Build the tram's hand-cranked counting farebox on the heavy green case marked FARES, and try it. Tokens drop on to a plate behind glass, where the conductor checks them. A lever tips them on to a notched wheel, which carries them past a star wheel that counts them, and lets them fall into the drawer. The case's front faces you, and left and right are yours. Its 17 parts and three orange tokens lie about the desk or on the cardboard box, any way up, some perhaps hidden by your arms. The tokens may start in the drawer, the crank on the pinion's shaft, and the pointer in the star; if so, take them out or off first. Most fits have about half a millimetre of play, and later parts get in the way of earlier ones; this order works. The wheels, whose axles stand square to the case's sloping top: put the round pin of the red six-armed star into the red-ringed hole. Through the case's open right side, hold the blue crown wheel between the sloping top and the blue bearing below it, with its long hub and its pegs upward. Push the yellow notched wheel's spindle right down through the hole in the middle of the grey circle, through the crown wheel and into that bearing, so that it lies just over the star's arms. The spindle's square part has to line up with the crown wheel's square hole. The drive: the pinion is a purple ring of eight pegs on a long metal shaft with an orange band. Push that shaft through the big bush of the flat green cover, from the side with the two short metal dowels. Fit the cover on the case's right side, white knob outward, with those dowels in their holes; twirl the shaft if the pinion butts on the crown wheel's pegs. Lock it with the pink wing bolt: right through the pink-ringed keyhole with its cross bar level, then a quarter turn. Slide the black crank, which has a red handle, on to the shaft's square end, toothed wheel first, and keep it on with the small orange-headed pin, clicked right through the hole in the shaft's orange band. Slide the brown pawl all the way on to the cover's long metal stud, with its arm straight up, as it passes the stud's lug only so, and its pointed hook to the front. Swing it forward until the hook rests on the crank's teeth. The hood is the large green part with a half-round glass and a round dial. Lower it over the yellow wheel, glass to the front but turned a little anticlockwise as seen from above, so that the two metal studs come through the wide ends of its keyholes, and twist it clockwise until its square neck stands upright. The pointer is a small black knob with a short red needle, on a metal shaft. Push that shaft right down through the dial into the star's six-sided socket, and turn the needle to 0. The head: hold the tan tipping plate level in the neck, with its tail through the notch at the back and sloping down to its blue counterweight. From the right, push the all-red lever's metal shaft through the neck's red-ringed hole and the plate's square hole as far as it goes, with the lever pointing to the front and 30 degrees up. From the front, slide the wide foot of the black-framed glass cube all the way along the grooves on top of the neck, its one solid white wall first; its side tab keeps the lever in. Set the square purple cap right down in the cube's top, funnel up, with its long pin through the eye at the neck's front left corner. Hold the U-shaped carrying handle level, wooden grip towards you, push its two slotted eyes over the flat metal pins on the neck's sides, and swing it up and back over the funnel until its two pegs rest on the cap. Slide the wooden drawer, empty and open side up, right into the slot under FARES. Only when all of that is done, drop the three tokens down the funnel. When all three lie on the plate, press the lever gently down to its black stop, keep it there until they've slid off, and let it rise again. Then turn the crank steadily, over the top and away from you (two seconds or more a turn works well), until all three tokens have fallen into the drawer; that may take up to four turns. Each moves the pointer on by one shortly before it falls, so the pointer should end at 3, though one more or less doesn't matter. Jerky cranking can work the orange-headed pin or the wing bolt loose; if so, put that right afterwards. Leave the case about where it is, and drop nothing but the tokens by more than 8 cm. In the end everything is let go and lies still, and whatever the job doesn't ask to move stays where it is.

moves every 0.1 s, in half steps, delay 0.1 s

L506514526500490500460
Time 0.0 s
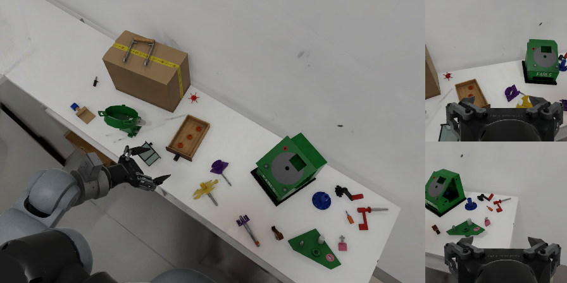C564 R597713233526560575594503465102e508669121 L466707335565556551563498422102e376664217

L513528554500480500460
L514520538500486500460e490516538
L511520537498486501460e483508544
L511530550498482501466
L519532558499480498477
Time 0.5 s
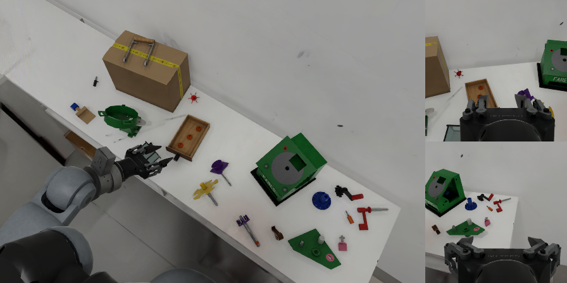C564 R597713233526560575594503465102e508669121 L468712346557557560573499431044e376670224

L517534558498478501491e517548554
L516534561498478501500e514542562
L519536562498480501500
L511526537498486501500
L512524539500486500500e513522540
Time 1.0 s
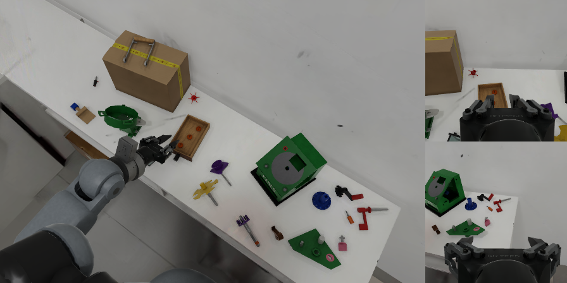C564 R597713233526560575594503465102e508669121 L472720361545557569584499446029e383683237

L510530553498480501500e518528556
L515536564498478501500
L512524539498486501500
L511528537498486501500e518520542
L512532552500480500500e529524555
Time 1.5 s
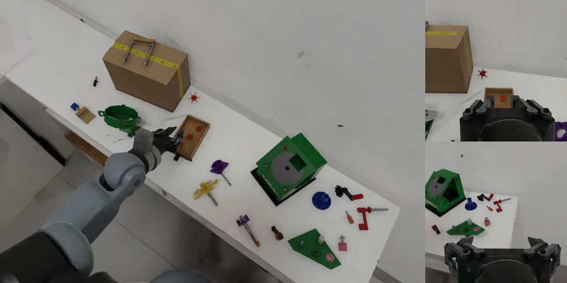C564 R597713233526560575594503465102e508669121 L474725371535558574591499458029e390691246

L516536566500478500500
L509526538498486501500
L509528538498486501500
L512534552498480501500e532516558
L517538563497476499500e540516574
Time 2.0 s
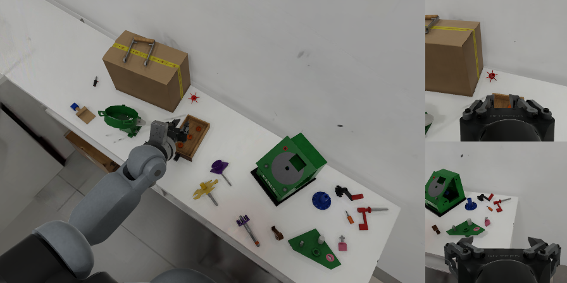C564 R597713233526560575594503465102e508669121 L476732383522558578596499473029e400698255

L507524541499486503500
L509528538498486501500
L509534551498480501500e543510553
L515540564498478501500e554508567
L505528542499486503500
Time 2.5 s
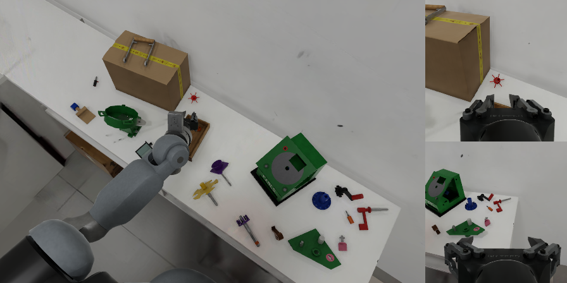C564 R597713233526560575594503465102e508669121 L480739398507559581600499492029e411701270

L504530536498486501500
L505530542498484501500e541502543
L508528545498484501500e541498549
L503526539499486503500
L502524528499488503500
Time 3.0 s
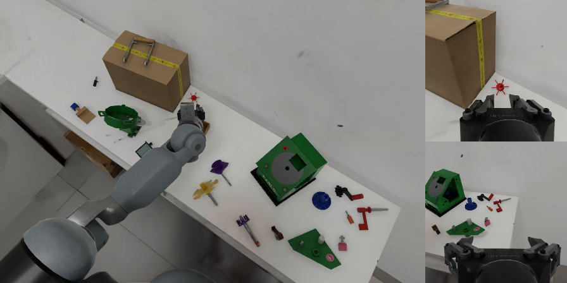C564 R597713233526560575594503465102e508669121 L481745409496559581600499505029e421702281

L503522521498490501500
L500516518500492500500e513494523
L500512513e506494522
L499510512499496503500
L499508512
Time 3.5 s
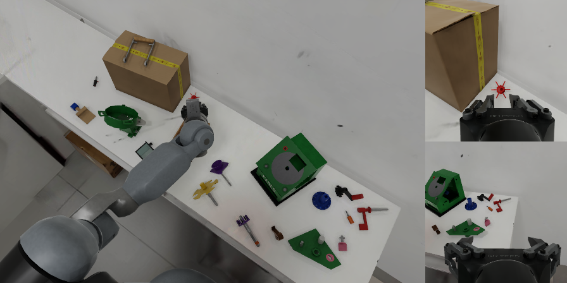C564 R597713233526560575594503465102e508669121 L482749414490559580599500512029e426702286

L503508510500496500500
L500510509500496500500
L503508507
L501504506
hold
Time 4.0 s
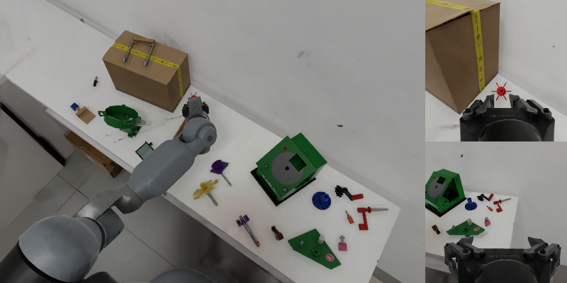C564 R597713233526560575594503465102e508669121 L482750416488559580599500515029e429701288

hold
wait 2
L502504504500498500500
L501506506
L502508508499498503500
L500510509
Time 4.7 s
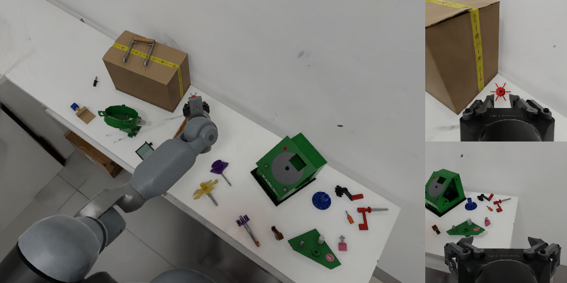C564 R597713233526560575594503465102e508669121 L482751417487559579599501516029e431701289

L500510509
L495510509
L495508509e494494514
L496506511e494492514
L494506512
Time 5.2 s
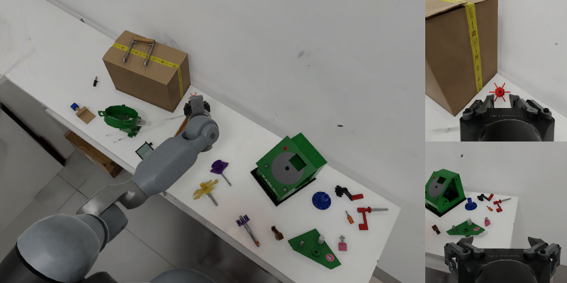C564 R597713233526560575594503465102e508669121 L482753419487560579599501516029e432700291

L496508511
L495508509
L494508510
L496508511
L494506512
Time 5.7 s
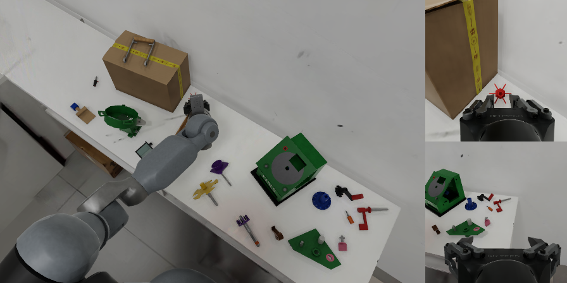C564 R597713233526560575594503465102e508669121 L482755422487560579599501516029e432700293

L494506512
L495504507
L497502504
hold
hold
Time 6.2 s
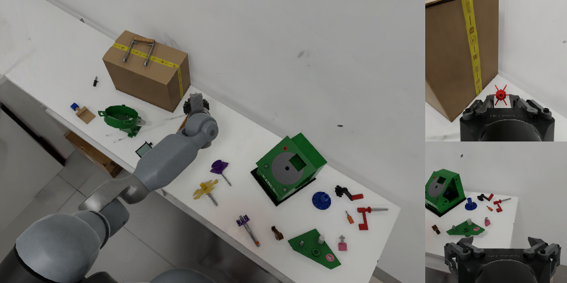C564 R597713233526560575594503465102e508669121 L481756423486560579599501516029e433699294

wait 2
L498498501500500500471
L498498501500500500471
L498500501500500500481
L500500500500500500490
L500500500500500500490
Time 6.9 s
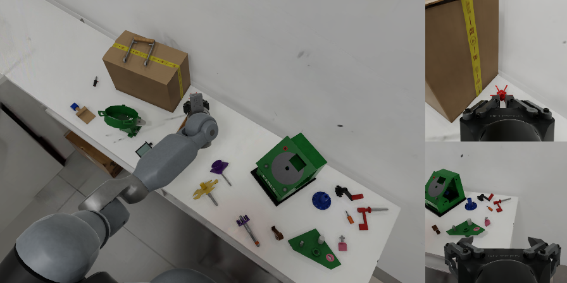C564 R597713233526560575594503465102e508669121 L481756423486560579599501516011e432699294

L500500500500500500490
L500500500
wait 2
L498500501
L498486501
L499474498
L500460500
L497458499
L511448486499508498490
L525442473499516498490
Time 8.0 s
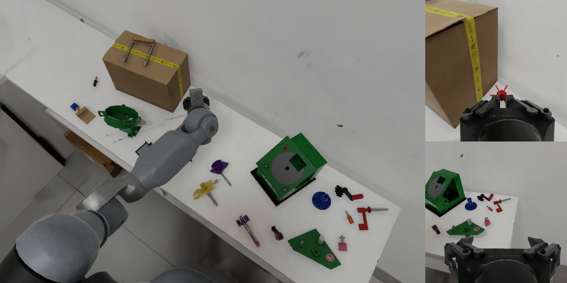C564 R597713233526560575594503465102e508669121 L482749423487560579599501515011e431699294

L537446462499520498490
L543454455499520498490
L545462451499518498490e460492499
L546466449499518498490e459488507
L549466450499520498490
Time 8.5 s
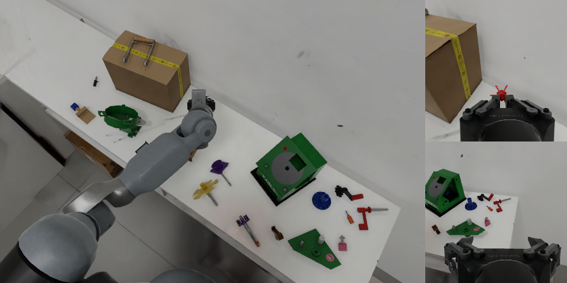C564 R597713233526560575594503465102e508669121 L491738413501561579600500499011e423698292

L550470447497520499490
L532480465499514498490
L532480465499514498490e464478522
L539482452497516499490e458472529
L551472449500520500490
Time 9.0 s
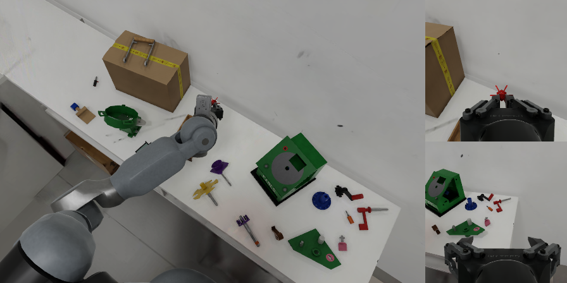C564 R597713233526560575594503465102e508669121 L501733402513563576599498484011e416696293

L538480464501514497490
L534482464499514498490
L538484455498516501490e474472528
L551476444499520498490e472466538
L531480467502514499490
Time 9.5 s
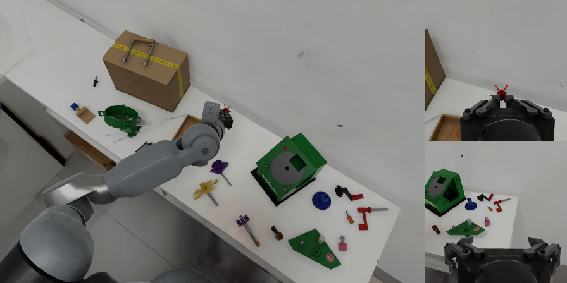C564 R597713233526560575594503465102e508669121 L512728391524564573596497471011e411691298

L535484463499514498490
L543482455497516499490e491478527
L554476445499520498490e491472536
L534480468502512499490
L535486461499514498490
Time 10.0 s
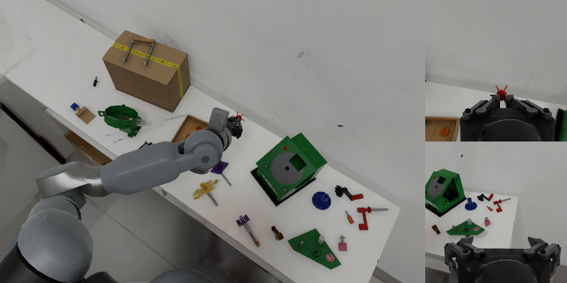C564 R597713233526560575594503465102e508669121 L522724381535564569591496458011e408686304

L545484454497516499490e500478527
L554480445497520499490e501472535
L534482468500512500490
L535488463499514498490
L545486454499518498490e508482525
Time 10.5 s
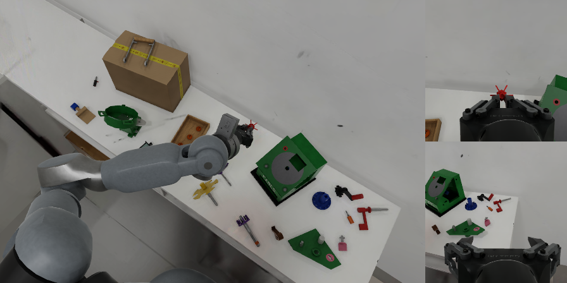C564 R597713233526560575594503465102e508669121 L532721371543564563585495447011e409682309

L555482444498520496490e511476532
L535486467499512498490
L537492467499514498490
L547494460498516501490e520486524
L550494456497516499490e523482529
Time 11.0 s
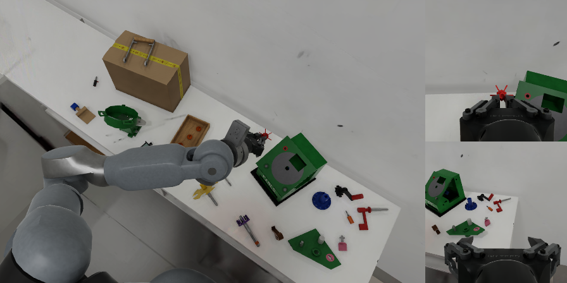C564 R597713233526560575594503465102e508669121 L543718360553565555576492436011e411679314

L533492475499510498490
L523506484500508500490
L527512487500510500490e512482521
L527514487498510501490e512478525
L519508498
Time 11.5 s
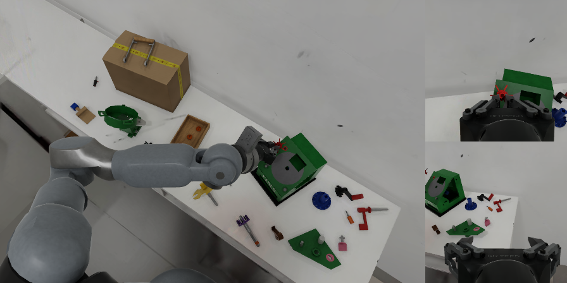C564 R597713233526560575594503465102e508669121 L551718354559564549570491429011e415676318

L515508495500504500490
L512506492e503482516
L504508500e502478519
L503506507
L504512505
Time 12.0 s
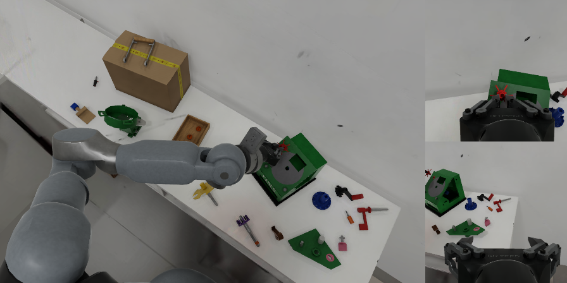C564 R597713233526560575594503465102e508669121 L554720353560564547568491427011e417672322

L507510505
L508510503e505488511
L504506503e503486510
hold
hold
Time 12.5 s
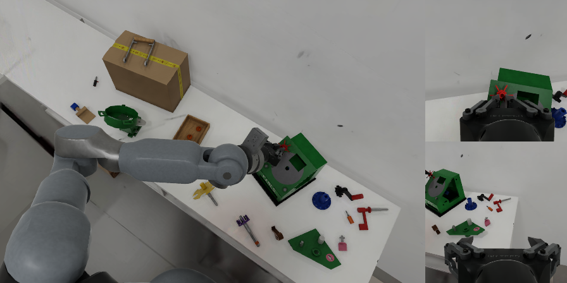C564 R597713233526560575594503465102e508669121 L556722354560565547567491427011e419671324

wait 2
L497500499
L499502498501502497490
hold
L499508498
L502506499e503492507
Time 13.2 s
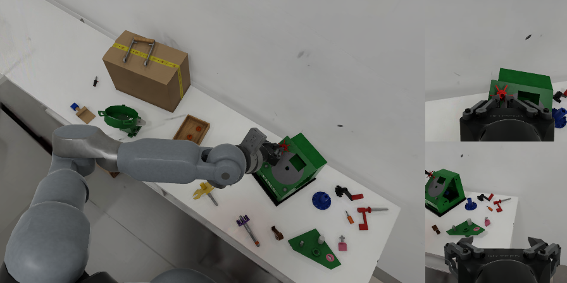C564 R597713233526560575594503465102e508669121 L556722354561564547567491426011e418671324

L503508501e505492506
L504506503
L504508505
L505506502
L505506502
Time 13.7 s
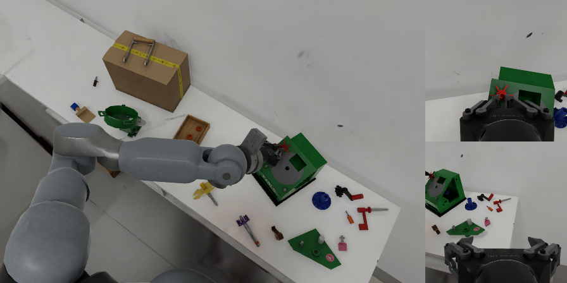C564 R597713233526560575594503465102e508669121 L556724355561564547567491426011e418670324

L507506501
L504506500
hold
L503504501
L504506503
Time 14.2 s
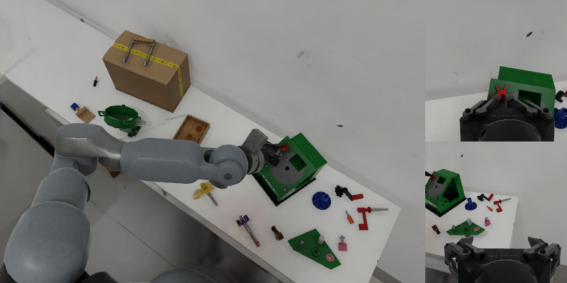C564 R597713233526560575594503465102e508669121 L557725355561564547567491426011e419670324

L504508503
L504506503
L504508503
L504506503
L504506503
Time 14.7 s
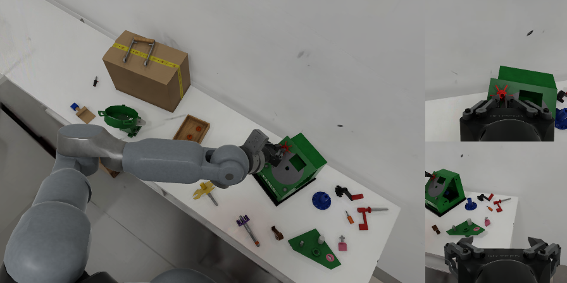C564 R597713233526560575594503465102e508669121 L558727355561564547567490426011e420671324

L504506503
L504504503
L500500500
hold
L499500498
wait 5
L500500500500500500514
L500500500500500500509
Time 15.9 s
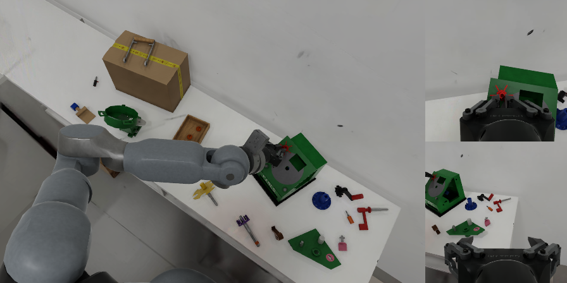C564 R597713233526560575594503465102e508669121 L558727356561564547567491426011e420671324

L500500500500500500507
hold
hold
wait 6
R501514526502492499460 L493492495
R503530552506484499460 L486484489
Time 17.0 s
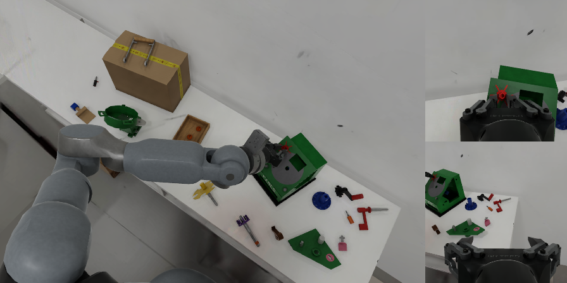C564 R597713234525560576594503466098e510670121 L558727355561564547567491426019e420671324

R503524543504488500460 L489486490
R503528543503488501460e563510496 L489486490
R503532556504484500464e579512498 L483486488
R503540565506480499476 L482482486
R501526539504488500490 L490488489
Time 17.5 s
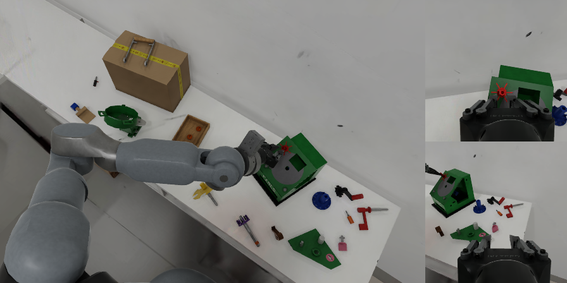C564 R598720246515556581598504479031e524674121 L554723353561564547567491426019e416669324

R501526539503488501500 L482490486499504498500
R502530555504484500500 L468490484498508496500
R505538566506480499500e580524528 L462486481499510494500
R504528545504486500500e558512519 L475488485500506496500
R503530543504486500500 L468496480500508496500
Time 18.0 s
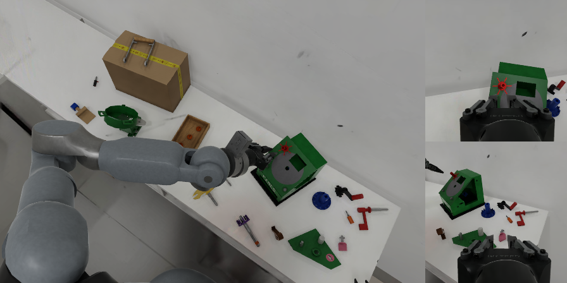C564 R599727259505553585600504492026e539680127 L548721350565562544563489423019e407664323

R502532555506484499500 L455498475498512492500
R504540564504482500500 L437504475499512494500
R504528545502488499500 L458502478498508496500
R506526544504486498500 L459506475497510495500
R502532555506482499500 L449506473498512492500
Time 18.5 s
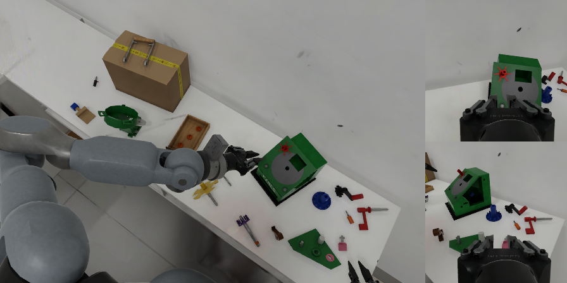C564 R599733270495549587600504504026e550685134 L538721345571559539557486419019e395656321

R506540564506482499500 L430516474497512495500
R504530545503488501500 L456510477497510495500
R504528545503488501500 L456512483498508496500
R501532557506484499500 L452512479499510494500
R502538568506482499500 L437518479499512494500
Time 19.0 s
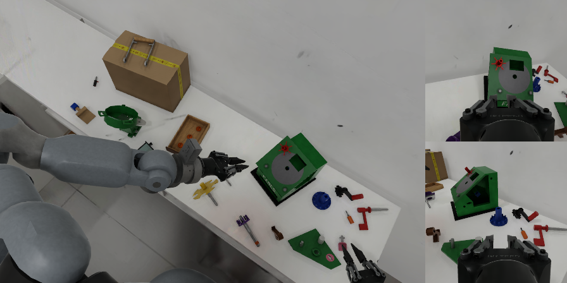C564 R600741284481545588598503519026e561691148 L525722339579554530546480414019e382643316

R502528546503488501500 L456514483498508496500
R502526546503488501500 L460514490499506498500
R500530551504486500500 L466508485498508496500
R499530554504486500500 L460516490499506498500
R500526542504488500500 L470510492499506498500
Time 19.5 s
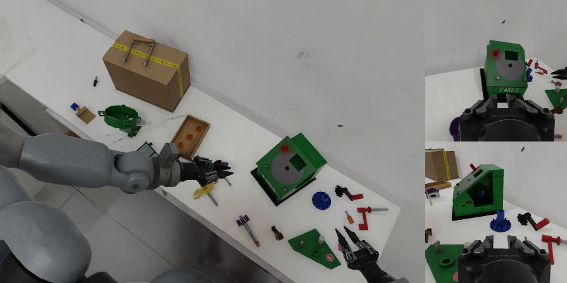C564 R599747296471541586595501531026e568695163 L516724335583551523539478411019e377633313

R501514521502494499500 L482508495
R500514518500496500500 L492504502
R496512520500494500500
R495510522503494501500
R496510520
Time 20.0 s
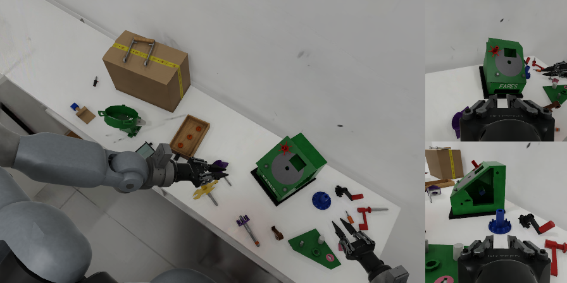C564 R599752303465539585592500538026e572696174 L512725334584550521536477410019e376631313

R496510515500496500500
R495506513
R499504512502496499500
R496506511
R496508511500496500500
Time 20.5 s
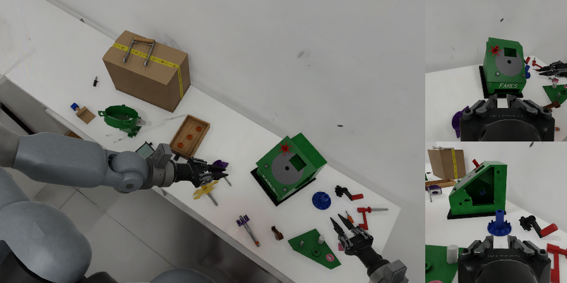C564 R599753307462538584591499541026e573697178 L512725334584550521536477410019e376631313

R495504509
R498502505
hold
hold
hold
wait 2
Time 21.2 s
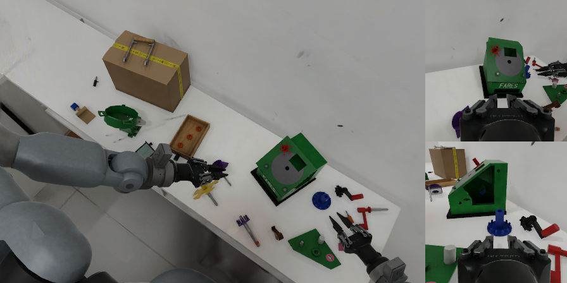C564 R599754308461539584591499542026e573697181 L512725334584550521536477410019e376631313

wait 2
R497502504
R497504508
R496506511
R499504507
R496504506
R497504508
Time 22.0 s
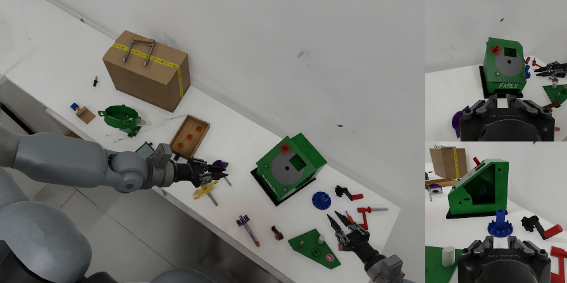C564 R598755309461538584590499543026e573697182 L512725334584550521536477410019e376631313

R496504511
R499502507
R499502507
R498504510
R496504511
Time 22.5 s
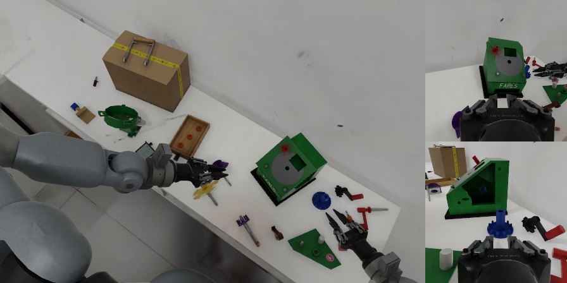C564 R597756311461539584590499543026e573697184 L512725334584550521536477410019e376631313

R497504508
R499504507
R497504508
R496504511
R497502508
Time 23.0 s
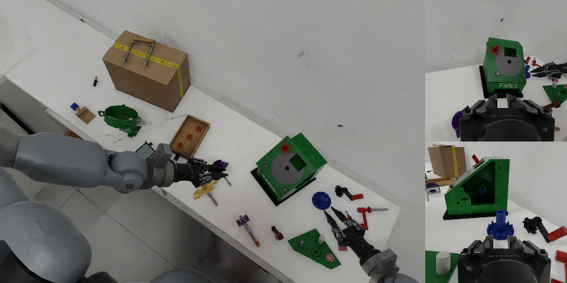C564 R596757313461539584590499543026e573698186 L512725334584550521536477410019e376631313

R499502507
R497504508
R496506511
R497504508
hold
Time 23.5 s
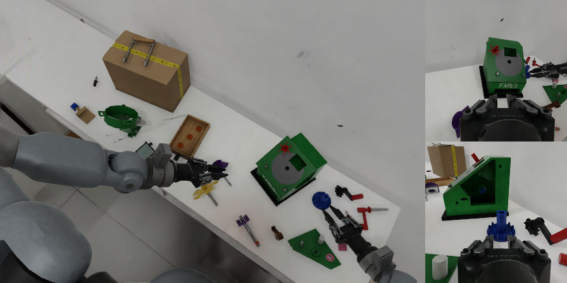C564 R595758315461538584590499543026e572698187 L512725334584550521536477410019e376631313

hold
hold
hold
R500500500500500500474
R500500500500498500474
R500500500500500500482
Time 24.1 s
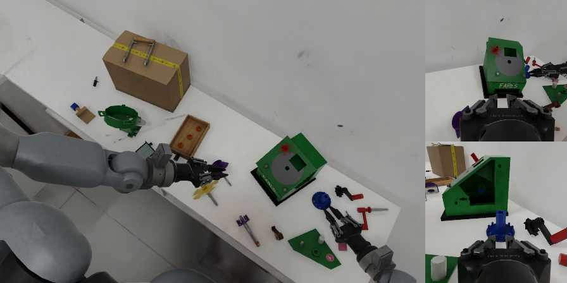C564 R595758316461538584590499543018e572698188 L512725334584550521536477410019e376631313

R500500500500500500482
R500500500500500500482
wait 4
R499486498 L487508504498516501513
R499474498 L470518508495530503513
R502460499 L456526528498534505510
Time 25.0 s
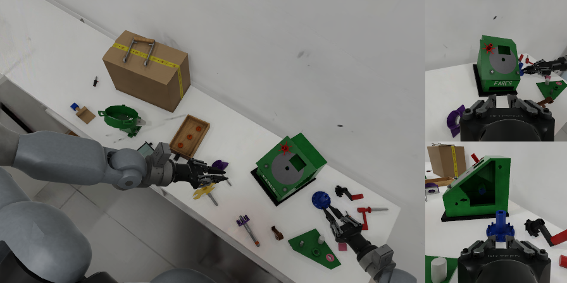C564 R594758316461539583590499543018e572698188 L512726331585550515531475408022e376630313

R504456498 L457526525498534505500
R501462497507494488490 L458526524496534506500
R497472495513486476490 L464524522495534504500
R493482490515484471490 L466524525497534504500
R489482490515484471490 L463528525495534504500
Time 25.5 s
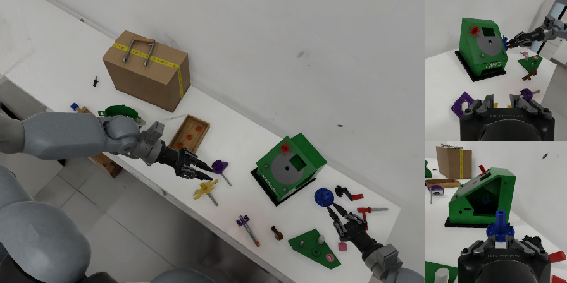C564 R594749316460538583588490547018e573697184 L501732333583554484500471404031e377632314

R486484489515484471490 L464528522495534504500
R486484489515486471490 L467528523495534504500
R491492491509492482490 L481516520499518503500
R489492492508492485490 L486516518499514503500
R492492493509490482490 L482518504497522504500e529540508
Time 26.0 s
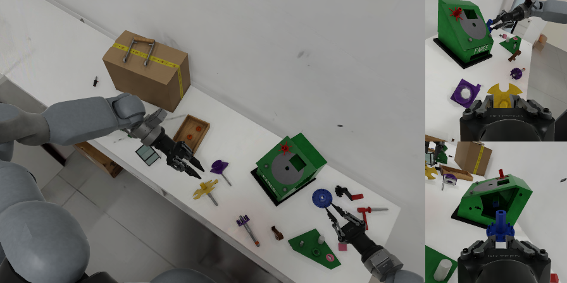C564 R591745314459538583575463554018e574696179 L492738336572555457472467410031e385644318

R492492493509490482490 L488518508496520502500e534544510
R495496494506494488490 L493510512498510501500
R495496494505496491490 L496512506500510500500
R495496494505496491490 L501510497500512500500
R496496495505496491490 L504512494498510501500
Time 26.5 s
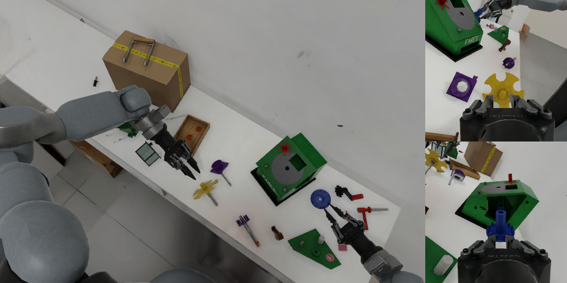C564 R589743313458537583566450556018e575695178 L489742336563555446459465416031e391651321

R496496495505496491490 L502510499498510501500
R496496495505496491490 L501510497498510501500
R495498494505496491490 L504508498498510501500
R496498495503496492490 L502508499498508501500
R498500496 L504504500e514496511
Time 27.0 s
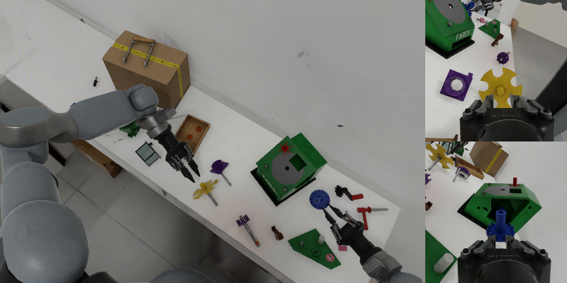C564 R588743312458537583560443556018e575695176 L489744334557555439452463421031e397655323

Le506490508
hold
L502498504
L504498503
L504498503
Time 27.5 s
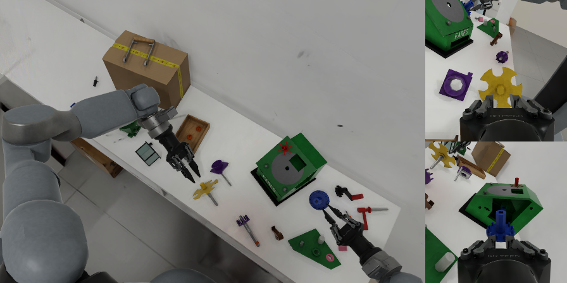C564 R588743312458538582559443557018e575695176 L489745334557555439451462421031e398654324

L503498501
L503498501
L503498501
L503498501
L503498501
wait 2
L503498501495496504500
L503498501492490511500
L505502496490490511500
L505506491491492509500
L508508489491492509500
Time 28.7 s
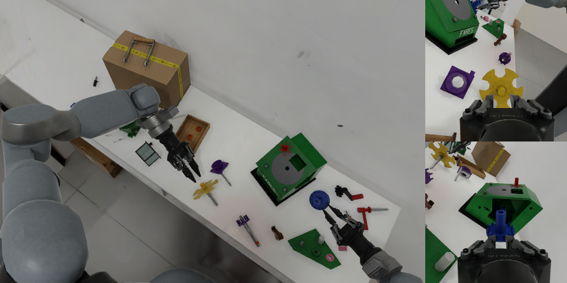C564 R588743312458538582559442557018e575695176 L489745334557555439458456421031e398654324

L505506493495494507500
L506506490e505492506
L506506490e506492508
L504508489
L504504494
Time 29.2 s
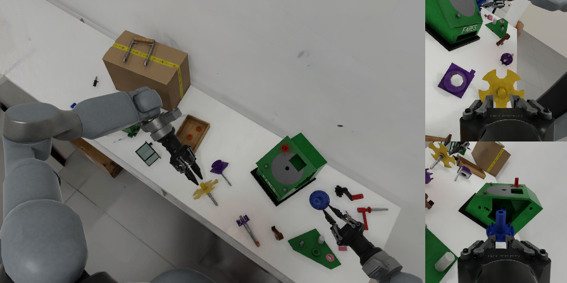C564 R588743312458538582559442557018e575695176 L491746333557555439463452421031e399653325

L505504493
L506508490
L507510488
L506506488
L506506490
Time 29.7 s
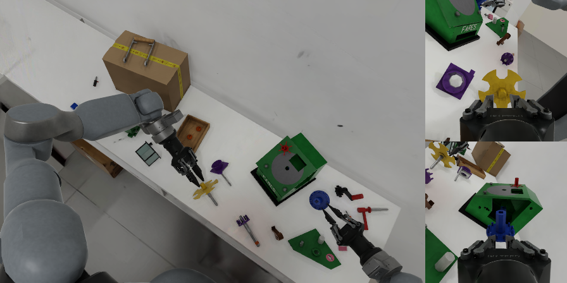C564 R588743312458538582559442557018e575695176 L492747332557556440463452420031e399653325

L506508490e508496507
L507510488e510496506
L505506491
L507504492
L509504491
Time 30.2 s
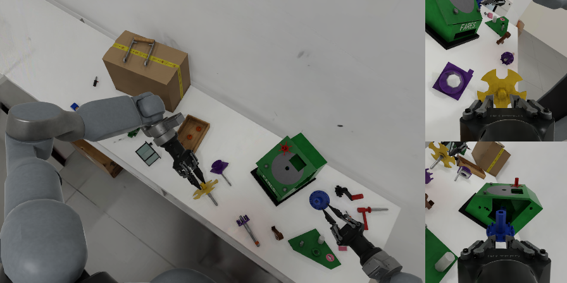C564 R588743312458538582559442557018e575695176 L493749330557556440463452421031e400653326

L510506489
L505506491
L501504493
L500502496
L501502497
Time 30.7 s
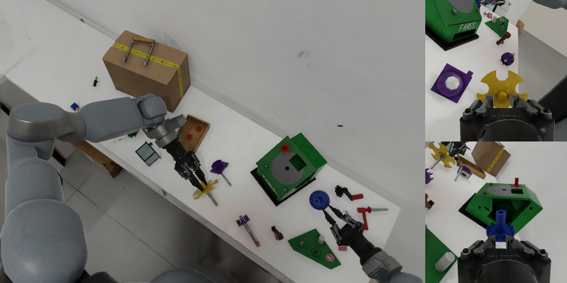C564 R588743312458538582559442557018e575695176 L495750329557556440463452421031e400653326

hold
L501502497
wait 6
L499500498500500500469
L499500498500500500469
L500500500500500500478
L501500502500500500486
L498500501500500500486
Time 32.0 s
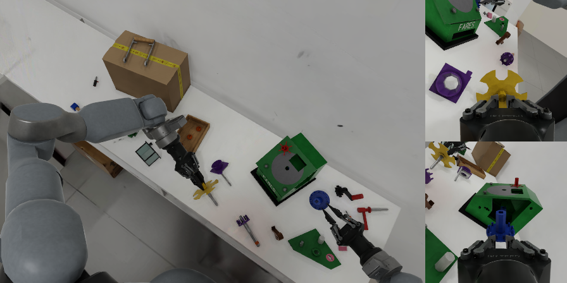C564 R588743312458538582559442557018e575695176 L495750328557555439463451421015e400653326

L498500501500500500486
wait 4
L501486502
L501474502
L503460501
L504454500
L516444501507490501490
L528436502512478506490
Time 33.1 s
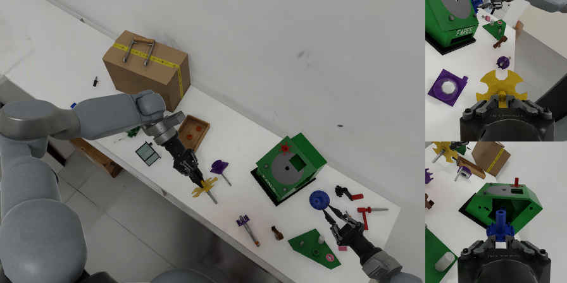C564 R588743312458538582559442557018e575695176 L494744328557556439463451421015e398650325

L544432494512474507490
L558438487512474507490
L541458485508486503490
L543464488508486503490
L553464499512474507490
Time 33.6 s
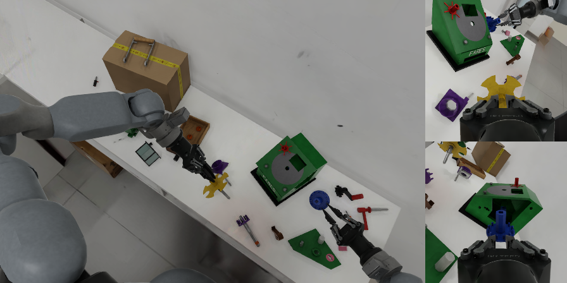C564 R588743312458538582559442557018e575695176 L504732330564566460487458410008e387639321

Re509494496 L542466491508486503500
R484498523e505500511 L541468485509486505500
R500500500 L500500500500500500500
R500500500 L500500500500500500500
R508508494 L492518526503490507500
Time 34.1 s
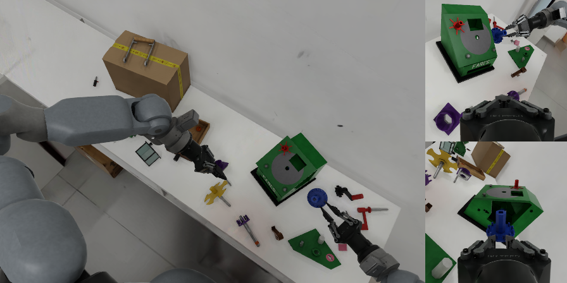C564 R587742313457537582559442557018e576694176 L511727329566570471499463407000e385637320

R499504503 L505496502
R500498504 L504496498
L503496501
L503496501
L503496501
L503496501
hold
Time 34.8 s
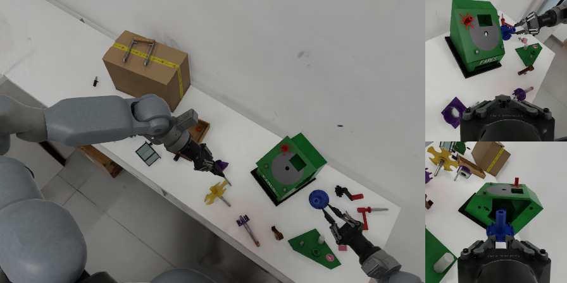C564 R588743312458538582559442557018e576694176 L511728331565571474502464407000e385637320

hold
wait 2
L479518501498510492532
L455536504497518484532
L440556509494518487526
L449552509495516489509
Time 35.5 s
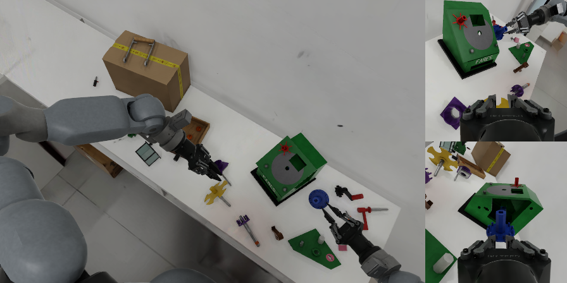C564 R588743313458538582559442557018e576694176 L506731331568565467490463408026e385638320

L463540507497514488500
L469534504497510493500
L479530501497508495500
L488526497497508495500
L489524496498506496500
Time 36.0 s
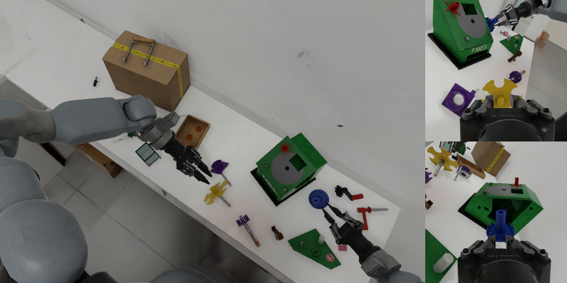C564 R588743313458538582559442557018e576694176 L499739331569558457476462410031e388642321

L492520497498504496500
L493516495498504496500
L492518493498506496500
L491516495498506496500
L492518497
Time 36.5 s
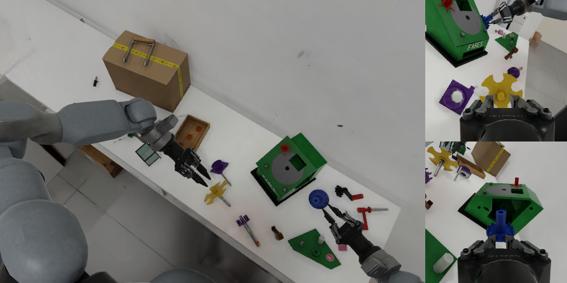C564 R588743313458538582559442557018e576694176 L498742331569555453471463412031e390646322

L494514496
L496508495
L498504496
L498502496
L498502496
L498502496
L496504497
L496504497
L496502497
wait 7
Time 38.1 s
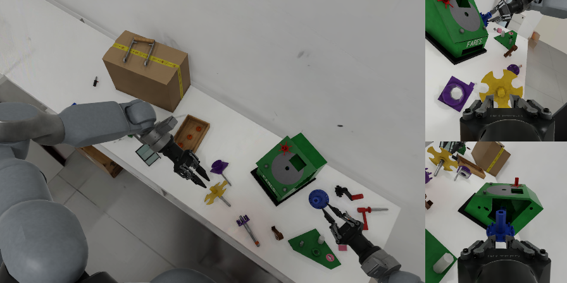C564 R588743313458538582559442557018e576694176 L497744330569555453470462412031e391647322

hold
L500502500493496503500
L500502500488492508500
L504506498489492510500
L509506496490492507500
L513506494490492507500
L507506497495496504500
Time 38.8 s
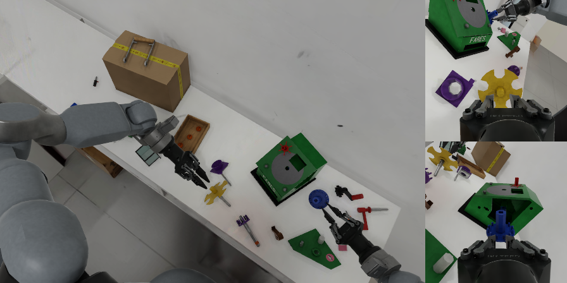C564 R588743313458538582559442557018e576694176 L498745329569555452478453415031e391648322

L507506497
L509506496
L512508492
L512508492
L512508492
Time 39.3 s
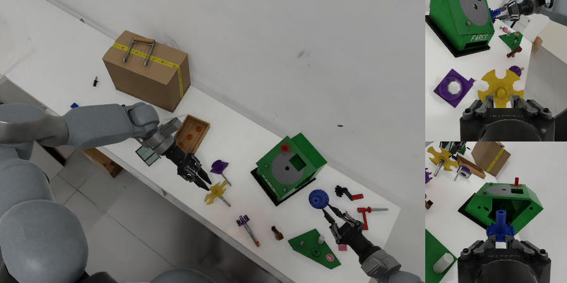C564 R588743313458538582559442557018e576694176 L499746328568555452479452415031e392649322

L510508493
L510508493
L510508493
L512508492
L510510493
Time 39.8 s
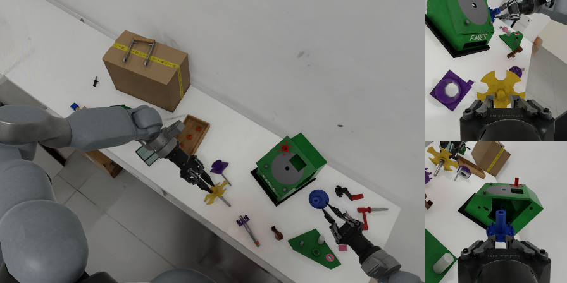C564 R588743313458538582559442557018e576694176 L502748327569555452479452415031e393650323

L510508493
L510510493
L507506497
L503504496
hold
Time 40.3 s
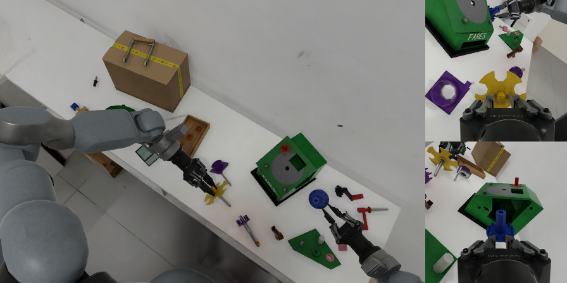C564 R588743313458538582559442557018e576694176 L503749325569555452479452415031e394651323

hold
hold
L501502502500498500469
L501500502500500500469
L500500500500500500479
L501498502500500500486
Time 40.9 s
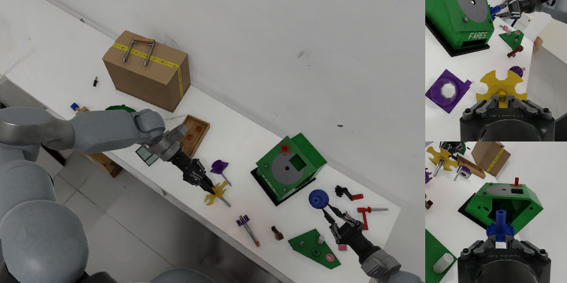C564 R588743313458538582559442557018e576694176 L503750325569555452479452415015e394651323

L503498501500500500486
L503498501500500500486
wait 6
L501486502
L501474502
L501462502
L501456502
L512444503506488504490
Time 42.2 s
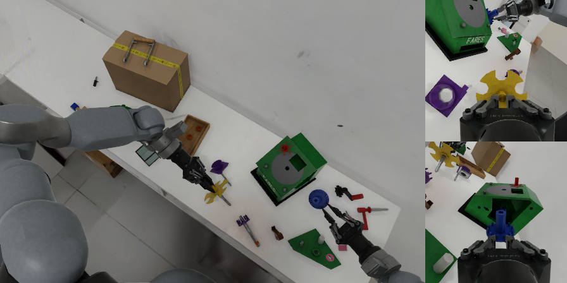C564 R588743313458538582559442557018e576694176 L503745325568555452479451415015e392648322

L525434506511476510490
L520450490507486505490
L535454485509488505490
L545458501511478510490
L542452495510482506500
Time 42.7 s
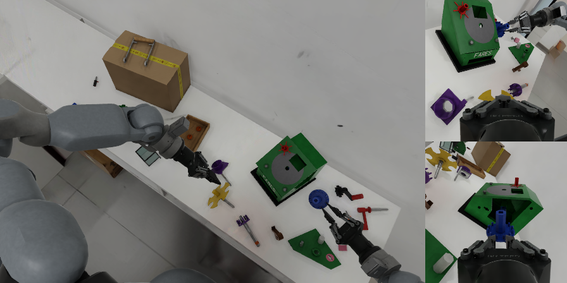C564 R588743313458538582559442557018e576694176 L509734328570564469499458409000e385640320

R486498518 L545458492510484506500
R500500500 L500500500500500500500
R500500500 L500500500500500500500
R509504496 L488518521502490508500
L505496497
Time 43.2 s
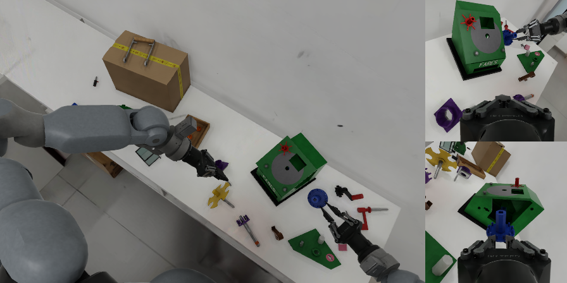C564 R587743313458538582559442557018e576694177 L513730329570568478508462408000e384638319

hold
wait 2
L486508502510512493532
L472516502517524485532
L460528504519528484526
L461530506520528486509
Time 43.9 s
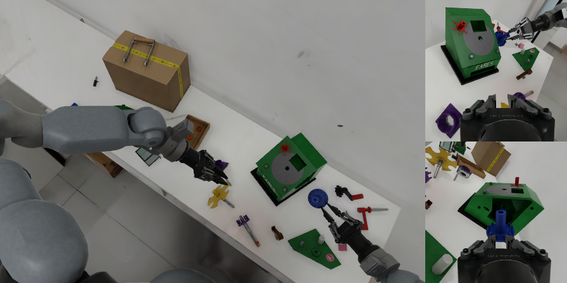C564 R588743313458538582559442557018e576694177 L513730328572565477498468405023e383637319

L463528507520528486500
L461528507519528484500
L462530505519528484500
L463532502520526486500
L477520502512516492500
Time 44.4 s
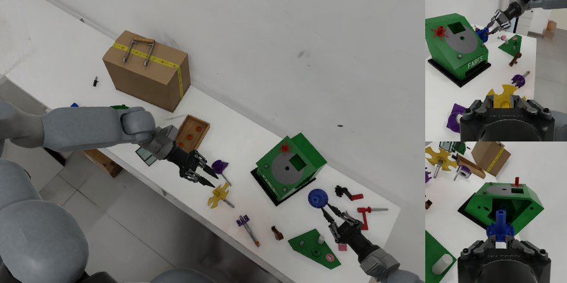C564 R588743313458538582559442557018e576694177 L503736328574559468466491406031e383638318

L480518501508514494500
L484518499511516490500
L479522499511516490500
L484516499506510495500
L493514499505508497500
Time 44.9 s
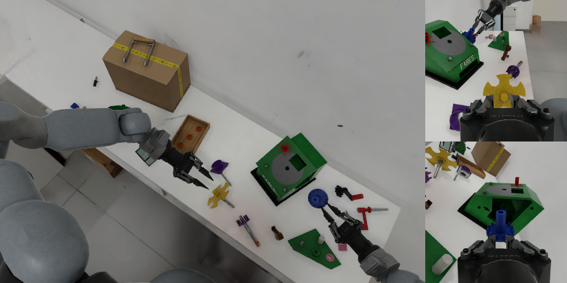C564 R588743313458538582559442557018e576694177 L499740328574556463454504411031e384640319

L496514495506510495500
L497516493508512494500
L493518495507512497500
L496514495506510495500
L496512497505508496500
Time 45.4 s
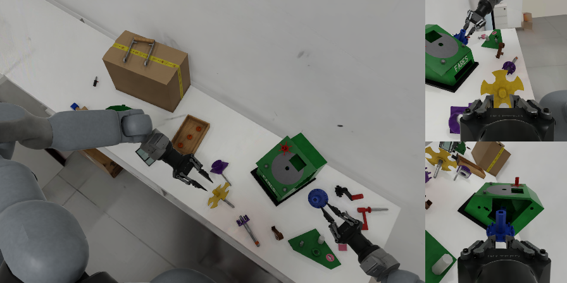C564 R588743313458538582559442557018e576694177 L499743327573555460446512417031e386643319

L495508498e497512495
L495504498e497508493
hold
hold
hold
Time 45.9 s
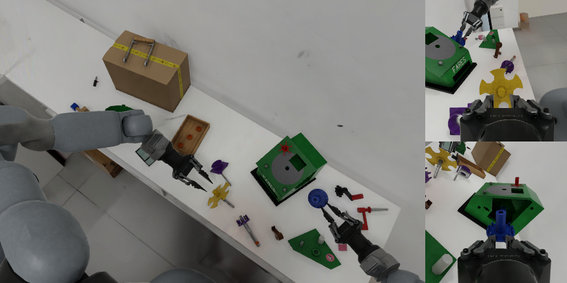C564 R588743313458538582559442557018e576694177 L499744327573554459444514418031e386645319

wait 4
L504504498
L507506497
L511508495
L507506497
L507506497
L507508497
L510508493
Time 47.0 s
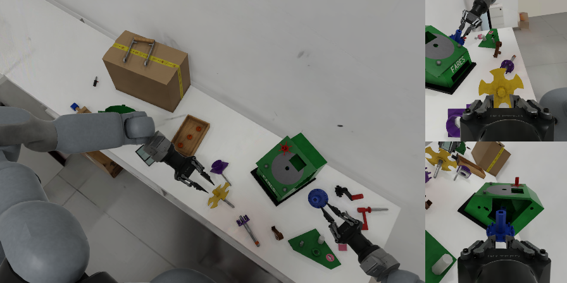C564 R588743313458538582559442557018e576694177 L500746326573554459444514418031e387646319

L505506496
L505506496
L508508494
L509510491
L506506495
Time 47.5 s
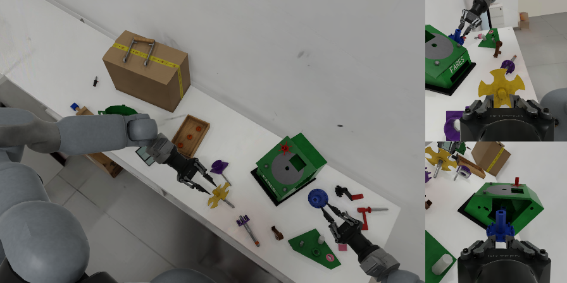C564 R588743313458538582559442557018e576694177 L502747325573554459444514418031e388648320

L505506496
L506506495
L510508493
L506506495
L506506495
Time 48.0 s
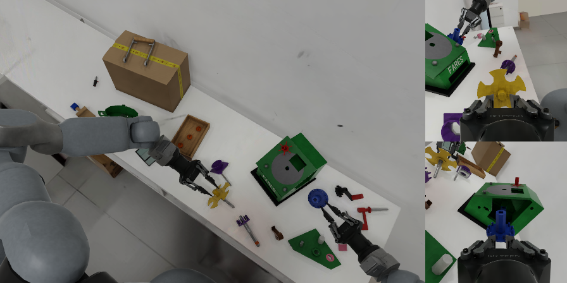C564 R588743313458538582559442557018e576694177 L504748324573554459444514418031e389649320

L506508495
L510510493
L505506496
hold
hold
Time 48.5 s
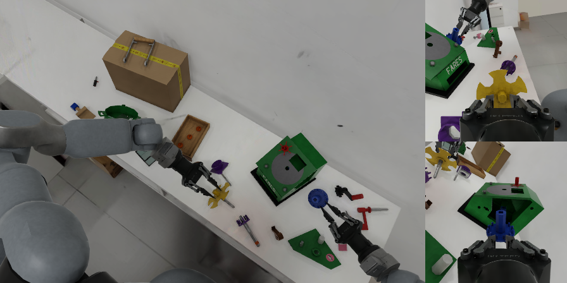C564 R588743313458538582559442557018e576694177 L505750323573554459444514418031e390650320

hold
hold
L500502500502500499469
L500502500502500499469
L499500498500500500478
L499500498500500500486
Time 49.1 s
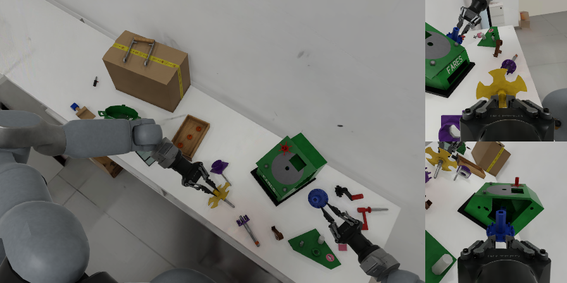C564 R588743313458538582559442557018e576694177 L505750323573555459444514418015e390650320

L499500498500500500486
L501498497500500500486
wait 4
L500494500
L500488500
L500478500
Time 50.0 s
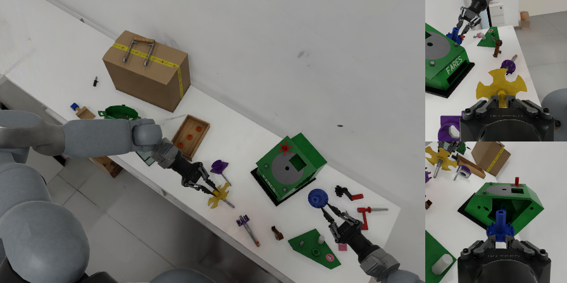C564 R588743313458538582559442557018e576694177 L505750323573555459444514418015e389650320

L503470501
L505464502
L504462500
L504464500
L504466500
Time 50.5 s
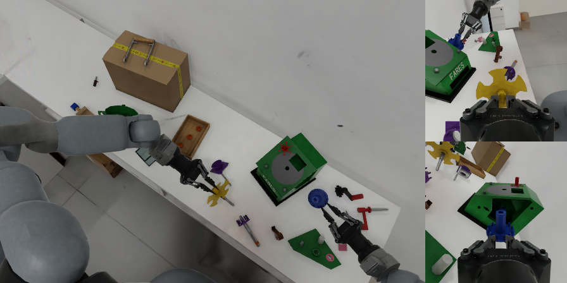C564 R588743313458538582559442557018e576694177 L505744323573555459444514418015e387646319

L504478500
L503488501
L503496501
L503496501
L503496501
L503496501
L503496501
L504496503
L504498503
L501498502
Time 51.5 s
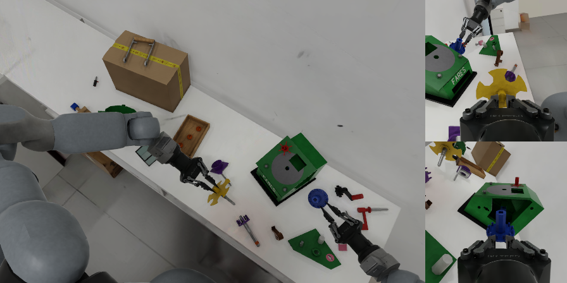C564 R588743313458538582559442557018e576694177 L505740323573555459444514418015e386644319

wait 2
L522484505505490506490
L545466510512478512490
L564446505514476511490
L566448495514478511490
L545464492510488506490
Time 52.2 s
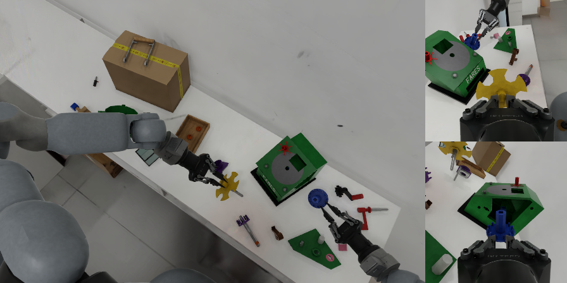C564 R588743313458538582559442557018e576694177 L513735326573564476457516411015e384641319

L544464494510486506490
L551464509512476512490
L548460494509486505490
R488496517 L548462493510488506490
R475492532 L551468509511478514490
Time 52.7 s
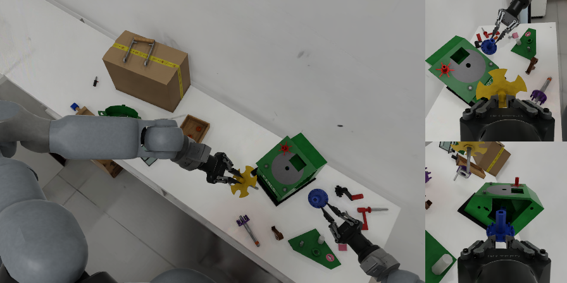C564 R587743314458538582559443557018e576695177 L523727328569572494470521407015e387642321

R475490527 L552462497509488505490
R490494511 L548466499509486505490
L549472514513476514490
L549468496510488506490
L534482515513484514490e604374574
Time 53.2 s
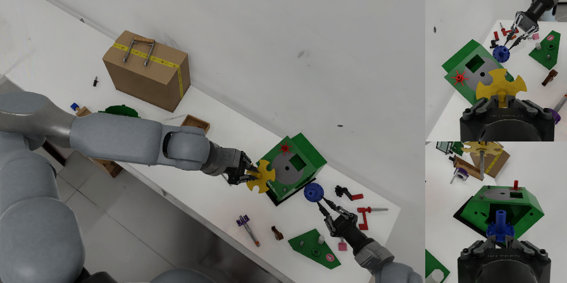C564 R584742318458537582559442556018e575695179 L536719328563577510483526405015e401642329

Re508494494 L536484518513484514490
Re508494494 L537482511513488509490
L524490513510490506490
L521498507507492505490e561464515
L519502511505492506490e556470511
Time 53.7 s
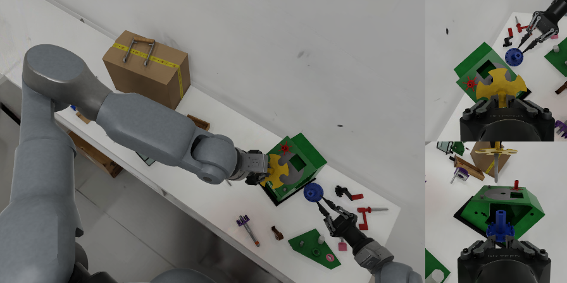C564 R584742318458538582559442557018e576695179 L544716331554581524493533406015e422622341

L519502511504494505490
L517502512505494502490
L513502509504494503490e542472504
L512502503502496504490e547460502
L514498511505496502490
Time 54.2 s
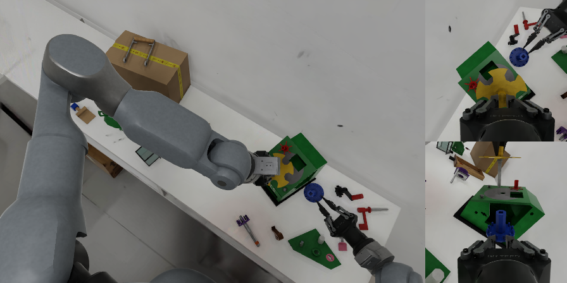C564 R584742318458538582559442557018e576695179 L547716332550582529497535406015e433617342

L511502510505494502490
L509504505e539468499
L507502501e528466498
L501498506
hold
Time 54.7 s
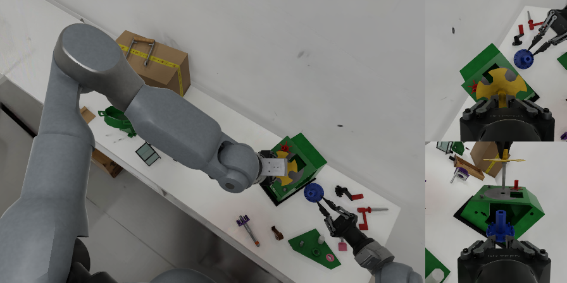C564 R584742318458538582559442557018e576695179 L550716333548581533499538407015e441611342

hold
hold
R500502500497502499490
R499502503
R494500505
R492502506
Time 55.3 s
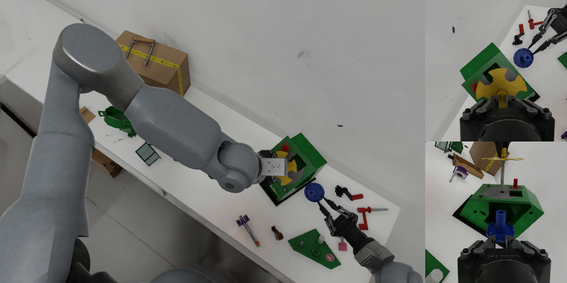C564 R585742318459539582559443557018e576695179 L549717334548581533499538407015e441610342

R489500510
R493500508
R493498508
R492500511
R490500511
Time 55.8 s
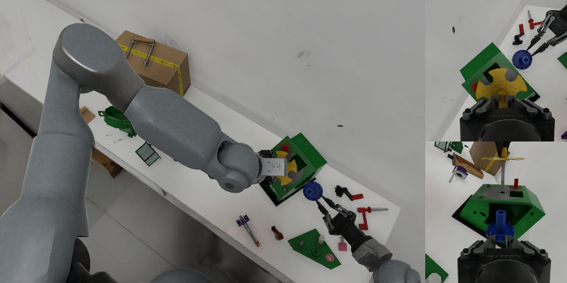C564 R584743319459539582559443557018e576695180 L549717334548581533499538407015e441610342

R491500509
R493500508
R492500511
R490500511
R493500508
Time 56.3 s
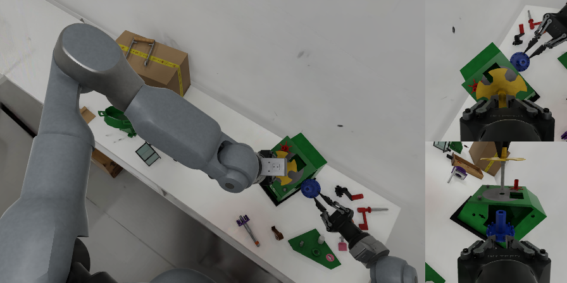C564 R582743321459539582559443557018e575695181 L549717334548581533499538407015e441610342

R493500508
R493500508
R490500511
R493500508
R493500508
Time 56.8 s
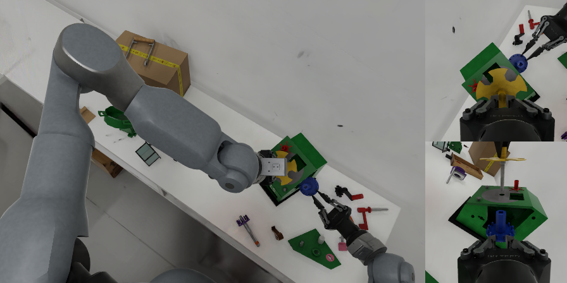C564 R581743323459539582559443557018e575696183 L549717334548581533499538407015e441610342

R493500508
R490500511
R490500511503498501490
R490500511
R490500511
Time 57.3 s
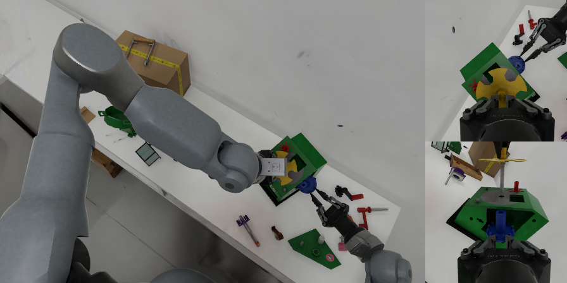C564 R580743325458538582559443557018e575696184 L549717334548581533499538407015e441610342

R488498512503498501490
R488498512
R489500510
R489500510501498502490
R490500511
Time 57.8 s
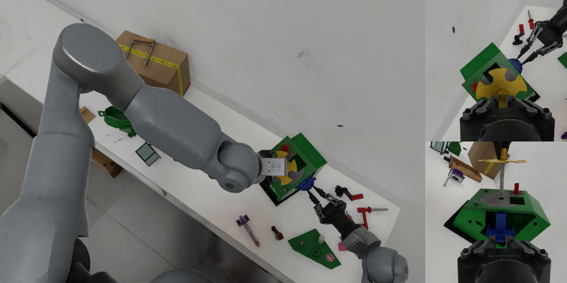C564 R578743327457537583559442556018e574697186 L549717334548581533499538407015e441610342

R490500511
R487500511
R489500510
R489500510
R493500508
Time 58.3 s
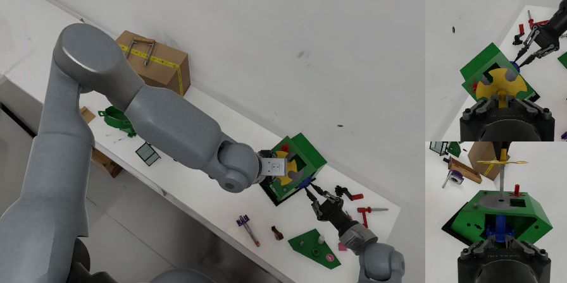C564 R576743330457537582559443557018e574697188 L549717334548581533499538407015e441610342

R491500509e506496504
R491500509e506496504
R490500507
R494500505
R493500508
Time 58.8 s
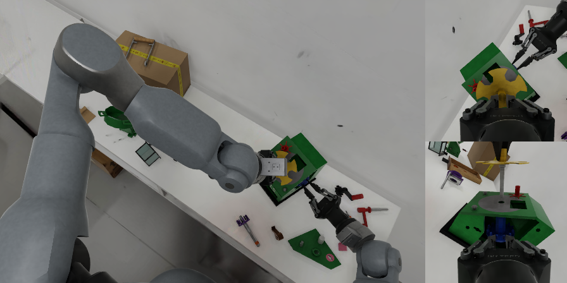C564 R575743331457537582559443557018e574697189 L549717334548581533499538407015e441610342

R491500509499502498490
R489500510
R487498506
R487500506497500499490
R488500508
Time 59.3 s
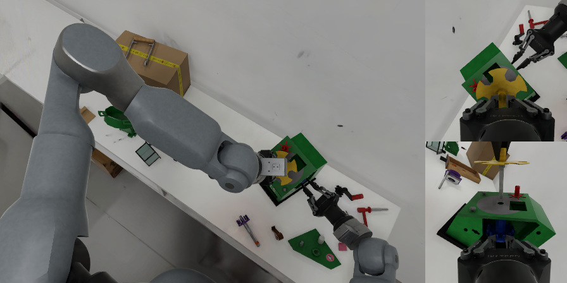C564 R574743333458538583559443556018e574697190 L549717334548581533499538407015e441610342

R485498510
R490500507
R491498509
R491500509
R487500511
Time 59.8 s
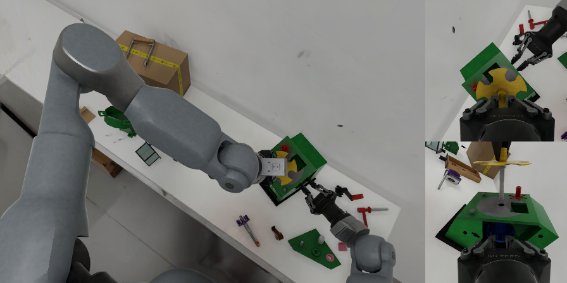C564 R572743335458539582559443557018e573697191 L549717334548581533499538407015e441610342

R493500508
R493498508
R492500511
R488500512
R490500507
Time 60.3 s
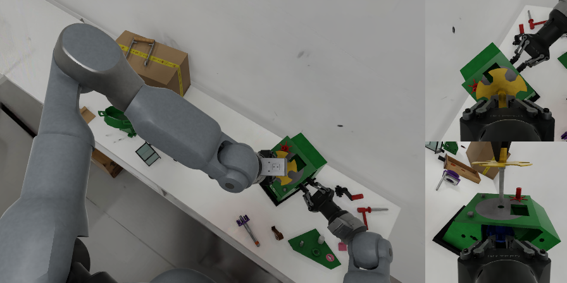C564 R571743336458539582559443557018e573698192 L549717334548581533499538407015e441610342

R493500508
R493500508
R490500511
R493500508
R495500504
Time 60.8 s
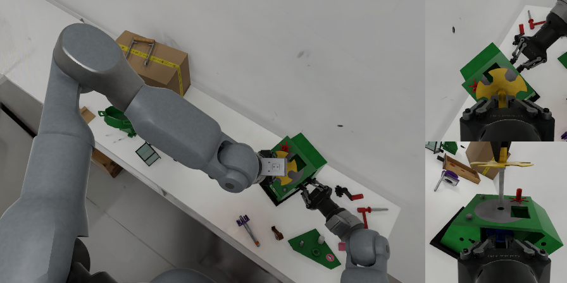C564 R570743338458539582559443557018e572698194 L549717334548581533499538407015e441610342

hold
hold
R496498502
R496498502
hold
R496498502
R496498502
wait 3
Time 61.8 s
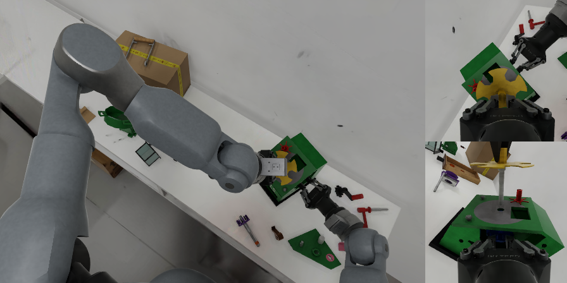C564 R569743339458539582559443557018e572698194 L549717334548581533499538407015e441610342

hold
L501504502
L504506503e526466494
L504510503e534458492
L503508507
L502512508
L503510505e520484495
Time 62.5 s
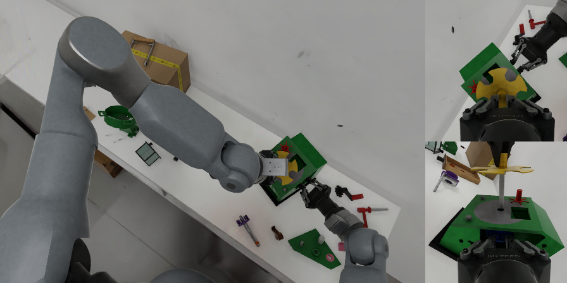C564 R569743339458539582559443557018e572698194 L551718334548581533499538407015e445605341

L502510504e520484495
L503506505
L502506504
L503508501
L503510501
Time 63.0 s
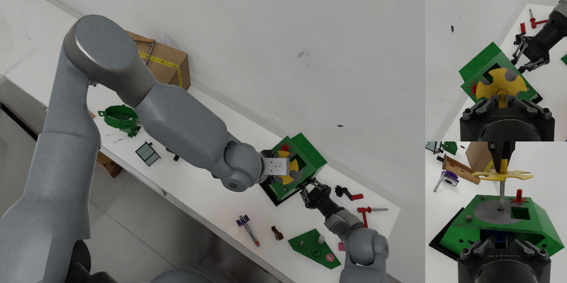C564 R569743339458539582559443557018e572698194 L552720335548581533499538407015e448604341

L504512503
L504512505
L506512504
L506512504e530480492
L506512504e533474491
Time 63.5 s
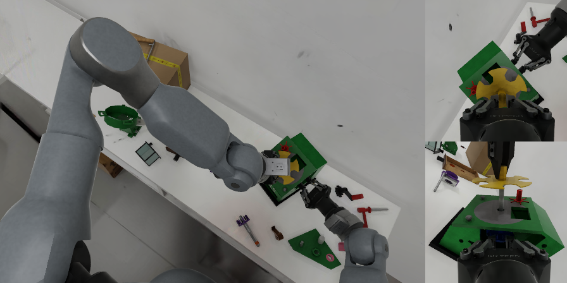C564 R569743339458539582559443557018e572698194 L552722336548581533499538407015e450605341

L506508504
L506510504
L506510504
L506510504e520492495
L506510504e522490494
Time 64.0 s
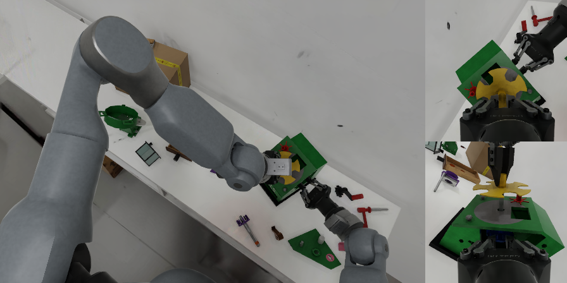C564 R569743339458539582559443557018e572698194 L554725337548581533499538407015e455602340

L506510504
L506510504
L504508503
L503506501
L503506501
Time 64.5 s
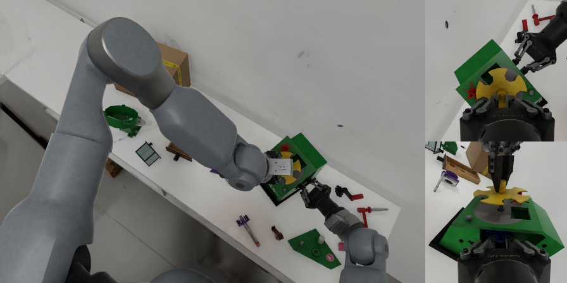C564 R569743339458539582559443557018e572698194 L555727338548581533499538407015e458601339

L504508503
L500500500
L500500500
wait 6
R500500500499502498514
R500500500499502498507
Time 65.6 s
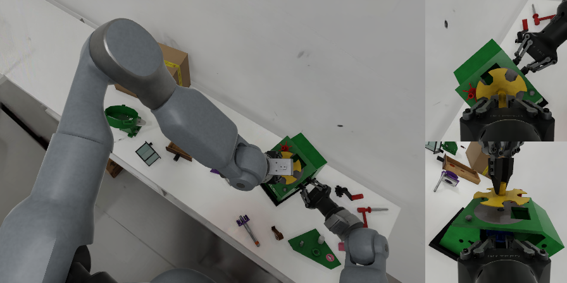C564 R569743339458539582559443557019e572698194 L556727338548581533499538407015e459602339

R500500500500500500505
R504504498
R504506498
R504504498
R504504498
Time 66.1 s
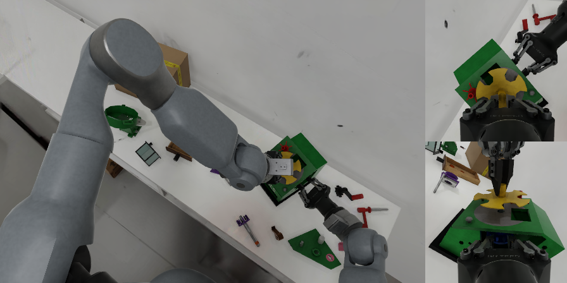C564 R568743339458538582559443557025e572698194 L556727338548581533499538407015e459602339

R504502500
R504502500
R504504498
R504504498
R504502500
R504502500
R504504498
R504504498
R504504500
R504504500
R504502498
hold
R504502500
R505504497
R505504497
R504504498
R504504498
R504504498
R504504498
R505504497
R504504498
R504504498
R504502498
R504502498
R504504498
R504502498 L502504499
R504502498 L504508503
R504502498 L507512505
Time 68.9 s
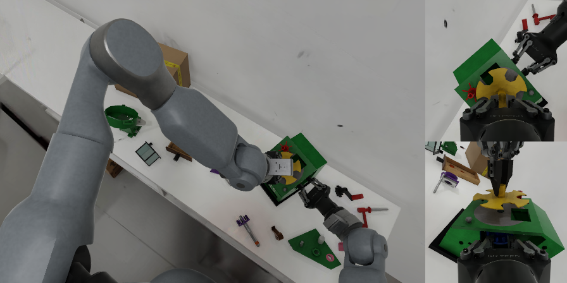C564 R568742339458538582559443557025e572698194 L556728338548581533499538407015e459602339

R504502498 L510514506
R504504498 L510514506
R504502498 L510514506
L510514506
L508514507
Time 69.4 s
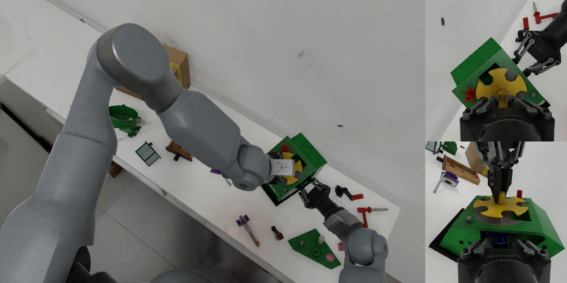C564 R569743339458539582559443557025e572698194 L558731339548581533499538407015e461605339

L508514507
L508514507
L508514507
L500500500
L500500500
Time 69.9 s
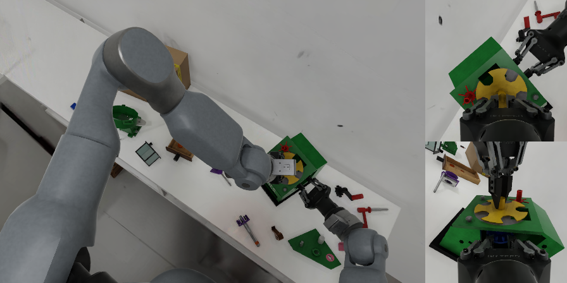C564 R569743339459539582559443557025e572698194 L559733340548581533499538407015e462606339

L503504501
hold
hold
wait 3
L500500500500500500514
L500500500500500500509
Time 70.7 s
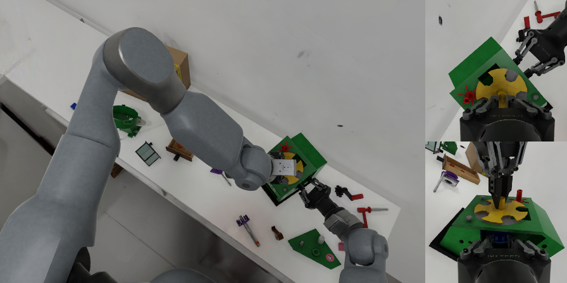C564 R569743339459539582559443557025e572698194 L559733340548581533499538407015e463606339

L500500500500500500507
hold
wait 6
R506498490 L493492495
R513496481 L489484492
R513496481 L488482494
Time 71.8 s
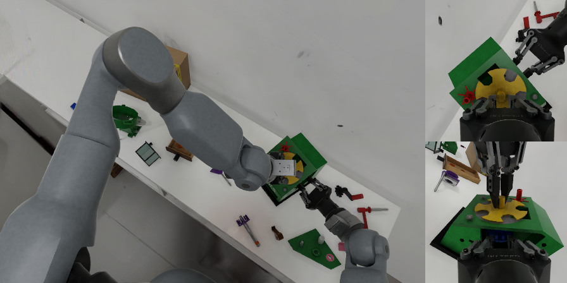C564 R569743338459539582559443557025e572698194 L559733340548581533499538407022e462606339

R507496483 L490482498
R504496485 L492484497
R505496487 L493484499
R504496489 L494486501
R502496490 L494488501
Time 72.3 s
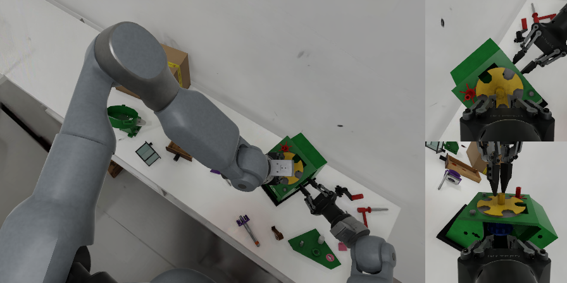C564 R573742333459539582559443557025e573697190 L557729338548582532499537407022e460603339

R502496490 L496488500
R502496490 L496488500
R501496493 L496488502
L497492504
L499494503e503488496
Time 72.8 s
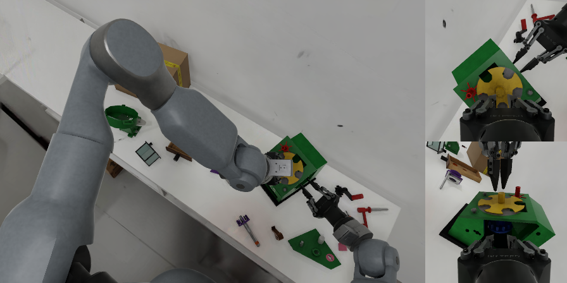C564 R574742331459539582559443557025e574697188 L556728337548582532499537407022e459602339

L499496503e505490496
L501496502
hold
hold
L501496502
hold
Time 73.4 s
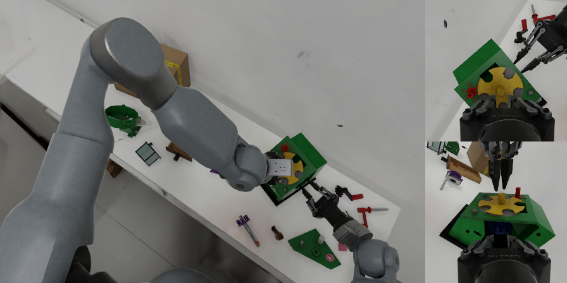C564 R573742331459539582559443557025e574697187 L555727338548581533499538407022e458601339

R512496483 L481490489488510497496
R523494465 L463482478475522494500
R536488454496506497500 L447492483471522492500
R535482452495512498500 L447510477470524492500
R533466453493514499500 L447526477471522494500
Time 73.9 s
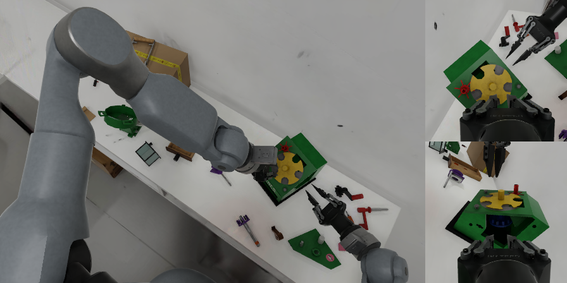C564 R578740325461540583561444556025e575696181 L549725332555583510486521403019e445598340

R536460454492516497500 L455526490475520494500e438530505
R526464467496510497500 L470520497485512496500e460528504
R523460469496510497500 L471522500485510496500
R531458463493514499500 L472522489480516494500
R530454466495512498500 L464530499480514496500
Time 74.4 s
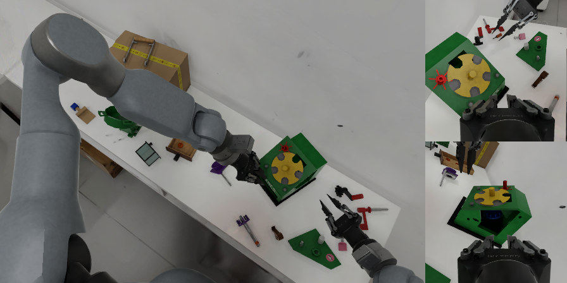C564 R585733316470545584566446552025e576693170 L541729327559580487471505404019e434603341

R530454466495512498500 L466530499480516496500
R534450464492514497500 L463534493478518495500
R525460474495510498500 L470530501485512496500
R520462477496510497500e497492479 L470532501482514495500
R522464472495512498500e496492478 L465534488474522492500
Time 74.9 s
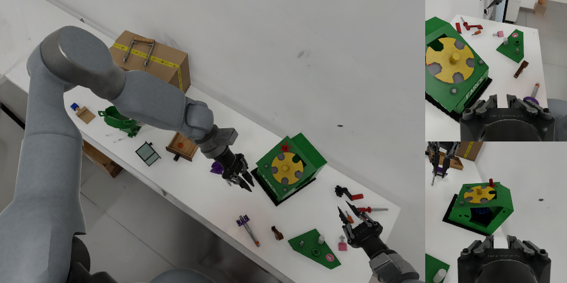C564 R594721307481551584571448547025e578688160 L532737323558571461455487412019e433612342

R516470483497506499500 L458548491473522495500e520582504
R506488495 L463546491473522495500e525588501
L482528500485512496500
L487528502489510496500
L488522488484514494500
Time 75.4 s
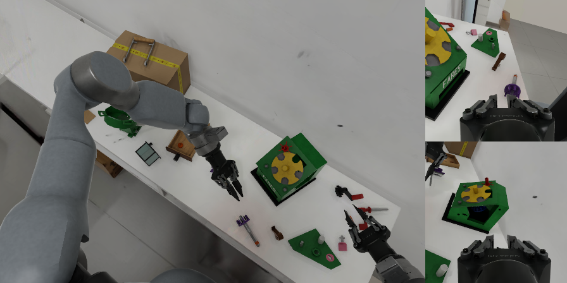C564 R596717304485553584573449546025e578687158 L524745318552557437439472426019e438628343

L483532484483514497500
L491520500492506497500
L498514501494506496500
L501512493492508497500
L501516488493506499500
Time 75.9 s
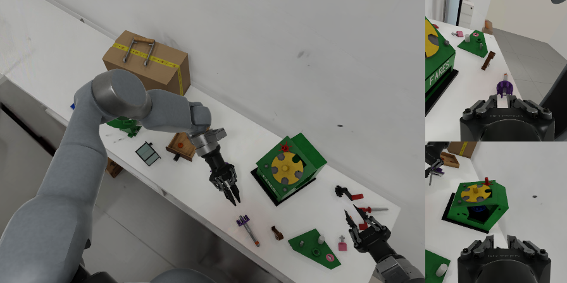C564 R596717304485553584573449546025e578687158 L521749314547548425431466436019e444639341

L502512495493504499500
L500510496495504498500
L500510496495504498500
L500508496495504498500e504530489
L500510496495504498500
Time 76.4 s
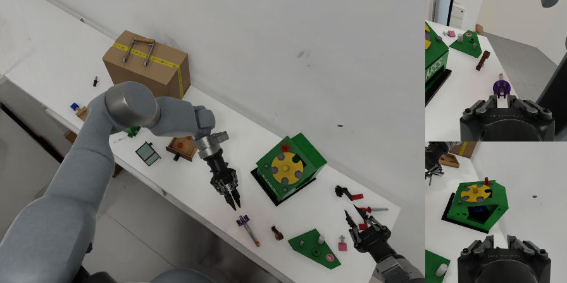C564 R596717304485553584573449545025e578687158 L521751312544543421428464441019e448646339

L501506497
L501504502
hold
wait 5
L502502495
L505502491
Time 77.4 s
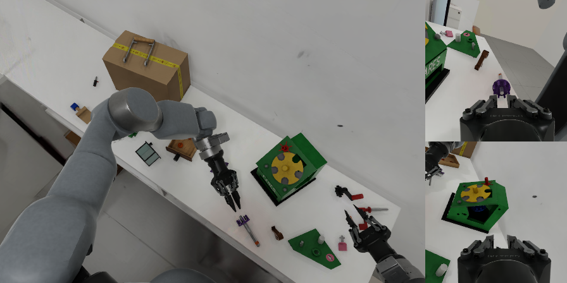C564 R596717304485553584573449545025e578687158 L522752311543540419427463443019e449650338

L505502487
L502502490
L502502490
L505504491
L506504488
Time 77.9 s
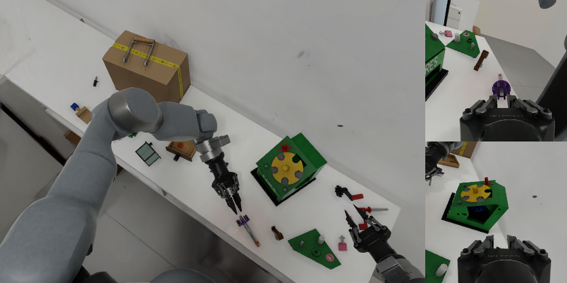C564 R596717304485553584573449545025e578687158 L523753309543540419427463443019e449650338

L505506487
L502506486
L502506486
L505506487e492508497
L505508487e492510497
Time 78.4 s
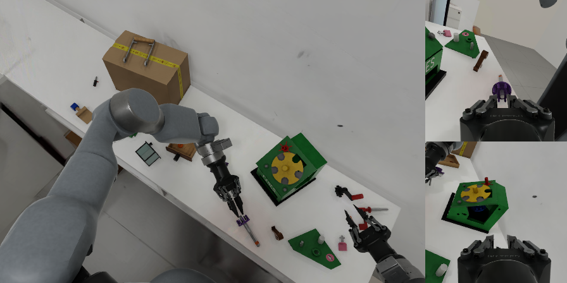C564 R596717304485553584573449545025e578687158 L524754307543540419427463443019e450650338

L507504488
L504506489
L505504487
L505506487
L504504489
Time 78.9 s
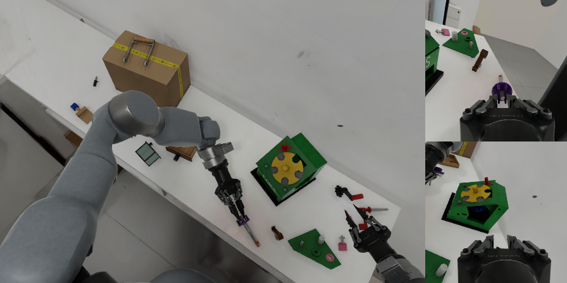C564 R596717304485553584573449545025e578687158 L525755304543540419427463443019e449652337

L500502496
hold
hold
L499502498502502499481
L499502498502502499481
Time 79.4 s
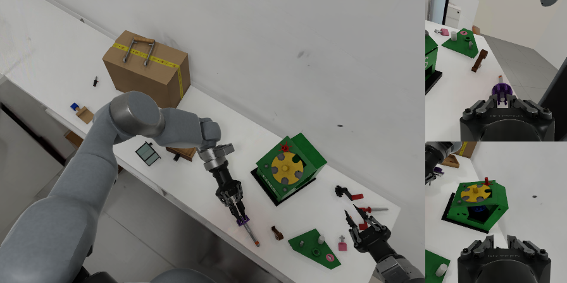C564 R596717304485553584573449545025e578687158 L525756303543540419426463443015e449652337

L502500499500500500489
L502498499500500500493
L502498499500500500493
L500500500500500500493
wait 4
R491514478487506506513
R483530455475510512513
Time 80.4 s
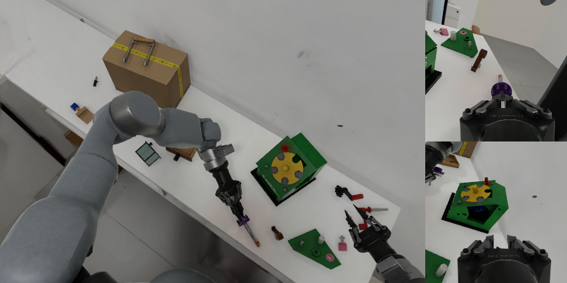C564 R596717304485553584573449545025e578687158 L525756303543540419426464443008e449652337

R475534443471508514510 L500486500
R477536442472510516500 L500472500
R478538444470510517500 L501460502
R475540443470510517500 L501458497
R474540446469510515500 L487466502
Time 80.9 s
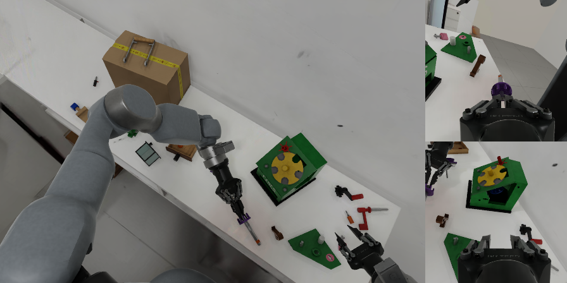C564 R591727289484572568584474548037e579683153 L525750304543541419426464443008e447648339

R472544447469510515500 L477474507
R482526471483504510500 L479488508
R485522478485504510500 L483488506
R487530473482506509500 L483486506
R485532474482506509500 L480486510
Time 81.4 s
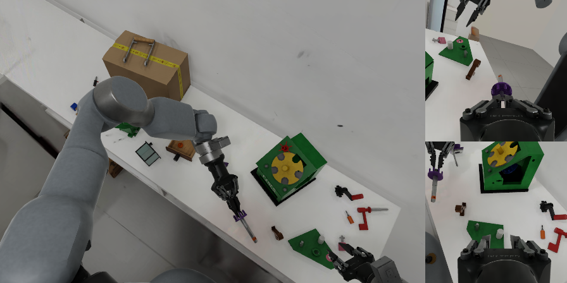C564 R587734281480581555589491546037e581682153 L522746305543540419426464443008e443643340

R490522483487504506500e413584544 L488490503e480496501
R488516494490506507500e400594559 L496494500e487502500
R480512505494508510500 L501496497
R491516500495506507500
R489514501495504507500
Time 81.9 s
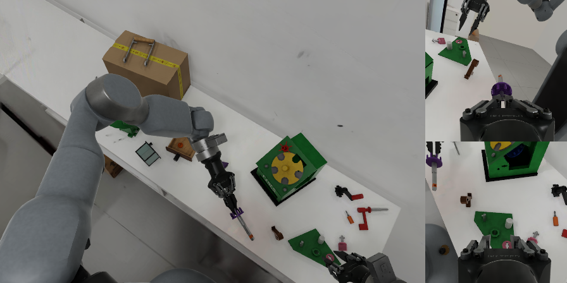C564 R584741276477586545590502543037e566696163 L519744306543541419426464443008e440642340

R496512497493504503500
R493508503495502504500
R495508503497502504500
R496510500495502503500
R494508501
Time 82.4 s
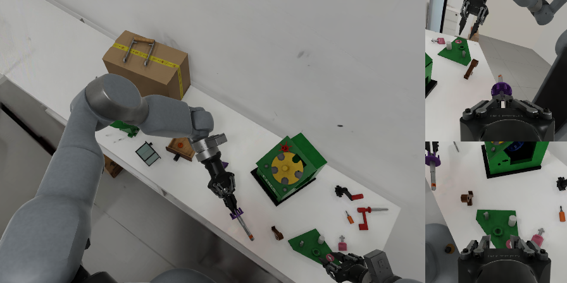C564 R583744276475588541591507541037e562700168 L519744306542540419426464443008e440642340

R496504500
R496502500
R496502502
R496502502
R496500500
R496500502
hold
hold
R496500500
R496500500
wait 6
R498504501
R495508503
R493510503501500502500
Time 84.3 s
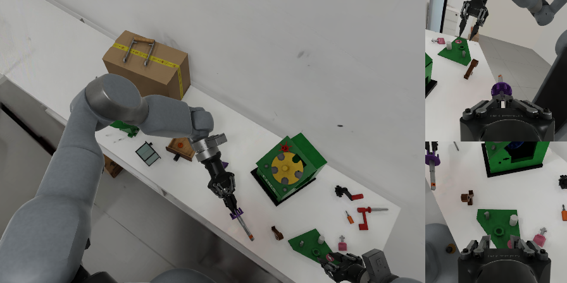C564 R583745276475588540591507540037e561700168 L519744306543540419426464443008e440642340

R495510503
R499510503e510494493
R500508504e512492492
R501512502
R502508504
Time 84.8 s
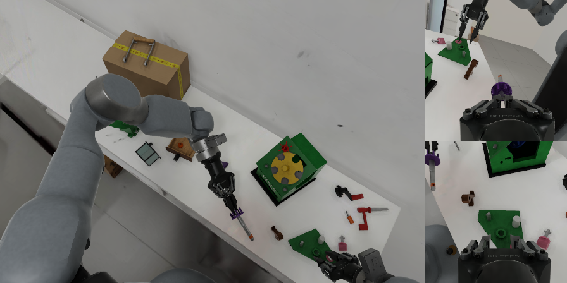C564 R581747277474588541591508541037e561700168 L519744306543540419426464443008e440642340

R500508504
R501508506
R499510507
R501508506e510494497
R500508504e513494496
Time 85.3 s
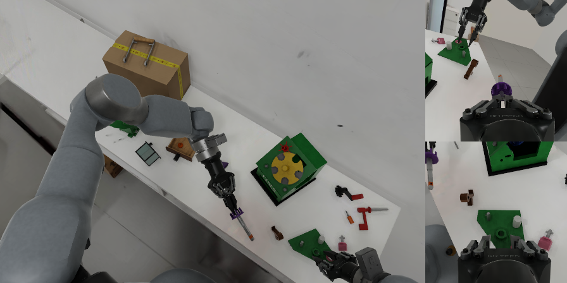C564 R580749278474588541591508540037e560700169 L519744306543540419426464443008e440642340

R504508503
R502510504
R502508504
R500506504
R500504504
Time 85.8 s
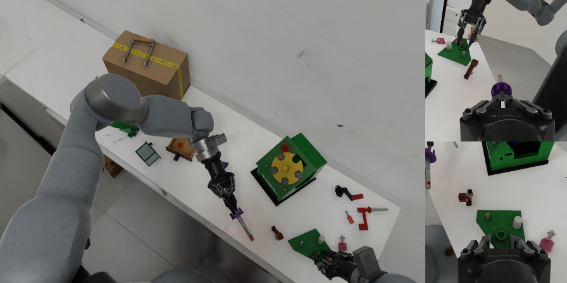C564 R580751278474588540591508540037e561700168 L519744306543540419426464443008e440642340

R500504504
R502504504e510496497
R502504504e512494497
R504506500
R505506502
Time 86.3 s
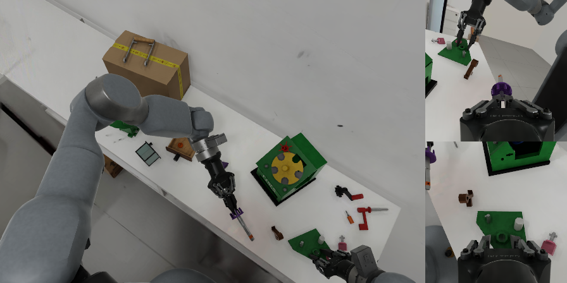C564 R579752279474587541591508541038e562700168 L519744306543540419426464443008e440642340

R504506500
R504506498
R504506498
R504506498
R504506498
R500500500
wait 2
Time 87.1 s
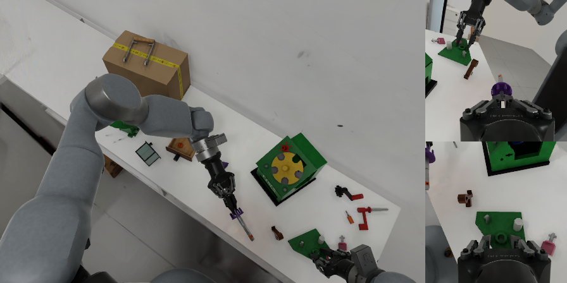C564 R579752279474588541591508541038e562700168 L519744306543540419426464443008e440642340

hold
hold
R502500499500500500462
R502500499500500500462
R502500499500500500473
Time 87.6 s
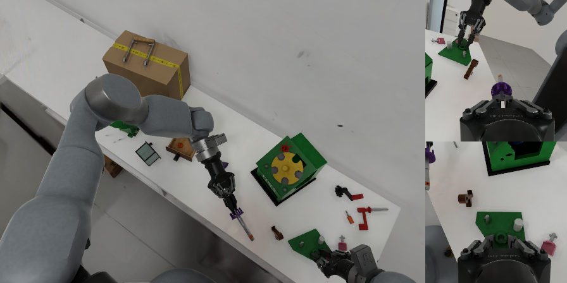C564 R579752279474588541591508541024e561700169 L519744306543540419426464443008e440642340

R502500499500500500479
R502500499500500500479
R503500501500500500479
R501500502
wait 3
R502488499
R502474499
R500460504
R499454507
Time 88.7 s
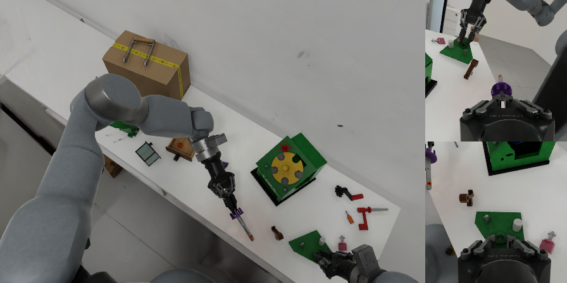C564 R580751278474588540591509541022e560701170 L519744306543540419426464443008e440642340

R500452509513504514490
R501456506518508524490
R504466500519512531490e497494475
R502468499519512531490e496494473
R510472493518512529490
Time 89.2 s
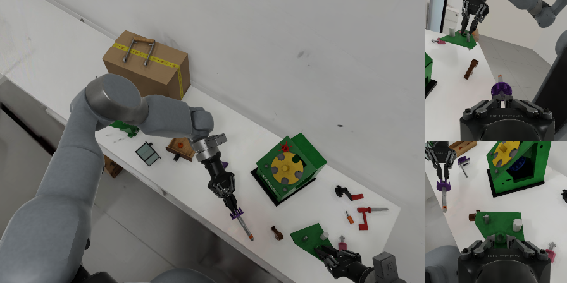C564 R578739281461576552590520538022e558701169 L519744306543540419426464443008e439642340

R507470497519514531490
R506470499517514532490e490498480 L510484520506498490493
R505468502517514532490e499492474 L520468537515496480493
R513474496514516529490 L529454551519494471493
R513472498513518531490 L533450546518494469493
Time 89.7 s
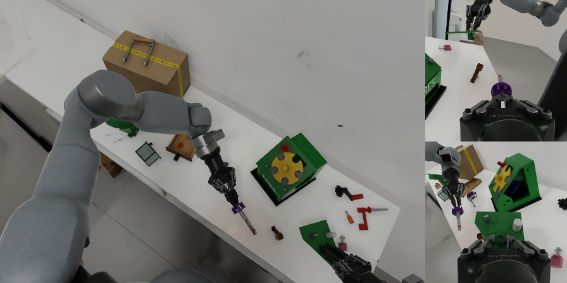C564 R580731281451555567587537533022e556701166 L521742310546542422425471440008e437640341

R516474506514518533490e491500491 L532450544517494472493
R520480510514518533490e499496489 L532450544517494472493e453498494
R511496513508518531490 L534450543517494470493e449506491
R496496524508520531490 L536450543517492470493
R483492530509520533490e460510504 L541452538517494472493
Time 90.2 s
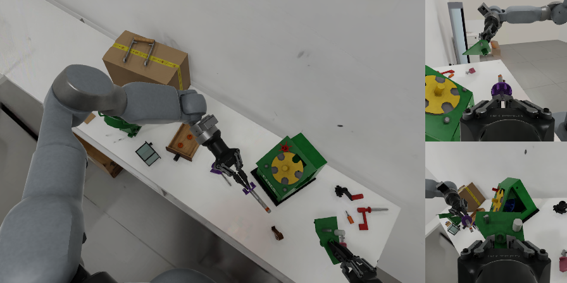C564 R583726283451531581577559525022e551702165 L529729323563539433426505433008e426637340

R483492528508520534490e480498476 L542450537519494471493
R477500522505518533490 L548458521517494472493e472522489
R475502521504516531490 L551466504516496472493e472534487
R476498523503518534490e485492469 L534480492507498483493
R474498524503518534490e483494473 L513490494502500495493
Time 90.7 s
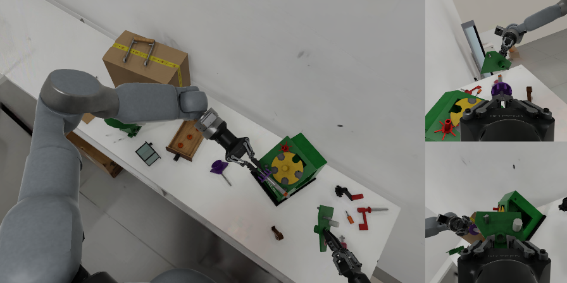C564 R580724291461511591560578516022e544703162 L540720329574533442433532433008e421640338

R470500521500516533490
R471496523500516533490 Le487520491
R470490526503516534490 Le484524490
R472492525501516535490
R472492525499516536490e463500491
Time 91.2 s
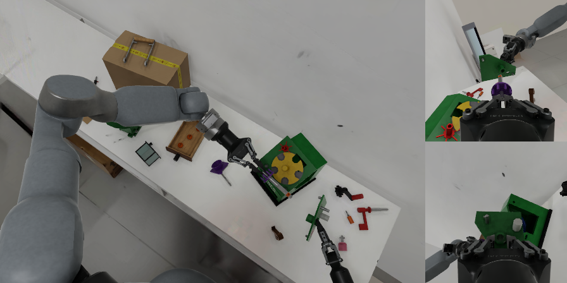C564 R575723296473501596538592510022e537703159 L541719328575532442433533433008e419643337

R471492523499514534490e458500496
R471492523500512531490 Le489518492
R476490520501512526490 Le489522490
R484490517501510521490e480496494
R493492508502506513490e514492478
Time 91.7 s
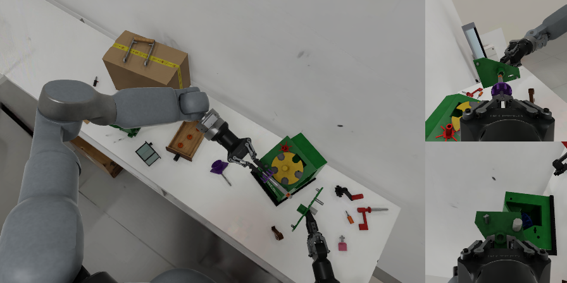C564 R569723302488496599509599505022e525703160 L541719328575532442433533433008e418646336

R489496505499502507490
R489496505498504510490
R488492508502506513490e508494485 Le491518491
R491492509502506513490e521492479 Le490522489
R486500507499502512490
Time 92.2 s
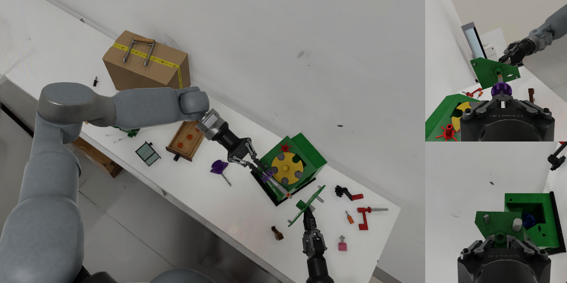C564 R568722304494495600499600505022e526702157 L541719328574532442433533433008e417647335

R486496509501502511490
R494494505501502506490e513496489
R496494502e520494486
R496496500
R498494501
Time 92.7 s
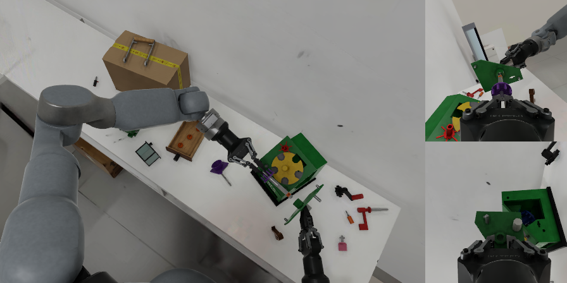C564 R566722305496495600494600504022e529701155 L541719328575532442433533433008e416649335

R500494500
R500494500
R500494500
R500494500
R500496500
R500496500
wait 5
L500502500
L502506499
L505506496
L506502495
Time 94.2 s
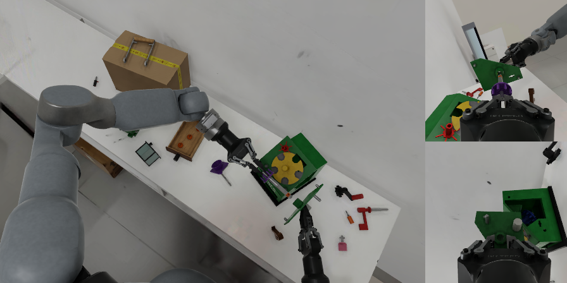C564 R566722305495495600494600505022e529701154 L541720328575532442433533433008e416649335

L508500494
L509500491
L509500491
L509500491e501512497
L507502492e501512497
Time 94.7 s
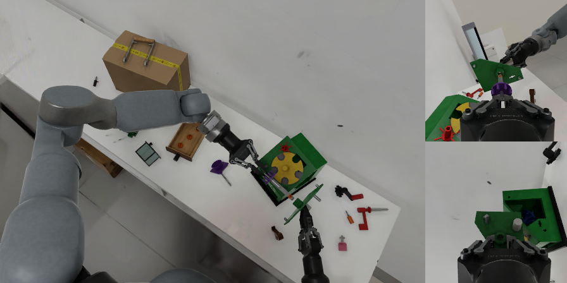C564 R566722305495495600494600505022e529701154 L542720327575532442434533433008e417649335

L509500491
L510498493
L510498493
L511498490
L511498490
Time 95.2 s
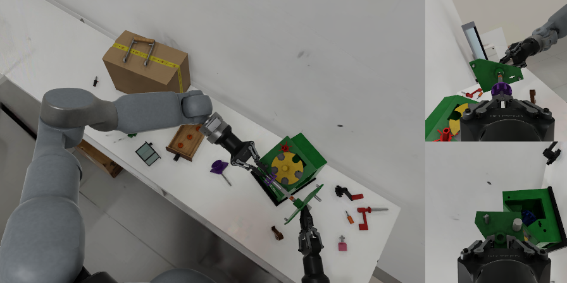C564 R566722305496495600494600505022e529701154 L543720326575533442433533433008e417651334

L510498489
R496498502 L508498489
R496498502 L510498489e501518493
R495498503 L510498489e500522491
R495498503 L509496487
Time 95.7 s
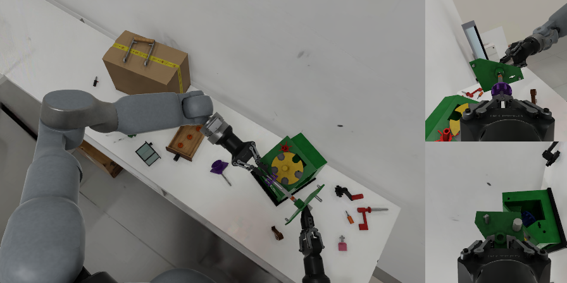C564 R567722305496495600494600504022e529701154 L544720326575533442434533433008e417652334

R492498502 L507496488
R492498502 L507496488
R492496502 L509496487
R492496502 L509496487
R492496502 L509496487e501518493
R493496503 L509496487e500520491
R493496503 L509496487
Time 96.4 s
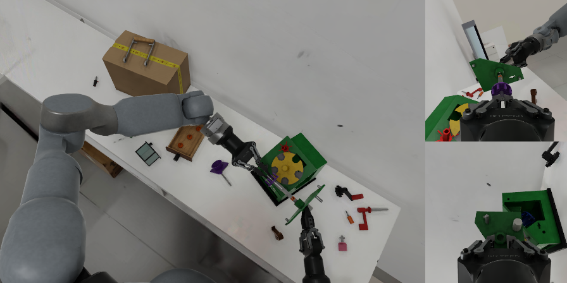C564 R567722305496495600494600504022e529701154 L544721326575533443434533433008e416654332

R492496502 L509496487
R492496502 L509496487
R492496502 L509496487
R493496503 L509496487
R491496504 L507496488
R490496503 L506496488
R490496503 L500500500500500500493
R490496503
R491496504
R493498503
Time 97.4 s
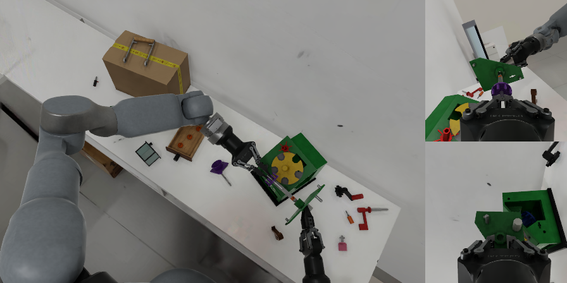C564 R567722305496495600494600505022e529701154 L544721326575533443434533432008e416655332

R495498503
R495498503
R495498503
R495498503
R495498503
R495498503
R495498503
R495498503
R495498503 L500498496
R495498503 L500496496498502496493
R495498503 L501496497
L504496498
L505496496
L505494496e497514493
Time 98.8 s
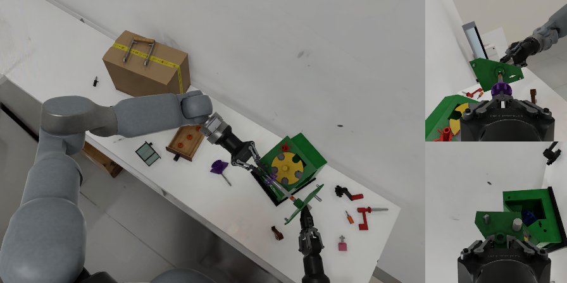C564 R567721305496495600494600505022e529701154 L543720326575532442434533433008e416655332

L502494495e496516491
L504494494
L503496492
L501498493
L502498495
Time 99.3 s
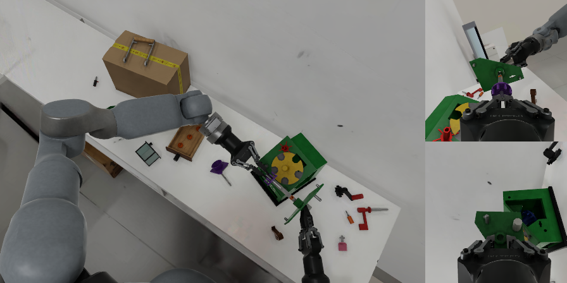C564 R566721305496495600494600505022e529701154 L543720326575532442434533432008e415657331

L502498495
L503498496
L505498496e501516493
L505498496e500518491
L505496496
L505496496
L503496496
L503496496
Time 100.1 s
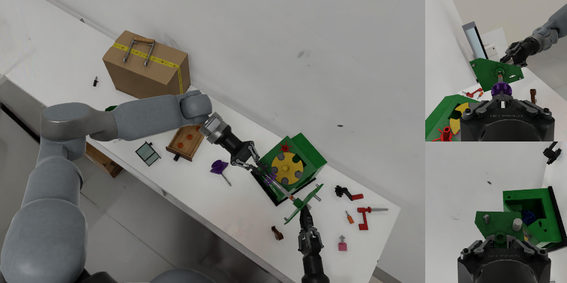C564 R566721305495495600494600505022e529701154 L543720326575532442434533433008e415659330

L505496496
L500500500
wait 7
L501496497
L501494497
L502496499
L504496503
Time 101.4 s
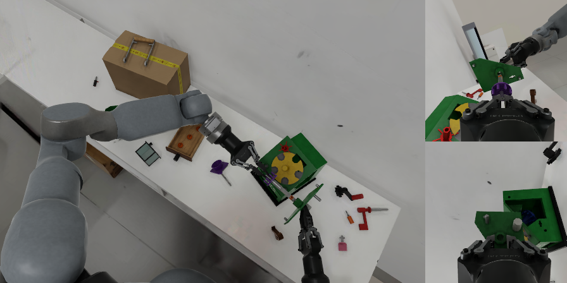C564 R566721305495495600494600505022e529701154 L543720326575532442434533433008e415659329

L503496501
L502494499
L499494498e492510493
L498494496e491512491
L498500496
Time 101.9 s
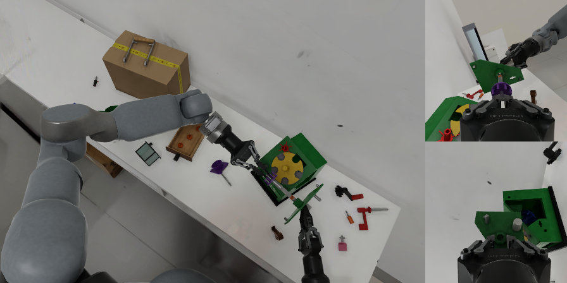C564 R566721305495495600494600505022e529701154 L543719326575531442434533433008e415660329

L498506496
L503506496
L505508496
L505506497
L504506500
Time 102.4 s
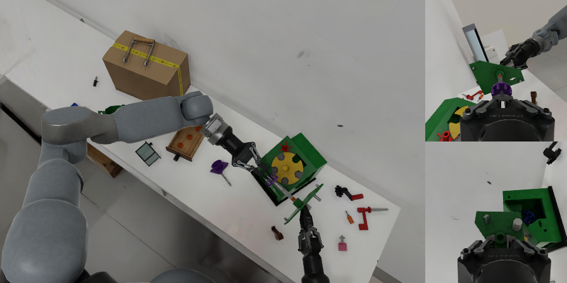C564 R566721305495495600494600505022e529701154 L544720325575531442434534433008e415662328

L504504500e499512494
L503502496e496512491
hold
hold
hold
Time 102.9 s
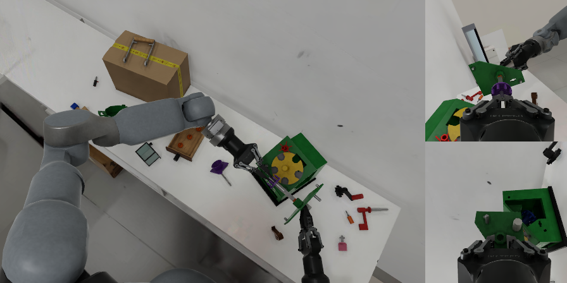C564 R566721305495495600494600505022e529701155 L545720324575531442434533433008e415664327

L500502500
L500500500
hold
hold
hold
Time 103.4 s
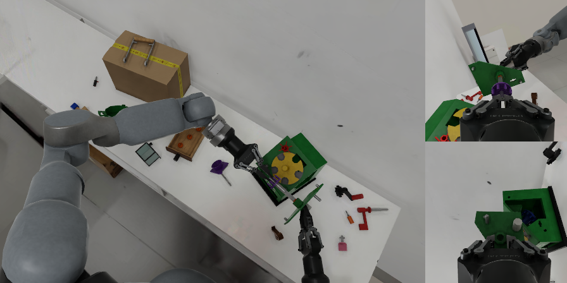C564 R566721305495495600494600505022e529701155 L546720324575531442434533433008e415664327

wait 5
L502502499
L506502495
L509502491
L512502488
L512502488
L510502489
L510502489e505516491
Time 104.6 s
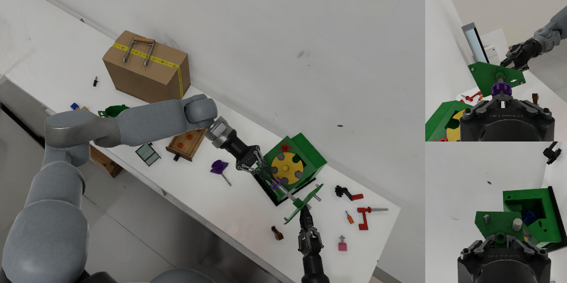C564 R566721305495495600494600505022e529701155 L547720322575532442434533433008e416664327

L510502489e505518491
L511502490
L505502493
L505502496
L505502496
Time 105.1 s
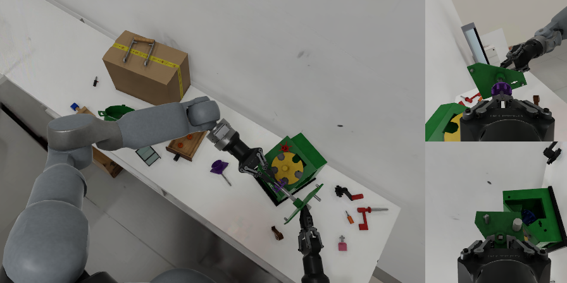C564 R566721305495495600494600505022e529701155 L549720321575532442434533433008e417666326

L505502493
L500500500
L500500500
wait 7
L503500496503502501493
L507500492
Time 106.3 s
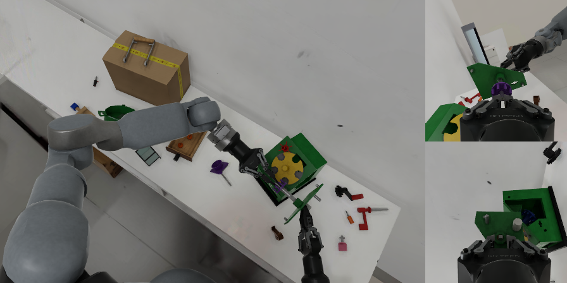C564 R566721305495495600494600505022e529701155 L549720320575532442434533433008e417666326

L512500488
L514502487
L512502488
L512500488
L512500488
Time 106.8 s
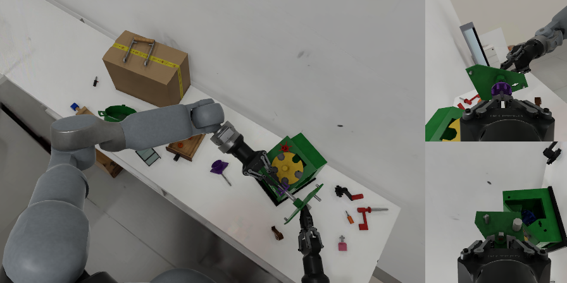C564 R566721305495495600494600505022e529701155 L552721318574533442433534434008e418667326

L513502485
L515502484
L514502487
L510500489e504512494
L507500492e501512493
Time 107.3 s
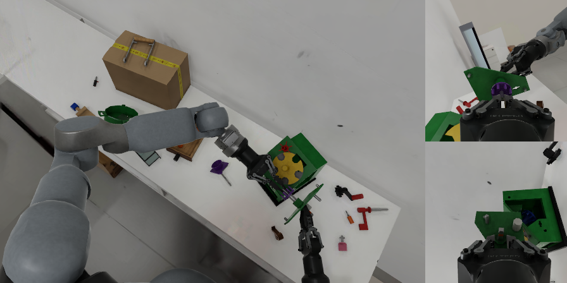C564 R566721305496495600494600505022e529701155 L555721316574532442433534434008e420668326

L507500492
L505502493
L504500494
L503500496
L505500496
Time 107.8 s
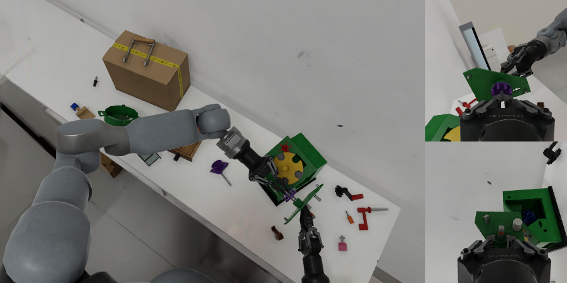C564 R566721305495495600494600505022e529701155 L556721314574533442433534434008e420670325

L505502493
L507502492
L504500494
L505500493
L505502493
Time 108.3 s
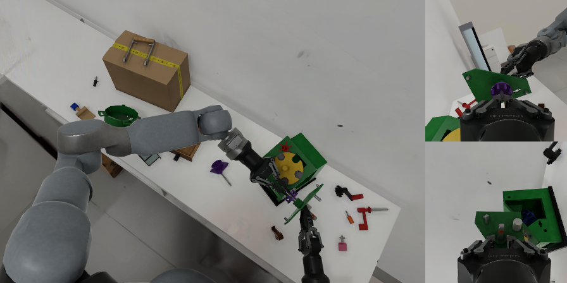C564 R566721305496495600494600505022e529701155 L557721313574533442433534434008e421670325

L507502492
L500500500
L500500500
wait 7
L501500497
L503500496
L503500496
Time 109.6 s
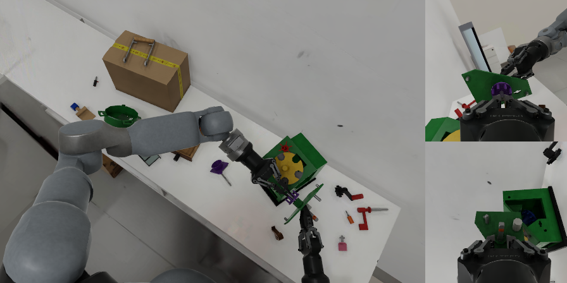C564 R566721305495495600494600505022e529701155 L558721313574533442433534434008e421670325

L503500496
L505502496
L503502496
L501500497
hold
hold
L500500500
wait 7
L500500500500500500514
L500500500500500500509
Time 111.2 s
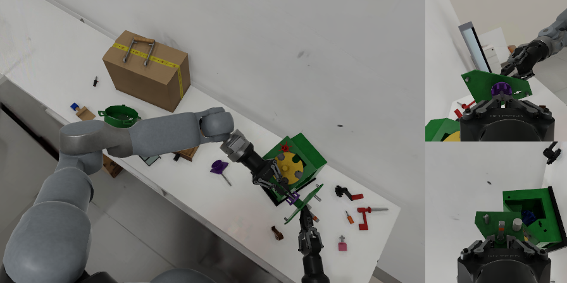C564 R566721305496495600494600505022e529701154 L558721312574533442433534434008e422670325

L500500500500500500507
hold
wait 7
L491496509
L481492516
Re541490483 L472486525
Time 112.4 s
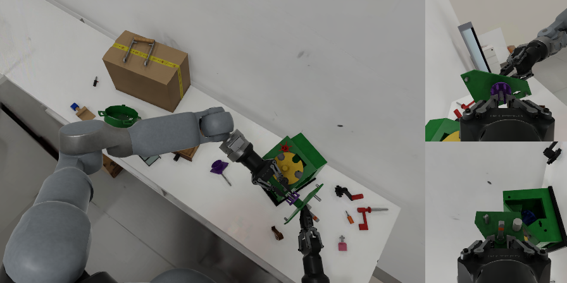C564 R566721305495495600494600505022e529701155 L557721312574533441433533434016e421670325

Re553488477 L471482527
R514524511498506496490 L465492537501492506500
R534542524497514495490 L459502549502486513500
R527536520496512497490e516508519 L470504534500488509500
R530534521497512499490e519508522 L470504530500488509500e470492492
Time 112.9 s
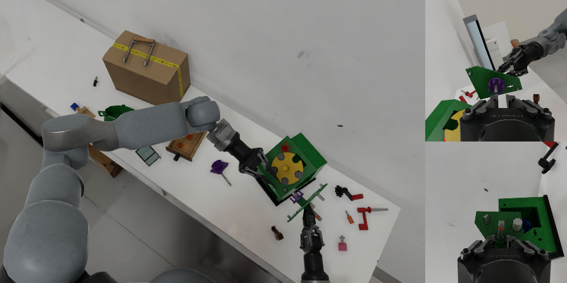C564 R570725307501496600496600504022e535701155 L549720321575537445435530431016e414666326

R537544526497514495490 L458508538500486513500
R541552529496516495490 L451508550501482515500
R533544526496514495490 L452506548500482513500
R529538524497512495490 L447506541501482515500
R529538524497510495490e520508532 L445506547502482517500
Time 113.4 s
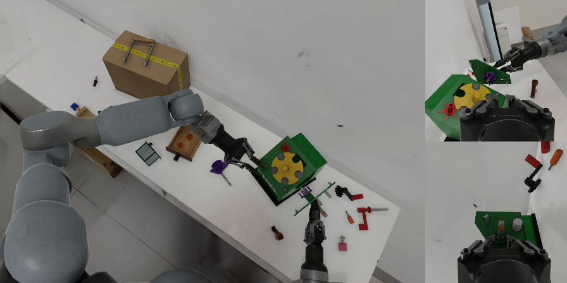C564 R579736313514498599501600502022e536704163 L538723333577547457443523421016e404660324

R519526515498506496490e527502518 L467500527500490509500e473490491
R500510513 L468502522500490509500e474492488
R491502513 L458506524499486512500
R488500517 L456502532501486511500
R490500516e516500506 L466502525502490508500
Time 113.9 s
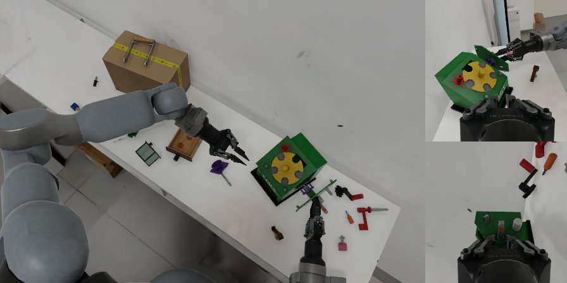C564 R582740317518499598503600501022e539705167 L528724340576555466450517415016e396656322

R495500509e522498500 L475502517501492506500
L477500513501494506500
L481500511500494504500
L486498509500494504500
L487500506
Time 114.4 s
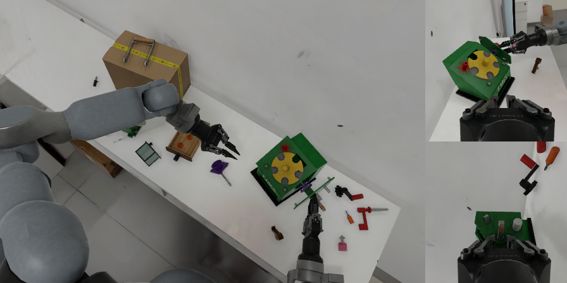C564 R580740319518498598503600501022e541705167 L520725345575560472455514412016e392651321

Re522496496 L491498504501498502500
Re524494495 L490500507
L490500507501496502500
L490500507
L493500503501498502500
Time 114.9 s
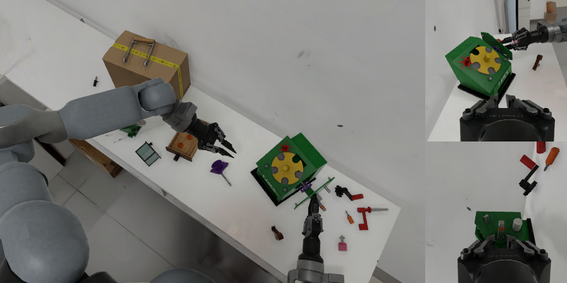C564 R580740319518499598503600501022e544704167 L518725347574562474457514411016e390650321

hold
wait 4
R496500502
R493500508
R489500514
R486500518
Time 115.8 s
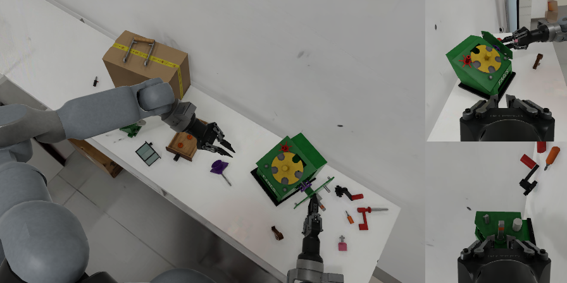C564 R580740319518499598503600501022e544704167 L517725347574562475458514411016e390649320

R486500518
R488502517e511500510
R488500517e515500508
R487500515
R487500515
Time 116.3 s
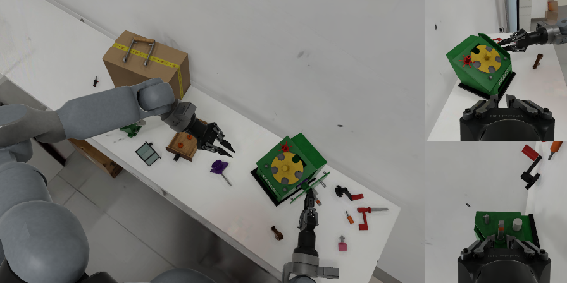C564 R577740323518498598503600501022e545705170 L517725347574562475458514410016e390649320

R489502514
R490500511
R493502508
R493500508
R493500508
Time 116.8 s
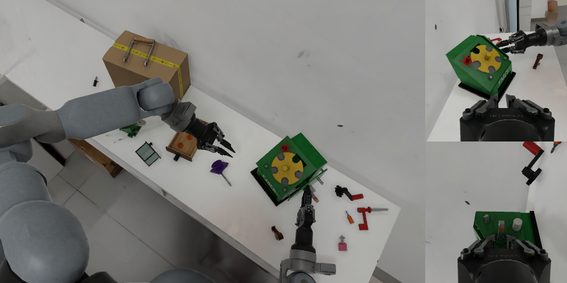C564 R576740326518499598503600501022e545706172 L517725347574562475458514410016e390649320

R493500508
R492500511
R490500511
R500500500
hold
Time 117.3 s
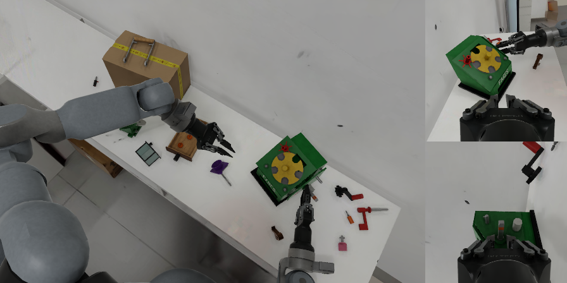C564 R575740326519498598503600501022e545706173 L517725347574562475458514410016e390649320

hold
hold
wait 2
R501498502500504500490
R498498505501504502490
R495498507
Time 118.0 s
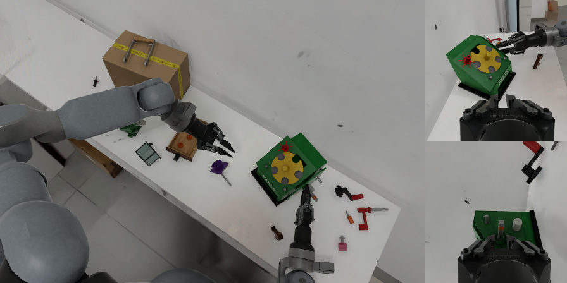C564 R575740326518499598503600501022e545706173 L517725347574562475458514410016e390649320

R496498506500502504490
R497496504498500505490e518496496
R498496501e523494493
hold
R497498504501500497490
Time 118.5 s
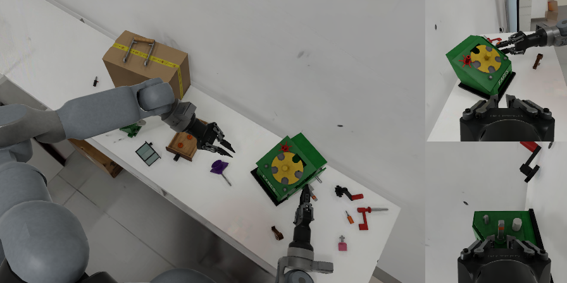C564 R575740326520500598500600500022e546705172 L517725347574562475458514410016e390649320

R495500507502500495490
R495500509504500494490
R497500508
R498502505503500496490e518498509
R499500503e520496504
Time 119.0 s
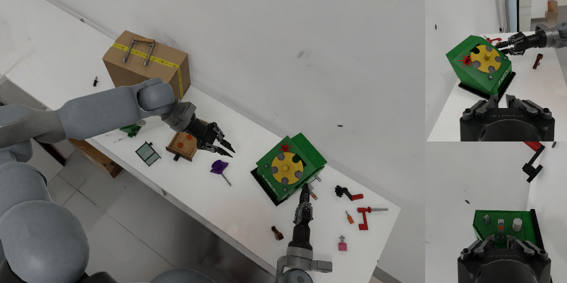C564 R575740327520498598503600502022e547706173 L517725347574562475458514410016e390649320

R499500503498500501490
R498500501
R498498501497500504490
R500498500
R499498498
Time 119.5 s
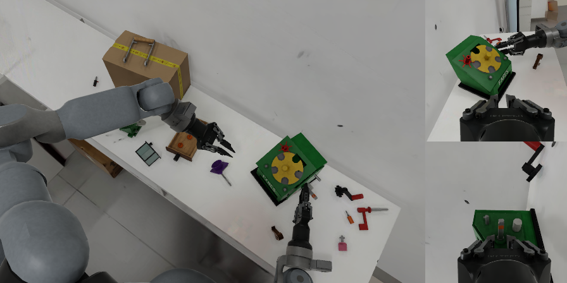C564 R575740328520499598502600501022e549705173 L517725347574562475458514410016e390649320

R498500501
R495500504
R500500500
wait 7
R497500504500506500490
R495500509500514500490
R492498511499510503490
R495498507498504505490
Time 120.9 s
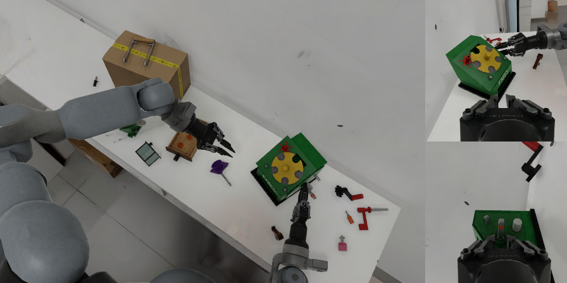C564 R574740328524499597502600501022e547706174 L517725347574562475458514410016e390649320

R495498504496500506490
R496496502496500506490e520496495
R496496502498500501490e523494498
R496498502503498496490
R496500506505498493490
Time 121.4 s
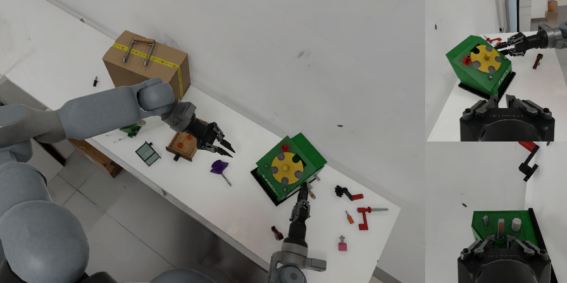C564 R574740328526502597499600498022e548705173 L517725347574562475458514410016e390649320

R495502509505500493490
R493502512504500494490
R494502512
R497502508e517498507
R496500506497498504490e519496502
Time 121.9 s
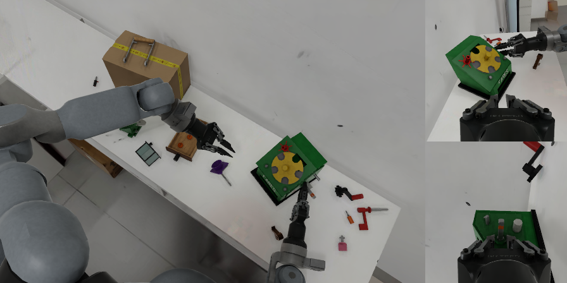C564 R574740329526497596504600503022e548706175 L517725347574562475458514410016e390649320

R495500504
R496500502497500504490
R496500502
R496500502
R496500502
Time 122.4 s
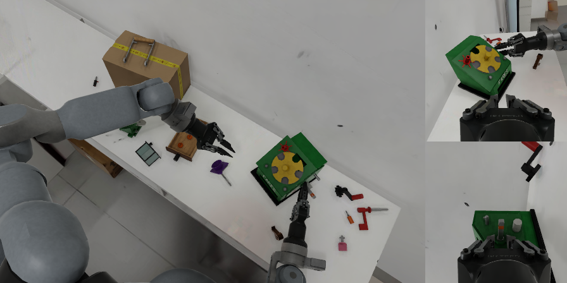C564 R574740329526498597502600501022e550705175 L517725347574562475458514410016e390649320

R496500502
R500500500
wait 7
R500500500500500500514
R500500500500500500509
R500500500500500500507
hold
hold
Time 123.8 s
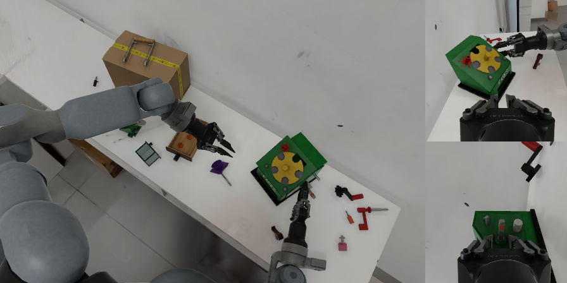C564 R574740329526499597502600501030e550705174 L517725347574562475458514410016e390649320

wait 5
R495500485
R491500471
R488504457
R488502452
R495504447494498483500
R501504446489496468500
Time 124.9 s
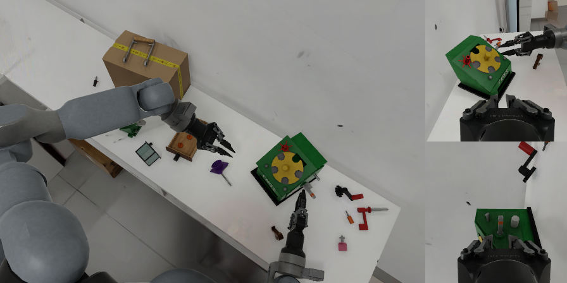C564 R572740322525499597501600501030e550704169 L517725347574562475458514410016e390649320

R508508447487494464500
R509510449487492464500
R516512450486492462500
R519512451486494462500
R521512452486494462500e523474465
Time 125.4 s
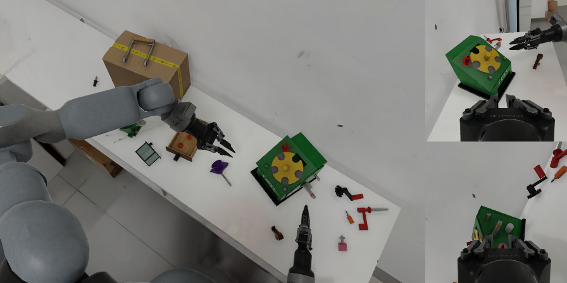C564 R574741309520501598533594492030e558697158 L517725347574562475458514410016e390649320

R522514454487492464500e521474465
R529514455487494464500
R532512456486494462500
R527512456486494462500
R527514456486494462500
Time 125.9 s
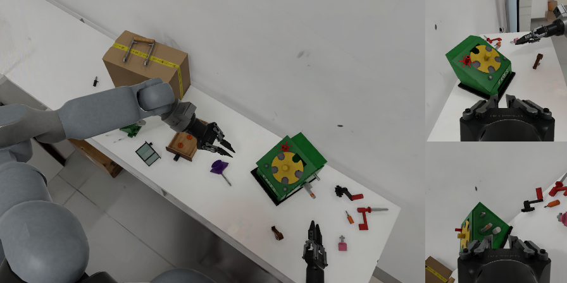C564 R580744297515508599566574484030e566689150 L517725347574562475458514410016e390649320

R527514456487494464500
R527514456487492464500
R528516457486492462500e510474475
R530516457486494462500e506478475
R535514458487496464500
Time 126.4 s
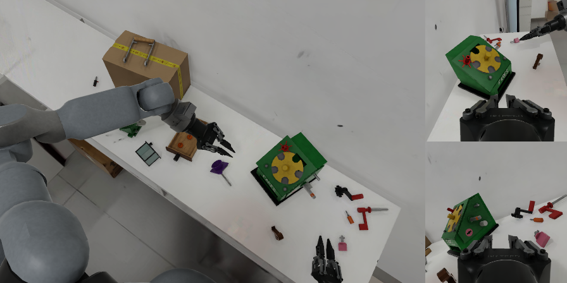C564 R587748287512515598588545483030e572682144 L517725347574562475458514410016e390649320

R535512458489494463500
R535512461489494463500
R535518461487494464500
R521512474491496478500e496492487
R519512480493498481500e488498488
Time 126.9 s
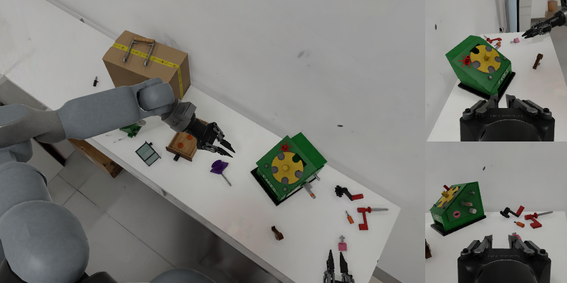C564 R594751278512521597598513485030e576676140 L517725347574562475458514410016e390649320

R523512482492498479500
R527512483492498479500
R520508486496498487500
R516508497497498488500
R515508504496498487500
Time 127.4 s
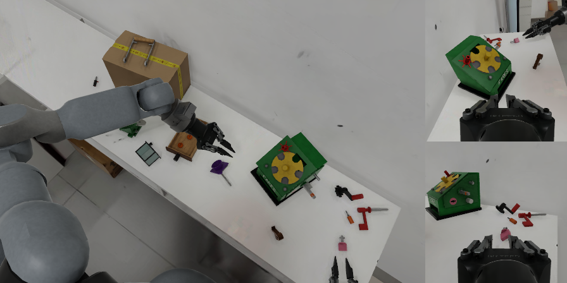C564 R598753275513524596599498487030e575675139 L517725347574562475458514410016e390649320

R514506506497498488500e490510503
R509506505496498491500e487512502
R511506504496500491500
R511506504497500490500
R508506507497500490500
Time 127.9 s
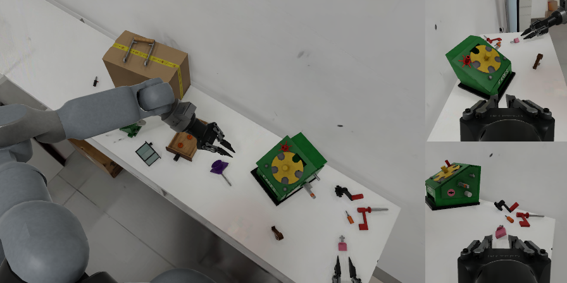C564 R601755276514526596599487490030e575676139 L517725347574562475458514410016e390649320

R506504504
hold
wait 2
R500502504
R500504509501498497500
R499506512
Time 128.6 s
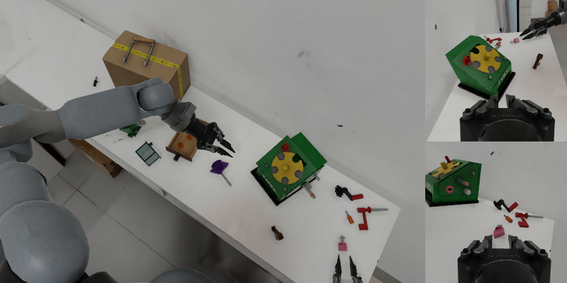C564 R602756277514527595598483490030e574677140 L517725347574562475458514410016e390649320

R500506509501500497500
R500504509
R501504511
R503502512
R502502508
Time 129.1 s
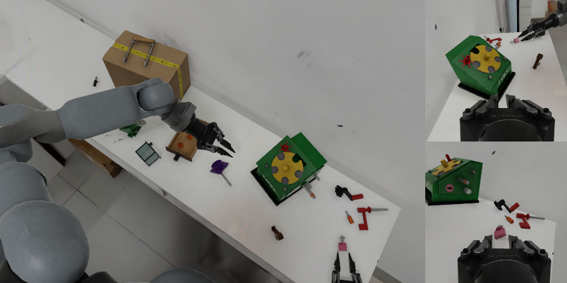C564 R602757279515526595598482490030e574679142 L517725347574562475458514410016e390649320

R502502508
R500504509
R499504512e490514507
R500504509e489512505
R504502509
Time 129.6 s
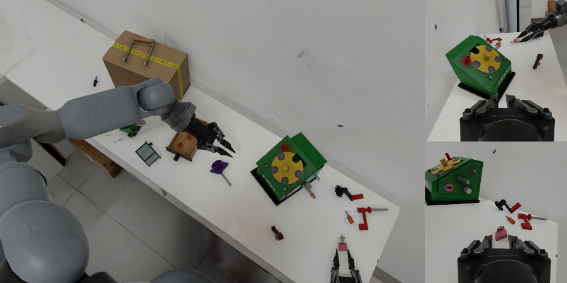C564 R602757282514526596598482490030e573681144 L517725347574562475458514410016e390649320

R505504506
R505502511
R503502512
R501502511
R500502509
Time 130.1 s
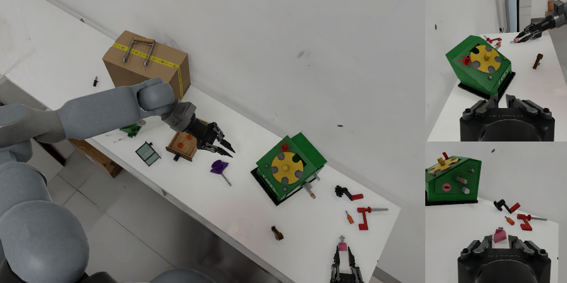C564 R603758284515526595598482490030e572683145 L517725347574562475458514410016e390649320

R501504506
R499506503
R498504501
hold
hold
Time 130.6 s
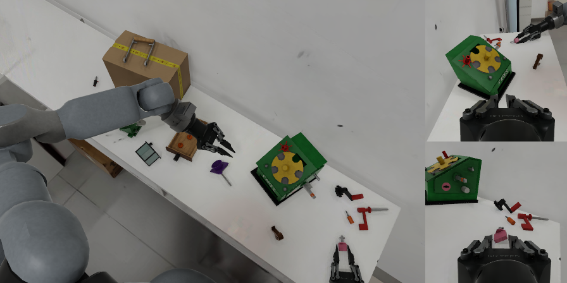C564 R603759285515526595598482490030e572684146 L517725347574562475458514410016e390649320

hold
R500500500500500500470
R500500500500500500470
R500500500500500500477
R500500500500500500477
R500500500500500500477
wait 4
R500488500
R500474500
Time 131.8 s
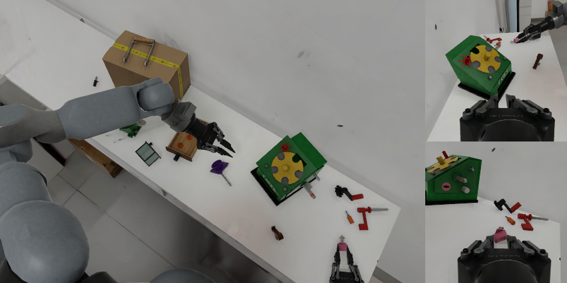C564 R603759285515526595598482490024e572683146 L517725347574562475458514410016e390649320

R502460499
R504456498
R493450508498488510490
R483446515496478520490
R479452530496474520490
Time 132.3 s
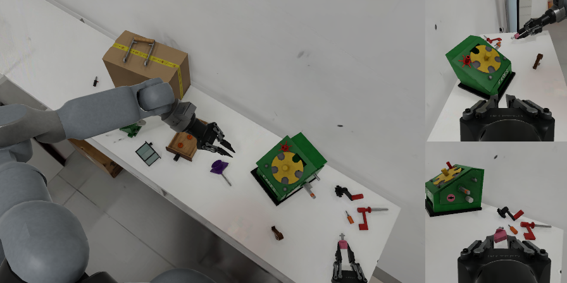C564 R600750286507528596599488496024e576679144 L517725347574562475458514410016e390649320

R466468541496474520490
R457488545495474522490e513520540
R459498544495474522490e509530551
R463502547496474524490
R465506548493474523490
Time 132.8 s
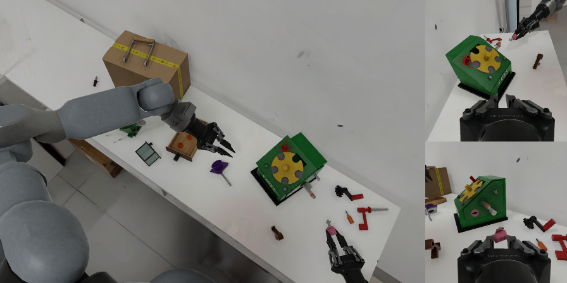C564 R590745295478531592597508521024e581680152 L517725347574562475458514410016e390649320

R464508549493474523490
R462506550495476522490
R465508548495476522490
R468508544494478520490
R485506534495486513490
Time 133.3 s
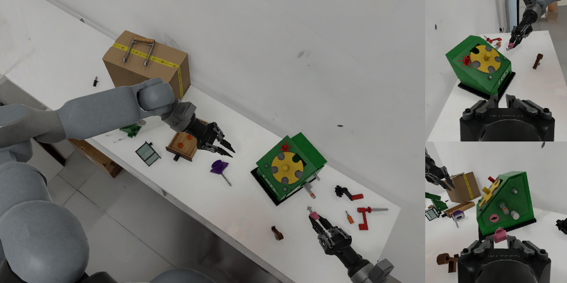C564 R579747307450528582586529542024e585687171 L517725347574562475458514410016e390649320

R489504528496488511490
R486502522497488512490
R487500524498490510490e494510552
R492504520497494508490
R495500518499496507490
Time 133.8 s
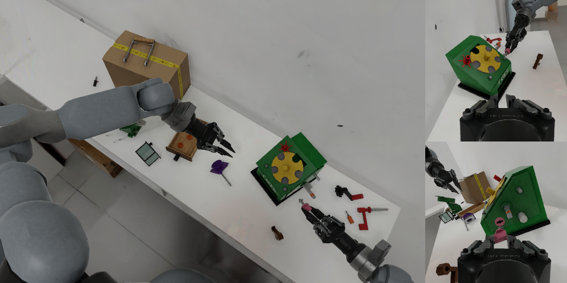C564 R575747312439525575577538550024e585689185 L517725347574562475458514410016e390649320

R497498512498496505490
R498500510
R495500509
R494500510
R494500510
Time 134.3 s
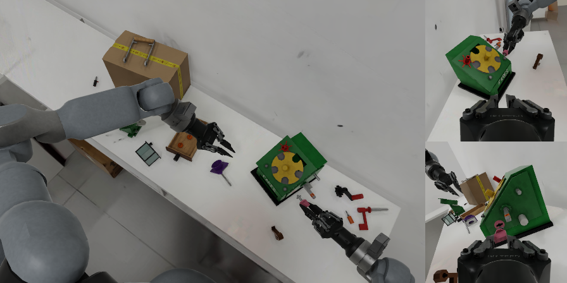C564 R573747315436524573575542552024e585690190 L517725347574562475458514410016e390649320

R495500509
R499502503
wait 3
R500502500
R496502502498500501490
R495502504
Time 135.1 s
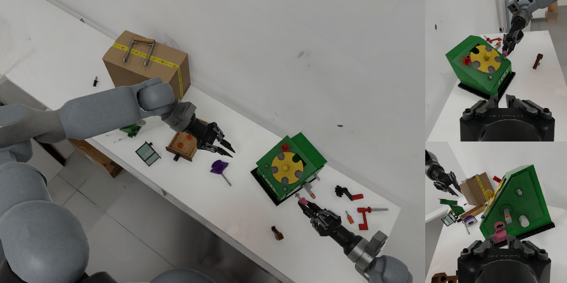C564 R572748317436524573575542552024e584690191 L517725347574562475458514410016e390649320

R494500505
R496500506
R496500506
R496500506
R496500506
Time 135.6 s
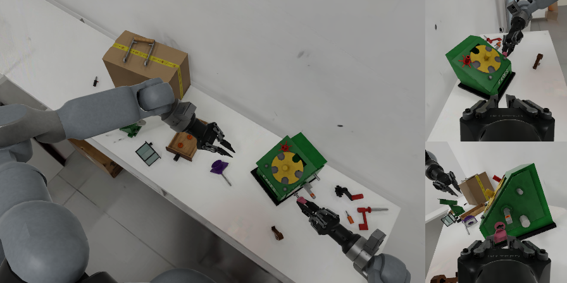C564 R571748318436524573574542552024e584690192 L517725347574562475458514410016e390649320

R496500506
R495500507
R496500506
R496500506
R496500506
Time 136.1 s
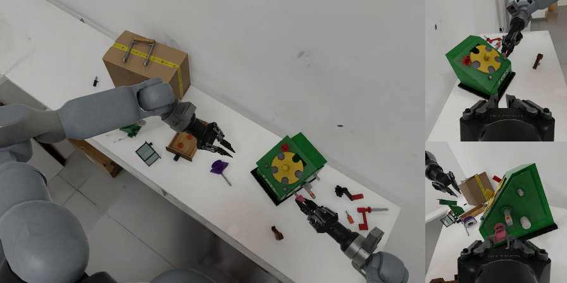C564 R570748319436524573574542552024e584690193 L517725347574562475458514410016e390649320

R496500506
R495500504
R495500504
R496500506
R495500507
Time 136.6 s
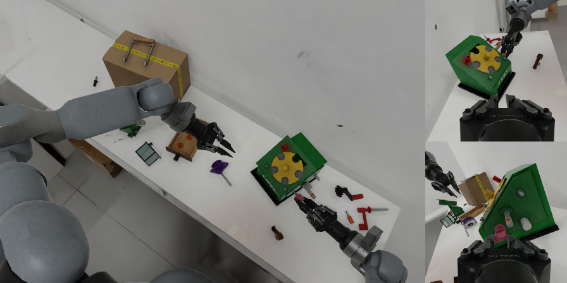C564 R570748320436524573574542552024e583691194 L517725347574562475458514410016e390649320

R495500507
R495500504
R495500504
R496500506
R495500507
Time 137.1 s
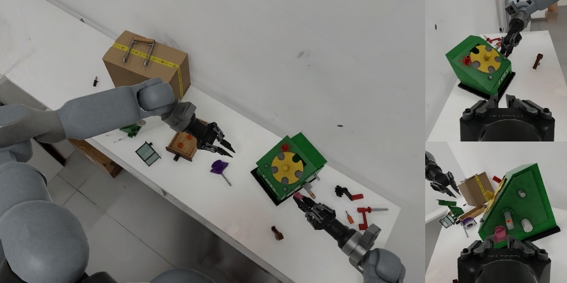C564 R569748321436524573574542552024e583691194 L517725347574562475458514410016e390649320

R495500507
R497500504
hold
R498500501
R499500503
R500500500
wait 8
R498500501
R497500504
R496500506
R496500506
R496500506
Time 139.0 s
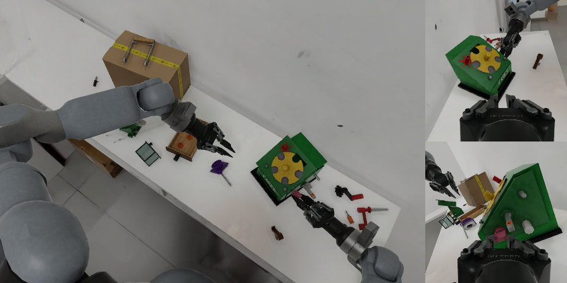C564 R568748323436524573574542552024e583691195 L517725347574562475458514410016e390649320

R495500504
R496500506
R500500500
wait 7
R500500500500500500514
R500500500500500500508
R500500500500500500506
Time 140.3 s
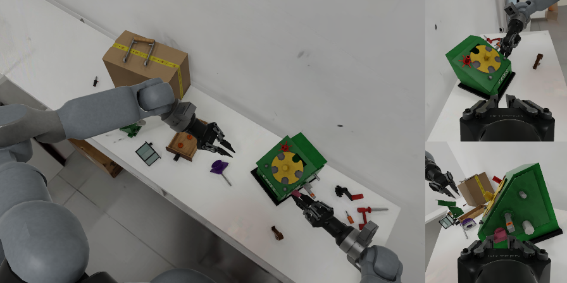C564 R568748323436524573574543552028e583691196 L517725347574562475458514410016e390649320

hold
hold
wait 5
R510496489500500500510
R519492480500500500510
R524494475500500500508
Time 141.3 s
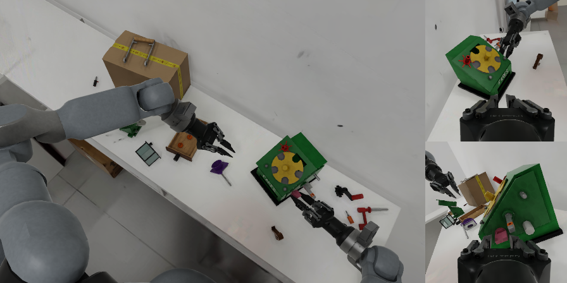C564 R568747322436524573574542552036e583691195 L517725347574562475458514410016e390649320

R518494482
R505498496510502489500
R497500504517502476500
R489502505513500485500
R492500506
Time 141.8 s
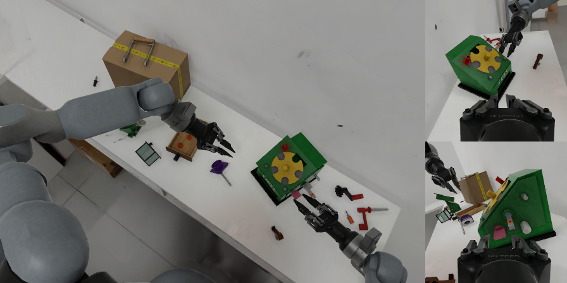C564 R570747320438525575578531554041e584690191 L517725347574562475458514410016e390649320

R493504508
R491504509
R494502510
R494502510
R499502507
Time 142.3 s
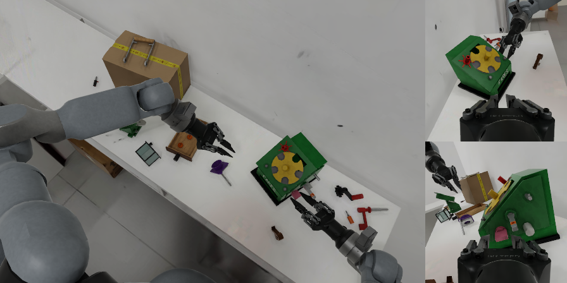C564 R568748322438524575578530554041e583691192 L517725347574562475458514410016e390649320

hold
hold
hold
hold
R498498501500500500460
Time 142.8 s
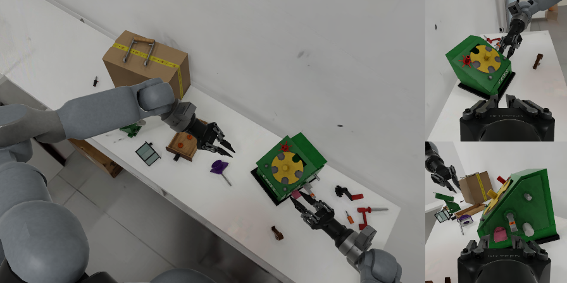C564 R568748322439524575578530554041e582691193 L517725347574562475458514410016e390649320

R498498501500500500460
R500500500500500500469
R500500500500500500476
R500500500500500500476
R500500500500500500476
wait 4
R500500500507500488490
R500500500516500474490
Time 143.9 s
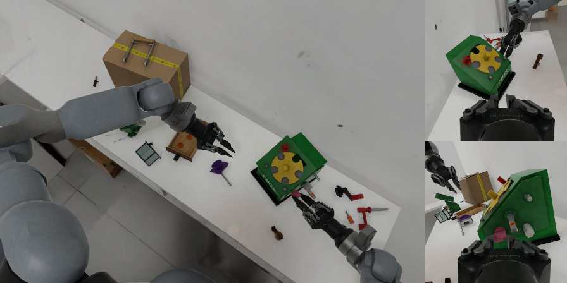C564 R568748323439525575579528555024e582691192 L517725347574562475458514410016e390649320

R500500500521500470490
R499500498521500470490
R501500497519500471490
R501500497519502471490
R501500497521500470490
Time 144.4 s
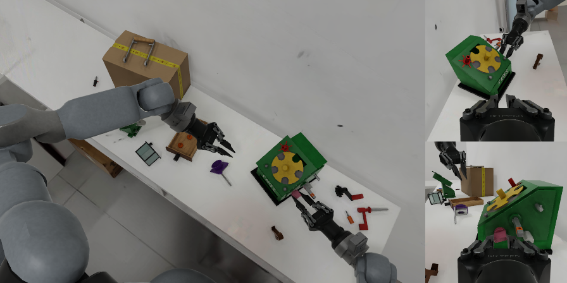C564 R568748323445526580582496557024e583691187 L517725347574562475458514410016e390649320

R501500497521500470490
R499500498519500471490
R499500498520502473490
R499500498520500473490e482510482
R499500498519500471490e481512485
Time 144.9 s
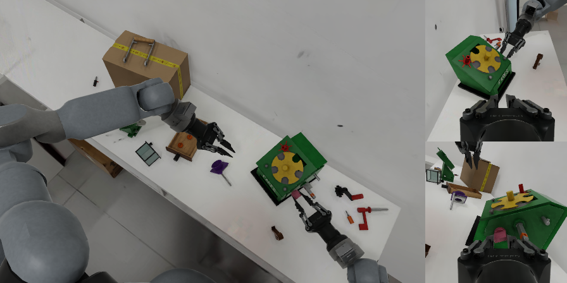C564 R568748323453525584576463554024e582691182 L517725347574562475458514410016e390649320

R498500501521502470490
R498500501522502472490
R500500500520500473490
R500500500520500473490
R500500500520500473490
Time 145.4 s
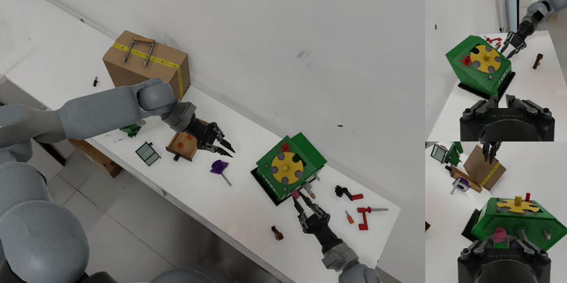C564 R568748323459521589562435544024e578693179 L517725347574562475458514410016e390649320

R498500501520502473490
R498500501520502473490
R497500499520502473490e503498496
R499500498519500471490e509494500
R499500498519498471490
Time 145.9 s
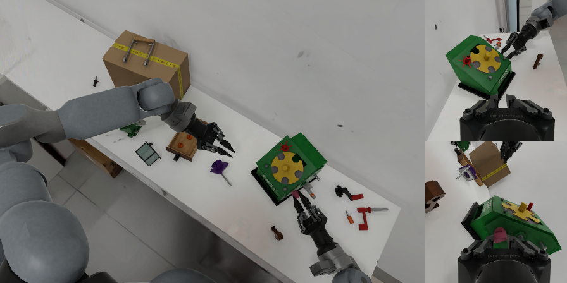C564 R568748323464514592544416530024e576694178 L517725347574562475458514410016e390649320

R500500500519500471490
R496502502520500473490
R496502502513500485490e508496507
R495502504e512494506
R495502504
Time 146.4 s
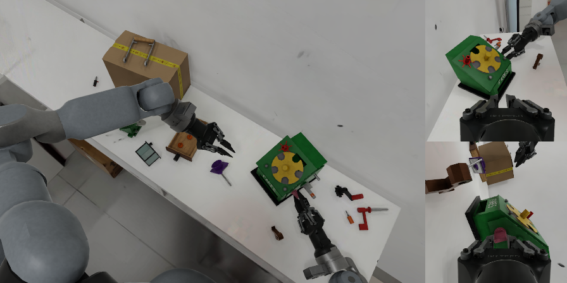C564 R568748323466507594522404516024e577694179 L517725347574562475458514410016e390649320

R496502502
R500500500
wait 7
R500500500500500500514
R500500500500500500508
R500500500500500500506
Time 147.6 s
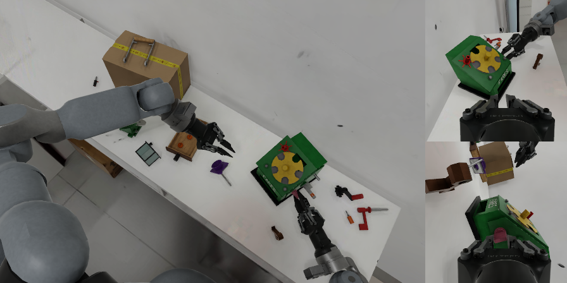C564 R568748323466507594522404516028e578693179 L517725347574562475458514410016e390649320

hold
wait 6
R507498479
R516498459
R522500440486502494500
R523498438473502486500
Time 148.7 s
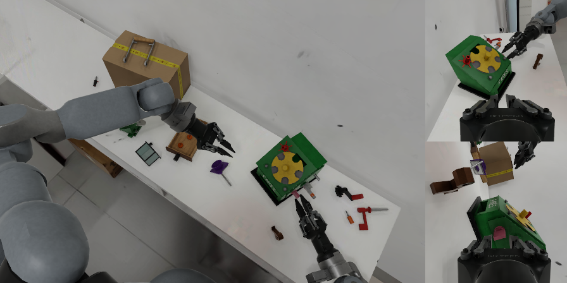C564 R570748318466510594521404518032e580691175 L517725347574562475458514410016e390649320

R522482440471500481500e549434426
R521478443473500480500e548430435
R518468464471498481500
R517458490471498481500
R528446522473500482500
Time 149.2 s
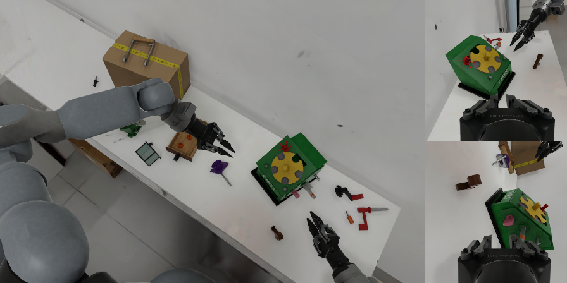C564 R577746305472541587507411545032e590678161 L517725347574562475458514410016e390649320

R538450537473500482500
R544454541473500480500
R549458541473502480500
R548462539473502482500
R550468538473500482500
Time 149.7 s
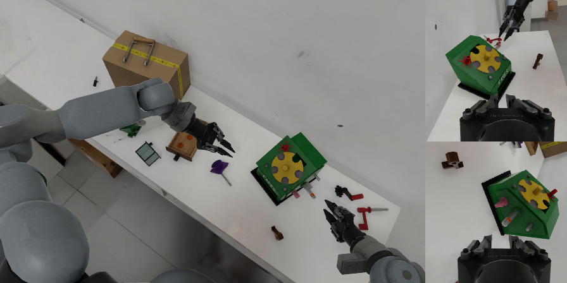C564 R588737312482567572494427568032e597673171 L517725347574562475458514410016e390649320

R553476537471500481500
R556480537471502481500e511500597
R553494541471502481500e505500602
R553506541472502483500
R542522535472502483500
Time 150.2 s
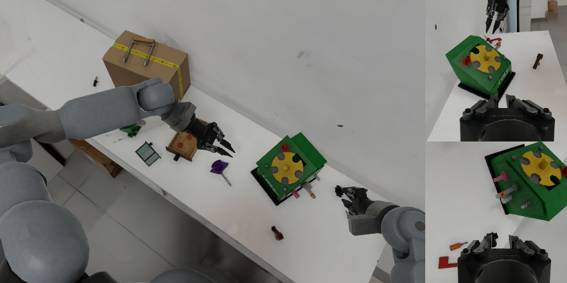C564 R601734320496586550484450585032e601672192 L517725347574562475458514410016e390649320

R531530527477502484500
R518532520481500489500
R513520509488502494500
R508516507491502495500
R507518505490500494500
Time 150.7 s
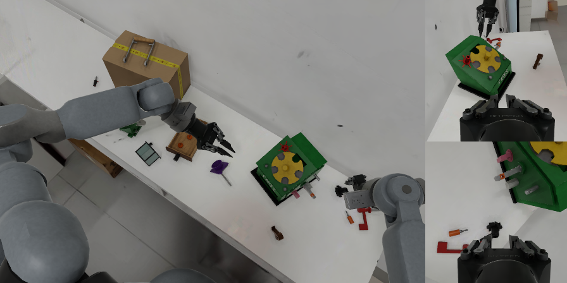C564 R607740325505593536481466592032e600671210 L517725347574562475458514410016e390649320

R503520507490500494500
R503516505491500495500
R502514504494500496500
R504512503494500496500e502486519
R504512503494500496500e505482520
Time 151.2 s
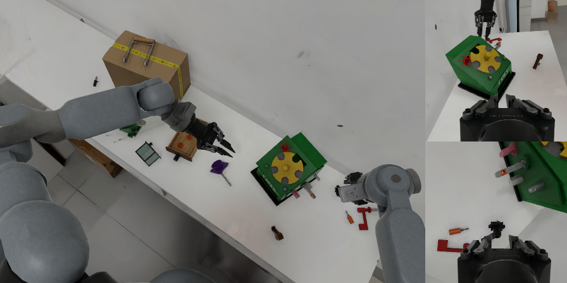C564 R607744326509595529480473594032e598670216 L517725347574562475458514410016e390649320

R505510506494500496500
R502508504
R501506502
R500502500
hold
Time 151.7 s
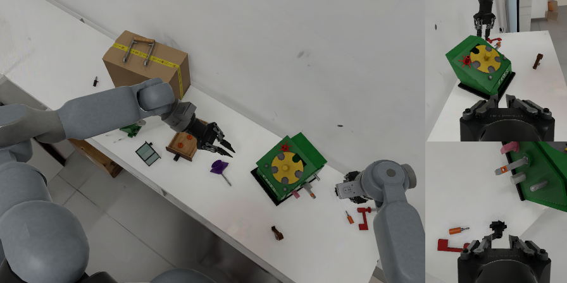C564 R608745327511596526480477595032e598668219 L517725347574562475458514410016e390649320

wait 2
R500504500499500498500
R500510500
R499512498
R501512497
R501514497
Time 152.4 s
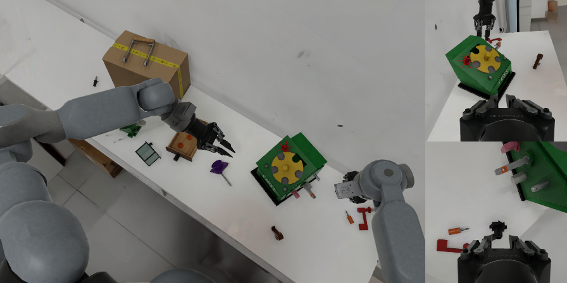C564 R608746327512596525479477595032e598668219 L517725347574562475458514410016e390649320

R502516499e502492508
R501516502e503490510
R504510500
R504508500
R501510502
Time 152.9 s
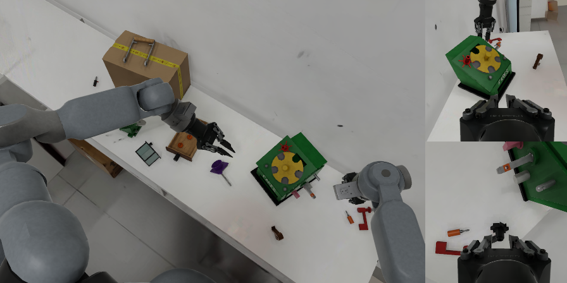C564 R608749327512596525479478595032e598667220 L517725347574562475458514410016e390649320

R502512504
R503512501
R502512499
R500514500
R500516500
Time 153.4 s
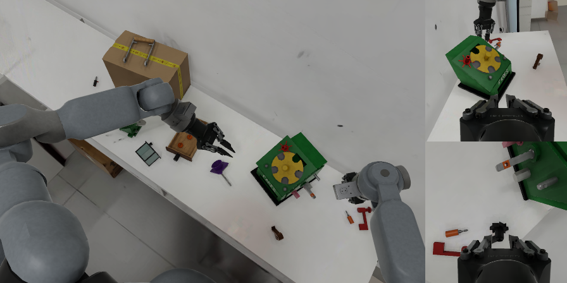C564 R609751328512596525479477595032e598668221 L517725347574562475458514410016e390649320

R500514500
R502512499e500496509
R501514502e498496510
R504512503
R501508502
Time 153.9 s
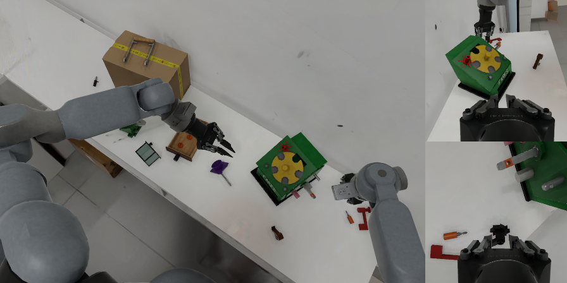C564 R609754328512596525479477595032e597668222 L517725347574562475458514410016e390649320

R500504500
hold
hold
hold
R500502500498500501468
R500502500498500501468
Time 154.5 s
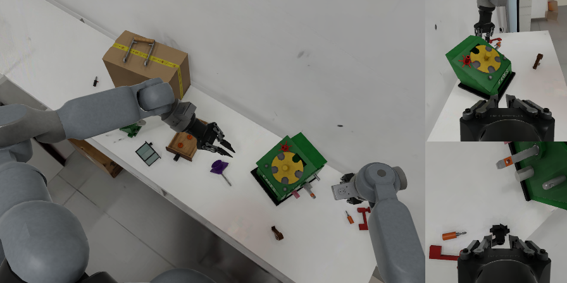C564 R609755329512596525479478595026e597668222 L517725347574562475458514410016e390649320

R500500500498500501479
R500500500500500500482
R500500500500500500482
R500500500500500500482
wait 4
R500486500
R500474500
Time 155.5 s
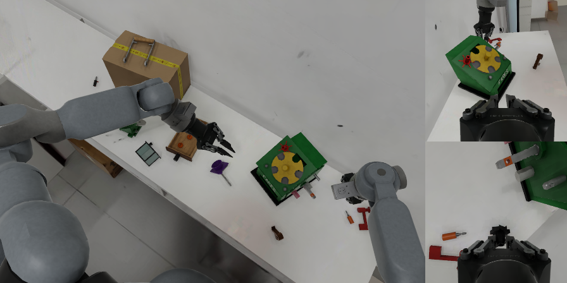C564 R609755329511596524479478595018e597667223 L517725347574562475458514410016e390649320

R503460501
R505452502
R500452500514508506490
R495452498524516513490
R490466478528518516490
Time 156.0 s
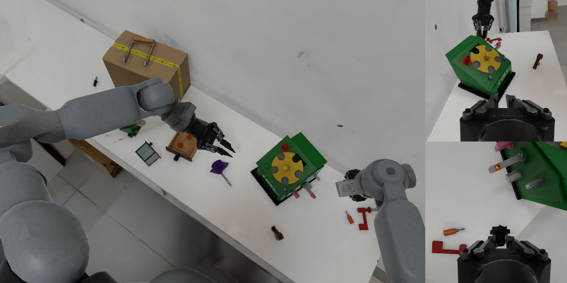C564 R608745329509595529483472595018e600666218 L517725347574562475458514410016e390649320

R479472475528518517490
R475482466528518517490
R475484466528518517490
R471490463528516517490
R472492465528516517490
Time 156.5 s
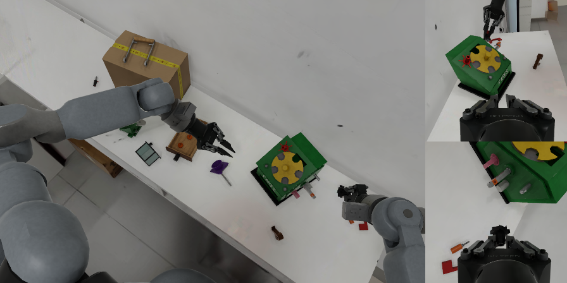C564 R604740323503587549503451587018e602670197 L517725347574562475458514410016e390649320

R472498460528518517490
R474500459528518517490
R472502460526518516490
R473500462526518516490
R467500465528518517490
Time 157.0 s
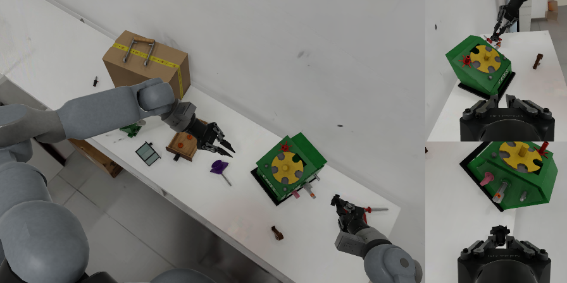C564 R598740315501571570524432569018e598674174 L517725347574562475458514410016e390649320

R469502464527518518490
R463504469527518518490
R465502479525516515490e454524451
R473506486514510511490e466520470
R480500501513508509490
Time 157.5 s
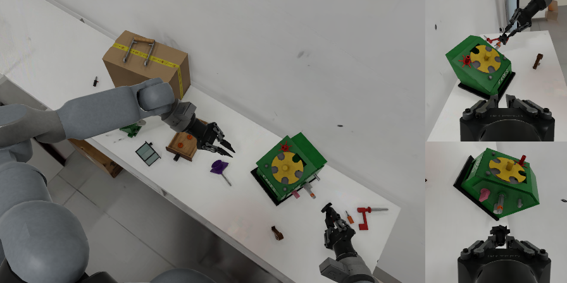C564 R589740308504552586545423545018e588678158 L517725347574562475458514410016e390649320

R486494511515510508490
R482502509513510509490
R486502507511508508490
R494500505507506505490
R496498506
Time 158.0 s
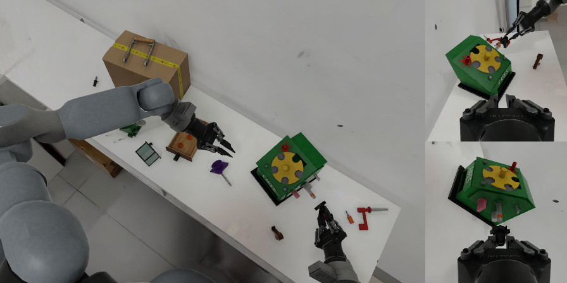C564 R585740309507542590553422533018e582683156 L517725347574562475458514410016e390649320

R497498508
R496498511
R494498512
R495498509
R498498505
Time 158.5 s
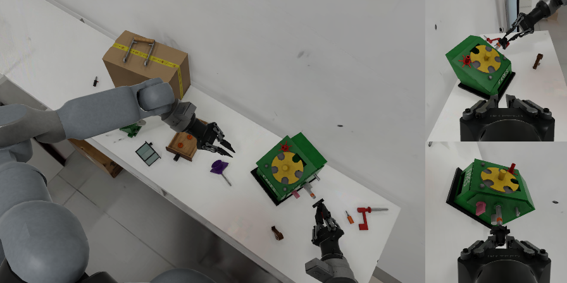C564 R584740311507542591554422531018e581684157 L517725347574562475458514410016e390649320

hold
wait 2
R503500501495498504490
R501502502492498511490
R507496505492500511490
R506496508492500511490
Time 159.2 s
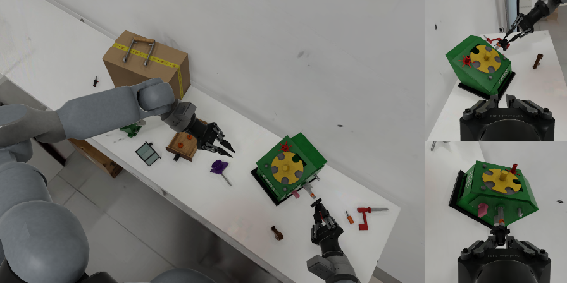C564 R582740312504545589557425535018e581684158 L517725347574562475458514410016e390649320

R504494509496500506490
R502494508
R498498505
R497498508
R497498508
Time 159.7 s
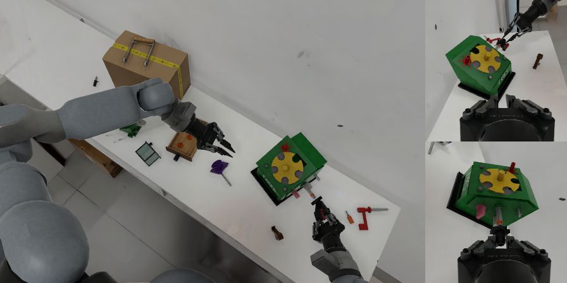C564 R583740313502548588560429537018e582684160 L517725347574562475458514410016e390649320

R496500506
R496500506
R495500507
R495500507
R495500507
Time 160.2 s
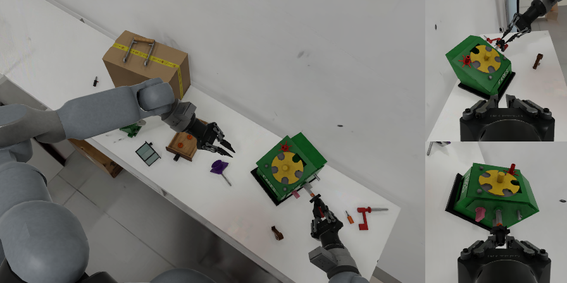C564 R582740315503548588560429537018e582685162 L517725347574562475458514410016e390649320

R497500504
R498500505
R496500506
R495498507
R500500500
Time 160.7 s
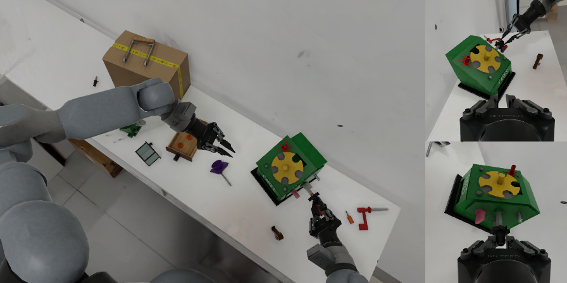C564 R581740316503548588560429537018e582686163 L517725347574562475458514410016e390649320

R500500500
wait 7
R499500503
R495500509
R489498514
R486498518
R486498518
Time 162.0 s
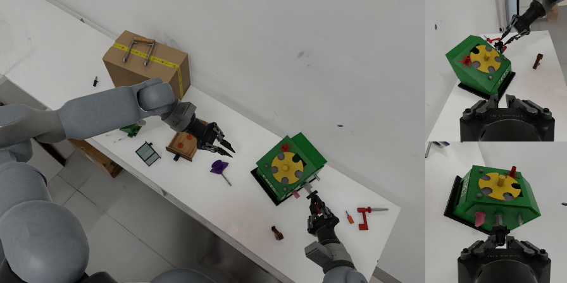C564 R580740318503548588560429537018e581687165 L517725347574562475458514410016e390649320

R488500517
R488500517
R488500517
R487498519
R486498518
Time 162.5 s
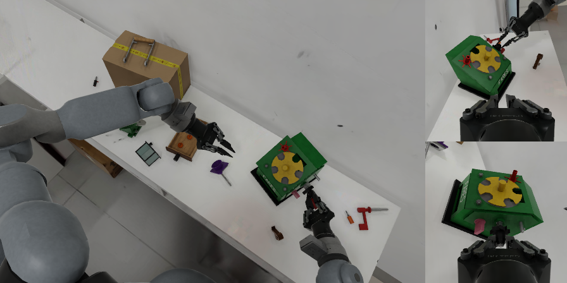C564 R577740322503548588560429537018e580689168 L517725347574562475458514410016e390649320

R486498518
R488500517
R488500517
R491500513
R500500500
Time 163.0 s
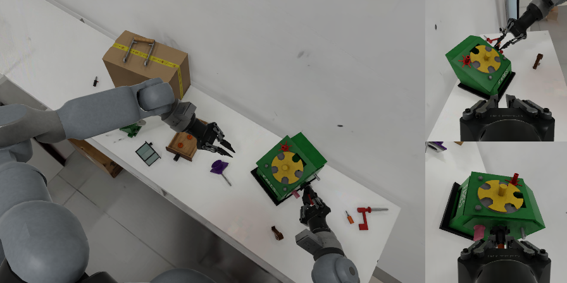C564 R575740325503548588560429537018e579691171 L517725347574562475458514410016e390649320

R500500500500500500490
hold
hold
hold
R498500501500500500514
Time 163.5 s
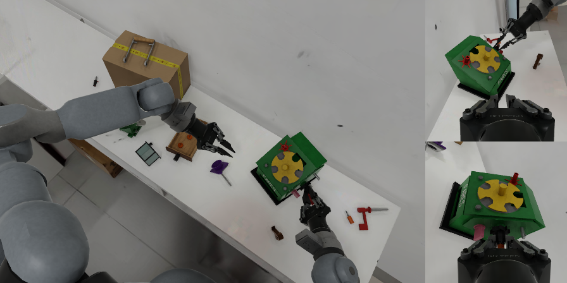C564 R575740325503548588560429537018e579691171 L517725347574562475458514410016e390649320

R500500500500500500509
R500500500500500500507
hold
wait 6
R499492489500500500494
R499486479500500500494
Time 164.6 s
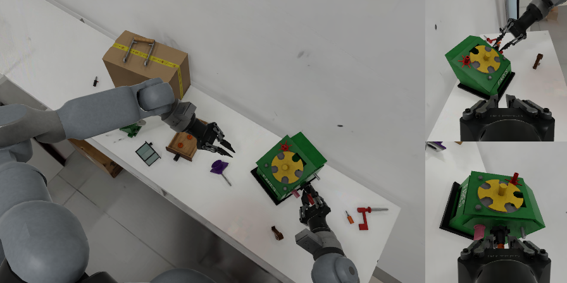C564 R575740325503548588560429537026e579691172 L517725347574562475458514410016e390649320

R500482467500500500495
R500480462
R511482453499502512500
R521486443497502521500
R546498443494504525500
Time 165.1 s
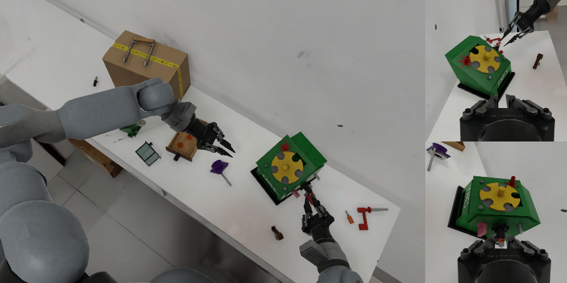C564 R576736316501549587564433537020e581687163 L517725347574562475458514410016e390649320

R558508450495504527500
R552510464496504520500
R557520466494504520500
R555522467495502527500
R559522471495504518500e500496491
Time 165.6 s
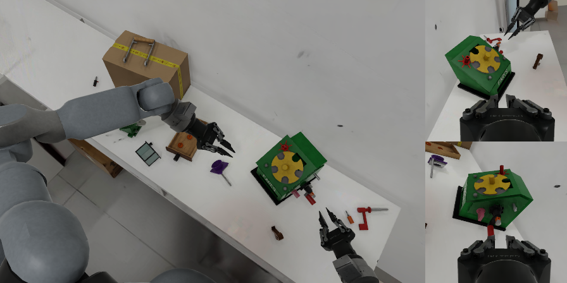C564 R586737306490551586578451538020e584681156 L517725347574562475458514410016e390649320

R560522473495504518500e498500496
R558522472495504527500
R559524476494506520500
R563522479496504520500
R562524477497502526500
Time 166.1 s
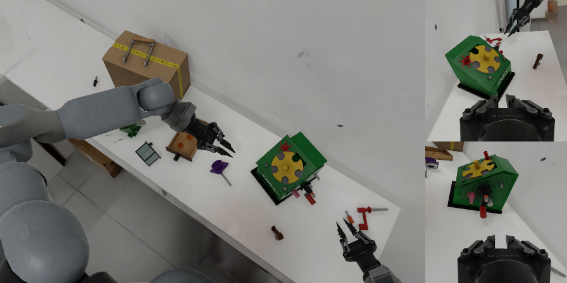C564 R598743300484552584586467538020e584680156 L517725347574562475458514410016e390649320

R564524480496506520500
R556524487497506517500
R540524492498502519500
R545524492497504517500
R539520494497504512500
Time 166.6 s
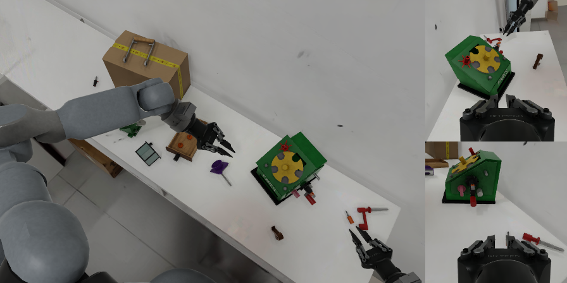C564 R610749296474550583592486537020e587681162 L517725347574562475458514410016e390649320

R521512497497502508500
R512510506499502507500
R505512511500500509500
R507514510500500509500
R508512507499502507500
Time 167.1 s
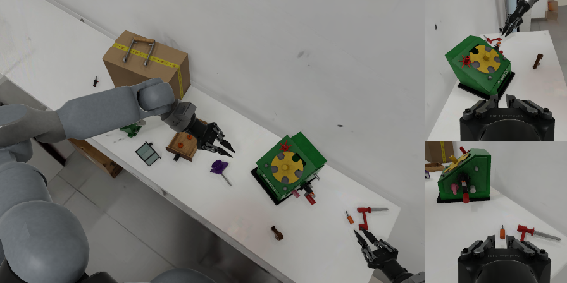C564 R615752296471549582593494536020e587683168 L517725347574562475458514410016e390649320

R505510506
R503508507498500505500
R503508507498500505500
R506508508499502507500
R502506504
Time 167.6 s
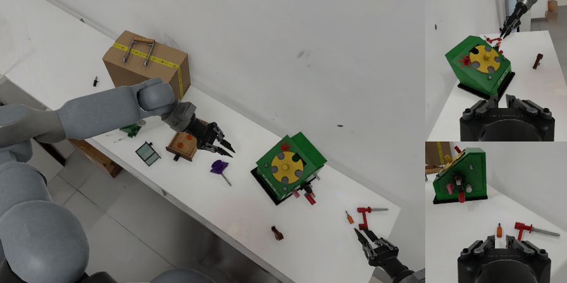C564 R616754298470549582594498535020e588684172 L517725347574562475458514410016e390649320

R501504502
hold
hold
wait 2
R495500504
R495502507500502500500
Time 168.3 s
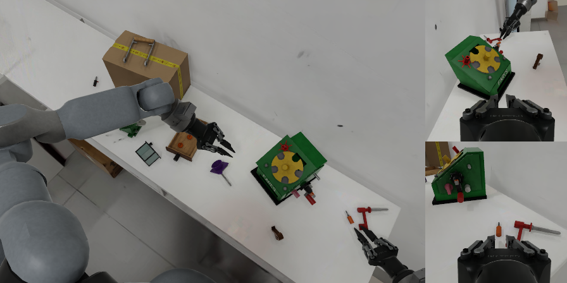C564 R616755298469548582594500535020e588685173 L517725347574562475458514410016e390649320

R493504508500504500500
R491506504
R493506503
R497506508
R498506510
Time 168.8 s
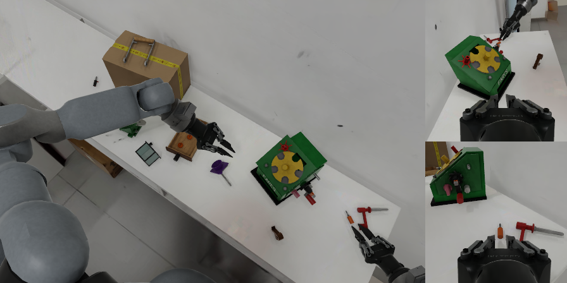C564 R615756300470548583594500534020e587685173 L517725347574562475458514410016e390649320

R499504507
R500504504
R499506507
R498506510
R499504507
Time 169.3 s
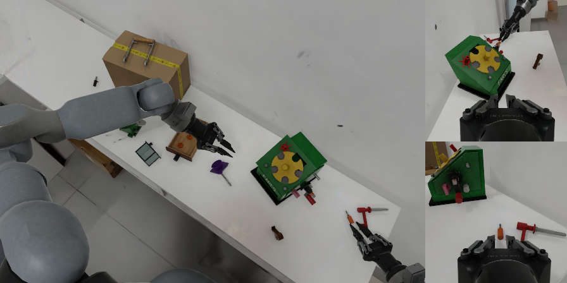C564 R614757302470548583594500533020e586686175 L517725347574562475458514410016e390649320

R498504505
R499506507
R498506510
R499504507
R499504507
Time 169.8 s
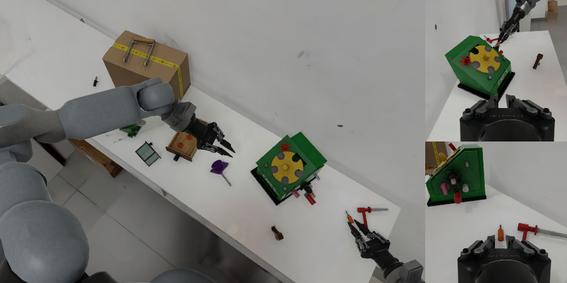C564 R614758304470548583594500533020e586687177 L517725347574562475458514410016e390649320

R499506507
R499504507
R499504507
R499506507
R499504507
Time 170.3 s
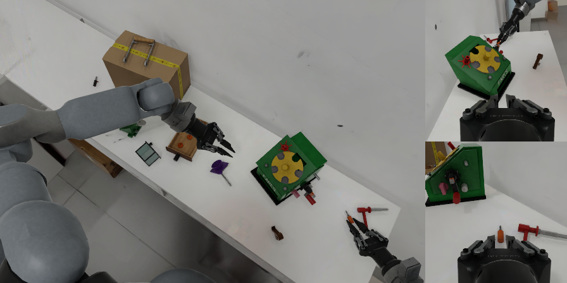C564 R613759306470548583594500533020e586687179 L517725347574562475458514410016e390649320

R499506503
R502508499
R502508499
R500500500
R500500500
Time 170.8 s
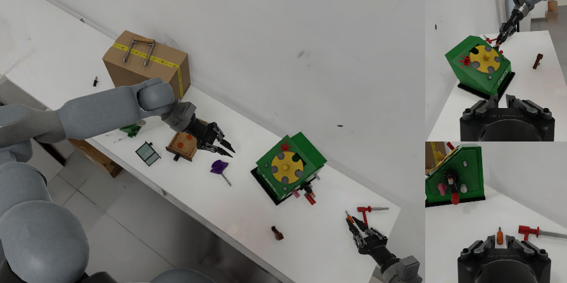C564 R613759307471548583594500533020e586688180 L517725347574562475458514410016e390649320

hold
R503502496
hold
hold
hold
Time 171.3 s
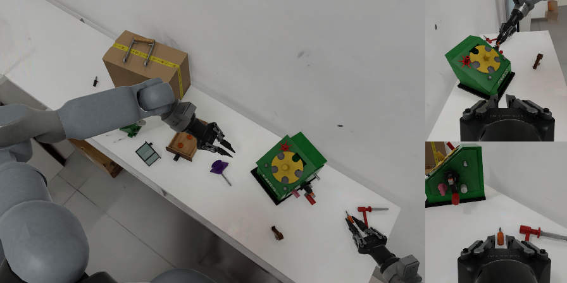C564 R613759307470548583594500533020e586688180 L517725347574562475458514410016e390649320

R502502499502500499480
R500502500502500499480
R500502500500500500488
R498502501501500502490
R498502501501500502489
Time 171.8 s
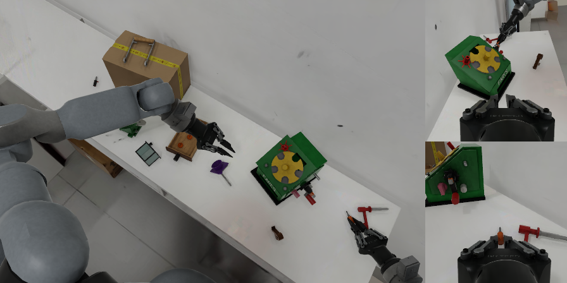C564 R613759307471547583594499534011e586688180 L517725347574562475458514410016e390649320

R498502501498500501489
hold
hold
hold
hold
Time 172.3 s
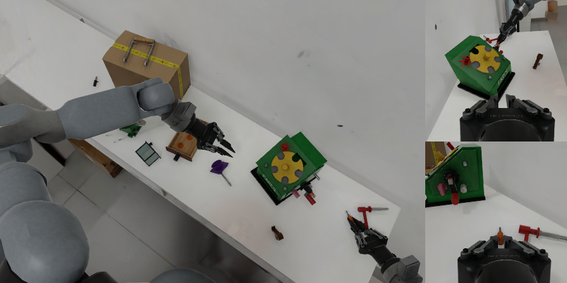C564 R613759307470548583594500534011e586688180 L517725347574562475458514410016e390649320

R499488498
R499476498
R500460500
R502454504
R502460504502496486490
R501472502501490471490
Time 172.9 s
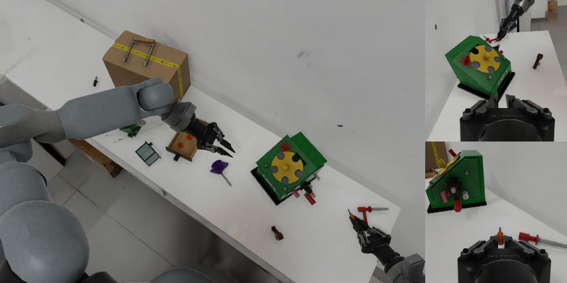C564 R613753307471549582594499534011e587686176 L517725347574562475458514410016e390649320

R494476501500486462490
R490476503500484462490
R488476503501484464490
R489478505501486464490
R487478506502486463490
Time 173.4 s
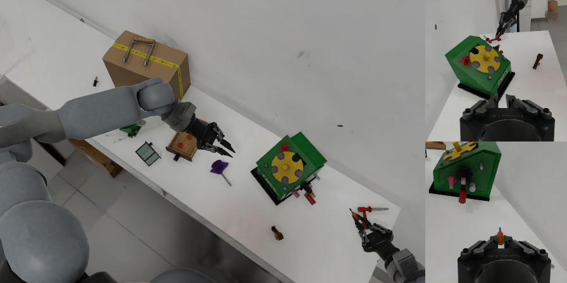C564 R613749307479558579584470544011e590681171 L517725347574562475458514410016e390649320

R485480505503484465490
R484482503501484466490
R485480505503484465490
R484478508503484465490e500494487
R483480506503484465490e498496487
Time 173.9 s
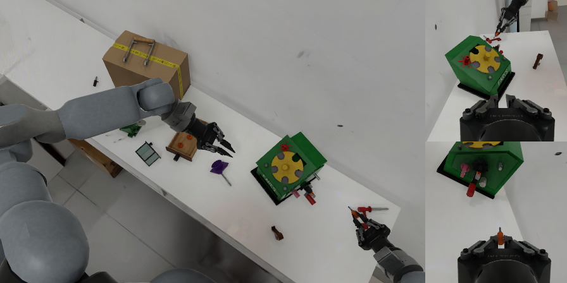C564 R611745308489563577563445554011e592678167 L517725347574562475458514410016e390649320

R484480508506486466490
R483482506506484466490
R481488502506482466490
R482486504508482465490
R482488504509482467490
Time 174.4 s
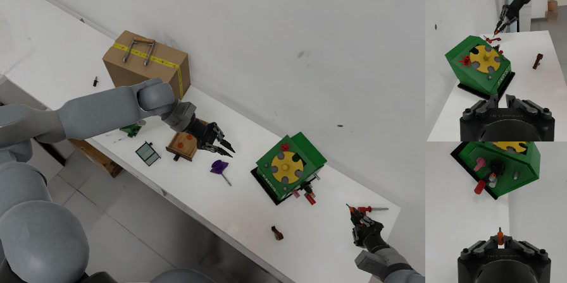C564 R608741309499561579534426558011e593676164 L517725347574562475458514410016e390649320

R480486505508482470490
R481488502508482470490
R480488505509480469490
R479490503509480469490
R481490502509480469490
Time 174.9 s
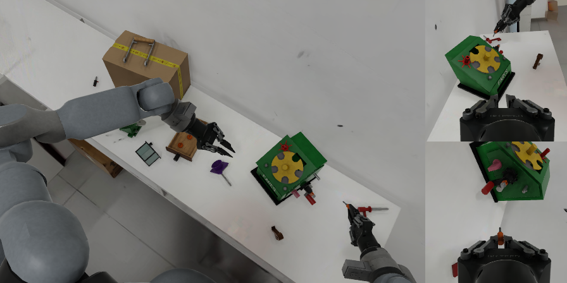C564 R605738311503554584501416554011e594674162 L517725347574562475458514410016e390649320

R481490502508480470490
R484492503508478471490
R485488505510478471490
R489490505510478471490
R487490504508478471490
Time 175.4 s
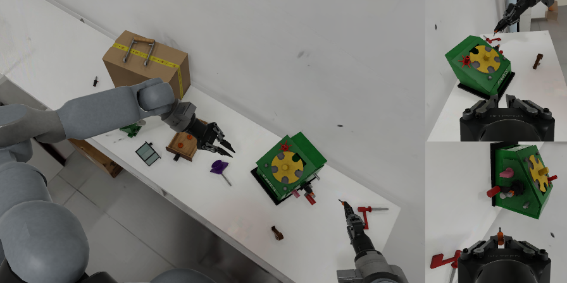C564 R600735312500546589467416543011e595672161 L517725347574562475458514410016e390649320

R488492503508478471490
R495494503506486484490
hold
R504498500
hold
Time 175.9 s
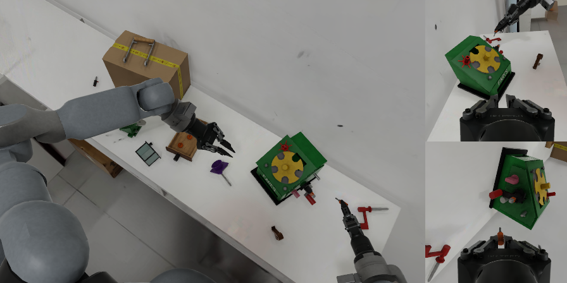C564 R598734312496541591450420534011e596671161 L517725347574562475458514410016e390649320

hold
R495494503503490488490
R489490505507480477490
R487492504508476471490
R488494503508474471490
R488494503507474472490
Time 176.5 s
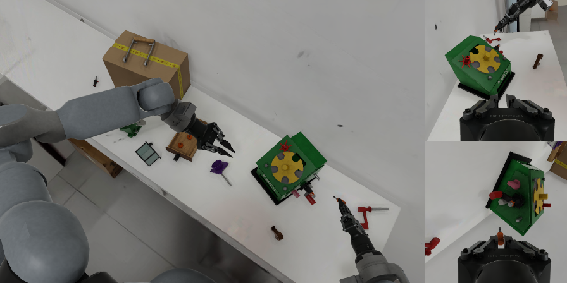C564 R596732313491538592436427524011e597669162 L517725347574562475458514410016e390649320

R491494504505476473490
R489492505505474473490
R487492506505472473490
R490492507505474473490
R490494507503474474490
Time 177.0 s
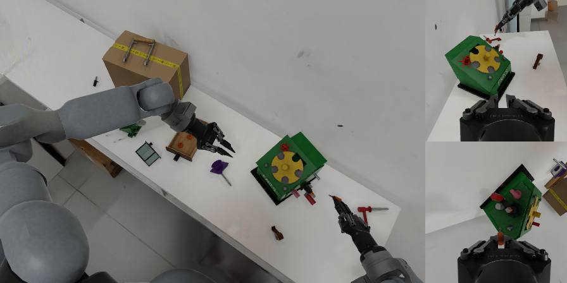C564 R592730314477537590416445501011e600667165 L517725347574562475458514410016e390649320

R487494506501472475490
R486490509504472476490
R486490509501470475490
R485492510499470476490
R487488511499472476490
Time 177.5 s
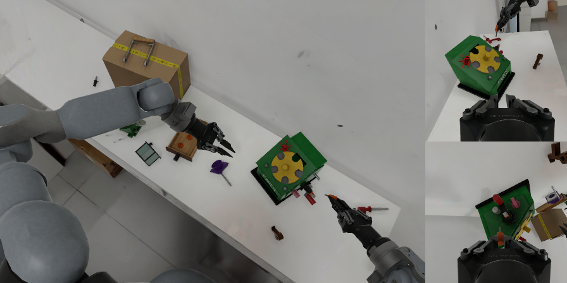C564 R589728315462543582409468475011e604663171 L517725347574562475458514410016e390649320

R485492510499472474490
R485492510497470475490
R483490510495470476490
R486490511495472476490
R483492510495470476490e509490542
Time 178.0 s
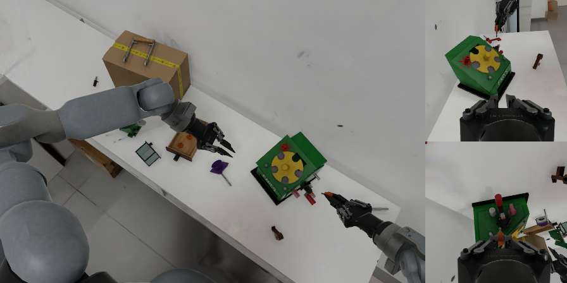C564 R586727317454554570412485454011e608660179 L517725347574562475458514410016e390649320

R483494510492470475490
R482492513492472475490
R482490513492472475490
R481496511491472476490
R481498511491472476490
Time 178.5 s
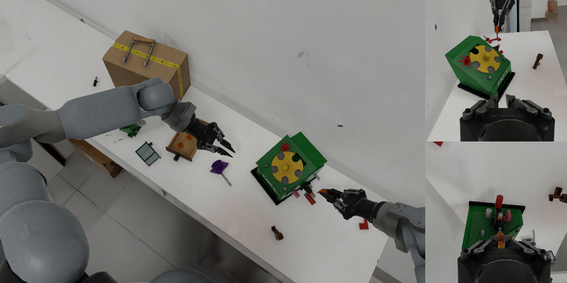C564 R582726318452571551428501431011e610655192 L517725347574562475458514410016e390649320

R481502511491472476490
R485508510491470476490
R488510508491470476490e507448570
R493514508491472476490e506438568
R500514504491476476490
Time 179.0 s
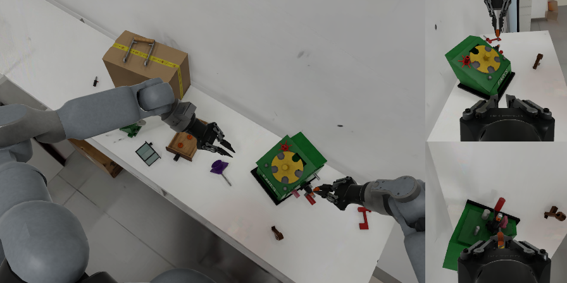C564 R578727320457583535446507416011e612648205 L517725347574562475458514410016e390649320

R501512502492484484490
R499508503497492493490
R499510503e502468519
R499512503e503464516
R504514500
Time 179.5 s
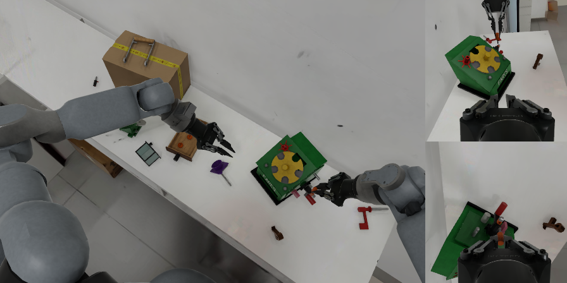C564 R578730321463589525458508410011e612639215 L517725347574562475458514410016e390649320

R501510502
R496504502
R496502502e501488506
R496502502e501488506
hold
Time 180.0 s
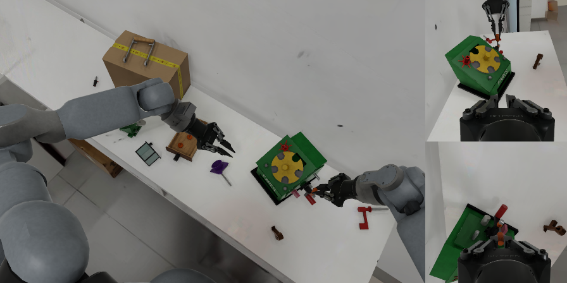C564 R578732320463590525458508410011e612637216 L517725347574562475458514410016e390649320

R496500502
R496500502
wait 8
R502496499501500502490
R503496496500498504490
R505498497
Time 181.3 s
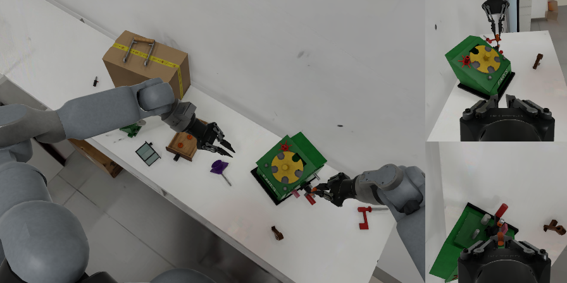C564 R578731321462589525459508409011e612636217 L517725347574562475458514410016e390649320

R509500500
R504504500e500484504
R502506499e501486506
R506510499
R503508501
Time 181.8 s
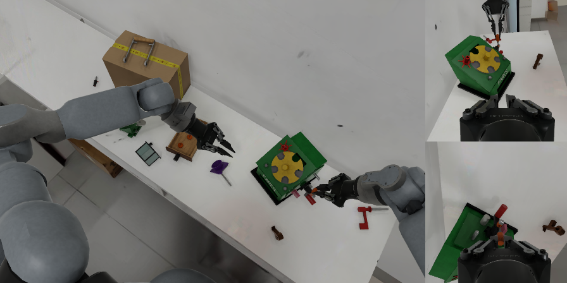C564 R578732320461589525459507409011e612634217 L517725347574562475458514410016e390649320

R503510501
R502512499
R504514498
R501514497
R500512500
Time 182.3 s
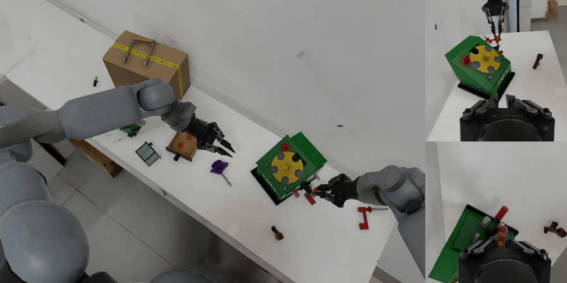C564 R579734321462589525459508409011e612635218 L517725347574562475458514410016e390649320

R502512499
R502514499
R502514499e500490509
R502508499e499488507
R502504499
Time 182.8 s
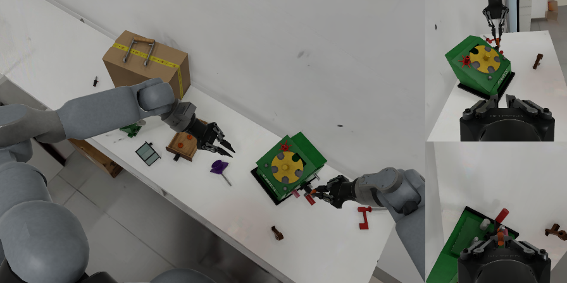C564 R579736321461589525458507409011e611635219 L517725347574562475458514410016e390649320

R502506499
R502508499
R500500500
hold
hold
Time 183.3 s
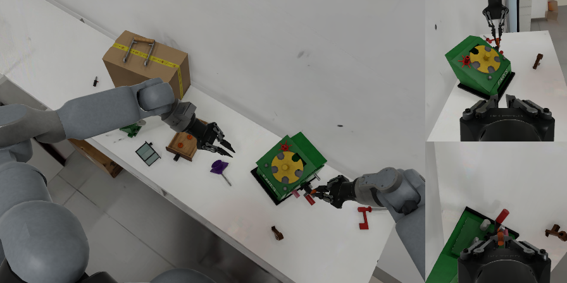C564 R579736321462589525459508409011e611634219 L517725347574562475458514410016e390649320

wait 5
R500500500500500500514
R500500500500500500509
R500500500500500500507
hold
hold
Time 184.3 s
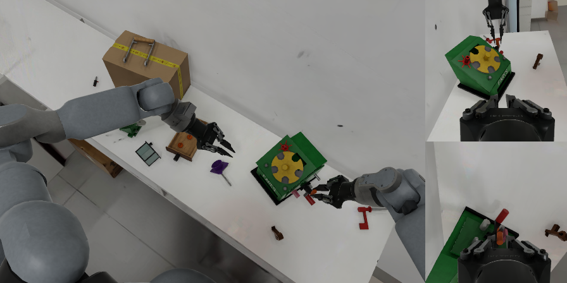C564 R579736321462589525459507409020e611634219 L517725347574562475458514410016e390649320

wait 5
R505490497 L517508476503508507513
R511478495 L532516451506518513513
R512480497 L534504455503514505510
R512478497 L529508459505514506500
R510476493 L531518454509518514500
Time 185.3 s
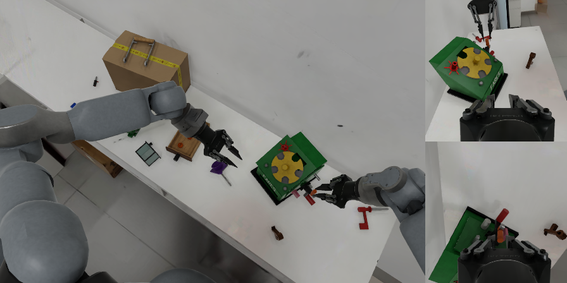C564 R580733320462589525459507409020e612633218 L522728341568568471449514415028e395652323

R514472493 L542512440507520510500
R510462497 L541512442507520510500
R504450500 L537520444509520514500
R500446504 L543514442508520512500e559534512
R501446502 L538516442508520512500e561534511
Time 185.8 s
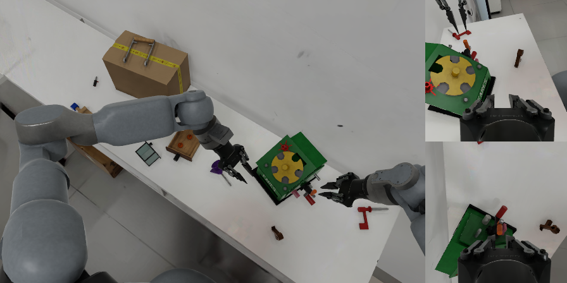C564 R582725319462589525459507409020e613629216 L530732328554577466434514426028e406657327

R502446499 L541518442509520514500
R503448501 L539518443506520513500
R501468502 L539518443506520513500
R500488500 L535526448510520515500
L537522447509520514500
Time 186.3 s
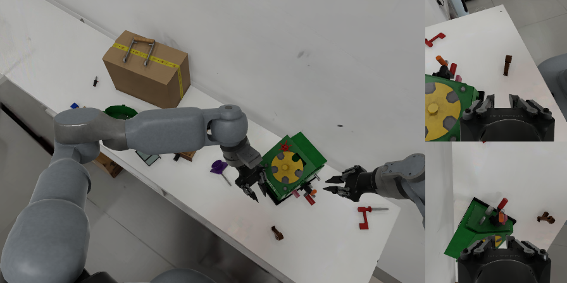C564 R581715319462589525459508409020e614624214 L540738314538585464421510439028e423663330

L534524450508518512500
L529526459508516512500
L526524461505516511500
L520518473504512509500
L514518482505508506500
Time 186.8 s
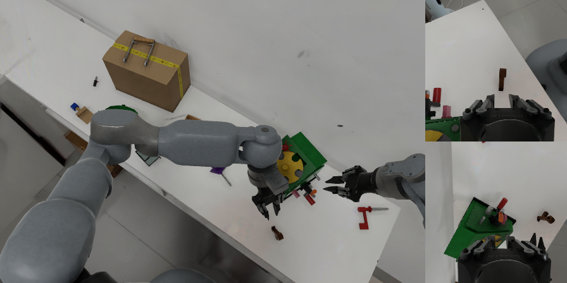C564 R582715319462589525459508409020e614624214 L547743303525590465412505452028e440665331

L510516484504506505500
L506514486503506505500e530482508
L506512490502506504500e528478511
L508510498504504503500
L504510494502504504500
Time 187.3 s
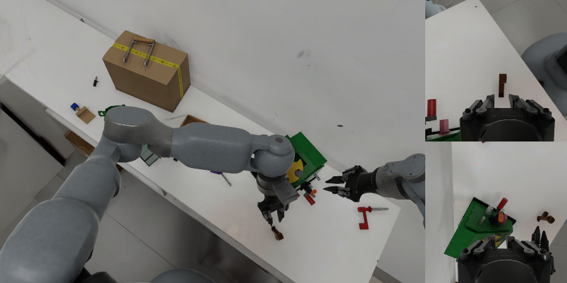C564 R582715319462589525459508409020e614624214 L550747299518592466409503458028e448663332

L505508493
L505508496502504504500
L504508494e520486506
L504504494e514482506
hold
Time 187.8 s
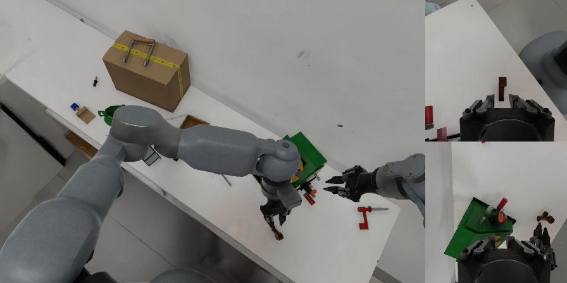C564 R582715319462589525459507409020e614624214 L550749297515593466408501461028e452662332

hold
hold
hold
L502506499
L501510497
L499512494
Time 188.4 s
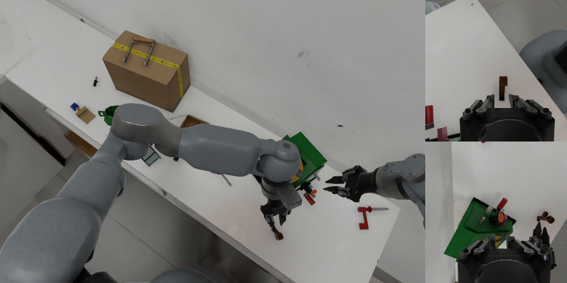C564 R582715319462589525459507409020e614624214 L551749297515593467408501461028e453661332

L497510495
L499510494
L502512495
L501514493e505496502
L501514493e504494503
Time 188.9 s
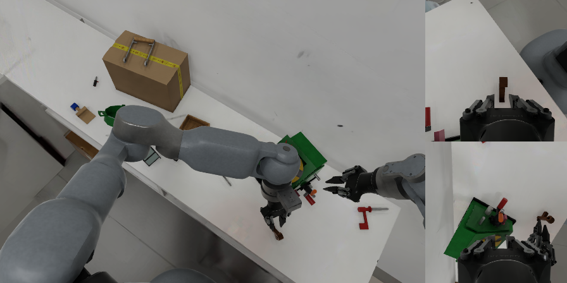C564 R582715319462589525459507409020e614624214 L551752296515593467408501460028e453662332

L501512497
L502512495
L502512495
L501514493
L501514493
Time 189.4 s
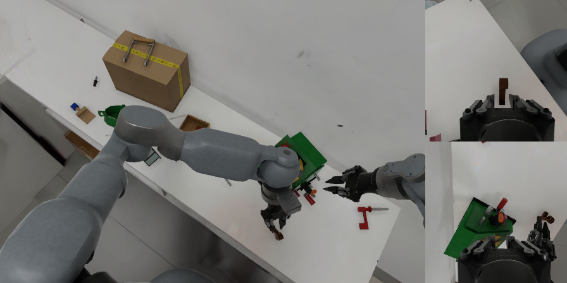C564 R582715319462589525459507409020e614624214 L552755295515593467408501460028e455662332

L499514494
L499514494
L502514495
L500510496
L498504496
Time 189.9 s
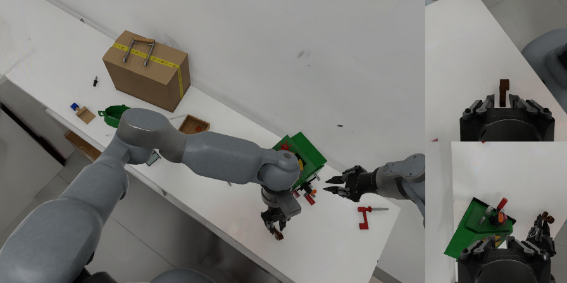C564 R582715319462589525459507409020e614624214 L552757294515593467408501460028e455663331

hold
hold
L499502498499500498472
L499502498499500498472
L497502499498500501481
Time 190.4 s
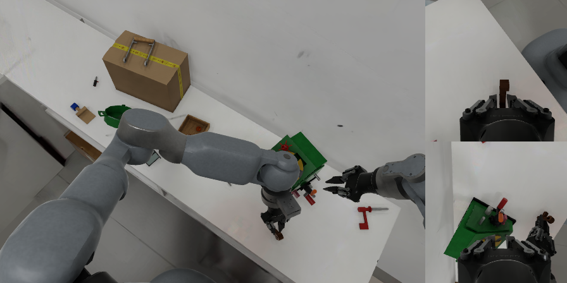C564 R582715319462589525459507409020e614624214 L552758294515593467408501461016e455664331

L499500498500500500489
L500500500500500500489
L499500498500500500489
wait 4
L500486500
L500474500
L503460501
L503454501
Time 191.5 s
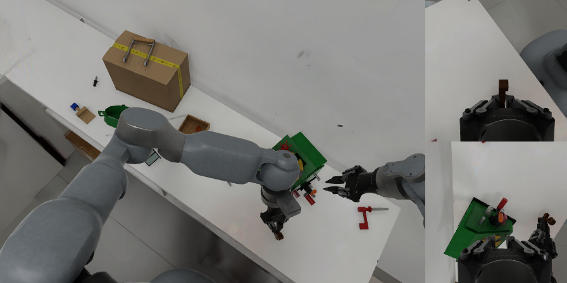C564 R582715319462589525459507409020e614624214 L551755293515593467408501460012e454663331

R489490505495514507500 L500450509510502489490
R478480510488528512500 L500448518522502476490
R473472517486532513500 L493448519526502472490
R469472519486530513500 L494448514526504472490
R469472519486532513500 L491450518527502474490
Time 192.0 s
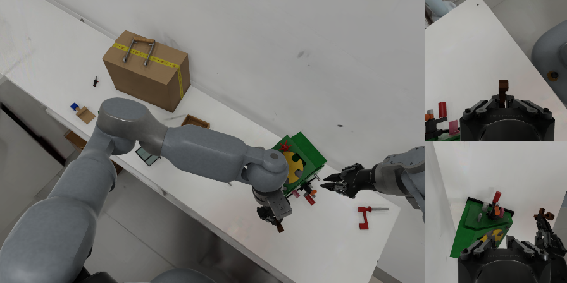C564 R578711320459588525442496419020e614624215 L551744299529594481410521462012e444658335

R471472518486532513500 L489452519525500474490
R468474517485532516500 L488454517525500474490
R468474517485532516500e496484515 L485458520525498474490e432508488
R471474518486532513500e494452520 L485458519525496474490e431514482
R478476515485532510500 L487458519523494473490
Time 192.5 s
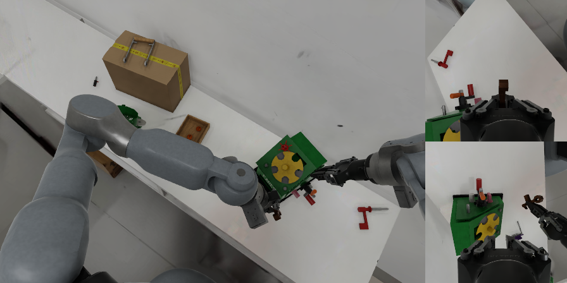C564 R571705324454585526424477440020e613624217 L549734306548587503418547468012e429656335

R477476513485530510500 L491456522525494474490
R479480512485530510500 L486458527526492476490
R480480514485532510500 L485460520523490478490
R479480512483532510500e470422530 L484460526525488479490e438586412
R479480512483530510500e469430528 L485460525526486481490e449580409
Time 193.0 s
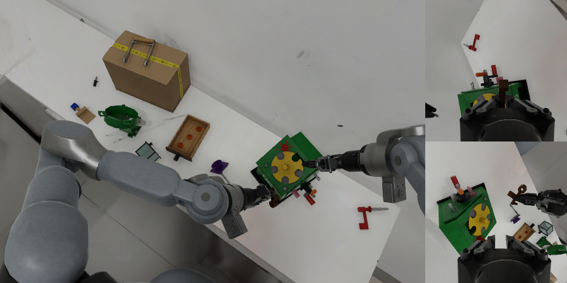C564 R563697328451582529413458472020e609604224 L545722316566569530434573479012e411668322

R480480514485530510500 L486464522524486482490
R477480513485530510500 L486462527526486481490
R473478513486532511500e472452520 L486462531528486484490e469552417
R473478513486532511500 L485464529529486486490
R477482511483530510500 L486464531529484486490
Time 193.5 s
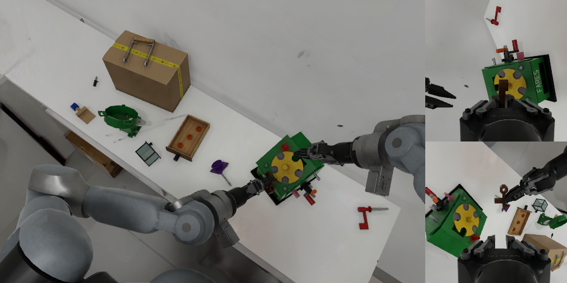C564 R557692332450581532415447502020e603592228 L542713323570549552448585491012e402683303

R474482515484530512500 L485468534531484490490e490542420
R473480517486530511500e471462518 L485470534530484492490
R474480515486532511500e472464516 L483470535530486494490
R473482513485532510500 L484468536533486495490e503530432
R471484514483532510500 L484470536532484498490e508530429
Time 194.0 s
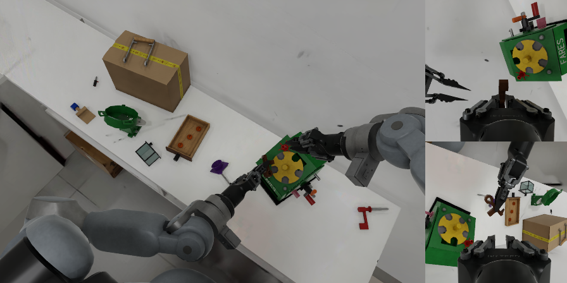C564 R551686336450579535428439534020e597584232 L539702332566523571456589511012e400691287

R469486515484530512500e495500507 L483474535531484500490
R472490516487528511500e507514501 L485472534531488500490
R472490516490524511500 L488478530527490500490e510518446
R474492510491518509500 L490486525521490501490e513520440
R486496507495510504500 L494498514510494502490
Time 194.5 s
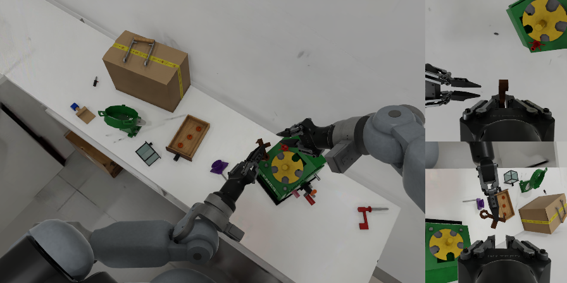C564 R544682340451578539450438561020e595582233 L535692341557498582455583532012e403698272

R487498506495508503500e513522498 L494496512509496500490
R490502507495510504500e517528498 L494488512512496501490e512512452
R486500509496510506500 L495490513510496502490e516516437
R489504505495508504500 L494498512507494501490
R489502505497506504500 L494496512507496501490
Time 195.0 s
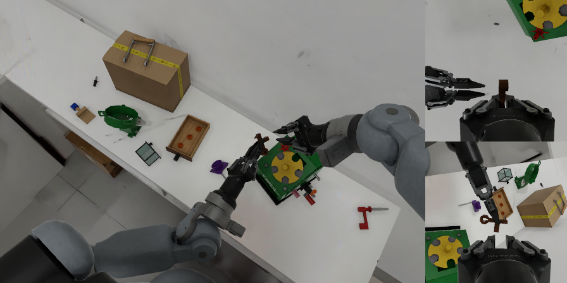C564 R541682342452578540458440567020e597585234 L534690343553491584454580538012e406700261

R489504505497506504500e508518503 L497496508507498501490e516508455
R491504504496506502500e510520502 L496490511509496500490e519510442
R488502503497506504500 L494500510504496500490
R492500502 L496500506
Le506502486
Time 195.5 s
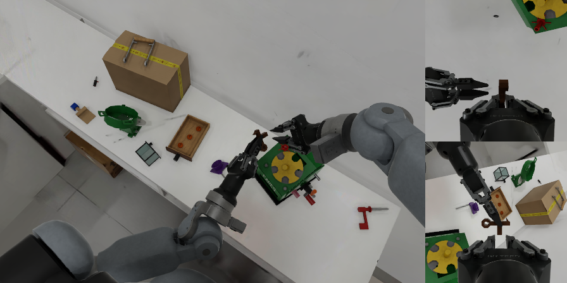C564 R540683343452578541463440571020e597587234 L533688345551486585453578542012e408702254

Le506502486
hold
hold
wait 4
R496508506
R493518512499498498500
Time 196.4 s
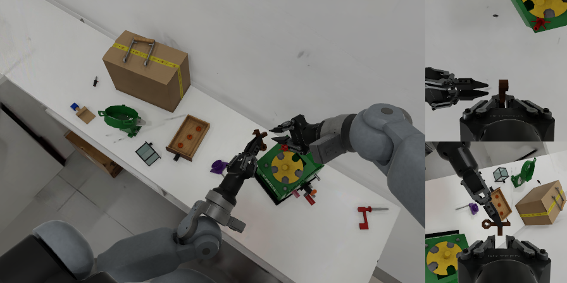C564 R539683343452578541463440571020e598588235 L533688346551486585452577542012e409702252

R494516510
R491514509e504520509
R493514508e507524505
R490514507
R495506504
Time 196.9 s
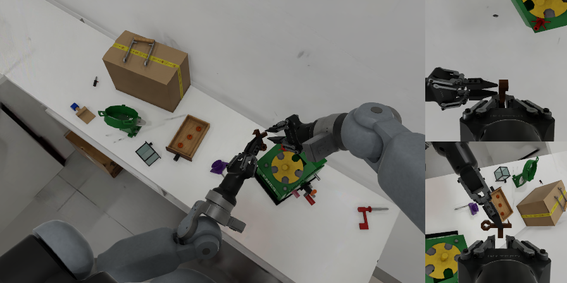C564 R537687345452578540462441571020e597592237 L533688346551486585452577542012e409702252

R495506504
R495506507
R495510507e504520505
R495510507e508522503
R494508505
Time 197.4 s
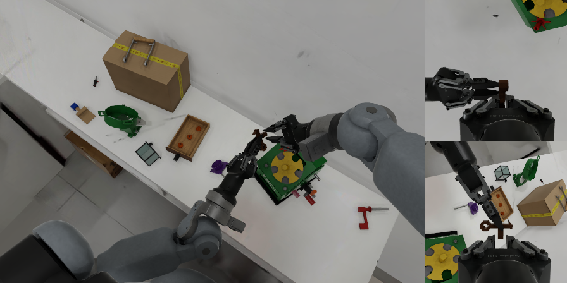C564 R536689346452578540462441571020e598594239 L533688346551486585452577542012e409702252

R497504504
hold
hold
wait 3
R501500502502500499480
R501500502502500499480
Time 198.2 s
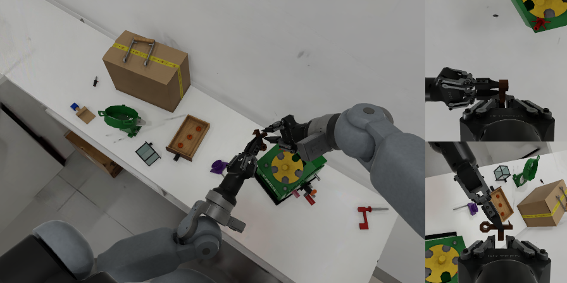C564 R535689346452578540462441571016e598596239 L533688346551486585452577542012e409702252

R499500498500500500488
R499500498500500500490
R499500498500500500490
R499500498500500500490
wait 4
L500500500500500500514
L500500500500500500509
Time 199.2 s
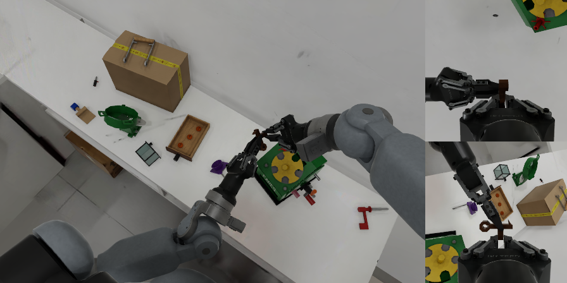C564 R535689347453578541462440571011e598596239 L533688346551486585452577542012e409702252

L500502500500500500507
hold
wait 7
L488502488
L475504476
L465506464e474484441
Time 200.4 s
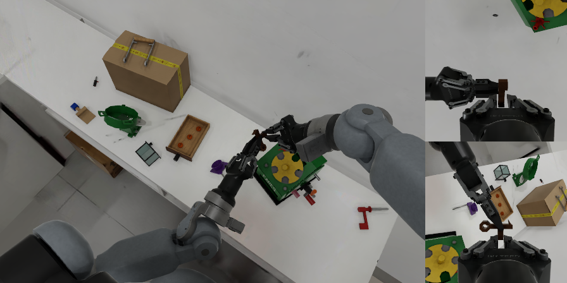C564 R535690346453578540462440571011e598596239 L532689344551486585452577542020e408701251

Re504510498 L478502477e484490466
Re505512497 L473506477
R521514492509502505490 L476502487487502506500
R543528484520502508490 L482510491473504513500
R559542470520504510490 L485492505472504511500e488492488
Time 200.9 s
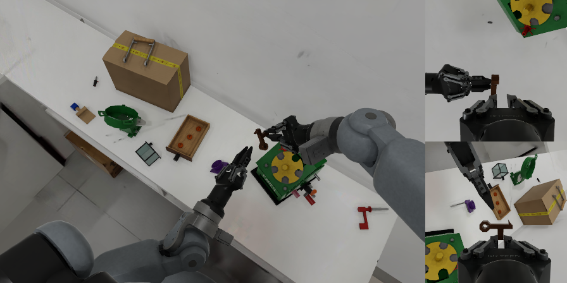C564 R538690347452575545463436567011e601599236 L526692338553494585450578537020e401698245

R557544466520504510490 L487490511473504509500e495496498
R542536471518504509490 L488492512479502508500
R544538472518504509490 L493490512483502506500
R547536473522502509490 L493496512479504508500
R551540473520504508490 L493492512480504510500e504506540
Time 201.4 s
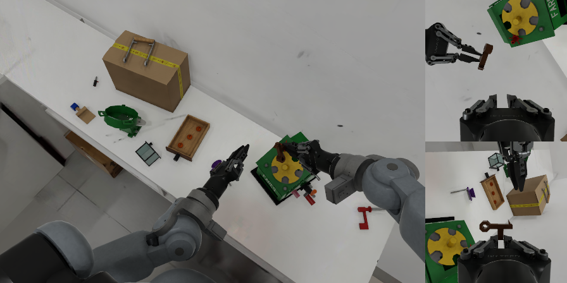C564 R552698341448561560470421554011e611609221 L524694340555518581444580520020e400697246

R550540474518504509490 L494488514482502509500e510510548
R552538475522504509490 L496492515479504508500
R555540476520506508490 L496492515481504507500
R554544474518506509490 L493490517482502509500
R556540478522504509490 L494494514478502510500
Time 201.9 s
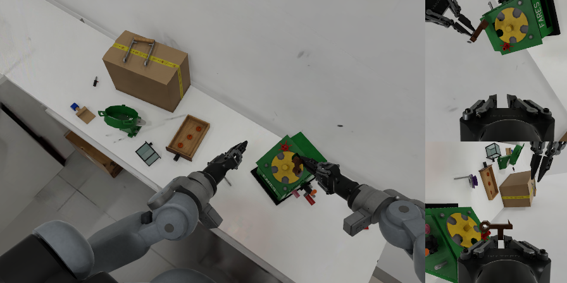C564 R563706335447546571477411540011e615620210 L523694342556537575438578508020e403700254

R556542478520504508490 L494490516482502509500
R557542479519504507490 L495492518482502509500e539510557
R558542481521504507490 L494498516478504509500e543508566
R558542481520504508490 L494494520482502509500
R554542483520504508490 L493496521482502509500
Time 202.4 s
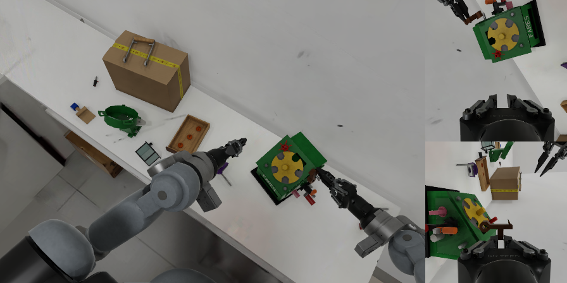C564 R578715330445524580486403519011e615634206 L522695345554557562431572493020e414703269

R546536489520502508490 L496500515480502510500
R541538489514500506490 L493498519484500508500e477458618
R532528493509500505490 L497498512489502505500e431430638
R523522502507500505490 L487500519491502509500
R516520506508498507490 L495504509486502509500
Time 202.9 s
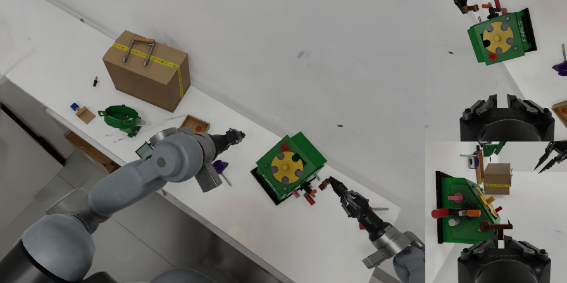C564 R588722327445509583492400506011e611647209 L521695347551569550426566484020e414695291

R512520507505498506490 L493500517488500508500e459412600
R512518507504500505490 L494500514492502506500
R509512505504500505490 L496500511494502505500
R504512503504498505490e484520526 L498502505494500505500e489460537
R499508507e488510521 L496502511489500505500e488446548
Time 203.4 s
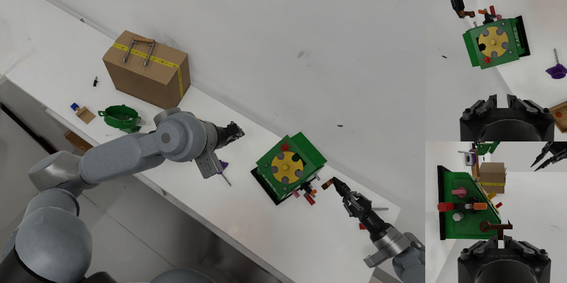C564 R592725328444502583498400501011e607654215 L521695349549577542423560479020e407680310

R493508508 L495502513484502508500
R489504510 L493500519482502509500
R490504507 L494500516486502509500e497448539
R491502504 L495502513495500504500e493466523
R495502503 L497500508
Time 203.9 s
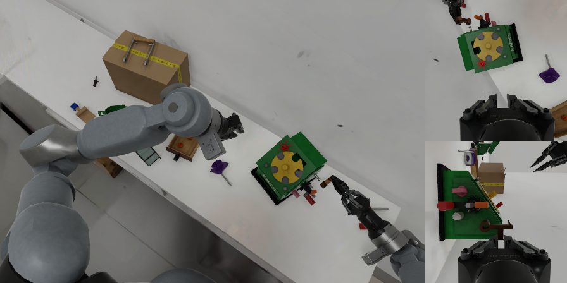C564 R591726329443501582498400500011e606656218 L520696350545584531419553474020e406669320

R496500502
R496500502
R496500502
R496500502
R496500502
R496500502
R496500502
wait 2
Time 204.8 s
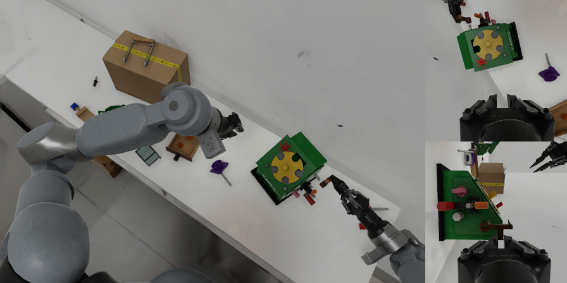C564 R591726330443501582498400500011e606656218 L520696351544584531419553474020e405667320

hold
R498500501500502500490
R496500502498504501490
R496498502
R498494505
R499494507
R497496508
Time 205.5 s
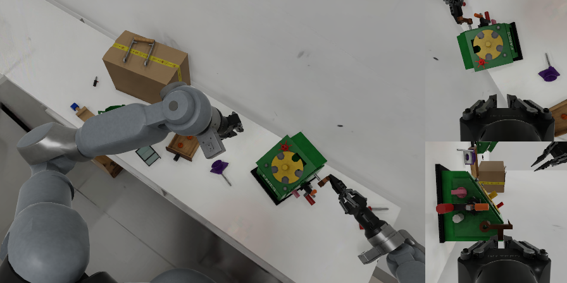C564 R589727330445502583499400501011e606655217 L520696351544584531419553474020e405667320

R495496509
R495498509
R496498511
R494498512
R500500500
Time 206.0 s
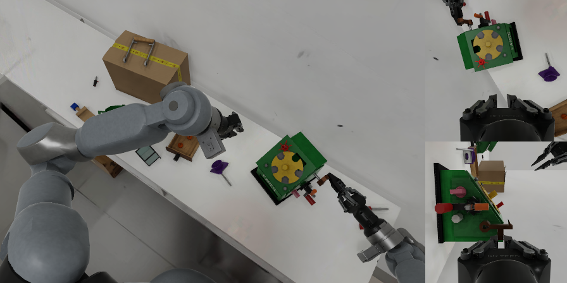C564 R589727331445502583499400501011e606655218 L520696351545584531419553474020e405667320

R500500500
hold
hold
hold
hold
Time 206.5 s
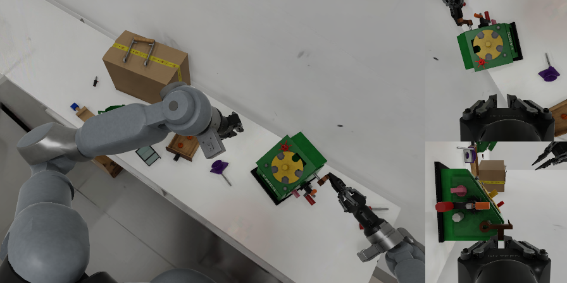C564 R589727332445502583499400501011e605656218 L520696351545584531419553474020e405667320

R497496499
R496494502500502500490
R495494503502504499490
R495492503503504501490
R498492505498502505490
R499494507495502509490
R498496505494500512490
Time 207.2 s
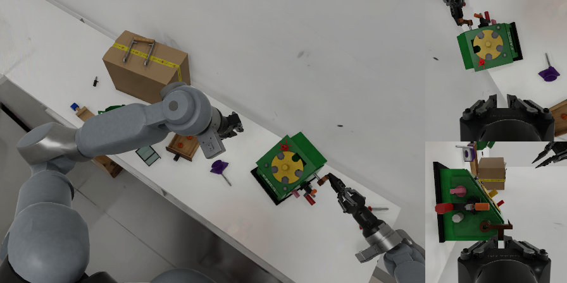C564 R589727332447502585500400503011e606655217 L520696351545584531419553474020e405667320

R500496504494500512490
R497496504501500502490
R495494503506500495490
R491492500511500486490e503488505
R490490498514500482490e505486502
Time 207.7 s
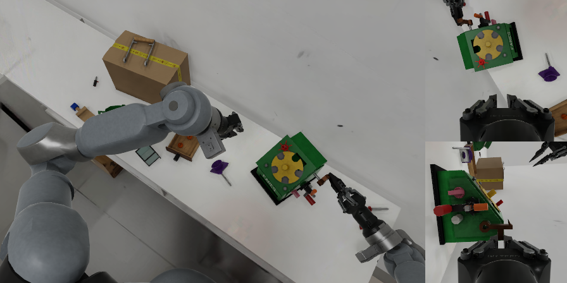C564 R589727332447501585501400502011e606655217 L520696351545584531419553474020e405667320

R492490497511498486490
R495490498508498489490
R498492501502500499490
R502494504497500508490
R501498506494500510490
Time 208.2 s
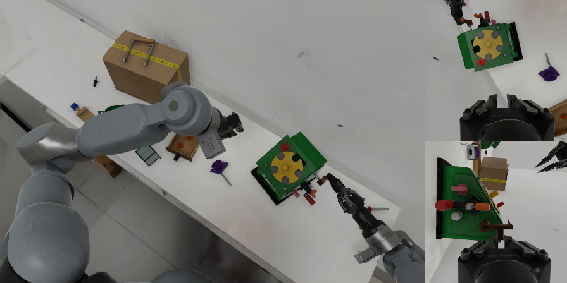C564 R588726331447501585492400496011e607654217 L520696351545584531419553474020e405667320

R500504509494500510490
R498502505496500506490
R497502504
R497500504
R496500506
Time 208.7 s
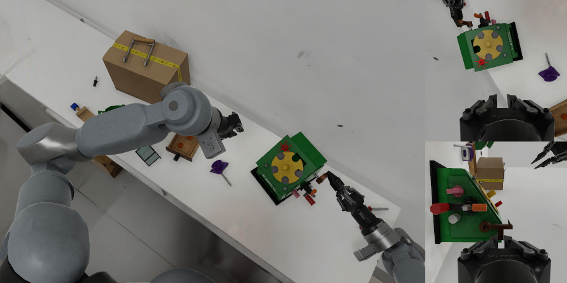C564 R588726333447501585499400500011e606654218 L520696351545584531419553474020e405667320

R500500500
R500500500
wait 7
R499502503
R496502506
R494502510
R493500512
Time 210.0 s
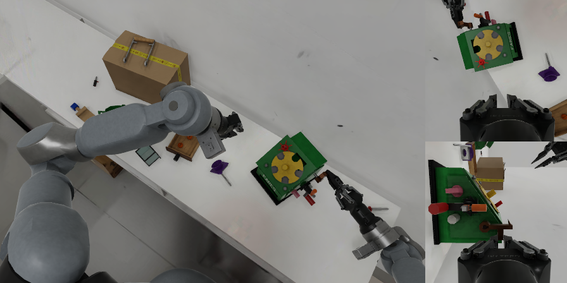C564 R587726334447501585499400500011e606655219 L520696351545584531419553474020e405667320

R493500512
R493500512
R492500511
R492500511
R493500512
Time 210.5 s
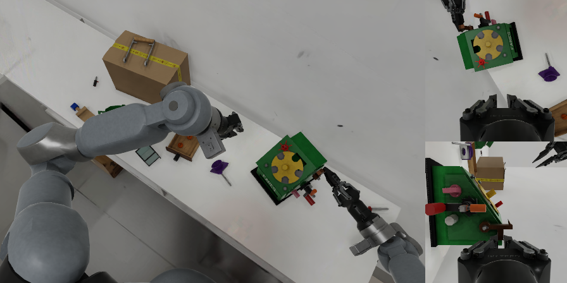C564 R586726336447501585499400500011e605655220 L520696351545584531419553474020e405667320

R495500509
R495500507
R500500500
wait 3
R495498498509500487490
R491494495518500473490
R490494494522500467490
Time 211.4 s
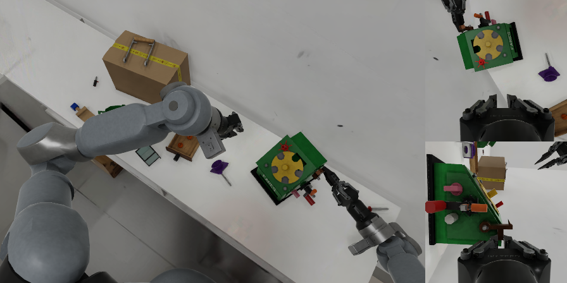C564 R585726336447500585492400495011e605655220 L520696351545584531419553474020e405667320

R490496494522500467490
R490496494520500468490
R488498494520500468490
R488498494522500467490
R490500494522500467490e501508488
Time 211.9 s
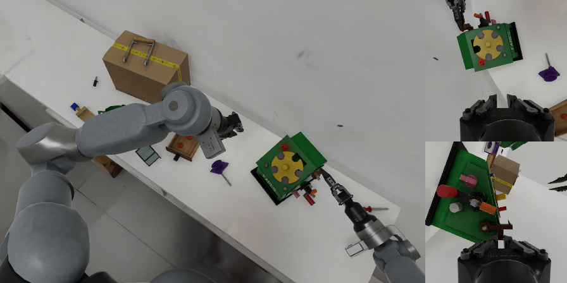C564 R583724335447499585464410476011e606654218 L520696351545584531419553474020e405667320

R490500494520500468490e502508486
R490500494521500470490
R490502494523500469490
R490504494523500469490
R491504495521500470490
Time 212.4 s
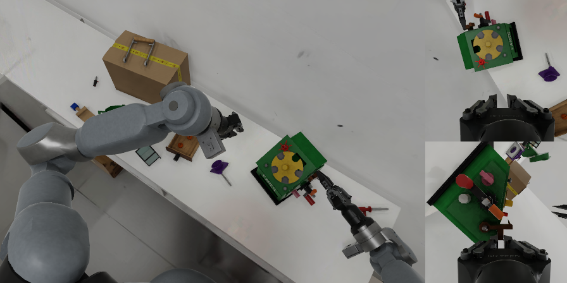C564 R580724333446497584440431459011e607654217 L520696351545584531419553474020e405667320

R491506495519502471490
R494504496513502481490
R495504498511500481490
R492506497516500474490e498514487
R495504498513500481490e498518483
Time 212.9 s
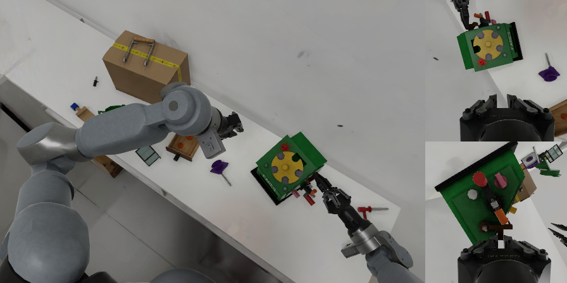C564 R578725332446497584428451451011e606655217 L520696351545584531419553474020e405667320

R500502500505502496490
hold
hold
hold
R500500500500500500514
R500500500500500500508
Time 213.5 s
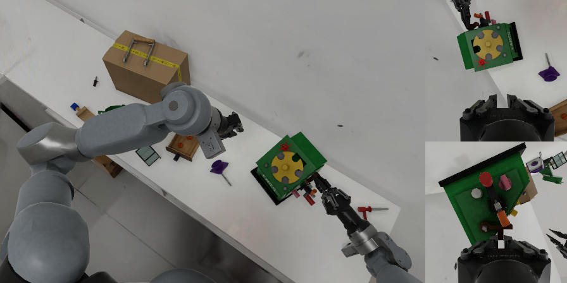C564 R578726331445497584424460449011e606657214 L520696351545584531419553474020e405667320

R501500502500500500506
R500502500
hold
hold
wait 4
R507500492 L472512502508502503540
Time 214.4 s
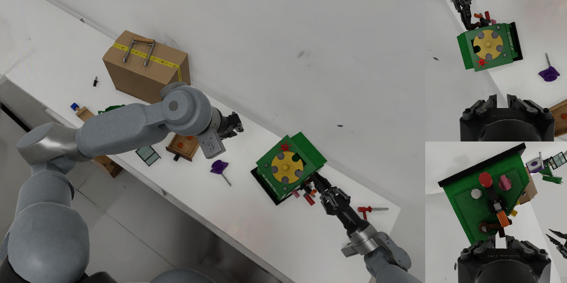C564 R577726331445497584424460449019e606657214 L520696351545584531419553474020e405667320

R514500482 L444522505516504506540
R515502481 L452520501512504506540e431442491
R515502480e503510470 L455518499512506506524e430428494
R516502479e503512465 L442524508519506507512
R524498477 L430534503520506508505
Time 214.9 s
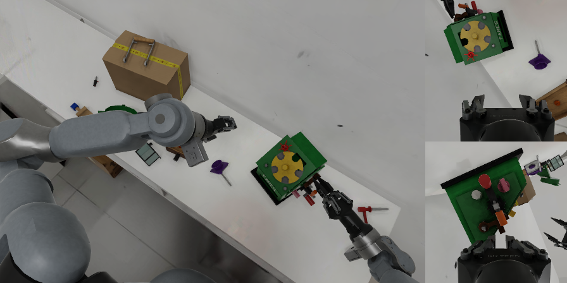C564 R579726328444497583424460448019e607657212 L511699353543582538417553481067e392657318

R513498485 L456522497510504506500
R509500487494506505500 L458518500511504504500
R508500485487510511500e513490454 L445520506515506504500
R509496478484512512500e517486443 L427532504518506509500
R506492486491510509500 L452520501512504507500
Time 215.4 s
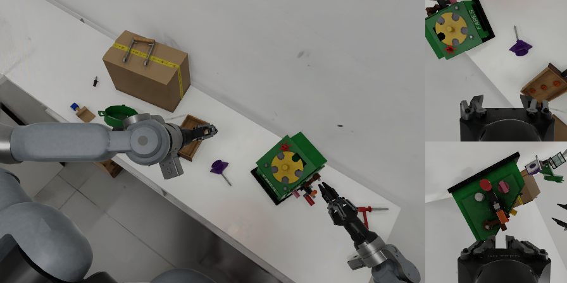C564 R583727324448499586423455453019e608657205 L496705354541578547414551492071e376637312

R502492486491508509500 L451526499512504507500
R506494486486510511500 L443526505516506506500
R510494480483512510500 L426536502516506510500
R504494485490508507500e507488459 L448526503512504506500
R502492486491508509500e505492460 L450526502512504506500
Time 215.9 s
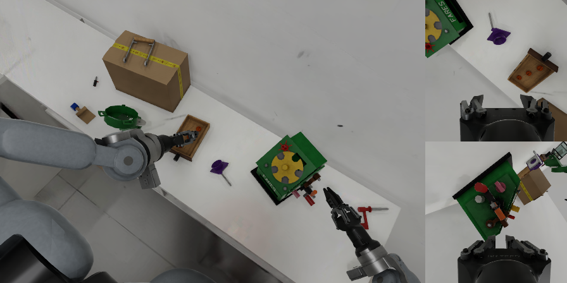C564 R585727320458506590424444468019e611652195 L482711357540572557411546504071e374612311

R508494485486512511500 L439528507517506507500
R507492479484514512500 L424536508518506509500
R502490486490508507500 L445528506510502506500
R499492485490508507500 L444528509512502506500
R506494484487510511500 L442526513518506505500
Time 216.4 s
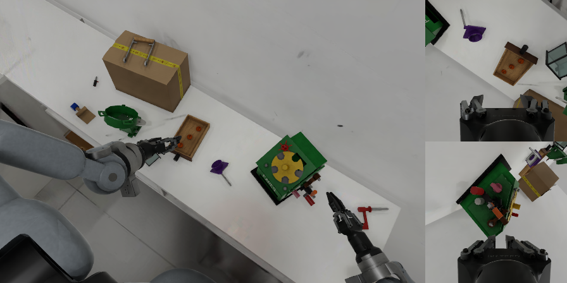C564 R587726316466514593426435483019e613648186 L468717358540565564410541514071e376602311

R506492480484512512500 L421540511516504510500e468528471
R504494485488508508500 L447524510512502506500
R502490486491508509500 L448524512513502505500
R506496484487512511500 L442526517518504505500
R506494480483512510500 L426538518519504507500
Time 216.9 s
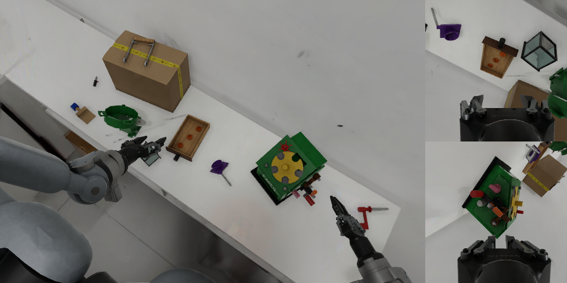C564 R589725313473522594431428498019e614644180 L455723361540558571409534524071e371606305

R502492486488508508500 L443532514514504506500e468540456
R503490488490508507500e497490470 L438534514517504507500e467546449
R505494482487510511500 L433534517519504507500
R507490481486512511500 L427536520519504507500
R502492486490508507500 L446528517512502506500
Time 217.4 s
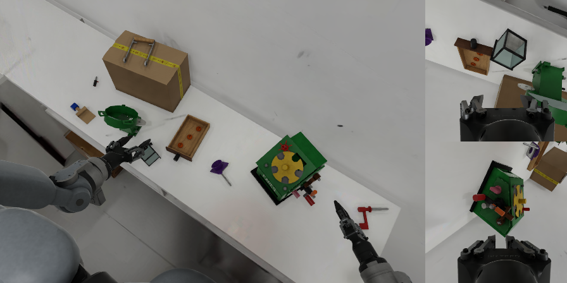C564 R591725308480533592438423514019e613640173 L441730364541549577409525533071e362617293

R502486490491508509500 L448528521512502506500e480544450
R506492484487512511500 L448526525519504507500e478558435
R507488483485514510500 L424540528520502508500
R503488488490508507500 L450528520513502505500
R502486490491508509500 L452528530514502506500e494554456
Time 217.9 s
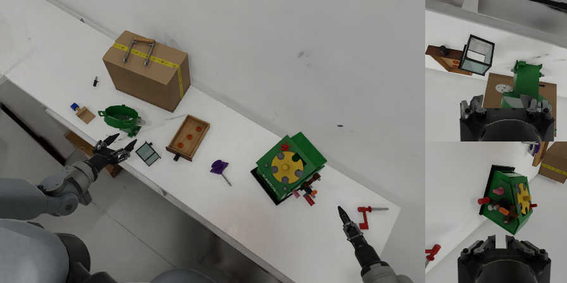C564 R592724304486542590446421529019e613637168 L428737369542540581409516539071e358629280

R507492483486512511500 L455530535516506506500e499572447
R506488484486512511500 L441538539517502507500
R504486489492508506500 L456526528512500506500
R504488489492508506500 L480520527509502505500e509554467
R505492487488510508500 L493516532511504504500e511564459
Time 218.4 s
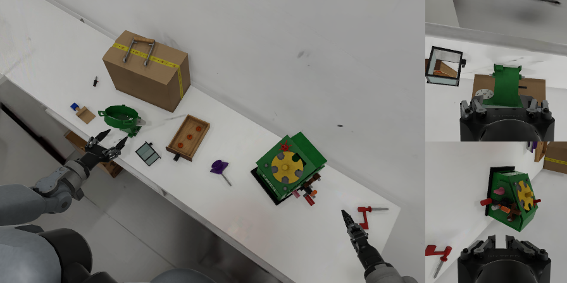C564 R593723301490551585456421542019e612634164 L419743376544532584411507544071e358643272

R504490489490508507500 L491512536511500504500
R503488492492506506500 L492510530508500503500
R503492492494506505500 L494512520505500502500e515546471
R501492497 L494508512e514544455
R502494495495504504500 L492502506
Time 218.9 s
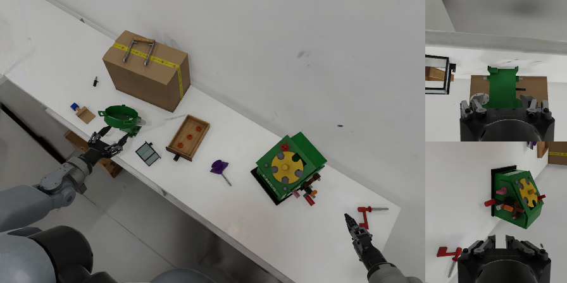C564 R594722298493557581463423551019e612632162 L419746381545528585411502546071e361655265

R506494490492506506500 L496496506
R506490490492508506500 Le510526466
R505490491494508505500 Le514534455
R503490492494506505500 L495498504
R504492494493506503500 L499494507
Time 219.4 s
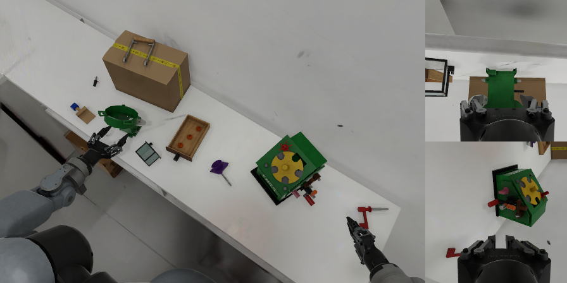C564 R595722296494562578469424558019e612631161 L418747381545528585411502546071e363661257

R504492498 L500498504e508516480
R500492500 Le508516480
R500496500 L496498502
L499498503
hold
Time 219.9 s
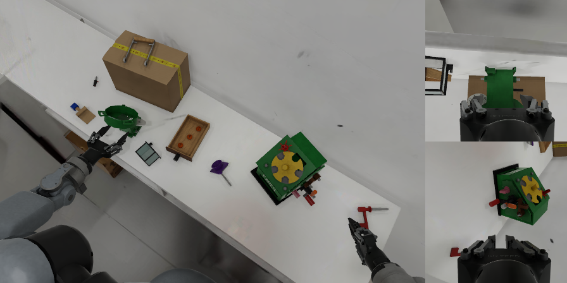C564 R596721295495565576472426561019e611630160 L418746382544527585411502545071e365664254

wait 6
L502500504501496502500
L507502505502494504500
L516500506504492503500e519532475
L511500504e521534470
L505498506
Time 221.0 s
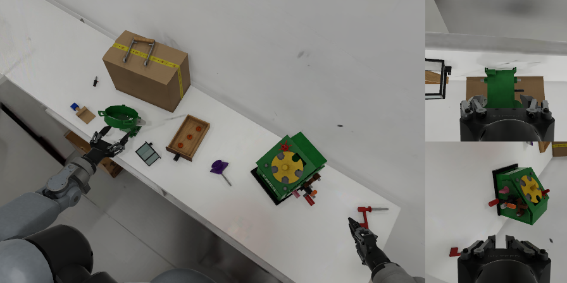C564 R596721295495565576472426561019e611630160 L419747383540527587409499542071e367667252

L502496514
L503500512
L505502511e514520491
L507504510e517524490
L501500511
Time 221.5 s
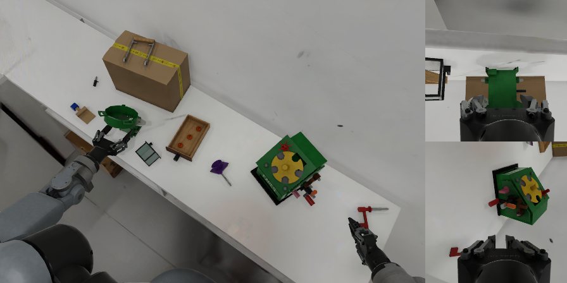C564 R596721295495565576472426561019e611630160 L421747385540527588409499542071e369670250

L501500511
L503504512
L505504511
L504504509e512516497
L504504509e513516496
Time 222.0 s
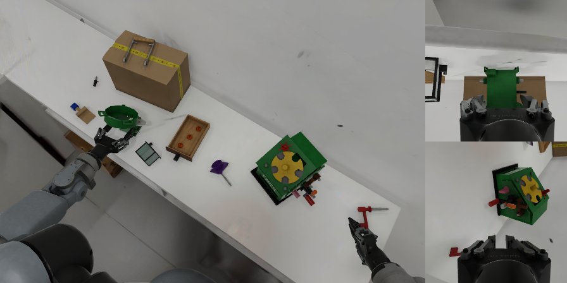C564 R596721295495565576472426561019e611630160 L422748388540526588409499541071e372674251

L501500511
L499498507
hold
hold
hold
L501500502500500500460
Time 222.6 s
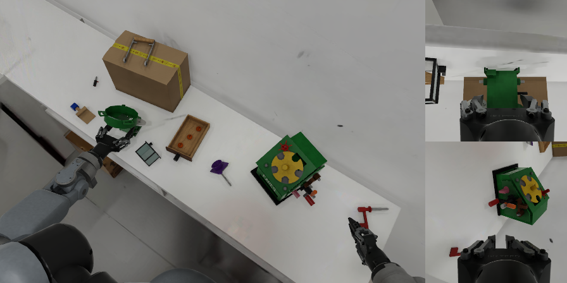C564 R596721295495565576472426561019e611630160 L422749389540526588409500541071e373676250

L501500502500500500460
L500500500500500500460
L500500500500500500460
L500500500500500500460
L500500500500500500460
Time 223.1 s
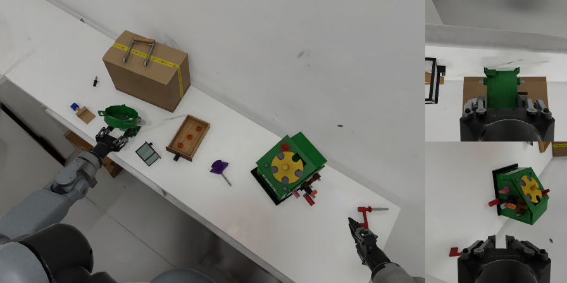C564 R596721295495565576472426561019e611630160 L422749389540526588409500541055e373675251

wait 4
L500486500
L500474500
L503458501
L504452503
L507440501488508494490
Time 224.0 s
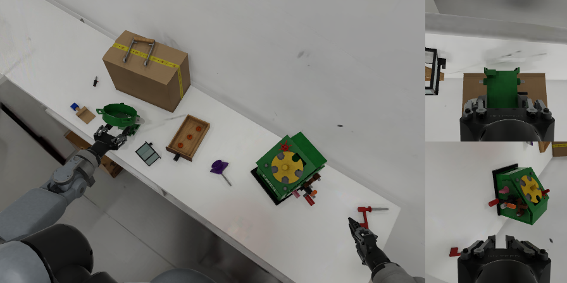C564 R596721295495565576472426561019e611630160 L422744389539527588409500541055e371672250

L511432499473514491490
L520420499472520487490
L529422495472522484490
L524430491472520484490e466424532
L523430493474520484490e472428538
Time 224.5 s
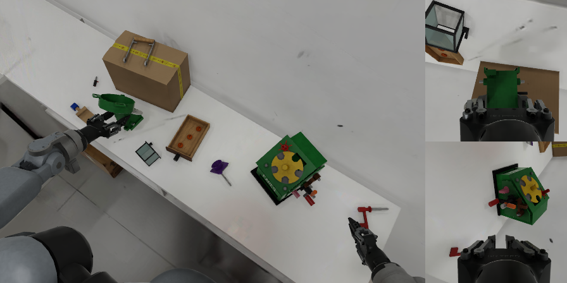C564 R596721295495565576472426561019e611630160 L425729388554542573416521550055e361656254

L529434491476522483490
L525438492477520480490
L529444491476518478490
L534450488476516478490e493464541
L543460484476516478490e496466546
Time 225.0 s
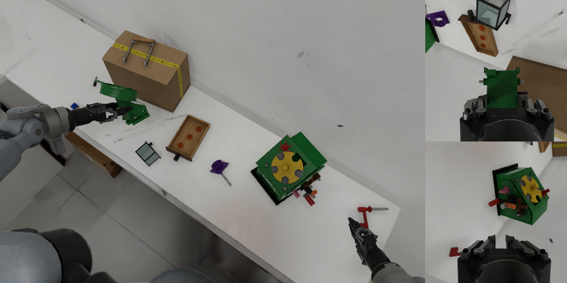C564 R596721295495565576472426561019e611630160 L433714384574544551432548556055e357644263

L549468481474516479490
L552476479473514477490
L555478480473514477490
L558484478473514477490e509472560
L558484481473512477490e511464568
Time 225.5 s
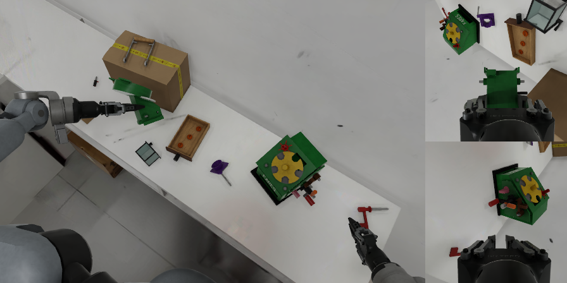C564 R596721295495565576472426561019e611630160 L445707379587538532450570550055e358640274

L557492475472512478490
L554494474471512476490
L558492477471510476490
L558494478472508478490e535456585
L533498486485506487490e525460561
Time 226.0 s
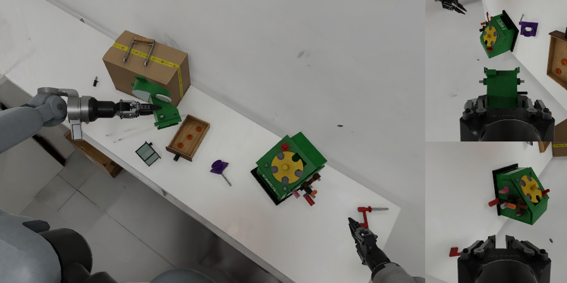C564 R596721295495565576472426561019e611630160 L463702373597522514475591532055e363633292

L528506484485506492490
L529502486481502487490
L539496484482504486490
L522500490491502491490e536470552
L515504490493502495490e537472549
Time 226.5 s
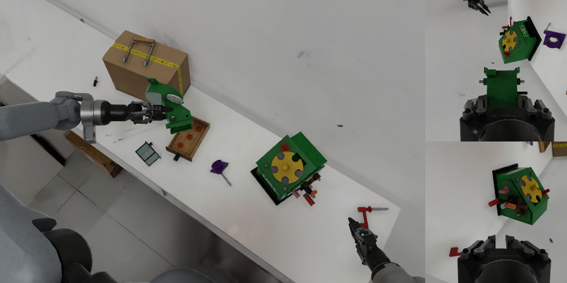C564 R596721295495565576472426561019e611630160 L471701369599512507487597519055e371624307

L516504492490502494490
L518500491490502494490
L514504491491502495490
L510502493493502495490
L511500495496502495490
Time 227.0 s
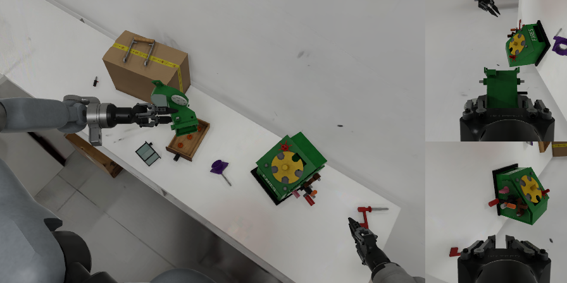C564 R596721295495565576472426561019e611630160 L475701368600507505493599511055e380619317

L509500496496500495490e507506505
L511498495494500496490e504508505
L508496498496500495490
L505498497
Le496504497
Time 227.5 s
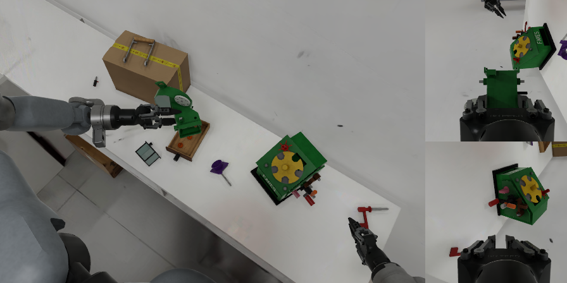C564 R596721295495565576472426561019e611630160 L478701367600504504496600507055e383619321

Le492504493
hold
hold
hold
L522498491487502491490
L549496481473502482490
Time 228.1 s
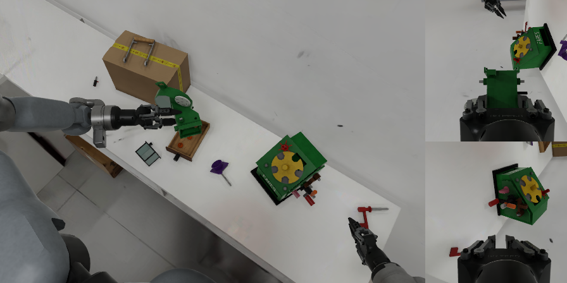C564 R596721295495565576472426561019e611630160 L478701367600502505497600505055e384620321

L567500472468504480490
L562500472467504478490e543538530
L562502472467502478490e531546518
L560498478467498478490
L563496474467498478490
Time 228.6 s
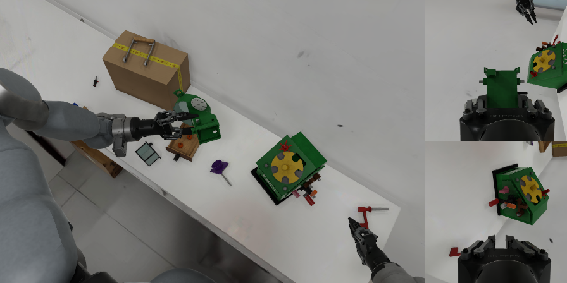C564 R596721295495565576472426561019e611630160 L493701361599485505516596478055e396627330

L564498471467498478490
L562500472465498479490e515550499
L562500472466496481490e503554492
L558496477466492481490
L564496471465494479490
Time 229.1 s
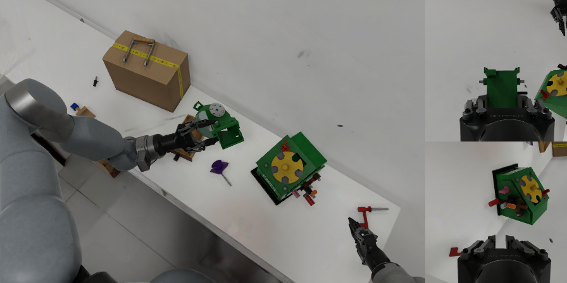C564 R596721295495565576472426561019e611630160 L508701356594471516533581453055e403638332

L565496469465496479490e517552494
L562498472464494482490e506554486
L558496477465492483490
L565494469464492482490
L564496467464492482490e521558483
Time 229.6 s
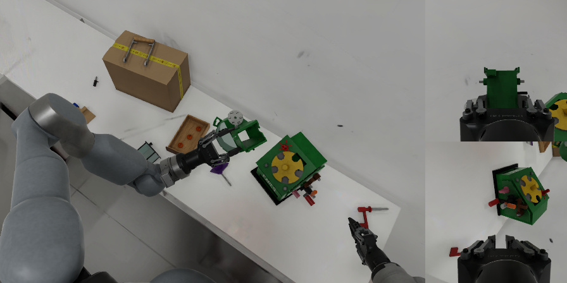C564 R596721295495565576472426561019e611630160 L522700351588464531547560435055e408649332

L562498468464494482490e513564476
L558498472465492483490
L561494470467492483490
L563494465465492483490e525566470
L560498467465490483490e518574458
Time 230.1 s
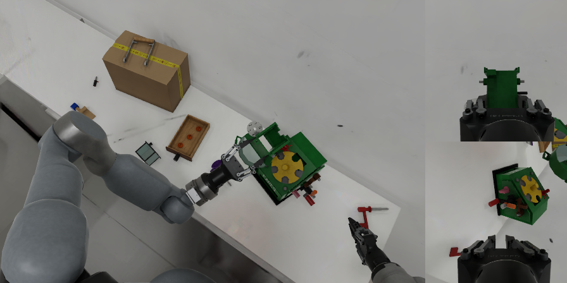C564 R596721295495565576472426561019e611630160 L537700345579463549560530426055e416662329

L554506469465490483490
L551512471468492484490
L532508483480494490490e511552459
L521516497483494493490e495550453
L513524509484494494490
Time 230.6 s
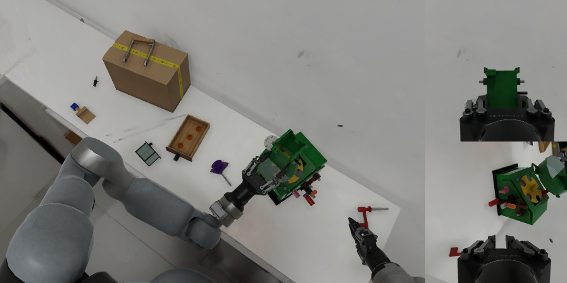C564 R596721295495565576472426561019e611630160 L550703339570470565568500426055e423679319

L518520505486496494490
L515514504488496494490e501532466
L512514503491498495490e494534461
L505510502494498496490
L503506505
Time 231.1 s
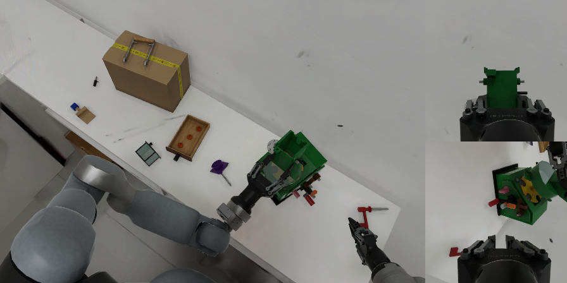C564 R596721295495565576472426561019e611630160 L553707340567475570570489429055e423686311

L507506501
L508510503e496516478
L508508503e494520474
L504508505
L504504503
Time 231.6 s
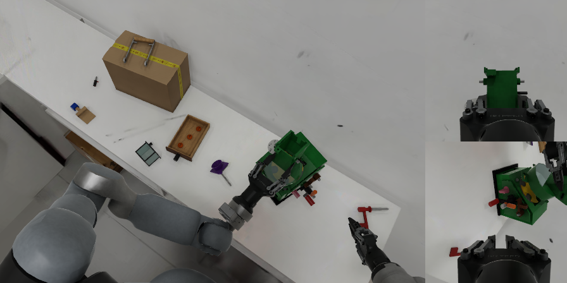C564 R596721295495565576472426561019e611630160 L555710341566475570570488430055e423689307

L504500498
L503498496
L503496496
L503496496
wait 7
L501502502
L504508503499500503490
L505514506
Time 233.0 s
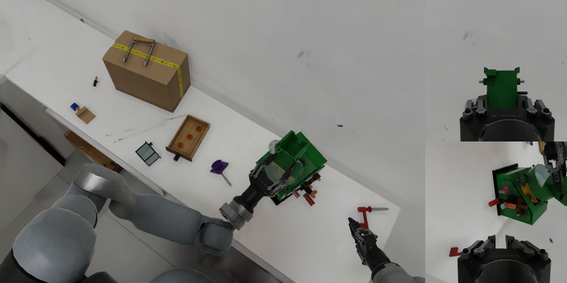C564 R596721295495565576472426561019e611630160 L555710341567475570570488430055e424690306

L508514507e500512482
L508514507e500516478
L504520509
L505520511
L507518510
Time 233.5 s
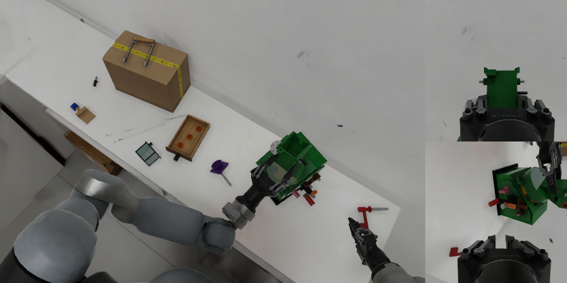C564 R596721295495565576472426561019e611630160 L557713342567476570570489429055e425692303

L506514508e504512480
L503510507e498514477
L501510502
L501508502
L503508501
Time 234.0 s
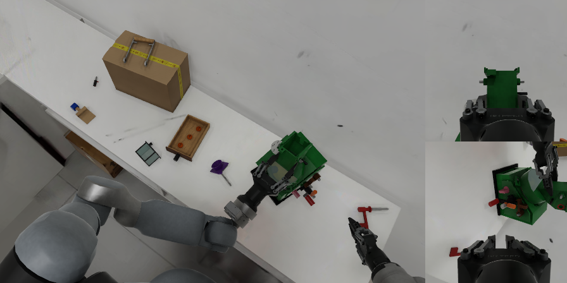C564 R596721295495565576472426561019e611630160 L559715343567475570570489430055e425694300

L503510501
L503510501e497512479
L500500500
L500500500500500500490
hold
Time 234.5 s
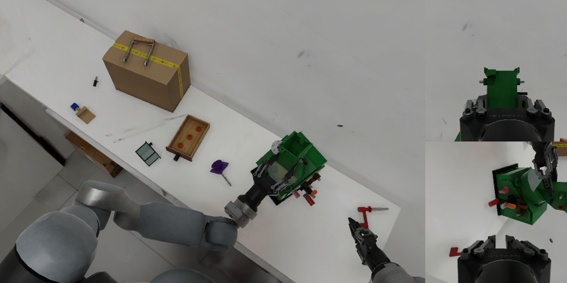C564 R596721295495565576472426561019e611630160 L559716343566475570570488430055e425696298

hold
hold
hold
L502500499504506503490
L505500496506510504490
L505500496507514505490
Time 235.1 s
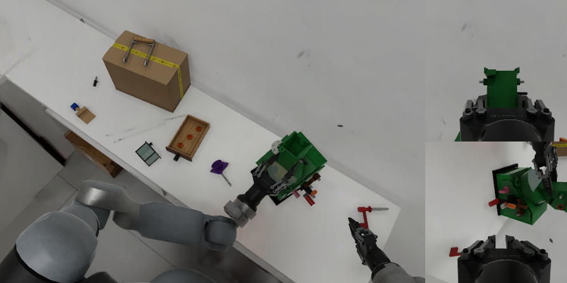C564 R596721295495565576472426561019e611630160 L559716343567475570569489429055e425695298

L505500493510514506490
L506500490510516506490e479496497
L508500489510516506490e477498493
L507500488510516506490
L509498487510516506490
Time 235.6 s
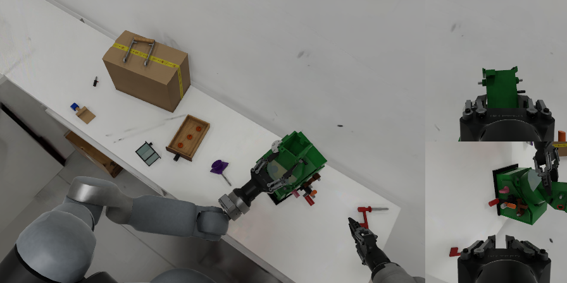C564 R596721295495565576472426561019e611630160 L559716343576473559561497421059e420693300

L509498487506510504490
L509498487504506503490e496502497
L509498487
L509498487
L509498487
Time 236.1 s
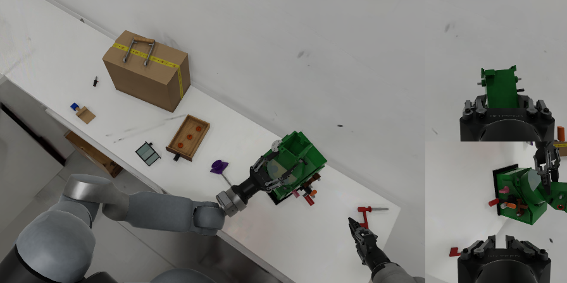C564 R596721295495565576472426561019e611630160 L559716343579474555558500418060e418692300

L509498487
L509498487
L509498487
L505498493496492495490
L503498496489482492490
L500498500484476490490
L496500502484476490460e522536440
L496502500493486490460e519530447
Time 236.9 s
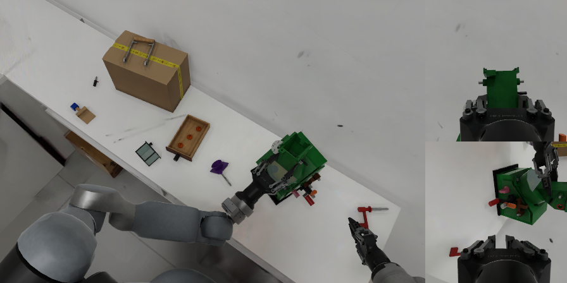C564 R596721295495565576472426561019e611630160 L559716343571474565566493425057e422696296

L496506497503496492460
L499510494503500496460
L501510497500500500460
L500508496
L499508498
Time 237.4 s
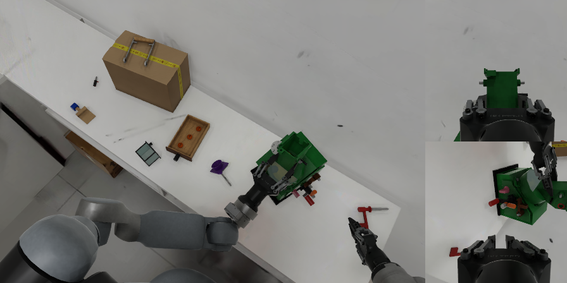C564 R596721295495565576472426561019e611630160 L559715344565470570570488430055e425700289

L499508498
L501508497
L501508497
L499508498
L502506495503506505490
L503506492505512506490
L503506492508514507490
L503506492508514507490e482494504
L503508492508514507490e480496501
L503506492507514505490
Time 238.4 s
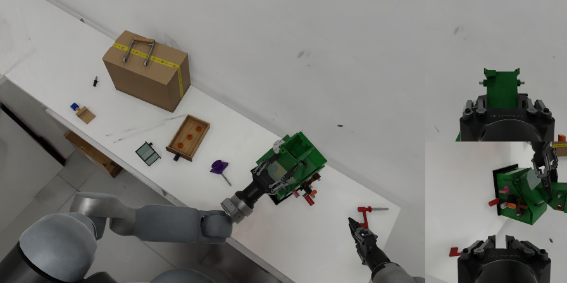C564 R596721295495565576472426561019e611630160 L560715343573470561563495423055e421698292

L502506490507514505490
L502508490508514507490
L501508493504508505490
L499508494e493502490
L498508496e494504487
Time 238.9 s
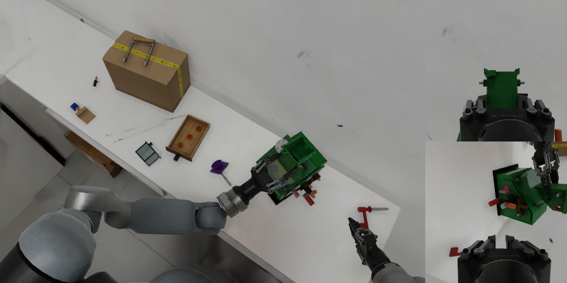C564 R596721295495565576472426561019e611630160 L560715342579469553556501417055e419696295

L498508496
L500508496
L500508496
L498508496
L498508496
L500508496
L500508496
L498508496
L498508496
L500508496
L500508496
L498508496
L498508496
L500508496
L500508496
L498508496
L498508496
L500508496
L500508496
L498508496
L498508496
L500508496
L500508496499502503514
L498508496499502503511
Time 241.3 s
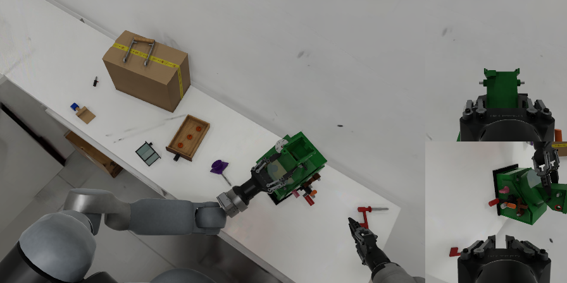C564 R596721295495565576472426561019e611630160 L560715342579469553556501417055e419696293

L498508496499500503510
L497506499
L497504499
hold
L498504501
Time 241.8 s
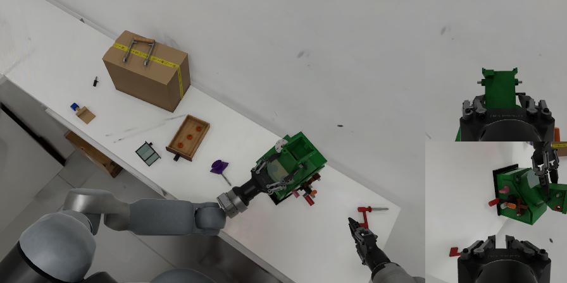C564 R596721295495565576472426561019e611630160 L560716341579470553555501417065e418696293

L498504501
L498504501
L498504501
L498504501
L498504501
L498504501
L497504499
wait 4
L490504494
L482506491
L482506491
L487504491
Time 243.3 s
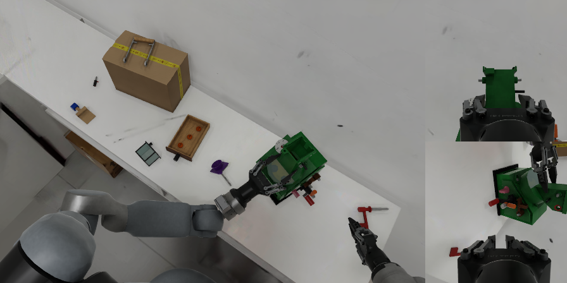C564 R596721295495565576472426561018e611630160 L558717340579470553556501417065e417696293

L489502492e488508475
L488504493e488508470
L489504496
L491500495
L490500494
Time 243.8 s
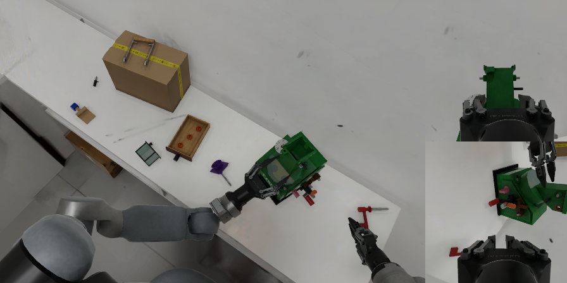C564 R596721295495565576472426561018e611630160 L555718338580471553556501417065e414697288

L492500497
L495500503e495504485
L497496504e498504486
hold
hold
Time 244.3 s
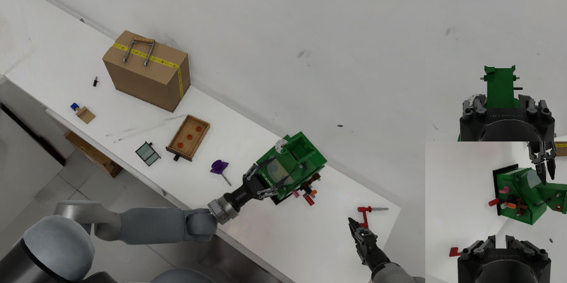C564 R596721295495565576472426561018e611630160 L554719337579470553556501417065e412697286

hold
L472506502508502512460
L444514505513502523460
L449512509509502518466
L455504513510502515484
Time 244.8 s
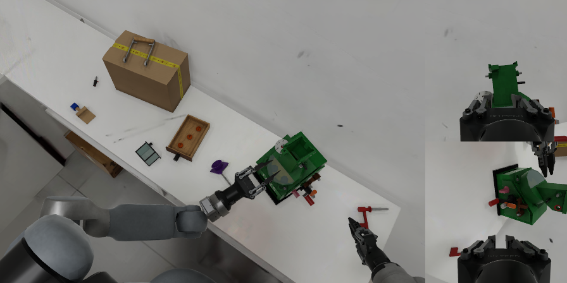C564 R596721295495565576472426561018e611630160 L547721338583475551554511417032e405694288

L447506519512502521495e443466501
L439514525513500523500e440464500
L442508522512502521500
L439506525513504523500
L442508528513502523500
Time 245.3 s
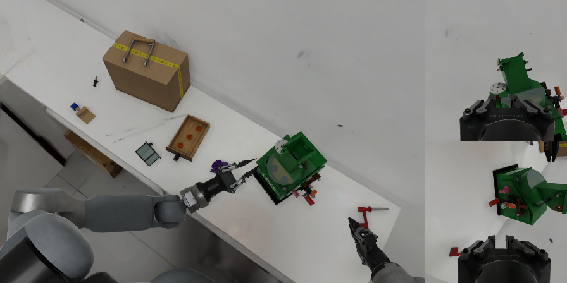C564 R596721295495565576472426561018e611630160 L534724343587486547549529418022e393684291

L446508526513502523500e455454508
L441508526514502524500e454450506
L443508530512500521500
L446506526512502521500
L441510529512502525500
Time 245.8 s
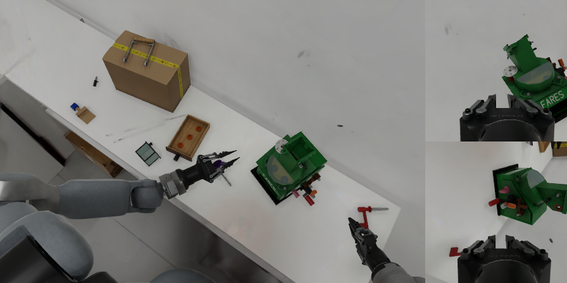C564 R596721295495565576472426561018e611630160 L519726349589499545540547422022e382671295

L443508530511502523500
L447506528512502521500
L441512529514504524500
L444510531513502523500
L444508531513502523500e482450509
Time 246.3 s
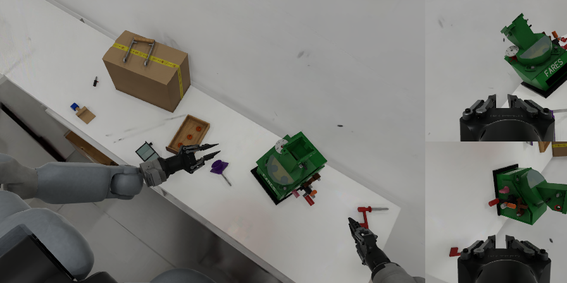C564 R596721295495565576472426561018e611630160 L505729357589513544527563427022e375656300

L441510529514502524500e482448509
L444510531513502523500
L446508531512502521500
L439510534514502524500
L442510532513500523500
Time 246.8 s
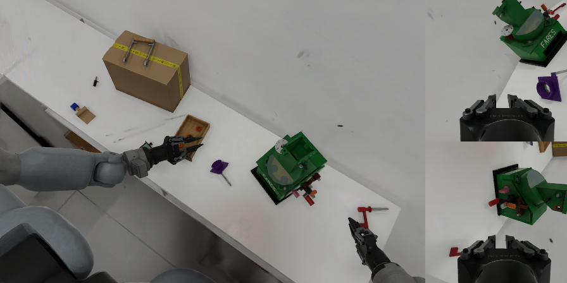C564 R596721295495565576472426561018e611630160 L492732363587524544513574434022e372645303

L445508533513500523500
L440512533512502525500
L444508531511502523500
L441512530511502523500
L436514533514502524500
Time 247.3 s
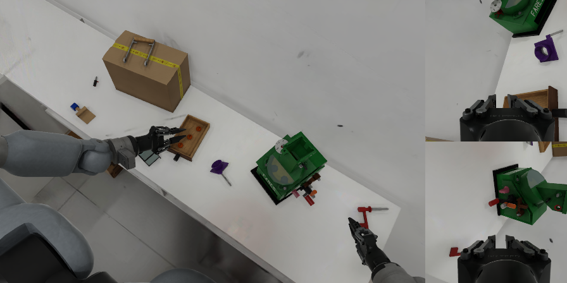C564 R596721295495565576472426561018e611630160 L477735372580538547494582443022e372630308

L440512533513502523500
L440512533511502523500
L437512535513502527500
L440510533514502524500
L441512530513502523500
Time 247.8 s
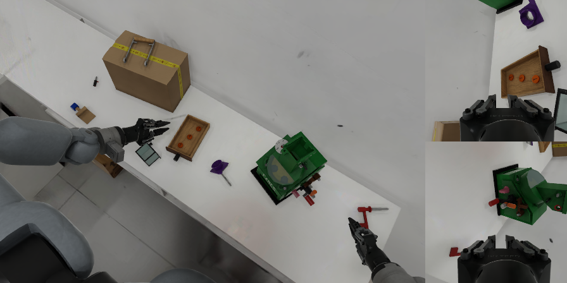C564 R596721295495565576472426561018e611630160 L462737381572548550475585454022e374621311

L436514533512502525500
L439510534511500523500
L441510535513500523500
L436514533514502524500
L440512533511502523500
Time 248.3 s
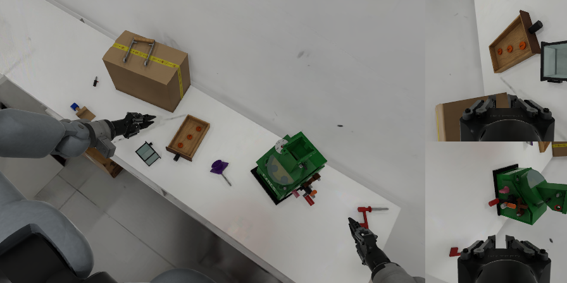C564 R596721295495565576472426561018e611630160 L450740387563555555459583463022e375617312

L440510536512502525500
L436510538515502526500
L441508535513502523500
L441510535513500523500e506496508
L436510538514500524500e505500506
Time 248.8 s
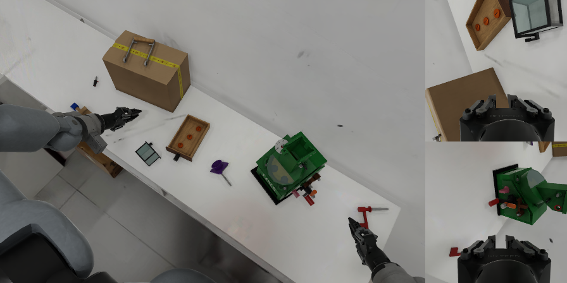C564 R596721295495565576472426561018e611630160 L433743396551561561440576474022e375615313

L443508534511502523500
L440508538511502523500
L437510539514502524500
L440510536513500523500
L442510537513500523500
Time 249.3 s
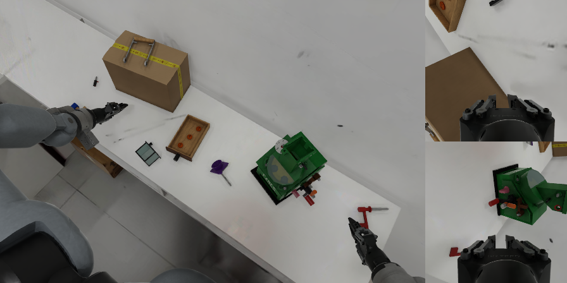C564 R596721295495565576472426561018e611630160 L419746405539564567424563483022e375617313

L439508540514502524500
L443508539512500521500
L443506543514500520500
L439506545516500523500
L439506540513498523500
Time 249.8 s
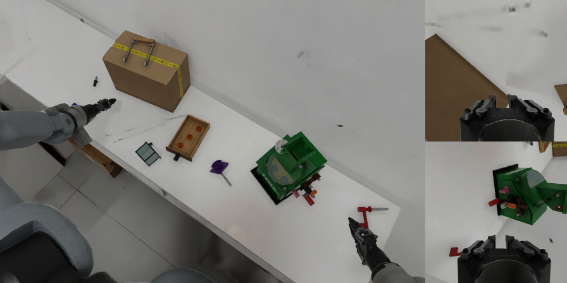C564 R596721295495565576472426561018e611630160 L407749412529563572414550491022e373624309

L445504542515500522500
L440506547516502523500
L441510539512498521500
L442510541512498521500
L450508540512500521500
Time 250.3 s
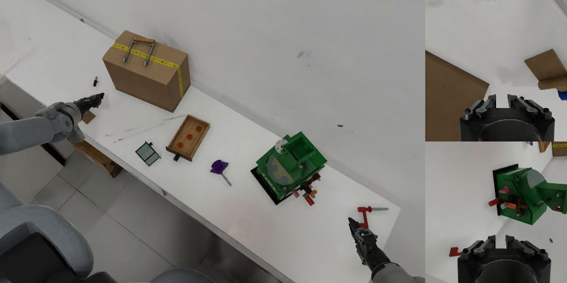C564 R596721295495565576472426561018e611630160 L392752422517558579405532497022e371636305

L450510535510500517500
L460504528509500514500
L469506524506498513500
L479506521505498511500
L485506519505500506500
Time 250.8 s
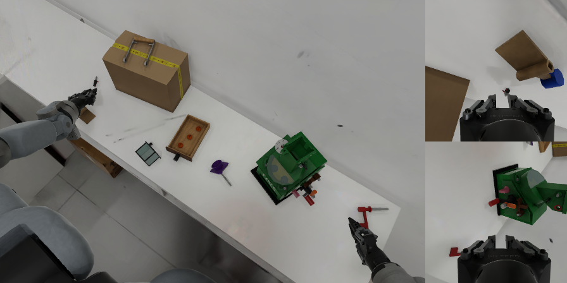C564 R596721295495565576472426561018e611630160 L383755430509553584401517500022e373647303

L483506515504500505500
L486504513503500505500
L490502511503500505500
L490502511503500505500
L489504510
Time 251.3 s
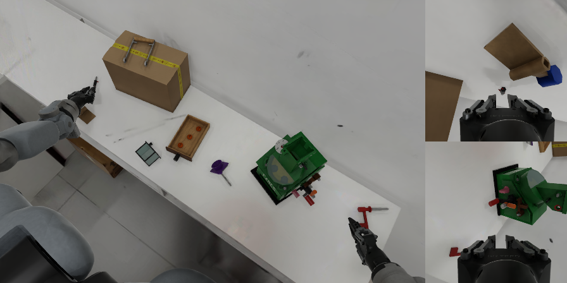C564 R596721295495565576472426561018e611630160 L381756433507551586401512501022e375652304

L489502510502498504500
L494502505e505514496
hold
hold
L496498502
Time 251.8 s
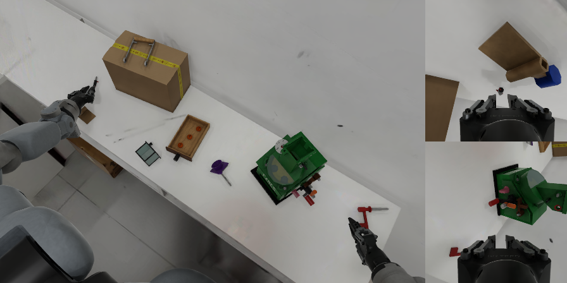C564 R596721295495565576472426561018e611630160 L380756434506550586400510501022e376655303

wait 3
L498500505
L501502511500502500500
L503504512500504500500
L503508510
L501508511
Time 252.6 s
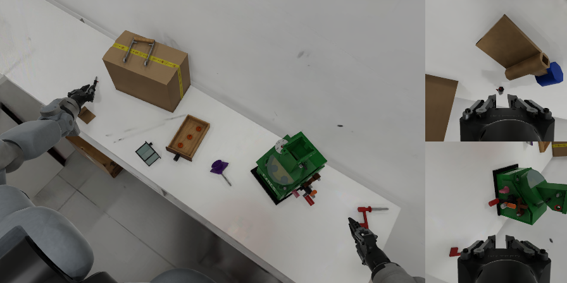C564 R596721295495565576472426561018e611630160 L379757436507551586400509502022e378656304

L503506510
L500506509
L501508511
L503508510
L503508510
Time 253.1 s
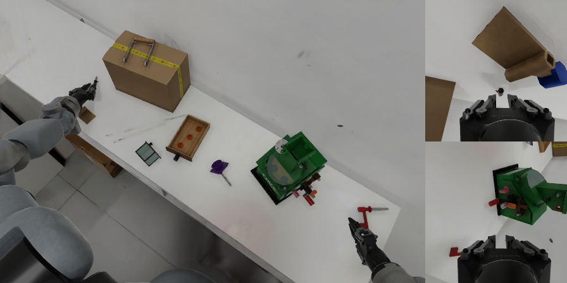C564 R596721295495565576472426561018e611630160 L380758439507551586400509502022e380660305

L501506511
L501506511
L500506509
L503508510
L503508510
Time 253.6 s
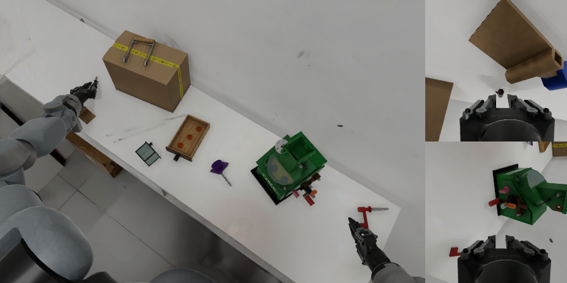C564 R596721295495565576472426561018e611630160 L380759441507550586400509502022e383662306

L503508510
L499506507
L501508502
L501508497
L503508496
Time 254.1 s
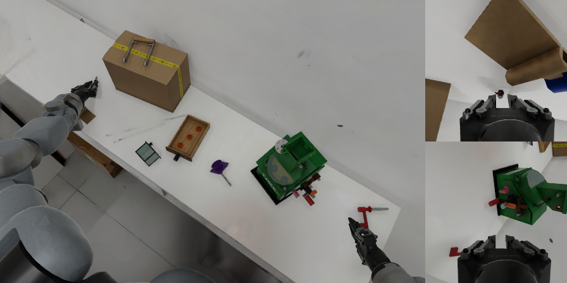C564 R596721295495565576472426561018e611630160 L380760443506550586400509502022e386665307

L505508496
L500500500
hold
hold
hold
hold
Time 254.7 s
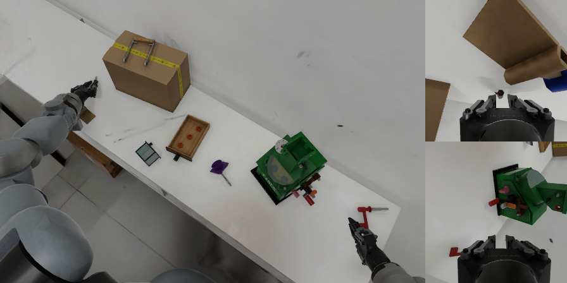C564 R596721295495565576472426561018e611630160 L379760443507550586400509502022e386665308

L502502499500500500478
L502502499500500500478
L502500499502500499486
L502500499500500500489
L502502499500500500489
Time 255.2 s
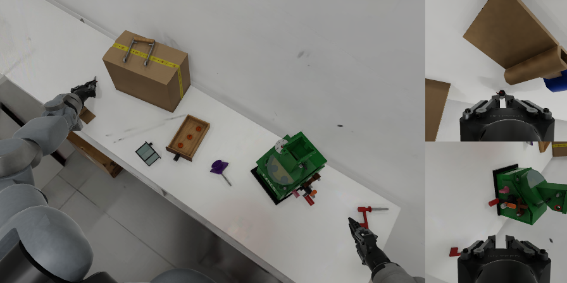C564 R596721295495565576472426561018e611630160 L379760443507550586400509502012e386665308

L500502500500500500489
hold
hold
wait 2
L502488499
L502474499
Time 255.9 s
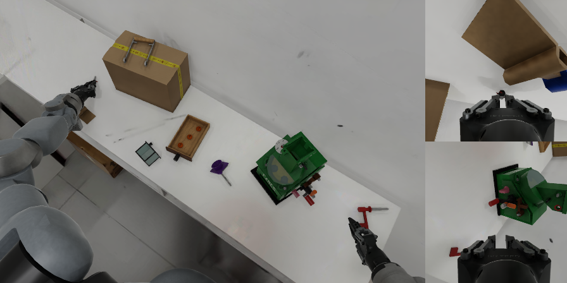C564 R596721295495565576472426561018e611630160 L379760443506550586400509502012e386664307

L501460502
L504454503
L517452490
L528448480501500497490
L550474465
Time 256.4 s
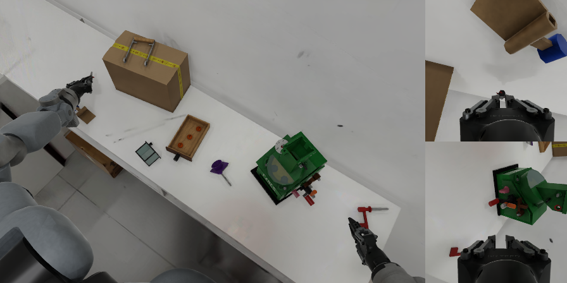C564 R596721295495565576472426561018e611630160 L378752442505550586400509501012e379656306

L564504454498502496490
L562522450
L558510454
L555502453501500497490
L562504450
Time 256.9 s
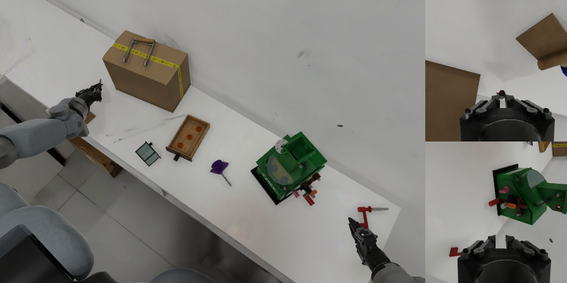C564 R596721295495565576472426561018e611630160 L391751431506550586401511500012e373647304

L564502449498500496490
L565498451
L564496449498502496490
L561502451
L551504458499500498490e493510486
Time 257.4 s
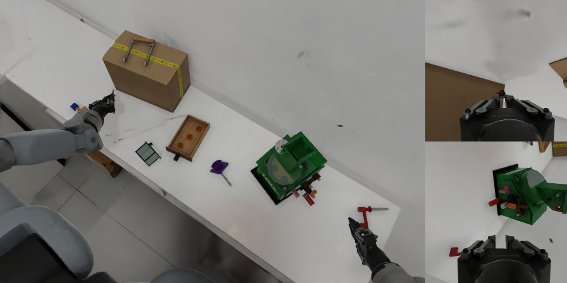C564 R596721295495565576472426561018e611630160 L405751419507551586401513500012e372643304

L543506464e493518481
L534506470500500496490
L522500485
L512506492
L510512493
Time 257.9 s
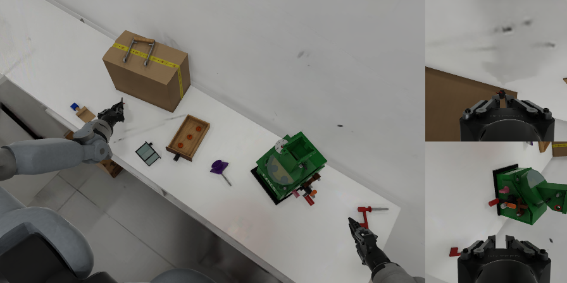C564 R596721295495565576472426561018e611630160 L413752412508551586401514500011e371645301

L508514494
L505510496e498526481
L504506498e497526479
L500510496
L501508497499498498490
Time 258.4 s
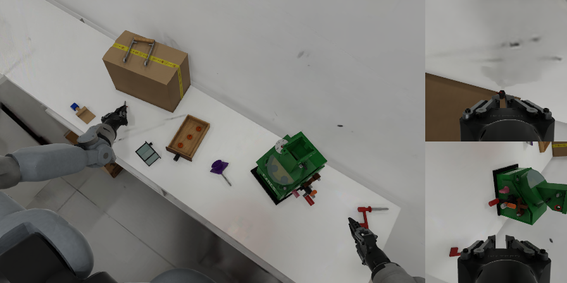C564 R596721295495565576472426561018e611630160 L416756410508551586401515501011e371651298

L504508498
L504504500
Le499512489
Le499510489
L496498502
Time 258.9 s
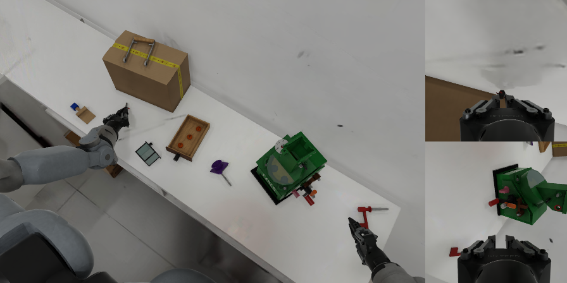C564 R596721295495565576472426561018e611630160 L417757410508551586401516500011e371653296

L496498502
L496498502
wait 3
L498502501
L498508501
L500510500
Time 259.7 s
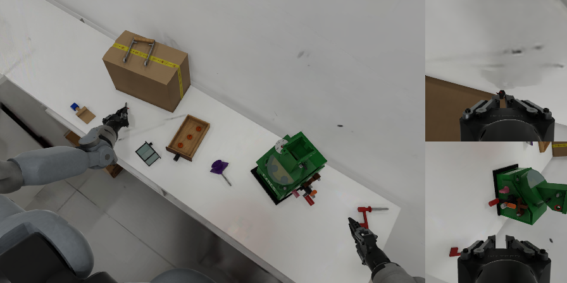C564 R596721295495565576472426561018e611630160 L416758410508551586401515500011e371654295

L502510499
L503508501e502520486
L503506501e501520484
L500504500
L500504500
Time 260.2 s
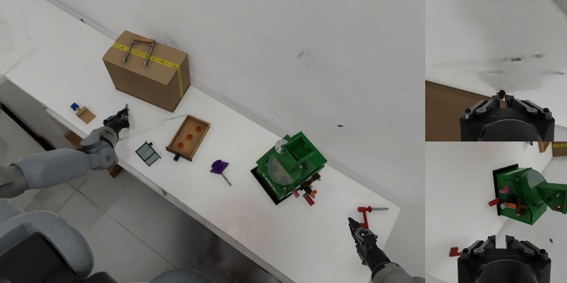C564 R596721295495565576472426561018e611630160 L416760410508551586401515500011e371658293

L503506501
L503504501
hold
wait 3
L502502499500500500514
L502502499500500500509
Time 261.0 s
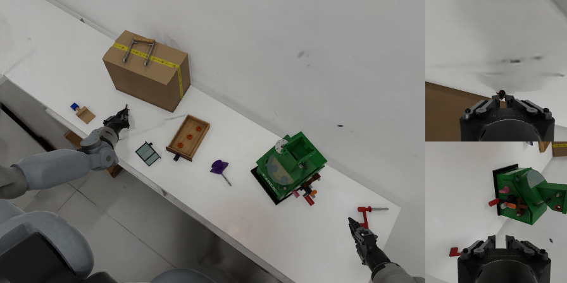C564 R596721295495565576472426561018e611630160 L416760410507551586401515500011e372659293

L500502500500500500507
hold
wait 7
L499494485
L498486472
L500478462
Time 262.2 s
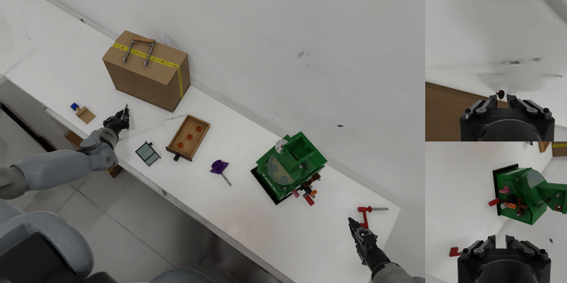C564 R596721295495565576472426561018e611630160 L416760409507551586401515499019e371658293

L504468462
L508474474502502504500e485486483
L511484486503502505500e492508479
L508492489503498505500
L507492492501500506500
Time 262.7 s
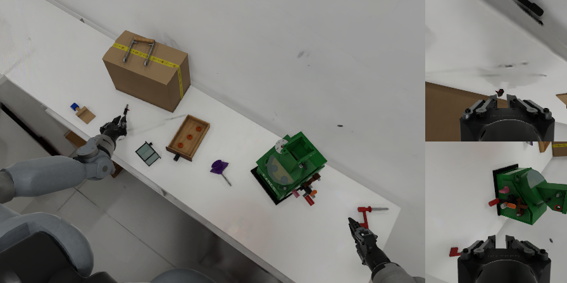C564 R596721295495565576472426561018e611630160 L415757400505551586401512499019e368653290

L509492496
L507492501e499508489
L504492503e499510489
L502492504
L503490505
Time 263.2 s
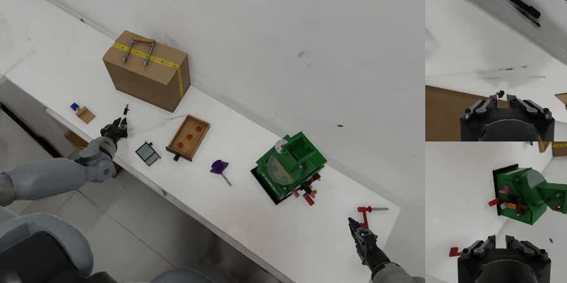C564 R596721295495565576472426561018e611630160 L415757399504552585400509499019e367654288

L503492505
L503492505
L503492505
L503492505
L503494505
L503494505
L502494504
L502494504
L502494504
L502494504
L502494504
L500496504
L502498504
L501498502
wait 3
L496500502501506502500
L495498503501512502500
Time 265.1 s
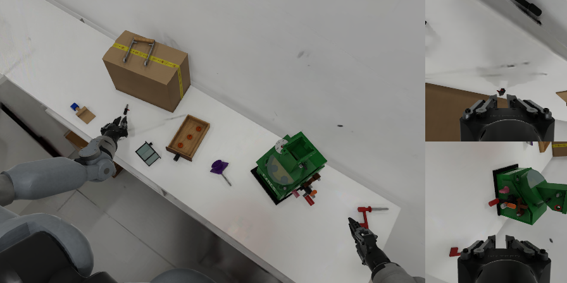C564 R596721295495565576472426561018e611630160 L416756399505551586400510501019e367654288

L490502507501512502500
L492504511503510501500e497506488
L493506512503510501500e499512485
L492510511
L494508512
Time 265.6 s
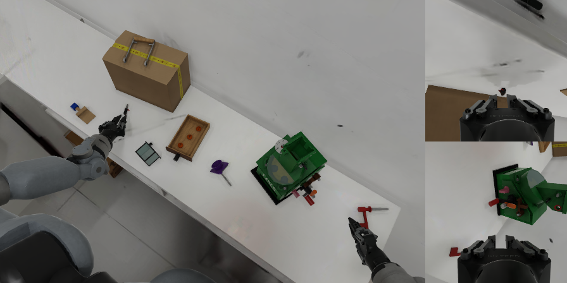C564 R596721295495565576472426561018e611630160 L415757401513550586401509510019e367653287

L501506511
L502508508
L502510508
L502510508
L502510508e505518491
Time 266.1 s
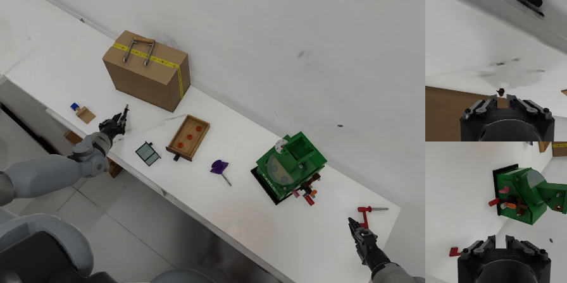C564 R596721295495565576472426561018e611630160 L415758404513550586401508511019e368655287

L501510511e505518493
L501506511
L501504511
L503508505
L503508505
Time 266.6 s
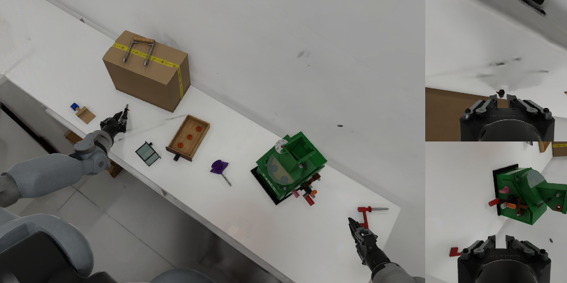C564 R596721295495565576472426561018e611630160 L415759406513550586401508511019e369659287

L502506508
L501508506
L501508506
L502510504
L503508501
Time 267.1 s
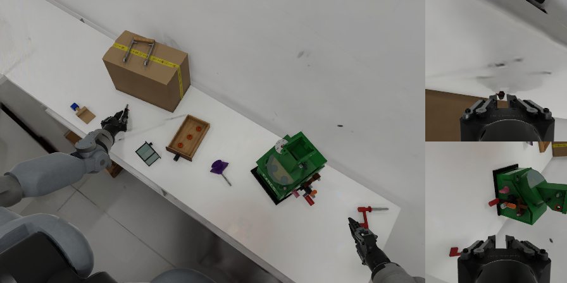C564 R596721295495565576472426561018e611630160 L415760408513550586401508511019e370660287

L501508497
L501506497
L500506496
L500506496
L500506496
L500506496
L500506496
L500506496
L500500500
hold
L500498500
hold
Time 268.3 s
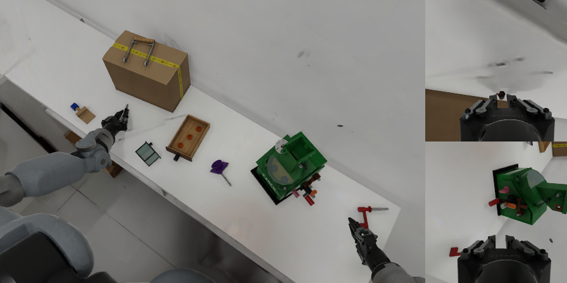C564 R596721295495565576472426561018e611630160 L416760409513549586401509511019e370661287

hold
L500500500500500500481
L500500500500500500481
L500498500502500499488
L501498502502500499489
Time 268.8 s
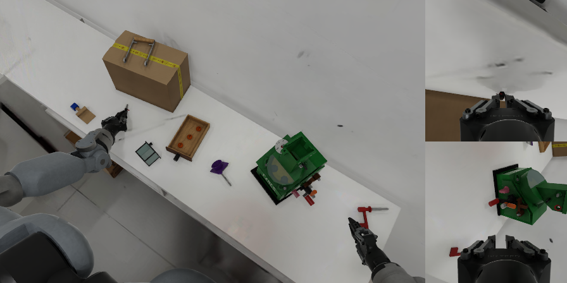C564 R596721295495565576472426561018e611630160 L416761408514550586401509511011e370661287

L501498502500500500489
L499498503501500502489
hold
hold
hold
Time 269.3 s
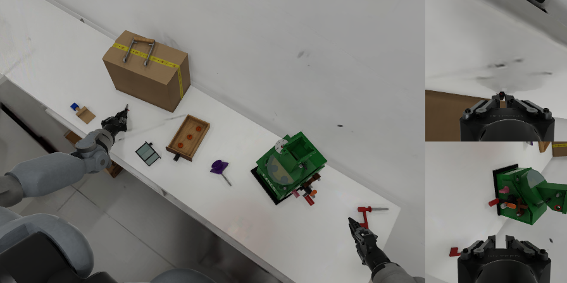C564 R596721295495565576472426561018e611630160 L416761408514550586401508511011e370660287

hold
L501486502
L501472502
L502458504
L504452503
L525448492492500493490
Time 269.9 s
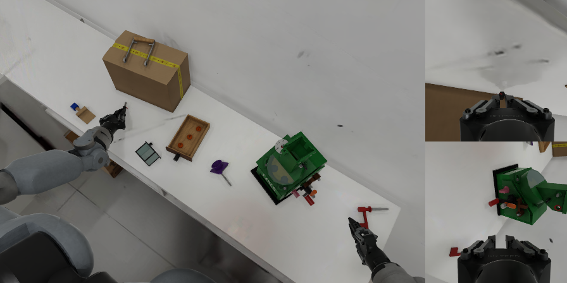C564 R596721295495565576472426561018e611630160 L415756408513550586401508510011e368656288

L545444483485500487490
L567444479484502485490
L571458472482500486490
L571466468481500487490
L573464472483502488490
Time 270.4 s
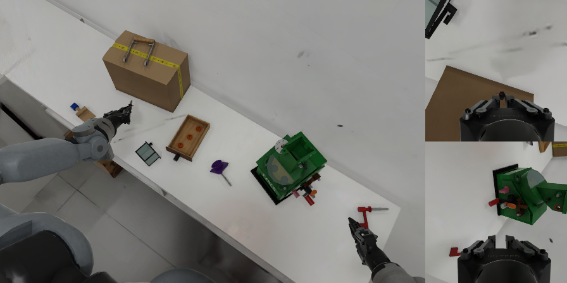C564 R596721295495565576472426561018e611630160 L425745403516560578402519506011e365643292

L573466472483502488490
L572468470482500486490
L547476482491500491490
L549478481491500491490
L556480473484500490490
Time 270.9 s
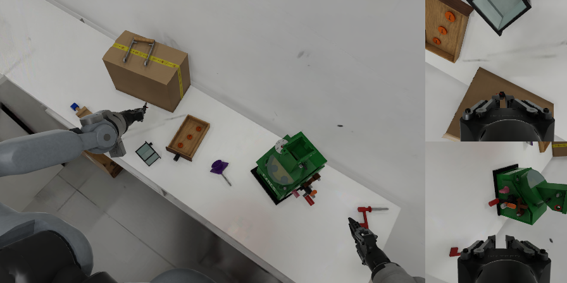C564 R596721295495565576472426561018e611630160 L439739396522568570404529502011e365639294

L574466473482500486490
L549472487491500491490
L549476483491502491490e506488517
L556480473484500490490e509486522
L571470472483500488490
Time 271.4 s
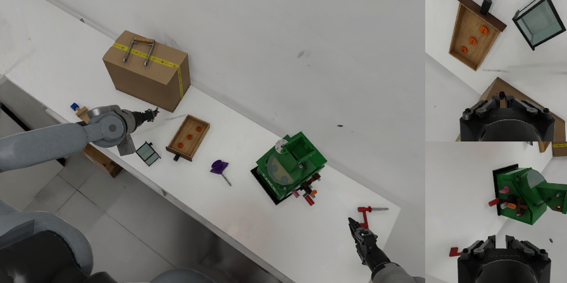C564 R596721295495565576472426561018e611630160 L450735391527574562407536497011e366639295

L549478483489500492490
L548482479489502492490
L556482473484500490490
L570472471485500487490
L546480485492500493490
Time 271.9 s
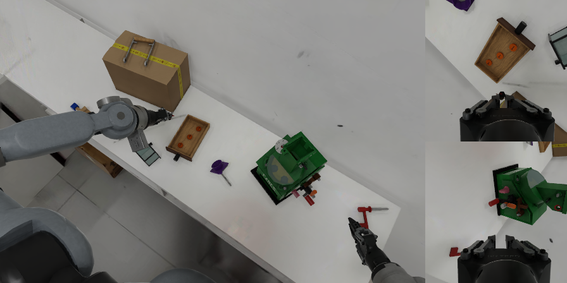C564 R596721295495565576472426561018e611630160 L464731384533579551411544490011e368636301

L544484481489500492490
L554482474484500490490
L568474471483500488490e517534512
L546482480489500492490
L549482481489500490490
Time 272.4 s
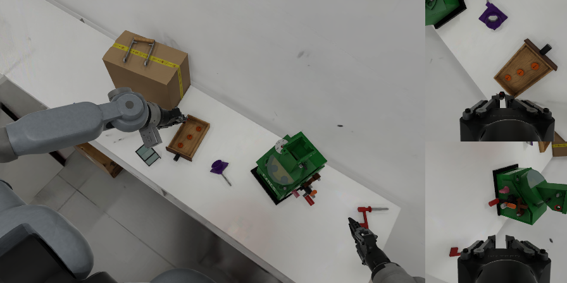C564 R596721295495565576472426561018e611630160 L478726378539582541415549483011e372639305

L557482475484498490490
L568476471482498486490
L545484483490500489490
L543486484491500491490
L555484476484498490490
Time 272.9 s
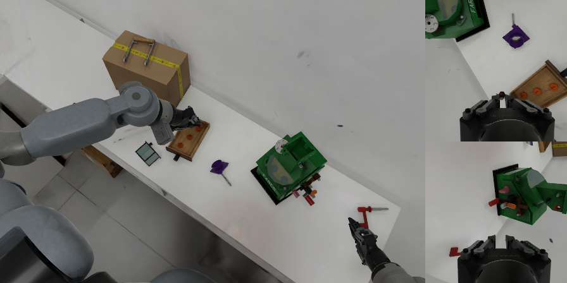C564 R596721295495565576472426561018e611630160 L491722372547583531420555475012e377651307

L570476471482500486490
L544482485489500492490
L543486484489498492490
L554484478486498489490
L568480470482498486490
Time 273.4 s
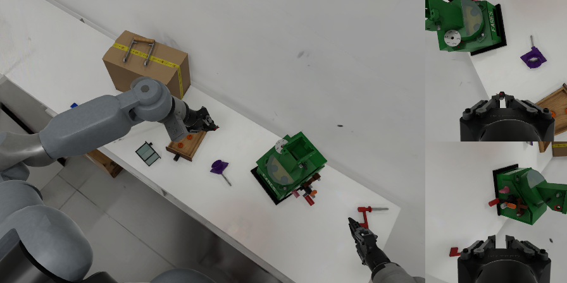C564 R596721295495565576472426561018e611630160 L505718365554582521425558467012e384660309

L541486485489498492490
L543486484489498492490
L554486478484498490490
L568482471481500487490
L540488487489498492490
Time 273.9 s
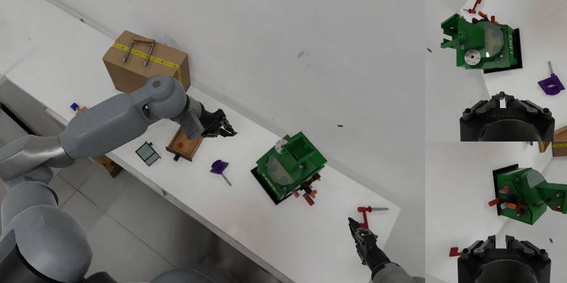C564 R596721295495565576472426561018e611630160 L519714359561579510431559459012e394669311

L543488488489498492490
L557486479484498490490
L569484473481498487490
L542492486489498492490
L542494486489498492490
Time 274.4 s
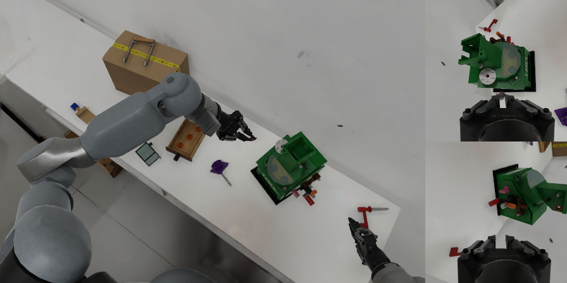C564 R596721295495565576472426561018e611630160 L532711353567574501436559450012e404676313

L552492484486498489490
L558492481484498490490
L536496492490498494490
L531502496493498495490
L529506500493498495490e516502506
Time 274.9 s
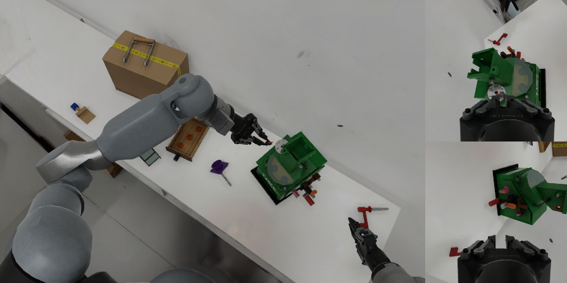C564 R596721295495565576472426561018e611630160 L542710350572569495441558444012e411680313

L528506498491500495490e516502506
L519506502494498496490
L518504500496498495490
L514504498
L509508500
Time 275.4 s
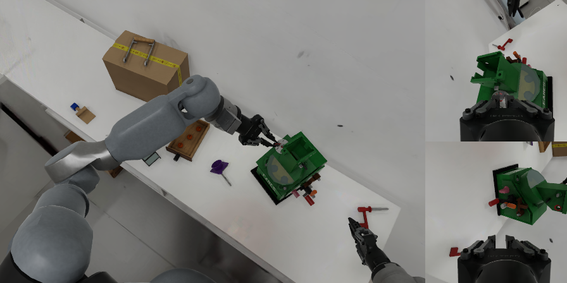C564 R596721295495565576472426561018e611630160 L549711349575566492444557440012e416681313

L507508505
L508508507
L508508507
L504504503
hold
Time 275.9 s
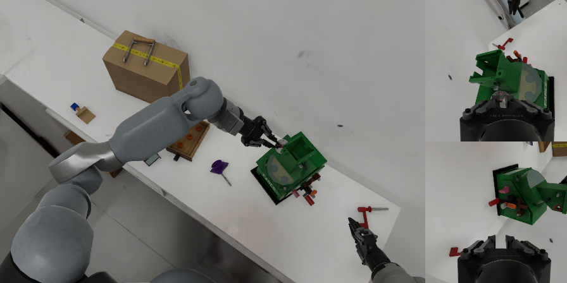C564 R596721295495565576472426561018e611630160 L550714349575565492444557440012e417682313

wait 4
L499500503
L502504504
L503506505
L504508505
L505506502
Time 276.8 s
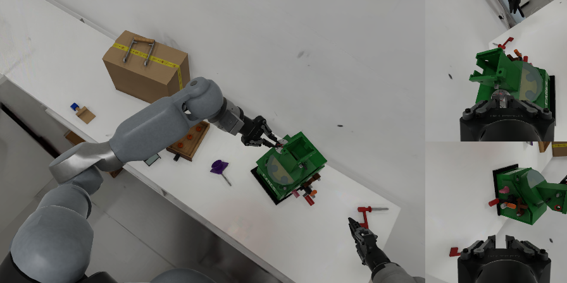C564 R596721295495565576472426561018e611630160 L551714350575565492444557440012e417682313

L505508502
L506508504
L506510504
L506510504
L506510504
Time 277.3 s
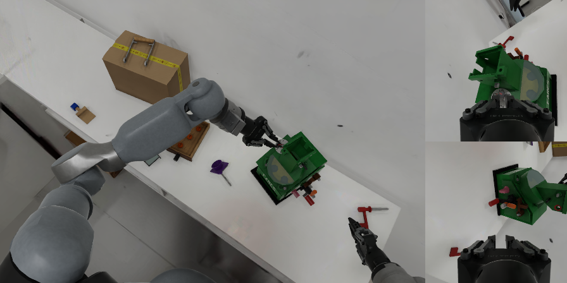C564 R596721295495565576472426561018e611630160 L552716351575565492444557440012e419683313

L506510504
L506510504
L508512503
L509512505
L507512505
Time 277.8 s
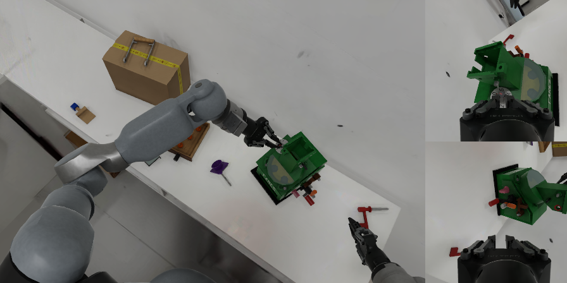C564 R596721295495565576472426561018e611630160 L553718352575565492444557440012e420683313

L507510505
L507510505
L506510504
L500500500
hold
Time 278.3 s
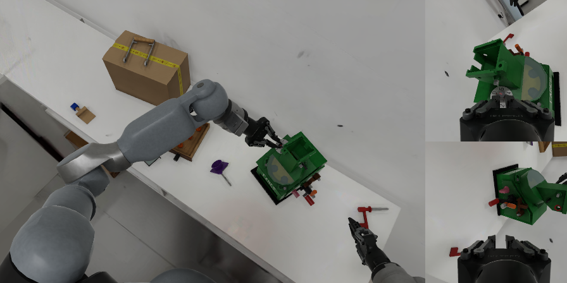C564 R596721295495565576472426561018e611630160 L554720352575565491444557440011e421684313

hold
hold
hold
L500502500500502500514
L500502500500502500509
L500502500500500500507
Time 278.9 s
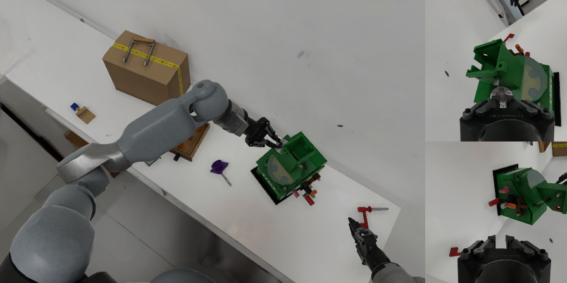C564 R596721295495565576472426561018e611630160 L554720352575565492444557440015e421684313

hold
hold
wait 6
L489492501500500500519
L481482502500500500519
L472472507500500500514
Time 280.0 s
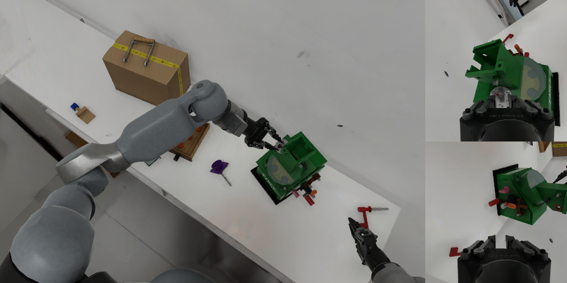C564 R596721295495565576472426561018e611630160 L553719352575565491444557440029e420683313

L470468506
L452476510503498505500
L436482515503496512500
L457488512503498507500
L456492515503498507500
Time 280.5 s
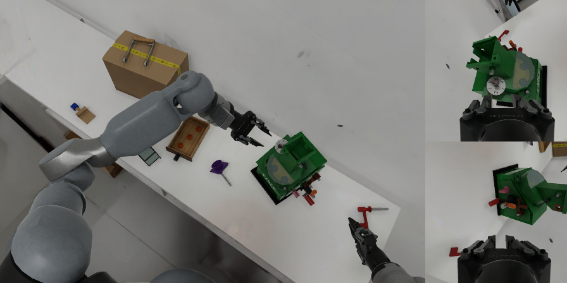C564 R596721295495565576472426561018e611630160 L542714355572569494442555440037e412679314

L440502513503496510500
L427500524504494513500
L430502520504496513500
L432504520503496512500
L429506523503494512500e451456504
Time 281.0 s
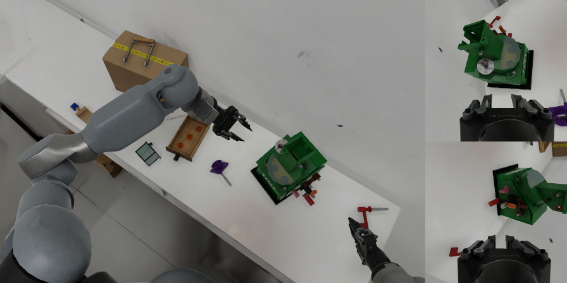C564 R596721295495565576472426561018e611630160 L528715358566575497439551439037e404674314

L455504513502496508500e465462506
L454504515503496510500
L444508513503496512500
L427508524504496513500
L453504514502498508500
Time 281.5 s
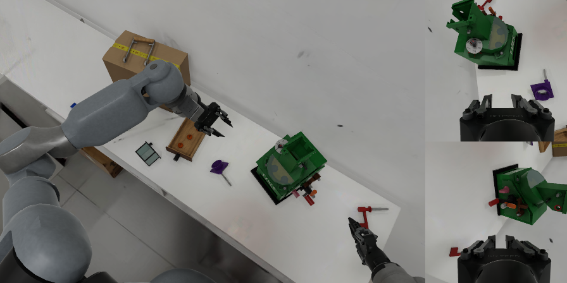C564 R596721295495565576472426561018e611630160 L511717363557582503437546438037e393665314

L454506515502496508500
L442510517503496512500e469458500
L429510523504496513500e462450500
L456506515502498508500
L455508513502496508500
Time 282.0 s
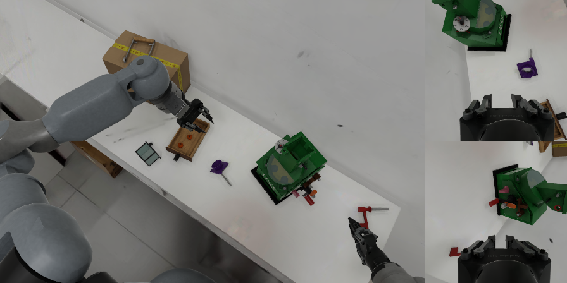C564 R596721295495565576472426561018e611630160 L497719368549587506434541437037e386656313

L441508520503496512500
L430510525504494513500
L456506515503496507500
L454508515502496508500
L442510519503496512500
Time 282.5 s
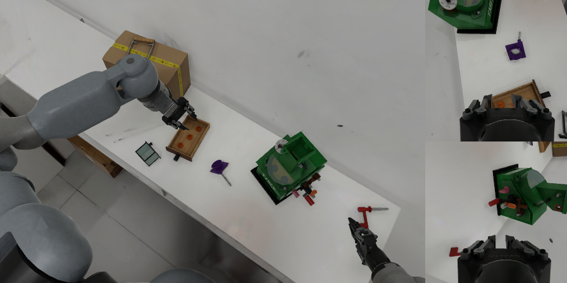C564 R596721295495565576472426561018e611630160 L484722372541591510433537435037e381649312

L428510526504496513500
L453506518502496508500
L453506518502496508500
L442510519503496512500
L428512526504494513500
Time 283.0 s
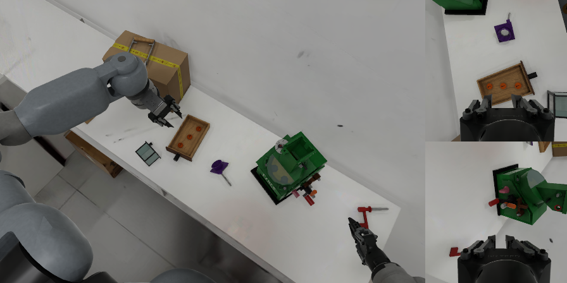C564 R596721295495565576472426561018e611630160 L470725376531594513432532434037e377642311

L455508517503496507500
L452508516503496510500
L442510519503496512500
L427512524504494513500
L451510517502496508500
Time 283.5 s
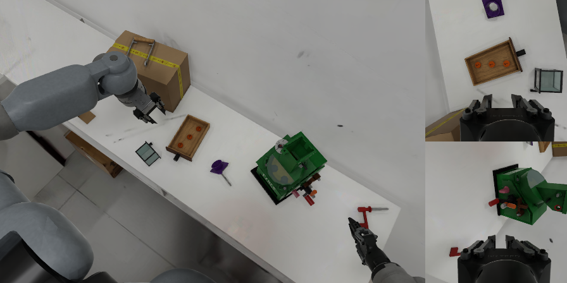C564 R596721295495565576472426561018e611630160 L456727381521596517431527433037e374633310

L452510516502496508500
L441514520503496512500
L426514522502496514500
L451510514502496508500
L452510516503496510500
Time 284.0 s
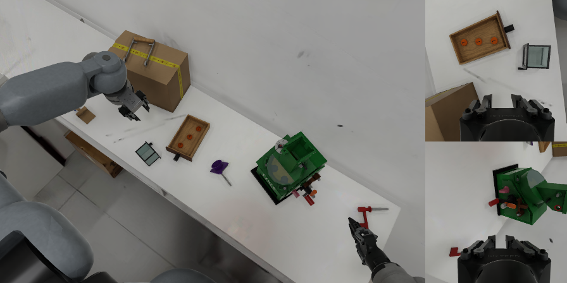C564 R596721295495565576472426561018e611630160 L442730385512597520431523431037e373625310

L441512520503496512500
L426514522502494514500
L450510515503496510500
L453512514502496508500
L441512520503494512500
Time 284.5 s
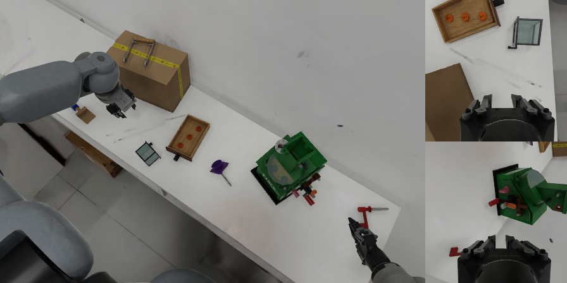C564 R596721295495565576472426561018e611630160 L429733389502597523432518429037e373622311

L425514525504494513500
L451510514502496508500
L450510515503496510500
L442512522503496512500
L428518521502494513500
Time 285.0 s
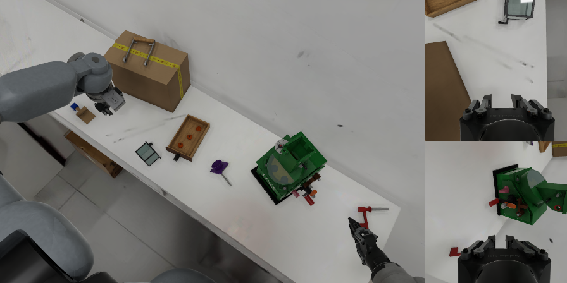C564 R596721295495565576472426561018e611630160 L415736394492596526433514427037e373621311

L452514512500496509500
L451512514502496508500
L445514520503496510500
L427518524504494513500
L455514513502494508500
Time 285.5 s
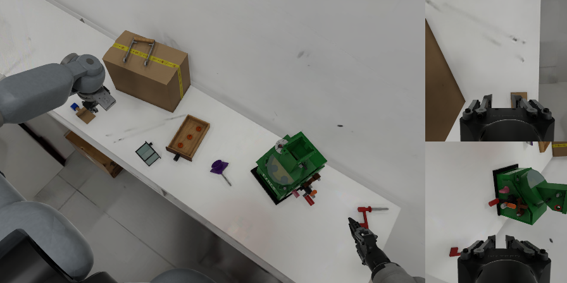C564 R596721295495565576472426561018e611630160 L400740398481594527434509425037e373626310

L454512515502494508500e498532492
L444514522504496509500
L431522522503494512500
L454512515502496508500e502534495
L460516513501494506500
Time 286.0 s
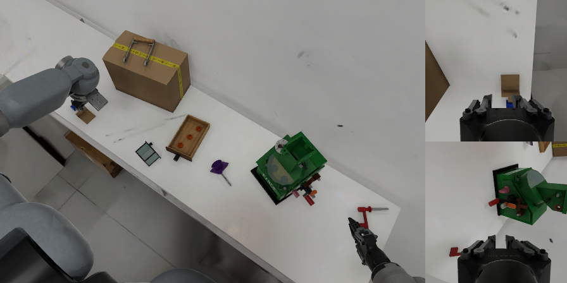C564 R596721295495565576472426561018e611630160 L387743403472592529436505423037e373633309

L451514519503496510500
L451518514503496510500
L461514512501496506500
L479508508
L484508508502496504500
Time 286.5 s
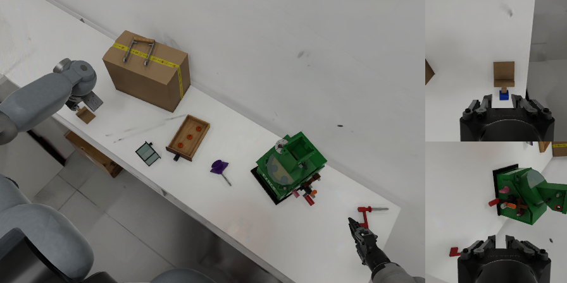C564 R596721295495565576472426561018e611630160 L376747406465589529438501421037e375641309

L484510508
L485514505501498502500
L484510508
L490508507501498502500
L489508505
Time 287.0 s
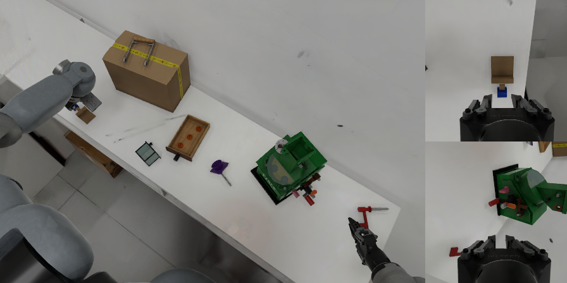C564 R596721295495565576472426561018e611630160 L372750408462587530439500420037e376644309

L491508504501498502500
L489506505
L495506503
L496502502
L499502503
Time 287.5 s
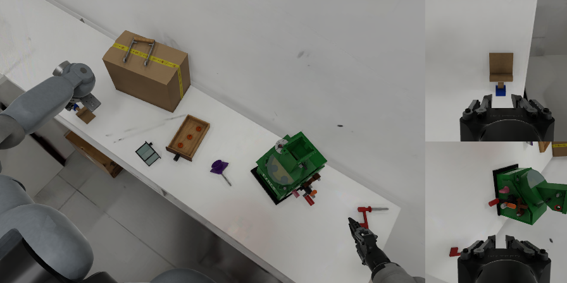C564 R596721295495565576472426561018e611630160 L370751409460587530440500420037e377647309

hold
hold
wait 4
L500504500
L497510504
L497512504500502500500
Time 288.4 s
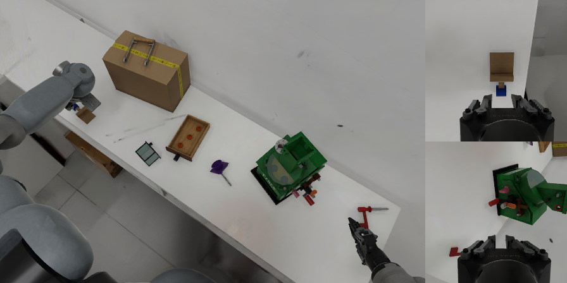C564 R596721295495565576472426561018e611630160 L370752409460587530440500420037e377647309

L495510503
L493510503
L492512502
L495510503
L493510503
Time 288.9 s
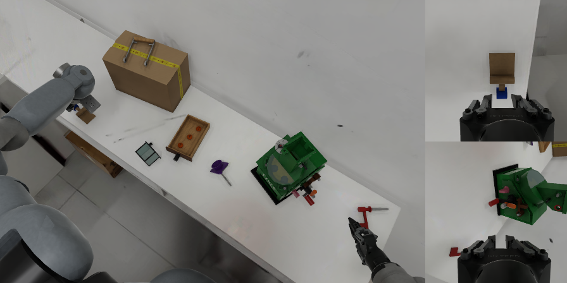C564 R596721295495565576472426561018e611630160 L368755410461587530439500420037e378650309

L495510504
L495510503
L495510503
L493510503
L495512503
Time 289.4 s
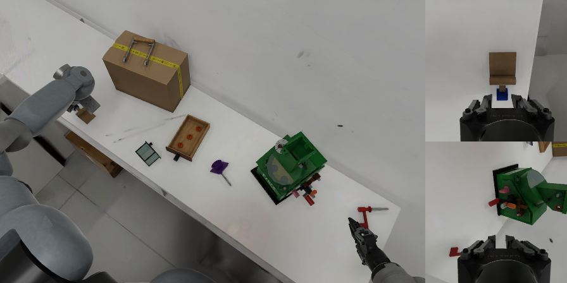C564 R596721295495565576472426561018e611630160 L367757411461587530439500420037e380652309

L493510503
L495510503
L495506503
hold
hold
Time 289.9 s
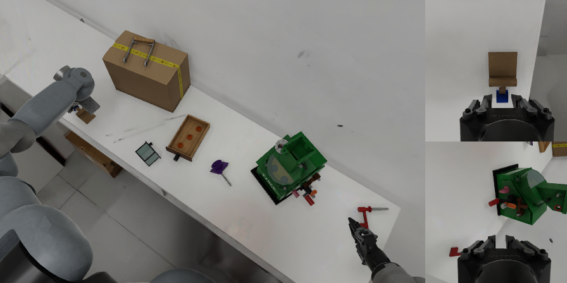C564 R596721295495565576472426561018e611630160 L366759411461587530439500420037e381654310

hold
hold
L500498500501500502462
L500498500501500502462
L502500499500500500473
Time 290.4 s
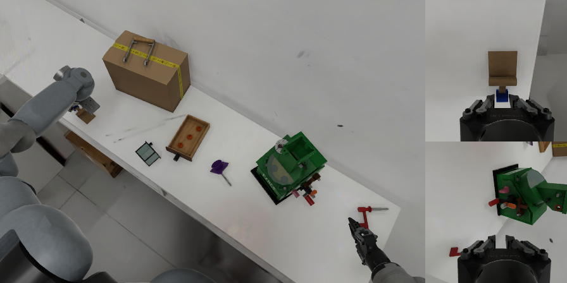C564 R596721295495565576472426561018e611630160 L366759412460587530439500420025e381654310

L499500498500500500479
L499500498500500500479
L499500498500500500479
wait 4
R500500500500500500506 L499488498
R500500500500500500506 L500474500
R500500500500500500505 L500460504
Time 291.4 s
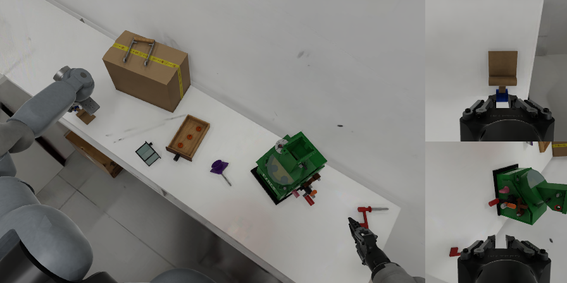C564 R596721295495565576472426561019e611630160 L366759411461587530439500420022e380653309

L501454506
L517446498498506501490
L533436495498514501490
L530452499500514500490
L536460496500514500490
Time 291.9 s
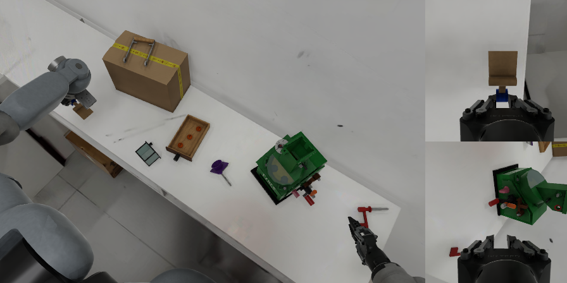C564 R596721295495565576472426561024e611630160 L369746410462587531436499423022e376642309

L548460488497514499490
L558446492498518501490
L560448491498518501490
L562454486498520501490
L563454488498520501490
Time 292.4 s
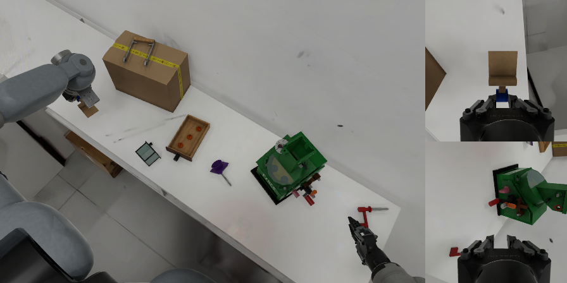C564 R596721295495565576472426561024e611630160 L379737407465588533428497431022e373628310

L540470492498512501490
L542474486497512499490
L550464485498514501490e512436507
L561452488500518500490
L544472490500514500490
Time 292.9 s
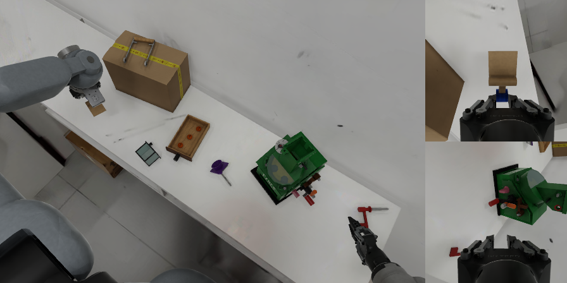C564 R596721295495565576472426561024e611630160 L393726404470588536419497442022e375612312

L540472490498512501490
L551466486498514501490e504474498
L565452488498518501490
L545468492498512501490
R505512506497508495500 L542472491499512498490
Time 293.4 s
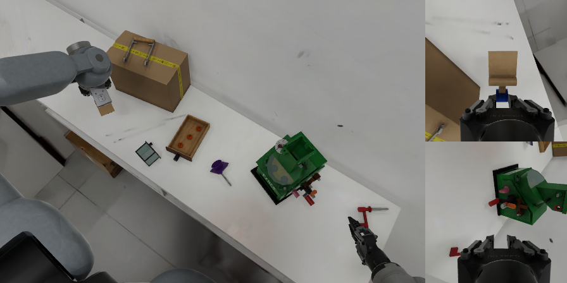C564 R596721295495565576472426561024e612630161 L405719400474589538412495452022e377603312

R510522511494514487500 L552464488499516498490
R498530514493514486500 L565454487498518501490
R494520510496508491500 L544470490498512501490
R494522510496510491500 L545472492499512498490
R506526513493516486500 L552468488499514498490
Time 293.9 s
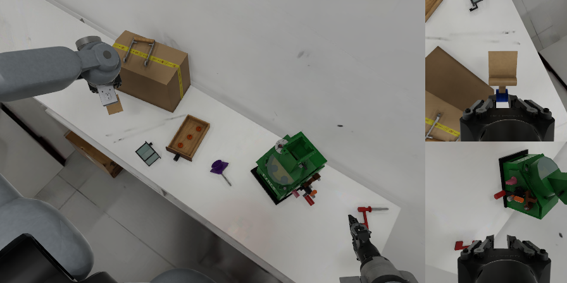C564 R599725297511567573472431567024e613633167 L416711397479590539407494463022e378599312

R496532515493514486500 L567456488500518500490
R494520512496508491500 L545470492500512500490
R499524507496510491500 L546476489498512501490
R510526511493516486500e498540543 L555474485498516501490
R502534514493516486500e495552554 L570464484499518498490e515480508
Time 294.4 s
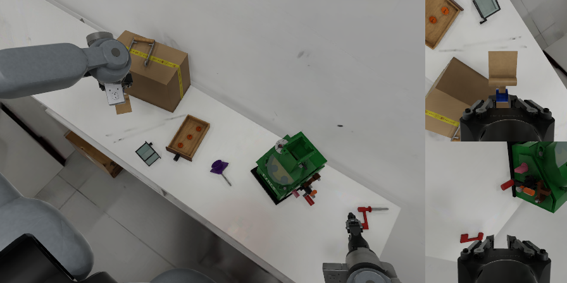C564 R601731300528568568474438574024e615638178 L429705393483590539404494474022e380596312

R498520514497510493500 L543476488498512501490e513480505
R501522511496510491500 L544478490498512501490
R513522514495516485500 L557480486498514501490
R505530515492516484500e461612516 L570472484500518500490
R500524509497512493500 L546482489500512500490
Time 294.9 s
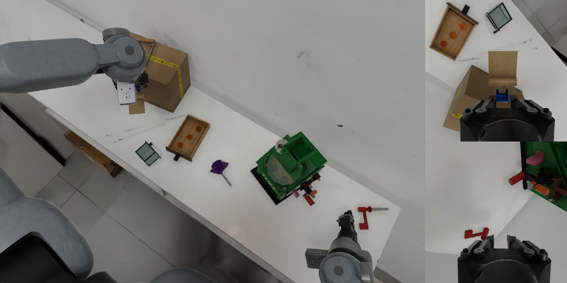C564 R603735303543567561475444579024e613648188 L441699390488591539401494484022e383593314

R502526508497514495500 L546484489498512501490
R511526510494516487500 L559482485498516501490
R505532515494518487500 L573476485499518498490
R503524510497512493500e456568515 L548486488499512498490
R506524508496514491500e459556522 L546488489498512501490
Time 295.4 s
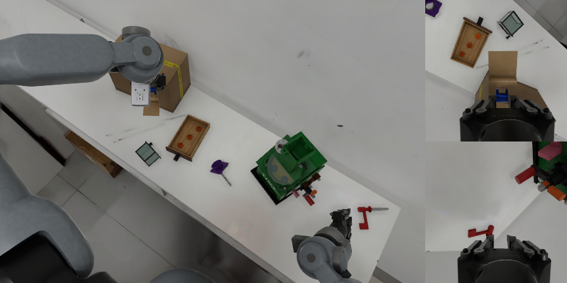C564 R605741306558563551480450584024e604668193 L455695386493592539400494497022e389587317

R515526508494518487500 L559488485498514501490
R508532516493518486500 L574482484500518500490
R507522510496512491500e455548522 L548488490500512500490
R508524507496512491500e452546521 L548492488498512501490
R516526506494518487500 L559492485498514501490
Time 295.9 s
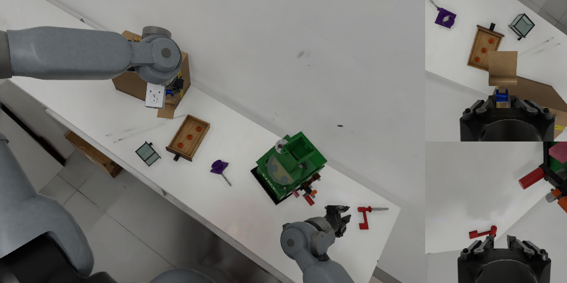C564 R607746309570559541485456588024e593681200 L468692382497592538401493508022e397582321

R512532512493518486500 L574486484500518500490
R509520509496512491500e452536525 L548490493500512500490e523496511
R513518505495512489500e445538520 L547494491497512499490e526498512
R519524502494518487500 L558496487497514499490
R519530507491520486500 L574490484500516500490
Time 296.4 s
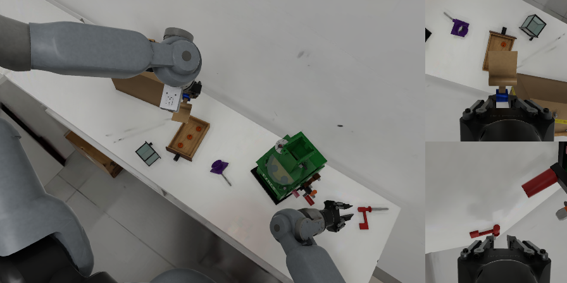C564 R612751311582551528493461592024e581690208 L483692378502593535403494521022e407579324

R516518506496512491500e447526528 L549492492500510500490
R508506503498504496500e457528498 L548496490500512500490
R498510492 L558498487497514499490
R497504499 L575496481497518499490
Re471518490 L548494494500510500490
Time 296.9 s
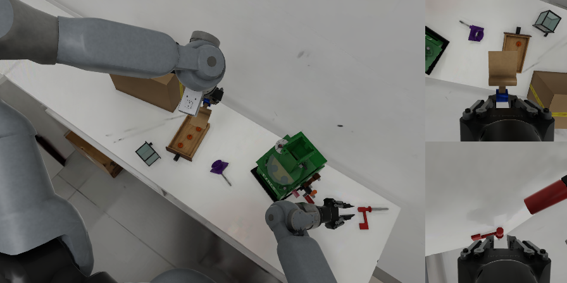C564 R614754312586547521497464593024e572695213 L498691373506594533406494533022e418576327

Re463524487 L549496492500512500490
R493508495 L561500488500514500490
R496504497 L574500484499518498490
Re467518491 L548498490499510498490e529506508
Re457522490 L548498493500510500490
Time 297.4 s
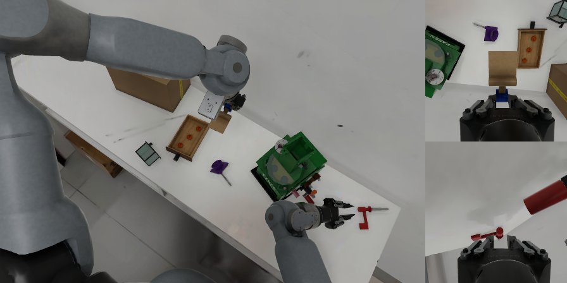C564 R614754312586547520497464593024e568697211 L512692369510595531410495544022e428575329

R494508496 L561500488498514501490
R496504497 L576500483497518499490
L548498494499510498490
Re469514495 L548500493500510500490
Re462516494 L561504488500514500490
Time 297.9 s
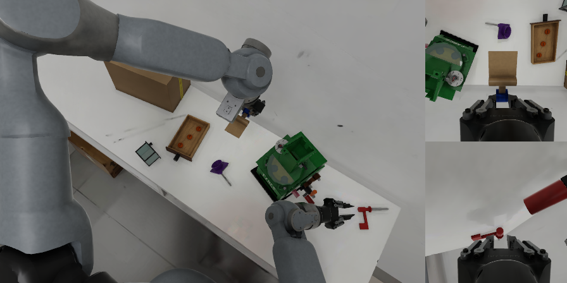C564 R614754312586547520497464593024e563700210 L525693366513595528415496553022e438576330

R495508498 L577504481499518498490
L548500493499510498490
L548500494500510500490
L562504490500514500490
Re479508499 L577506481497518499490
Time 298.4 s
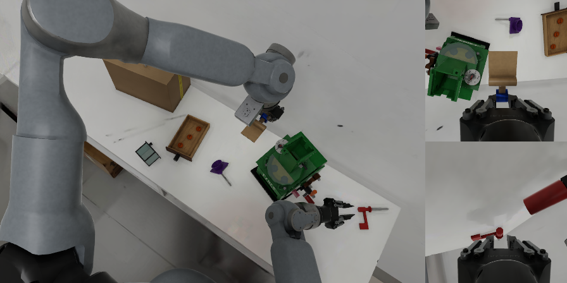C564 R614754312586547521497464593024e558702209 L539695362516596525423496563022e450577331

Re477508498 L548502493499510498490
R496504497 L549502496499510498490
L562506490500514500490
L576508483499518498490
L549502492499510498490
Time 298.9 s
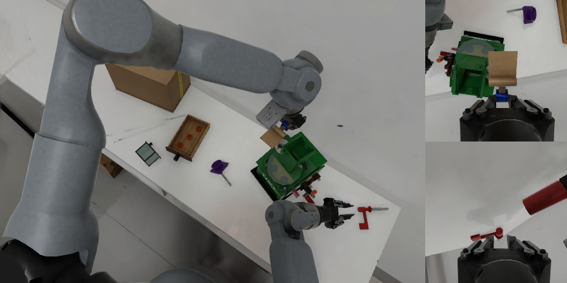C564 R614754312586547521497464593024e555703209 L554697357519596520432498573022e461581331

L545502496500508500490
L552504493500512500490
L556504487499512498490
Re488504499 L542502495499508498490
Re487504500 L525498501
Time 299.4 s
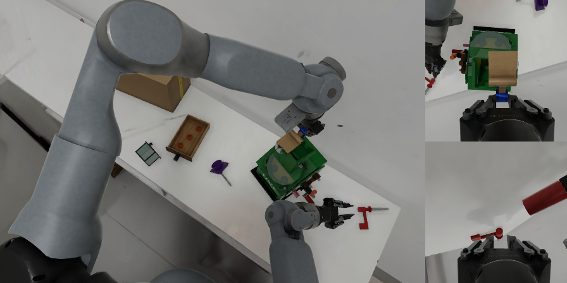C564 R614754312586547521497464593024e555703209 L566700354521596517439499579022e470584330

L521498499500504500490
L521500499500506500490
L525500497
L520498499500504500490
L517498498
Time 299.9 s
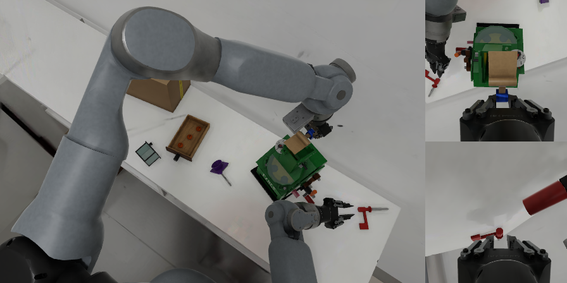C564 R614754312586547521497464593024e553704209 L571701353521597515442499582022e475587329

L515498499
L513498500499502498490
L515496499499504498490
L513498500
L509498500
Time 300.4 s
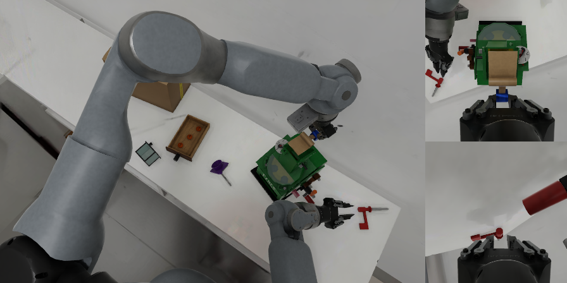C564 R614754312586547521497464593024e553704209 L574701352522597514444500583022e477588328

L504496500
L504494503
L504494503
L504494503
L504494503
L504494503
L503496501
L503496501
L503496501
L503496501
L503496501
L503496501
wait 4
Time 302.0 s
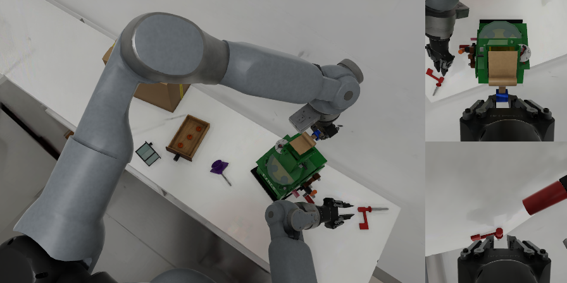C564 R614754312586547521497464593024e553704209 L575701352522597514444500583022e477588328

hold
R504500500
R509502500
R513502500
R511502499
R513502498
R513504500
R515504499
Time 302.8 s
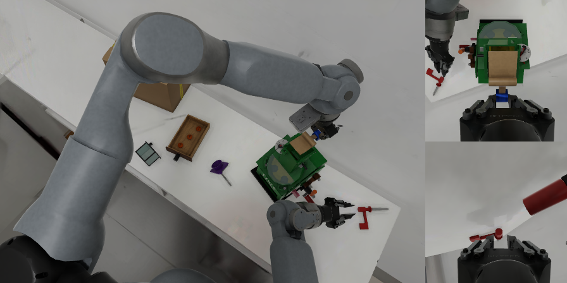C564 R615754313586547521497464593024e554704209 L575701352522596514444500583022e477588328

R515504499
R515506499
R515506499
R515506499
R515504499
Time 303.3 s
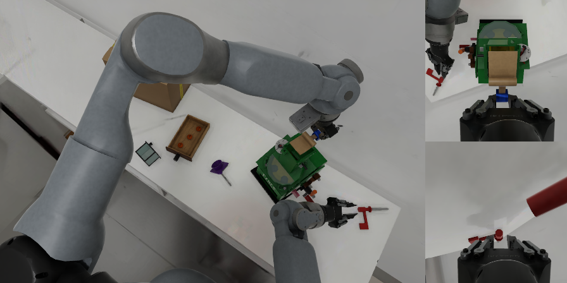C564 R618756313586547521497464593024e554703210 L575701352522596514444500583022e477588328

R516504501
R516504501
R515506499
R513506500
R512504501
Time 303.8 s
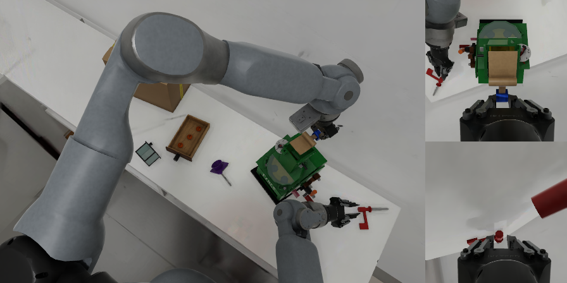C564 R620757314586547521497464593024e555703211 L575701352522596514444500583022e477588328

R512502501
R510502502
R509504500
R507502501e512494506
R504500500e512494506
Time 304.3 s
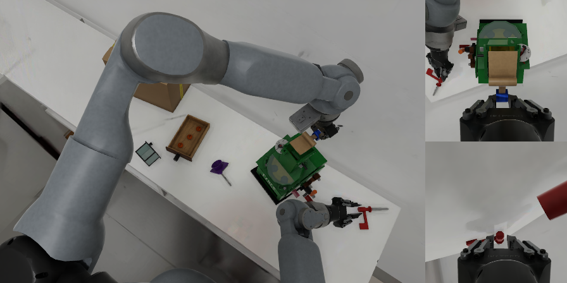C564 R622758314586547521497464593024e556702211 L575701352522596514444500583022e477588328

R504498500
R503500496
hold
hold
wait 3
R503500501499500498475
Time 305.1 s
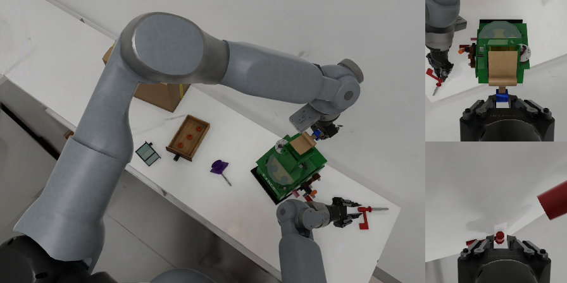C564 R622758314586547521497464593024e557702212 L575701352522596514444500583022e477588328

R503500501499500498475
R500500500500500500484
R498500501500500500485
R498500501500500500485
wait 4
R498488501
R500474500
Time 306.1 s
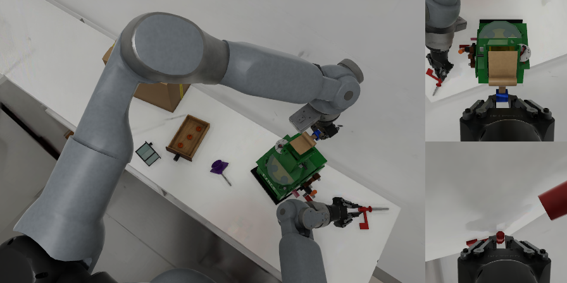C564 R623758314586547520497464593016e557702212 L575701352522596514444500583022e477588328

R501460502
R503456501
R501458502507504514490
R503460501514510529490
R508452503518512533490
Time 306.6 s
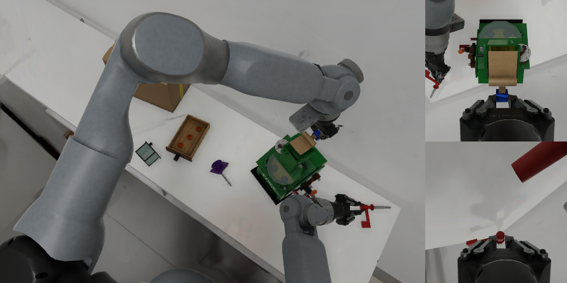C564 R621750314583553520502463593016e559701210 L575701352522596514444500583022e477588328

R508452503518512533490
R508452503516512532490
R509454505516512532490e533484509
R509454505518512533490e539482508
R512450503517512532490
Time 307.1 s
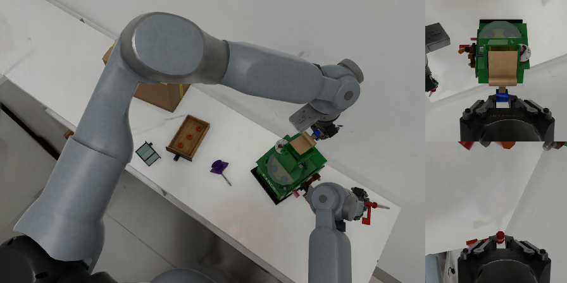C564 R621742314566572520522455587016e563700211 L575701352522596514444500583022e477588328

R511452504517512532490
R510454506518512533490
R510456506518512533490e543476502
R510454506518510533490e552472497
R519454502517510530490
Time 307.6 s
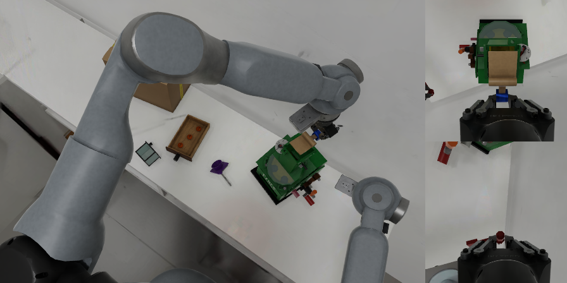C564 R621731316541587527547454575016e570695213 L575701352522596514444500583022e477588328

R515456504517512532490
R509458505518510533490e563464479
R517456498517510530490
R508460503519510531490
R504460503519510531490
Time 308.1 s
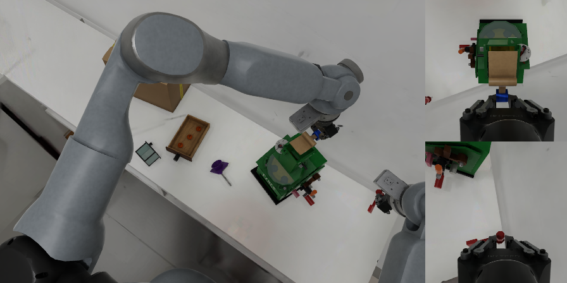C564 R622721317516591539566461564016e582689210 L575701352522596514444500583022e477588328

R499464503518510529490e520488482
R501470502516508523490
R502476499513506518490
R502488499507504510490
R497492499506502508490e522488476
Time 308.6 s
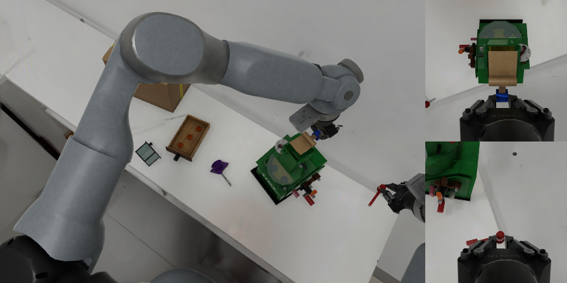C564 R621714318500586551577468555016e584687208 L575701352522596514444500583022e477588328

R492492502507502510490e525484470
R505492496506502508490
R498488501506502508490
R500488500507504510490
R496490500507502510490e516492477 Le495508504
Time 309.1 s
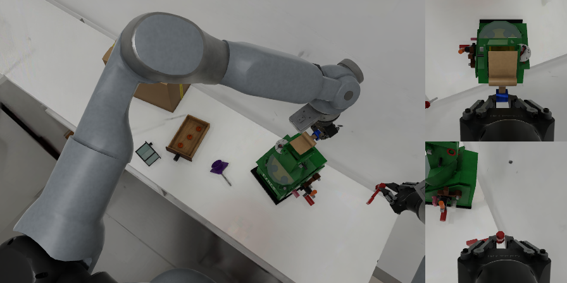C564 R619712318494583555580471552016e587686204 L575701352522596514444500583022e477588328

R496494502505502506490e522486472 Le496508506
R506500495
L496504502
L496502502
L496502502
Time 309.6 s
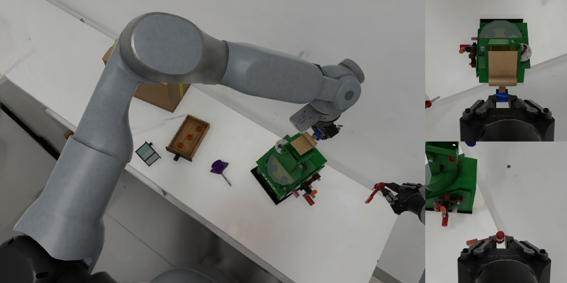C564 R619711318491581558582474550016e589685201 L575701352522596514445500583022e477589329

hold
hold
R490488503511502513490 L498524501
R480476505521504525490 L499546498
R477476502524506531490 L498538496
R473478504525506533490e482518471 L499514498
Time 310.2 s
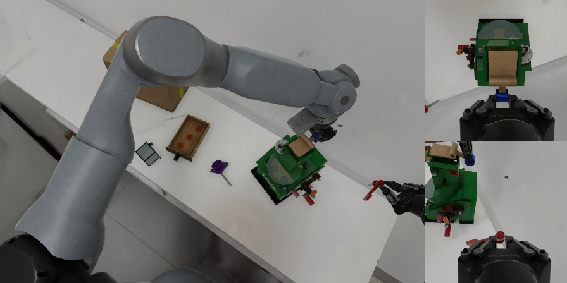C564 R617708319485575564585477547016e588686200 L575705352522596514445500583022e477591330

R471480505526506532490e482518467 L504496503
R477486498523506529490 L504496503
R471486499523504529490
R468482502524504531490
R467484500524504531490e463526478
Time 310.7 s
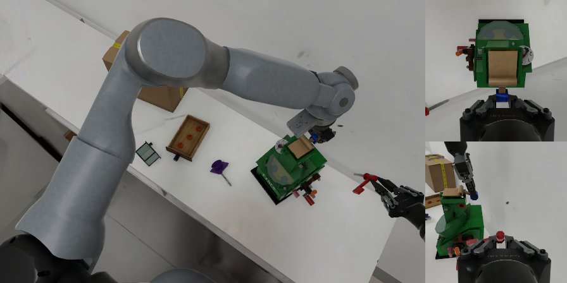C564 R608701320469550581591493540016e579693194 L575706352522597514444500583022e478592330

R469486500526504532490e462524476
R469496495526504530490
R468498493524504531490
R464500491524502531490
R467504487525502533490e450522480
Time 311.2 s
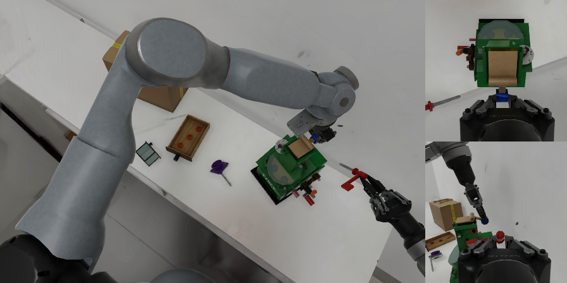C564 R601697320461524589592507538016e569700191 L575706352522596514444500583022e478592330

R473516482523502533490e457518474
R478532477520502532490
R482534477521502534490
R489536477519502535490e473508486
R490538480517502536490e488504484
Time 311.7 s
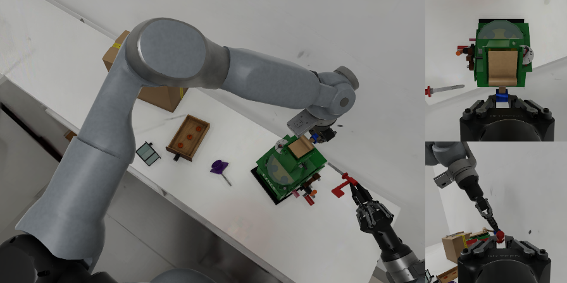C564 R594699315461489591587526541016e557705189 L575706352522596514444500583022e478592330

R487548482513500536490
R479544493507500539490
R475536503504500540490e476506501
R477522511502502537490e484504490
R475524517497500530490
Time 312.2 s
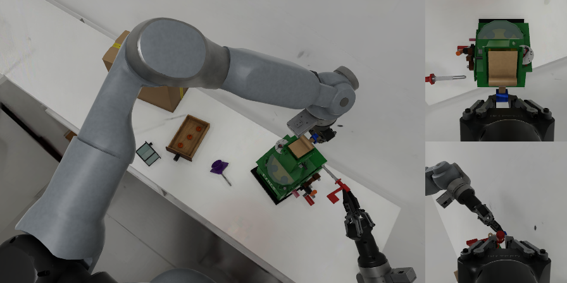C564 R591707313469468589575549544016e552706188 L575706352522596514444500583022e478592330

R478516515497500526490
R486508509498502514490
R490506507498502510490e506498480
R493500508497502512490e513496476
R484508508494498512490
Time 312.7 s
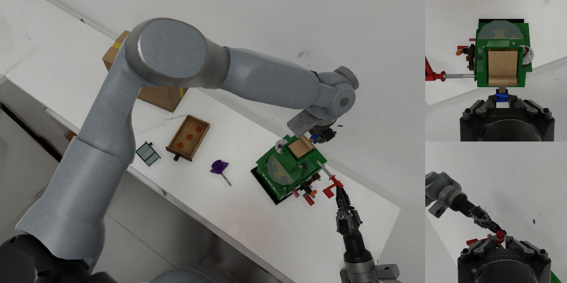C564 R588708316477464590567561542016e549707186 L575706352522596514444500583022e478592330

R486504507497498512490
R491502509499502512490
R491502509497502512490e498500487
R493502503497500508490e509496482
R491504500
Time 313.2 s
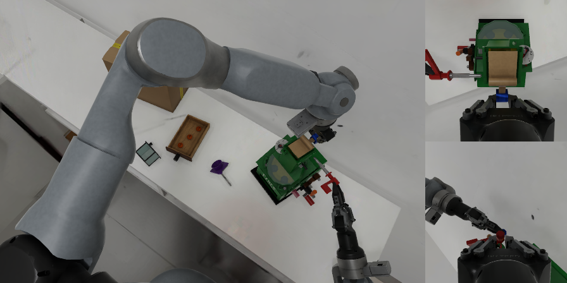C564 R586709319481465592560570539016e548707184 L575706352522596514444500583022e478592330

R497502499
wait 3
L500506500
L500510500
L499516498
L499512498
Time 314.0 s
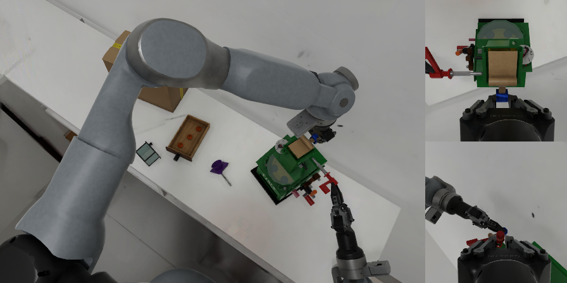C564 R585709319480465592559570539016e549706183 L575707352522596515445500583022e478592330

L499512498
L500512500
L500516500
L500512500
L500512500
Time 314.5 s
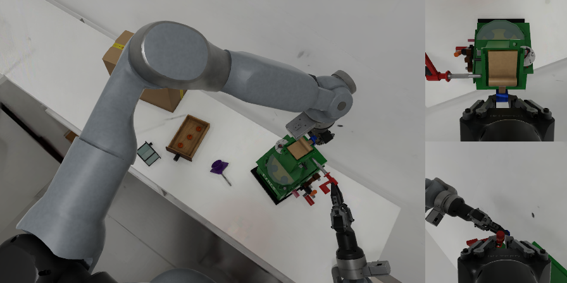C564 R585709319480465592559570539016e549706183 L575710352522597514445500583022e479594330

L500512500
L499516498
L501512497
L501512497
L500512500
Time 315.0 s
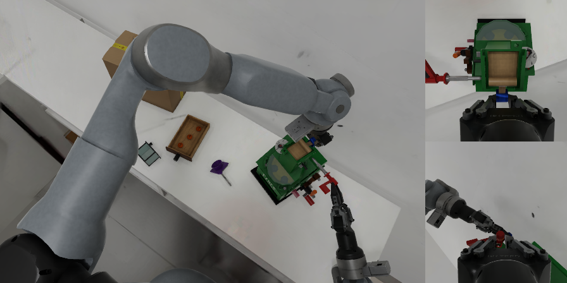C564 R585709319480465592559570539016e549706183 L575712352522597514445500583022e479595330

L500516500
L500512500
L500510500
L500512500
L499516498
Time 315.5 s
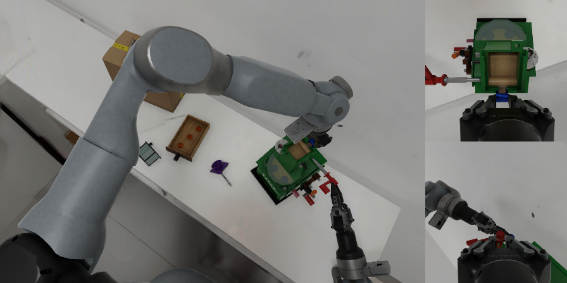C564 R585709319480465592559570539016e549706183 L575714352522596514445500583022e480597330

L499512498
L500506500
hold
hold
hold
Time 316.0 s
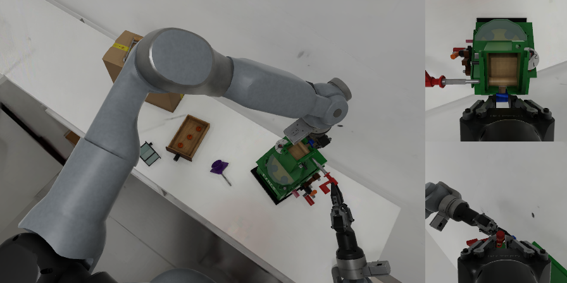C564 R585709319480465592559570539016e549706183 L575716352522596514445500583022e480597330

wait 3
R496500502
R495500503
R492500506
R490500511
R490500511e518496496
R493498508e523494493
R494502505
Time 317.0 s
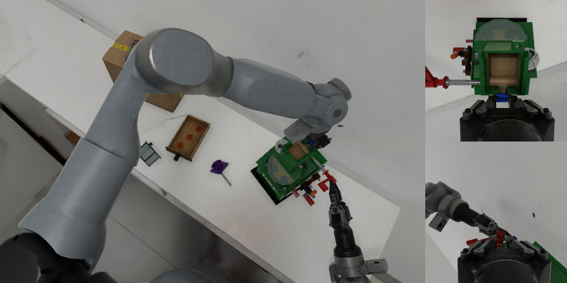C564 R584709320481465592559570539016e550706183 L575716352522596514444500583022e480598330

R494500505
R496498506
R496500506
R495498507e515496499
R495500507e519494498
R494502505
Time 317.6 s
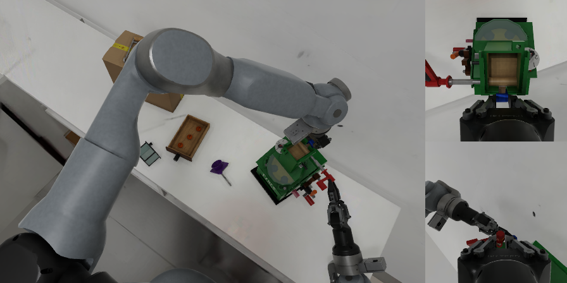C564 R583709321481465592559570539016e553705182 L575716352522596515444500583022e480598330

R497500504
hold
hold
R499500503
R500500500
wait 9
R499500503
hold
R497500504
R498500505e513496498
R498500505e513496498
hold
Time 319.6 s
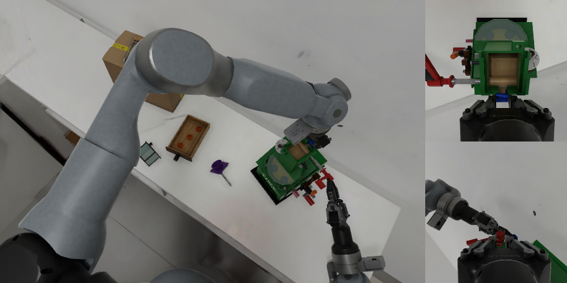C564 R583709322481465592559570539016e555705182 L575716352522596515444500583022e480598330

hold
hold
R500500500
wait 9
R500500500499500503490
R501500502496500506490
R500500500495500509490
R499500498495502509490
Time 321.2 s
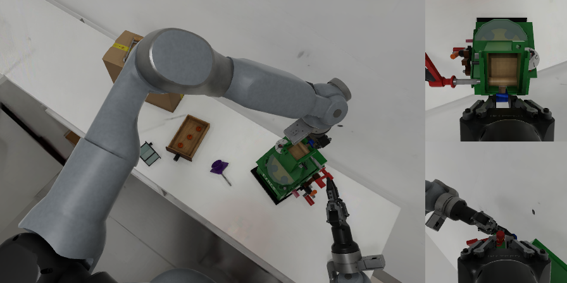C564 R583710323481466592557572538016e556704181 L575716352522596515444500583022e480598330

R498500496498502501490e508496489
R496500497504500494490e514496498
R497500499507498488490
R496500502511500486490
R496500502508500489490
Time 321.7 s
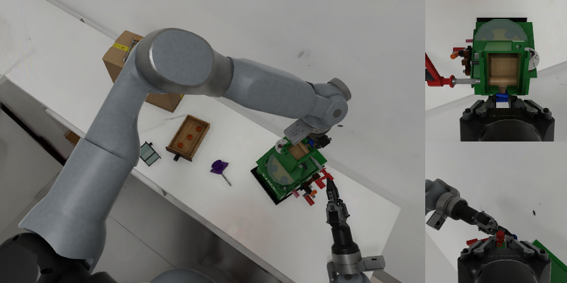C564 R583709322480465592560569539016e557704180 L575716352522596515444500583022e480598330

R497500504505500493490
R499498503502500499490
R500498504498500505490
R499500503495500509490
R497500499495500509490e505498487
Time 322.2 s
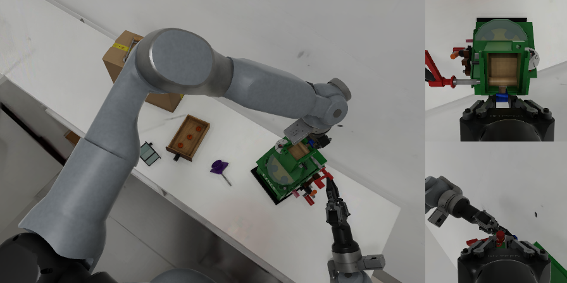C564 R583710323479464591562567541016e558704182 L575716352522596515444500583022e480598330

Re506496488
hold
R498500501
hold
R500500500
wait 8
R498498501
R495500504
R493500508
R492500511
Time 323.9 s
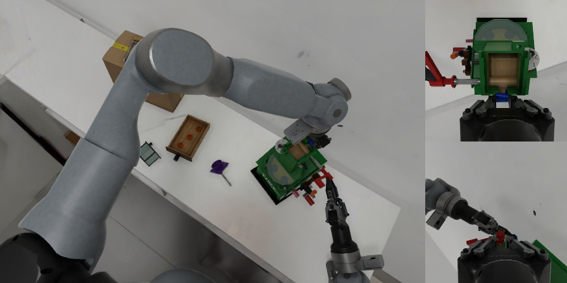C564 R583710323481465592560570539016e558704181 L575716352522596515444500583022e480598330

R492498511
R492498511
R492500511
R492500511
R490498511e509498505
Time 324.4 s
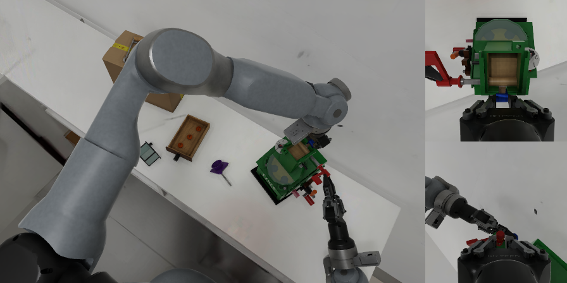C564 R581710325481465592560570539016e558704182 L575716352522596515444500583022e480598330

R492498511e511496504
R493500508
R500500500
hold
hold
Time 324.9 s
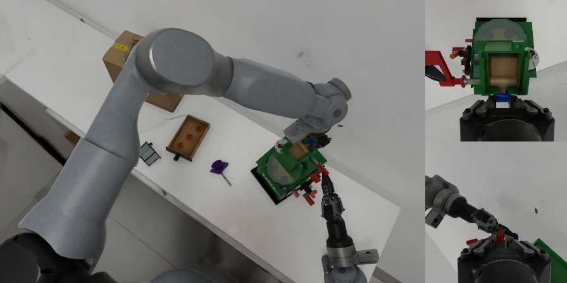C564 R580710326481465592560570539016e559704183 L575716353522596515444500583022e480598330

hold
R496500502
R494500505
R493500508496498502490
R494500510494498505490
R495500507495500507490
R495502503495500507490
R495502503498500501490
R492502502502500495490
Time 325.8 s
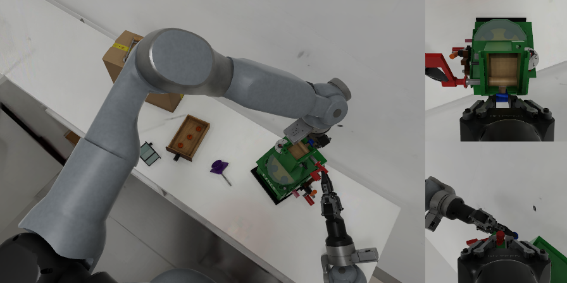C564 R580709327482467593556574537016e559704182 L575716353522596515444500583022e480598330

R492500502508500489490
R491500504509498487490
R490500507507498488490e516496519
R489498510506498490490
R491498509502498499490
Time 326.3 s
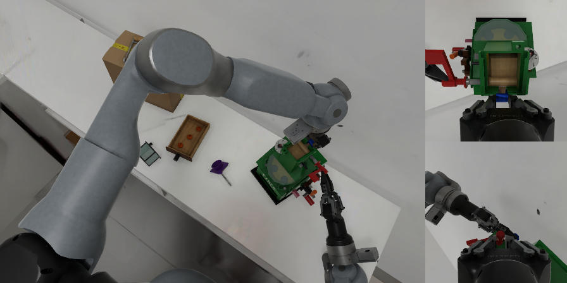C564 R580710327480464591563567541016e560703184 L575716353522596515444500583022e480598330

R494498510495498504490
R493498508495500507490
R491500504495500507490 L500500496
R491502504496500506490 L500500496
R494500501 L502500495
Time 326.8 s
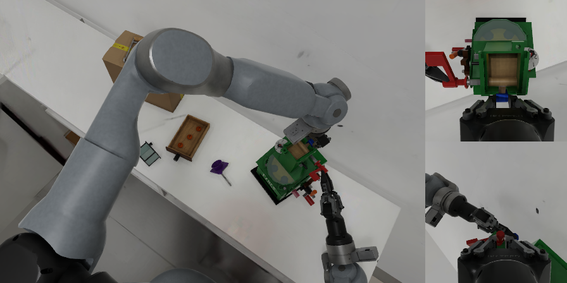C564 R580709328480465592561569539016e560703184 L575716353522596515444500583022e480598331

R495500498 L502500495
R495500498 L500500496
R500500500
hold
hold
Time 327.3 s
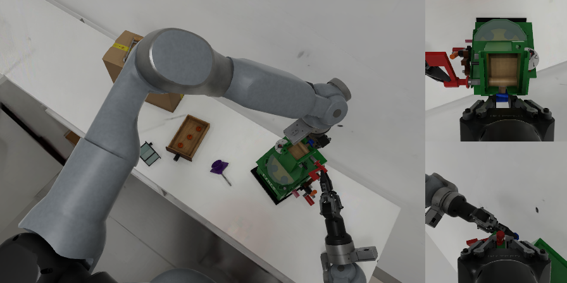C564 R579709328481465592560570539016e560703183 L575716353522596515444500583022e480598330

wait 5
R499500498
R497500499
R495500503
R494500505
R492500506
R492500506
R494500505
R495500504
R495500504
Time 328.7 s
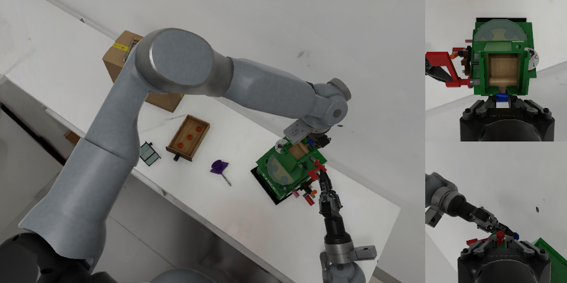C564 R579709329481465592560570539016e560703184 L575716353522596515444500583022e480598331

R495500503
R500500500
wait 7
L501500497500502500514
L501500497500502500510
L501500497499500498508
L501496502
L500494504
L500494504
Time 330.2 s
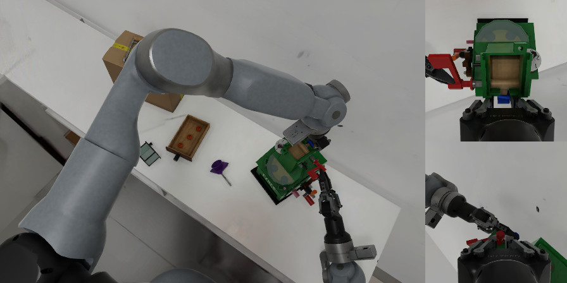C564 R579709329481465592560570539016e560703184 L575717352522596514445501583030e480598331

L500494504
L502494504
L502494504
L502494504
L500494504
L500494504
L502494504
L503494505
L503494505
L503494505
L502494504
L502494504
L502494504
L502494504
L502494504
L502494504
L501496502
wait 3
R497500504
R496500506
R493500508
R493500508
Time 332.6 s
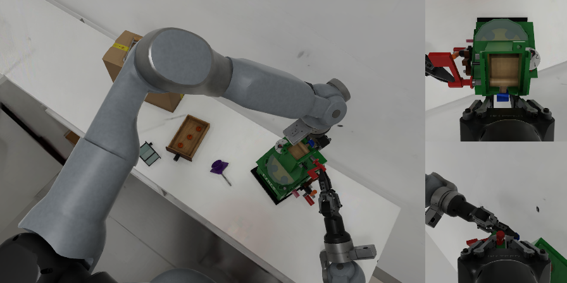C564 R579709329481465592560570539016e560703184 L575716352523596514445501583030e480598331

R491500509
R492500511
R492500511
R492500511
R495500507e511496504
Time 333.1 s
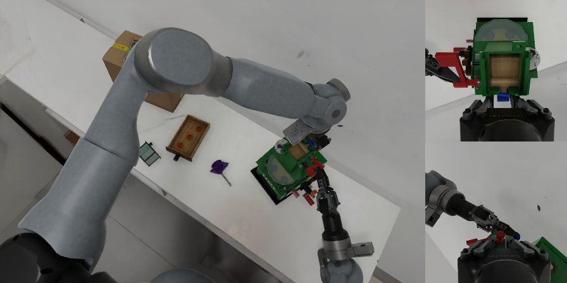C564 R577709331481465592560570539016e559704185 L575716352523596514445501583030e480598331

R498500505e514494502
hold
R499502503
R498502501
R497502499
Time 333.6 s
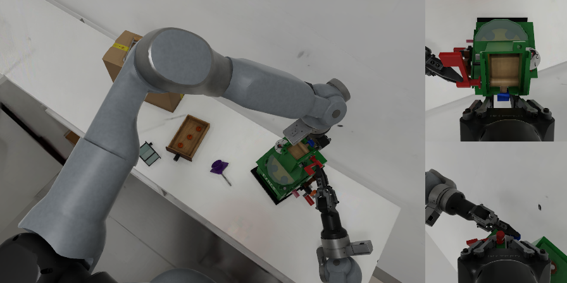C564 R577709332481465592560570539016e561703186 L575716352523596514445501583030e480598331

hold
R497500499
R497498499
R498498501
hold
R501498502
R502500504e512496503
Re512494503
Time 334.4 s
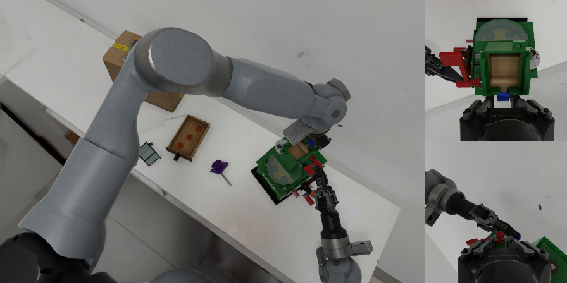C564 R577709332481465592560570539016e561703185 L575716352523596514445501583030e480598331

R499502503
hold
R498502501
R497502499
R498500501
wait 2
R497500504
R497500504
R495500504
R495500504
R495500504
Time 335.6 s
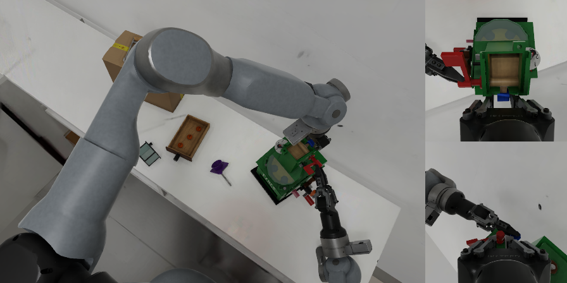C564 R576709332481465592560570539016e562702186 L575716352523596514445501583030e480598331

R497500504e510496502
R497500504e510496502
hold
R500500500
hold
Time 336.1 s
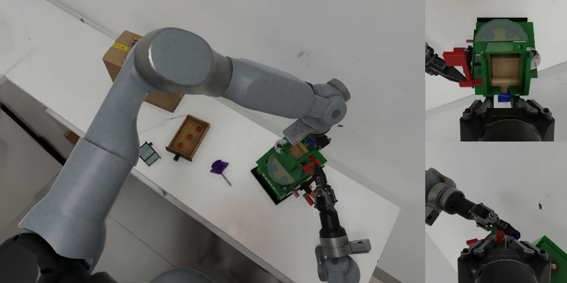C564 R576709332481465592560570539016e563702186 L575716352523596514445501583030e480598331

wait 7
R502500499504502503490
R501500497505504506490
R502500499504504505490
R503498501
R503500501
R502502499
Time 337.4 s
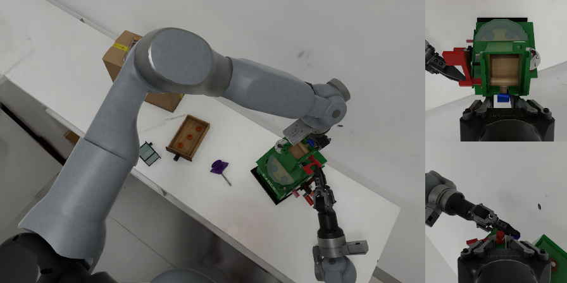C564 R576710332483463591559570540016e562703186 L575716352523596514445501583030e480598331

R501502497
R499500498
R498498496
R498496496
R499496498
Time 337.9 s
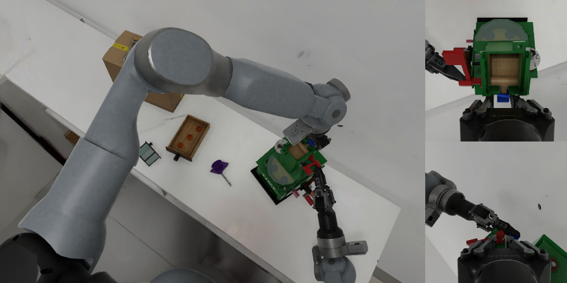C564 R576710332483463591559570540016e562703186 L575716352523596514445501583030e480598331

R502494499e512496497
R503496501e513494498
R504496503
R505498502
R504500500
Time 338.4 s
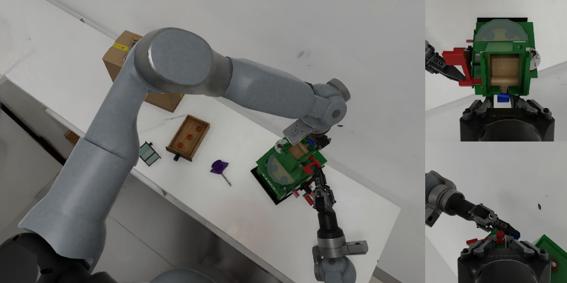C564 R576710332483463591559570539016e563702186 L575716352523596514445501583030e480598331

R502498499
R500498500
hold
R498498501
hold
R497498504
R497498504
R497498504
hold
hold
R498498501
R500498500
R500500500
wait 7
R502498499
R502498499499500498490
R504498498
R504498500
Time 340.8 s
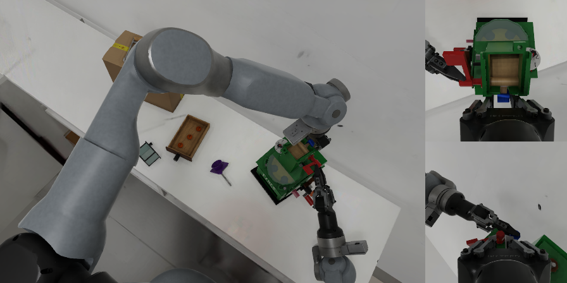C564 R576710332483463591559570540016e563702186 L575716352523596514445501583030e480598331

R504500500
R504502498
R501500497
hold
R501500497
R500498496
R501496497
R502496499
R503496501
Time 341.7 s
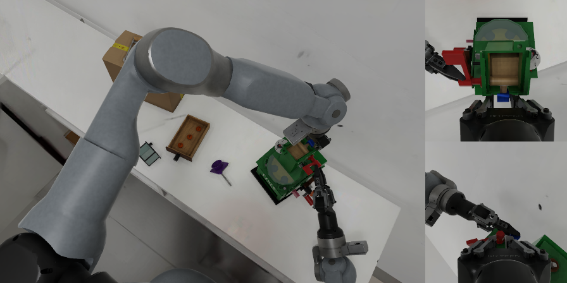C564 R576709332483463591559570539016e563702186 L575716352523596514445501583030e480598331

R504498500
R505498502
R505500502
R503500501
R500498500
hold
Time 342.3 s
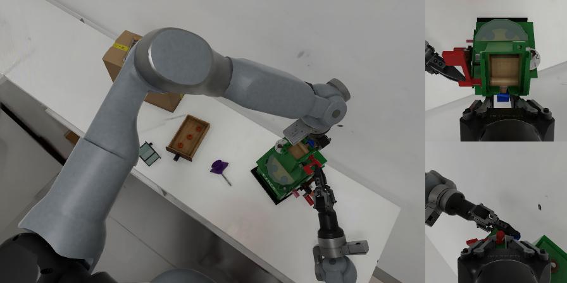C564 R576710332483463591559570539016e563702186 L575716352523596514445501583030e480598331

R499498503
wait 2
R499500503
R497500504
R497498504e511496504
R499498503e510496502
R498500501
R500500500
hold
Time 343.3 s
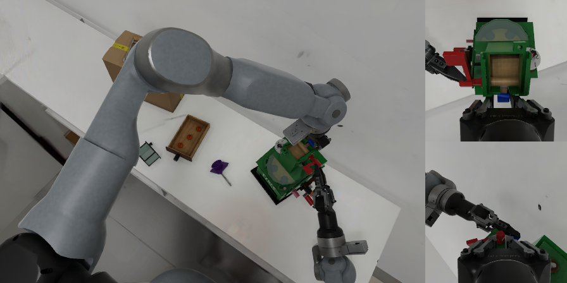C564 R576710332483463591560570539016e564702186 L575716352523596514445501583030e480598331

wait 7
R502500499
R503500496503502501490
R504500500
R506500504
R504500503
R503502501
R499502498
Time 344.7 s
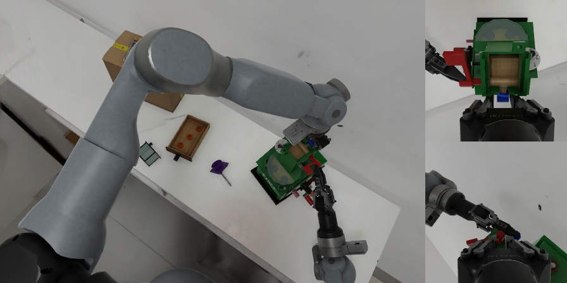C564 R576710332483462591560570540016e564702187 L575716352523596514445501583030e480598331

R498502496
R496500497
R496498497
R499496498
R502494499
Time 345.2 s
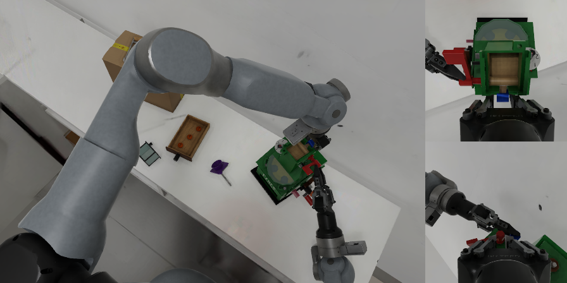C564 R576710332484462591560570540016e564702186 L575716352523596514445501583030e480598331

R504496503
R506496504
R506498504
R505500502
R503500501
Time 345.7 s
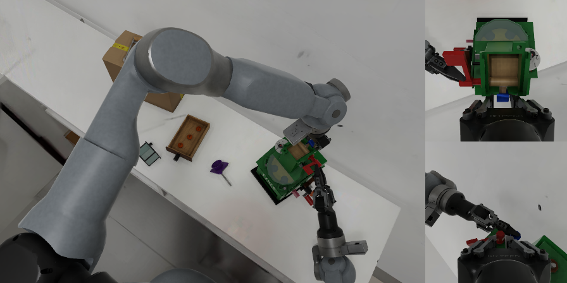C564 R576710332483463591560570540016e564702186 L575716352523596514445501583030e480598331

R500498500
R498498501
hold
R499498503
R497498504
R497498504
R497498504
R497498504
hold
R498500501
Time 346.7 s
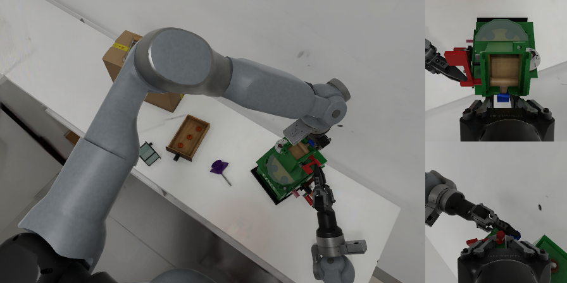C564 R576710333484462591560570540016e564702187 L575716352523596514445501583030e480598331

R500500500
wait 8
R500500500
R499500503
R497500504
R497500504
R497500504
R495500504
R497500504
hold
hold
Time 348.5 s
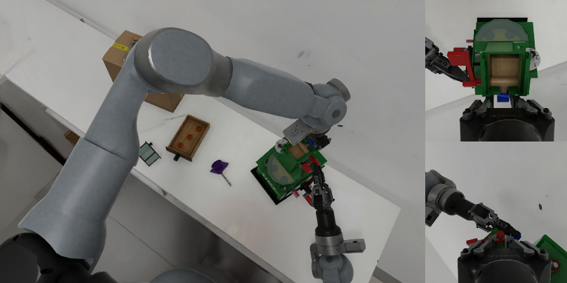C564 R575710333484462591560570540016e563702187 L575716352523596514445501583030e480598331

R498500501
R500500500
hold
hold
hold
hold
hold
hold
hold
R500500500500500500514
R500500500500500500509
R500500500500500500507
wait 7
R503506488 L495482498500500500539
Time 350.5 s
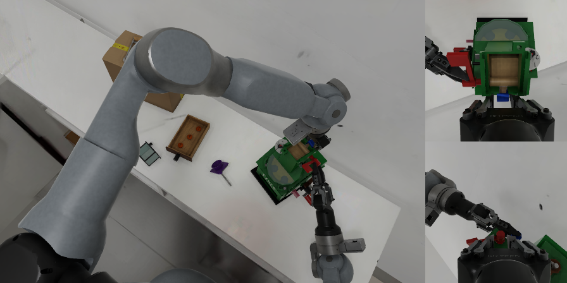C564 R575709334484462591560570540024e563702187 L575716352523596514445501583030e479597331

R504510476 L490462494500502500539
R509516464 L489444492500502500530
R512516461 L489440490500500500511
R513520449491492491500 L471442492
R513522440483484479500 L454446493
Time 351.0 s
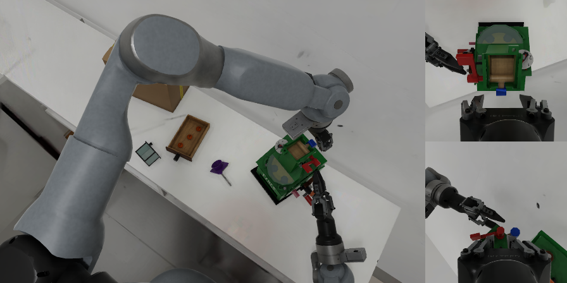C564 R576713327482463591559570540024e564701182 L572705351523596514445501583069e474591330

R515510457488488484500 L465470492
R509506467489490487500 L457486494500498500500
R502510463489488486500 L438490496
R513514454487488482500 L426482502502498499500
R511512453485486483500 L428488497e438464496
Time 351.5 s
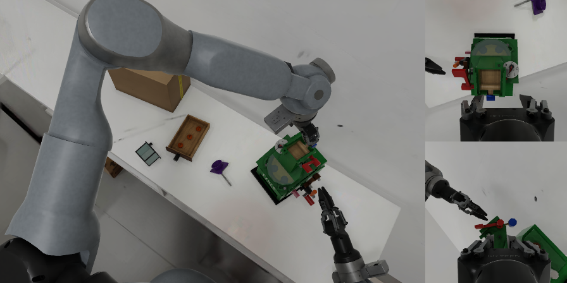C564 R578715317469475592564566539024e573695173 L561698351523596515443501582069e463584332

R507510454485486483500 L424496494502498499500e439466494
R510508455488486484500e530468470 L424496499
R507504472493490490500e516482483 L449500496
R511502472492492488500 L451500499
R509506464489488486500 L438500501502498499500
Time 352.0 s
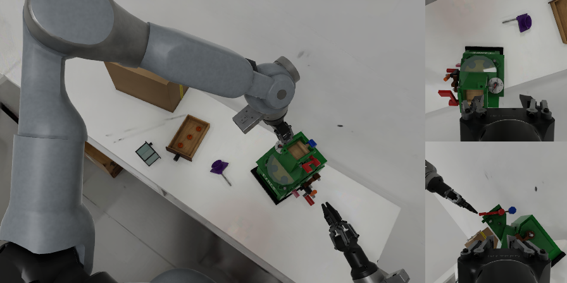C564 R580718306456491589568561540024e581687165 L543696351524596516442500582069e447578331

R514506455487486482500 L424500503e431484491
R508504471492492488500 L449502496e461482488
R508504471492492488500 L451502499499498498500
R507508463489488486500 L438506501
R514508455485486483500 L425510501502498499500
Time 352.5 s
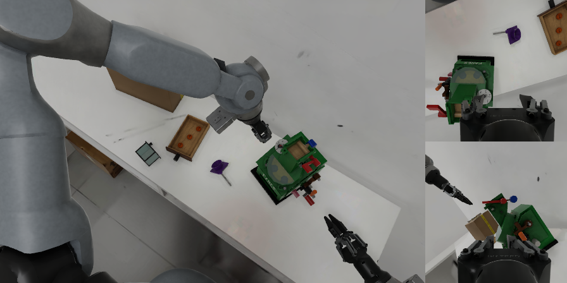C564 R582720297447505585571557541024e587680160 L529696352525595518441500581069e434576330

R509502473490490489500 L453506494e462492490
R507502472493490490500 L454508496e463492487
R507508463489488487500 L441510502501498497500
R514508455487488482500 L425518501
R511502472492492488500 L451512495
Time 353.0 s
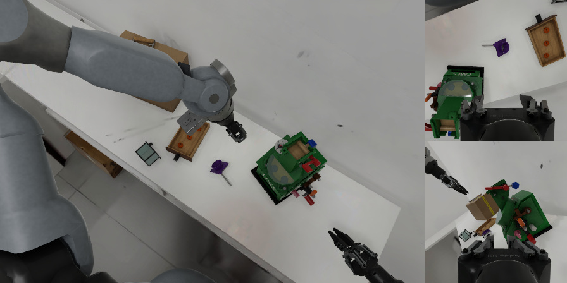C564 R584722288441520578573553543024e592672157 L513699353525595519440500580069e419577328

R508502471490492489500e509482491 L454514493500498500500e464500486
R507508463489488486500 L444516498e454504482
R516502459488488484500 L428524497
R512502474493492490500 L452516497
R505498491 L455518495499498498500
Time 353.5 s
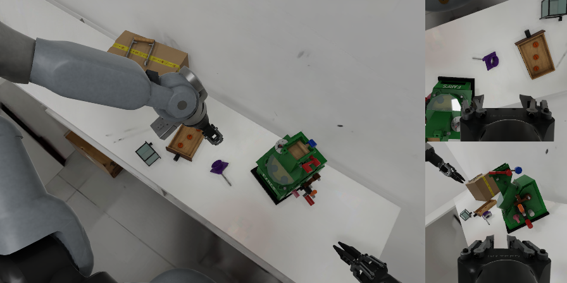C564 R587723280437534570575548545024e595666154 L499703353525595520439500579069e405581324

L445522500e449514478
L429532496499496498500e444516471
L455518499
L457522494
L446526499502498499500
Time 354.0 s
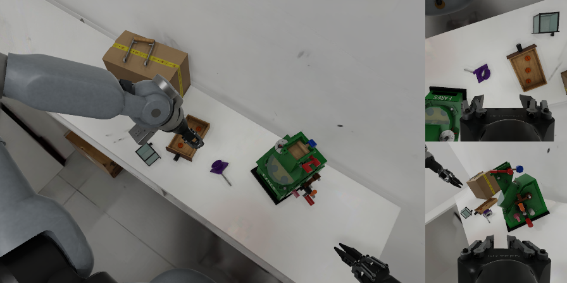C564 R587723279436534569575548545024e596665154 L486708353526594521437500578069e394585319

L433538495e461506470
L460522495e489484481
L456522501502498499500
L445528502
L433542495499496498500
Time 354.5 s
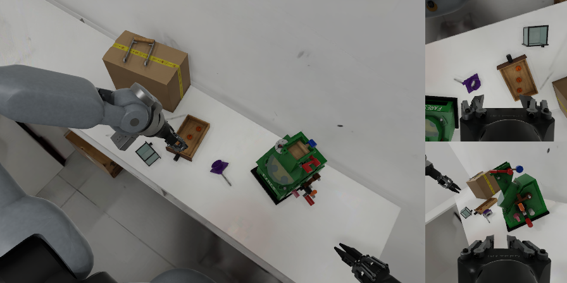C564 R587723279436534569575548545024e596665154 L474715354527594523436499577069e387586314

L457524498
L455526499
L449530505
L432542502500496500500
L455526504
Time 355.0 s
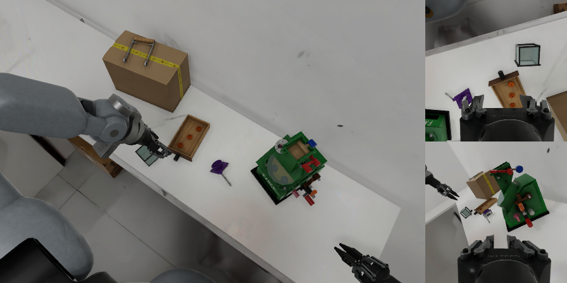C564 R587723279436534569575548545024e596665154 L461723353528593523435501576069e384584311

L455528504
L450534506502498499500
L432544506
L454530502
L460532504502496499500
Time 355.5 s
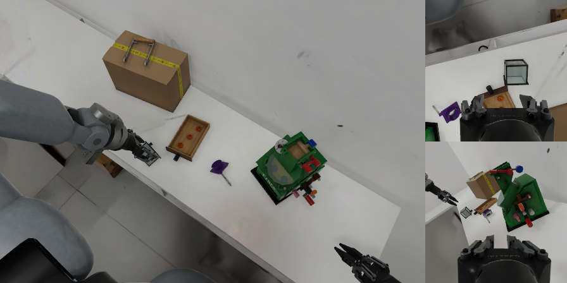C564 R587723279436534569575548545024e596665154 L450731353528593524434501575069e385584311

L462536505
L453542500
L463532507
L478518504
L487518504
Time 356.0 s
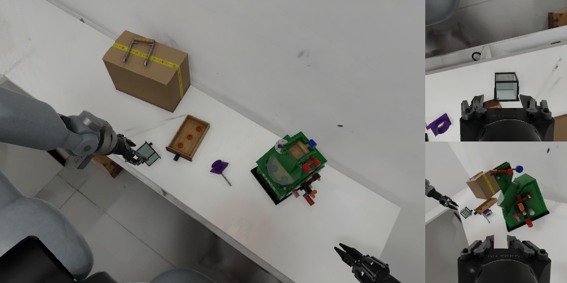C564 R587723279436534569575548545024e596665154 L441739354529592525433500574069e384588312

L492520506502498499500
L492520506e501516511
L491516504e504510509
L494512505
L494512505
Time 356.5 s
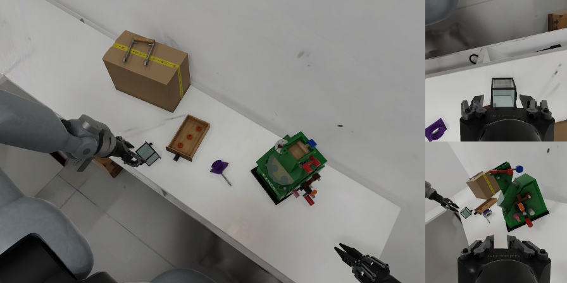C564 R587723279436534569575548545024e596665154 L439743354528592526432500573069e383591314

L495510507
L495510507
L495510504
L496506502
hold
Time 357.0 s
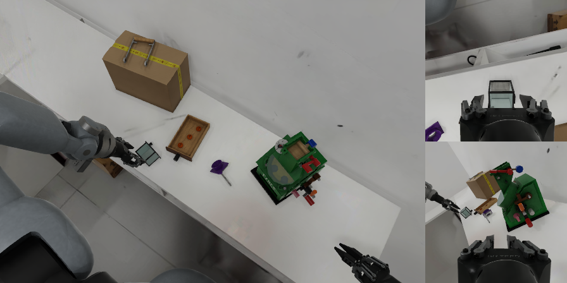C564 R587723279436534569575548545024e596665154 L438746355528592526432500573069e382594314

hold
hold
L502504504
L504510505
L505512502
L501508502
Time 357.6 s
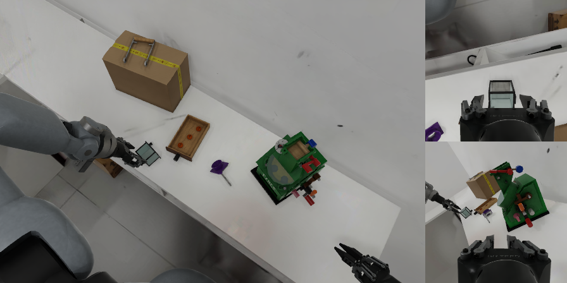C564 R587723279436534569575548545024e596665154 L438747355529592526432500573069e382595314

L501508502
L500510504
L502512504
L501512506
L502512504
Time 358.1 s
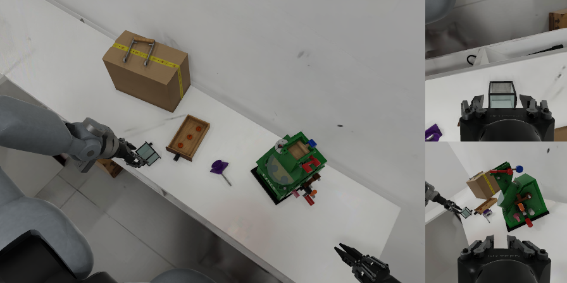C564 R587723279436534569575548545024e596665154 L439749356529592526432500573069e380599314

L502512504
L502512504
L500512504
L501512506
L503514505
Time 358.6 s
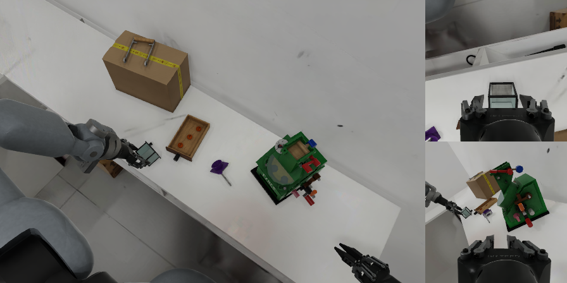C564 R587723279436534569575548545024e596665154 L440752357529592526432500573069e379603314

L503512505
L502512504
L500508504
L498504501
hold
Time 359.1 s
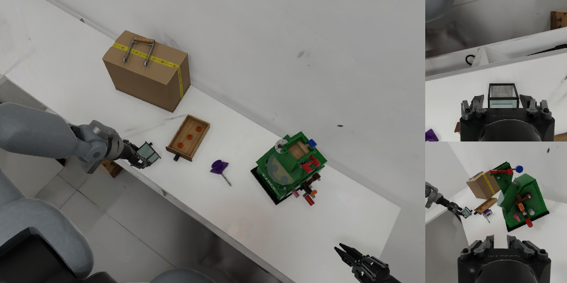C564 R587723279436534569575548545024e596665154 L441755358529592526432500573069e378607314

hold
hold
L498500501500500500460
L498500501500500500460
L498500501502500499460
L498500501500500500460
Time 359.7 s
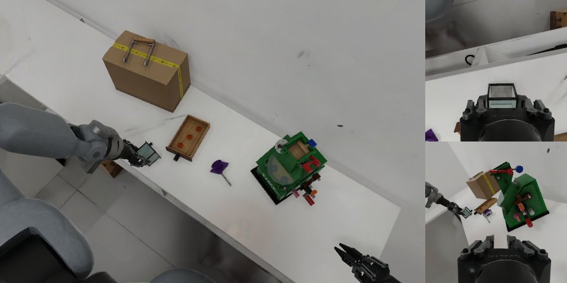C564 R587723279436534569575548545024e596665154 L441755358529592526432500573053e378607314

L497500499500500500460
L499500498500500500460
hold
hold
hold
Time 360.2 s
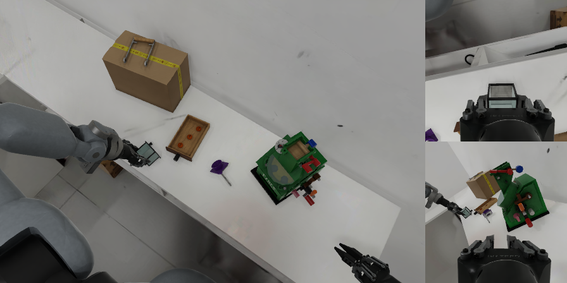C564 R587723279436534569575548545024e596665154 L441755358529592527432500573053e378606314

hold
L500486500
L500474500
L504462503
L504458500
L515454495489490492490
L527450491481478483490
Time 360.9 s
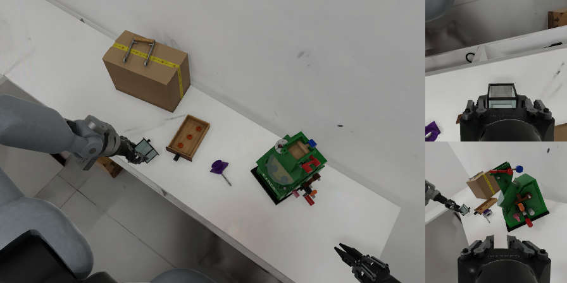C564 R587723279436534569575548545024e596665154 L441747357529592525431502572053e381598314

L534452492478476482490
L538458491478476482490
L546462489478476482490
L546462489480476481490
L550464489479476479490
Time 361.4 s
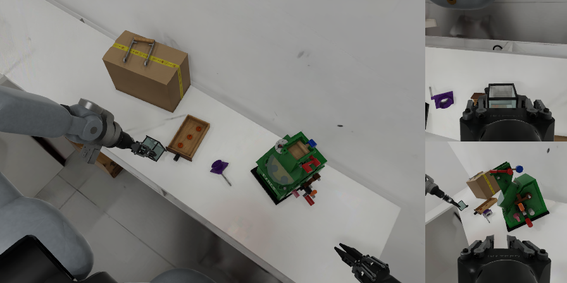C564 R587723279436534569575548545024e596665154 L448738354538591515419525554053e382591312

L548466488477476480490
L548466490478476482490e501494497
L551466491480474481490e502496499
L549468487478476482490
L549470483477476480490
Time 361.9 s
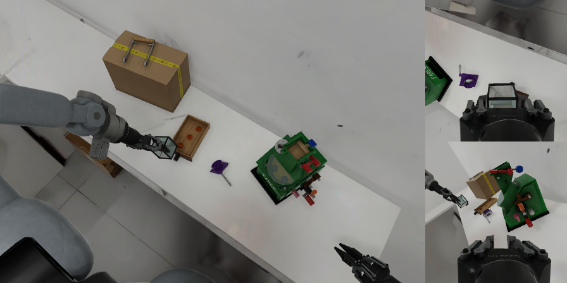C564 R587723279436534569575548545024e596665154 L461730351551586508416547527053e381590311

L555468489479476479490
L553468486477476480490
L552470484477476480490
L553468486477476480490
L552470484477476480490
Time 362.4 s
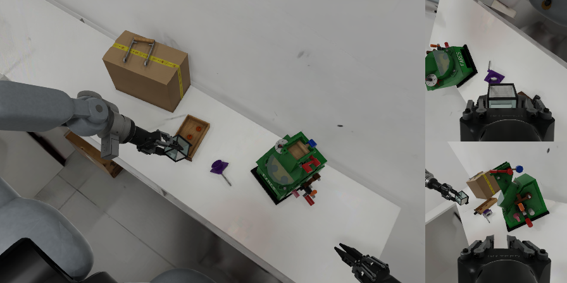C564 R587723279436534569575548545024e596665154 L474721347565576504424565493053e379592310

L552470484478474482490
L552472484477474480490
L553472481477476480490
L552472484477476480490
L552470484477476480490
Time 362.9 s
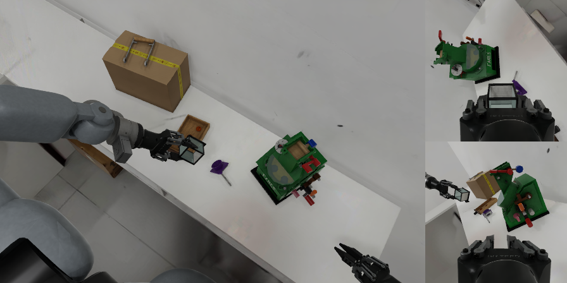C564 R587723279436534569575548545024e596665154 L486715343575566505439571465053e378595310

L552472484477476480490
L552472484477474480490
L554470483477474480490
L553470481477476480490
L554470483477476480490
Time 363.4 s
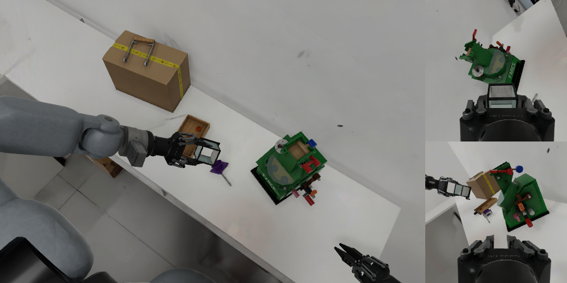C564 R587723279436534569575548545024e596665154 L500708340584553512466569436053e376601310

L554470483477476480490
L556470482479476479490
L557468484479476479490
L557468484477474480490
L556468487477474480490
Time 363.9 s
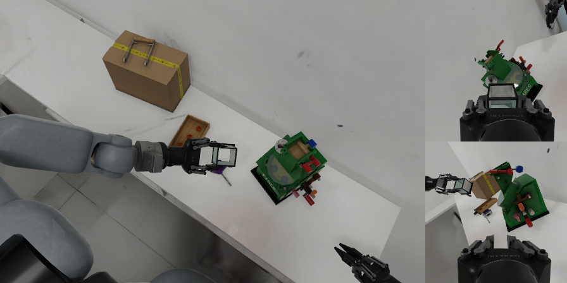C564 R587723279436534569575548545024e596665154 L511702336588543521490558419053e374611311

L557468484477476480490
L556468487479476479490
L557468486478476477490
L557472486476474478490
L557472488477474480490
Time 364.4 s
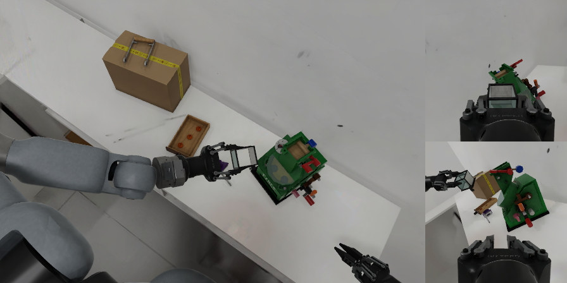C564 R587723279436534569575548545024e596665154 L524696333588534533519539410053e374632310

L557470488479476479490e528638466
L556472493479476479490e540644459
L551480495477476480490
L535486499487484486490
L528494502490488489490
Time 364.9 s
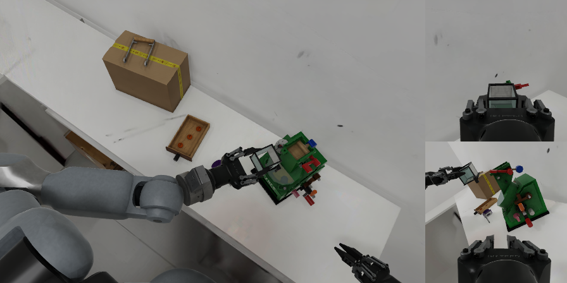C564 R587723279436534569575548545024e596665154 L537691331584528547544515412053e382665302

L526502508489486490490
L528504507489486490490
L522502505490490494490
L516502506494492496490
L510502506
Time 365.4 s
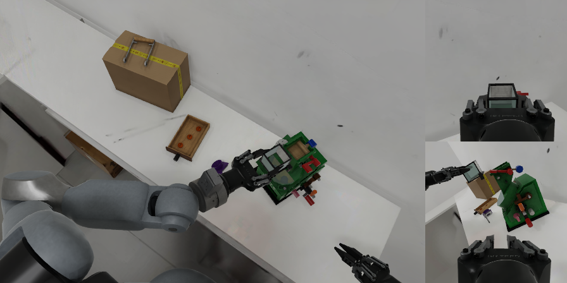C564 R587723279436534569575548545024e596665154 L544691332581526553554503416053e391679298

L508506507
L509506509
L511504508
L511506508
L505504506
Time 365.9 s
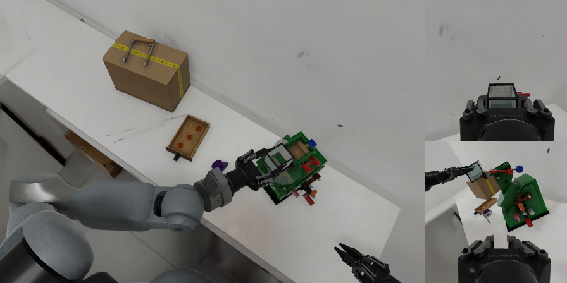C564 R587723279436534569575548545024e596665154 L546693333580526554556502417053e394682297

L502500504
hold
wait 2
L503502501
L505504502
L506508504
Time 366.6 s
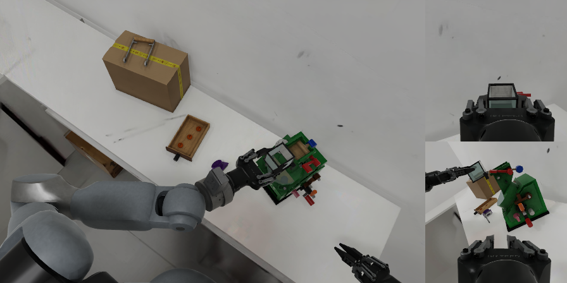C564 R587723279436534569575548545024e596665154 L547694334580526554556502417053e395682297

L506508504
L506506504
L509502505
L507500505
L506500504
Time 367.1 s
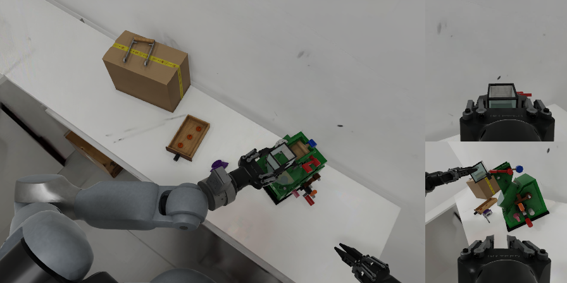C564 R587723279436534569575548545024e596665154 L548695334580525554556502417053e396683297

L506502504
L508500503
L506502504
L506502504
L504502505
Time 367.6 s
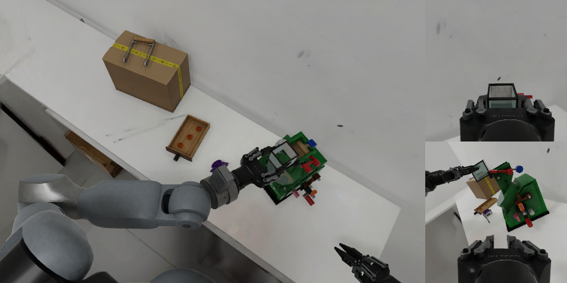C564 R587723279436534569575548545024e596665154 L550694335580525554556502417053e398684297

L504502503
hold
L503500501
hold
L503500501
L500500500
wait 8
L502502499
L506502504
L511500508
L511500508
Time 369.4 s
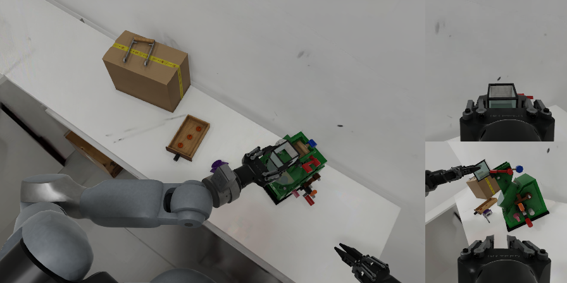C564 R587723279436534569575548545024e596665154 L551695336580526554556502417053e399685298

L512500507
L513500509
L512500507
L511500508
L513500509
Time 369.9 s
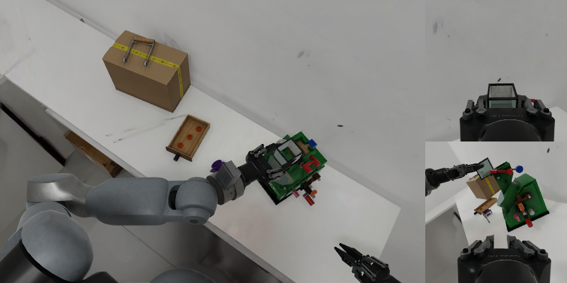C564 R587723279436534569575548545024e596665154 L553695338580526554556502417053e402686299

L512500507
L512500507
L513500509
L511500508
L511500508
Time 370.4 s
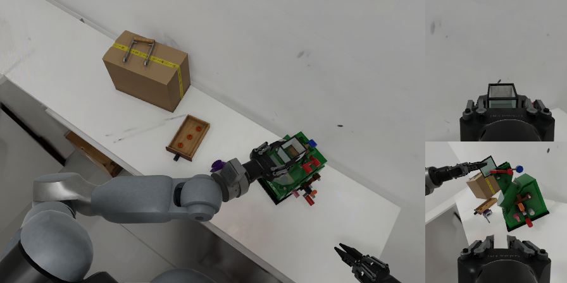C564 R587723279436534569575548545024e596665154 L556695340580526554556502417053e404687299

L513500509e514498515
L512500507e512496516
L511500508
L511500508
L512500507
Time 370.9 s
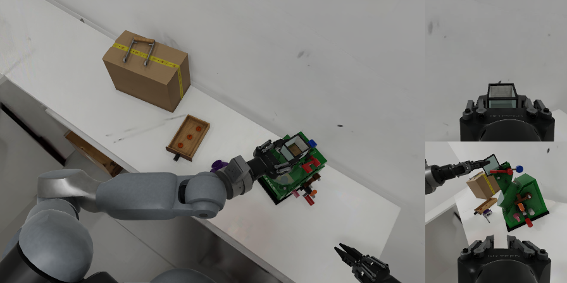C564 R587723279436534569575548545024e596665154 L559695341580526554556502417053e407687302

L512500507
L516500510
L516500510
L511500508
L507500505
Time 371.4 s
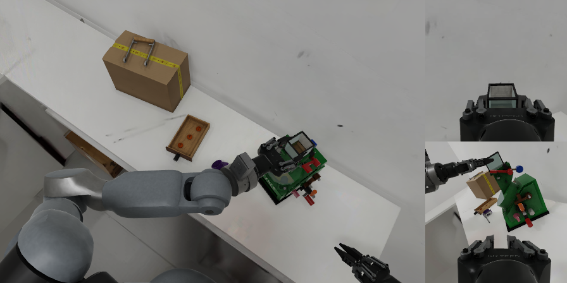C564 R587723279436534569575548545024e596665154 L561695343580526554556502417053e410688303

L506498504e506492513
L506498504e505492515
L507500505
L508500507
L504500505
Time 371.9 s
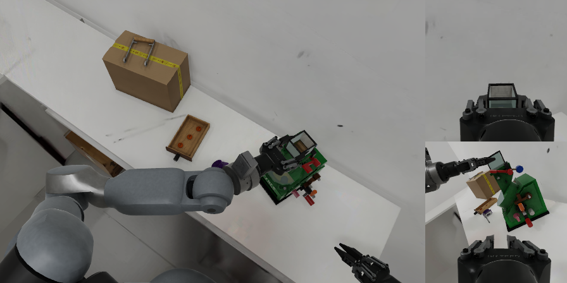C564 R587723279436534569575548545024e596665154 L563695344580526554556502417053e411687304

L500500500
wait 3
L500500500500500500514
L500500500500500500510
L500500500500500500508
hold
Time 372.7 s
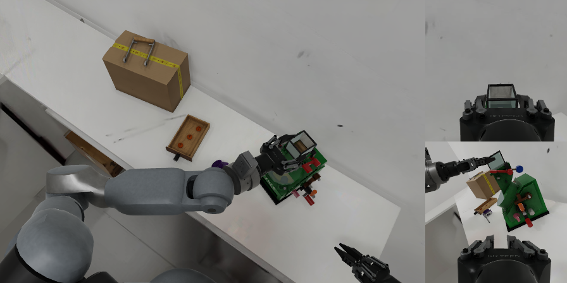C564 R587723279436534569575548545024e596665154 L563695344580526554556502417061e411687304

hold
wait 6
L485496492
L473492482
L475490481
L481490485
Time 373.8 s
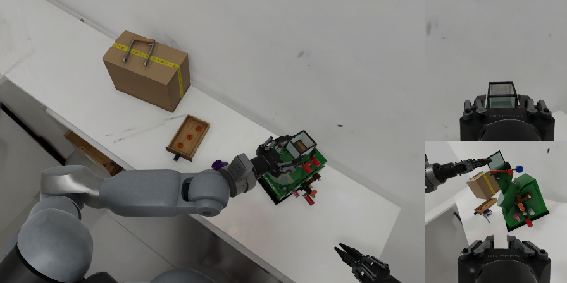C564 R587723279436534569575548545024e596665154 L560694342580526554556502417061e408686304

L481492489
L484494490
L487492491
L488494493
L488496493
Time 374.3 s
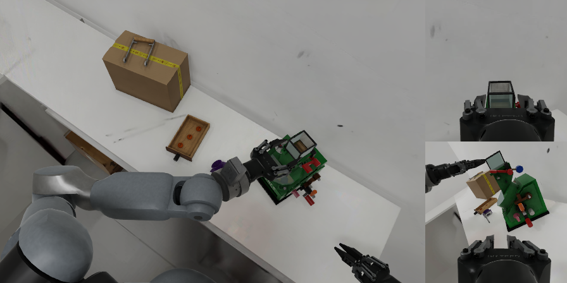C564 R587723279436534569575548545024e596665154 L556693339580526554555502417061e404684303

L488496494
L490496494
L494496496
L496498497e495492509
Le497492508
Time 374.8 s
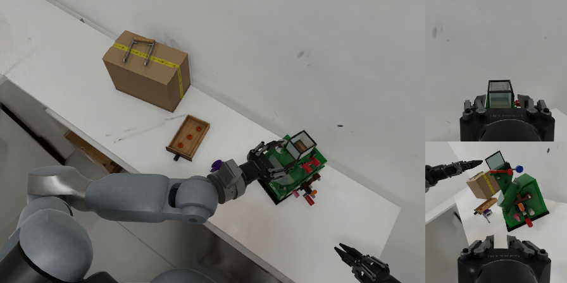C564 R587723279436534569575548545024e596665154 L554692337580526554555502417061e402683303

hold
hold
hold
L472506493493504508460
L443514488484510517460
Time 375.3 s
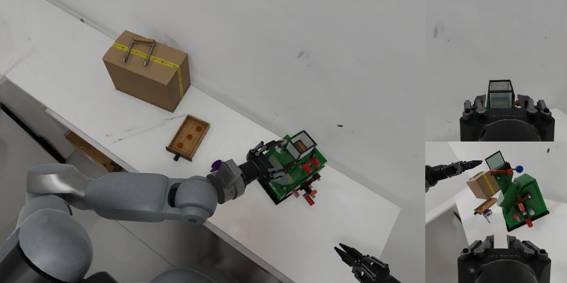C564 R587723279436534569575548545024e596665154 L553692337580526554556502417061e402682303

L455502495490508511461
L461510501491506509480
L450534502485510514491
L443536512486510518500
L446536517485508519500
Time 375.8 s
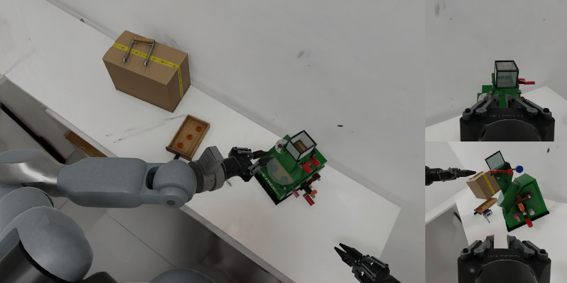C564 R587723279436534569575548545024e596665154 L540698336580543542548497412014e389668307

L446544517483510519500e464418522
L447542523486508518500e468420522
L446544526486508518500
L447550519482510518500
L449544529485508519500
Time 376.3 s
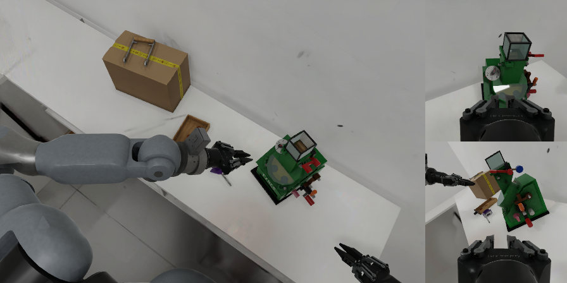C564 R587723279436534569575548545024e596665154 L527709339575561527541490409014e381651311

L450544531485508519500
L449546529484508517500e499468512
L448548530484508517500e502472513
L449552527485508519500
L449554527483508519500
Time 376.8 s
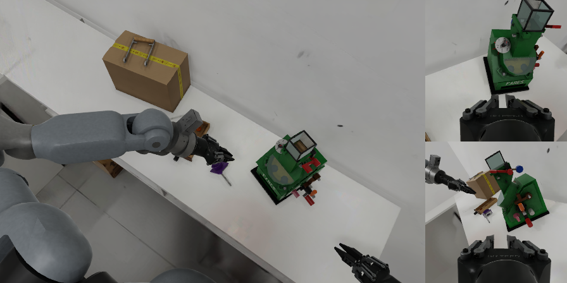C564 R587723279436534569575548545024e596665154 L517719343567573511535482408014e380643313

L454552524484508517500
L458554524485508519500
L459554522486506518500e535454545
L462548523487506515500
L468540520489504514500
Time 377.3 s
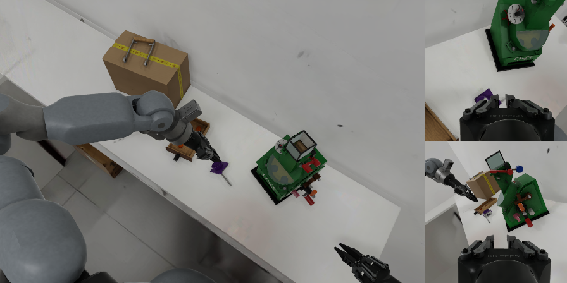C564 R587723279436534569575548545024e596665154 L506733347555583494530473408014e386637321

L484532512492504511500
L492526506493504508500
L495526503495502507500
L497518504496502506500
L496516502495502504500
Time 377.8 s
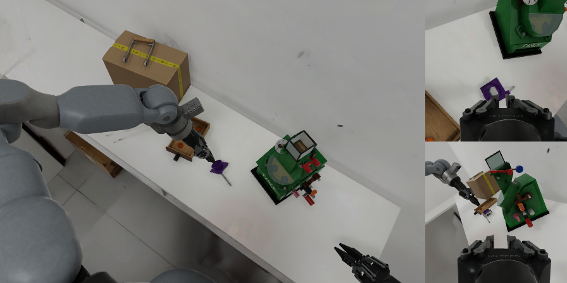C564 R587723279436534569575548545024e596665154 L503739349548587487529470409014e392633327

L497514504
L497514504497502504500
L498514501495504504500
L499512503
L497508504
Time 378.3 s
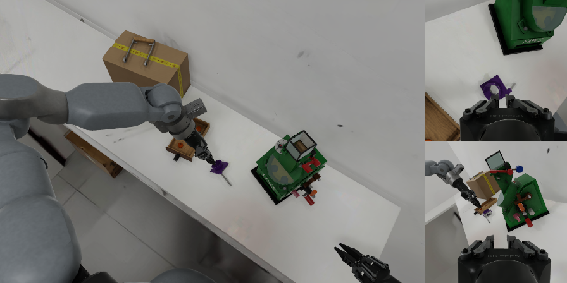C564 R587723279436534569575548545024e596665154 L502743348545587483528467410014e396633329

Le506492504
Le506492504
hold
hold
hold
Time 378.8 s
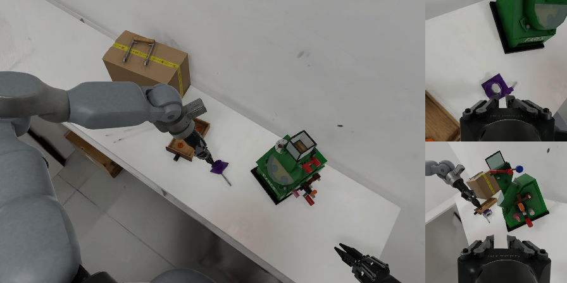C564 R587723279436534569575548545024e596665154 L502744349545588482528467410014e397632330

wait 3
L502504499
L503508496
L502512495
L499510494
L500510496e511484508
L503512496e516482510
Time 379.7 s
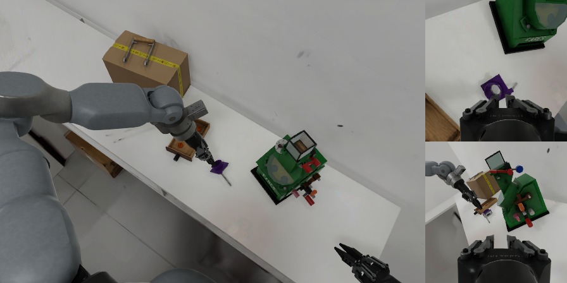C564 R587723279436534569575548545024e596665154 L503745348545588482528467410014e398632331

L504514498
L502508499
L502508499
L503512496
L505514496e518486509
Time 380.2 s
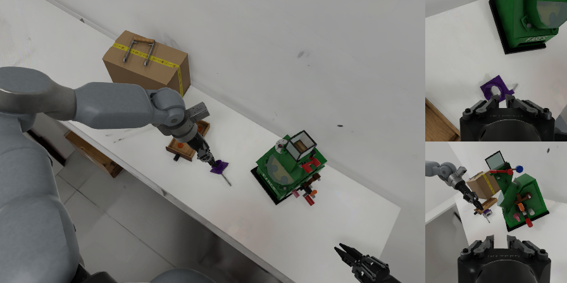C564 R587723279436534569575548545024e596665154 L504747348545588483528468410014e401631332

L500510496e516480510
L500508500
L502510499
L505512497
L501510497
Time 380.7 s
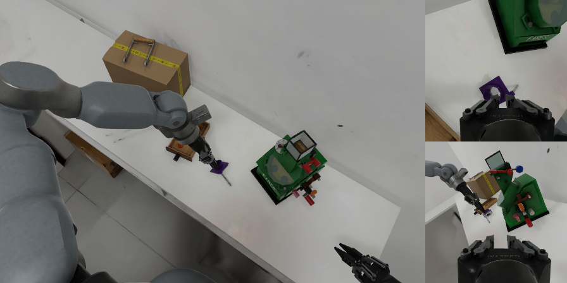C564 R587723279436534569575548545024e596665154 L505750347545588482528468410014e404629334

L501510497e515484508
L503510496e520482510
L502512499
L500508500
L500504500
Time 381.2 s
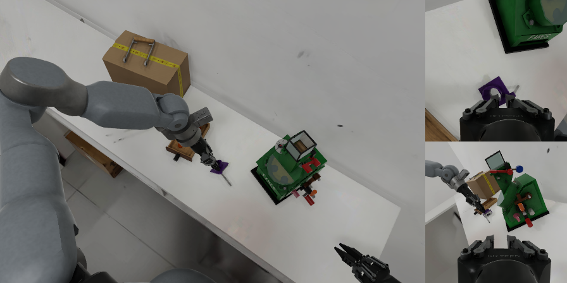C564 R587723279436534569575548545024e596665154 L506752347545588482528468410014e408627336

L498504496
L498502496
L498502496
L498502496
L498502496
L498502496
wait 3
L500500500500500500486
L500500500500500500486
L500500500500500500492
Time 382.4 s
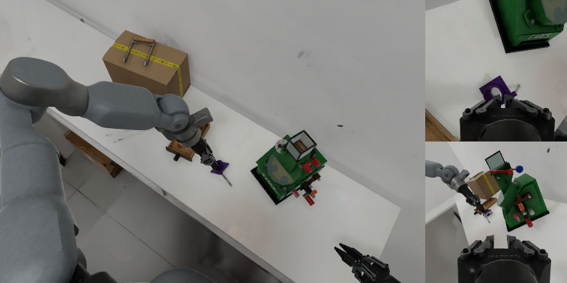C564 R587723279436534569575548545024e596665154 L506752347545588482528468410006e408627336

hold
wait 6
L500486500
L500474500
L502460504
L504454505
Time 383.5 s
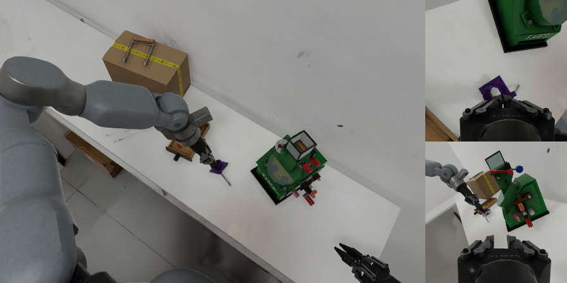C564 R587723279436534569575548545024e596665154 L506751346544588482528467410004e407627336

L510442502510514497497
L514432502517528498497e498454501
L522426496517534498497e509448505
L525430497519536498497
L526434494519534498497
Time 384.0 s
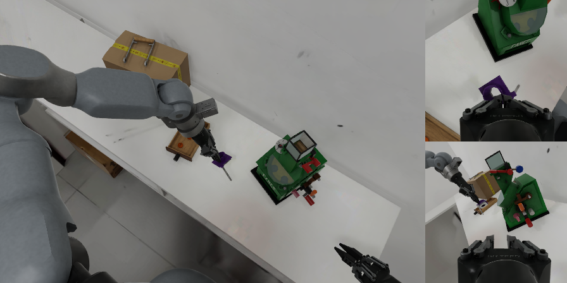C564 R587723279436534569575548545024e596665154 L508735347541590484510478403004e405617335

L526434494517534498497
L530432494517536498497e524450504
L532432498517536498497e529444504
L530434499519536498497
L530436499519534498497
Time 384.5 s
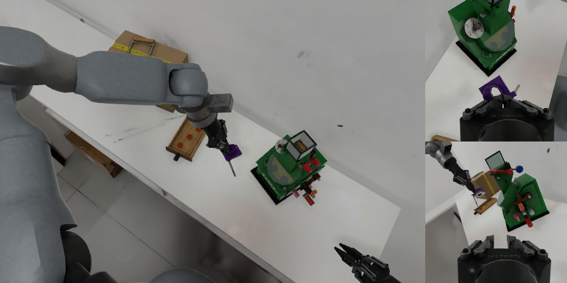C564 R587723279436534569575548545024e596665154 L514719346537592486479494403004e410607336

L531436496517534498497
L533436495517534498497e532444498
L533436500520534499497e533442495
L533436500520536499497
L536438496519536498497
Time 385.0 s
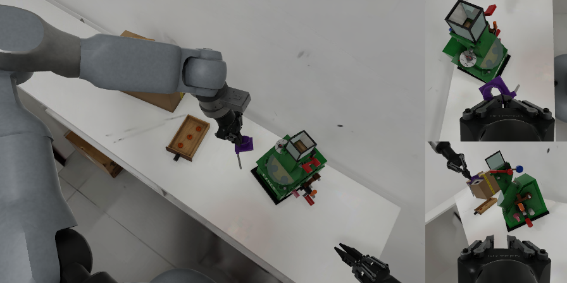C564 R587723279436534569575548545024e596665154 L522704345534593490450509414004e416595335

L537438498519534498497
L541438498519534498497
L544438499519536498497
L547442500520534499497
L549442501520534499497
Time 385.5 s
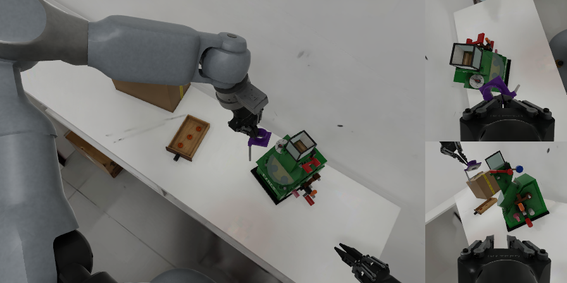C564 R587723279436534569575548545024e596665154 L531690344533594495426522437004e424586334

L553446499519536498497
L554450501519534498497
L557458499517534498497
L564462498519534498497e548490499
L565474502519532498497e550498503
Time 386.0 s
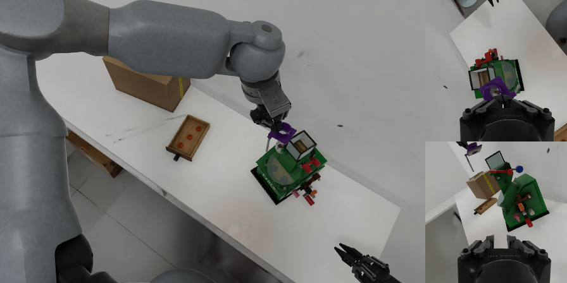C564 R587723279436534569575548545024e596665154 L544679343532595500411531467004e435579332

L560486496515530499497
L543492497511520499497
L529506501508516498497
L521518503508516498497
L515524499509516500497
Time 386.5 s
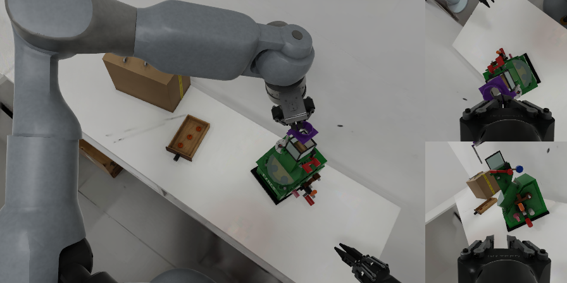C564 R587723279436534569575548545024e596665154 L555677343534594503407534489004e444578332

L511518499506512499497
L510514497504510500497
L504508500503506501497
L503506501e501510506
L502508504e497512508
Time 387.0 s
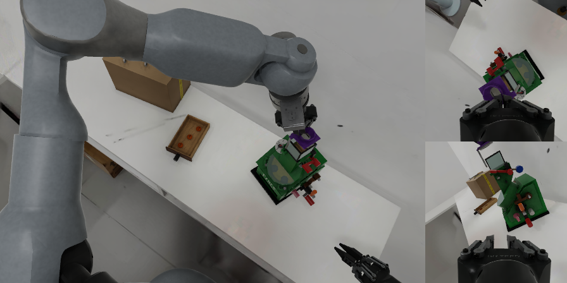C564 R587723279436534569575548545024e596665154 L557682342534594505406534501004e448580332

L501512502
L501510502
L501508502
L501504502
hold
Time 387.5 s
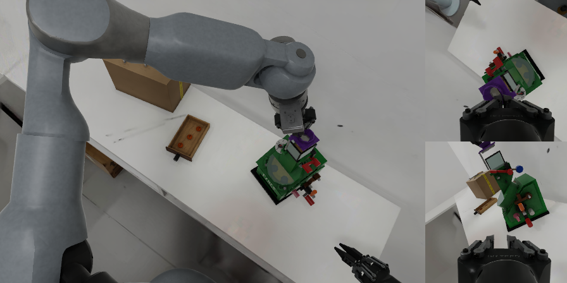C564 R587723279436534569575548545024e596665154 L557685342534594505406534501004e448582333

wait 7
L501498502
L502502504
L502506504
L500510500
L498510496
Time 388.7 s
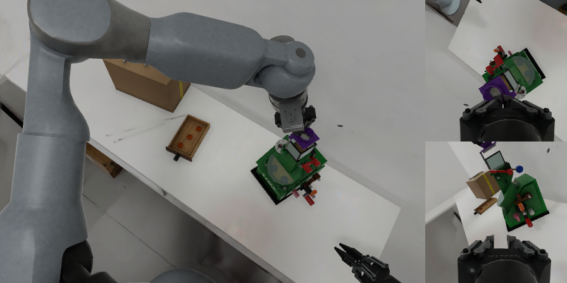C564 R587723279436534569575548545024e596665154 L558685343534594505406534500004e448582334

L500510496
L500510496
L498512496
L499510498
L498512496
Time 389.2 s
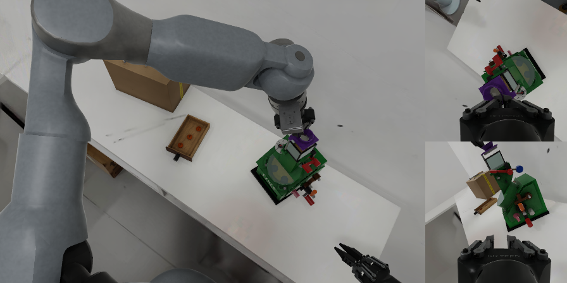C564 R587723279436534569575548545024e596665154 L558687343534594505406534501004e448583334

L500512496
L500514496
L500518496
L497518495
L500500500500500500497
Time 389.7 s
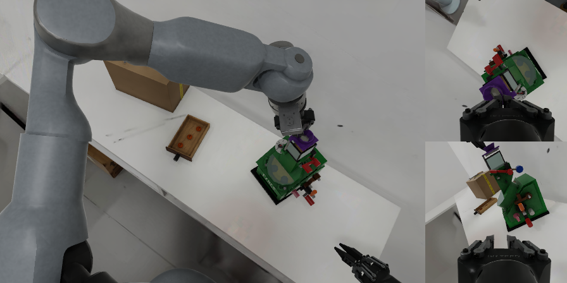C564 R587723279436534569575548545024e596665154 L558689343535594505406535501004e449583334

L500500500
hold
hold
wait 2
L499502498502506499497
L497504499503510496497
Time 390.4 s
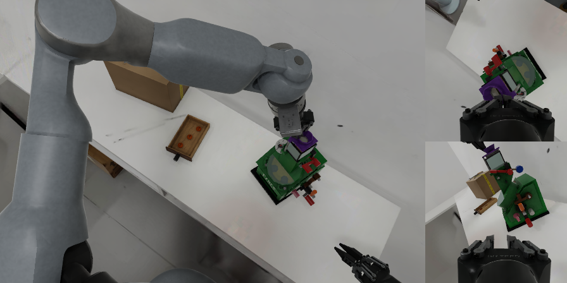C564 R587723279436534569575548545024e596665154 L558689343535594505406535501004e449584334

L498504501503508496497
L499504503502506499497
L501506502
L501510502500504500497
L501512502
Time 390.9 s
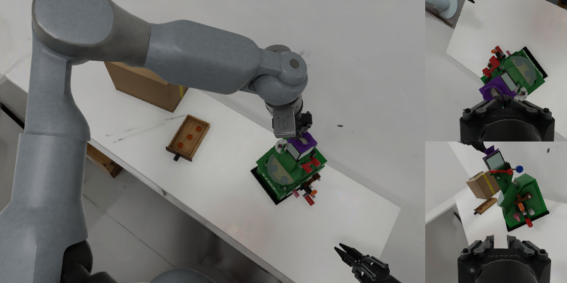C564 R587723279436534569575548545024e596665154 L558690343536593505407536508004e448584335

L500512500500498500497
L499512498500492500497
L497510499498490501497
L496508500498492501497
L496506500501494502497
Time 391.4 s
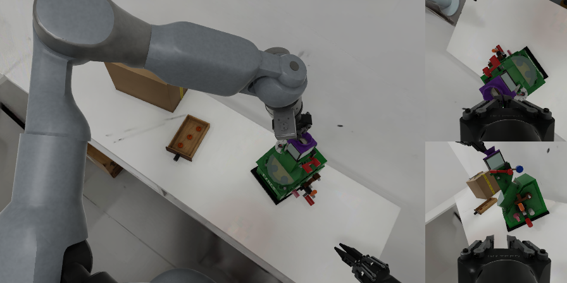C564 R587723279436534569575548545024e596665154 L558691343537593506407537504004e448584335

L496504502501498502497
L496504502499502503497
L498506501499504503497
L500506500500506500497
L498506501e498510505
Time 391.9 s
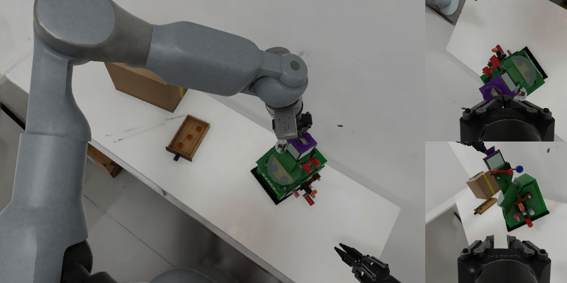C564 R587723279436534569575548545024e596665154 L558691343536593506407536504004e448584335

L498506501
L498504501
L498504501
L500500500
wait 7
L500500500500500500514
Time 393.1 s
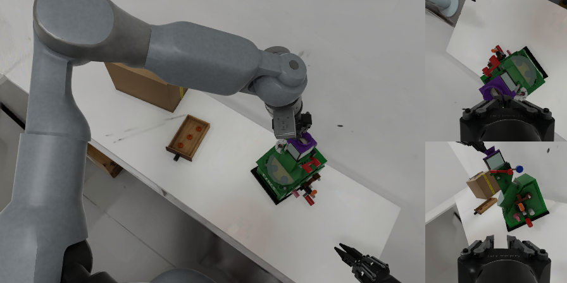C564 R587723279436534569575548545024e596665154 L558691343537593505407536506004e447585335

L500500500500500500510
L500500500500500500508
hold
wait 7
L495488498
L490476498
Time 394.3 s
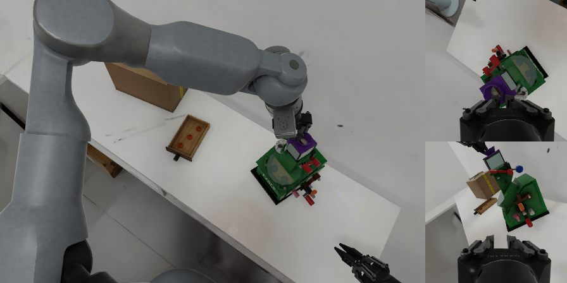C564 R587723279436534569575548545024e596665154 L558691343537593505407536506012e447585335

L488462499
L488458499
L496470500
L501488502
hold
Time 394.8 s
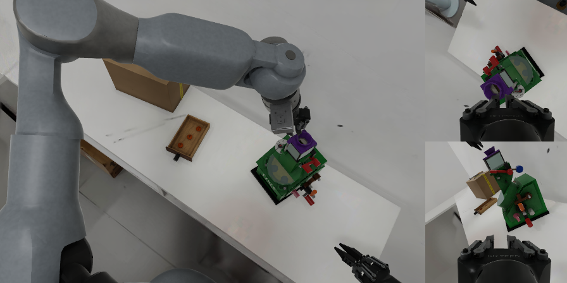C564 R587723279436534569575548545024e596665154 L555684343536593505407536506012e442582334

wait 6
L483476506497488490508
L464454513493476481508
L454474529493472477506
L454510538494474478500
L461526525494484487500e438544505
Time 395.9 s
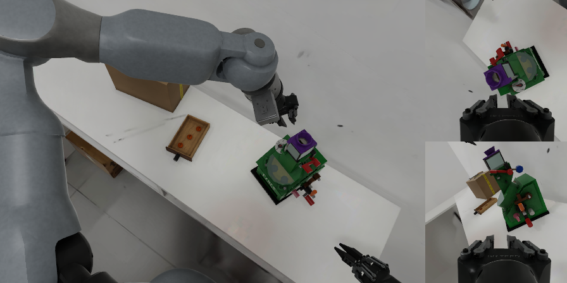C564 R587723279436534569575548545024e596665154 L549678348548587509413549489019e428585334

L461518525494484487500e435548503
L459508535493478481500
L462510532494482487500
L460512528494482487500
L456504537493476481500
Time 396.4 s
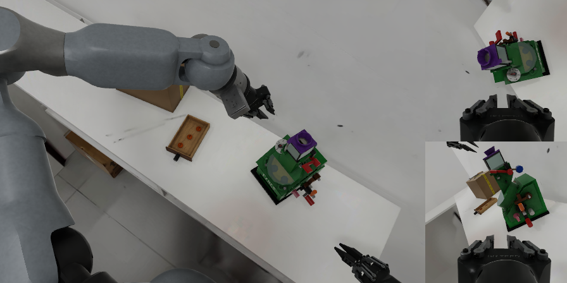C564 R587723279436534569575548545024e596665154 L539681357557581513423558473019e410596333

L457508532494480487500
L461508525496482487500e444546480
L456504537495478480500e432558473
L459508531493482486500
L465502528494482487500
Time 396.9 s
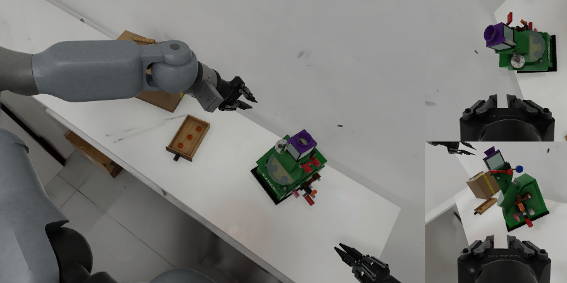C564 R587723279436534569575548545024e596665154 L528683366565573521440567456019e394607328

L458498538493478481500
L459506531496482487500
L460508528496482487500
L456500537493476481500
L457506532493480486500
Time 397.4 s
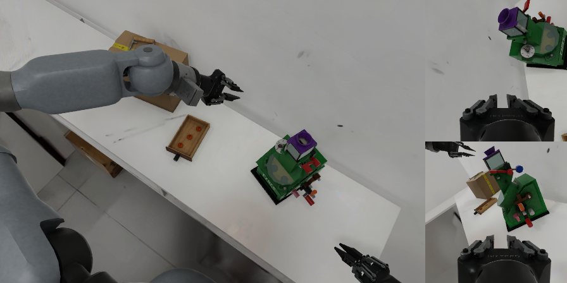C564 R587723279436534569575548545024e596665154 L521682374571565528455572446019e384613321

L459506531494482487500
L454502538494478483500
L460506533494482487500
L461504530493482486500
L453498540493476481500
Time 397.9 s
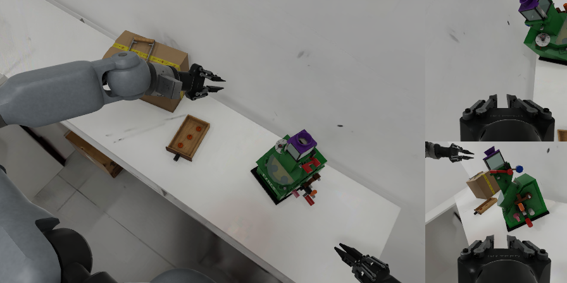C564 R587723279436534569575548545024e596665154 L509682384573556539479573435019e375621312

L457506534496480487500
L460506533496482487500
L452502539493476481500
L456508532494480487500
L459508531494482487500e490496485
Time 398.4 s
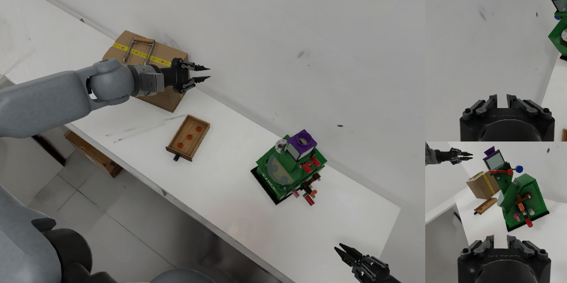C564 R587723279436534569575548545024e596665154 L497682393572547550503571429019e370625305

L453502540493478481500e490492485
L455506535494482487500
L457506534495480489500
L454500542496476482500
L459508531496482487500
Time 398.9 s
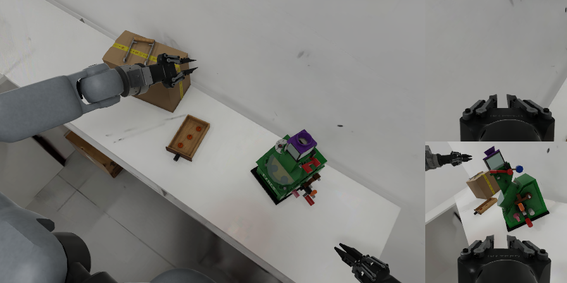C564 R587723279436534569575548545024e596665154 L489682401570541559523566428019e367624302

L455512531494482487500
L452506539493476481500
L456510532494480487500
L459510531494482487500
L450508540493476481500
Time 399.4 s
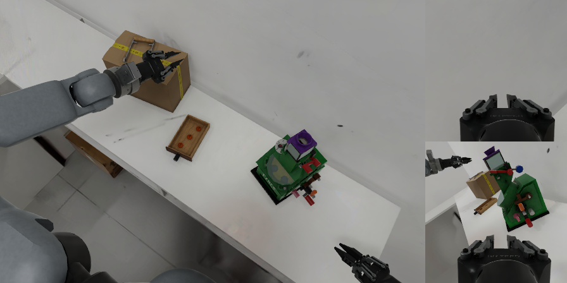C564 R587723279436534569575548545024e596665154 L477683411562534570547556432019e366625300

L456510532496482487500
L457512532496482487500e503488505
L450512540494476483500e505486511
L461514530495482489500
L460514528494482487500
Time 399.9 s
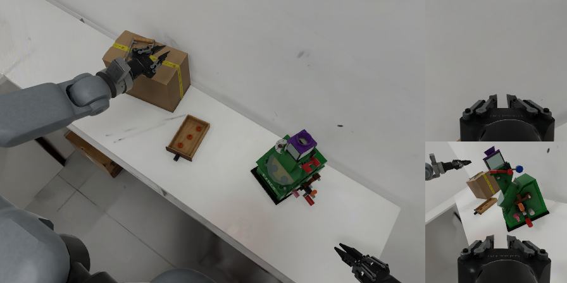C564 R587723279436534569575548545024e596665154 L465685420553529580566544440019e366624301

L452520534493478481500
L459522526495482489500
L460530524495482489500
L457536525493478481500
L462536518494482487500
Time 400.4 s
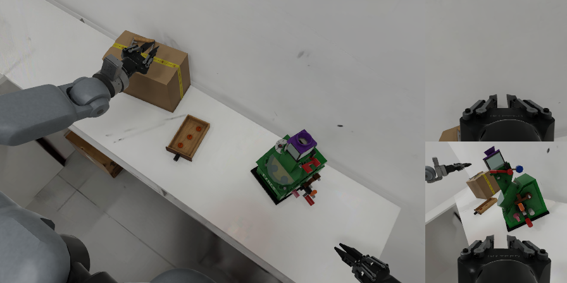C564 R587723279436534569575548545024e596665154 L454689427542526587582530451019e368623303

L469544510495482489500
L473556509494478483500
L479552503494484487500
L482546509495484489500
L483544515494482487500
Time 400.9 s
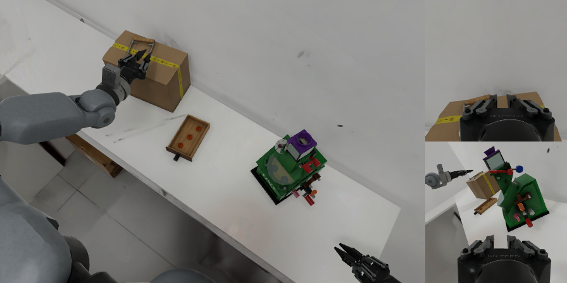C564 R587723279436534569575548545024e596665154 L446700431530526592592516465019e373622310

L488548512493486490500
L489530510497490495500
L495522513497492495500
L499520516497492495500
L502514517498492496500e516512515
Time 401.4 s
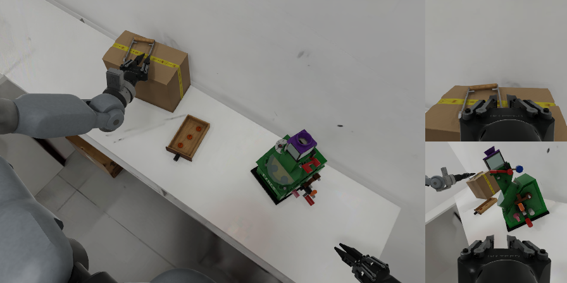C564 R587723279436534569575548545024e596665154 L444708434521527594597507476019e380622318

L500512513498494496500e509514509
L499510512497496495500
L501508511498496496500
L503508510499496498500
L504508509498496496500
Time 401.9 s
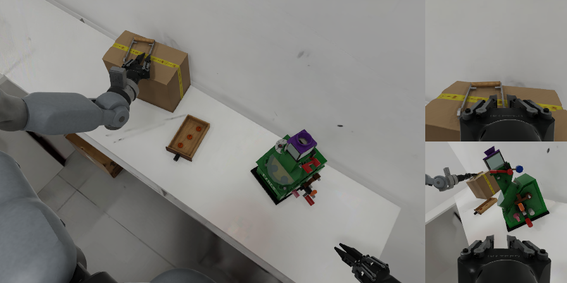C564 R587723279436534569575548545024e596665154 L443710437517528594598503481019e383623321

L502508508
L503502505
hold
hold
hold
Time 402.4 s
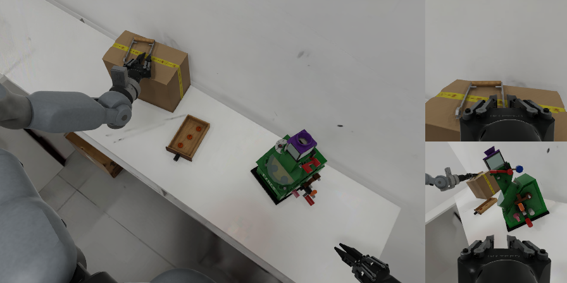C564 R587723279436534569575548545024e596665154 L443711439516528595598501483019e385624322

hold
L504502505
L506504508
L507504510
L503504507
L502504508
L503504510
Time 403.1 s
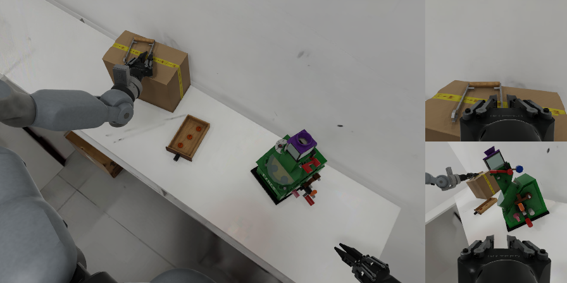C564 R587723279436534569575548545024e596665154 L444712440516528594598501482019e386624323

L503504512
L503504512
L501506511
L502504513
L502504513e503512501
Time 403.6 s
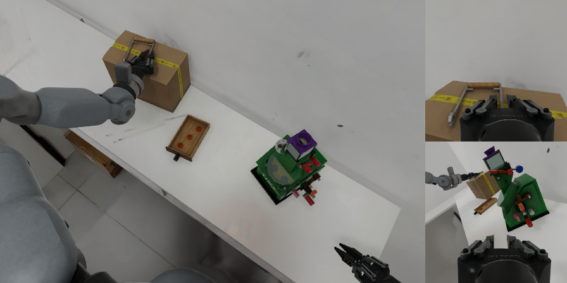C564 R587723279436534569575548545024e596665154 L445713443516528594598501482019e388625325

L502504513e503514501
L501506511
L501504511
L503504510
L500504509
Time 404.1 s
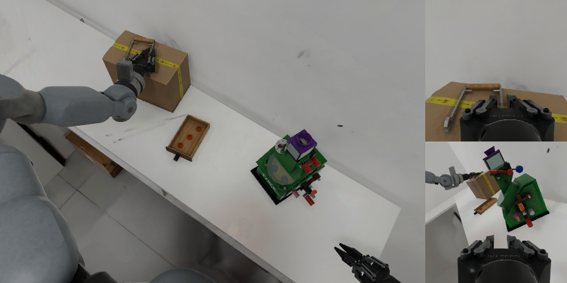C564 R587723279436534569575548545024e596665154 L446713446517528594598501482019e389627326

L502504508
L502504504
hold
hold
hold
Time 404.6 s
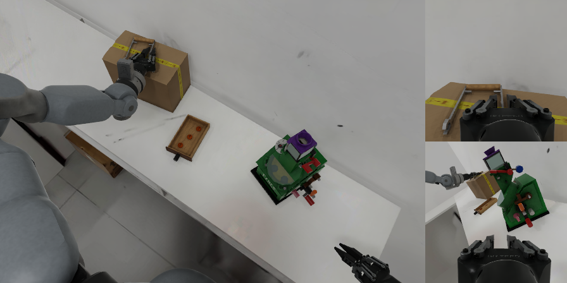C564 R587723279436534569575548545024e596665154 L446714447516528594598501482019e390627326

hold
L500500500499500498481
L500500500499500498481
L500500500500500500488
hold
hold
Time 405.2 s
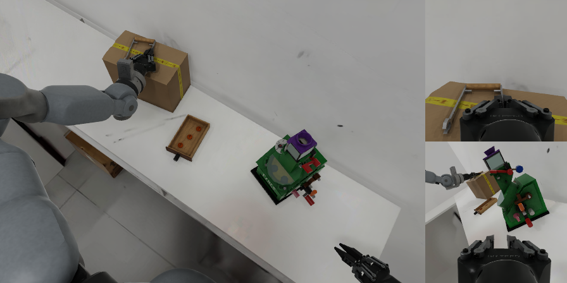C564 R587723279436534569575548545024e596665154 L446714447517529594598501482004e390627326

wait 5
L498486501
L498472501
L501458502
L504456500
L516448483
L524442466
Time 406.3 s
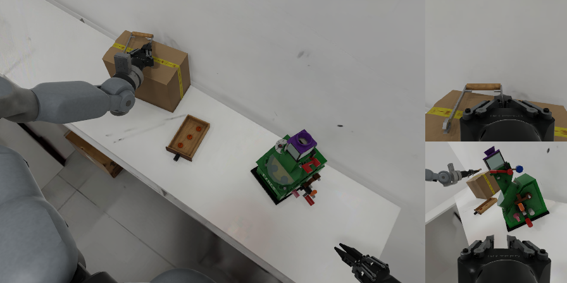C564 R587723279436534569575548545024e596665154 L445708447516529594598502482004e387625324

L528458471
L534468464
L532466451
L543462442
L535474458
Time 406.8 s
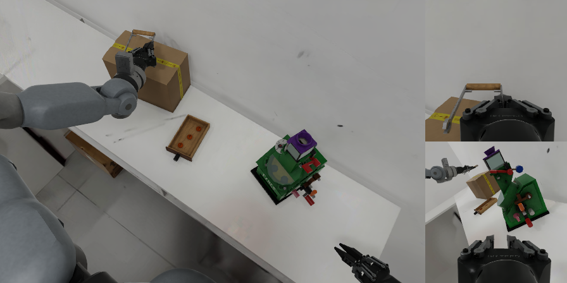C564 R587723279436534569575548545024e596665154 L450697438515529595599502483004e380623318

L535476458
L532472451
L544468439
L536476454
L536478454501506497497
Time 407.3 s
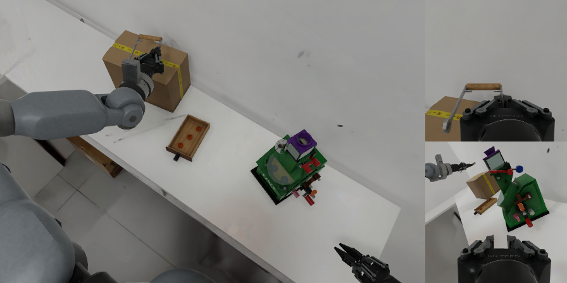C564 R587723279436534569575548545024e596665154 L457691427516529595599502483004e377622315

L537474447504510498497
L537478447503512496497
R493496495506500486500 L535480452505522496497
R488492488516502472500 L533478453509534496497
R479488484520500468500 L528484451510538497497
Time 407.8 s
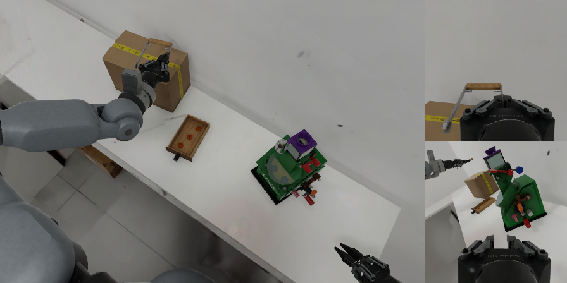C564 R587723279440536571579541546024e596663151 L467685415530524592595500469004e372621309

R475488481520500468500 L527488449510538497497
R476488483518500469500 L528484451509536496497e481476469
R475488481518500469500 L524486453509536496497e487474477
R476488483520500468500 L527484456510538497497
R475488481518500469500 L523486456511536499497
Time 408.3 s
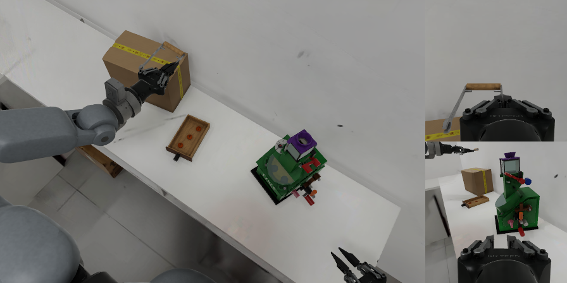C564 R583721276451539578587510549024e595653141 L475681403558516580581501441004e366618300

R474488484518500469500 L524486457513536498497
R474488484518498469500e498456477 L525490455513536498497
R474488484518500469500e498456481 L521494456511536499497
R477486484518502469500 L525494455511538499497
R473488482518500469500 L526494457513538498497
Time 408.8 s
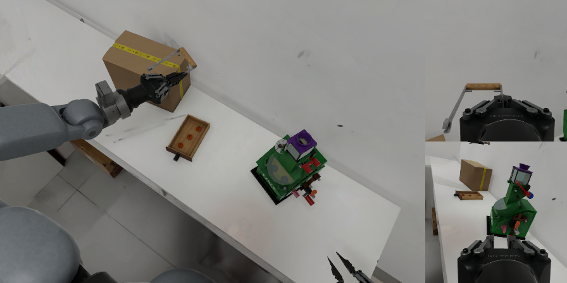C564 R579717272465537586584472546024e594640135 L483677389584507554553508416004e365617299

R474488484518498469500 L527496456513536500497
R474488484519500471500 L526498457513536500497
R474488484519500471500 L527494456513536500497
R473492482517500472500 L527494458516536501497
R477492484517502470500 L527492456516536501497
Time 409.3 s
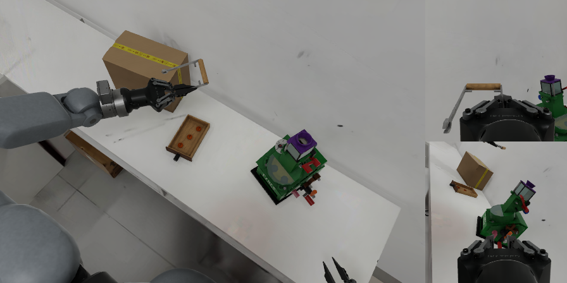C564 R574714268476529593571441537024e596632134 L490677375597502523522519404004e369619304

R483496488509502482500 L516494479509520500497
R484496490509500487500 L514494482509518500497
R489494490511500481500 L517496472512522501497
R487496491512502483500 L522494472512522501497
R488498494506500490500e491510491 L511494486507512501497
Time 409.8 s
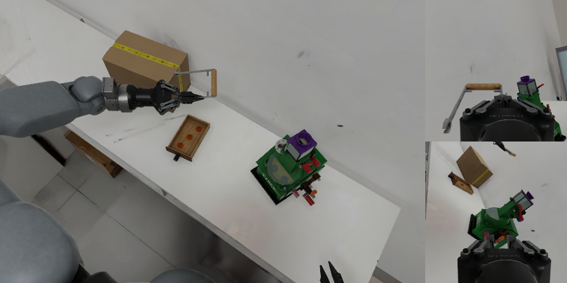C564 R572712266481523595559425530024e596630134 L495676368600502503502527404004e372621309

R491500495504500494500 L508496489504510500497
R494496496506500490500 L509496487506512499497
R494496496506502490500 L512496488506512499497
R496498497505502493500 L508496489504508500497
R494498496505500496500 L506500490504508500497
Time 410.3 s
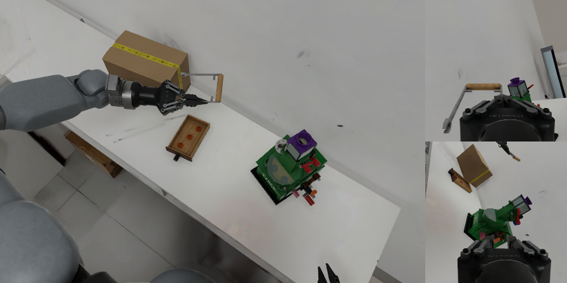C564 R570712265484519597552418525024e594632132 L497676364600503492491532406004e375622312

R494500496504500494500 L507498488504508500497
R496500495504502494500 L508496489504508500497
R496498495505502496500 L506498488504508498497
R495500498 L504498494504506498497
hold
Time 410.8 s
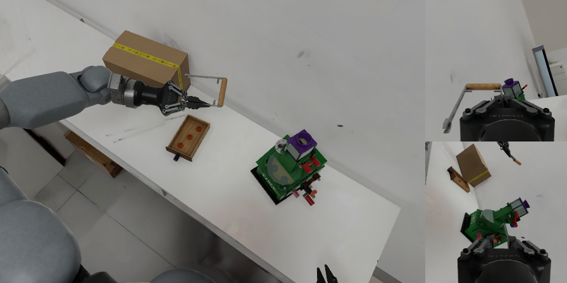C564 R569711264485516598547414521024e593633131 L499676361599505485484535408004e376623313

hold
hold
hold
hold
hold
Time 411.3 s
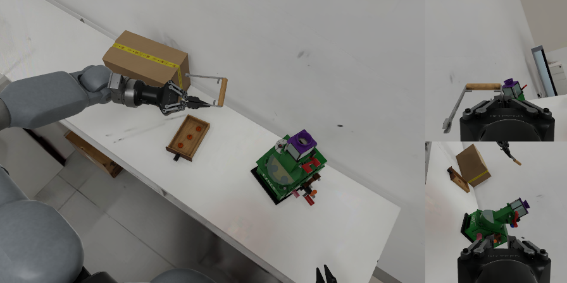C564 R569711264485516598547414521024e593634131 L499676361599505484484536408004e376624313

R493494495506500486500 L514500478507514501497
R486488489516502472500 L526502457515530504497
R480488485519502471500 L534498450519536502497
R480490485519502471500 L529496455519534502497
R485490487518502469500 L527498456520534504497
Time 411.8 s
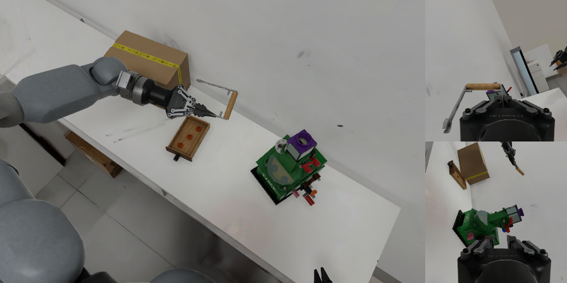C564 R566709262488507599529405511024e590637129 L504677352593510465465544417004e380629317

R485490487518502469500 L529500455520534506497
R485490487518502469500 L532496456521532503497
R483490488519504471500 L531498454522532505497
R483490488521504470500e465536483 L530500452522534505497e541534525
R483490488519502471500 L533496453522534505497e545536525
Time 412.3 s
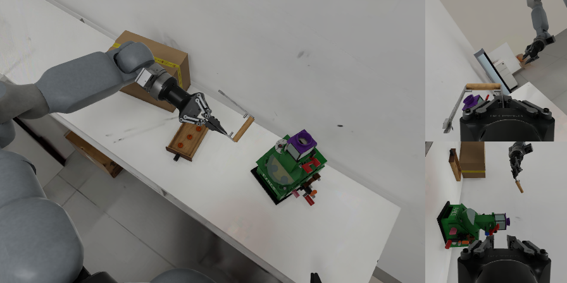C564 R561705260489493599500400493024e584644126 L510678339578524442440554441004e389634324

R486490489518502469500 L532500451520532506497
R485486492520502468500 L530500452523532507497
R483486493520502468500 L531500449525532506497
R484488494520502468500 L531500449525532506497
R486486498520502468500 L528502449523532507497
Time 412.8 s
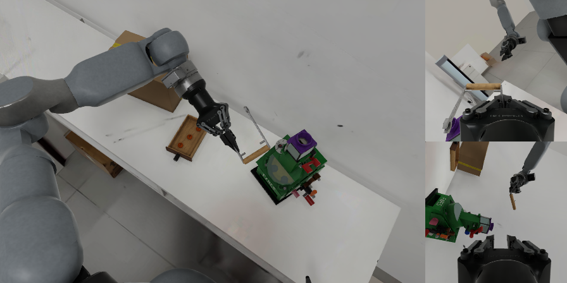C564 R556702257486479597471407475024e577652124 L517680327557542429424559473004e401640331

R485486501518504469500 L530502448524532508497
R487484506520504468500e463538498 L528504449526530508497
R488486512521502470500e457546498 L530502448528530507497
R503492510512502483500 L527506449529530508497
R505496506504502494500 L528508447529530508497
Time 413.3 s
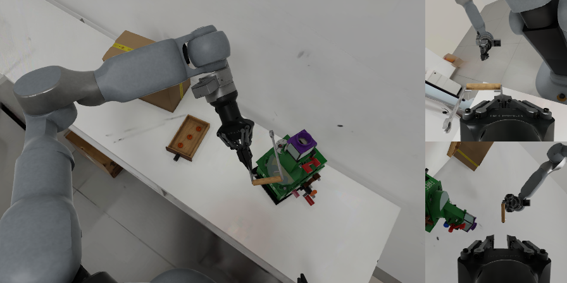C564 R552699258480467592448424462024e570661124 L525682316534562429417555508004e415637337

R503498501 L526508448529528508497
Re479508493 L526508448529528508497e569450520
Re473510491 L525508450529528510497e575446517
R504498500 L525508450529528510497
L525510450529528510497
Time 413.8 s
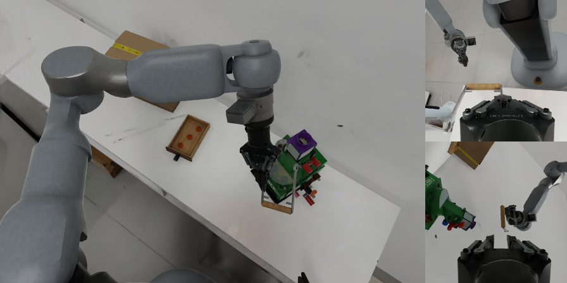C564 R553699259480467592446425461024e567663123 L531685305515579440418544537004e431628342

L525510450531526509497
L526510452531526509497
Re481506493 L523510451530528508497e596434487
Re477508493 L513506472518516505497e557442488
L511504477516514506497
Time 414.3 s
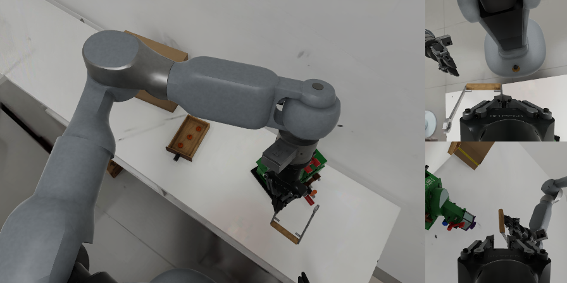C564 R553699259480467592446425461024e565663123 L538688293496592462427524565004e454616342

L513508481520514506497
L517506467520516506497e567444474
L506504486511508504497e537440480
L505502493510506502497
L506504495511508504497
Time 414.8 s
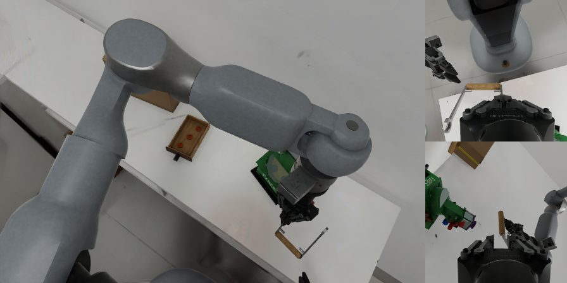C564 R553699259480467592446425462024e564664122 L542689286490596475435512575004e467604337

Re485506496 L507504483511510504497e538452473
Re485506496 L506502490508506503497e529440473
L505500497510504502497
L505502496507504501497
L505502491507506501497e523458473
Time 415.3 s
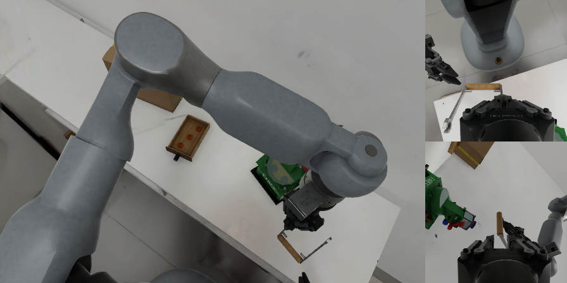C564 R553699259480467592446425462024e562665122 L543690284486598484439504579004e475595332

L504502494507506501497e525450468
L502500499505504502497
L498500501
hold
hold
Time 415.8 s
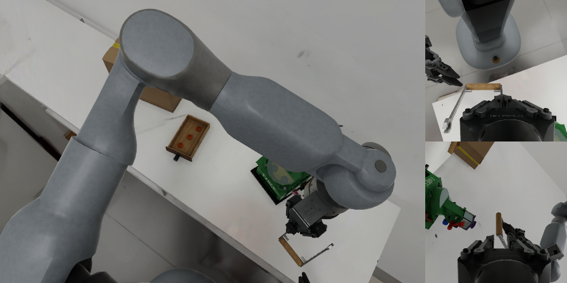C564 R553699259480467592446425462024e562665122 L544690282485598488441501581004e479588328

hold
R498496510
R497494521497500499500
R499494516
R495492513
R496496515
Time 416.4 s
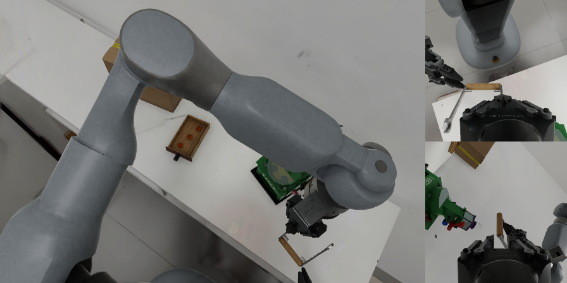C564 R553698261480468593446425462024e562665122 L544690282485598488441501581004e479588327

R495494518
R498496510
R497496508
R498498510
R497496512
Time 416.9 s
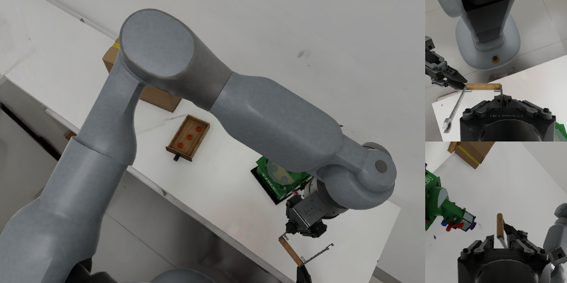C564 R552697264480468593446425462024e562666123 L544690282485598488441501581004e479588327

R497496512
R496496511
R498498505
hold
hold
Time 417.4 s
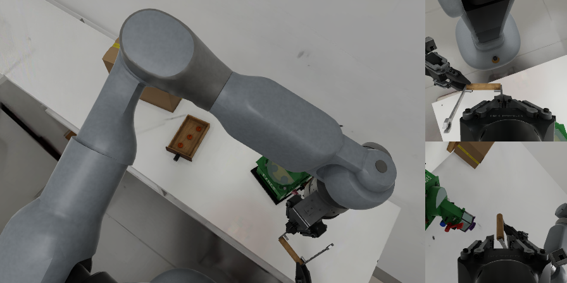C564 R552696266480468593446425462024e562667124 L544690282485598488441501581004e479588327

hold
R499500503500500500476
R499500503500500500476
R500500500500500500485
R500502500500500500486
R500502500500500500486
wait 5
L500500500500500500514
L500500500500500500509
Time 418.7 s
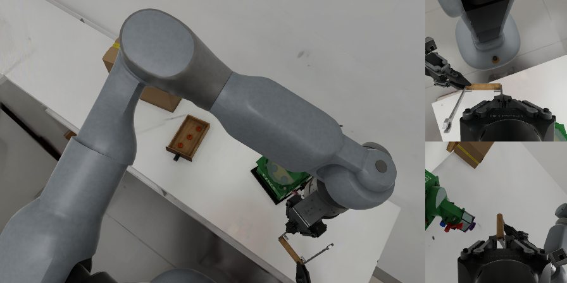C564 R552696266480468593446425462015e562668124 L544690282485598488441501581004e479588327

L500500500500500500507
hold
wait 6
L503484501
L506466504
L512450507
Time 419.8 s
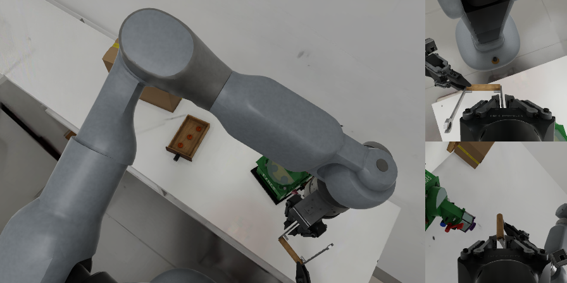C564 R552696266480468593446425462015e562668124 L544690282484598488441501581012e479588327

L512446507e494454478
R486506522491500513490 L506452530502490490500e461452492
R473514546481500525490 L499460558503480483500
R475502532489500519490 L491480546501486488500
R480500527492500515490 L489492541499488489500
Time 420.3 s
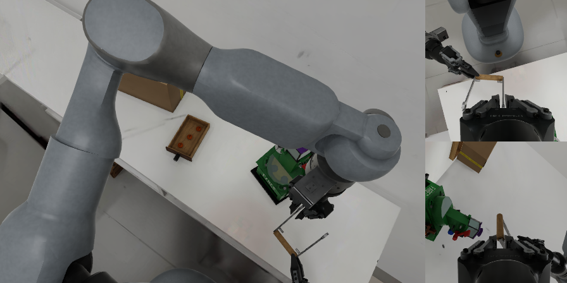C564 R549699271483474595453417469015e561669124 L546677290492599488435504576012e469579327

R481510534487502519490 L486496553499484485500e432488515
R475506536488500521490 L485492570501480484500e420488514
R475506536488500521490 L483496566501480484500
R477508540486502522490 L483502566500480482500
R476506538486502522490 L480502565499480485500
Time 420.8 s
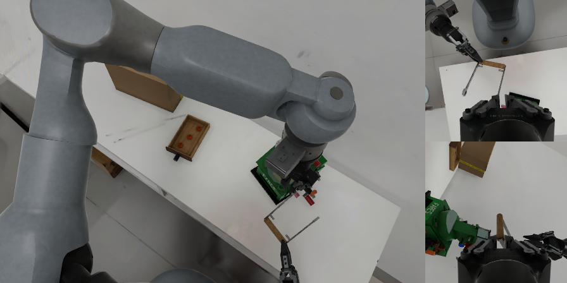C564 R544701279487482597466408478015e559673126 L543676302506599488427513567012e454578331

R476504538488500521490 L481502562499480485500
R477506540486500522490 L484502568500480482500
R479506539488500521490 L482502564500480482500
R479504539488500521490 L481504562500480482500
R480508541486502522490 L483504566500480482500e427546509
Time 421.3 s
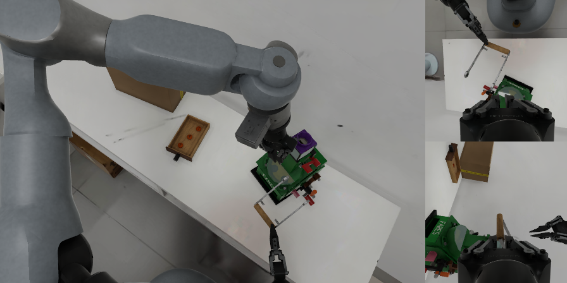C564 R538704289491494599487401493015e554680130 L539676321525596491419526552012e432585335

R480504541488500521490 L482506564499480485500e433550508
R480504541488500521490 L485506561498480483500
R482506542485502520490 L485504565500480482500
R480504541487500519490 L482506564498480483500
R483504544488500521490 L482508564498480483500
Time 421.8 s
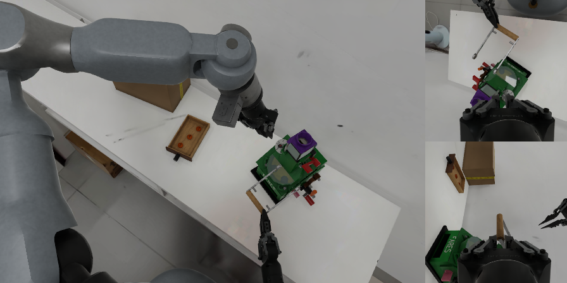C564 R534707298493505600504400505015e549687136 L536676337540592497416538539012e417594335

R487508546486502522490 L481508567498480483500
R488504544488502521490 L483508561499480485500
R494498525494500512490 L489508537500488491500e473530495
R502500523494500510490 L492506529499492494500e479528497
R504508527491500513490 L492502530500490491500
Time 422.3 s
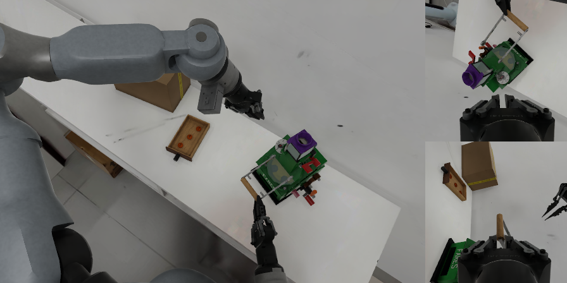C564 R531709308491515598521404517015e545695146 L532678352552585504417549525012e405603333

R510502531492502515490 L491502537500488491500
R512504525493502512490 L492504529499492494500
R510500520495502507490 L494504520500494496500
R511502514 L495504513
R513500509 L497502504
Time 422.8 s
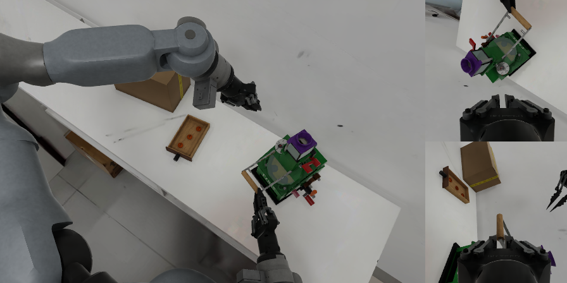C564 R532710314490520597530407523015e544698152 L531678358556582508418554520012e401606332

R515502508
R512502507
R512502507
R512500507
R512500506
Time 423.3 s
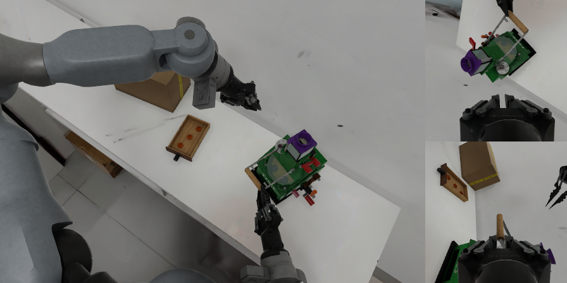C564 R534710316490521597530407523015e545699154 L531678359556582508418554519012e401606332

R506500504
R503502501
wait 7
R502500499
R504498498
R504500500
R505500502
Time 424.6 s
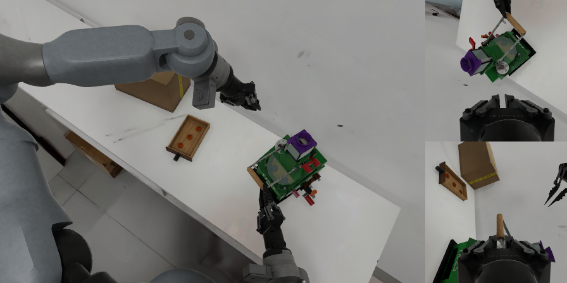C564 R535710316490521597531408523015e546699154 L531679359556582508418554519012e401606332

R506500504
R509500505
R508502503
R508502503
R506502504
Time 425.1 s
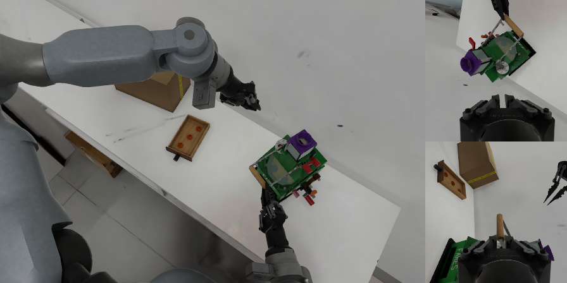C564 R537710317490520597531408522015e546700155 L531679359556582508418554519012e401606332

R509502505
R510502506
R510502506
R512500506
R512500506
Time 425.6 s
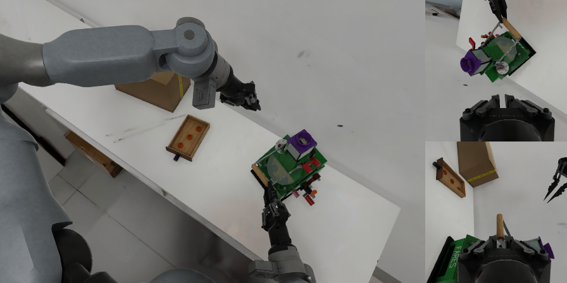C564 R539710318490521597531408523015e547700156 L531679359556582508418554519012e401606332

R512500507
R511500508
R509500505
R500500500
hold
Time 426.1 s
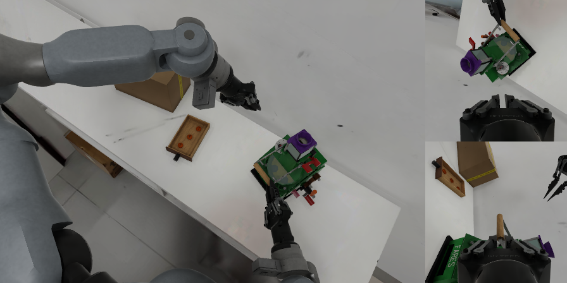C564 R540710319489521597531408523015e548700158 L531679359556582508418554519012e401606332

hold
hold
hold
R503496501499500503514
R503492501498500505505
R505488502
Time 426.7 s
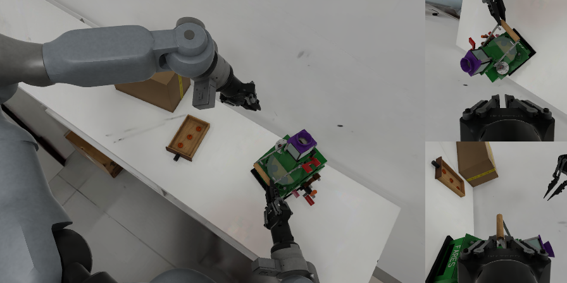C564 R540710319490521597531408523015e548700158 L531679359556582508418554519012e401606332

R503488501499500503500
R503488501497500504500
R500488500498500505500
R499486503498500505500
R499488503
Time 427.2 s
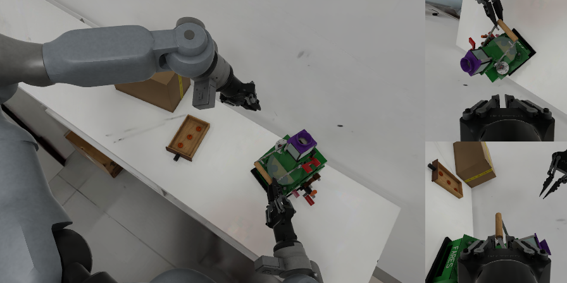C564 R541707319490522597535410525019e548701158 L531679359556582508418554519012e401606332

R501486502497498504500
R501486502
R503486501497500504500
R501488502
R501486502498500505500
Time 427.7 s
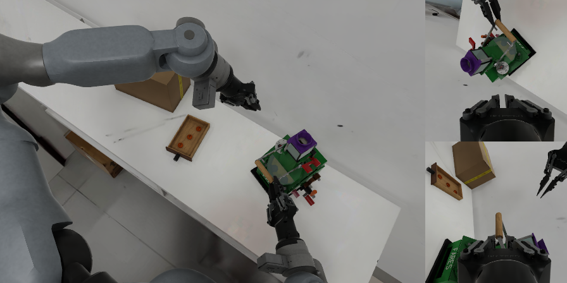C564 R542704320489525596538412527019e549701160 L531679359556582508418554519012e401606332

R501488502498498505500
R501488502497498504500
R501488502497500504500
R502486504
R502486504497498504500
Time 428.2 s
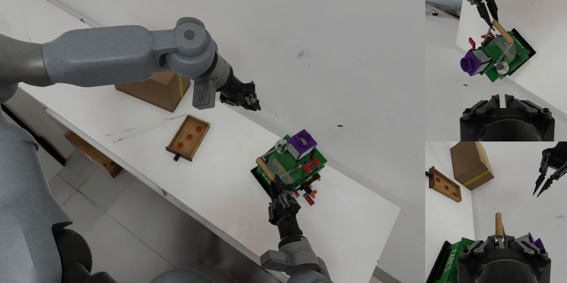C564 R542702320488526596541414529019e550702162 L531679359556582508418554519012e401606332

R504488503498498505500
R504486503498500505500
R501490502
R501488502499500503500
R502490504497498504500
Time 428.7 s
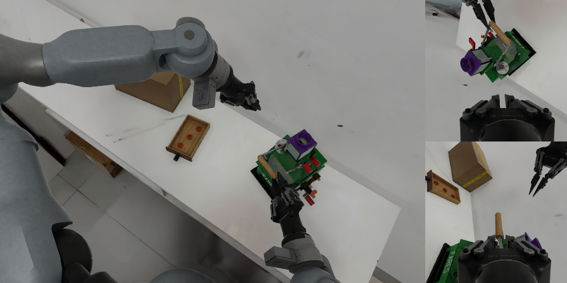C564 R543699321487528595544416531019e550702163 L531679359556582508418554519012e401606332

R502490504497498504500
R506486504497500504500
R504488503497500504500
R504486505497500504500
R502488504498498505500
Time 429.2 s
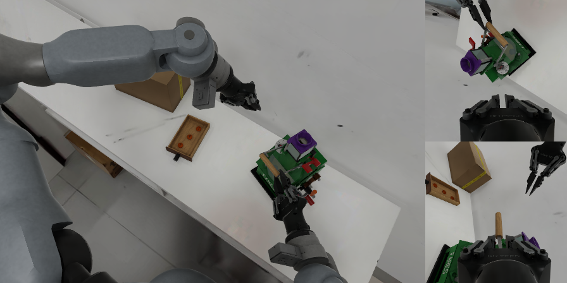C564 R544697321486530594547418533019e551703166 L531679359556582508418554519012e401606332

R504486505498498505500
R504492503
R501494502
hold
hold
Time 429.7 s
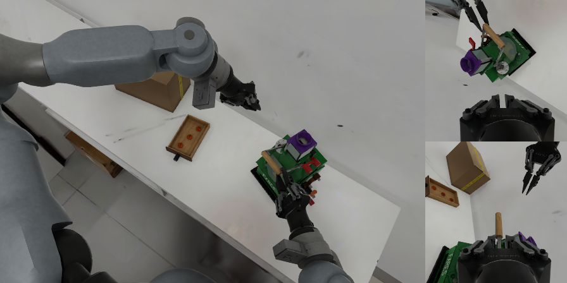C564 R545695322485531594549420534019e552703168 L531679359556582508418554519012e401606332

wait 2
R509482509494500510500
R521466516488500517500
R539452526489502519500
R542458527489500519500
R545468529487500519500
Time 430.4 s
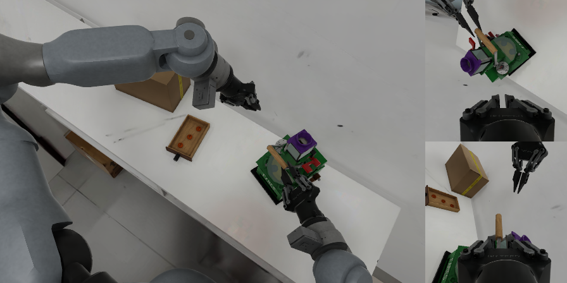C564 R548689325480536591558430541019e557704179 L531679359556582508418554519012e401606332

R551472531486502518500
R551478533486502518500
R551484533487502519500
R552494535487502519500
R554500534485502520500
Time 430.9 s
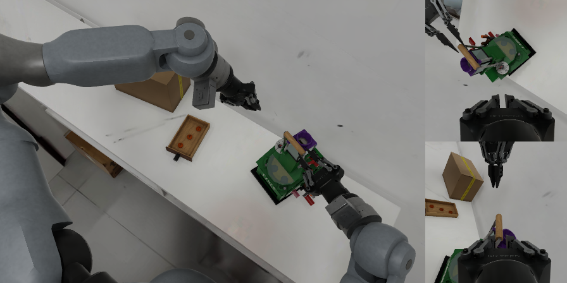C564 R559683332473543586569447548019e565701195 L531679359556582508418554519012e401606332

R549506532487502519500
R544508527490502516500
R533510522491500513500e533478522
R521506512495500507500e529482508
R521512507493502503500
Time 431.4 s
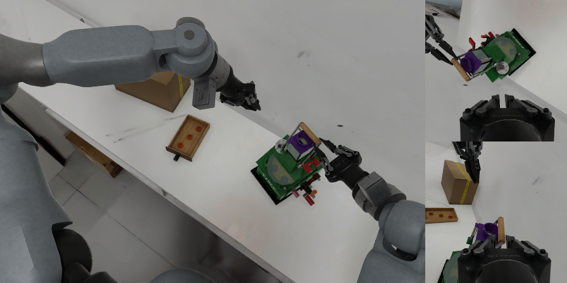C564 R569684339467546582576462552019e572697205 L531679359556582508418554519012e401606332

R514514506494500505500
R515512508495500507500
R512510507496500506500
R512506507495500504500e517488503
R510506506497500504500e520488499
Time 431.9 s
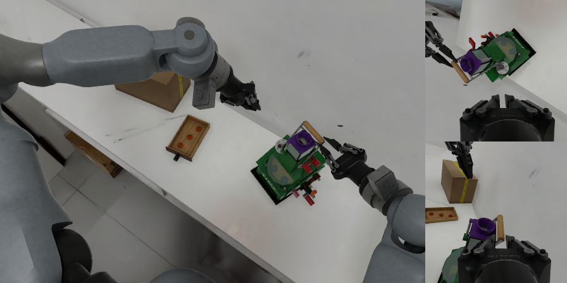C564 R572686341464548580578468554019e575695207 L531679359556582508418554519012e401606332

R513508505497500504500
R511512504495500504500
R508508503
R505506502
R503504501
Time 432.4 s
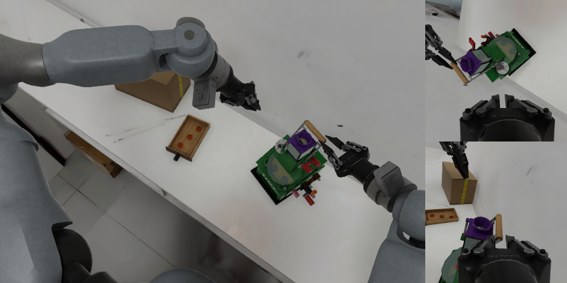C564 R573686342463548579579471554019e577693208 L531679359556582508418554519012e401606332

R503504501
R503504501
R502504499
R502504499
R502504499
R503504501
R503504501
R502504499
R502504499
R502504499
R502504499
R502504499
R502504499
R502504499
R502504499
hold
R502502499500500500509
R503502501500500500509
R502502499500500500507
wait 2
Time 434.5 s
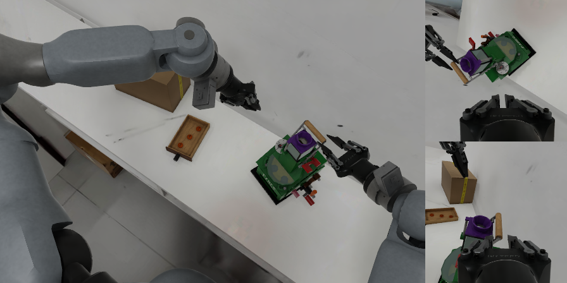C564 R574687342463548579579471554028e577693207 L531679359556582508418554519012e401606332

hold
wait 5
R504490489 L480522505500500504517
R511484477 L460544508498500510517
R509488482 L467538505497498508513
R507488483 L469536508497498508500
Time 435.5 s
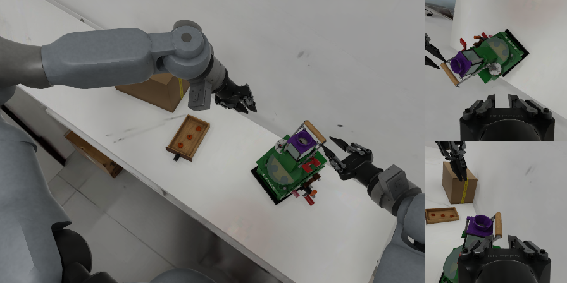C564 R575685339463548579579471554028e578693206 L526683359553584507416551519026e399607331

R507486477 L459544511499500512500
R512482474e519490475 L448556512498498514500
R515504475502504495500e509500463 L450554511497498512500
R517528476503506488500 L450554511497500512500e490522498
R512540474505506487500 L447558514496498515500e493524499
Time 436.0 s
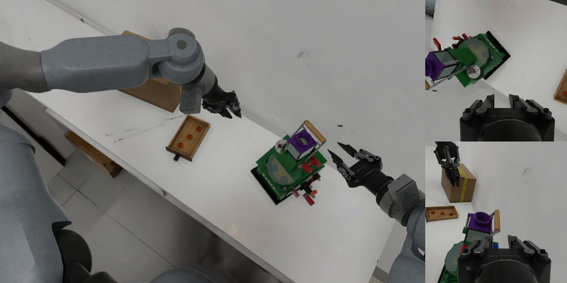C564 R578684334466548581579468553028e580692200 L515695362545589506411543517028e397609330

R507524483503506492500 L469534508497498508500
R512526474502508490500 L471532509499500507500
R524530466504510485500 L460542510498500510500
R527542456503512483500 L450556511498498514500
R515526471502508490500 L467536509498498510500
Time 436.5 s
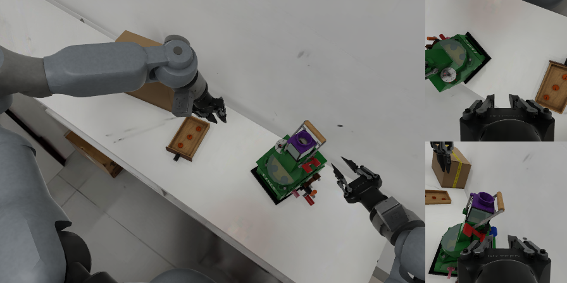C564 R583692327478549584578458545028e576695188 L505706364536593505408535516028e396613330

R515526466501508488500 L468536507497500508500
R528528457500512482500 L460546510498500510500
R531540445498514481500e468508438 L450560511498498514500
R517522465499508489500e472508465 L468536507498498510500
R513520467497508490500 L469536508498500510500e501516502
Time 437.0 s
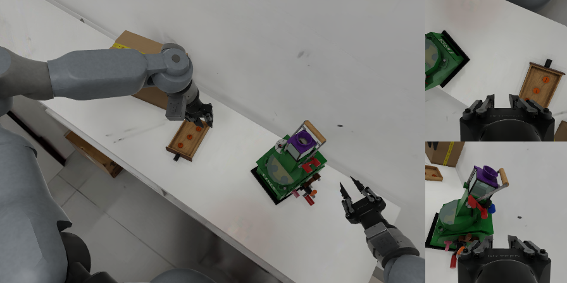C564 R589700317492551585576447538028e571697175 L495717366527596504405526514028e396615330

R521520461498510486500 L460546510498500510500e502520504
R524528448495512485500 L450558511497498512500
R515518466496508491500 L469536508497498508500
R510514471497506493500 L472536507498500510500
R516514468495508489500e479502475 L465546510499500512500
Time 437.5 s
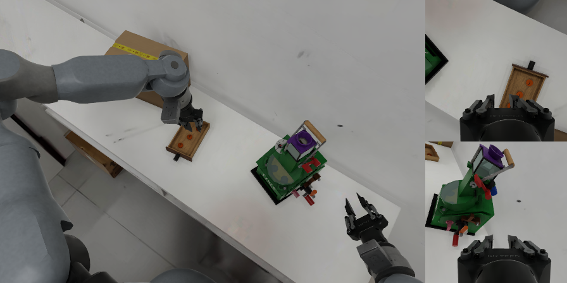C564 R594705308505554584573441534028e567696165 L486727368518598502403518514028e397617331

R517520461494508487500e475502472 L452560510497498512500
R505510478497504495500 L468538507497498508500
R501504493 L472536507498500510500
L473542509498500510500
L465548506498500510500e512520506
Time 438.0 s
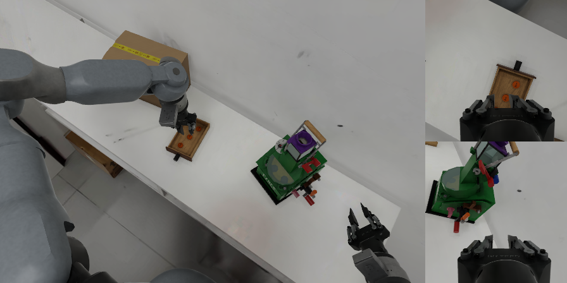C564 R596708302511556582571438533028e564696161 L479736370511599501401510513028e400619333

Re485510510 L470538508499500507500e506518504
Re483512510 L488518503
L495514504499500503500
L495518503500500504500
L492522502
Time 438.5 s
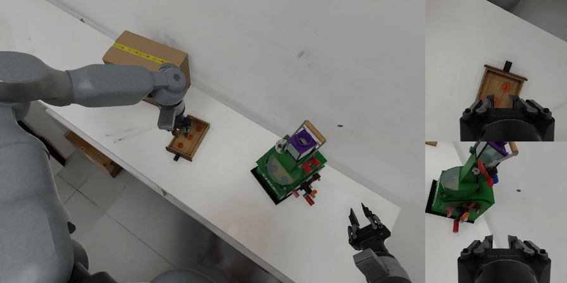C564 R597708302512556582571437533028e562698162 L473745371505600500401505513028e402622334

L492518502500500504500
Re486508507 L495514503
Re484510508 L496512502
L495512503499498503500
L495512503
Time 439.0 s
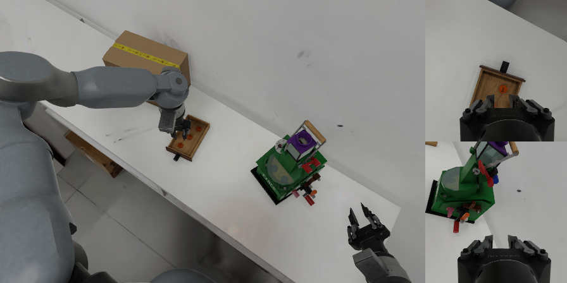C564 R597708303511556582571437533028e560699163 L471749371502600500401502512028e404623335

L495510504
L496508502
L498504501
Re489506505
Re489506505
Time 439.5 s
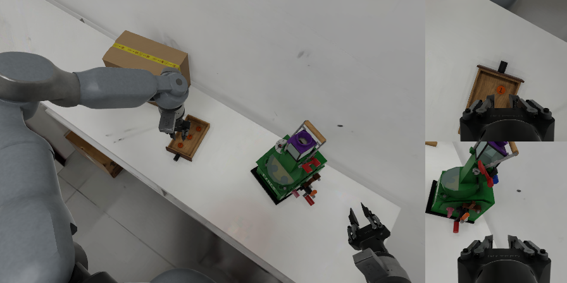C564 R597708303511556582571438533028e560699163 L470750372501600500401501512028e405623335

hold
hold
hold
L501506497
L501510497
L499512498
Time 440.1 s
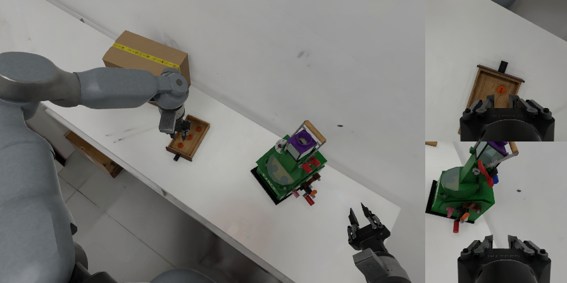C564 R597708303511556582571438533028e558700164 L471751372501600500401501512028e405623335

L498510501
L498512501
L501510502
L500510500
L501512502
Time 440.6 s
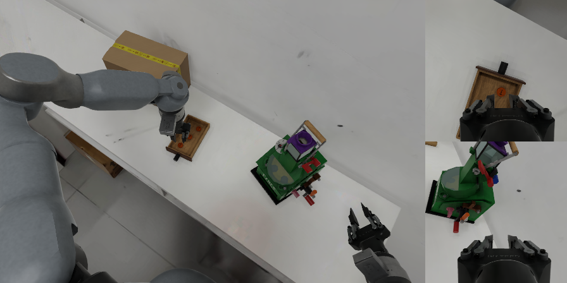C564 R597708303511556582571438533028e558700164 L470754372501600500401501512028e407624336

L500510500
L498510501
L501512502
L500512500
L500510500
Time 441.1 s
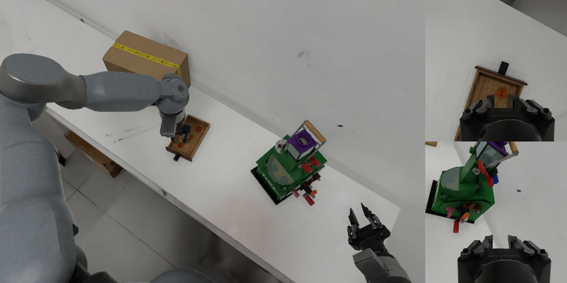C564 R597708303511556582571438533028e558700164 L471757372501600499401501512028e408625336

L498510501
L498510501
L500508500
L501506502
L501506502
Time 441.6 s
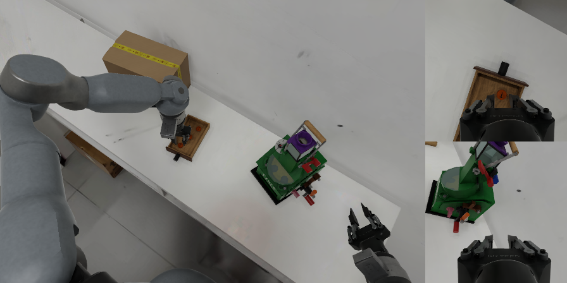C564 R597708303511556582571438533028e558700164 L470759371501600500401501512028e409626337

L498506501
L500506500
L500506500
L500500500
hold
L500498500
L499496498
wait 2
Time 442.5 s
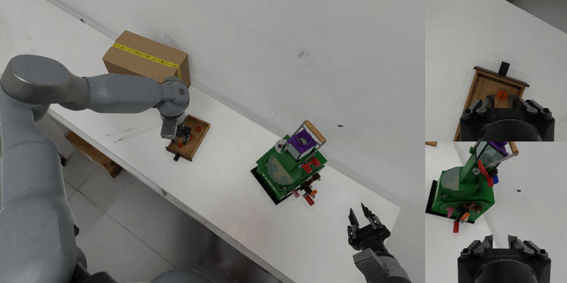C564 R597708303511556582571438533028e558700164 L471759371501600499401501512028e409626337

hold
L499500503500500500471
L501502502500500500471
L500502500500500500481
L502502499500500500482
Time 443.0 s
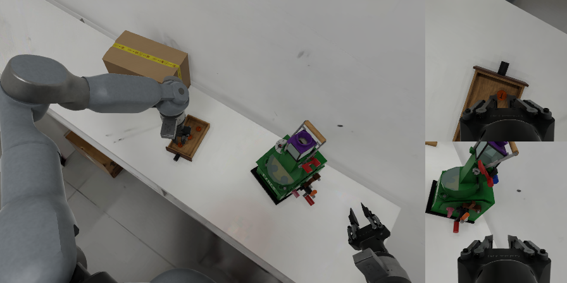C564 R597708303511556582571438533028e558700164 L470759372501600500401501512019e409626337

L502502499500500500482
L501502497500500500482
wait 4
L499488498
L499474498
L503460501
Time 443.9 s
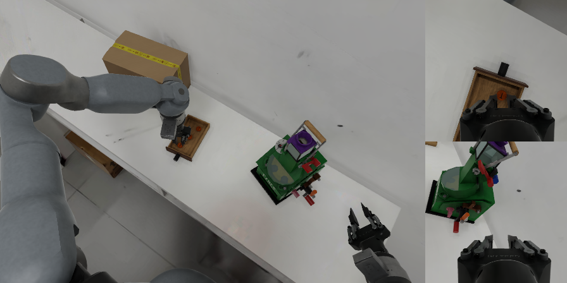C564 R597708303511556582571438533028e558700164 L470758371501600500401501512019e409626336

L505456502
L524450504
L543446506
L568458507
L577476507
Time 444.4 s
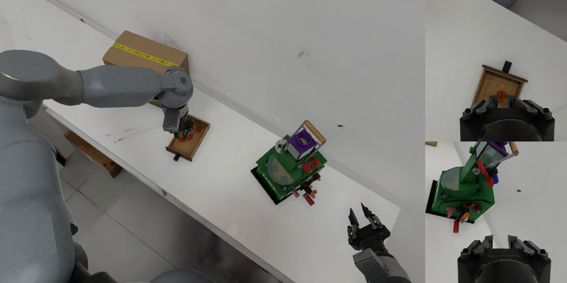C564 R597708303511556582571438533028e558700164 L473749371500600499401500511019e407623336

L574488511
L571494514
L572500512503500501490e555522513
L572504512e557526512
L548502508
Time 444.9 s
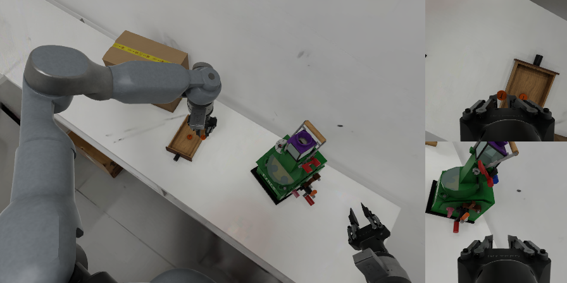C564 R597708303511556582571438533028e558700164 L493746373500600500401500513019e422625341

L547504511
L559508512
L579510508502502499490
L548504512
L541510511
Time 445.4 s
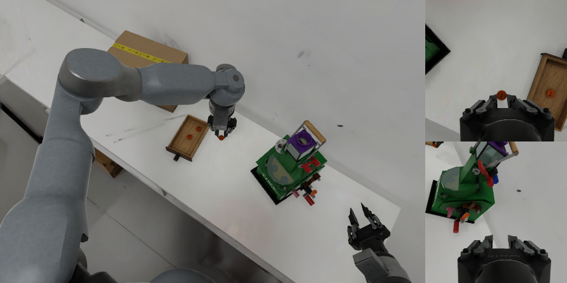C564 R597708303511556582571438533028e558700164 L507748374501600500401500513019e435628342

L547516511
L555516504
L542512509
L522506509
L516510506
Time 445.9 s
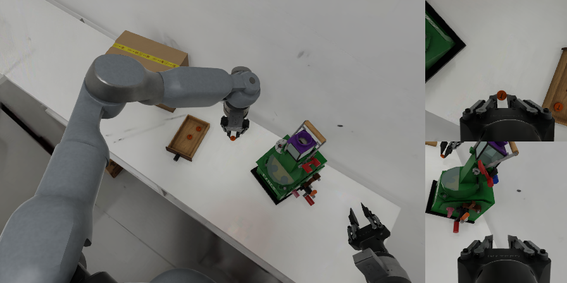C564 R597708303511556582571438533028e558700164 L518752375500600501401500513019e446632342

L513516505
L514518502
L512512503
L511510504
L510508502e505516497
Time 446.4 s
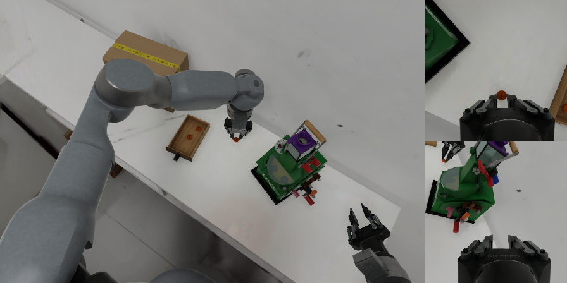C564 R597708303511556582571438533028e558700164 L521755375500600501401500513019e450634341

L510510502
L510508502
L508506503
L506502504
L504500503
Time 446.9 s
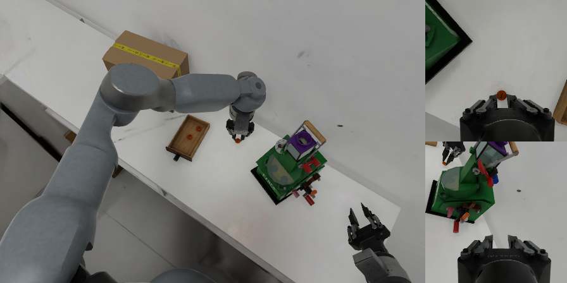C564 R597708303511556582571438533028e558700164 L522758376500600501401500513019e452637341

L503498501
L504498500
L504498500
L504498500
L504498500
L504498500
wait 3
L501502502
L501508502503500501490
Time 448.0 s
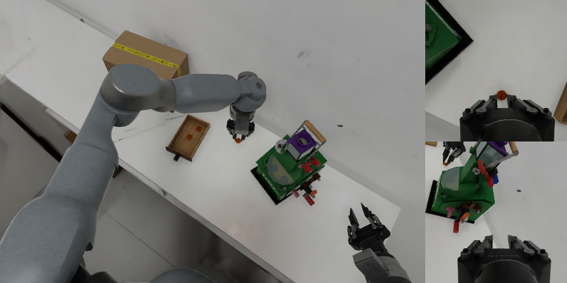C564 R597708303511556582571438533028e558700164 L523758376500600501401500513019e452637341

L498510501
L498512496
L497510499
L497508499
L496506502
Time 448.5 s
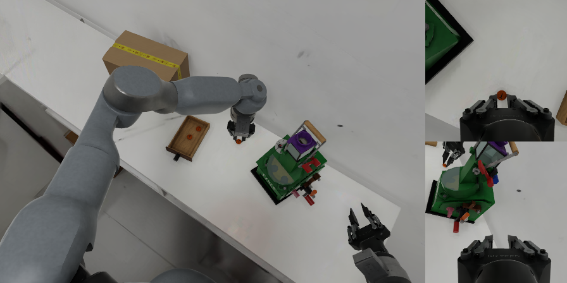C564 R597708303511556582571438533028e558700164 L523759376500600502401500513019e453638340

L496508502
L496508500
L497508499
L497504499
L497502499
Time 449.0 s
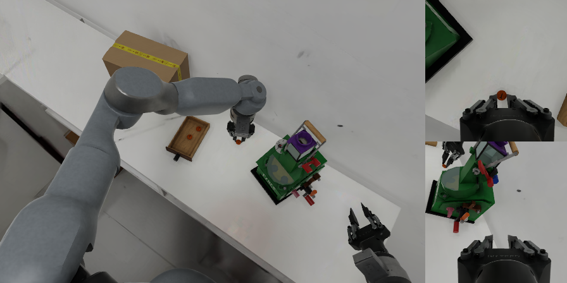C564 R597708303511556582571438533028e558700164 L523760376500600502401500513019e453639340

L496502500
L496502500
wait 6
L500500500
hold
hold
hold
L500500500500500500514
L500500500500500500509
L500500500500500500507
hold
hold
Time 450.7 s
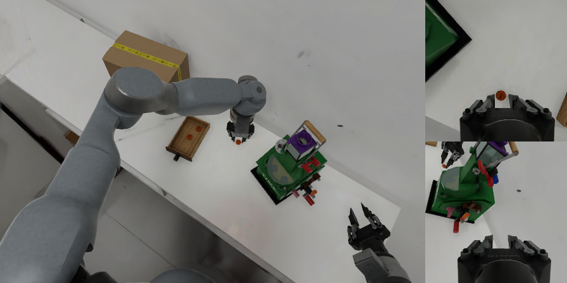C564 R597708303511556582571438533028e558700164 L523761376500600502401500513027e454639340

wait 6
L500484500
L500470500
L503454501
L502450499
L473468504500496500500
L445490511497490499500
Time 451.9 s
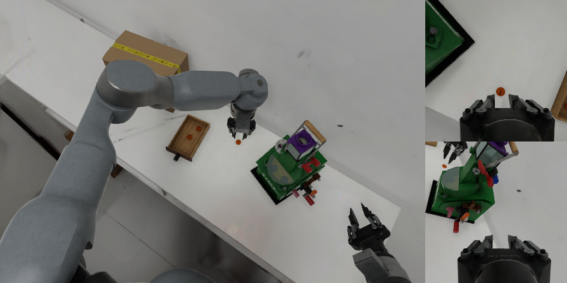C564 R597708303511556582571438533028e558700164 L523754376500600502401500513027e451635341

L423504515498488501500
L424504512498488501500
L436502504498490501500e441506497
L436498506498488501500e440506496
L435498503497488499500
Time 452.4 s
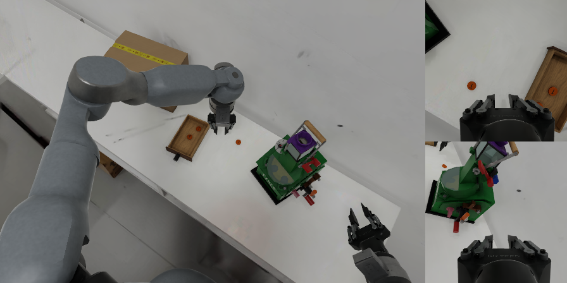C564 R597708303511556582571438533028e558700164 L506752379500600501400500502027e436633342

L429498505499488498500
L430498503499488498500
L440496500498490501500
L449496500498492501500
L460496499500494500500
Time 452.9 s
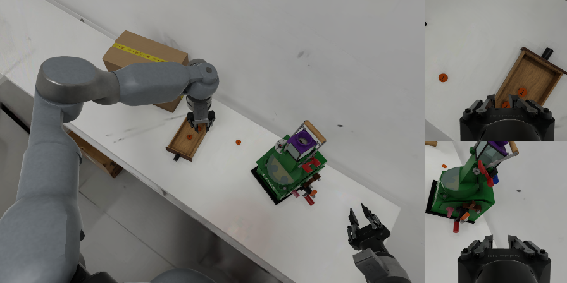C564 R597708303511556582571438533028e558700164 L490752380501600500400501492027e422632340

L467496500500494500500
L475496499
L479496499500496500500e479504493
L480498501e479506493
L484500499
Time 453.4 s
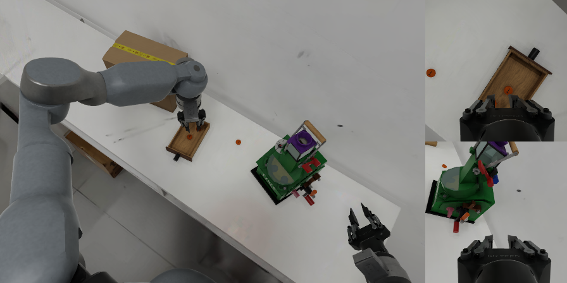C564 R597708303511556582571438533028e558700164 L482751381501600500401501487027e415632338

L486498498
L486498498500498500500
L487498500
L491498500
L496500500
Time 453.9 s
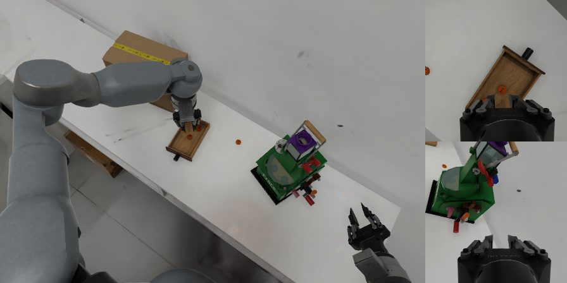C564 R597708303511556582571438533028e558700164 L479750381501600500401501486027e412632337

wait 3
L497504499500498500500
L496510497
L496510497
L497512499
L498512501
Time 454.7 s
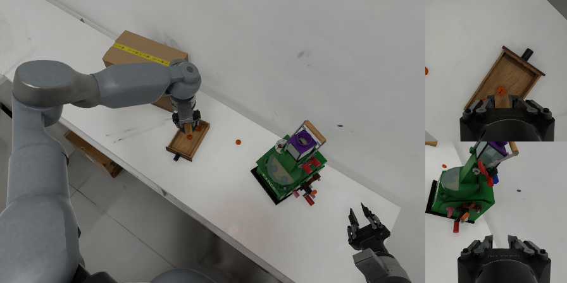C564 R597708303511556582571438533028e558700164 L479752380502600500401502485027e412632337

L498512501
L500512500
L500514500
L497514499
L498512501
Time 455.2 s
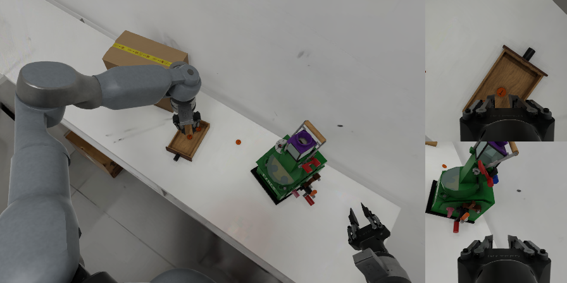C564 R597708303511556582571438533028e558700164 L479754380502600500401502485027e413633337

L498512501
L500512500
L497512499
L498514501
L498512501
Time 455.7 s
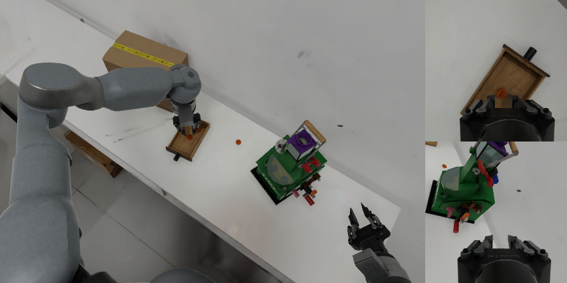C564 R597708303511556582571438533028e558700164 L479757380502600500401502485027e414634338

L500510500
L500506500
L499506498
L498506501
L498506501
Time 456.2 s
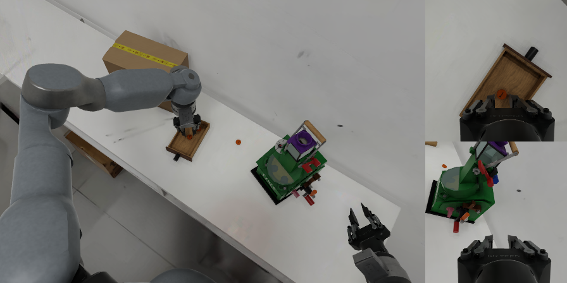C564 R597708303511556582571438533028e558700164 L479759380502600500401502485027e415635338

L498506501
L499506498
L499508498
L500508500
L500500500
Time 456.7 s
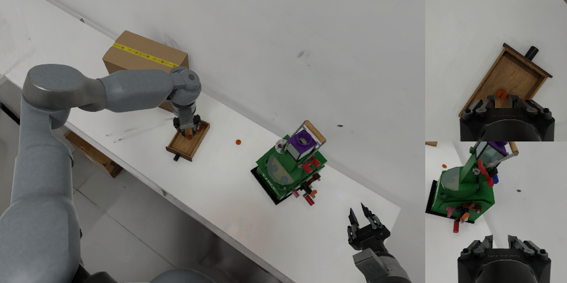C564 R597708303511556582571438533028e558700164 L478759380501600500401501485027e415635338

hold
L500498500
hold
L500500500500500500473
L500502500500500500473
L500502500500500500482
L499502498500500500482
L497502499500500500482
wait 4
L497488499
L499474498
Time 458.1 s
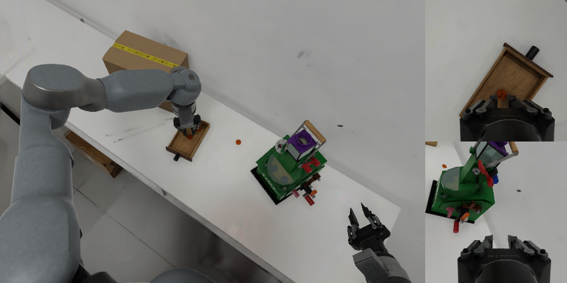C564 R597708303511556582571438533028e558700164 L478759380502600500401502485019e415635338

L503460501
L507456501
L526450499
L544446494502502499490
L568464489
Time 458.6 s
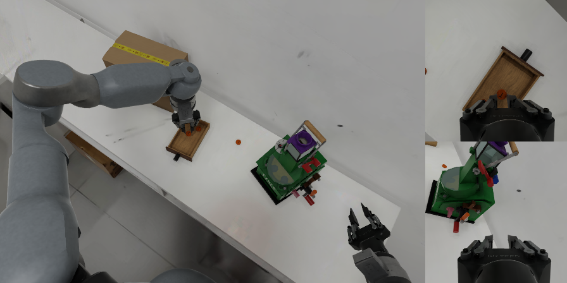C564 R597708303511556582571438533028e558700164 L478752380501600499401501484019e412632337

L576488483502504499490
L577502481e552524511
L571510486501502502490e553530508
L563518488
L553518490
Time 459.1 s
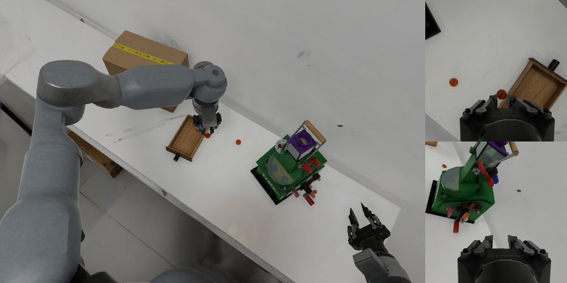C564 R597708303511556582571438533028e558700164 L497749376500600501401501487019e423635340

L539514494502500499490
L523506498
L515510499
L514516502501500502490
L514520498
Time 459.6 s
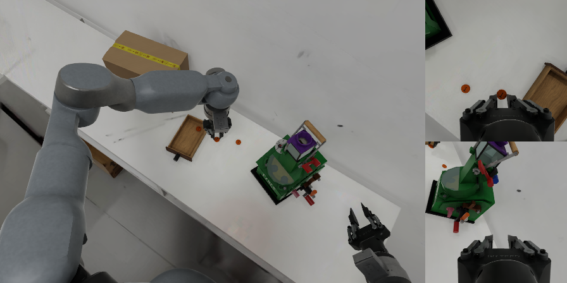C564 R597708303511556582571438533028e558700164 L504753374500600501401501488019e430638341

L511516499
L505512502
L507510501
L509510500
L508512498
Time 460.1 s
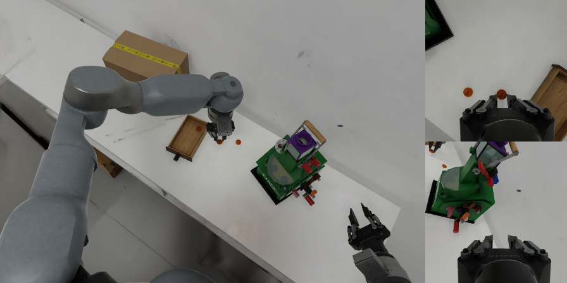C564 R597708303511556582571438533028e558700164 L506756374500600502401500488019e433640341

L508510498
L504504500
hold
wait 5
L503504501500502500490
L503508501
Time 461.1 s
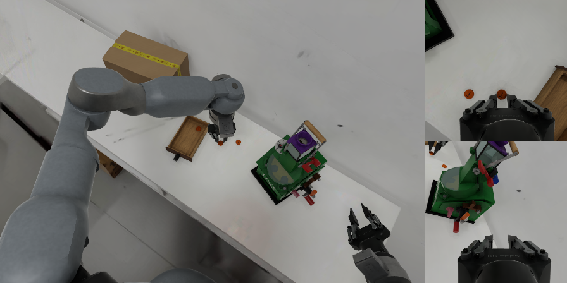C564 R597708303511556582571438533028e558700164 L507758374500600502401500488019e435641340

L500510500
L497512499
L499510498
L499510498
L499508498
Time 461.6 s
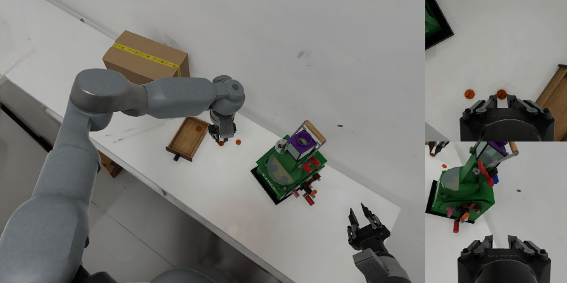C564 R597708303511556582571438533028e558700164 L508759374500600502401500489019e436641340

L496508497
L498506496
L498508496
L499506498
L499504498
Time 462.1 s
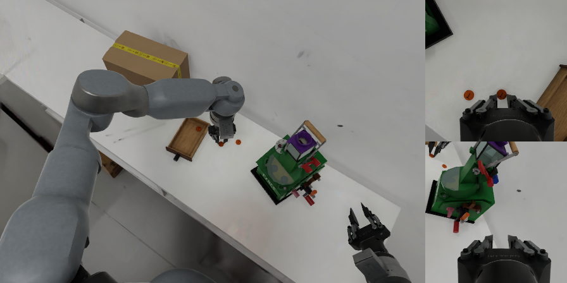C564 R597708303511556582571438533028e558700164 L508761374500600502401500489019e436642340

hold
L500500500
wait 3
L499500498500500500514
L499500498500500500509
L499500498500500500507
hold
hold
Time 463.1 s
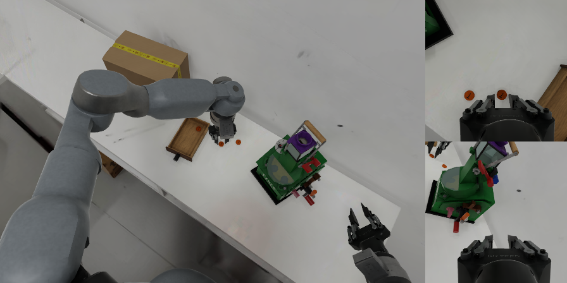C564 R597708303511556582571438533028e558700164 L508761374500600502401500489027e436642340

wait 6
L500486500
L500470500
L505454502
L507448501
L485466519
L460484537
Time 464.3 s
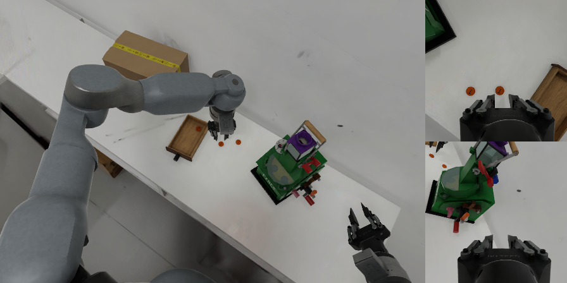C564 R597708303511556582571438533028e558700164 L507754374499600502401499489027e434639341

L463498533
L463496533499498498500
L462494532
L450494540e471506494
L467496529499498498500e480508494
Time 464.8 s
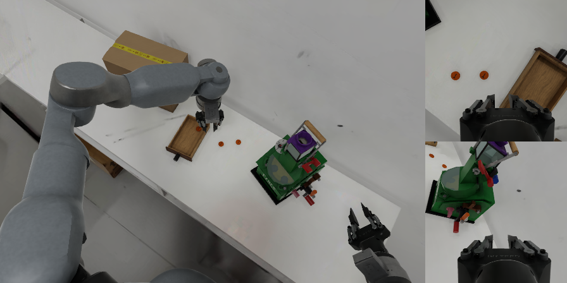C564 R597708303511556582571438533028e558700164 L496751383500600501401500489027e427637340

L477498518
L479498517
L480496514
L487496511
L489498510
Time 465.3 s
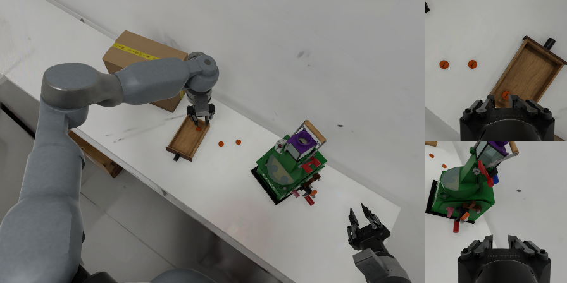C564 R597708303511556582571438533028e558700164 L490751386501600500401501488027e423637339

L494498510
L491496509
L491496509
L491496509
L496498506
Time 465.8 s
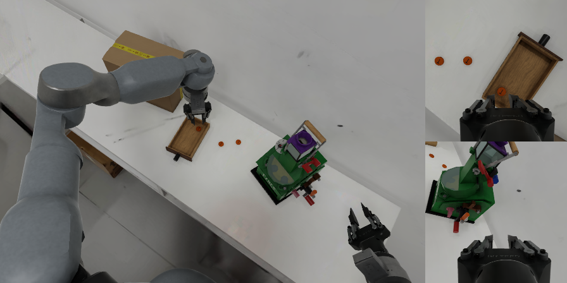C564 R597708303511556582571438533028e558700164 L487751388501600500401501488027e421637339

L498498505
hold
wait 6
L500504500
L500510500498502501500
L499512498
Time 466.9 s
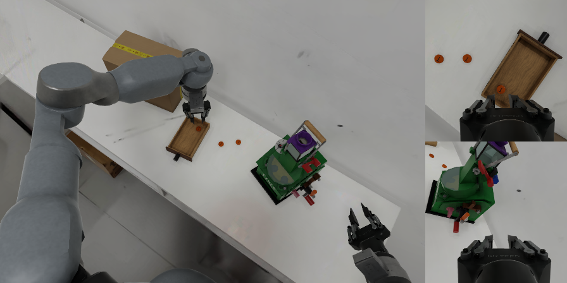C564 R597708303511556582571438533028e558700164 L486751389501600500401501488027e421637339

L501514497
L501516497
L500514496
L500514496
L501514497
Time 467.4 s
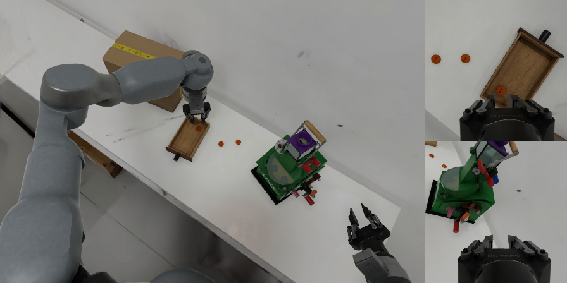C564 R597708303511556582571438533028e558700164 L486753390501600500401501489027e423638339

L500514496
L500514496
L501516497
L502514495
L500514496
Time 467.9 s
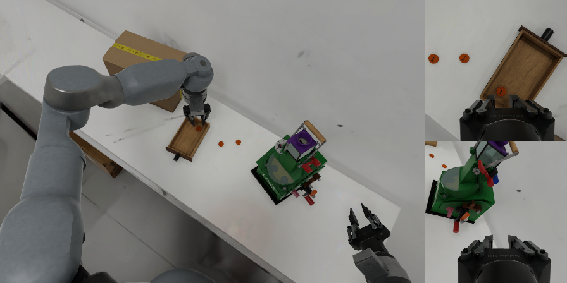C564 R597708303511556582571438533028e558700164 L486756390501600500401501489027e424639339

L501516497
L501514497
L500510496
L501508497
L500510496
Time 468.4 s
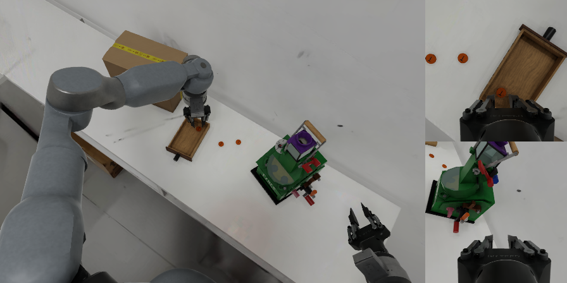C564 R597708303511556582571438533028e558700164 L486758390501600500401501489027e424640339

L500510496
L500508496
L503508496
L503508496
L502508495
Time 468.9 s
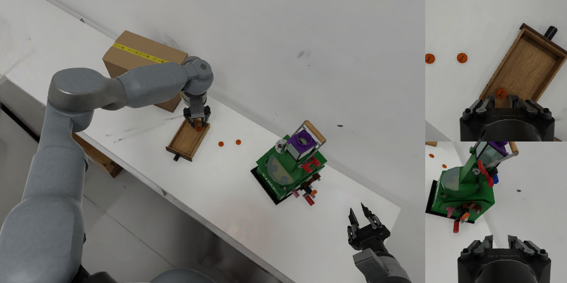C564 R597708303511556582571438533028e558700164 L486759390501600500401501489027e425641339

L500508496
L500510496
L500500500
hold
hold
hold
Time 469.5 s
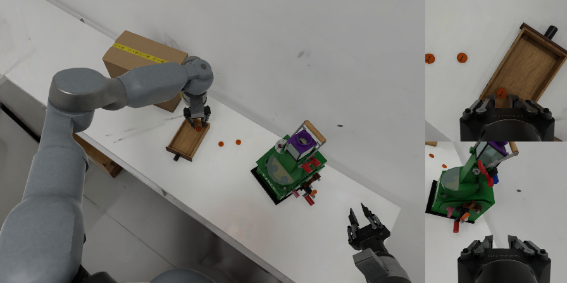C564 R597708303511556582571438533028e558700164 L486759390501600500401501489027e425641339

hold
L501502497500500500473
L501504497500500500473
L502504499500500500482
L502502499500500500482
L502502499500500500482
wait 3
L502490499
L502476499
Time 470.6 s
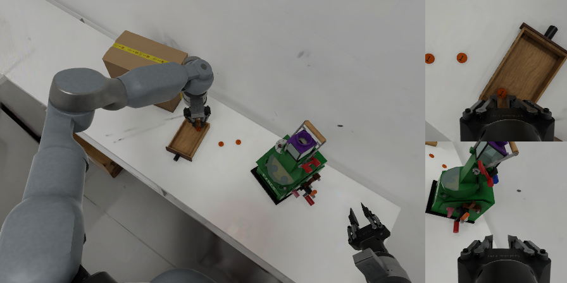C564 R597708303511556582571438533028e558700164 L486759390500600500401500489019e425641339

L502462499
L501456502
L523452502
L541448502
L566468504502498499490
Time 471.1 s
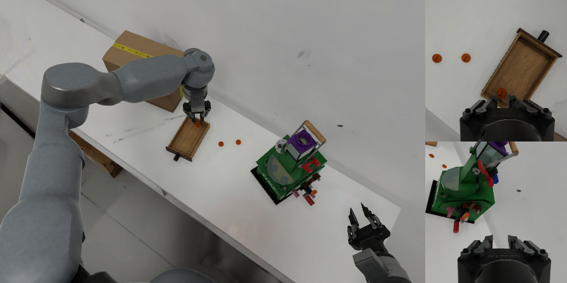C564 R597708303511556582571438533028e558700164 L488750390500600499401500488019e425638340

L576492506
L575504504
L564512509
L555518509502496499490
L546520504
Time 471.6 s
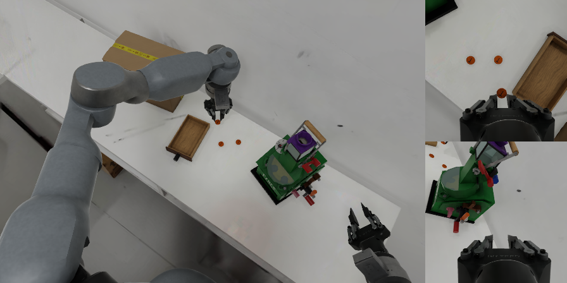C564 R597708303511556582571438533028e558700164 L506749391500600501401500488019e438639341

L538516504
L520508506
L512514503
L510520502
L513522498
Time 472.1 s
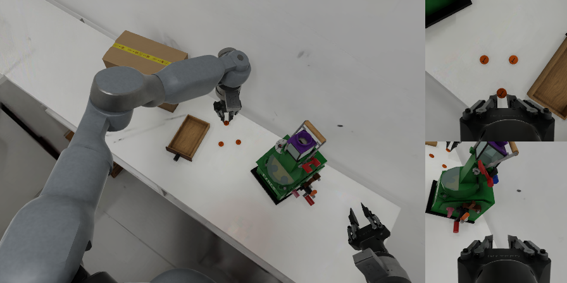C564 R597708303511556582571438533028e558700164 L513752392501600501401501487019e447642340

L509516500501498502490
L504514503
L504514500
L504514500
L504514500
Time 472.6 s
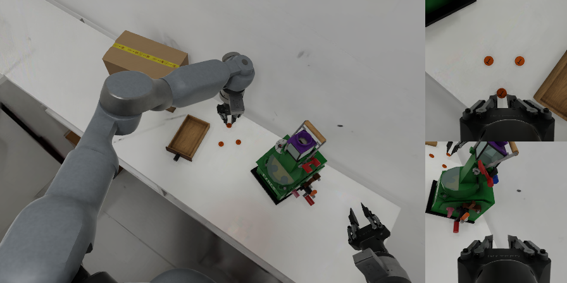C564 R597708303511556582571438533028e558700164 L515756392500600501401500486019e451644339

L504512500
L502508499
hold
hold
hold
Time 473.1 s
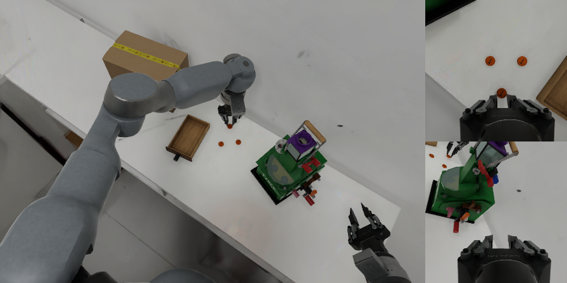C564 R597708303511556582571438533028e558700164 L516757392500600501401500486019e452645339

L500506500
L500510500
L498512501
L498510501
L498508501
L499506498
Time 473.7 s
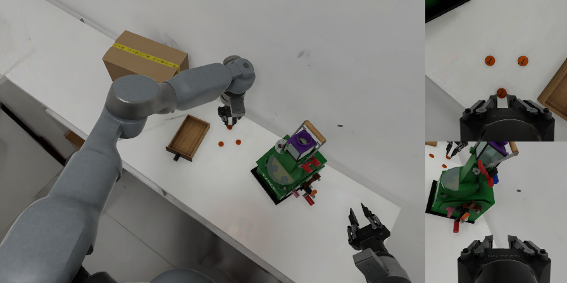C564 R597708303511556582571438533028e558700164 L516760392500600501401500486019e453646339

L499506498
L500506500
L500506500
L500506500
L500504500
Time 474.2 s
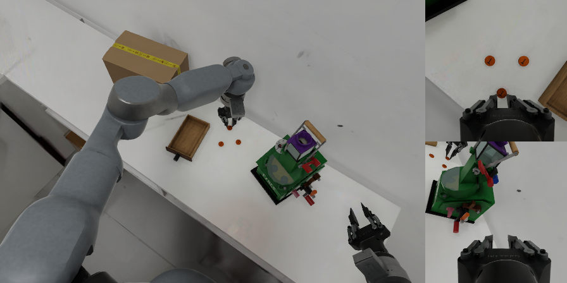C564 R597708303511556582571438533028e558700164 L515761392500600501401500486019e454646338

hold
L500500500
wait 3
L500500500500500500514
L500500500500500500509
L500500500500500500507
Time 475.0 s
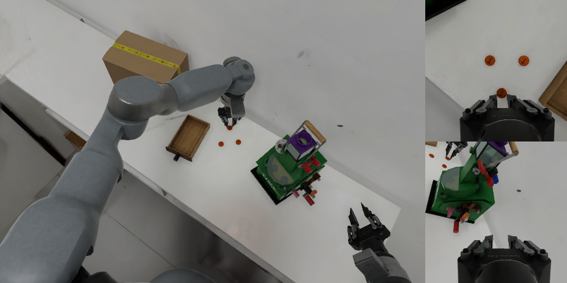C564 R597708303511556582571438533028e558700164 L516761392500600501401500486019e454647338

hold
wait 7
L500486500500500500505
L500470500500500500505
L501454502
L504446503
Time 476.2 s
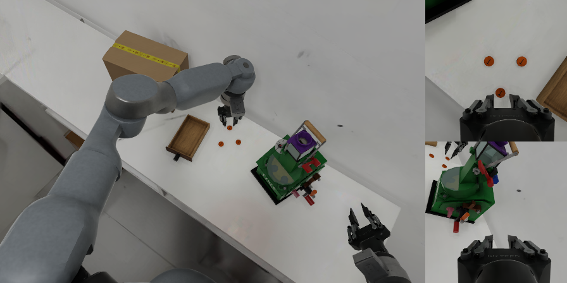C564 R597708303511556582571438533028e558700164 L515758392499600501401499486030e452645339

L491444491504508498500
L479442479505514497500
L460458464506518499500
L455472453508520498500
L457482452506520499500
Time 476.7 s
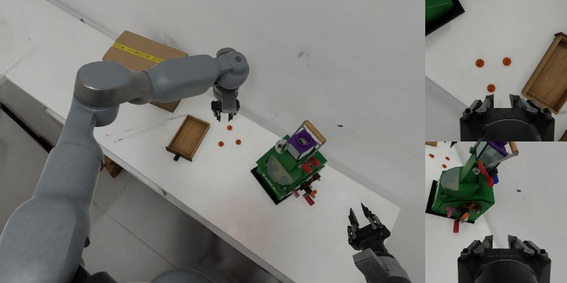C564 R597708303511556582571438533028e558700164 L509746388501600506400501494031e437637341

L455484453506520499500
L455486453507520497500
L447492450505518497500
L448494447506518499500e420500476
L451494448508520498500e420500472
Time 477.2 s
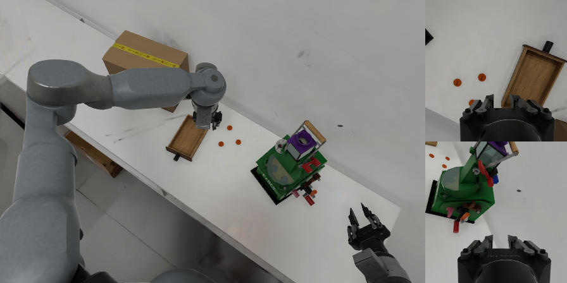C564 R597708303511556582571438533028e558700164 L495744378503599512401501510031e416633338

L448496447505518497500
L449498449505518497500
L444502449506520499500
L444506447506520499500
L448508452506518499500
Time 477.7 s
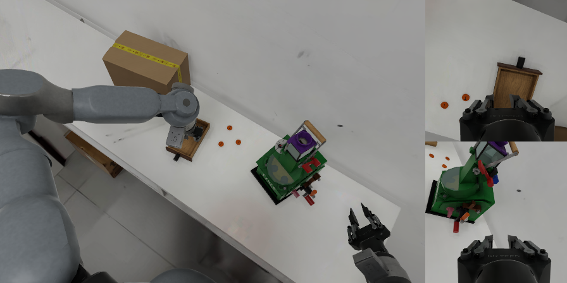C564 R597708303511556582571438533028e558700164 L481744368507598518404501527031e398631331

L455510457504516498500
L465510464502512499500
L469508473503510501500
L482504482502506499500
L488510488502504499500
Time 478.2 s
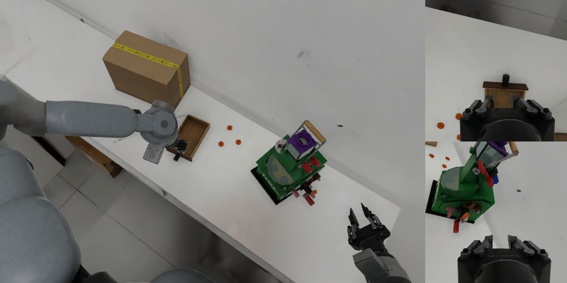C564 R597708303511556582571438533028e558700164 L472746360509597521407501537031e388629324

L490514494502504499500
L488516493502504499500
L488512499503504501500
L492512497
L494510496502504499500
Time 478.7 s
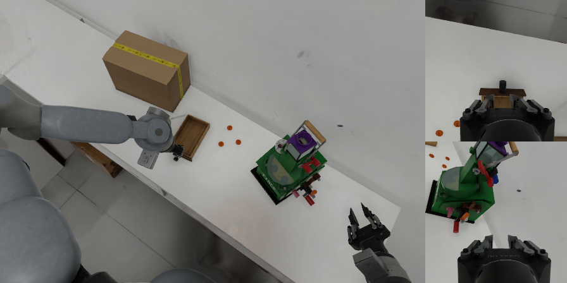C564 R597708303511556582571438533028e558700164 L469749358511597522409501541031e386628323

L494510496e492508493
L489510496502502499500
L496504500
hold
L502498504
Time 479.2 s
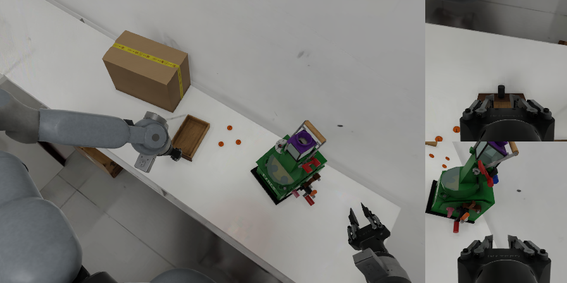C564 R597708303511556582571438533028e558700164 L467752357512597523410501543031e385629322

L502498504
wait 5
L499504503
L500508504
L501512502
L501514502
L500514500
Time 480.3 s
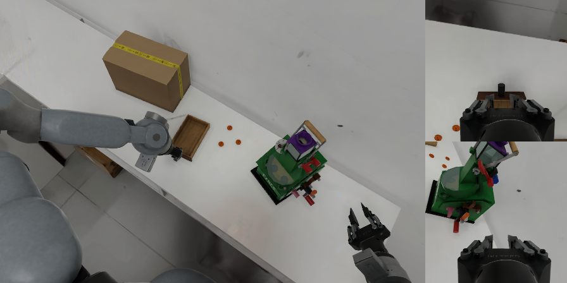C564 R597708303511556582571438533028e558700164 L468753358512596524410501543031e385630322

L498514501
L500514500
L498514501
L500512500
L498514501
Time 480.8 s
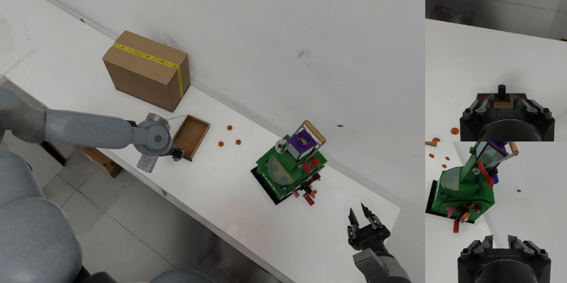C564 R597708303511556582571438533028e558700164 L468755359512596524410501543031e387631323

L500516500
L498514501
L500514500
L501514502
L500514500
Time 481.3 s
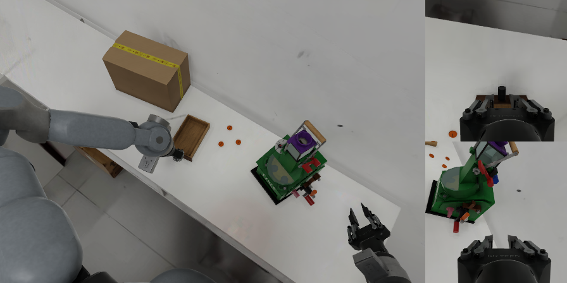C564 R597708303511556582571438533028e558700164 L469758360512596524410501543031e388632324

L498510501
L497508499
L499506498
L499504498
hold
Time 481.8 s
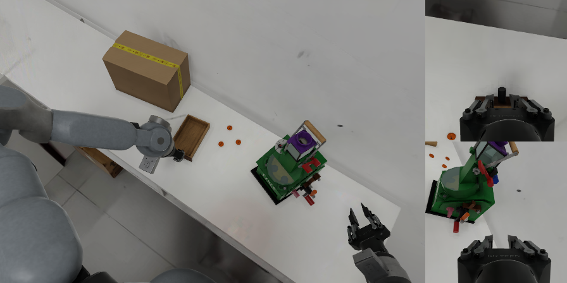C564 R597708303511556582571438533028e558700164 L469760360512596524410501543031e389633325

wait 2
L499502498498502501469
L499502498498502501469
L500500500500500500479
L500498500500500500486
L500500500500500500486
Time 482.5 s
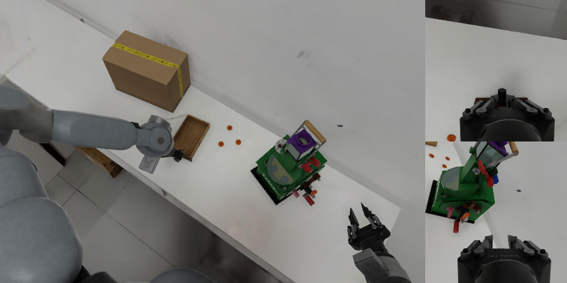C564 R597708303511556582571438533028e558700164 L468760360512597523410501544015e389633325

L500500500500500500486
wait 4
L500486500
L500472500
L501460502
L505456502
L515450486502508499490
L525444470500516500490
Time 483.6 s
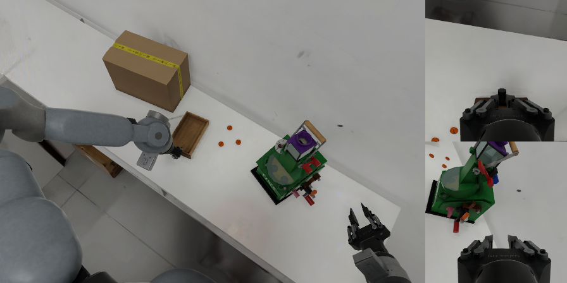C564 R597708303511556582571438533028e558700164 L468754360511597523410500543015e387631323

L537458449500520500490
L543474442501518497490
L541484438499518498490
L538490437498518501490
L540496436498518501490
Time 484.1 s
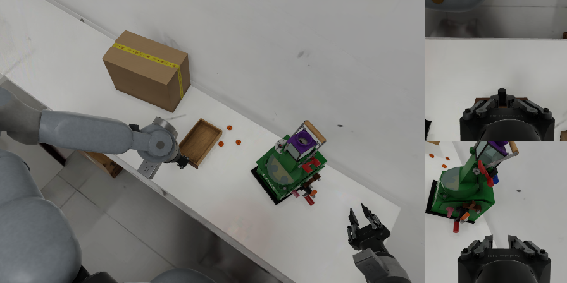C564 R597708303511556582571438533028e558700164 L476746347515597521418500557015e386630323

L543498433500520500490
L524498457500512500490e508520503
L525500455500512500490e511522504
L534500450500514500490
L547502431497520499490
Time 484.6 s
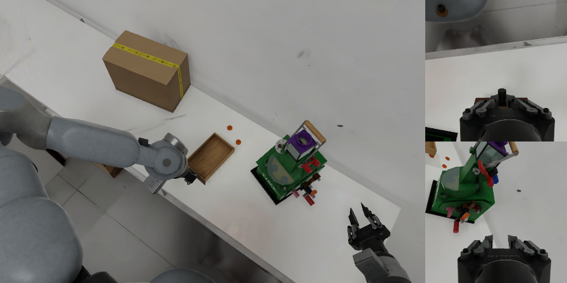C564 R597708303511556582571438533028e558700164 L484746335516597519426499567015e390634325

L527500458500512500490
L525504459500512500490
L534506450500514500490
L543506433498518501490
L527502458500512500490
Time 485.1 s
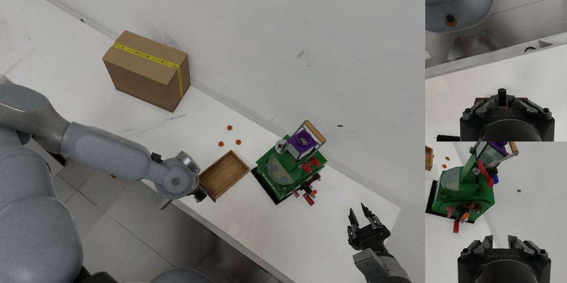C564 R597708303511556582571438533028e558700164 L492747324518597516434500575015e397638329

L529508464500512500490e525528506
L535514458500514500490
L544512452497516499490
L524506475500510500490
L520514490501508502490
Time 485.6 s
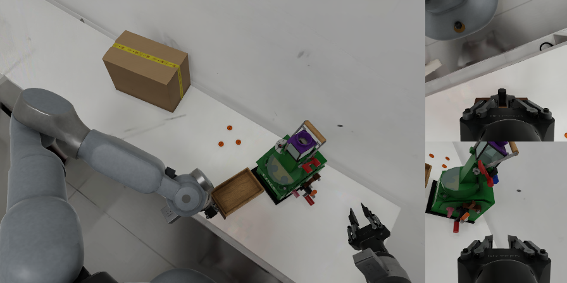C564 R597708303511556582571438533028e558700164 L501749312521597513444501583015e406645332

L523520493501508502490
L526518494500508500490
L518516496500506500490
L512512497
L509510500
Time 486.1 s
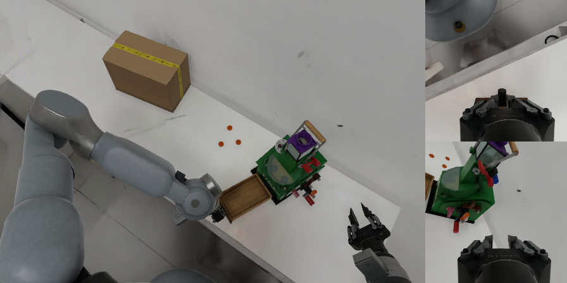C564 R597708303511556582571438533028e558700164 L506752310521597512450500587015e412649333

L508510503
L507510505
L509510505
L507510505e514494506
L506508504e512492507
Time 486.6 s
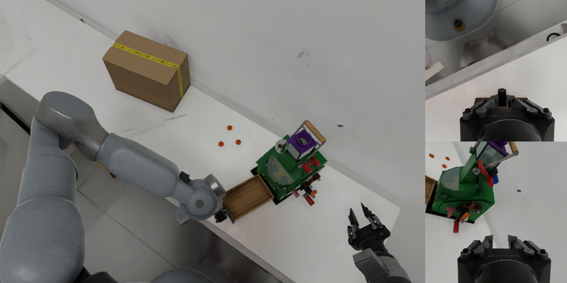C564 R597708303511556582571438533028e558700164 L508755311521597512450500587015e414650333

L504502505
L504498503
hold
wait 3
L503504501498502501505
L504508503
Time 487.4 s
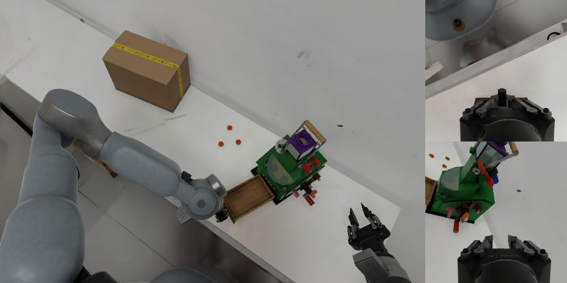C564 R597708303511556582571438533028e558700164 L509756311521597512450500587015e416649334

L503508507
L505506506
L510504506
L507502505
L501500506
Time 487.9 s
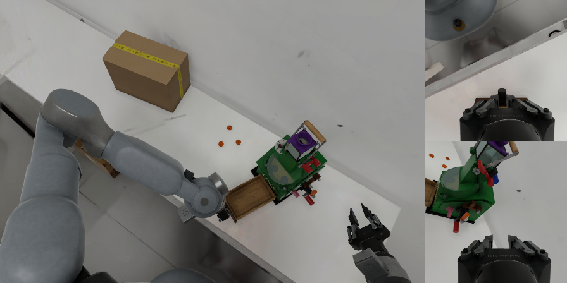C564 R597708303511556582571438533028e558700164 L510757312520597511451500587015e417650334

L497500508e503486507
L503500505500496500500e510490506
L508502503500494500500
L511502499500494500500
L507502501
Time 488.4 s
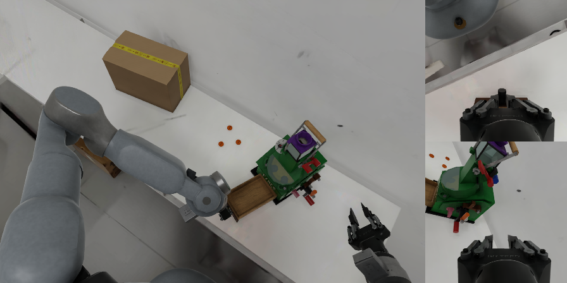C564 R597708303511556582571438533028e558700164 L511757312521597511449501586015e419649335

L507502501503496501500
L509502500
L513502500500496500500
L513502500500494500500
L507502501
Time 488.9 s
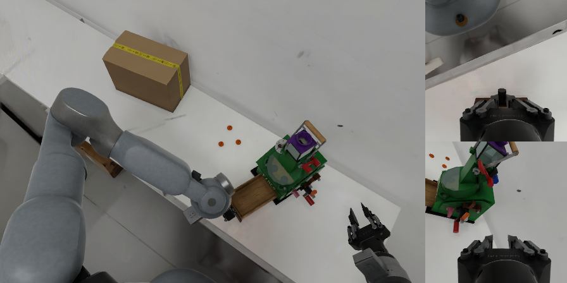C564 R597708303511556582571438533028e558700164 L514757312520597512446501584015e422650336

L506502504
L508502507
L511502508
L511502508
L512500507501500497500
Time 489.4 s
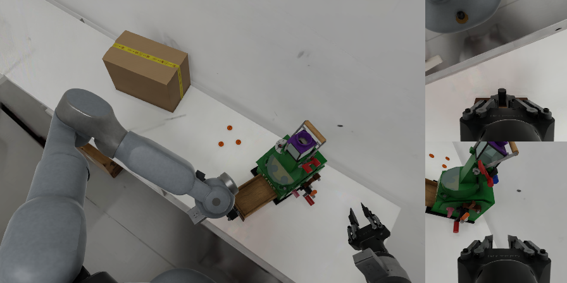C564 R597708303511556582571438533028e558700164 L516757313520597513445500583015e424651336

L512500507
L507500505
L504500503
hold
hold
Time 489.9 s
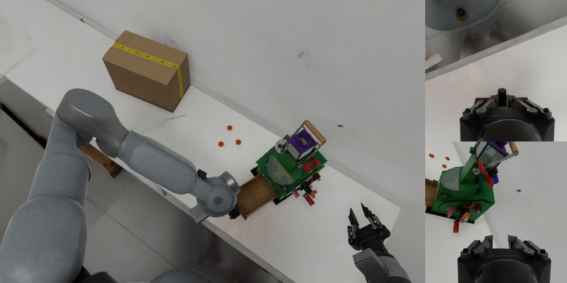C564 R597708303511556582571438533028e558700164 L518758314521597513445501583015e425651336

L517500512
L530500521
L537500526
L537502526502500499500
L537502526
L535500527
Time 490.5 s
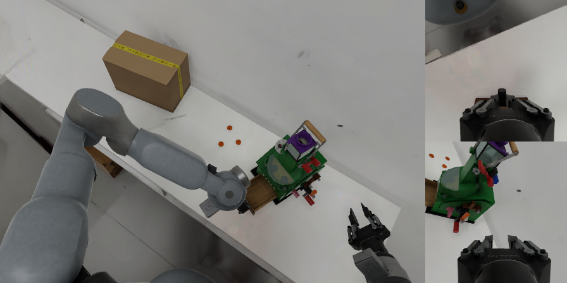C564 R597708303511556582571438533028e558700164 L524758318521597513445500584015e430652336

L535500527
L535500527
L537500526
L537500526
L535500526
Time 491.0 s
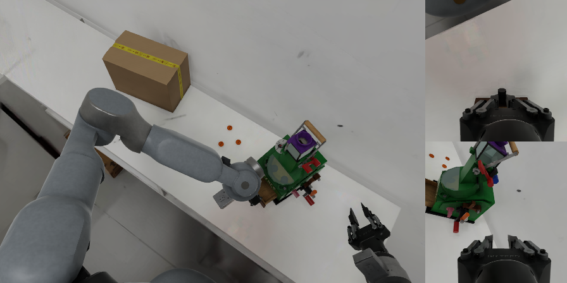C564 R597708303511556582571438533028e558700164 L534758325521597514445500584015e437652337

L531500523
L521500516
L518500514e519482507
L515500513e520480508
L515500513
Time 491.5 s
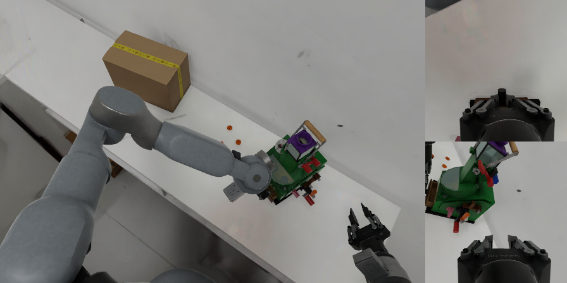C564 R597708303511556582571438533028e558700164 L540758329521597513445500584015e443651338

L511500510
L511500508
L507500505
L507500505e512482506
L508500507e514478506
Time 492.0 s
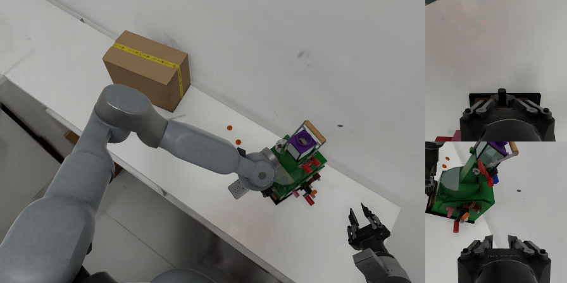C564 R597708303511556582571438533028e558700164 L543758331521597514445500584015e446650338

L507500505
L502500504
hold
hold
L501500502501500497514
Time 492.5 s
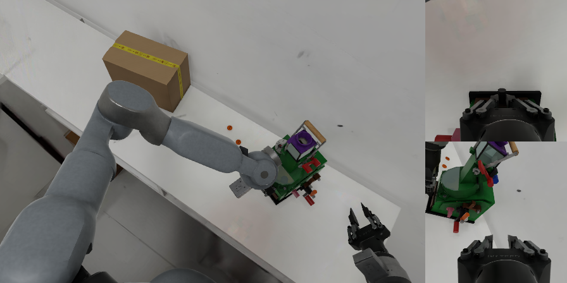C564 R597708303511556582571438533028e558700164 L544758332521597513445500584015e448647339

L501500502501500497510
L497502499500498500507
L496502497
L496502497
L497502499
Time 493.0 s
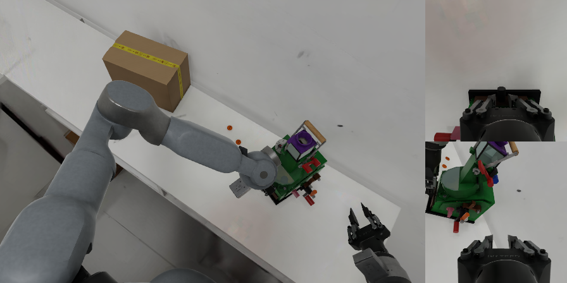C564 R597708303511556582571438533028e558700164 L545758332522596514445500583024e447647339

hold
L498502496
L498502496
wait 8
L497488499500502500505
L494476496500502500505
L493462499
L492458497
L481452507496488502500
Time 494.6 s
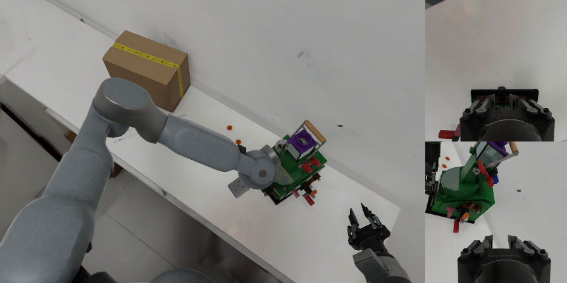C564 R597708303511556582571438533028e558700164 L543753331522597514445500583028e445645339

L469448519493474503500e478464510
L464466546493470503500e473470509
L458490560494470505500
L463506551495476504500
L471504556495476503500
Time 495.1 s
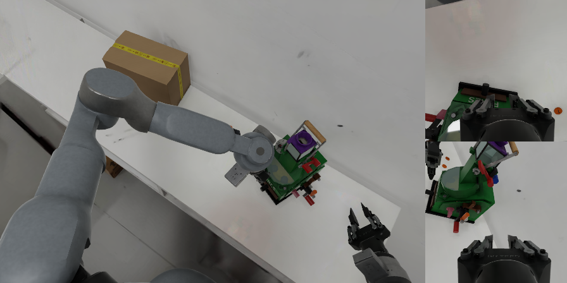C564 R597708303511556582571438533028e558700164 L536746336516598511430503571028e440640341

L469508559491474504500
L473506560495476504500
L476502560495476504500
L478498564491472504500
L479498563495476504500
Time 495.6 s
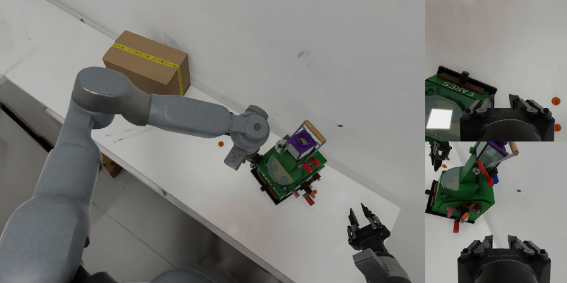C564 R597708303511556582571438533028e558700164 L530747347511599508417505556028e437640341

L484494568497476504500
L486492569493472503500
L489490565495476504500
L490496562495478504500
L492502553495480503500
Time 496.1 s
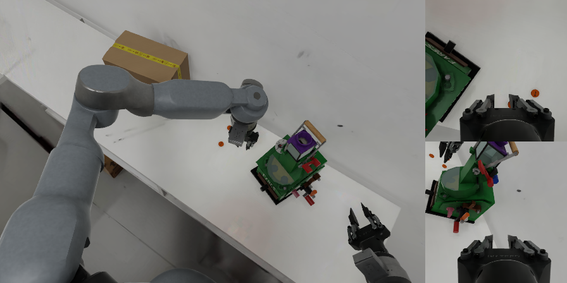C564 R597708303511556582571438533028e558700164 L525746363506600504406504535028e439639341

L488500557497480504500
L488500544497484504500
L496508529496488502500
L495514522496490502500
L494518516496490502500
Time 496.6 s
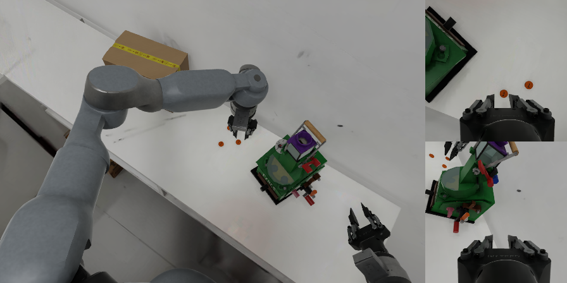C564 R597708303511556582571438533028e558700164 L524747372503600500402503521028e444640341

L495514513498492501500
L495510513499492503500
L497510512498494501500
L499510512498494501500
L496510511498494501500
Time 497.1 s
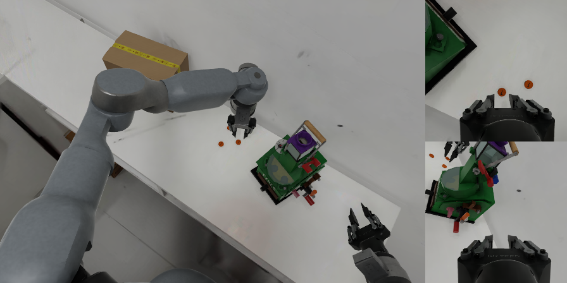C564 R597708303511556582571438533028e558700164 L524750375502600498401502515028e447642340

L497508508
L498504505
hold
hold
hold
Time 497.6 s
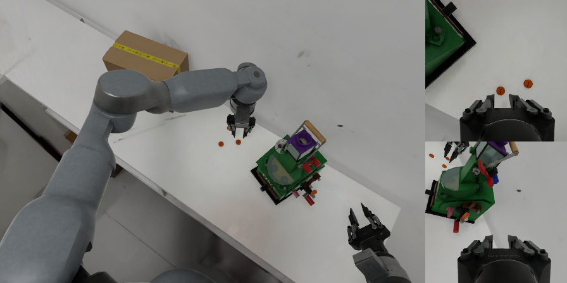C564 R597708303511556582571438533028e558700164 L523752376501600497401502512028e448643340

hold
L499504503
L501510502
L501514502
L501510502500502500500
L498510501
L496512502
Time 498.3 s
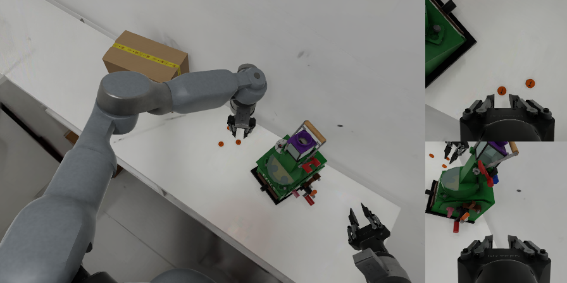C564 R597708303511556582571438533028e558700164 L524753376502600497401502513028e449643340

L497514499
L497510499
L497510499
L498512501
L497514499
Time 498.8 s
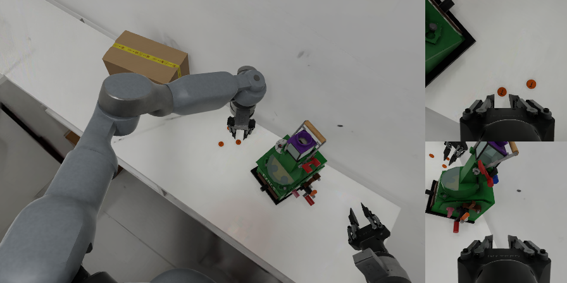C564 R597708303511556582571438533028e558700164 L524756376502600497401502513028e450644339

L497510499
L498510501e509494500
L498512501e512496501
L497512504
L497508504
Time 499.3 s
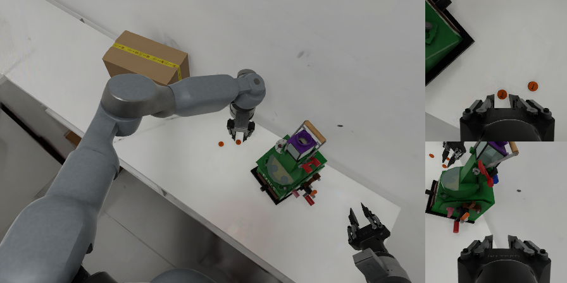C564 R597708303511556582571438533028e558700164 L524759376502600497401502513028e451645339

L498506501
L498506501
L498506501
L496508500
L497508499
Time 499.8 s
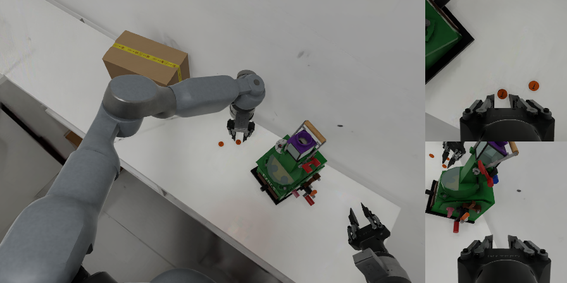C564 R597708303511556582571438533028e558700164 L524760376502600497401502513028e452645339

L498508501
L498508501
L498508501
L500500500
L500500500
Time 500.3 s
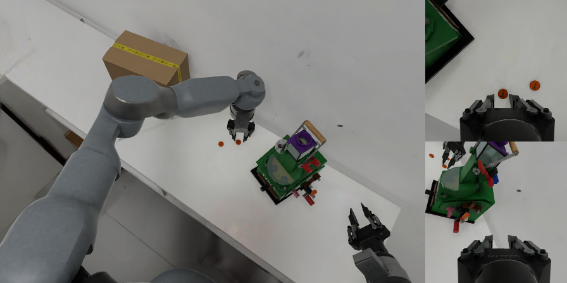C564 R597708303511556582571438533028e558700164 L524761377502600497401502513028e452646339

hold
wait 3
L498502501500500500471
L498504501500500500471
L500502500500500500480
L499502498500500500482
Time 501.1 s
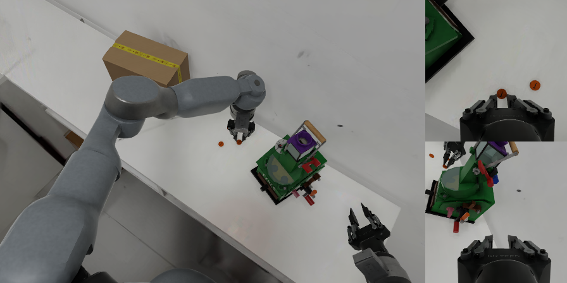C564 R597708303511556582571438533028e558700164 L524761377502600497401502513019e452645339

L499502498500500500482
L499502498500500500482
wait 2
L499488498
L499476498
L502460504
L504454505
L509438500502504499490
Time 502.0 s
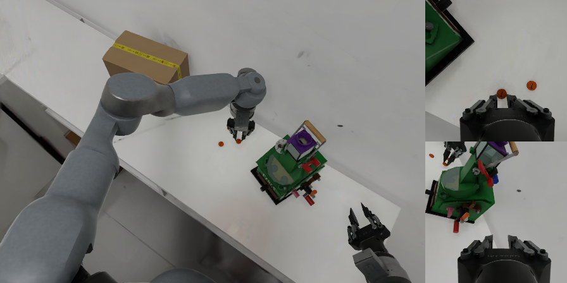C564 R597708303511556582571438533028e558700164 L523758376501600497401501513019e451644339

L513426494502508499490
L528406484503510496490
L535398476504512498490
L544394468504514498490
L549394463504514498490
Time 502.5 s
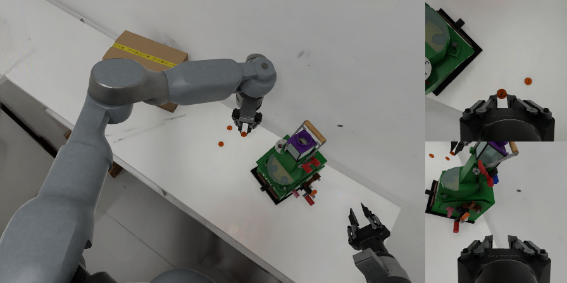C564 R597708303511556582571438533028e558700164 L526739373501600498402501519019e447635342

L550394460502514499490
L553394459502514499490e528434502
L553396459504514498490e530428499
L549398463507514501490
L549402459504514500490
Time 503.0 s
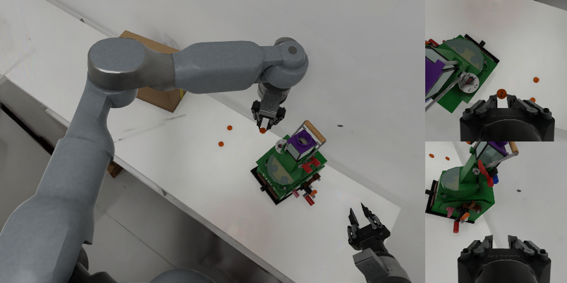C564 R597708303511556582571438533028e558700164 L538713363501600500405501530019e452622342

L553402457504514498490
L553402459504512500490e541428485
L556402455504514500490e550420478
L555408458504514500490
L552418461504510500490
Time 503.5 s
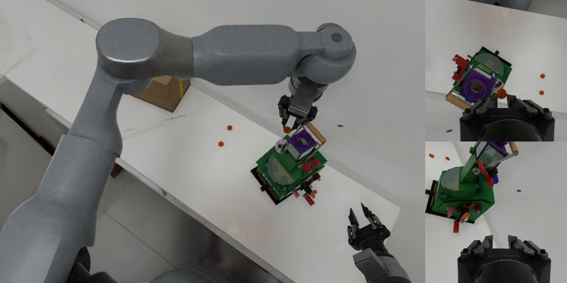C564 R597708303511556582571438533028e558700164 L552688350500600503410499543019e464605339

L544458468504508498490e541444474
L531488481504506500490e529458477
L514510491501504502490
L512504492
L506506499e507472488
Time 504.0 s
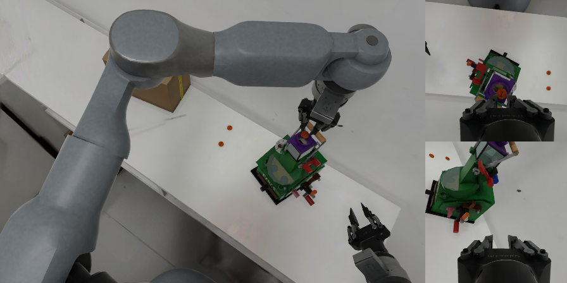C564 R597708303511556582571438533028e558700164 L560682343500600504412498548019e472596334

L503510501e508464485
L498508505
L499508503
L502510499
L500512500e508480489
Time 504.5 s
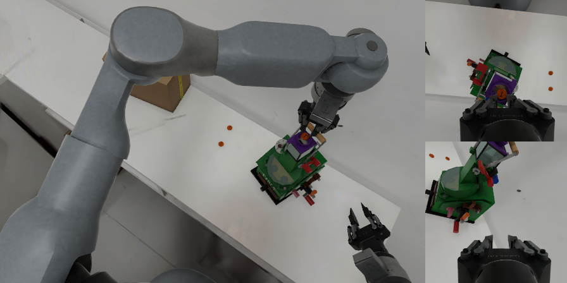C564 R597708303511556582571438533028e558700164 L561684343501600504412499548019e473592332

L500510500e509474487
hold
L501496502
L502496499
L502496499
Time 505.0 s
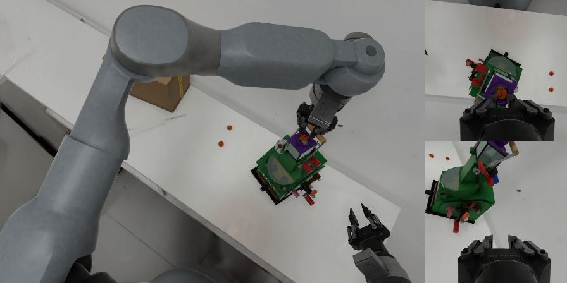C564 R597708303511556582571438533028e558700164 L561686343500600504412498548019e474590331

hold
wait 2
L503500501502500499514
L503500501502500499507
L500500500501500502505
hold
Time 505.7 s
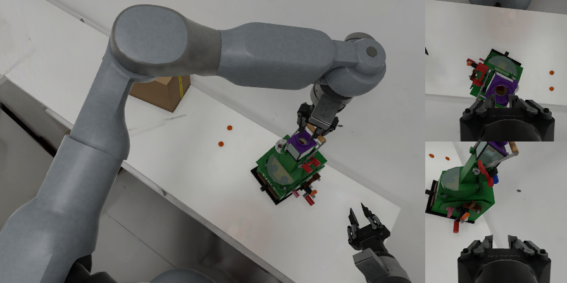C564 R597708303511556582571438533028e558700164 L561686343501600505413498548026e474589330

hold
L497500504
hold
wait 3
L500490500
L500480500
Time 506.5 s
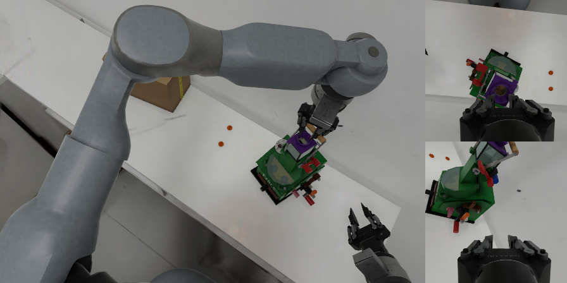C564 R597708303511556582571438533028e558700164 L561686343500600505413498548026e474589330

L502468499
L504462498
L485474510499494498500e482472495
L466488521499486498500e469472500
L451518532500480500500
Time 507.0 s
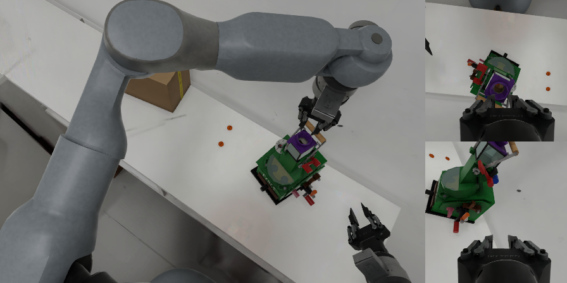C564 R597708303511556582571438533028e558700164 L560680343500600504412498547026e473586329

L453540527499482498500
L457548521497484499500
L456550519498484501500
L459552520498482501500e478506509
L455556522498482501500e478506509
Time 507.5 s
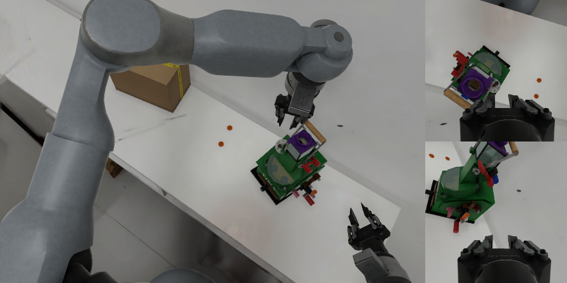C564 R597708303511556582571438533028e558700164 L549687351501600504405499532026e464586333

L455554526498482501500
L457554525497482499500
L456556524497482499500
L455556522500482500500
L457556521500482500500
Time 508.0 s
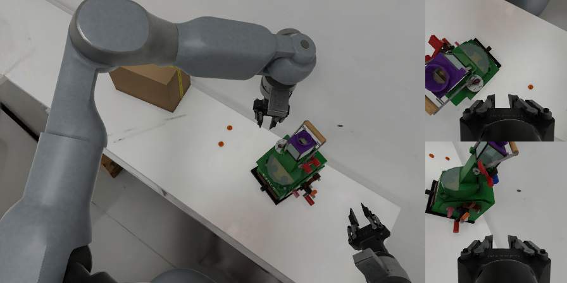C564 R597708303511556582571438533028e558700164 L537702358501600502401500514026e457591336

L459558520498482501500
L458558523497482499500
L458558524497482499500
L458556524498480501500
L461558521500482500500e473544513
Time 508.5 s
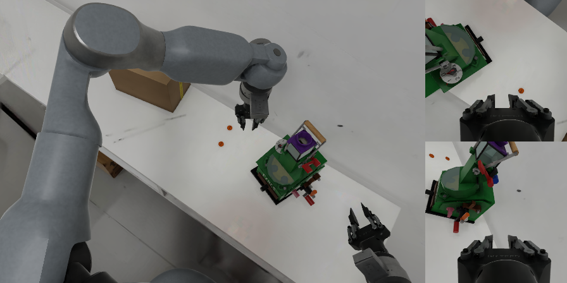C564 R597708303511556582571438533028e558700164 L526716364501600500400501498026e451597339

L462558523499482498500e469546513
L460558519497480499500
L466556521497480499500
L464558522499480498500
L459562522500482500500
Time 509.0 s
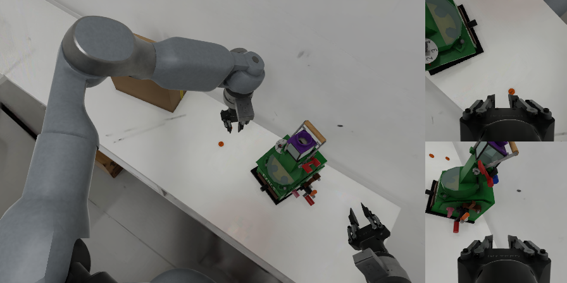C564 R597708303511556582571438533028e558700164 L517730369501600499402501481026e446607342

L466560516498482501500
L474554515498484501500e487542506
L478546515500486500500e487540504
L486536511499488498500
L493528508499492498500
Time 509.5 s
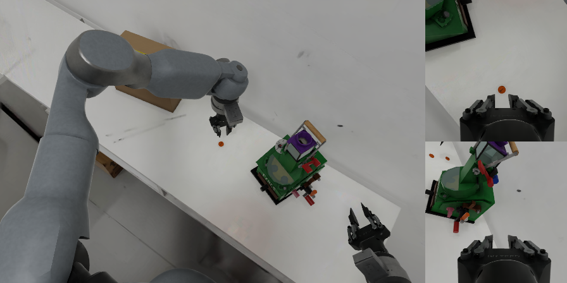C564 R597708303511556582571438533028e558700164 L509743373501600498405500469026e443615343

L496522506500494500500
L499520503502494499500
L501516502
L500514500499496498500
L500514500
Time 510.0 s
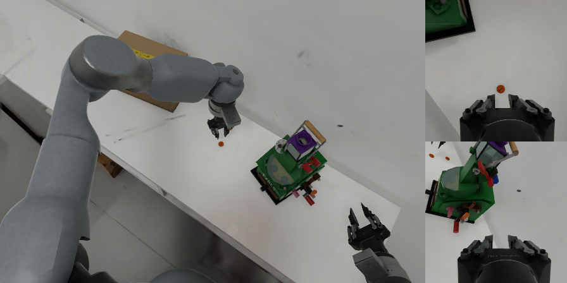C564 R597708303511556582571438533028e558700164 L508749374502600498407501463026e443619343

L499512503500496500500
L501512502
L504510503
L504504500
L506500499
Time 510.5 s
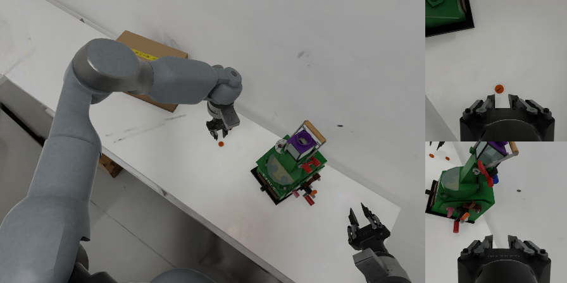C564 R597708303511556582571438533028e558700164 L507752374501600498408500461026e443620343

L506500499
L506500499
L506500499
L505500497
L505500497
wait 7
L500504500500498500500
L503510501
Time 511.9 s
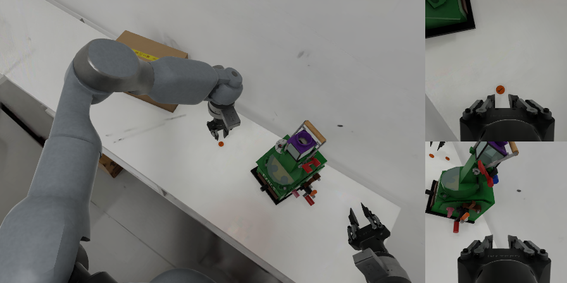C564 R597708303511556582571438533028e558700164 L507752374502600498408501461026e444621343

L503510501
L501510502
L499510503
L498510501
L499510503
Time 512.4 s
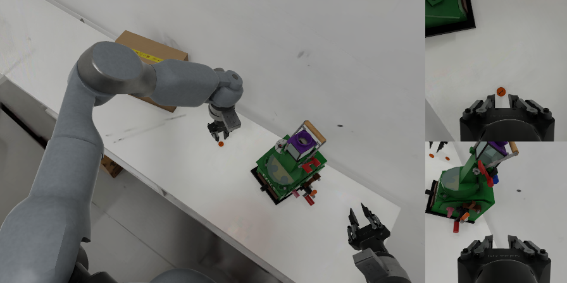C564 R597708303511556582571438533028e558700164 L508754374502600498408501460026e445622343

L499512503
L499510503
L499510503
L499510503
L498510501
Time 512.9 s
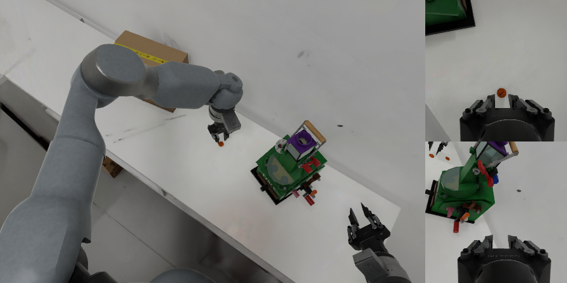C564 R597708303511556582571438533028e558700164 L508757374502600498408501460026e446624343

L498510501
L499512503
L499510503
L499506503
L499504503
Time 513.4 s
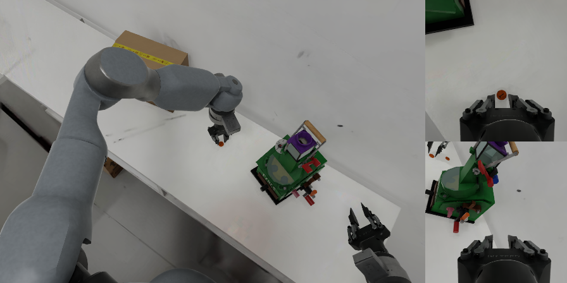C564 R597708303511556582571438533028e558700164 L508760374502600498408501460026e447625343

L498506501
L498506501
L499506503
L499504503
L499506503
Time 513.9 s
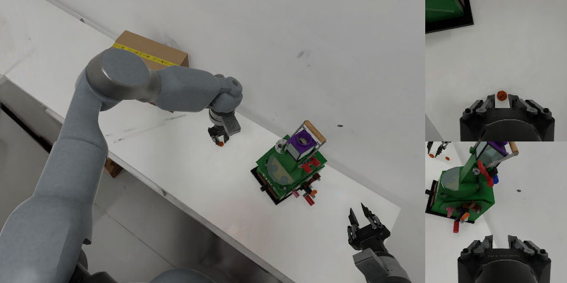C564 R597708303511556582571438533028e558700164 L508761374502600498408501460026e447626343

L496508502
L500500500
L500500500
hold
hold
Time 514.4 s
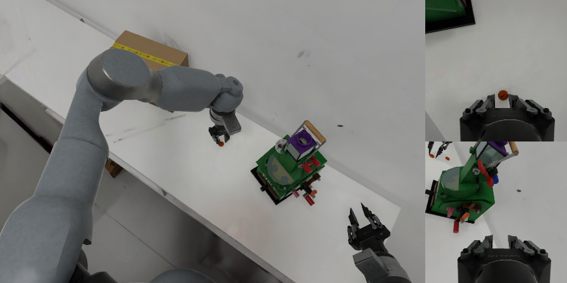C564 R597708303511556582571438533028e558700164 L509761374502600498408501460026e448626343

hold
L498502501500500500474
L498504501500500500474
L498502501500500500482
L498502501500500500482
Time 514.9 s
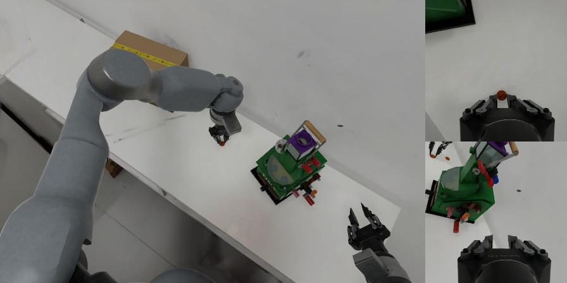C564 R597708303511556582571438533028e558700164 L509761374502600498408501460019e448626343

L497502499500500500482
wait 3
L497490499
L498476501
L499462503
L502454504
L507444497502502499490
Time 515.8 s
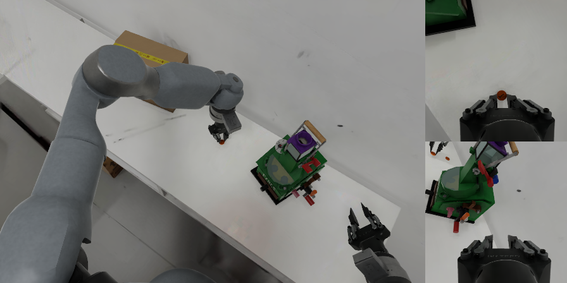C564 R597708303511556582571438533028e558700164 L508756374502600498408501461019e446623343

L514432493503506501490
L529418486503508501490
L540412481503508501490e493468499
L551408473503510501490e499470498
L558408468503510501490
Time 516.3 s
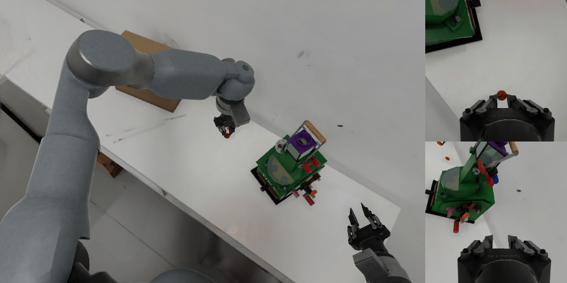C564 R597708303511556582571438533028e558700164 L512740372500600500406500465019e444615343

L562408468503510501490
L563408465503510501490
L562410468504510500490
L563412465504512500490
L564414462504512503490
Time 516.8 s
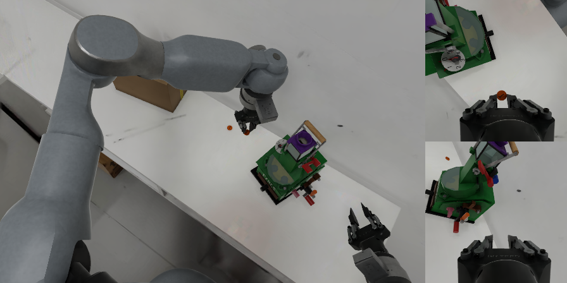C564 R597708303511556582571438533028e558700164 L528716362499600502404499474019e450605341

L565414464504510503490
L566414466504508500490
L565414469504508500490
L565416464503510501490
L569416464503510501490
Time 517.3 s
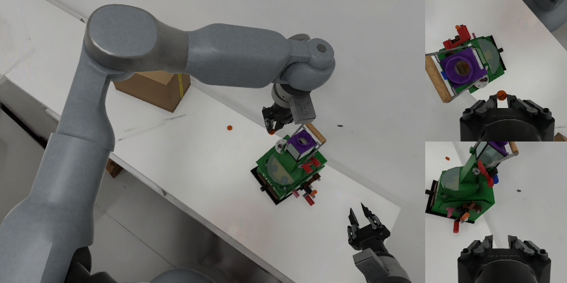C564 R597708303511556582571438533028e558700164 L542698353497600505402498481019e461596337

L567422468504508500490e559448461
L566428466504508500490e561448455
L550458478505506502490
L534486488503504501490
L522500491
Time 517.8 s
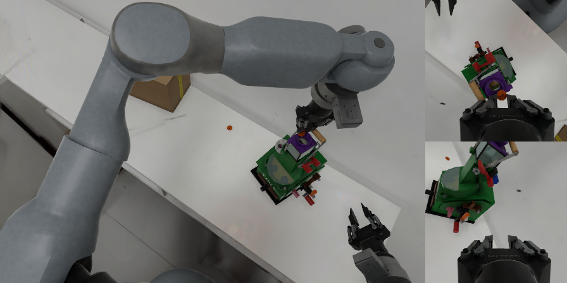C564 R597708303511556582571438533028e558700164 L558682343496600508401497490019e475586328

L514500493e519486484
L509504496e513482485
L501508506
L498510505
L499512503
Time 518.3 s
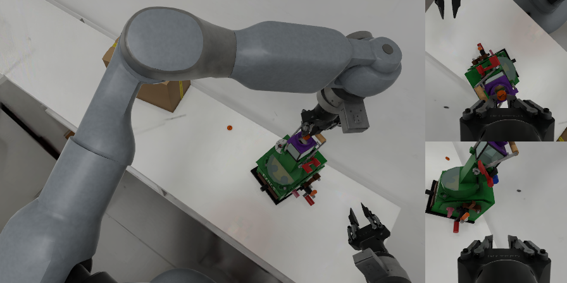C564 R597708303511556582571438533028e558700164 L561683342496600508401497490019e479585326

L499512503
L499512503e505494493
L499510503e505490493
L499502503
hold
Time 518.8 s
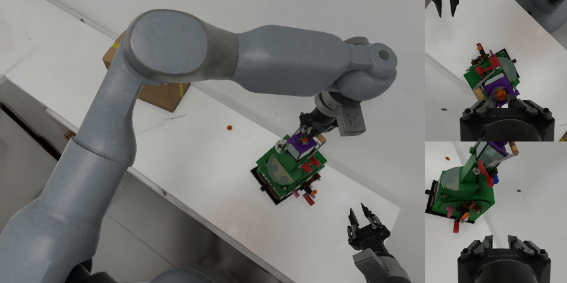C564 R597708303511556582571438533028e558700164 L561687342496600507401496490019e480585325

L500496500
hold
hold
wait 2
L501498502502502499514
L501498502500502500507
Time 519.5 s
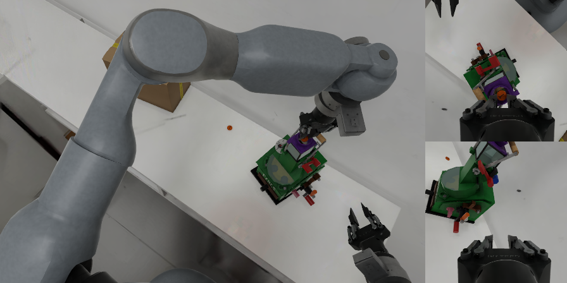C564 R597708303511556582571438533028e558700164 L561686342496600508401497490019e480585325

L500500500500500500505
hold
hold
hold
hold
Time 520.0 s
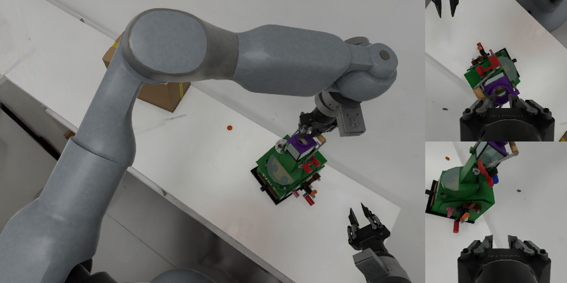C564 R597708303511556582571438533028e558700164 L561686342496600508400497491026e480584325

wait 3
L500490500
L502478499
L504466498
L505460497
L487476515500498500500
L471494532499496498500
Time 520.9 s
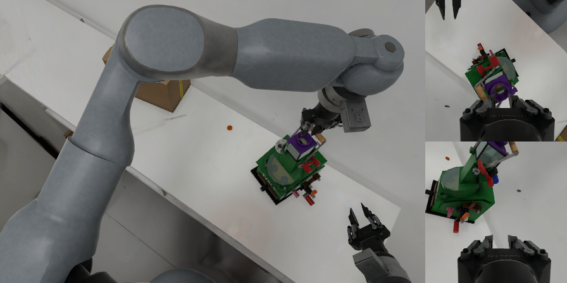C564 R597708303511556582571438533028e558700164 L561681342496600508401497490026e479583325

L459522544497494499500
L458538542497494499500
L462546536498494501500e480510514
L462548536498494501500e482510513
L465548537497494499500
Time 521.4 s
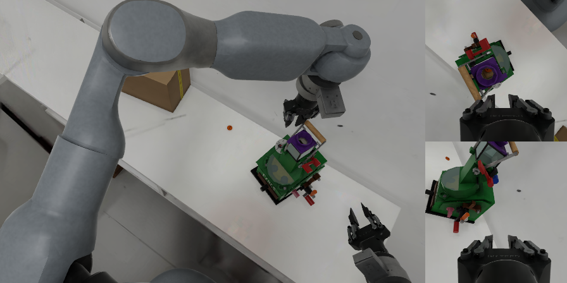C564 R597708303511556582571438533028e558700164 L552687352497600506401498485026e472584329

L459552540497494499500
L474532524
L476532520498496501500
L475542530499494498500
L460556541497492499500
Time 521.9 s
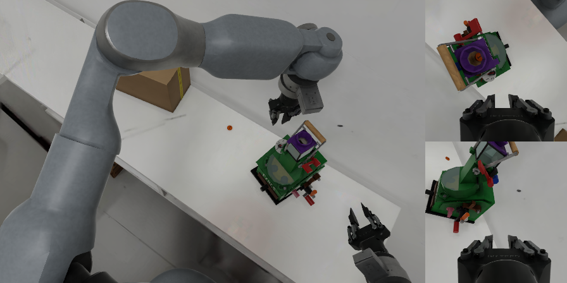C564 R597708303511556582571438533028e558700164 L545697359498600505402499480026e468589332

L473534526
L478530524500496500500
L475540532499496498500
L459556540497492499500
L473534526
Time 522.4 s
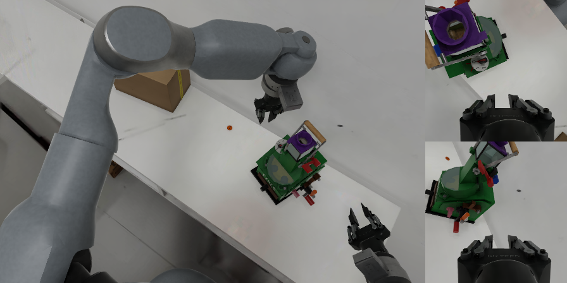C564 R597708303511556582571438533028e558700164 L538709367498600503403499476026e464594336

L479530526500496500500
L477540531499496498500
L461556539497492499500
L473534526
L479532526500496500500
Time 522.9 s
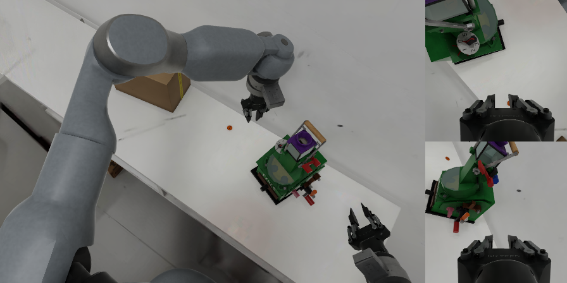C564 R597708303511556582571438533028e558700164 L532718373499600502404499471026e461600338

L478542533499496498500
L463558538497492499500
L474534528
L480532527500496500500
L477542531499496498500e490542507
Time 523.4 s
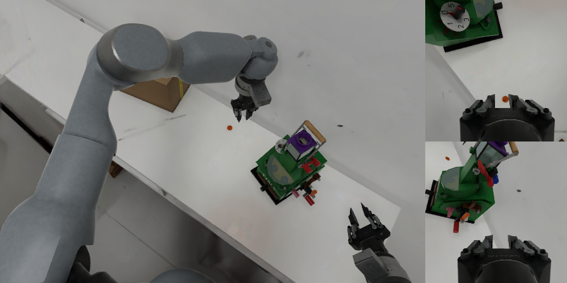C564 R597708303511556582571438533028e558700164 L525729380499600500406499467026e460607340

L464560535497492499500e486554509
L478536524497494499500
L487530524499496498500
L487534524501496497500
L477544522500494500500
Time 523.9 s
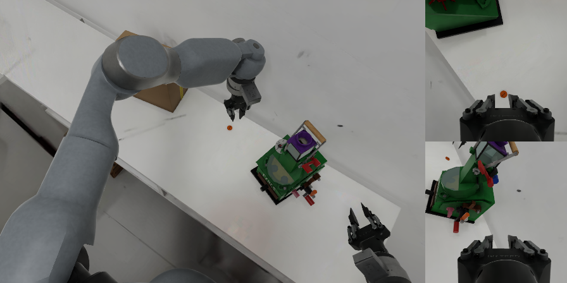C564 R597708303511556582571438533028e558700164 L520739387501600499407500463026e459616341

L481534520
L492516515
L495514509499498498500
L496518506
L495520507
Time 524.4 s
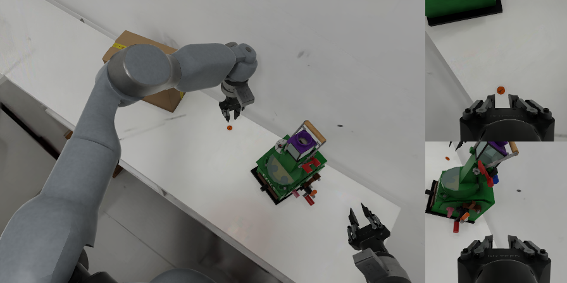C564 R597708303511556582571438533028e558700164 L517746390501600499408501461026e459621341

L498514505
L501510506500498500500
L500512504
L499512503
L499510503
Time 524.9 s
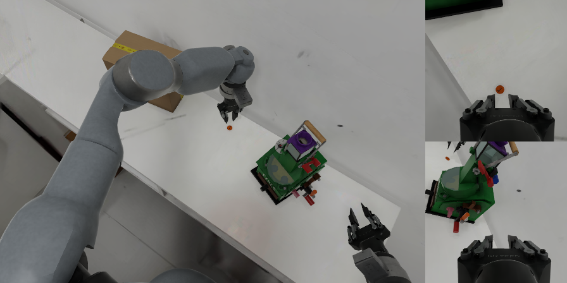C564 R597708303511556582571438533028e558700164 L515750391501600498409500459026e460625341

L502508504499498498500
L501504502e496512500
hold
hold
hold
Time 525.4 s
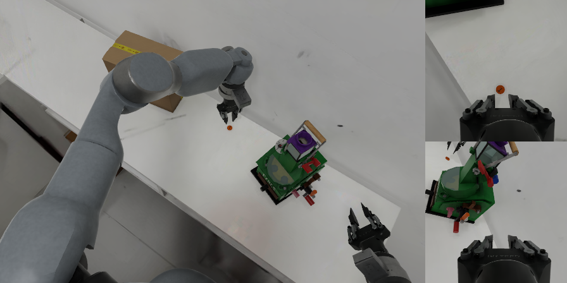C564 R597708303511556582571438533028e558700164 L515752391502600498409501459026e460627341

hold
L500504500501504502500
L503510501500508500500
L504512500498508501500
L501508502
L502508504
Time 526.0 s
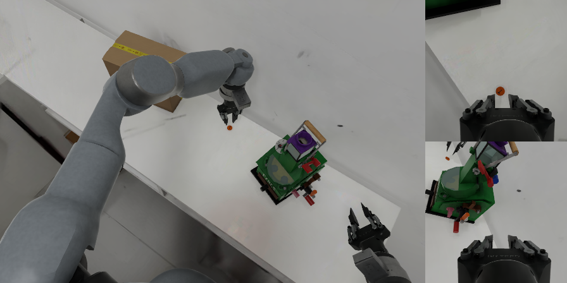C564 R597708303511556582571438533028e558700164 L515754391501600497407500462026e461629340

L501510502
L500514500
L503508501
L503508501
L503508501
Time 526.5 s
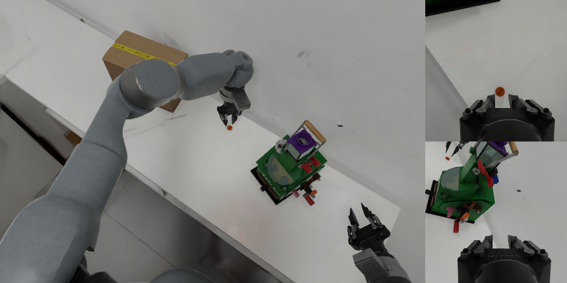C564 R597708303511556582571438533028e558700164 L515756391501600497407500462026e462631340

L502512499
L503508501
L503508501
L501510502
L501512502
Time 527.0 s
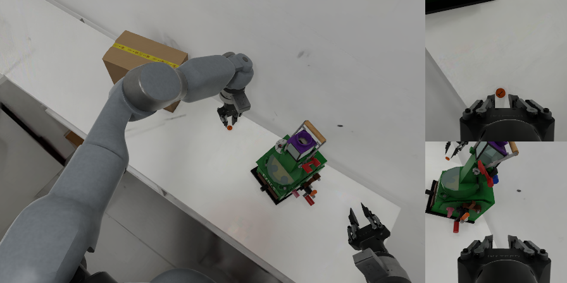C564 R597708303511556582571438533028e558700164 L515758391501600497407500462026e463632340

L503508501
L503504501
L503504501
L503506501
L503506501
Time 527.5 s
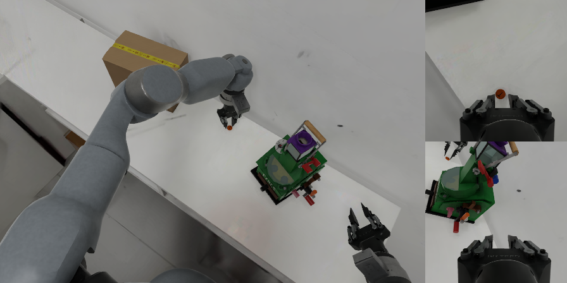C564 R597708303511556582571438533028e558700164 L515760391501600497407500462026e463634339

L503504501
L503504501
L503506501
L502508499
L501510497
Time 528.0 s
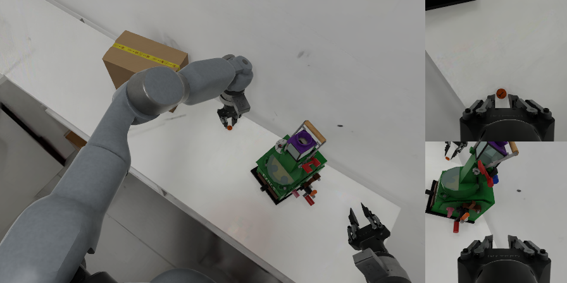C564 R597708303511556582571438533028e558700164 L515761392501600498407500462026e464635339

L500500500
L500500500
hold
hold
hold
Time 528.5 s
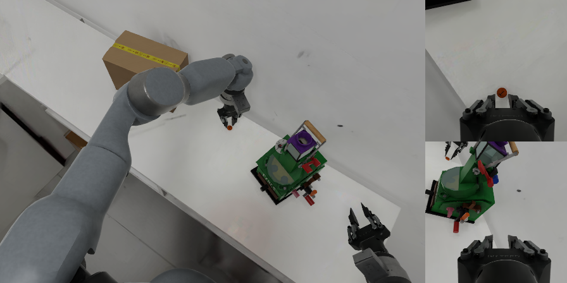C564 R597708303511556582571438533028e558700164 L516761392501600498407500462025e465635339

L502502499500500500475
L502504499500500500475
L501502497500500500482
L499502498500500500482
L501502497500500500482
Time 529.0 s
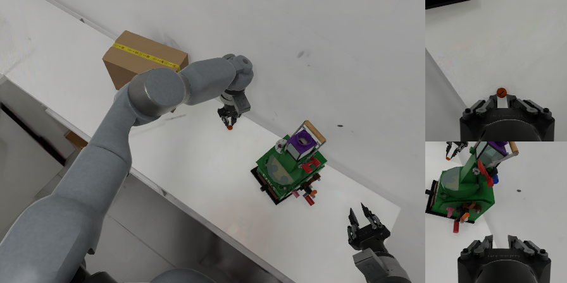C564 R597708303511556582571438533028e558700164 L516761392501600498407500462019e465635339

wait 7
L499490498
L499476498
L501462502
L500454504
L505442496505510497490
L510430489509520496490
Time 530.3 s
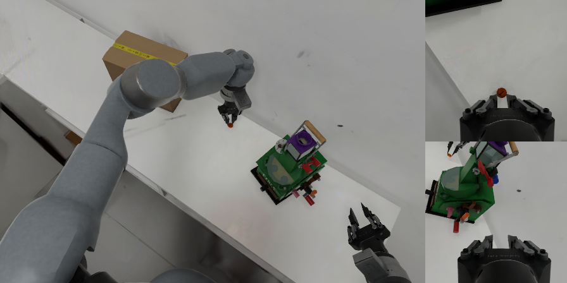C564 R597708303511556582571438533028e558700164 L516754392501600498407500463019e461628340

L527416469513528494490
L537412453515532495490
L545410441514536493490e450432502
L547412435513536494490e451446499
L550414434513534494490
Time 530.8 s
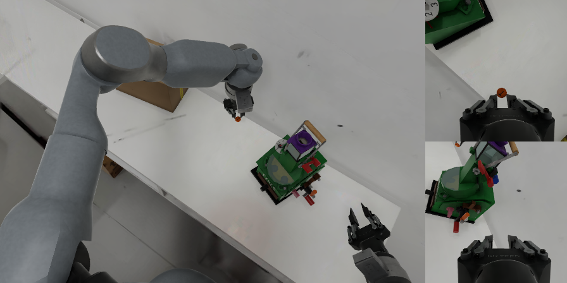C564 R597708303511556582571438533028e558700164 L522733385506599511401508488019e451610342

L557412435514536493490
L554412436516536492490
L553414439516536492490
L555416438516536492490e480468492
L556416437517534494490e483474493
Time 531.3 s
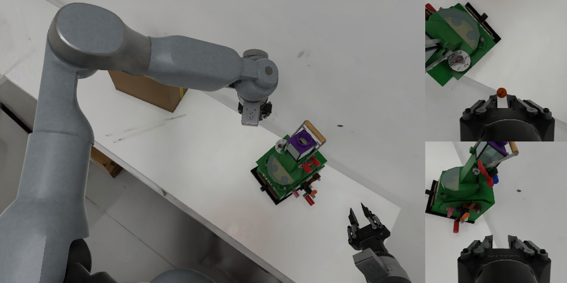C564 R597708303511556582571438533028e558700164 L535712371517596522403512520019e445597340

L556418436515534495490
L559416438516536492490
L558416441516536492490
L559418438517536494490
L562424439517534494490e509480491
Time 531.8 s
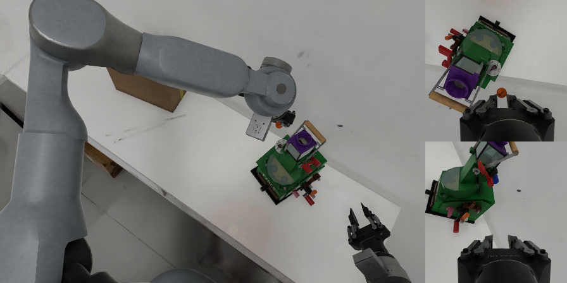C564 R597708303511556582571438533028e558700164 L547694358528592528413512547019e443590337

L560430440514532493490e511488495
L545462451511526495490
L533486466510518497490
L522500476506512499490
L516500483504510498490
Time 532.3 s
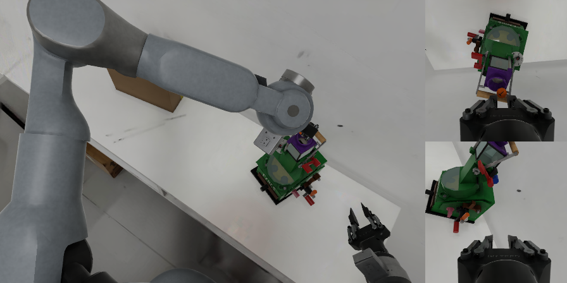C564 R597708303511556582571438533028e558700164 L560682345539587531428508569019e446586336

L507506492
L501510497
L500514500
L501512502
L500512500
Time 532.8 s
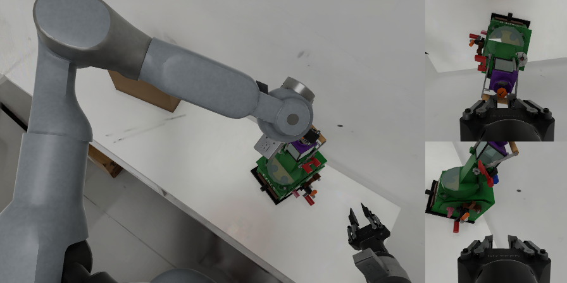C564 R597708303511556582571438533028e558700164 L561684343541586530430508571019e448587336

L500512500e501516506
L500510500e501514506
hold
L502496504
L502496504
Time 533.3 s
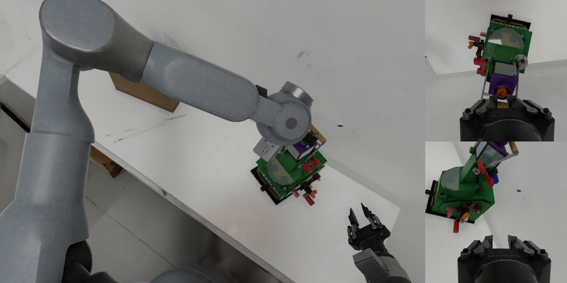C564 R597708303511556582571438533028e558700164 L561686343541586530430508571019e448589337

L502496504
L502496504
L502496504
L501496502
hold
hold
L501498502500500500514
L501498502500500500507
L500498500500500500505
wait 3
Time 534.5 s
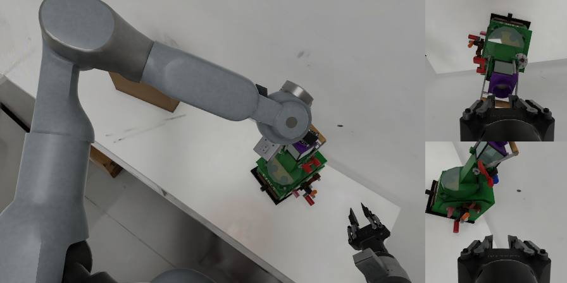C564 R597708303511556582571438533028e558700164 L562686344541586530430508571026e448589337

hold
hold
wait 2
R484488512493490503471 L496490497
R468478526484478508471 L492482493
R469466537481472507481 L489472492
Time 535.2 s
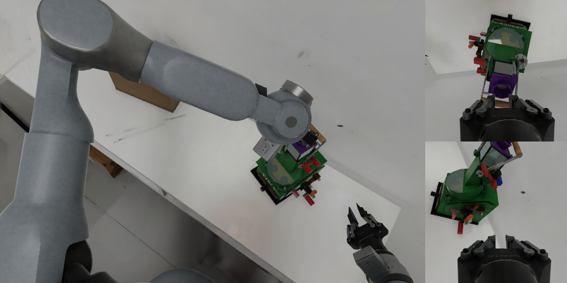C564 R594707304506560580571441539009e562699167 L561685343541586530430508571026e447589337

R472468538481472507500 L486472489
R470470539481474507500 L475482508491490495500
R469472537479474508500 L463496525480480492500
R467472538480474510500 L454502538476476492500
R468472540482474509500e580434575 L455502535477478489500e429540510
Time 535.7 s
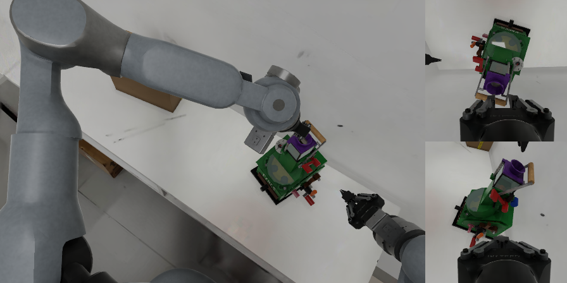C564 R585700312482573566562456565000e582691187 L554680345541587526425517564026e438589337

R464476540482472509500e578426574 L456500532477478489500e426546507
R474484535478474506500 L453504527475478490500
R467488538478474509500 L454500529476480487500
R460488541479474508500e557406577 L453500532477478484500
R484496523487486502500e545426538 L471500518487486491500
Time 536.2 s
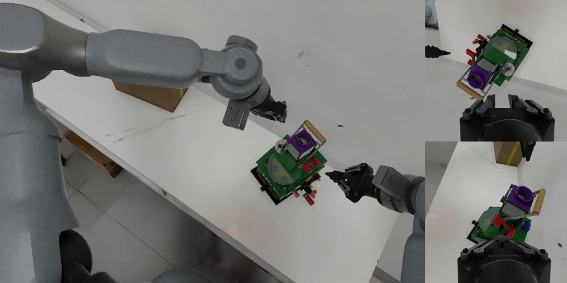C564 R574695322460579546546474585000e596676207 L543680352547587515418537543026e420598337

R493508517489488501500 L477500511489490492500
R485516514487484504500 L474498510487490491500
R475514521487484506500e514450551 L467500518487486491500
R491508513492492502500e517454525 L483502510491492495500
R501510506 L487502506494494496500
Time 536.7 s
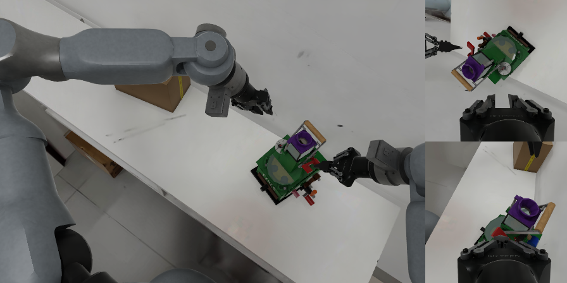C564 R568696326452582532535484592000e602663217 L536679356552585511417547530026e408602334

R499510503 L486500507493494495500e478522495
R499512503e513476496 L484500508493494495500e475524494
R497510504e517468494 L487502504494496496500
R506510499 L489500505495496498500
R502508499 L489502505495496498500
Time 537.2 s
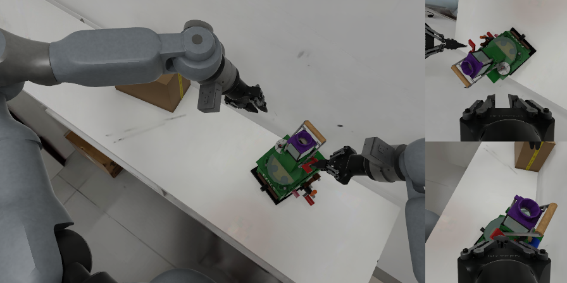C564 R567698328452582531535485593000e605657217 L533679357555583509418552523026e403606333

R500508500 L490500507496496495500
R498508501e516468497 L490500507496496495500
R498506501e520460495 L493502503
R510506497
R506502499
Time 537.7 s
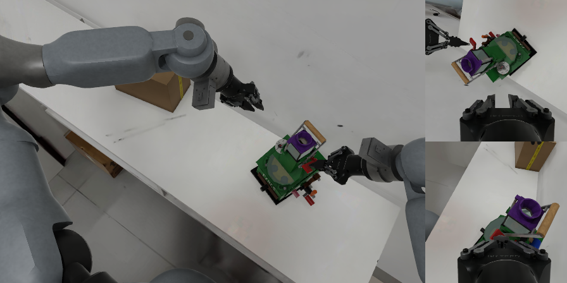C564 R567699328452582531535485593000e607653217 L531678358557582508419555520026e400607332

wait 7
R499504498
R496508497
R493510495
R490512494e509480496
R493512495e511476495
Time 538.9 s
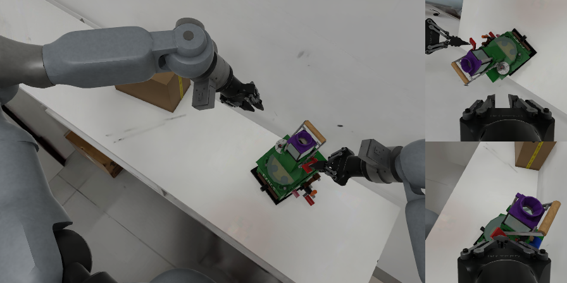C564 R567700328453582531535485592000e607653216 L531679358557582508419555519026e400607332

R499512494
R496510495
R494508496
R494510496e505486497
R496512495e506484499
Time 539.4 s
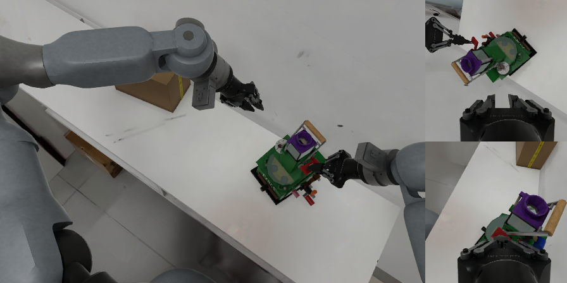C564 R566703327452582532535485592000e609650215 L531679358557582508419555519026e400607332

R497512495
R496508497
R496508497
R496512495
R495516494e502492499
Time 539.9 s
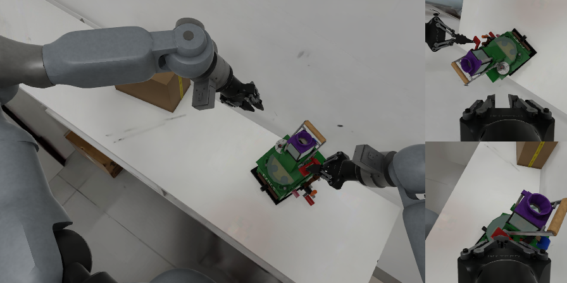C564 R565705327453582532535485592000e610648214 L531679358557582508419555519026e400607332

R496512495e504488500
R498510496
R497510499
R496512497
R496512497
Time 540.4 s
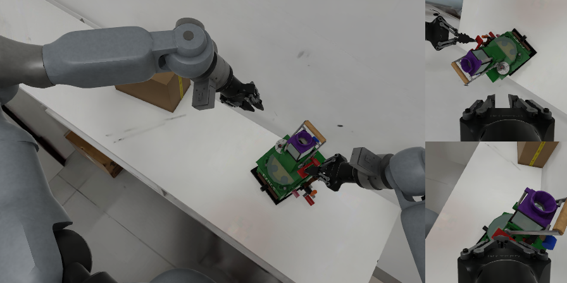C564 R565707326452582532535485592000e610647214 L531679358557582508419555519026e400607332

R499512498
R499514498
R499516498
R497512499
R497512499e502494504
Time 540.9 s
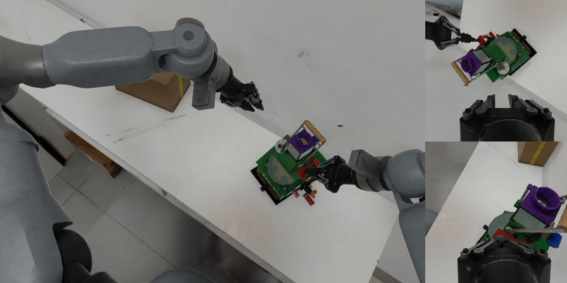C564 R565709326452582532535485592000e610648214 L531679358557582508419555519026e400607332

R497514499e502494504
R500514500
R502508499
R500508500
R500512500
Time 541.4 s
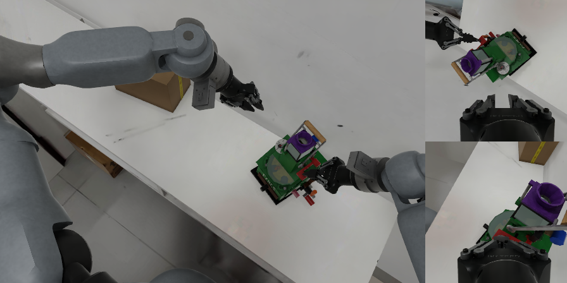C564 R565711326453582531535485592000e610647214 L531679358557582508419555519026e400607332

R501516502
R498512501
R498512501
R501512502
R501516502
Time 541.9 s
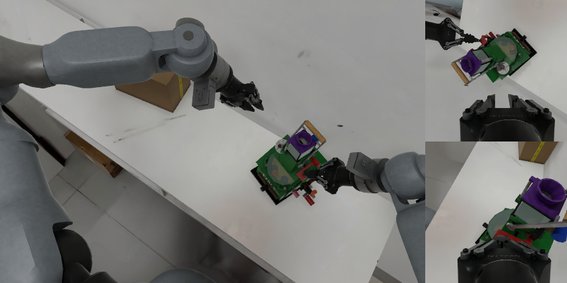C564 R566713327452582532535485592000e610648214 L531679358557582508419555519026e400607332

R500512500
R500512500
R501512502
R502514504
R500500500
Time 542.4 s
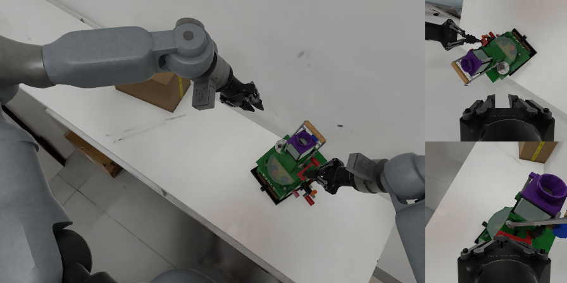C564 R566715327452582532535485593000e609648215 L531679358557582508419555519026e400607332

R500500500500500500500
hold
hold
hold
hold
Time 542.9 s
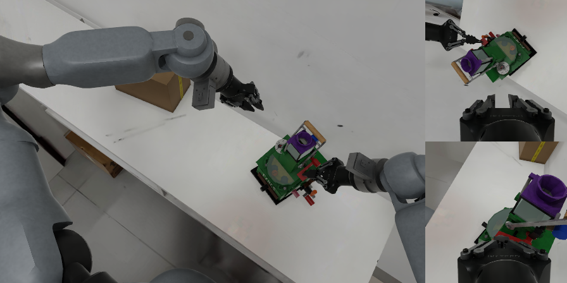C564 R566715327452582532534484593000e609648215 L531679358557582508419555519026e400607332

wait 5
R497496495
R495492489497500499500
R493482490
R491474495
R493468499
R496468500
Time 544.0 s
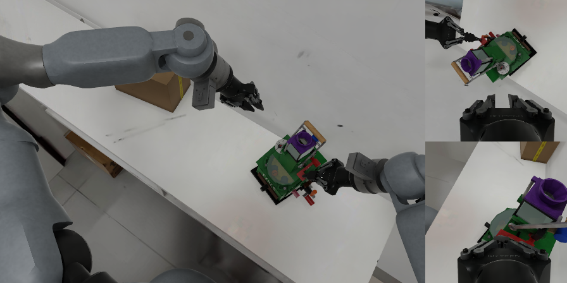C564 R565713326453583530534486593000e610648214 L531679358557582508419555519026e400607332

R499466503
R499468503
R503468505
R503468505
R506470508
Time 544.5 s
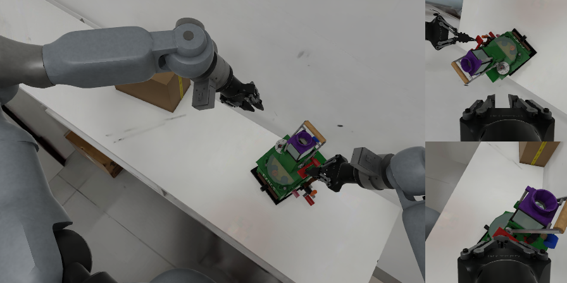C564 R565706326452583530534486593000e611645214 L531679358557582508419555519026e400607332

R506470508
R507472510
R508472512
R502482508
R498488505e504484503
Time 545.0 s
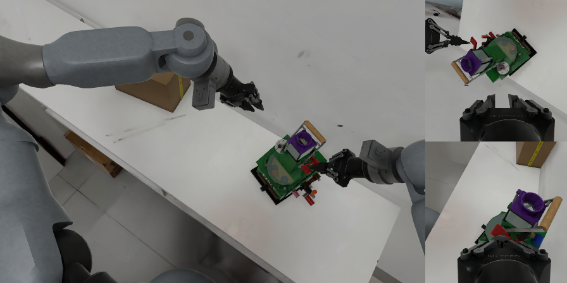C564 R568701327453583530535486593000e611642216 L531679358557582508419555519026e400607332

R495494503e503486501
R498496501
R498496501
R496494502
R496494502
R496494500
R496496500
R496496500
R498496501
R498496501
R498496501
R498496501
R497496499
R497496499
R498496501
hold
R498498501
R496498500
R496496500
R496498502
R498498501
hold
R496496500
R496496500
R501488497
R506480495
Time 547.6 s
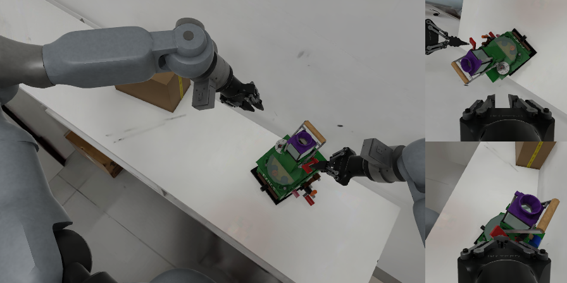C564 R568700328452582531534485593000e611641216 L531679358557582508419555519026e400607332

R507484497
R502490499
R497494499
R497494499
R496496502
R496496502
R498496501
R498496501
R498496501
R498496501
R498496501
R498496501
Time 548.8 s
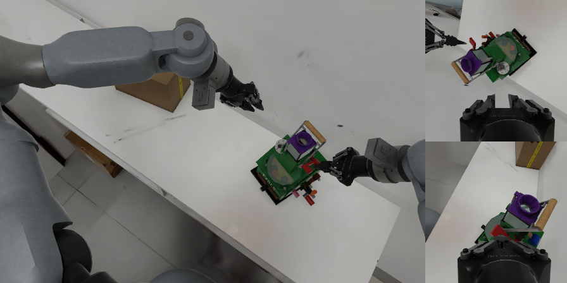C564 R569698327452582531534486593000e612640215 L531679358557582508419555519026e400607332

hold
hold
R517504485508506507531
R536508469516512515531
R544540459517516516525
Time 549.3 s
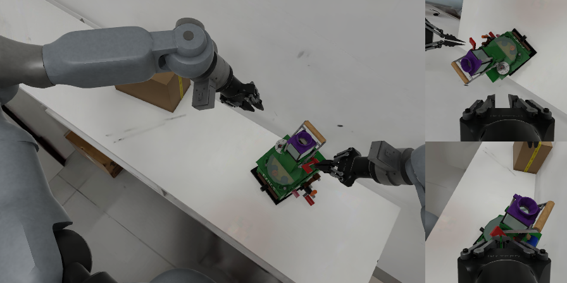C564 R569697327451580533535483592005e612640213 L531679358557582508419555519026e400607332

R531560463515516517507
R517562465512512516500
R518562469514512515500
R520564473516514515500
R519570471511514514500
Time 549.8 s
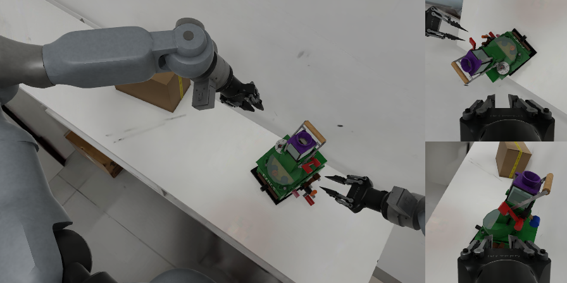C564 R578709319445565553550475583030e612651191 L531679358557582508419555519026e400607332

R517568472512514516500e478546450
R518570473515514517500e476550454
R520572473512514516500
R519572475512514516500
R518572478514514515500
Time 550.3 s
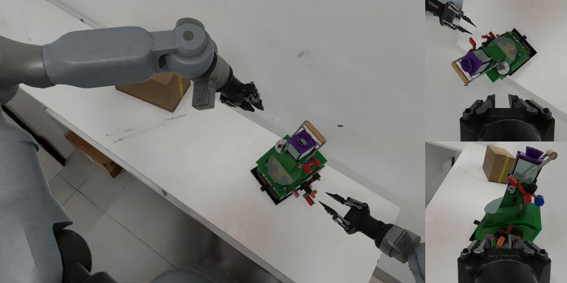C564 R582725313444549567562472573030e607661180 L531679358557582508419555519026e400607332

R516574477511514514500
R512572483511514514500
R511564490513512514500
R506562490511510513500e464554504
R507550492507510510500e466548503
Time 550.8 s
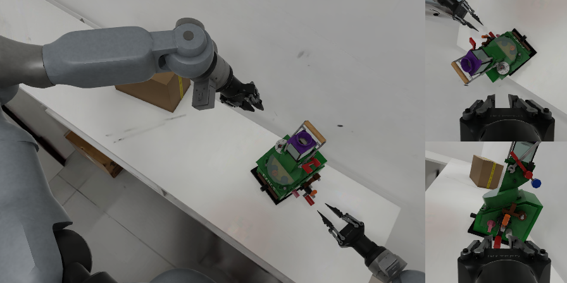C564 R585740309446532578573472562030e602670178 L531679358557582508419555519026e400607332

R505530496503506505500
R501524502503504505500
R498518510507504505500
R493526508504506505500
R495522504502506504500
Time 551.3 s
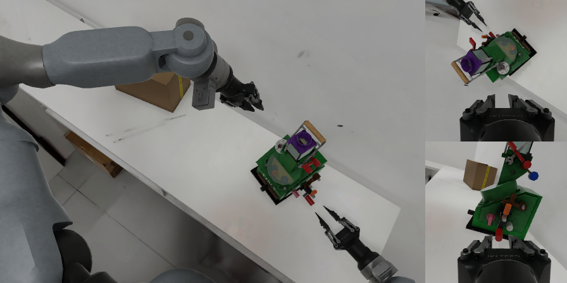C564 R585746310448525582577472557030e596677180 L531679358557582508419555519026e400607332

R495516504502502504500e476528505
R497514504502502504500e474530506
R498512505504504505500
R497514504
R495516504502502504500
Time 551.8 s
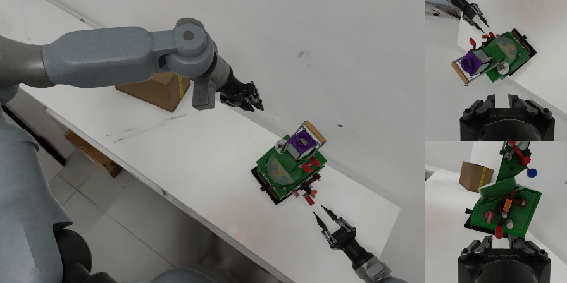C564 R584749311450521584579473554030e592682181 L531679358557582508419555519026e400607332

R496510502
R497506499
R499504498
hold
R499504498
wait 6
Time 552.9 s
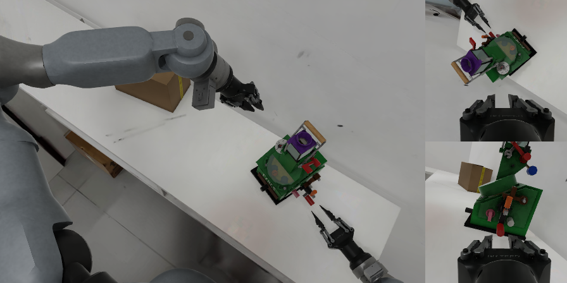C564 R584751311450520584580474554030e591683183 L531679358557582508419555519026e400607332

R495500509499502498500
R491500518
R488498512
R490500511
R494502514e486514507
R490502516e482518509
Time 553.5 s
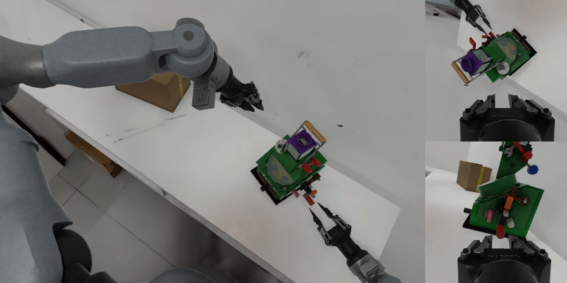C564 R582751314451521585580473553030e590684183 L531679358557582508419555519026e400607332

R496500511
R498504505
R497504508
R496502511
R497500512
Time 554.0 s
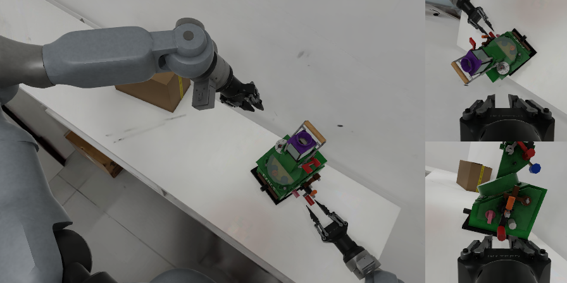C564 R581751316451521585581474553030e588687185 L531679358557582508419555519026e400607332

R498502510e487512504
R498502505e487512502
hold
hold
hold
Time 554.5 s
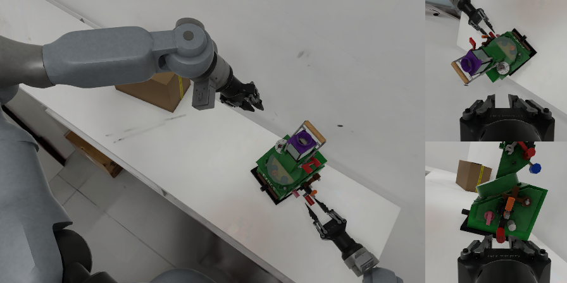C564 R580751318451520585581473553030e586688186 L531679358557582508419555519026e400607332

hold
R502500499500500500494
R502500499500500500494
R500500500500500500488
R500500500500500500488
R500500500500500500488
R500500500500500500490
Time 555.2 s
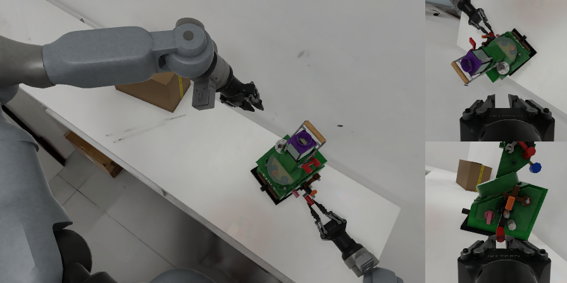C564 R580752318451521585580473553017e586688186 L531679358557582508419555519026e400607332

R500500500500500500491
R500500500500500500494
R500500500500500500494
R500500500500500500504
hold
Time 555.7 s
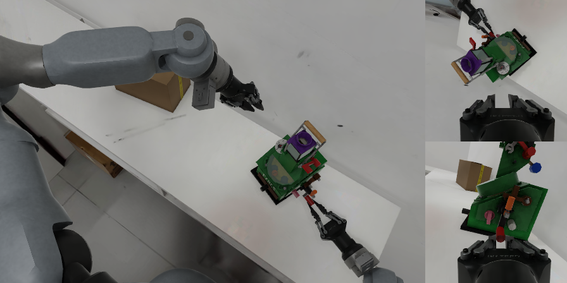C564 R580752318451521585580473553017e586688185 L531679358557582508419555519026e400607332

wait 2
R491494495
R481490489
R468482480
R462474476
R464460480
R470450483e494494452
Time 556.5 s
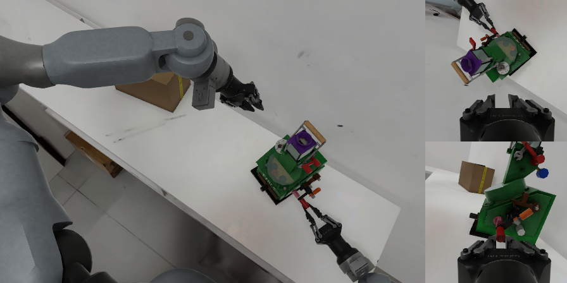C564 R574749314451522585581474553017e586687179 L531679358557582508419555519026e400607332

R482442491e494494461
R492438497
R506440508
R516442515
R528450522
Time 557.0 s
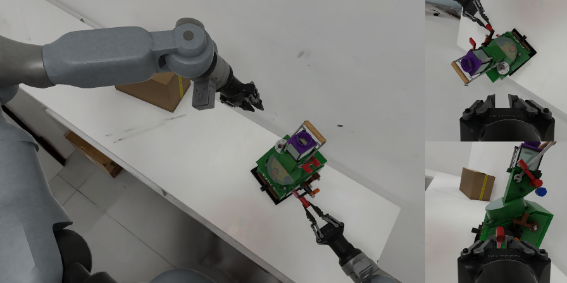C564 R572738312451522585581474553017e587685171 L531679358557582508419555519026e400607332

R536454529
R544474532
R548486535
R546506536
R543518535e492516553
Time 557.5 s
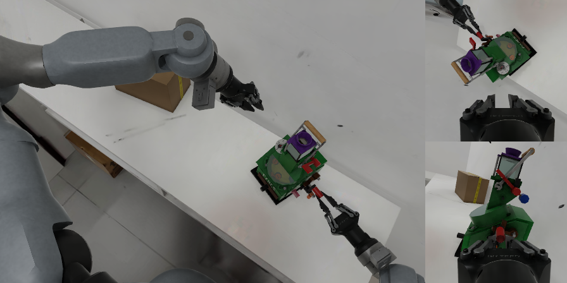C564 R582731319451521584580473554017e590684178 L531679358557582508419555519026e400607332

R534534528e487520551
R527542523
R515550513
R504554505
R489554496
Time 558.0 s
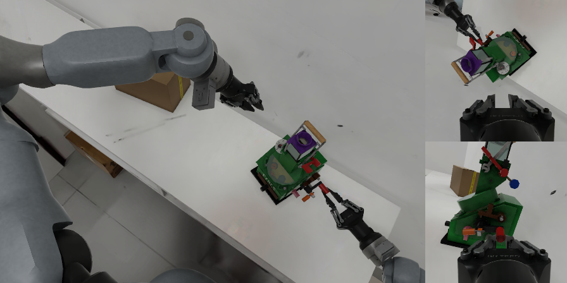C564 R589739324451521585580473553017e588687188 L531679358557582508419555519026e400607332

R480552490
R466544481e471524492
R457538474e469524477
R454516473
R456502473
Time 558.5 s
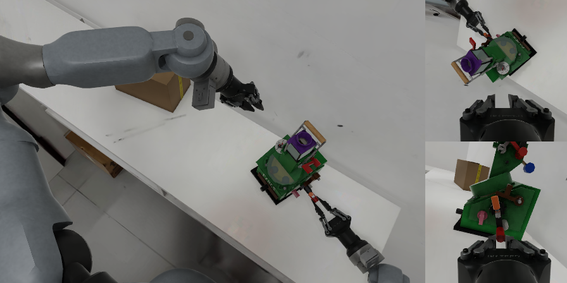C564 R582751320451521585581474553017e582691188 L531679358557582508419555519026e400607332

R454486469
R455474471
R465460477
R470452483e491498453
R484444490e493496463
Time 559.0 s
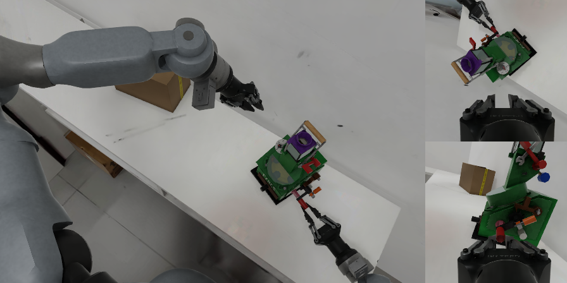C564 R573746313451522585581474553017e581691176 L531679358557582508419555519026e400607332

R492440497
R507440505
R517444512
R520460515
R518474514
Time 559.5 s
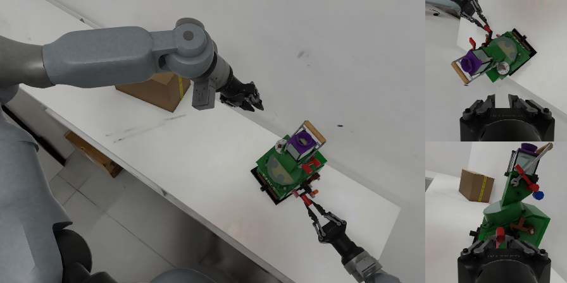C564 R573734314451521585581474553017e582689171 L531679358557582508419555519026e400607332

R512486512
R511488510
R511490510
R511490508
R511490510
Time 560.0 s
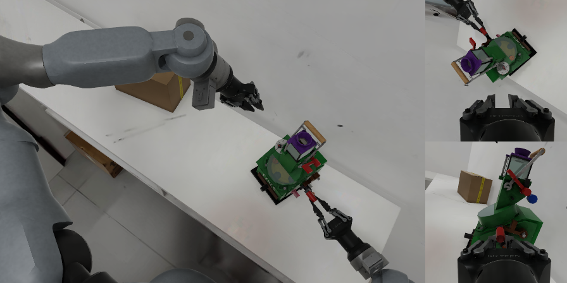C564 R576732315451521584580474554017e583688173 L531679358557582508419555519026e400607332

R509490509
R508492507
R503494505
R502496504
R502496504
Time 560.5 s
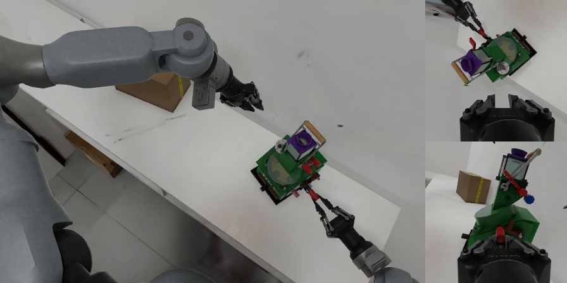C564 R577731316451521584580474553017e584688174 L531679358557582508419555519026e400607332

R502496504
R502496504
R502496504
R502496504
R499496503
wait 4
R508496507
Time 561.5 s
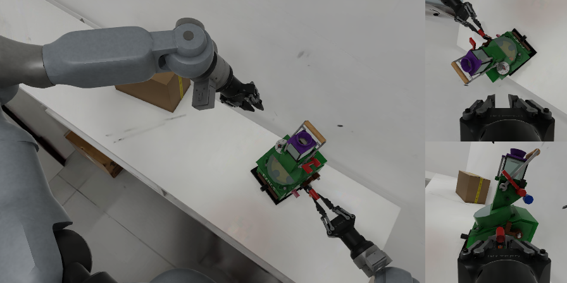C564 R578731316451521585580474553017e584688174 L531679358557582508419555519026e400607332

R515494513
R531500523
R540508527
R540522527
R535534523
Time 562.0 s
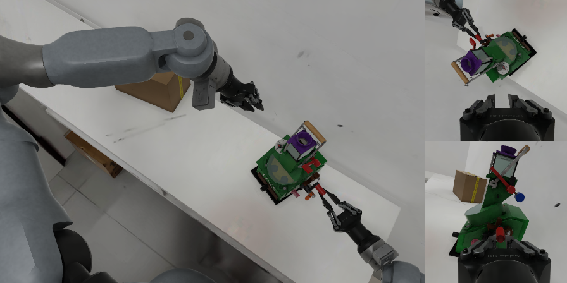C564 R584731321451521585580473553017e585688181 L531679358557582508419555519026e400607332

R524546517
R517554512
R502558504
R491560495
R478554486e474520506
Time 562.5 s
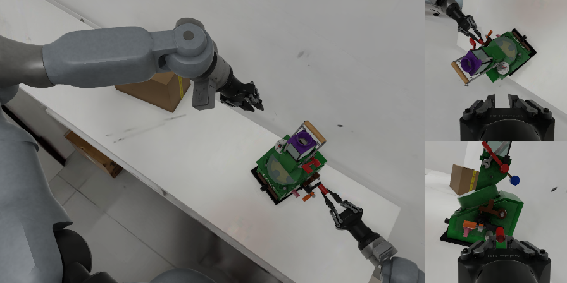C564 R589742324451520585581473553017e584690190 L531679358557582508419555519026e400607332

R468548480e471522494
R475528485
R474516484
R473510482
R465512477
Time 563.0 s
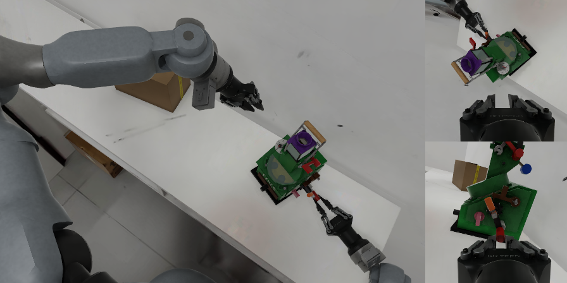C564 R584750321452521585581473552017e579693189 L531679358557582508419555519026e400607332

R477506484
R483500488
R484496490
R483496488e485508483
R486496489e484508485
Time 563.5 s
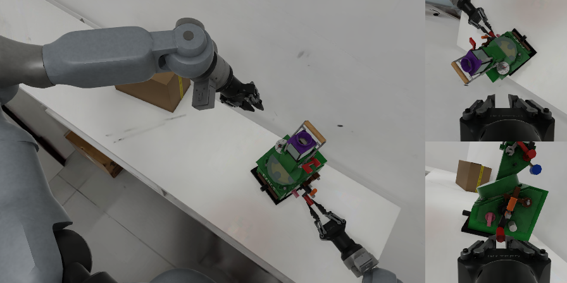C564 R579751317451521585581474553017e578694184 L531679358557582508419555519026e400607332

R489496492
R489496492
R489496492
R489496492
R493498495
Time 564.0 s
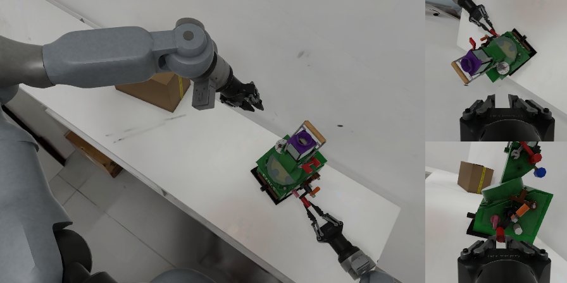C564 R576750316451521585581474553017e575695182 L531679358557582508419555519026e400607332

R496500497
hold
hold
R499500498499500498514
R499500498499500498514
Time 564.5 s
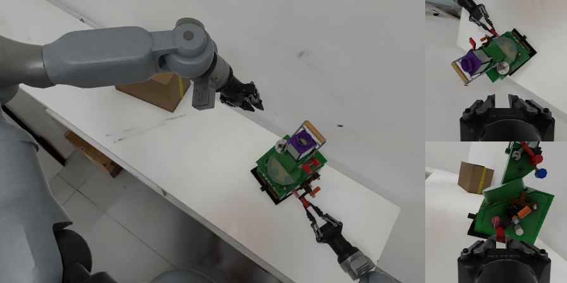C564 R576749316451521585581474553018e575696181 L531679358557582508419555519026e400607332

R498502496500500500511
R502508495
R504508494
R502506495
R502504495
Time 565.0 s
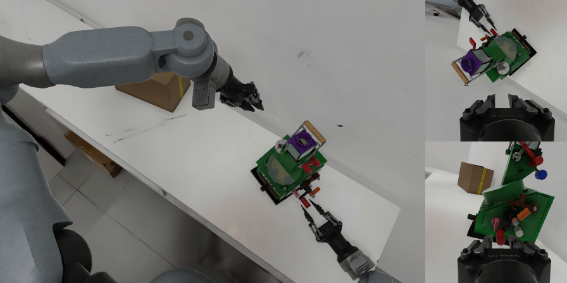C564 R576749316451521585581473553029e575695180 L531679358557582508419555519026e400607332

R502504495
R502504495
R502506495
R502506495
R503504496
R503504496
R503504496
R503504496
R503504496
R501504497
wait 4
R507498488
R513496476
R520492468
R519490466
R523472465
R524456462
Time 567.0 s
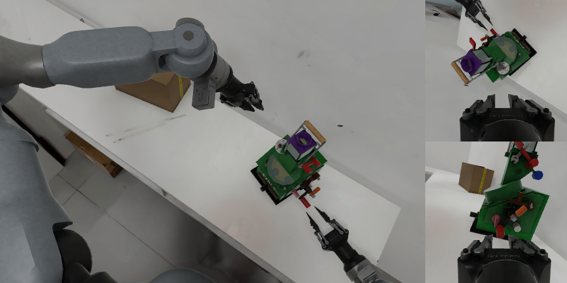C564 R579748309451521585581474553029e577694175 L531679358557582508419555519025e400607332

R522444463e504484454
R517442461e502484454
R507462479
R501486493
R496498500
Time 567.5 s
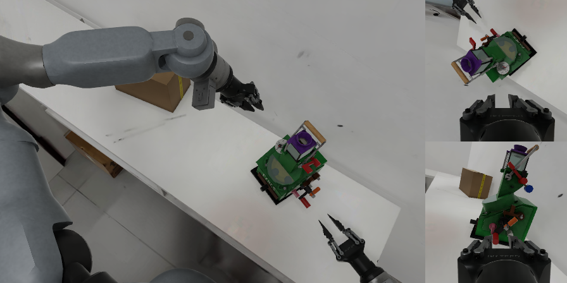C564 R584737301452521585581473552029e578690166 L531679358557582508419555519025e400607332

hold
hold
hold
hold
hold
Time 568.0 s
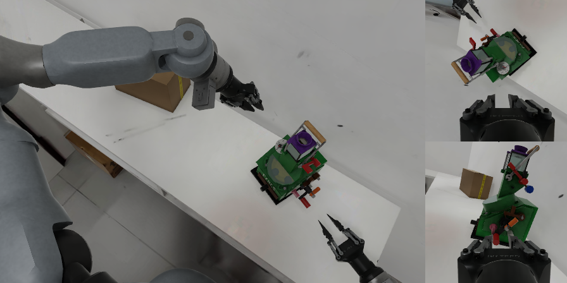C564 R584737301451521585581473553029e578690166 L531679358557582508419555519025e400607332

hold
hold
hold
hold
hold
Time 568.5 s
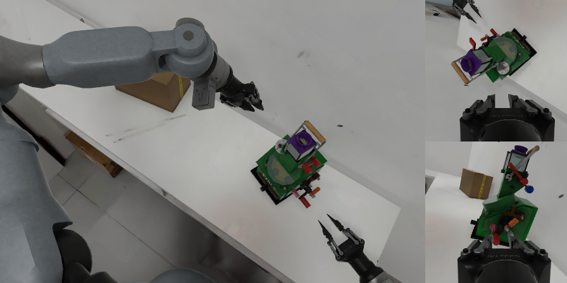C564 R584737301451521585581473553029e578690166 L531679358557582508419555519025e400607332

hold
hold
hold
hold
hold
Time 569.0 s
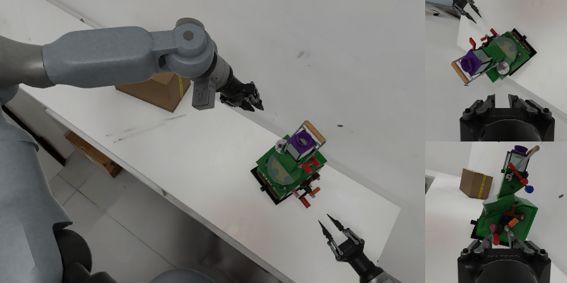C564 R584737301451521585581473553029e578690166 L531679358557582508419555519025e400607332

done
